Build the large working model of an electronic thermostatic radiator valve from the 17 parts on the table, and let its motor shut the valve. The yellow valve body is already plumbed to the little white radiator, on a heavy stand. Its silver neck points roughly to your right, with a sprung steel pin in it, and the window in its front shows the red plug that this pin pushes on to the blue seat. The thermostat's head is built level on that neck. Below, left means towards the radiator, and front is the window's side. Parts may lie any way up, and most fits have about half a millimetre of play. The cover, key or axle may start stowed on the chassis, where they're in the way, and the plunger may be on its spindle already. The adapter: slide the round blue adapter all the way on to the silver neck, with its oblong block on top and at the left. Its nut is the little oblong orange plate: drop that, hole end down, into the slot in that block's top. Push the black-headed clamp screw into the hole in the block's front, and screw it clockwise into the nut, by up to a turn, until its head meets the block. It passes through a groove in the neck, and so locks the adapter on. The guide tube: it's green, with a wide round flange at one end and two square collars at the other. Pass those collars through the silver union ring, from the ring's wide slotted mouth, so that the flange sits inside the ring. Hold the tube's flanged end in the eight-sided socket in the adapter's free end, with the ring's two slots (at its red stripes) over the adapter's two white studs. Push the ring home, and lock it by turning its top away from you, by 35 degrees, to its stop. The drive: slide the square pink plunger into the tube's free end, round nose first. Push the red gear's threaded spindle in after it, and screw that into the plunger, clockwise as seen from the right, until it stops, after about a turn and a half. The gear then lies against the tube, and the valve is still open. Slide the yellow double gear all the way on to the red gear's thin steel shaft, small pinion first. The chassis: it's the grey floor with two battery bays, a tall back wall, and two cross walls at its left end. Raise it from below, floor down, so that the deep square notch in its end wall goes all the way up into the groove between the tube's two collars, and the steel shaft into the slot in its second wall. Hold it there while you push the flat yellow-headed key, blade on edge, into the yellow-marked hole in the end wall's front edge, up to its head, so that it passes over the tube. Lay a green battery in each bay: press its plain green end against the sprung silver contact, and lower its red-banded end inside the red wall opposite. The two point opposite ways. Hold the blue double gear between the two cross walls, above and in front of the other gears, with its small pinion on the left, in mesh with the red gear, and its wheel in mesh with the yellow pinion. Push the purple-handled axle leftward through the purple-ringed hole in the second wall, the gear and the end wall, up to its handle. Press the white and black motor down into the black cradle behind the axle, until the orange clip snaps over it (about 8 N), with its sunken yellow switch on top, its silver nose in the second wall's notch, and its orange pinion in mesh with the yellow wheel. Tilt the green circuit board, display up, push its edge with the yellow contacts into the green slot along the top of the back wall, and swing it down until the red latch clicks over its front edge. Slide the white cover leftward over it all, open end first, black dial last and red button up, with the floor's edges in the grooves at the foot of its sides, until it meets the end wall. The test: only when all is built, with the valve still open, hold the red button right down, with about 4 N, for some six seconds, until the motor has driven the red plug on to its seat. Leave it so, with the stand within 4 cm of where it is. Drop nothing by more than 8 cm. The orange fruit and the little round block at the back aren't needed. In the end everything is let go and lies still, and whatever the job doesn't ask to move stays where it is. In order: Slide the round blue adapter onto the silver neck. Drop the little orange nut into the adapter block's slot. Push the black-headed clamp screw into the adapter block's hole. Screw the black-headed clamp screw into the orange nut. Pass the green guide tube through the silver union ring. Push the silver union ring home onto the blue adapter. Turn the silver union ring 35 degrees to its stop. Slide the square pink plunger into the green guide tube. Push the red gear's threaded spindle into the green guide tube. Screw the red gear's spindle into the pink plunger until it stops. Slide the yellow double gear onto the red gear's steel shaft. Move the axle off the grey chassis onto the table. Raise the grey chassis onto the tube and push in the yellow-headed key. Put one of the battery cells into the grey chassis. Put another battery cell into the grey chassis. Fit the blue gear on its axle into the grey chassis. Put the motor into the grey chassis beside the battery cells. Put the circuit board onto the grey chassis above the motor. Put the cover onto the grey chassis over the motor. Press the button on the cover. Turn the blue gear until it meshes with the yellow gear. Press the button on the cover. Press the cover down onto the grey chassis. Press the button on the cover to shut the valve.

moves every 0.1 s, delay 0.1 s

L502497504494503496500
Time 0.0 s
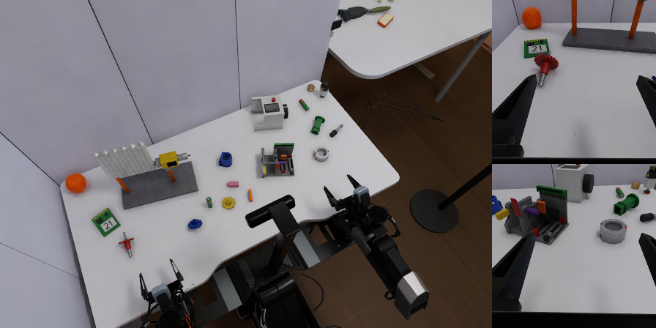C560 R576760384455501589589503545094 L427765312454502589589501546094

L504494508487507493500
L506477525485513492495
L507461540487517493495
L506461554488516496483
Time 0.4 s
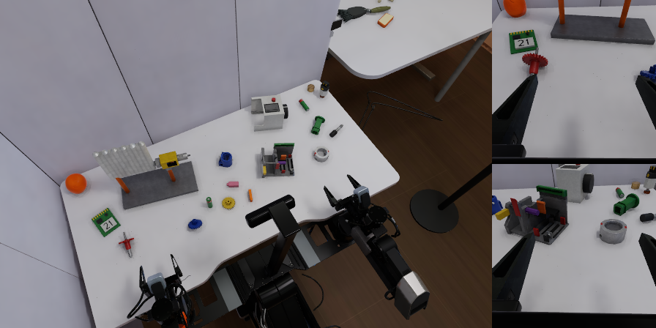C560 R576760384455501589589503545094 L428760318464518592593500536091

L508466562490516498485
L503478564491510498492
L513486568492513498500
L520495569492513499500
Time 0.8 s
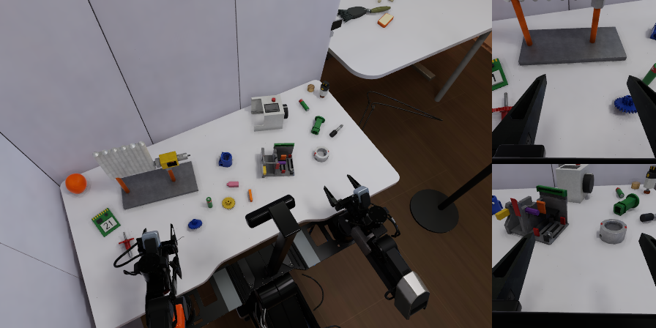C560 R576760384455501589589503545094 L430747341483531594598500518076

L522501569493512499500
L527509567494511499500
L530515565494511499500
L534522561494511500500
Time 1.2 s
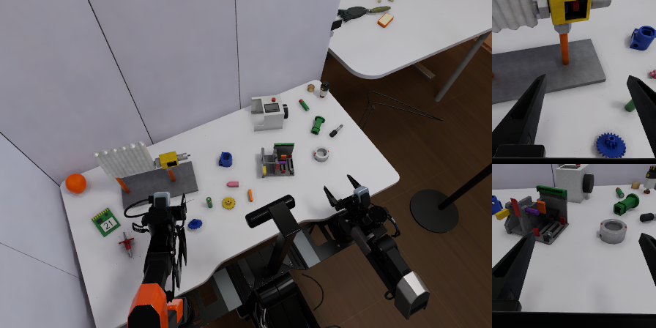C560 R576760384455501589589503545094 L438748367497539592600500503076

L536525559495510500500
L540531555495510500500
L541535552495509500500
L542540546496509501500
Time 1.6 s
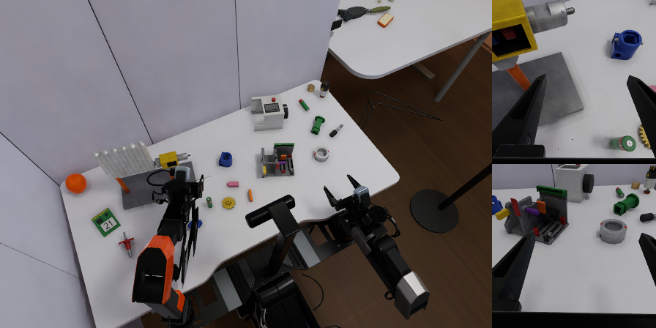C560 R576760384455501589589503545094 L452757390509545589600499491076

L543542543496508501500
L543546538496508501500
L544547536497508501500
L534540527497506500500
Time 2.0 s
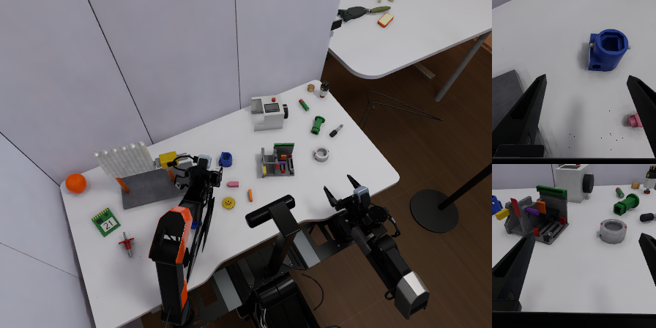C560 R576760384455501589589503545094 L467773407517549586598500480076

L526531521498504500500
L513514511
L507503504
L503499500
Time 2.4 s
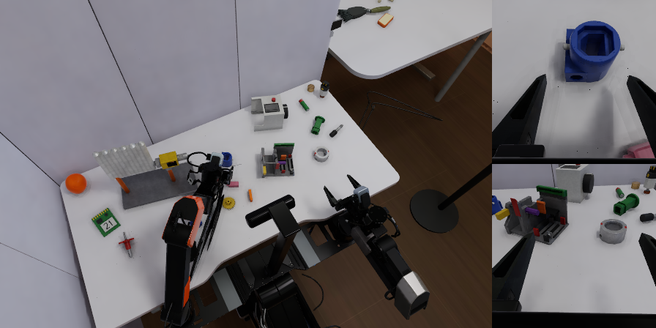C560 R576760384455501589589503545094 L475784413520551583597500476076

L503498500
L503499499
L503499499
L502499499
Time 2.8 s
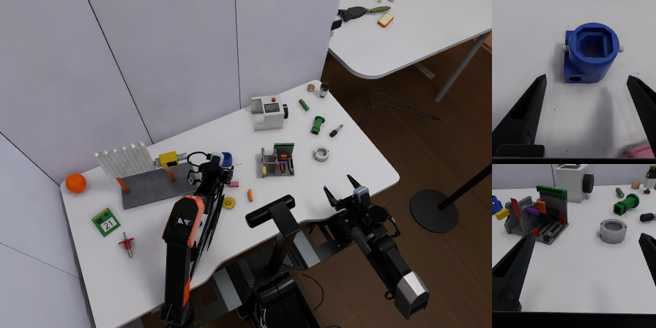C560 R576760384455501589589503545094 L475784414521551584597500476076

hold
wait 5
L502501506501500500500
L504502513502501501500
L505507516
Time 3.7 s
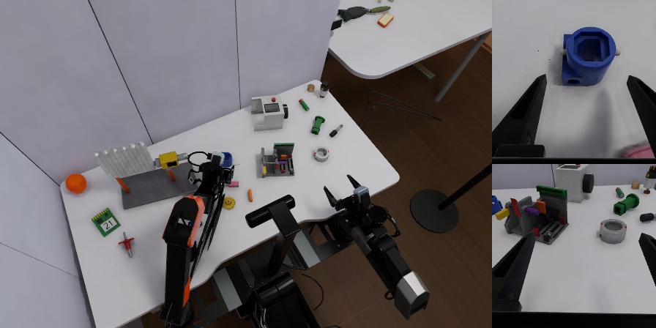C560 R576760384455501589589503545094 L476783415521549584597500476076

L504512515
L504512514
L504511514
L502507509499500500460
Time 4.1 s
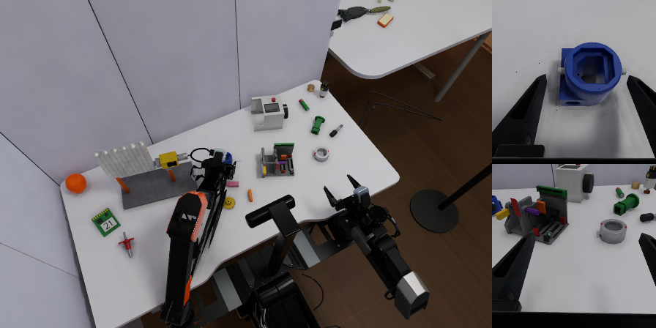C560 R576760384455501589589503545094 L477785421521548585597500476076

L501505503499500500460
L500502501500500500460
L500501500500500500460
L500502500500500501460
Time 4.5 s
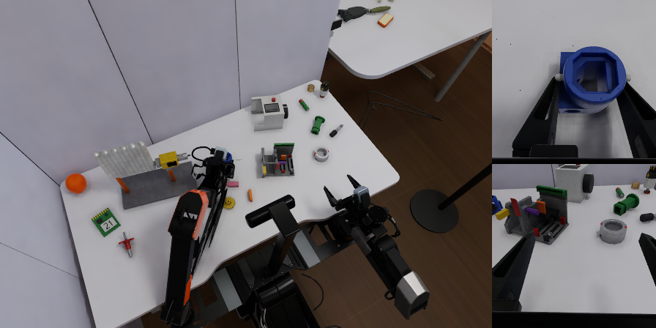C560 R576760384455501589589503545094 L478787422521549585597500476049

L500502500500501501460
hold
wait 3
L500490501500500501490
L500478501501500502490
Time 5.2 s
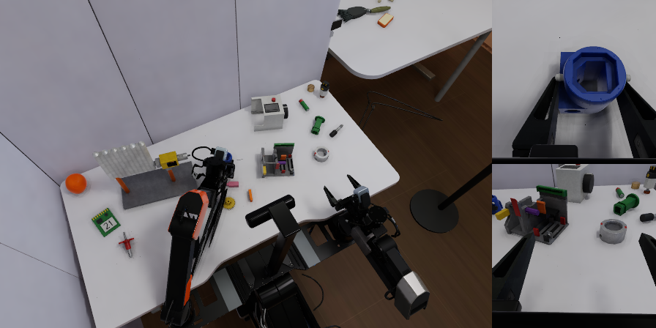C560 R576760384455501589589503545094 L478787422521549585597501476049

L492464505509497517490
L486452511517495532490
L487452508516494538490
L486458504514492539490
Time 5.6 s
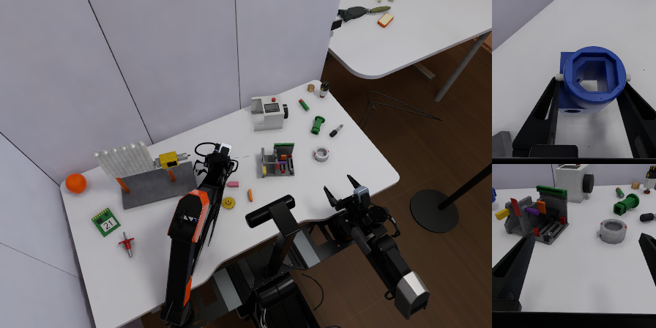C560 R576760384455501589589503545094 L473776424501543590592535482049

L484463497510489539490
L482465492507487538490
L482466485503485537490
L481465480501482537490
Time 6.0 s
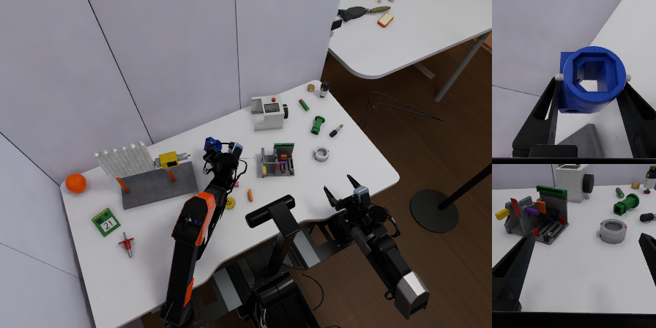C560 R576760384455501589589503545094 L465763423466524591557582500049

L480469471496480534490
L479473466492477532490
L477480469493481523490
L477486475496487513490
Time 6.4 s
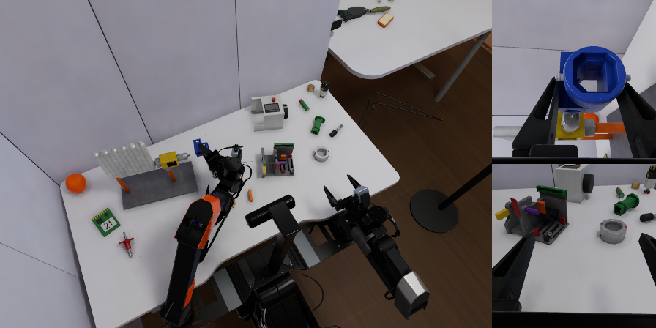C560 R576760384455501589589503545094 L455752412434506575509600501049

L484493485498493505490
L493495494
L497496498
L498496498
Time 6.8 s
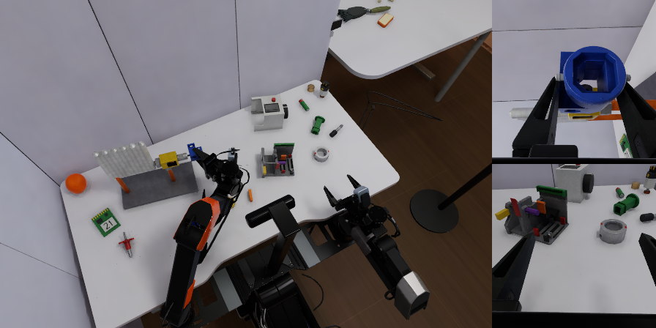C560 R576760384455501589589503545094 L451751407428503569501600497049

L498496498
L498496498
L498496499
L499498499
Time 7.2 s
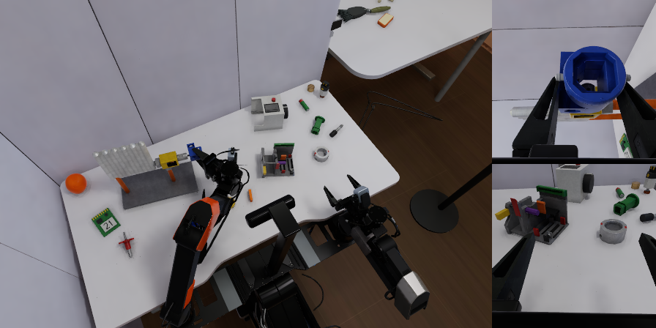C560 R576760384455501589589503545094 L451750407428503569501600497049

hold
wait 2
L499499501501501495490
L498498501502503490490
L496496500501502494490
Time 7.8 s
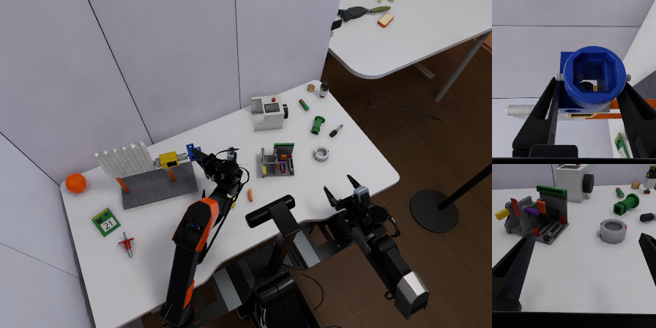C560 R576760384455501589589503545094 L451751407428506569506600499049

L495495499
L498503500
L500507501
L501508502
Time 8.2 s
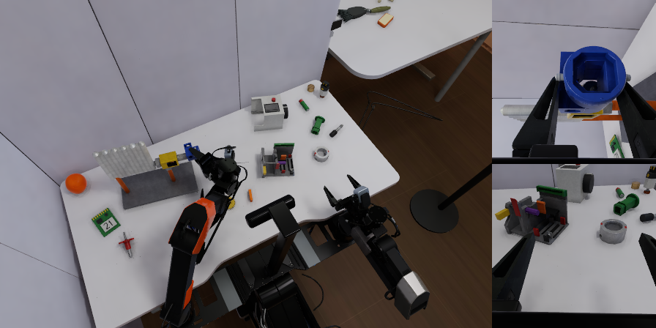C560 R576760384455501589589503545094 L449749406429507570510599501049

L501508502
L499506501497501505490
L497504500496501510490
L497502499498501507490
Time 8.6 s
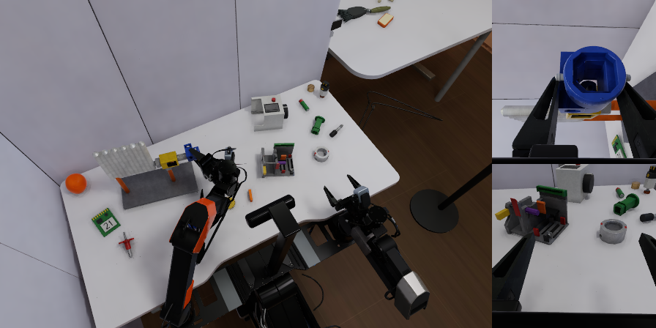C560 R576760384455501589589503545094 L449750406429505570506600499049

L496500499
L497500500
L498500500
hold
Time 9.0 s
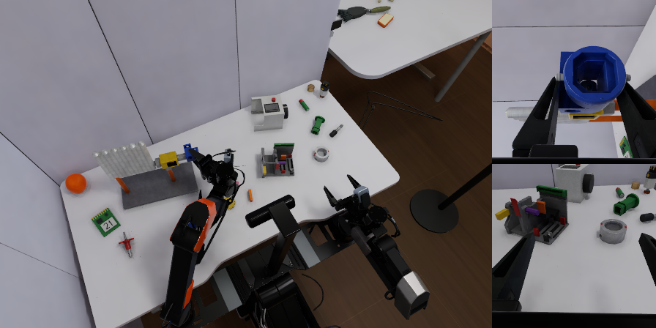C560 R576760384455501589589503545094 L448750406429503570502600498049

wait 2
L495500499
L490499497
L487499496
L489499497
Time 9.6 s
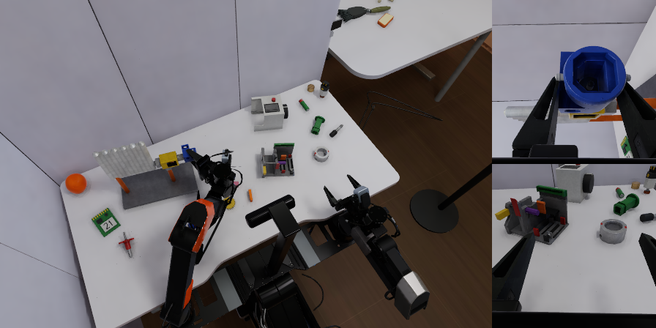C560 R576760384455501589589503545094 L446750405429503570502600498049

L491499498
L492499498500499500490
L493499498
L494499498
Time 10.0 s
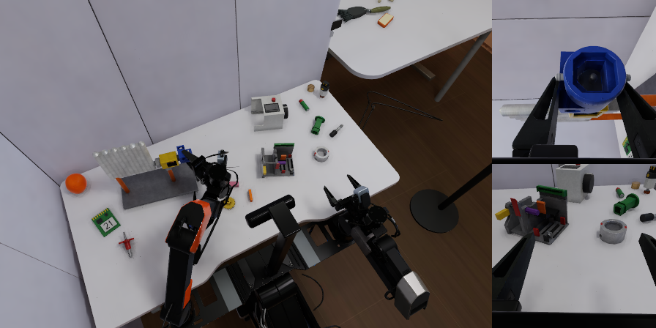C560 R576760384455501589589503545094 L442750405428503570502600497049

L494499498
L493498498500499500490
L495499499
L496499499
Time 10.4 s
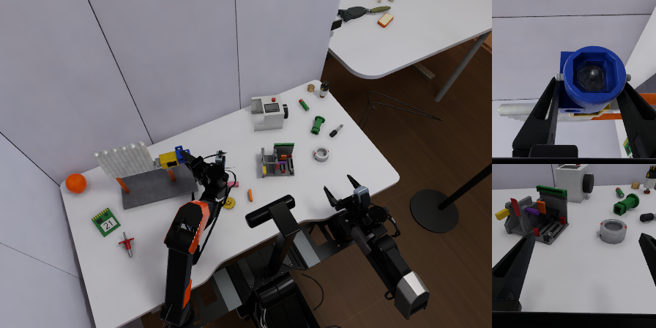C560 R576760384455501589589503545094 L441750404429503570502600497049

L496499499
L496499499
L496499499
L496499499
L496499499
L496499499
L497499499
L497499499
L497499499
L497499499
L497499499
L497499500
L497499500
L497499499
L500499500
L503498501501501500490
L503499500500501500520
L502499500500501500520
L503499501500501499517
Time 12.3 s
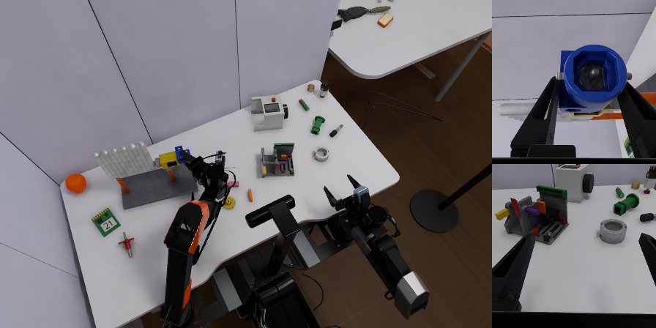C560 R576760384455501589589503545094 L440750404428503569502600497058

L512504504499504500500
L514506504499504500500
L514506504499505500500
L512506504498504501500
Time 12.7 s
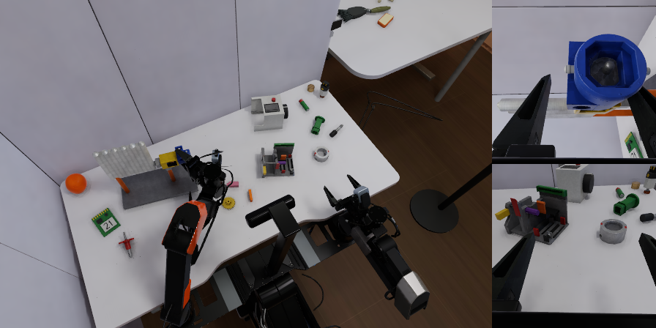C560 R576760384455501589589503545094 L438749403427503568502600498067

L507503502
L504502501
L502501501
hold
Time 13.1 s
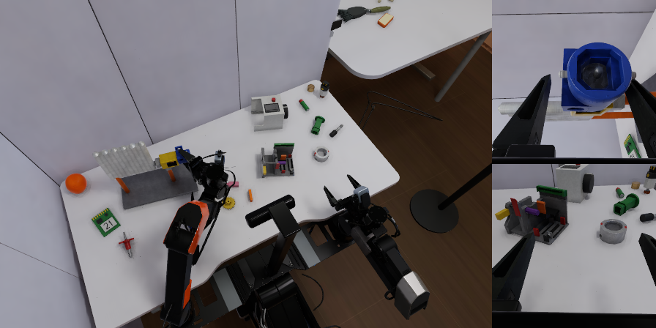C560 R576760384455501589589503545094 L440750404428503570502600497067

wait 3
R499501498492498499500 L508500491
R497501495483497498500 L516501483
R489486496473494497495 L517497473501498499500
R484473499467493497495 L512492468501496499500
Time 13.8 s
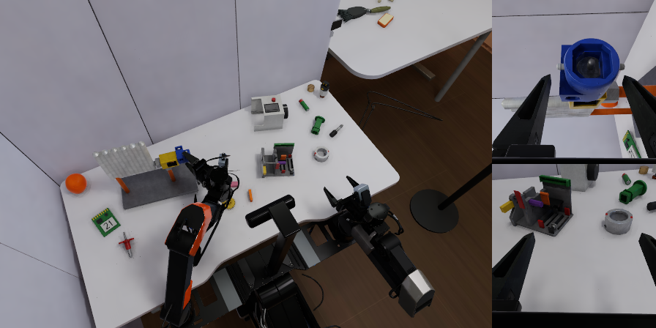C560 R575760382453514587588510546093 L445751400428503570501600497067

R473466506464493496481 L481482465504490499500
R464468511463493493484 L454476465506485498500
R458474520463500491476 L437476465507481498500
R443477521463497488484 L438477465507481498500
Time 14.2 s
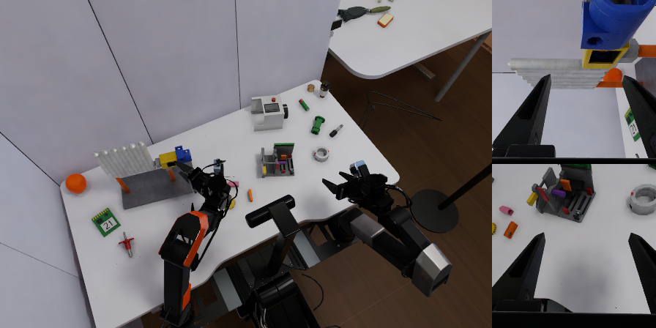C560 R568749383448546572585528543071 L437744388420501559503600502067

R426488519465495485477 L452484471505485498500
R418497522465499482484 L463488477503489499500
R411511519468501480482 L480493487502494499500
R406523516469502478490 L491497494501497500500
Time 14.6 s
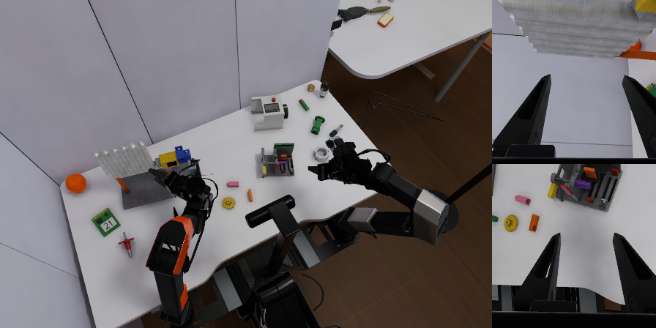C560 R551742388452571551587534535043 L420739378411500545504600508067

R404538509473503476495 L497499497
R405549503476504475500 L498500498
R410561495479504475500 L498501498
R415570490482504475500 L499500498
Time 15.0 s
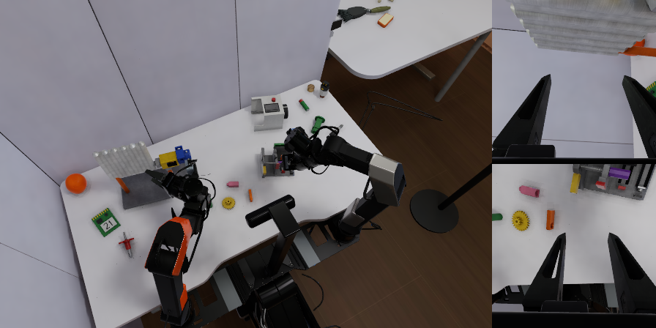C560 R528748391467589532594527523036 L419738378410499544504600509067

R426577485486503476500
R437581481490503477500
R457572484493502481500
R476559488496500486500
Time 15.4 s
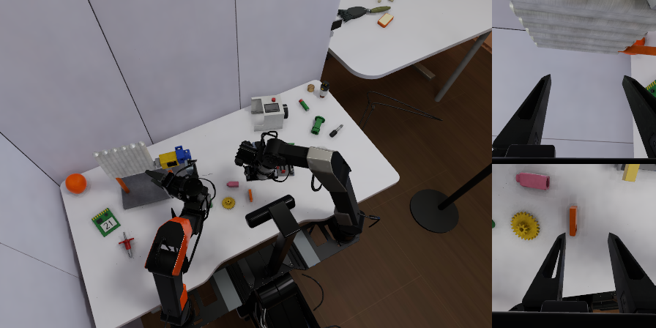C560 R505769386489597519598508515036 L419738377410500543504600509067

R491533495498500493500
R497512499
R500502500
hold
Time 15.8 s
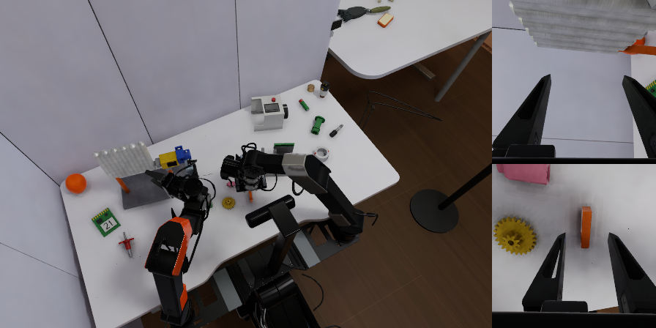C560 R501780384498599516599499515036 L419738377410499543504600509067

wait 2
R501507503
R501513505499501500500
R502518505
R502519505
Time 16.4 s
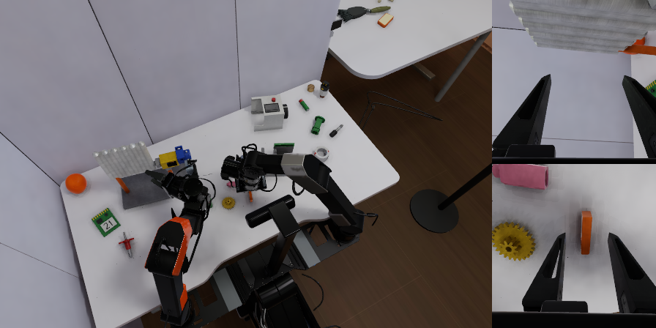C560 R501783385498599516599500514036 L419738377410499543504600509067

R502519503
R502518503
R501511502500500499464
R501506501500500499464
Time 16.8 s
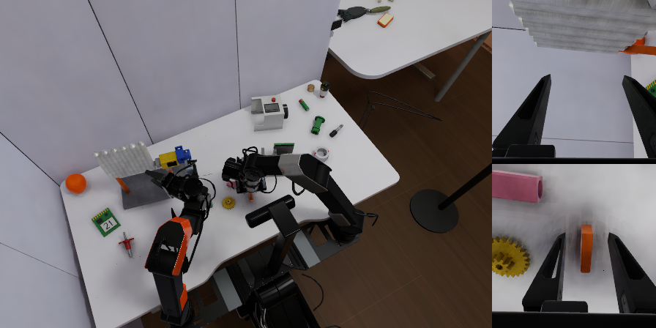C560 R501789386497599516599500514029 L419738377410499543504600509067

R500502501500500500478
R500501500500500500491
R500501500500500500491
R500501500500500499491
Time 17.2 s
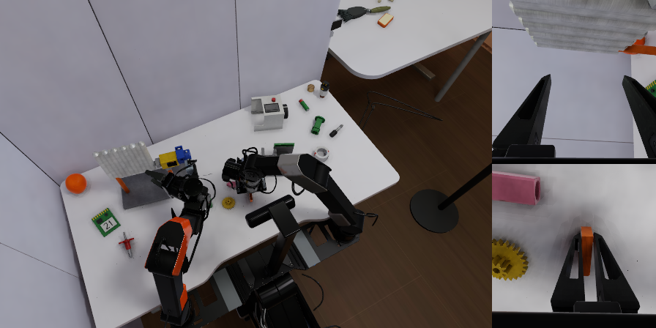C560 R501789386498599516599500514010 L419738377410499543504600509067

hold
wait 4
R502491500500500500491 L510502508499509499500
R504481500500500501491 L520505516498517499500
R490473508497497514491 L527508524497526498500
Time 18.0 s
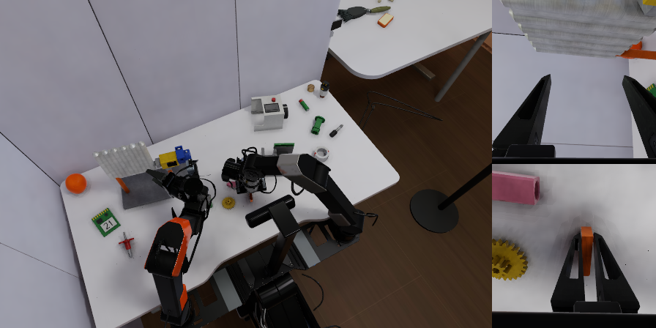C560 R502789386499599516599499514010 L421739379413500549505600508067

R475470518495494526491 L528512530497532497500
R461469531498493534491 L530517527495534495500
R453471536501492535491 L531519522494533493500
R451471539505489535491 L527517514494527493500
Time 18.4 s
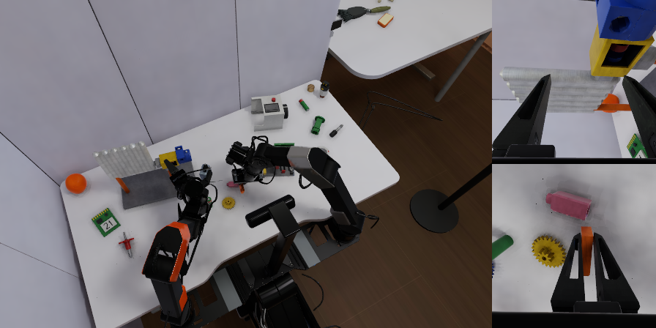C560 R489780393465593508592532524010 L434744391445508583512599499067

R453470540507487534491 L522514508495521494500
R458465540511487532491 L511508503497511497500
R461462540514487531491 L502502500
R465456536519485531491
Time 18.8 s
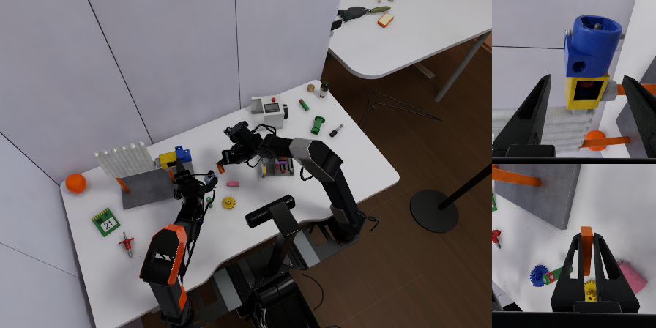C560 R470767407425566506561565546009 L441749394467515593516598489067

R468453534522485530491
R471451526525485529491
R471450520528484529491
R471451507530484528491
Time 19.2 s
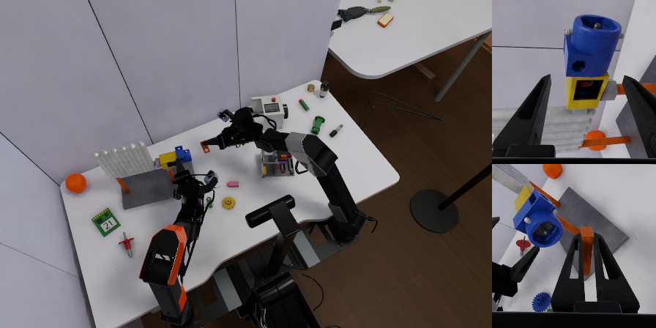C560 R457748418404529500518561577009 L441749394467516593516598489067

R469454498531485527491
R467464483532485527491
R464471472532485527491
R470496471522489518491
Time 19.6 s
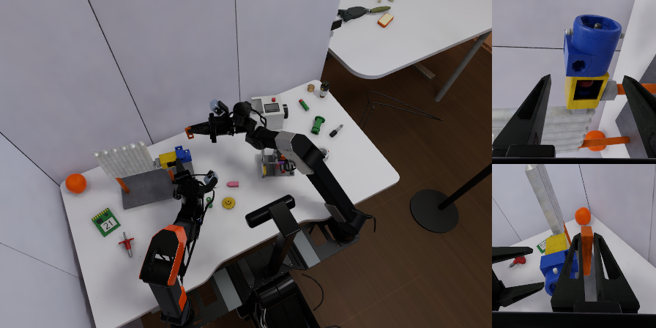C560 R446730416401494485484521596009 L441749394467516593516598489067

R477515477512493511491
R488516488505497504491
R495507495
R500498500
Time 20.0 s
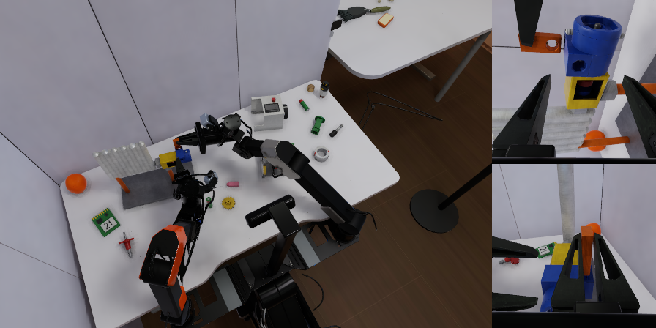C560 R438735408405485474473503596009 L441749394467516593516598489067

R502492499
R502492499
R502492499
R502493499
R501495500
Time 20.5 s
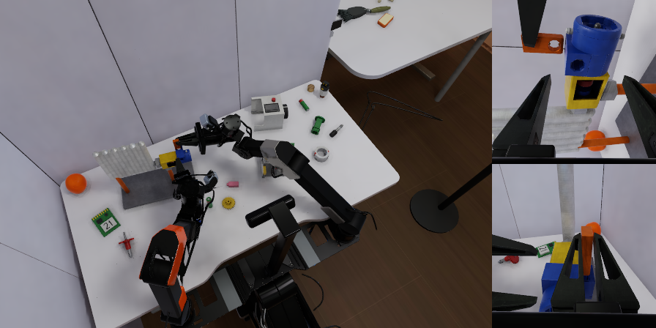C560 R438735408405485474473503596009 L441749394467516593516598489067

R500497500
hold
hold
hold
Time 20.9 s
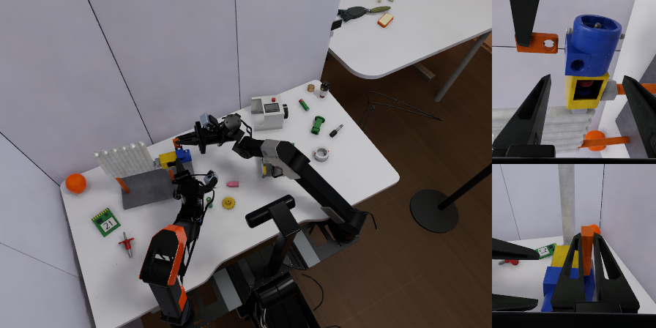C560 R438733408405484474473502596009 L441749394467516593516598489067

hold
R501504502497500499491
R501507504495500498491
R501510505494500497491
R500508504496500498491
R500508501
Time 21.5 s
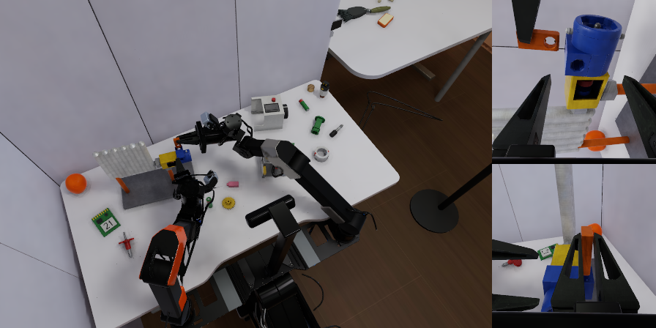C560 R439734409405484474473507596009 L441749394467516593516598489067

R499508499
R499510498
R498511497
R499509498
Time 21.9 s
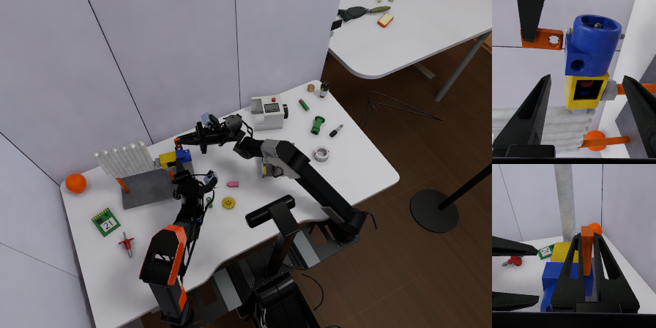C560 R439735409405484474473507596009 L441749394467516593516598489067

R499506499
R499505500
R499505500
R499505500
R499505499
R499505500
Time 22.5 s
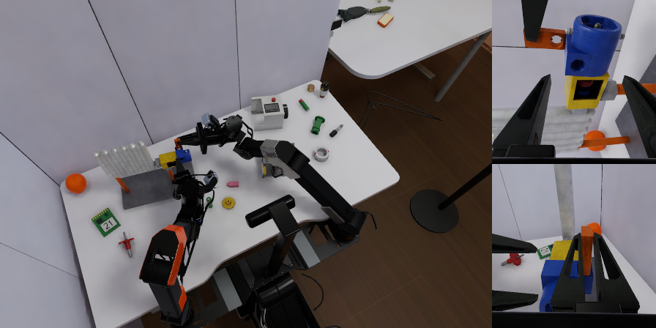C560 R439735409405483475473506596009 L441749394467516593516598489067

R499504500
R499503500
R500503500
R500503500
R499503500
R499503500
R500503500
R500503500
R499502500
R499502500
R499503500
R499501500498499498491
R498500499497498497491
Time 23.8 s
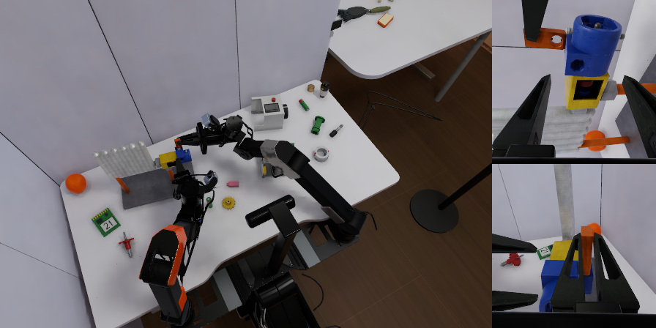C560 R439735409405483475474507596010 L441749394467516593516598489067

R498500498
R498500498
R497500497
R497500496
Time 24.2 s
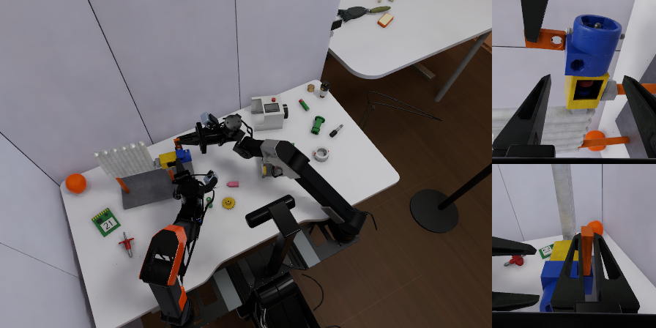C560 R438736409404485475473510596010 L441749394467516593516598489067

R497500495
R497500494
R497500494
R497500493
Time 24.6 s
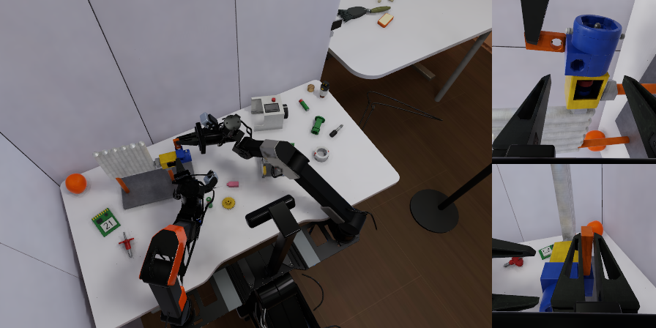C560 R438736409404485475473510596010 L441749394467516593516598489067

R499502496
R500503498
R501504499
R501506500
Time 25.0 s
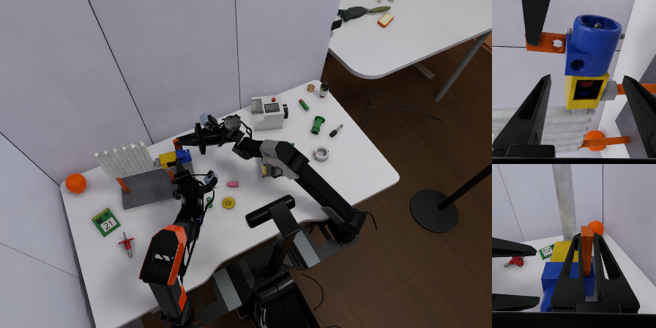C560 R438736408405485474473510596010 L441749394467516593516598489067

R501507501
R501506501
hold
R501496502
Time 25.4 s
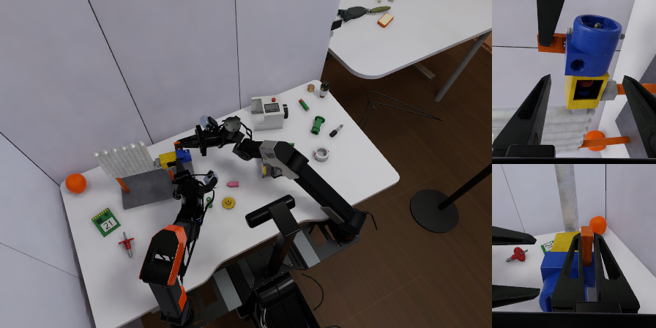C560 R438739408405486473471511595010 L441749394467516593516598489067

R501495502
R501495502
R500495501
R500495501
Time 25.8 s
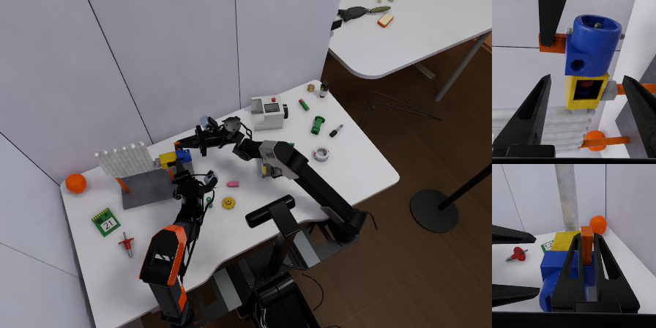C560 R438739408405486473471511595010 L441749394467516593516598489067

R500496501
R500497501
R500497500
R500497500
R500497500
R500497501
R500497501
R500497501
R500497501
R500497500
R499500499
R499502498
R498505498500501501491
R498505498
R498504498
R498503498
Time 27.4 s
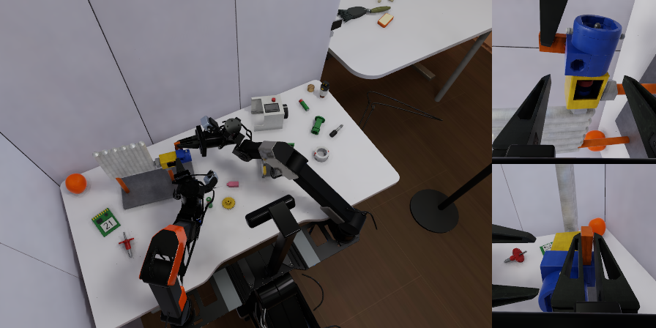C560 R438739408405484473472509595010 L441749394467516593516598489067

R498503498
R498503498
R498503498
R498503498
R498503498
R498503498
R498503498
R498503498
R498503498
R498503498
R498503498500500500514
R498503498500500500514
R499504497500499499511
R501500497
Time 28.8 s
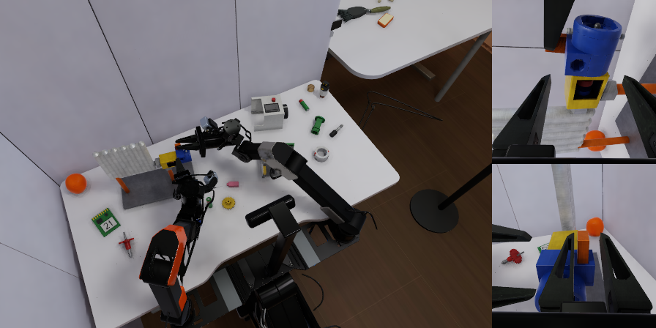C560 R437741408404484475473510596021 L441749394467516593516598489067

R501497498
R501498499
hold
hold
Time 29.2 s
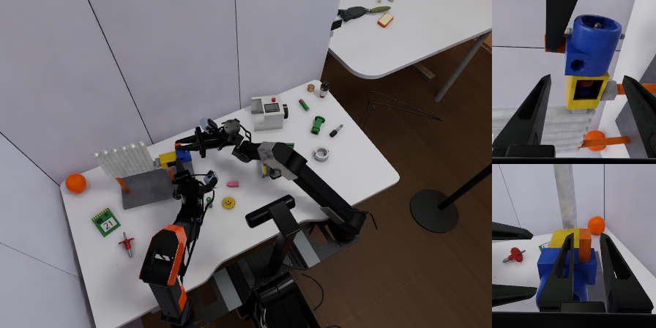C560 R437741408405485474472510596022 L441749394467516593516598489067

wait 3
R512500504
R523501508
R534501514498502499500
R540499520497505499500
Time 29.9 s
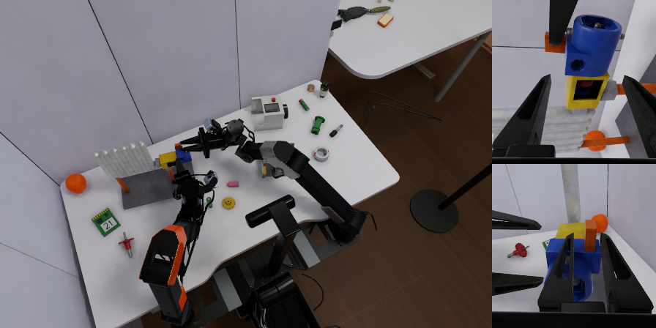C560 R442742408405485473471510595022 L441749394467516593516598489067

R545491532489515495500
R548481542482523491500
R550478544480528490508
R550481541480529490508
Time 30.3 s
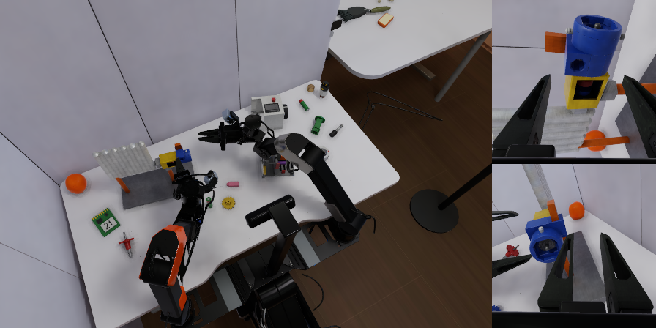C560 R458743422400494497495531595023 L441749394467516593516598489067

R551493536481529490517
R552502534481530489513
R556510531482530489511
R559514528484530490505
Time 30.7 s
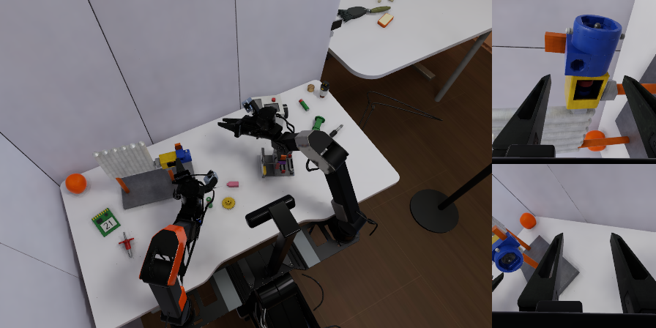C560 R476745438408515537539553575042 L441749394467516593516598489067

R562519524485530490500
R563522520486529489500
R564522515487528489500
R564522512489528489500
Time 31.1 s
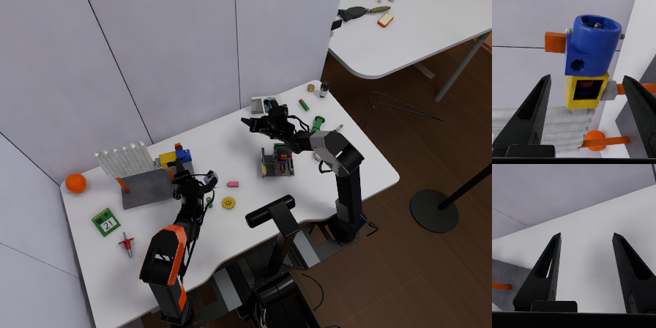C560 R500755448435539565573557539045 L441749394467516593516598489067

R565522507490528489500
R565522503491527489500
R566521499492527488500
R567520497493527487500
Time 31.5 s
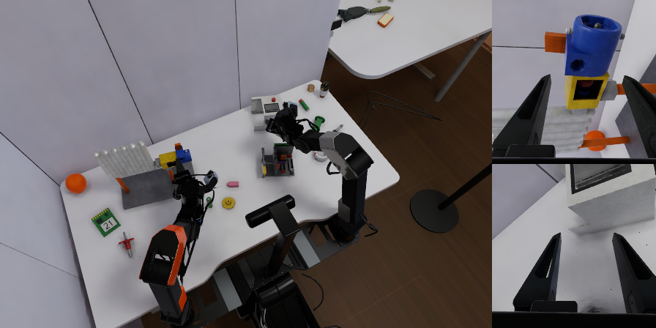C560 R526765451471557577589546499045 L441749394467516593516598489067

R567519493493527485500
R567518490494527485500
R567517488495526483500
R567517488496526481500
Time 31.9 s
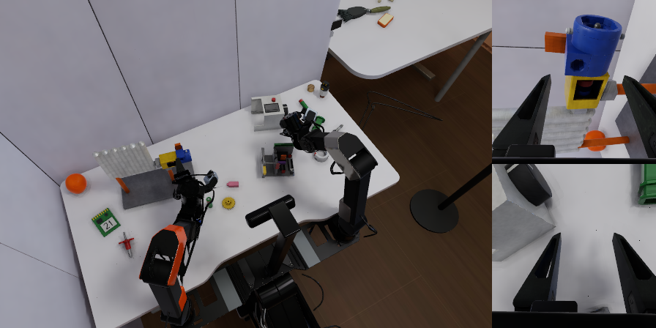C560 R552773448514566574588526461045 L441749394467516593516598489067

R566519492497525480500
R564523496497523479500
R550525504497515486500
R534525510497508493500
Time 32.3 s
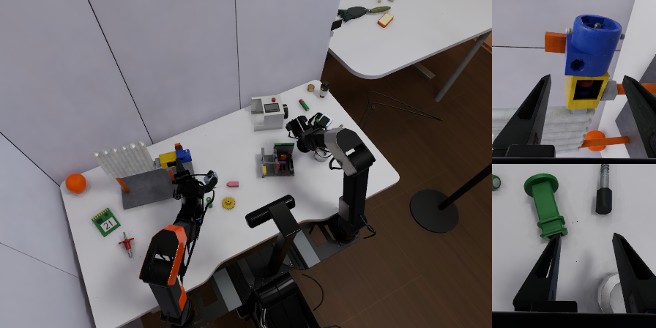C560 R577778445552558562575504434045 L441749394467516593516598489067

R518515508500504497500
R508507503
R502503500
hold
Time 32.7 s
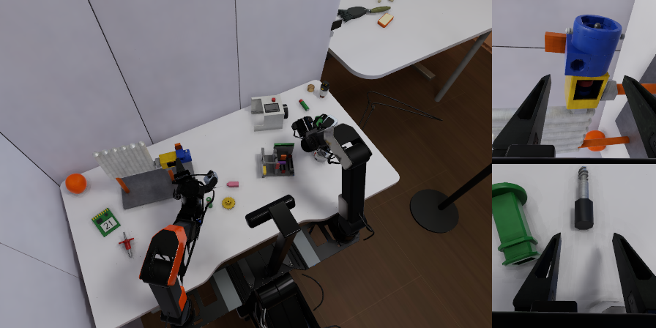C560 R584784448558557558571499430045 L441749394467516593516598489067

hold
R504504505
R507509509500500501500
R510512510
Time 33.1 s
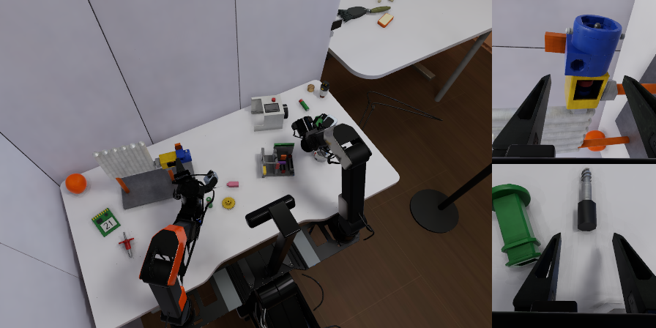C560 R584784449557557559572500431045 L441749394467516593516598489067

R513513510
R512513509
R511512509
R507508505499500500460
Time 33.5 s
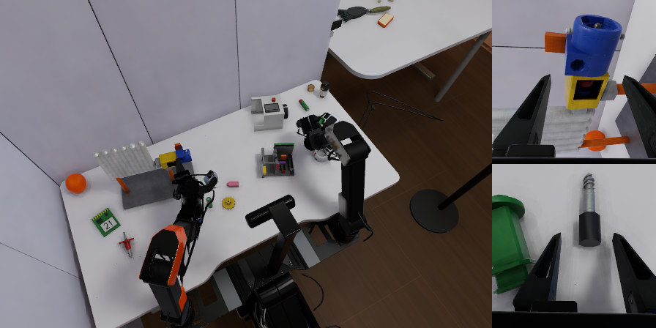C560 R588788453557557559572500431045 L441749394467516593516598489067

R504505501499501500460
R502502500500501500469
R501501500500500500480
R500501500500500500480
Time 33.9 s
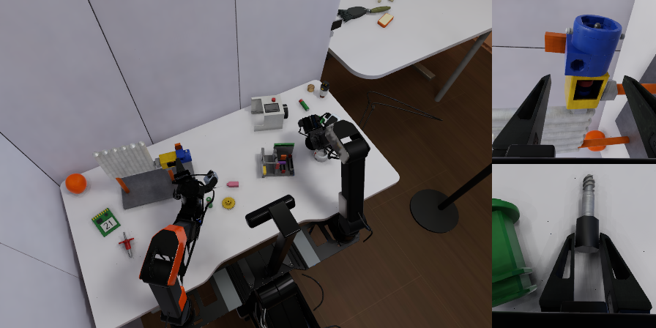C560 R589789454557557559572500431020 L441749394467516593516598489067

R501501500500500500480
hold
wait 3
R498489500 L500500500502507495500
R496477501 L499499501503513490500
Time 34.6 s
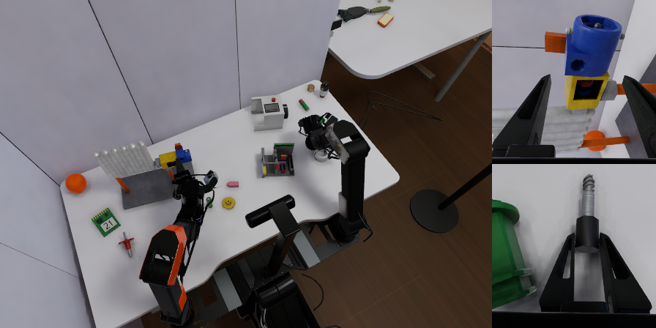C560 R589789454557557559572500430020 L442749394470516594517598489067

R481460499506497503490 L492499500503517487500
R466445499513495507490 L490499501502520486500
R447445494516490510490 L487502497502520486500
R437449491518488512490 L487503493502520486500
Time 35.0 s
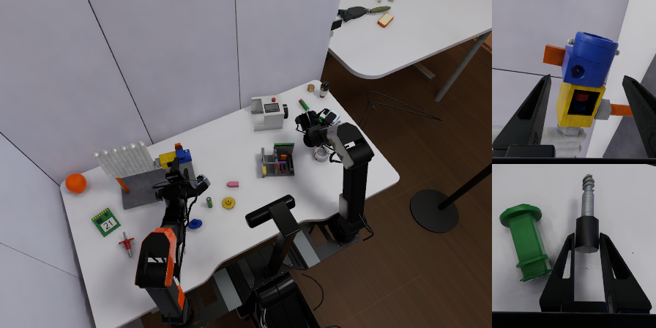C560 R582778452553556563574506433020 L442748395501515599532594485067

R430458487518487515490 L487507486501520487500
R427462486518486517490 L487511482500520487500
R427466484516485518490 L482511471500514490500
R427468483515485519490 L477510463500508494500
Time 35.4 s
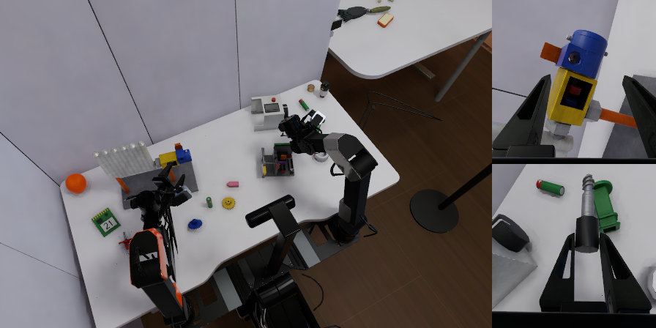C560 R557765448531549581579533449020 L439750389534509594543587476067

R427471480513486519490 L472506468499498496500
R427474478511486519490 L468501479499490498500
R428475474509485519490 L481499490500492499500
R429475471508486520490 L492499496500497500500
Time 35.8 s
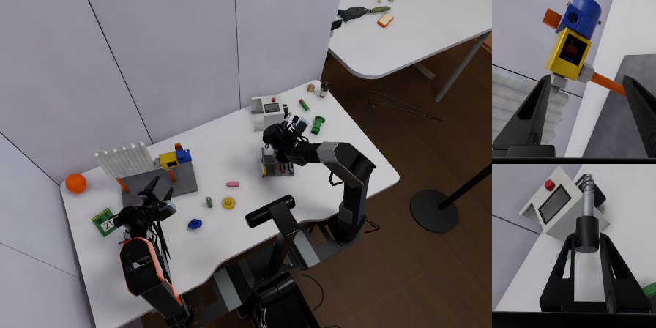C560 R530756440505540591575559470020 L429752378533508594547585476067

R431476467507486520490
R432478464506486520490
R434481461504486520490
R435482458503486520490
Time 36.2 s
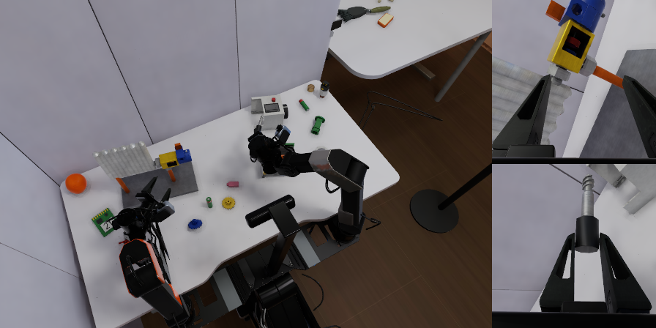C560 R505748428479530593560579488020 L428752378531509595548585477067

R437484454502486519490
R439486451501486518490
R441489448500486518490
R443491445499486518490
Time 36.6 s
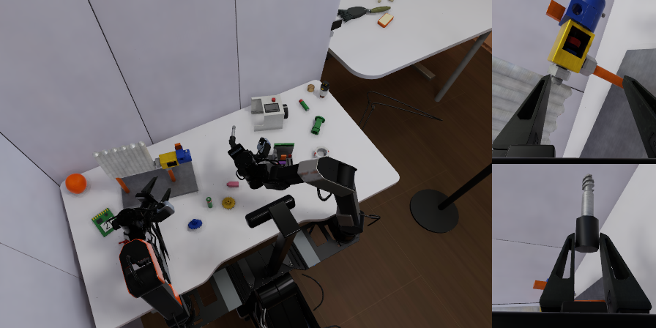C560 R482743412456520588539592498020 L428752378531509595548585477067

R445495443497487517490
R447498441497487516490
R448503441496487516490
R449508441495487516490
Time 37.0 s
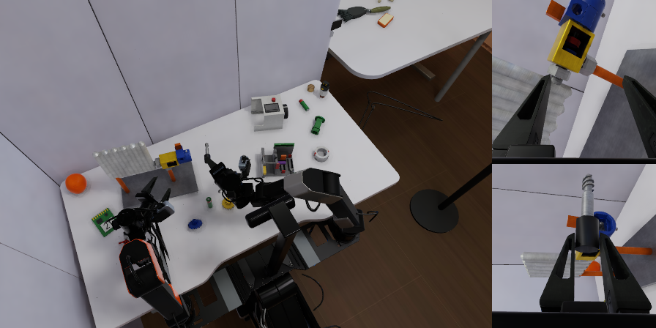C560 R462740392439511578516599499020 L428752378531509595548585477067

R457511464496490511490
R466513486497493507490
R482508500499497504490
R493501503
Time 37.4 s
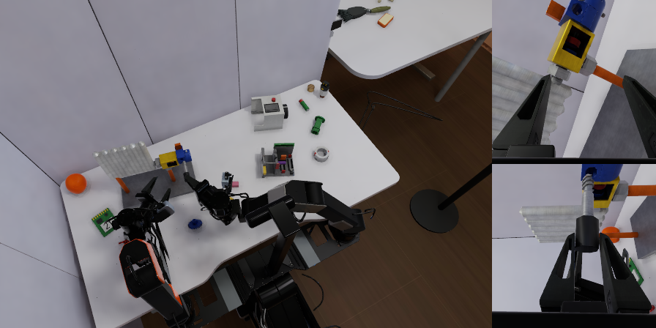C560 R447745379428506569504600496020 L428752378531509595548585477067

R498497500
R500493499
R500493499
R500493499
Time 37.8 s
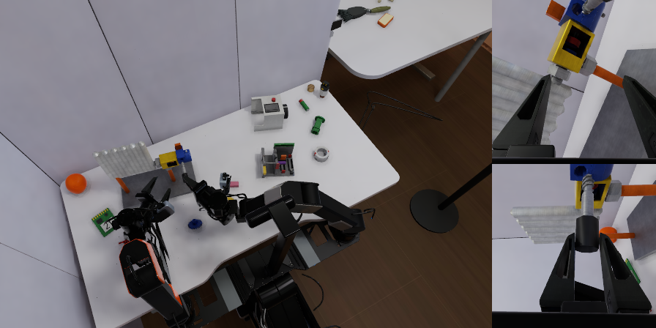C560 R446747380428506569504600496020 L428752378531509595548585477067

R500494499
R500495499
R500497499
hold
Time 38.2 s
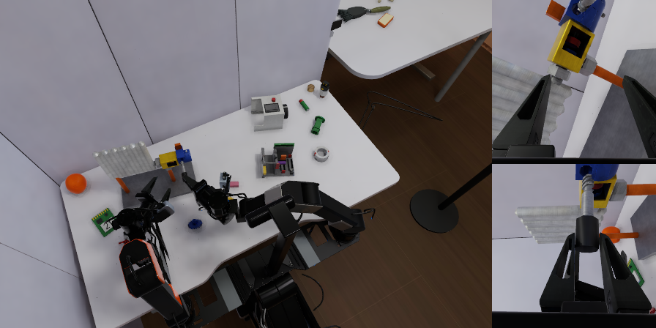C560 R446745380428505569503600496020 L428752378531509595548585477067

hold
hold
R500499503501500498490
R499499506502499495490
R499500507501499496490
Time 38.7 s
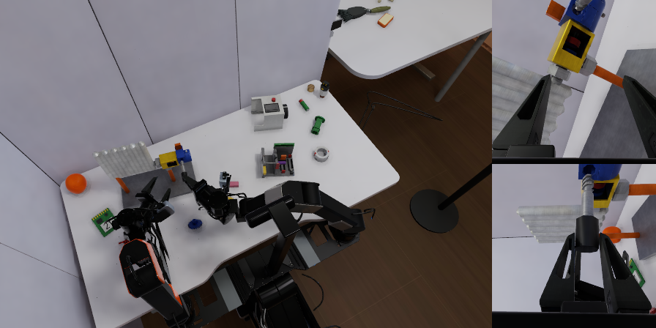C560 R446745380427505569504600497020 L428752378531509595548585477067

R499502508
R499503506
R498503506
R499502504
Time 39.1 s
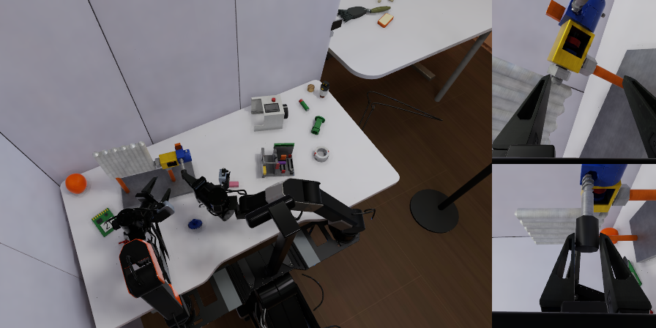C560 R446745382427506568506600497020 L428752378531509595548585477067

R500502504
R500501502
R500502502
R500502502
R500502502
R500501502
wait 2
R499501504499501499490
R498502507498500498490
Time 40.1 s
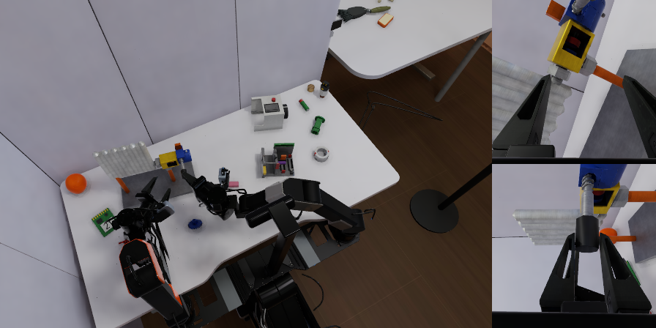C560 R445745382427507568507600497020 L428752378531509595548585477067

R499501507
R500501510
R500501512
R499502515
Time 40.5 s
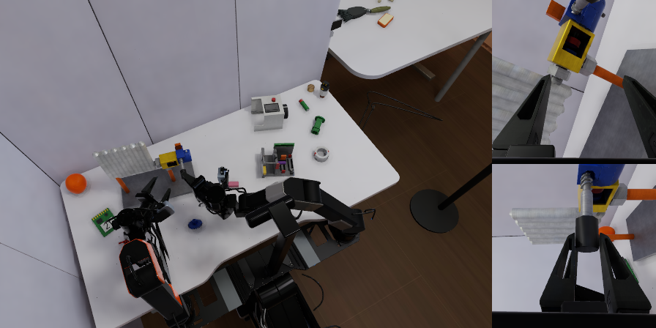C560 R445745382426509567508600496020 L428752378531509595548585477067

R499502517
R500501517500503500490
R501501516500504500490
R502501517500504500490
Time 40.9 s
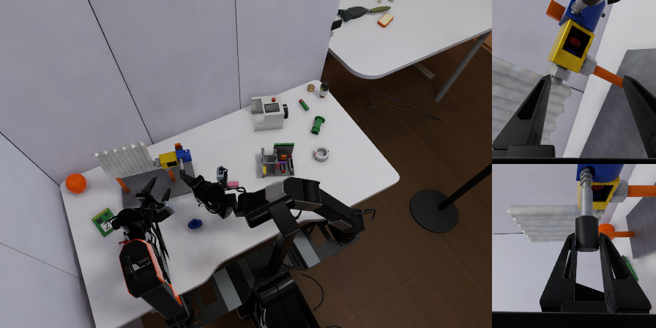C560 R444745382425509566509600496020 L428752378531509595548585477067

R502501517500504500490
R503501517500504500490
R503501517500504500490
R503501517500504500490
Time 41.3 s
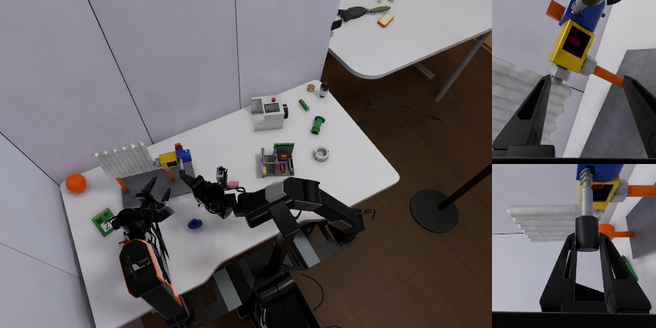C560 R444745382425509566509600496020 L428752378531509595548585477067

R503501517501504500490
R503501517501504500490
R503501517500504501490
R503501517500504501490
R503501517500504500490
R503501517500504500490
R503501513500503500490
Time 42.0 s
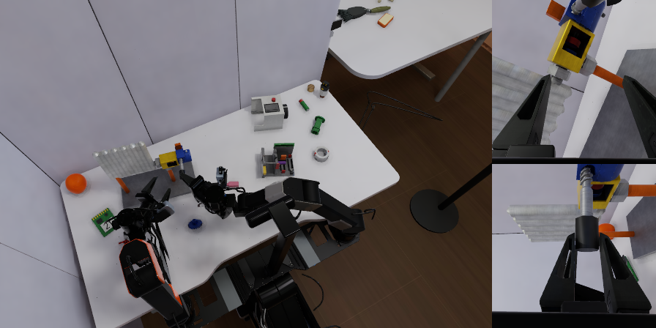C560 R444745382425509566509600496020 L428752378531509595548585477067

R503500509
R502500507500502500490
R502500506
R502500503500501500490
R502500500
R501500498500500500490
R501501498
R500501498
R500501498
R500501498
R500501498
R500502498
R501502498
R500501499
R503500501498497501490
R505499502495495501490
R505499503496497501490
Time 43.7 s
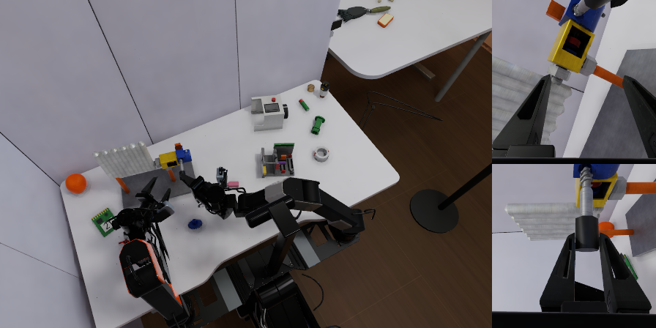C560 R444746381424510564508600494020 L428752378531509595548585477067

R504497504498498500490
R502499503499497500490
R501500505
R500501506
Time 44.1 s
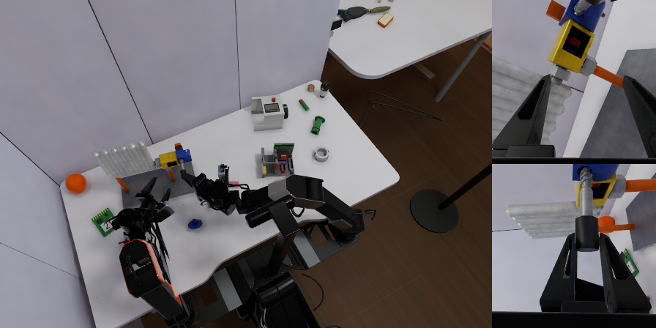C560 R445746382421511560508599492020 L428752378531509595548585477067

R499502507
R499501509
R500500509
R501499509
R501499509
R501499509
R500499509
R500499509
R500499509
R501499509
R501499509
R500499509
R500499509
R501499509
R501499509
R501499504500500500490
R501498499500498500490
R501498499
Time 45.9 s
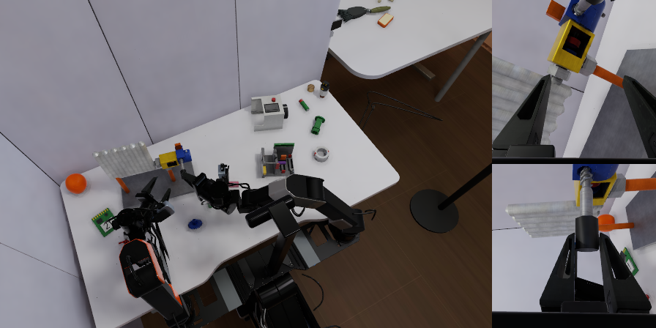C560 R445746382420511559508599492020 L428752378531509595548585477067

R501497501
R500496502
R500497503
R500497503
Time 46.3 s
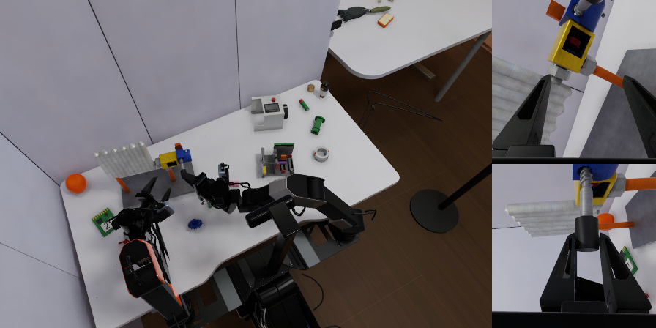C560 R445746382420512558509599492020 L428752378531509595548585477067

R500496503
R500495503
R500498504
R499501505
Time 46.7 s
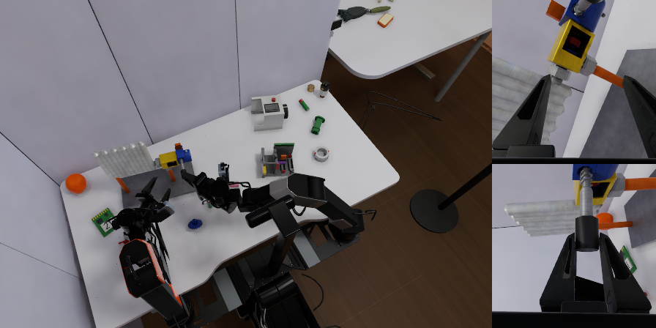C560 R445746382420513558509599492020 L428752378531509595548585477067

R499502506
R499502507
R499501508500501500490
R499500508
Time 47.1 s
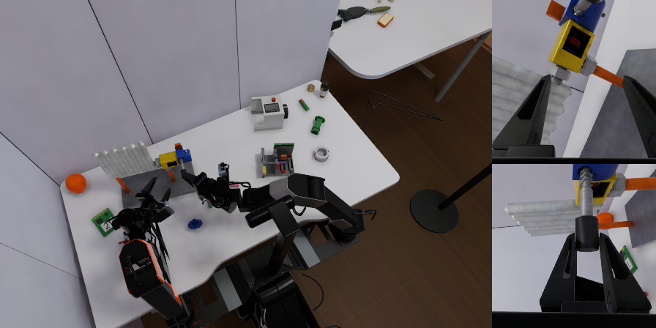C560 R445746382419512558509599492020 L428752378531509595548585477067

R499500507
R500500508
R500500508
R500500508
R500500508
R499500507
R499500508
R500500508
R500500508
R500500508
R500500508
R500500507
R500499505
R501497502
R501496499500500501490
R501497499
R501497496
R501497493
R501498493
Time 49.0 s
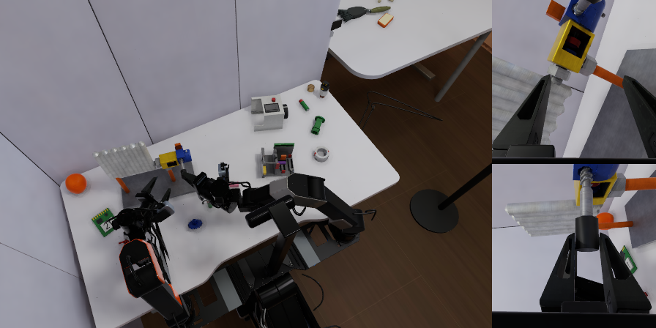C560 R445745382420512558509599492020 L428752378531509595548585477067

R500500495
R500500496
R500500497
R500500496
R500500496
R500500497
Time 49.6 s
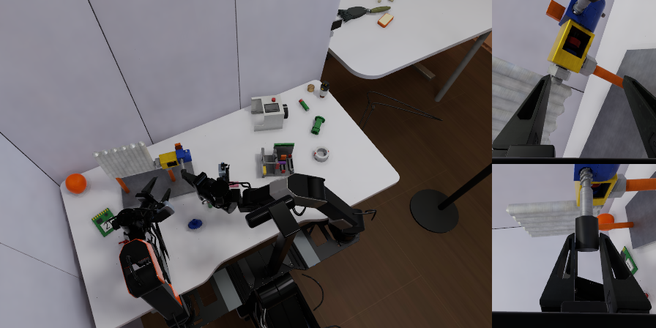C560 R445745382420512559509599492020 L428752378531509595548585477067

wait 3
R500501502
R499502505
R498502507
R498502507
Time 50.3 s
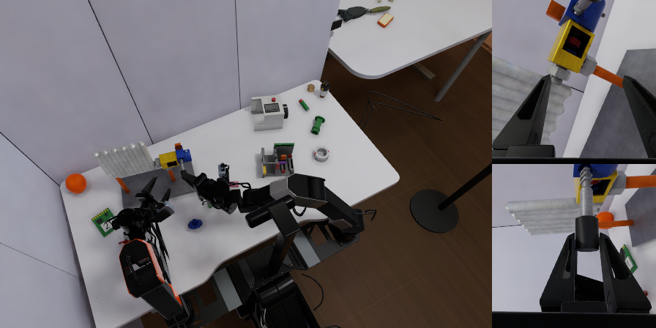C560 R445745381419512558509599492020 L428752378531509595548585477067

R498501509
R499500507
R499500506
R499500506
R499500505
R499500506
R499500506
R499500505
R499500505
R499500505
R499500505
R499500505
R499499506
R499500505
R500500502
R501500498500501499490
hold
R500497500
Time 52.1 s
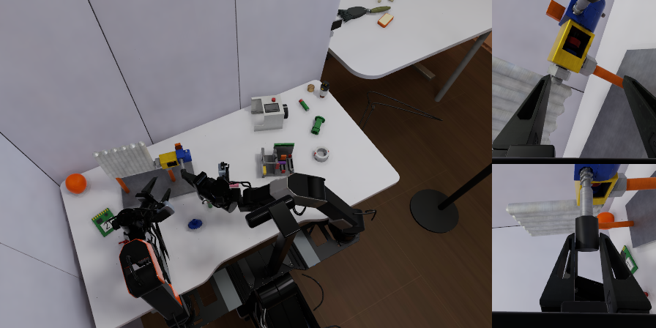C560 R445745382419512558509599492020 L428752378531509595548585477067

R500496502
R501496502
R501495502500500501490
R500499503
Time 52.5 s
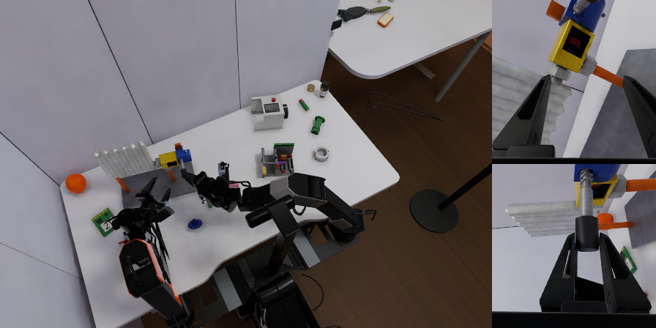C560 R445745383419513558510599491020 L428752378531509595548585477067

R499501503
R499502504
R498502504
R499501504
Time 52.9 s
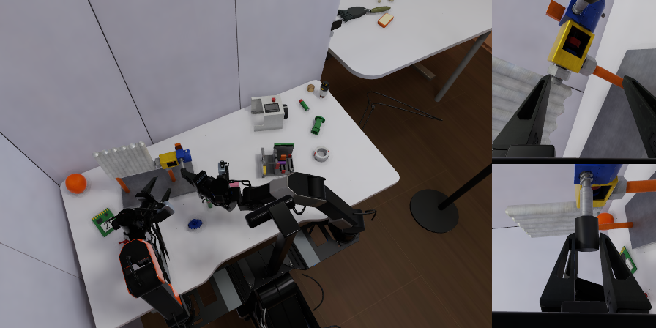C560 R445745383419513557510599491020 L428752378531509595548585477067

R499499502
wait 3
R500502501
R500504501501501501490
R500503503
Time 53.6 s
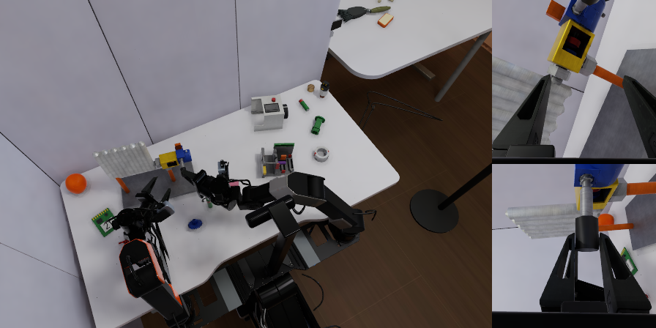C560 R444745384419512558509599492020 L428752378531509595548585477067

R499501504
R499502505
R499502506
R499502505
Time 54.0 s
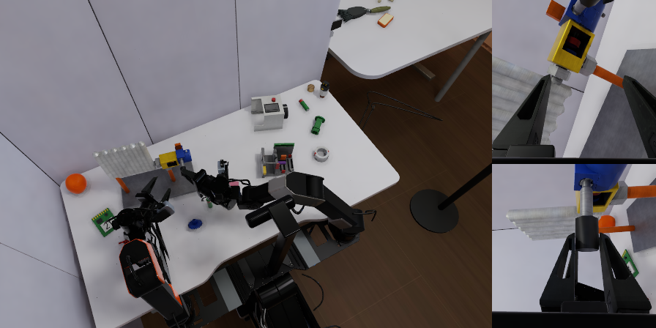C560 R444746385419511558508599492020 L428752378531509595548585477067

R500502503
R500501502
R500502501
R500501501
hold
R499501505
R498501508499500500490
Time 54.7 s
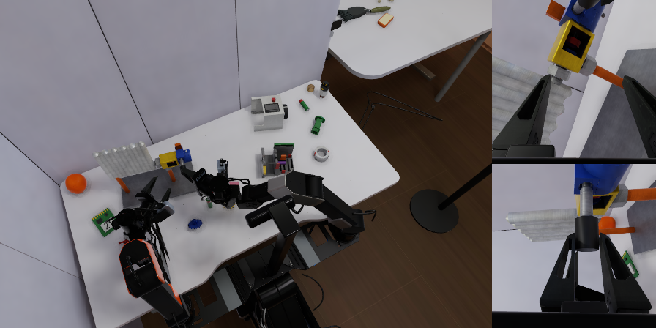C560 R444746386419511558508599492020 L428752378531509595548585477067

R498501509
R498500508
R499500505
R499500505
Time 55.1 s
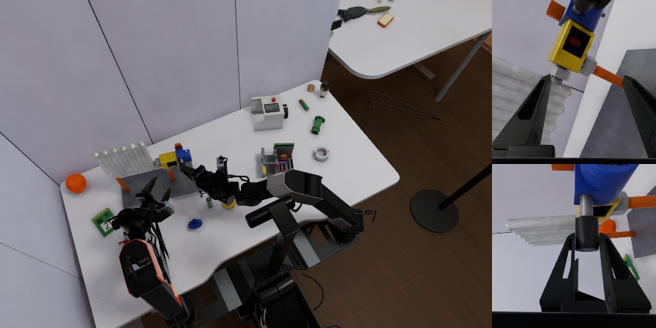C560 R443746389419511558508599492020 L428752378531509595548585477067

R499500505
R498500506
R498500506
R499500504
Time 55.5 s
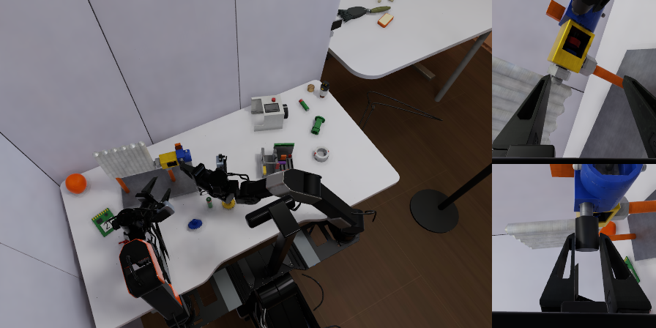C560 R443746391419511558508599492020 L428752378531509595548585477067

R500500502
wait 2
R500501499
R500502497
R500502498500500500520
R500502498500500500520
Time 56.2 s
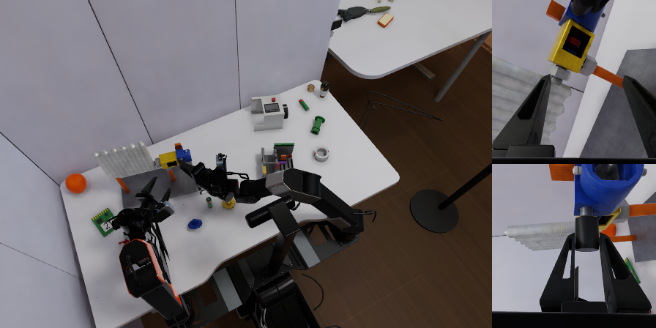C560 R442746392419511558508599492021 L428752378531509595548585477067

R500502498500500499517
R500502497
R500501497
R500501498
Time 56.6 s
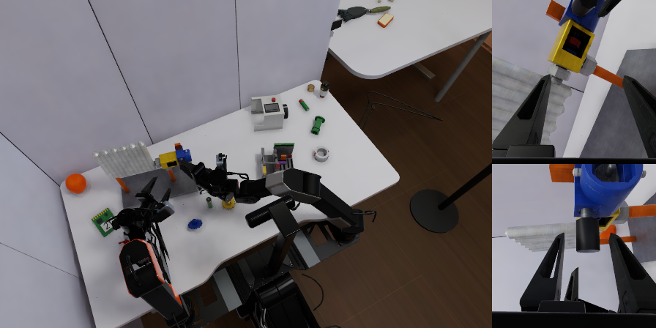C560 R443746392420511559508599492039 L428752378531509595548585477067

R500501499
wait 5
R510497492 L502492500496497488500
R520494484500499501500 L505485500492494477500
R529481491500501504500 L509475501491491465500
R533463503500503508500 L511471503489488456500
R530447525501505513500 L513473503489488453485
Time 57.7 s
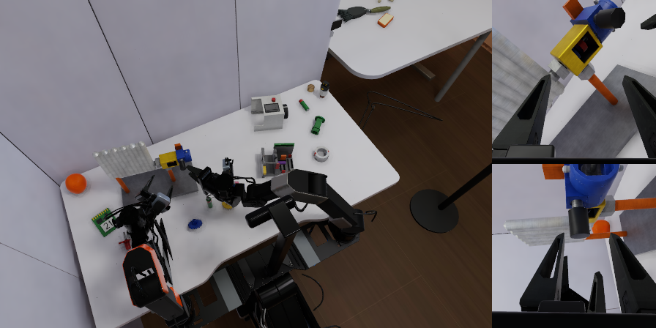C560 R449746388420512559508599491039 L429747378524510597581553475067

R526438543502507515500 L514473502491488453485
R525437552503508515500 L514478501493488453476
R525439552503508515500 L514481500494488452484
R521450542503507513500 L514486500496488451489
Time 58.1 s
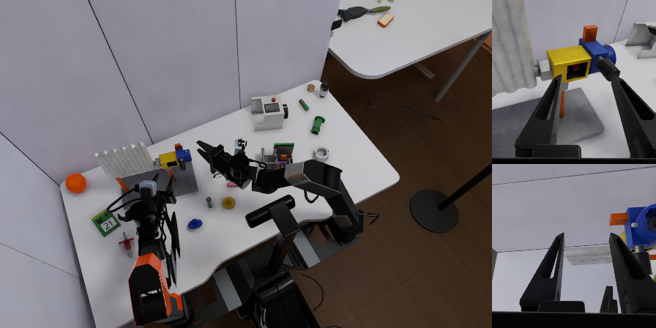C560 R459727403424498565491599494039 L433738379511511599598483491043

R518460532503505510500 L513489501497487451500
R510478517502503505500 L513496503499488451500
R504489506 L514501504500488451500
R500495500 L514505504502488451500
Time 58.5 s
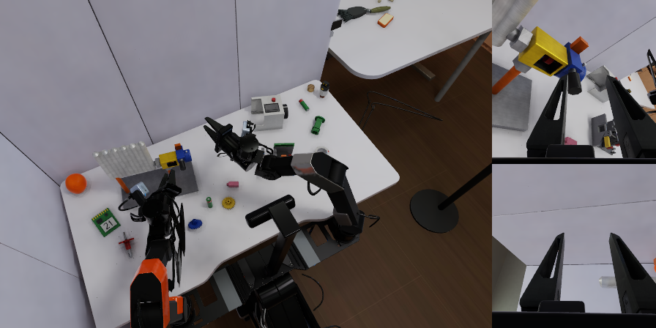C560 R465715414429488570481598497039 L436735379498510599560420509036

R500496500 L514509505503488451500
R500497500 L515514506505489452500
R500497500 L516517506506489452500
R500497500 L516521507507489451500
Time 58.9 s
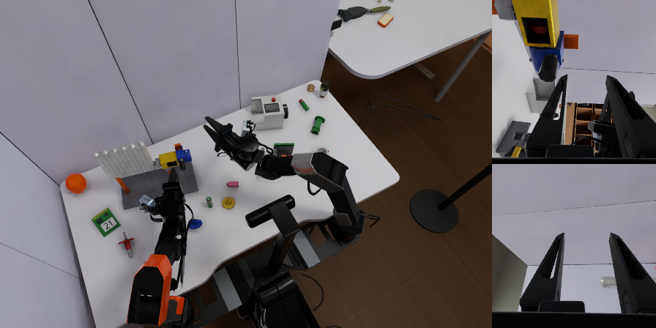C560 R465715414430488570481598497039 L440736381486508599488401506036

L517522507509489452500
L513522510508492462500
L510521513506495473500
L504513509503496486500
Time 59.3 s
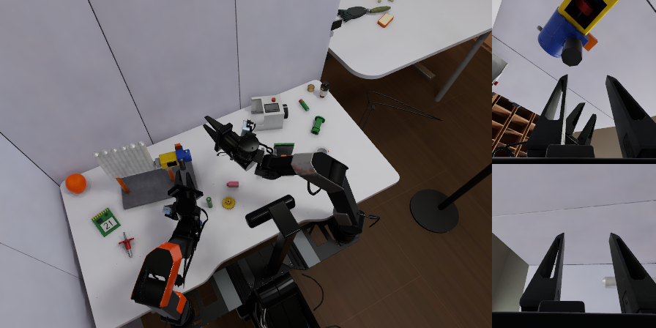C560 R465714414430487570480598498039 L445743384476507597432428488036

L504507504500499497500
L502501500
hold
hold
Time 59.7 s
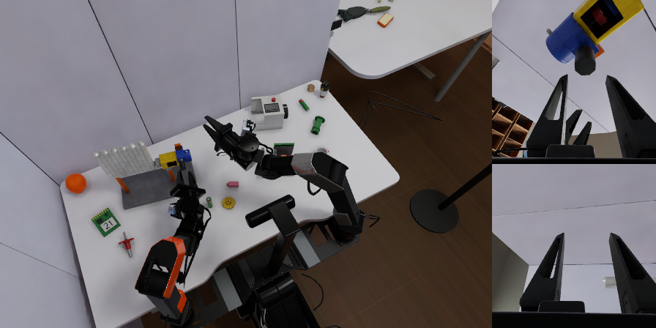C560 R465714414430487570480598498039 L445746386475507597427433486036

hold
L496503506503499500500
L492506512506498499500
L491510518503498500500
L492508519
L495502512500500500464
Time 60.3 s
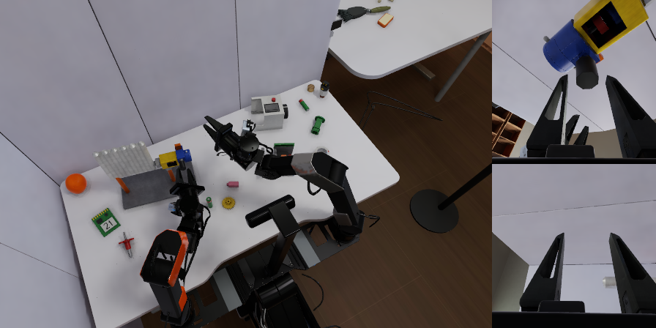C560 R465714414430487570480598498039 L444748390473503596427434482036

L497498505500500500464
L499499502500500500478
L499499501500500500481
L499500501500500500481
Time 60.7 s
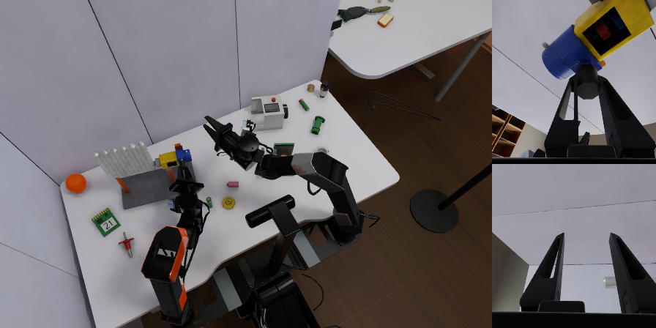C560 R465714414430487570480598498039 L443748392473503596427434481020

L499499501500500500481
hold
hold
hold
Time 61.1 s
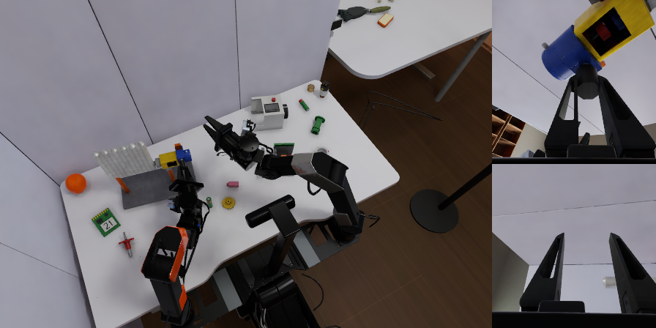C560 R465714414430487570480598498039 L443748392473503596427434482020

hold
L499499500497500508490
L498497500494500516490
L499497500490500530490
L500498501488501543490
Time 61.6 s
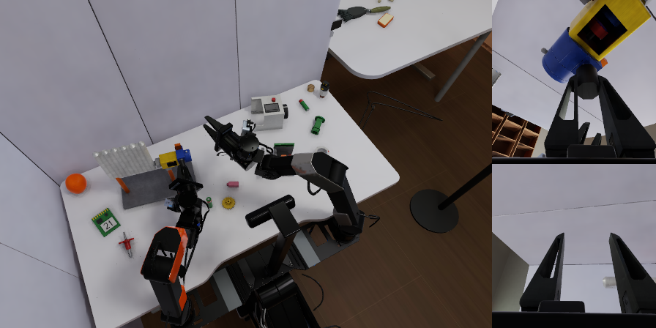C560 R465714414430487570480598498039 L443748392473504596440421487020

L502498501488502546490
L503499501488502546490
L502499500488502546490
L502499500488502546490
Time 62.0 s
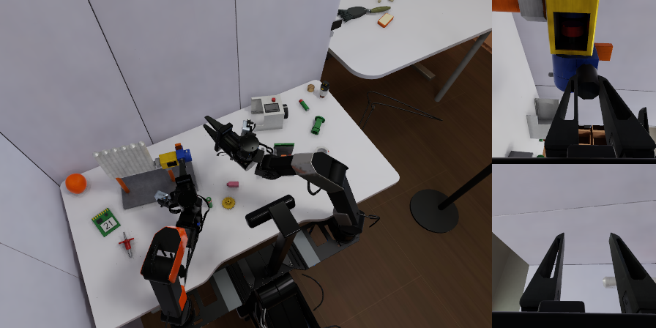C560 R465714414430487570480598498039 L442747392473504596505400506019

L502500500487502546490
L502500501487501546490
L502501501487502546490
L502501500487502547490
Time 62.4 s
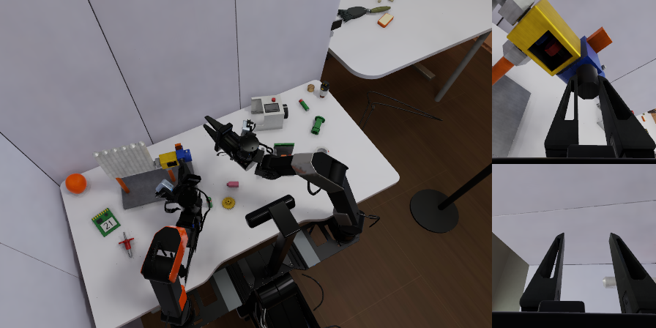C560 R465714414430487570480598498039 L442746393473504596568430522019

L500502500487502547490
L500502500487501546490
L501501501487502546490
L501501501487502546490
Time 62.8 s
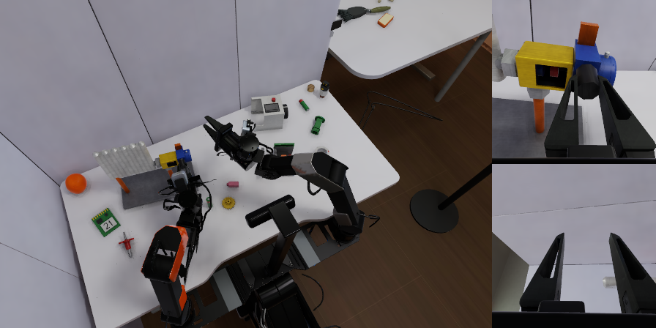C560 R465714414430487570480598498039 L443746393473503596596495527019

L500502500487502546490
L500502500487501547490
L500502500487501547490
L500502501487502546490
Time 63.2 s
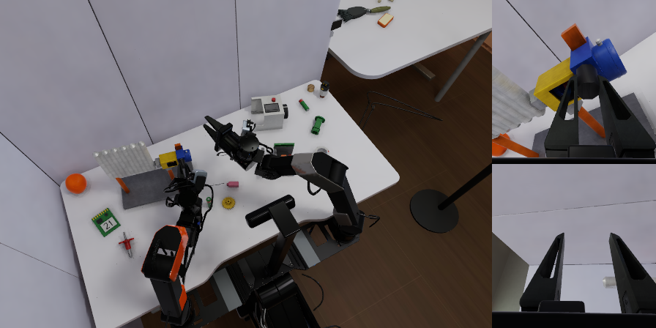C560 R465714414430487570480598498039 L443746393474503596575564519019

L499502500487502546490
L499502500487501546490
L499501500487501547490
L498501499487501547490
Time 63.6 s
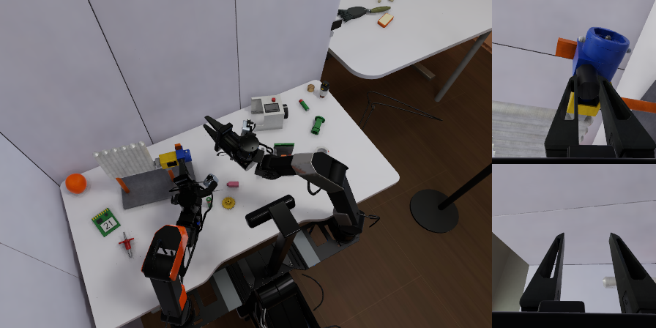C560 R465714414430487570480598498039 L443747394475503597515599501019

L498501499487501546490
L498500499487501546490
L498499499487501547490
L498498499487501547490
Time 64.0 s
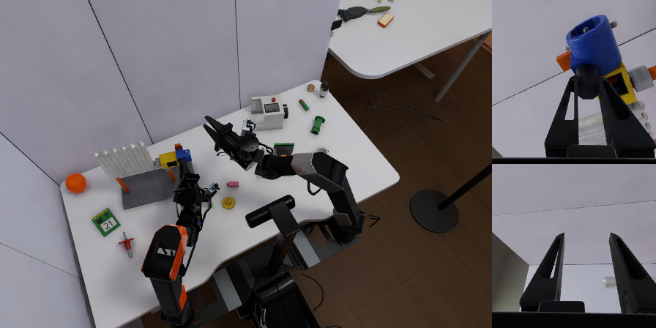C560 R465714414430487570480598498039 L443747394475504597448584483019

L497497498490501540490
L497498498491500533480
L497498498496499518479
L497497498500499505479
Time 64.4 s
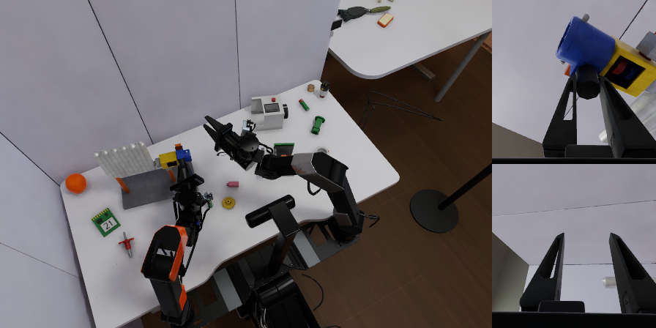C560 R465714414430487570480598498039 L443748394475505597413544475021

L497498499
L497497499
L498497499
L497497499
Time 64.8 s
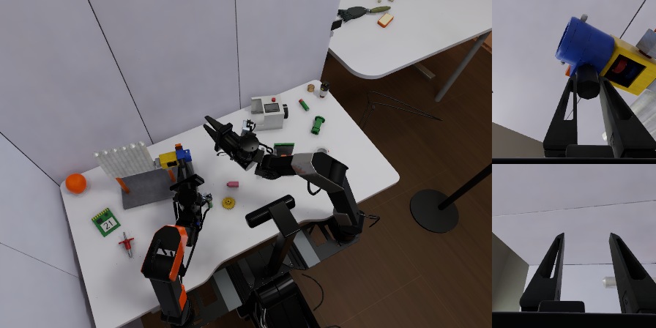C560 R465714414430487570480598498039 L443748394475505597413542475021

L498497499
L498497499
L498497499
L498497499
L498497499
L498497499
L498498499
L500499499502499500490
L501500500503499501490
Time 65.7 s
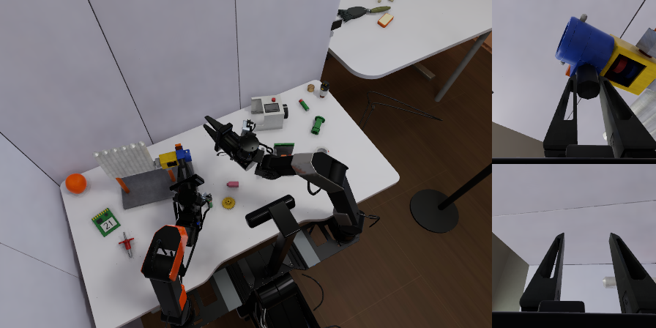C560 R465714414430487570480598498039 L443748394475504597412541475021

L501500500503499501514
L501501499501499500509
L502502500500500499506
L507508502497503499500
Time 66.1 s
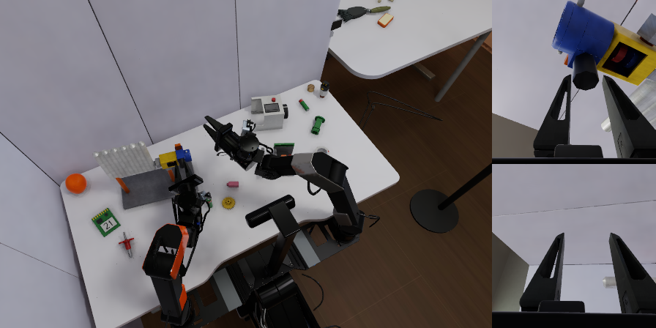C560 R465714414430487570480598498039 L442746393471499596413541474030

L507510502497503499500
L507509502497503500500
L506507502502503486500
L504505502506502472500
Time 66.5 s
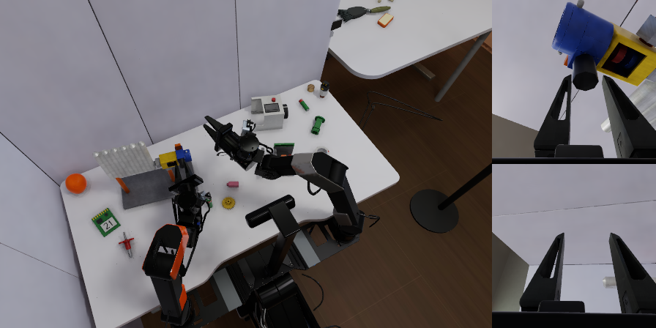C560 R465714414430487570480598498039 L442746393472500596414545475029

L503504501510501461500
L503502501512501454500
L503502501513501452500
L502502501513500453500
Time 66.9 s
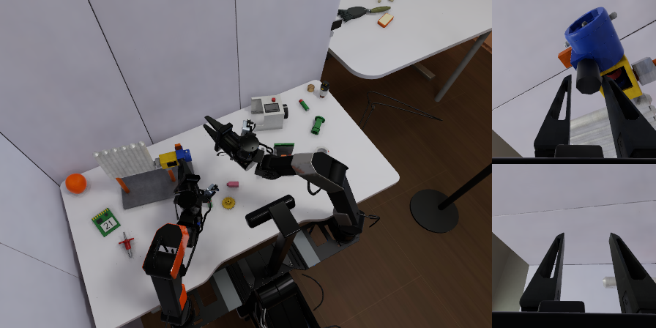C560 R465714414430487570480598498039 L443747393473500596456589487029

L502503501513500453500
L503503501512501452500
L503503500512501452500
L502501500513500452500
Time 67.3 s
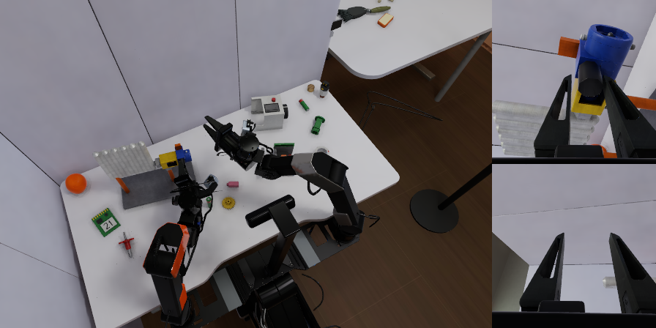C560 R465714414430487570480598498039 L443747394473500596527596508029

L502500500513500452500
L502500501513500453500
L502500501513500452500
L502501500513500452500
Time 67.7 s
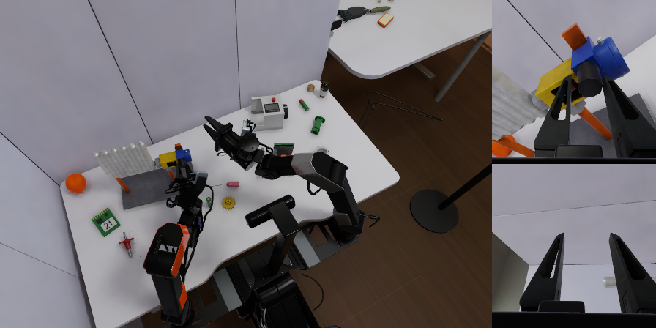C560 R465714414430487570480598498039 L443747394472500596583551524029

L502501500513500453500
L502500499514500452500
L502499499512500459500
L502500500509501467500
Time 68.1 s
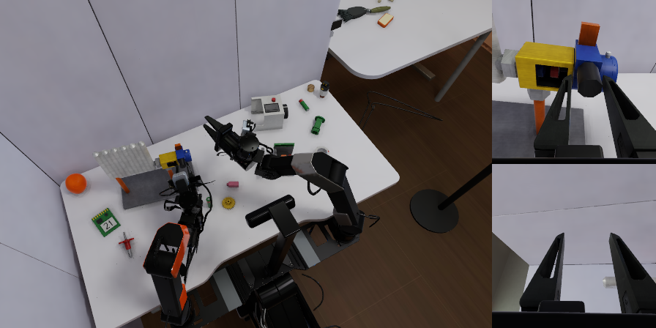C560 R465714414430487570480598498039 L442747393472500596594480528029

L502500500505501483471
L502500500501500496471
L501501500500500500480
L502501500500501500480
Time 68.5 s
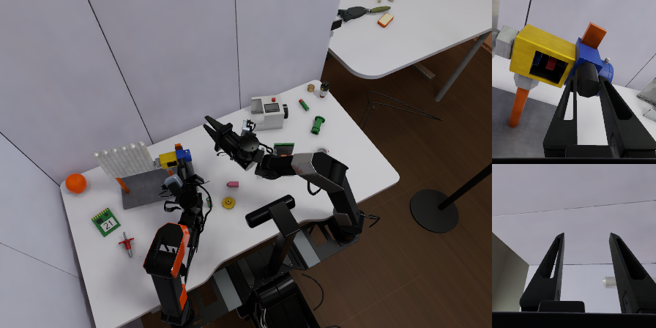C560 R465714414430487570480598498039 L443747393472500596587459526021

L502500500500501500480
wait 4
L500501501497500508490
L498501503495500516490
L498502502491500531490
L499501502488500542490
L499502502487500545490
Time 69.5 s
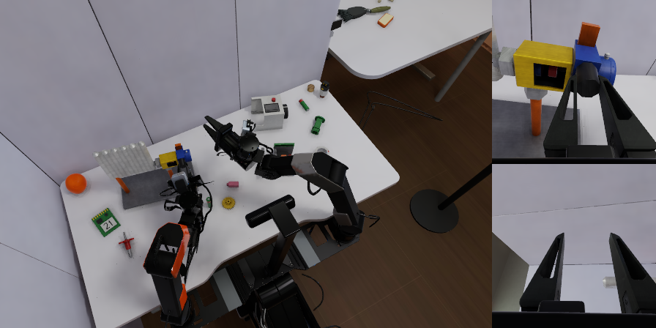C560 R465714414430487570480598498039 L443747394472500596596492528020

L499503502486500546490
L498503502486500546490
L498503502486499546490
L497504502486499546490
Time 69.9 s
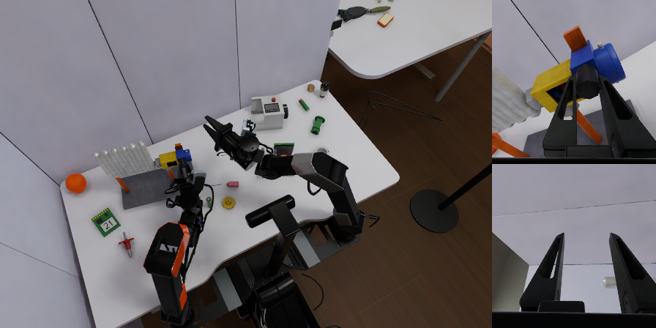C560 R465714414430487570480598498039 L443746394473499596578558522021

L497505503486499545480
L497504502486499546480
L495504501486498546479
L494503501486498546490
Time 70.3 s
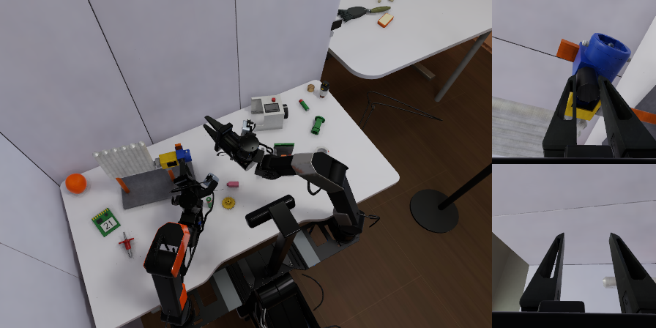C560 R465714414430487570480598498039 L444747394475499597524597507021

L493501500487498545480
L493500500489498538481
L492500500491497532480
L492498500496497516490
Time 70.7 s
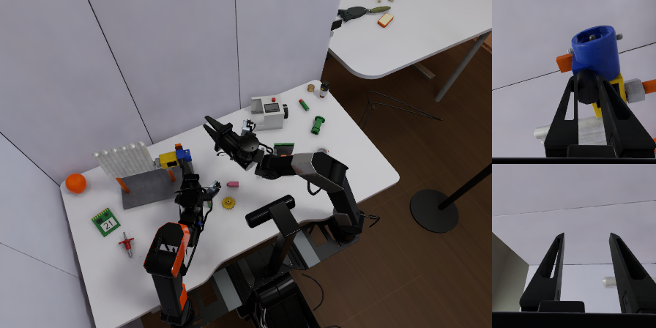C560 R465714414430487570480598498039 L445748394476501597464593490019

L491498500499497504490
L491497500500497501490
L491497500501497501490
L491497500501497501490
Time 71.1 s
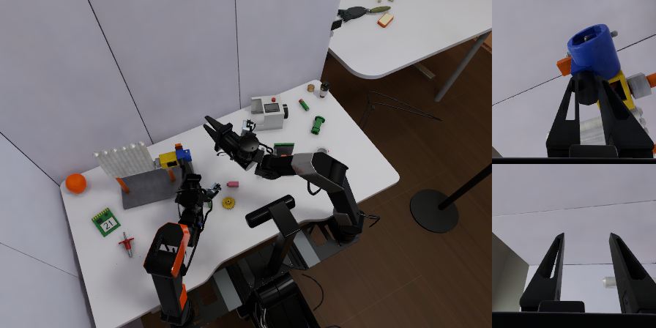C560 R465714414430487570480598498039 L445748394476502597457589488018

L491498500501497501490
L492498500501497500490
L492498500
L492498500
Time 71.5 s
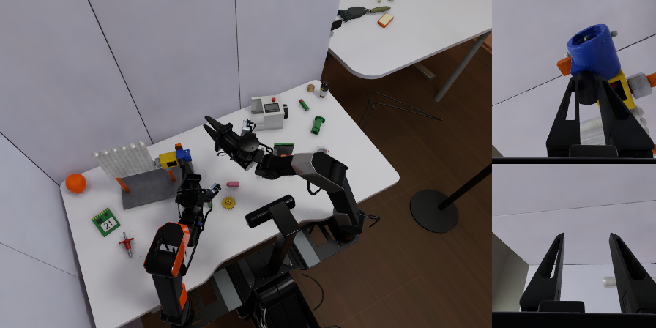C560 R465714414430487570480598498039 L445748394476502597456589488018

L492498500
L492498500
L492498500
L492498500
L492498500
L496500500501497500490
L501502500501496500490
L500502499501497500514
L500502499500499500509
L501502500499500500507
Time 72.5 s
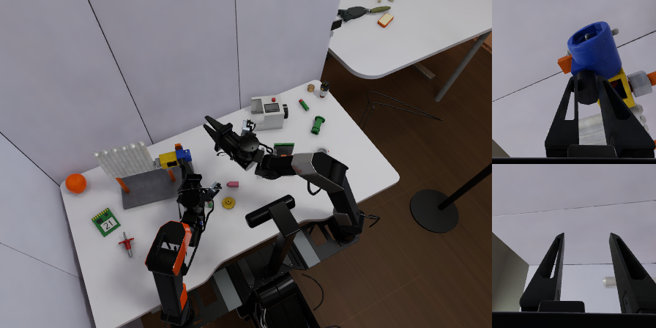C560 R465714414430487570480598498039 L444748394472500596456589488023

L507503500
L507504500
L508503500
L506500500503502487500
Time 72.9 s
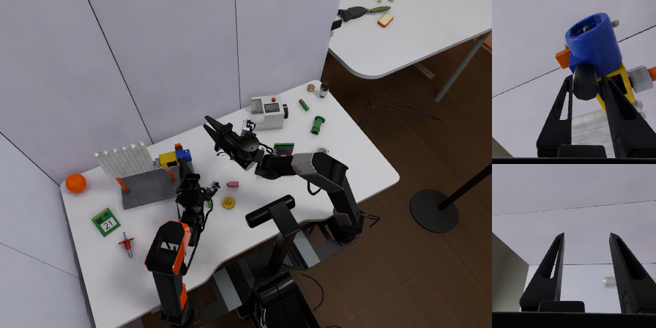C560 R465714414430487570480598498039 L443748394471499596457589487027

L506498500508501474500
L504495500511500462500
L503495500513500455500
L502494500514500454500
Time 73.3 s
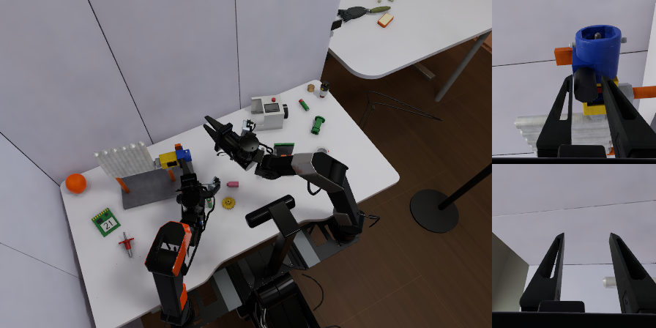C560 R465714414430487570480598498039 L444747394471500596499600499027

L502496500513500454500
L500497500513499453500
L497495500513499453500
L498496500511500461500
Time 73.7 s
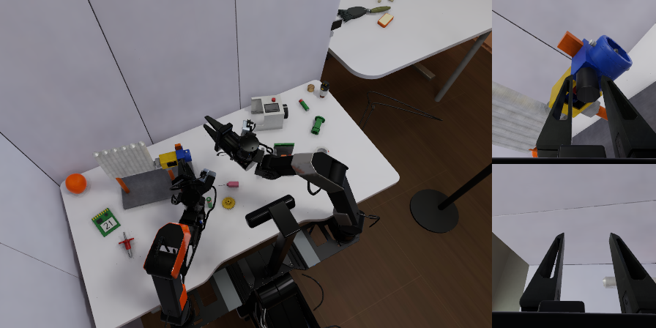C560 R465714414430487570480598498039 L444746394470502595563575518027

L498496499510500468500
L499499500505500483473
L500500500501500496473
L500500500500500500482
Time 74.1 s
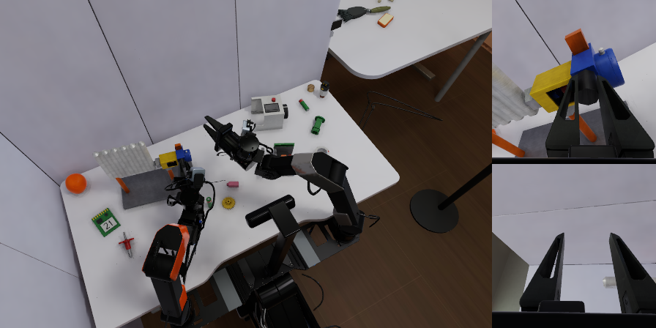C560 R465714414430487570480598498039 L443745394471502596586545525018

L500500500500500500482
L500500500500500500482
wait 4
L502502500497500508490
L504505501494501517490
L503506501490501532490
L502506501488501542490
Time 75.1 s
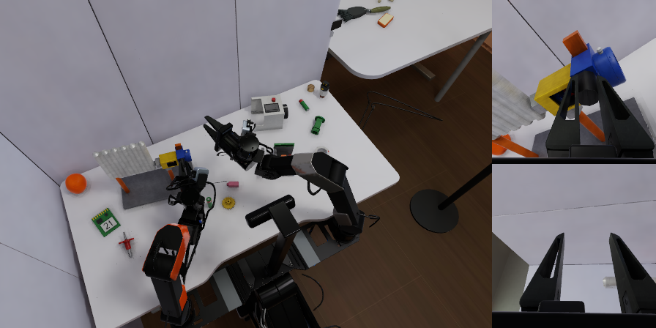C560 R465714414430487570480598498039 L444745395472501596576562521016

L501507502487500545487
L496508501487499545500
L494508500487498545500
L492508500486498545500
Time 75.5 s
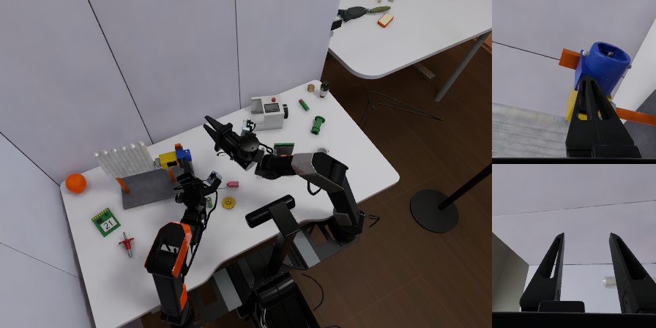C560 R465714414430487570480598498039 L446745395474499596520598506000

L491508500486498545500
L490508499487498545500
L488507499489497537500
L487507499491496530500
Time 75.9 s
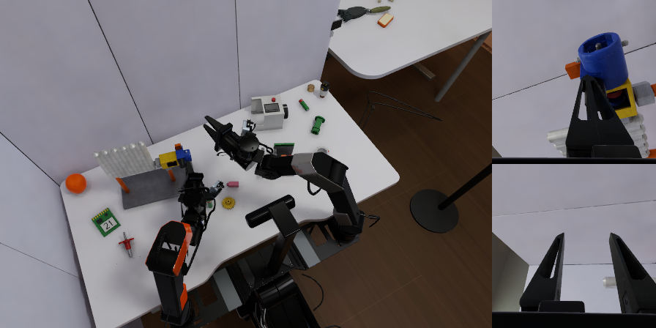C560 R465714414430487570480598498039 L447747395476499597456589490000

L489502499495497516500
L491500499499497504500
L492499499
L493498499
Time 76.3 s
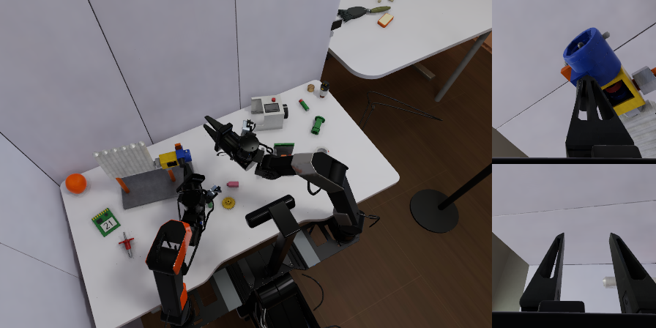C560 R465714414430487570480598498039 L446749395475501597439577483000

L493497499
L493497499
L494497499
L494498499
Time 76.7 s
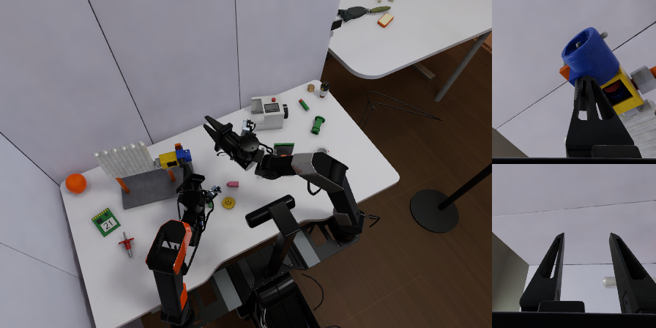C560 R465714414430487570480598498039 L445750395474502597439577483000

L496497499
L496497500
L497497500
L497497500
L497498500
L497498500
L497497500
L497498500
L497498500
L497498500
L497496499503497501500
L496494499505494501500
L497495499504495500514
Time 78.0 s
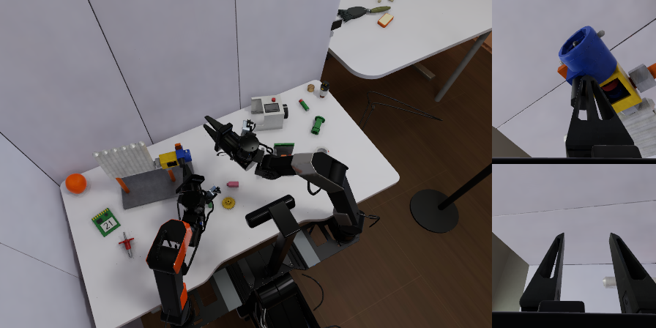C560 R465714414430487570480598498039 L445750395473500596438577482000

L497495499502497500509
L498494499502499500506
L500492499
L500492499
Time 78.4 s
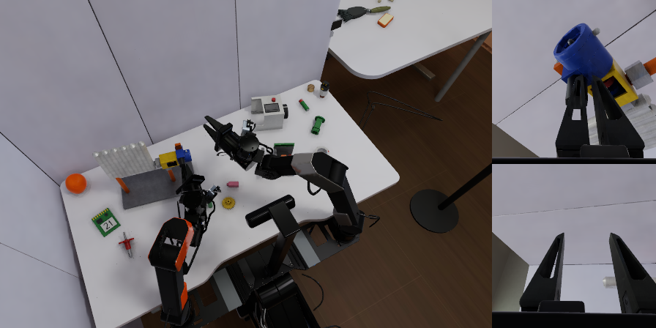C560 R465714414430487570480598498039 L444751395469500595438576480009

L500492500
L501490500507499485500
L502489500511498471500
L502487500514497459500
L501486500516496452500
L500484499517494450500
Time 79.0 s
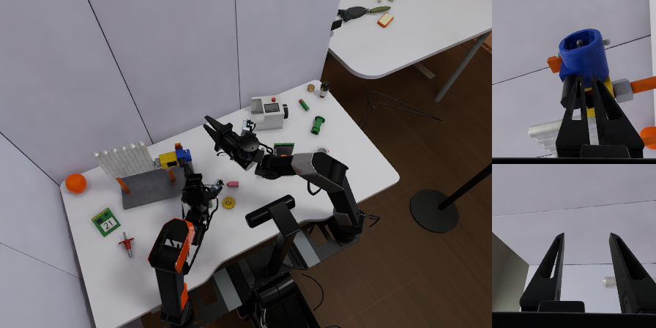C560 R465714414430487570480598498039 L445751395467504594479597489009

L498483499517494451500
L494483499517493451500
L491482499516493450500
L489482498516492450500
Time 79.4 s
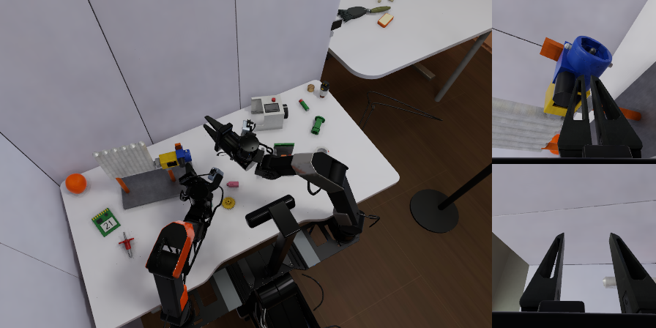C560 R465714414430487570480598498039 L447750396467511594551586508007

L487482497516492451500
L486483497516492451500
L484484497516492451500
L482486497516491452500
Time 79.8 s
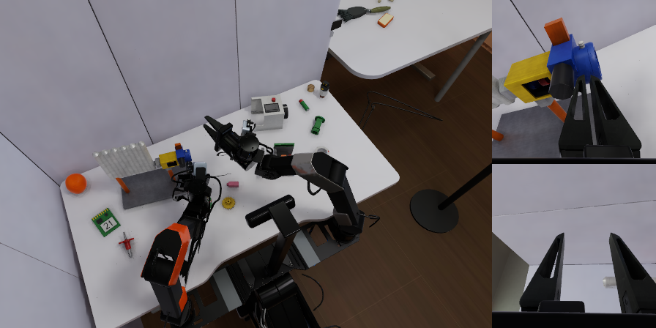C560 R465714414430487570480598498039 L448748396472518594594525523006

L480488496515491452500
L479492496514491452500
L478499495512491452500
L495511498510499452500
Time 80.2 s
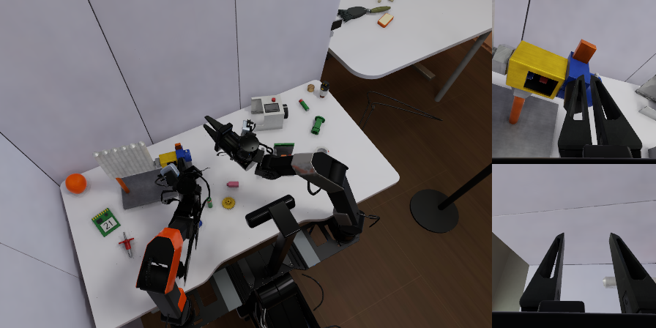C560 R465714414430487570480598498039 L440740394471512595580449531007

L510516501510504452500
L508516501510502452500
L510518501510503452500
L511519501510503452500
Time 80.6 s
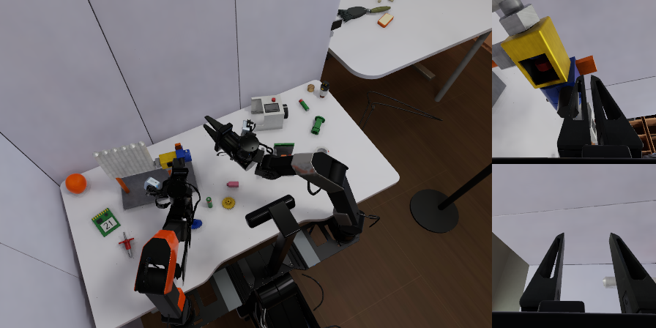C560 R465714414430487570480598498039 L437740394476509597524404515008

L511521502510503452500
L512520502510503452500
L513521502510503452500
L515519502508504460500
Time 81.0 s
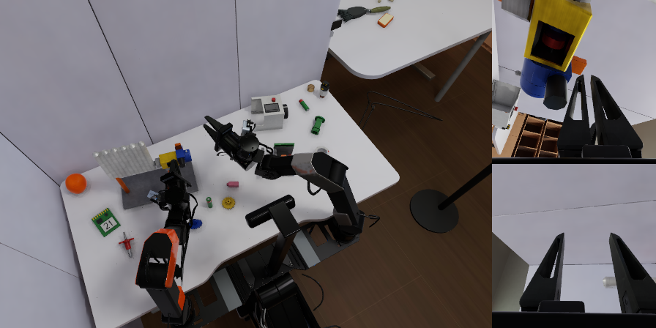C560 R465714414430487570480598498039 L436742393478502598453412491008

L517519503506505467500
L517517503501505482492
L516516503496505496492
L516513502495505500500
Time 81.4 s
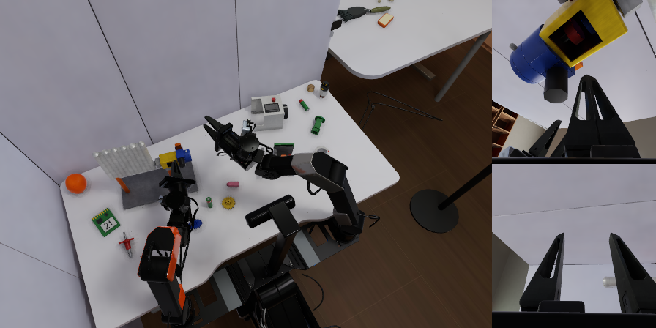C560 R465714414430487570480598498039 L437743394478498597424438481001

L515513502496506500500
L515512502496506500500
L515512502496505500500
L511510502496504500500
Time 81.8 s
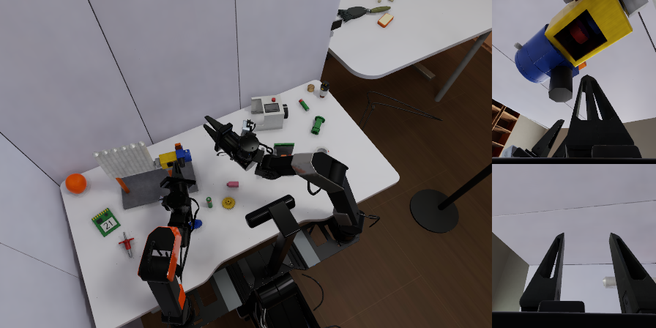C560 R465714414430487570480598498039 L438744394479499598424438483000

L507507502498503500500
L504504501
L503503501
L503503500
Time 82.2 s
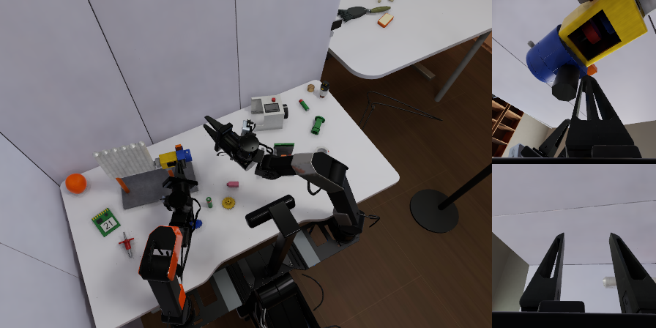C560 R465714414430487570480598498039 L439745394481500598423437485000

L503503500
L503502500
L502502500
L502502500
L502502500
L502502500
L502502500
L502502500
L502502500
L502502500
L502501500
L501501501
L501501501
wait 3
L500501501498501506500
L500500502496501512500
L499498502491502528500
L498497502488503542500
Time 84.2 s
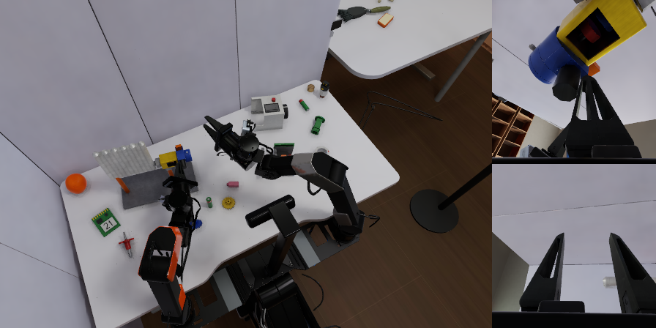C560 R465714414430487570480598498039 L440745394482502598433426489000

L499497502486503547500
L499497502486503549500
L499497502486502549500
L496496501486500549500
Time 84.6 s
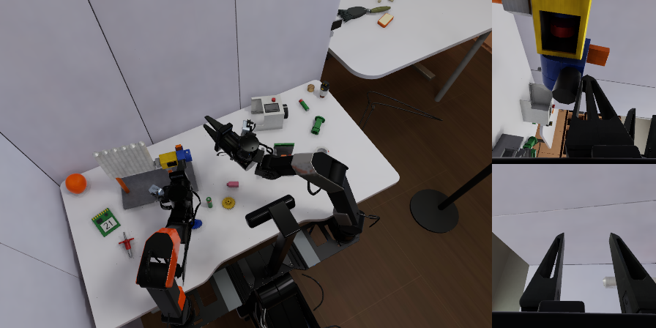C560 R465714414430487570480598498039 L442744395485509598497400509000

L494496501487499550500
L494496501487500549500
L494497502487500549500
L494498503487499549500
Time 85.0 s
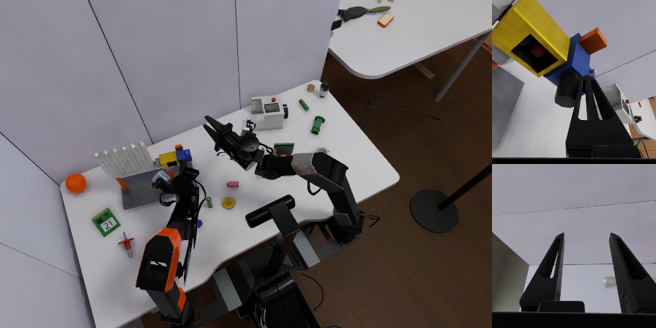C560 R465714414430487570480598498039 L444744395481516597565428525000

L494498503488499549500
L493497503489499549500
L492497502489499549500
L491497501490499549500
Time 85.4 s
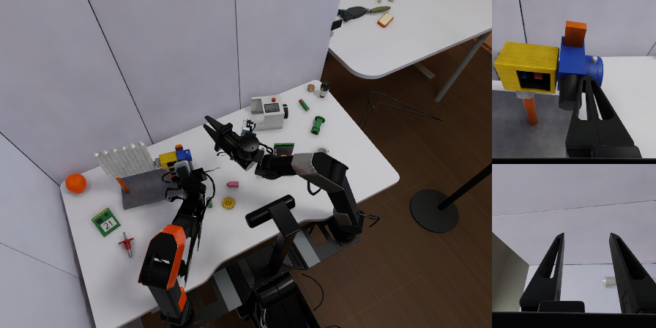C560 R465714414430487570480598498039 L446745396474518595596497527000

L490496501491499549500
L490496501491499549500
L490495500491499549500
L489495500491499549500
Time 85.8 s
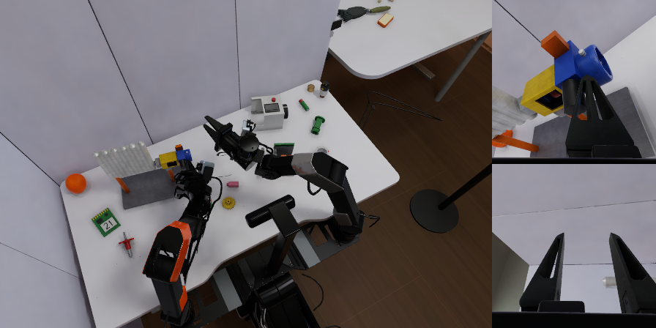C560 R465714414430487570480598498039 L447748397468514594572568515000

L487494499492499548500
L485494499492499548500
L484495498491499548500
L484494498491499547500
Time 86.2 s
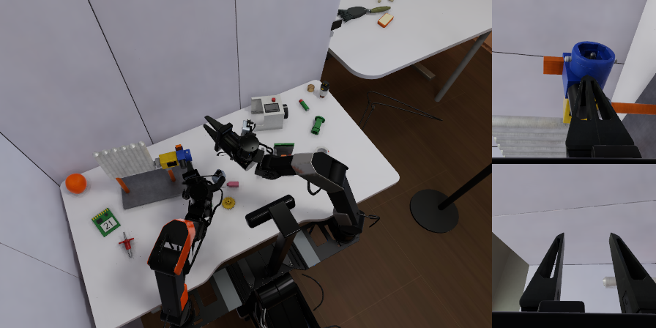C560 R465714414430487570480598498039 L448749397468506594507600496000

L483493498494498540500
L483492498496498533500
L483491498499497518500
L484489498503495504500
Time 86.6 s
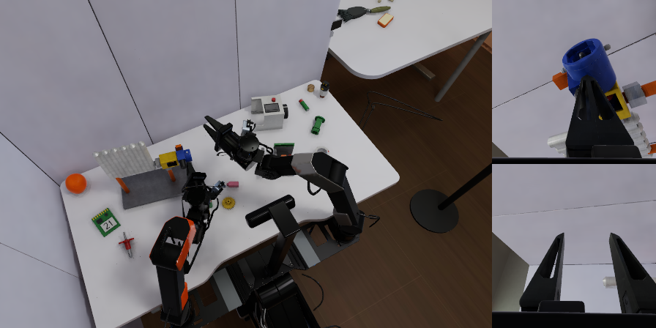C560 R465714414430487570480598498039 L447751397471502596453587485000

L485487499505495499500
L486487499504495499500
L486489499504495499500
L486488499504494500500
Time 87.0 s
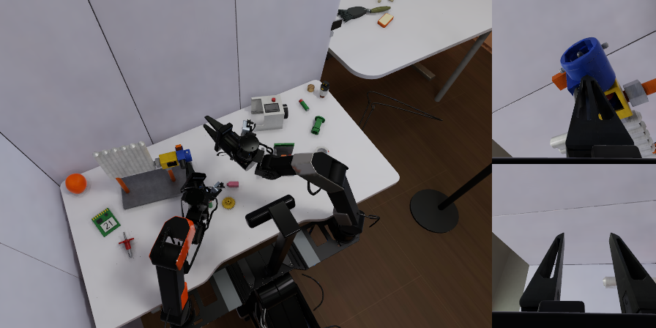C560 R465714414430487570480598498039 L446751397472501596451586484000

L489490498504496500500
L493494499502497500500
L495494499
L495495499
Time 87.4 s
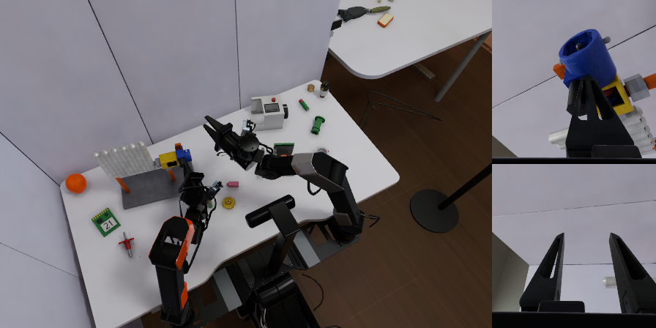C560 R465714414430487570480598498039 L445750397469500595451586484000

L495495499
L496495499
L496495499
L496495499
L496496499
L496496499
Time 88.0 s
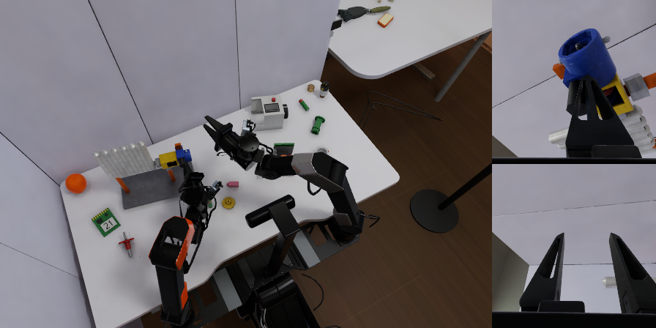C560 R465714414430487570480598498039 L445750397469500595451586484000

L496496499
L496496499
L497496499
L496496499
L497496499
L497496499
L497496499
L497496499503497500500
L497495499505495502500
L497495499505496501514
L498496499503498499509
L498495499502500499506
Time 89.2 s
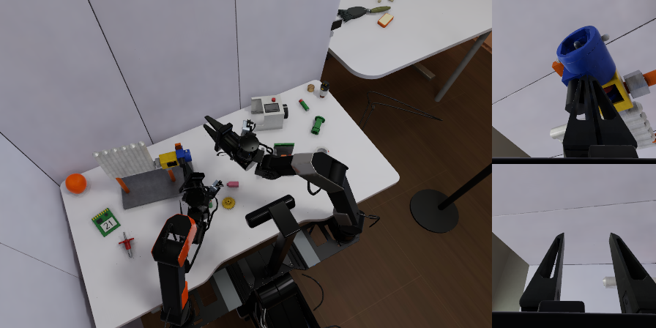C560 R465714414430487570480598498039 L444751397465497593450585483006

L500492500503501499500
L500492500503501499500
L500492500503500499500
L501491500507499485500
L502489500511498471500
L502488500514495460500
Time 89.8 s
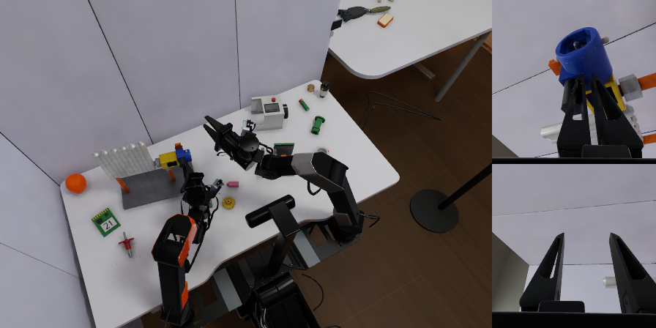C560 R465714414430487570480598498039 L444751397464499593463592487008

L501487500515494453500
L500485500516493452500
L498484499515493452500
L495484499516493451500
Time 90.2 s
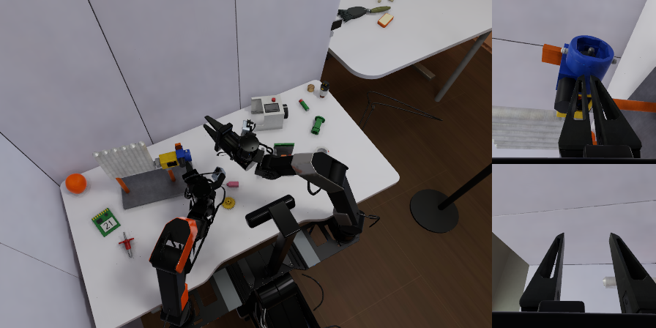C560 R465714414430487570480598498039 L446750397460509591531595504006

L491483499515492452500
L489489498513492453500
L504509501508500454500
L510518502506503454500
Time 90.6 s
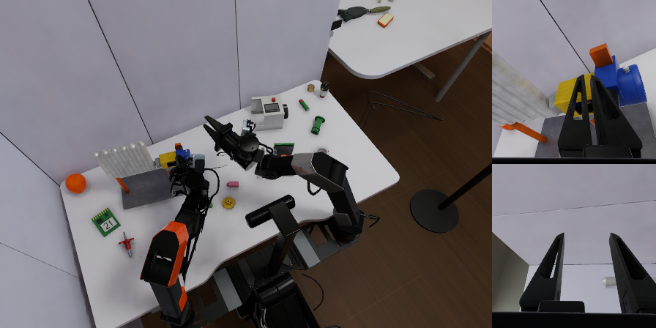C560 R465714414430487570480598498039 L441738396457512589583543535007

L507517501506502454500
L506515501507501454500
L506519500507501454500
L505522500507501454500
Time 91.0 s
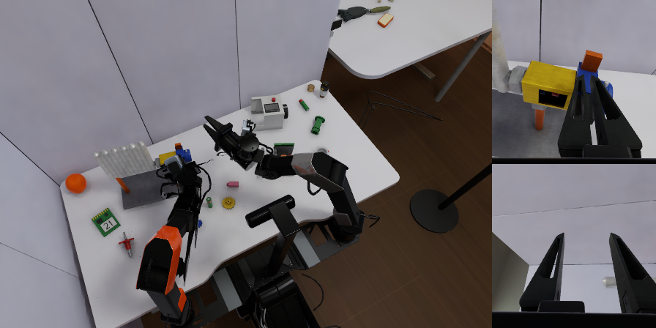C560 R465714414430487570480598498039 L440738396468519593588470537007

L505521500507502453500
L505522499507502453500
L505523499507501453500
L506527500507501453500
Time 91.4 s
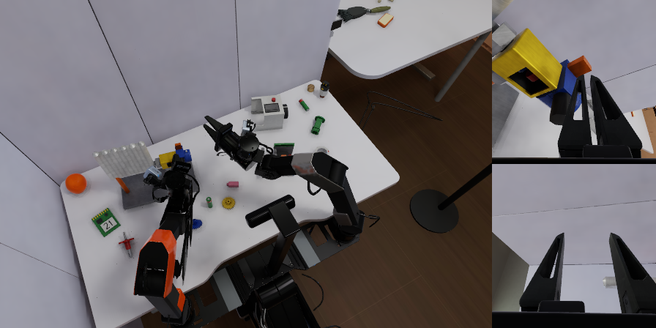C560 R465714414430487570480598498039 L438737396479516597544413523007

L507530501507502453500
L508532501504502460500
L509533502501503467500
L511529502497504482493
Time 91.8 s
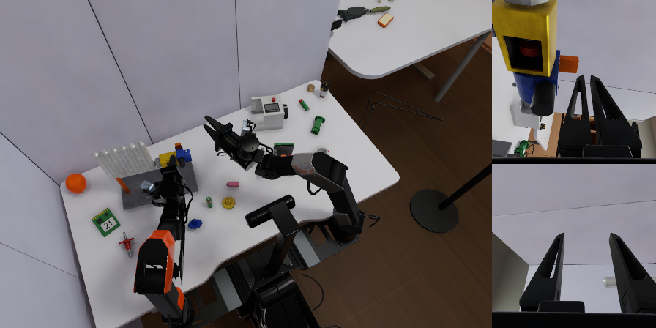C560 R465714414430487570480598498039 L436737395485506599481402503007

L511528502493504496492
L512525503492504500500
L512524503492505500500
L513524503492505500500
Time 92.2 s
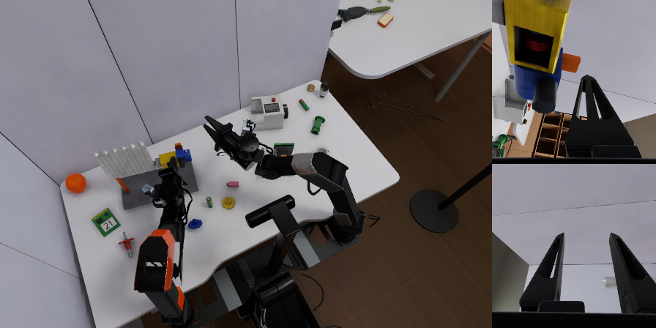C560 R465714414430487570480598498039 L436738395485505599472404500000

L512524503492504500500
L509519502494503500500
L507511501497503500500
L504505501
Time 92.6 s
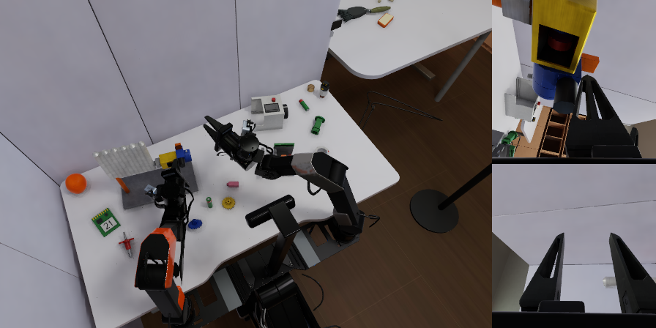C560 R465714414430487570480598498039 L438743396488510599472404506000

L502503501
L502502500
L502502500
L502502500
L502502500
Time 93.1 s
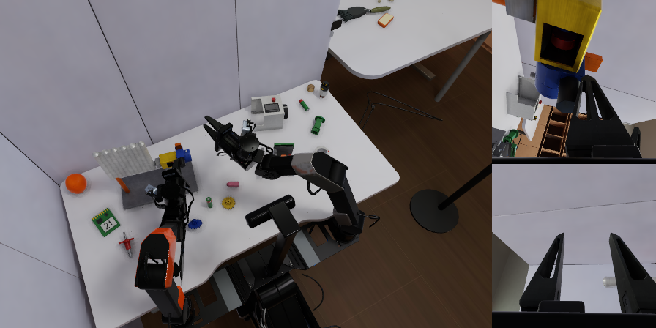C560 R465714414430487570480598498039 L438744396489510599472404507000

L501502500
hold
hold
hold
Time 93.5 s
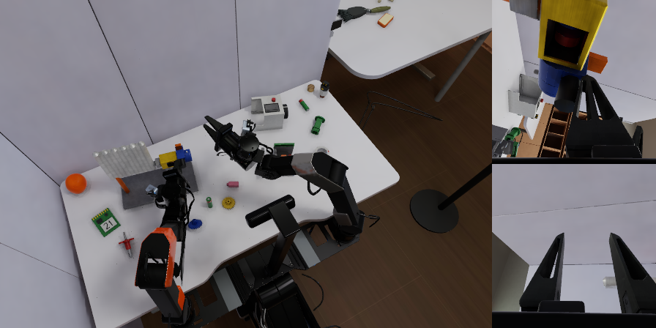C560 R465714414430487570480598498039 L439744396490511599472404507000

L501501501499500502500
L503503502498501503500
L503501502494502518500
L503500501490503532500
L504499502488503539500
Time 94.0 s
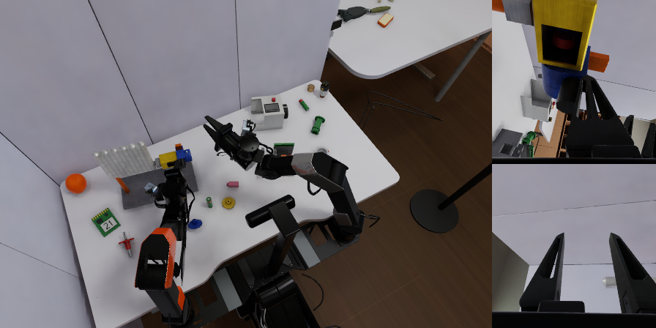C560 R465714414430487570480598498039 L439744396489514598490401513000

L505498502487504543500
L506498503487505545500
L507499503487505545500
L508499503487505545500
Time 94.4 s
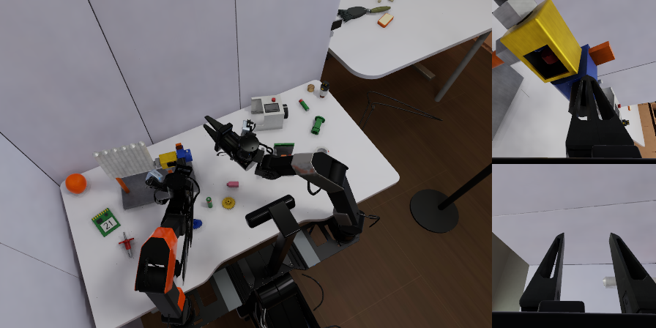C560 R465714414430487570480598498039 L440744396481523596552420529000

L508500504487505545500
L509501504487505544500
L509502504487505544500
L508506503487505545500
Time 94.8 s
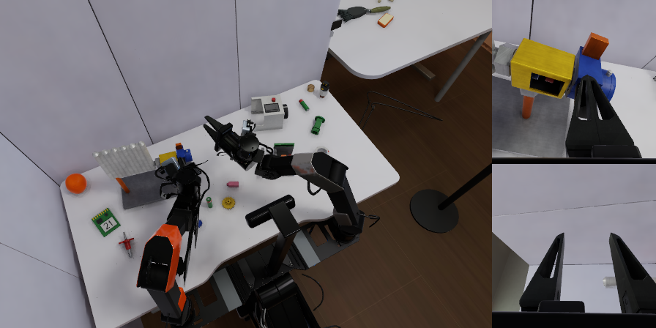C560 R465714414430487570480598498039 L441743397470525592590476535000

L507508502487504545500
L505509501486504545500
L504510501486504545500
L503511501486504545500
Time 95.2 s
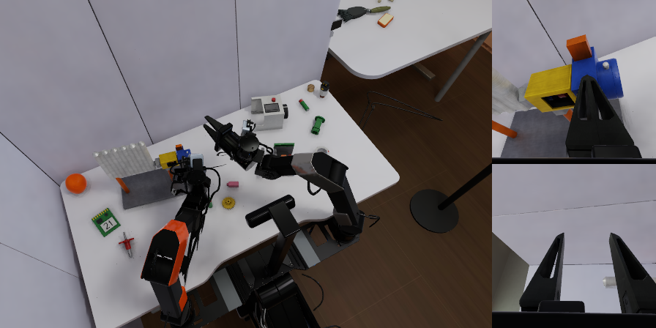C560 R465714414430487570480598498039 L444743398462518591586544528000

L502513500486504545500
L501515499485504546500
L499517499485503546500
L496518499486501539500
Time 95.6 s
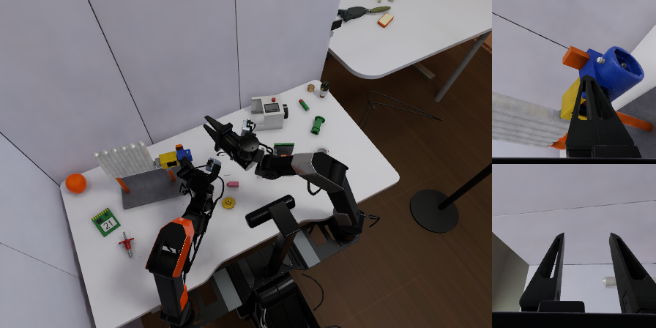C560 R465714414430487570480598498039 L445743398459505591539591513000

L494519499487501531500
L495518499490500517500
L494518500494498505500
L494517500494498502500
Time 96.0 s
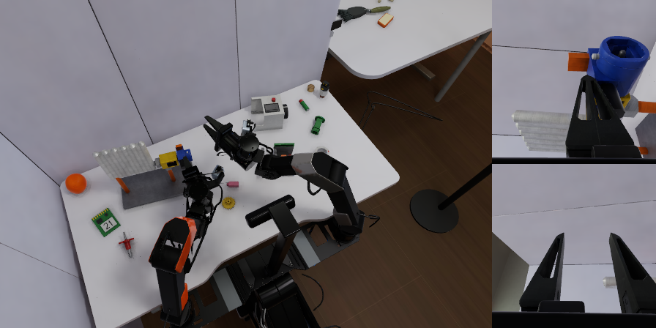C560 R465714414430487570480598498039 L445743398461498592506600505000

L494517500494498502500
L494517500494498502500
L495517500494498502500
L495517500494498502500
L495517500494498502500
L495517500494498502500
L495517500494498501500
L495517500494498501500
L495517500494498502500
L494517500494498502500
L498508500497499501500
L501499500500500499500
L504498494
L506497489
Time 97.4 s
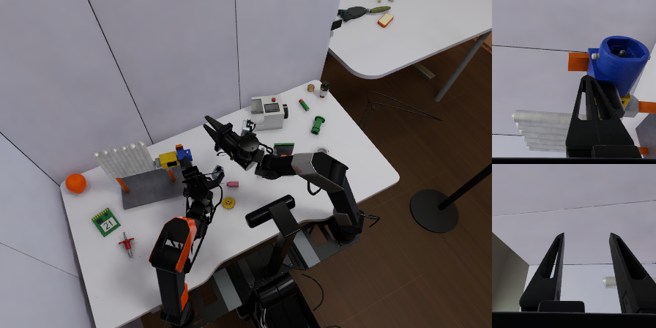C560 R465714414430487570480598498039 L445743398460498592506600505000

L510497480501500500540
L513495474502501500540
L512494472502501499540
L512490473503501499520
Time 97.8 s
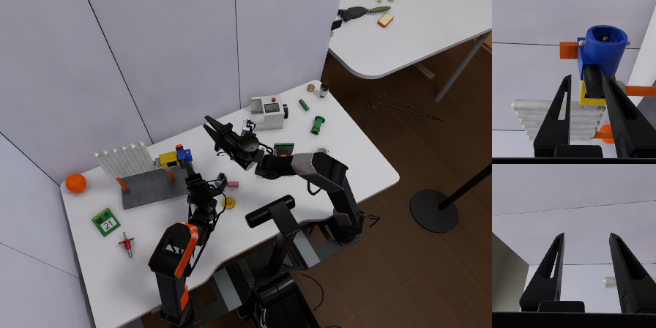C560 R465714414430487570480598498039 L448746391460501592505600501036

L508488483504501499507
L504490493504501499500
L501491498504500498500
L501491499503500498500
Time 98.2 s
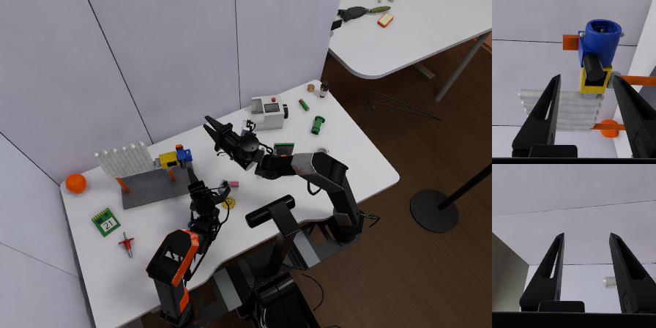C560 R465714414430487570480598498039 L450745386460500592505600502049

L501491499503500499500
L501490499503500499500
L500492499503500499500
L500495499
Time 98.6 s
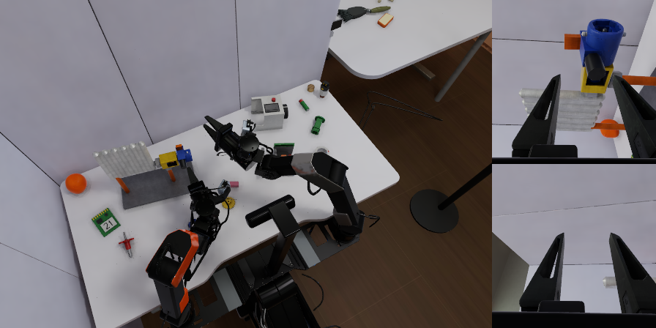C560 R465714414430487570480598498039 L450745385460500592505600503049

L500498500
L500499500
hold
L493502505497504501500
L486504511494508501500
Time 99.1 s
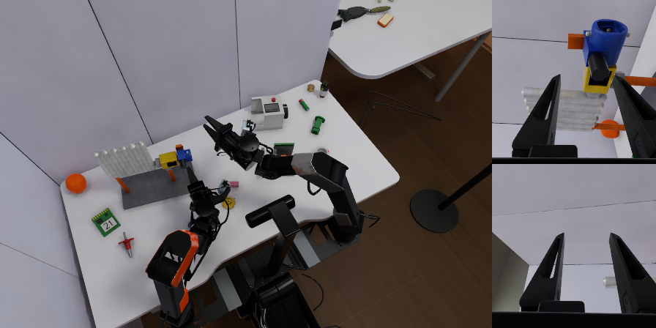C560 R465714414430487570480598498039 L451744386462499593505600503049

L483502508496504501500
L485501508497503501500
L489504510496506501500
L486503510496504501500
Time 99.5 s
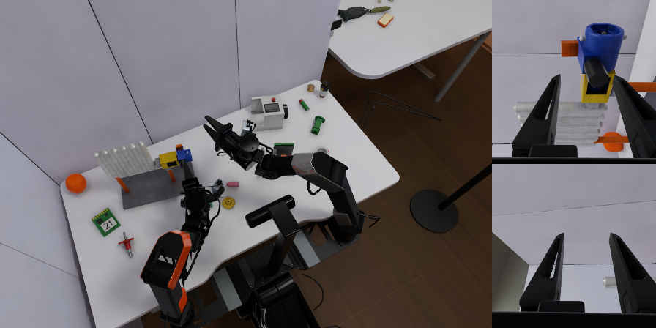C560 R465714414430487570480598498039 L447745389471504596504600497049

L490501505
L494500506
L496501507
L496502509
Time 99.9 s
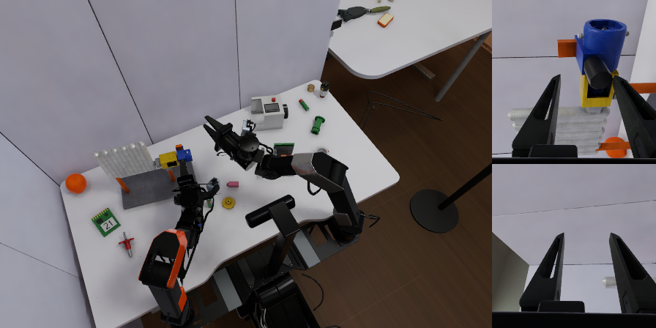C560 R465714414430487570480598498039 L444745391473506596503600495049

L497504509
L497504509
L497504509
L497504506499500500470
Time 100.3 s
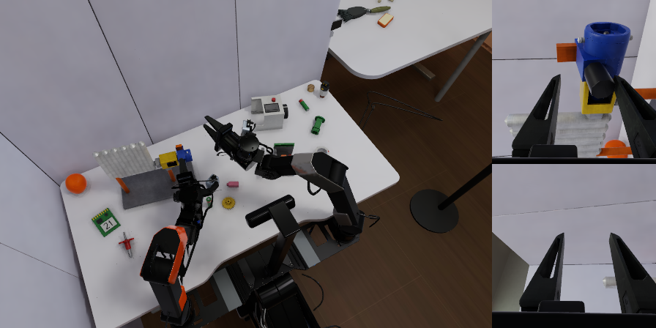C560 R465714414430487570480598498039 L443746394473506596503600494049

L498502503499500500470
L498502501499500500482
L498501501
L498501501
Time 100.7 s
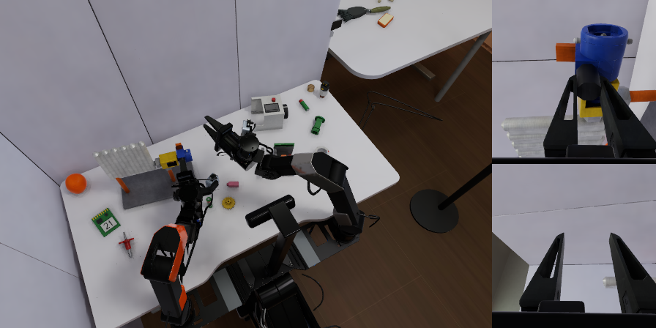C560 R465714414430487570480598498039 L443747395473507596503600493020

hold
hold
hold
hold
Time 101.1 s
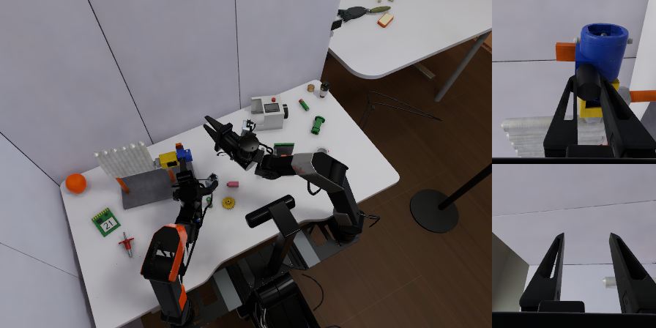C560 R465714414430487570480598498039 L443747395473507596503600493020

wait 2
L499500500500500500519
L500500500500500500519
L501501500500500500512
hold
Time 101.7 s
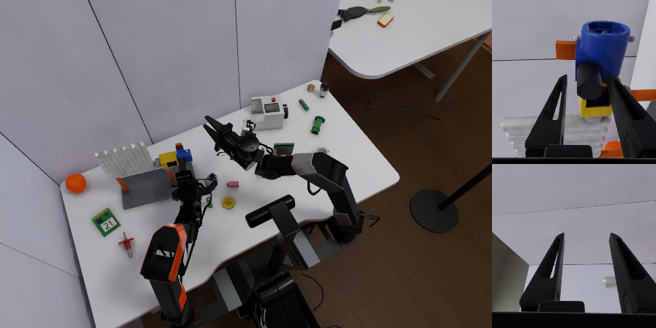C560 R465714414430487570480598498039 L442747395473507596503600493038

L502501500
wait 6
R512505502501502495500 L504498491
R524509504501505490500 L507497482
R541512518502511482500 L508496476
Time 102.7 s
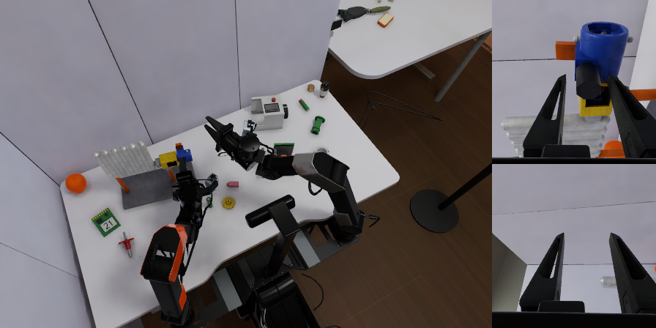C560 R466715414430489571484599499039 L443746394473507596503600493039

R552512532504516475500 L507497476
R560512539504517472514 L504499486
R560513538502516472514 L501499494
R562516535501516472513
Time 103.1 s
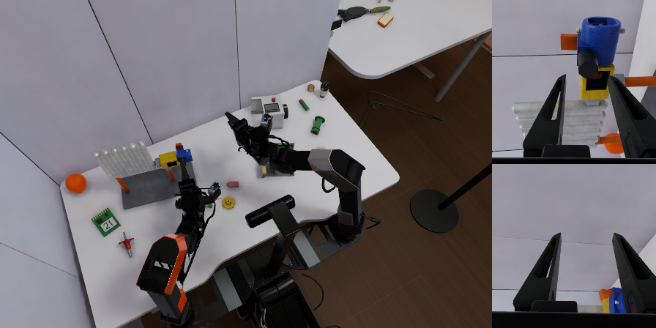C560 R485722426445509583520598503048 L446745387474507596502600494039

R563517533500515472507
R564520528498514471500
R565522525496513471500
R565525520494512472500
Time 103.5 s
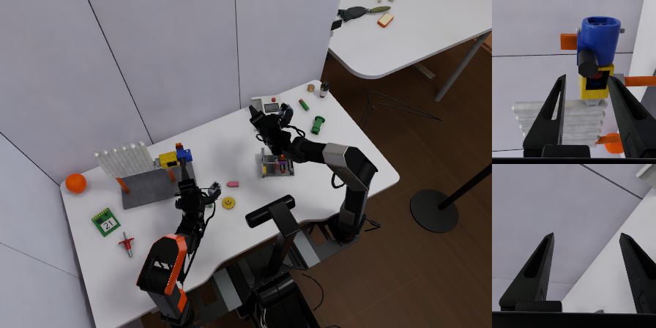C560 R508730438469527591558581495058 L446745387474507596503600494039

R566527518493512472500
R564532514492511472500
R562537510491510473500
R557545507489509474500
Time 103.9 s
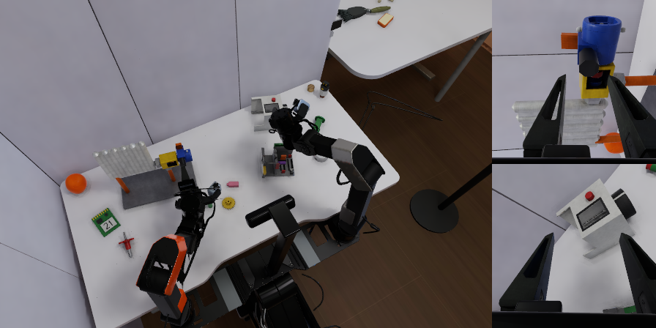C560 R532742444496542590583552479058 L446745387473507596503600494039

R554550506488508476500
R550555505488507478500
R548560503488506480500
R543562504489505483500
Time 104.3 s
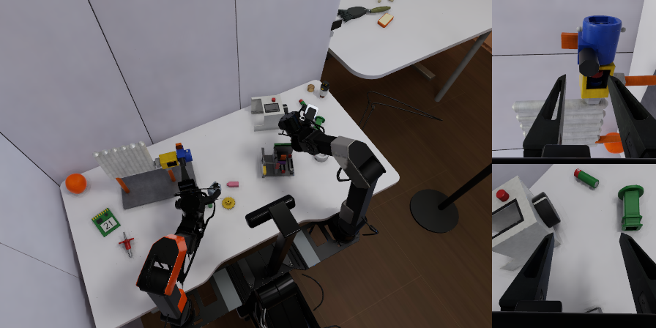C560 R552759446519552583592520466058 L445745387473507596503600494039

R540563505489504486500
R531552509492503491500
R524540511495503494500
R513522507497502497500
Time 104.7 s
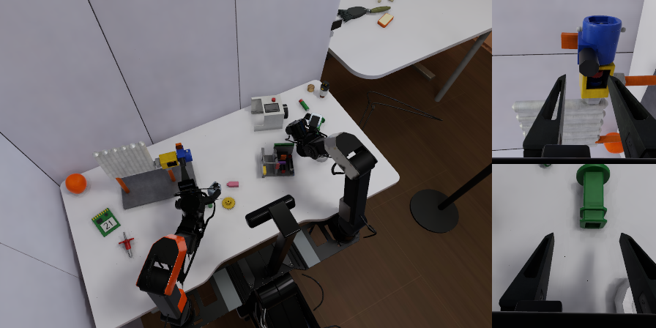C560 R565778449531556577592501461058 L445745387473507596503600494039

R506512502
R502505500
R501503500
hold
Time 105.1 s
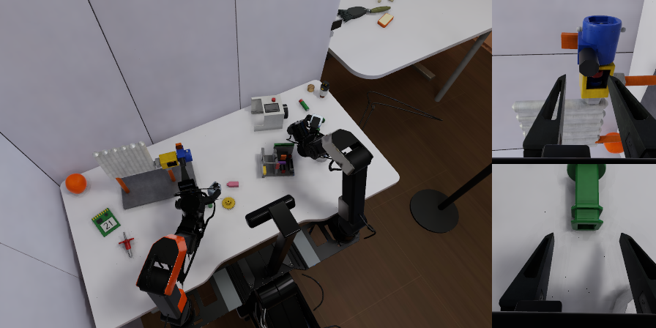C560 R567782450533557575592499460058 L445745387473507596503600494039

R504496510
R507491519500500501500
R514495532502501503492
R518504539503501502492
R518513532501502501495
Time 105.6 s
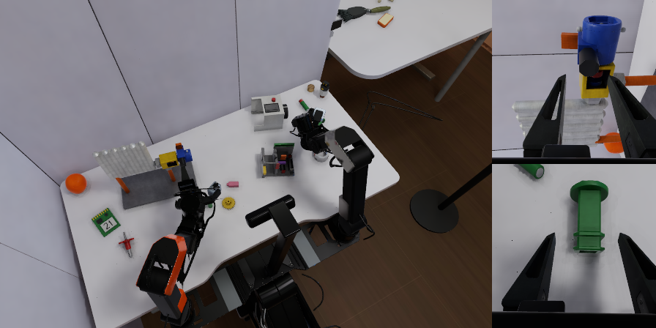C560 R570780458531557576592501462053 L445745387473507596503600494039

R513518523
R509517517
R507515516
R505509510500500500460
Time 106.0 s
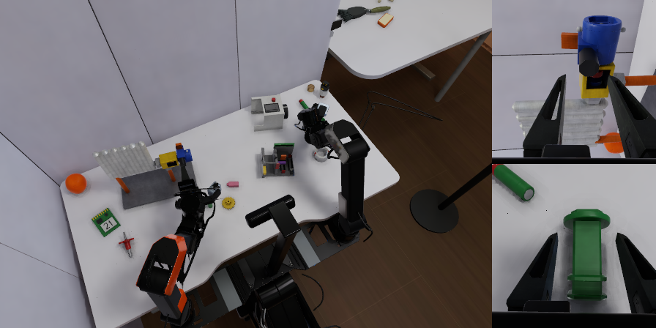C560 R575785467532557576592502461051 L445745387473507596503600494039

R502505505500500500460
R500502502500500500463
R500500501500500500476
R500500501500500500476
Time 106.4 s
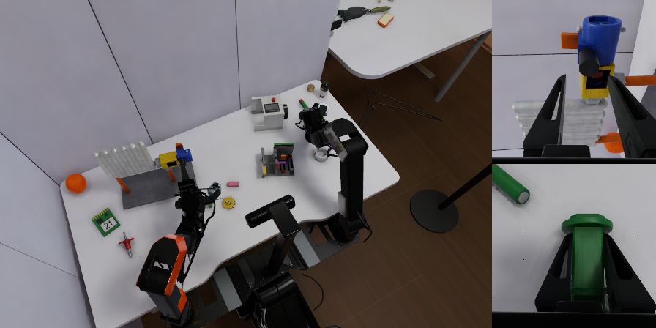C560 R576787468532557576592501461024 L445745387473507596503600494039

R500500501500500500476
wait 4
R500490500 L510498497503504491500
R499480500 L519495494505507482500
R490465491502494501490 L532489498507511469506
R479452482504489502490 L540484504509514459506
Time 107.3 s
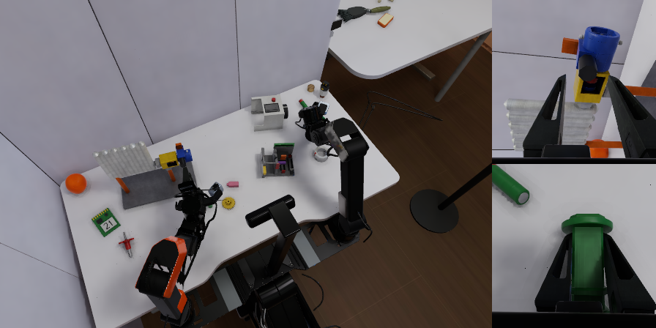C560 R576785468531558575592500462024 L450744386480507598523597498040

R468449470507482504490 L543483508507515457514
R458452461509475506490 L542485508505516457512
R456457456511472506490 L543486508501516457511
R456457455512471506490 L542487508499516457505
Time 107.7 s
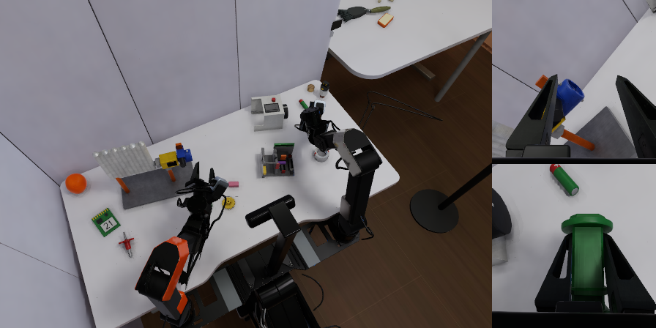C560 R563769458507554584599506488024 L466738388503503600577564495056

R456458454513470505490 L543485506496517457500
R457457454514469504490 L542486505494518458500
R459457454516469504490 L542485504491518458500
R461457454517470505490 L542486504489518459500
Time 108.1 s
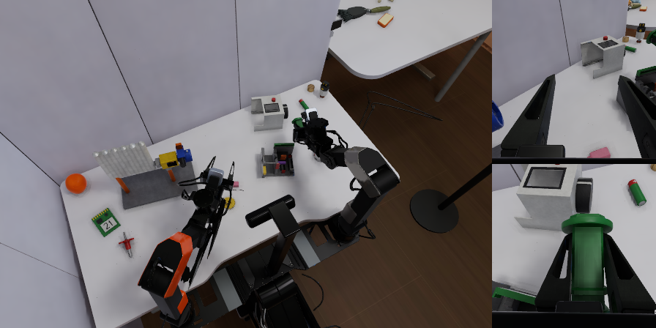C560 R545755442467540586594509532024 L482732390528499596596504472059

R462459452518470504490 L543485503486519460500
R463460451520470503490 L544486503484519461500
R463462449521470504490 L538488506487515471500
R464464449522471504490 L532492509490512480500
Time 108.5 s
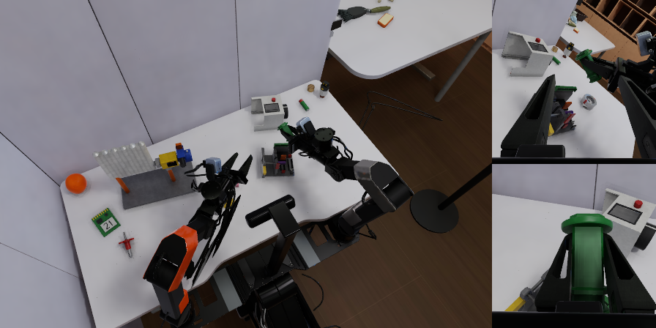C560 R529740425432518571572499570024 L498726391549495587572445456059

R462471449523471504490 L519497507494507490500
R460476450523472504490 L508500503499502498500
R465487462518478504490 L503501500
R470497472512483503490 L502501500
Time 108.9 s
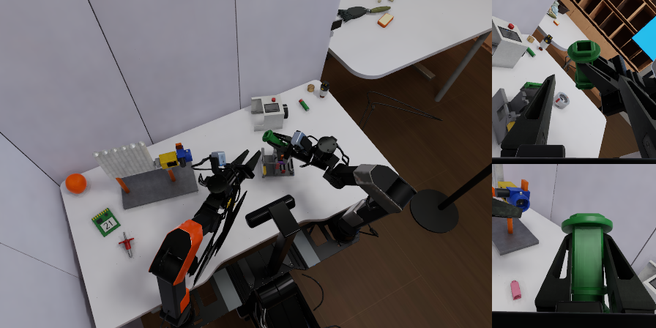C560 R514727405409494541542475587024 L504725393555494583560434456059

R483504486505491500490 L502501500
R493506495501497499490 L502501500
R498504499 L502501500
hold
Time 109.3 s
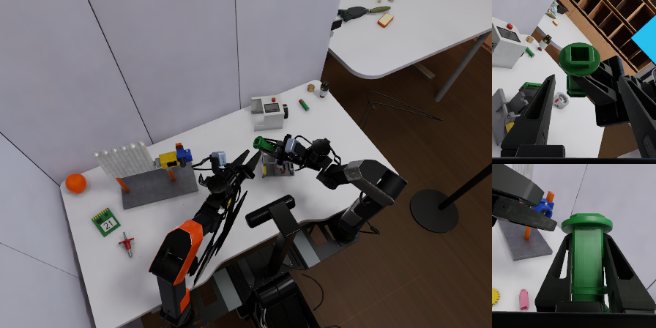C560 R508727401405490530532468589024 L504725393555494583560434455059

hold
R501501498
hold
hold
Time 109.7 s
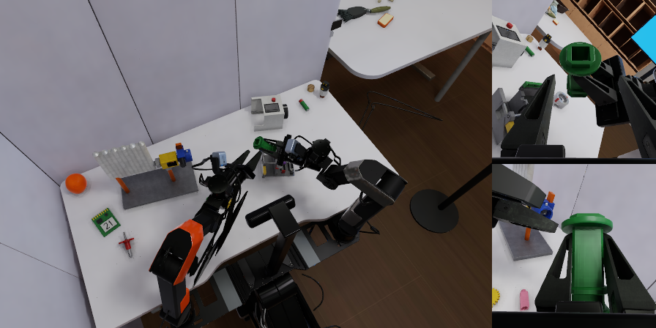C560 R508727400405490530532468589024 L504725393555494583560434455059

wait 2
L501501508
L502502516501500499500
L506503518
L509503517
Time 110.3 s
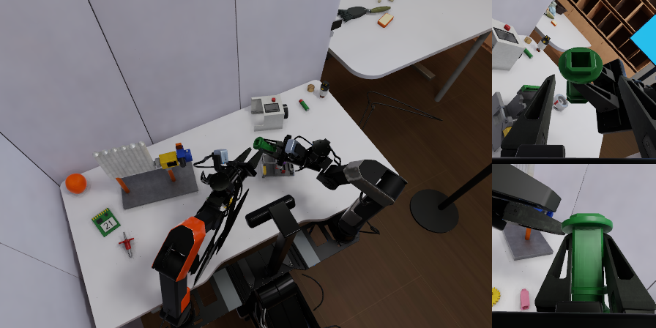C560 R508727400405490530532468589025 L506726396556493583559434454059

L509499514
L509497514
L505498509499500500460
L502499504499500500460
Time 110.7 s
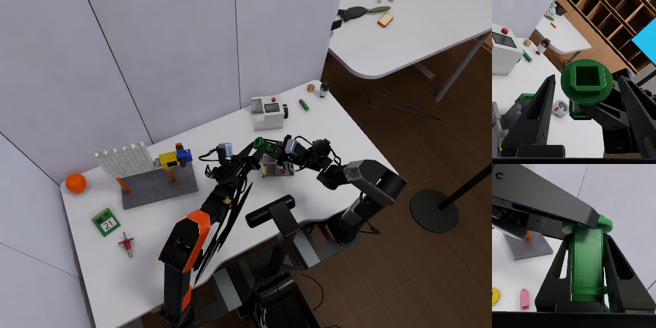C560 R508727400405490530532468589025 L509726401555493583559434454053

L500499500500500500460
L499499500500500500460
L499499500500500500460
L499499500500500500460
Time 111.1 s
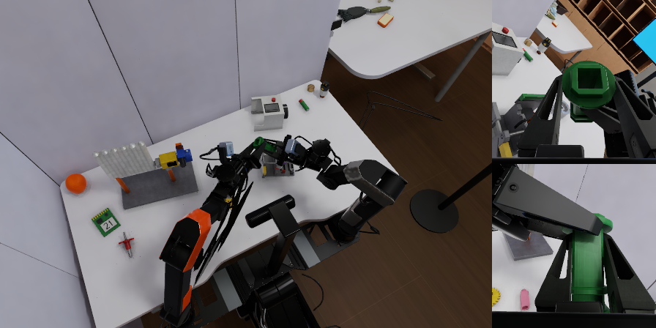C560 R508727400405490530532468589025 L509726402555493583560434455044

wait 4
R500500501500500500516
R500500500500500500516
R500500501499500500514
hold
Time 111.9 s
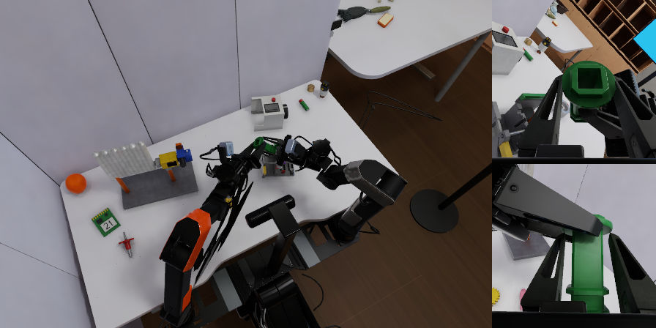C560 R508727400405490530532468589038 L509726402555494583560434455044

hold
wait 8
R512500496
R524501494
R530507505493504499500 L486503501498497496490
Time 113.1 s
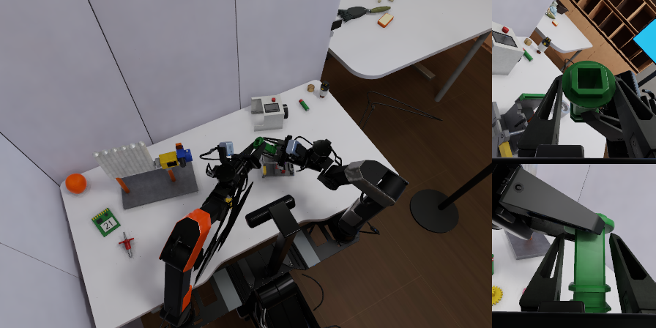C560 R510727399405490529530468590039 L509726402555494583560434455044

R529511517485508497500 L472505503496494493490
R521523538471513495505 L452511504493491489490
R517531558461519494500 L439515503491488485490
R517536561458521494516 L433515500490486481490
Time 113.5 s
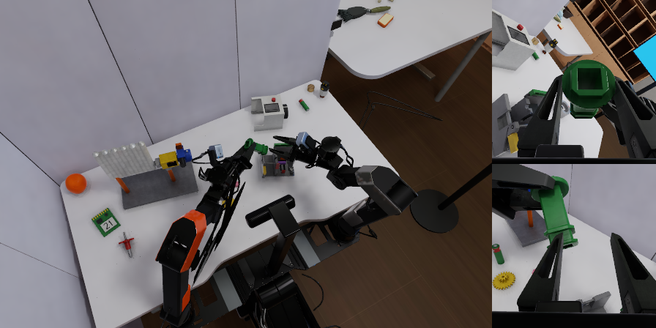C560 R519734407408504539539495592042 L498729402549494587553423465044

R519538558458522495514 L436523498488486480490
R524537550458524496522 L437529499487484478490
R528537546458525497515 L437531499487482475490
R533536537459527498520 L445537507486481473490
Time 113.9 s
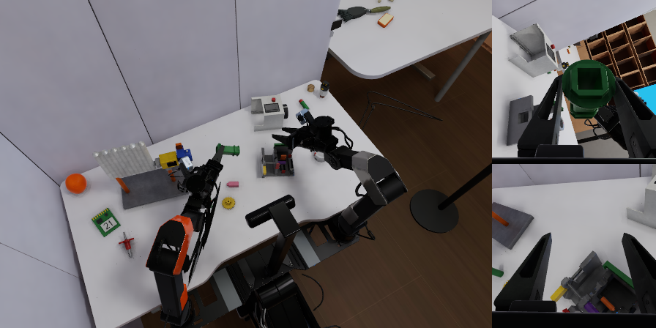C560 R527748427423538552564542564066 L473737402529497596530405488044

R537536533460529497513 L450542515485481472490
R540535524461530497507 L464534518490488481490
R542532519462531498500 L472522516494493491490
R544530510463532498500 L484509510498497497490
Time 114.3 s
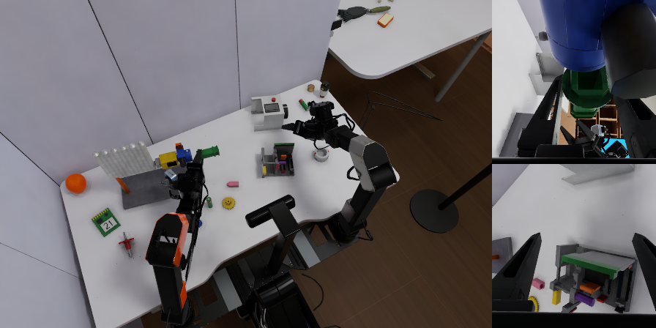C560 R541761437445568549579561503082 L456751406510507599499400507044

R545528505464533497500 L493501504
R545525497464534496500 L499500502
R545522492465535495500
R544519486466535494500
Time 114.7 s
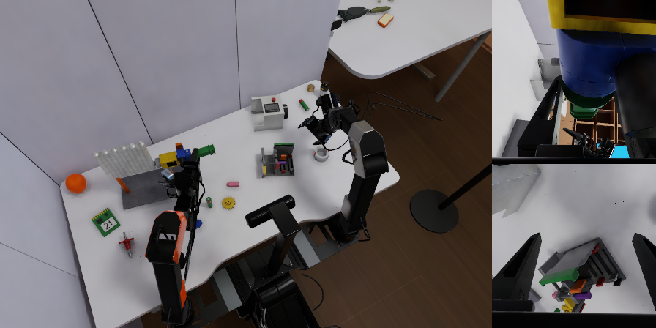C560 R558770437466590529566544439082 L454751408508508599497400508044

R543517481466535493500 L499502501
R534518482472528494500 L499502501
R525520484479522494500
R513514491488511496500
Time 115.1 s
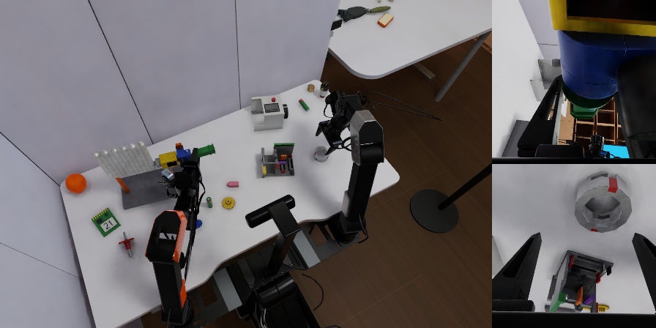C560 R572776430481598502532508405082 L454752408508508599497400508044

R504506496495503499500
R501502499
hold
hold
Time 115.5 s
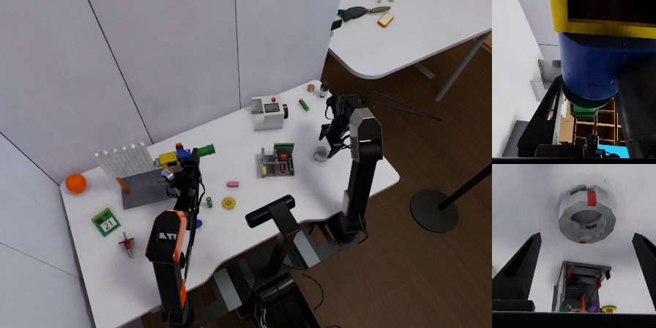C560 R574778428482598496525500403082 L454752408508508599497400508044

hold
R499508499500499500500
R496516497
R495521496
R496521496
R496519496
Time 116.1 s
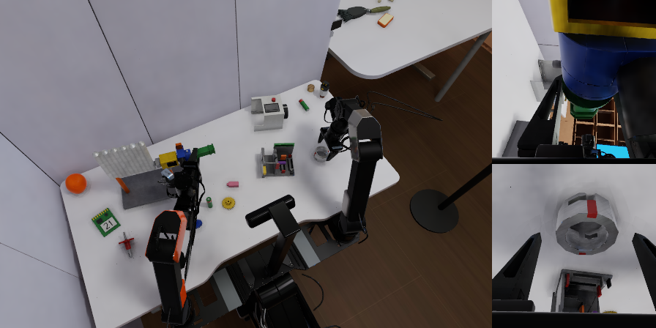C560 R574784428482598496525501403082 L454752408508508599497400508044

R496519496
R497512497499499500460
R499506498499499500460
R500502499500500500460
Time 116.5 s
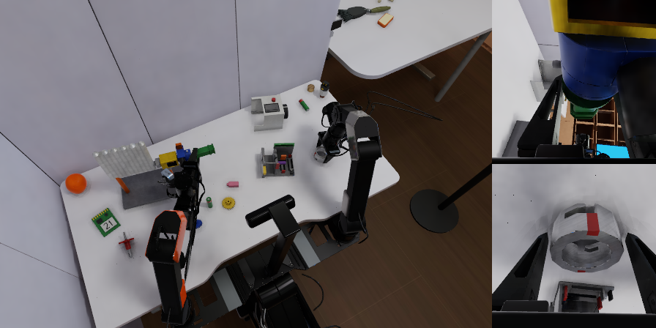C560 R573789427483598495526500403063 L454752408508508599497400508044

R500502499500500500460
R499501499500499500460
R499501499499500500460
hold
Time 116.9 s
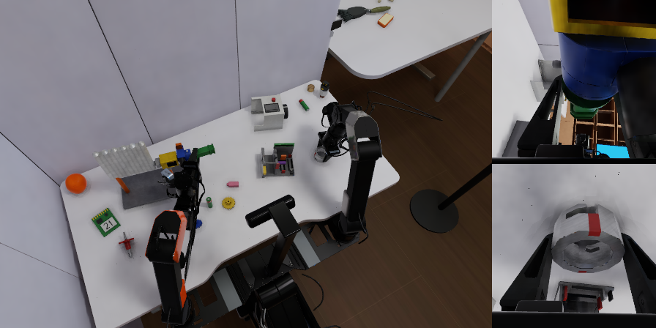C560 R573789427483598496526500403057 L454752408508508599497400508044

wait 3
R498492501501498501490
R497482503502497501490
R478480517510486507490
R461482530519474512490
R447486533525467515490
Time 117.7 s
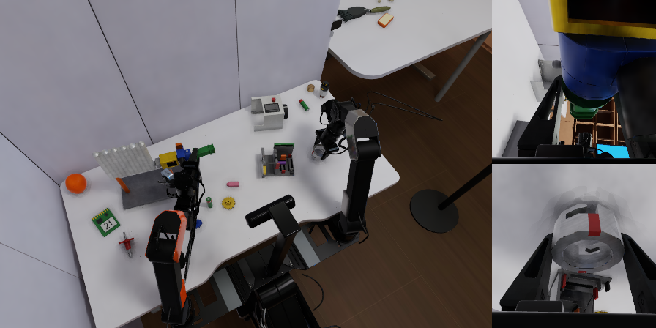C560 R568786430477597498539507408057 L454752408508508599497400508044

R442488530526464515490
R439486523527463515490
R439485519528464514490
R439483512529464514490
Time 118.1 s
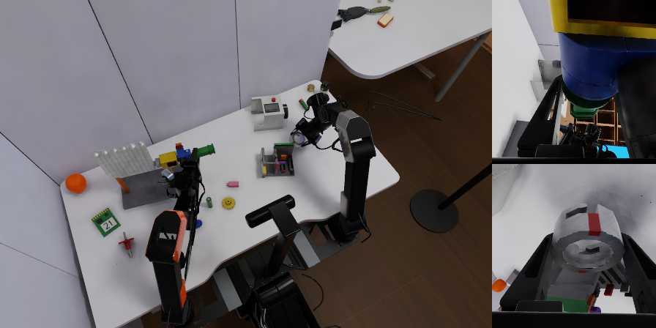C560 R545780441453587515571547448057 L454752408508508599497400508044

R438481507529464514490
R440480500530465513490
R441478495531466513490
R442476487532466514490
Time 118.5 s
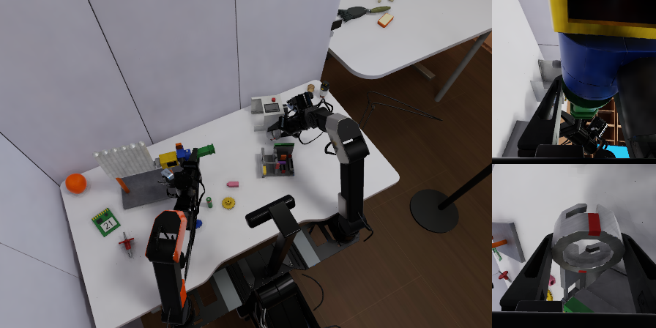C560 R521774444429569517571570512057 L454752408508508599497400508044

R444475483532467515490
R447474476533468515490
R450474472533469516490
R453473466534469517490
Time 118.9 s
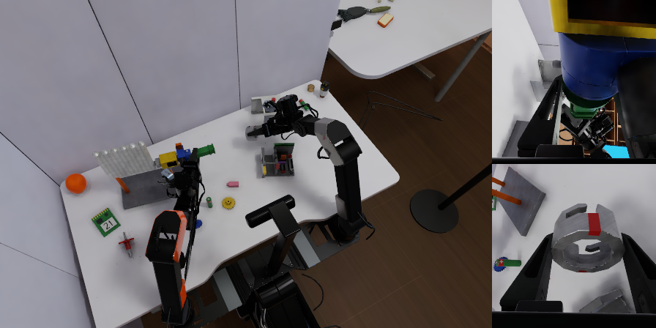C560 R499765437412547506537561570057 L454752408508508599497400508044

R456474462534470517490
R459475457533472518490
R461475453533473520490
R468481461525480516490
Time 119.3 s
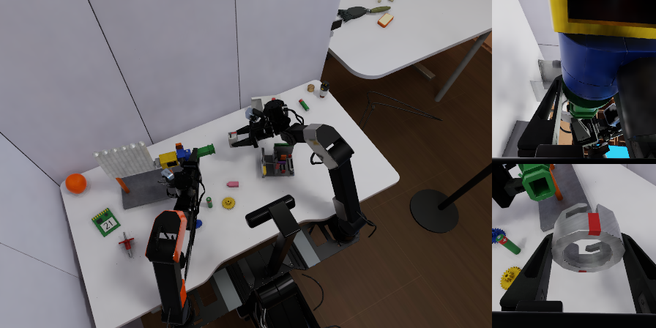C560 R482755422405526485490522597057 L454752408508508599497400508044

R475486470516487511490
R487491485508494505490
R495493496503498503490
R500493502
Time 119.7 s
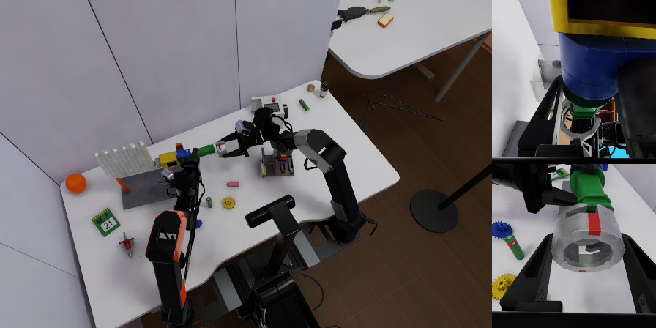C560 R474753411406519473472502596057 L454752408508508599497400508044

R500493502
R501493501
R501493501
R501493501
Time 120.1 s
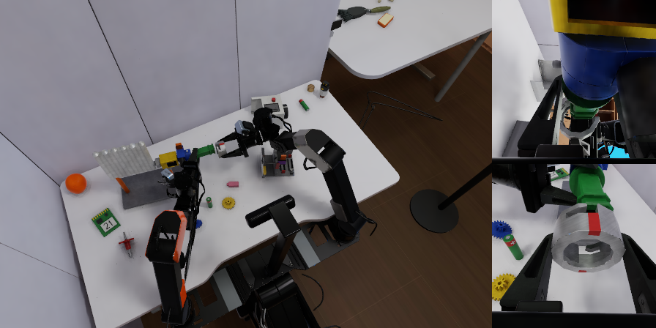C560 R473753411406519472472501596057 L454752408508508599497400508044

R501495501
R500497501
hold
hold
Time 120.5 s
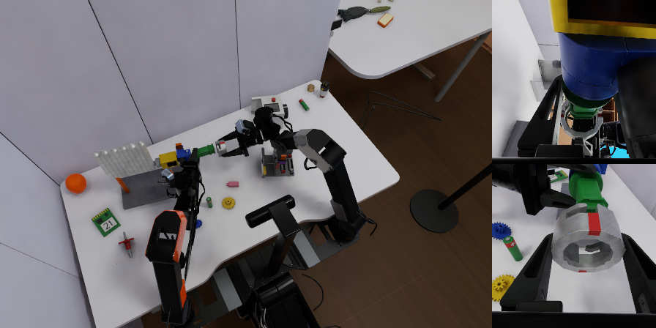C560 R474752411405518473473500596057 L454752408508508599497400508044

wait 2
L499498499500502502490
L499496498499504505490
L497496498499505506490
L497493498500506505490
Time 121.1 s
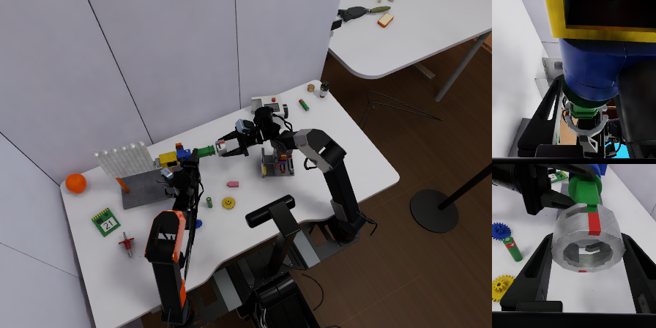C560 R474752411405518473473500596057 L454752408512510599501400510044

L495495498500503503490
L494498498
L497501499
L498503499
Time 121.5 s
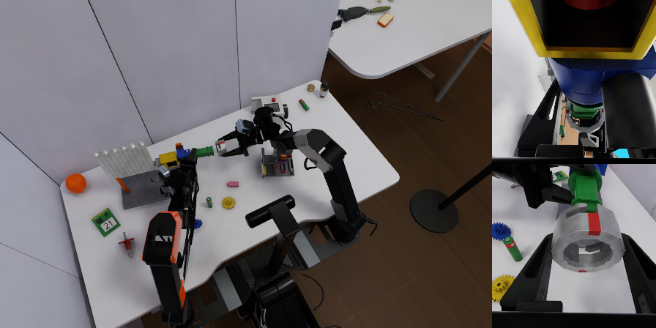C560 R474752411405518473473500596057 L452751408515510598505401510044

L498503500
L498504500
L498503500500499498490
L498501499500500495490
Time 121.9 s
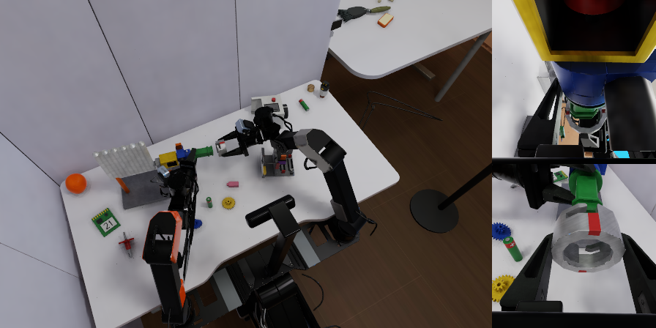C560 R474752411405518473473500596057 L452752408515509598505400508044

L497499499501500494490
L496499499502500494490
L497498499501500496490
L496496499
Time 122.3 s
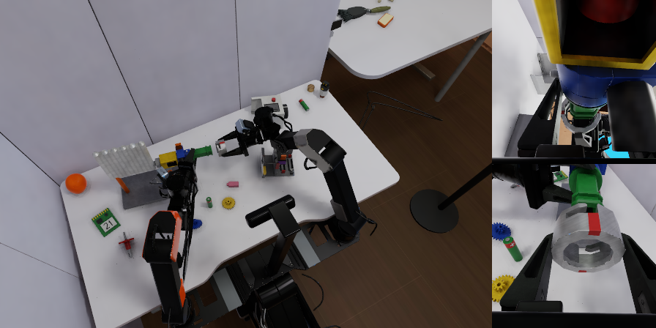C560 R474752411405518473473500596057 L451751408516506598498400507044

L497497499
L497498499
L498499499
L498499499
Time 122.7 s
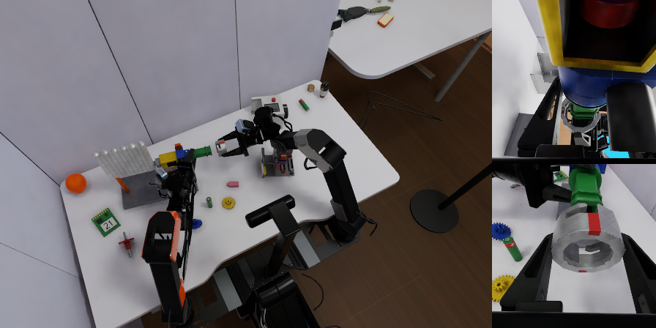C560 R474752411405518473473500596057 L451751407516507598497400507044

L498499499
L498499499
L499499499
L499499500
hold
R494499498500502499490
R487498496499503499490
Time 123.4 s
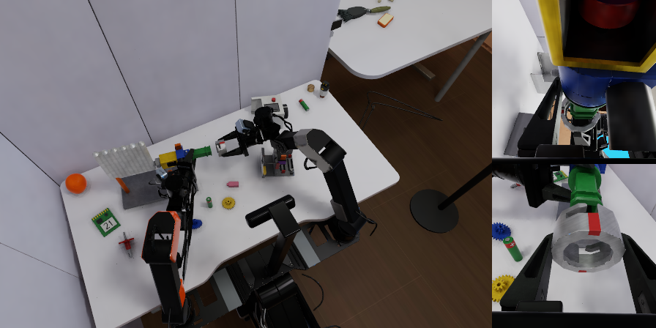C560 R473752412405518474473500596057 L451751407517507598497400508044

R484498494
R485500492
R488501495
R493502497
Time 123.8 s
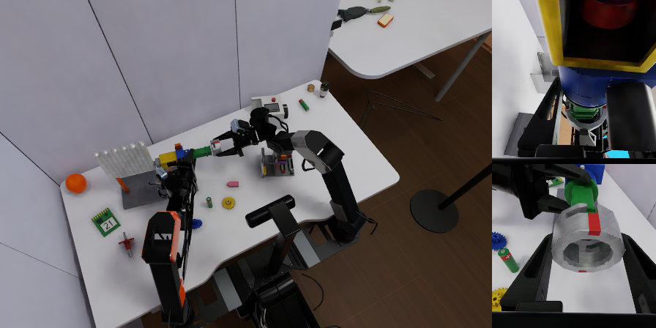C560 R469750411405517476476500597057 L451751407517507598497400508044

R494503497
R491503496
R489503495
R486502494
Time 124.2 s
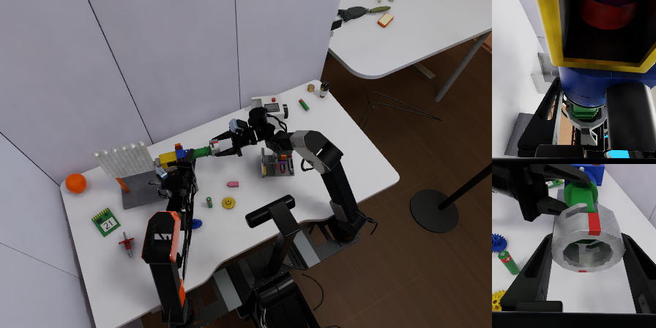C560 R468750411405518475475502597057 L451751407516507598497400508044

R485502494
R486502494
R487502494
R487502494
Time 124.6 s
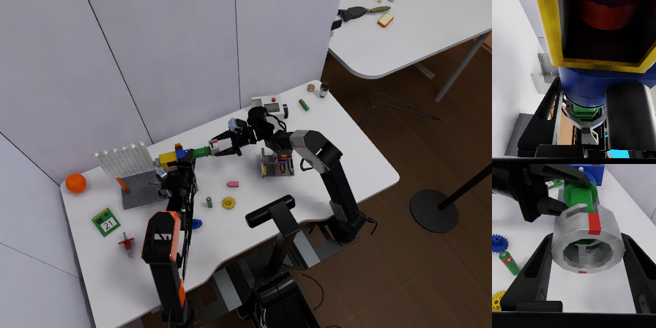C560 R468750411405518475475503597057 L451751407516507598497400508044

R487502494
R487502493
R487503494
R487503494
R487503494
R488503494
R488503494
R488503494
R488503494
R488503494
R487505492502500504490
R486507491502499507490
R486508491502499505490
R487508491
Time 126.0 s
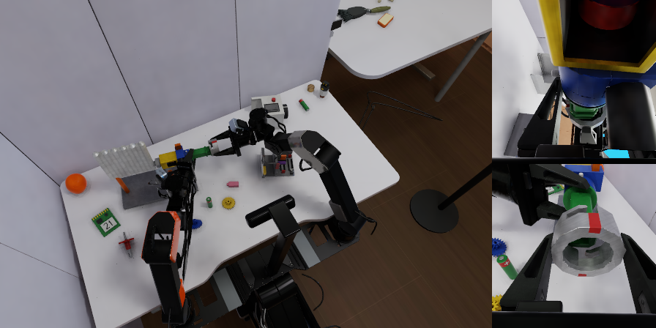C560 R467749411404513474474501597057 L451751407516507598497400508044

R487508491
R487508491
R487508491
R487508491
R487508491
R487508491
R487508491
R487508491
R487508491
R487508491
R487508491
R484507491500501504490
R480506490500502507490
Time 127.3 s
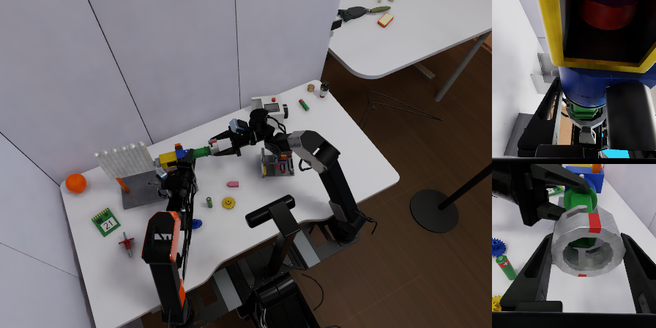C560 R467749411404511474474500597057 L451751407516507598497400508044

R482507489501501505490
R484509488
R482508488
R480508487
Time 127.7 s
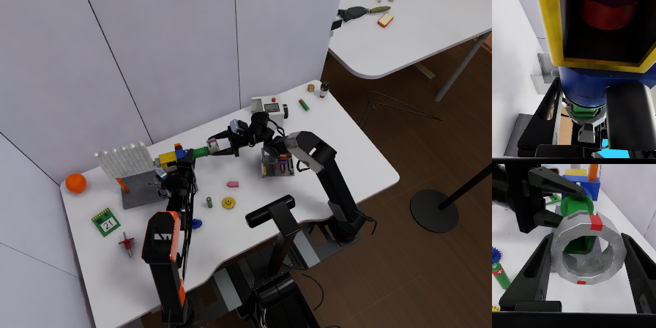C560 R465748411403505475475498597058 L450751407516507598497400508044

R479508487
R480509486
R487508490
R496505497
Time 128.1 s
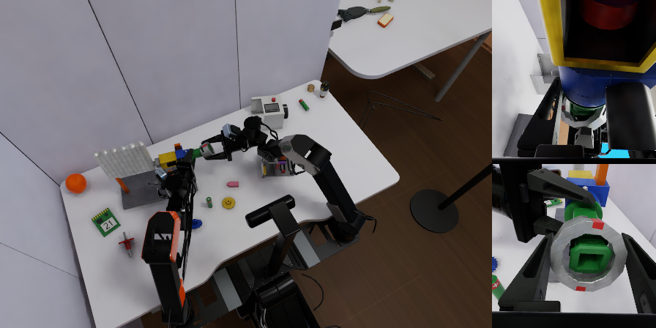C560 R459750408403505476476498597059 L450751407516507598496400508044

R499503499
R499502499
R500502499
hold
R501500501
R503498502500501500490
R503499502
hold
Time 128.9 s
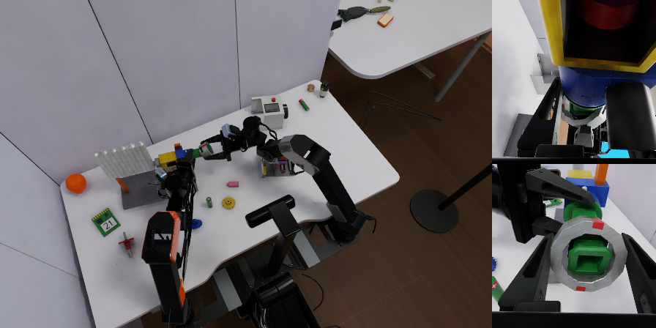C560 R459750408403505476476498597059 L450751407516507598496400508044

R501503500
R501503500
R501503500
hold
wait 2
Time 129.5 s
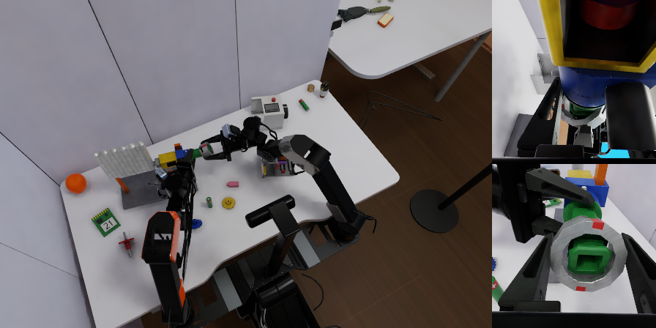C560 R459750408403505476476497597059 L450751407516507598497400508044

R500501500500500500518
R500501500500500500518
R500500500500500500515
hold
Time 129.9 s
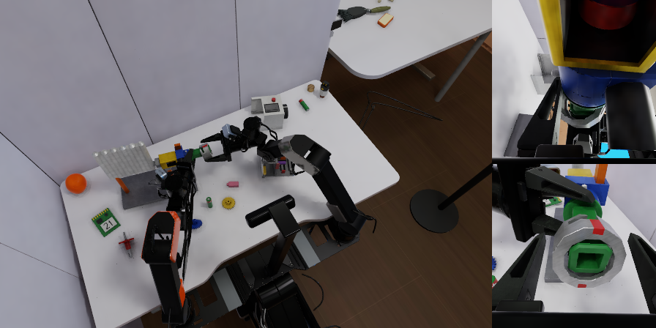C560 R459750408403505476476498597074 L450751407516507598497400508044

hold
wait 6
R499503499499497494500
R497505498498495488500
R496503500497496486500
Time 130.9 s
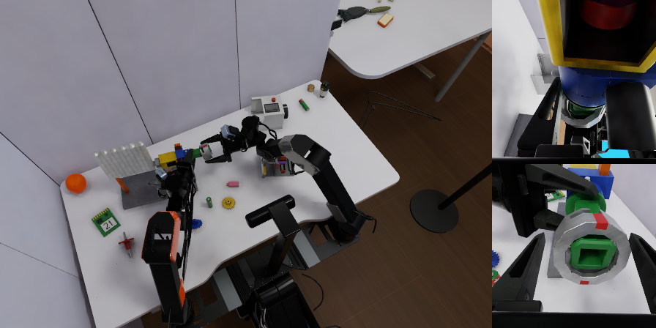C560 R459753407404511473473501596075 L450751407516507598497400508044

R496501500497496487500
R498499500499497493460
R498498501500499498460
R499500501500500500460
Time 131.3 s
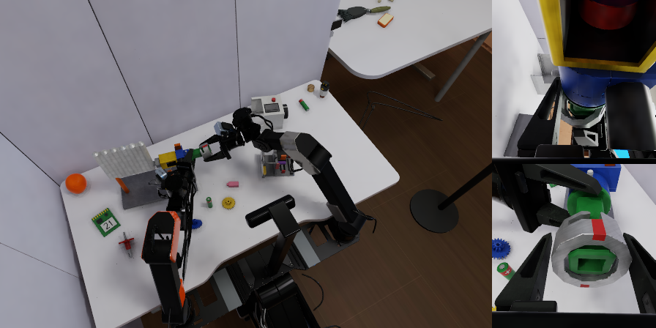C560 R458752407408523469469507595060 L450751407516507598497400508044

R499501501500500500460
R499501501500500500460
R500501500500500500460
hold
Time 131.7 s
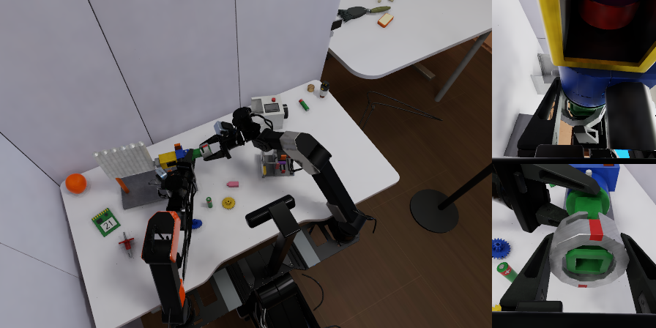C560 R458752407408523468469507595057 L450751407516507598497400508044

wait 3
R500500500500501505490
R500499501500502510490
R500499500500501512490
R500498499501501513490
R499498498501501512490
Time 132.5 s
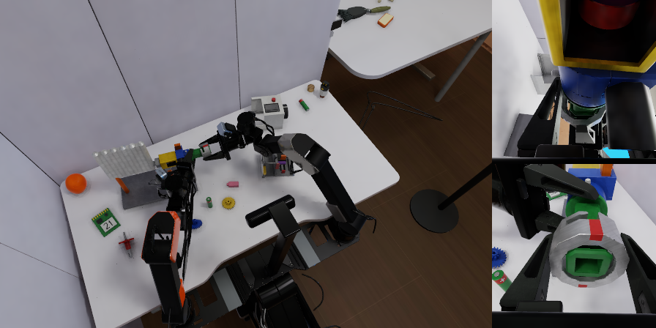C560 R458751407405511470470503595057 L450751407516507598497400508044

R498500498501501511490
R497501498501501506490
R495501498
R496500499
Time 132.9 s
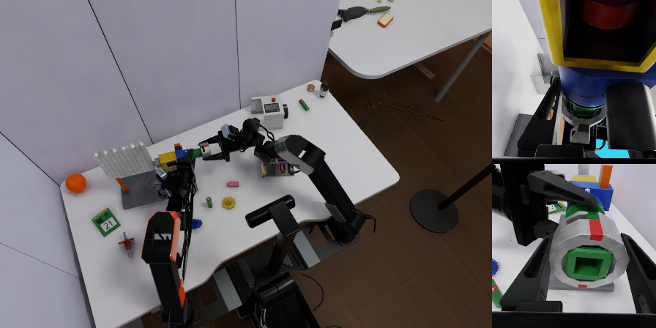C560 R457750407404500471471498596057 L450751407516507598497400508044

R498500499
R499498500
R499497500
R500498500
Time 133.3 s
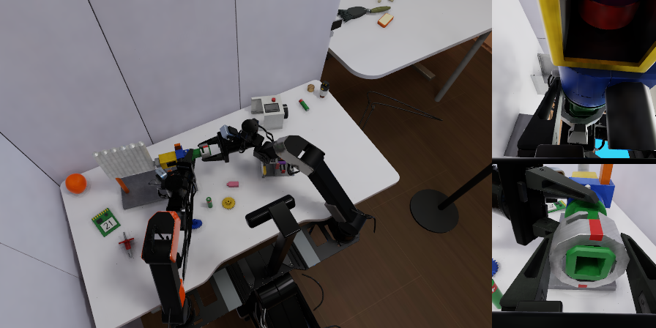C560 R456751407404501472472499596057 L450751407516507598497400508044

R500497500
R500498499
hold
R499497499502500496490
R500496499503500492490
R500495500502500490490
R500493500503501491490
R497495500502501495490
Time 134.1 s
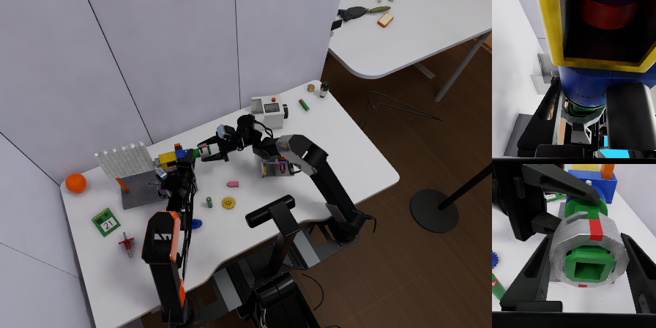C560 R456752407405512472471499596057 L450751407516507598497400508044

R496496498
R496500498
R497503498
R498503497
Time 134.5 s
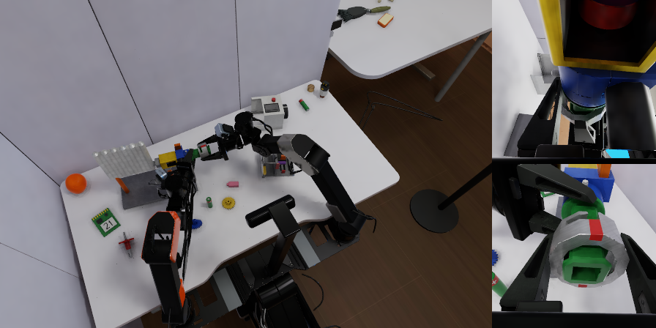C560 R456752407405515473472499596057 L450751407516507598497400508044

R499504497
R499506497
R499507498
R498505496498499503490
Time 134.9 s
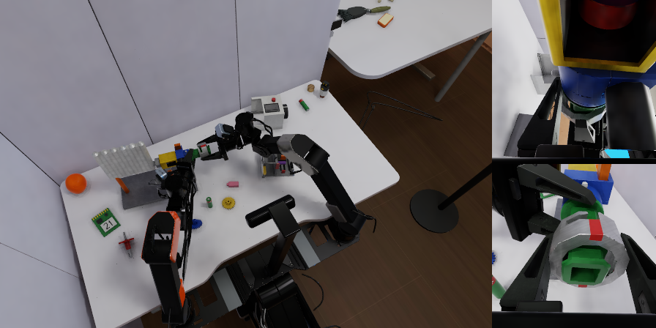C560 R456751408405514473472497596057 L450751407516507598497400508044

R497503495496499507490
R496503495497499509490
R495503495497499510490
R495500495498499506490
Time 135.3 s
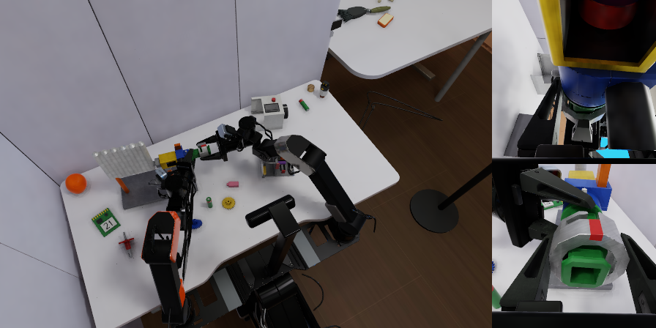C560 R455751407404503473472498596057 L450751407516507598497400508044

R494498495
R494498495
R495497495
R495497495
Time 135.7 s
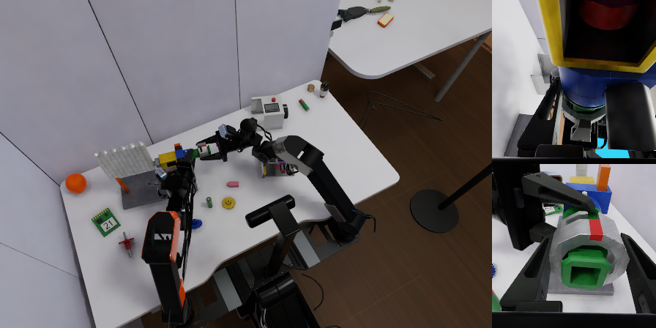C560 R455750407404500472472498596057 L450751407516507599497400508044

R495498495
R495498495
R495498495
R495498495
R495498495
R495498495
R495498495
R495498495
R495498495
R495498495
R497499496
R499499498
R501500499
R503501500
R505502500
R504502500
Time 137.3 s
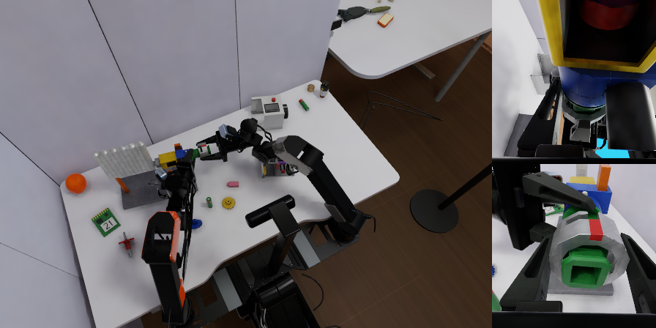C560 R455751407404499472472498596057 L450751407516507599497400508044

R502501500
hold
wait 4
R501500500501500495490
R500499500502500491490
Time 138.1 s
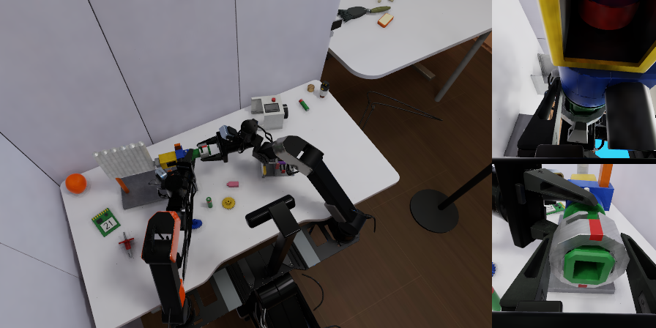C560 R456751407404500472472498596057 L450751407516507599497400508044

R500495499503500490490
R499491497504500491490
R497493497502500494490
R495496499
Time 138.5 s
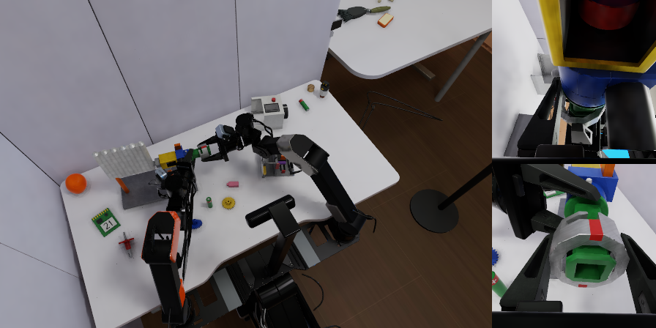C560 R456752407405515472471500596057 L450751407516507599497400508044

R496499499
R496501498
R497501498
R498503498
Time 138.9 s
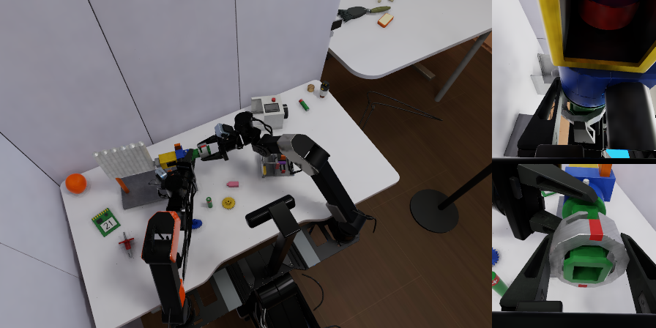C560 R456752407405516472472500596057 L450751407516507599497400508044

R498505498
R498505498
R497504497498499504490
R496502496497499508490
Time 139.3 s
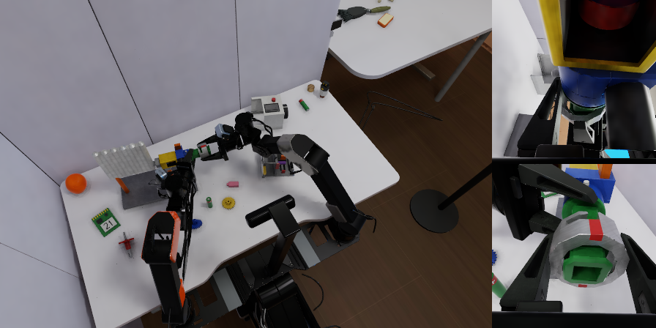C560 R456752407405513472472499596057 L450751407516507599497400508044

R495502496497499510490
R495501496497500511490
R494499496499500507490
R493497495
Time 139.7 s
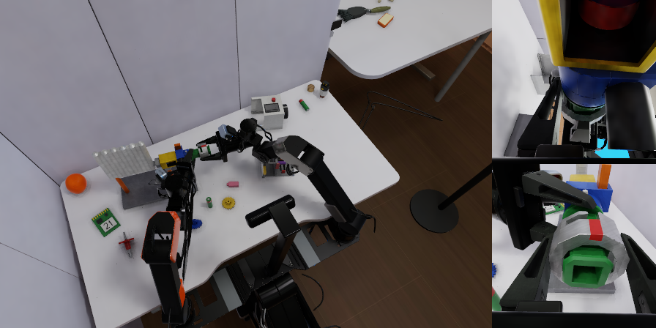C560 R455751407404500472472499596057 L450751407516507599497400508044

R494497495
R494496495
R494496495
R494496495
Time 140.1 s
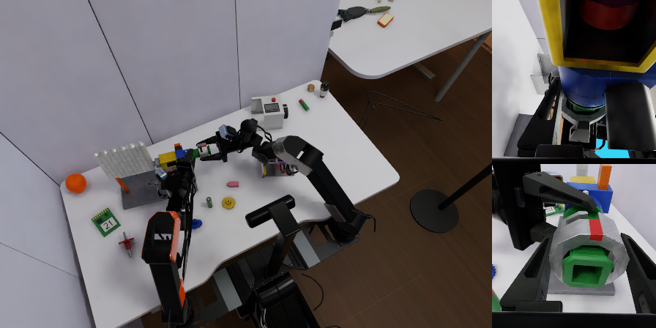C560 R455751407404499472472499596057 L450751407516507599497400508044

R494496495
R494496495
R494496495
R494496495
R494496495
R494496495
R494496495
R494496495
R494496495
R497497497
R499498498
R500499500
R502501501500500499490
R504501501
R504501501
R502501501
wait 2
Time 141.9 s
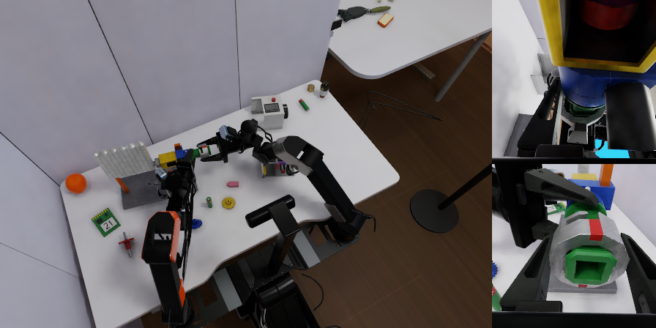C560 R455751407404500471471500596057 L450751407516507599497400508044

R501499501502500496490
R501498501503500492490
R500496500503500489490
R500492499504500490490
R497493498502500494490
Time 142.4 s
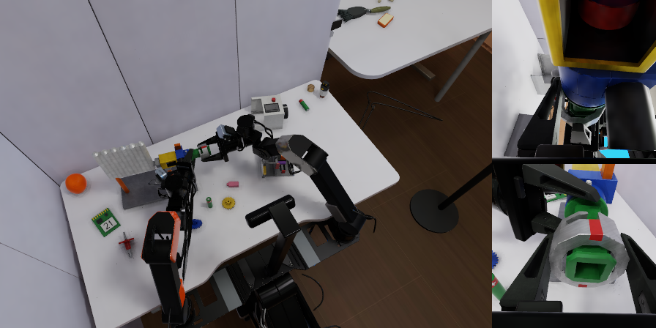C560 R456752407405512471471499596057 L450751407516507599497400508044

R494495498
R496500498
R497502498
R498502498
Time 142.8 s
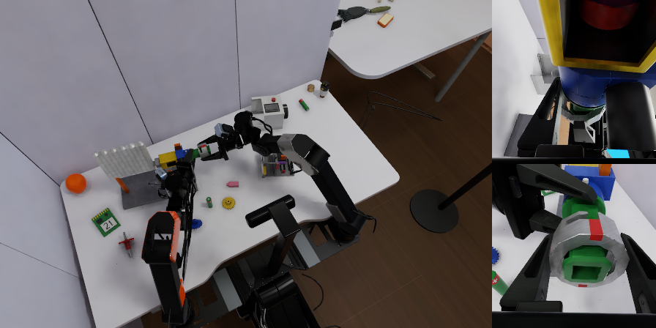C560 R456752407405516472472500596057 L450751407516507599497400508044

R498503498
R498505498
R499507498
R497505497498499504490
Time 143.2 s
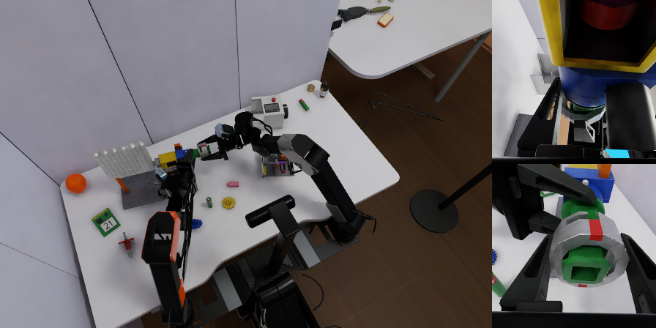C560 R456752408405515473472498596057 L450751407516507599497400508044

R496503496496499508490
R495502496497500510490
R495502496497500510490
R494499496499499506490
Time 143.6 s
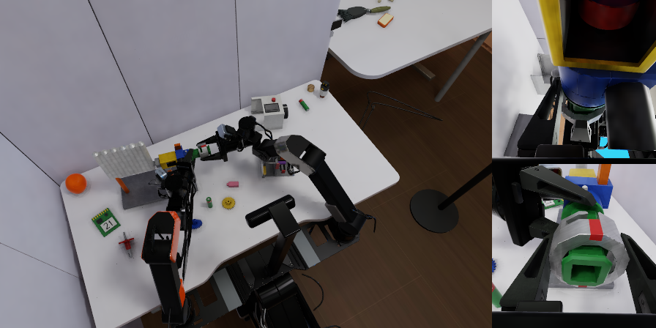C560 R455751407404503472472499596057 L450751407516507599497400508044

R494497496
R494496495
R494497496
R494497496
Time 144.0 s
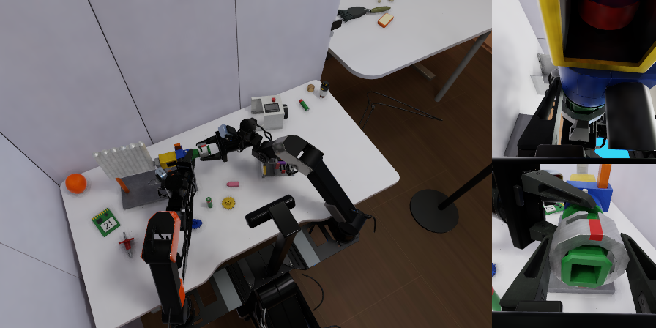C560 R455751407404500471471499596057 L450751407516507599497400508044

R494497496
R494497496
R494497496
R494497496
R494497496
R494497496
R494497496
R494497496
R494497496
R494497496
R497497497
R500498499
R502500500
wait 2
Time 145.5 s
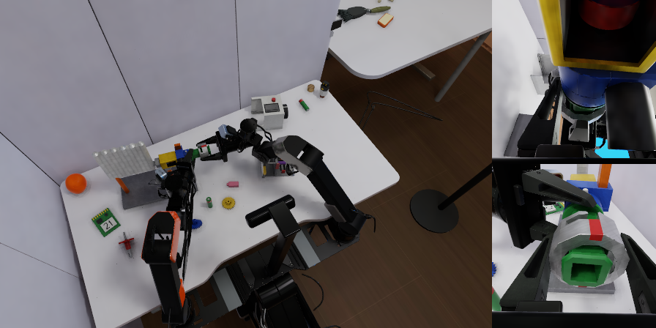C560 R455751407404500471471499596057 L450751407516507599497400508044

hold
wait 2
R501499500502501495490
R501497500504501490490
R501495499503500488490
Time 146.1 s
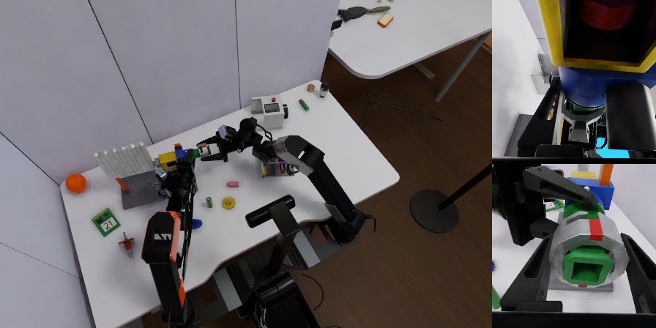C560 R455752407404505471471497596057 L450751407516507598497400508044

R500492499504500488490
R498493500503500491490
R495495500502501494490
R496496499
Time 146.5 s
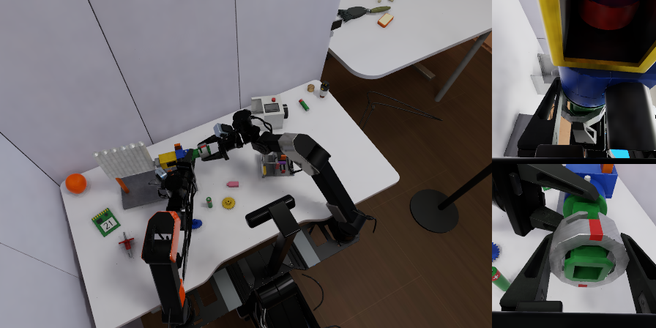C560 R456752407406521472471500596057 L450751407516507598497400508044

R496495499
R495495499
R495495499
R495495499
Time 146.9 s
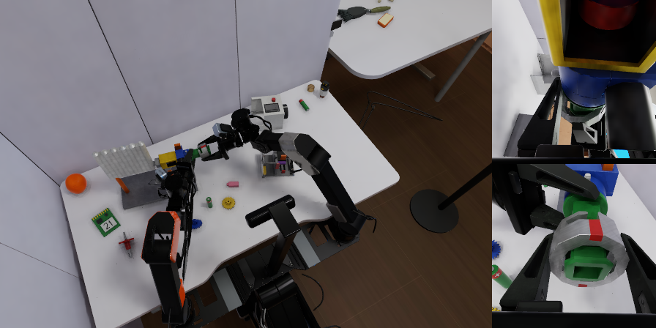C560 R456752407407523472471500596057 L450751407516507599497400508044

R496495499
R495495499
R495495499
R495495499
R495495499
R495495499
R495495499
R495495499
R499495500
R503494501
R505495502502501500490
R501498501
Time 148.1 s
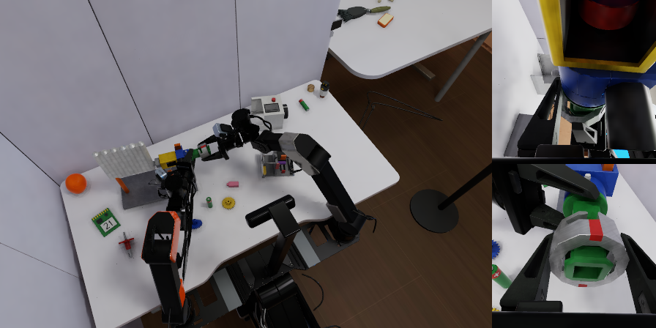C560 R456752407407523472471499596057 L450751407516507598497400508044

R497496499
R495497498
R495497499
R495497499
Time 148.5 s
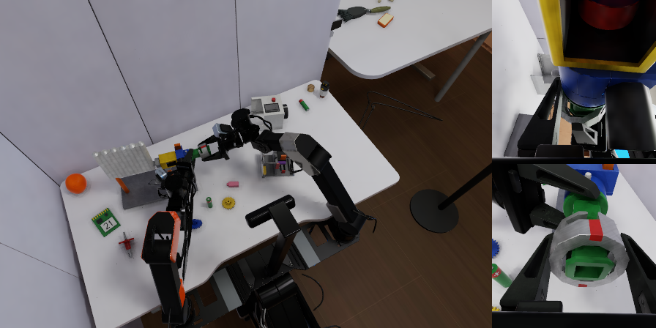C560 R456752407407525473472499596057 L450751407516507598497400508044

R495496499
R495495499
R495495499
R495495499
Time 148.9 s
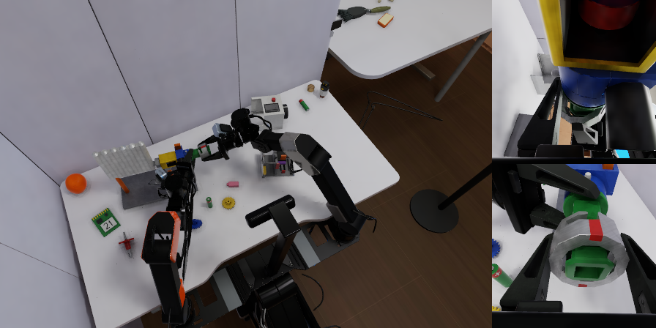C560 R456752407407525473472500596057 L450751407516507599497400508044

R495495499
R495495499
R495495499
R495495499
R495495499
R495495499
R495495499
R495495499
R495495499
R495495499
R497495500500500506490
R498494501499500509490
R499495502499501511490
R501497501498501511490
R501499500498500509490
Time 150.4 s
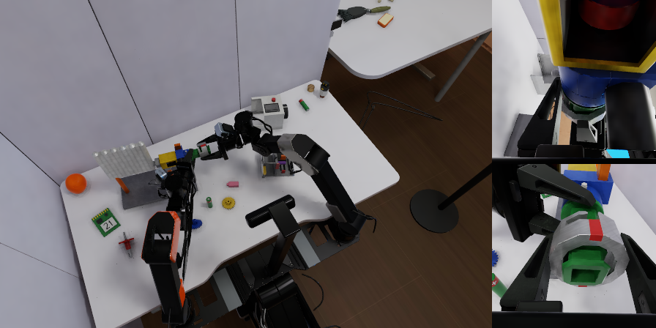C560 R456751408405514473472500596057 L450751407516507598497400508044

R501499501499500508490
R499498499501499502490
R497499497503499496490
R497496497503500493490
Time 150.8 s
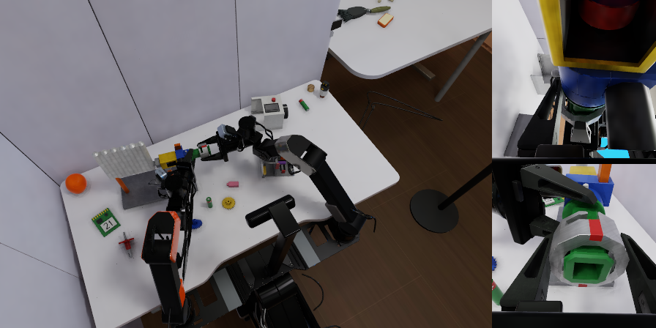C560 R456752407404508472472499596057 L450751407516507598497400508044

R498495499502500493490
R497495499502500493490
R496495499503500494490
R496494499503500497490
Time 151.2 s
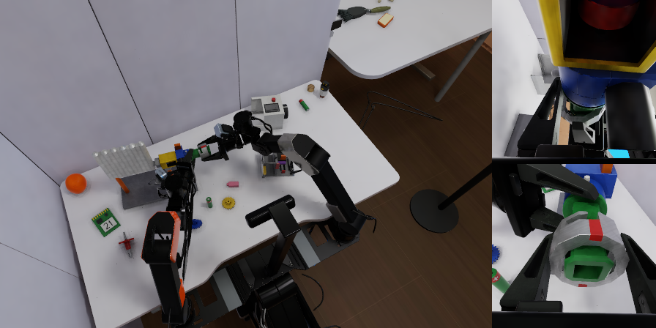C560 R456752407406520472472500596057 L450751407516507598497400508044

R496494497
R496494498
R496494498
R496494498
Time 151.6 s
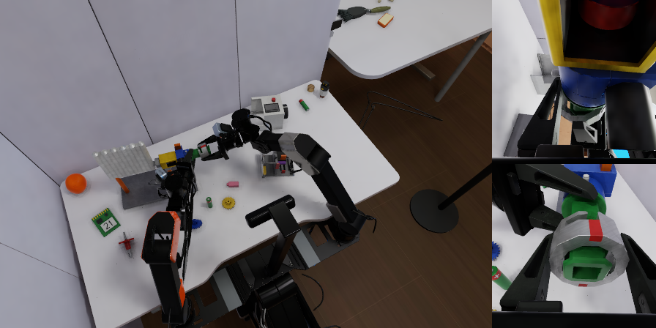C560 R456752407407523472472501596057 L450751407516507599496400508044

R496494498
R496494498
R496494498
R496494498
R496494498
R496494498
R496494497
R496494497
R498494499501501504490
R500494500500501506490
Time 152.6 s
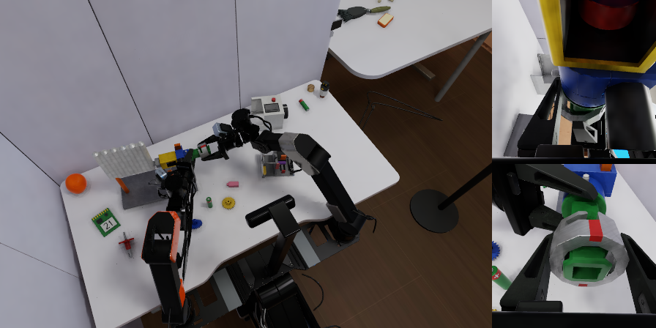C560 R456752407407522472472500596057 L450751407516507599496400508044

R501496500499500507490
R502500500498500505490
R502501502499500503490
R502502501
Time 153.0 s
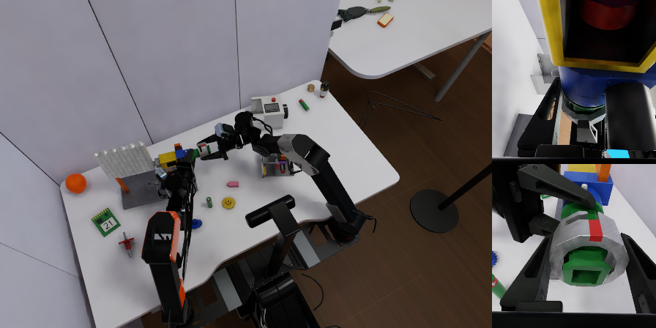C560 R456751407405515473473499596057 L450751407516507599497400508044

R502502501
hold
hold
hold
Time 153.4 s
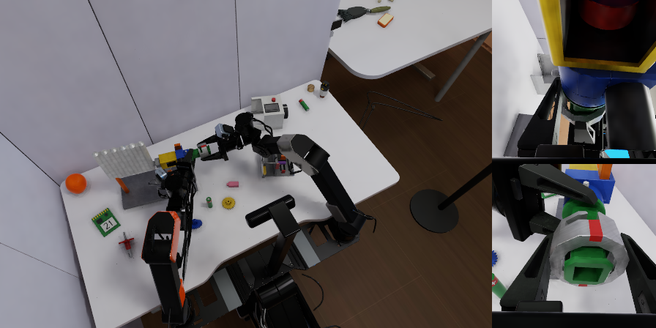C560 R456752407405514473472499596057 L450751407516507598497400508044

hold
R500497500
R500494500
R501495499
R500493499501499501490
R498495498
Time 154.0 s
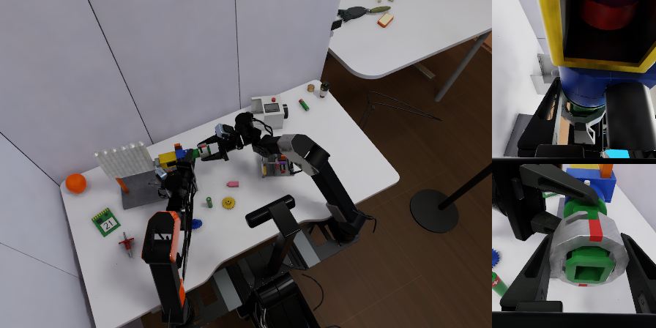C560 R456751407405515472472500596057 L450751407516507598497400508044

R496498498
R496500498
R496500499
R497499499
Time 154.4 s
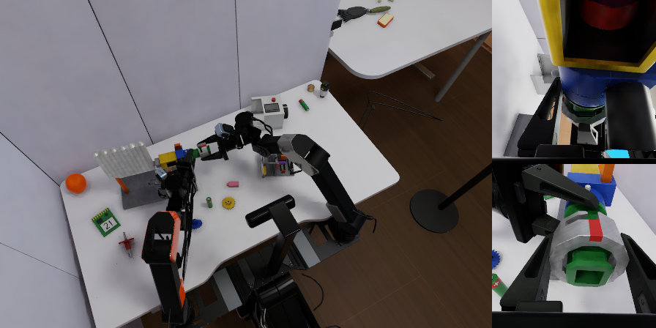C560 R456751407405514472471499596057 L450751407516507598497400508044

R498498499
R499498499
R499498500
R499498500
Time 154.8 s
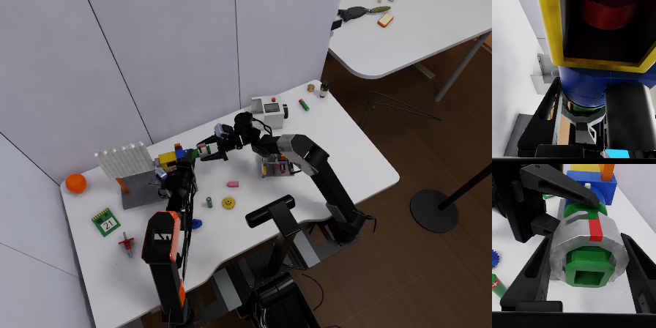C560 R455751407405515472471500596057 L450751407516507598497400508044

R499498500
hold
hold
hold
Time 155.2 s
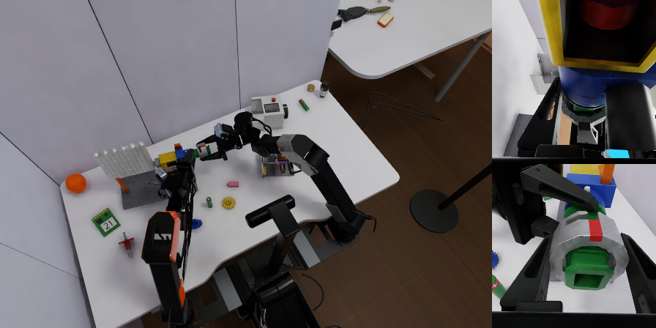C560 R455751407405514472471499596057 L450751407516507598497400508044

hold
R500503500
R500504499
R500506499
R500506499
R499505499499500501490
R499503498498500503490
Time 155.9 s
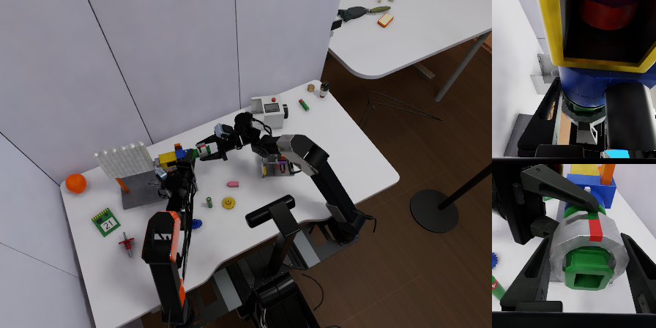C560 R455751407405513472472498596057 L450751407516507598497400508044

R498501498499500504490
R497501498499500503490
R496501497499500503490
R495500497499500504490
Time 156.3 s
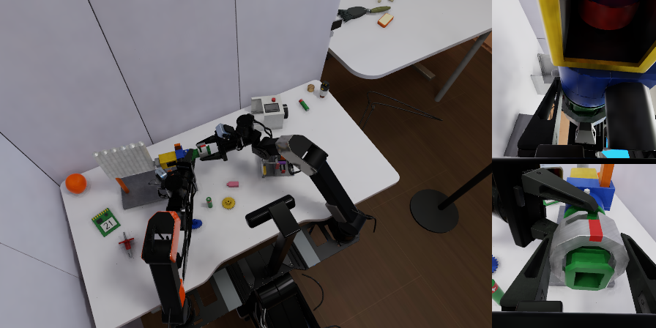C560 R455750407404509472472499596057 L450751407516507599497400508044

R495500497
R495501497
R496501497
R496501497
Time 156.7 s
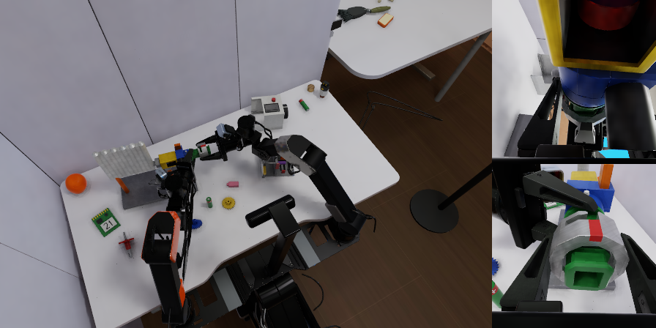C560 R455750407404506471471500596057 L450751407516507599497400508044

R495501497
R495501497
R496501497
R496501497
R495501497
R495501497
R496501497
R496501497
R495501497
R497500499502501497490
R499498500504501493490
R499497500504501491490
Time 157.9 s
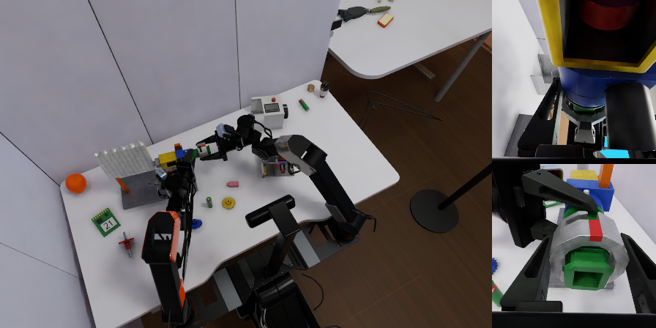C560 R455750407405509472471498596057 L450751407516507599497400508044

R500496500503501492490
R502497501502500494490
R503498501501500496490
R503502502
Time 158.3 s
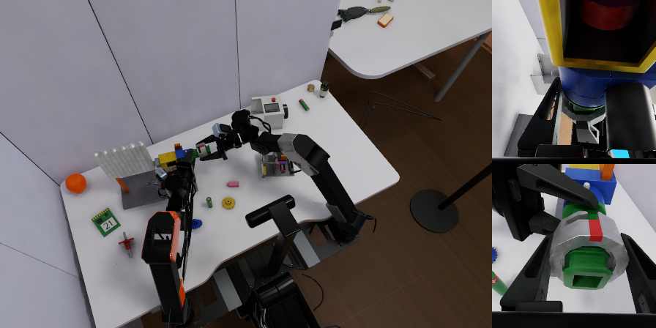C560 R455751407406520472471498596057 L450751407516507599497400508044

R502504501
R501505500
R501506500
R501508499
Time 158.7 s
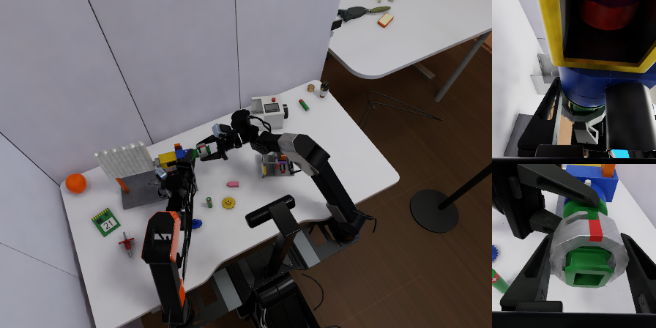C560 R455752407406521472471498596057 L450751407516507599497400508044

R501507500
R501506500
R501506500
R501505501
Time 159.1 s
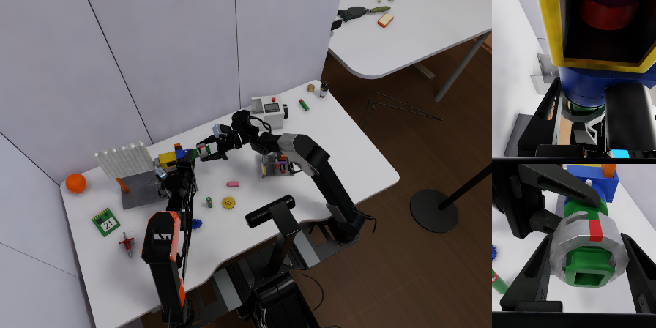C560 R455752407406520473471497596057 L450751407516507599497400508044

R501505501
R501503501
R501502500
hold
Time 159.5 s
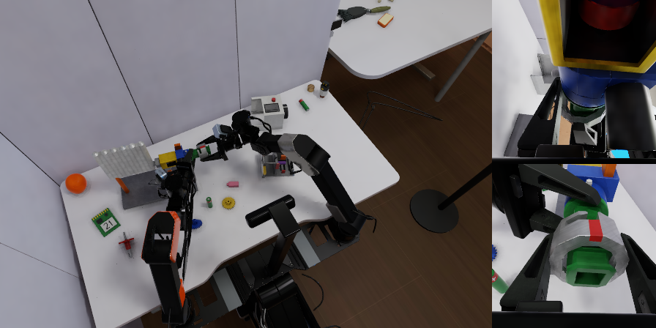C560 R455752407406520473472497596057 L450751407516507599497400508044

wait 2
R498501499
R497501498499500500490
R496501499498500501490
R495501499
R495503499
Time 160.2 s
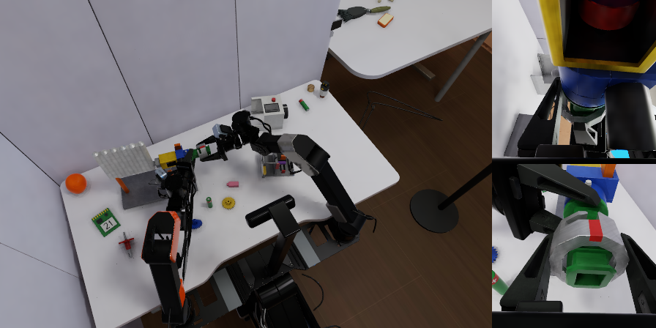C560 R455752407406520473472498596057 L450751407516507599497400508044

R495502499499500501490
R496502499
R497502499
hold
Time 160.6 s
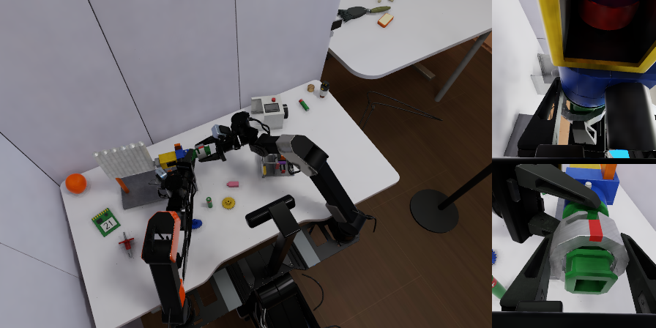C560 R454752406406518473472499596057 L450751407516507599497400508044

hold
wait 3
R499497501499500504490
R499495501498500508490
R499497500498500510490
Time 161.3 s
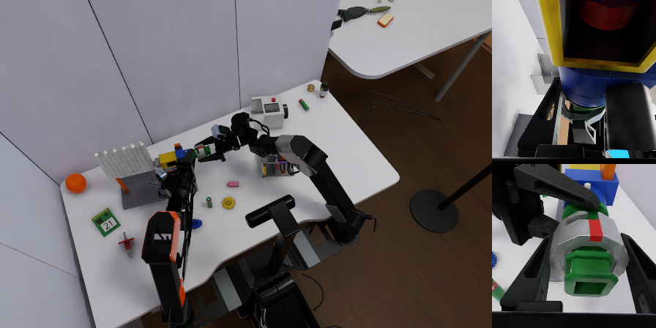C560 R453752406405515473472500596057 L450751407516507599497400508044

R499498498498499510490
R497499498499499507490
R495501499500500504490
R496501499500500502514
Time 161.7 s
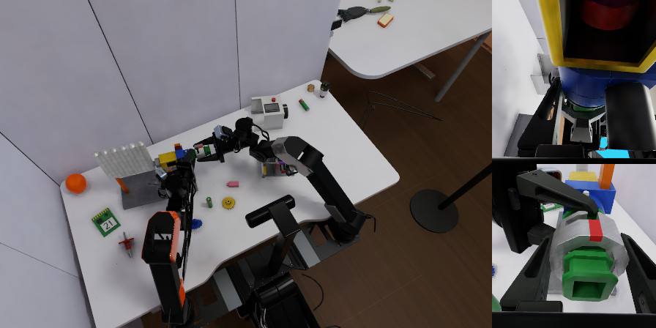C560 R452751406404504472472500596057 L450751407516507599497400508044

R498500499500500501508
R499499500501500501506
hold
hold
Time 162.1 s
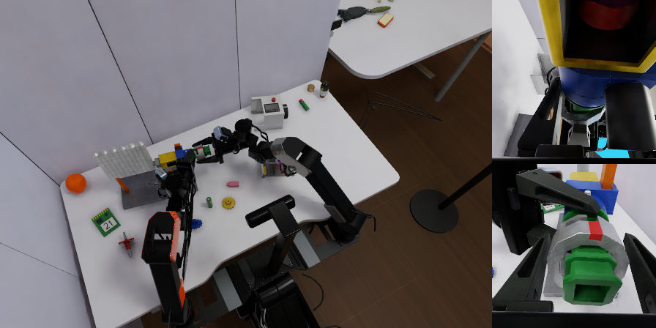C560 R452752406404503472472500596065 L450751407516507599497400508044

R500498500
R507497502499500500500
R515497505497500500500
R520498507495500500500
R522497509495501501500
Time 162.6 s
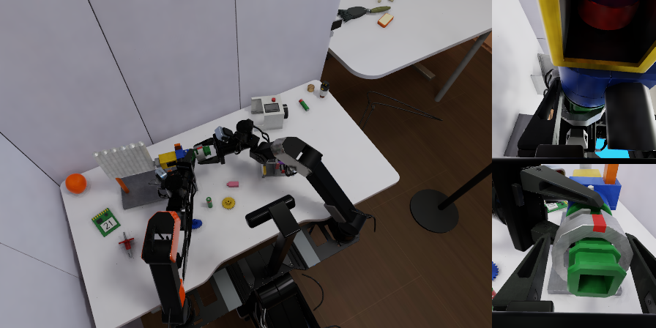C560 R454752406404503471471503596065 L450751407516507599497400508044

R521497508496501500500
R519498506496500500500
R512498504498500500460
R506499502500501500460
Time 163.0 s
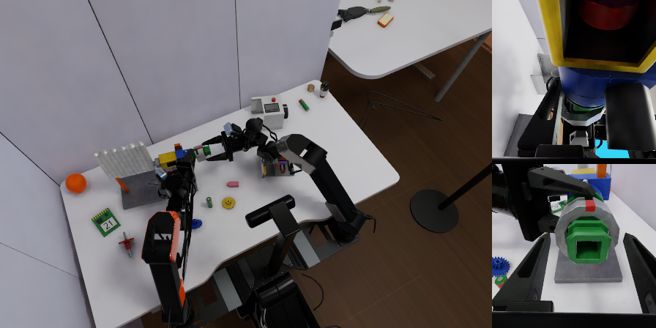C560 R460752408404500471471508595058 L450751407516507599497400508044

R502500501500501500460
R502499501500500500468
R501500501500500500468
R501500500500500500468
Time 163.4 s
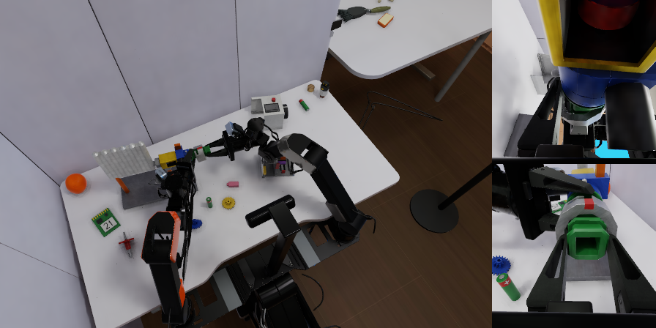C560 R461752408404500471471508595032 L450751407516507598497400508044

hold
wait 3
L500500500501500500539
L500500500501500501539
L500500500500500501534
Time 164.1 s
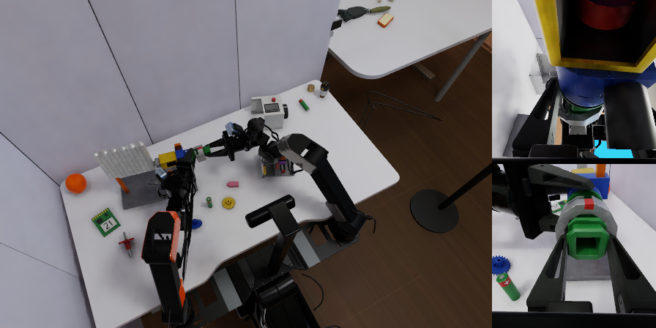C560 R461752408404500471472509595032 L450750407516506599496400506059

L500502500499500500514
hold
hold
hold
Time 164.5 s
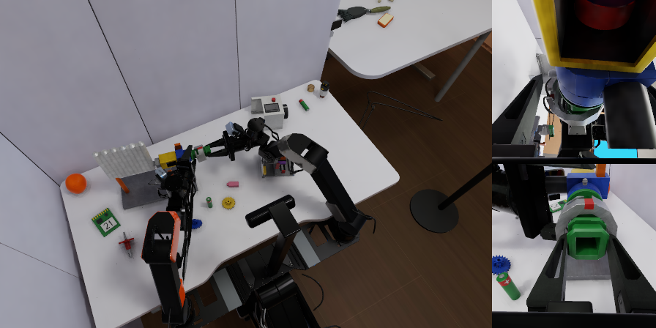C560 R462752409404501471472509595032 L450751407516506599496400507082

hold
L507502501501495498500
L514504503501490496500
L523504505502490494500
L523504506502489494500
L520503506503489494500
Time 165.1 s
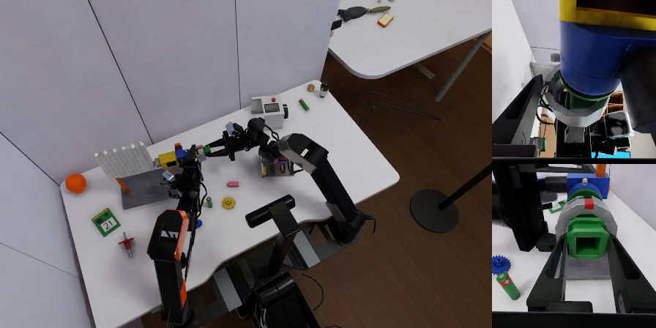C560 R462752409404501471472509595032 L454751408501503600490401503082

L520501505503490494500
L513501503501494497460
L508500501500499499460
L501500500500500500460
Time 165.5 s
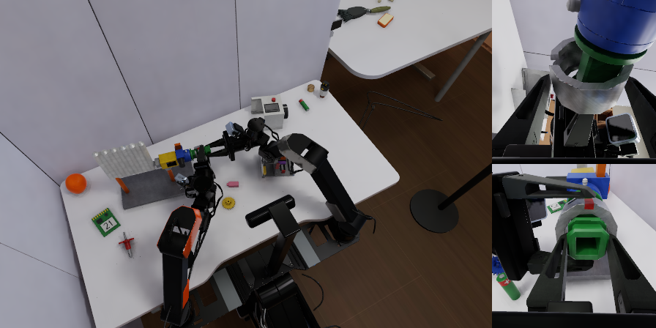C560 R462752408404501471472509595032 L460752410491501600484401500063

L499500500501499500460
L499500500501499500460
L499499500500500499460
hold
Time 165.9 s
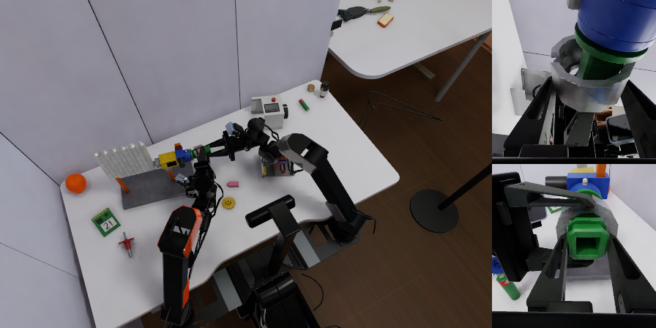C560 R462752408404501471472509595032 L460752410490501600484401499057

hold
hold
hold
R499500499501501500490 L497500500501500503490
R497501498503502499490 L494499499502500507490
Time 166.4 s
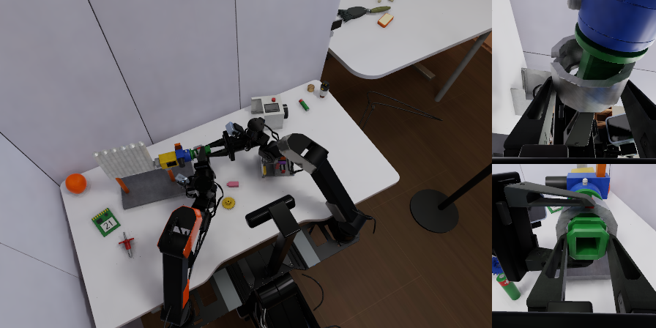C560 R462752409404501471472508596032 L460752410490501600484401499057

R497501497503502499490 L493499499502500507490
R498500498 L493500498501501508490
L493498498502501510490
L495498498502500506490
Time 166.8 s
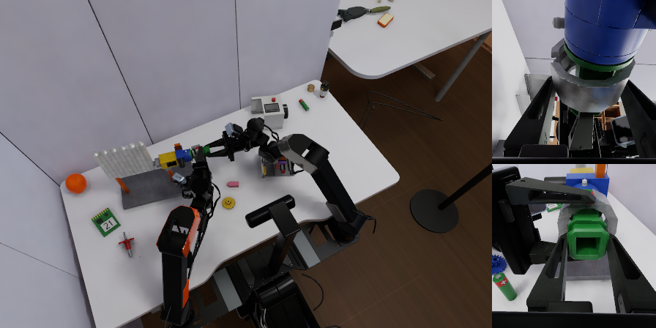C560 R461752408404502473473506596032 L458751409491497600495400497057

hold
hold
hold
hold
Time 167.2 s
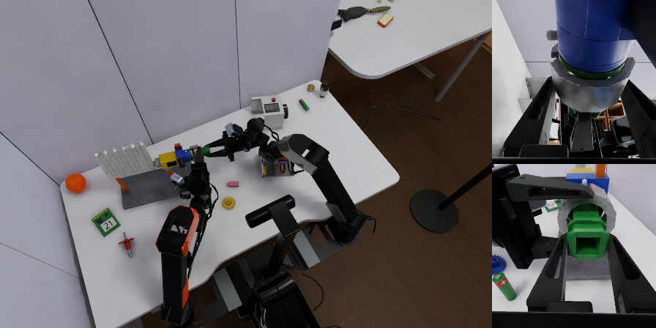C560 R461751408404502473474505596032 L457751409491496599498400496057

L504496500502501496490
L506493498503502492490
L501495498502501495490
L497497498
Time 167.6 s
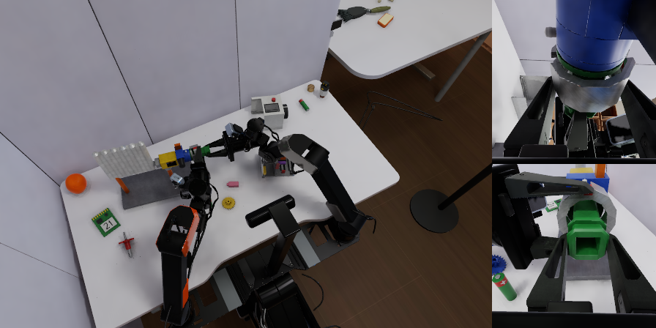C560 R461751408404502473474505596032 L457750409491495599493400494057

L497500499
L498503500
L499505500
L500506500
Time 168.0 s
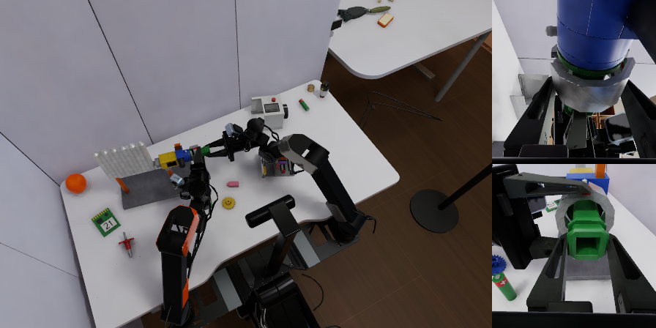C560 R461752408404502473474505596032 L457750409492493599492401493057

L499504500498500502490
L497504499497500505490
L496504499497500506490
L494503499498499506490
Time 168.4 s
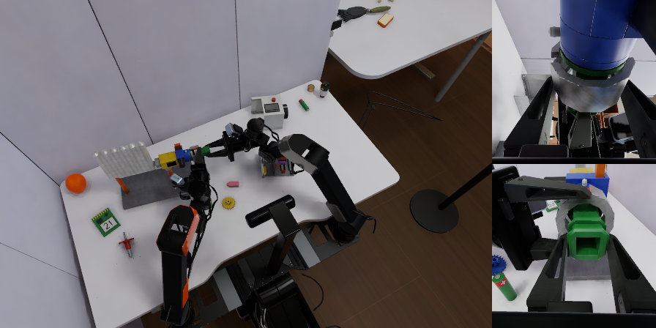C560 R461752408404502474474505596032 L457751409493494600496400494057

L493501499498499503490
L492499498
L492499498
L493500499
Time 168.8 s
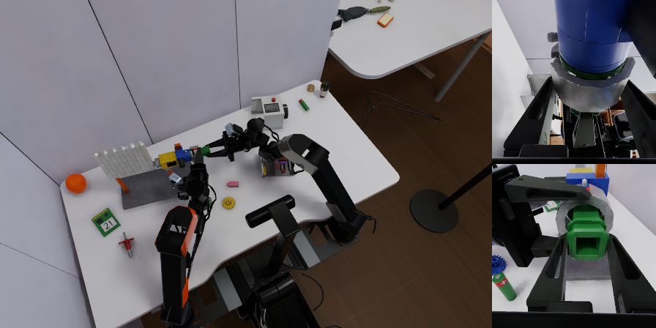C560 R461752408404502474474505596032 L456751408495495600500400495057

L493500499
L493500499
L493500499
L495500499
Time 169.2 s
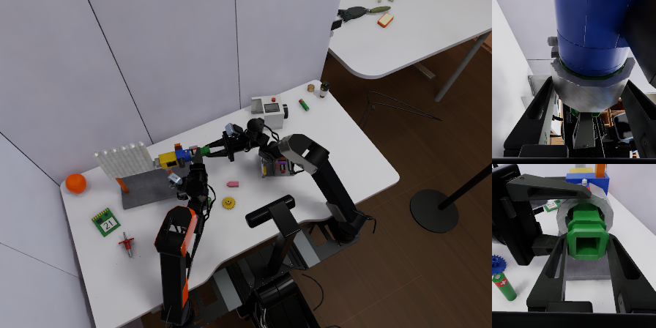C560 R461752408404502474474505596032 L455751408494496600501400496057

hold
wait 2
L497499499
L494498498
L494499498
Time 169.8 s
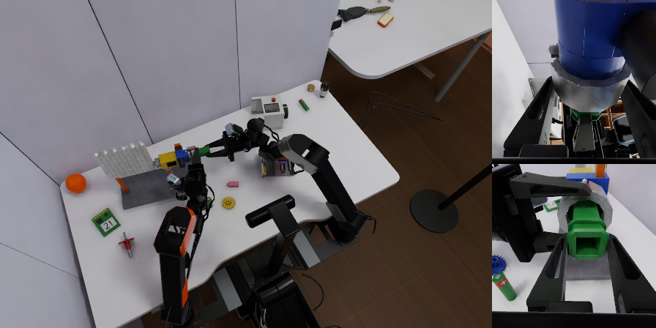C560 R461752408404502474474505596032 L454751408492496600501400496057

L494499499
L494499499501500500490
L494499499
L494499499
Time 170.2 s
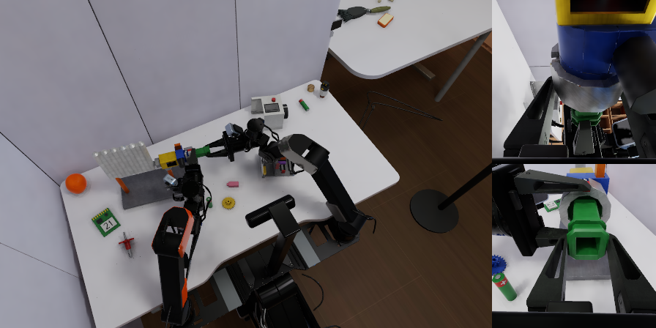C560 R461752408404502474474505596032 L451751407492496600501400496057

L494499499501499500490
L495499499
L495499500
L495499500
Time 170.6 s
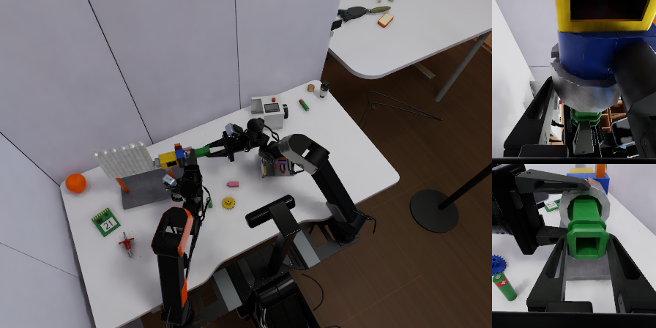C560 R461752408404502474474505596032 L451751407492496600501400496057

L495499500
L495499500
L495499500
L495499500
L496499500
L496499500
L496499500
L496499500
L496499500
L497499500
L497499500
L497499500
L497499500
L497499500
L496502501499499501490
L494505502
L494502501
L494499501
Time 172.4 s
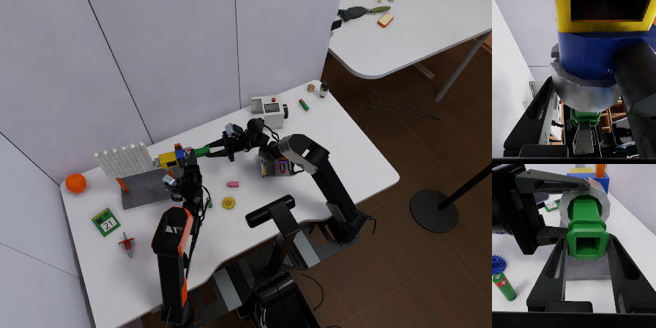C560 R461752408404502474474505596032 L451751407493495600501400495057

L495498500
L497497499
L497501498499499501490
L497503496
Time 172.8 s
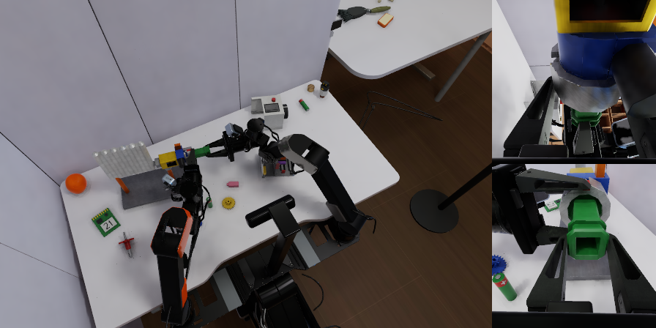C560 R461752408404502474474505596032 L451751407493496600501400497057

L498502497
L496503499
L494503501
L494503502
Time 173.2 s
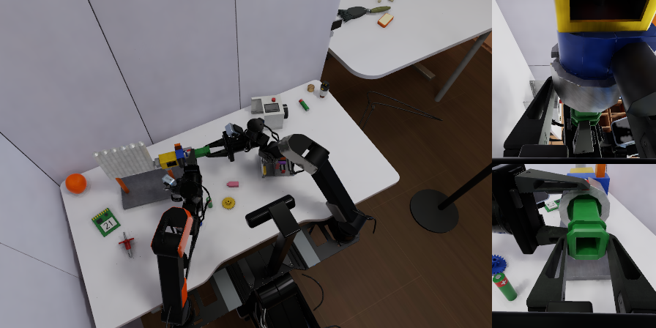C560 R461752408404502474474505596032 L451751407493496600501400496057

L494503503
L492502501
L491503499498497501490
L491503499498497501490
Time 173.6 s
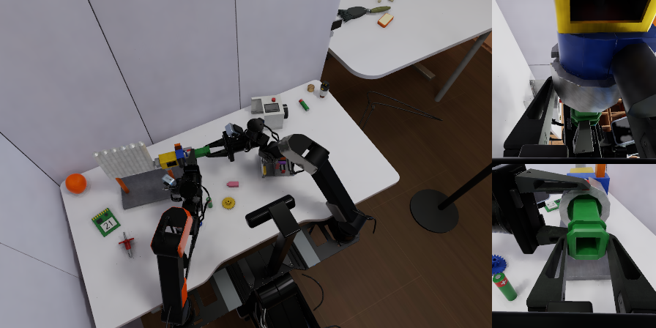C560 R461752408404502474474505596032 L451751407494496600501400496057

L491501499499497501490
L492501499499497501490
L491501499499497501490
L492501499499497501490
L491502499499497501490
L491502499499497501490
L492501499499497501490
L491501499499497501490
L492502499499497501490
L491502499499497501490
L491501499499497501490
L492502500499497501490
L494501500495498499490
L497500500491499498490
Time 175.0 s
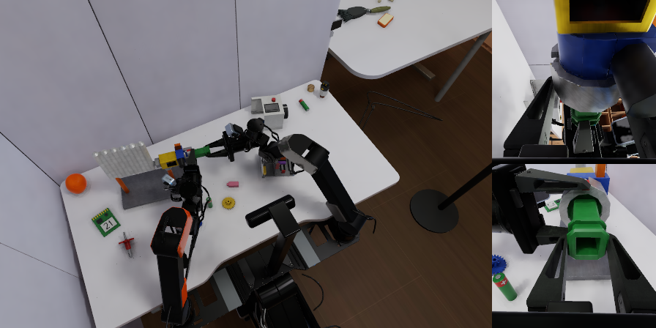C560 R461752408404502474474505596032 L451751407494497600501400497057

L498498500491499498490
L497498500490499498490
L495499499488499497490
L495500499486499497490
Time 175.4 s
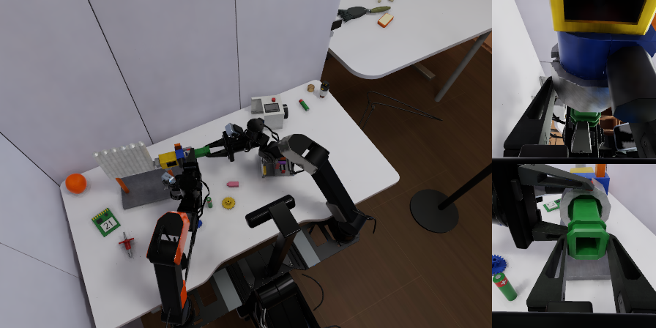C560 R461752408404502474474505596032 L451751407494510599497401510057

L495499499486499497490
L495499499486499497490
L495499499486499497490
L495500499485499497490
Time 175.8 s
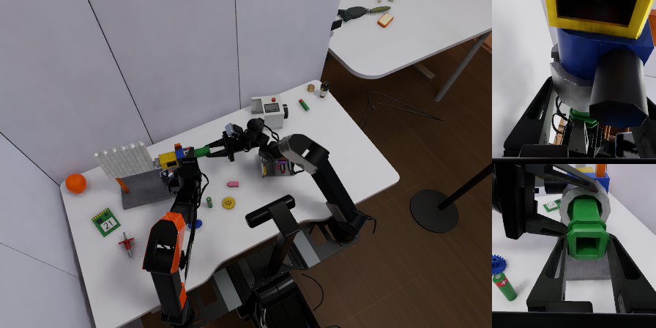C560 R461752408404502474474505596032 L451752407495529595492405529057

L495502499485499497490
L495502499485499497490
L495501499485498497490
L495503498484498497490
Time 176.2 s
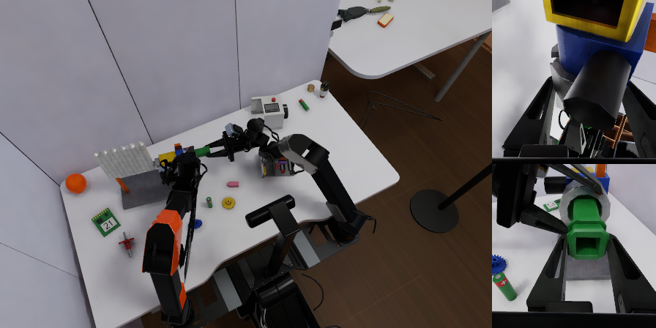C560 R461752408404502474474505596032 L451752407497547588488412547057

L495503498485499497490
L495503499490499498490
L495502499496499500490
L495502499
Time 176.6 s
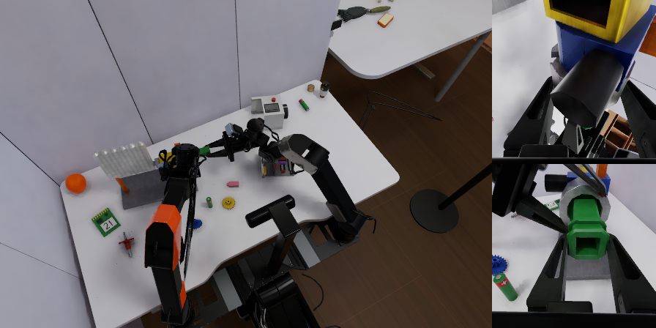C560 R461752408404502474474506596032 L451752406498559580485420559057

L495503499
L495503499
L495502499
L495502499
L495502499
L495502499
L495503499
L495503499
L495503498
L495502499
L495501499
L498501499
R500501501 L501500499500500500490
L503499499500501500490
R500501501500500500514 L503500499500501500514
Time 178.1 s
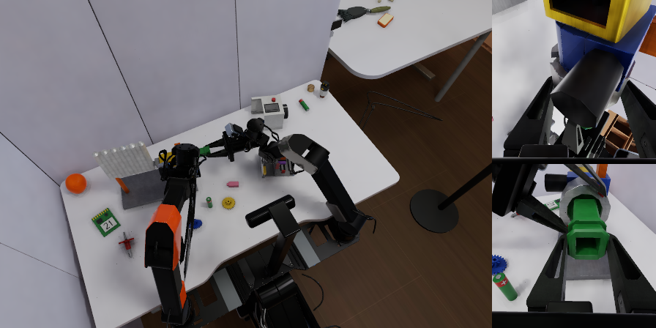C560 R461752408404502474474506596032 L451752406498559580485420559057

R500500501500500500514 L503500499500501500514
R500500501499500500512 L503500499500501500512
L513502498499504498500
L515502498499505498500
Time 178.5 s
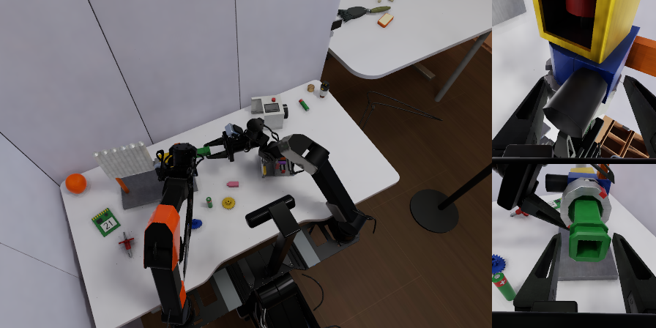C560 R461751408404502474474504596045 L447751407494558581483419557069

L515501498499505499500
L512501499499504499500
L509502499499503499500
L505503499
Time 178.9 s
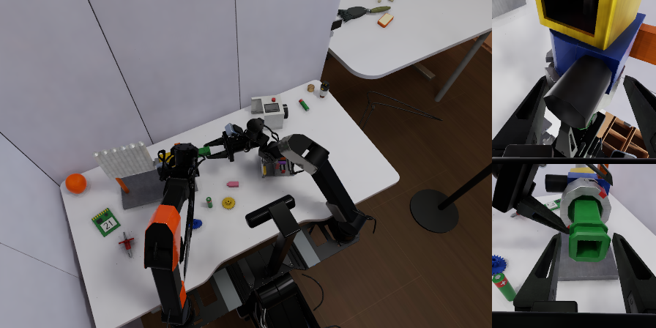C560 R461752408404502474474505596045 L450751407497558581484420557069

L502502500
hold
hold
hold
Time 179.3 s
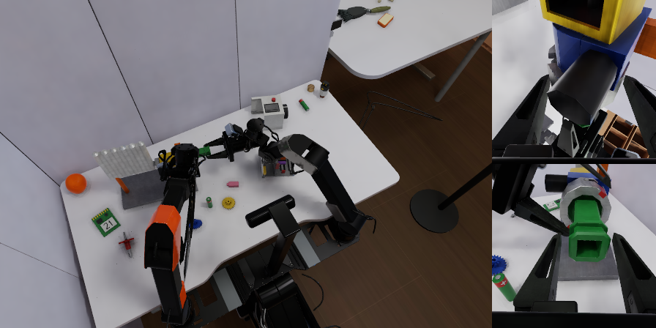C560 R461752408404502474474506596045 L450752406498559581484420558069

hold
R511498503 L500495492
R522497507 L500490483
R532500512500503499500 L500482478
R536498513500504498500 L500480478
R528507505500508490500 L500488486
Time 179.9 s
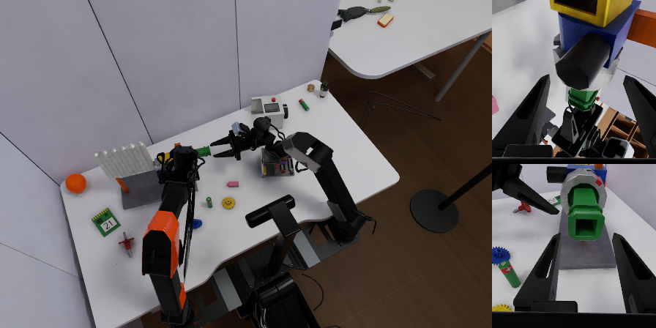C560 R468753410404503474474507596045 L451748401499559581485420558069

R518514498499512483500 L499495494
R516519487500511478500
R517520479502509476500
R525524474504507474500
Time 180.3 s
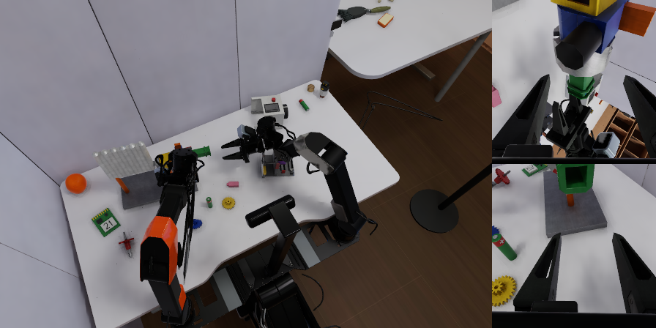C560 R476761411404527490492510599045 L451745398499559581485420558069

R531527470505504472500
R538530467506500470500
R541531465507498470500
R529526472505497478500
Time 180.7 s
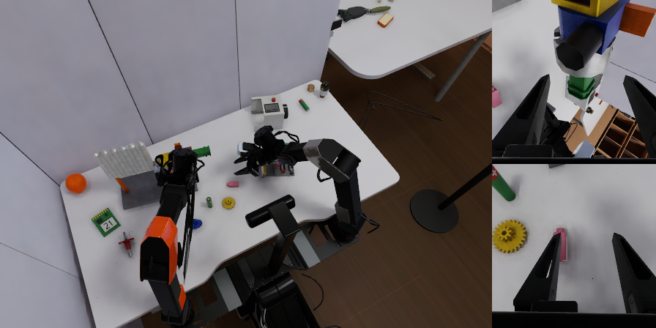C560 R488775402423563499501503600045 L451746398499559581485420558069

R516523478503497485500
R507515489502498492500
R504508494500498496500
R502504498
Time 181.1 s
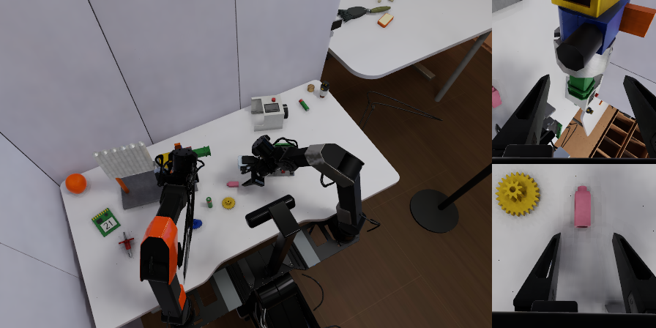C560 R494781395434576500498498600045 L451746398499559581485420558069

R502502499
R502502499
R501501499
R501501499
R496506501497500500500
R491511504495500500500
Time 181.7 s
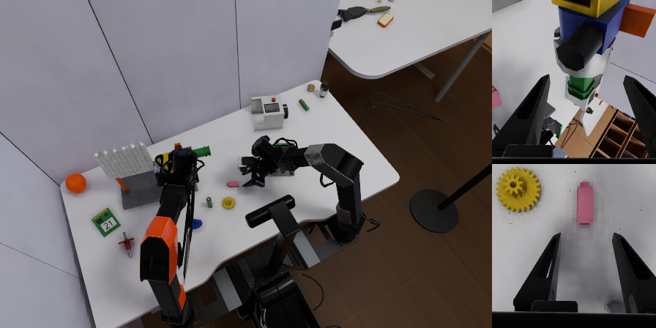C560 R494782395435576499497499600045 L451746398499559581485420558069

R487515503496500500500
R486516501
R486516499
R486515498
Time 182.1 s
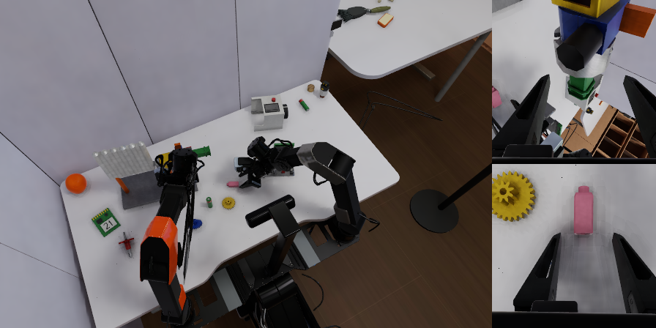C560 R490787395436576496498503600045 L451746398499559581485420558069

R491510499500499500460
R496505499500499500460
R498500500500500500469
R498499500500500501483
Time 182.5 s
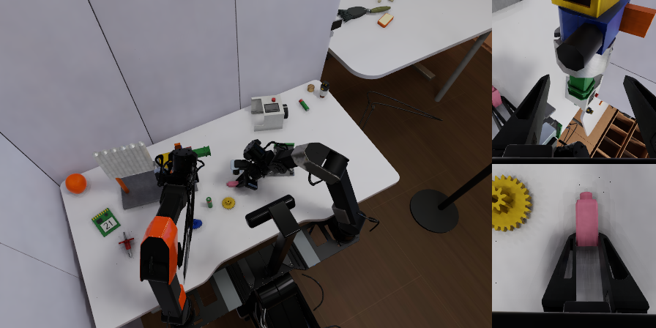C560 R488790395436577495497504600018 L451746398499559581485420558069

R498499500500500501483
R499500500500500500483
hold
hold
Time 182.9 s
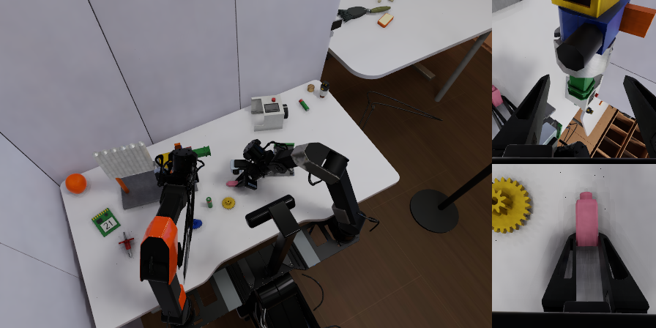C560 R487790395436576496497503600018 L451746398499559581485420558069

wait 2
R500490501501500501490 L503494501499507506500
R501481502 L507488501498515511500
R492474512515495506490 L514482506499527516500
R482469522529490512490 L518482509499536520500
R479470525536489515490 L517488510501538522500
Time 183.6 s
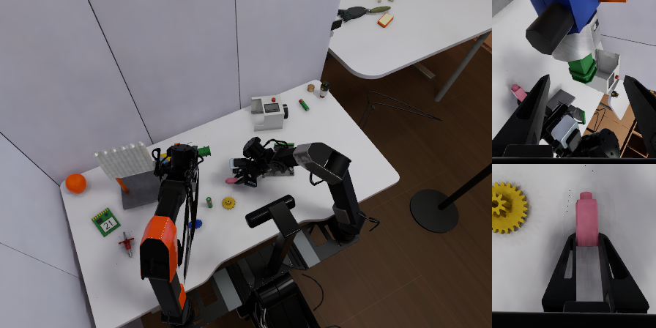C560 R485784398433574502492490599018 L455741398510562578519422560069

R482474524538490514490 L517491509503538521500
R488478521538492512490 L517496506506538519500
R491477519538494511490 L517500504508539518500
R495474516538498509490 L503492493507525512500
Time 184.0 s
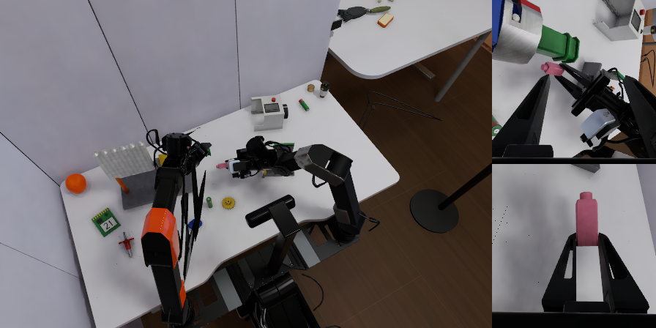C560 R478772409418551528486436576018 L463738400533564569569433528069

R497471513538500509490 L491482484506512506500
R501467507538502508490 L485472484506502503500
R505466506537504508490 L486469489506497501500
R500473500528504506490 L493483496504497500500
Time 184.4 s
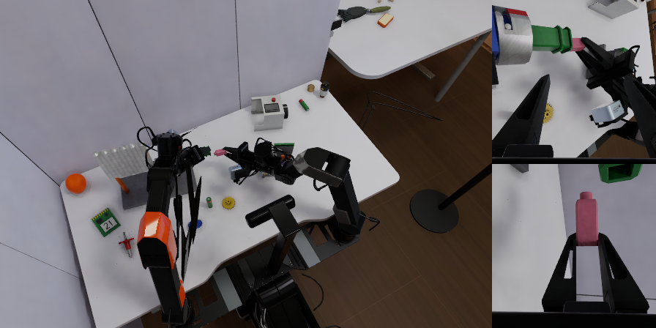C560 R477757415415517549497404528018 L461732395538563568578439512069

R496481497520505505490 L497495500
R495493495510502502490
R497502496
R500504499
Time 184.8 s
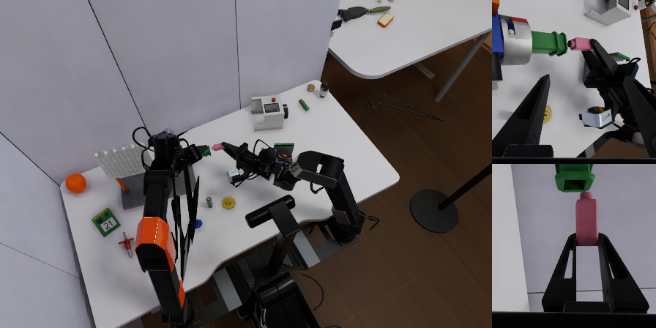C560 R476749414416499555504400504018 L459729394537560570578438512069

R501503500
R502502501
R502502501
R501502501
hold
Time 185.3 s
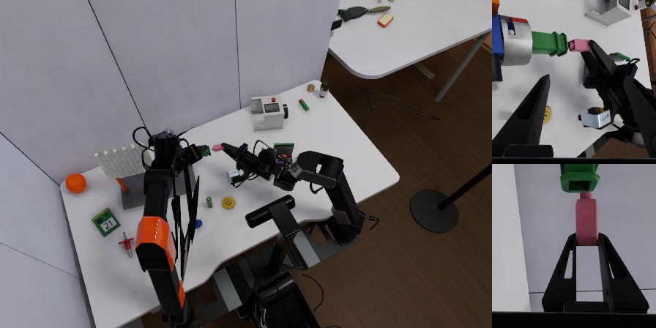C560 R476750414416499555503400504018 L459729394537561570578438512069

hold
R498503499499501500490
R496504499
R494505499498501500490
R495503499
R497499499
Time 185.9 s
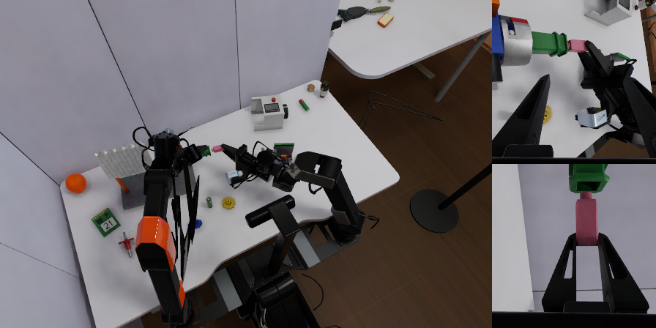C560 R475752414417501556503400505018 L459729394537561570578439512069

R498498500
R498498500
R499498500
R499498500
R499498500
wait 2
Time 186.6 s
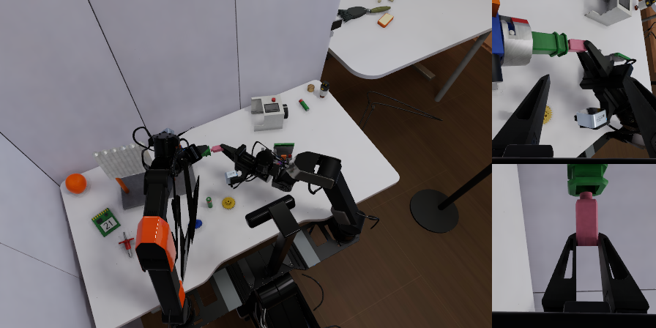C560 R475752414417500556503400506018 L459729394537561570578439512069

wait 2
R497500498
R494500497
R494500497
R495501498
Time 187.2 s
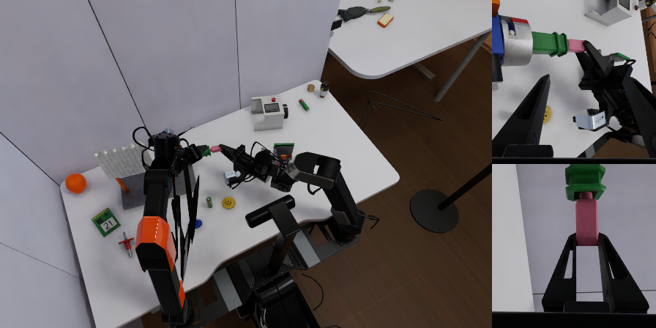C560 R473751413417500556504400506018 L459729394537561570578438512069

R495501498
R494501498
R494501498
R496501499
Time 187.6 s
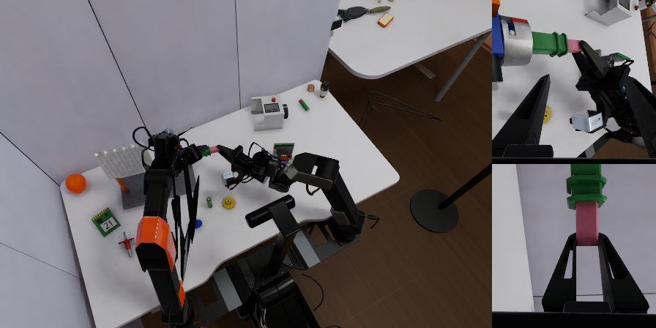C560 R471751412417500556504400506018 L459729395537561570578438512069

R498501499
R498501499
R498500499
R499501499
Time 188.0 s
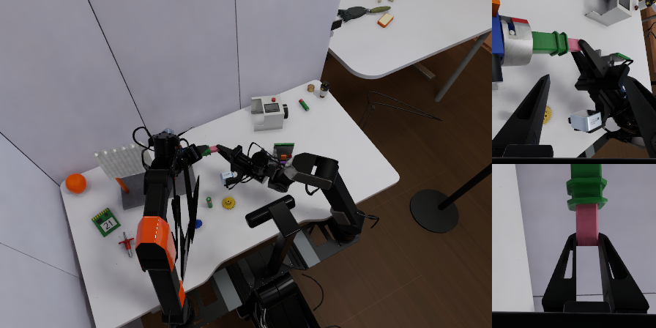C560 R471751413418500557504400506018 L459729395537561570578438512069

R499501498
R499501498
hold
hold
hold
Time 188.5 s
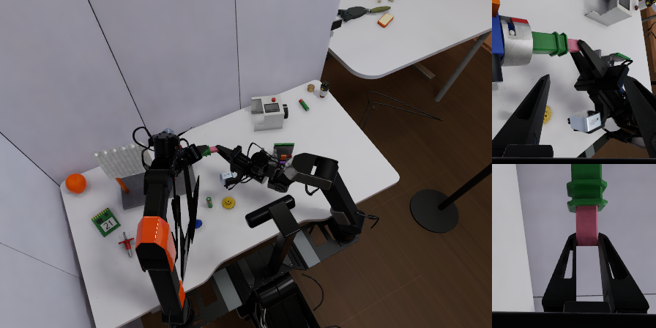C560 R471751412418500557504400506018 L459729395537561570578438512069

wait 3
R498499500502500500490
R495499499
R494499498
R492499497502499500490
R493498498
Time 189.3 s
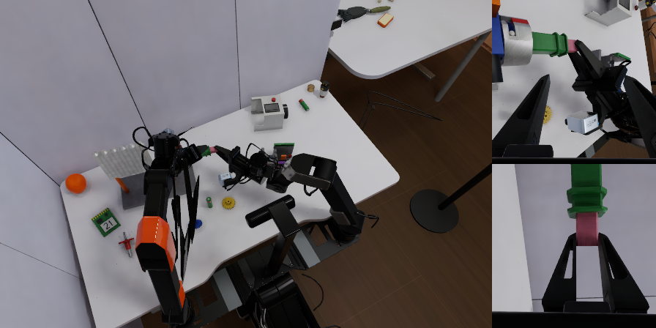C560 R469751412417499556504400504018 L459729395537561570578438512069

R494499499
R497499499
hold
hold
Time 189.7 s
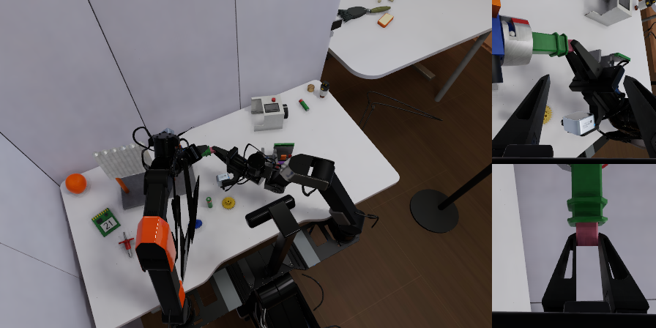C560 R468751411417499556504400503018 L459729395537561570578438512069

hold
R500499500501500500520
R500498500501500500520
R500499500500500500516
R501499502
R501498502
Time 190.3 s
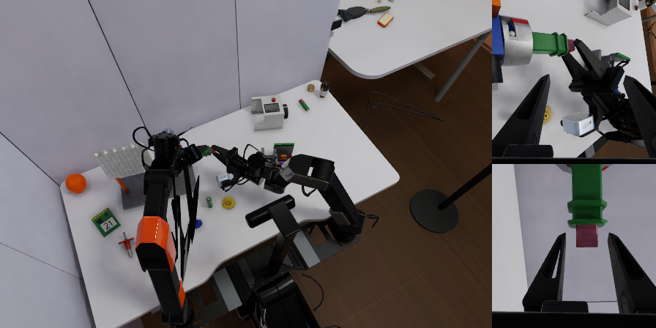C560 R467751411417499556503400503036 L459729395537561570578438512069

R501499501
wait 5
R508501496 L491497492499500502500
R516501491 L483494484499500503500
R521502488 L465501474497497507500
R521497486 L452507467496495511500
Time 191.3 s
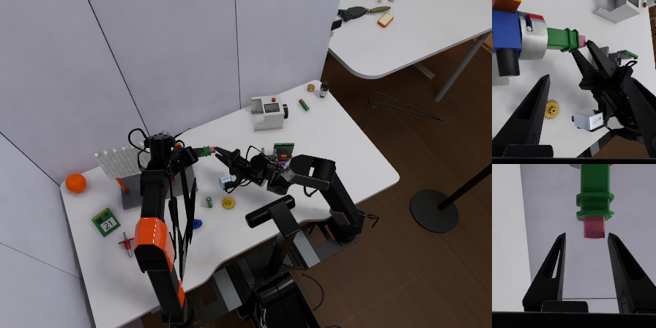C560 R471753410417500556502400503036 L454730391534564569580442514069

R513497490 L446518463493494512508
R505498495 L447525463492494513508
R501498499 L450529462490495512505
L453530460489496512500
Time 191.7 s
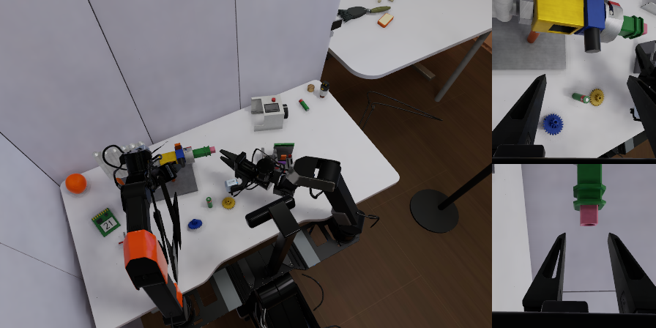C560 R475752407417500556502400503036 L434736378518574565588459523076

L455531459488496511500
L457532457487496510500
L459532456486497509500
L460533455485498508500
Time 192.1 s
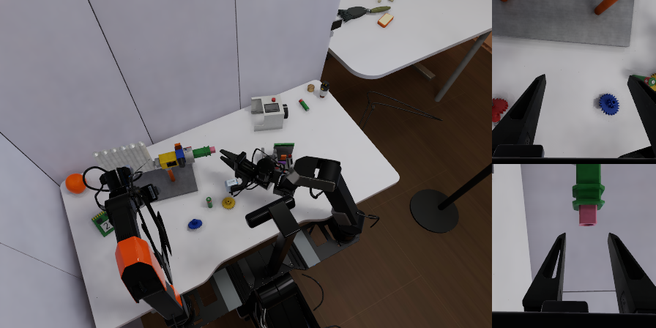C560 R475752407417500556503400503036 L416749363502585552592478532077

L462534454484499506500
L464536453483500504500
L468540457484500502500
L470544460485500501500
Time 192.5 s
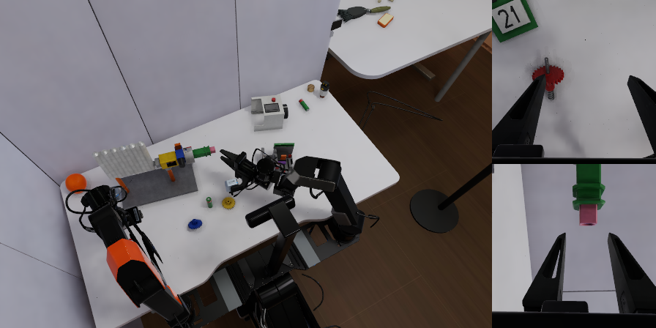C560 R475752407417500556502400503036 L401762345494594533594495534077

L481540475489500500500
L491535487494499499500
L498520496
L500508497
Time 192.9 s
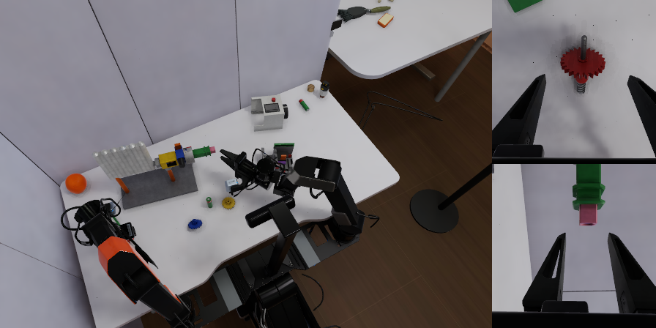C560 R475752407417500556502400503036 L394776337493598521594499534077

hold
hold
hold
L499505502
L498512505499501499500
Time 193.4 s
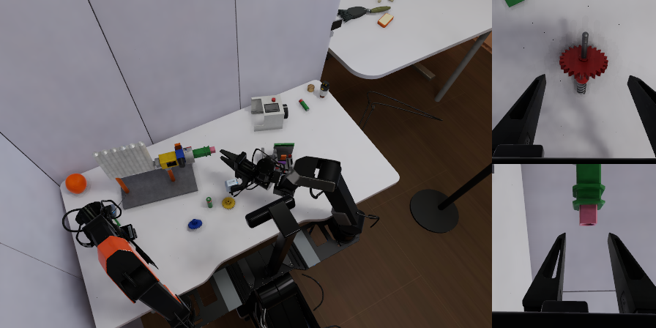C560 R475752407417500556502400503036 L394778337494598520594499534077

L499517505
L500520504
L502519503
L502518503
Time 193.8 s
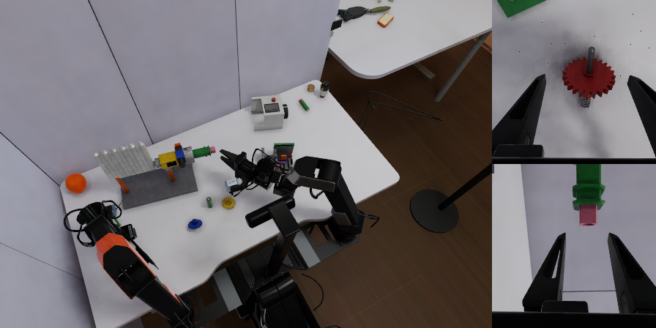C560 R475752407417500556502400503036 L393783338494598520594499534077

L502511502499500500460
L502505500499500500460
L502501501500500500460
L502501501500500499460
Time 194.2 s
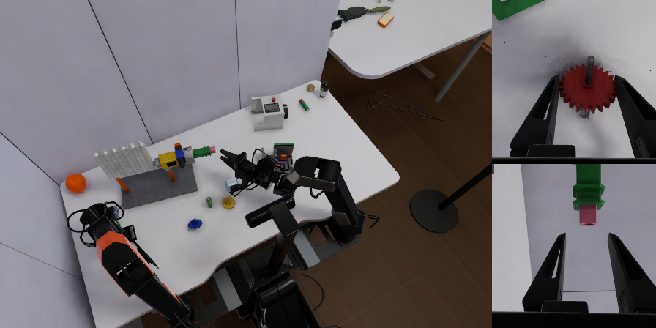C560 R475752407417500556502400503036 L393787339494598519594499534051

L502501501500500499460
L502500501500500500460
hold
hold
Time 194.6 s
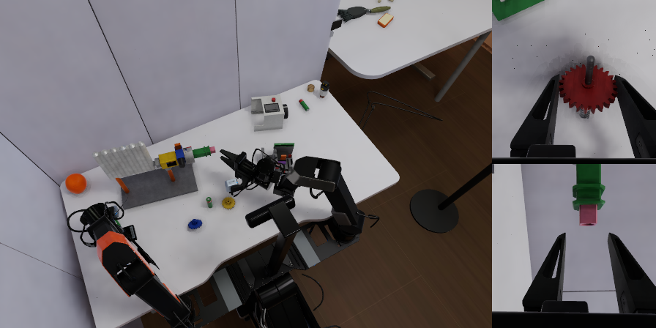C560 R475752407417500556502400503036 L393787339493598519594500534051

hold
hold
R509492504501502502500 L501490503
R517483507502503505500 L502480506
R523462519504505510500 L509465522501505504490
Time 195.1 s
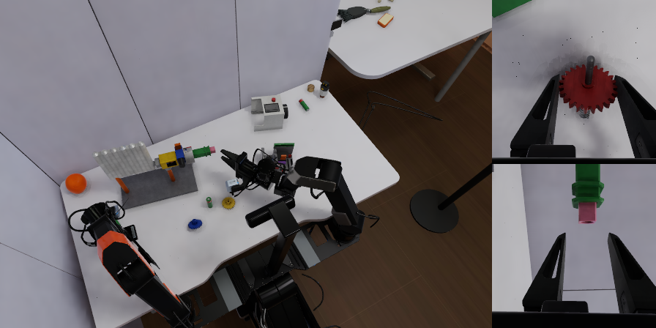C560 R476751407417498556504400503036 L394785339495598518594499534051

R525446531506507513500 L515456536502508507490
R527437537507508514500 L523451546503518514490
R527435538508508515500 L526450549504524520490
R530435536509508514500 L532451551506530525490
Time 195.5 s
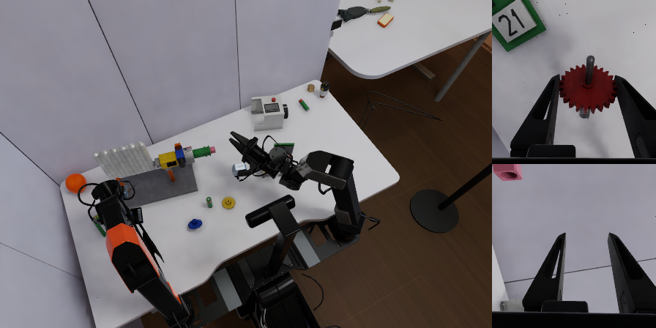C560 R485734417424483562518402495036 L400769352485597521597511519051

R532437535510509513500 L534451551508534529490
R536436531510509513500 L538452548509535531490
R537437528511508512500 L541451545510534533490
R540438525511508511500 L547452537510532533490
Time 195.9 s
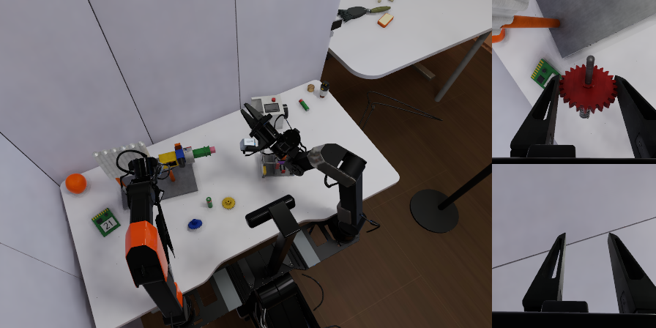C560 R497711430435463566532407481036 L413752371461583540584550478051

R542439522511508511500 L552454532510529532490
R536450515510507509500 L558459525511525530490
R530460510508506506500 L562465521511522527490
R516477505505503503500 L564483527510516519490
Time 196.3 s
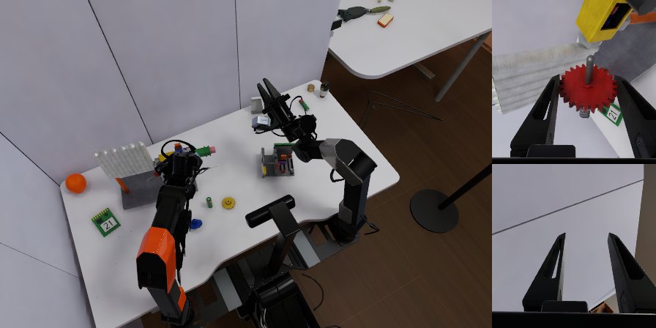C560 R510692437446448566540415466036 L433735383450554567540584462051

R507489502502501502500 L563497535509511512490
R502496501 L561513542505508509490
R501498500 L560520544504507507490
R500498500 L559521542505506506490
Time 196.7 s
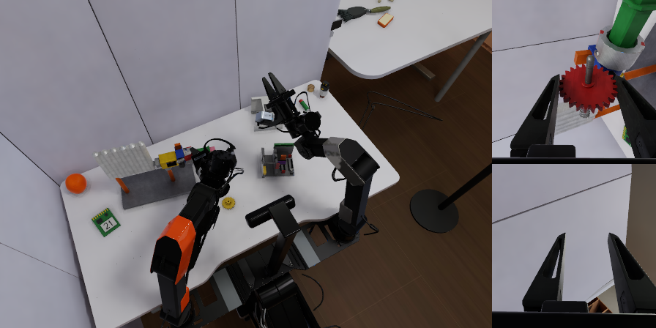C560 R513688438449445566541417463036 L457734396453538579519592467051

L559522538505506505490
L557529535504506505490
L555535533504505505490
L531533526503503505490
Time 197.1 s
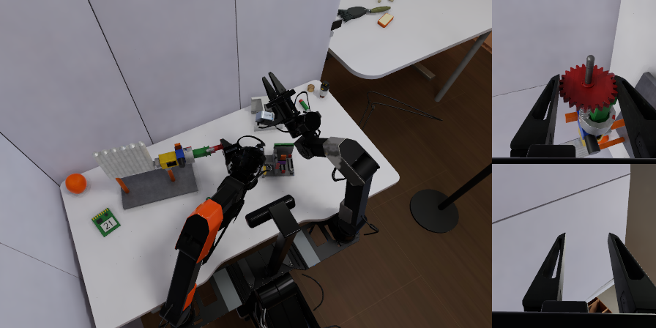C560 R513688437449445566542417463036 L480744411457529585510595472051

L509529519502502504490
L495512510
L493502505
L497498502
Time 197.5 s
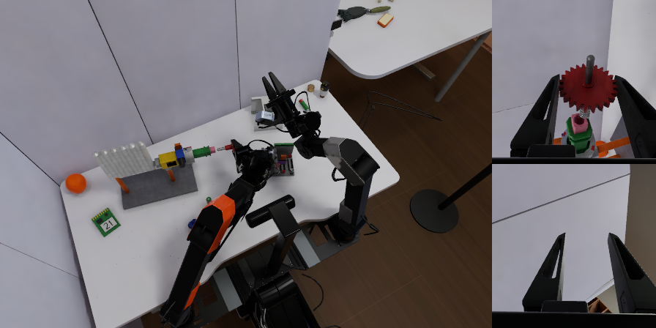C560 R513688437449445566542417463036 L485754417458526587505596474051

L498497501
L498497501
L498497501
L498498501
L498498501
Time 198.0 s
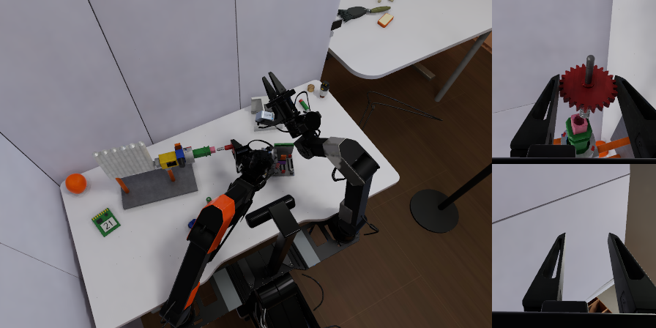C560 R513688437449445566542417463036 L485754417458526587504596474051

L499498501
hold
hold
hold
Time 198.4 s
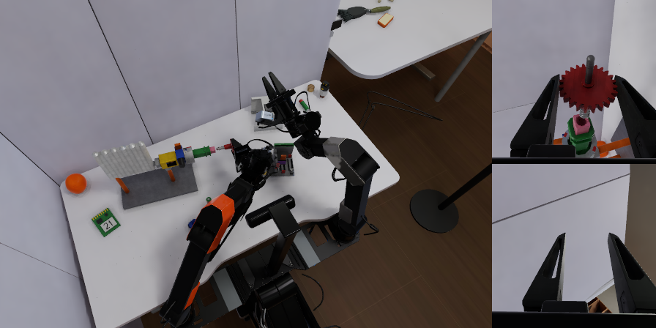C560 R513688437449445566542417463036 L485753417458525587505597474051

hold
L501497498501501500490
L502494497502501500490
L502494497
L502498499
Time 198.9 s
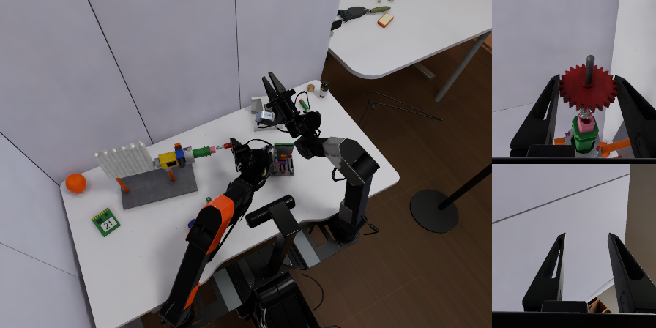C560 R513688437449445566542417463036 L485751417458524588505597476051

hold
L501502499
L501502499
L501502499
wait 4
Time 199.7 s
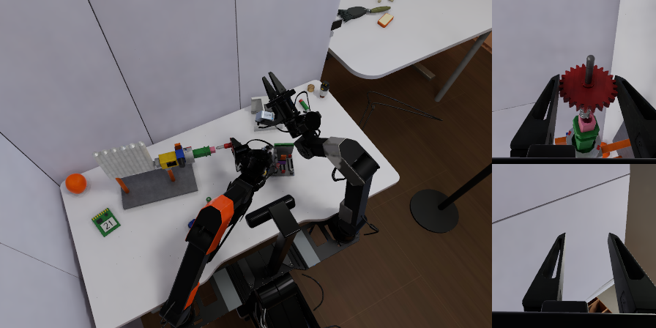C560 R513688437449445566542417463036 L485751417459524588505597476051

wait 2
L497501500
L493502500
L491502499499499500490
L492500500
L492498500
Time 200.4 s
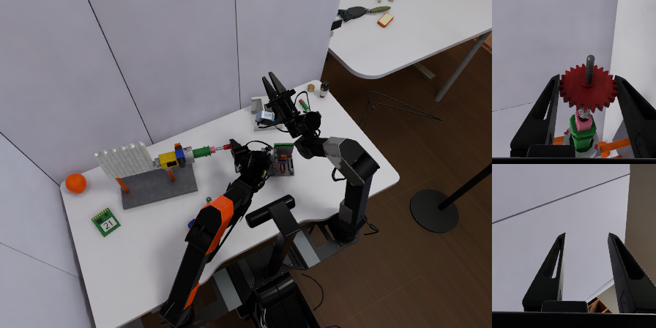C560 R513688437449445566542417463036 L484752416458524588504597476051

L492499499
L492499499
L491497499
L493498500
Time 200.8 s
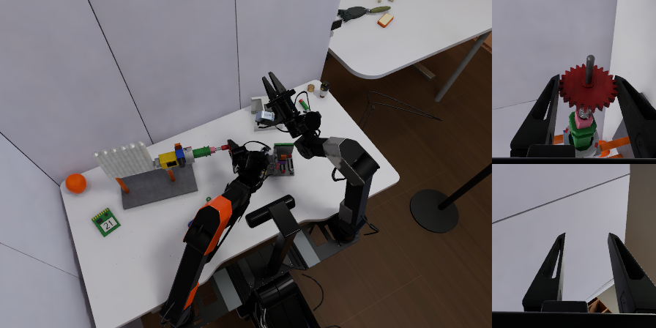C560 R513688437449445566542417463036 L482752416458524588505597475051

L495498500
L497499501
L498499501
L498499501
L498499501
L498498501
L499498500
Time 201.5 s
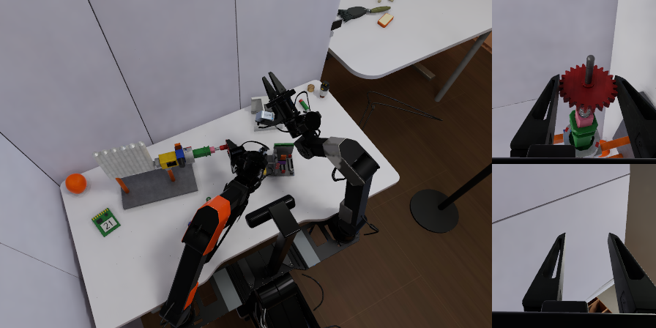C560 R513688437449445566542417463036 L481752416458524587505597475051

hold
hold
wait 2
L495500499
L491500497
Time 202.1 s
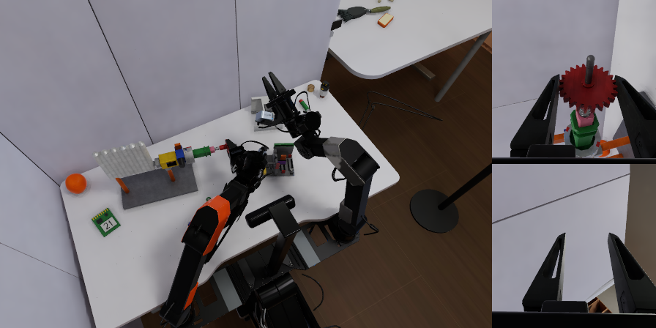C560 R513688437449445566542417463036 L481752416458524587505597476051

L492500498
L493499498
L494500498
L492499498
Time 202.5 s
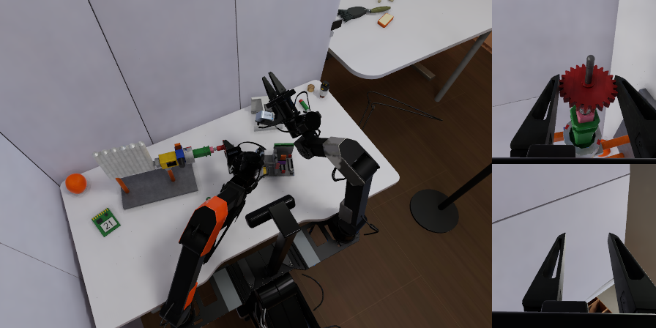C560 R513688437449445566542417463036 L478752415458524587505597475051

L492499498
L492500498
L492499497
L494499498
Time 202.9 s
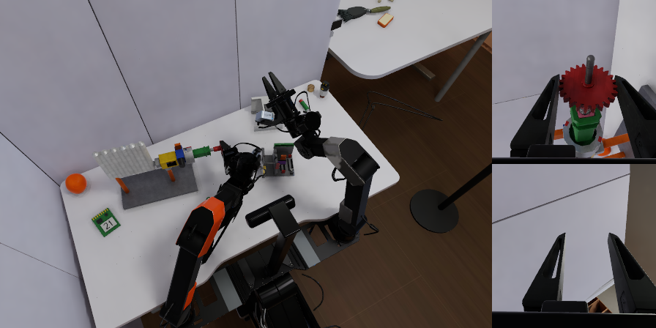C560 R513688437449445566542417463036 L475752414458524587505597475051

L497499499
hold
hold
hold
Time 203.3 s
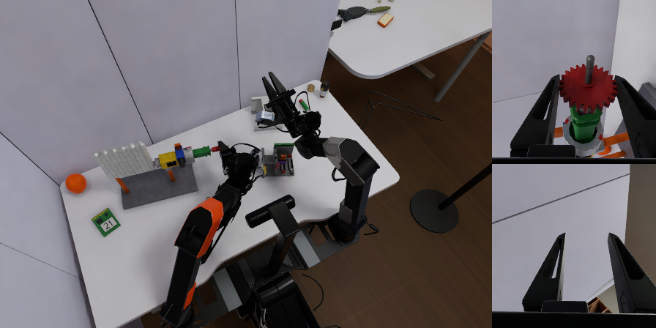C560 R513688437449445566542417463036 L474752414458524587505597475051

hold
L497499500498501499490
L494499499497500499490
L492500498
L494501499
L495501499
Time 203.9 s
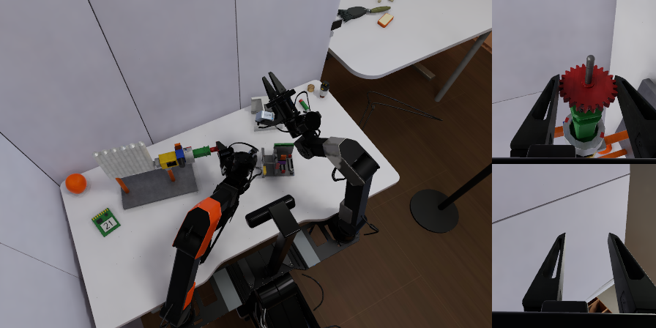C560 R513688437449445566542417463036 L472752413458527587505596473051

L494500499
L496500499
hold
hold
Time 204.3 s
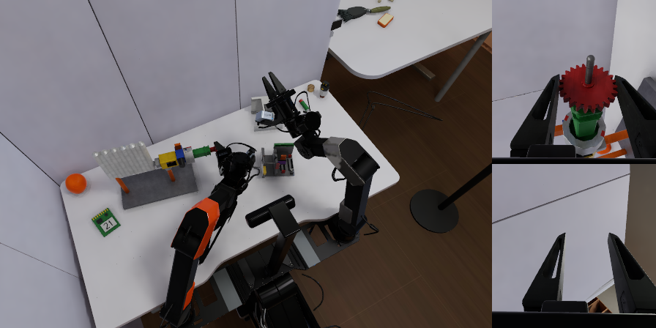C560 R513688437449445566542417463036 L470752413458527587506596473051

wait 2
L498500500
L495501499499499500490
L496501499
L498500500
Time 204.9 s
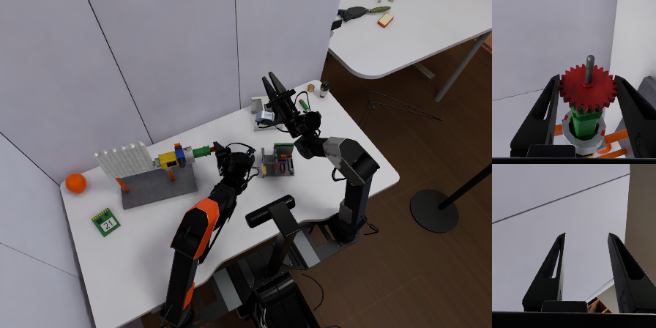C560 R513688437449445566542417463036 L470752413458527587506596473051

hold
hold
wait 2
L500499500
L501498501501501499490
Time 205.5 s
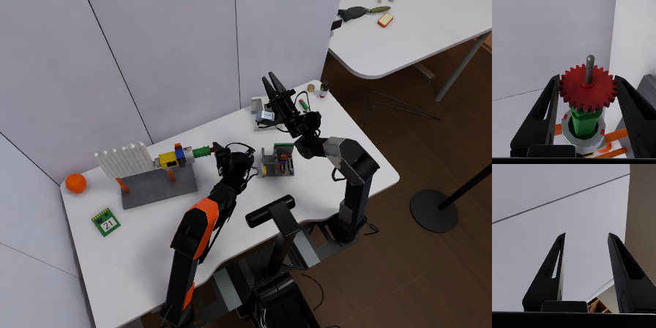C560 R513688437449445566542417463036 L469752413458528586505596472051

L501498501501501499520
L500498500501500500520
L500498500500500500517
hold
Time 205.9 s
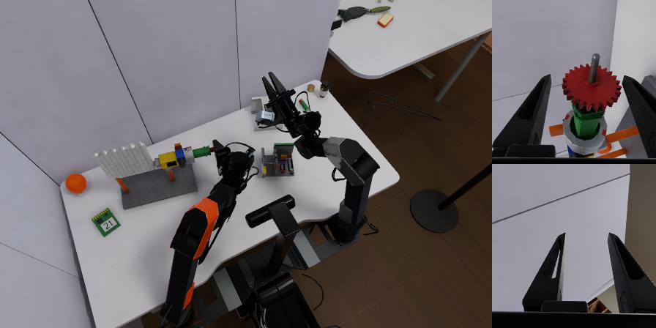C560 R513688437449445566542417463036 L470751413458527587506596472068

hold
hold
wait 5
R491510499503499493500 L506498490
R481521498507497486500 L512497479
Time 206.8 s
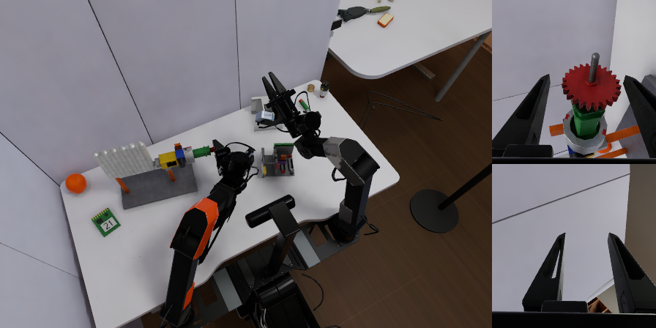C560 R513688437448445565541417462036 L469751412458528586506596472069

R467536496512494478509 L514490465498501502500
R456550497515492471509 L511488456495502504500
R453559495517489470518 L492485448491501507500
R455560493519488472514 L476485445488501510500
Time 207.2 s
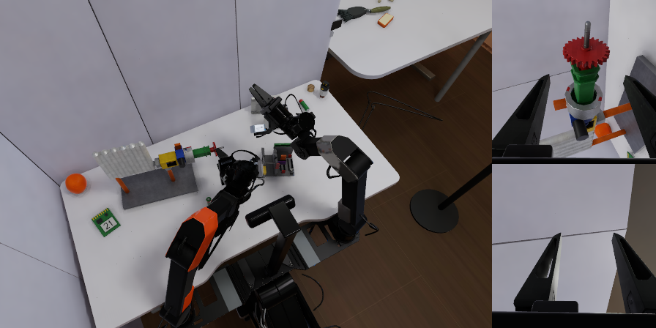C560 R500699433426452547518418446047 L472748399457530585502595467069

R460563490521486474517 L471489455489500509500
R463565487521484476510 L474493467491500507500
R469566483522482480506 L486500484494500504500
R472568479522480482500 L495502494498500502500
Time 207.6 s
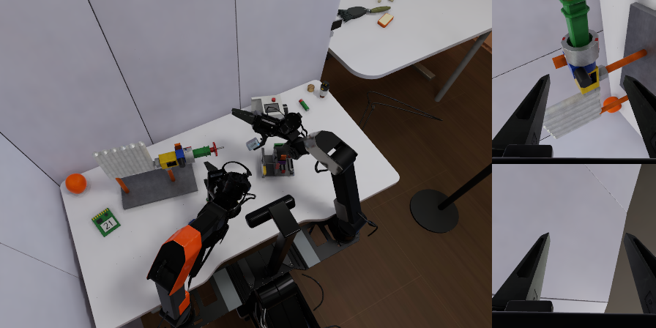C560 R485721426405472515506437423066 L463743383454536581493589456069

R478569476522479485500 L500502500
R483567474521478488500 L501503500
R486554479515482492500 L501502500
R487540484509486495500 L501502500
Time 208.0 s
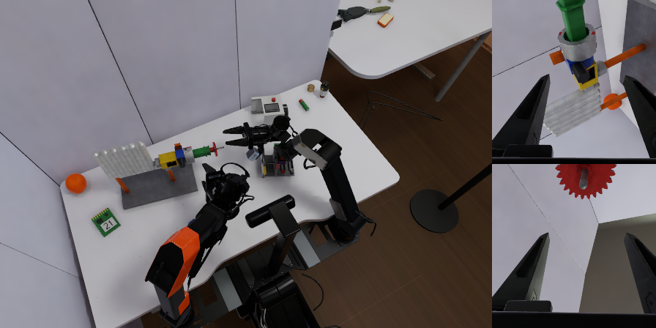C560 R478744416402490481522464409067 L462743383454537581492589455069

R492522491504493498500
R496510497
R498504499
R499501499
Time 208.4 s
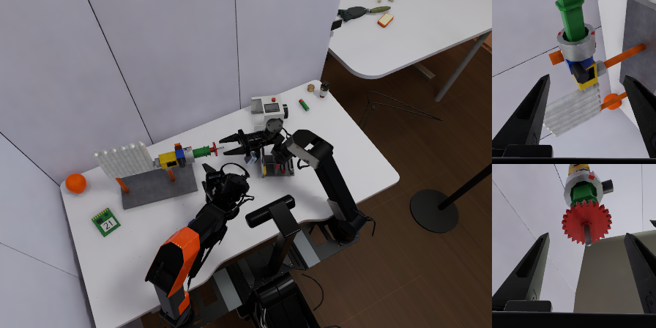C560 R475752413404495472528467410067 L462744383454537581492589455069

hold
R492499497
R484498494501500499500
R480498492
R480498492
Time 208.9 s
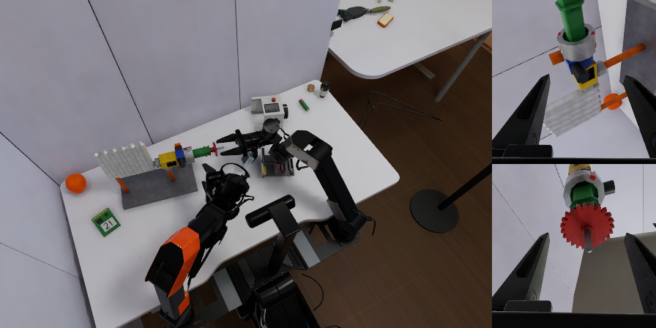C560 R472751412404495472528469409067 L462744383454537581492589455069

R488499496501499500460
R495501498500499500460
R499502500500500500460
R500502500500500500460
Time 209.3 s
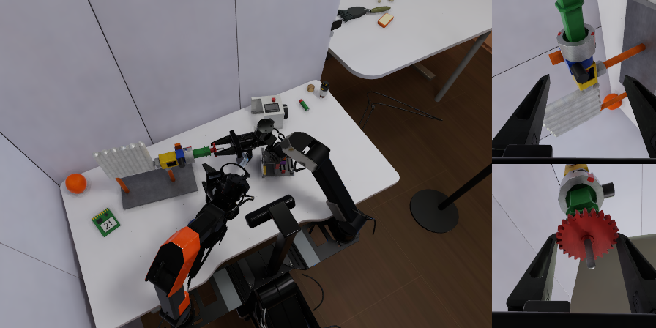C560 R468750410404495471529470409051 L462744383454537581492589455069

R500503501499500499460
R500503501499500499460
hold
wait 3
R500501500500500500514
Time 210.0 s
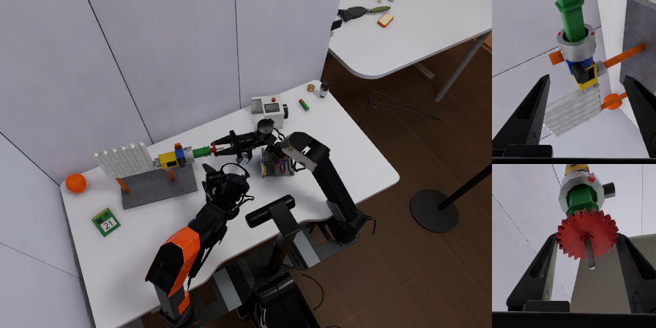C560 R468750410404495471529470409051 L462744383454537581492589455069

R500501500500500500509
R500501500500500500507
hold
R500497500
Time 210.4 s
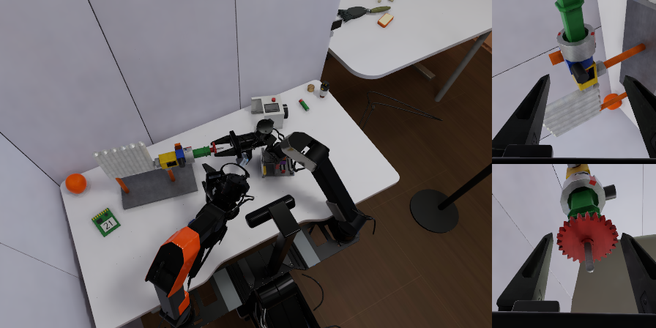C560 R467751410404495471529470409060 L462744383454537581492589455069

R500497500
R500500499499501499500
R500502498497501497500
R500502498498501497460
R500500498499501499460
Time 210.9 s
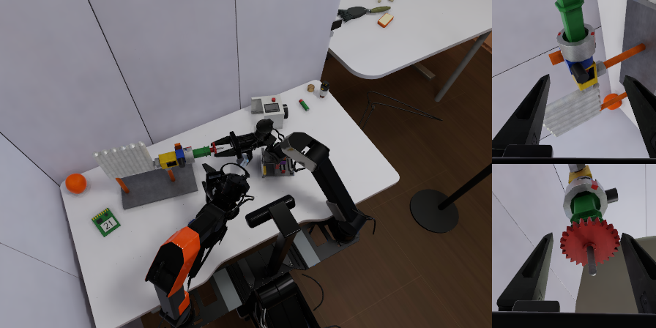C560 R467753410404497472527467410056 L462744383454537581492589455069

R500498499500500500460
R500499499500500500460
R500499499500500500460
hold
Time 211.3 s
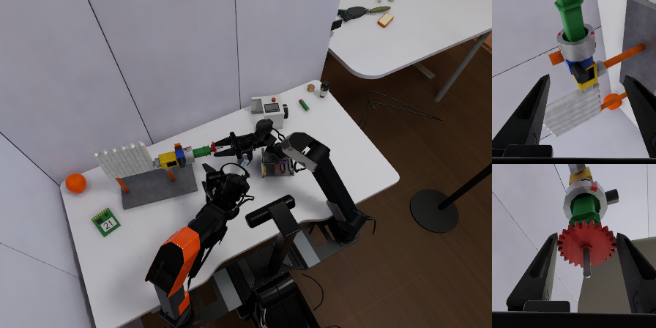C560 R467753410404498473526466410051 L462744383454537581492589455069

hold
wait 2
R500499499495501498490
R499500497489503495490
R499497497473501491490
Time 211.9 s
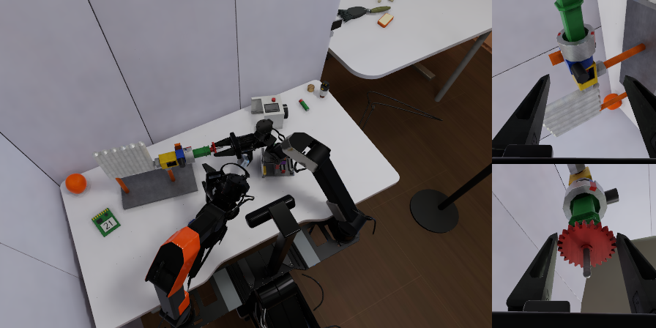C560 R467753410404499474525461411051 L462744383454537581492589455069

R500496496458499487490
R500496499454499486490
R500496500454499486490
R500496502454500486490
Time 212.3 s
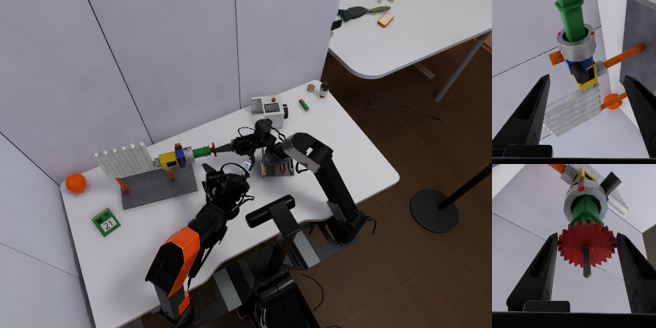C560 R467752409403501474512414451051 L462744383454537581492589455069

R500496502454500486490
R500497502453499486490
R499498503453499486490
R499499503454499486490
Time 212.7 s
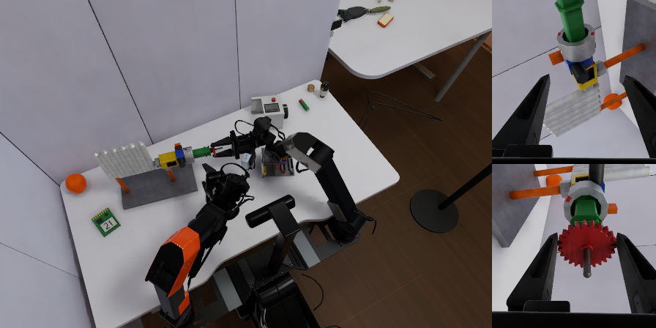C560 R467751408404502471492402520051 L462744383454537581492589455069

R499498503454499487490
R499498503453499487490
R498499503454499487490
R498499504454499486490
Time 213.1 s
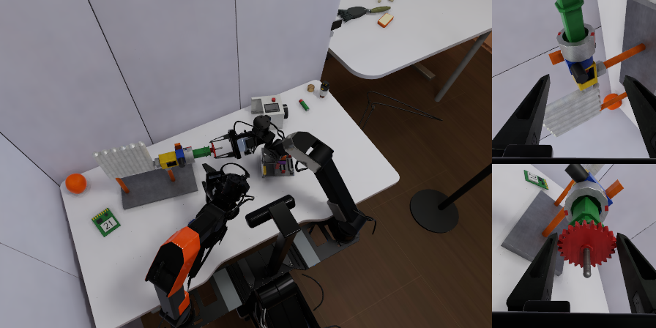C560 R467750409405501469474443578051 L462744383454537581492589455069

R498499504455499486490
R499500503454499487490
R499501503454499487490
R499503503454499487490
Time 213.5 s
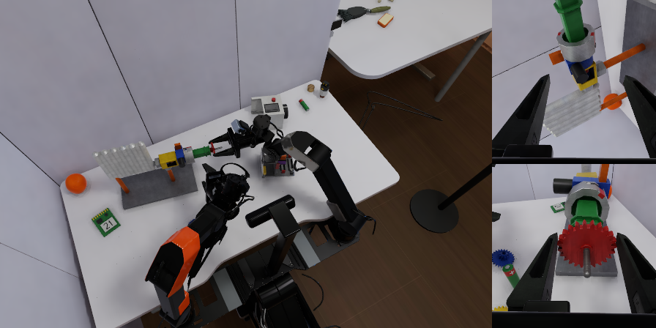C560 R466750410405499468468514594051 L462744383454537581492589455069

R499505503453499486490
R498505502453499486490
R498504500453499486490
R499505500454499486490
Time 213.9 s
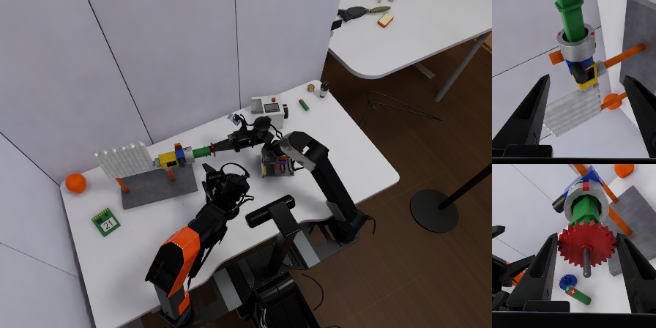C560 R466750411405496469477577559051 L462744383454537581492589455069

R499505501454499486490
R499504500453499486490
R499502499454499486490
R500502499461499488490
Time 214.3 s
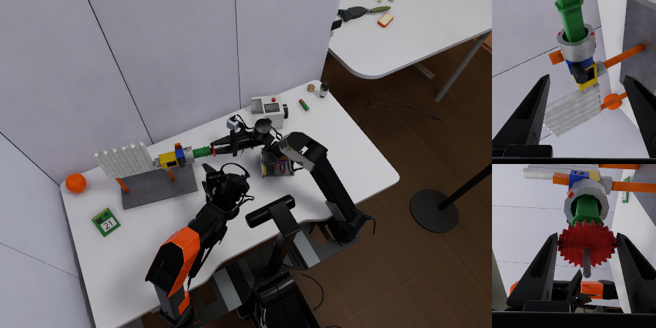C560 R466751411404495471496600493051 L462744383454537581492589455069

R500502499468499491490
R500501499483500495490
R500501499496500499490
hold
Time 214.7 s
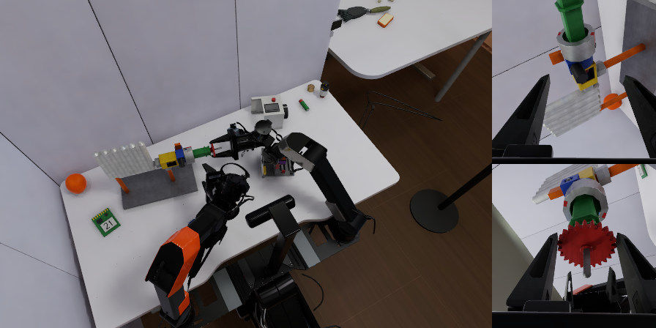C560 R466752411404495472507590458051 L462744383454537581492589455069

hold
hold
R500501500500501499508
R501502499
R501500499500501499514
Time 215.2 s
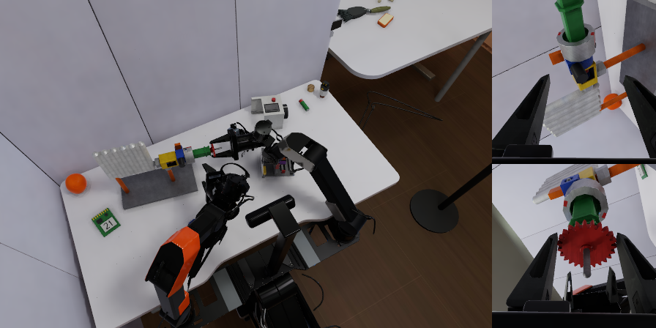C560 R466752411404495473507590458051 L462744383454537581492589455069

R500500500500501500508
hold
R500502500
R500502501
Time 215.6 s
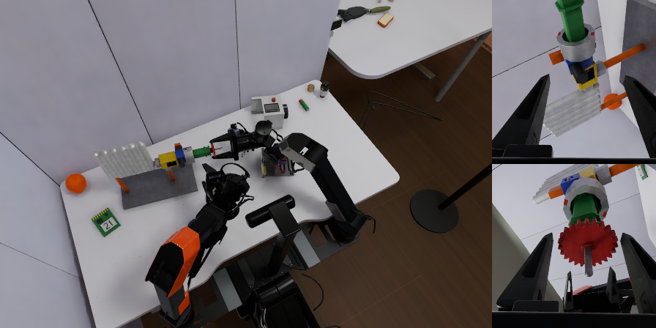C560 R466752410404495473507590458060 L462744383454537581492589455069

hold
hold
R500500502514500504500
R500500504528501508500
R500498503539501511500
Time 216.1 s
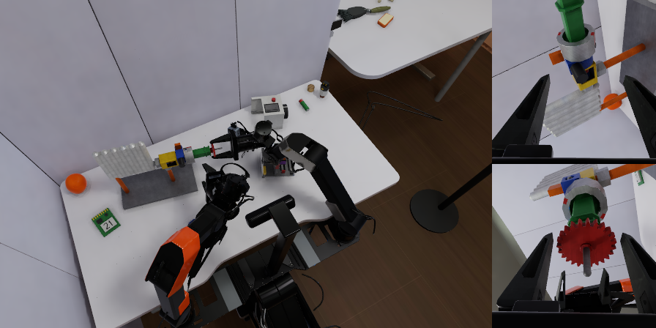C560 R466752410404495473503596471060 L462744383454537581492589455069

R500497502546500513500
R500495501548500514500
R501493502549501515500
R501494500549501514500
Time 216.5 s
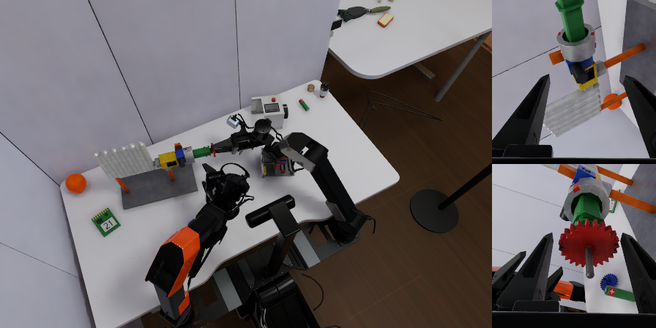C560 R466751410405495471484591538060 L462744383454537581492589455069

R501495500549501514500
R501494499549500514500
R501494498549500515500
R501496497548500514500
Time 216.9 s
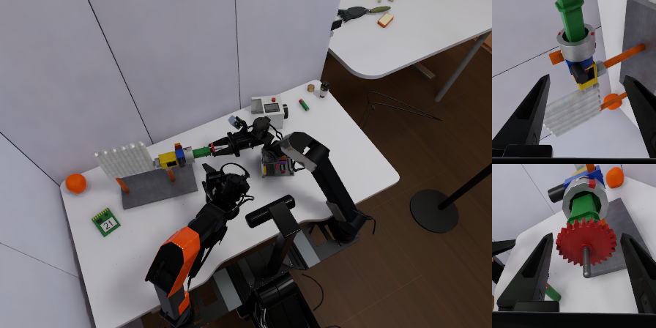C560 R466751410405498469471537588060 L462744383454537581492589455069

R501498497548501514500
R501498497548501514500
R501498497548501514500
R501499497548501513500
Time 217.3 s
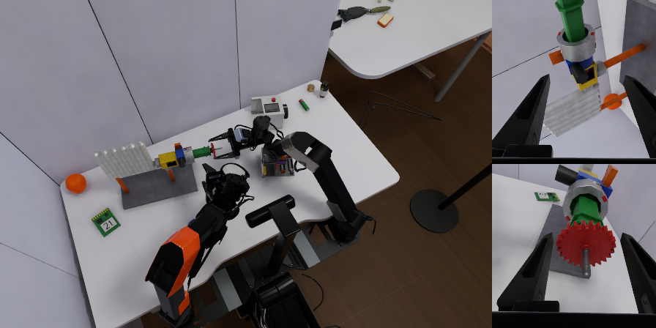C560 R466750409405500470472462588060 L462744383454537581492589455069

R501500497548500513500
R501500497548500514500
R501501498548501514500
R501501498548501514500
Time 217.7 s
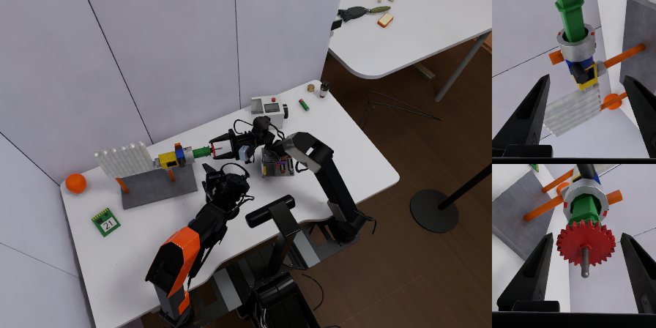C560 R466751409404502472487409539060 L462744383454537581492589455069

R500500498548500514500
R500501499549500514500
R500504500548501514500
R500504501548501514500
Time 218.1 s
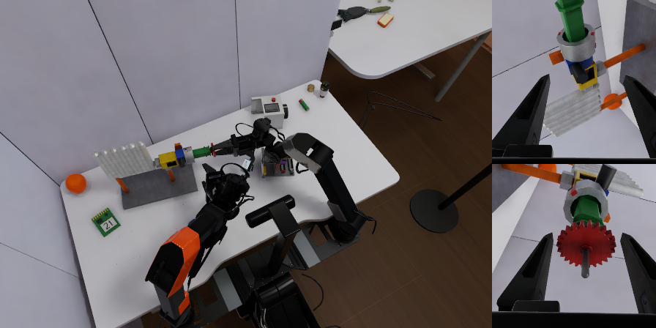C560 R466752409403502474507406467060 L462744383454537581492589455069

R499504500548501514500
R499503501541500512500
R499504501533500509500
R500503501518500505495
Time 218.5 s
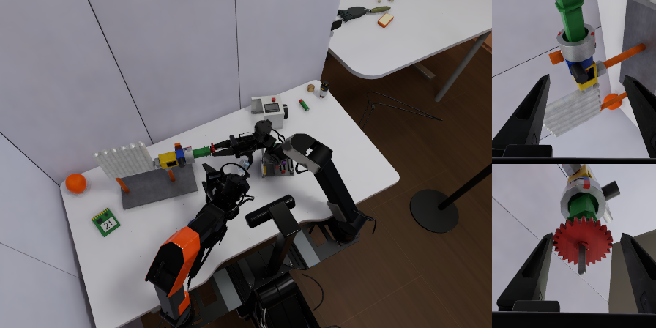C560 R466752409403499476521449417060 L462744383454537581492589455069

R500501501504500501495
R500501501500500500495
R500501501500500500495
R500501501500500500495
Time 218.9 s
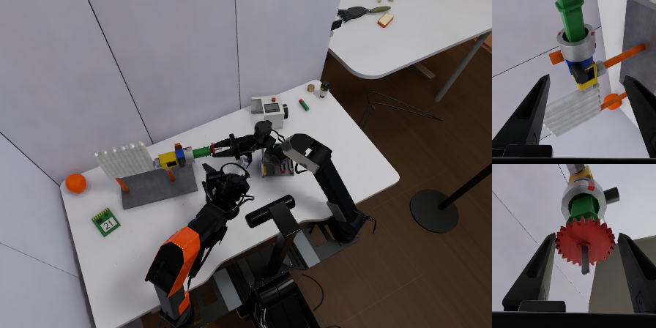C560 R466752409403499476522458412054 L462744383454537581492589455069

R500501500500500500495
R500500500500500500495
R500500500500500500495
R500500500500500500495
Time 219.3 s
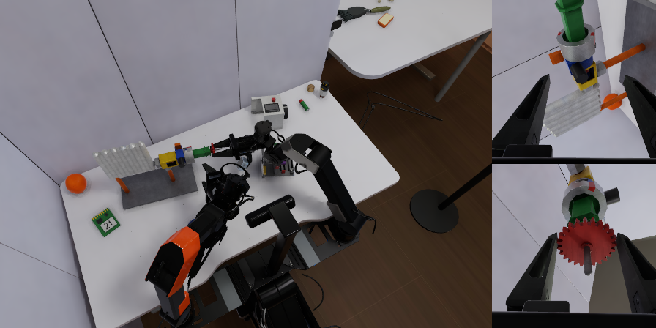C560 R466752409403499476522458412052 L462744383454537581492589455069

R500500500500500500508
hold
hold
hold
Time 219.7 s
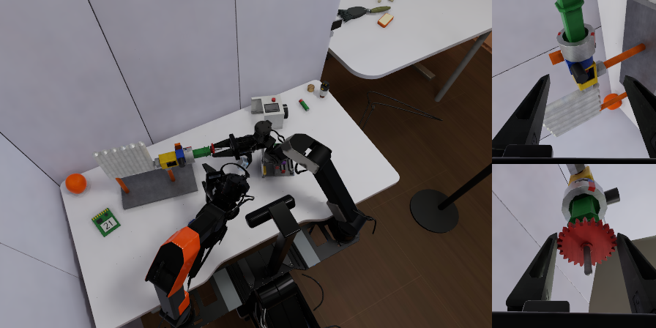C560 R466752409403499476522458412052 L462744383454537581492589455069

R499499499492499497500
R498499498483497495500
R499498497468497491500
R499498498456499488500
R499497498453499487500
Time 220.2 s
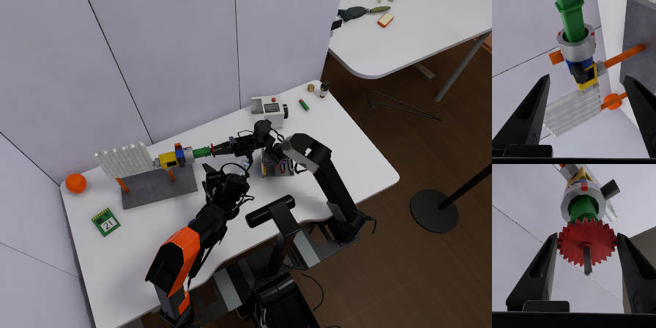C560 R466752409403499474518427434052 L462744383454537581492589455069

R499496498453499487500
R499496498452498487500
R499497498452498487500
R498497499453499487500
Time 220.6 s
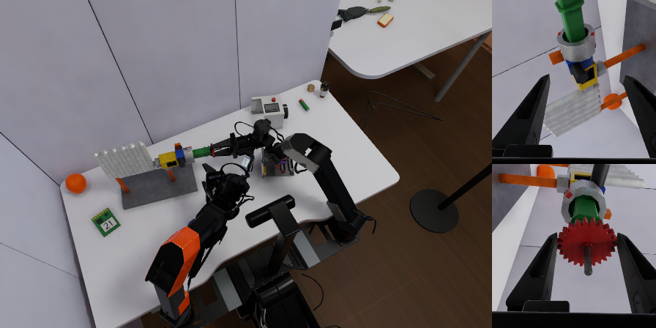C560 R466751408404499473501400500052 L462744383454537581492589455069

R498497500453499487500
R498496500452499487500
R498497501453499487500
R498497501453499488500
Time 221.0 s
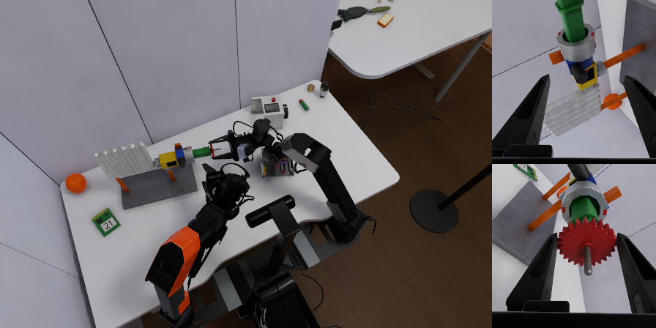C560 R465751408404498473482428567052 L462744383454537581492589455069

R498498501453499488500
R498499501453499487500
R499499501452499487500
R499499501452499487500
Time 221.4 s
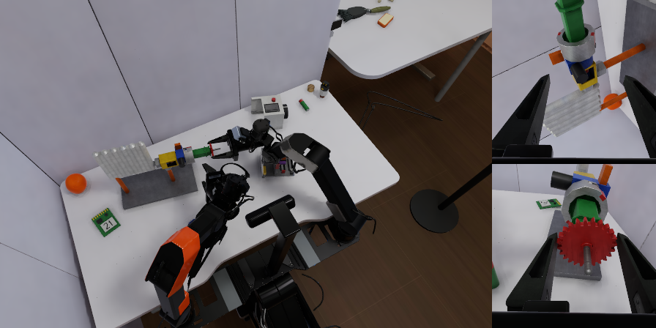C560 R465751409404498473473495596052 L462744383454537581492589455069

R498500501453499487500
R499501501453499487500
R499502500452499487500
R499503499451499486500
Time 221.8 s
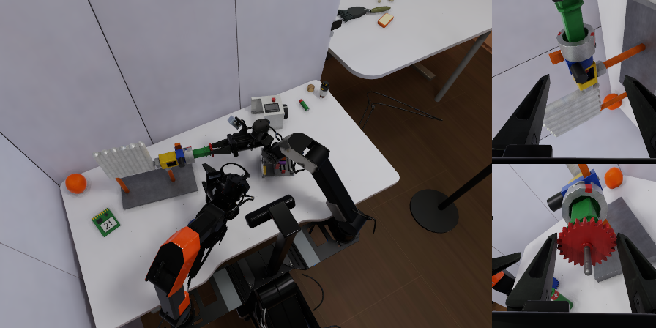C560 R465751410404497474478564573052 L462744383454537581492589455069

R499503498451499486500
R499502497452499486500
R500501496451498486500
R500501496451498486500
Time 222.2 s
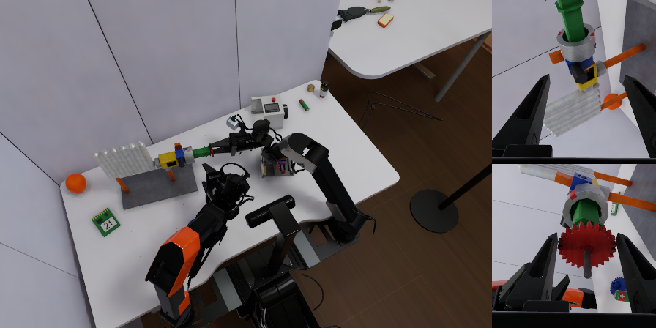C560 R464751410403497476494599511052 L462744383454537581492589455069

R500502495451498486500
R500502494451498486500
R499502495451498486500
R500501495459499488500
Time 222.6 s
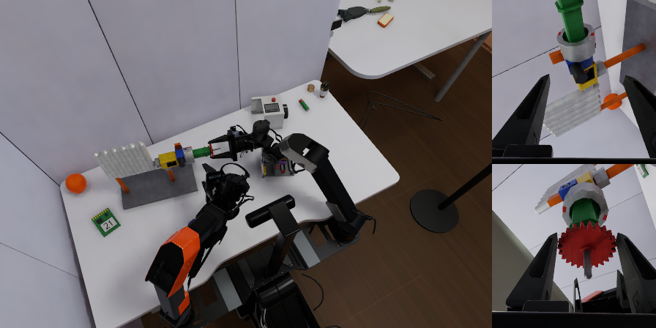C560 R464752410403498476513580441052 L462744383454537581492589455069

R500500495466499491500
R500499496482499495500
R500499496495499499500
R500498497
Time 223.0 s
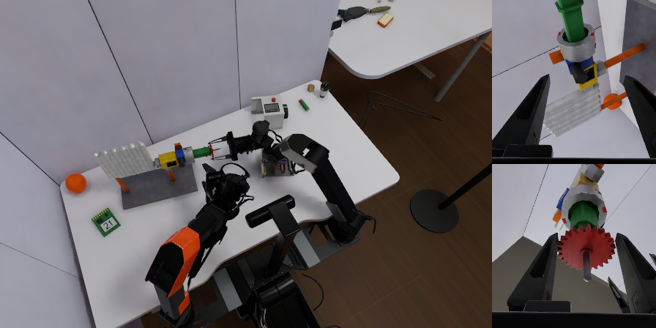C560 R464753410403499476520549415050 L462744383454537581492589455069

R499498497
R499499497
R499499497
R500499497
R500499497
R500499497
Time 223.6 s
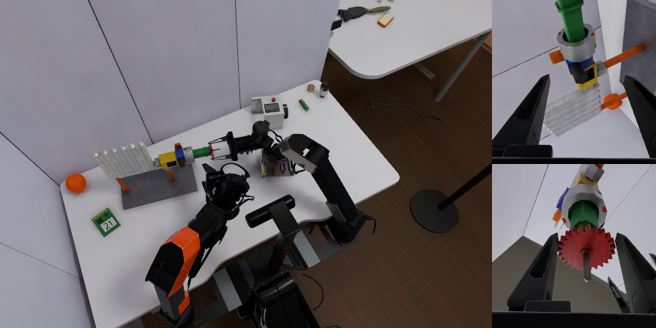C560 R464753410403499476520549415050 L462744383454537581492589455069

R499499498
R499499498
R499500498
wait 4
R500500499500499500514
R500500499500499500510
hold
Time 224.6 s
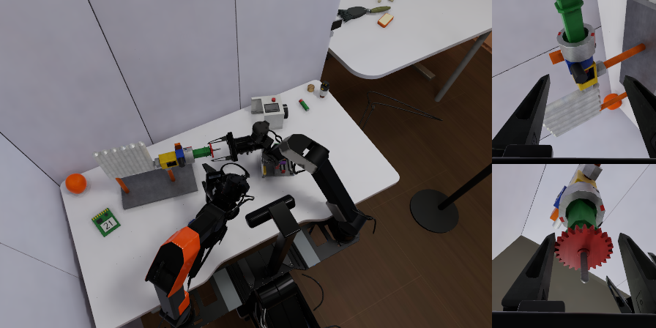C560 R464753408403499475521549416059 L462744383454537581492589455069

R501500504
R501500504
R501500503
R501498503514501503500
R502497503528501507500
R502495501539501510500
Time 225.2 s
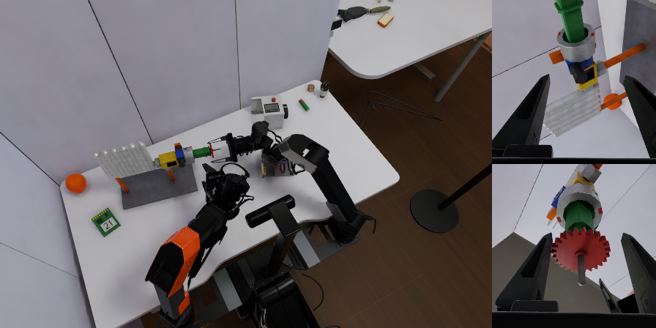C560 R464754409403500475520561423061 L462744383454537581492589455069

R502492498547500513500
R502491497542499512500
R502490494536497510500
R501490490521496506495
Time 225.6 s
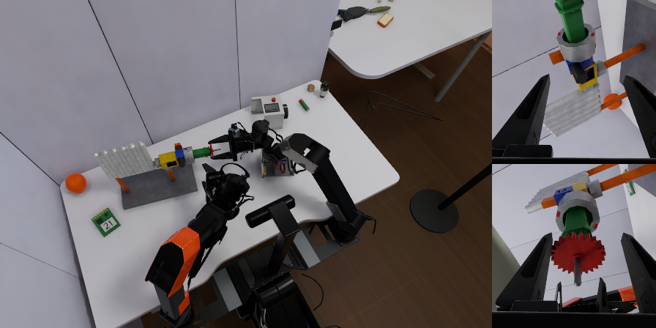C560 R465754412402501479508595470061 L462744383454537581492589455069

R500490487507495503495
R500491486502495502494
R500492486502495502494
R500492486502495502494
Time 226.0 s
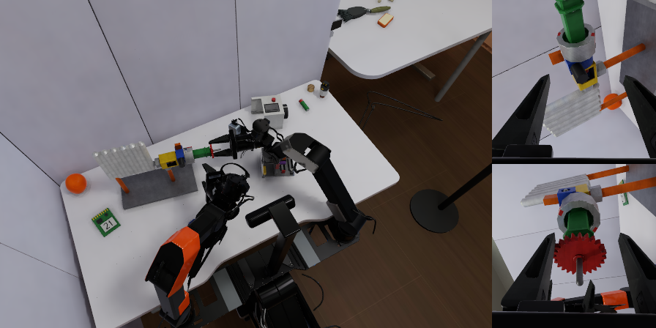C560 R465753412402501480505598480055 L462744383454537581492589455069

R500493486502495502494
R500494486502495502494
R500494486502494501494
R500495485502494501494
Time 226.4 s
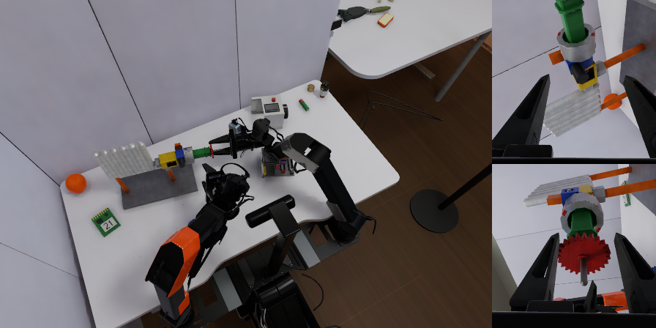C560 R465752413402500481504598480048 L462744383454537581492589455069

R500496485502494501494
R500497485502494501494
R500497485502494501494
R500497485501494501495
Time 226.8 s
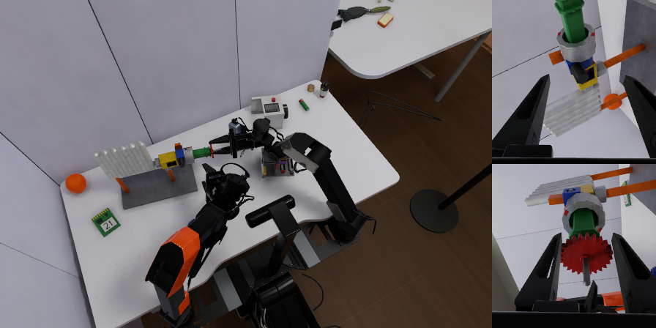C560 R465752413402500481504598481042 L462744383454537581492589455069

R499498484501494500494
R499498484501494500495
R499498484501494500495
R499499484501494500507
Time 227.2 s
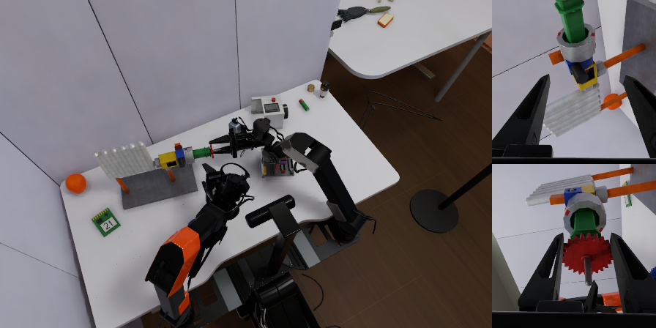C560 R465752413402500481503598481040 L462744383454537581492589455069

R499499484501494500500
R499498484501494500500
R499498484501494500500
R499498484501494500500
R499498484501494500500
R499499484501494500500
R499499484501494500500
R499498484501494500500
R499498484501494500500
R499498484501494500500
R499499484501494500500
R499499484501494500500
R499499484501494500524
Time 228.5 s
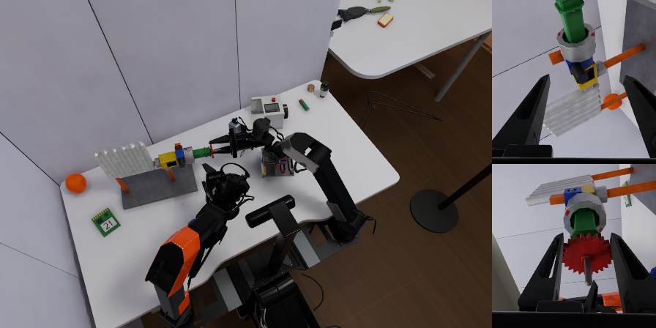C560 R465752413402500481503598482040 L462744383454537581492589455069

R499499484501494500524
R499497487501496501515
R501499502
R503502508
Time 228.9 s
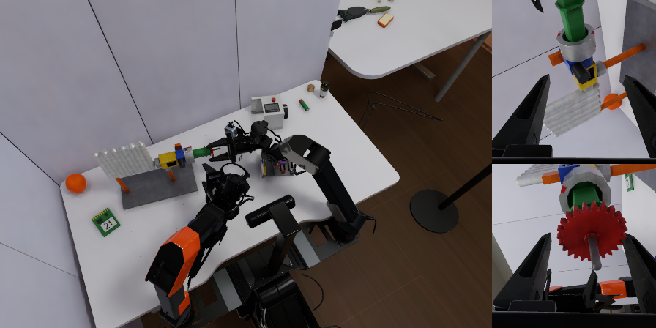C560 R464751406404499472504599483063 L462744383454537581492589455069

R502502507
R501501504
R500501501512501503500
R500501500524501506500
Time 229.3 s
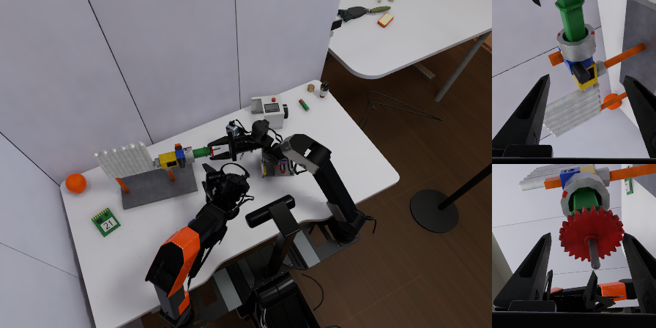C560 R464751407403499474503599487063 L462744383454537581492589455069

R500500499534500509500
R500499498542500511500
R500499498537500509500
R501499498530500508500
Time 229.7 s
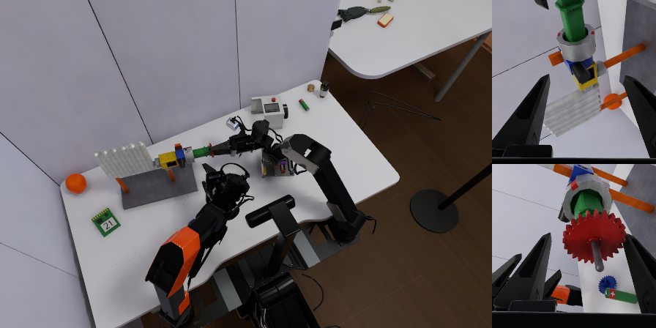C560 R464751408403499475490592538063 L462744383454537581492589455069

R501499499516500504500
R500499499504500501500
hold
hold
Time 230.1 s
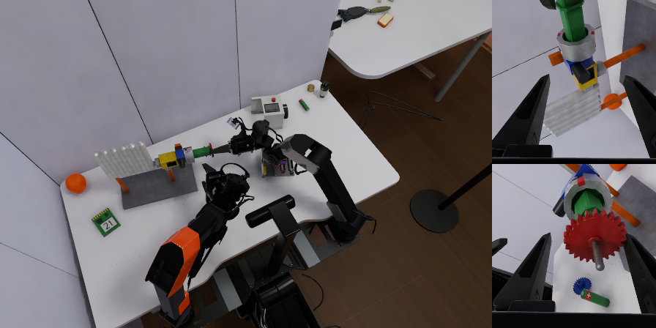C560 R465751407403500475485582556063 L462744383454537581492589455069

hold
R507501506 L509505496499499490500
R514502512 L518510491499498480500
R524503514 L522520492496495470508
R529501513 L520529495494490461508
R520500507 L517535495491485460505
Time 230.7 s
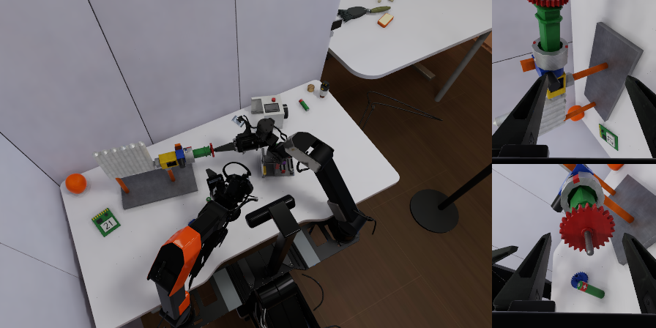C560 R470752410403500474485582556063 L469750380465554577526584453074

R508498503 L514535494489482462500
R502499500 L513534492487479464500
L512532491486476465500
L511532490484474468500
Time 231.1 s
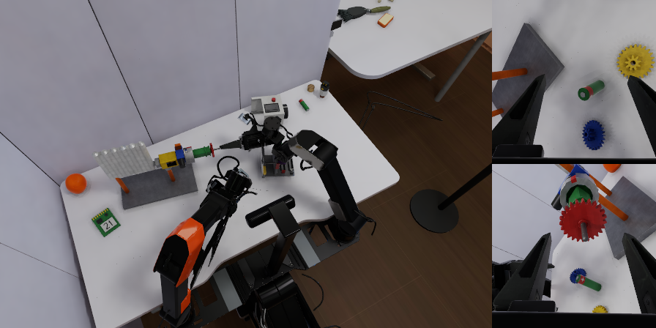C560 R474752413403500476486582556063 L475764376484579559578547458077

L511533489483472469500
L508532494485477477500
L505531498488484485500
L502519500494492493500
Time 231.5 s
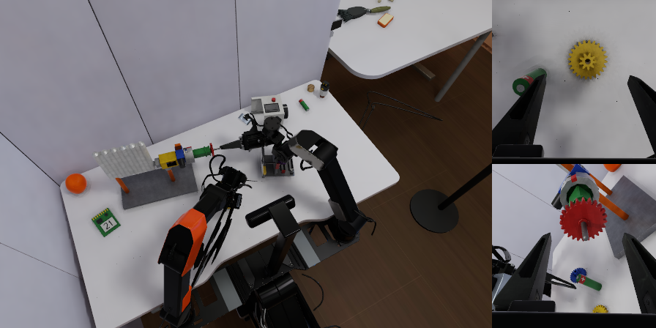C560 R474752413403500476486582556063 L480776373502592539599505484077

L499508500498497499500
hold
hold
hold
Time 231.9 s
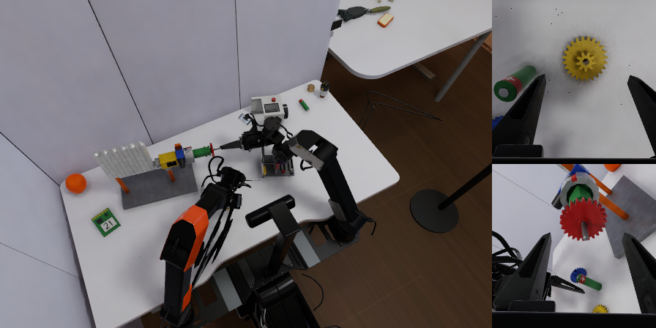C560 R474752413403500476486582556063 L480780373503594535599501489077

L501499502497510502500
L501498504495519504500
L500499507492530505500
L500501507489538506500
L499506507490538504500
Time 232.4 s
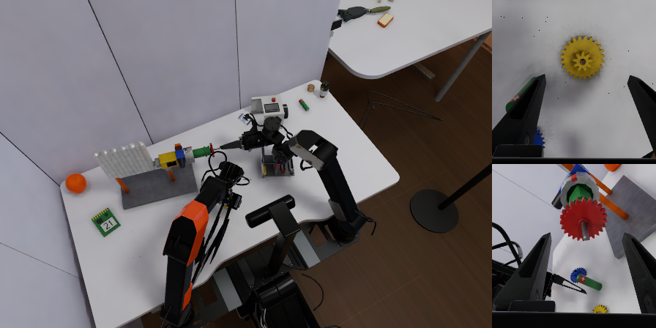C560 R474752412403500476486582556063 L481780373507597525589505455077

L499510507491537501500
L500516504494522500500
L503520504497507500500
L504521501
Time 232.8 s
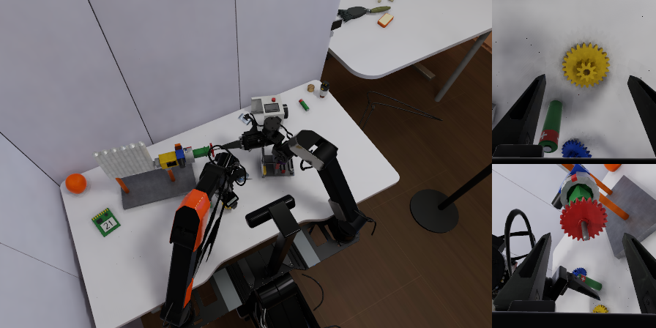C560 R474752412403500476486582556063 L481784376512599511563501423077

L504521500
L503513499499500500460
L502506499499500500460
L501501500500500500460
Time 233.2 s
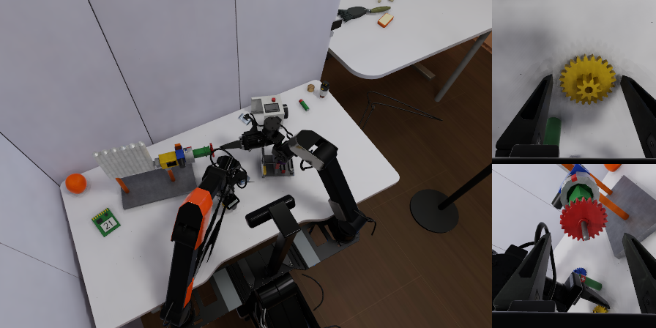C560 R474752412403500476486582556063 L482790376512599510563500422057

L501500500500500500460
L501500499500500500460
L501500499500501500460
hold
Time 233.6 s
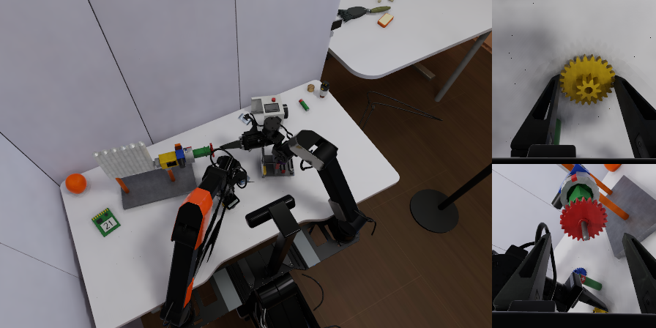C560 R474752412403500476486582556063 L482790376512599510563500422050

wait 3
R508495502501500500500 L499493499500498498490
R516491505503500500500 L498485499499496496490
R510471498512500501500 L499479500497484486490
R501454493519501502500 L500477503495473476490
R498443479525498503500 L493467512496465474490
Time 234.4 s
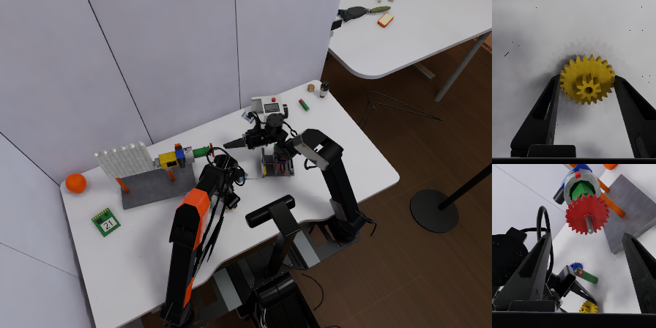C560 R478749413403504475487577563063 L484785375525597508572487432050

R500441469530497504500 L488459518496462476490
R509450461534496503500 L485445514499468478490
R517457456538494503500 L482436507500474480490
R524467450540491503500 L483429507504479479490
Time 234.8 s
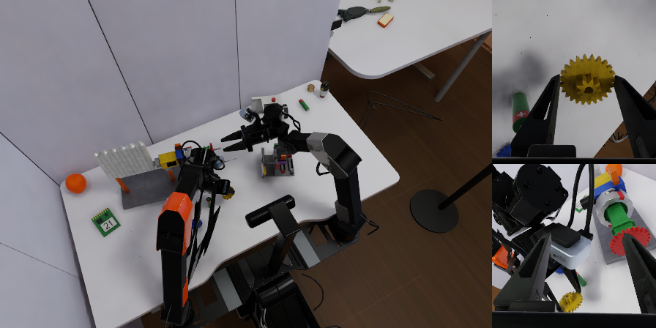C560 R478733402404513474482541589063 L481769379549585519586456473050

R527474446542489503500 L485429510507483477490
R514484456530491503500 L489432507509486478490
R501489467518494503500 L491434503511487480490
R496495483509497502500 L495445497510492486490
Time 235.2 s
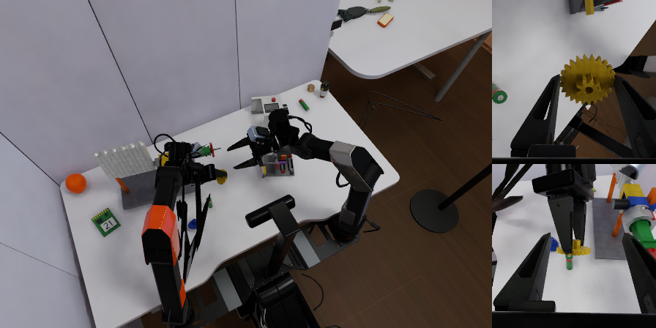C560 R485727385407524472470494595063 L477743381567564537572432489050

R498499493 L496457493508495490490
L498479497503497495490
R500498501 L497493500
R500498501 L498499501
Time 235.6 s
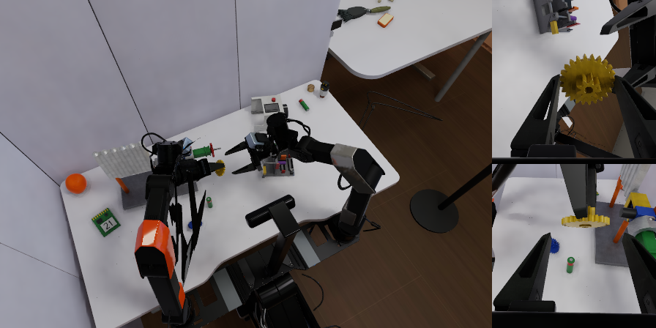C560 R484726381408524470467490594063 L477729380571552547564425486050

R500498501 L498500501
L498500501
L498500501
L498500501
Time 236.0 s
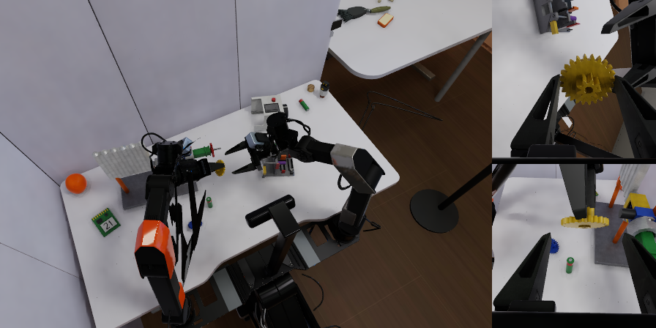C560 R484726381408524470467490594063 L476729380571552547564424487050

L498500501
hold
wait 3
R493504499
R485507498500499499500
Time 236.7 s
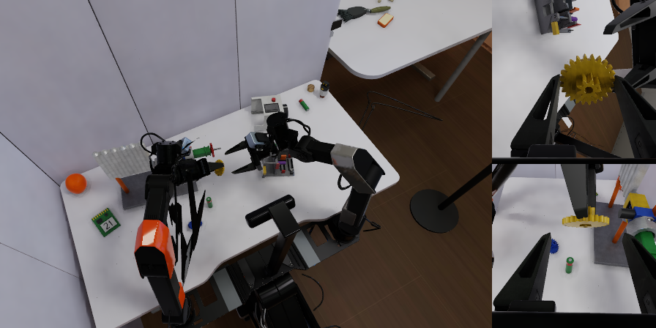C560 R484726381407524471468490594063 L476729380571552547564424487050

R482509496
R481509494
R482508493
R482506492
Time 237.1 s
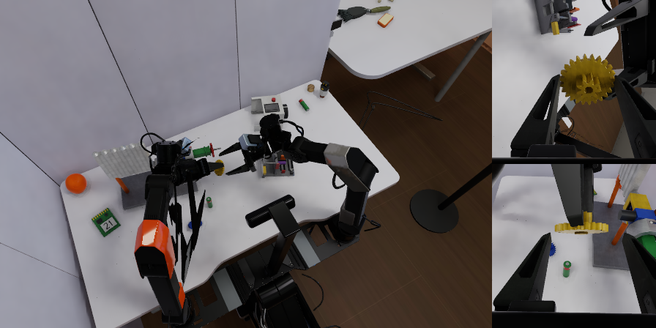C560 R478728381408525471468489594063 L476729380571552547564424487050

R488505494500499500460
R495503497500499500460
R498501500500500500460
R499501500500500500460
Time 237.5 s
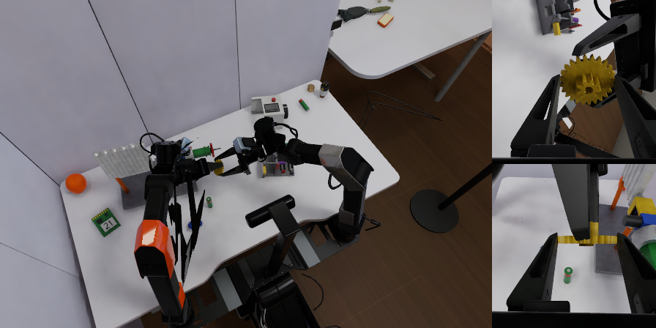C560 R475729379408525470467490594051 L475729380571553547565425487050

R499501500500500500460
hold
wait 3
L501500499500500499516
L501500499500500499516
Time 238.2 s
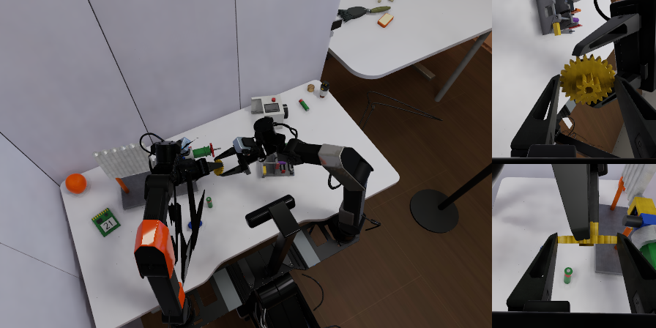C560 R474729379408525470467490594051 L475729380571553547564425488051

L501498500500501500514
hold
R501499498
L500502501
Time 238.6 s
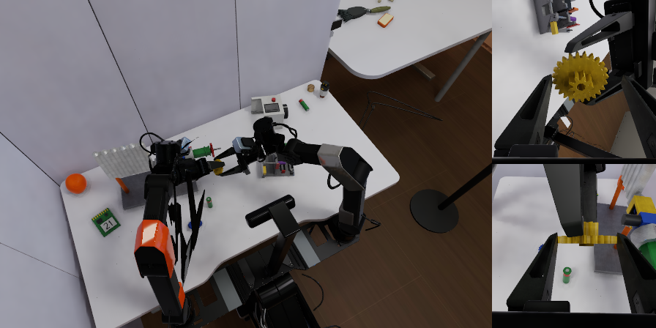C560 R474730379408526471467490594051 L476728380572552547564424487065

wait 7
L491494494
L482487488
L470485493508496504500
L463488501515494509500
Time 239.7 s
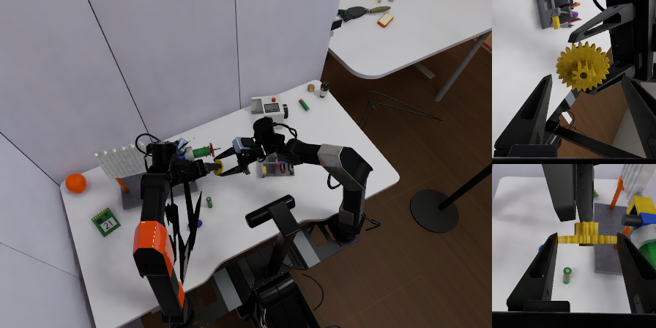C560 R474730379408526471467490594051 L472727378571553547565425486065

R499501512502503497490 L470502516516490511500
R498502523505506494490 L479514531514486510500
R500509538510510490490 L492529534509486506500
R503520550513513487490 L501535530506486502500
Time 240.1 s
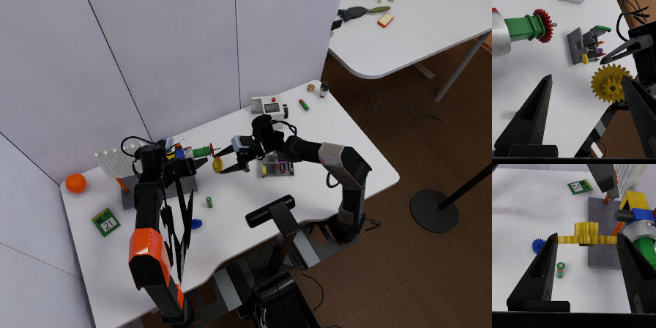C560 R474730384408532477471485594051 L461728386554550568578439483065

R509530553514513484490 L509541521503487497500
R513535552514511482490 L513543515502487494500
R516537547513509480490 L514542506500489493500
R517537544512508480490 L514539500499491492500
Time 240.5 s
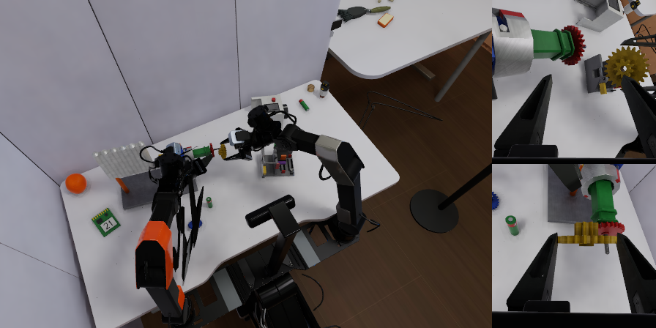C560 R478742403416554500481470593051 L463742396541544580577436495065

R506530529508505484490 L509524498499496495500
R496523517505503488490 L504511498
R493512508503501494490
R495506501 L500497500
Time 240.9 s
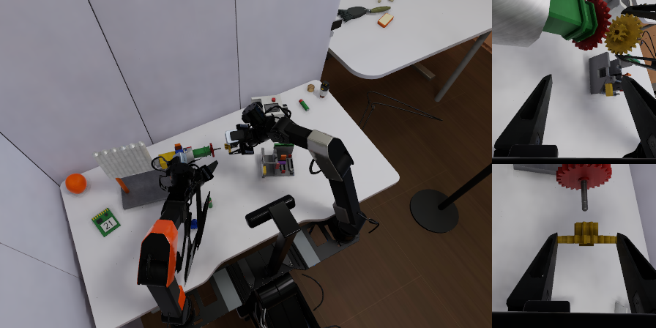C560 R481751414428569513481463591051 L466752395539543581574433501065

R499502500 L499497500
L500498499
L499498499
L499498500
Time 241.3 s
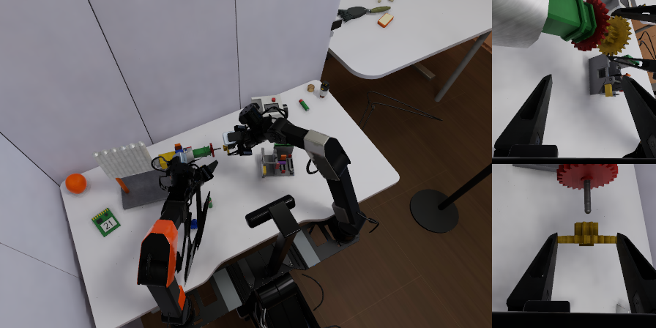C560 R480753414430570513480463591051 L466751395539543581574432500065

hold
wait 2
R497499501498497500490
R494498501497495501490
R492498501498497501490
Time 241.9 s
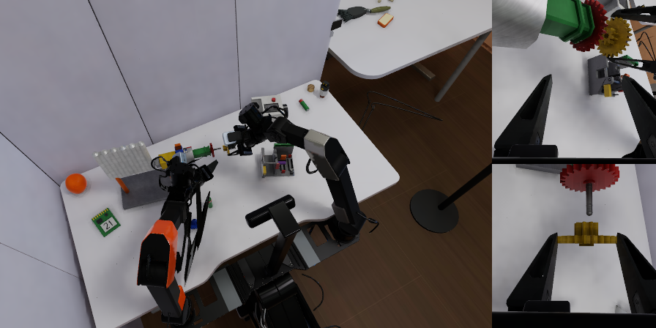C560 R479752413429569510477464590051 L466751395539543582574432500065

R494504500
R494503499
R494502499
R496501499
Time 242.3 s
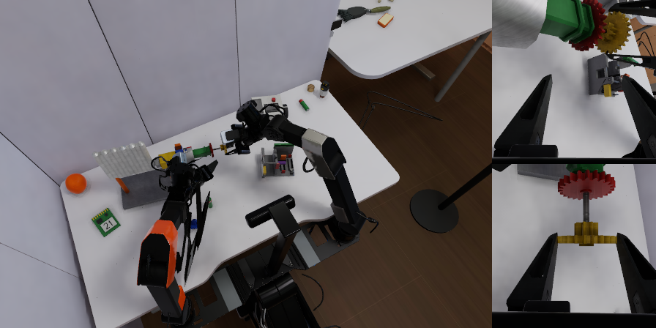C560 R477752413429570508476465590051 L466751395539543582574432500065

R497501499
R498501498
R498501498
R498500499
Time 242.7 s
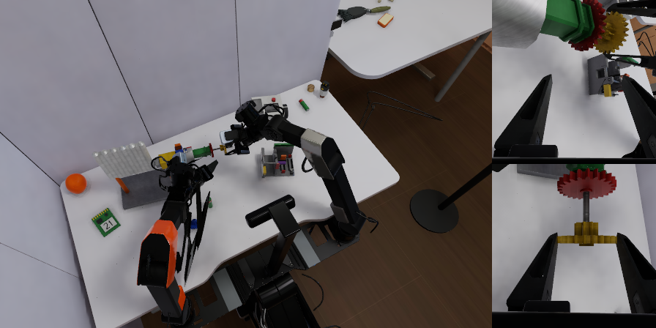C560 R477752413429570509476465591051 L466751395539543582574432500065

hold
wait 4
R495500498
R490500497499500500490
R491501497
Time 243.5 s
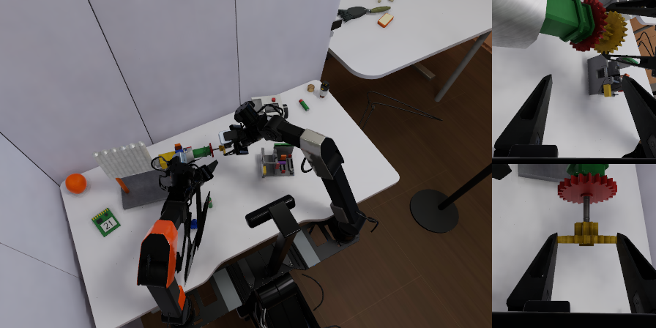C560 R476752412429570508476465591051 L466751395539543582574432500065

R493502499
R494502499499501499490
R493502498499501499490
R493502498
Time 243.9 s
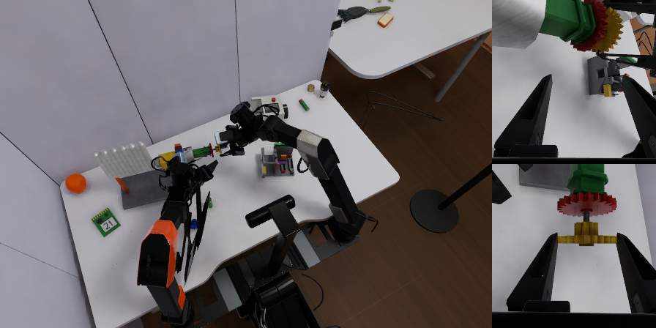C560 R473752412429570507477466591051 L466751395539543582574432500065

R493502497499499499490
R494501497
R496501498
R498501499
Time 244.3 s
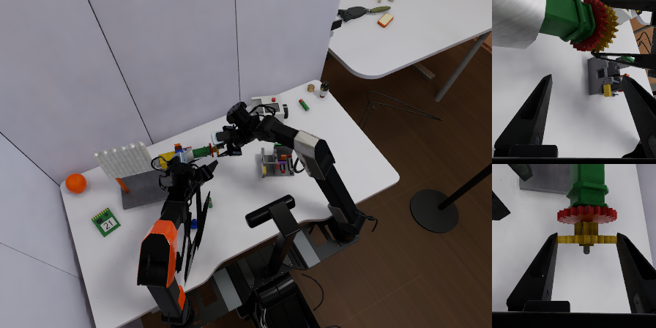C560 R471752411430571507476467591051 L466751395539543582574432500065

R498501498
R498501498
R498501498
R498501498
R498500498
R498500498
R499500498
R499500498
R499500498
R499500499
R499500498
R500500500
R502500502500500500490
R502500502500501500520
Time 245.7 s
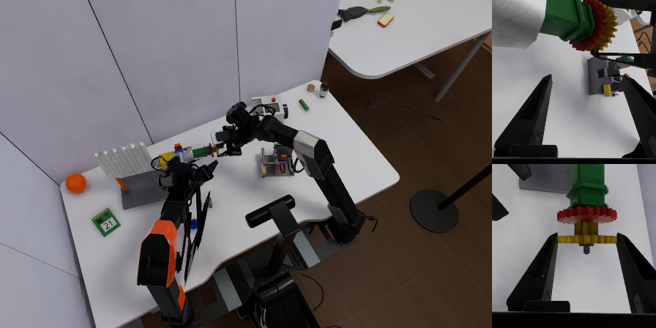C560 R471752411430571507476467592051 L466751395539543582574432500065

R502500502500501500520
R502500502500500500517
R507503505
R508503507500503498500
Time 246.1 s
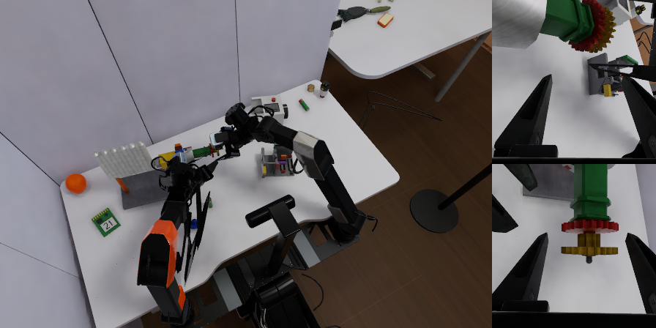C560 R469752410428569506475467591069 L466751395539543582574432500065

R508503508500503498500
R506501505
R504500504
R502500502
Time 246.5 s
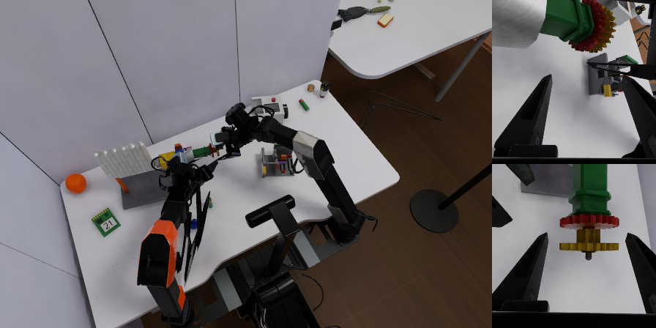C560 R470753411429570506476467591069 L466751395539543582574432500065

hold
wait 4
R509491500 L503499490501499505500
R517482499 L505498480501498509500
R527473500495508502500 L526506484503498518487
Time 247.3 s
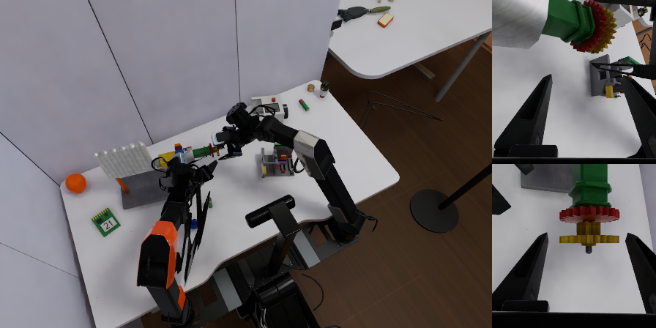C560 R472752411430571506476468592069 L466751394536543583576435501065

R532470501491516503500 L543518494505497525487
R536475501482529505500 L562528499505499527478
R538481501475539508500 L567530501505499527484
R540490499473542510485 L570528500506500524489
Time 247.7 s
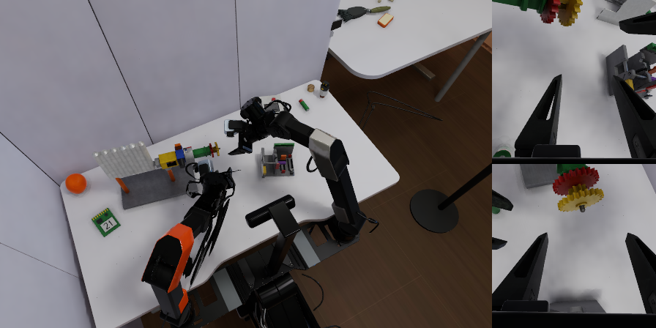C560 R484746412431571513508490599069 L481756392514545588593464504043

R540493498474542511485 L570526499507500522500
R541498495474542513478 L567529500507499521500
R540501494474541515485 L565532501507499519500
R542506493474541516479 L544529510505500512500
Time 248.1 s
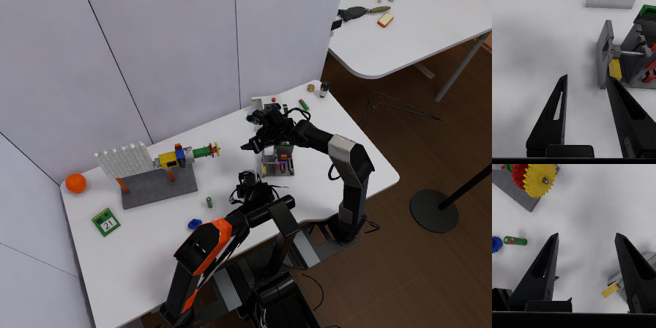C560 R499746412433570527563533570046 L505766392497538592600494505036

R542509493475541517486 L524524518503500507500
R542513491476540519488 L504510516502498503500
R542516490476540521494 L499502508
R542520489477540523500 L499498502
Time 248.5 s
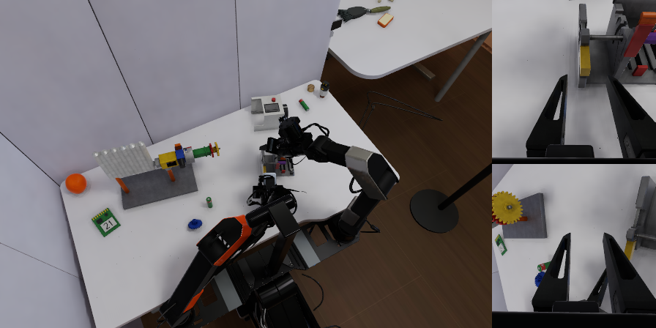C560 R514753410437567540574567505026 L515775396495535594600503504036

R542523489477539524500 L498498501
R542527488478538526500 L498499501
R542529489478538527500 L498499501
R531529492483529522500 L498499501
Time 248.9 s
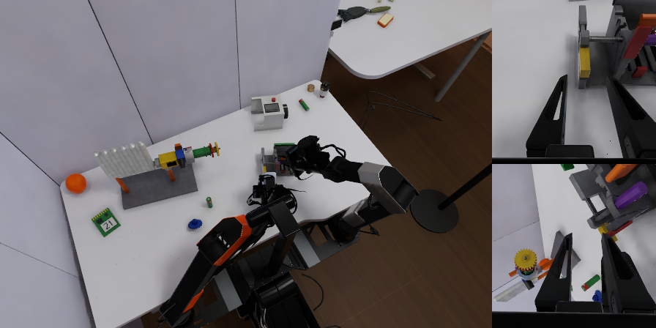C560 R530763407442562553532577444024 L515774397495534594600503505036

R521528498488522516500 L499499500
R509516500494511508500
R503508499498503501500
hold
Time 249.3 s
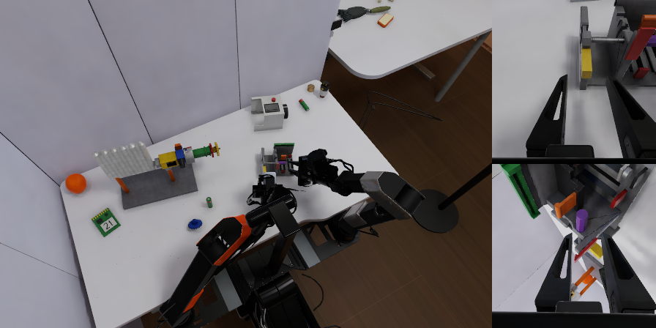C560 R537771405445560559500570429024 L515774397494534594600503505036

R498499501
R498499501
R498499501
hold
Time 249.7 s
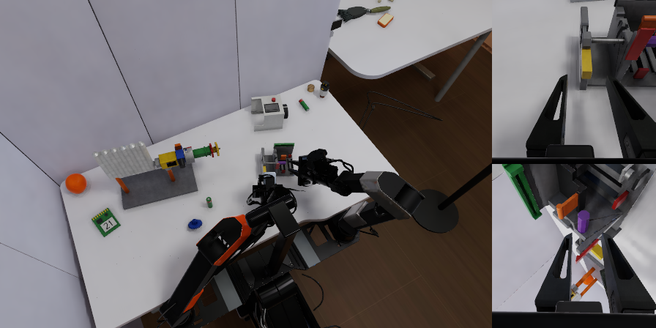C560 R537771406445559559500571429024 L515774397494534594600503505036

hold
hold
R496504504503498501500 L501503506500501500489
R493508508506497502500 L501507512500501500489
R492515509503499501500 L500510517499501499494
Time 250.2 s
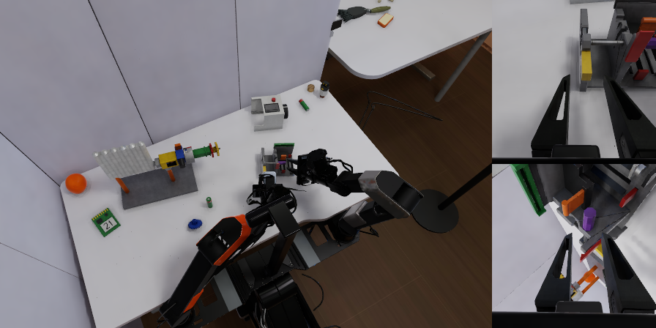C560 R536770407443555561499574432024 L515774398494533594600503505029

R493518509 L499512518
R492517509 L499510517
R492516510 L500509516
R495512506498500498476 L501507509500500501474
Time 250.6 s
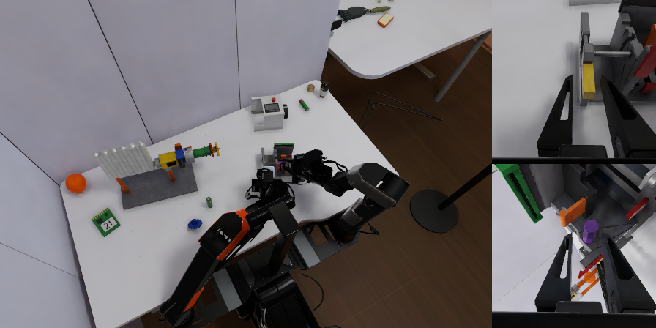C560 R532774411442553562499575434024 L514776404495534594600503504026

R499508502498500498476 L501505504500500501474
R500503500499500499488 L501502501500500500487
R501501500500500500489 L501502500499501500491
R501501500500500500489 L501502500499501500491
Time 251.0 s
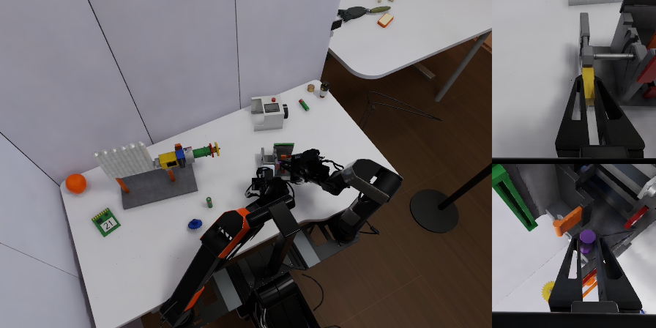C560 R531777412442554561499575433012 L514777406495534594600503504009

L501502500500500500491
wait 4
R507500500
R513499500
R518499501
R521501500
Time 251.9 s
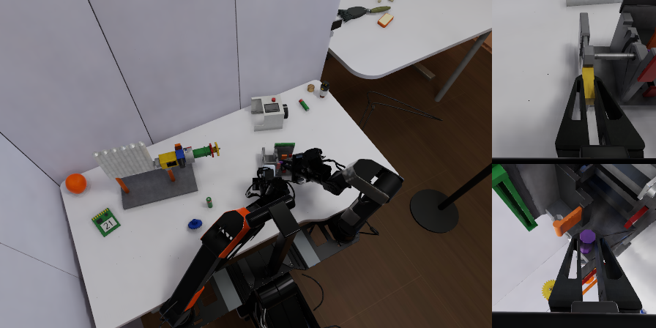C560 R533776412441554560500574433012 L516777406496534594600503503009

R523502501 L496499501
R525503502500503499490 L494499502
R515502501 L496500501
R512500500
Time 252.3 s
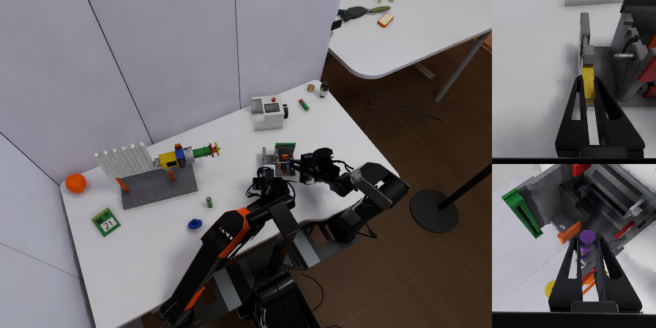C560 R540777412441554561499574433012 L515777406496534594600503503009

R511500500
R513502500
R509502500
R508501500
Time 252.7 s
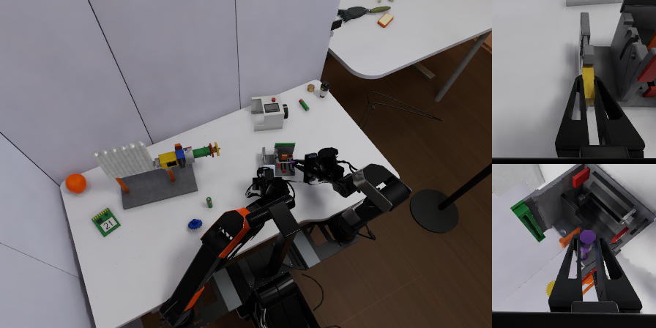C560 R543777412441554561499575433012 L515777406496534594600503504010

R508500500
R510501500
R510502499
R507501499
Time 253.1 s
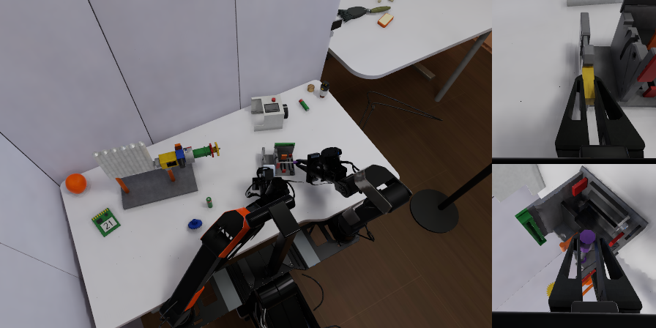C560 R546778413442555561500574433012 L515777406495534594600503504010

R503498500
R501497500
R500498500
R499497500
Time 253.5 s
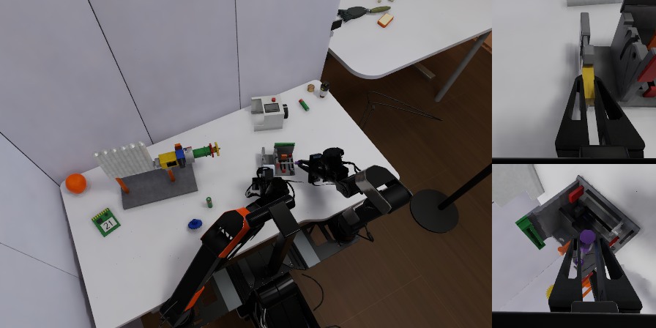C560 R548778413443555561499574432012 L515777406495534594600503504010

R499498500
R499498500
R499498500
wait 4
R504491500499500499490
R509482500498501497490
R520481502494502495490
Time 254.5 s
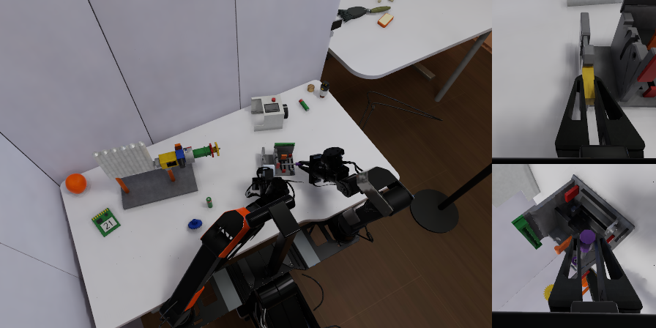C560 R549778411444559558502571430012 L515777406495534594600503504010

R527487501490503493490
R533496507483505493490
R532500512478505494490
R533501522473507496490
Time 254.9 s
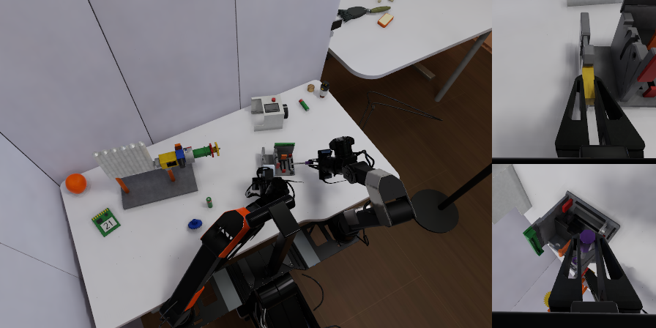C560 R559775411450573547507558419012 L515777406495534594600503504010

R532503526470507499490
R535510533467507504490
R539517537465508508490
R535533532470508508490
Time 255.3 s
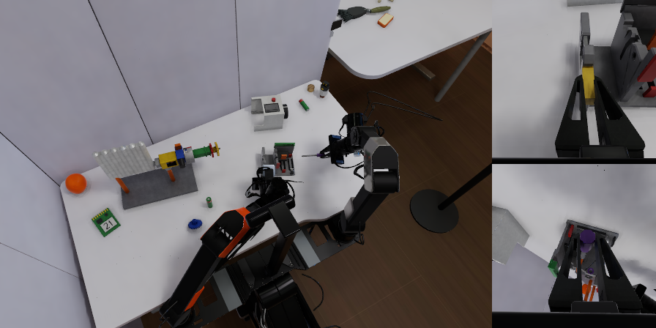C560 R570774419451585521503525403012 L515777406495534594600503504010

R529545525476507508490
R516542511484505505490
R507531503492502502490
R501516500
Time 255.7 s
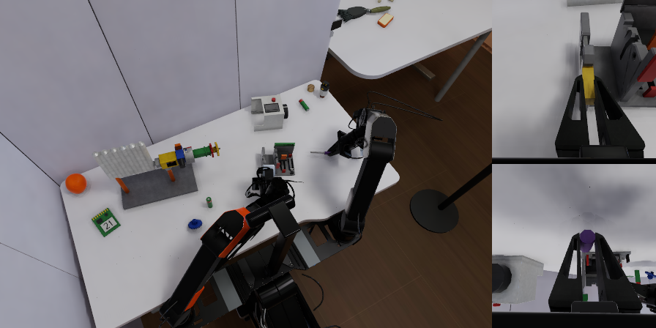C560 R580787427445584503494500400012 L515777406495534594600503504010

R500507499
R500502499
hold
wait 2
R500501499499500500520
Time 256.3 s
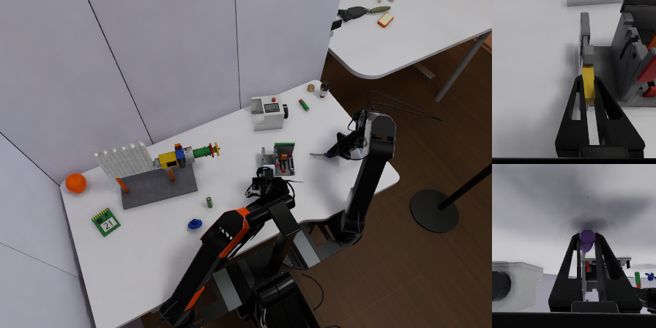C560 R580789427445584502494498400012 L515777406495534594600503504010

R500501499499500500520
R500501500500500500516
hold
hold
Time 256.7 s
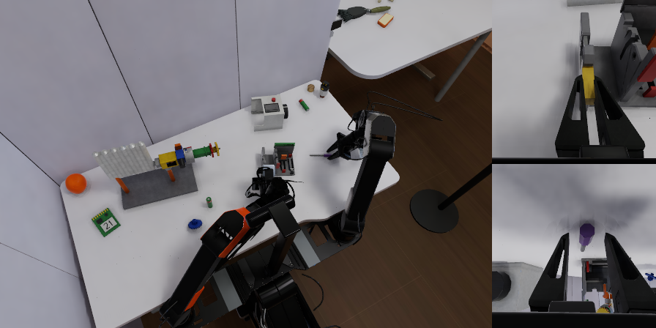C560 R580789427445584502494498400030 L515777406495534594600503504010

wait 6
R507488500
R514477500
R513472503507491502500
R509473504514480505500
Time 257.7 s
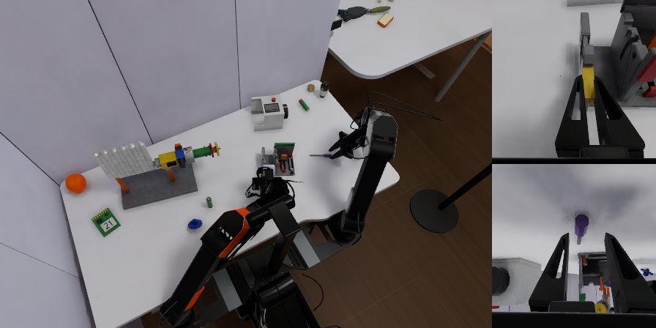C560 R582785426444583500499499400030 L515777406495534594600503504010

R497482503523468509500
R488490503529460511500
R482497500531459512500
R481499500532460513500
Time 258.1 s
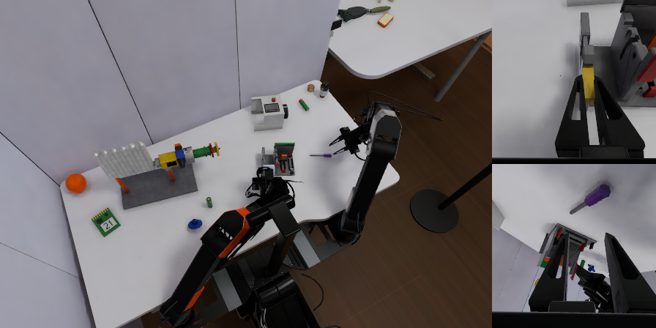C560 R580778427435576500543538418030 L515777406495534594600503504010

R480500501535462513500
R480500502536464513500
R480501501538466512500
R480501501539467513500
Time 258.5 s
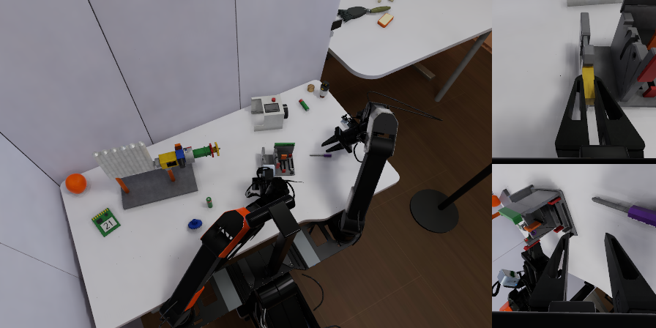C560 R572776427423563498563576483030 L515777406495534594600503504010

R479501500541469513500
R479501500542471513500
R478501500544473513500
R478501500545474513500
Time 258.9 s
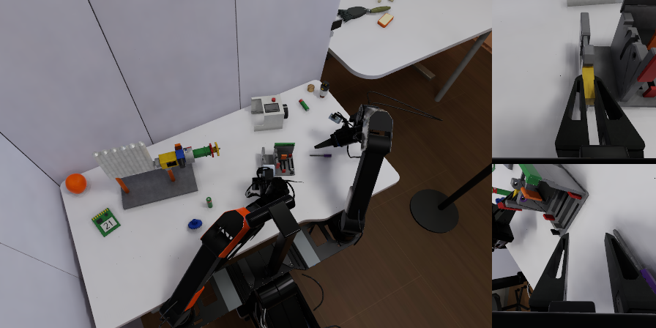C560 R564776428413550498539571558030 L515777406495534594600503504010

R476502499546476513500
R474502498546479513500
R472502496538484511500
R472501494529488508500
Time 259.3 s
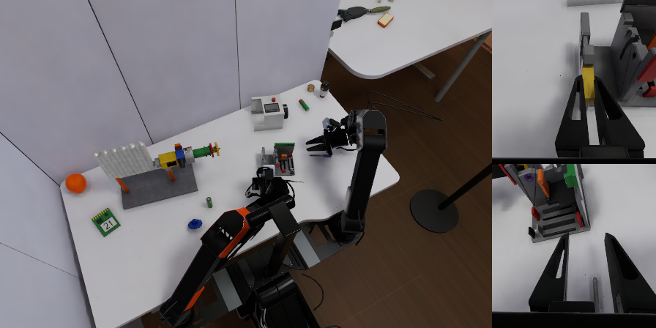C560 R555776429406535498505519598030 L515777406495534594600503504010

R482500495516493504500
R493499497506497501500
hold
hold
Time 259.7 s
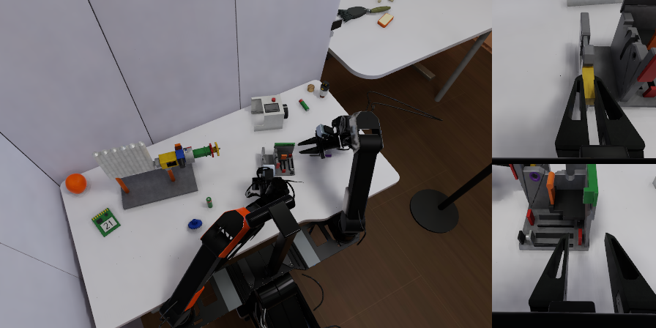C560 R549776427405531496495500600030 L515777406495534594600503504010

hold
R494500501
R487502502501501501500
R483503500
R481504497
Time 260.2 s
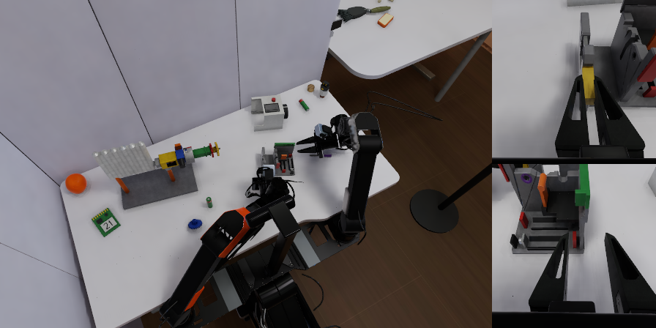C560 R546777429405530498498500600030 L515777406495534594600503504010

R482504497
R483504497
R490503497501499500470
R495501497501499500470
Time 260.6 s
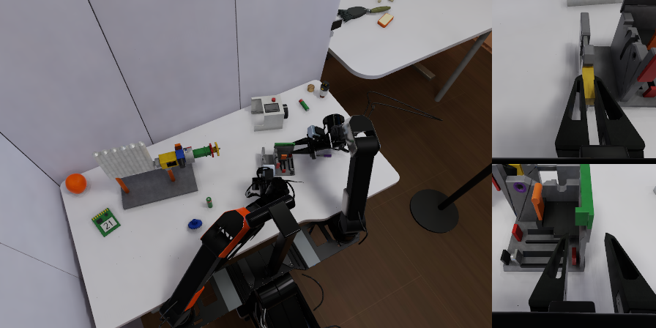C560 R540779428405530497497499600024 L515777406495534594600503504010

R499500499500500499483
R500500500500500499493
R500500500500500499493
R500500501500500500493
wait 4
L501499492
L503499484
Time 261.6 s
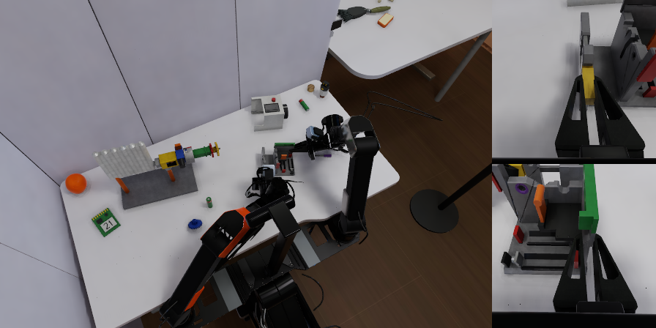C560 R539779428405530497497500600007 L515777406495534594600503504010

L501499480
L501500480
L501500481
L501500480
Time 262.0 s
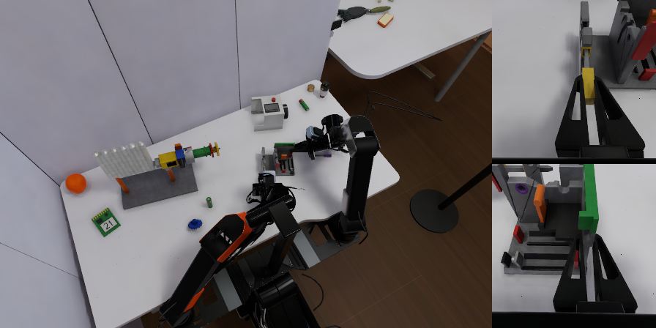C560 R539779428405530497497500600007 L515777399495534594600503504010

L500500487
L500500489
L500500489
L501499488
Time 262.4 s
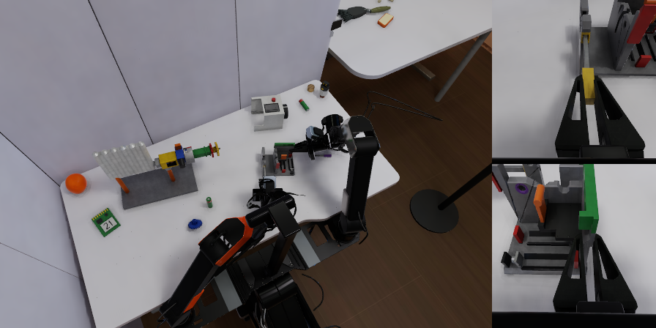C560 R539779428405530497497500600007 L515777394495534594600503504010

L500500492
L500499493
L500499492
L501499491
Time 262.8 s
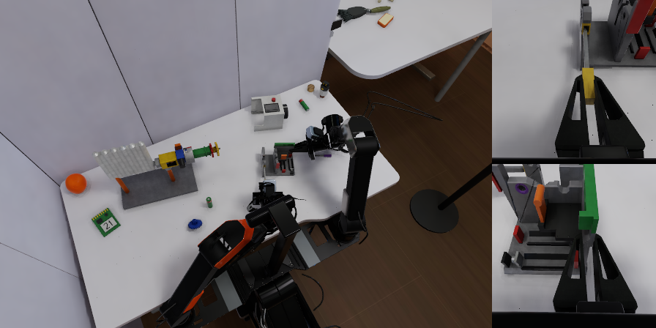C560 R539779428405530497497500600007 L515778391495534594600504504010

L501499491
L501498493
L501498496
L501498498
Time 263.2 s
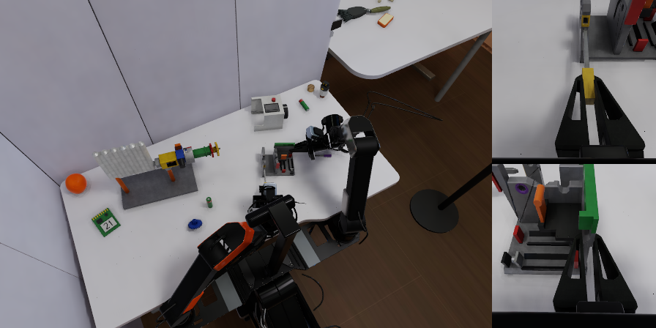C560 R539779428405530497497500600007 L515778389495534594600504504010

L500498499
L500498499
L500498499
L501498499
hold
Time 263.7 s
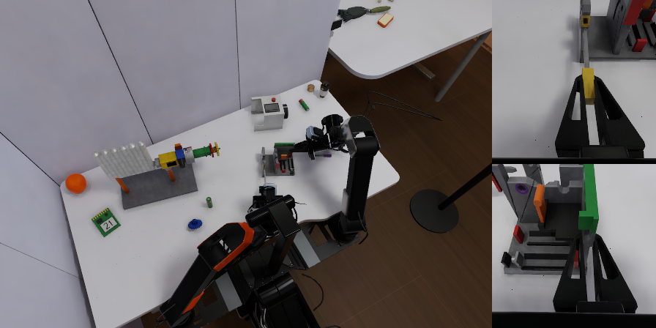C560 R539779428405530497497500600007 L515778388495534594600504504010

hold
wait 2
R499490501 L499494491
R498481502 L500488481
R477477508501496499493 L493471489501499499491
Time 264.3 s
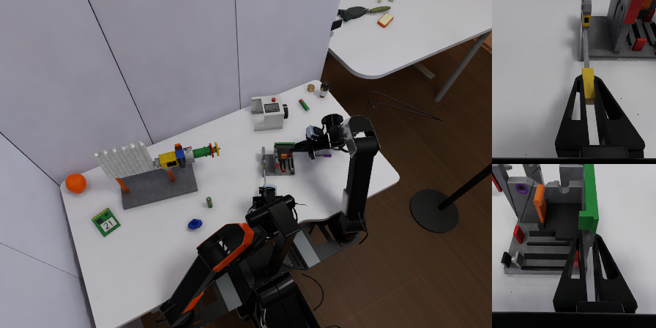C560 R540778428405531497497500600007 L515776386494534594600503505010

R456477512502492498493 L485458502502497497491
R437483509503488499493 L461458504504489494491
R430489506502488500493 L444463498506484492491
R427492499501489500493 L434477488503484495491
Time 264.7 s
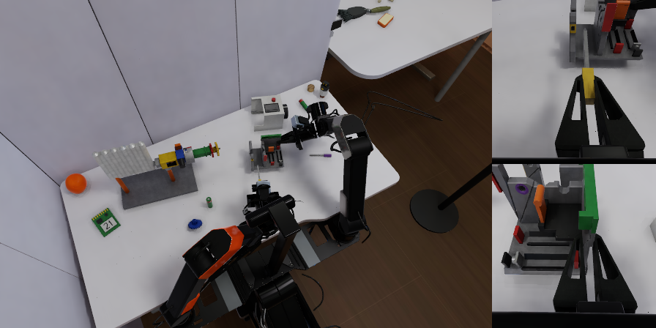C560 R523771433407534490489501599007 L506762384488530595599497513010

R427493494500490501493 L432487483501485498491
R429489486501490503493 L435481488496492505491
R431488482501491503493 L439473496491498509491
R449485483500493503493 L453472507493500506491
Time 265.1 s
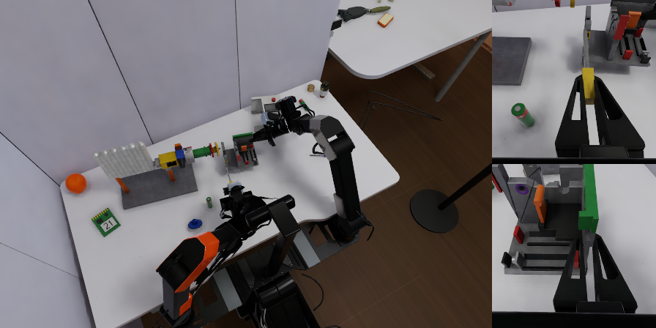C560 R497768431408534480479502598007 L481755379474532591596500528010

R464482485500494503493 L466475514497500502491
R483487492500497502493 L484489511
R494492498 L492497505
R499497500
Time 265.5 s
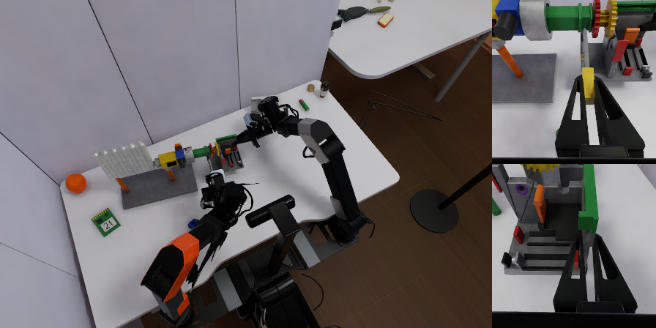C560 R484764426409532474473502596007 L470748383472535589596505528010

R500497500
R500496500
R500496500
R500496500
R500496500
R500497500
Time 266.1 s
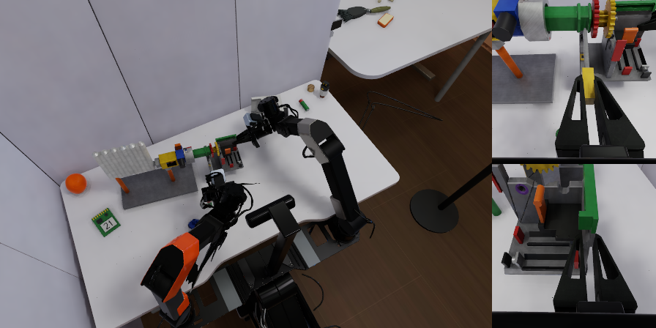C560 R484764426409532474473502596007 L470748383473536589596505527010

R500498500
hold
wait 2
R501496501499500500493
R502492503497500500493
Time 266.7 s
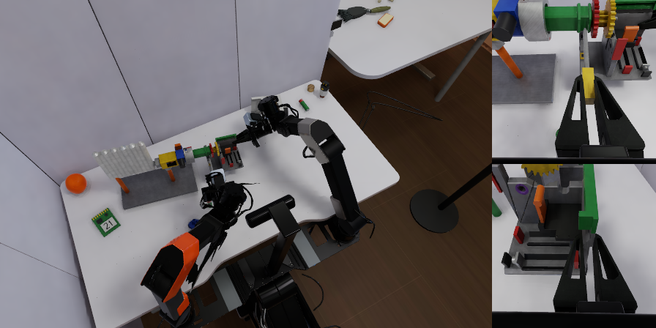C560 R484763426409532473473502596007 L470748383473536589596505527010

R502489503498500501493
R501490502
R501493500
R501493500
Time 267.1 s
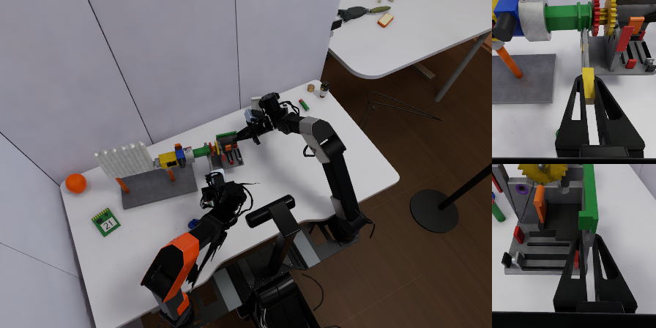C560 R485760427409530473473504596007 L470748383473536589596505527010

R500493500
R500493501
R500495500
R501497500
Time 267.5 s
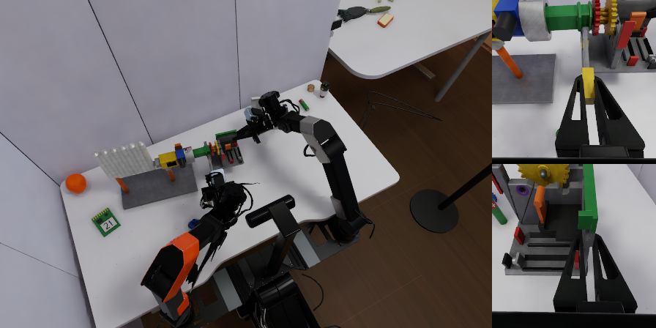C560 R484758427409530473473504596007 L470748383473536589596505527010

hold
hold
hold
R500500502499498500493
R498499503498497500493
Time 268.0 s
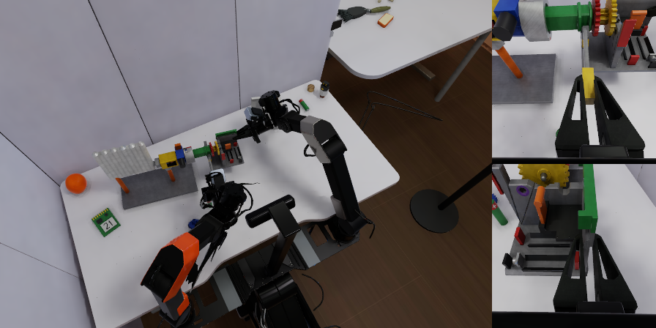C560 R484757427409530472472504596007 L470748383473536589596505527010

R497499505497497500493
R497500505497498499493
R497501504
R498502503
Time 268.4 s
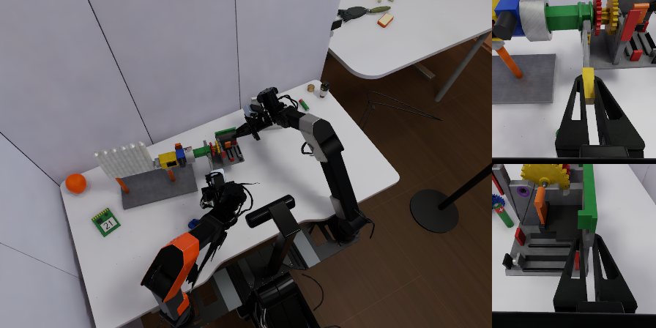C560 R484755428410529468468507595007 L470748383473536589596505527010

R499503502
R499504501
R500504501
R499503501
R500504501
R500503501
R500502501
hold
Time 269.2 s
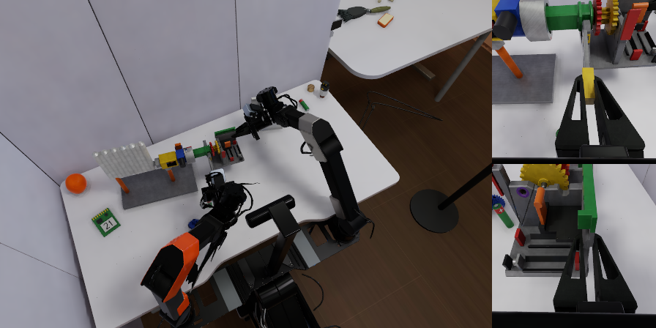C560 R484756428410529467468507594007 L470748383473536589596505527010

hold
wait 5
R500495501499500500493
R500491501
R500487502
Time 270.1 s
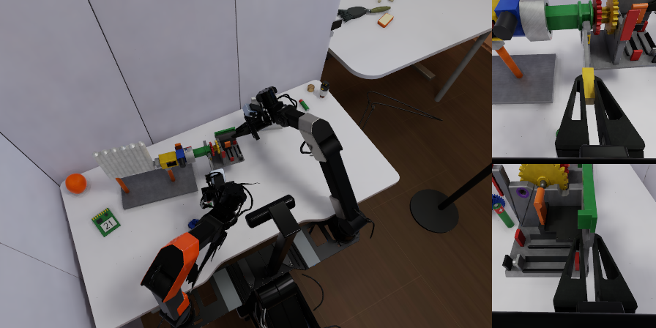C560 R483756428410530467468508595007 L470748383473536589596505527010

R500485502499499501493
R500485502
R500486502499500501493
R501487502
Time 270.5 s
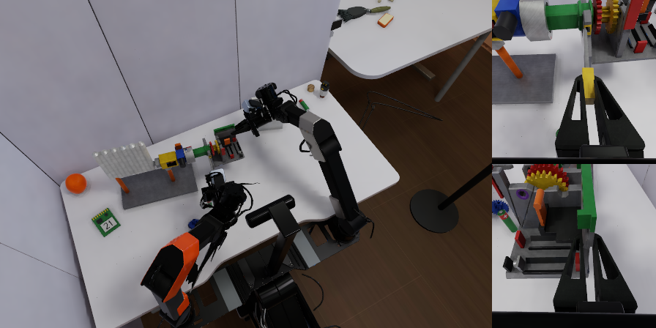C560 R483752429411530467468510594007 L470748383473536589596505527010

R501487501500500502493
R502490501
R502493501
R502493501
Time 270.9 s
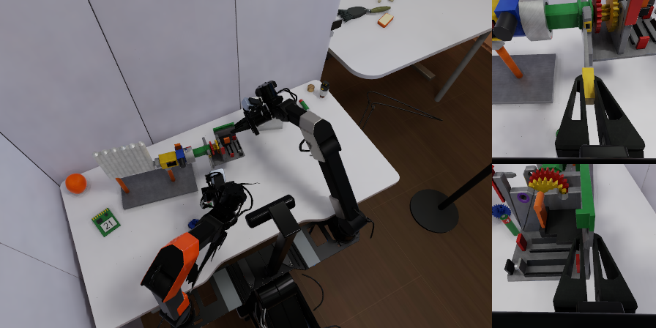C560 R483750429410529466468511594007 L470748383473536589596505527010

R502493501
R502493501
R502494501
R502494501
R502495501
R502497501
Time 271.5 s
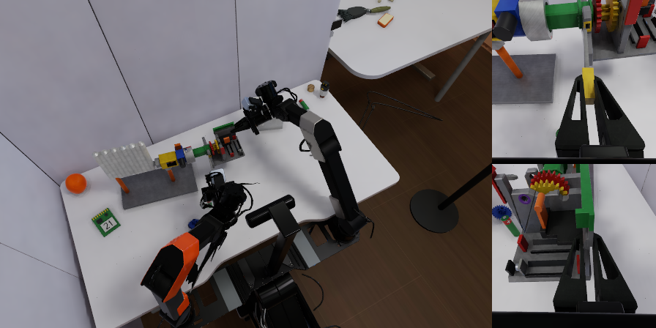C560 R483749429410528466468510594007 L470748383473536589596505527010

R502498501
R502499502
R502500502
R502500502
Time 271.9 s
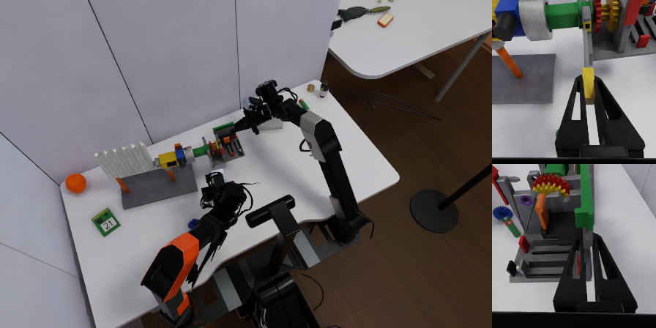C560 R483748428410528466467510594007 L470748383473536589596505527010

R502500502
R501500502
R501500502
R501501502
R501501502
R501501502
R500500503498500503493
R499500505496500506493
R502502504498500504493
R505503502
R504502500
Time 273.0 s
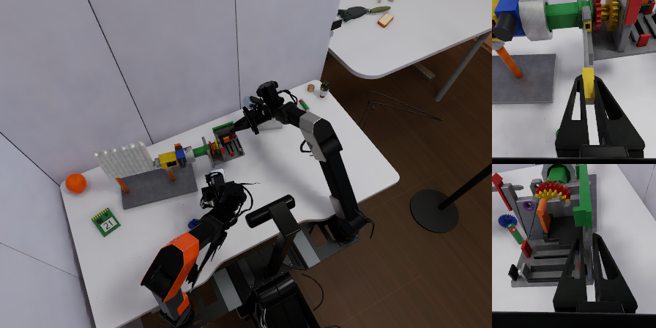C560 R483747428409522464465512593007 L470748383473536589596505527010

R502503499
R500503499
R499504499
R497504500
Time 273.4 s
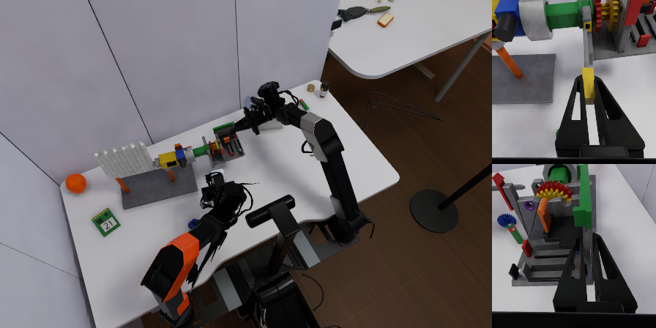C560 R483747428409521465466511593007 L470748383473536589596505527010

R496504501
R498500502
R500497503
R501495502
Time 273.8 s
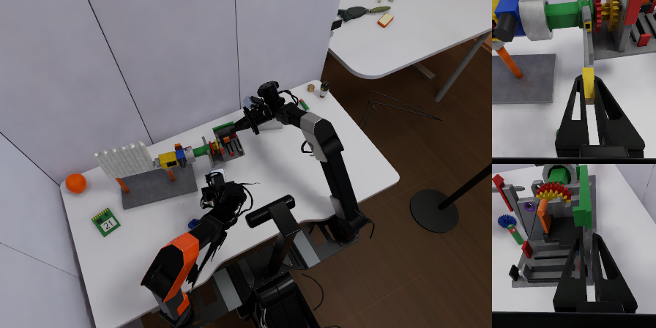C560 R483747428409522464466511593007 L470748383473536589596505527010

R502493502
R502494502
R502495503
R502496503
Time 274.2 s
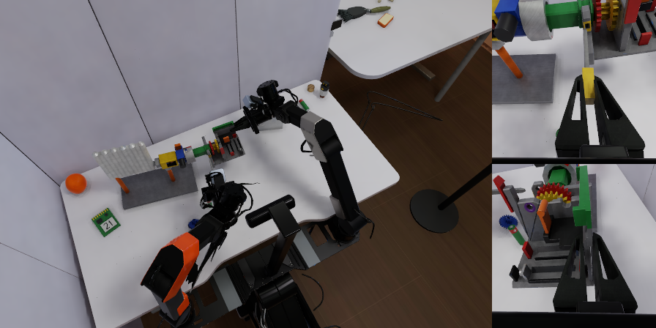C560 R483746428409523464466512593007 L470748383473536589596505527010

R502496503
R502496503
R502496503
R502496503
R502496502
R502496502
R502496502
R502496502
R502496502
R502496503
R502499502500501503493
R502502502499501504493
R502501501500500503493
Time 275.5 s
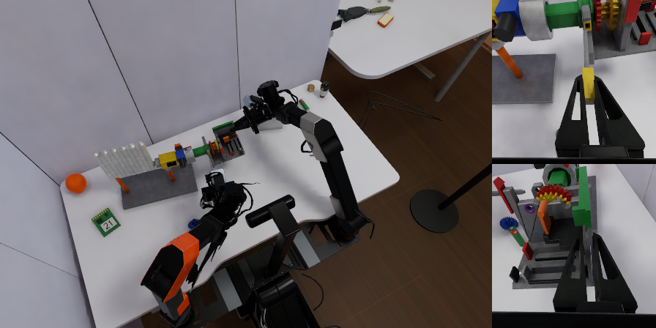C560 R482746428409521464466513593007 L470748383473536589596505527010

R502502501500500503493
R502505500498501504493
R502505500
R502503500
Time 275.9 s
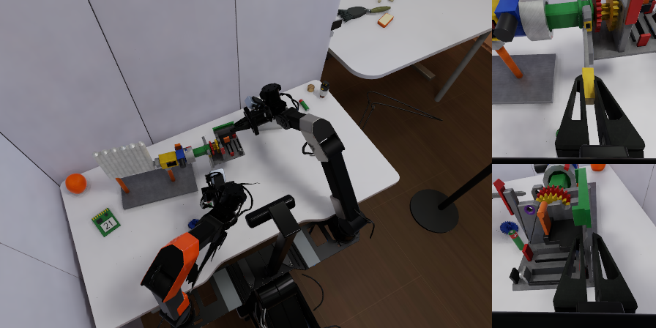C560 R483747428408515464466513593007 L470748383473536589596505527010

R501502500
R501503501
R501503501
R501503501
R501502501
R501502501
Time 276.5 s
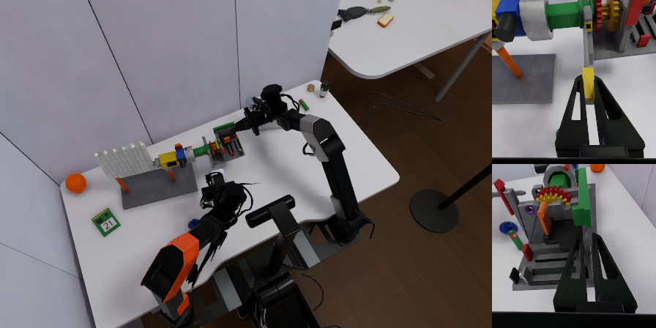C560 R483747428408515465466512593007 L470748383473536589596505527010

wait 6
R500503498499501501493
R500504496498502502493
R500504495499503503493
R500505494499503503493
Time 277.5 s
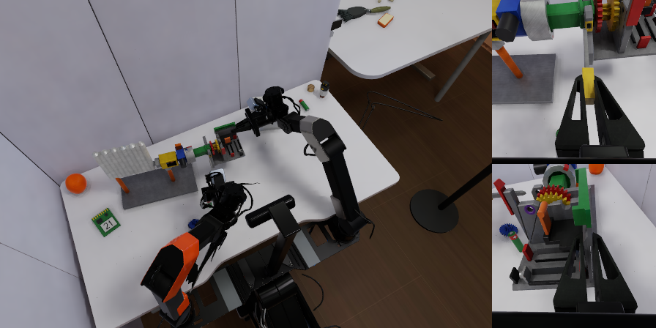C560 R484748428407513466468514594007 L470748383473536589596505527010

R500505494499502504493
R500505494499502504493
R499501496
R498498497
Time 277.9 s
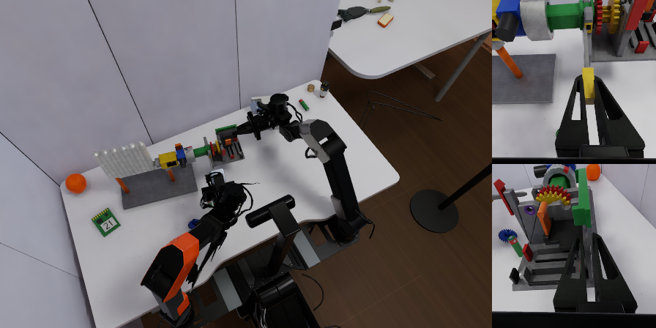C560 R484749427405508469471514595007 L470748383473536589596505527010

R498494499
R498493499
R498493499
R498494499
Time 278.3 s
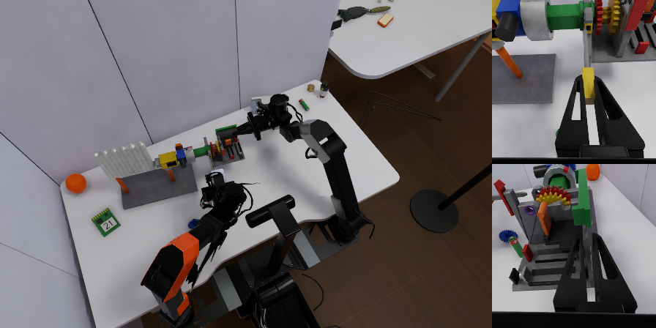C560 R485749427405508470471515594007 L470748383473536589596505527010

R498494499
R498494499
R498495499
R498496499
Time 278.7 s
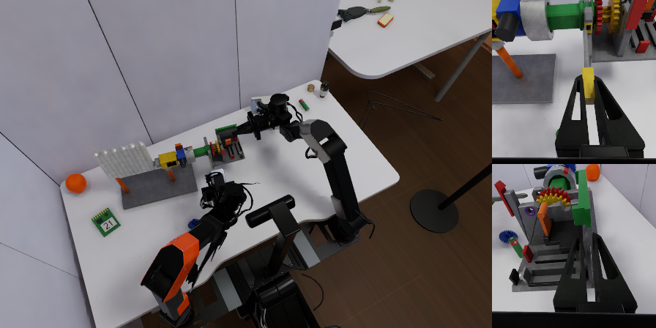C560 R484748427405508470471515595007 L470748383473536589596505527010

R499498499
R499498499
hold
hold
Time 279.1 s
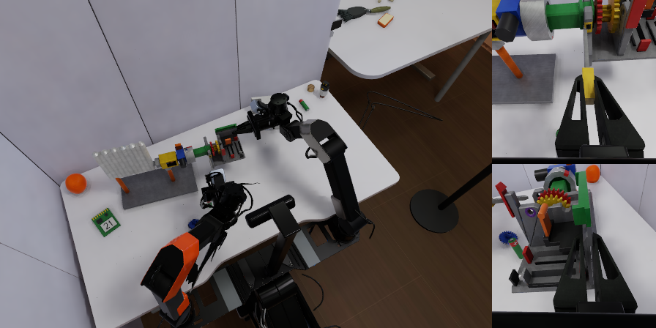C560 R484747427405507470471514595007 L470748383473536589596505527010

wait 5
R499503500
R500506502499499501493
R500507503498499501493
R500510504498499501493
R500510504497499501493
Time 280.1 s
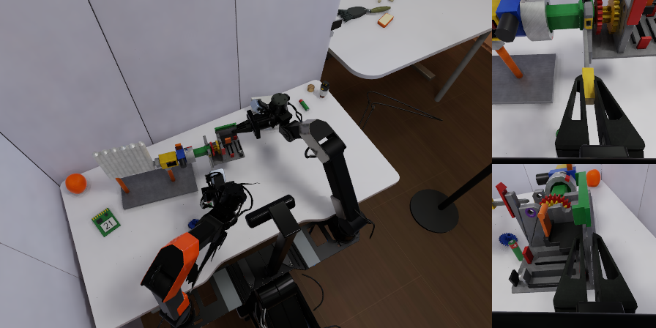C560 R484747427405505469470513594007 L470748383473536589596505527010

R500510504
R500509501498500500493
R500506498499501500493
R501505497
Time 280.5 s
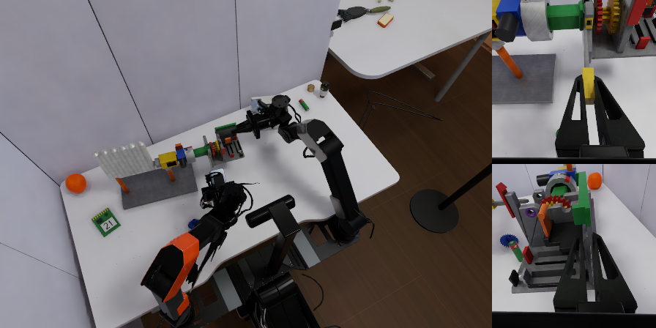C560 R484747427405503468468513594007 L470748383473536589596505527010

R501505496499501499493
R501504496499502499493
R501504495
R501504496
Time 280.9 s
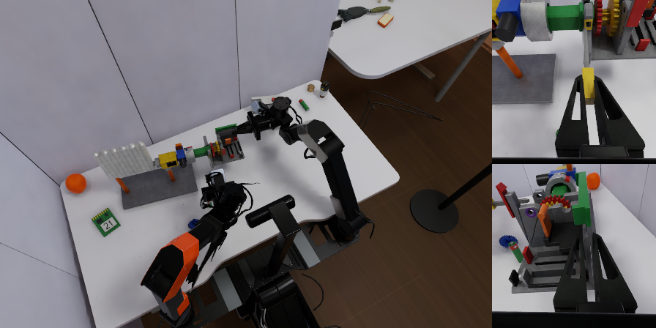C560 R484748427405502470470513595007 L470748383473536589596505527010

R501505496499501500493
R500505496
R500505497
R500504498
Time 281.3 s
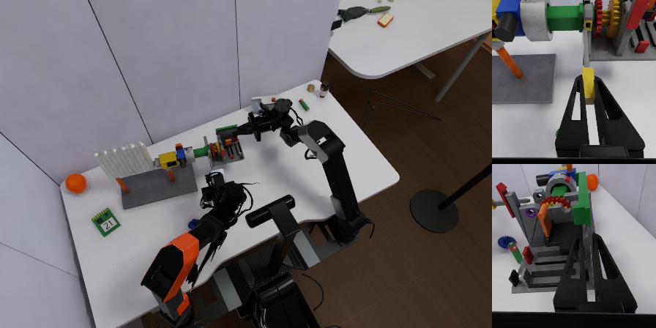C560 R485748426404502471472512595007 L470748383473536589596505527010

R499504498
R499504498
R499504498
R499504498
R499504499
R499503499
R500502499
R500502500
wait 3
R500501502
R501501504
R500499504500499499493
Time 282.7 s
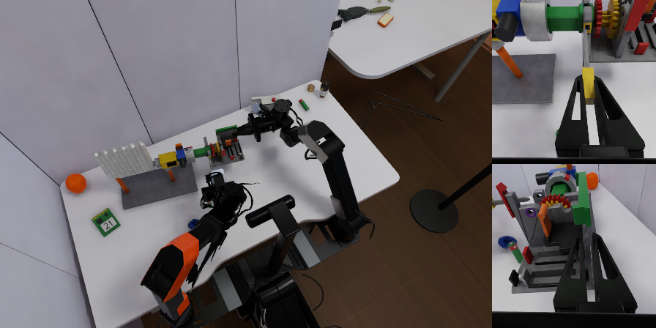C560 R485749426404502471472514595007 L470748383473536589596505527010

R500497504
R501495504
R501495504
R501495505501499501493
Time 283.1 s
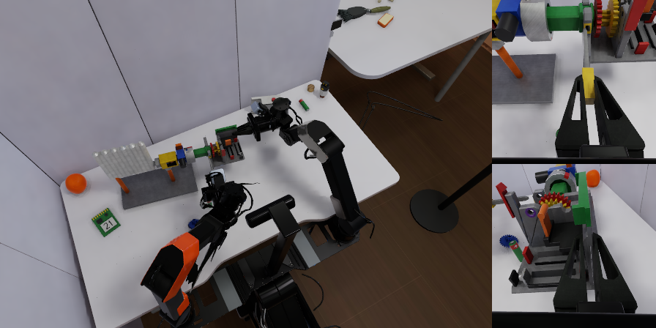C560 R484749426405503470471516594007 L470748383473536589596505527010

R500494505
R500495502
R500494499502501501493
R501494498
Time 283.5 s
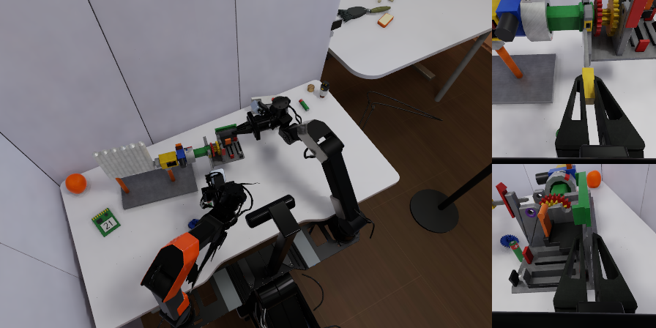C560 R484748427405503469470515594007 L470748383473536589596505527010

R502495496
R502496497501501501493
R501495497
R501495498
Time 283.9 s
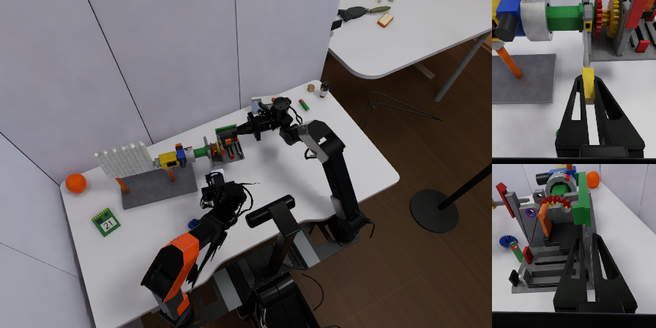C560 R484748426405503470471514595007 L470748383473536589596505527010

R501495498
R501496499
R500496499
R500496499
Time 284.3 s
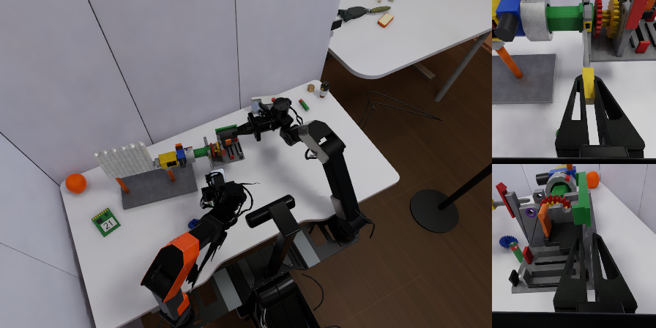C560 R485748426404503471472514595007 L470748383473536589596505527010

R500496499
R501496500
R500497500
hold
hold
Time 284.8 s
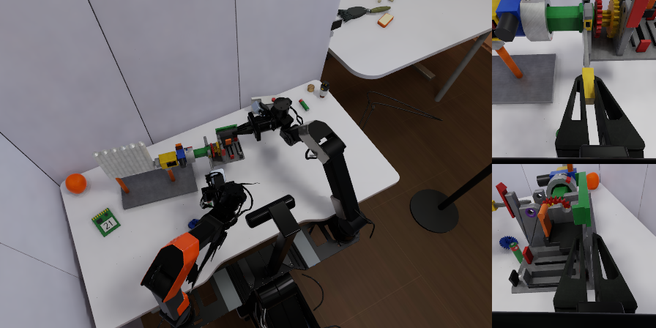C560 R485747426404503471471514595007 L470748383473536589596505527010

hold
R500498500 L501502502502500499491
R500497500 L503503504503500498491
R500498501 L502504504
L501505502
L500502501
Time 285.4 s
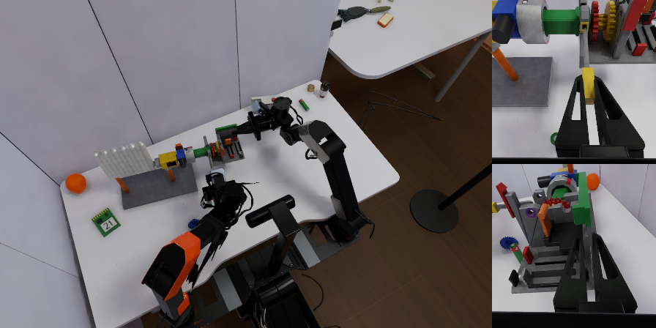C560 R485746426404503471471513595007 L471748384473533590596502527010

hold
hold
L499499502
L499497505501500500491
L498498506
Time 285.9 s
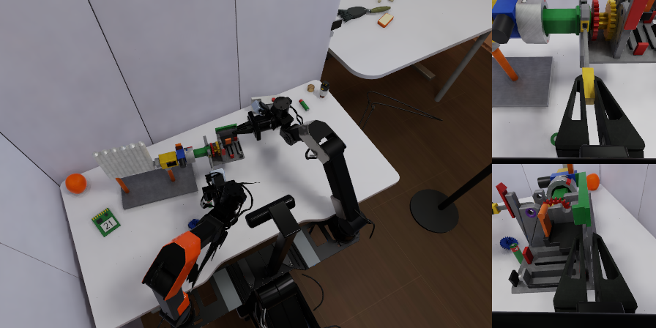C560 R485746426404503471471513595007 L470748384473534590596502528010

L499499507
L499500504
L500499502
hold
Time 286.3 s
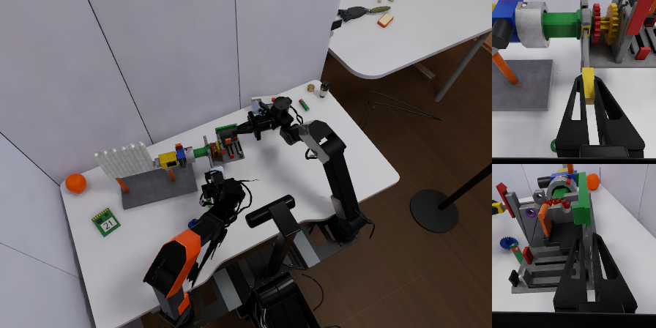C560 R485746426404503471471513595007 L470748386473533590596502528010

hold
L499500504
L498499507
L498499508500499501491
L498499508
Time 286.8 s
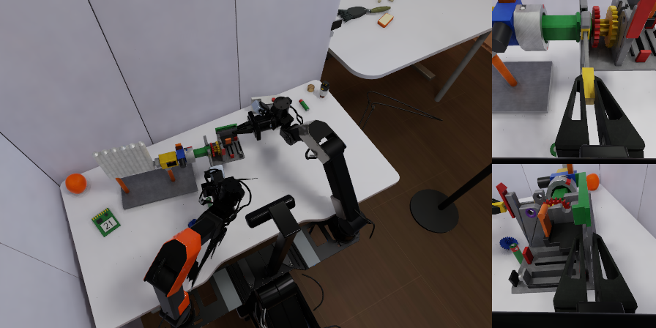C560 R485746426404503471471513595007 L470748388473533591596502527010

L498500508
L498500507
L498499507
L498499504
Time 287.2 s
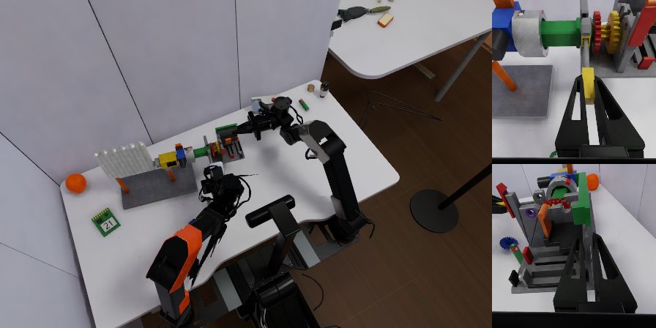C560 R485746426404503471471513595007 L469748390472533590596503528010

hold
hold
hold
L498499504
L497499508
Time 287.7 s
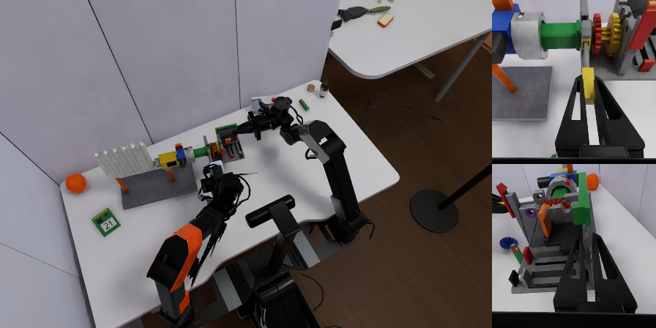C560 R485746426404503471471513595007 L469748391473533590596503528010

L498500507
L498500506
L498500507
L497500507
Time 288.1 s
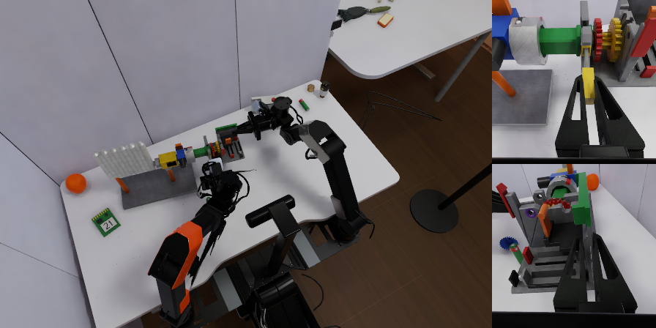C560 R485746426404503471471513595007 L468748394473533590596503528010

L498500506
L498499505
L498500506
L498500506
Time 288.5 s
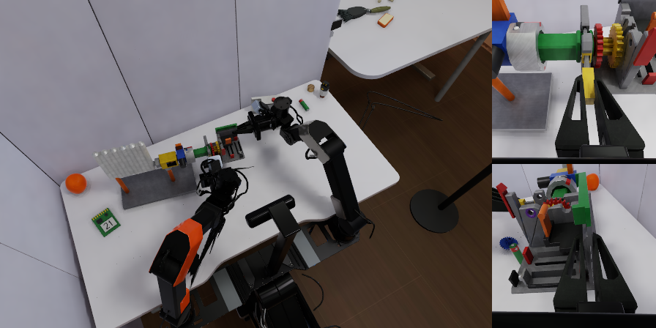C560 R485746426404503471471513595007 L467748396473533590596503528010

L499500504
L499500501
hold
hold
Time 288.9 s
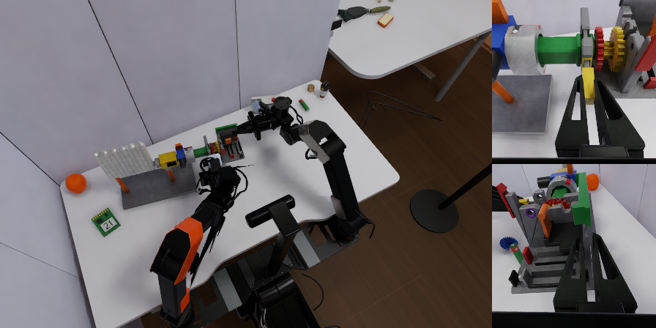C560 R485746426404503471471513595007 L467748397472533590596503528010

L499499503500500499491
L498500506501500497491
L498500507501500496491
L498500506
L498499506
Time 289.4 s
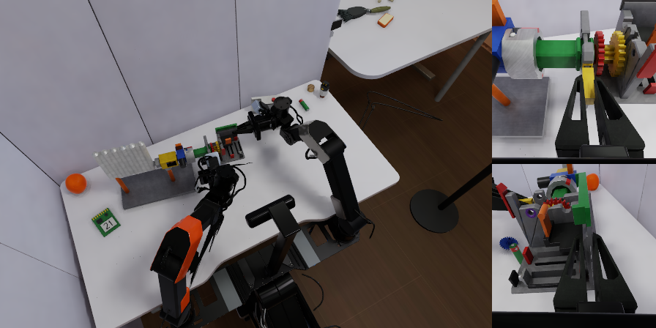C560 R485746426404503471471513595007 L466748399474533591596500528010

L498500503
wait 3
R501501501 L500500500
R501502503
R501502502500501500514 L500500499500500500514
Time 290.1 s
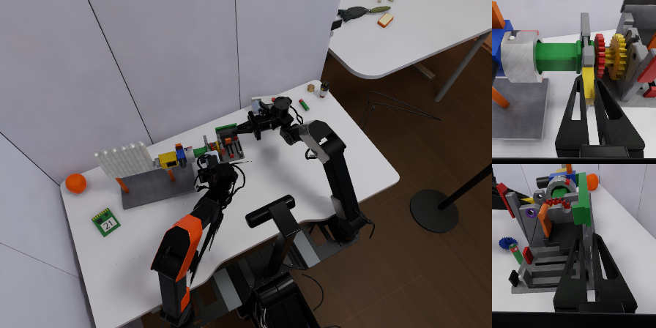C560 R485746426404503471471513595007 L466748400474533591596500528010

R501502502500501500514 L501500499500500500514
R501502502499501500511 L501499500500500500511
R500504502
R500506502
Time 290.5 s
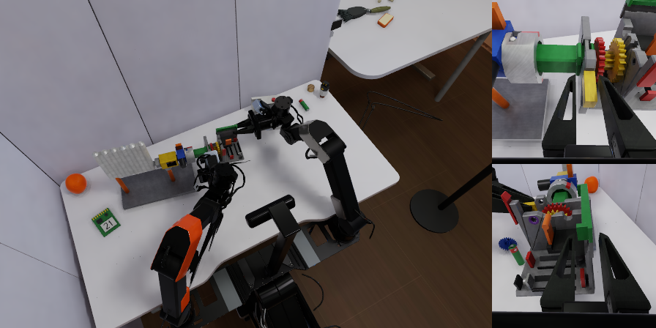C560 R485745426404502471471511595020 L466747400474533591596500528022

R500506502 L502501499
R500505501
R500503501
hold
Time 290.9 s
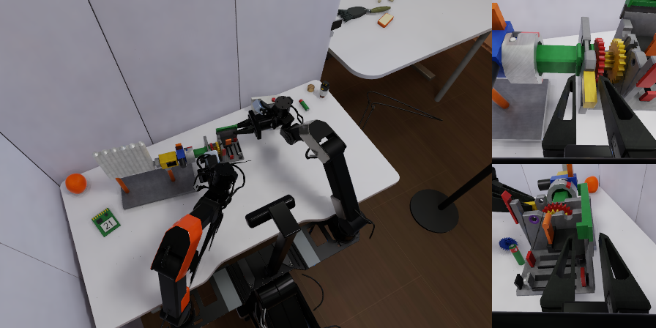C560 R485745426404502471471512595020 L466747400474533591596499528022

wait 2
R510499502 L503497489
R520498504 L507494478
R526498507 L510489468497503504500
R526496508 L511489465495505508500
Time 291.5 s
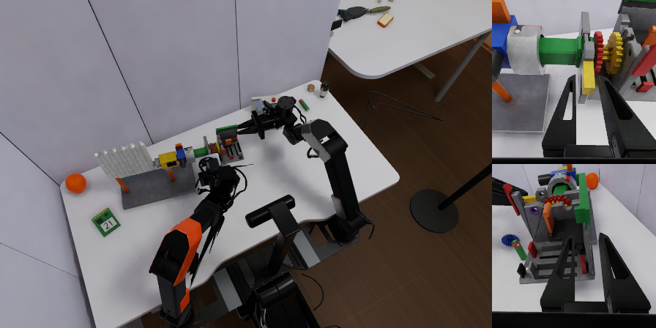C560 R489747428404502471471514595020 L468746395474534590596501528022

R516497505 L506496473487513522500
R506498502 L502505481479520535500
L498513487475523538511
R500499498 L497513491475524536511
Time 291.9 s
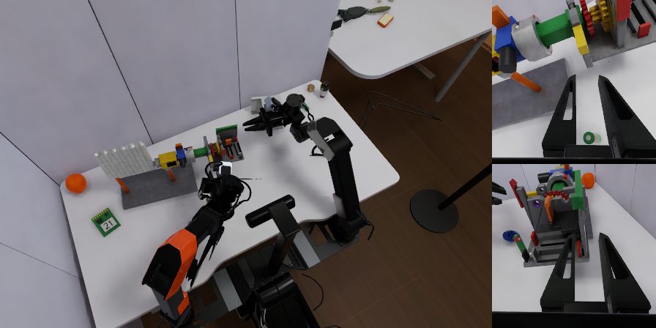C560 R495746431404502473473514595020 L470748385477546586591541502024

R500499498 L494512491476526534518
R500499498 L494513491476527533512
L493514490475529532507
L494514490475531530500
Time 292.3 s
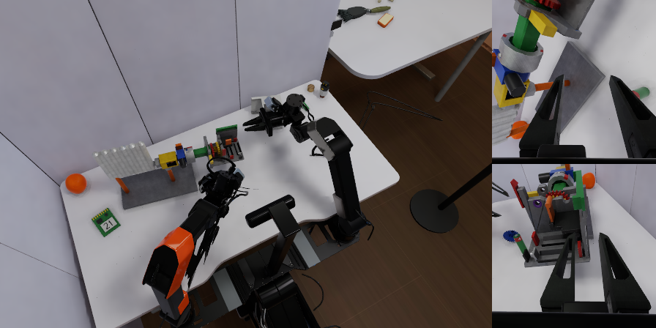C560 R495746430404502472473513595020 L468753380481564574551571452043

L493512490476532527500
L493511489476533525500
L493509489475535522500
L494509488475537520500
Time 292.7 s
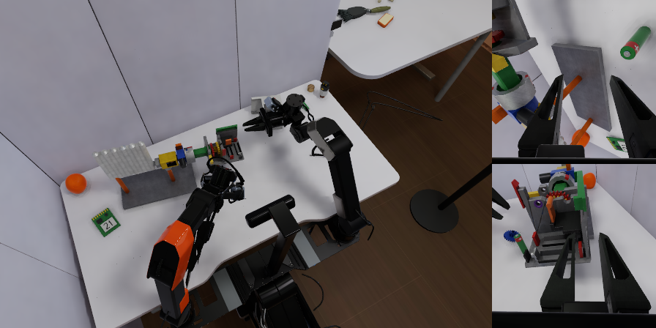C560 R495746430404502472473513595020 L466758375485581556489555417044

L495507490476538516500
L496507491476539513500
L497510496477540510500
L498513499478540508500
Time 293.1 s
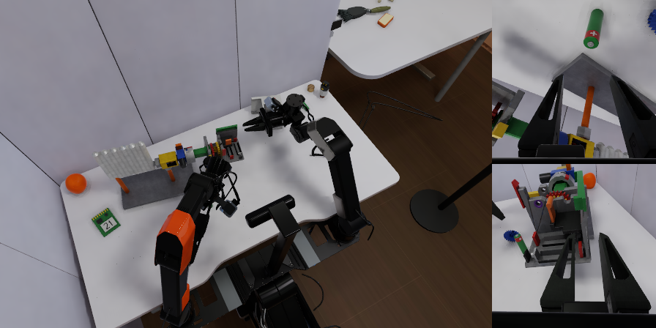C560 R495746430404502472472513595020 L465762370490594532432517429044

L499521504483529504500
L499527507489518501500
L499518505495509500500
L499507502498502500500
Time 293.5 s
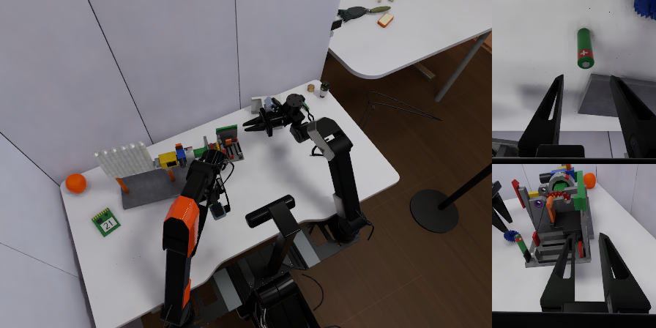C560 R495746430404502472472513595020 L465769371493599515410500457044

hold
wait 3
L499507502501502499500
L497514503502504499500
L496518502
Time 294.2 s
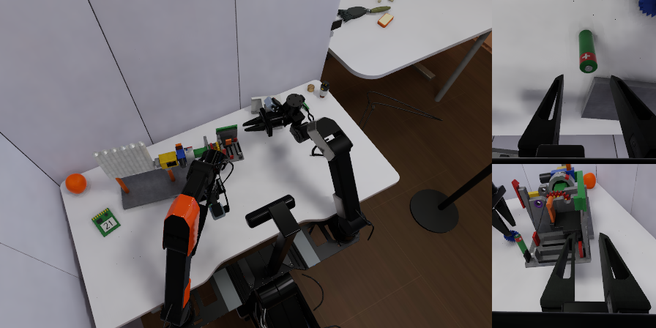C560 R495746430404502472472513595020 L465772372494599516408501460044

L498517501
L499517501
L499517501
L499511500500500500460
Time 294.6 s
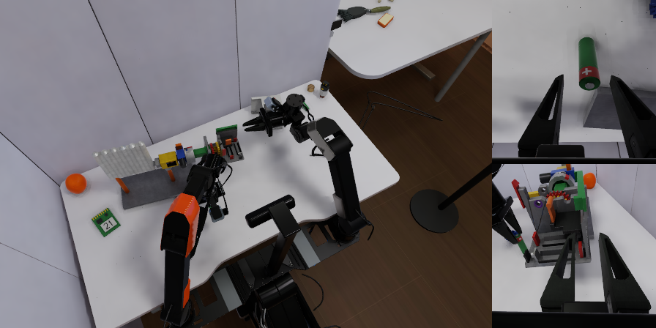C560 R495746430404502472472513595020 L464779373494598517408501461044

L499504500500500500460
L499500500500500500470
L500499500500500500482
L500499500500500500482
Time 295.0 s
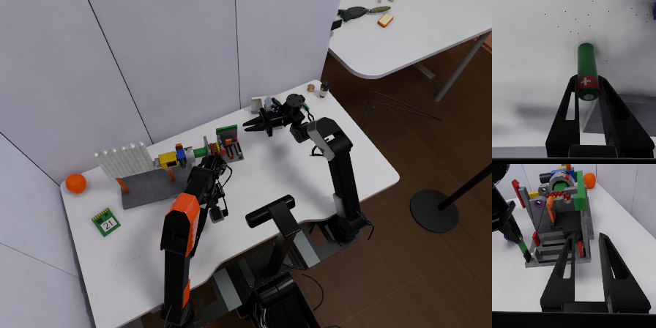C560 R495746430404502472472513595020 L464781373494599516408501461018

L500500500500500500482
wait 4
L501491500
L503481499
L515476503505482497490
L526477507510465493490
L534486509513460490490
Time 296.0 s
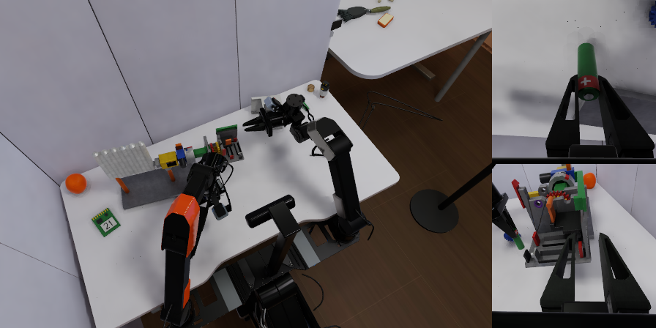C560 R495746430404502472472513595020 L466774373494598518417506444018

L532494510514456488490
L530494511515456486490
L529492511515458484490
L528483514517460482490
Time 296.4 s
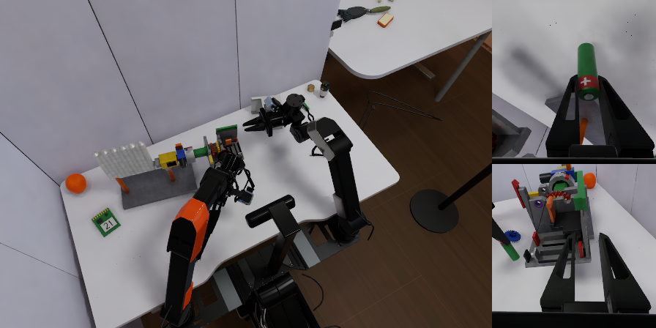C560 R495746430404502472472513595020 L478771378495594534472532409018

L527475516518461480490
L525467518519462478490
L522460520520464477490
L516459520520464476490
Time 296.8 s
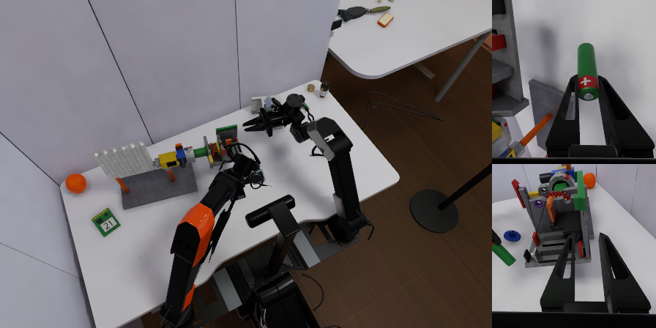C560 R495746430404502472472513595020 L487762384495585553538551422018

L512460520520464476490
L507472521518463475490
L504480522517462473490
L497493524515462473490
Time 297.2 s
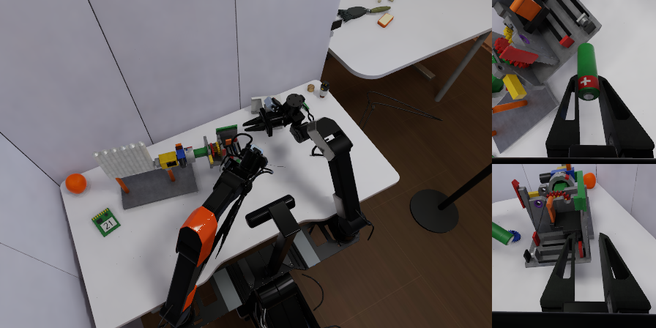C560 R495746430404502472472513595020 L490747393489570571587542473018

L493501525515462473490
L489511521512469479490
L488516518509477485490
L491511510504488493490
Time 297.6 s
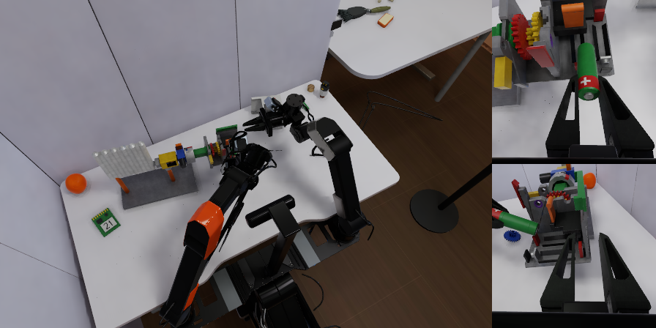C560 R495746430404502472472513595020 L487748401477562575597508524018

L496505504500497499490
hold
hold
hold
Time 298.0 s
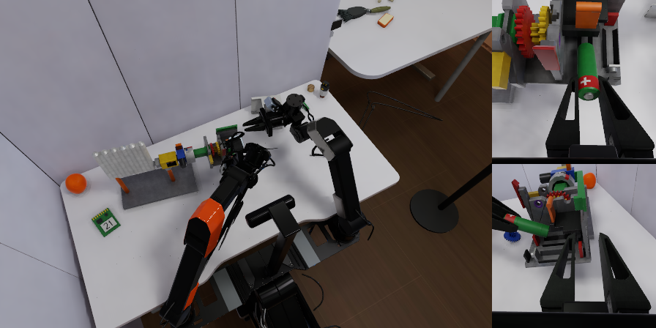C560 R495746430404502472472513595020 L485750403474562574595505530018

hold
L499502504
L498505508501500500490
L497507510502499500490
L497508510
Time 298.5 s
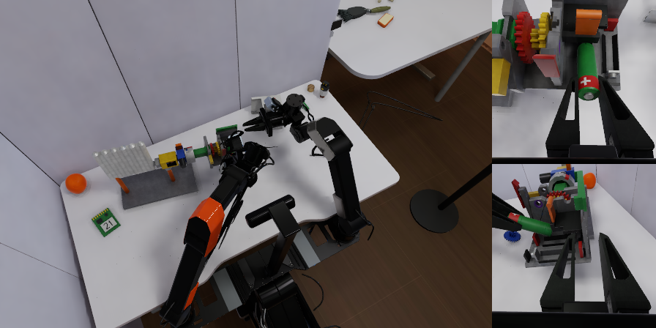C560 R495746430404502472472513595020 L485750405474560575595503531018

L497507510505500502490
L497506510510500503490
L496506507509500503490
L495504506507500502490
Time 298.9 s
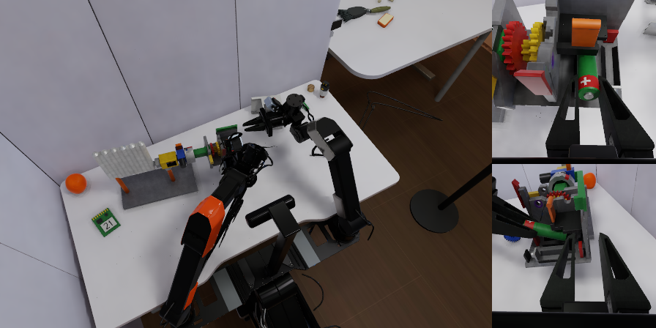C560 R495746430404502472472513595020 L484753409472553580595503531018

L496503504504500501490
L496501504
L497499505
L497500507
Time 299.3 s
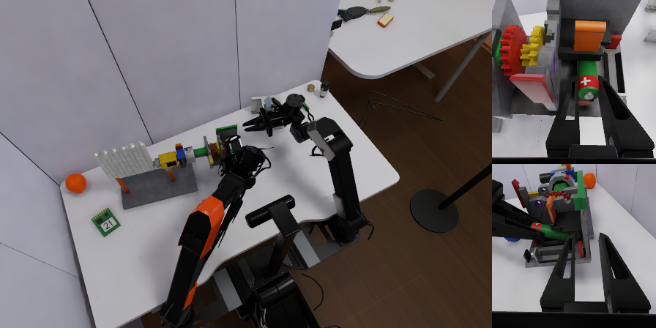C560 R495746430404502472472513595020 L483754411472549583595503531018

L497502507501500500490
L496502508
L495503509
L495503507
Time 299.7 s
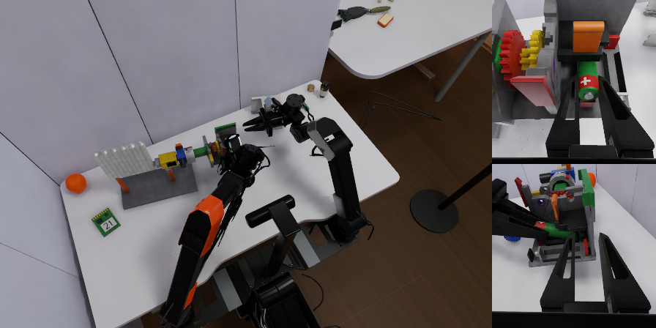C560 R495746430404502472472513595020 L483754413473548583595502530018

L495504505
L495505504
L495505504
L495505504
L495505504
L495504504
L495504504
L495505504
L495505504
L495505504
L495505503
L495505503
L495504504
L495503504
L495504504
L495505503
L495505505502495499490
L496505508505492498490
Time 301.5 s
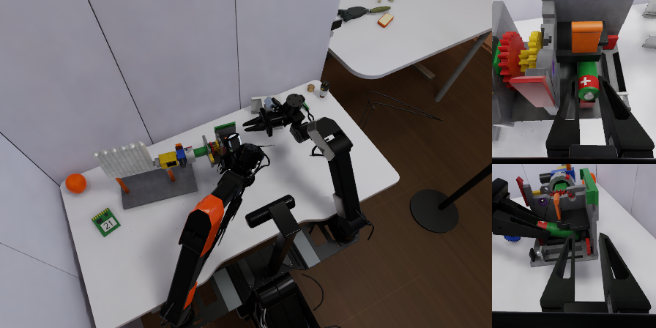C560 R495746430404502472472513595020 L483754413472548584595502530018

L497508506508494501490
L498509501511498504490
L499508497512500505490
L499508497512500504490
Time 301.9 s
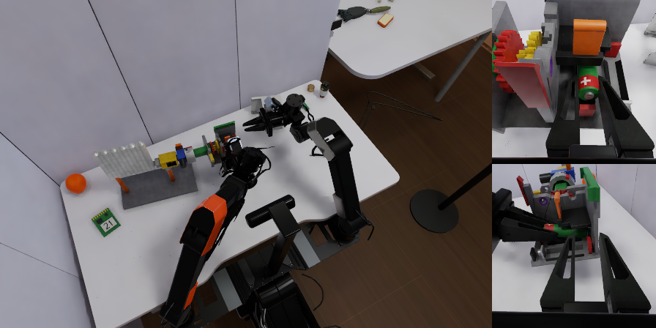C560 R495746430404502472472513595020 L482755415467536587593499536018

L499508497512500504490
L499508497512500505490
L500507497507500503490
L500505498
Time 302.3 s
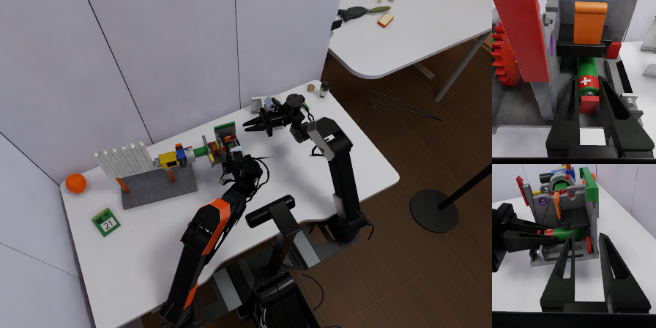C560 R495746430404502472472513595020 L482757415466519592594498535018

L500503499
L500503499
L500503499
L500503499
L500503499
L500502499
L500502499
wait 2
L500500497
L501500495
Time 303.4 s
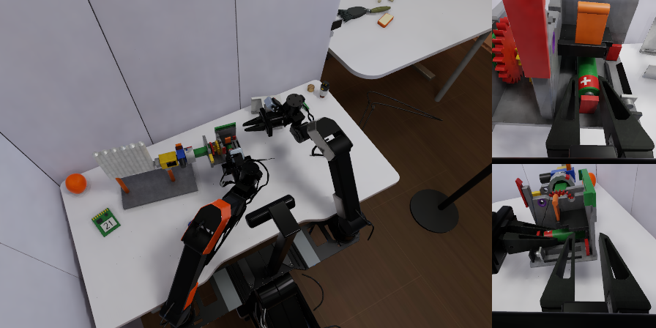C560 R495746430404502472472513595020 L482757415466517592594498535018

L502499494500500499490
L502498494
L502498496501500499514
L501498498501500500510
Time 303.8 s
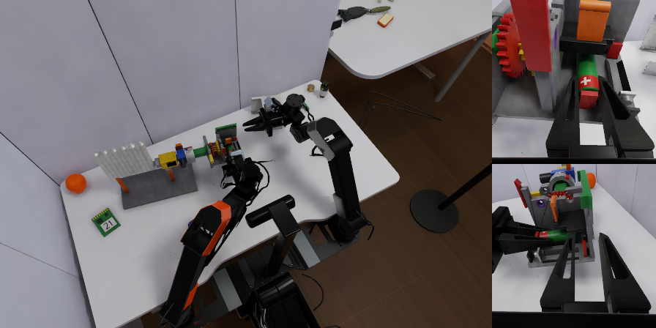C560 R495746430404502472472513595020 L482758413466518592594498535019

L501498499501500500508
L503497500
L503497500
L503497500
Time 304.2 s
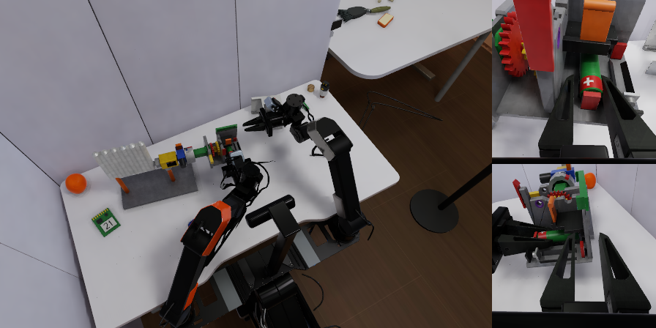C560 R495746430404502472472513595020 L482758412465518592593499536025

L503497500
L502497500
L501498500
L501498500
L501498500
L501498500
hold
R506496494501501499500 L505497489
R513492488502502498500 L510496479500501499500
R506487469504504496488 L512496465498501501500
R496485453508505494488 L508496458496500503500
R475496451510502490493 L486508454490497511500
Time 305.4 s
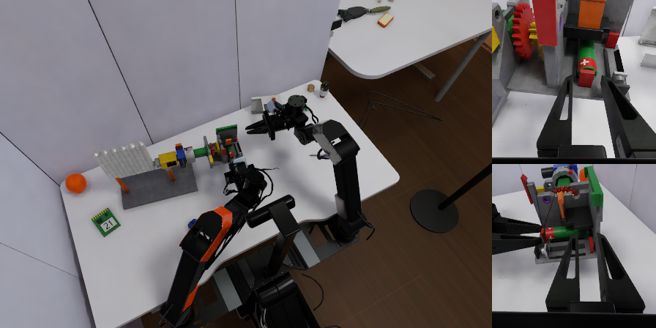C560 R497745424403508477478510597011 L485757404465519592594500535027

R459507460511500489500 L466517453484494518500
R463516477508499491500 L459519464484494517500
R474522487504498494500 L465514475488495513500
R488516497501499497500 L478507488494496507500
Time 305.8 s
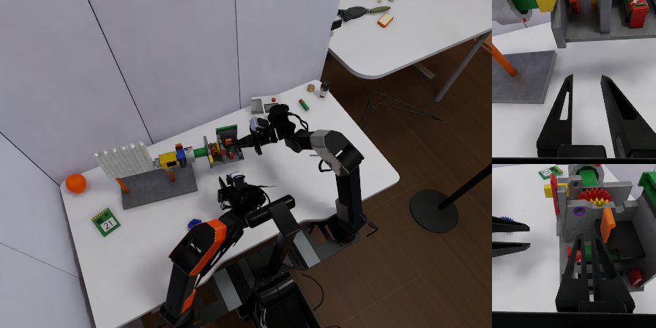C560 R485748411404522480480499598005 L475762388456527586589524538027

R495508500 L490503495498498503500
R498502501 L497500499
L497499499
L498499499
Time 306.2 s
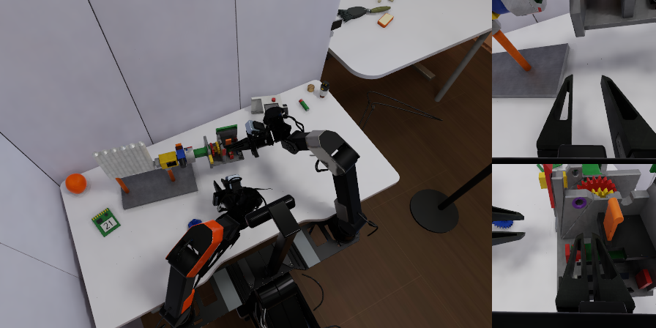C560 R483751411405524480480500598005 L472764386454528584588528539027

L497499499
L498499500
hold
hold
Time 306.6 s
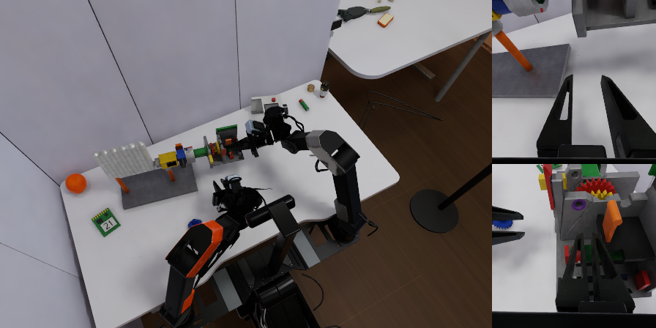C560 R483751411405524480479499598005 L472764386453528584587529539027

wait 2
R501504501
R502507501499501499500
R501508501
R501509501
R502509502
R502508501499501499500
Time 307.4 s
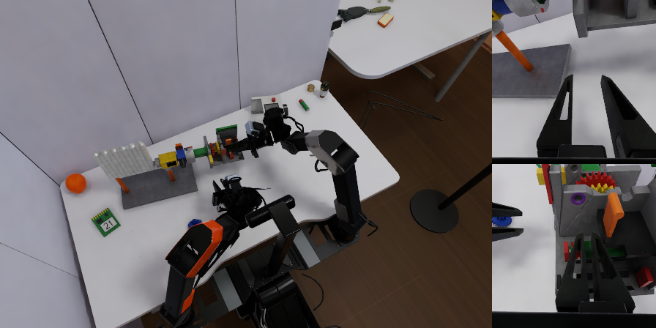C560 R483753411405525480480500598005 L471764386453528584587529540027

R502509501
R502509501499501499500
R502509501
R501508501
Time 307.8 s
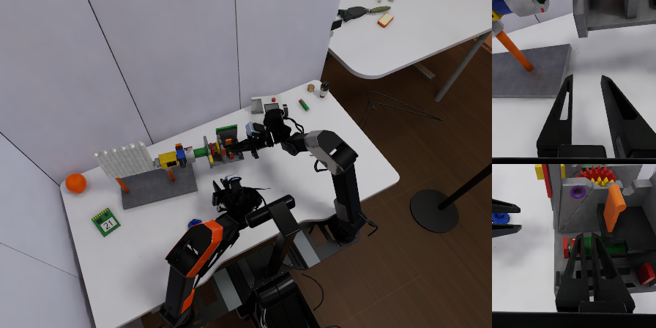C560 R483754411405524481480499598005 L471764386453528584587529540027

R501506500
R501506501
R501506500
R501506500
R501506500
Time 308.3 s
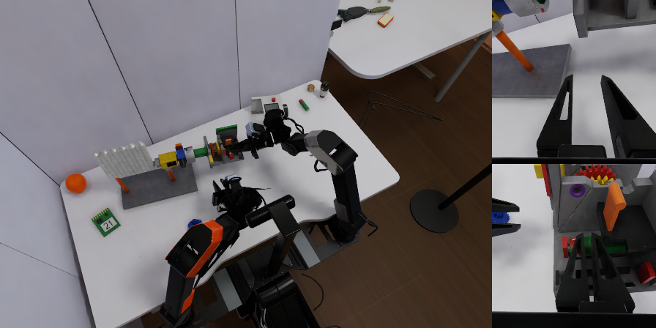C560 R483754411405524481480499598005 L471764386453528584587529540027

R501505500
R501505500
R501505500
R501504500
R501504500
R501504500
R501503500
R501503500
R500503500
R500503500
R500503500
R500502500
R500502500
R500502500
R500502500
R500502500
R500502500
R500493500
R501485500501500501500
R500478500
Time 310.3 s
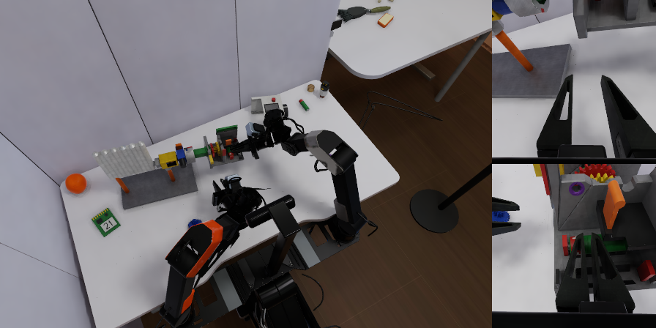C560 R483755411405525481481501598005 L471764386453528584587529540027

R499472500504499504500
R497473500505498505500
R497474500506498506500
R497476500506499506500
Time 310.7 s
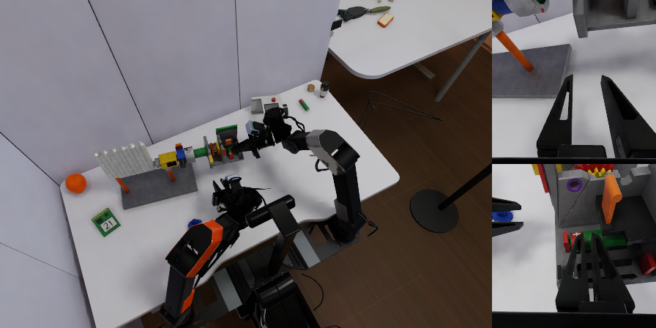C560 R484755411406528481482505598005 L471764386453528584587529540027

R497477500506499506500
R497478500506498506500
R497478499506498506500
R498483500504499505500
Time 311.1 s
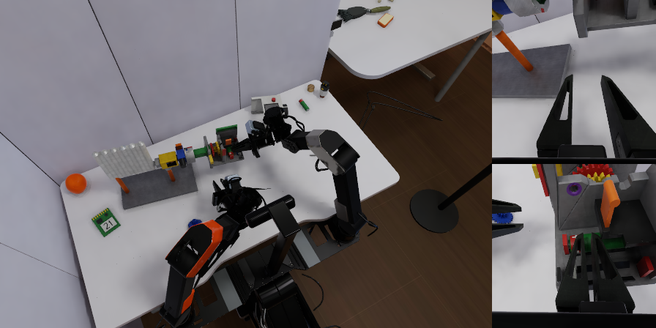C560 R484753412406527481481504598005 L471764386453528584587529540027

R498489499503500503500
R499494499
R499497499
hold
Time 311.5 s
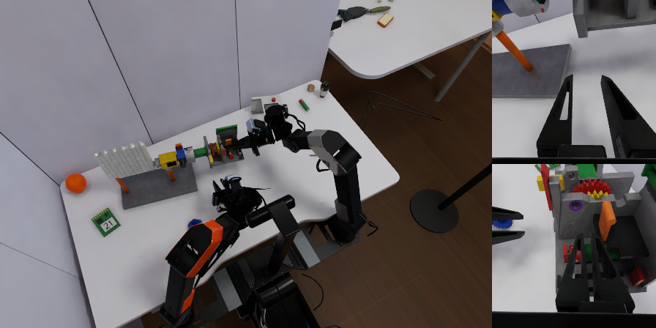C560 R484750412405525481481500598005 L471764386453528584587529540027

hold
hold
R511500506499502499500
R522499512499504498500
R537497528499512496500
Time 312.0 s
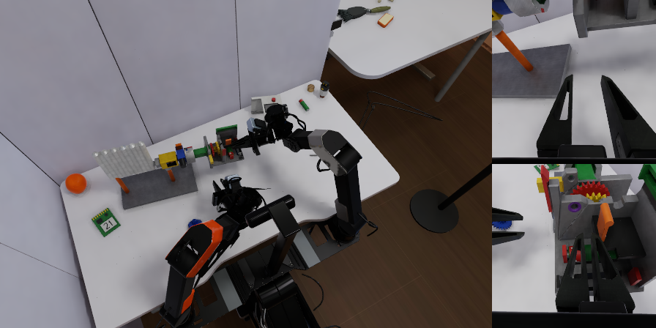C560 R485749413405525483482500598005 L471764386453528584587529540027

R546498540498519494500
R550501547497524493513
R550503548497526492513
R551508547497526492522
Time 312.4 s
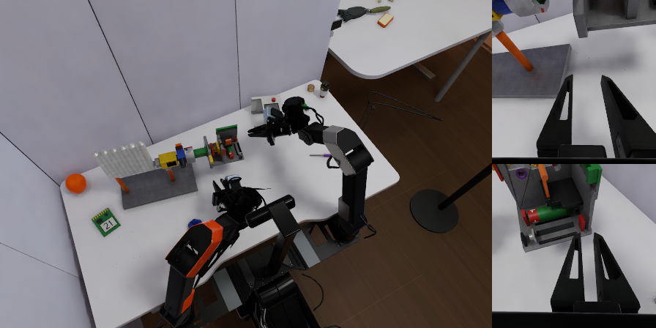C560 R501749428406533506508503600013 L471764386453528584587529540027

R551509546496525493515
R552515545495525493521
R552519544495524492514
R553522541495523492507
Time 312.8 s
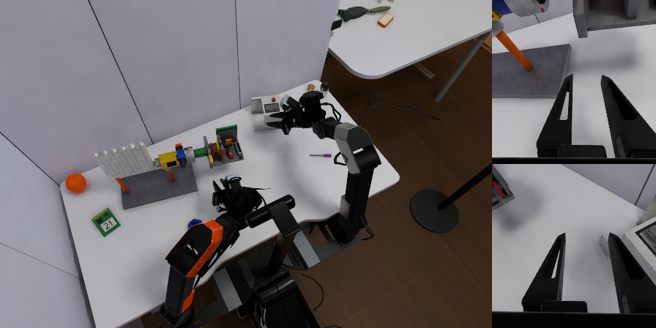C560 R521753446417543536541504591040 L471764386453528584587529540027

R553523540495523493500
R554526538494522493500
R554529536494521493500
R554531535495521493500
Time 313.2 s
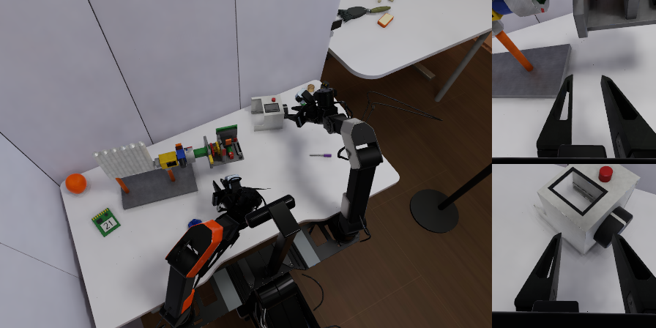C560 R541761461436553556567503574044 L471764386453528584587529540027

R553533534495521494500
R549537534494519494500
R546540534494517495500
R529538529495512497500
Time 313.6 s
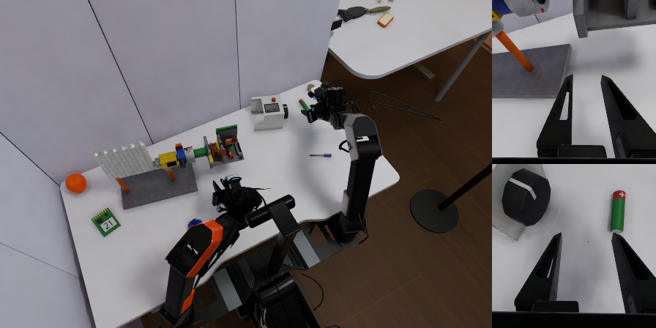C560 R561772474458561567585500553044 L471764386453528584587529540027

R515535524496507498500
R505522514498503499500
R501512505
R500505500
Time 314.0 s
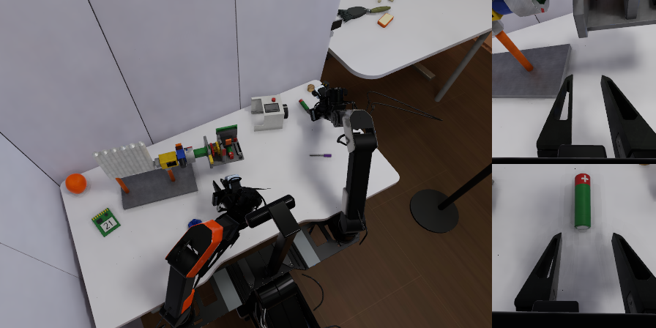C560 R568782482466565568590500544044 L471764386453528584587529540027

hold
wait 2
R495505504499499500500
R490510509
R489511512
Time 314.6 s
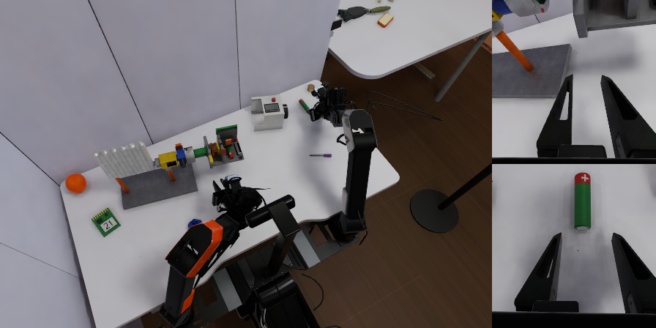C560 R567783483466565568590500544044 L471764386453528584587529540027

R491516512
R493515513
R493514512
R495511507500499499460
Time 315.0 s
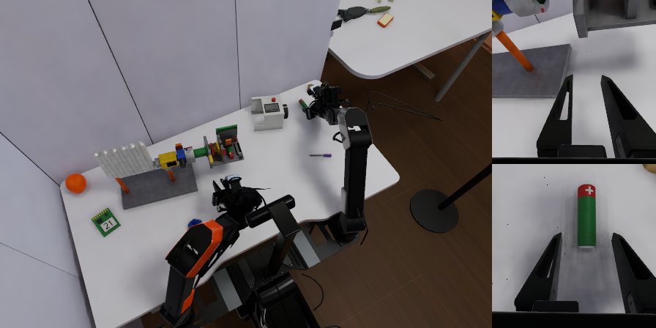C560 R564786488466565568589500545044 L471764386453528584587529540027

R498507503500499499460
R499502501500500500470
R500501501500500500482
R499501500500500500482
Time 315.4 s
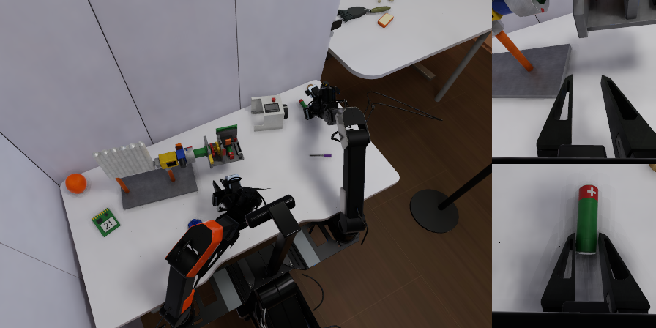C560 R563788489466565568589500545019 L471764386453528584587529540027

R499501500500500500482
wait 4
R498491499 L500493494497502495500
R496481498 L499485488495503490500
R484465491 L491474494492505480500
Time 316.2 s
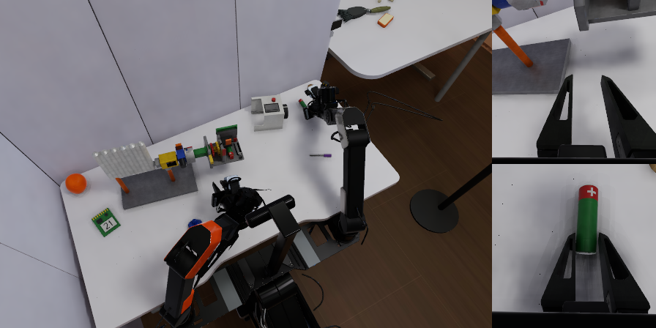C560 R563788489466566567589500545019 L471764384455533583589528537027

R473453486503500499490 L483471503489507472500
R463446476505500499490 L477469509488504469500
R459445469505500499490 L478469511488502469500
R459447462506500499490 L483470515489502468500
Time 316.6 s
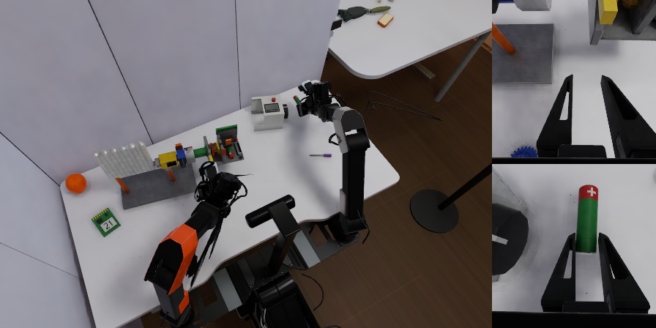C560 R553775483469566569590498543019 L467755385481560578596497526027

R461450458508501498490 L485469517489501467500
R462453453510502499490 L487472522490500468500
R462455449510501500490 L488476527491499470500
R463460445511501502490 L490486530493499476500
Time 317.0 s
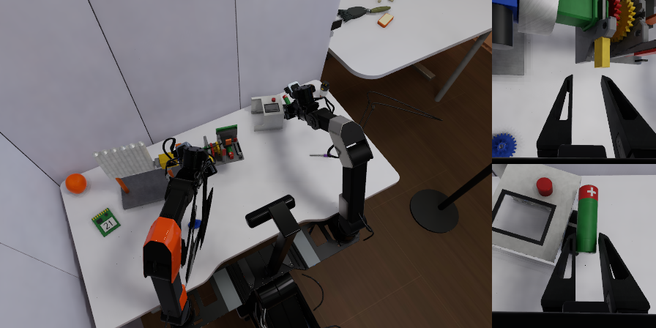C560 R539760468475561576592491538019 L463744391515573567587457526027

R465462443512502503490 L491494531494499481500
R464470441513501504490 L495500519497499490500
R462473441514500506490 L497501509499499497500
R458483442512499507490
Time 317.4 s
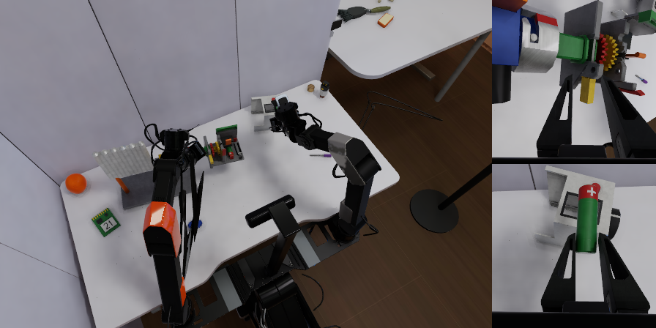C560 R526748448479547586595488530019 L459742400529572563575442531027

R454490443511498507490 L502499499
R451499445510497508490 L502500500
R450505447509496508490 L502501500
R449516453507496507490
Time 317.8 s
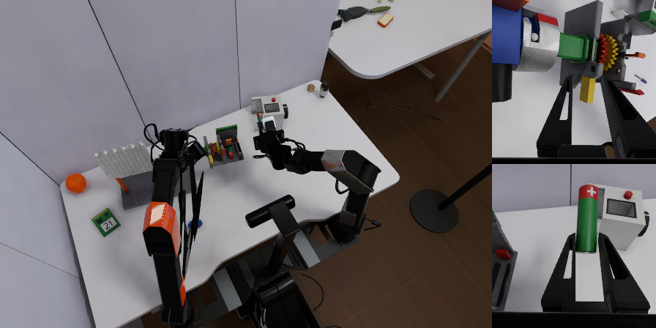C560 R510743428476529593596495527019 L459741400530572563575442531027

R448525457506496506490
R459530475504497503490
R469531492501497501490
R486521503
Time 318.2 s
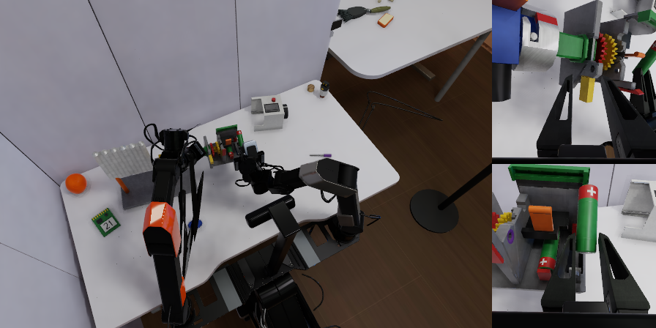C560 R492749414469519593595502531019 L459741400530572563575442531027

R496510503
R500503502
hold
hold
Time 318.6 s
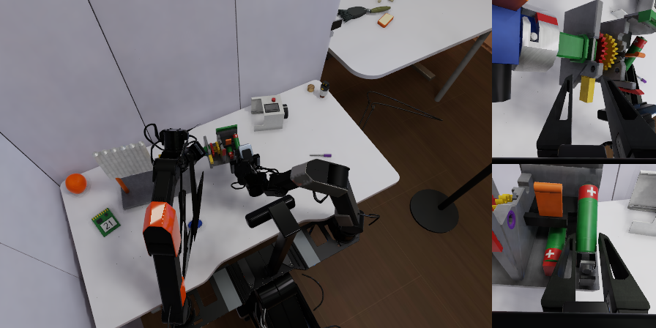C560 R490754415470520593595501531019 L460741400530572563575442531027

R502503502498501497490
R503508503495502494490
R502509501494501494490
R500505498495500495490
R501501495496500497490
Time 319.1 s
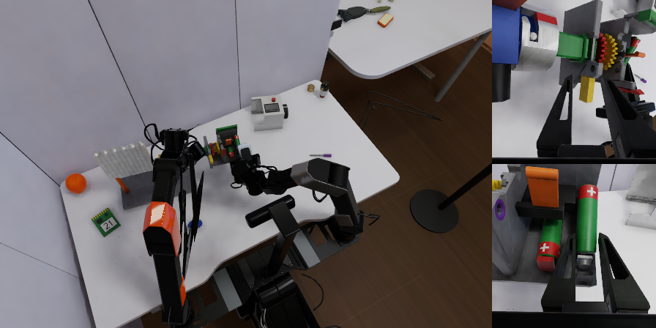C560 R491757415472527592595497530019 L460741400530572563575442531027

R501498494
R502499494498500499490
R502501493497499499490
R503502492497499498490
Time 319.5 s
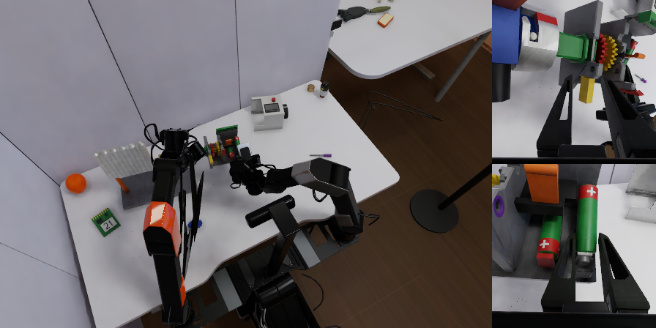C560 R491757414473531591595497530019 L460741400530572563575442531027

R503502491497499498490
R502502494498500497490
R501502497
R501502498
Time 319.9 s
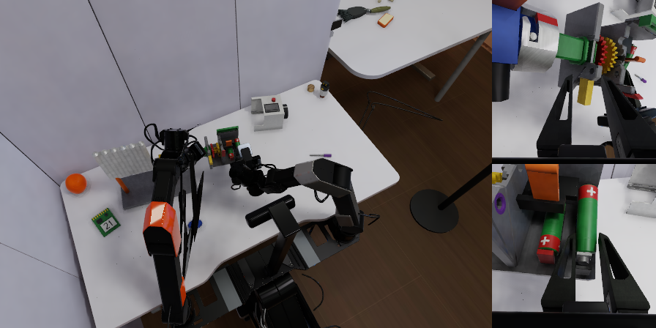C560 R492756412472534590595497530019 L460741400530572563575442531027

R501502498
R501502498
R501501498
R501501498
hold
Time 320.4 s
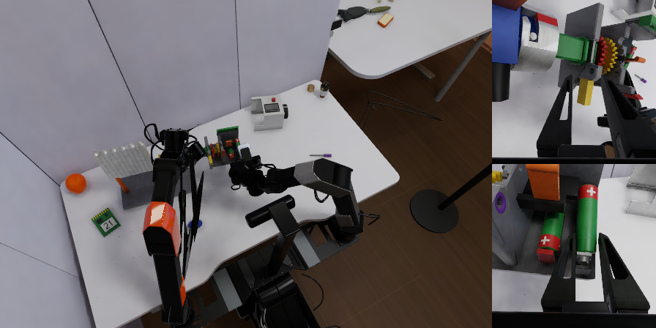C560 R492756412473534590595497530019 L460741400530572563575442531027

hold
hold
hold
R500503498499501499490
R500506496498503498490
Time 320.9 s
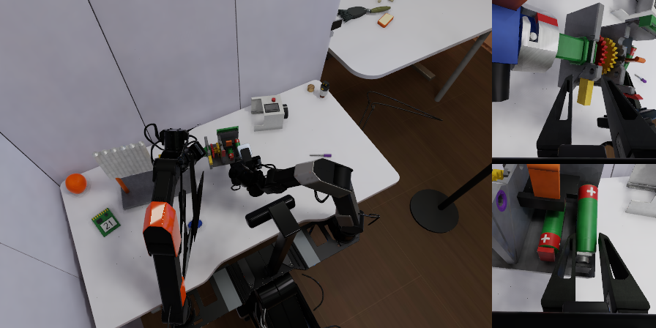C560 R492756411473534590595497530019 L460741400530572563575442531027

R500505497499502497490
R498505497497501496490
R499506497494501496490
R499506498491501496490
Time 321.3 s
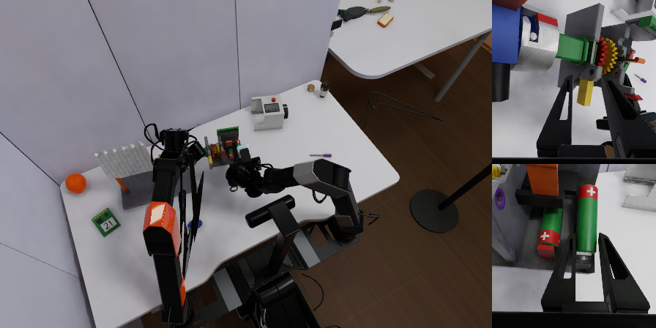C560 R492757410477538590596496527019 L460741400530572563575442531027

R500506501489500496490
R500506502487500495490
R500506502487500495490
R500506502487500495490
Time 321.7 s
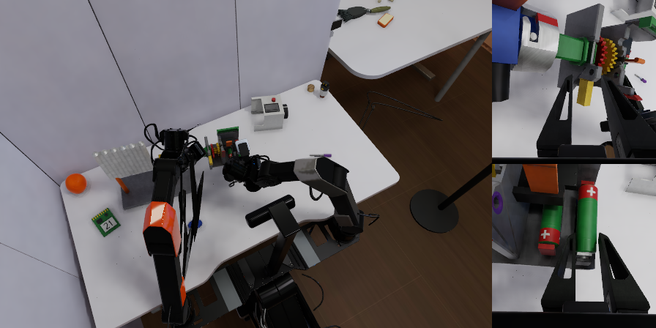C560 R492757410479552583596496527019 L460741400530572563575442531027

R500506502487500496490
R500505502492500497490
R500505502497500498490
R501505501
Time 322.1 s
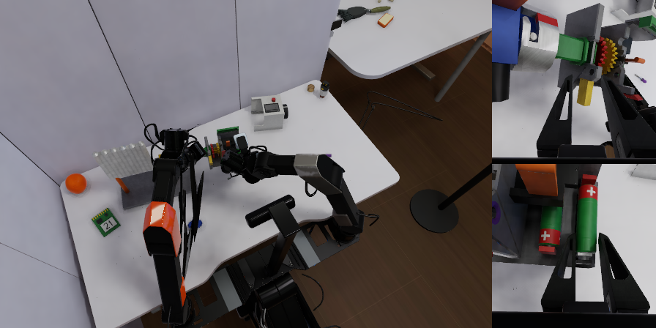C560 R492758410480562576596497528019 L460741400530572563575442531027

R501504501
R501504501
R501504501
R501504500
R501504500
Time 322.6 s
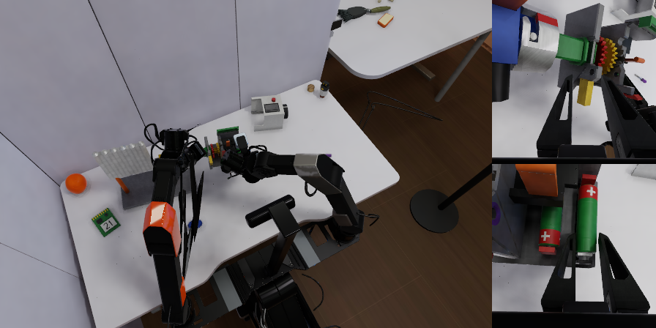C560 R492758410480562575596497528019 L460741400530572563575442531027

R501503500
R501503500
R501503500
R501503500
R501502500
R501502499
R500502499
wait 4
R500500502
R498500504
R497499505500500501490
R497499506
R497499504500500502514
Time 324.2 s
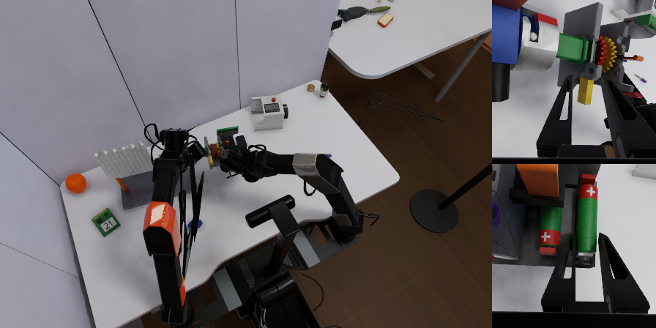C560 R492759411480563575596496528019 L460741400530572563575442531027

R497498502501500501510
R497498501501500501508
R496495502
R496495502501500503500
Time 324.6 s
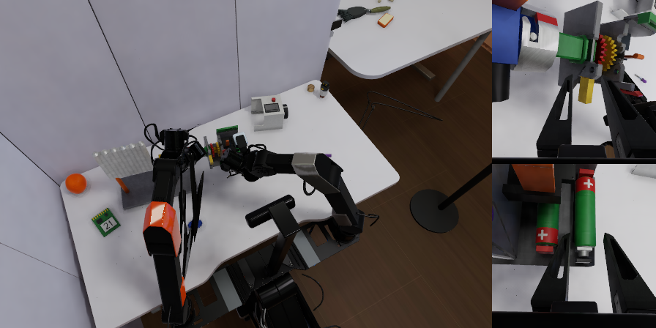C560 R492760412481564575596496528028 L460741400530572563575442531027

R496495502
R496495501
R497495501
R497496501
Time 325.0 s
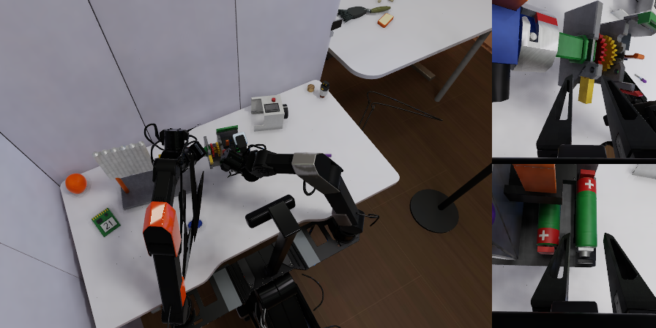C560 R492760412481564575596496528028 L460741400530572563575442531027

R498497501
R499497501
R499497500
R499497500
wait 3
R502491492
R504483485
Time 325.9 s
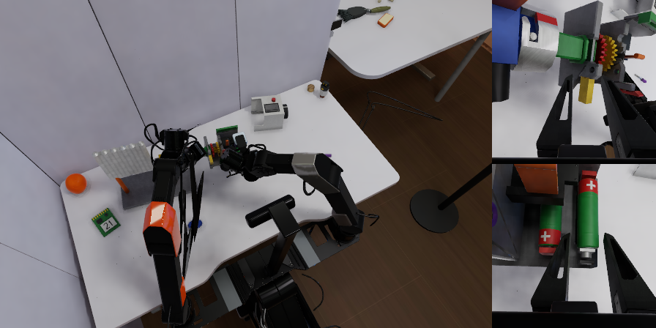C560 R491759412480563575596496528028 L460741400530572563575442531027

R504479482498498500500
R502477483496495500500
R498483506490488501482
R493490528485481501482
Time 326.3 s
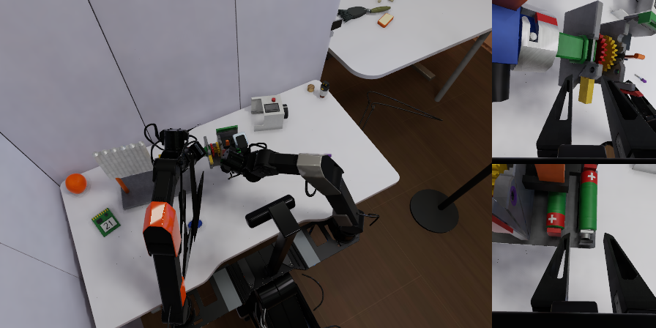C560 R492755406477569569593496535025 L460741400530572563575442531027

R499493539489485504486
R502495536494489505495
R503500518498494502500
R504500508
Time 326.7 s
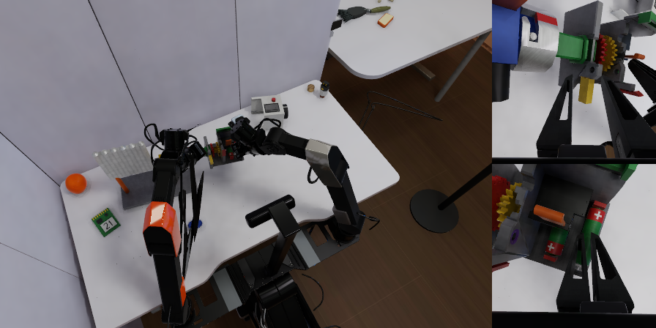C560 R490752417460576552583506555004 L460741400530572563575442531027

R502500501
hold
hold
R500504498
R499507497
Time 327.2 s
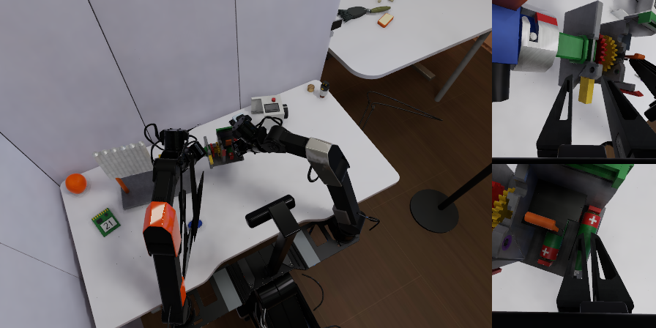C560 R490752418460576552583506556004 L460741400530572563575442531027

R500509497499500499500
R500508498
R500507499
R500508499499500499500
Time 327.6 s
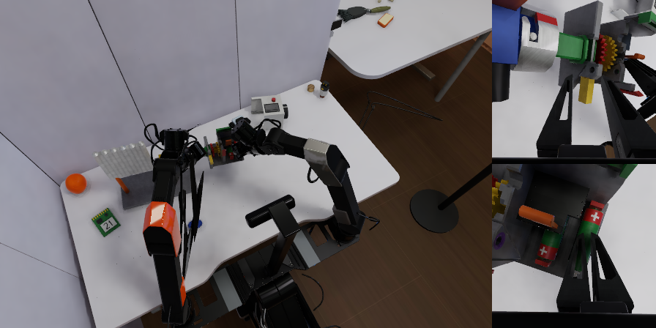C560 R490755417460576551583505556004 L460741400530572563575442531027

R500509499
R500508499
R501507499
R501505499
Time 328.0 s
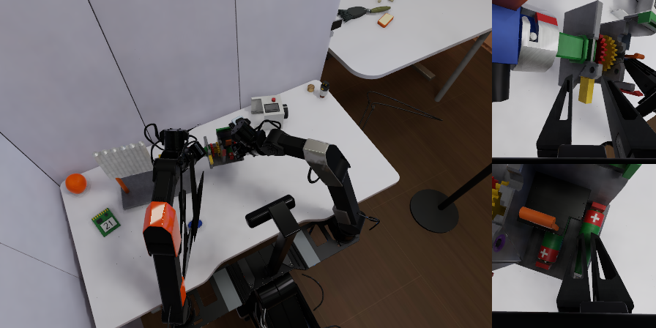C560 R489755417459575552583506556004 L460741400530572563575442531027

R501505499
R501505499
R501505498
R501504499
R501504499
R501504499
R501504499
R501503499
R501503499
R501503499
R501503499
R500502499
R500502499
R500502500
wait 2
R501494501
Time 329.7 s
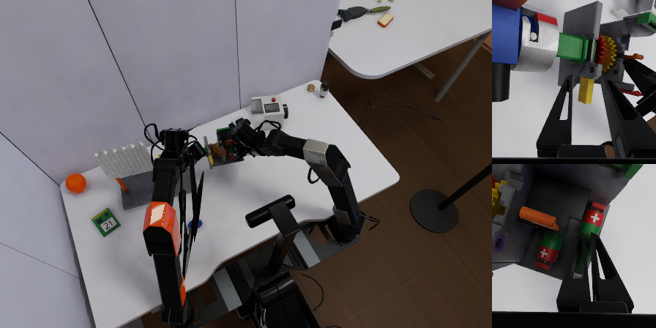C560 R489756417460575552583506556004 L460741400530572563575442531027

R502487503
R502482503501501501500
R499476505503501503500
R497477505504501504500
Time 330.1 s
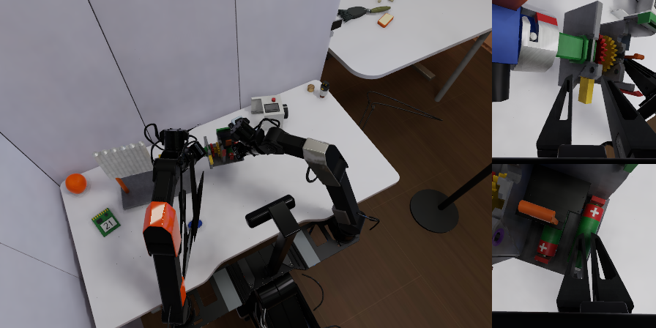C560 R491755416463579549583504556004 L460741400530572563575442531027

R496480505504501505500
R496482505504501506500
R496482505504501506500
R496482505504500506500
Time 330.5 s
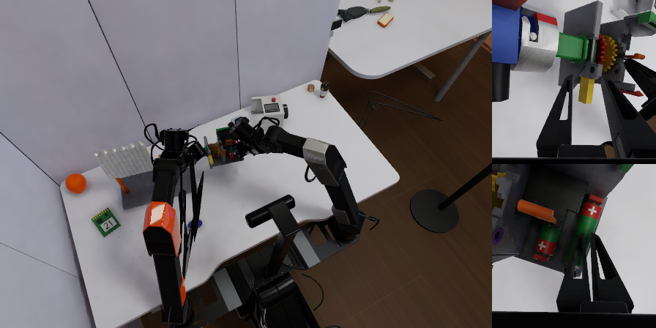C560 R491755416464579549583503556004 L460741400530572563575442531027

R497482505504500506500
R498486503502500504500
R499490502
R499495502
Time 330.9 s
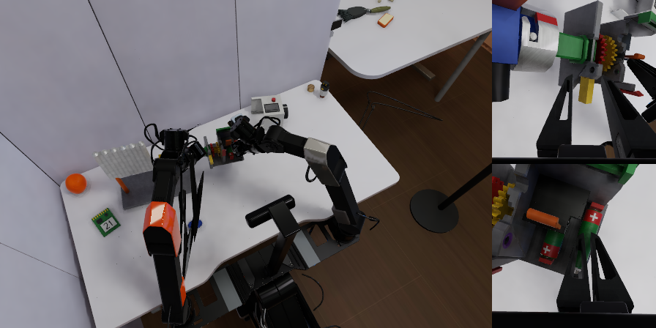C560 R490752417461577551583505556004 L460741400530572563575442531027

hold
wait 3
R512501506500498496500 L504499488500501504500
R523502511499495492500 L508498476500502508500
R542513523496492486505 L514504461501503513510
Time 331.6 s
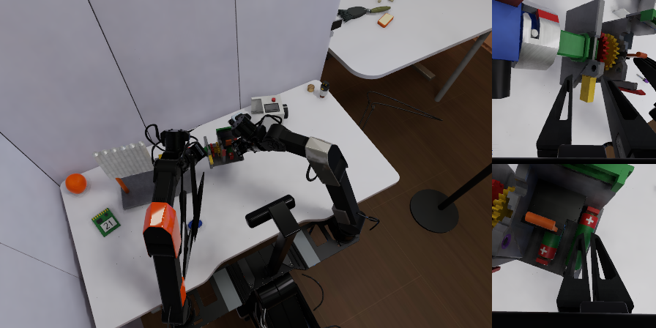C560 R492751418461577550581502559004 L460742398528573562577444531027

R553525532494490481505 L516513455502503517510
R562531535492490481516 L514525450501503518522
R564531532490489483514 L510532450501504517517
R567531526488488486522 L502537449502503517526
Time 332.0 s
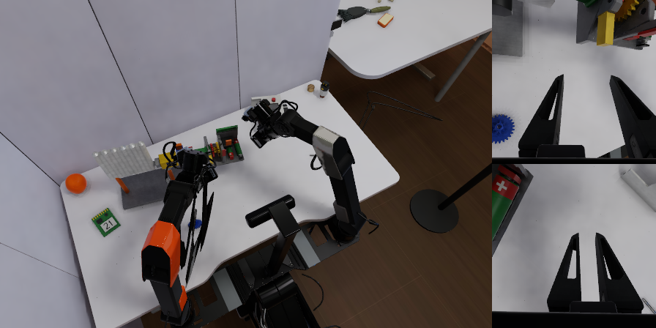C560 R511758429472588539567489574016 L465747382512576564588462528047

R568531522486487489516 L497539448503503517518
R570529516485486493511 L490543447504504517518
R571528511485486497500 L486545448505504516509
R573526504485487502500 L479547450504503515505
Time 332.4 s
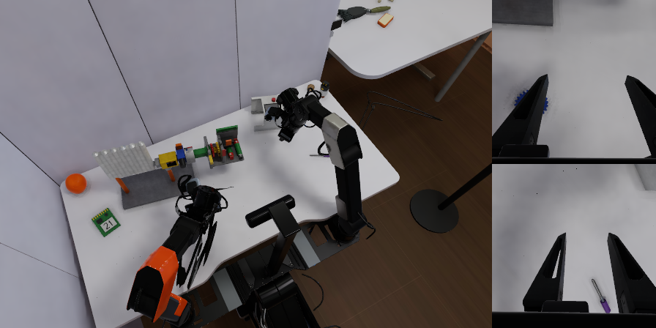C560 R536769436477596518544494590036 L463762364497573568596483523074

R573524499485487507500 L476548453504503515500
R573521492489487514500 L476541468503502511500
R573519488492488520500 L480534480502501508500
R571514482500491527500 L488518493502499504500
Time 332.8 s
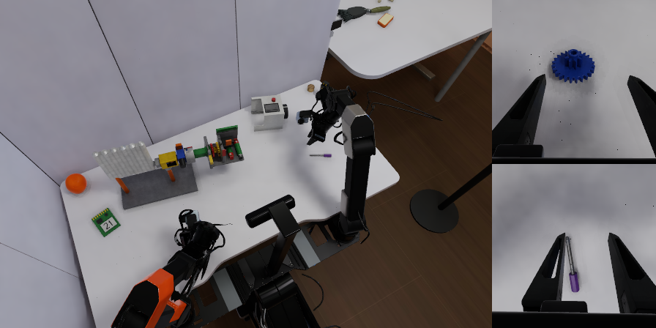C560 R562776435462592497517510598037 L455779349487568572598499519077

R568510480507495532500 L494507497
R549510482510500526500 L497501499
R531512487509504520500 L498500500
R511509492505502510500
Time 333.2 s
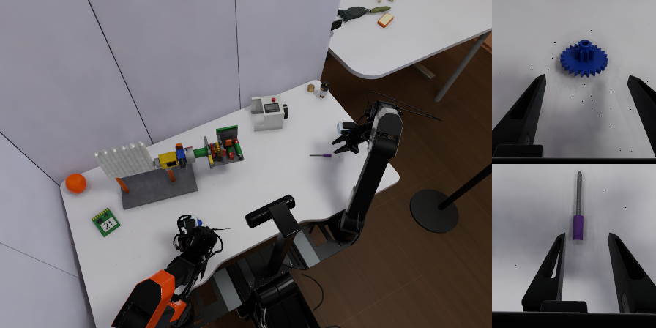C560 R584780428431572502503501600037 L453782348486567573598500519077

R505506496500503503500 L498499501
R500502499
hold
hold
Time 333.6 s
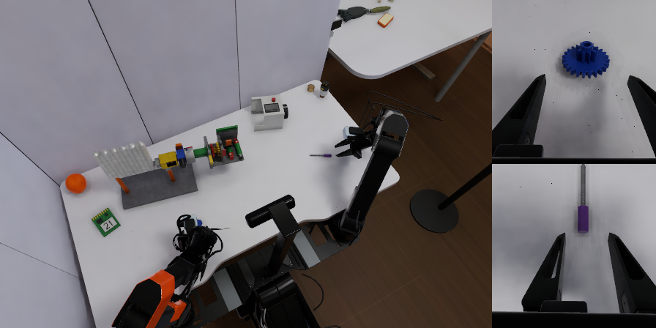C560 R586782427427568505505499600037 L453782348485566573598500519077

hold
R493506500498500501500 L499505506
R488512500496500501500 L499510511500500499500
R484514499497499501500 L498515512
R484513499 L497515512
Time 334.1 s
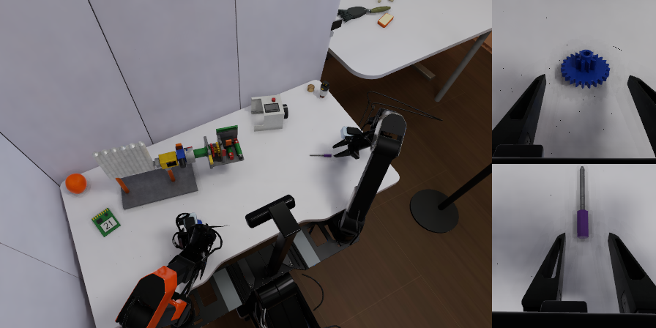C560 R584784427427568504506501600037 L452783351485565574598500520077

R486512499 L497514511
R486512499 L498514511
R491507499501499500463 L499509506499500500460
R496503498501499500463 L500505502499500500460
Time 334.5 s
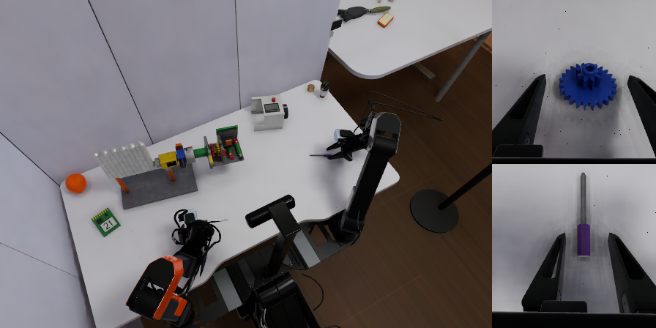C560 R578788428426567504506501600030 L451788355485566574598500520070

R499500499500499500477 L501501500500500499460
R500500500500500500489 L501501500500500499460
R500500501500500500489 L501501499499501499460
R500500500500500500489 L501501499499501500460
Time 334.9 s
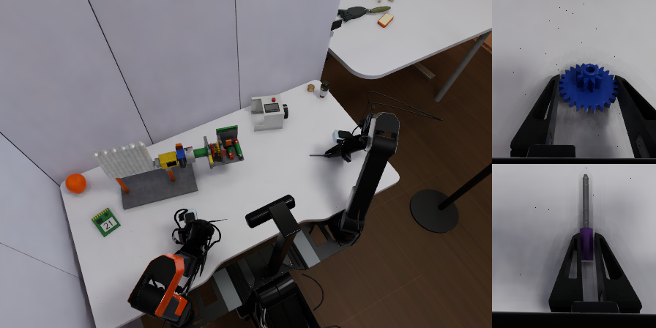C560 R578789427426567503505501600011 L451788356485566574598500520051

hold
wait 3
R500491501 L500490501500500500490
R500482501 L501480502500499499490
R484472503506496495490 L506460511503495493490
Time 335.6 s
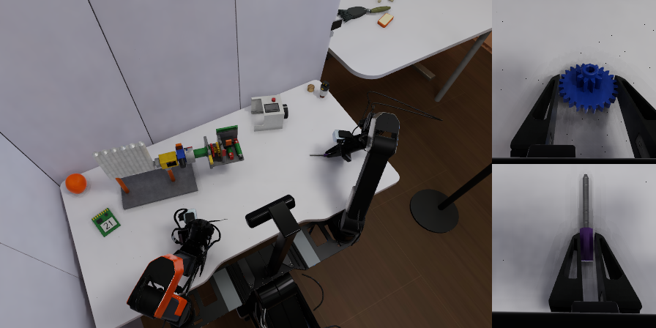C560 R578788427426567503505502600011 L451788355485568572598501520051

R469467505513492491490 L512445521506490486490
R449466502520487490490 L516436530508485480490
R441469500524486490490 L519435535509481476490
R435470493525486494490 L521437539509479473490
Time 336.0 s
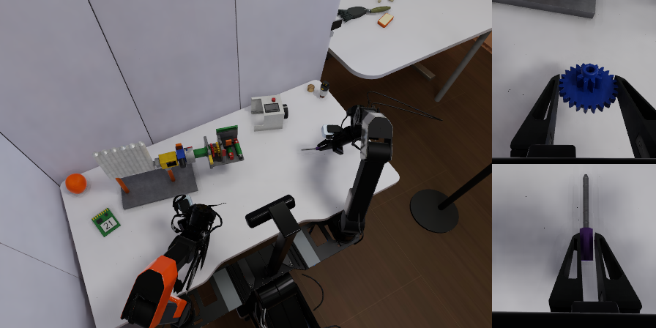C560 R565778429433574507496487599011 L455769362486567573591479537051

R435469489525487498490 L522441542508479472490
R437467485523489503490 L520447545507478472490
R438466483522489506490 L519452547507478472490
R440465480520490509490 L519461549507479472490
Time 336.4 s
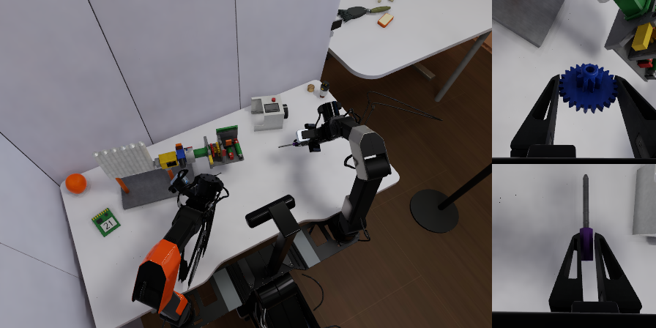C560 R541767427433572520483459589011 L462747377488565575558443558050

R441465477517490511490 L519467551507480472490
R443465475515490513490 L517481555507479470490
R444466475513491514490 L516492559507477468490
R443471476510492513490 L510510543504484478490
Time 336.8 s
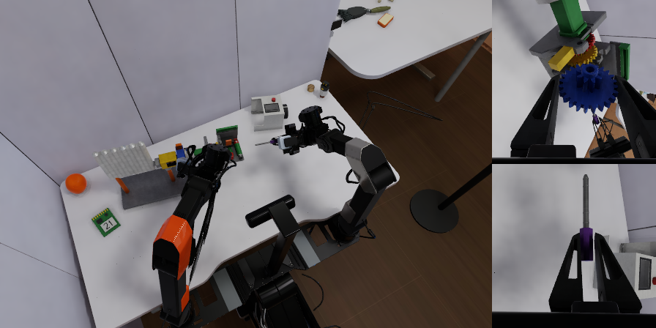C560 R519754421421555527482438576011 L469737397492562578509422562050

R441476477507492512490 L506522527502491487490
R451489481504493508490 L501515510501495494490
R462500486502496504490 L500505504
R479504493 L500499502
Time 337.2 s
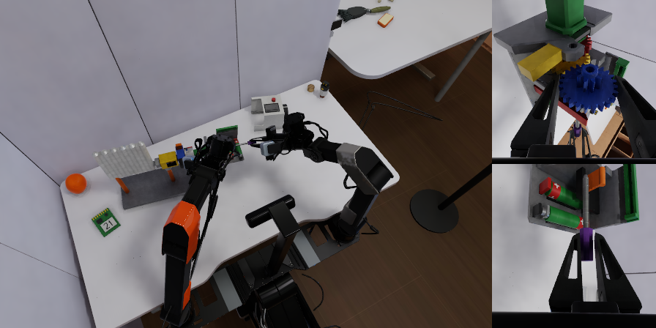C560 R500746413412541525486429569011 L471743406492562578488421561050

R491502497 L500498502
R498500499 L500498501
R499498500
R499498501
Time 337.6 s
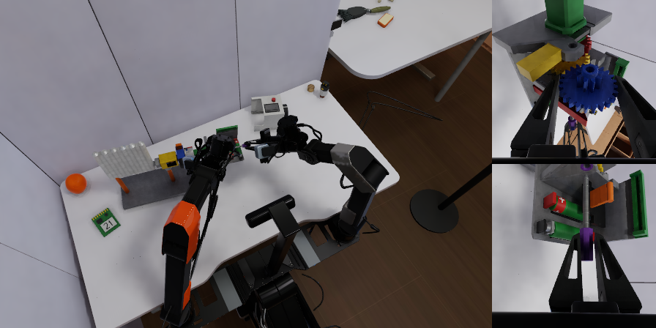C560 R496747412412541524486429569011 L472742406492561579488421560050

R499498501
R499498500
hold
hold
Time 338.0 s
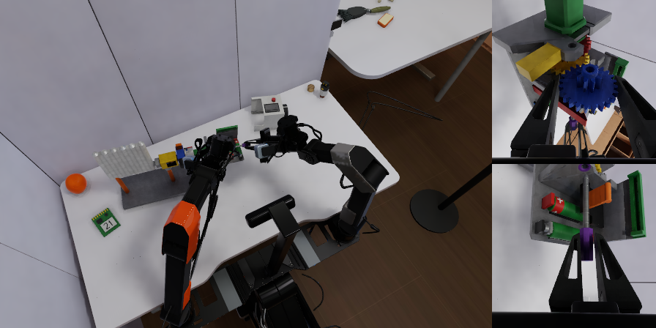C560 R496747412412540524486428568011 L472742406492561579488421560050

hold
L499503500
L498506499
L499505498
L499505498
L500504499
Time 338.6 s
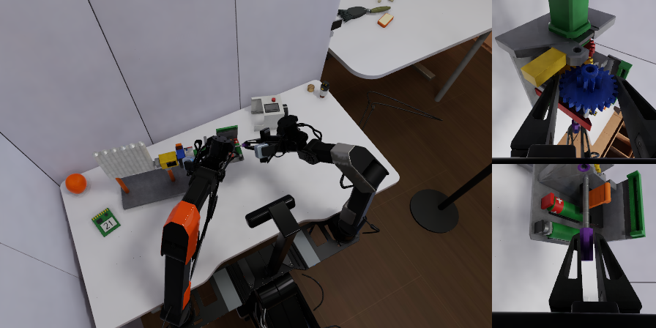C560 R496746412412540524486428568011 L471744406492561579487421560050

L500506499
L500507499
L500505498
L500503498
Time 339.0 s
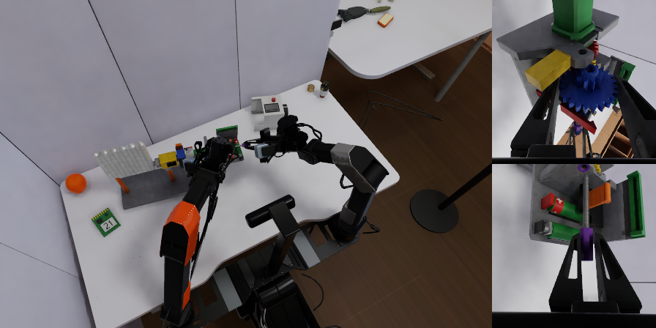C560 R496746412412540524486428568011 L471745406492560580487420559050

L500501499
hold
L500501499
L500502498
L500502498
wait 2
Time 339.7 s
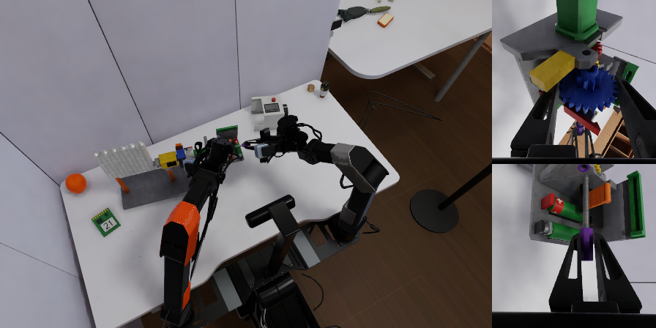C560 R496746412412540524486428568011 L471746406492560579487421559050

hold
L499503501
L499505502
L499505503
L499505503
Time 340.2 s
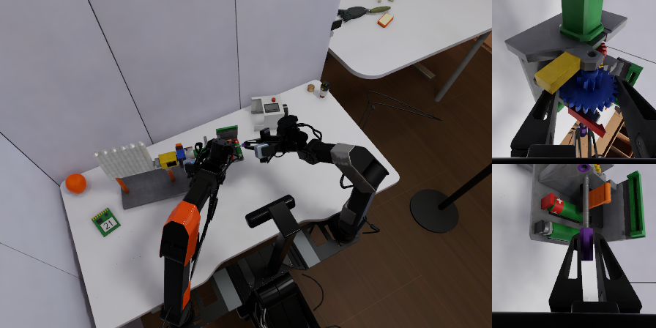C560 R496746412412540524486428568011 L471747406492561579487421560050

L498504504499500500490
L498504504
L498504503
L498503503
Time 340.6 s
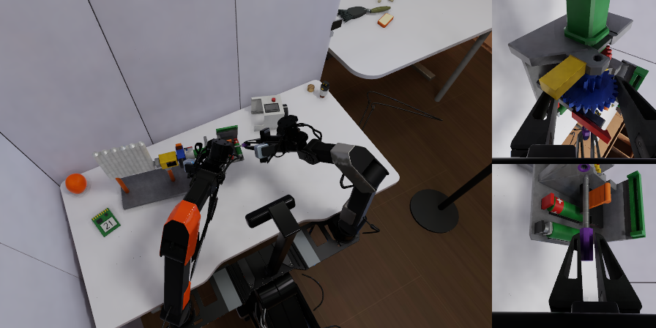C560 R496746412412540524486428568011 L471748406493562578487422561050

L498501503
L499501503
L498501503
L498501503
L498501502
L499502501
L499502501
L499501501
hold
L499502501
L499502501
hold
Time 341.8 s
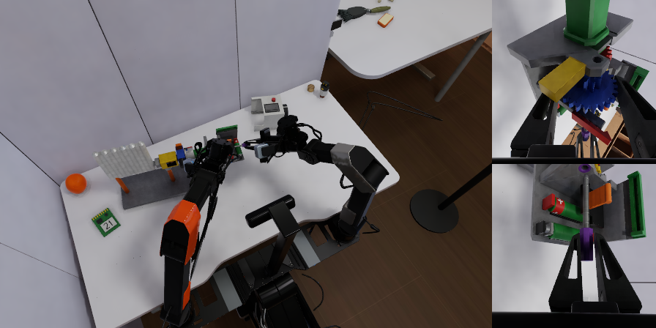C560 R496746412412540524486428568011 L471748407493562578487421561050

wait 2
L501497498
L503494496
L503495496503500500490
L502495497507500501490
L503494498509500502490
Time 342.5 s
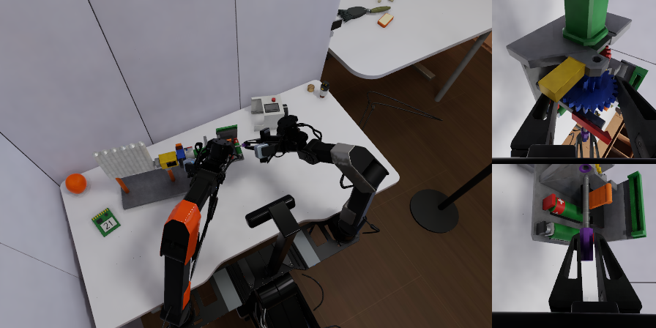C560 R496746412412540524486428568012 L471748407492560580488420559050

L502494498510500502490
L502493499510500502490
L502493498510500502490
L503493498506500501490
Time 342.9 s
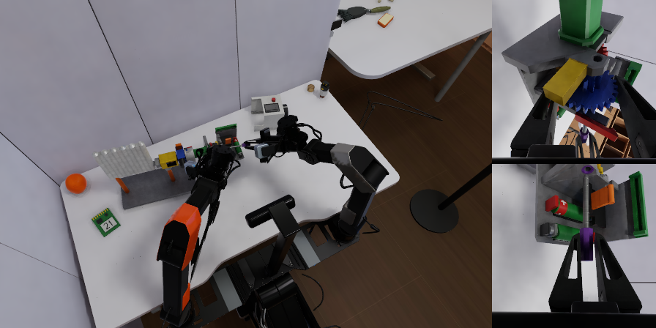C560 R496746412412540524486428568012 L471748407489550586490414549050

L503494497503500499490
L502495497
L502494498
L503493498
L503493498
L502494498
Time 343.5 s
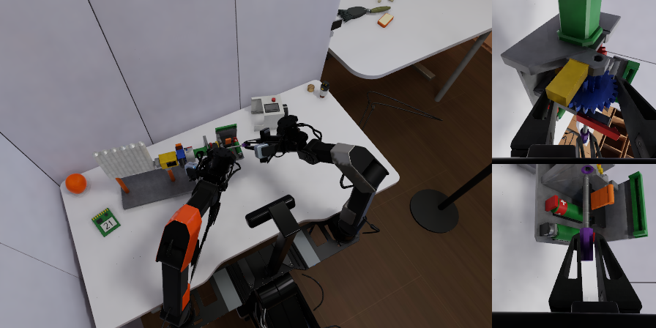C560 R496746412412540524486428568012 L471748407489548587491412547050

L502495498
L502496498
L502497499
L502498500
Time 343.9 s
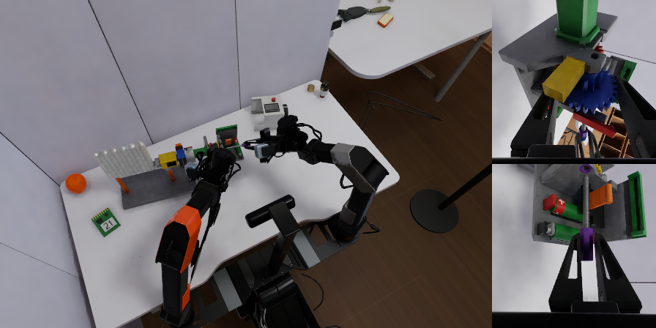C560 R496746412412540524486428568012 L471747407489547588490412546050

L501501500
hold
L501502500
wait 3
L499500501
L497498501
L497500502
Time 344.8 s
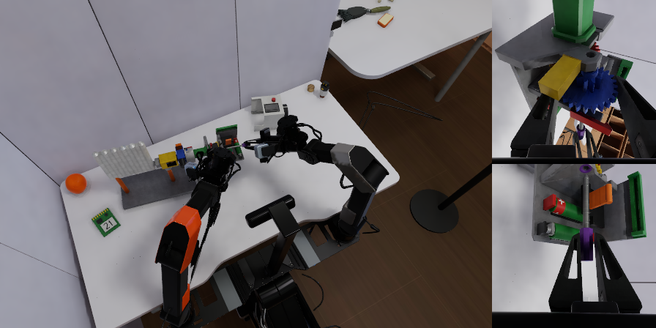C560 R496746412412540524486428568012 L471746407489547588490412546050

L497503503
L497504503
L497505503
L497504502
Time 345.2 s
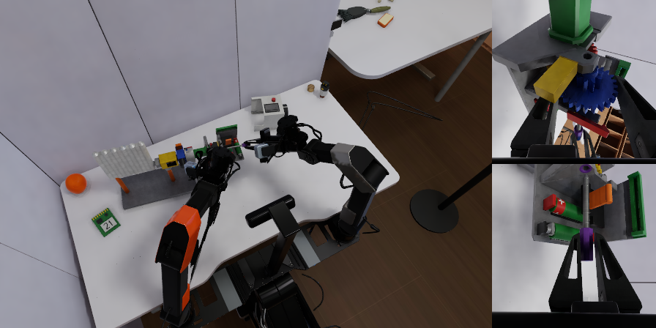C560 R496746412412540524486428568012 L471746408489546588490411545050

L498503501
L498502501
L498502501
L498502501
L498502501
hold
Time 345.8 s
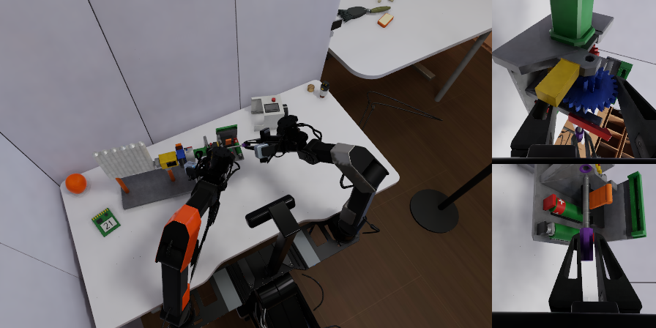C560 R496746412412540524486428568012 L471747408490546588490411545050

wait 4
R500501501501499501490 L500499499502500501490
R499503502502498501490 L502499499503500501490
R499504503503498501490 L502499498504500501490
R498506502503497501490 L502499498504500501490
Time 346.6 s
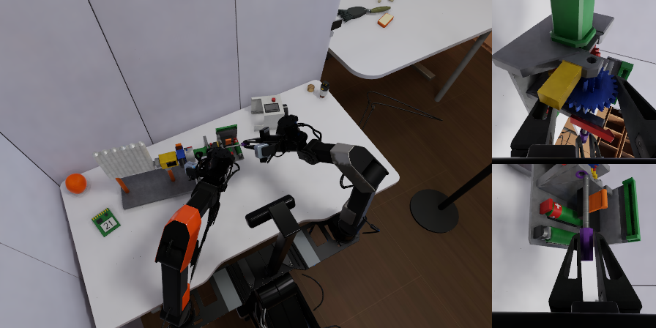C560 R495745412410537523487426566012 L471747408489544589491410543050

R499505502 L502499498
R500505502 L502499498
R501504501 L502499499
R501503501 L502500499
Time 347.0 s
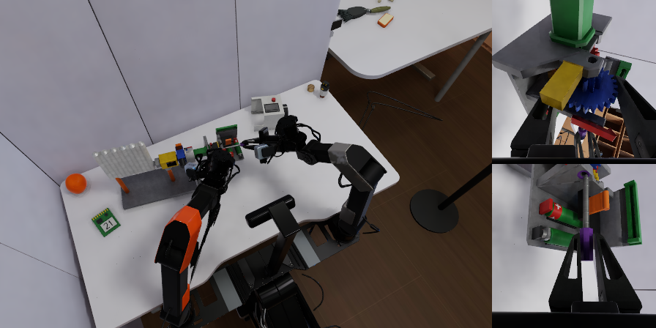C560 R494746412409536522486425564012 L471747408489542590491409541050

R501503500 L502499498
R501502500 L502499498
L502499499
hold
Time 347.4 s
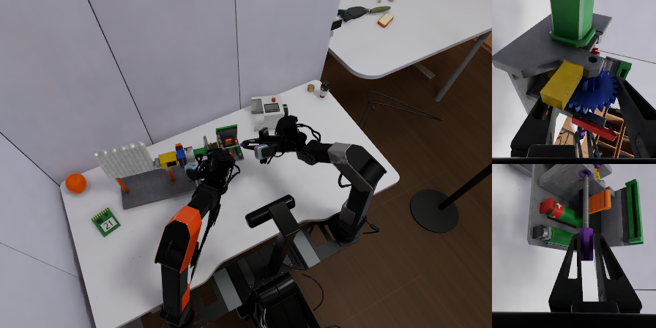C560 R494747412409536522486425564012 L471747408489541590491409541050

hold
R498501499
R495500498
R494499497
R494499497
R493497497
R494497498
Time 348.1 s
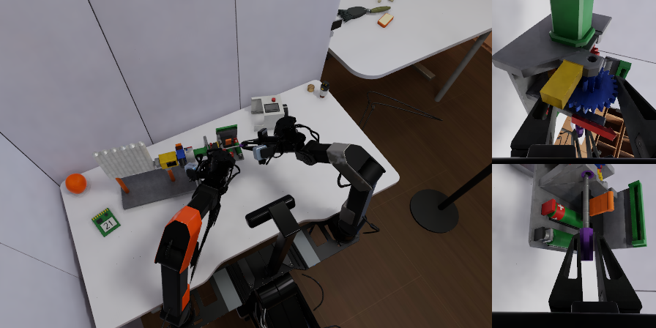C560 R493747412410537522485425564012 L471747408489541590491409541050

R496497499
R498498500
R498498500
R498498500
R499498499
R499498499
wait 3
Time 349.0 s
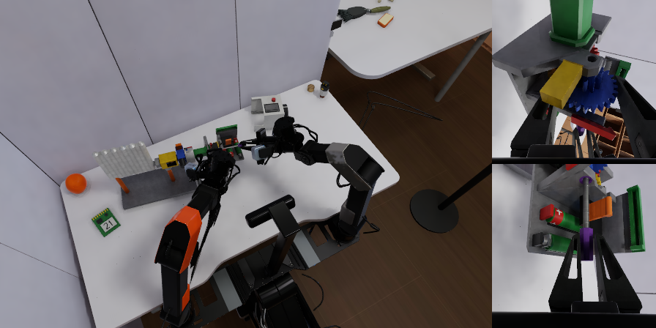C560 R492747412410536522486425564012 L471747408489541590491409541050

R499498499500503498490
R498496498501506496490
R496497498501504497490
R495500498
R494501499
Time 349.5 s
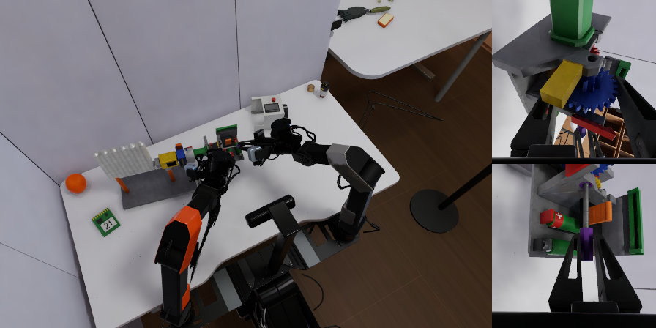C560 R491746411412540527486425565012 L471747408489541590491409540050

R494501499
R496501500
hold
hold
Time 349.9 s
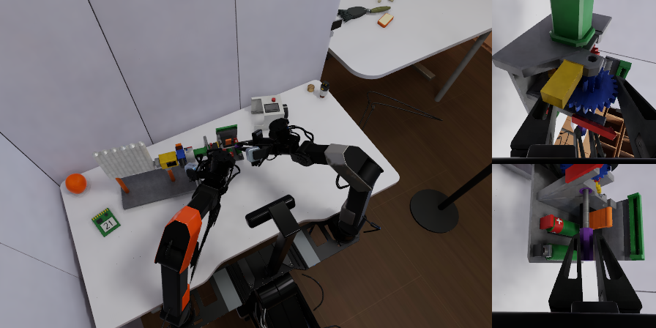C560 R489746410412540527486425565012 L471747408489541590491409541050

hold
R496501500
R492501498
R489500498
R488500498
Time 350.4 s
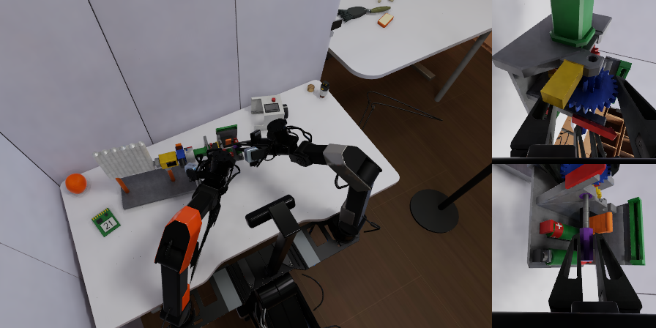C560 R488746410412540527486425565012 L471747408489542590491409541051

R492500499
R491500498501501500490
R490500498
R490500497
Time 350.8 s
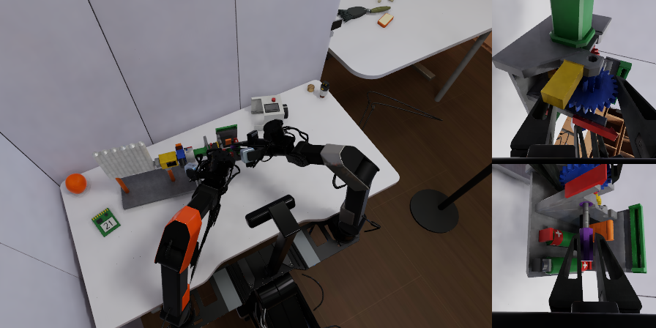C560 R485746410413540528486425565011 L471747408488541590491409541051

R490499497
R491499497
R491499497
R491499497
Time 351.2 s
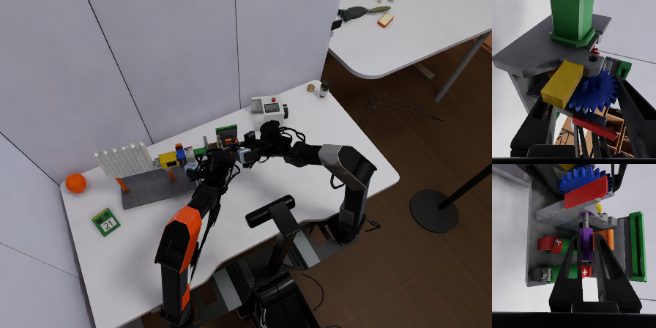C560 R483746409413541529486425564011 L471747408488541590491409541051

R493499497
R495499498
R497499498
R498499499
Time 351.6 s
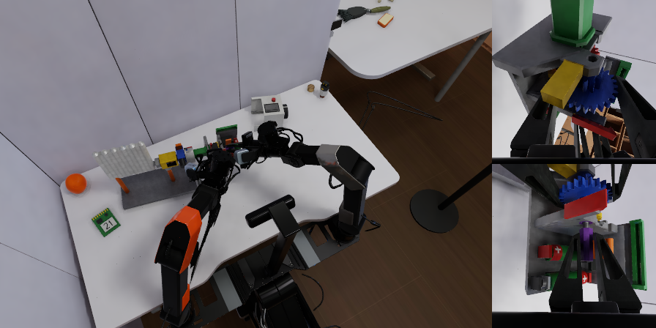C560 R481746409413540528486425565011 L471747408489541590491409541051

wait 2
R498499500496498501490
R497499501492497501490
R495499499495497501490
R493498497
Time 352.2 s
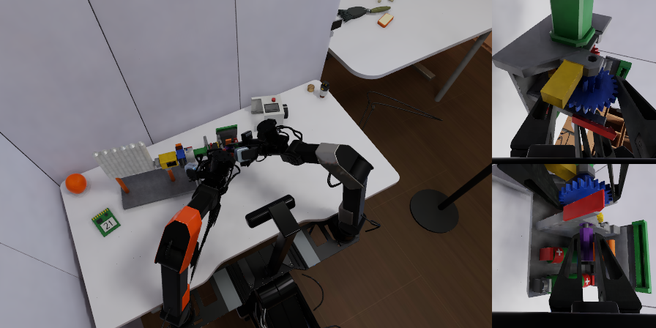C560 R481746409412542524485429569011 L471747408489542590492409541051

R494498497
R494498497
R496498498
R496498498
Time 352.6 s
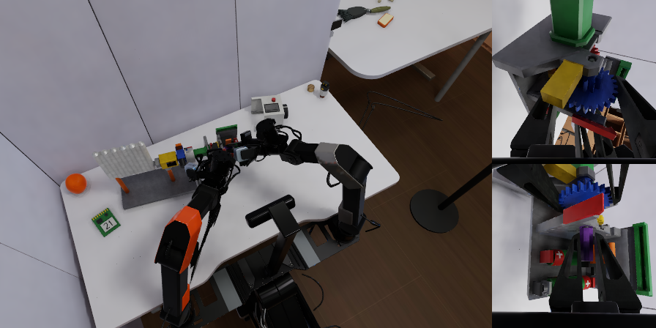C560 R480746408412542524485429569011 L471747408489541590492409541051

R496498498
R496498498
R497498498
R497498498
R497498498
R497498498
R497498498
R497498498
R497498498
R497498498
R497498498
R500498500 L499500500
R503498502500501500490 L497501500
R502498502 L498501500
R502498501500501500514 L498501500499500500514
R502498501500500500514 L498500500499500500514
R502499501500500500511 L499501500499500500512
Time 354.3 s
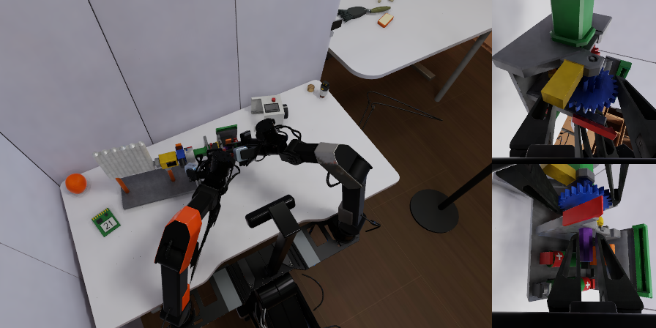C560 R480746408412541523485429569018 L471747408489542590491409541056

R503501502
R504502503
R503502502
R502502501
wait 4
R511495497 L502495490
R522491494 L504492481
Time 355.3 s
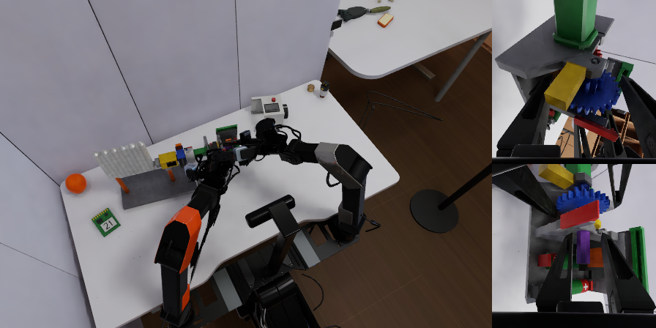C560 R480745408412541523485429569024 L470747407489543590491410542063

R534484496500502501500 L505486476
R540479500499504502500 L506487475
R545484523494512503500 L503493484
R548490545490520503500 L502498493
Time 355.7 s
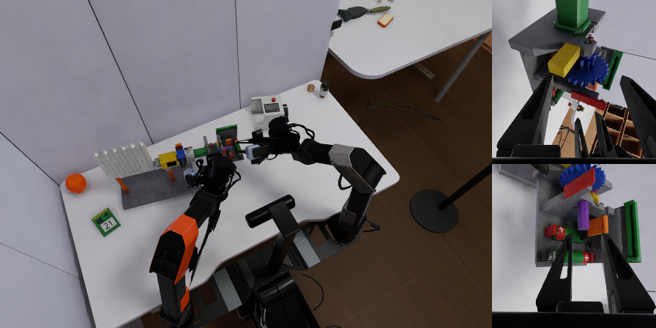C560 R492742408413542525488431572024 L471743400489542590491409541063

R548498560488524503514 L501501498
R544504563488525504514 L501502499
R544506564488525505522 L501502499
R545510563488524505515 L501502499
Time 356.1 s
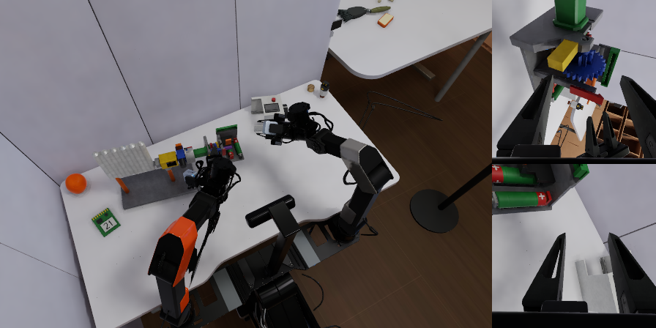C560 R509741429421543544516445582040 L471742399489542590491409541063

R548511562489524505511
R549512560489524506500
R552513557490523506500
R554513556491523507500
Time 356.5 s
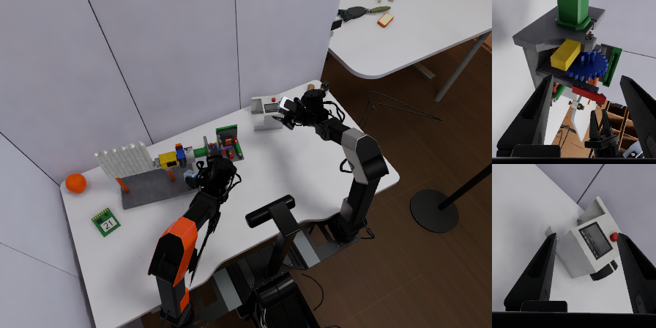C560 R527744451434545561546460579053 L472743399489542590491409541063

R556515554491522507500
R557517551491522507500
R560519549491522508500
R561521546492521508500
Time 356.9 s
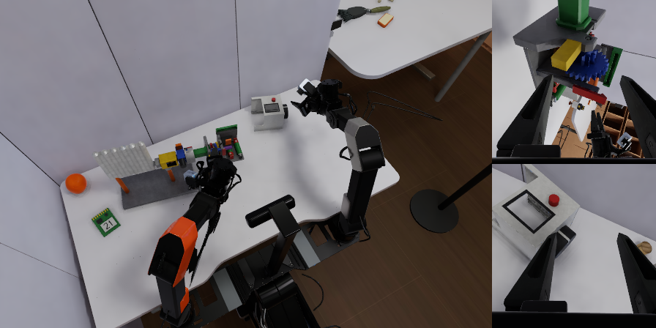C560 R549748471449547572571476566053 L472743399489542590491409541063

R562523544493520508500
R562525542493519508500
R561528542494519508500
R560531541494518508500
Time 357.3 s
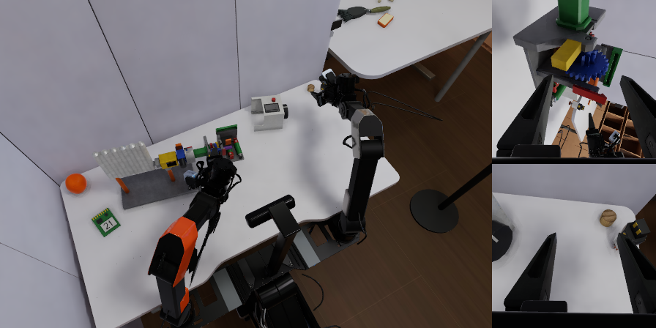C560 R572755486464548580589491546053 L472743398489542590491409541063

R542532536495513505500
R526530532496508503500
R509520519498503502500
R502511508
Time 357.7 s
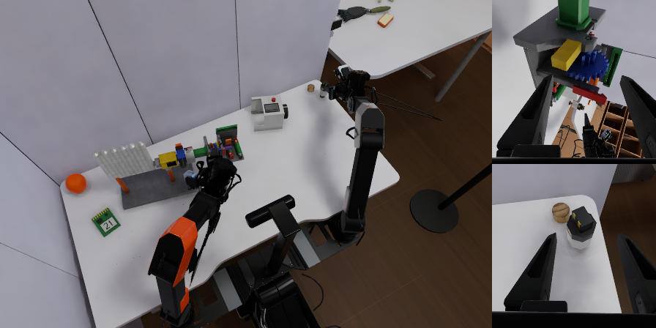C560 R587764499474550583595499530053 L472743398489542590491409541063

R499504502
hold
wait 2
R495503500500507500505
R491507500499513500505
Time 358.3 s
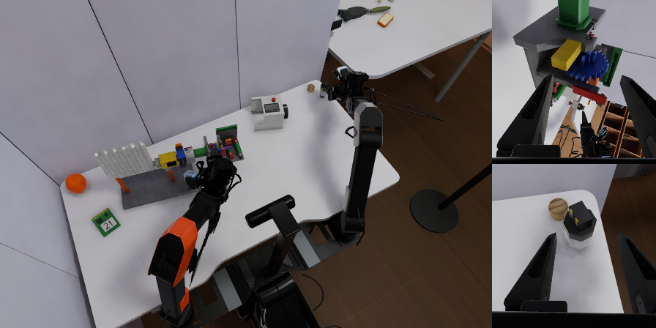C560 R588767500476551583596500528054 L472743398489542590491409541063

R484516502499517499506
R483522507500520499500
R486521511500511500500
R489521514
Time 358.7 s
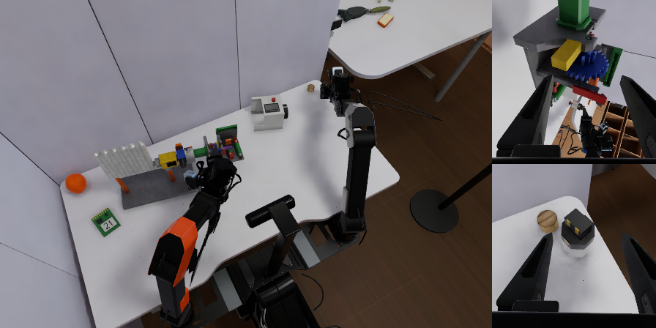C560 R584769503498549587600500503061 L472743398489542590491409541063

R499517516
R503513516
R503511509499501500460
R501508504499500500460
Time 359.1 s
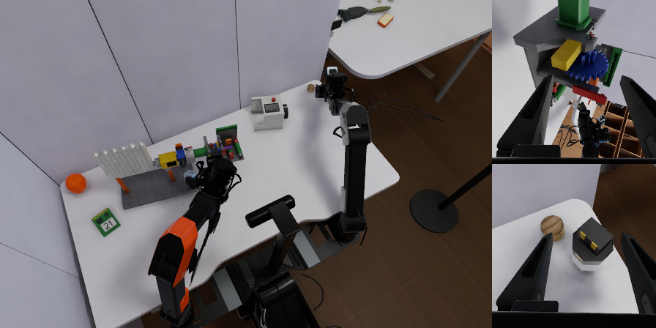C560 R583774508498549587600500502054 L472743398489542590491409541063

R501504501499500500460
R500503500499500500464
R499503500499500500464
R499503500499500500464
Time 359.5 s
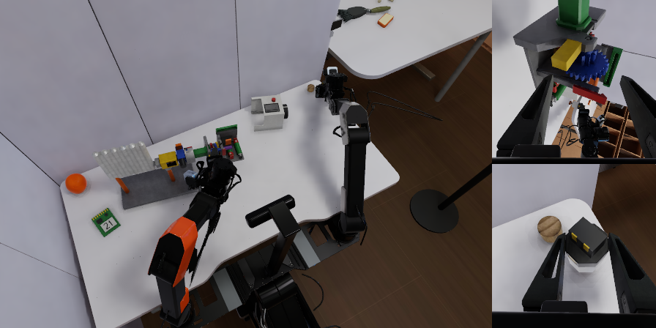C560 R583774509498550587600500502037 L472743398489542590491409541063

R500503500
R500503499
R500502499
R500502499
hold
R500490499 L506494493502509505500
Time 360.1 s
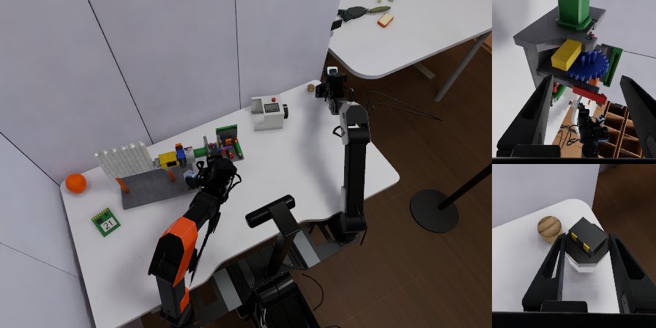C560 R583774509498550587600500502037 L472743398489542590491409541063

R499478499 L512488486503517510500
R487463490502497503490 L517479483507527517491
R475451483504494506490 L520475485512534522491
R461439473508490509490 L518477485516534525492
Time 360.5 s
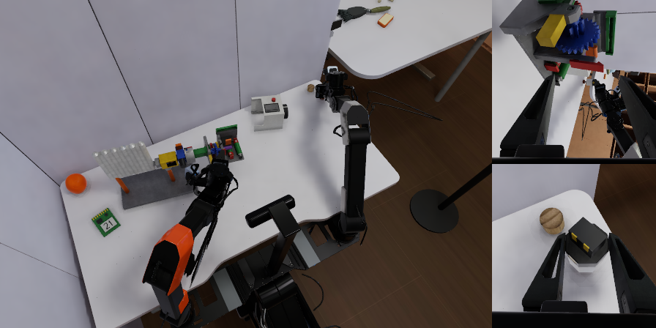C560 R582774505496556583600502503037 L478738394509536593522408534058

R453430468512488512490 L515479485519532526500
R451433460512487513490 L516477482524530526500
R452438456510486514490 L515476481527528525500
R453442453509485514490 L514477478530525525500
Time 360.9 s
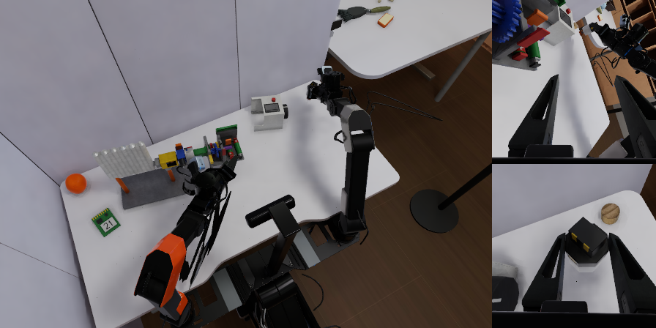C560 R564760493475551582597518519037 L487730388542519589562423487052

R454443452509485514490 L513477478533523525500
R456445450508485515490 L515482483528518520500
R457446448508484515490 L516487491522513515500
R459448445507483514490 L510493496512507508500
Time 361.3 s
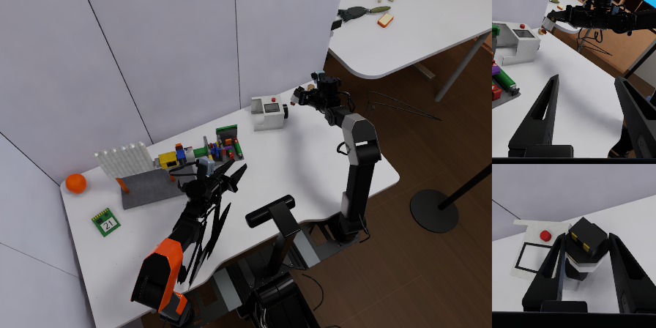C560 R547748475450542575586536537037 L493722380564502577571461442052

R461449443506482514490 L503499500503502502500
R463451441505482515490
R465452440505482515490
R466456438504480514490
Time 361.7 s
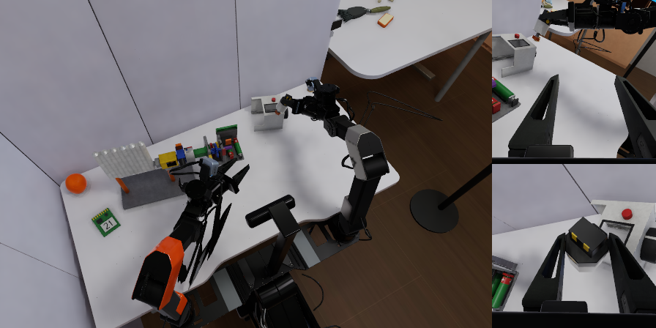C560 R531737454427532560567552553037 L495722380566501575571467438052

R468458436503479513490
R470460434502479513490
R472462433502478513490
R473465431501477512490
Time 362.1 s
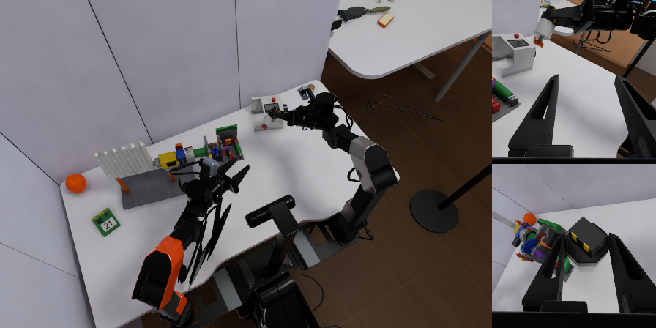C560 R519728431409521536541564565037 L495722380566501575571467437052

R474469431500476511490
R474474430499475510490
R474478431498474509490
R478485444498478507490
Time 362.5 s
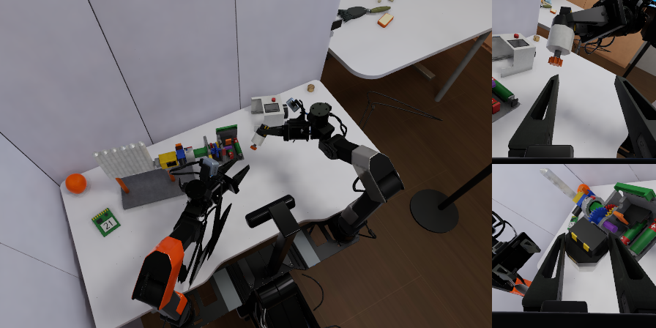C560 R508721406401511504511573568037 L495722380567501575571468437052

R481490458499483506490
R489493478501491504490
R496494491503497503490
R500492497503499503490
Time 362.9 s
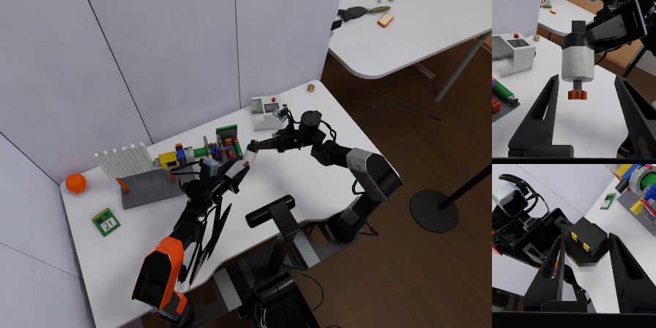C560 R501720392402507484495576565037 L495722380567501575571468437052

R502490497503500503490
R502490498503500503490
R502490497503500503490
R501491498503500503490
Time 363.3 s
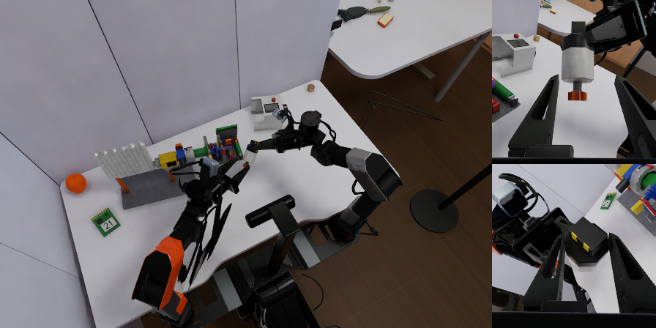C560 R501720392402507484494576565037 L495722380567501575571468437052

R501494498
R501497500
hold
hold
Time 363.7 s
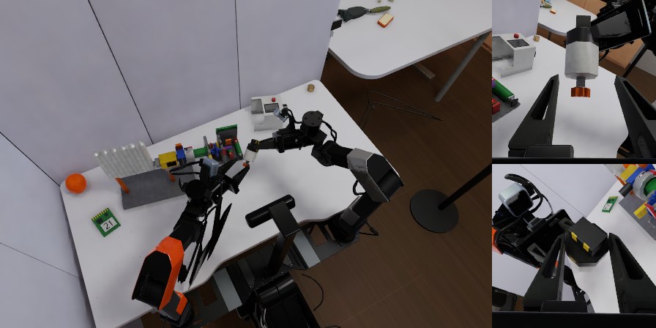C560 R501718392401505484493574567037 L495722380567501575571468437052

hold
L503505505503500500500
L507509510505500500500
L511511514
L513508515
L513501514
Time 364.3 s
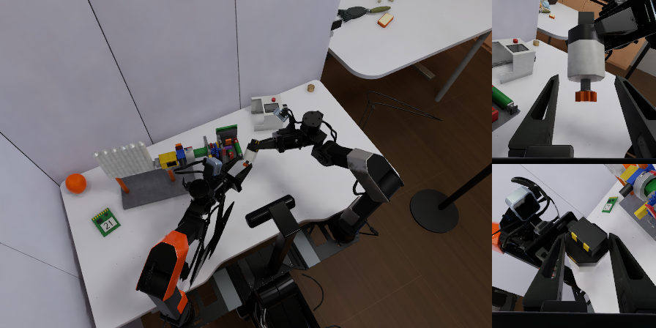C560 R501718392401505484493574567037 L498724384567498574570470436052

L512498513
L508500508500500500460
L503502504500500500460
L501500501500500500461
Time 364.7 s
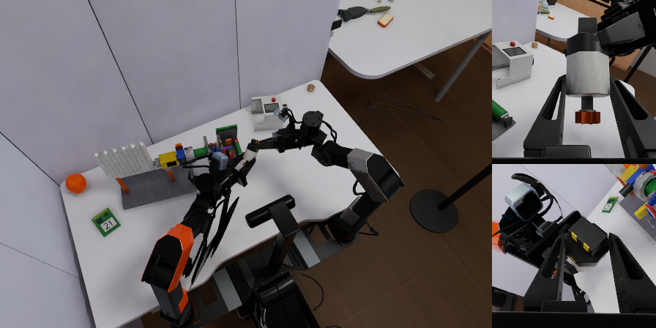C560 R501718392401505484493574567037 L501723387567497574570470435037

L501501501500500500465
L500500501500499500465
L500501501500499500465
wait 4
R500500500500500500516
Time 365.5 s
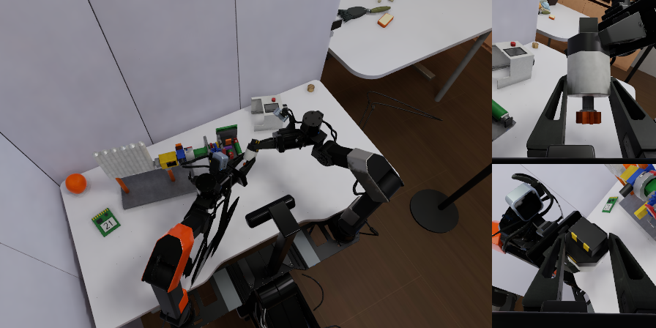C560 R501718392401505484493574567037 L501723387567497574570471435036

R500500500500500500516
R500500500500500500514
R500503500 L500497499
R500502500 L500496499
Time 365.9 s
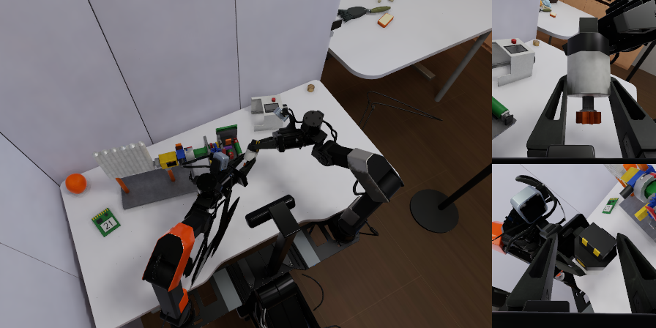C560 R501718392401504484492574567051 L501725388567498575571470436036

R500502500 L500496499
R500502500 L500496499
R500502500 L500496499
L500496499
L500496499
L500496499
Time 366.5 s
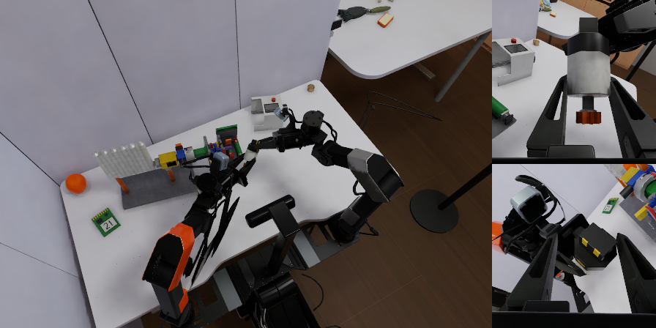C560 R501718392401504484492574567051 L501725388567498575571470436036

L500497499
L500497499
L499497500
L499497500
L499497500
L499498500
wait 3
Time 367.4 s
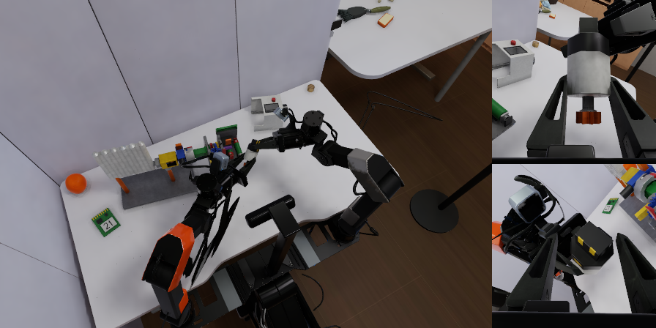C560 R501717392401504484492574567051 L501724388567498574571470436036

hold
R511499502
R523498504
R531505505508500501500
R532513503516499501500
R517535494531495503487 L492507491501500509490
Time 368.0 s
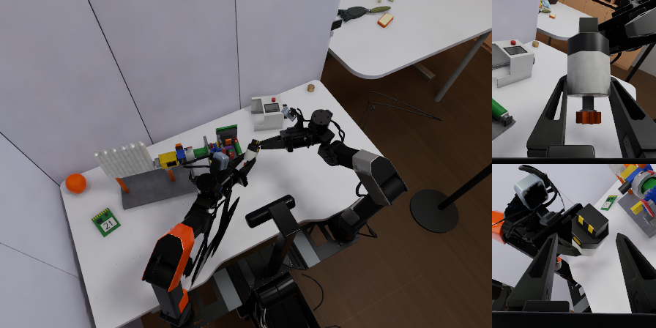C560 R509719392402505482490567573051 L501724388567498574571470436036

R502551485543491505487 L484513483502499517490
R493561475545487506486 L475524469502500528490
R490563471544486506492 L471532460503501535490
R489561465544485507500 L472540455502505537490
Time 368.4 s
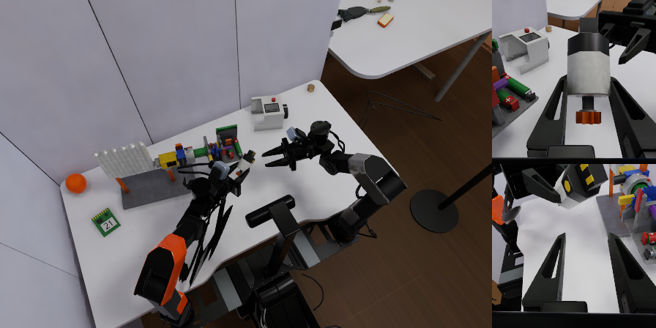C560 R511736386404509475475507597035 L495731379565514575576497435036

R489559460542484507500 L474545456502507537490
R488545465529488505500 L480553464500510536490
R487532472517492503500 L487559470499513535490
R492517484508495501500 L496551488498511525490
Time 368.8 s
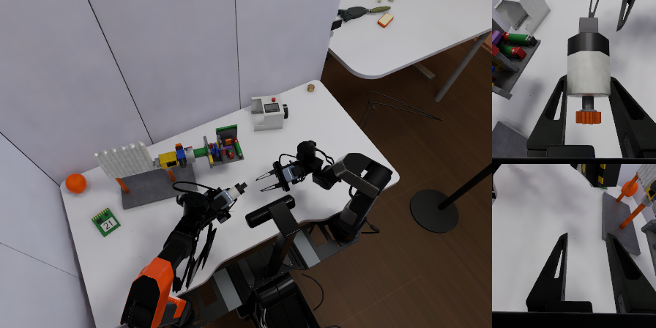C560 R506753374407515465462454581033 L486748363559543568556538427036

R497509493501497499500 L503540501497508516490
R500503499 L505523506498504508490
L503511502498501503490
L502502500
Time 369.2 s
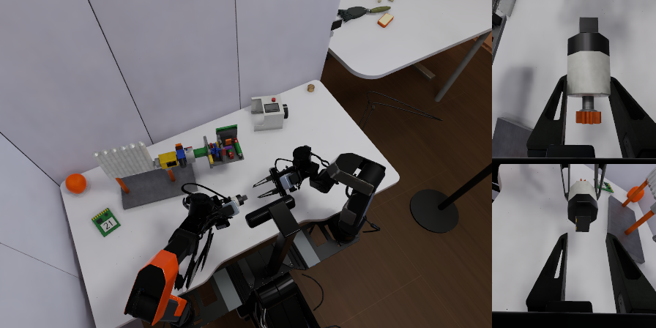C560 R505756370409516463460451577033 L486760363555556562541547422036

L501502500
hold
hold
hold
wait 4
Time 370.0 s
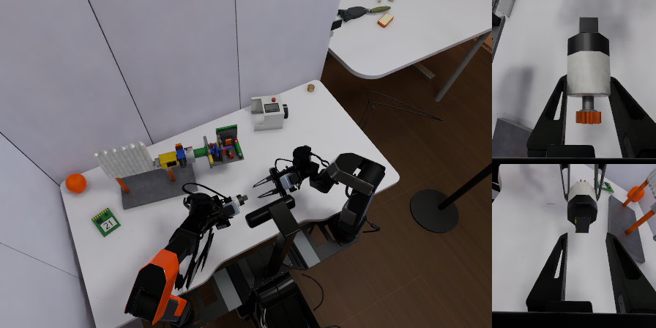C560 R505757371409516463460451577033 L486761363555556562541547422036

hold
R493504498
R486509496498500500500
R481509493
R480508492499499500500
R480505491
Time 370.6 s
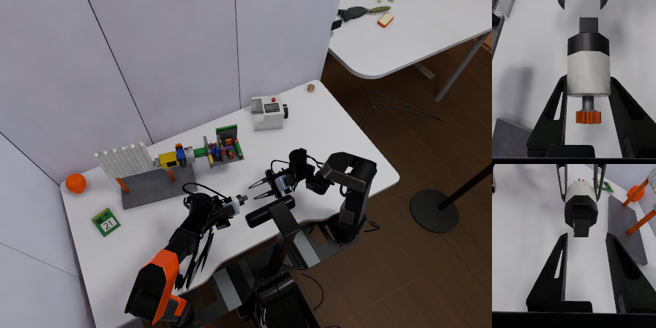C560 R500759370408516463461452578033 L486761363555556562541547422036

R481503492
R488502494500499500467
R494500497500499500467
R497498499500500500481
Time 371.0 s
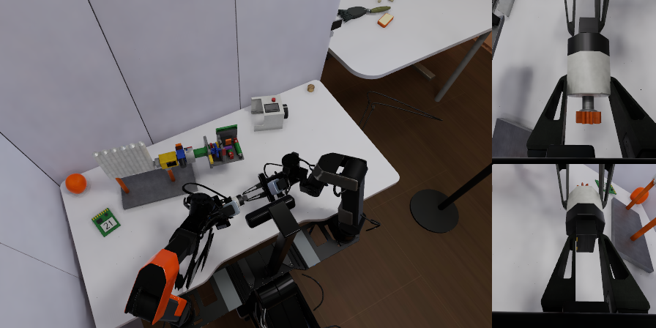C560 R495760367409516463460452578017 L486761363554556562541547422036

R497497500500500501485
R497496500501500501484
R498497500500500501484
R498497499
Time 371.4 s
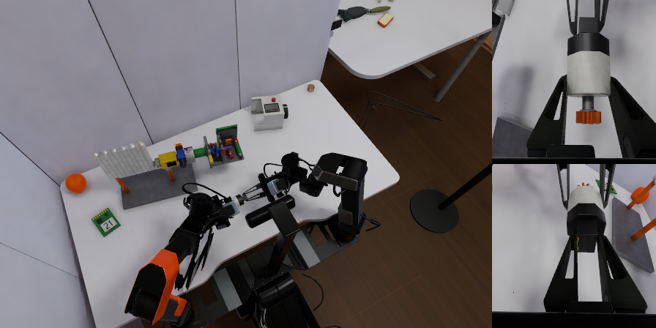C560 R495761367409516462460452578016 L486761363554557562541547422036

R499498499
R499497500
R499498500
L502499500
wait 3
R499498500
R499498500 L502499499
R499498500 L502499500
hold
hold
L502500499500501499516
L502499500500501499516
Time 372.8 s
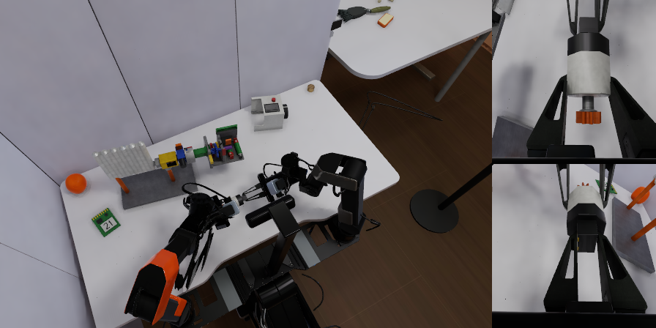C560 R495761367409516463460452578016 L486761363554557562541547422036

L501500500500500500514
R501498500 L496508498497498501500
R501497500 L497508497497499501500
R501498500 L497504499
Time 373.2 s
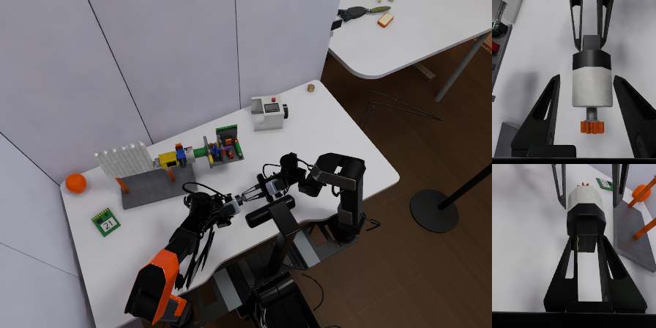C560 R494761367409516463460453579016 L487759363556554563541548423050

R501498500 L498503499
L499502500
hold
hold
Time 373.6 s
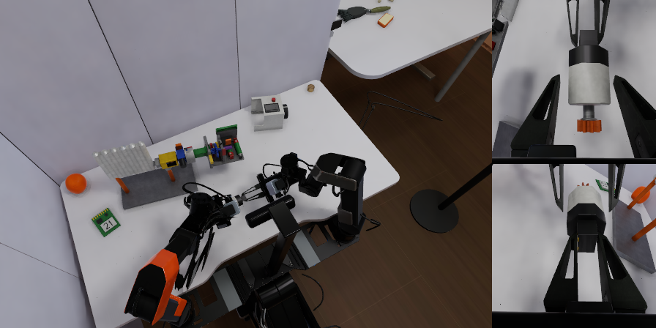C560 R494761367409516463460453578016 L487760363556555562540548422050

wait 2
L492493493
L485485486
L480470489500494495500
L479462495499488491500
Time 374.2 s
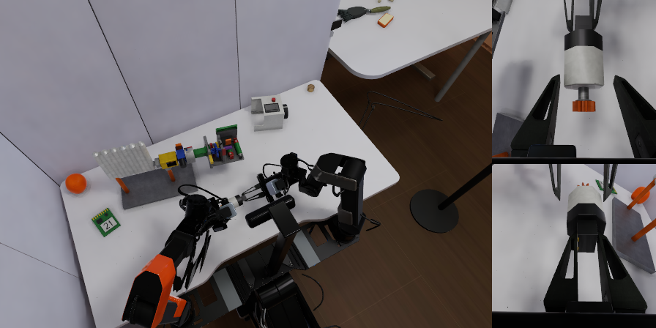C560 R494761367409516463460453578016 L483758360554557562542545421050

R503496512505501502490 L482454520496478483500
R505491524510502505490 L485450541493470476500
R508482544516505509490 L490456559495470474500
R511476555520506512490 L494465565496473475500
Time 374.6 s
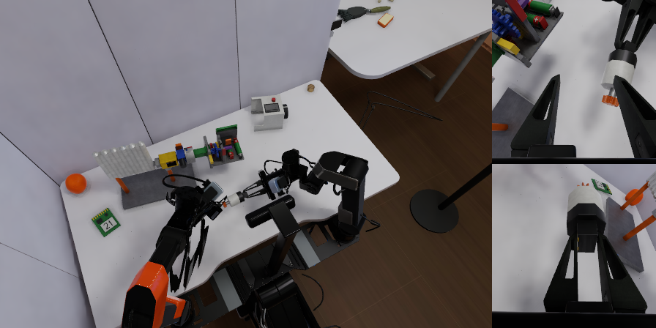C560 R496759372408515464462443573016 L477741369546548575576523439050

R514474562521508512490 L498477570497477476500
R516475564522508512490 L501484571498480477500
R516475564522509512490 L503494558499485483500
R515476564522509511490 L505500545499490488500
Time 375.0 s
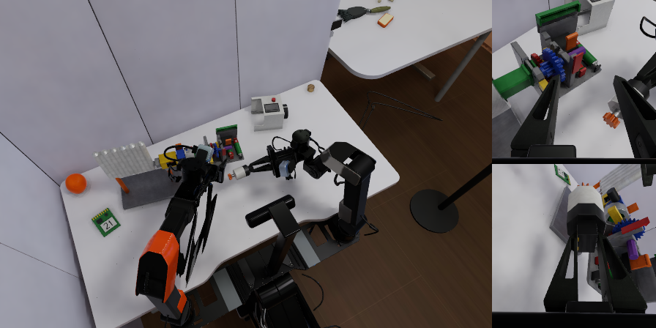C560 R501749393404508474478418553016 L476732394535539585594491466050

R504476563522509512490 L504499523500495494500
R493476563522509513490 L502497509
R474476547524508511490 L502497501
R459477531525507509490 L502497500
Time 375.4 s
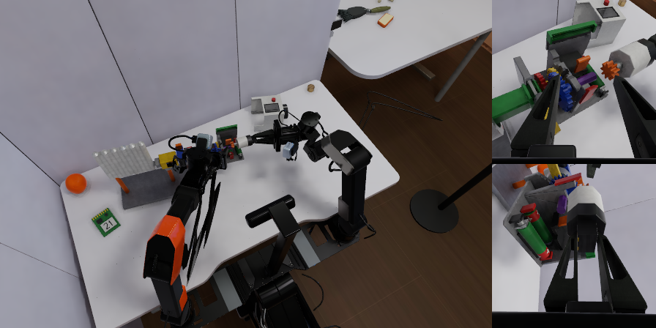C560 R502738415401498486499403524016 L476733403531537587595483473050

R462492516517503505490 L502497500
R471507510509501502490 L501498500
R485514508
R493509506
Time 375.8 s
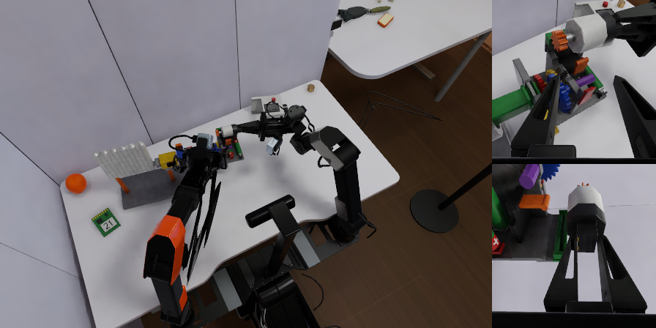C560 R490735421401494489506400502016 L476733403532537587595483473050

R498503503
R499500503
R499499503
R499499502
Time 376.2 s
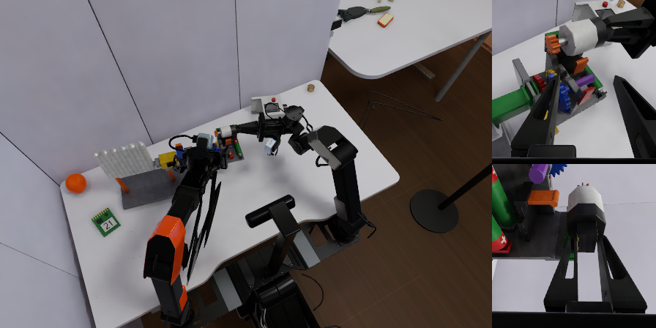C560 R489736422401494490505400503016 L477733403532537587595483473050

hold
hold
hold
R501494501496500499490
R502487501492500497490
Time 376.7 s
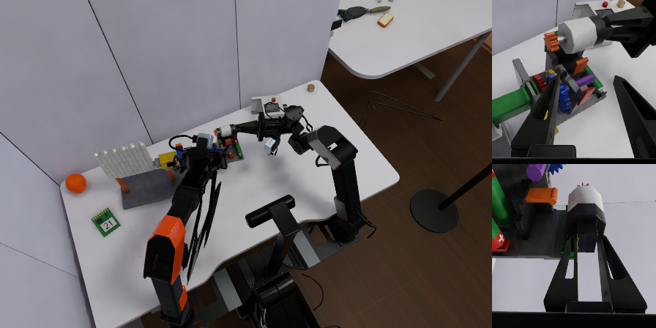C560 R489736423401495490505400504016 L477733403532537587595483473050

R503485499478500492490
R504484497465500489490
R504486497458501487490
R504487497456502487490
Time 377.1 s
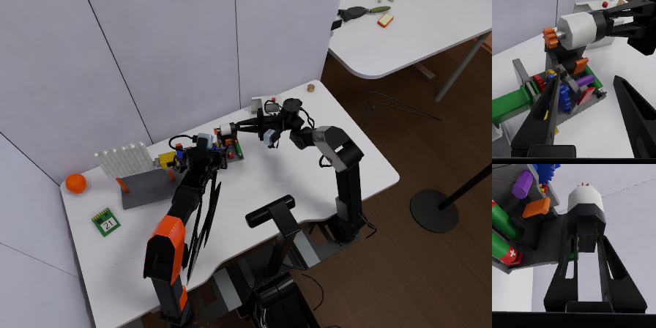C560 R489735423400505491492410543016 L477733403532537587595483473050

R503489497454501487490
R502492498453501487490
R501494499453501488490
R500496499452501489490
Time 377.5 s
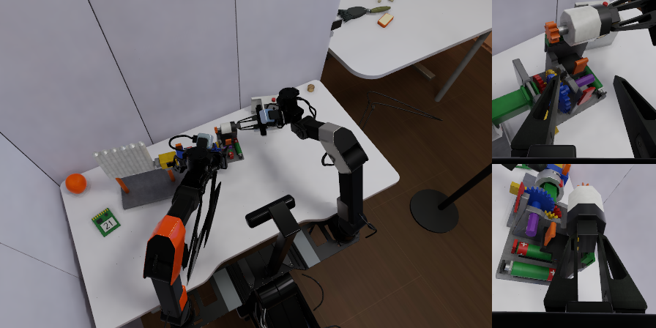C560 R490732422402517486481461590016 L477732403532537587595483473050

R500499500451500489490
R500501501451499489490
R500502503451499489490
R500503503452499489490
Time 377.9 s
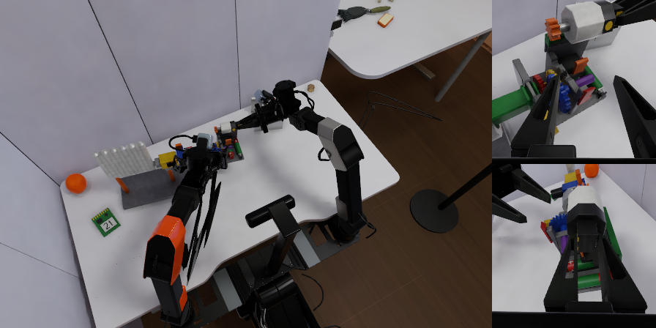C560 R490731421405518474481533592016 L477732403532537587595483473050

R500505503452498489490
R500506502452497490490
R500506503460497492490
R501508502467497493490
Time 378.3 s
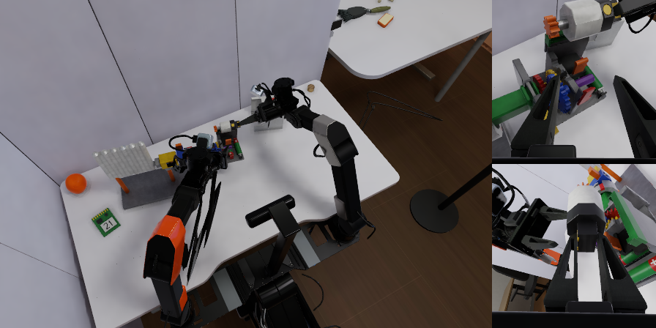C560 R490731422408510462490587548016 L477732403532537587595483473050

R501508501473498494490
R501509500478498495490
R500509500481498495490
R500509502483498496490
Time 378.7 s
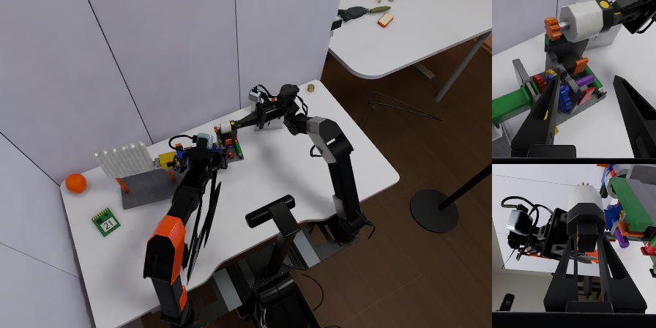C560 R490731422410502457497599511016 L477732403532537587595483473050

R499512501490499497490
R498518501
R498514500
R499507500
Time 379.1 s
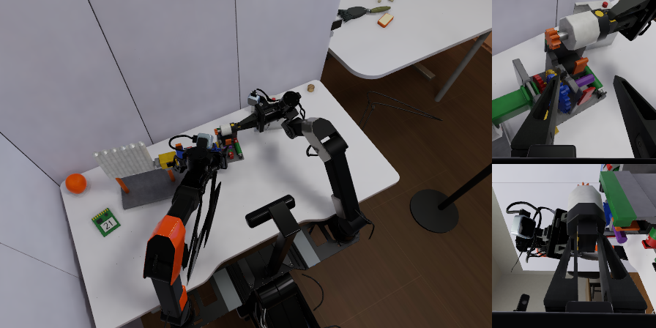C560 R490735422410500456500600500016 L477732403532537587595483473050

R500502500
hold
hold
hold
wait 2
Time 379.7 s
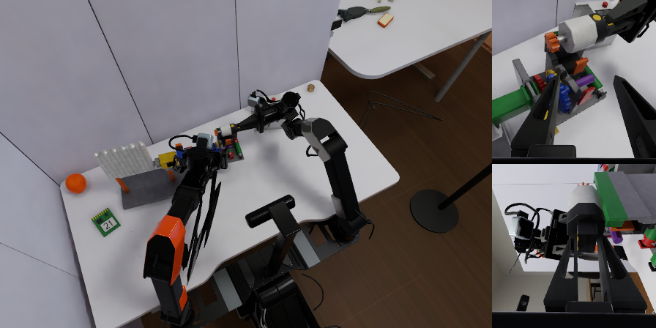C560 R490736422410500456500600500016 L477732403532537587595483473050

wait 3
R500503499
R500505498500501500490
R500507498
R500507499
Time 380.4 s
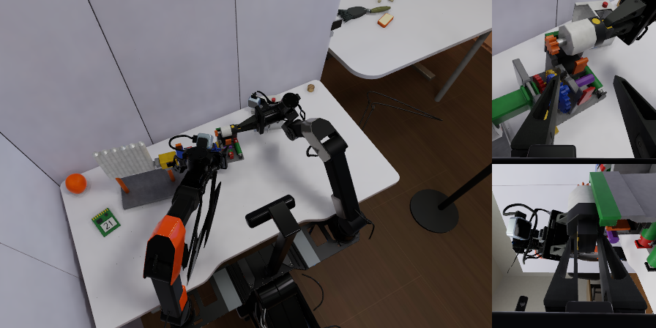C560 R490737422410500457500600499016 L477732403532537587595483473050

R499507500
R498509500
R498510500
R499509500
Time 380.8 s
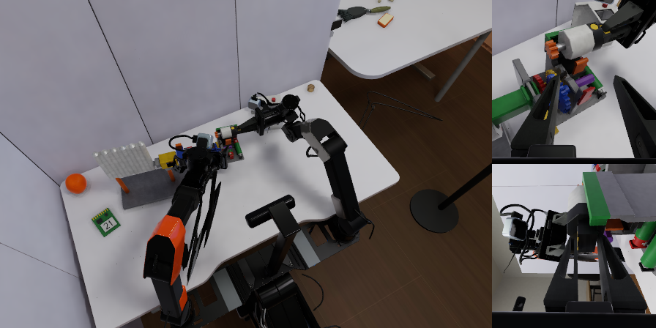C560 R490739422410500457500600499016 L477732403532537587595483473050

R499505500
R500503500
hold
hold
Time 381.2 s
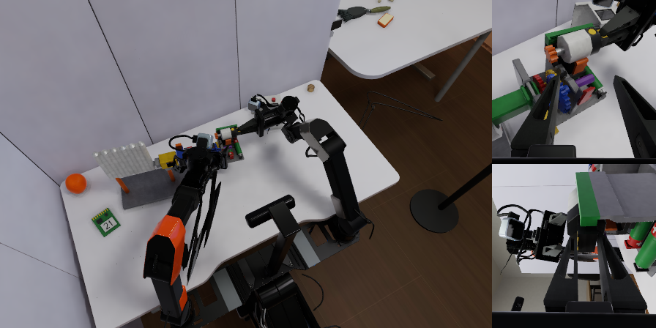C560 R490741422410500457500600499016 L477732403532537587595483473050

hold
hold
R499504500
R499506500500499500490
R499508500
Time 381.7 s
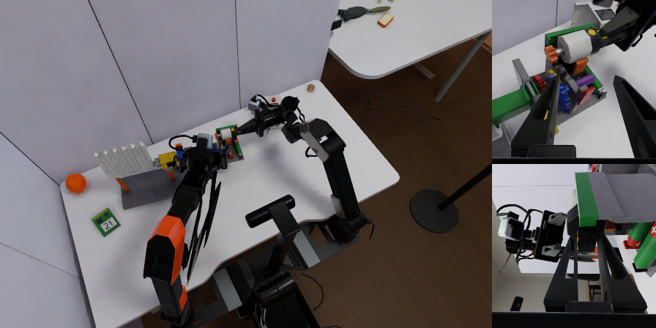C560 R490741422410500457500600500016 L477732403532537587595483473050

R498510500
R498512500
R498512500
R498512499
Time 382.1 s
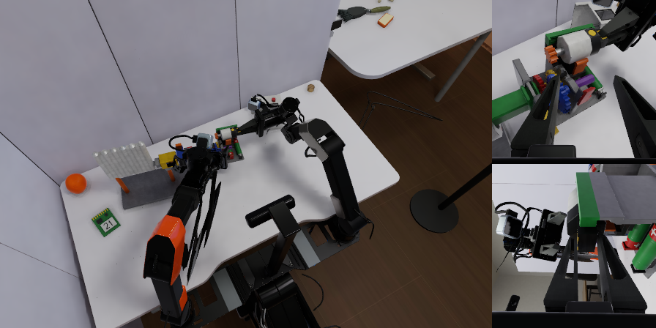C560 R490741422410499457498600502016 L477732403532537587595483473050

R498514499498498498490
R498516499498498498490
R497518500497498498490
R497517500496498497490
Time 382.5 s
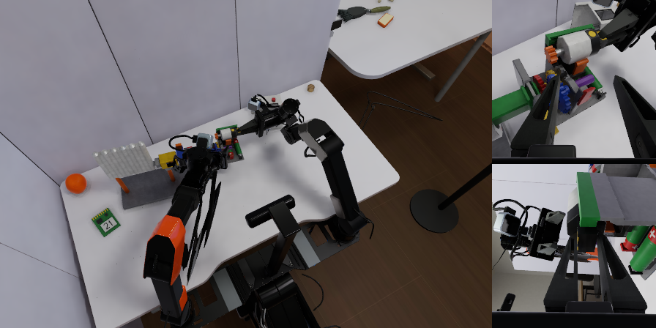C560 R490742422410499457496600505016 L477732403532537587595483473050

R498515500496499497490
R499509500497499498490
R499506500
R499505500
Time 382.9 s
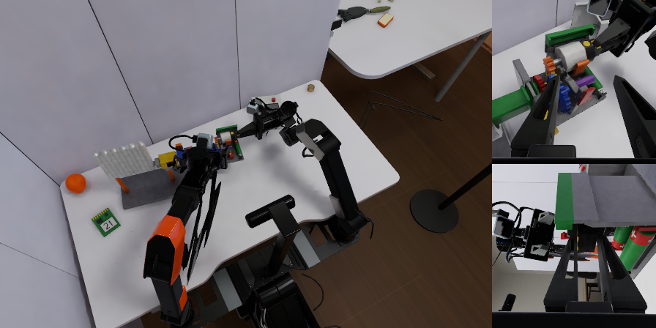C560 R489746422410499455499600501016 L477732403532537587595483473050

R500504500
R500503500
R500502500
hold
R500502500500501500490
R500503500
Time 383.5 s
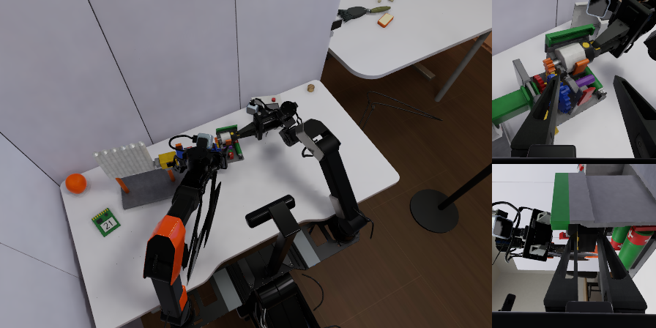C560 R489747422411500455499600501016 L477732403532537587595483473050

R500502500499501500522
R500502500499501500522
R500502500499500500518
hold
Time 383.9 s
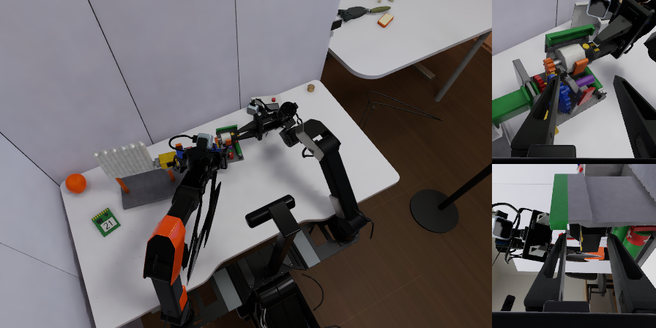C560 R489747422410499456499600500036 L477732403532537587595483473050

hold
hold
hold
hold
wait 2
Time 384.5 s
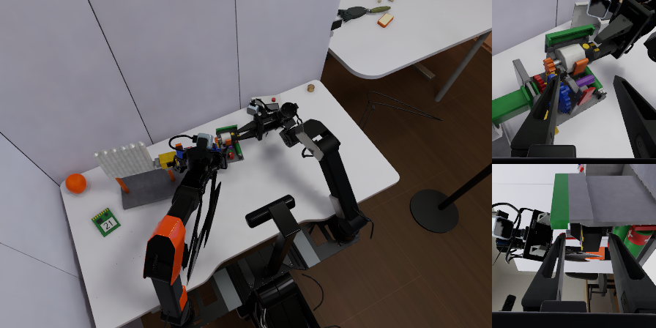C560 R489747422410499456498600500037 L477732403532537587595483473050

hold
R506501503 L488503493
R513502506 L476505487498499500500
R515503508 L458510475495495502500
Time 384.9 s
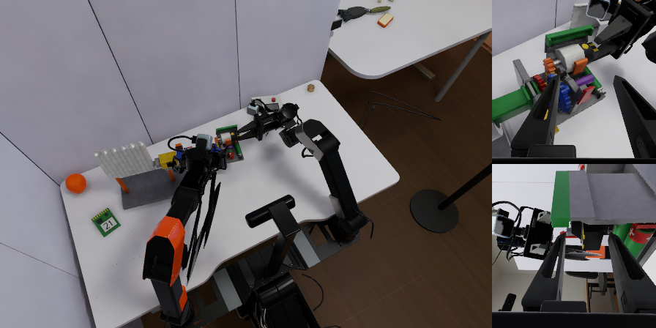C560 R490747422411499455498600501037 L475732401532536588595483473050

R517502510 L449515468492492504500
R511501506 L445520463489489505513
R505499503 L445521462488488505513
L446524462486487505521
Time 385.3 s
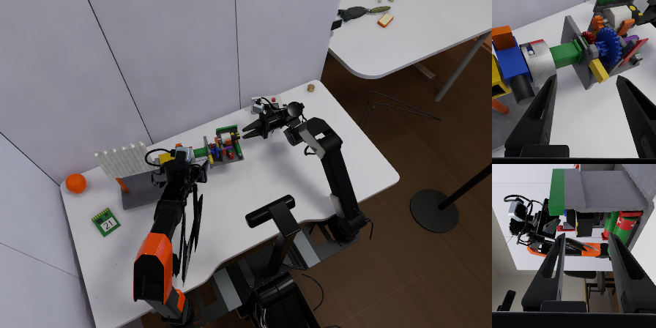C560 R494748425410500456500600501037 L456738389520548585598485485059

L445525462484485504515
L445523463483484504521
L445521464482483504515
L443519468481482502511
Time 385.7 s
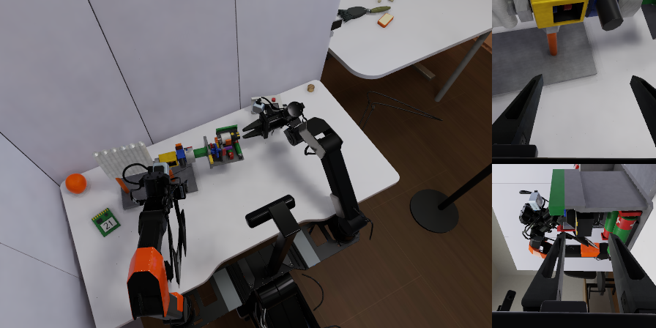C560 R494748425410500457500600501037 L435749375501567574599491507085

L440517472481481501505
L436519480481480499500
L434520486482480498500
L433521492484481497500
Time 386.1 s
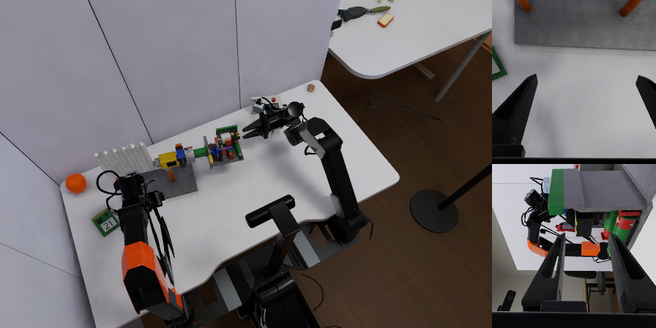C560 R494748425410500457500600501037 L413755364484584553594497534093

L433522494486482495500
L435526495488483495500
L436529496489484495500
L440534496491487495500
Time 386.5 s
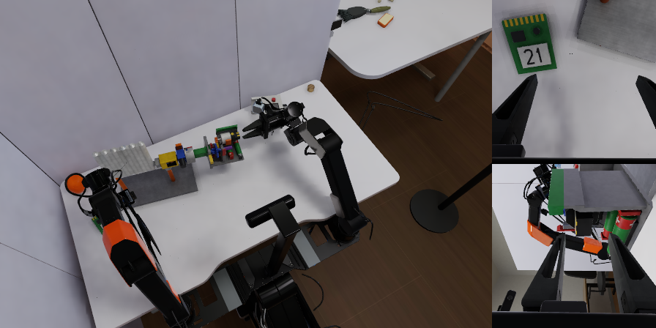C560 R494748425410500456500600501037 L388764362479592532583500555093

L443538497493489495500
L457535498496493496500
L469529501498496498500
L485515501
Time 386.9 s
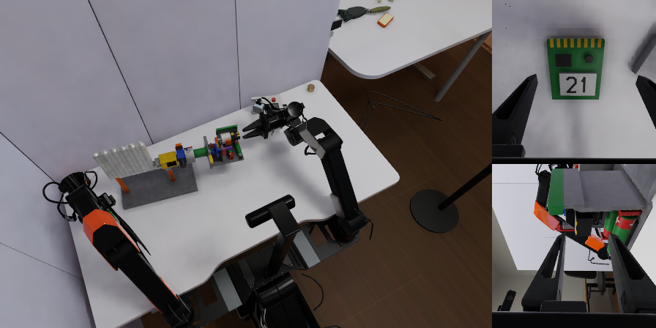C560 R494748425410500456500600501037 L369777361481596521576501565093

L494505501
hold
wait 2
R500500500500500500500 L498507501
L497515502
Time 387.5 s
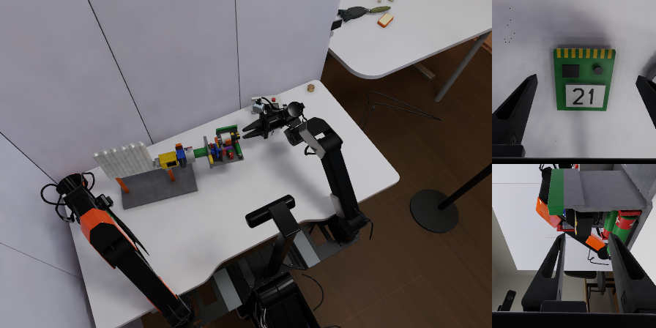C560 R494748425410500456500600501037 L366780361480596521575501566093

L497520502
L498522501
L498521502
L498519503
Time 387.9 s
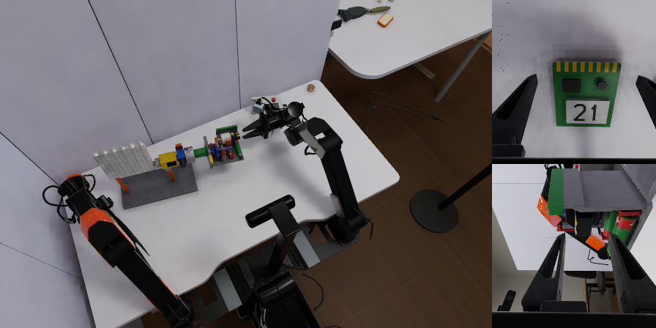C560 R494748425410500456500600501037 L365785363480595522575501566093

L499512501500500499460
L501506500499500499460
L501502499499500499460
L500501500500500500460
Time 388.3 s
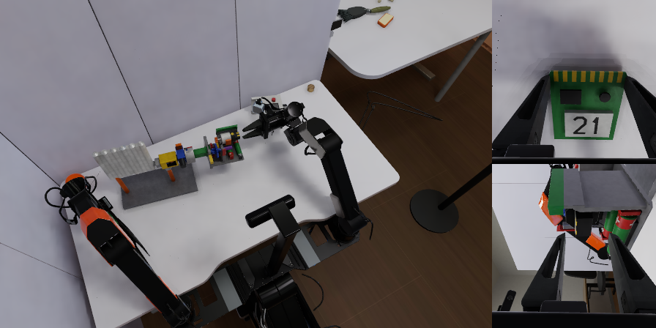C560 R494748425410500456500600501037 L364789363480596522575500566068

L500502499500500499460
L500502499500500499460
hold
hold
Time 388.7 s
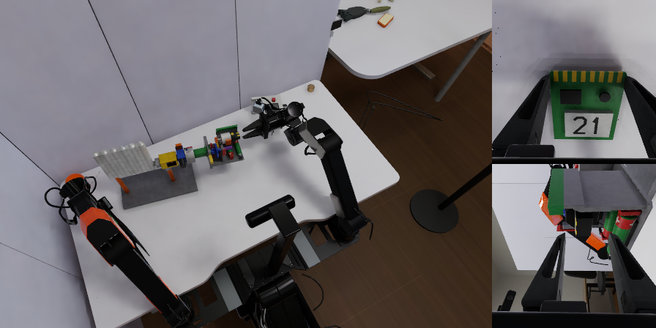C560 R494748425410500456500600501037 L364789363481596522575500566067

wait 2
R506491500501502500500 L501491501
R512482500501504501500 L502480502
R499462487502505503495 L512461503503502501490
R482449474505506506495 L523446504506503502490
R467445459506505506484 L540441505510504503490
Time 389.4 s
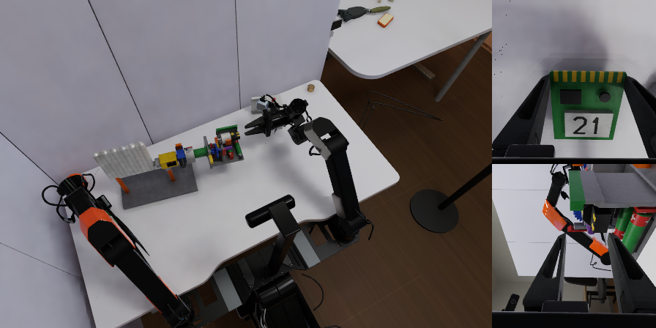C560 R495741424407499463498600501035 L367782362483596522576499565067

R462447452508505506486 L550444506514505503490
R459456450509506504492 L558450503515507501490
R458462447510507502500 L560454502514508500490
R459472441513507498500 L560454503515508499490
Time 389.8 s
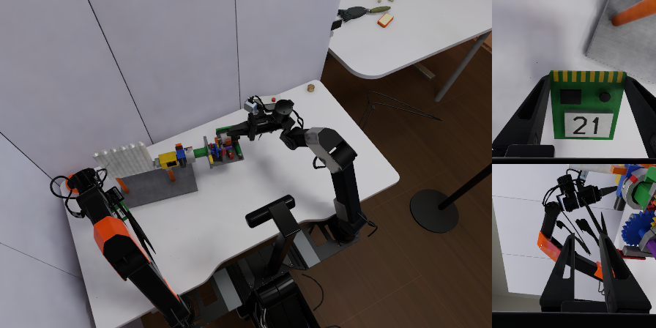C560 R479727410403498474494599512020 L385762364483590539580489559067

R462479437516507495500 L559453505516509499490
R469487432519507491500 L557451504517510498490
R475493428523506489500 L558450505517511497490
R485501425527502485500 L558451506517512496490
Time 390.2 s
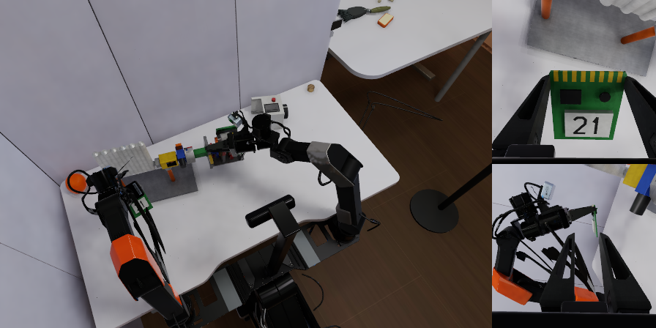C560 R464724390401513491509593535020 L408745366492581559585475546067

R491505425530500483500 L559453507517513495490
R491507443524499486500 L559455513517513494490
R487508458516497490500 L559457517517514493490
R490507481508499495500 L548469519513512494490
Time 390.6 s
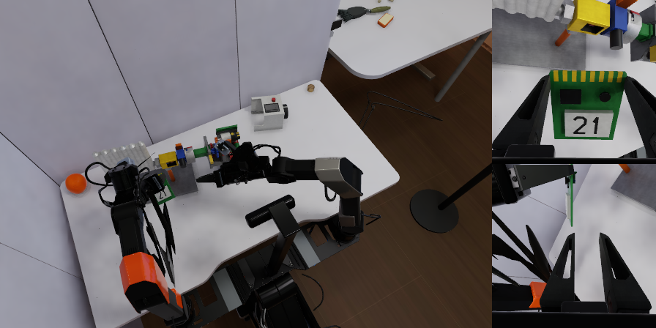C560 R460726366406534502527571565020 L430728371509566574588460524067

R494507492502499498500 L536480519509509495490
R498504499 L520490512505505497490
L509497505
L503498500
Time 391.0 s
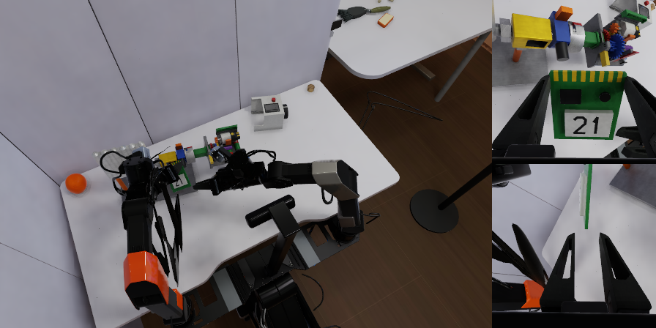C560 R458728362407537502529568568020 L441722377521557579588453511067

L503498499
L503497499
L502497499
L501498499
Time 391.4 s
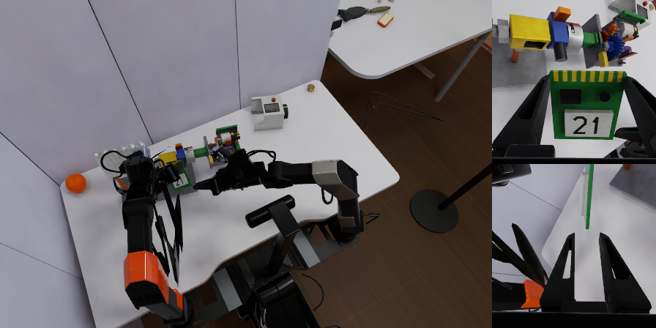C560 R458728362407537502529567568020 L442722377521557579588453510067

hold
hold
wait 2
R494502502500501499500
R487505503501503498500
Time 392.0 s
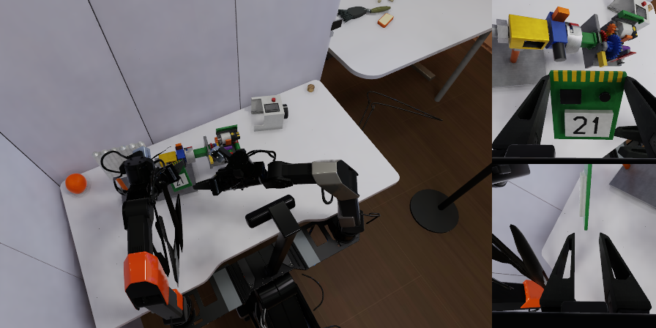C560 R458728363407537502529567568020 L442721377521557580588453510067

R482507502
R481509500
R482510499
R483509499
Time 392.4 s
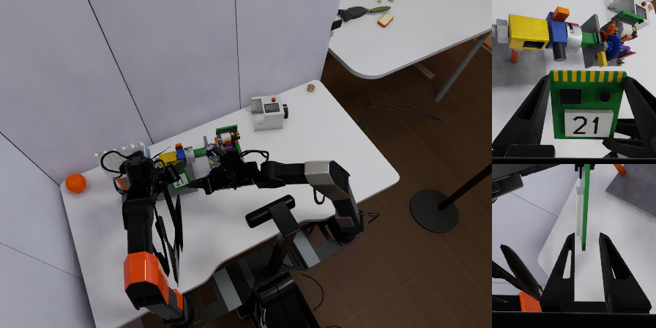C560 R453729365408538506531566568020 L442721377521557580588453510067

R489506499499500500480
R494504499500500500480
R498504500500500499492
R498504500500500499493
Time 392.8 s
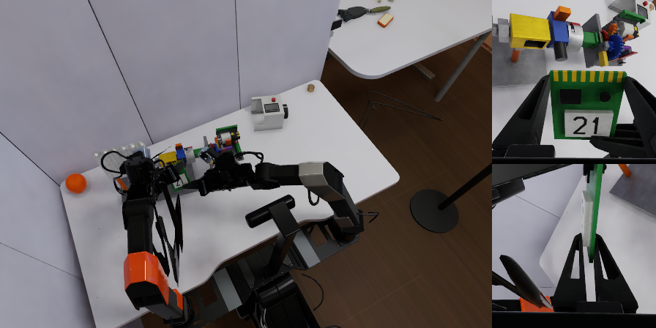C560 R450730364407537505530567568008 L442722377521557580588453511067

R498505500500500499493
R498505500
R499505500
R499505500
R499503500
R499503501
R499503501
R500503500
R500503500
R500503500
R500503500
R500503500
R500503500
R500503500
R500503501500500499514
R500503501500500499511
R500502500500500499507
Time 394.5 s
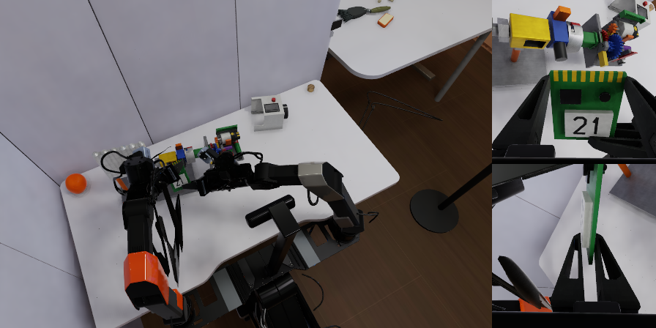C560 R449731364408538505531566568014 L442721377522557579587452510067

R502494499 L494501500
R502493499 L494501500
R502493499 L496501500
R500490505 L496500500
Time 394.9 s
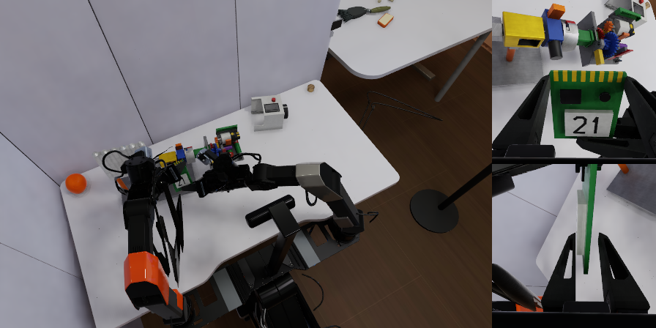C560 R449733364408539505532566568018 L443721377523557579587452509067

R498487510499501501500 L497500500
R496487509499501503482
R497491505500501503482
R499494506501502502493 L500503499
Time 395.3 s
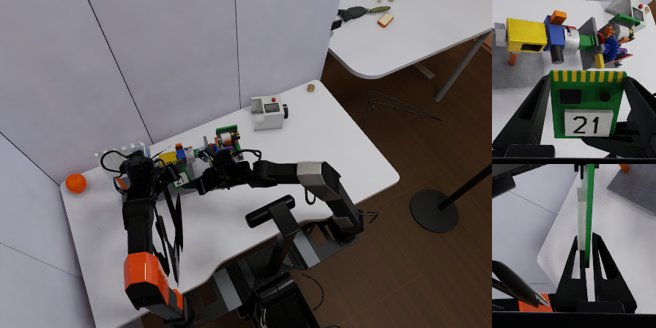C560 R449731364408540503531566568005 L442720377522555581587452509067

R499495508 L500503499
R499495508501503502500 L500503499
R499495508501503502500 L500503499
R500497508 L501503499
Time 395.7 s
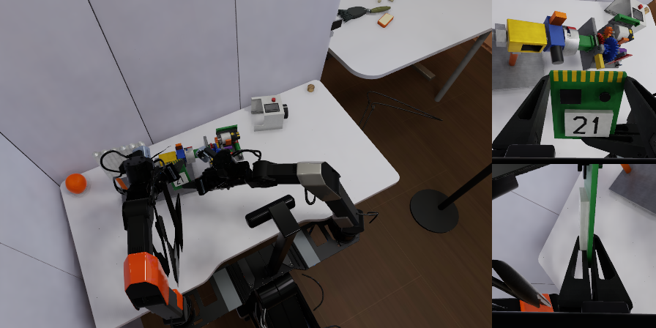C560 R448730364408540503531566568003 L442720377522555581587452509067

R500497507 L501502499
R500497507 L500502499
R500498506 L500503499
R500498506 L500502499
R500498505 L500502498
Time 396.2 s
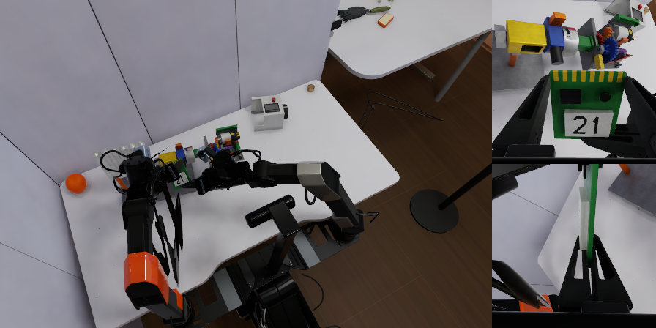C560 R448730364408539504531566568003 L442720377522555581588453509067

R500498505 L500502498
R500499505 L500502498
R500499505 L500502498
R500499505 L500502498
R500499505 L501502498
R500499505 L501502498
R500499505 L500502498
R500499505 L500502498
R500499505 L500502498
R500499505 L500502498
R500499505 L500502498499499500516
R500499505 L500502498499499500516
R500499504 L500502498499500500514
R499500484498494500497 L499493504
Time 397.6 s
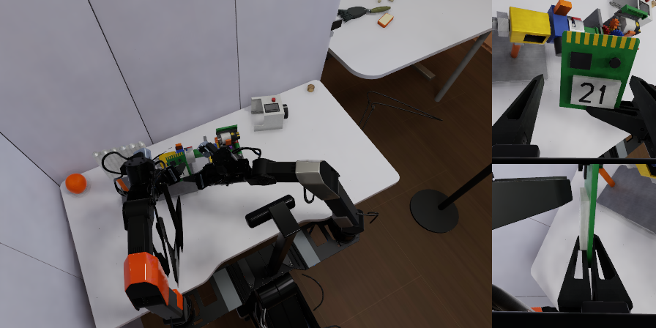C560 R448731371409539512536565567003 L442723376521559578587453512081

R499500479498493499498 L499493505503500500500
R499500487499496499498 L500496503
R500501494 L500498502
R500503497
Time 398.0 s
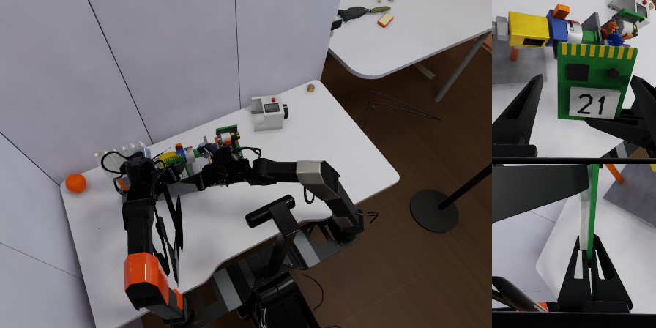C560 R448729368408538507533566568003 L442721376521557579588453511082

R500503498
R500503499
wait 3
L497493491
L494487481
L492474486507503505500
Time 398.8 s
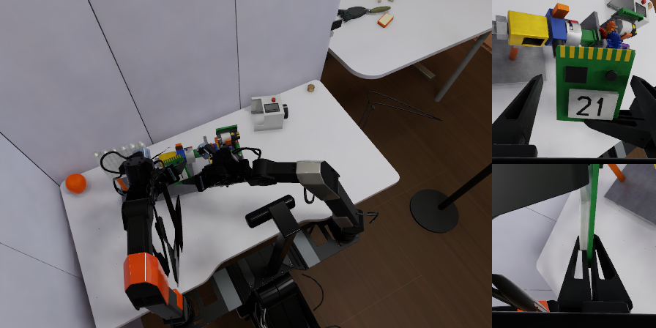C560 R448730367408539506532566568003 L442721375522558579587452511082

L495464495514508510500
R510495507495501503498 L514487517513518515500
R520489513490503505498 L532514534510525520500
R533487530481506510498 L543534546506526520500
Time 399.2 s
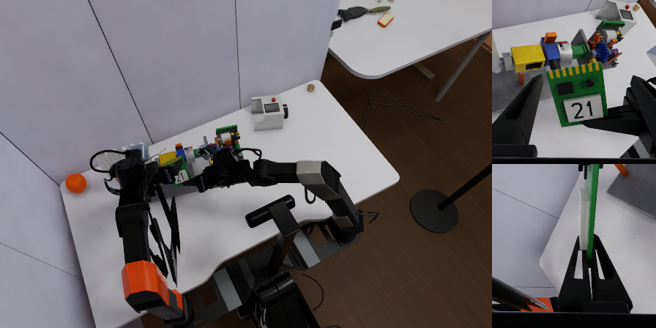C560 R449731367408539504532570564003 L443711376527547584594469487082

R540483543474508516498 L544539549505524519500
R545492551471508516498 L549534542509525519500
R544497549471507515498 L554532534511528518500
R543502546473506514498 L549538528511527521500
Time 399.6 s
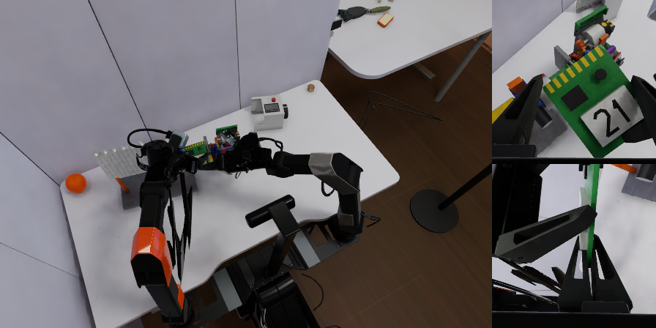C560 R462729380403522498521593529003 L461723394542547578588500452082

R543503544475505515498 L541546527510524524500
R544501544478504515498 L536534500504517522500
R544499545480504515498 L533520475498512519500
R535496545487506513497 L531494463498511511500
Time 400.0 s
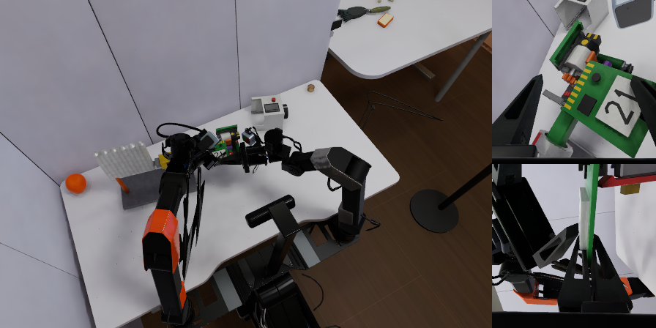C560 R477736390401509489510599489003 L474729402547545576568537436082

R525505547493508508498 L532482462497512504500
R512508523497503503498 L525472480508510497500
R503510509 L520465488517510491500
R500505503 L510482492510506494500
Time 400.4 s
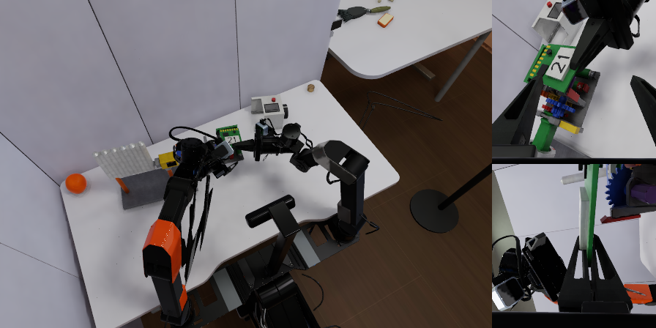C560 R486735403400496496497598480003 L485722391557543570556542429082

L503499496502502499500
L501503499
L501502499
hold
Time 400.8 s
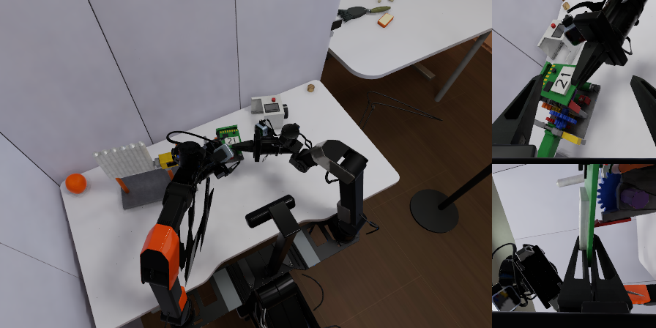C560 R485736403400497496498598479003 L487720390560538570555544429082

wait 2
R501499500500497500498
R501499501500494500498
R501499503500493500498
R501499505500494500498
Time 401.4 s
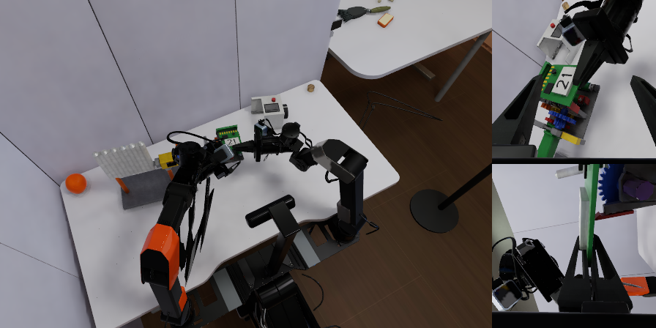C560 R486735402401497490500598479003 L487720390561538570555544429082

R501501504500497500498
R500500504
hold
hold
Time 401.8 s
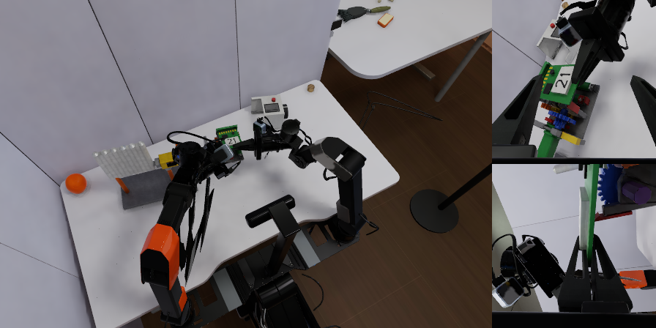C560 R486736403401498486501598479003 L487720390561538570555544429082

hold
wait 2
R500502502
R499503504
R499503506
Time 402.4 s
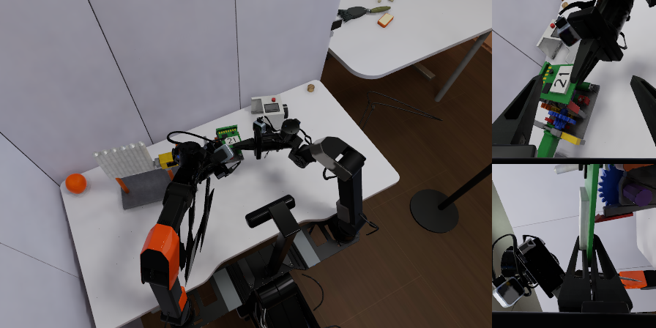C560 R486736404401497486500598479003 L487720390561538570555544429082

R498502506
R498502505
R499502504
R499502503
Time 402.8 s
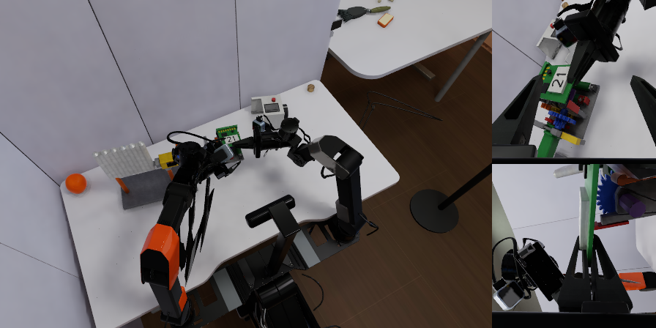C560 R486736405401497486500598479003 L487720390561538570555544429082

R499503504
R499504504
R499504504
R499504503
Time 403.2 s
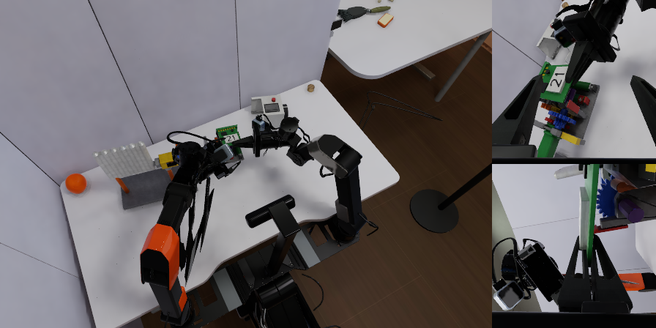C560 R485737406401497485500598480003 L487720390561538570555544429082

R499502502
R499502502
R499502501
R499502501
R499502501
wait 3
R500504501503500500498
R501506502506501501498
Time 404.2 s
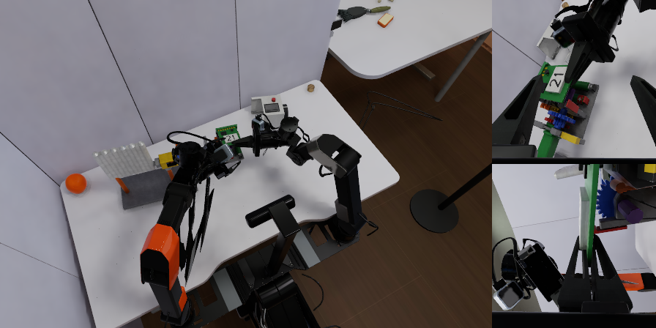C560 R485737407401497485499598481003 L487720390561538570555544429082

R500507500507501502498
R500508499508500503498
R499508499508500503498
R499509499508501502498
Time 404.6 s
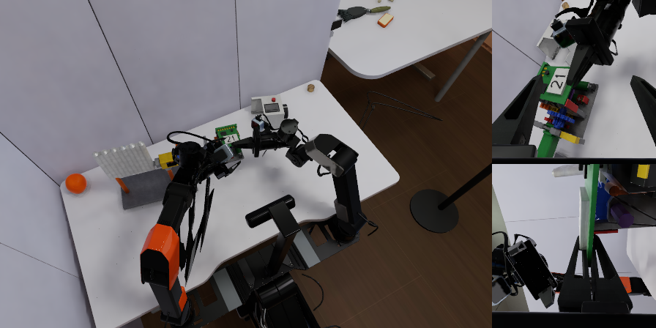C560 R485739407401495485496599490003 L487720390561538570555544429082

R500509499507501501498
R500508500504501501498
R500509500502500500498
R500511500
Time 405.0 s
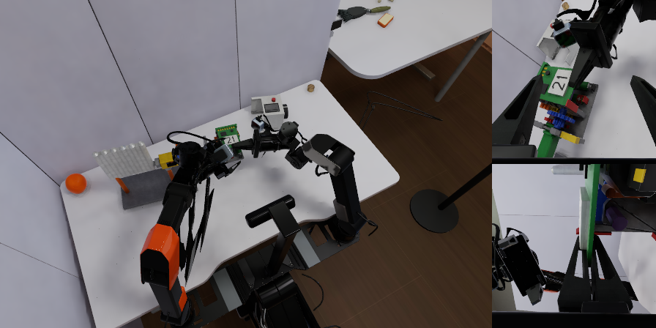C560 R485740407401493485493600499003 L487720390561538570555544429082

R500510500
R500510500
R500510500
R500509500499500497498
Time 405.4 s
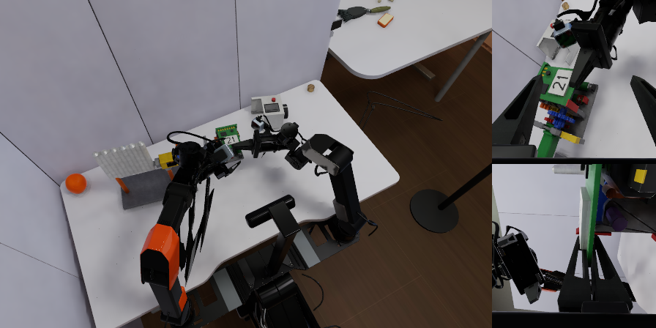C560 R485741407401492485492600500003 L487720390561538570555544429082

R500509500499500497498
R500509500499500497498
R500508500
R500509500
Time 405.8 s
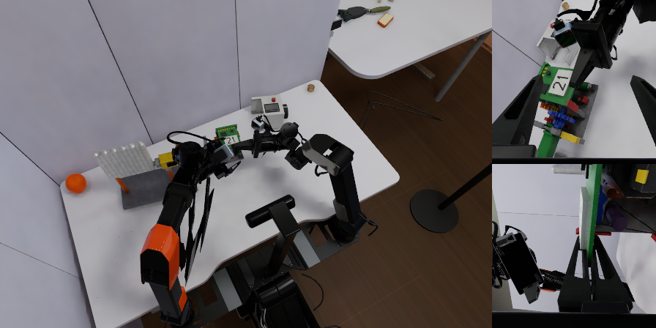C560 R485741407401492485492600501003 L487720390561538570555544429082

R500509500
R499509500
R500508500
R500508501
R500508501
R499502500500500499497
R499496500502501500498
R500497500501501500522
R500498501501501501522
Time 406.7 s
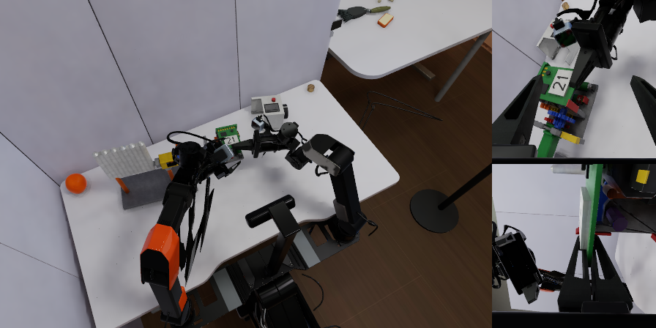C560 R485741407401493486493600502006 L487720390561538570555544429082

R500497500501500501516
R501493500
R501491500
R502491500
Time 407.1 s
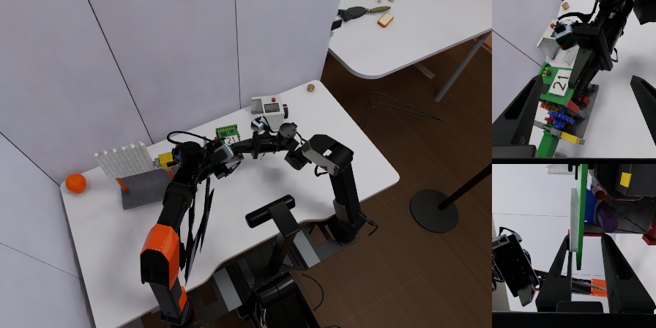C560 R484742406401495485494600501024 L487720390561538570555544429082

R502492500
R501494500
R501496501
R501497501
R500498501
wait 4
R512500502
R524501504
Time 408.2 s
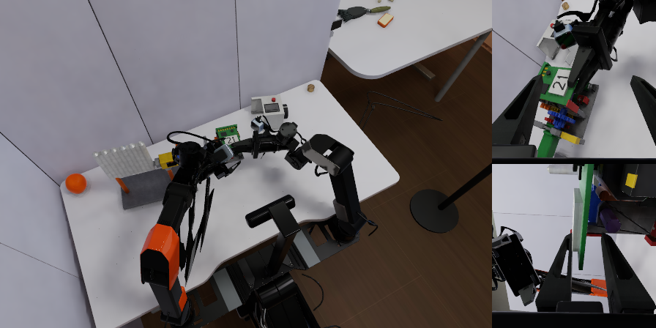C560 R485742407401494486494600502024 L487720390561538570555544429082

R533501510497502498500
R535501513495503496500
R531498527493507493500
R527496539490510490500
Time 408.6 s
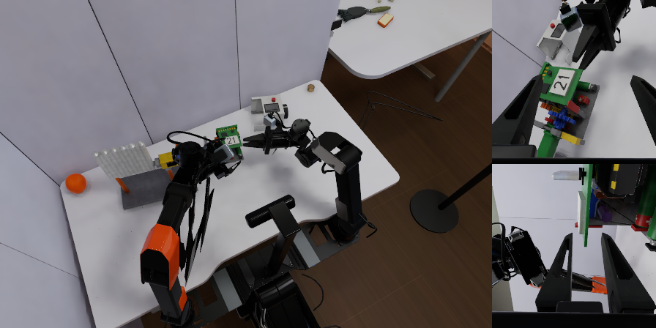C560 R496742413400497491497600498024 L487720390561538570555544429082

R524497547488511490520
R524499549488512490520
R526507551486512490526
R528511551484512490516
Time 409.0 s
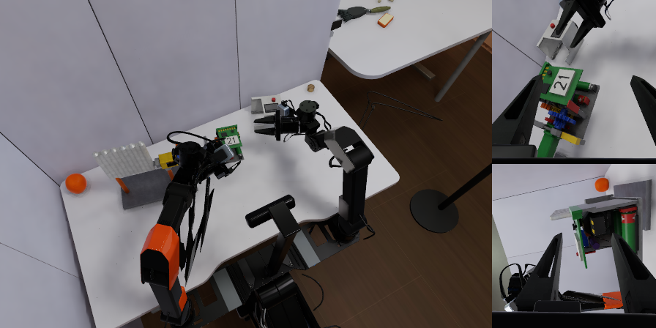C560 R506743432401511506510598480046 L487720390561538570555544429082

R532515551483513490523
R535521551481513490516
R539525548480513491521
R542527546480513491514
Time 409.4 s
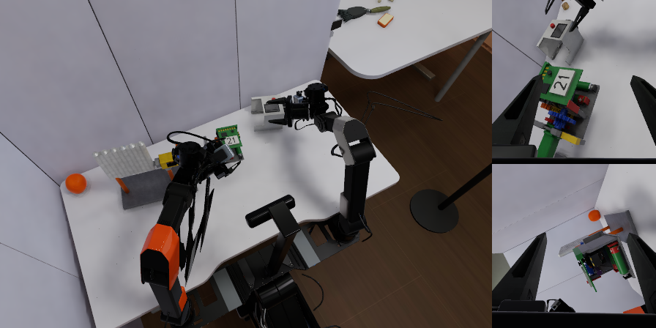C560 R519747451406527520516589457075 L487720390561538570555544429082

R545532540478512491507
R547534536477512492500
R548540530475513493500
R546544526474512494500
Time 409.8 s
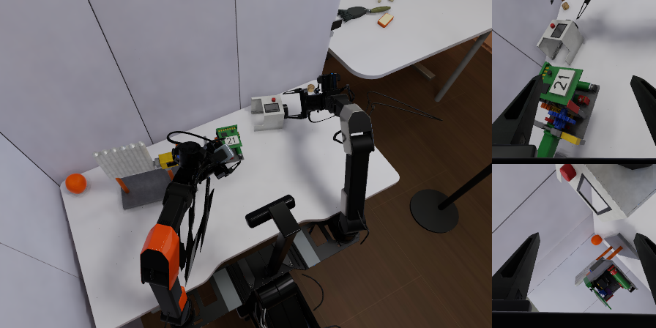C560 R537757466415545526516571431085 L487720390561538570555544429082

R525541518480508496500
R505537513486505498500
R494524504492501500500
R492512498497498501500
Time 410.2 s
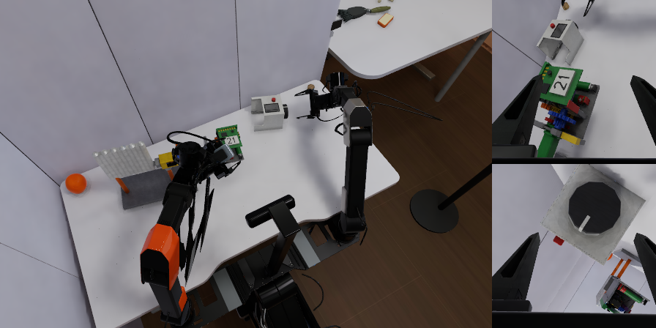C560 R548770474421555526510553416085 L487720390561538570555544429082

R494504497
R495501497
R495501497
R495501496
R496500497
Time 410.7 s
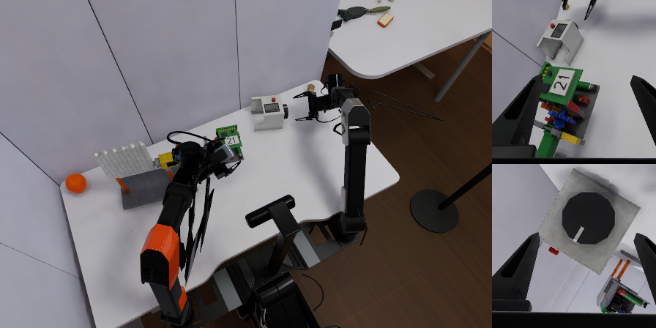C560 R547773474421556524510551414085 L487720390561538570555544429082

R498501498
hold
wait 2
R492503499500502500500
R483504499500503501500
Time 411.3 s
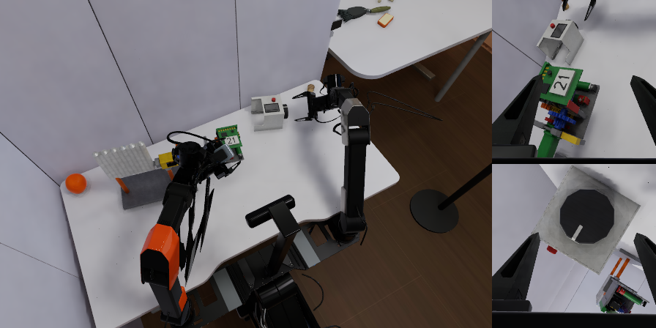C560 R546773473420555524510550414085 L487720390561538570555544429082

R479508500
R481510502
R484512504
R485512505
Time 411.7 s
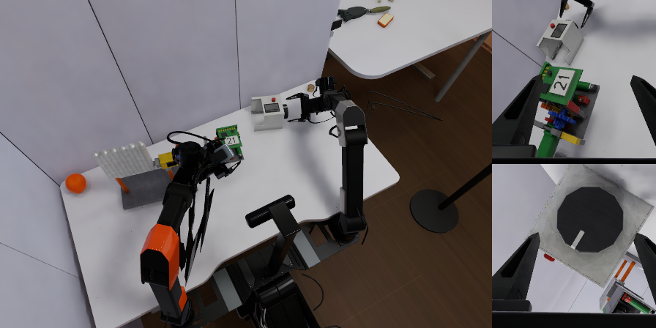C560 R539775474420554526508552415085 L487720390561538570555544429082

R491510503499500500460
R496506501500500500460
R500502501500500500460
R501501501500501500460
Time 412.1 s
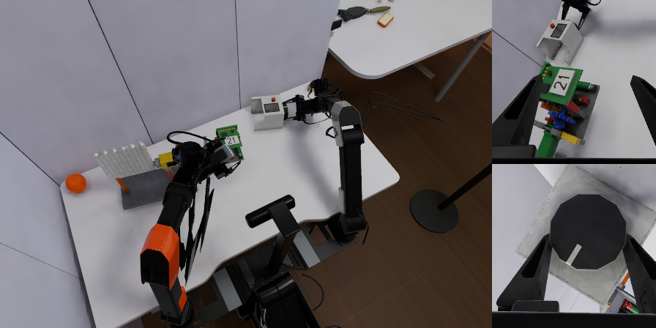C560 R536777474420554525508551414060 L487720390561538570555544429082

R501500502500501500460
R501500501500500499460
hold
hold
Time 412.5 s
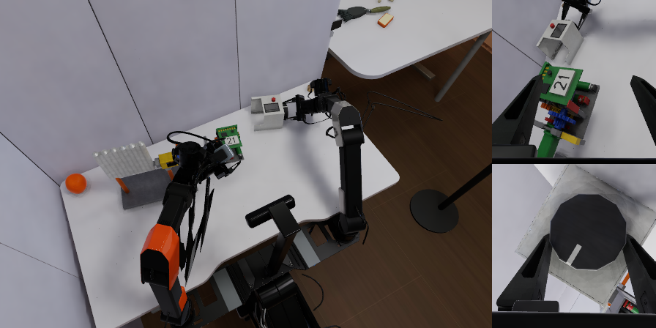C560 R536777474420554525508551414060 L487720390561538570555544429082

hold
hold
R501490501 L503507508497491496500
R501478500501500501490 L505515516495482493500
R498466485501498502490 L515525521495474488500
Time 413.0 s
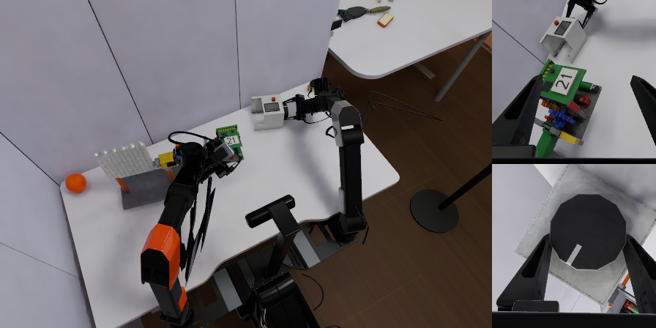C560 R536777475420555525508550414060 L487720392555537575563541434082

R494457471501495503490 L522532524496469484500
R492450455502492504490 L528536516498469479500
R491450445503491504490 L528535508500470476500
R490457437503491505490 L525530494504471473500
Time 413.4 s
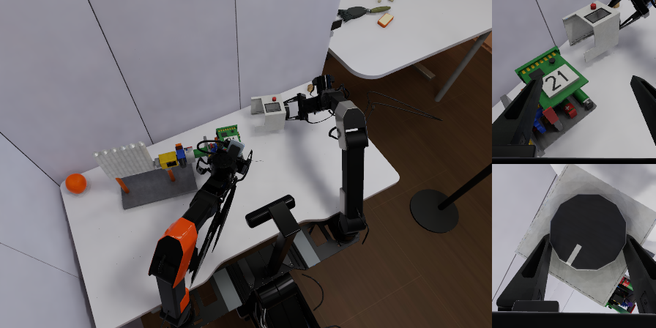C560 R535766464418554519512549413060 L493730400525528593594516470082

R489461434503491505490 L523527486507472471500
R488468434503492505490 L518525480507478475500
R487472433503492505490 L514522479507483479500
R485479446503494504490 L507513487504491489500
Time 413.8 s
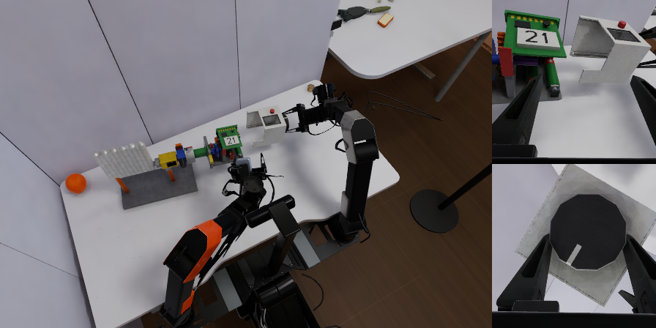C560 R531757441415551511518549415060 L499738395496514599597477507082

R484483461503495503490 L505506495
R489488480503497502490
R496492490502498502490 L499501501
R499494496
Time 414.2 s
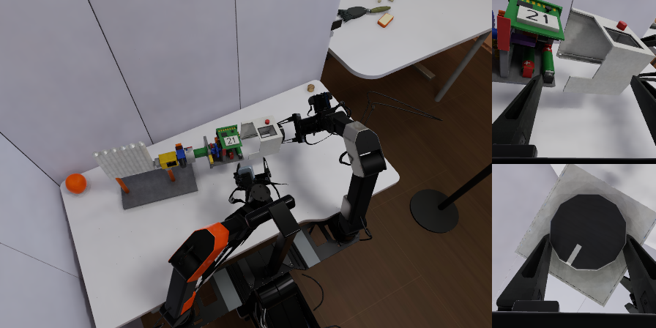C560 R526753429413549507521550416060 L502740392493512599595472510082

R499495498
R499495498
R499496498
R500497498
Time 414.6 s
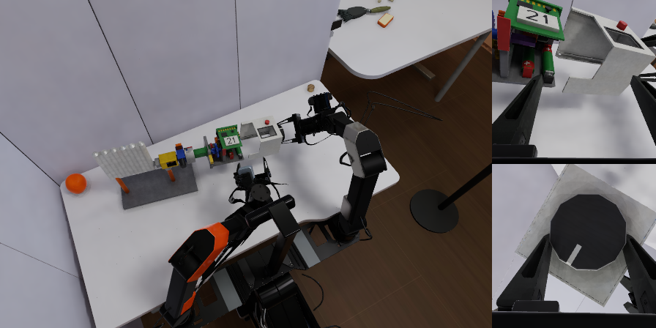C560 R526753428413548507522551417060 L502740392493512599595472510082

R500498499
hold
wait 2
R499500499500502500490
R497500498500503499490
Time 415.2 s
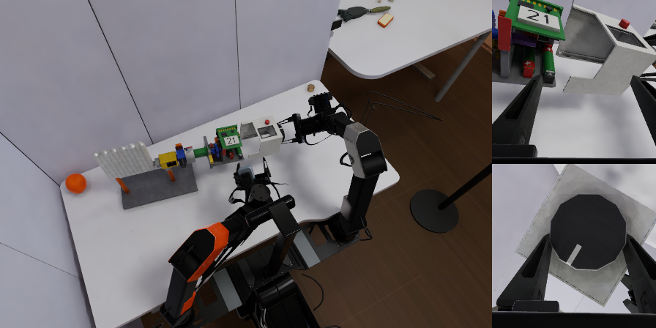C560 R526752428412548507521551417060 L501740393493512599595472510082

R496500496500503499490
R495499495500502499490
R497499497
R498499498
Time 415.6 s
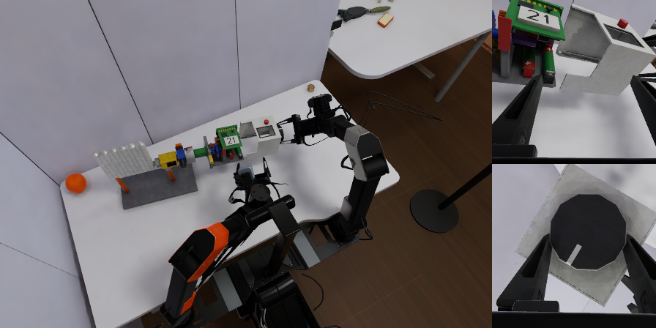C560 R525752427413549511518550415060 L501740393493512599595472510082

hold
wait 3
R498498499
R496496498500501499490
R495497497
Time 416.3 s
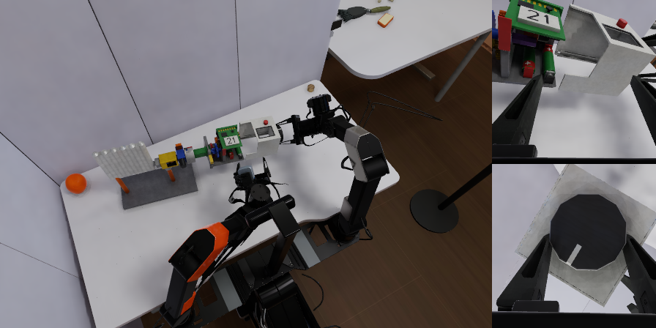C560 R525752427414550511518550415060 L501740393493512599595472510082

R494497498
R494497499
R494498499
R495499499
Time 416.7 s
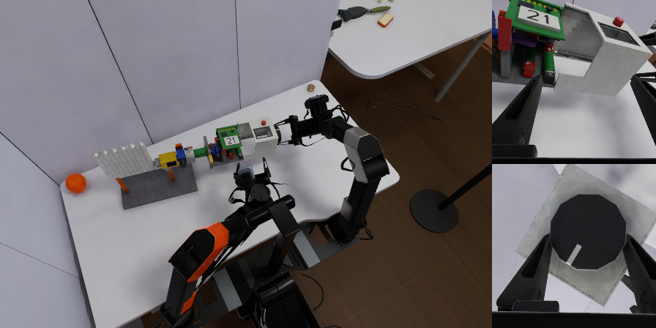C560 R523752426414550511518550415060 L501740393493512599595472510082

R495498499
R496498499
R498498500
R499498500
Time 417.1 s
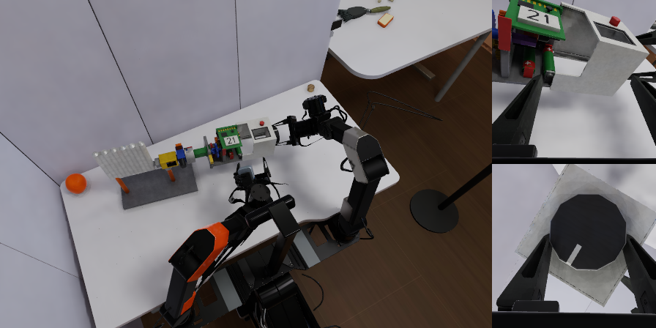C560 R521752425414550511518550415060 L501740393493512599595472510082

R499498500
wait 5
R496499499
R491499498
R489500497
R488501497500499500490
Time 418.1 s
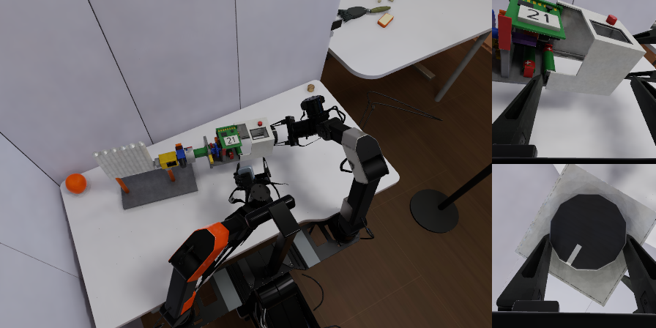C560 R519752425414550511518550415060 L501740393493512599595472510082

R489502498
R488502498
R493502499
R494502499500499500490
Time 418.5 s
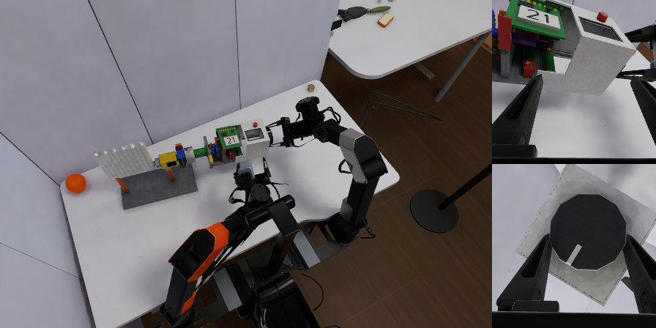C560 R515751424414550511518550415060 L501740393493512599595472510082

R493502499
R493502499
R494501499
R494500500501500500490
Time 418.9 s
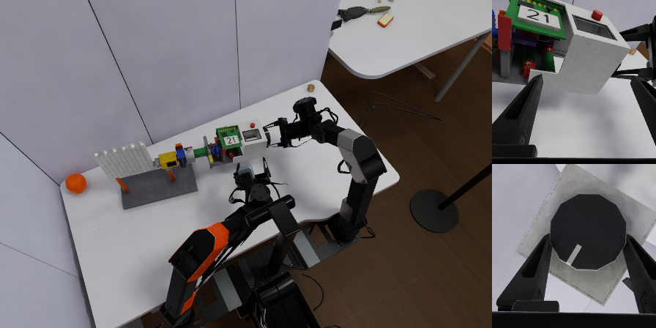C560 R513751423414549510518550415060 L501740393493512599595472510082

R493500500
R493501499
R496501500
hold
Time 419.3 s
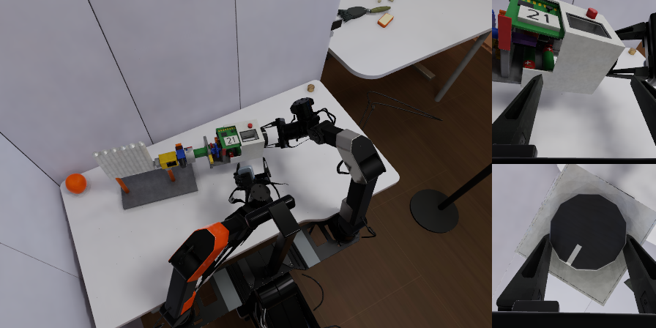C560 R511751422413549510518550415060 L501740393493512599595472510082

hold
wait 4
R495500500
R490500498
R486499496
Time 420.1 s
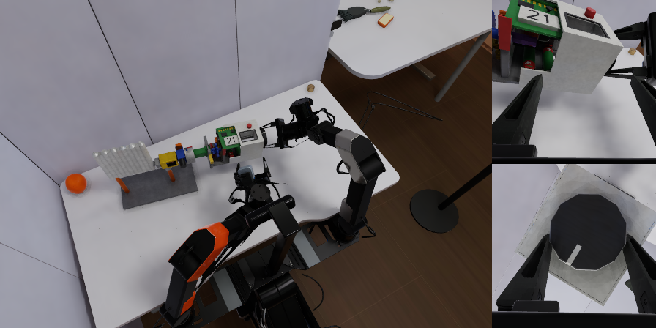C560 R510751422413549510518550415060 L501740393493512599595472510082

R486499495
R486499495
R486499495
R486499496
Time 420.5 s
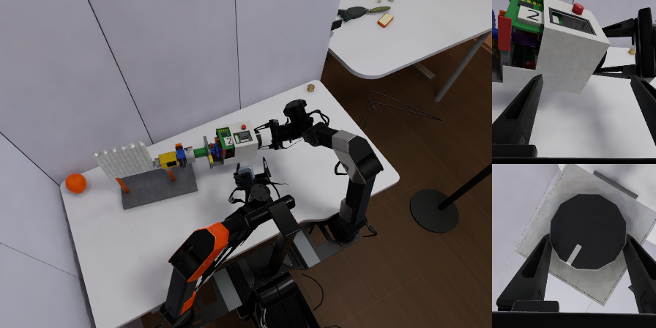C560 R505751421413549511518550416060 L501740393493512599595472510082

R486499495
R486499495
R487499495
R491499497
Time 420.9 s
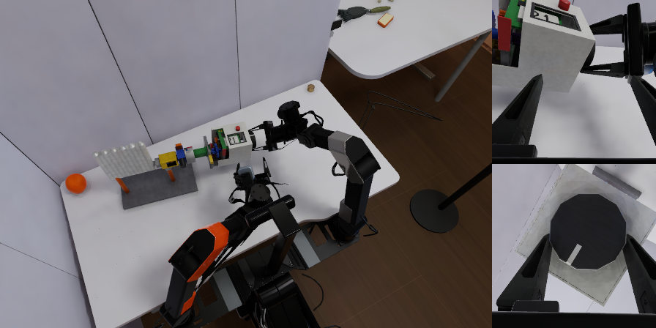C560 R500751419414549511518550416060 L501740393493512599595472510082

R493499497
R493499498
R492499497
R492499496
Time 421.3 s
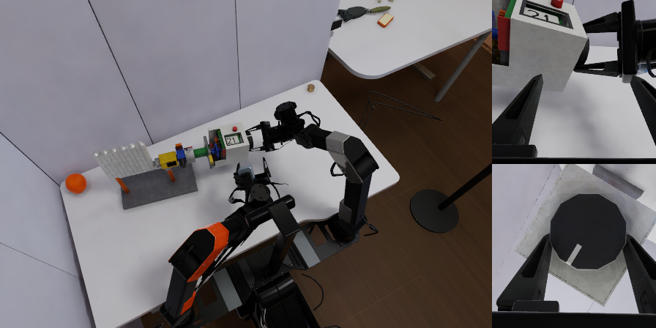C560 R497750418414549511518550416060 L501740393493512599595472510082

R493499496
R493498497500499500490
R494498497
R496499498
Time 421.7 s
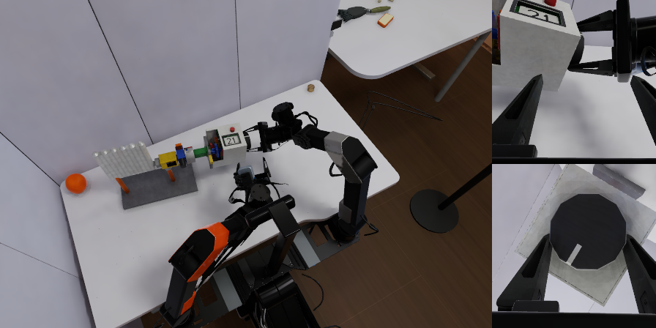C560 R495750418414550511518550416060 L501740393493512599595472510082

R496498497
R496498497
R496498497
R496498498
R496498498
R496498497
R496497497
R496498497
R496498498
R496498498
R496498497
R499498499
R501500501500501499490
hold
R501501500500501499514
R501501500500500499514
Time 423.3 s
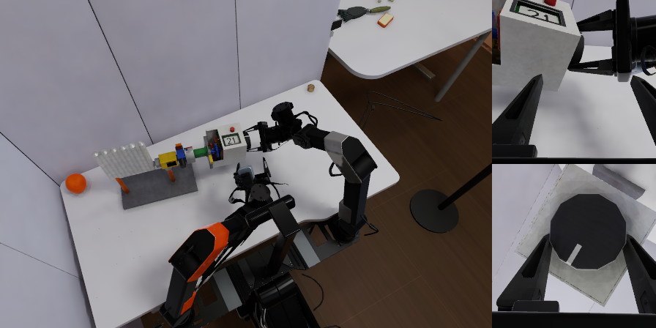C560 R495750418414550511518550416061 L501740393493512599595472510082

R501501500500500500512
R502503499
R502504499
R501503499
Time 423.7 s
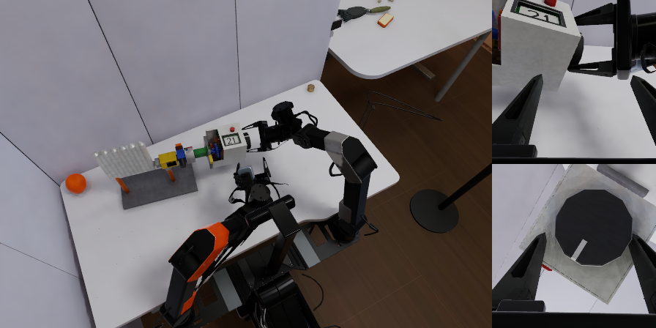C560 R495749419414549512518552416073 L501740393493512599595472510082

R501503499
R501503499
R501502499
R501502500
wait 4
R509496498 L489499493500497499500
R518492495499500499500 L478498485501494498500
R525483495506498497500 L455499480502488497500
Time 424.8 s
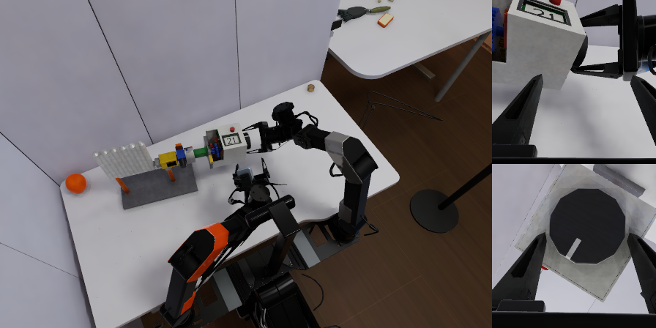C560 R497750417414550511519550416073 L499741391490512599595471513082

R526475496514496496500 L438502479502483495500
R514472497529491492490 L429509481502480495500
R503472496541486488490 L429512482503480495500
R493476496543483484477 L431516484504479495500
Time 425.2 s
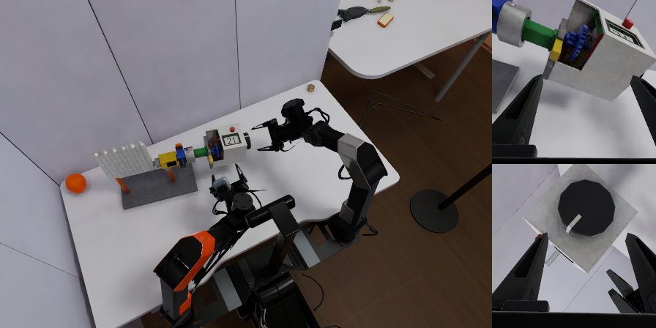C560 R505744417419556518533569436067 L476743384468510594587464533082

R488480497541483482482 L430518485504478495500
R483480501540482481472 L432522487504478495500
R480481503540481479481 L433525488505477496500
R475485506538481477473 L447523493503481497500
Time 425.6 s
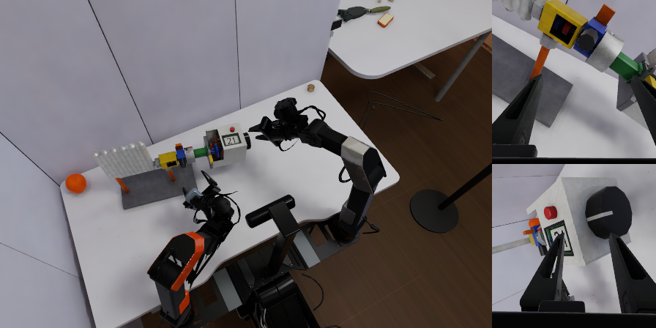C560 R502735417429560536564577496034 L449749379442507581570455555082

R471488506537481476482 L460522496501486498500
R466492507536481474479 L480510498501493499500
R463496506535482473487 L492504499501497500500
R466505503527486478500
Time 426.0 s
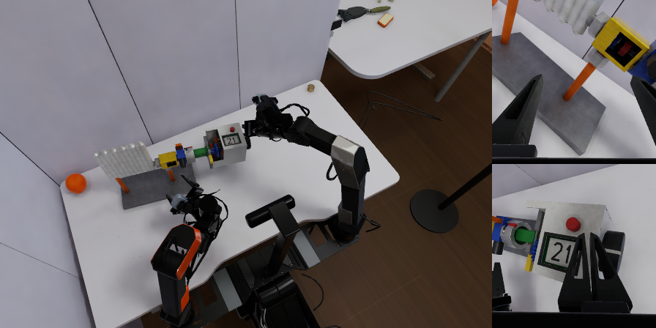C560 R493729420440559554579536549002 L436756377430507571559451564082

R470514501519489483500
R482512501510494491500
R491506500503499498500
R497501500
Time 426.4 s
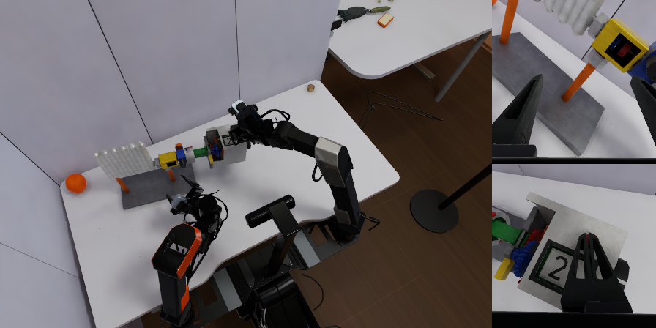C560 R484733421445558560577507564000 L436756377429507571559451564082

hold
hold
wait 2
R503501503
R507502505500502501500
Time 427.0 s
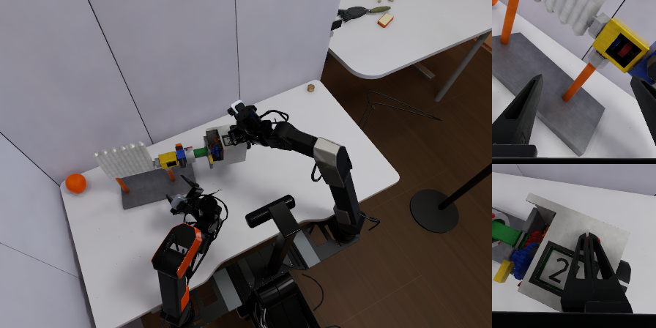C560 R484733421445558561577507563000 L436756377429507570559451564082

R508502505
R504503501
R501504499500500500500
R501504499
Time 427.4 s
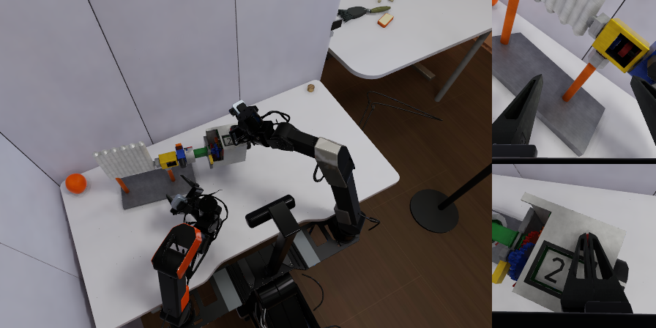C560 R485734422446557561578507562000 L436756377429507570559451564082

R501505500
R501507500499500499500
R501509499
R501509500
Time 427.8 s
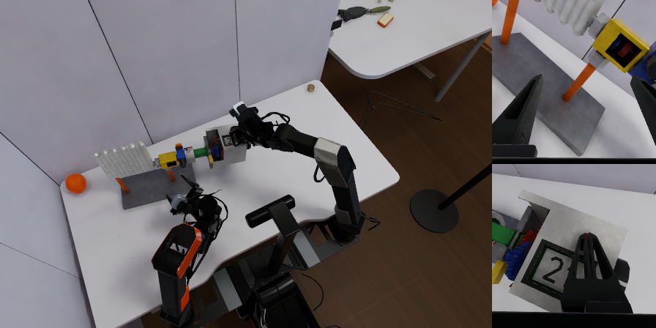C560 R485735422445557561578507562000 L436756377429507570559451564082

R501507500
R501505500
R501504500
R501504500
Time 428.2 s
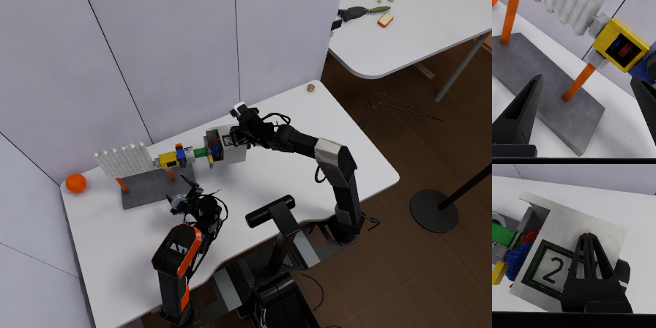C560 R485735422445556562578508562000 L436756377429507570559451564082

R501504500
R501504500
R501504500
R501504500
R501504500
R501503500
R501502500
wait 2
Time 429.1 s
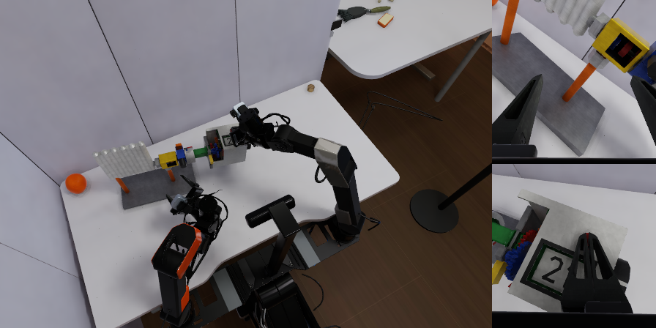C560 R485736422445557562578508562000 L436756377429507570559451564082

hold
hold
hold
hold
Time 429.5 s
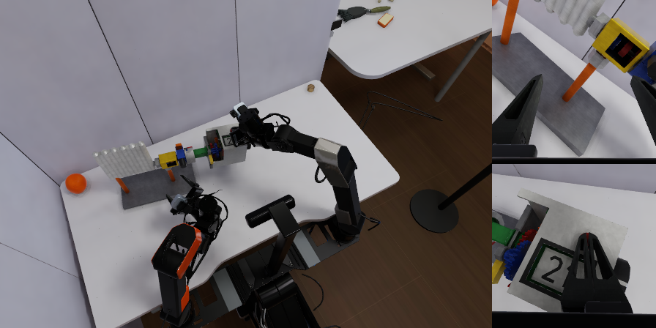C560 R485736422445557561578508562000 L436756377429507570559451564082

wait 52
R500501500
R499503500
R499504500
R499504500
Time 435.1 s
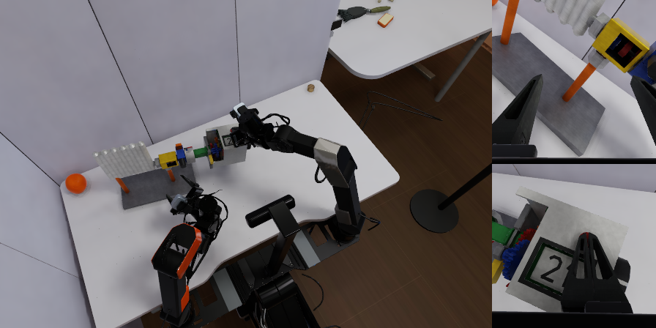C560 R485736422445557562578508562000 L436756377429507570559451564082

R500504500
R500503500
R500503500
R500503500
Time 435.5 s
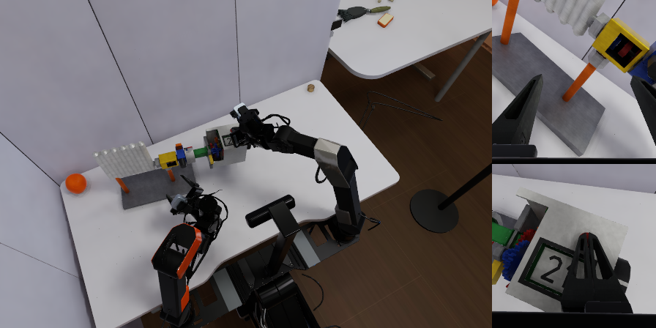C560 R485737422445556562578508562000 L436756377429507570559451564082

R500503500
R500503500
R500503500
R500503500
R500503500
R500502500
R500502500
R500502500
R500502500
R500502500
hold
R500502500
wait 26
R500502499
R500503499
R500504499
R500505499
R500504499
R500504499
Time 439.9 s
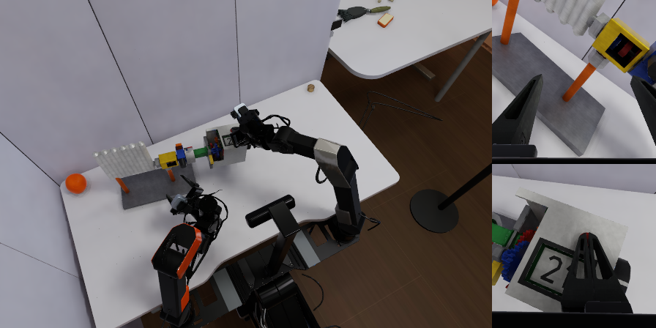C560 R485737422445556562578508562000 L436756377429507570559451564082

R500504499
R500504499
R500504499
R500504499
R500505499
R500504499
R500504499
R500504499
R500504499
R500504499
R500504499
R500504499
R500504499
R500504499
R500504499
R500504499
R500504499
R500504499
R500504499
R500504499
R500504499
R500504499
R500504499
R500504499
R500504499
R500504499
R500504499
R500504499
R500504499
R500504499
R500504499
R500504499
R500504499
R500504499
R500504499
R500504499
R500496501 L511498502497503502500
R501488503500501499500 L522495504495507504500
R506482507 L539490513491514510479
R511476511 L548486520488518514479
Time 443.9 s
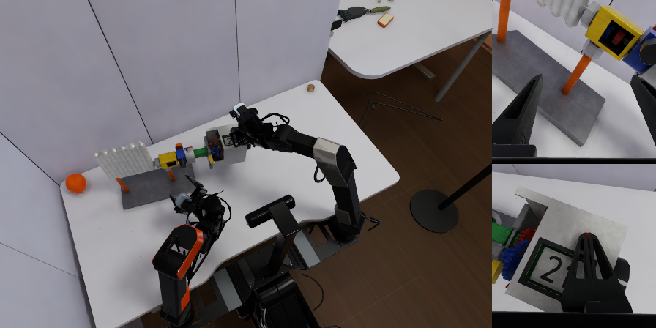C560 R486737422446558561578507562000 L441756378433508574566460564078

R517476517503501504500 L554485523487521516461
R521476523504501505500 L556483523488522517471
R523477523504501505500 L555482522490521518464
R521472521504502506500 L553482521491521518478
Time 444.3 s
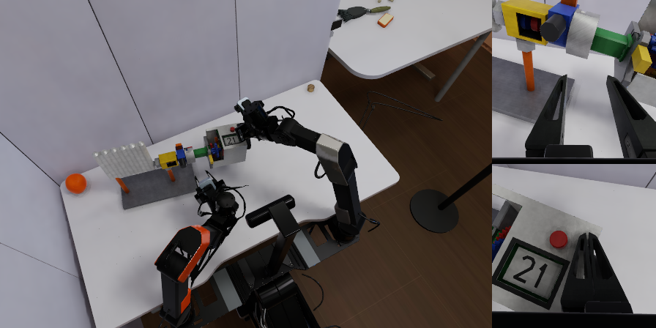C560 R491738428448562559578506563000 L461750387454510588588489546032

R513472513505502506500 L538488519494515513489
R506472506506501507500 L523490517497510509500
R501473502506500507500 L511496511499505505500
R500474501506500506500 L504499504
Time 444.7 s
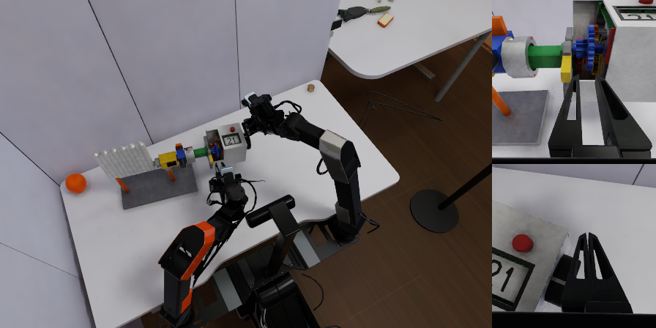C560 R496738432450563559579506561000 L474746394471510595595509529016

R499473501506500506500
R499473501506500506500
R500478501504500505500
R500486500503501503500
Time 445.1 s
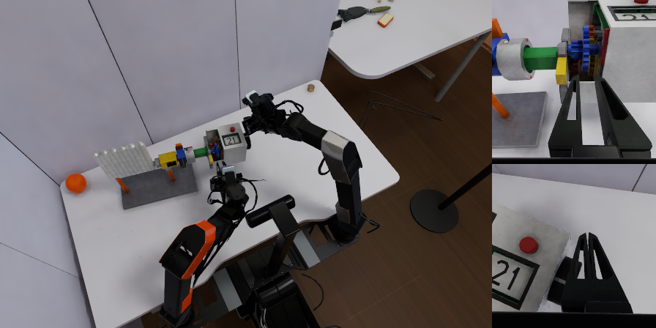C560 R496734432447560560578507562000 L475746394471510595596510528016

R500494500
hold
hold
hold
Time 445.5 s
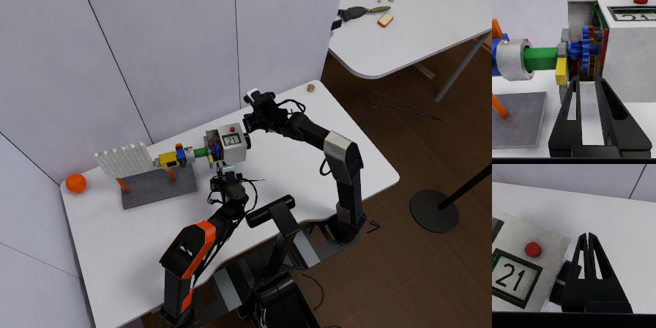C560 R496731432446557562579507561000 L475746394471510595596510528016

hold
L498499506500500499500
L496499511501500498500
L496500509
L496502508
L497500508
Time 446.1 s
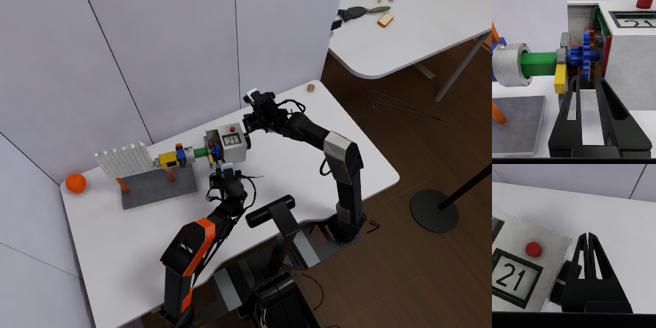C560 R496731432447557562579507561000 L474746397472510595596509527016

L496500509
L498500505
L498501505
L497502506
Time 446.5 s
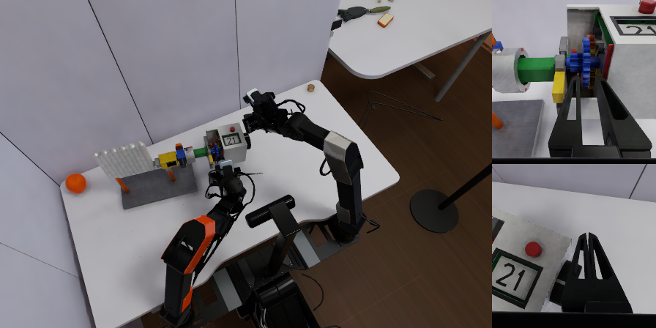C560 R496731432447557562579507561000 L474745400472509595596508528016

L496503508
L497503507
L499501504500500499484
L500500502500500499484
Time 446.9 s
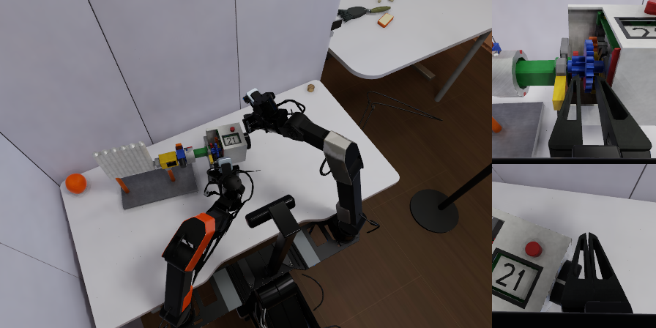C560 R496731432447557562579507561000 L473746402472510595596507528011

L500500500500500500495
L500500500500500500495
L500501500500500500495
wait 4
L499498500495499498495
L500497500491498497495
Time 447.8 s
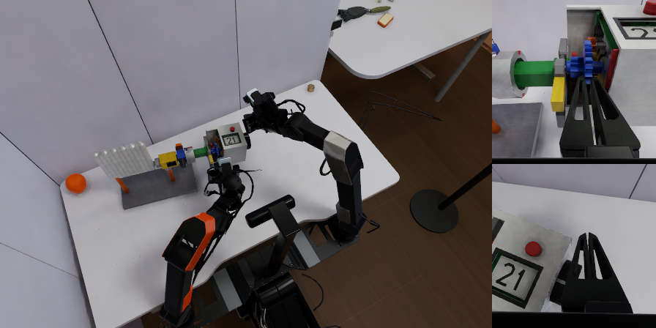C560 R496731432447557562579507561000 L473746402472511595596507528005

L499495500489499497495
L500495500489499497495
L499495501489499497495
L499494501489499497495
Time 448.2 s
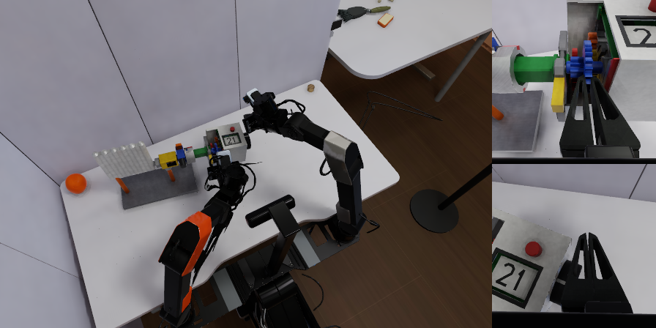C560 R496731432447557562579507561000 L473745403471526592596507529005

L499494502489499497495
L499494503489499497495
L499494503489499497495
L499493504490499497495
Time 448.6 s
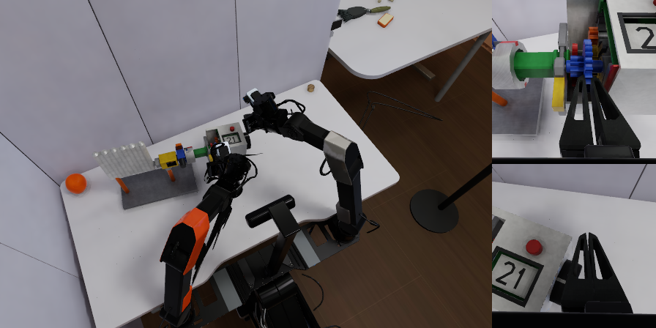C560 R496731432447557562579507561000 L473745403471542586596507529006

L498493505490499497495
L498492506491499496495
L498492506496499497495
L498492505
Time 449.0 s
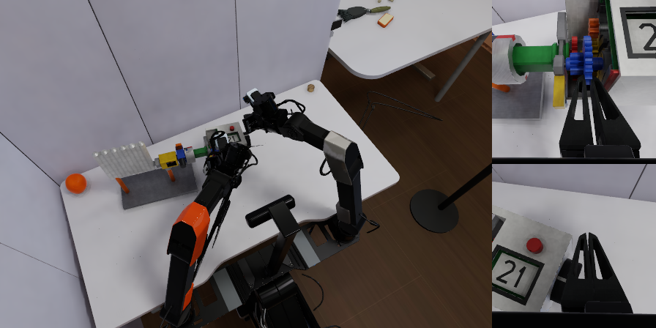C560 R496731432447557562579507561000 L473745403472556578596509528006

L498493504
L498493504
L498493504
L498493504
L498493504
L498493504
L498494503
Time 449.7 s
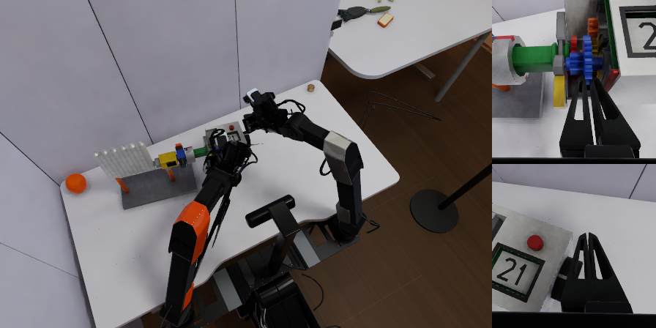C560 R496731432447557562579507561000 L473745403473557577596508528006

L499494503
L499494503
L499494503
L499494503
L499494503
L499494503
L499494503
L498493503502499498495
L498491503501498497495
L497490503501497497495
L497490503501497497495
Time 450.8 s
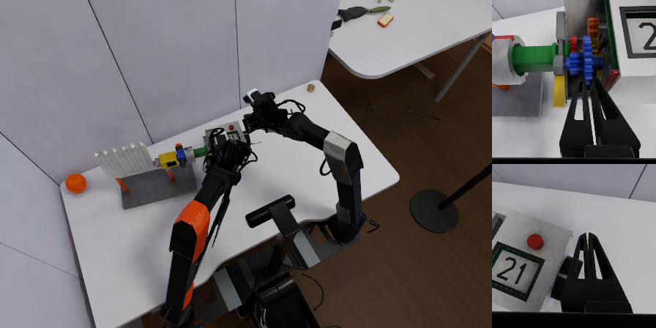C560 R496731432447557562579507561000 L473744404473559576596508528006

L497489502501498497495
L497488502501497497495
L497489502502498498495
L497490502503498499495
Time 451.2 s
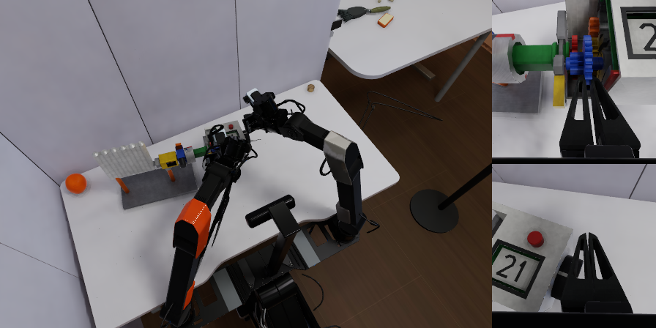C560 R496731432447557562579507561000 L473744404473562574595506530006

L497490501503499499495
L497490501503499499495
L497490501503499499495
L497491501503499499495
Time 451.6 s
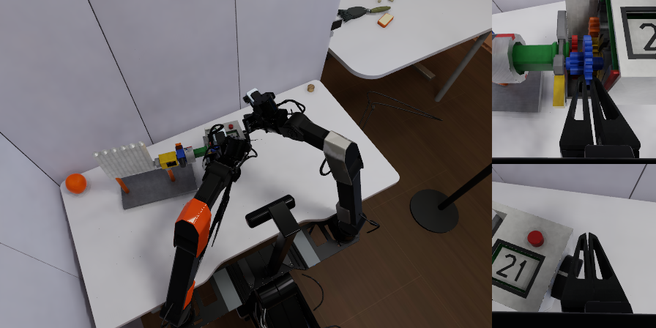C560 R496731432447557562579507561000 L473744404473562573595506530006

L497491501503499499495
L497491501503499499495
L498492501503499499495
L498493500503499499495
L498493500
L498494500
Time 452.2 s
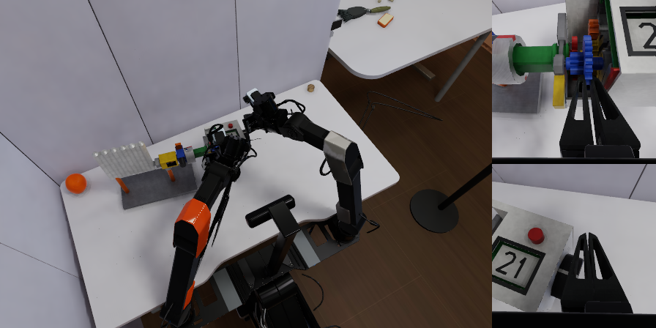C560 R496731432447557562579507561000 L472743404473562574595505530006

L498494500
L498494500
L498495500
L499495500
L499495500
L499496500
L499496500
L499496500
L499496500
L499497499
L499497499
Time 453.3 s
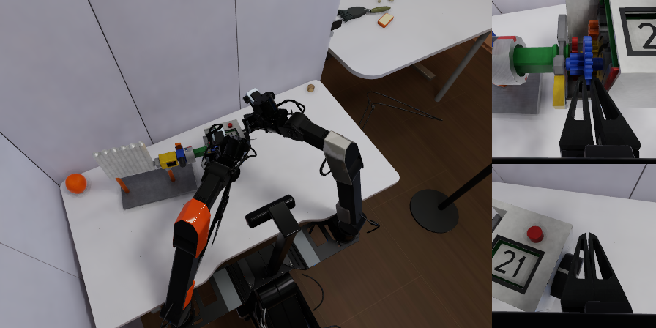C560 R496731432447557562579507561000 L472743404473561574595504531006

L499498499
L499498499
L499498499
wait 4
L499497500
L498496501499499499495
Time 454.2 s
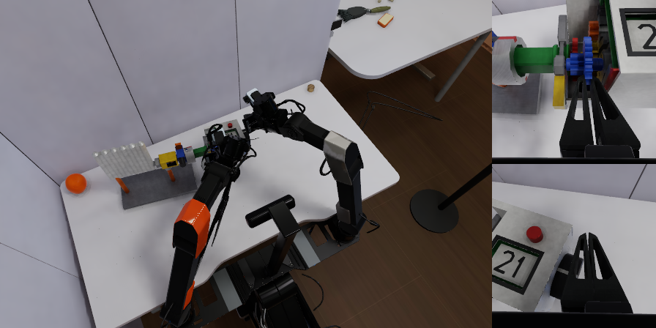C560 R496731432447557562579507561000 L472743404473561575595504531006

L498495501
L498494502500499498495
L497493502500499497495
L497491502501499497495
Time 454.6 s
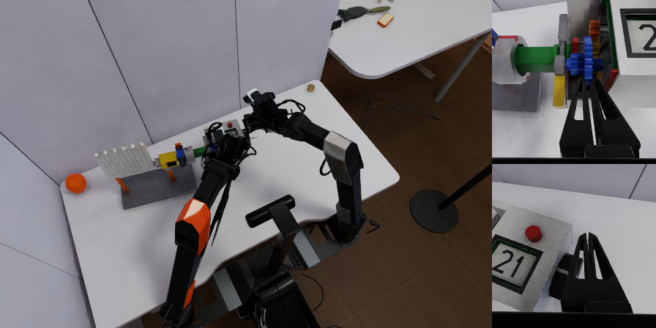C560 R496731432447557562579507561000 L472742404474563573595503531006

L497490502501499497495
L496490503502499497495
L496490503502499498495
L496490502503499498495
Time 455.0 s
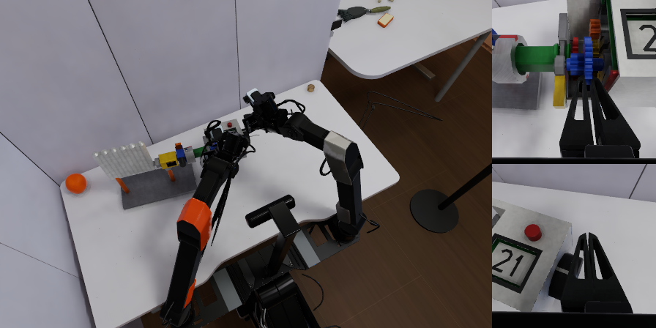C560 R496731432447557562579507561000 L472742404475566571595502531006

L496490502503499499495
L496490502504499499495
L496490502504499498495
L497490502503499498495
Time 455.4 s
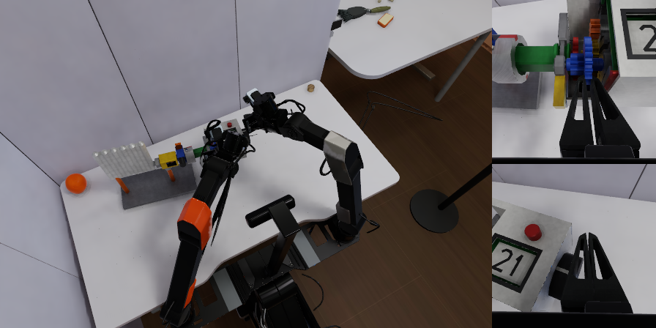C560 R496731432447557562579507561000 L472742404475566571595502532006

L497490502503499499495
L497491502503499499495
L497491502504499499495
L497492502504499499495
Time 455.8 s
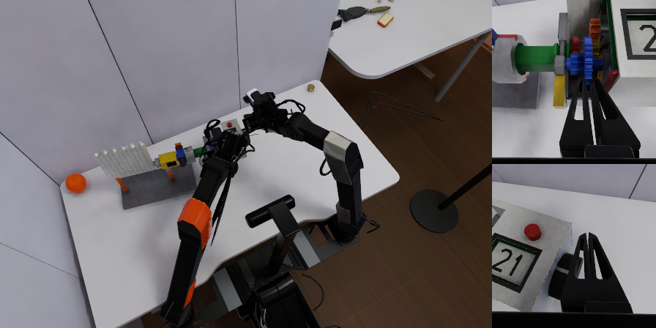C560 R496731432447557562579507561000 L472742404475566571595502531006

L497492502503499499495
L497492502503499500495
L497491502503499500495
L497491502503499500495
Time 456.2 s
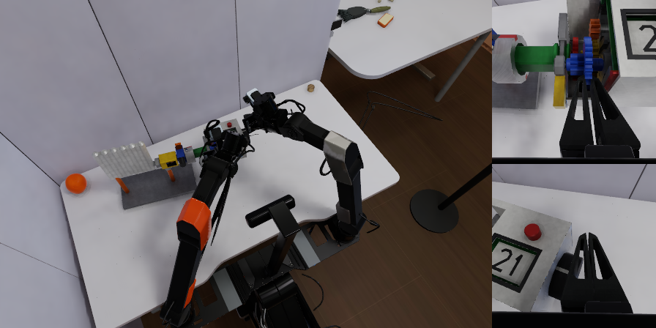C560 R496731432447557562579507561000 L472742404476566571595501531006

L497492502503499500495
L497492502503499500495
L497492502503499499495
L499494501503499501495
L500496500502500502495
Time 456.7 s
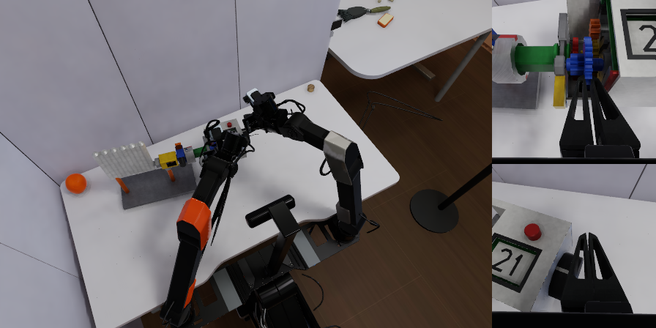C560 R496731432447557562579507561000 L472742404476566571595501531006

L501499499502500503495
L502501498501500504495
L502503497500501504495
L503505496499501504495
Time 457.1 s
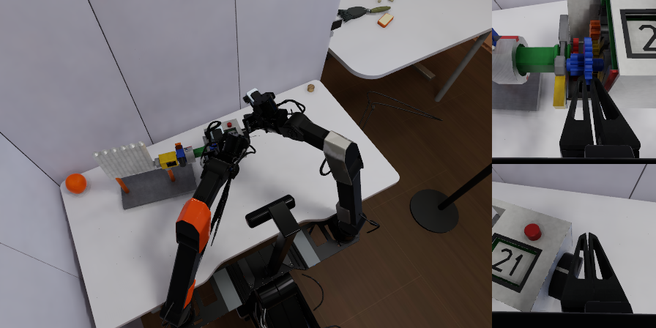C560 R496731432447557562579507561000 L472742404474564572595503532006

L504507496499501504495
L504510495498502505495
L504509495497502504495
L504509495496502503495
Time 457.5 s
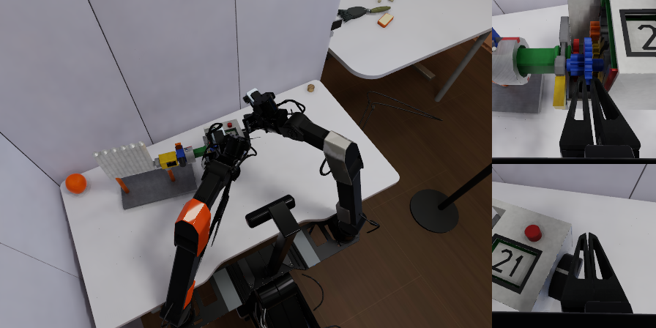C560 R496731432447557562579507561000 L472742404472561574595504532006

L504509496496501503495
L504509496496501503495
L504509496496502503495
L504509496496502502495
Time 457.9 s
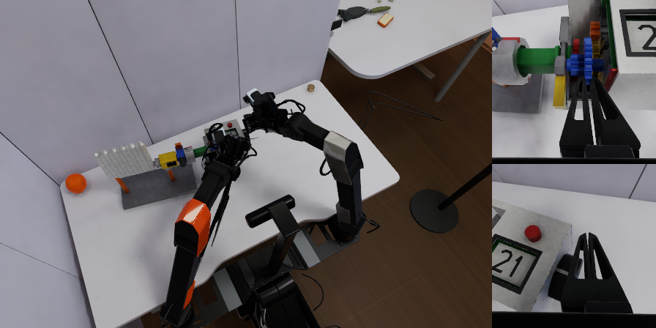C560 R496731432447557562579507561000 L472742404472561574595505532006

L504508496496501502495
L504508496497501502495
L503508497497501501495
L503507498497502500495
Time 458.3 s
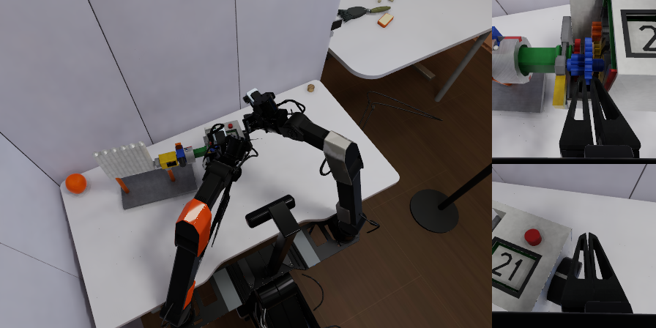C560 R496731432447557562579507561000 L472742404471561573595507532006

L503507498497501500495
L503506499
L503506500
L503505500
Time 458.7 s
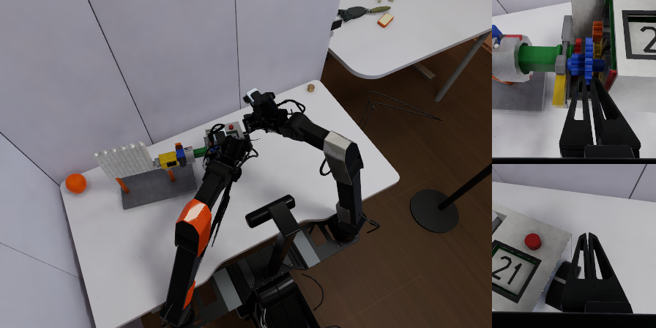C560 R496731432447557562579507561000 L472742403471562573595508531006

L502505500
L502505500
L502505500
L502505501
L502504501
L501504501
L501504500
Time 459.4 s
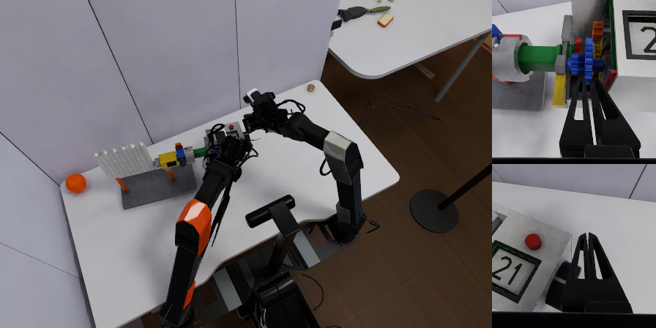C560 R496731432447557562579507561000 L472742403471562573595508531006

L501504500
L501503500
L501503500
L501503500
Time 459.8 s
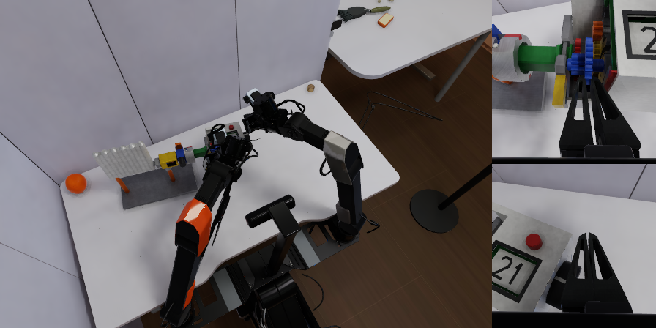C560 R496731432447557562579507561000 L472742403471562573595508531006

L501503500
L501503500
L500503500
L500503500
L501502500
L501502500
L500502500
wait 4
L501503499
L502505499498500501495
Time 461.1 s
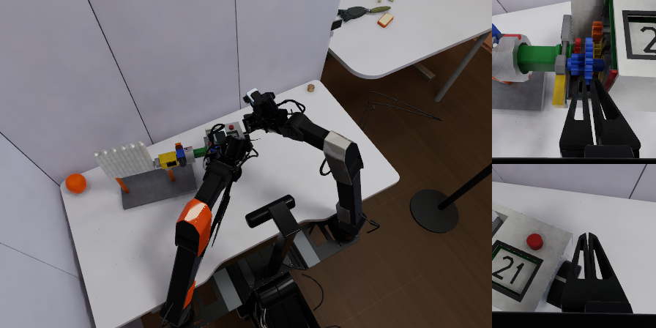C560 R496731432447557562579507561000 L472743403471562573595508531006

L501506498
L501507498497500501495
L502509497496500502495
L502511497496500502495
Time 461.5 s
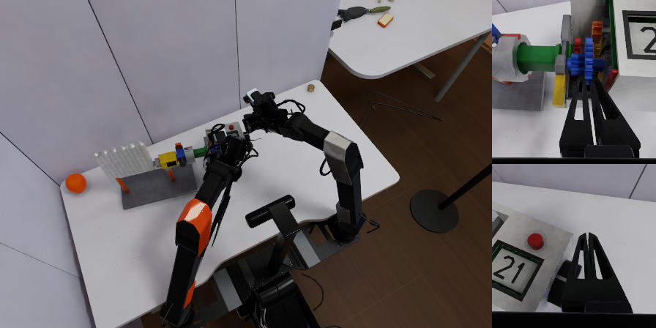C560 R496731432447557562579507561000 L472743403471562573595507532006

L503512496495500503495
L503513496495499503495
L503513495495500503495
L503513496495501502495
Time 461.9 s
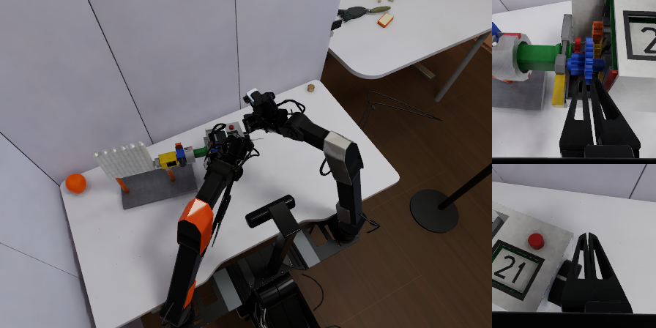C560 R496731432447557562579507561000 L472743403469562572594508533006

L503511496495501502495
L503511496496501502495
L502513495495501502495
L503511496496501502495
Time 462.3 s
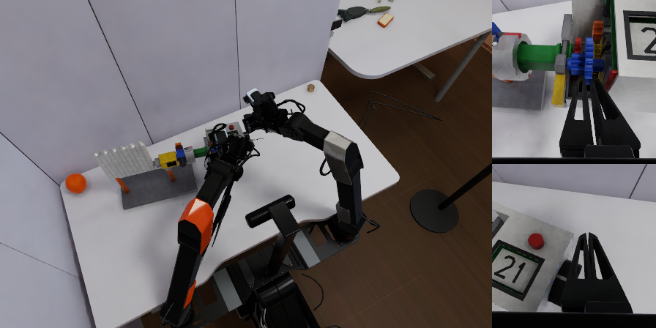C560 R496731432447557562579507561000 L472743403469562572594508533006

L503510496496501502495
L502509496496501502495
L502509496496501501495
L502509496496501501495
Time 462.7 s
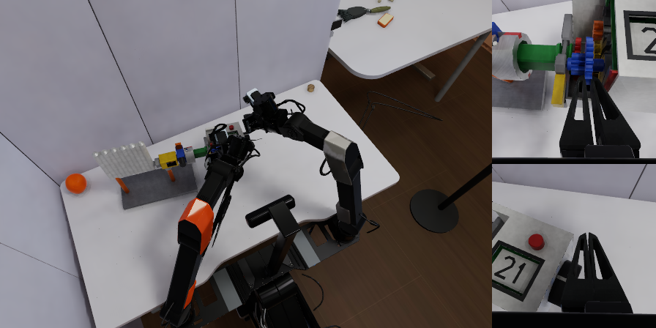C560 R496731432447557562579507561000 L472743403469562572594509533006

L502509496496501501495
L502509496496501501495
L502508497496501501495
L502509497496501501495
L502509497497501501495
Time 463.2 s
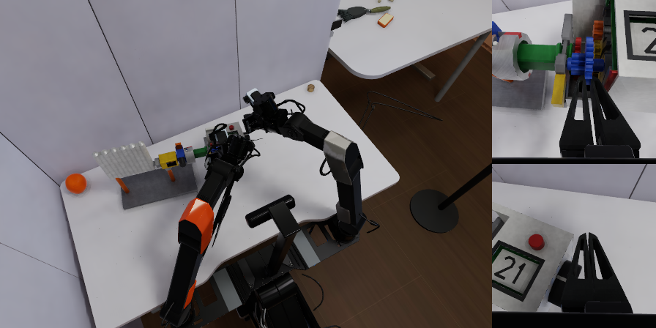C560 R496731432447557562579507561000 L472743403469562571594509533006

L502508496497501501495
L502508497497501501495
L502508497496501501495
L502508497496501501495
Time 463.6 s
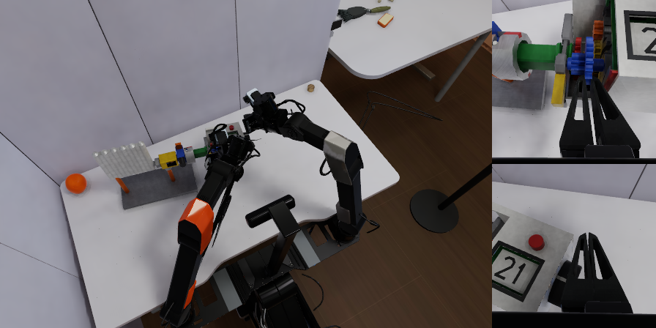C560 R496731432447557562579507561000 L472743403469562572594509533006

L502508497497501501495
L502508497497501501495
L502508497497501501495
L502508497497501501495
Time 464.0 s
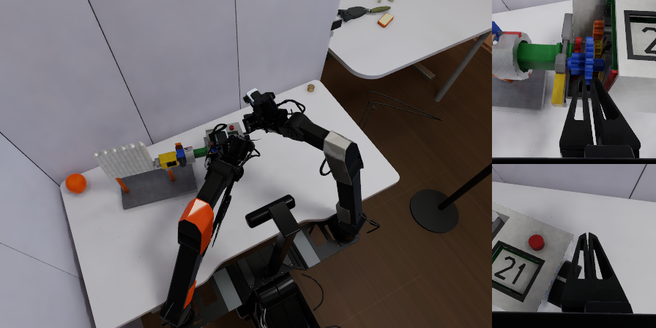C560 R496731432447557562579507561000 L472743403469562572594509533006

L502508497497501501495
L500505499498500501495
L497501501500499500495
L497501500500500500514
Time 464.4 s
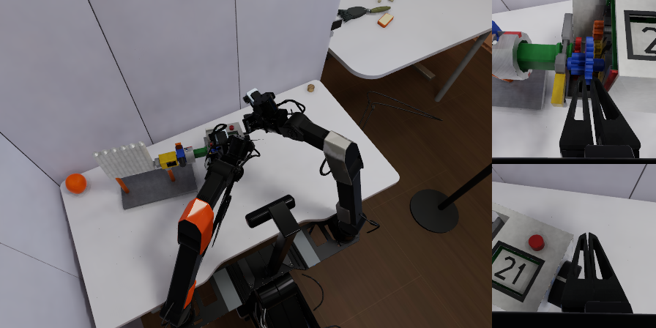C560 R496731432447557562579507561000 L472743403469562572594509534006

L498502500500500500508
L498500502500499500505
L498495505503499499500
L499495506503499498500
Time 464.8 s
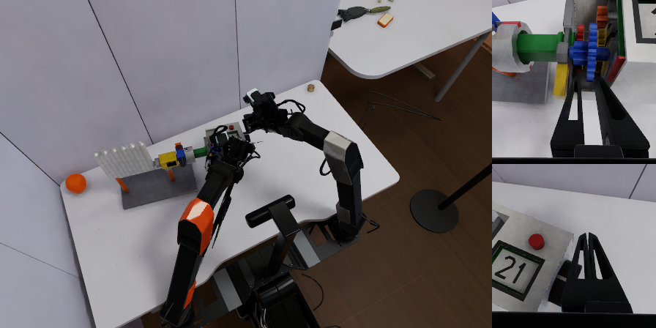C560 R496731432447557562579507561000 L472745401468565569594511532014

L498495506503499498500
L499497504506500500500
L501498503510502501500
L501498500512503502500
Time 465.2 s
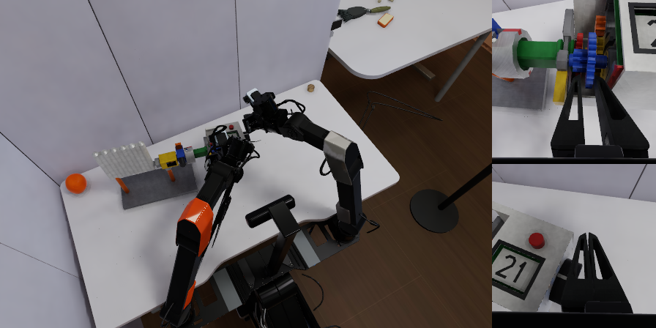C560 R496731432447557562579507561000 L472744403468561573594509533014

L502499498513503503500
L502501498513503503500
L501502498513503503500
L501502498512503503500
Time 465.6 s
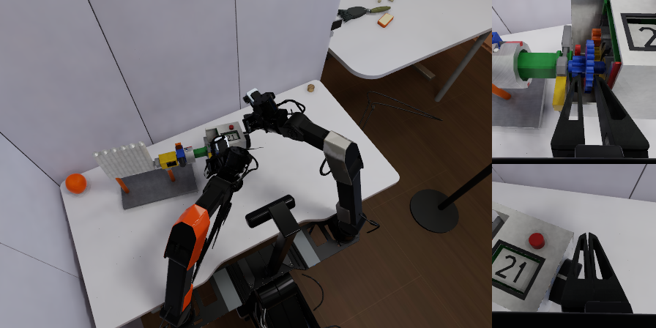C560 R496731432447557562579507561000 L472743404469545584595507531014

L501502498512503503500
L501501498513503503500
L501501498513503503500
L501502498513502503500
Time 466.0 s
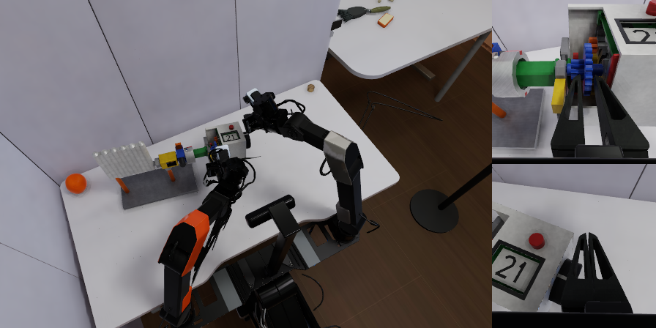C560 R496731432447557562579507561000 L472743404471528592596506528014

L500502499512502503500
L500502499507502502486
L500504500502500501486
L499502500500500500495
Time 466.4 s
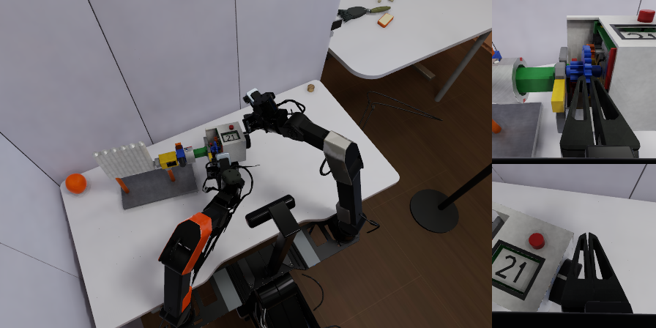C560 R496731432447557562579507561000 L472743403473514595596505526005

L500502501499500500495
L499502501500500500495
L499501500
hold
hold
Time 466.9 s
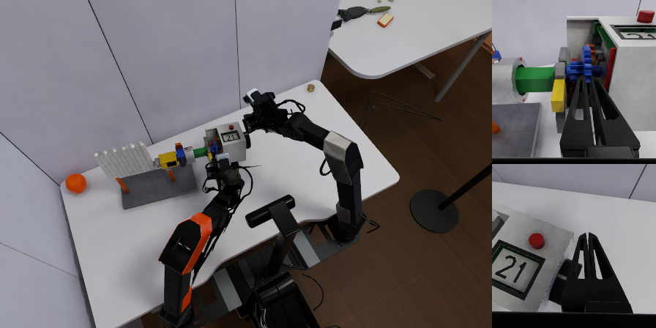C560 R496731432447557562579507561000 L472743403473514595596505526005

hold
L499498501497499499495
L498494501494499498495
L498492501493499497495
L498491501494499496495
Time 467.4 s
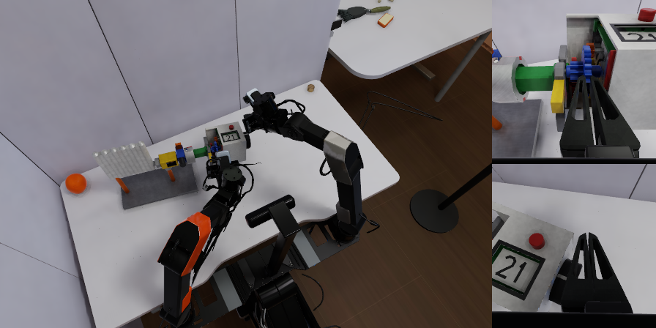C560 R496731432447557562579507561000 L473743403473520594596505526005

L498491501494499496495
L498491501493499497495
L498492501492499497495
L498492501491499497495
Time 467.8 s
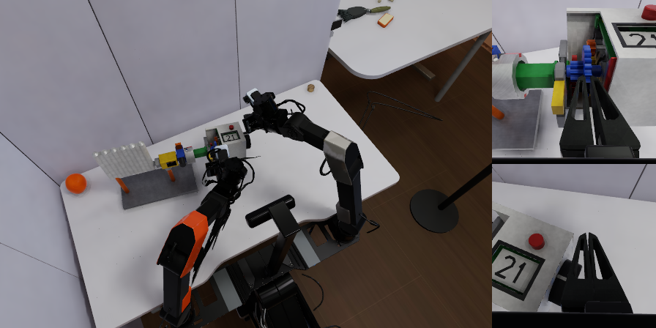C560 R496731432447557562579507561000 L472742403473532591596505527005

L498492502492499496495
L497491503492499496495
L497490503493499496495
L497489504493499496495
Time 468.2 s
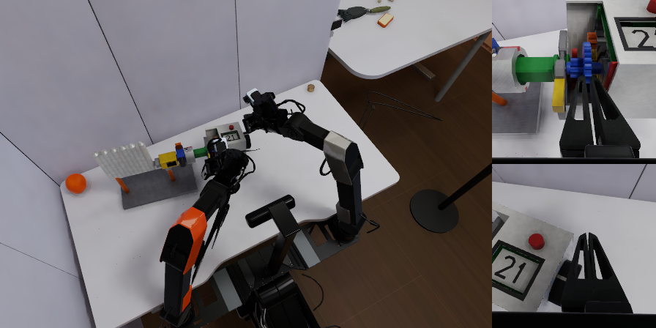C560 R496731432447557562579507561000 L472742403474546585596505526006

L497490504493499496495
L497490504493498496495
L496490505494498497495
L496489506495498497495
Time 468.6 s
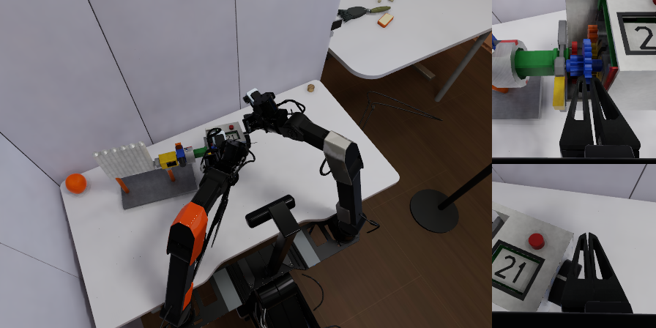C560 R496731432447557562579507561000 L472742403476559577596505526006

L496489505499499497495
L497489505502499498495
L497489505504498498495
L497489505504498498495
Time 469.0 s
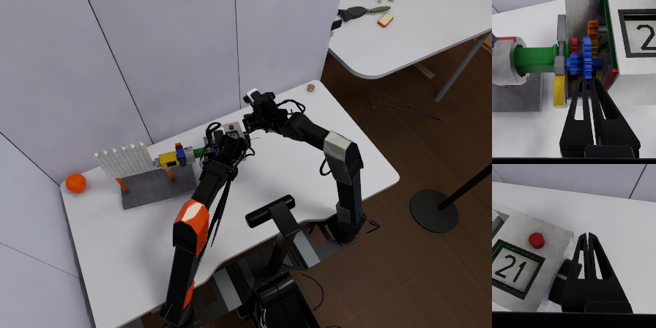C560 R496731432447557562579507561000 L472742403477564573596506526005

L497489505505499499495
L497490505505499499495
L497490504504499498495
L497490504504499499495
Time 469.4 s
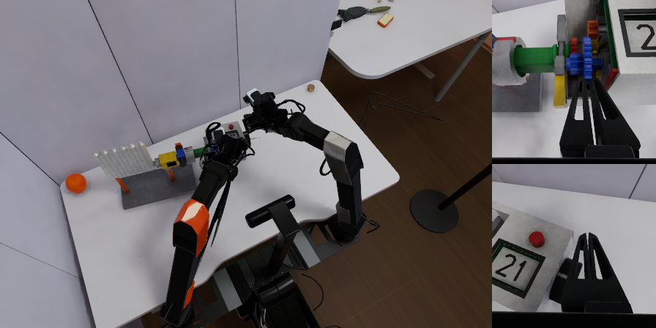C560 R496731432447557562579507561000 L472742403477564573596505526005

L497491504504499499495
L497491504504499499495
L497491503504499499495
L497491503504499499495
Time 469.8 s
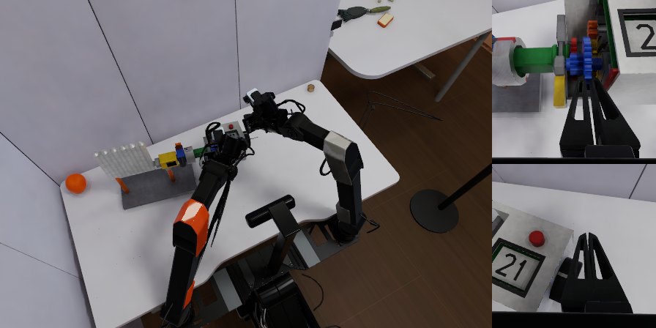C560 R496731432447557562579507561000 L472742404477564573596505526005

L497491503504499499495
L497491503503499499495
L497491503503499499495
L497491503503499499495
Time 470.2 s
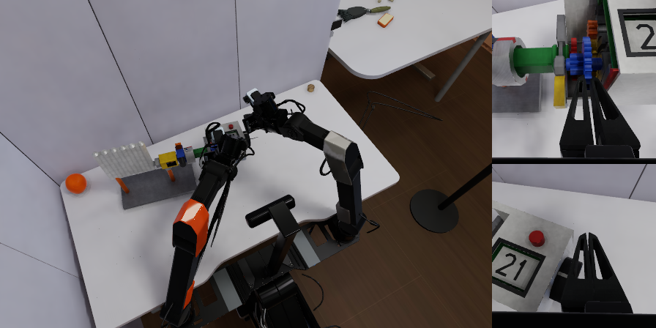C560 R496731432447557562579507561000 L472742404477564573596505526005

L498491503503499500495
L498491503504499500495
L498491503504499499495
L497491503504499499495
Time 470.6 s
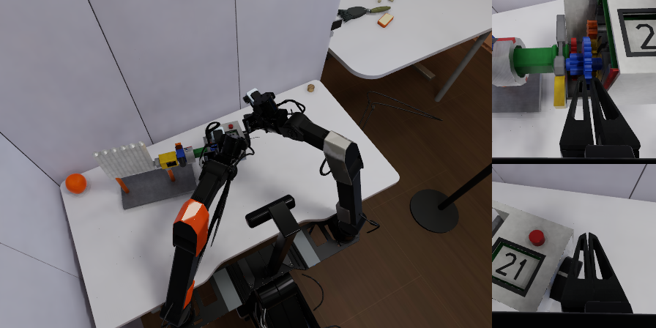C560 R496731432447557562579507561000 L472742404477564573596505526005

L498491503503499500495
L498491503503499500495
L498491503503499499495
L498492503504499499495
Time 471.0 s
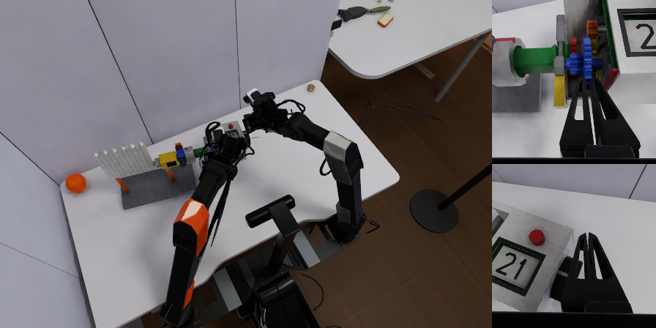C560 R496731432447557562579507561000 L472742404477565573596505526005

L497491503504499499495
L497491503504499500495
L498491503503499500495
L498492503503499500495
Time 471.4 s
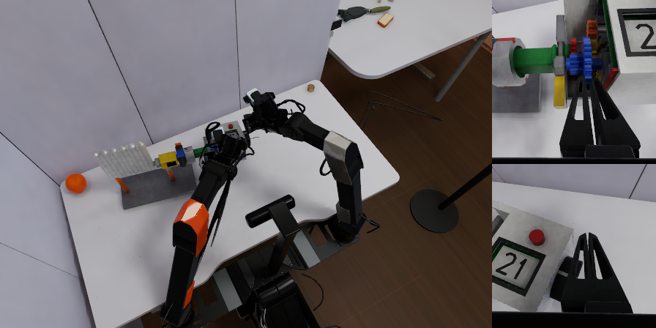C560 R496731432447557562579507561000 L472742404477564573596505526005

L497491503503499499495
L498491503504499499495
L497491502504499499495
L497490503504498499495
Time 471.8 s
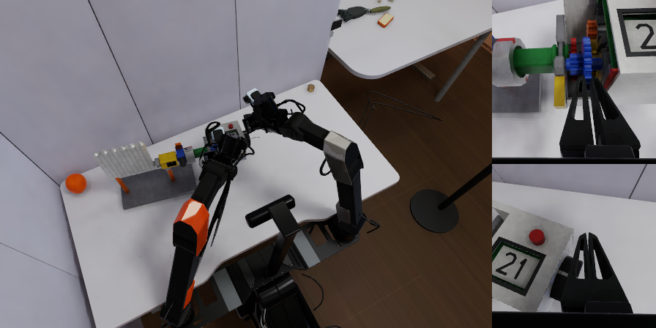C560 R496731432447557562579507561000 L472742404477564573596505526005

L496488503503498499495
L496487503504498499495
L495486503504498499495
L495485504505498499495
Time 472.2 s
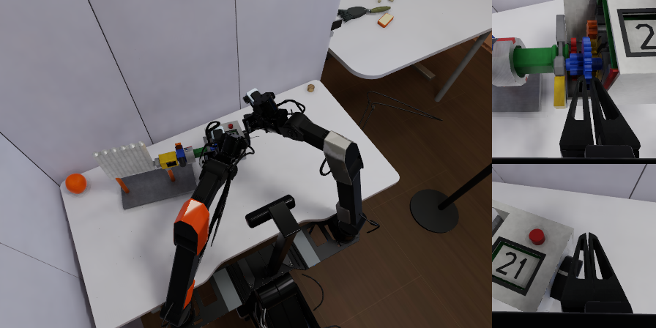C560 R496731432447557562579507561000 L472742404477565572596505526005

L495484504505498499495
L494482504505498498495
L494481504506498498495
L494481504506498498495
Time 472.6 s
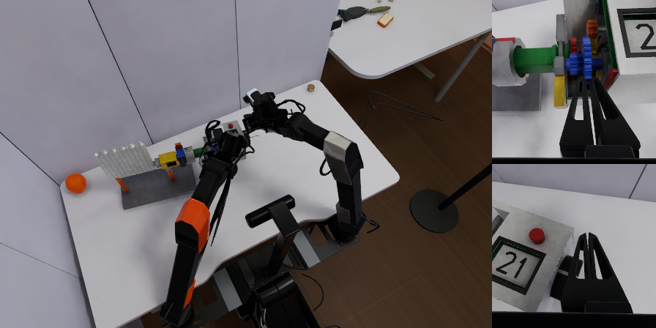C560 R496731432447557562579507561000 L472742404477566572596505526005

L494481504506498499495
L494482504507498499495
L494482504507498499495
L494482504507498499495
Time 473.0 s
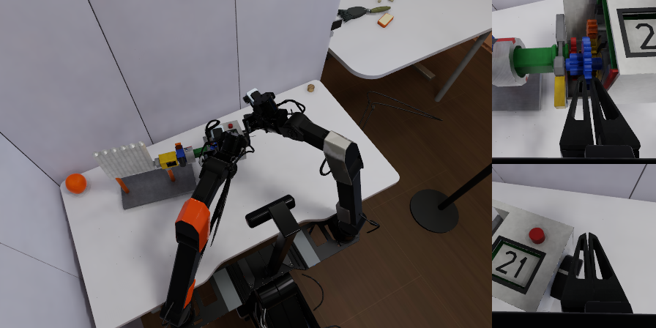C560 R496731432447557562579507561000 L472742404477566571596505526005

L494482504507498499495
L494482504507498499495
L494482504506498499495
L494482504506498499495
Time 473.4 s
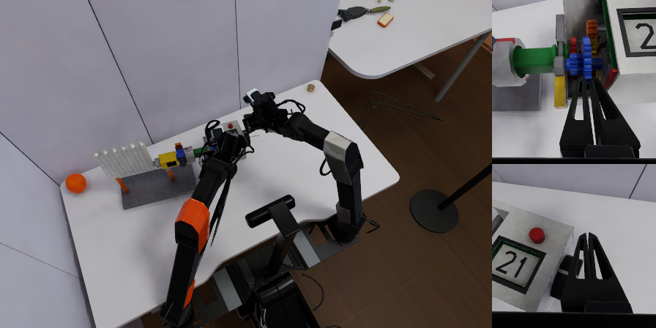C560 R496731432447557562579507561000 L472742404478566572596505526005

L494482504507498499495
L494482504507498499495
L494482504507498499495
L494482504506498499495
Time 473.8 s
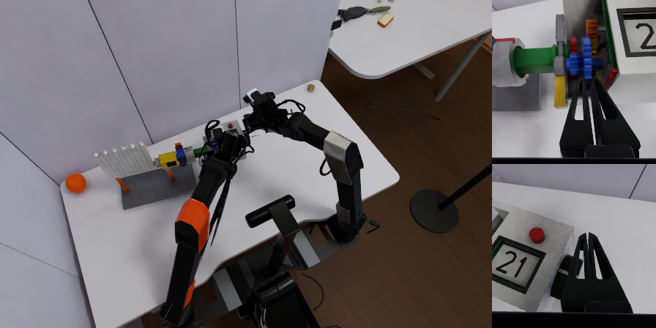C560 R496731432447557562579507561000 L472742404478566572596505526005

L494482504506498499495
L494482504507498499495
L494482504507498499495
L494482504507498499495
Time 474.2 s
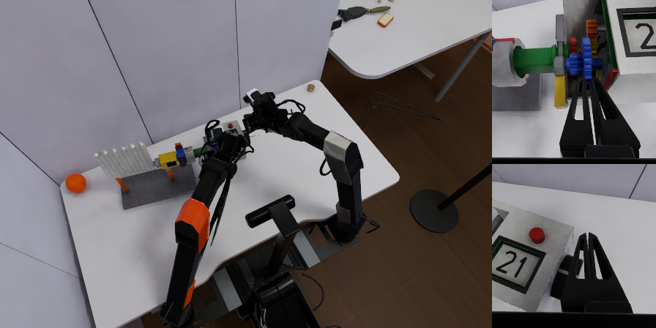C560 R496731432447557562579507561000 L472742404478566572596505526005

L494482504506498499495
L494482504506498499495
L494482504507498499495
L494482504507497499495
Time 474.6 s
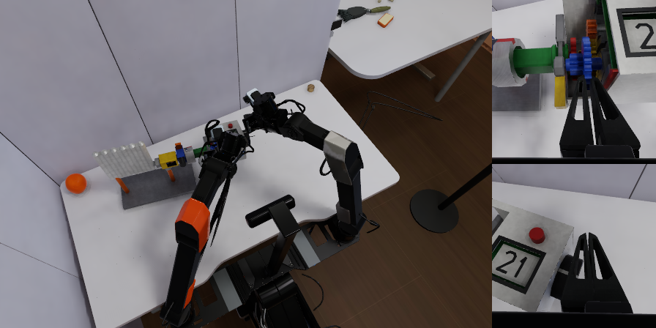C560 R496731432447557562579507561000 L472742404478566572597505526005

L494482503507498499495
L494482504507498499495
L496485502505498499495
L498488502504499499495
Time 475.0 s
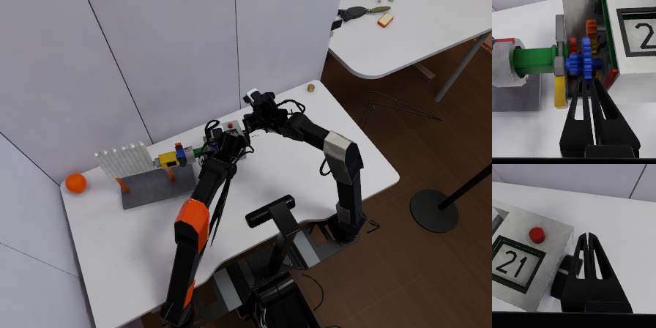C560 R496731432447557562579507561000 L472742404478566572597504526005

L499491501503499499495
L500495500503500500495
L501498500501500500495
L502501499
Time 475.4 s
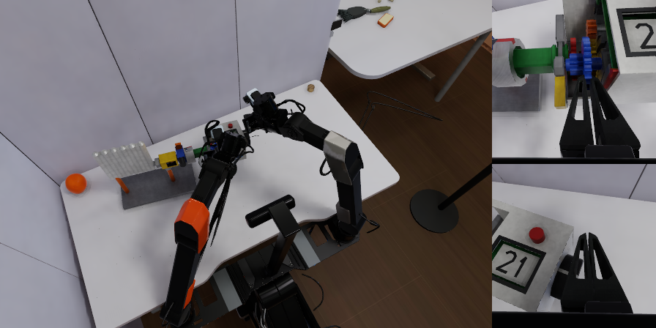C560 R496731432447557562579507561000 L472742404478566572597504526005

L502500499
L502500499500501500514
L502500499500501500507
L502501499
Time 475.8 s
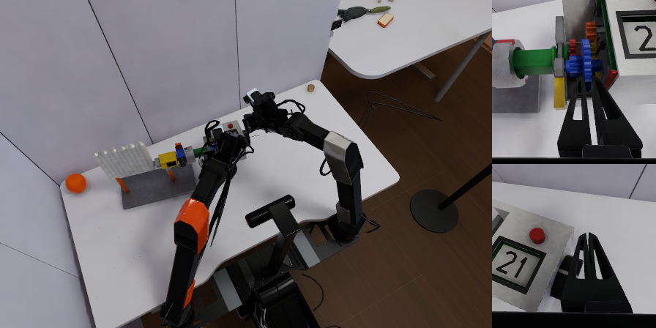C560 R496731432447557562579507561000 L472741405478564574596503527011

L503508495496501501500
L504511494494501502500
L503510496496501501500
L504506498
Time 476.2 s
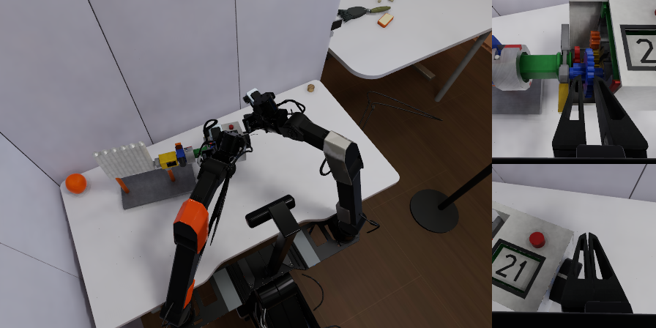C560 R496731432447557562579507561000 L471740405477564573596503527012

L501501498503500502500
L500497499508499503500
L500496498511499503500
L500498498511498503500
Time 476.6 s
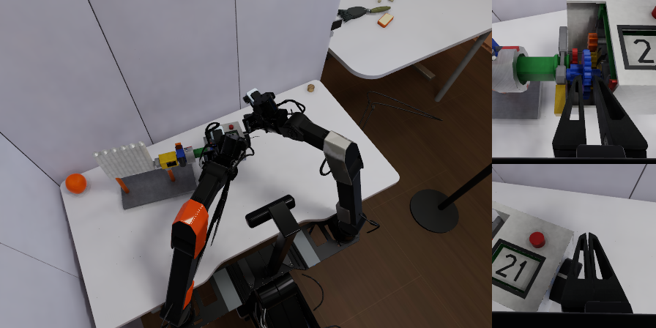C560 R496731432447557562579507561000 L472740405475558578596503528012

L499499498511498504500
L499500499511498504500
L499500499511499504500
L499500500511500504500
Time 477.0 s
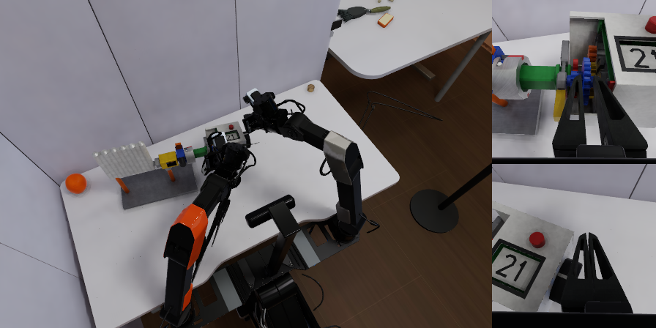C560 R496731432447557562579507561000 L472739406471543585595503531012

L499500500512500504500
L498500500512500504500
L498501500511500504500
L498500501511500504500
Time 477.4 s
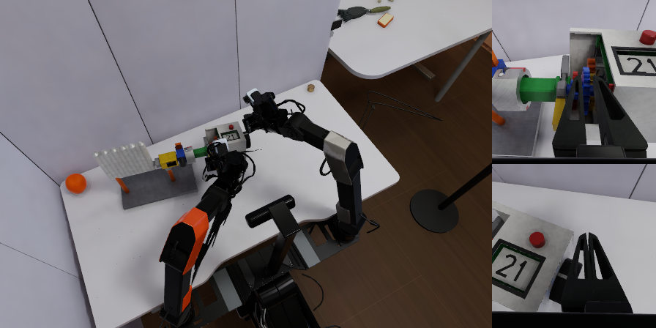C560 R496731432447557562579507561000 L471738406470526592595503531012

L499501500506500502488
L499503499501499500488
L500502499
hold
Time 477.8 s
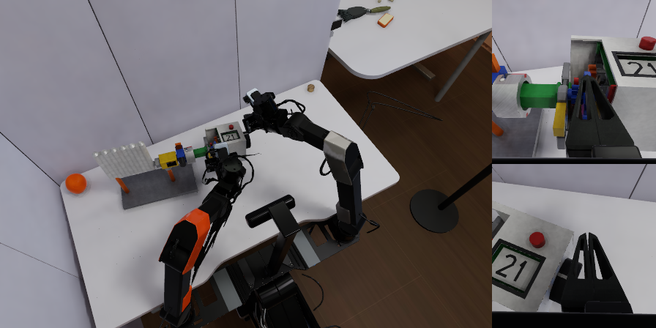C560 R496731432447557562579507561000 L471737407469518593595503531000

hold
L500502500
hold
hold
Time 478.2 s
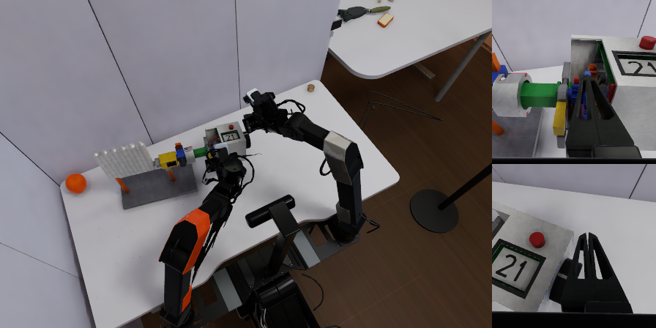C560 R496731432447557562579507561000 L471737406469519593595503531000

hold
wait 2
L500501500500500500514
L500501500500500500512
L500500500500500500509
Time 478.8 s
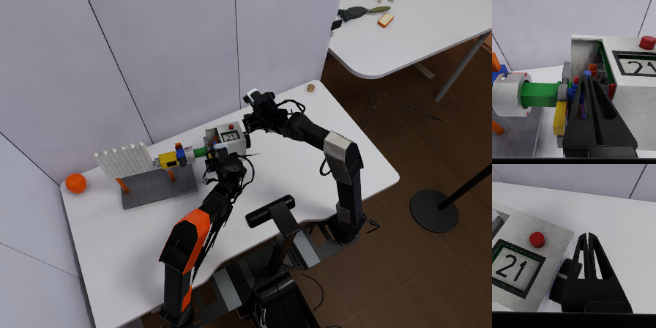C560 R496731432447557562579507561000 L471737406469519593595503531007

hold
hold
hold
L499501500500501501500
L499503500
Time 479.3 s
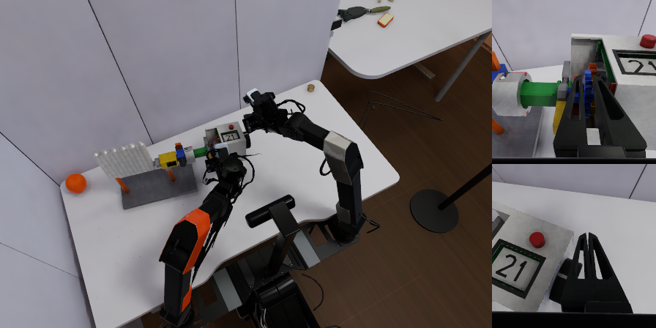C560 R496731432447557562579507561000 L471738406469519593595503531011

L499504500500502501500
L500504500499503501500
L499503499499502501488
L499500500500501501488
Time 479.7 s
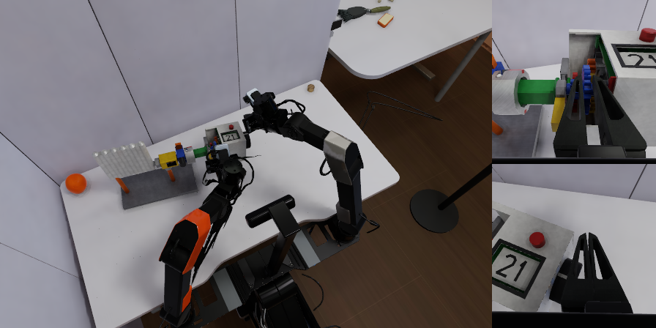C560 R496731432447557562579507561000 L472739406471519594596504529008

L499499500500500501495
L499499500500500500495
L499499500500500500495
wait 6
L498499501498500499495
L498499503496499498495
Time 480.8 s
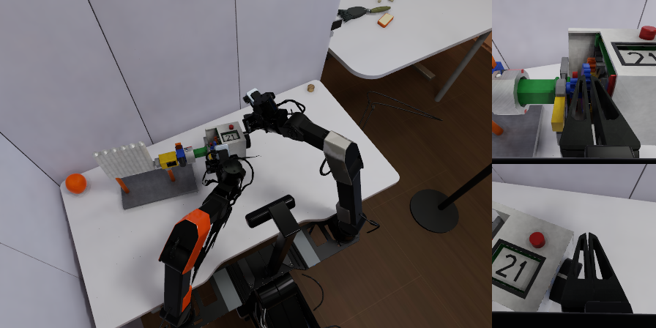C560 R496731432447557562579507561000 L472740406471520594596505528005

L496500504494498498495
L496499504495498498495
L495499505495498498495
L495500505495498498495
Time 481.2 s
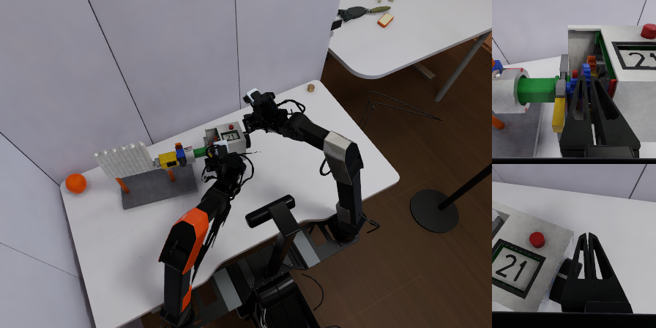C560 R496731432447557562579507561000 L471739407472527592596505528005

L494500506495498498495
L493500506495497498495
L492500507495497498495
L492500507495497498495
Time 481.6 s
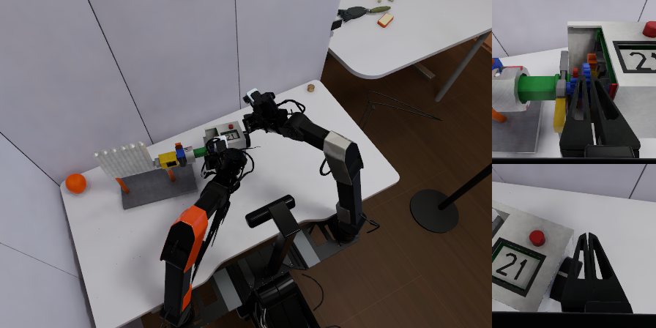C560 R496731432447557562579507561000 L471739407472535589596505529005

L491500508495497498495
L490500509496497498495
L490499508498497498495
L490499508500497499495
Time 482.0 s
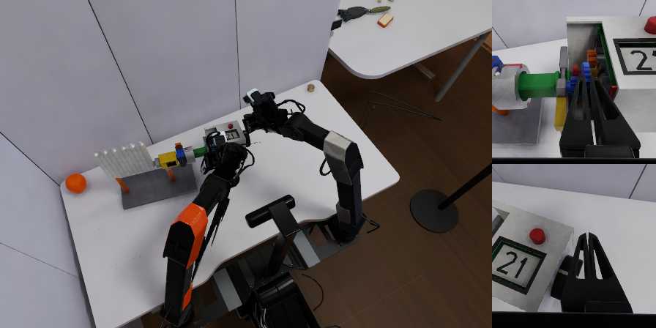C560 R496731432447557562579507561000 L471739408472543586596505528006

L490499508502497499495
L490499508502496499495
L490499507502496499495
L490500507502497499495
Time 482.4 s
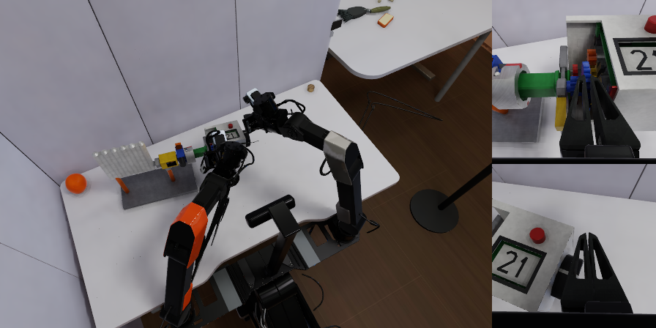C560 R496731432447557562579507561000 L471739408472544585596505528006

L490500507502497499495
L490499507502497499495
L490499507502497500495
L490500507502497500495
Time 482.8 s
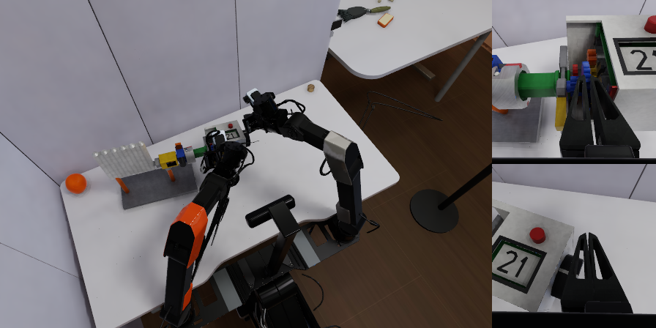C560 R496731432447557562579507561000 L471739408472544586596505529006

L490499507502497499495
L490500507502496499495
L490500507502496499495
R490502499498490502500 L490499507502497500495
R480504497497481504500 L490499507502497500495
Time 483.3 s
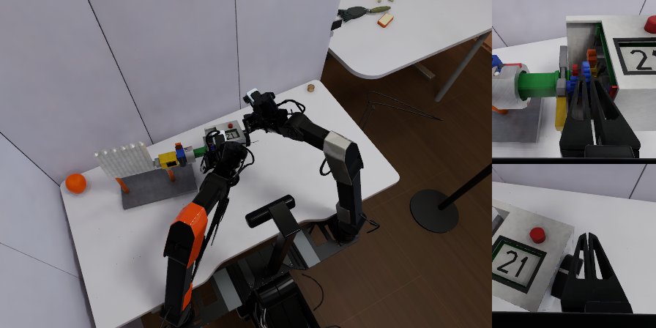C560 R495731431444557560577508564000 L471739408472544586596505529006

R475502497497473507500 L490500507502497499495
R474503496498467508500 L490500507502497499495
R482505498499471508500 L490499507502497499495
R489507499500478507500 L490499507502496500495
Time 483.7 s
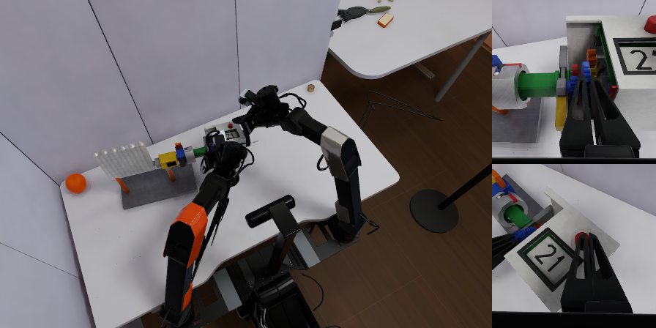C560 R485731426419552529542516589000 L471739408472544586596504528006

R495507501500489504500 L490500507502496500495
R499506503 L490499507502497499495
R500503502 L490500507502497499495
L490499507502496500495
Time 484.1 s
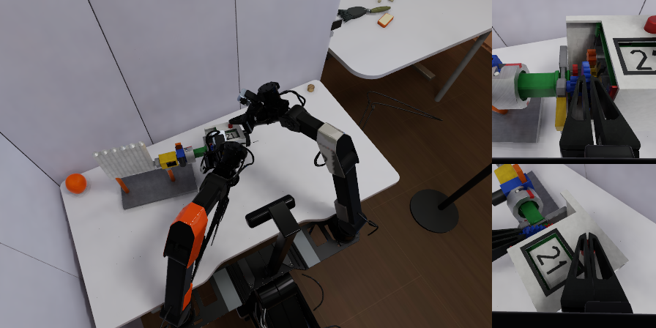C560 R483732426413547517528518594000 L471739408472544586596504528006

L490499507502496500495
L490499507502497500495
L490500507502497500495
L490499507502496499495
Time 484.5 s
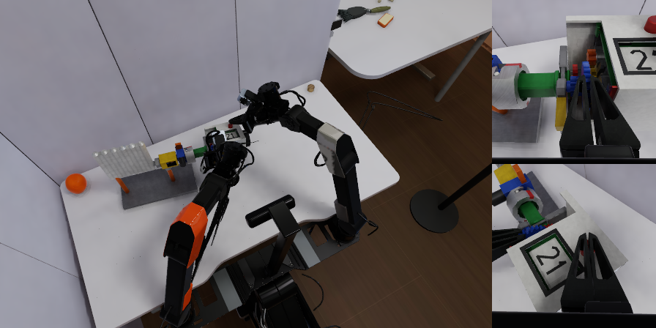C560 R483732426413547517528518594000 L471739408472544586596504528006

L490499507502496499495
L490500507502497500495
L490500507502497500495
L490500507502497500495
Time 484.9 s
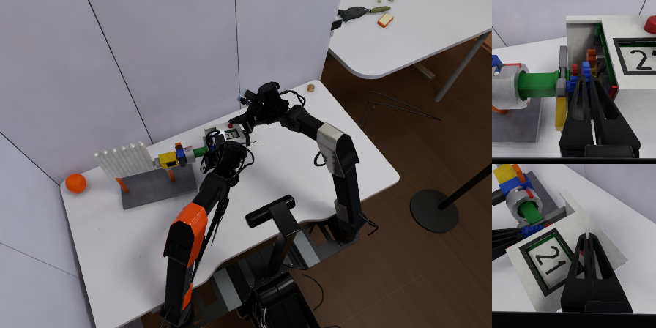C560 R483732426413547517528518594000 L471739408472544586596504529006

L490499507502497500495
R501501499 L490499507502496500495
R501503497 L491499507502496500495
R501506497 L490500507502497500495
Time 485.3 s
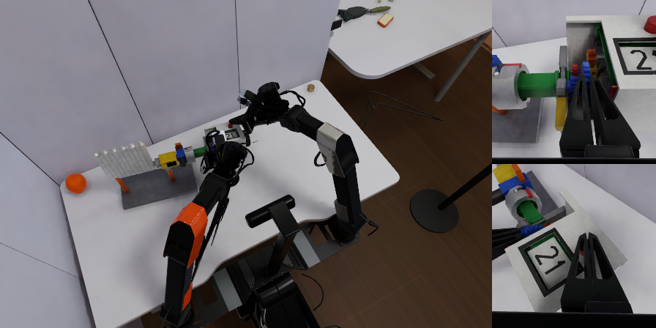C560 R483733426414547517528518594000 L471739408472544586596504529006

R500507497 L490500507502497500495
R500506497500500499500 L490499507502496500495
R501506497 L490499507501496500495
R501508498 L490500507501497500495
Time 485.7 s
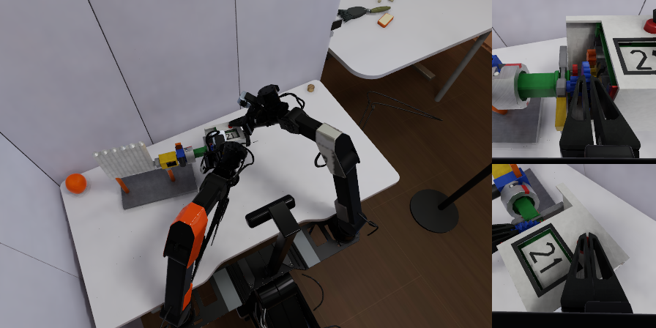C560 R483735426413547517528518594000 L471739408472544586596504529006

R502510497499500499500 L490499507502497500495
R501507497 L490499507502497499495
R502509497498500498500 L490499507502497499495
R502513497497500497500 L490499507502497500495
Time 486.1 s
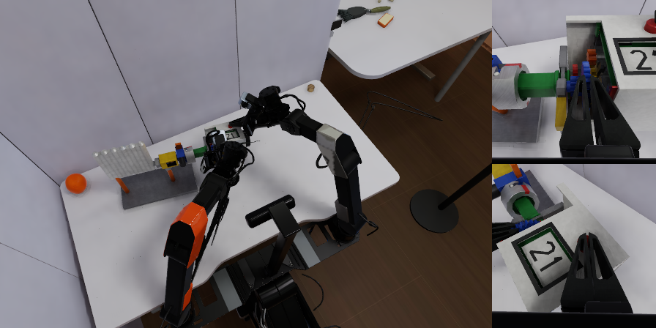C560 R483735426413545518528517595000 L471739408472544585596505529006

R502512497497500497500 L490499507502497500495
R502512497497500497500 L490499507502497499495
R502511497497500497500 L490499507502496499495
R501511497497500497500 L490499507502496499495
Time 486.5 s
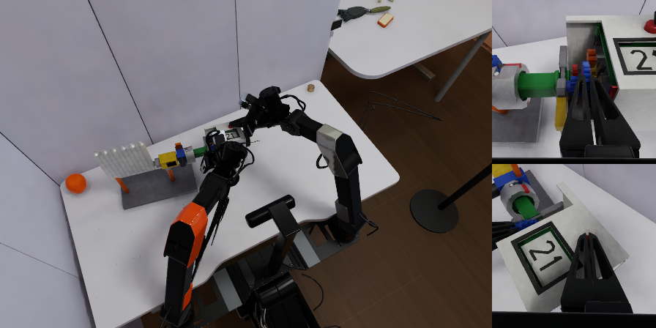C560 R483736426413545518528517595000 L471739408472544585596505528006

R501510498497500497500 L490499507502497500495
R501510497497500497500 L490499507502497500495
R500508498 L490499507502497499495
R500506498 L490499507502496499495
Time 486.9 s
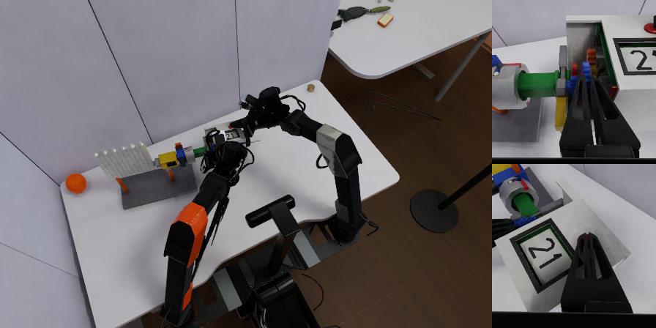C560 R484737426413546517528517594000 L471739408472544585596505528006

R500506498 L490499507502496500495
R500506498 L490499507502497500495
R500506498 L490499507503497500495
R500505499 L490499507503496499495
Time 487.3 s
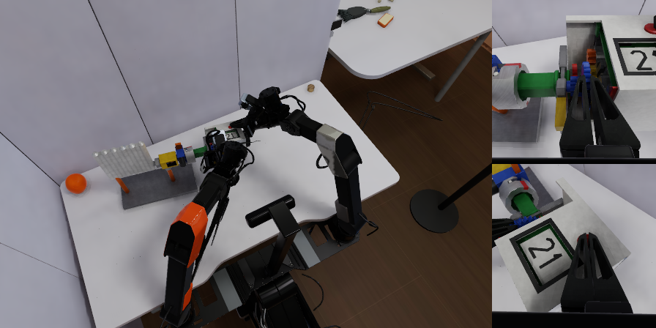C560 R484737426413547517528517594000 L471739408473544585596505528005

R500505499 L490499507502496499495
R500505499 L490499507502496500495
R500505499 L490499507502497500495
R500505499 L490499507502497500495
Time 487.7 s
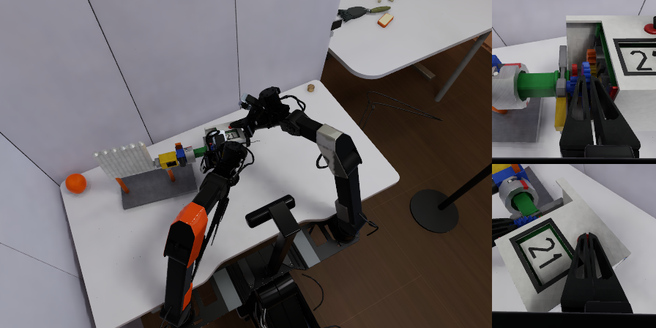C560 R484737426413547517528517594000 L471740408473544585596505528005

R500505499 L490499507502496500495
R500505499 L490499507502496500495
R500504499 L490499507502496500495
R500505499 L490499507502496500495
R500505499 L490499507502496499495
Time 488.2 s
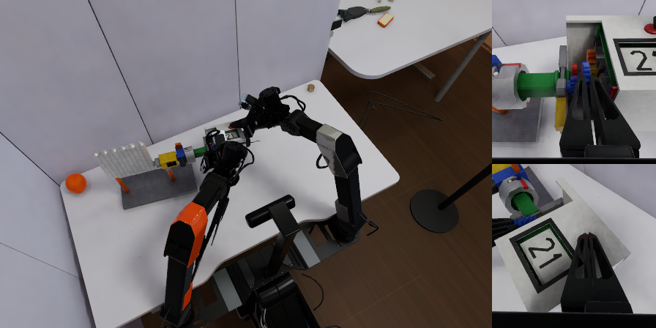C560 R484737426413547517528517594000 L471740408473544585596505528005

R500504499 L490499507503496499495
R500504499 L489499508502496499495
R500504499 L488499509500496499495
R500504499 L487499510499496499495
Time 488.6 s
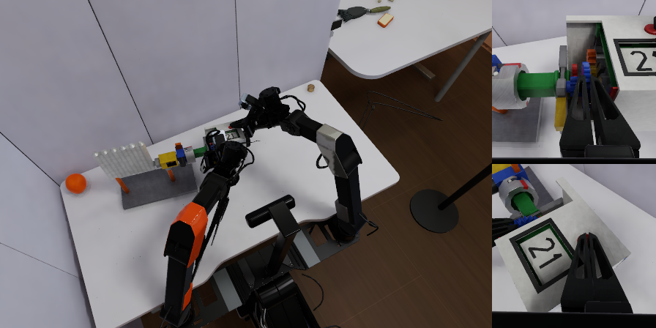C560 R484737426413547517528517594000 L471740408473545585596505528005

R500504499 L486500511499495499495
R500504499 L485500512500494498495
R500504499 L484500512500494498495
R500504499 L484500512501495499495
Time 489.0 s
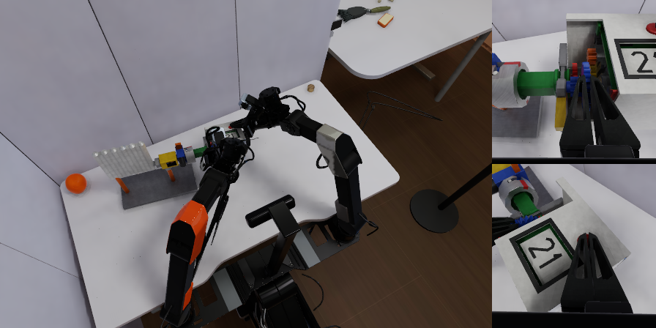C560 R484737426413547517528517594000 L471740408473549583596504529005

R500504499 L484500512502495500495
R500504499 L484500511503495500495
R500504499 L484500511503495500495
R500504499 L484500511503495500495
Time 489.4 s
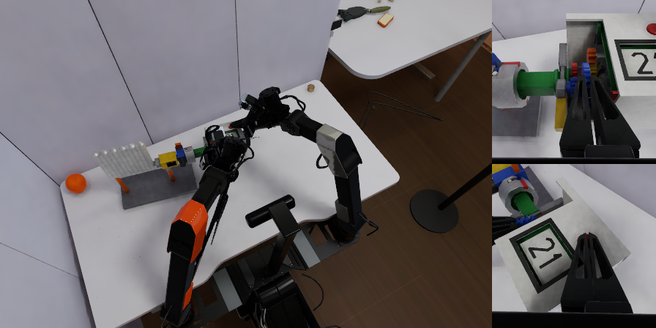C560 R484737426413547517528517594000 L471740409473550582596504529005

R500504499 L484500511503495500495
R500504499 L484500511503495500495
R500504499 L484500511503495500495
R500504499 L484500511503495500495
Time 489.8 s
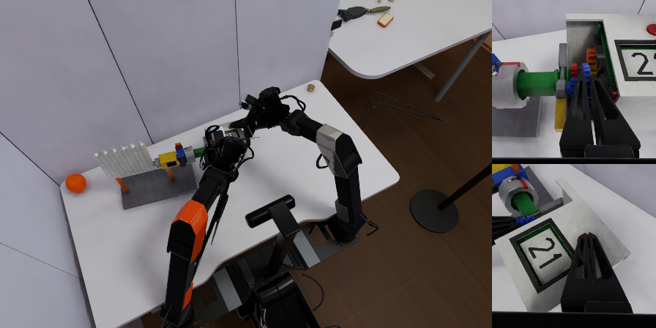C560 R484737426413547517528517594000 L471740409473550582596504529005

R500504499 L484500510502495500495
R500504499 L484500510502495500495
R500504499 L484500510503495500495
R500504499 L485500510503495500495
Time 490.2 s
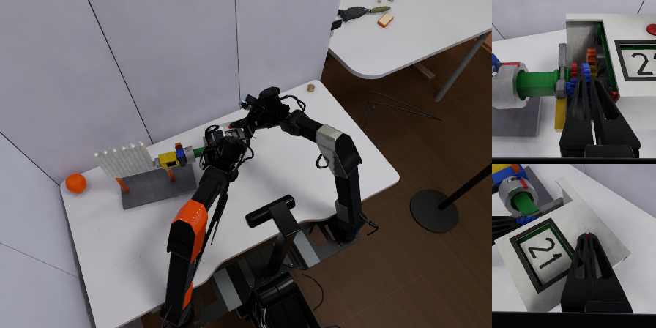C560 R484737426413547517528517594000 L471740409474550582596504528005

R500504499 L484500510503494500495
R500504499 L484500510502494500495
R500504499 L484501512499494499495
R500504499 L484502513497494499495
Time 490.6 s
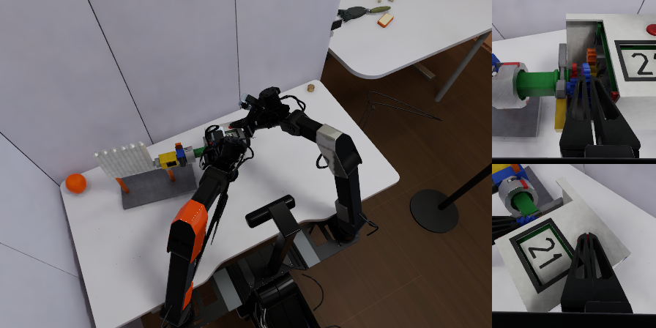C560 R484737426413547517528517594000 L471740409473551582596504529005

R500504499 L483502514496495498495
R500504499 L483503514496495498495
R500504499 L483502514498494499495
R500504499 L484503513501494501495
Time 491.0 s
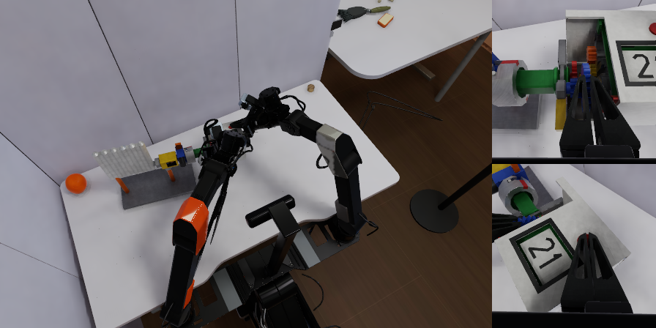C560 R484737426413547517528517594000 L471740409475558577596503528005

R500504499 L484503513502494501495
R500504499 L484502513503494501495
R500504499 L484502513503495501495
R500504499 L484502513503495501495
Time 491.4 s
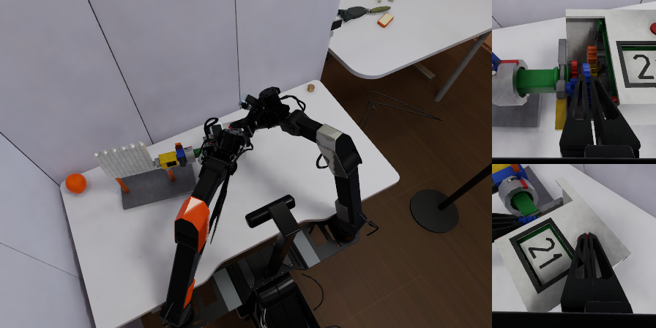C560 R484737426413547517528517594000 L471740409475559577596504529005

R500504499 L484501513504494500495
R500504499 L484502513503494500495
R500504499 L484500513503495500495
R500504499 L484502512503495501495
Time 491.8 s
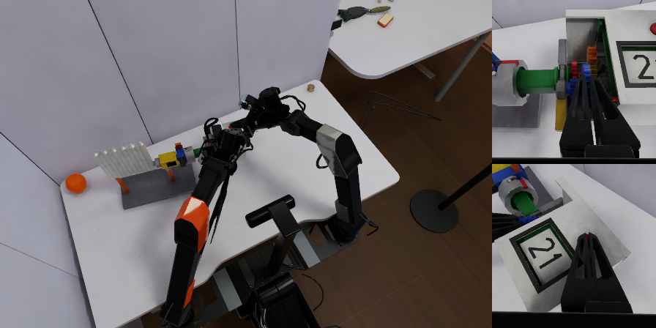C560 R484737426413547517528517594000 L471740409475559577596504529005

R500504499 L483502512503494501495
R500504499 L484500513504494500495
R500504499 L484502512503494501495
R500504499 L500500500500500500495
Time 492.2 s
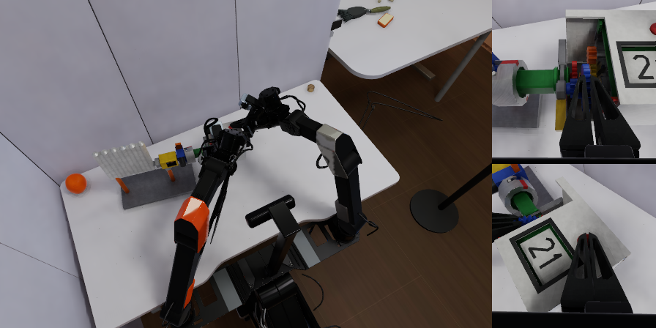C560 R484737426413547517528517594000 L471740409475559577596503529005

R500504499
R500504499
R500504500 L499501502
R500503500 L499501502
R500503500 L498500501501499500514
R500504501 L498500501500499500509
R500503502 L499499501500500500505
R500503503 L503501499
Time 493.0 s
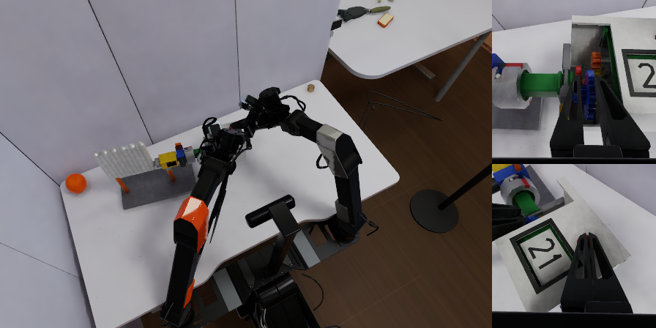C560 R484737425413547516528518594000 L469739410474558577595503530014

R500501504 L503502499
R500499504 L502501499
R500494506 L503500498503500501500
R500490506 L503500497505500503500
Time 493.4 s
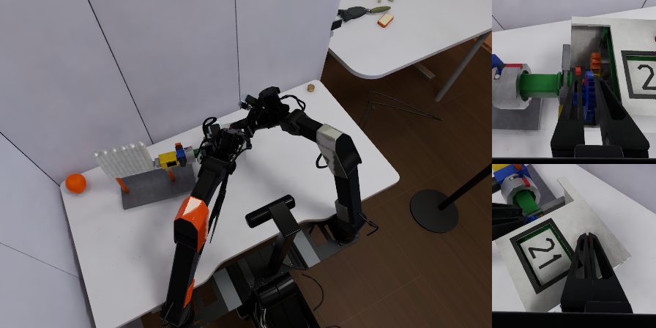C560 R484737425414548516528519594000 L470739410474558577595503530014

R500490507 L504500495504501503500
R500487507 L504501495503501502500
R500484508503502502500 L504501497503500502500
R500481508503502503500 L504501497504500502500
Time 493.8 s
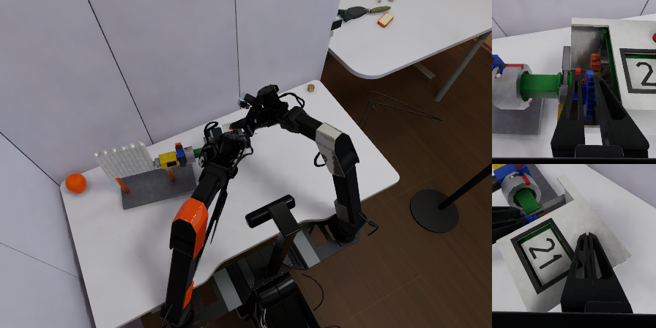C560 R484737425415551514528521594000 L470739409472552581595504531014

R499480508504501503500 L504501497503501501500
R499481508504501504500 L504500496504501502500
R499482507504501505500 L504500496506500503500
R500483506505501505500 L505500495507500503500
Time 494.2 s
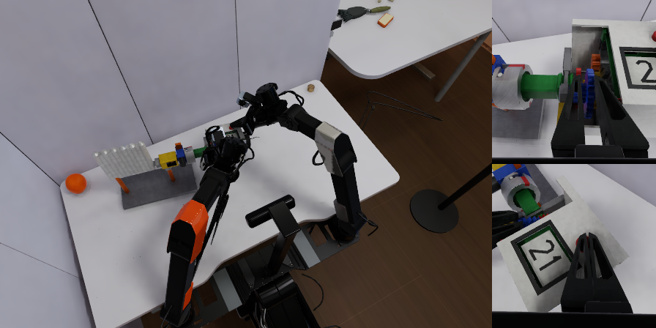C560 R484736426416552514528521594000 L470739409470546583595505532013

R500482506505501505500 L504501495507501503500
R500482505504501504500 L503501496504501502500
R500485504504501503500 L503502497
R500488503503500503500 L503500499
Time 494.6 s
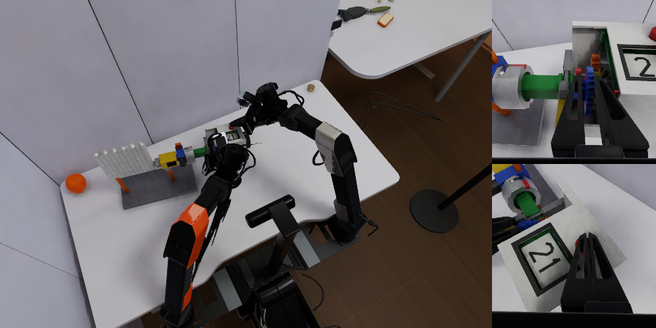C560 R483735426415551515528520594000 L471739408468539586595506532013

R500491502502500503500 L503500499
R500494502 L503500499
R500497500 L503500499
L502500499
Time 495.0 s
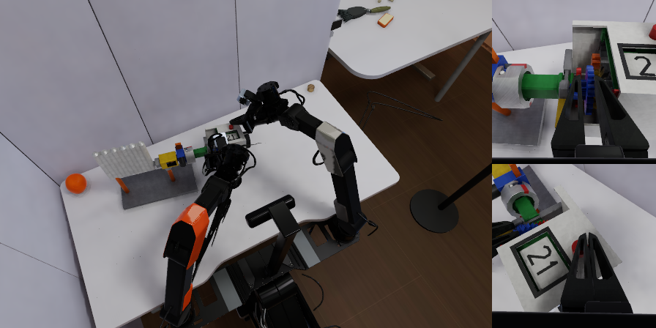C560 R483734427415550516529519594000 L471739407468539586594506532013

L502500500
L502500500
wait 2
L504496492
L506493484
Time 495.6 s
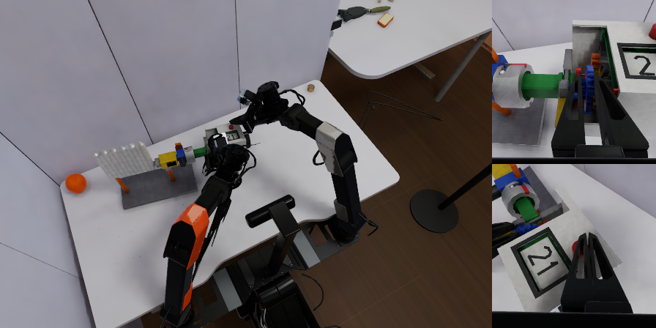C560 R483734427415549516528519594000 L471739407468539586594506532013

L508488478
L506486477501498500500
L487490478504499499500
L469494479506500499500
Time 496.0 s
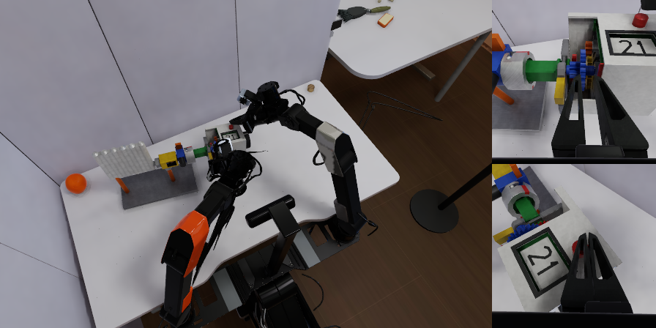C560 R483734427415549516528519594000 L475735399470538587595506530013

L455500477508499499519
L454505476509499499519
L456514476508499500513
L456517477508498501500
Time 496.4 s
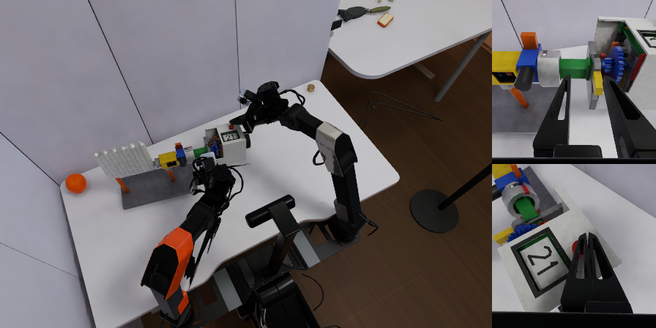C560 R483734427415549516528519594000 L462735391473528592596501528031

L460520484508498502500
L463522491508498503500
L469523502506498503500
L474523509504498502500
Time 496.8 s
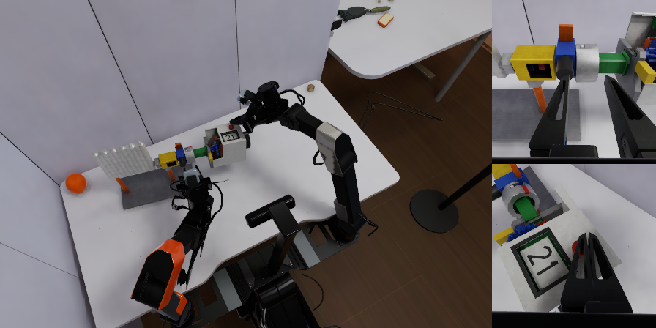C560 R483734427415549516528519594000 L450741386473515595596500527033

L483516508
L489509503
L494501500
L494500500
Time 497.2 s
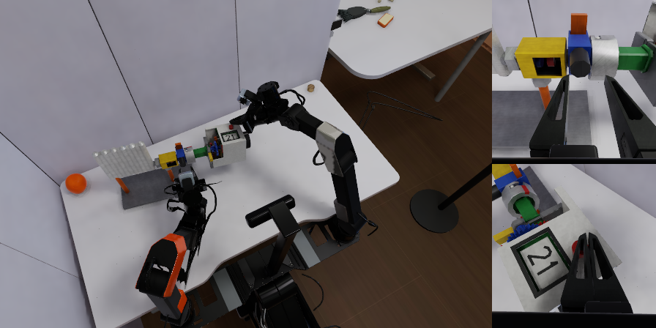C560 R483734427415549516528519594000 L446745388473513595596501527033

L494500500
L494501500
L496500500
L497500500
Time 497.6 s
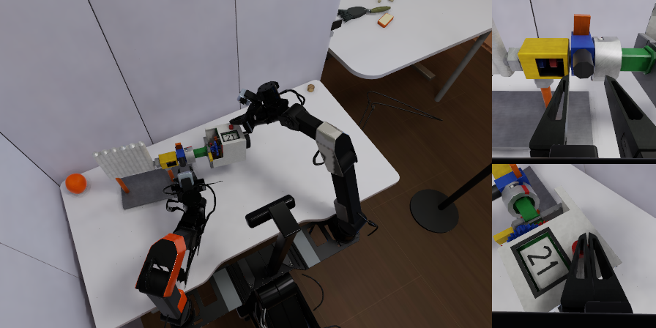C560 R483734427415549516528519594000 L445745388472513595596501528033

hold
hold
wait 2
L498500507
L495500514
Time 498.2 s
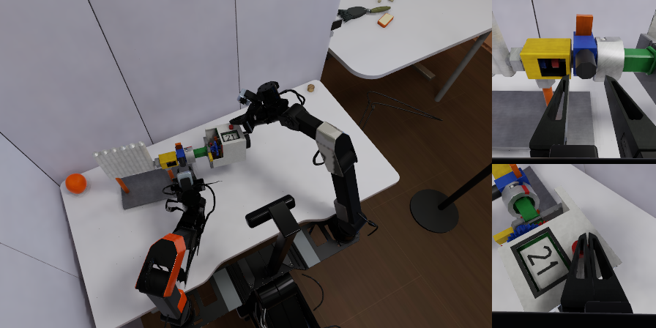C560 R483734427415549516528519594000 L445745388471513595596501529033

L496501512
L497502511
L497501511500500500500
L496502512
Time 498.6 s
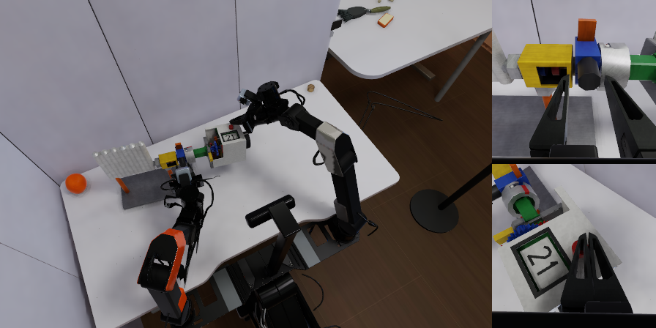C560 R483734427415549516528519594000 L443746393471513595596501529033

L498501507
L500501503500500500466
L501500501501500500466
L499501500500499500480
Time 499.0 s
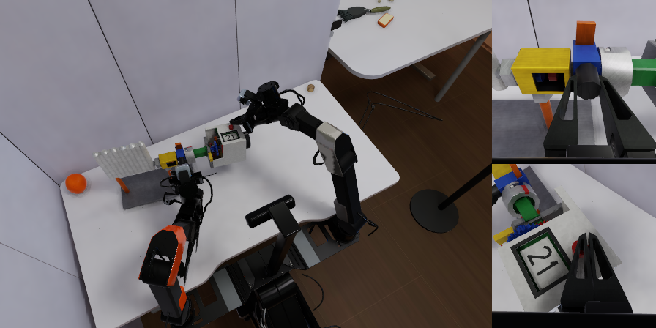C560 R483734427415549516528519594000 L443746395472513595596501528020

L499501500500499500481
L499501500500499500481
L500503500502499501490
L501506499503500502490
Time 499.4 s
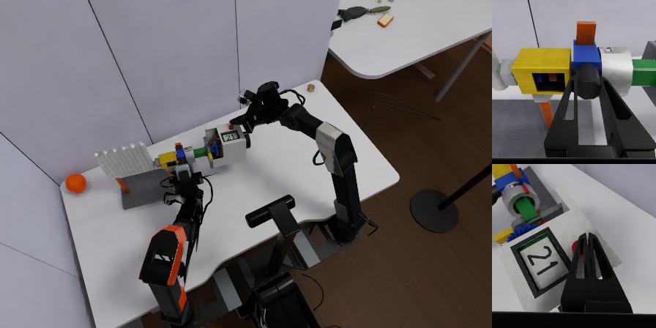C560 R483734427415549516528519594000 L443746395472512595596500529020

L501507499503500502490
L501508499503500502490
L502509499504500503490
L501510498505500503490
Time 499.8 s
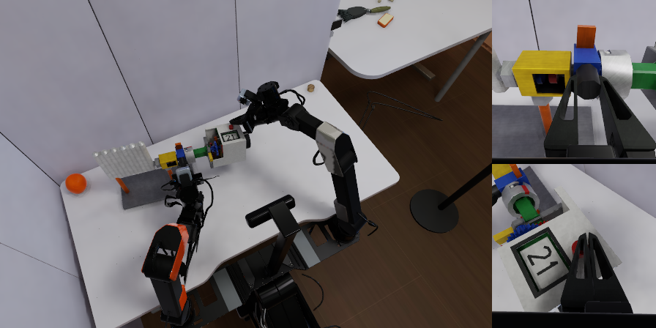C560 R483734427415549516528519594000 L443746395471504596596500529020

L501511498505500503490
L501511498
L501511498
L500511498496500501490
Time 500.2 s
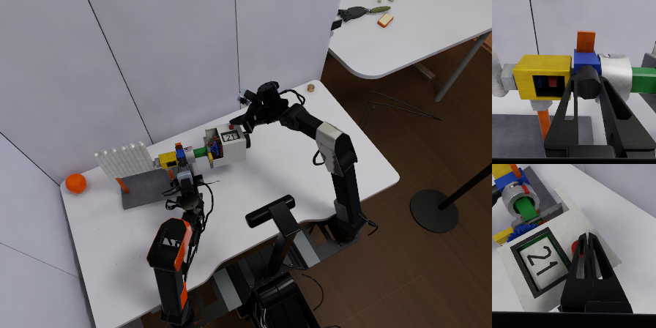C560 R483734427415549516528519594000 L443746395471494595596499529020

L500511498496500501490
L500511498496500501490
L501511498496500501490
L501511498496500501490
L500511498496500501490
L500511498496500501490
L500511498496500501490
L501511498496500501490
L501511498496500501490
L500511498496500501490
L501512498496500501490
L502514498495501501490
L502514497495501501490
L503515497494501501490
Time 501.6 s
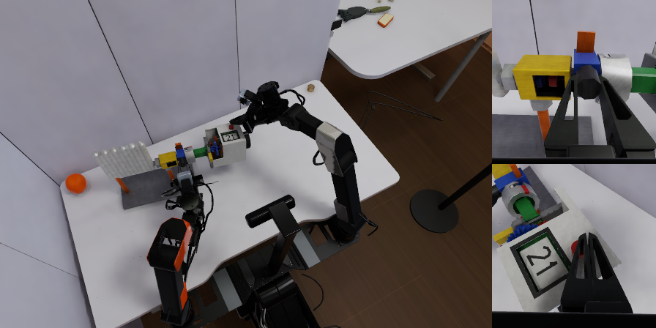C560 R483734427415549516528519594000 L443746395471494595596499529020

L503515497494501501490
L503515497494501501490
L503515497494501501490
L503515497494501501490
L503515497494501501490
L503515497494501501490
L503515497494501501490
L503515497494501502490
L503515497494501502490
L503515497494501501490
L503515497494501501490
L503515497494501501490
L503515497494501501490
R511498496500492498514 L501512497494500501490
R522497492501483497509 L499508498495500500490
R535499492500477502538 L498506499495499500490
R541502491498472507532 L498505499495499500490
R537524499497477512540 L499505499496500500490
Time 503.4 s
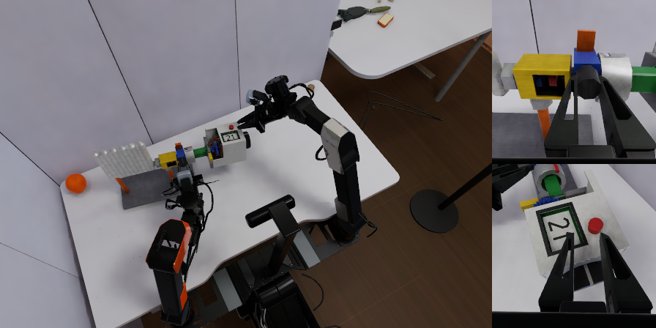C560 R492732421412547491498516599030 L443746395471496596596499529020

R526541509496483517538 L499505499
R515550507496490511526 L499505499
R507546504495496504509 L499505499
R501525501498498501500 L499505499
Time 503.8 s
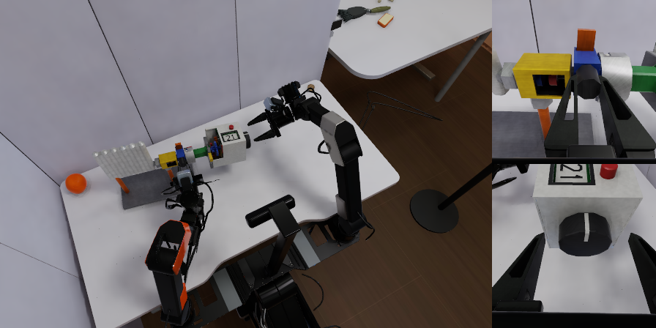C560 R502745422410530470474516595075 L443746395471497596596499529020

R500509499 L499505499
L499504499
L499504499
L499505499
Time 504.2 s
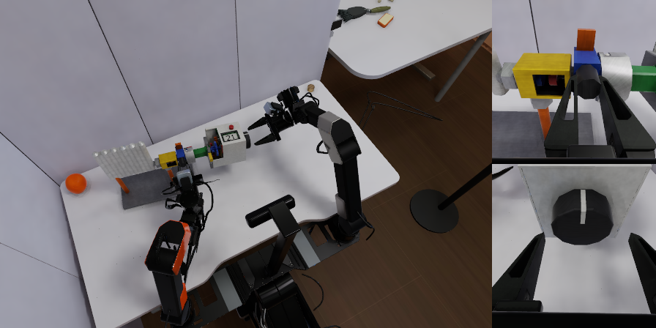C560 R502749422410529468472517595075 L443746395471498596596499529020

L499505499
L499504499
L499504499
L499504499
L499504499
L499504499
L499504499
L499504499
R493501496 L499504499
R487503492 L499504499
R489503491 L499504499
R491504492 L499504499
R491504495500500499500 L499504499
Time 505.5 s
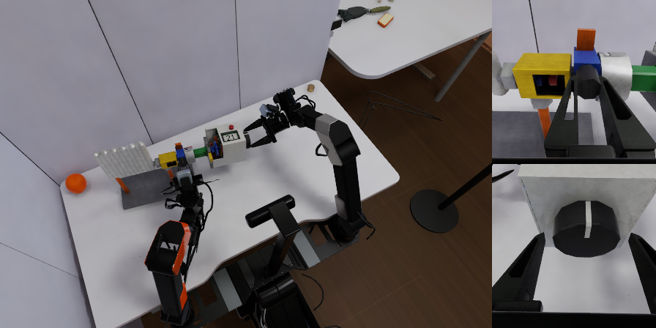C560 R498749420410529468471517594075 L443746395471498596596499529020

R491505495 L499504499
R494504495499500499500 L499504499
R498503497499500499460 L499504499
R500502499499501499460 L499504499
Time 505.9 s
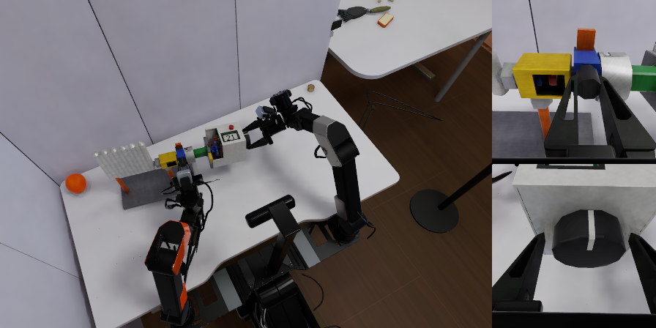C560 R495750419410529468471517594068 L443746395471498596596499529020

R500501500499501499460 L499504499
R500502499499500499460 L499504499
R500502499500500499460 L499504499
R500501500500500499460 L499504499
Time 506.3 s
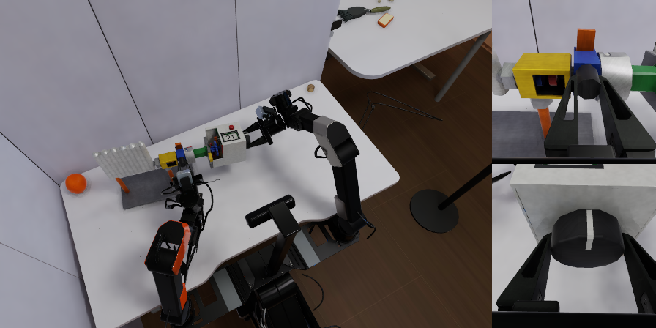C560 R495750419410530468472517594060 L443746395471498596596499529020

R500499500 L499504499
R500498500500500498490 L499504499
R500495500 L499504499
R500493500501500498490 L499504499
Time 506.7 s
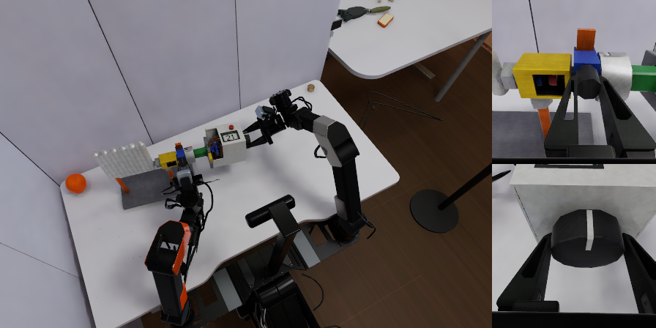C560 R495750419410531468472517595060 L443746395471498596596499529020

R500494500504500499490 L499504499
R500493499508500502490 L499504499
R500494499510500504490 L499504499
R500493498512500504490 L499504499
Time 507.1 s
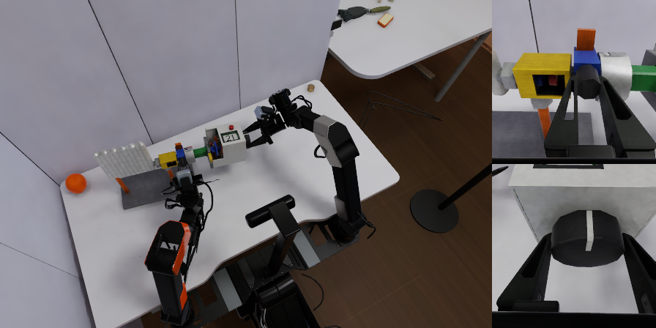C560 R495750419411534470473514595060 L443746395471498596596499529020

R500494498513499504490 L499504499
R500494498513499505490 L499504499
R500494499509499504490 L499504499
R500493499506499503490 L499504499
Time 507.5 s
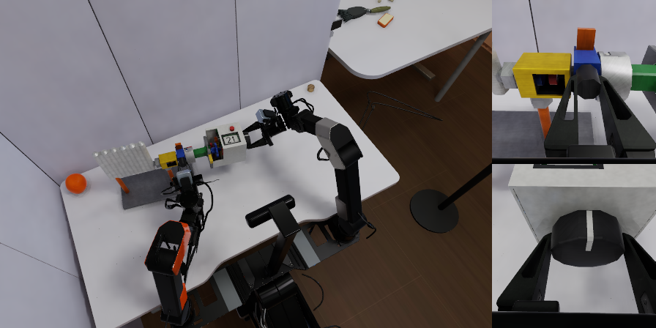C560 R495750418410534474473502596060 L443746395471498596596500529020

R500494499503499502490 L499503500
R500494500503500502490 L499502500
R500494500503500502490 L499502500
R500494500503499501490 L499502500
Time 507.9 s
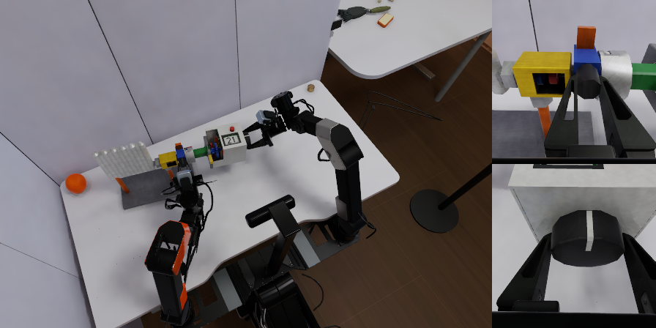C560 R495750418410535475473500596060 L443746395471498596596500529020

R500495500 L499502500
R500495500 L499502500
R500496500
R500496500
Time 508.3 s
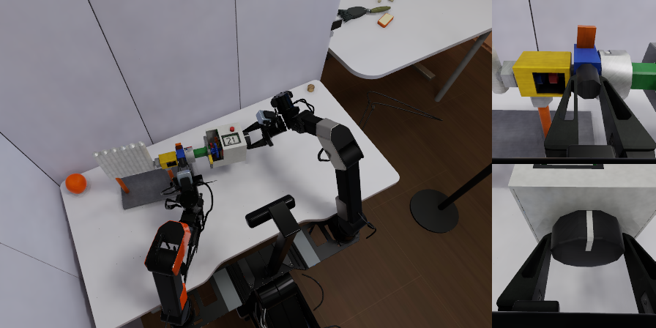C560 R495750418410535475473499596060 L443746395471499596596500529020

R500496500
R500496500
R500496500
R499497500
R499497499
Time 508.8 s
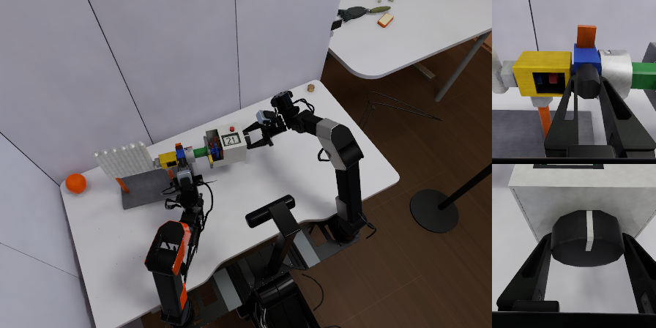C560 R495749418410535475473498596060 L443746395471499596596500529020

R500498500
R500498500
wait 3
R500497500504500503490 L500501500500499500515
R500495500508500504490 L500501500500499500515
R502500501503501503490 L500499501500500500511
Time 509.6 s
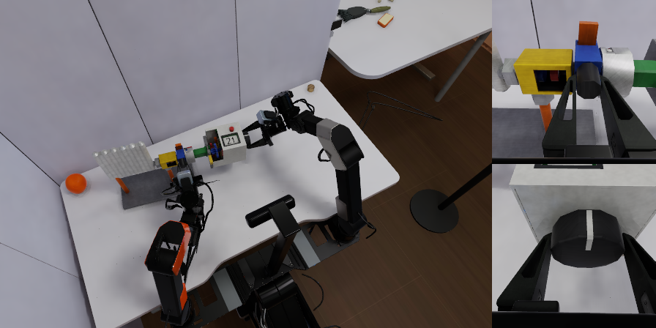C560 R495748418409533476472494596060 L442749394469501595595502531027

R503507502496501501490 L506486502505503499500
R502511502493501500490 L507483501506503499500
R501512502493501500490 L506488500505502499500
R501511502495501499514 L506494495502502499500
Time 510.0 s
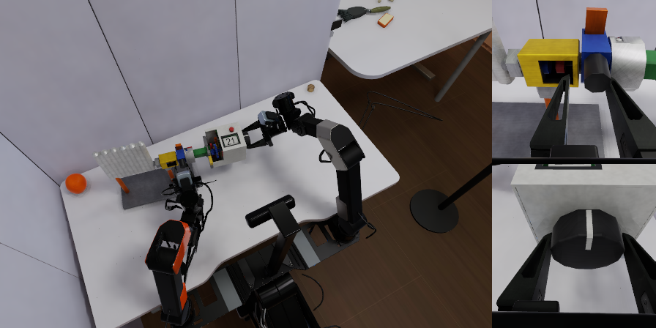C560 R495748418408530475472494596060 L441750394468502595595502532033

R501509501497501498514 L508497490
R501509501497501497513 L508498486
R501515503496503495500 L506501486
R501518503495503494500 L505500486
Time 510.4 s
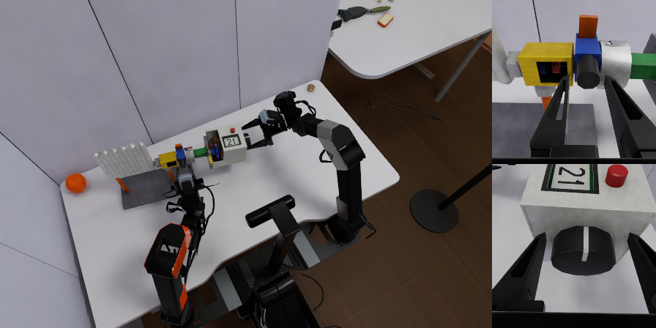C560 R495746418407526474470491595073 L444748391470500595595501530033

R502519503494503494500 L505500486
R506513503496502496500 L504500491
R509505503498501498500 L502500496
R510502503
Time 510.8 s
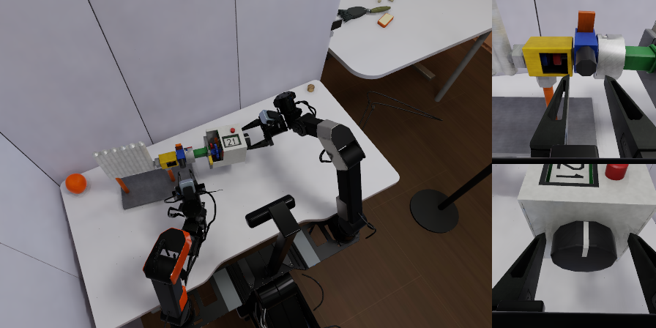C560 R496747418408528474471494596073 L445748387470500595595501530033

R507501503
R506500503
R507499503
R508500503
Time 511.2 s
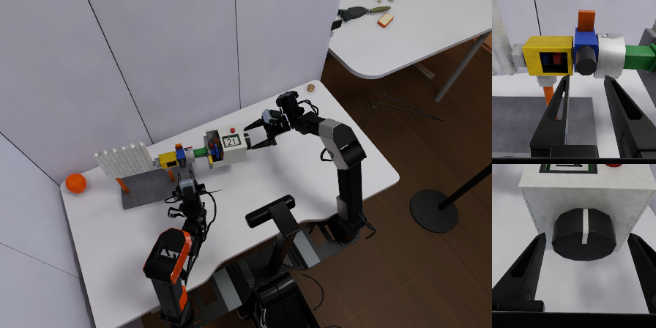C560 R499748419408529474471495596073 L445748387470500595595501530033

R508499503
R506499503
R504500502
R502501501
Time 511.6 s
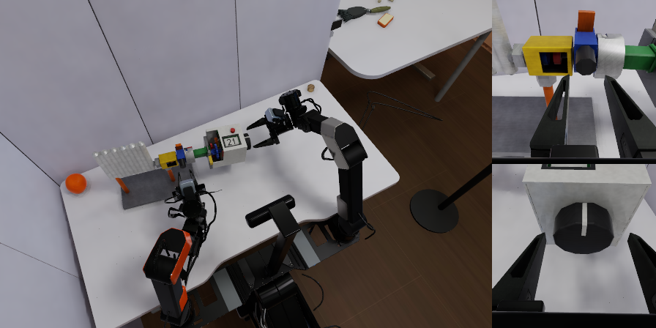C560 R501747420408529474472495596073 L445748387470500595595501530033

R501502501
R501502500
R501502500
R501502501
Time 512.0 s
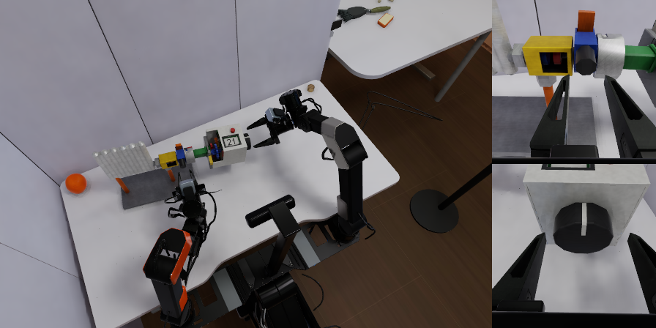C560 R501747420408529474472496596073 L445748387470500595595501530033

hold
hold
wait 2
R500490496500502498500
R500480493500504496500
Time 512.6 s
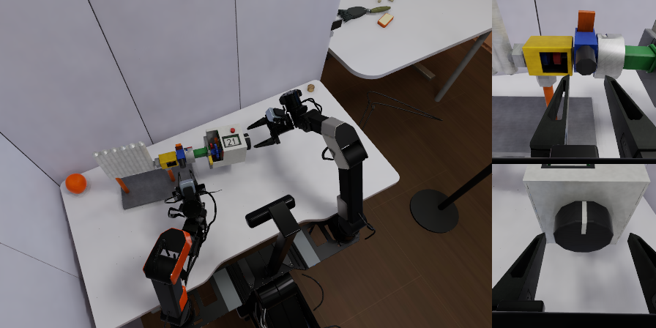C560 R501748420408530475473497596073 L445748387470500595595501530033

R496461489501510492464
R491448486502515489464
R473454491504517491460
R458467500504518495460
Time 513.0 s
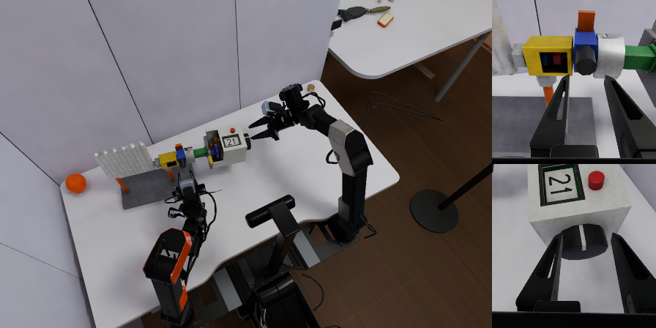C560 R500736419410543492492501600037 L445748387470500595595501530033

R459489502502512498469
R466505503500506499488
R481508502499503499500
R492506501
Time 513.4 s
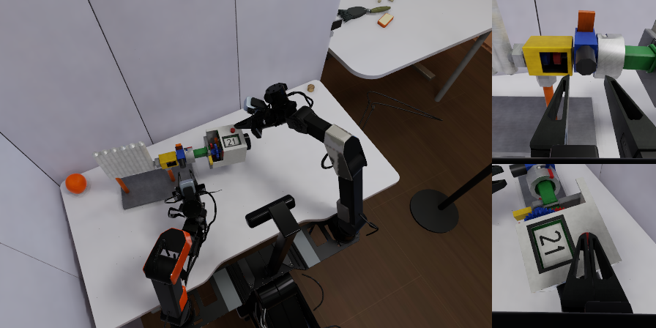C560 R487731420412546508508499600000 L445748387470500595595501530033

R497502500
hold
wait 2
R500502499
R500505498
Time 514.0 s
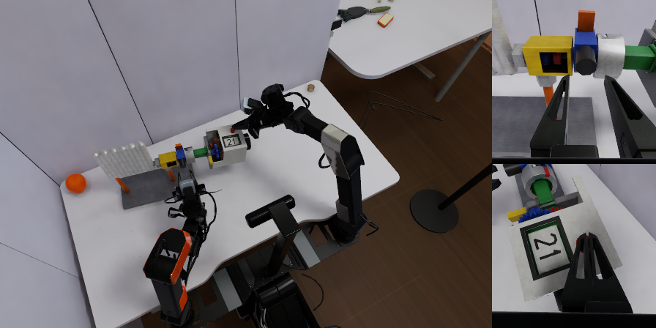C560 R486732421412546508509500600000 L445748387470500595595501530033

R500510498
R500511498
R499510498499500499500
R500510499
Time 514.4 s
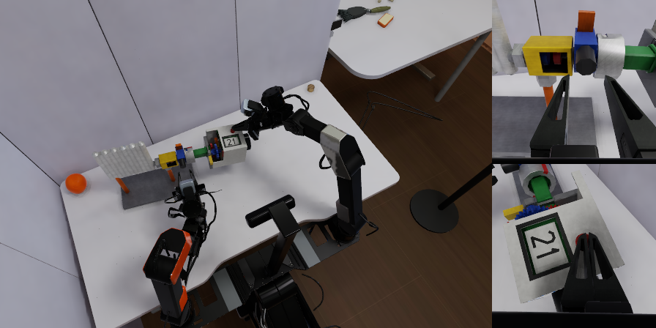C560 R485734421412546509509499600000 L445748387470500595595501530033

R499510499498500498500
R500511499
R500513498498500498500
R500513498498500498500
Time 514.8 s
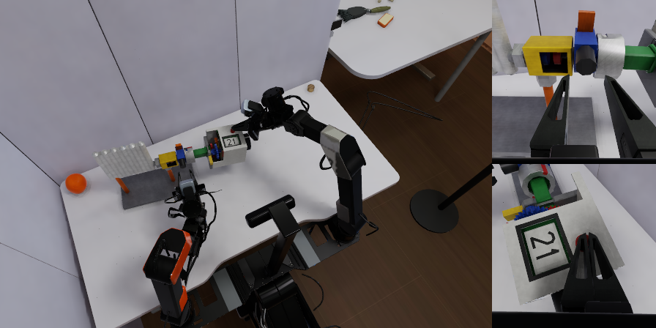C560 R485735421411545509509498600000 L445748387470500595595501530033

R500510498498500498500
R500509498498500498500
R500509498498500498500
R500508498498500498500
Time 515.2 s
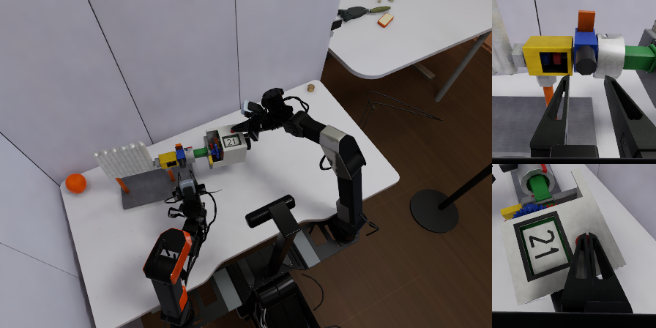C560 R485736421411545509510499600000 L445748387470500595595501530033

R500508498498500498500
R500508498
R500507498
R500507499
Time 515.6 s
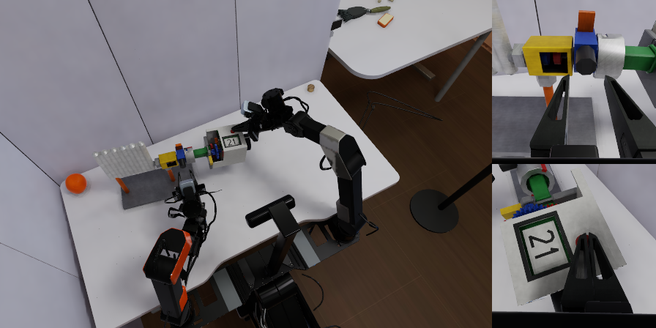C560 R485736421411545509510499600000 L445748387470500595595501530033

R500506499
R500506499
R500505499
R500505499
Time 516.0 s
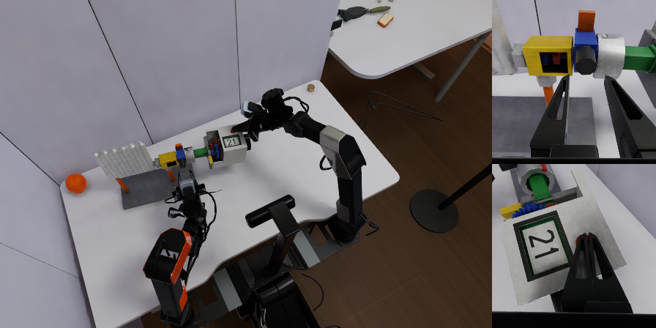C560 R485736421411545509510499600000 L445748387470500595595501530033

R500505499
R500505499
R500504499
R500504499
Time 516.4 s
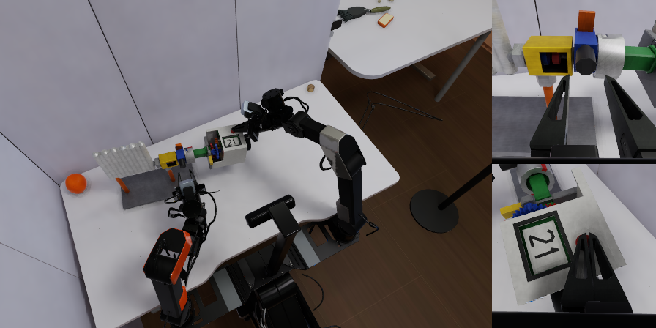C560 R485736421411545509510499600000 L445748387470500595595501530033

R500505499
R500504499
R500504499
R500504499
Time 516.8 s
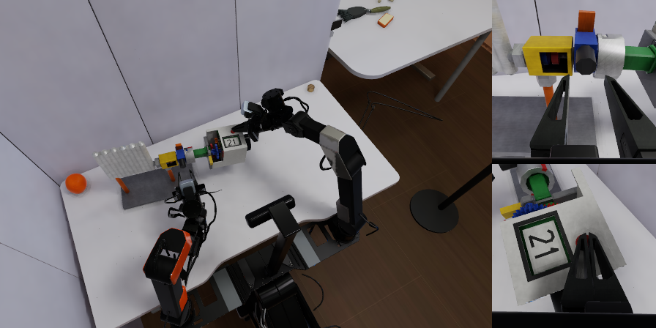C560 R485736421411545509510499600000 L445748387470500595595501530033

R500504499
R500504499
R500504499
R500504499
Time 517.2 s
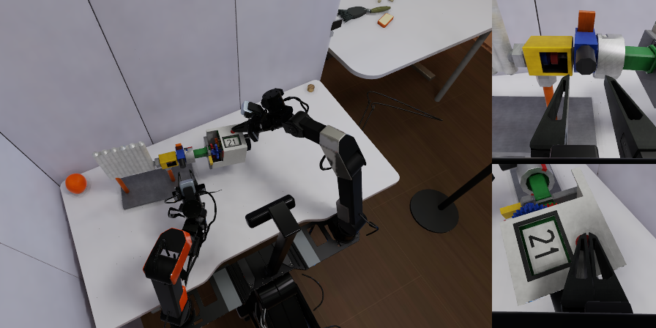C560 R485736421411545509510499600000 L445748387470500595595501530033

R500504499
R500504499
R500504499
R500504499
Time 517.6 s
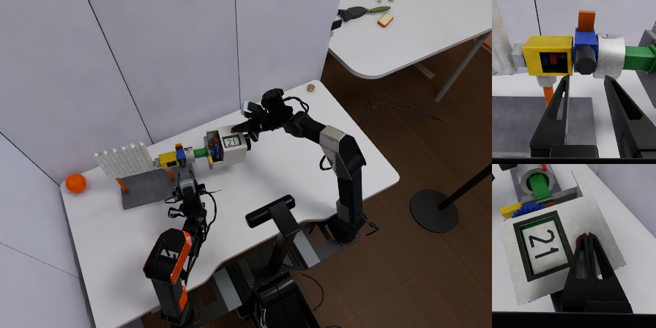C560 R485736421411545509510499600000 L445748387470500595595501530033

R500504499
R500504499
R500504499
R500504499
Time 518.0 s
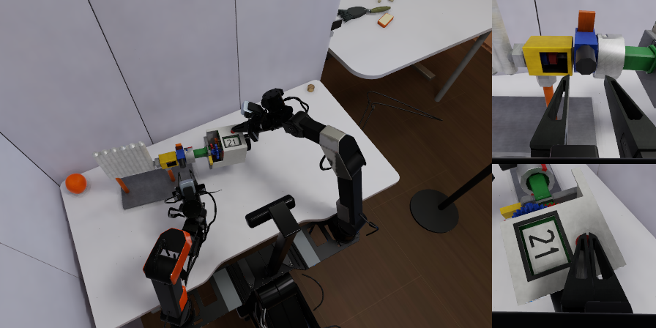C560 R485736421411545509510499600000 L445748387470500595595501530033

R500504499
R500504499
R500504499
R500504499
R500504499
R500504499
R500504499
R500504499
R500504499
R500504499
R500504499
R500504499
R500504499
R500504499
R500504499
R500504499
R500504499
R500504499
R500504499
R500504499
R500504499
R500504499
R500504499
R500504499
R500504499
R500504499
R500504499
R500504499
R500504499
R500504499
R500504499
R500504499
R500504499
R500504499
R500504499
R500504499
R500504499
R500504499
R500504499
R500504499
R500504499
R500504499
R500496500 L501500495500500500517
R501487501 L503500491500500500517
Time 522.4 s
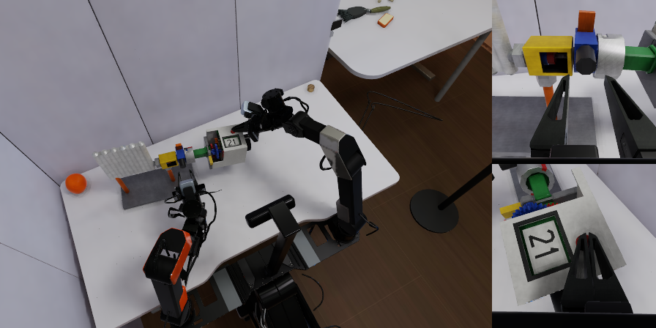C560 R485736421412546509510499600000 L445748387470500595595501530036

R502480501500500500540 L504499488500500500510
R502473503501500501540 L504500487
R509469503503500503539 L502500492
R514468505505501505520 L501500497
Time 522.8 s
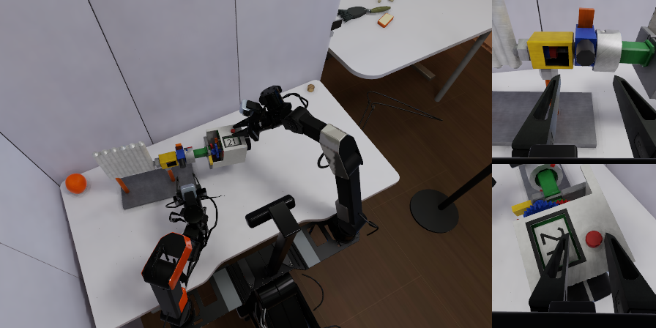C560 R486735418414551505508505600037 L446748382470500595595501530049

R516467505506501506507
R514467504507501506500
R512467504507501506500
R510468504507501506500
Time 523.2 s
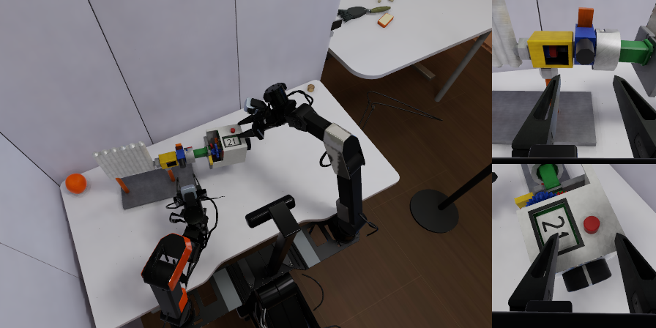C560 R490734418415553504509506599049 L446748382470500595595501530049

R509470504507501506500
R508471504507501506500
R509471504506501506500
R509471504506501506500
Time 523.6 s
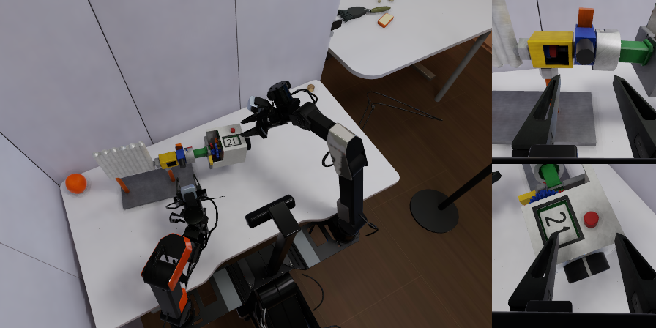C560 R493732418415553504509506599049 L446748382470500595595501530049

R507472505507501506500
R504474504507501506500
R502476504507501506500
R502477504507501506500
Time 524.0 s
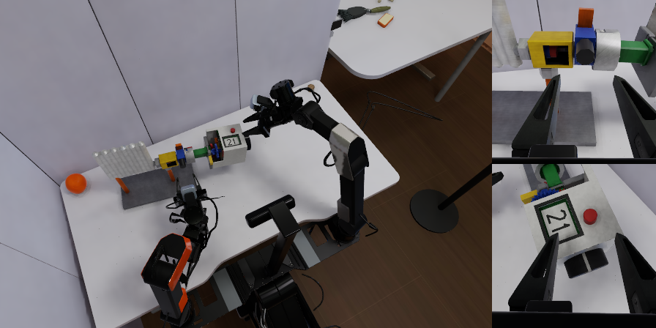C560 R495730418415552504509506599049 L446748382470500595595501530049

R502477504507501506500
R502478504506501505500
R502483503505500504500
R501489502503500503500
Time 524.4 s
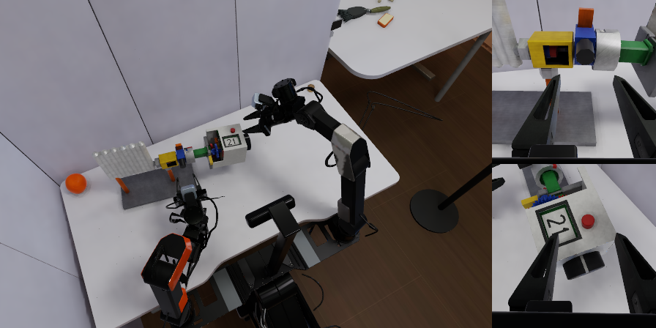C560 R495727419413549506509503600049 L446748382470500595595501530049

R500495501
R500498500
hold
hold
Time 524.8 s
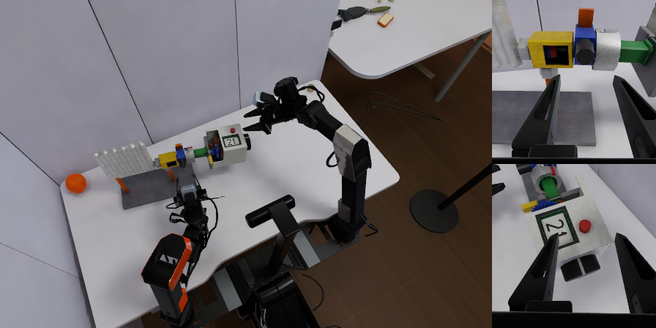C560 R495724419412548508509501600049 L446748382470500595595501530049

hold
hold
hold
hold
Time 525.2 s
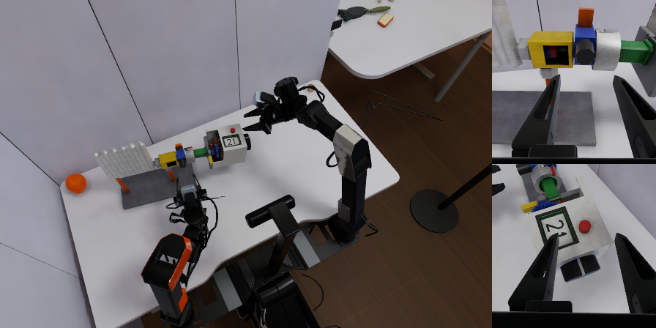C560 R495724419412547508509501600049 L446748382470500595595501530049

hold
hold
hold
hold
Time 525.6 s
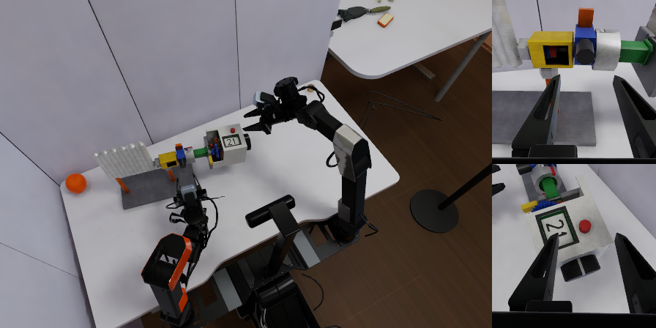C560 R495725419412547508509501600049 L446748382470500595595501530049

hold
hold
hold
hold
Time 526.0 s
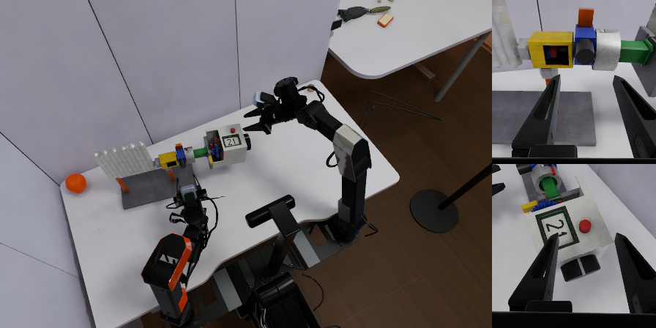C560 R495725419412547508509501600049 L446748382470500595595501530049

done
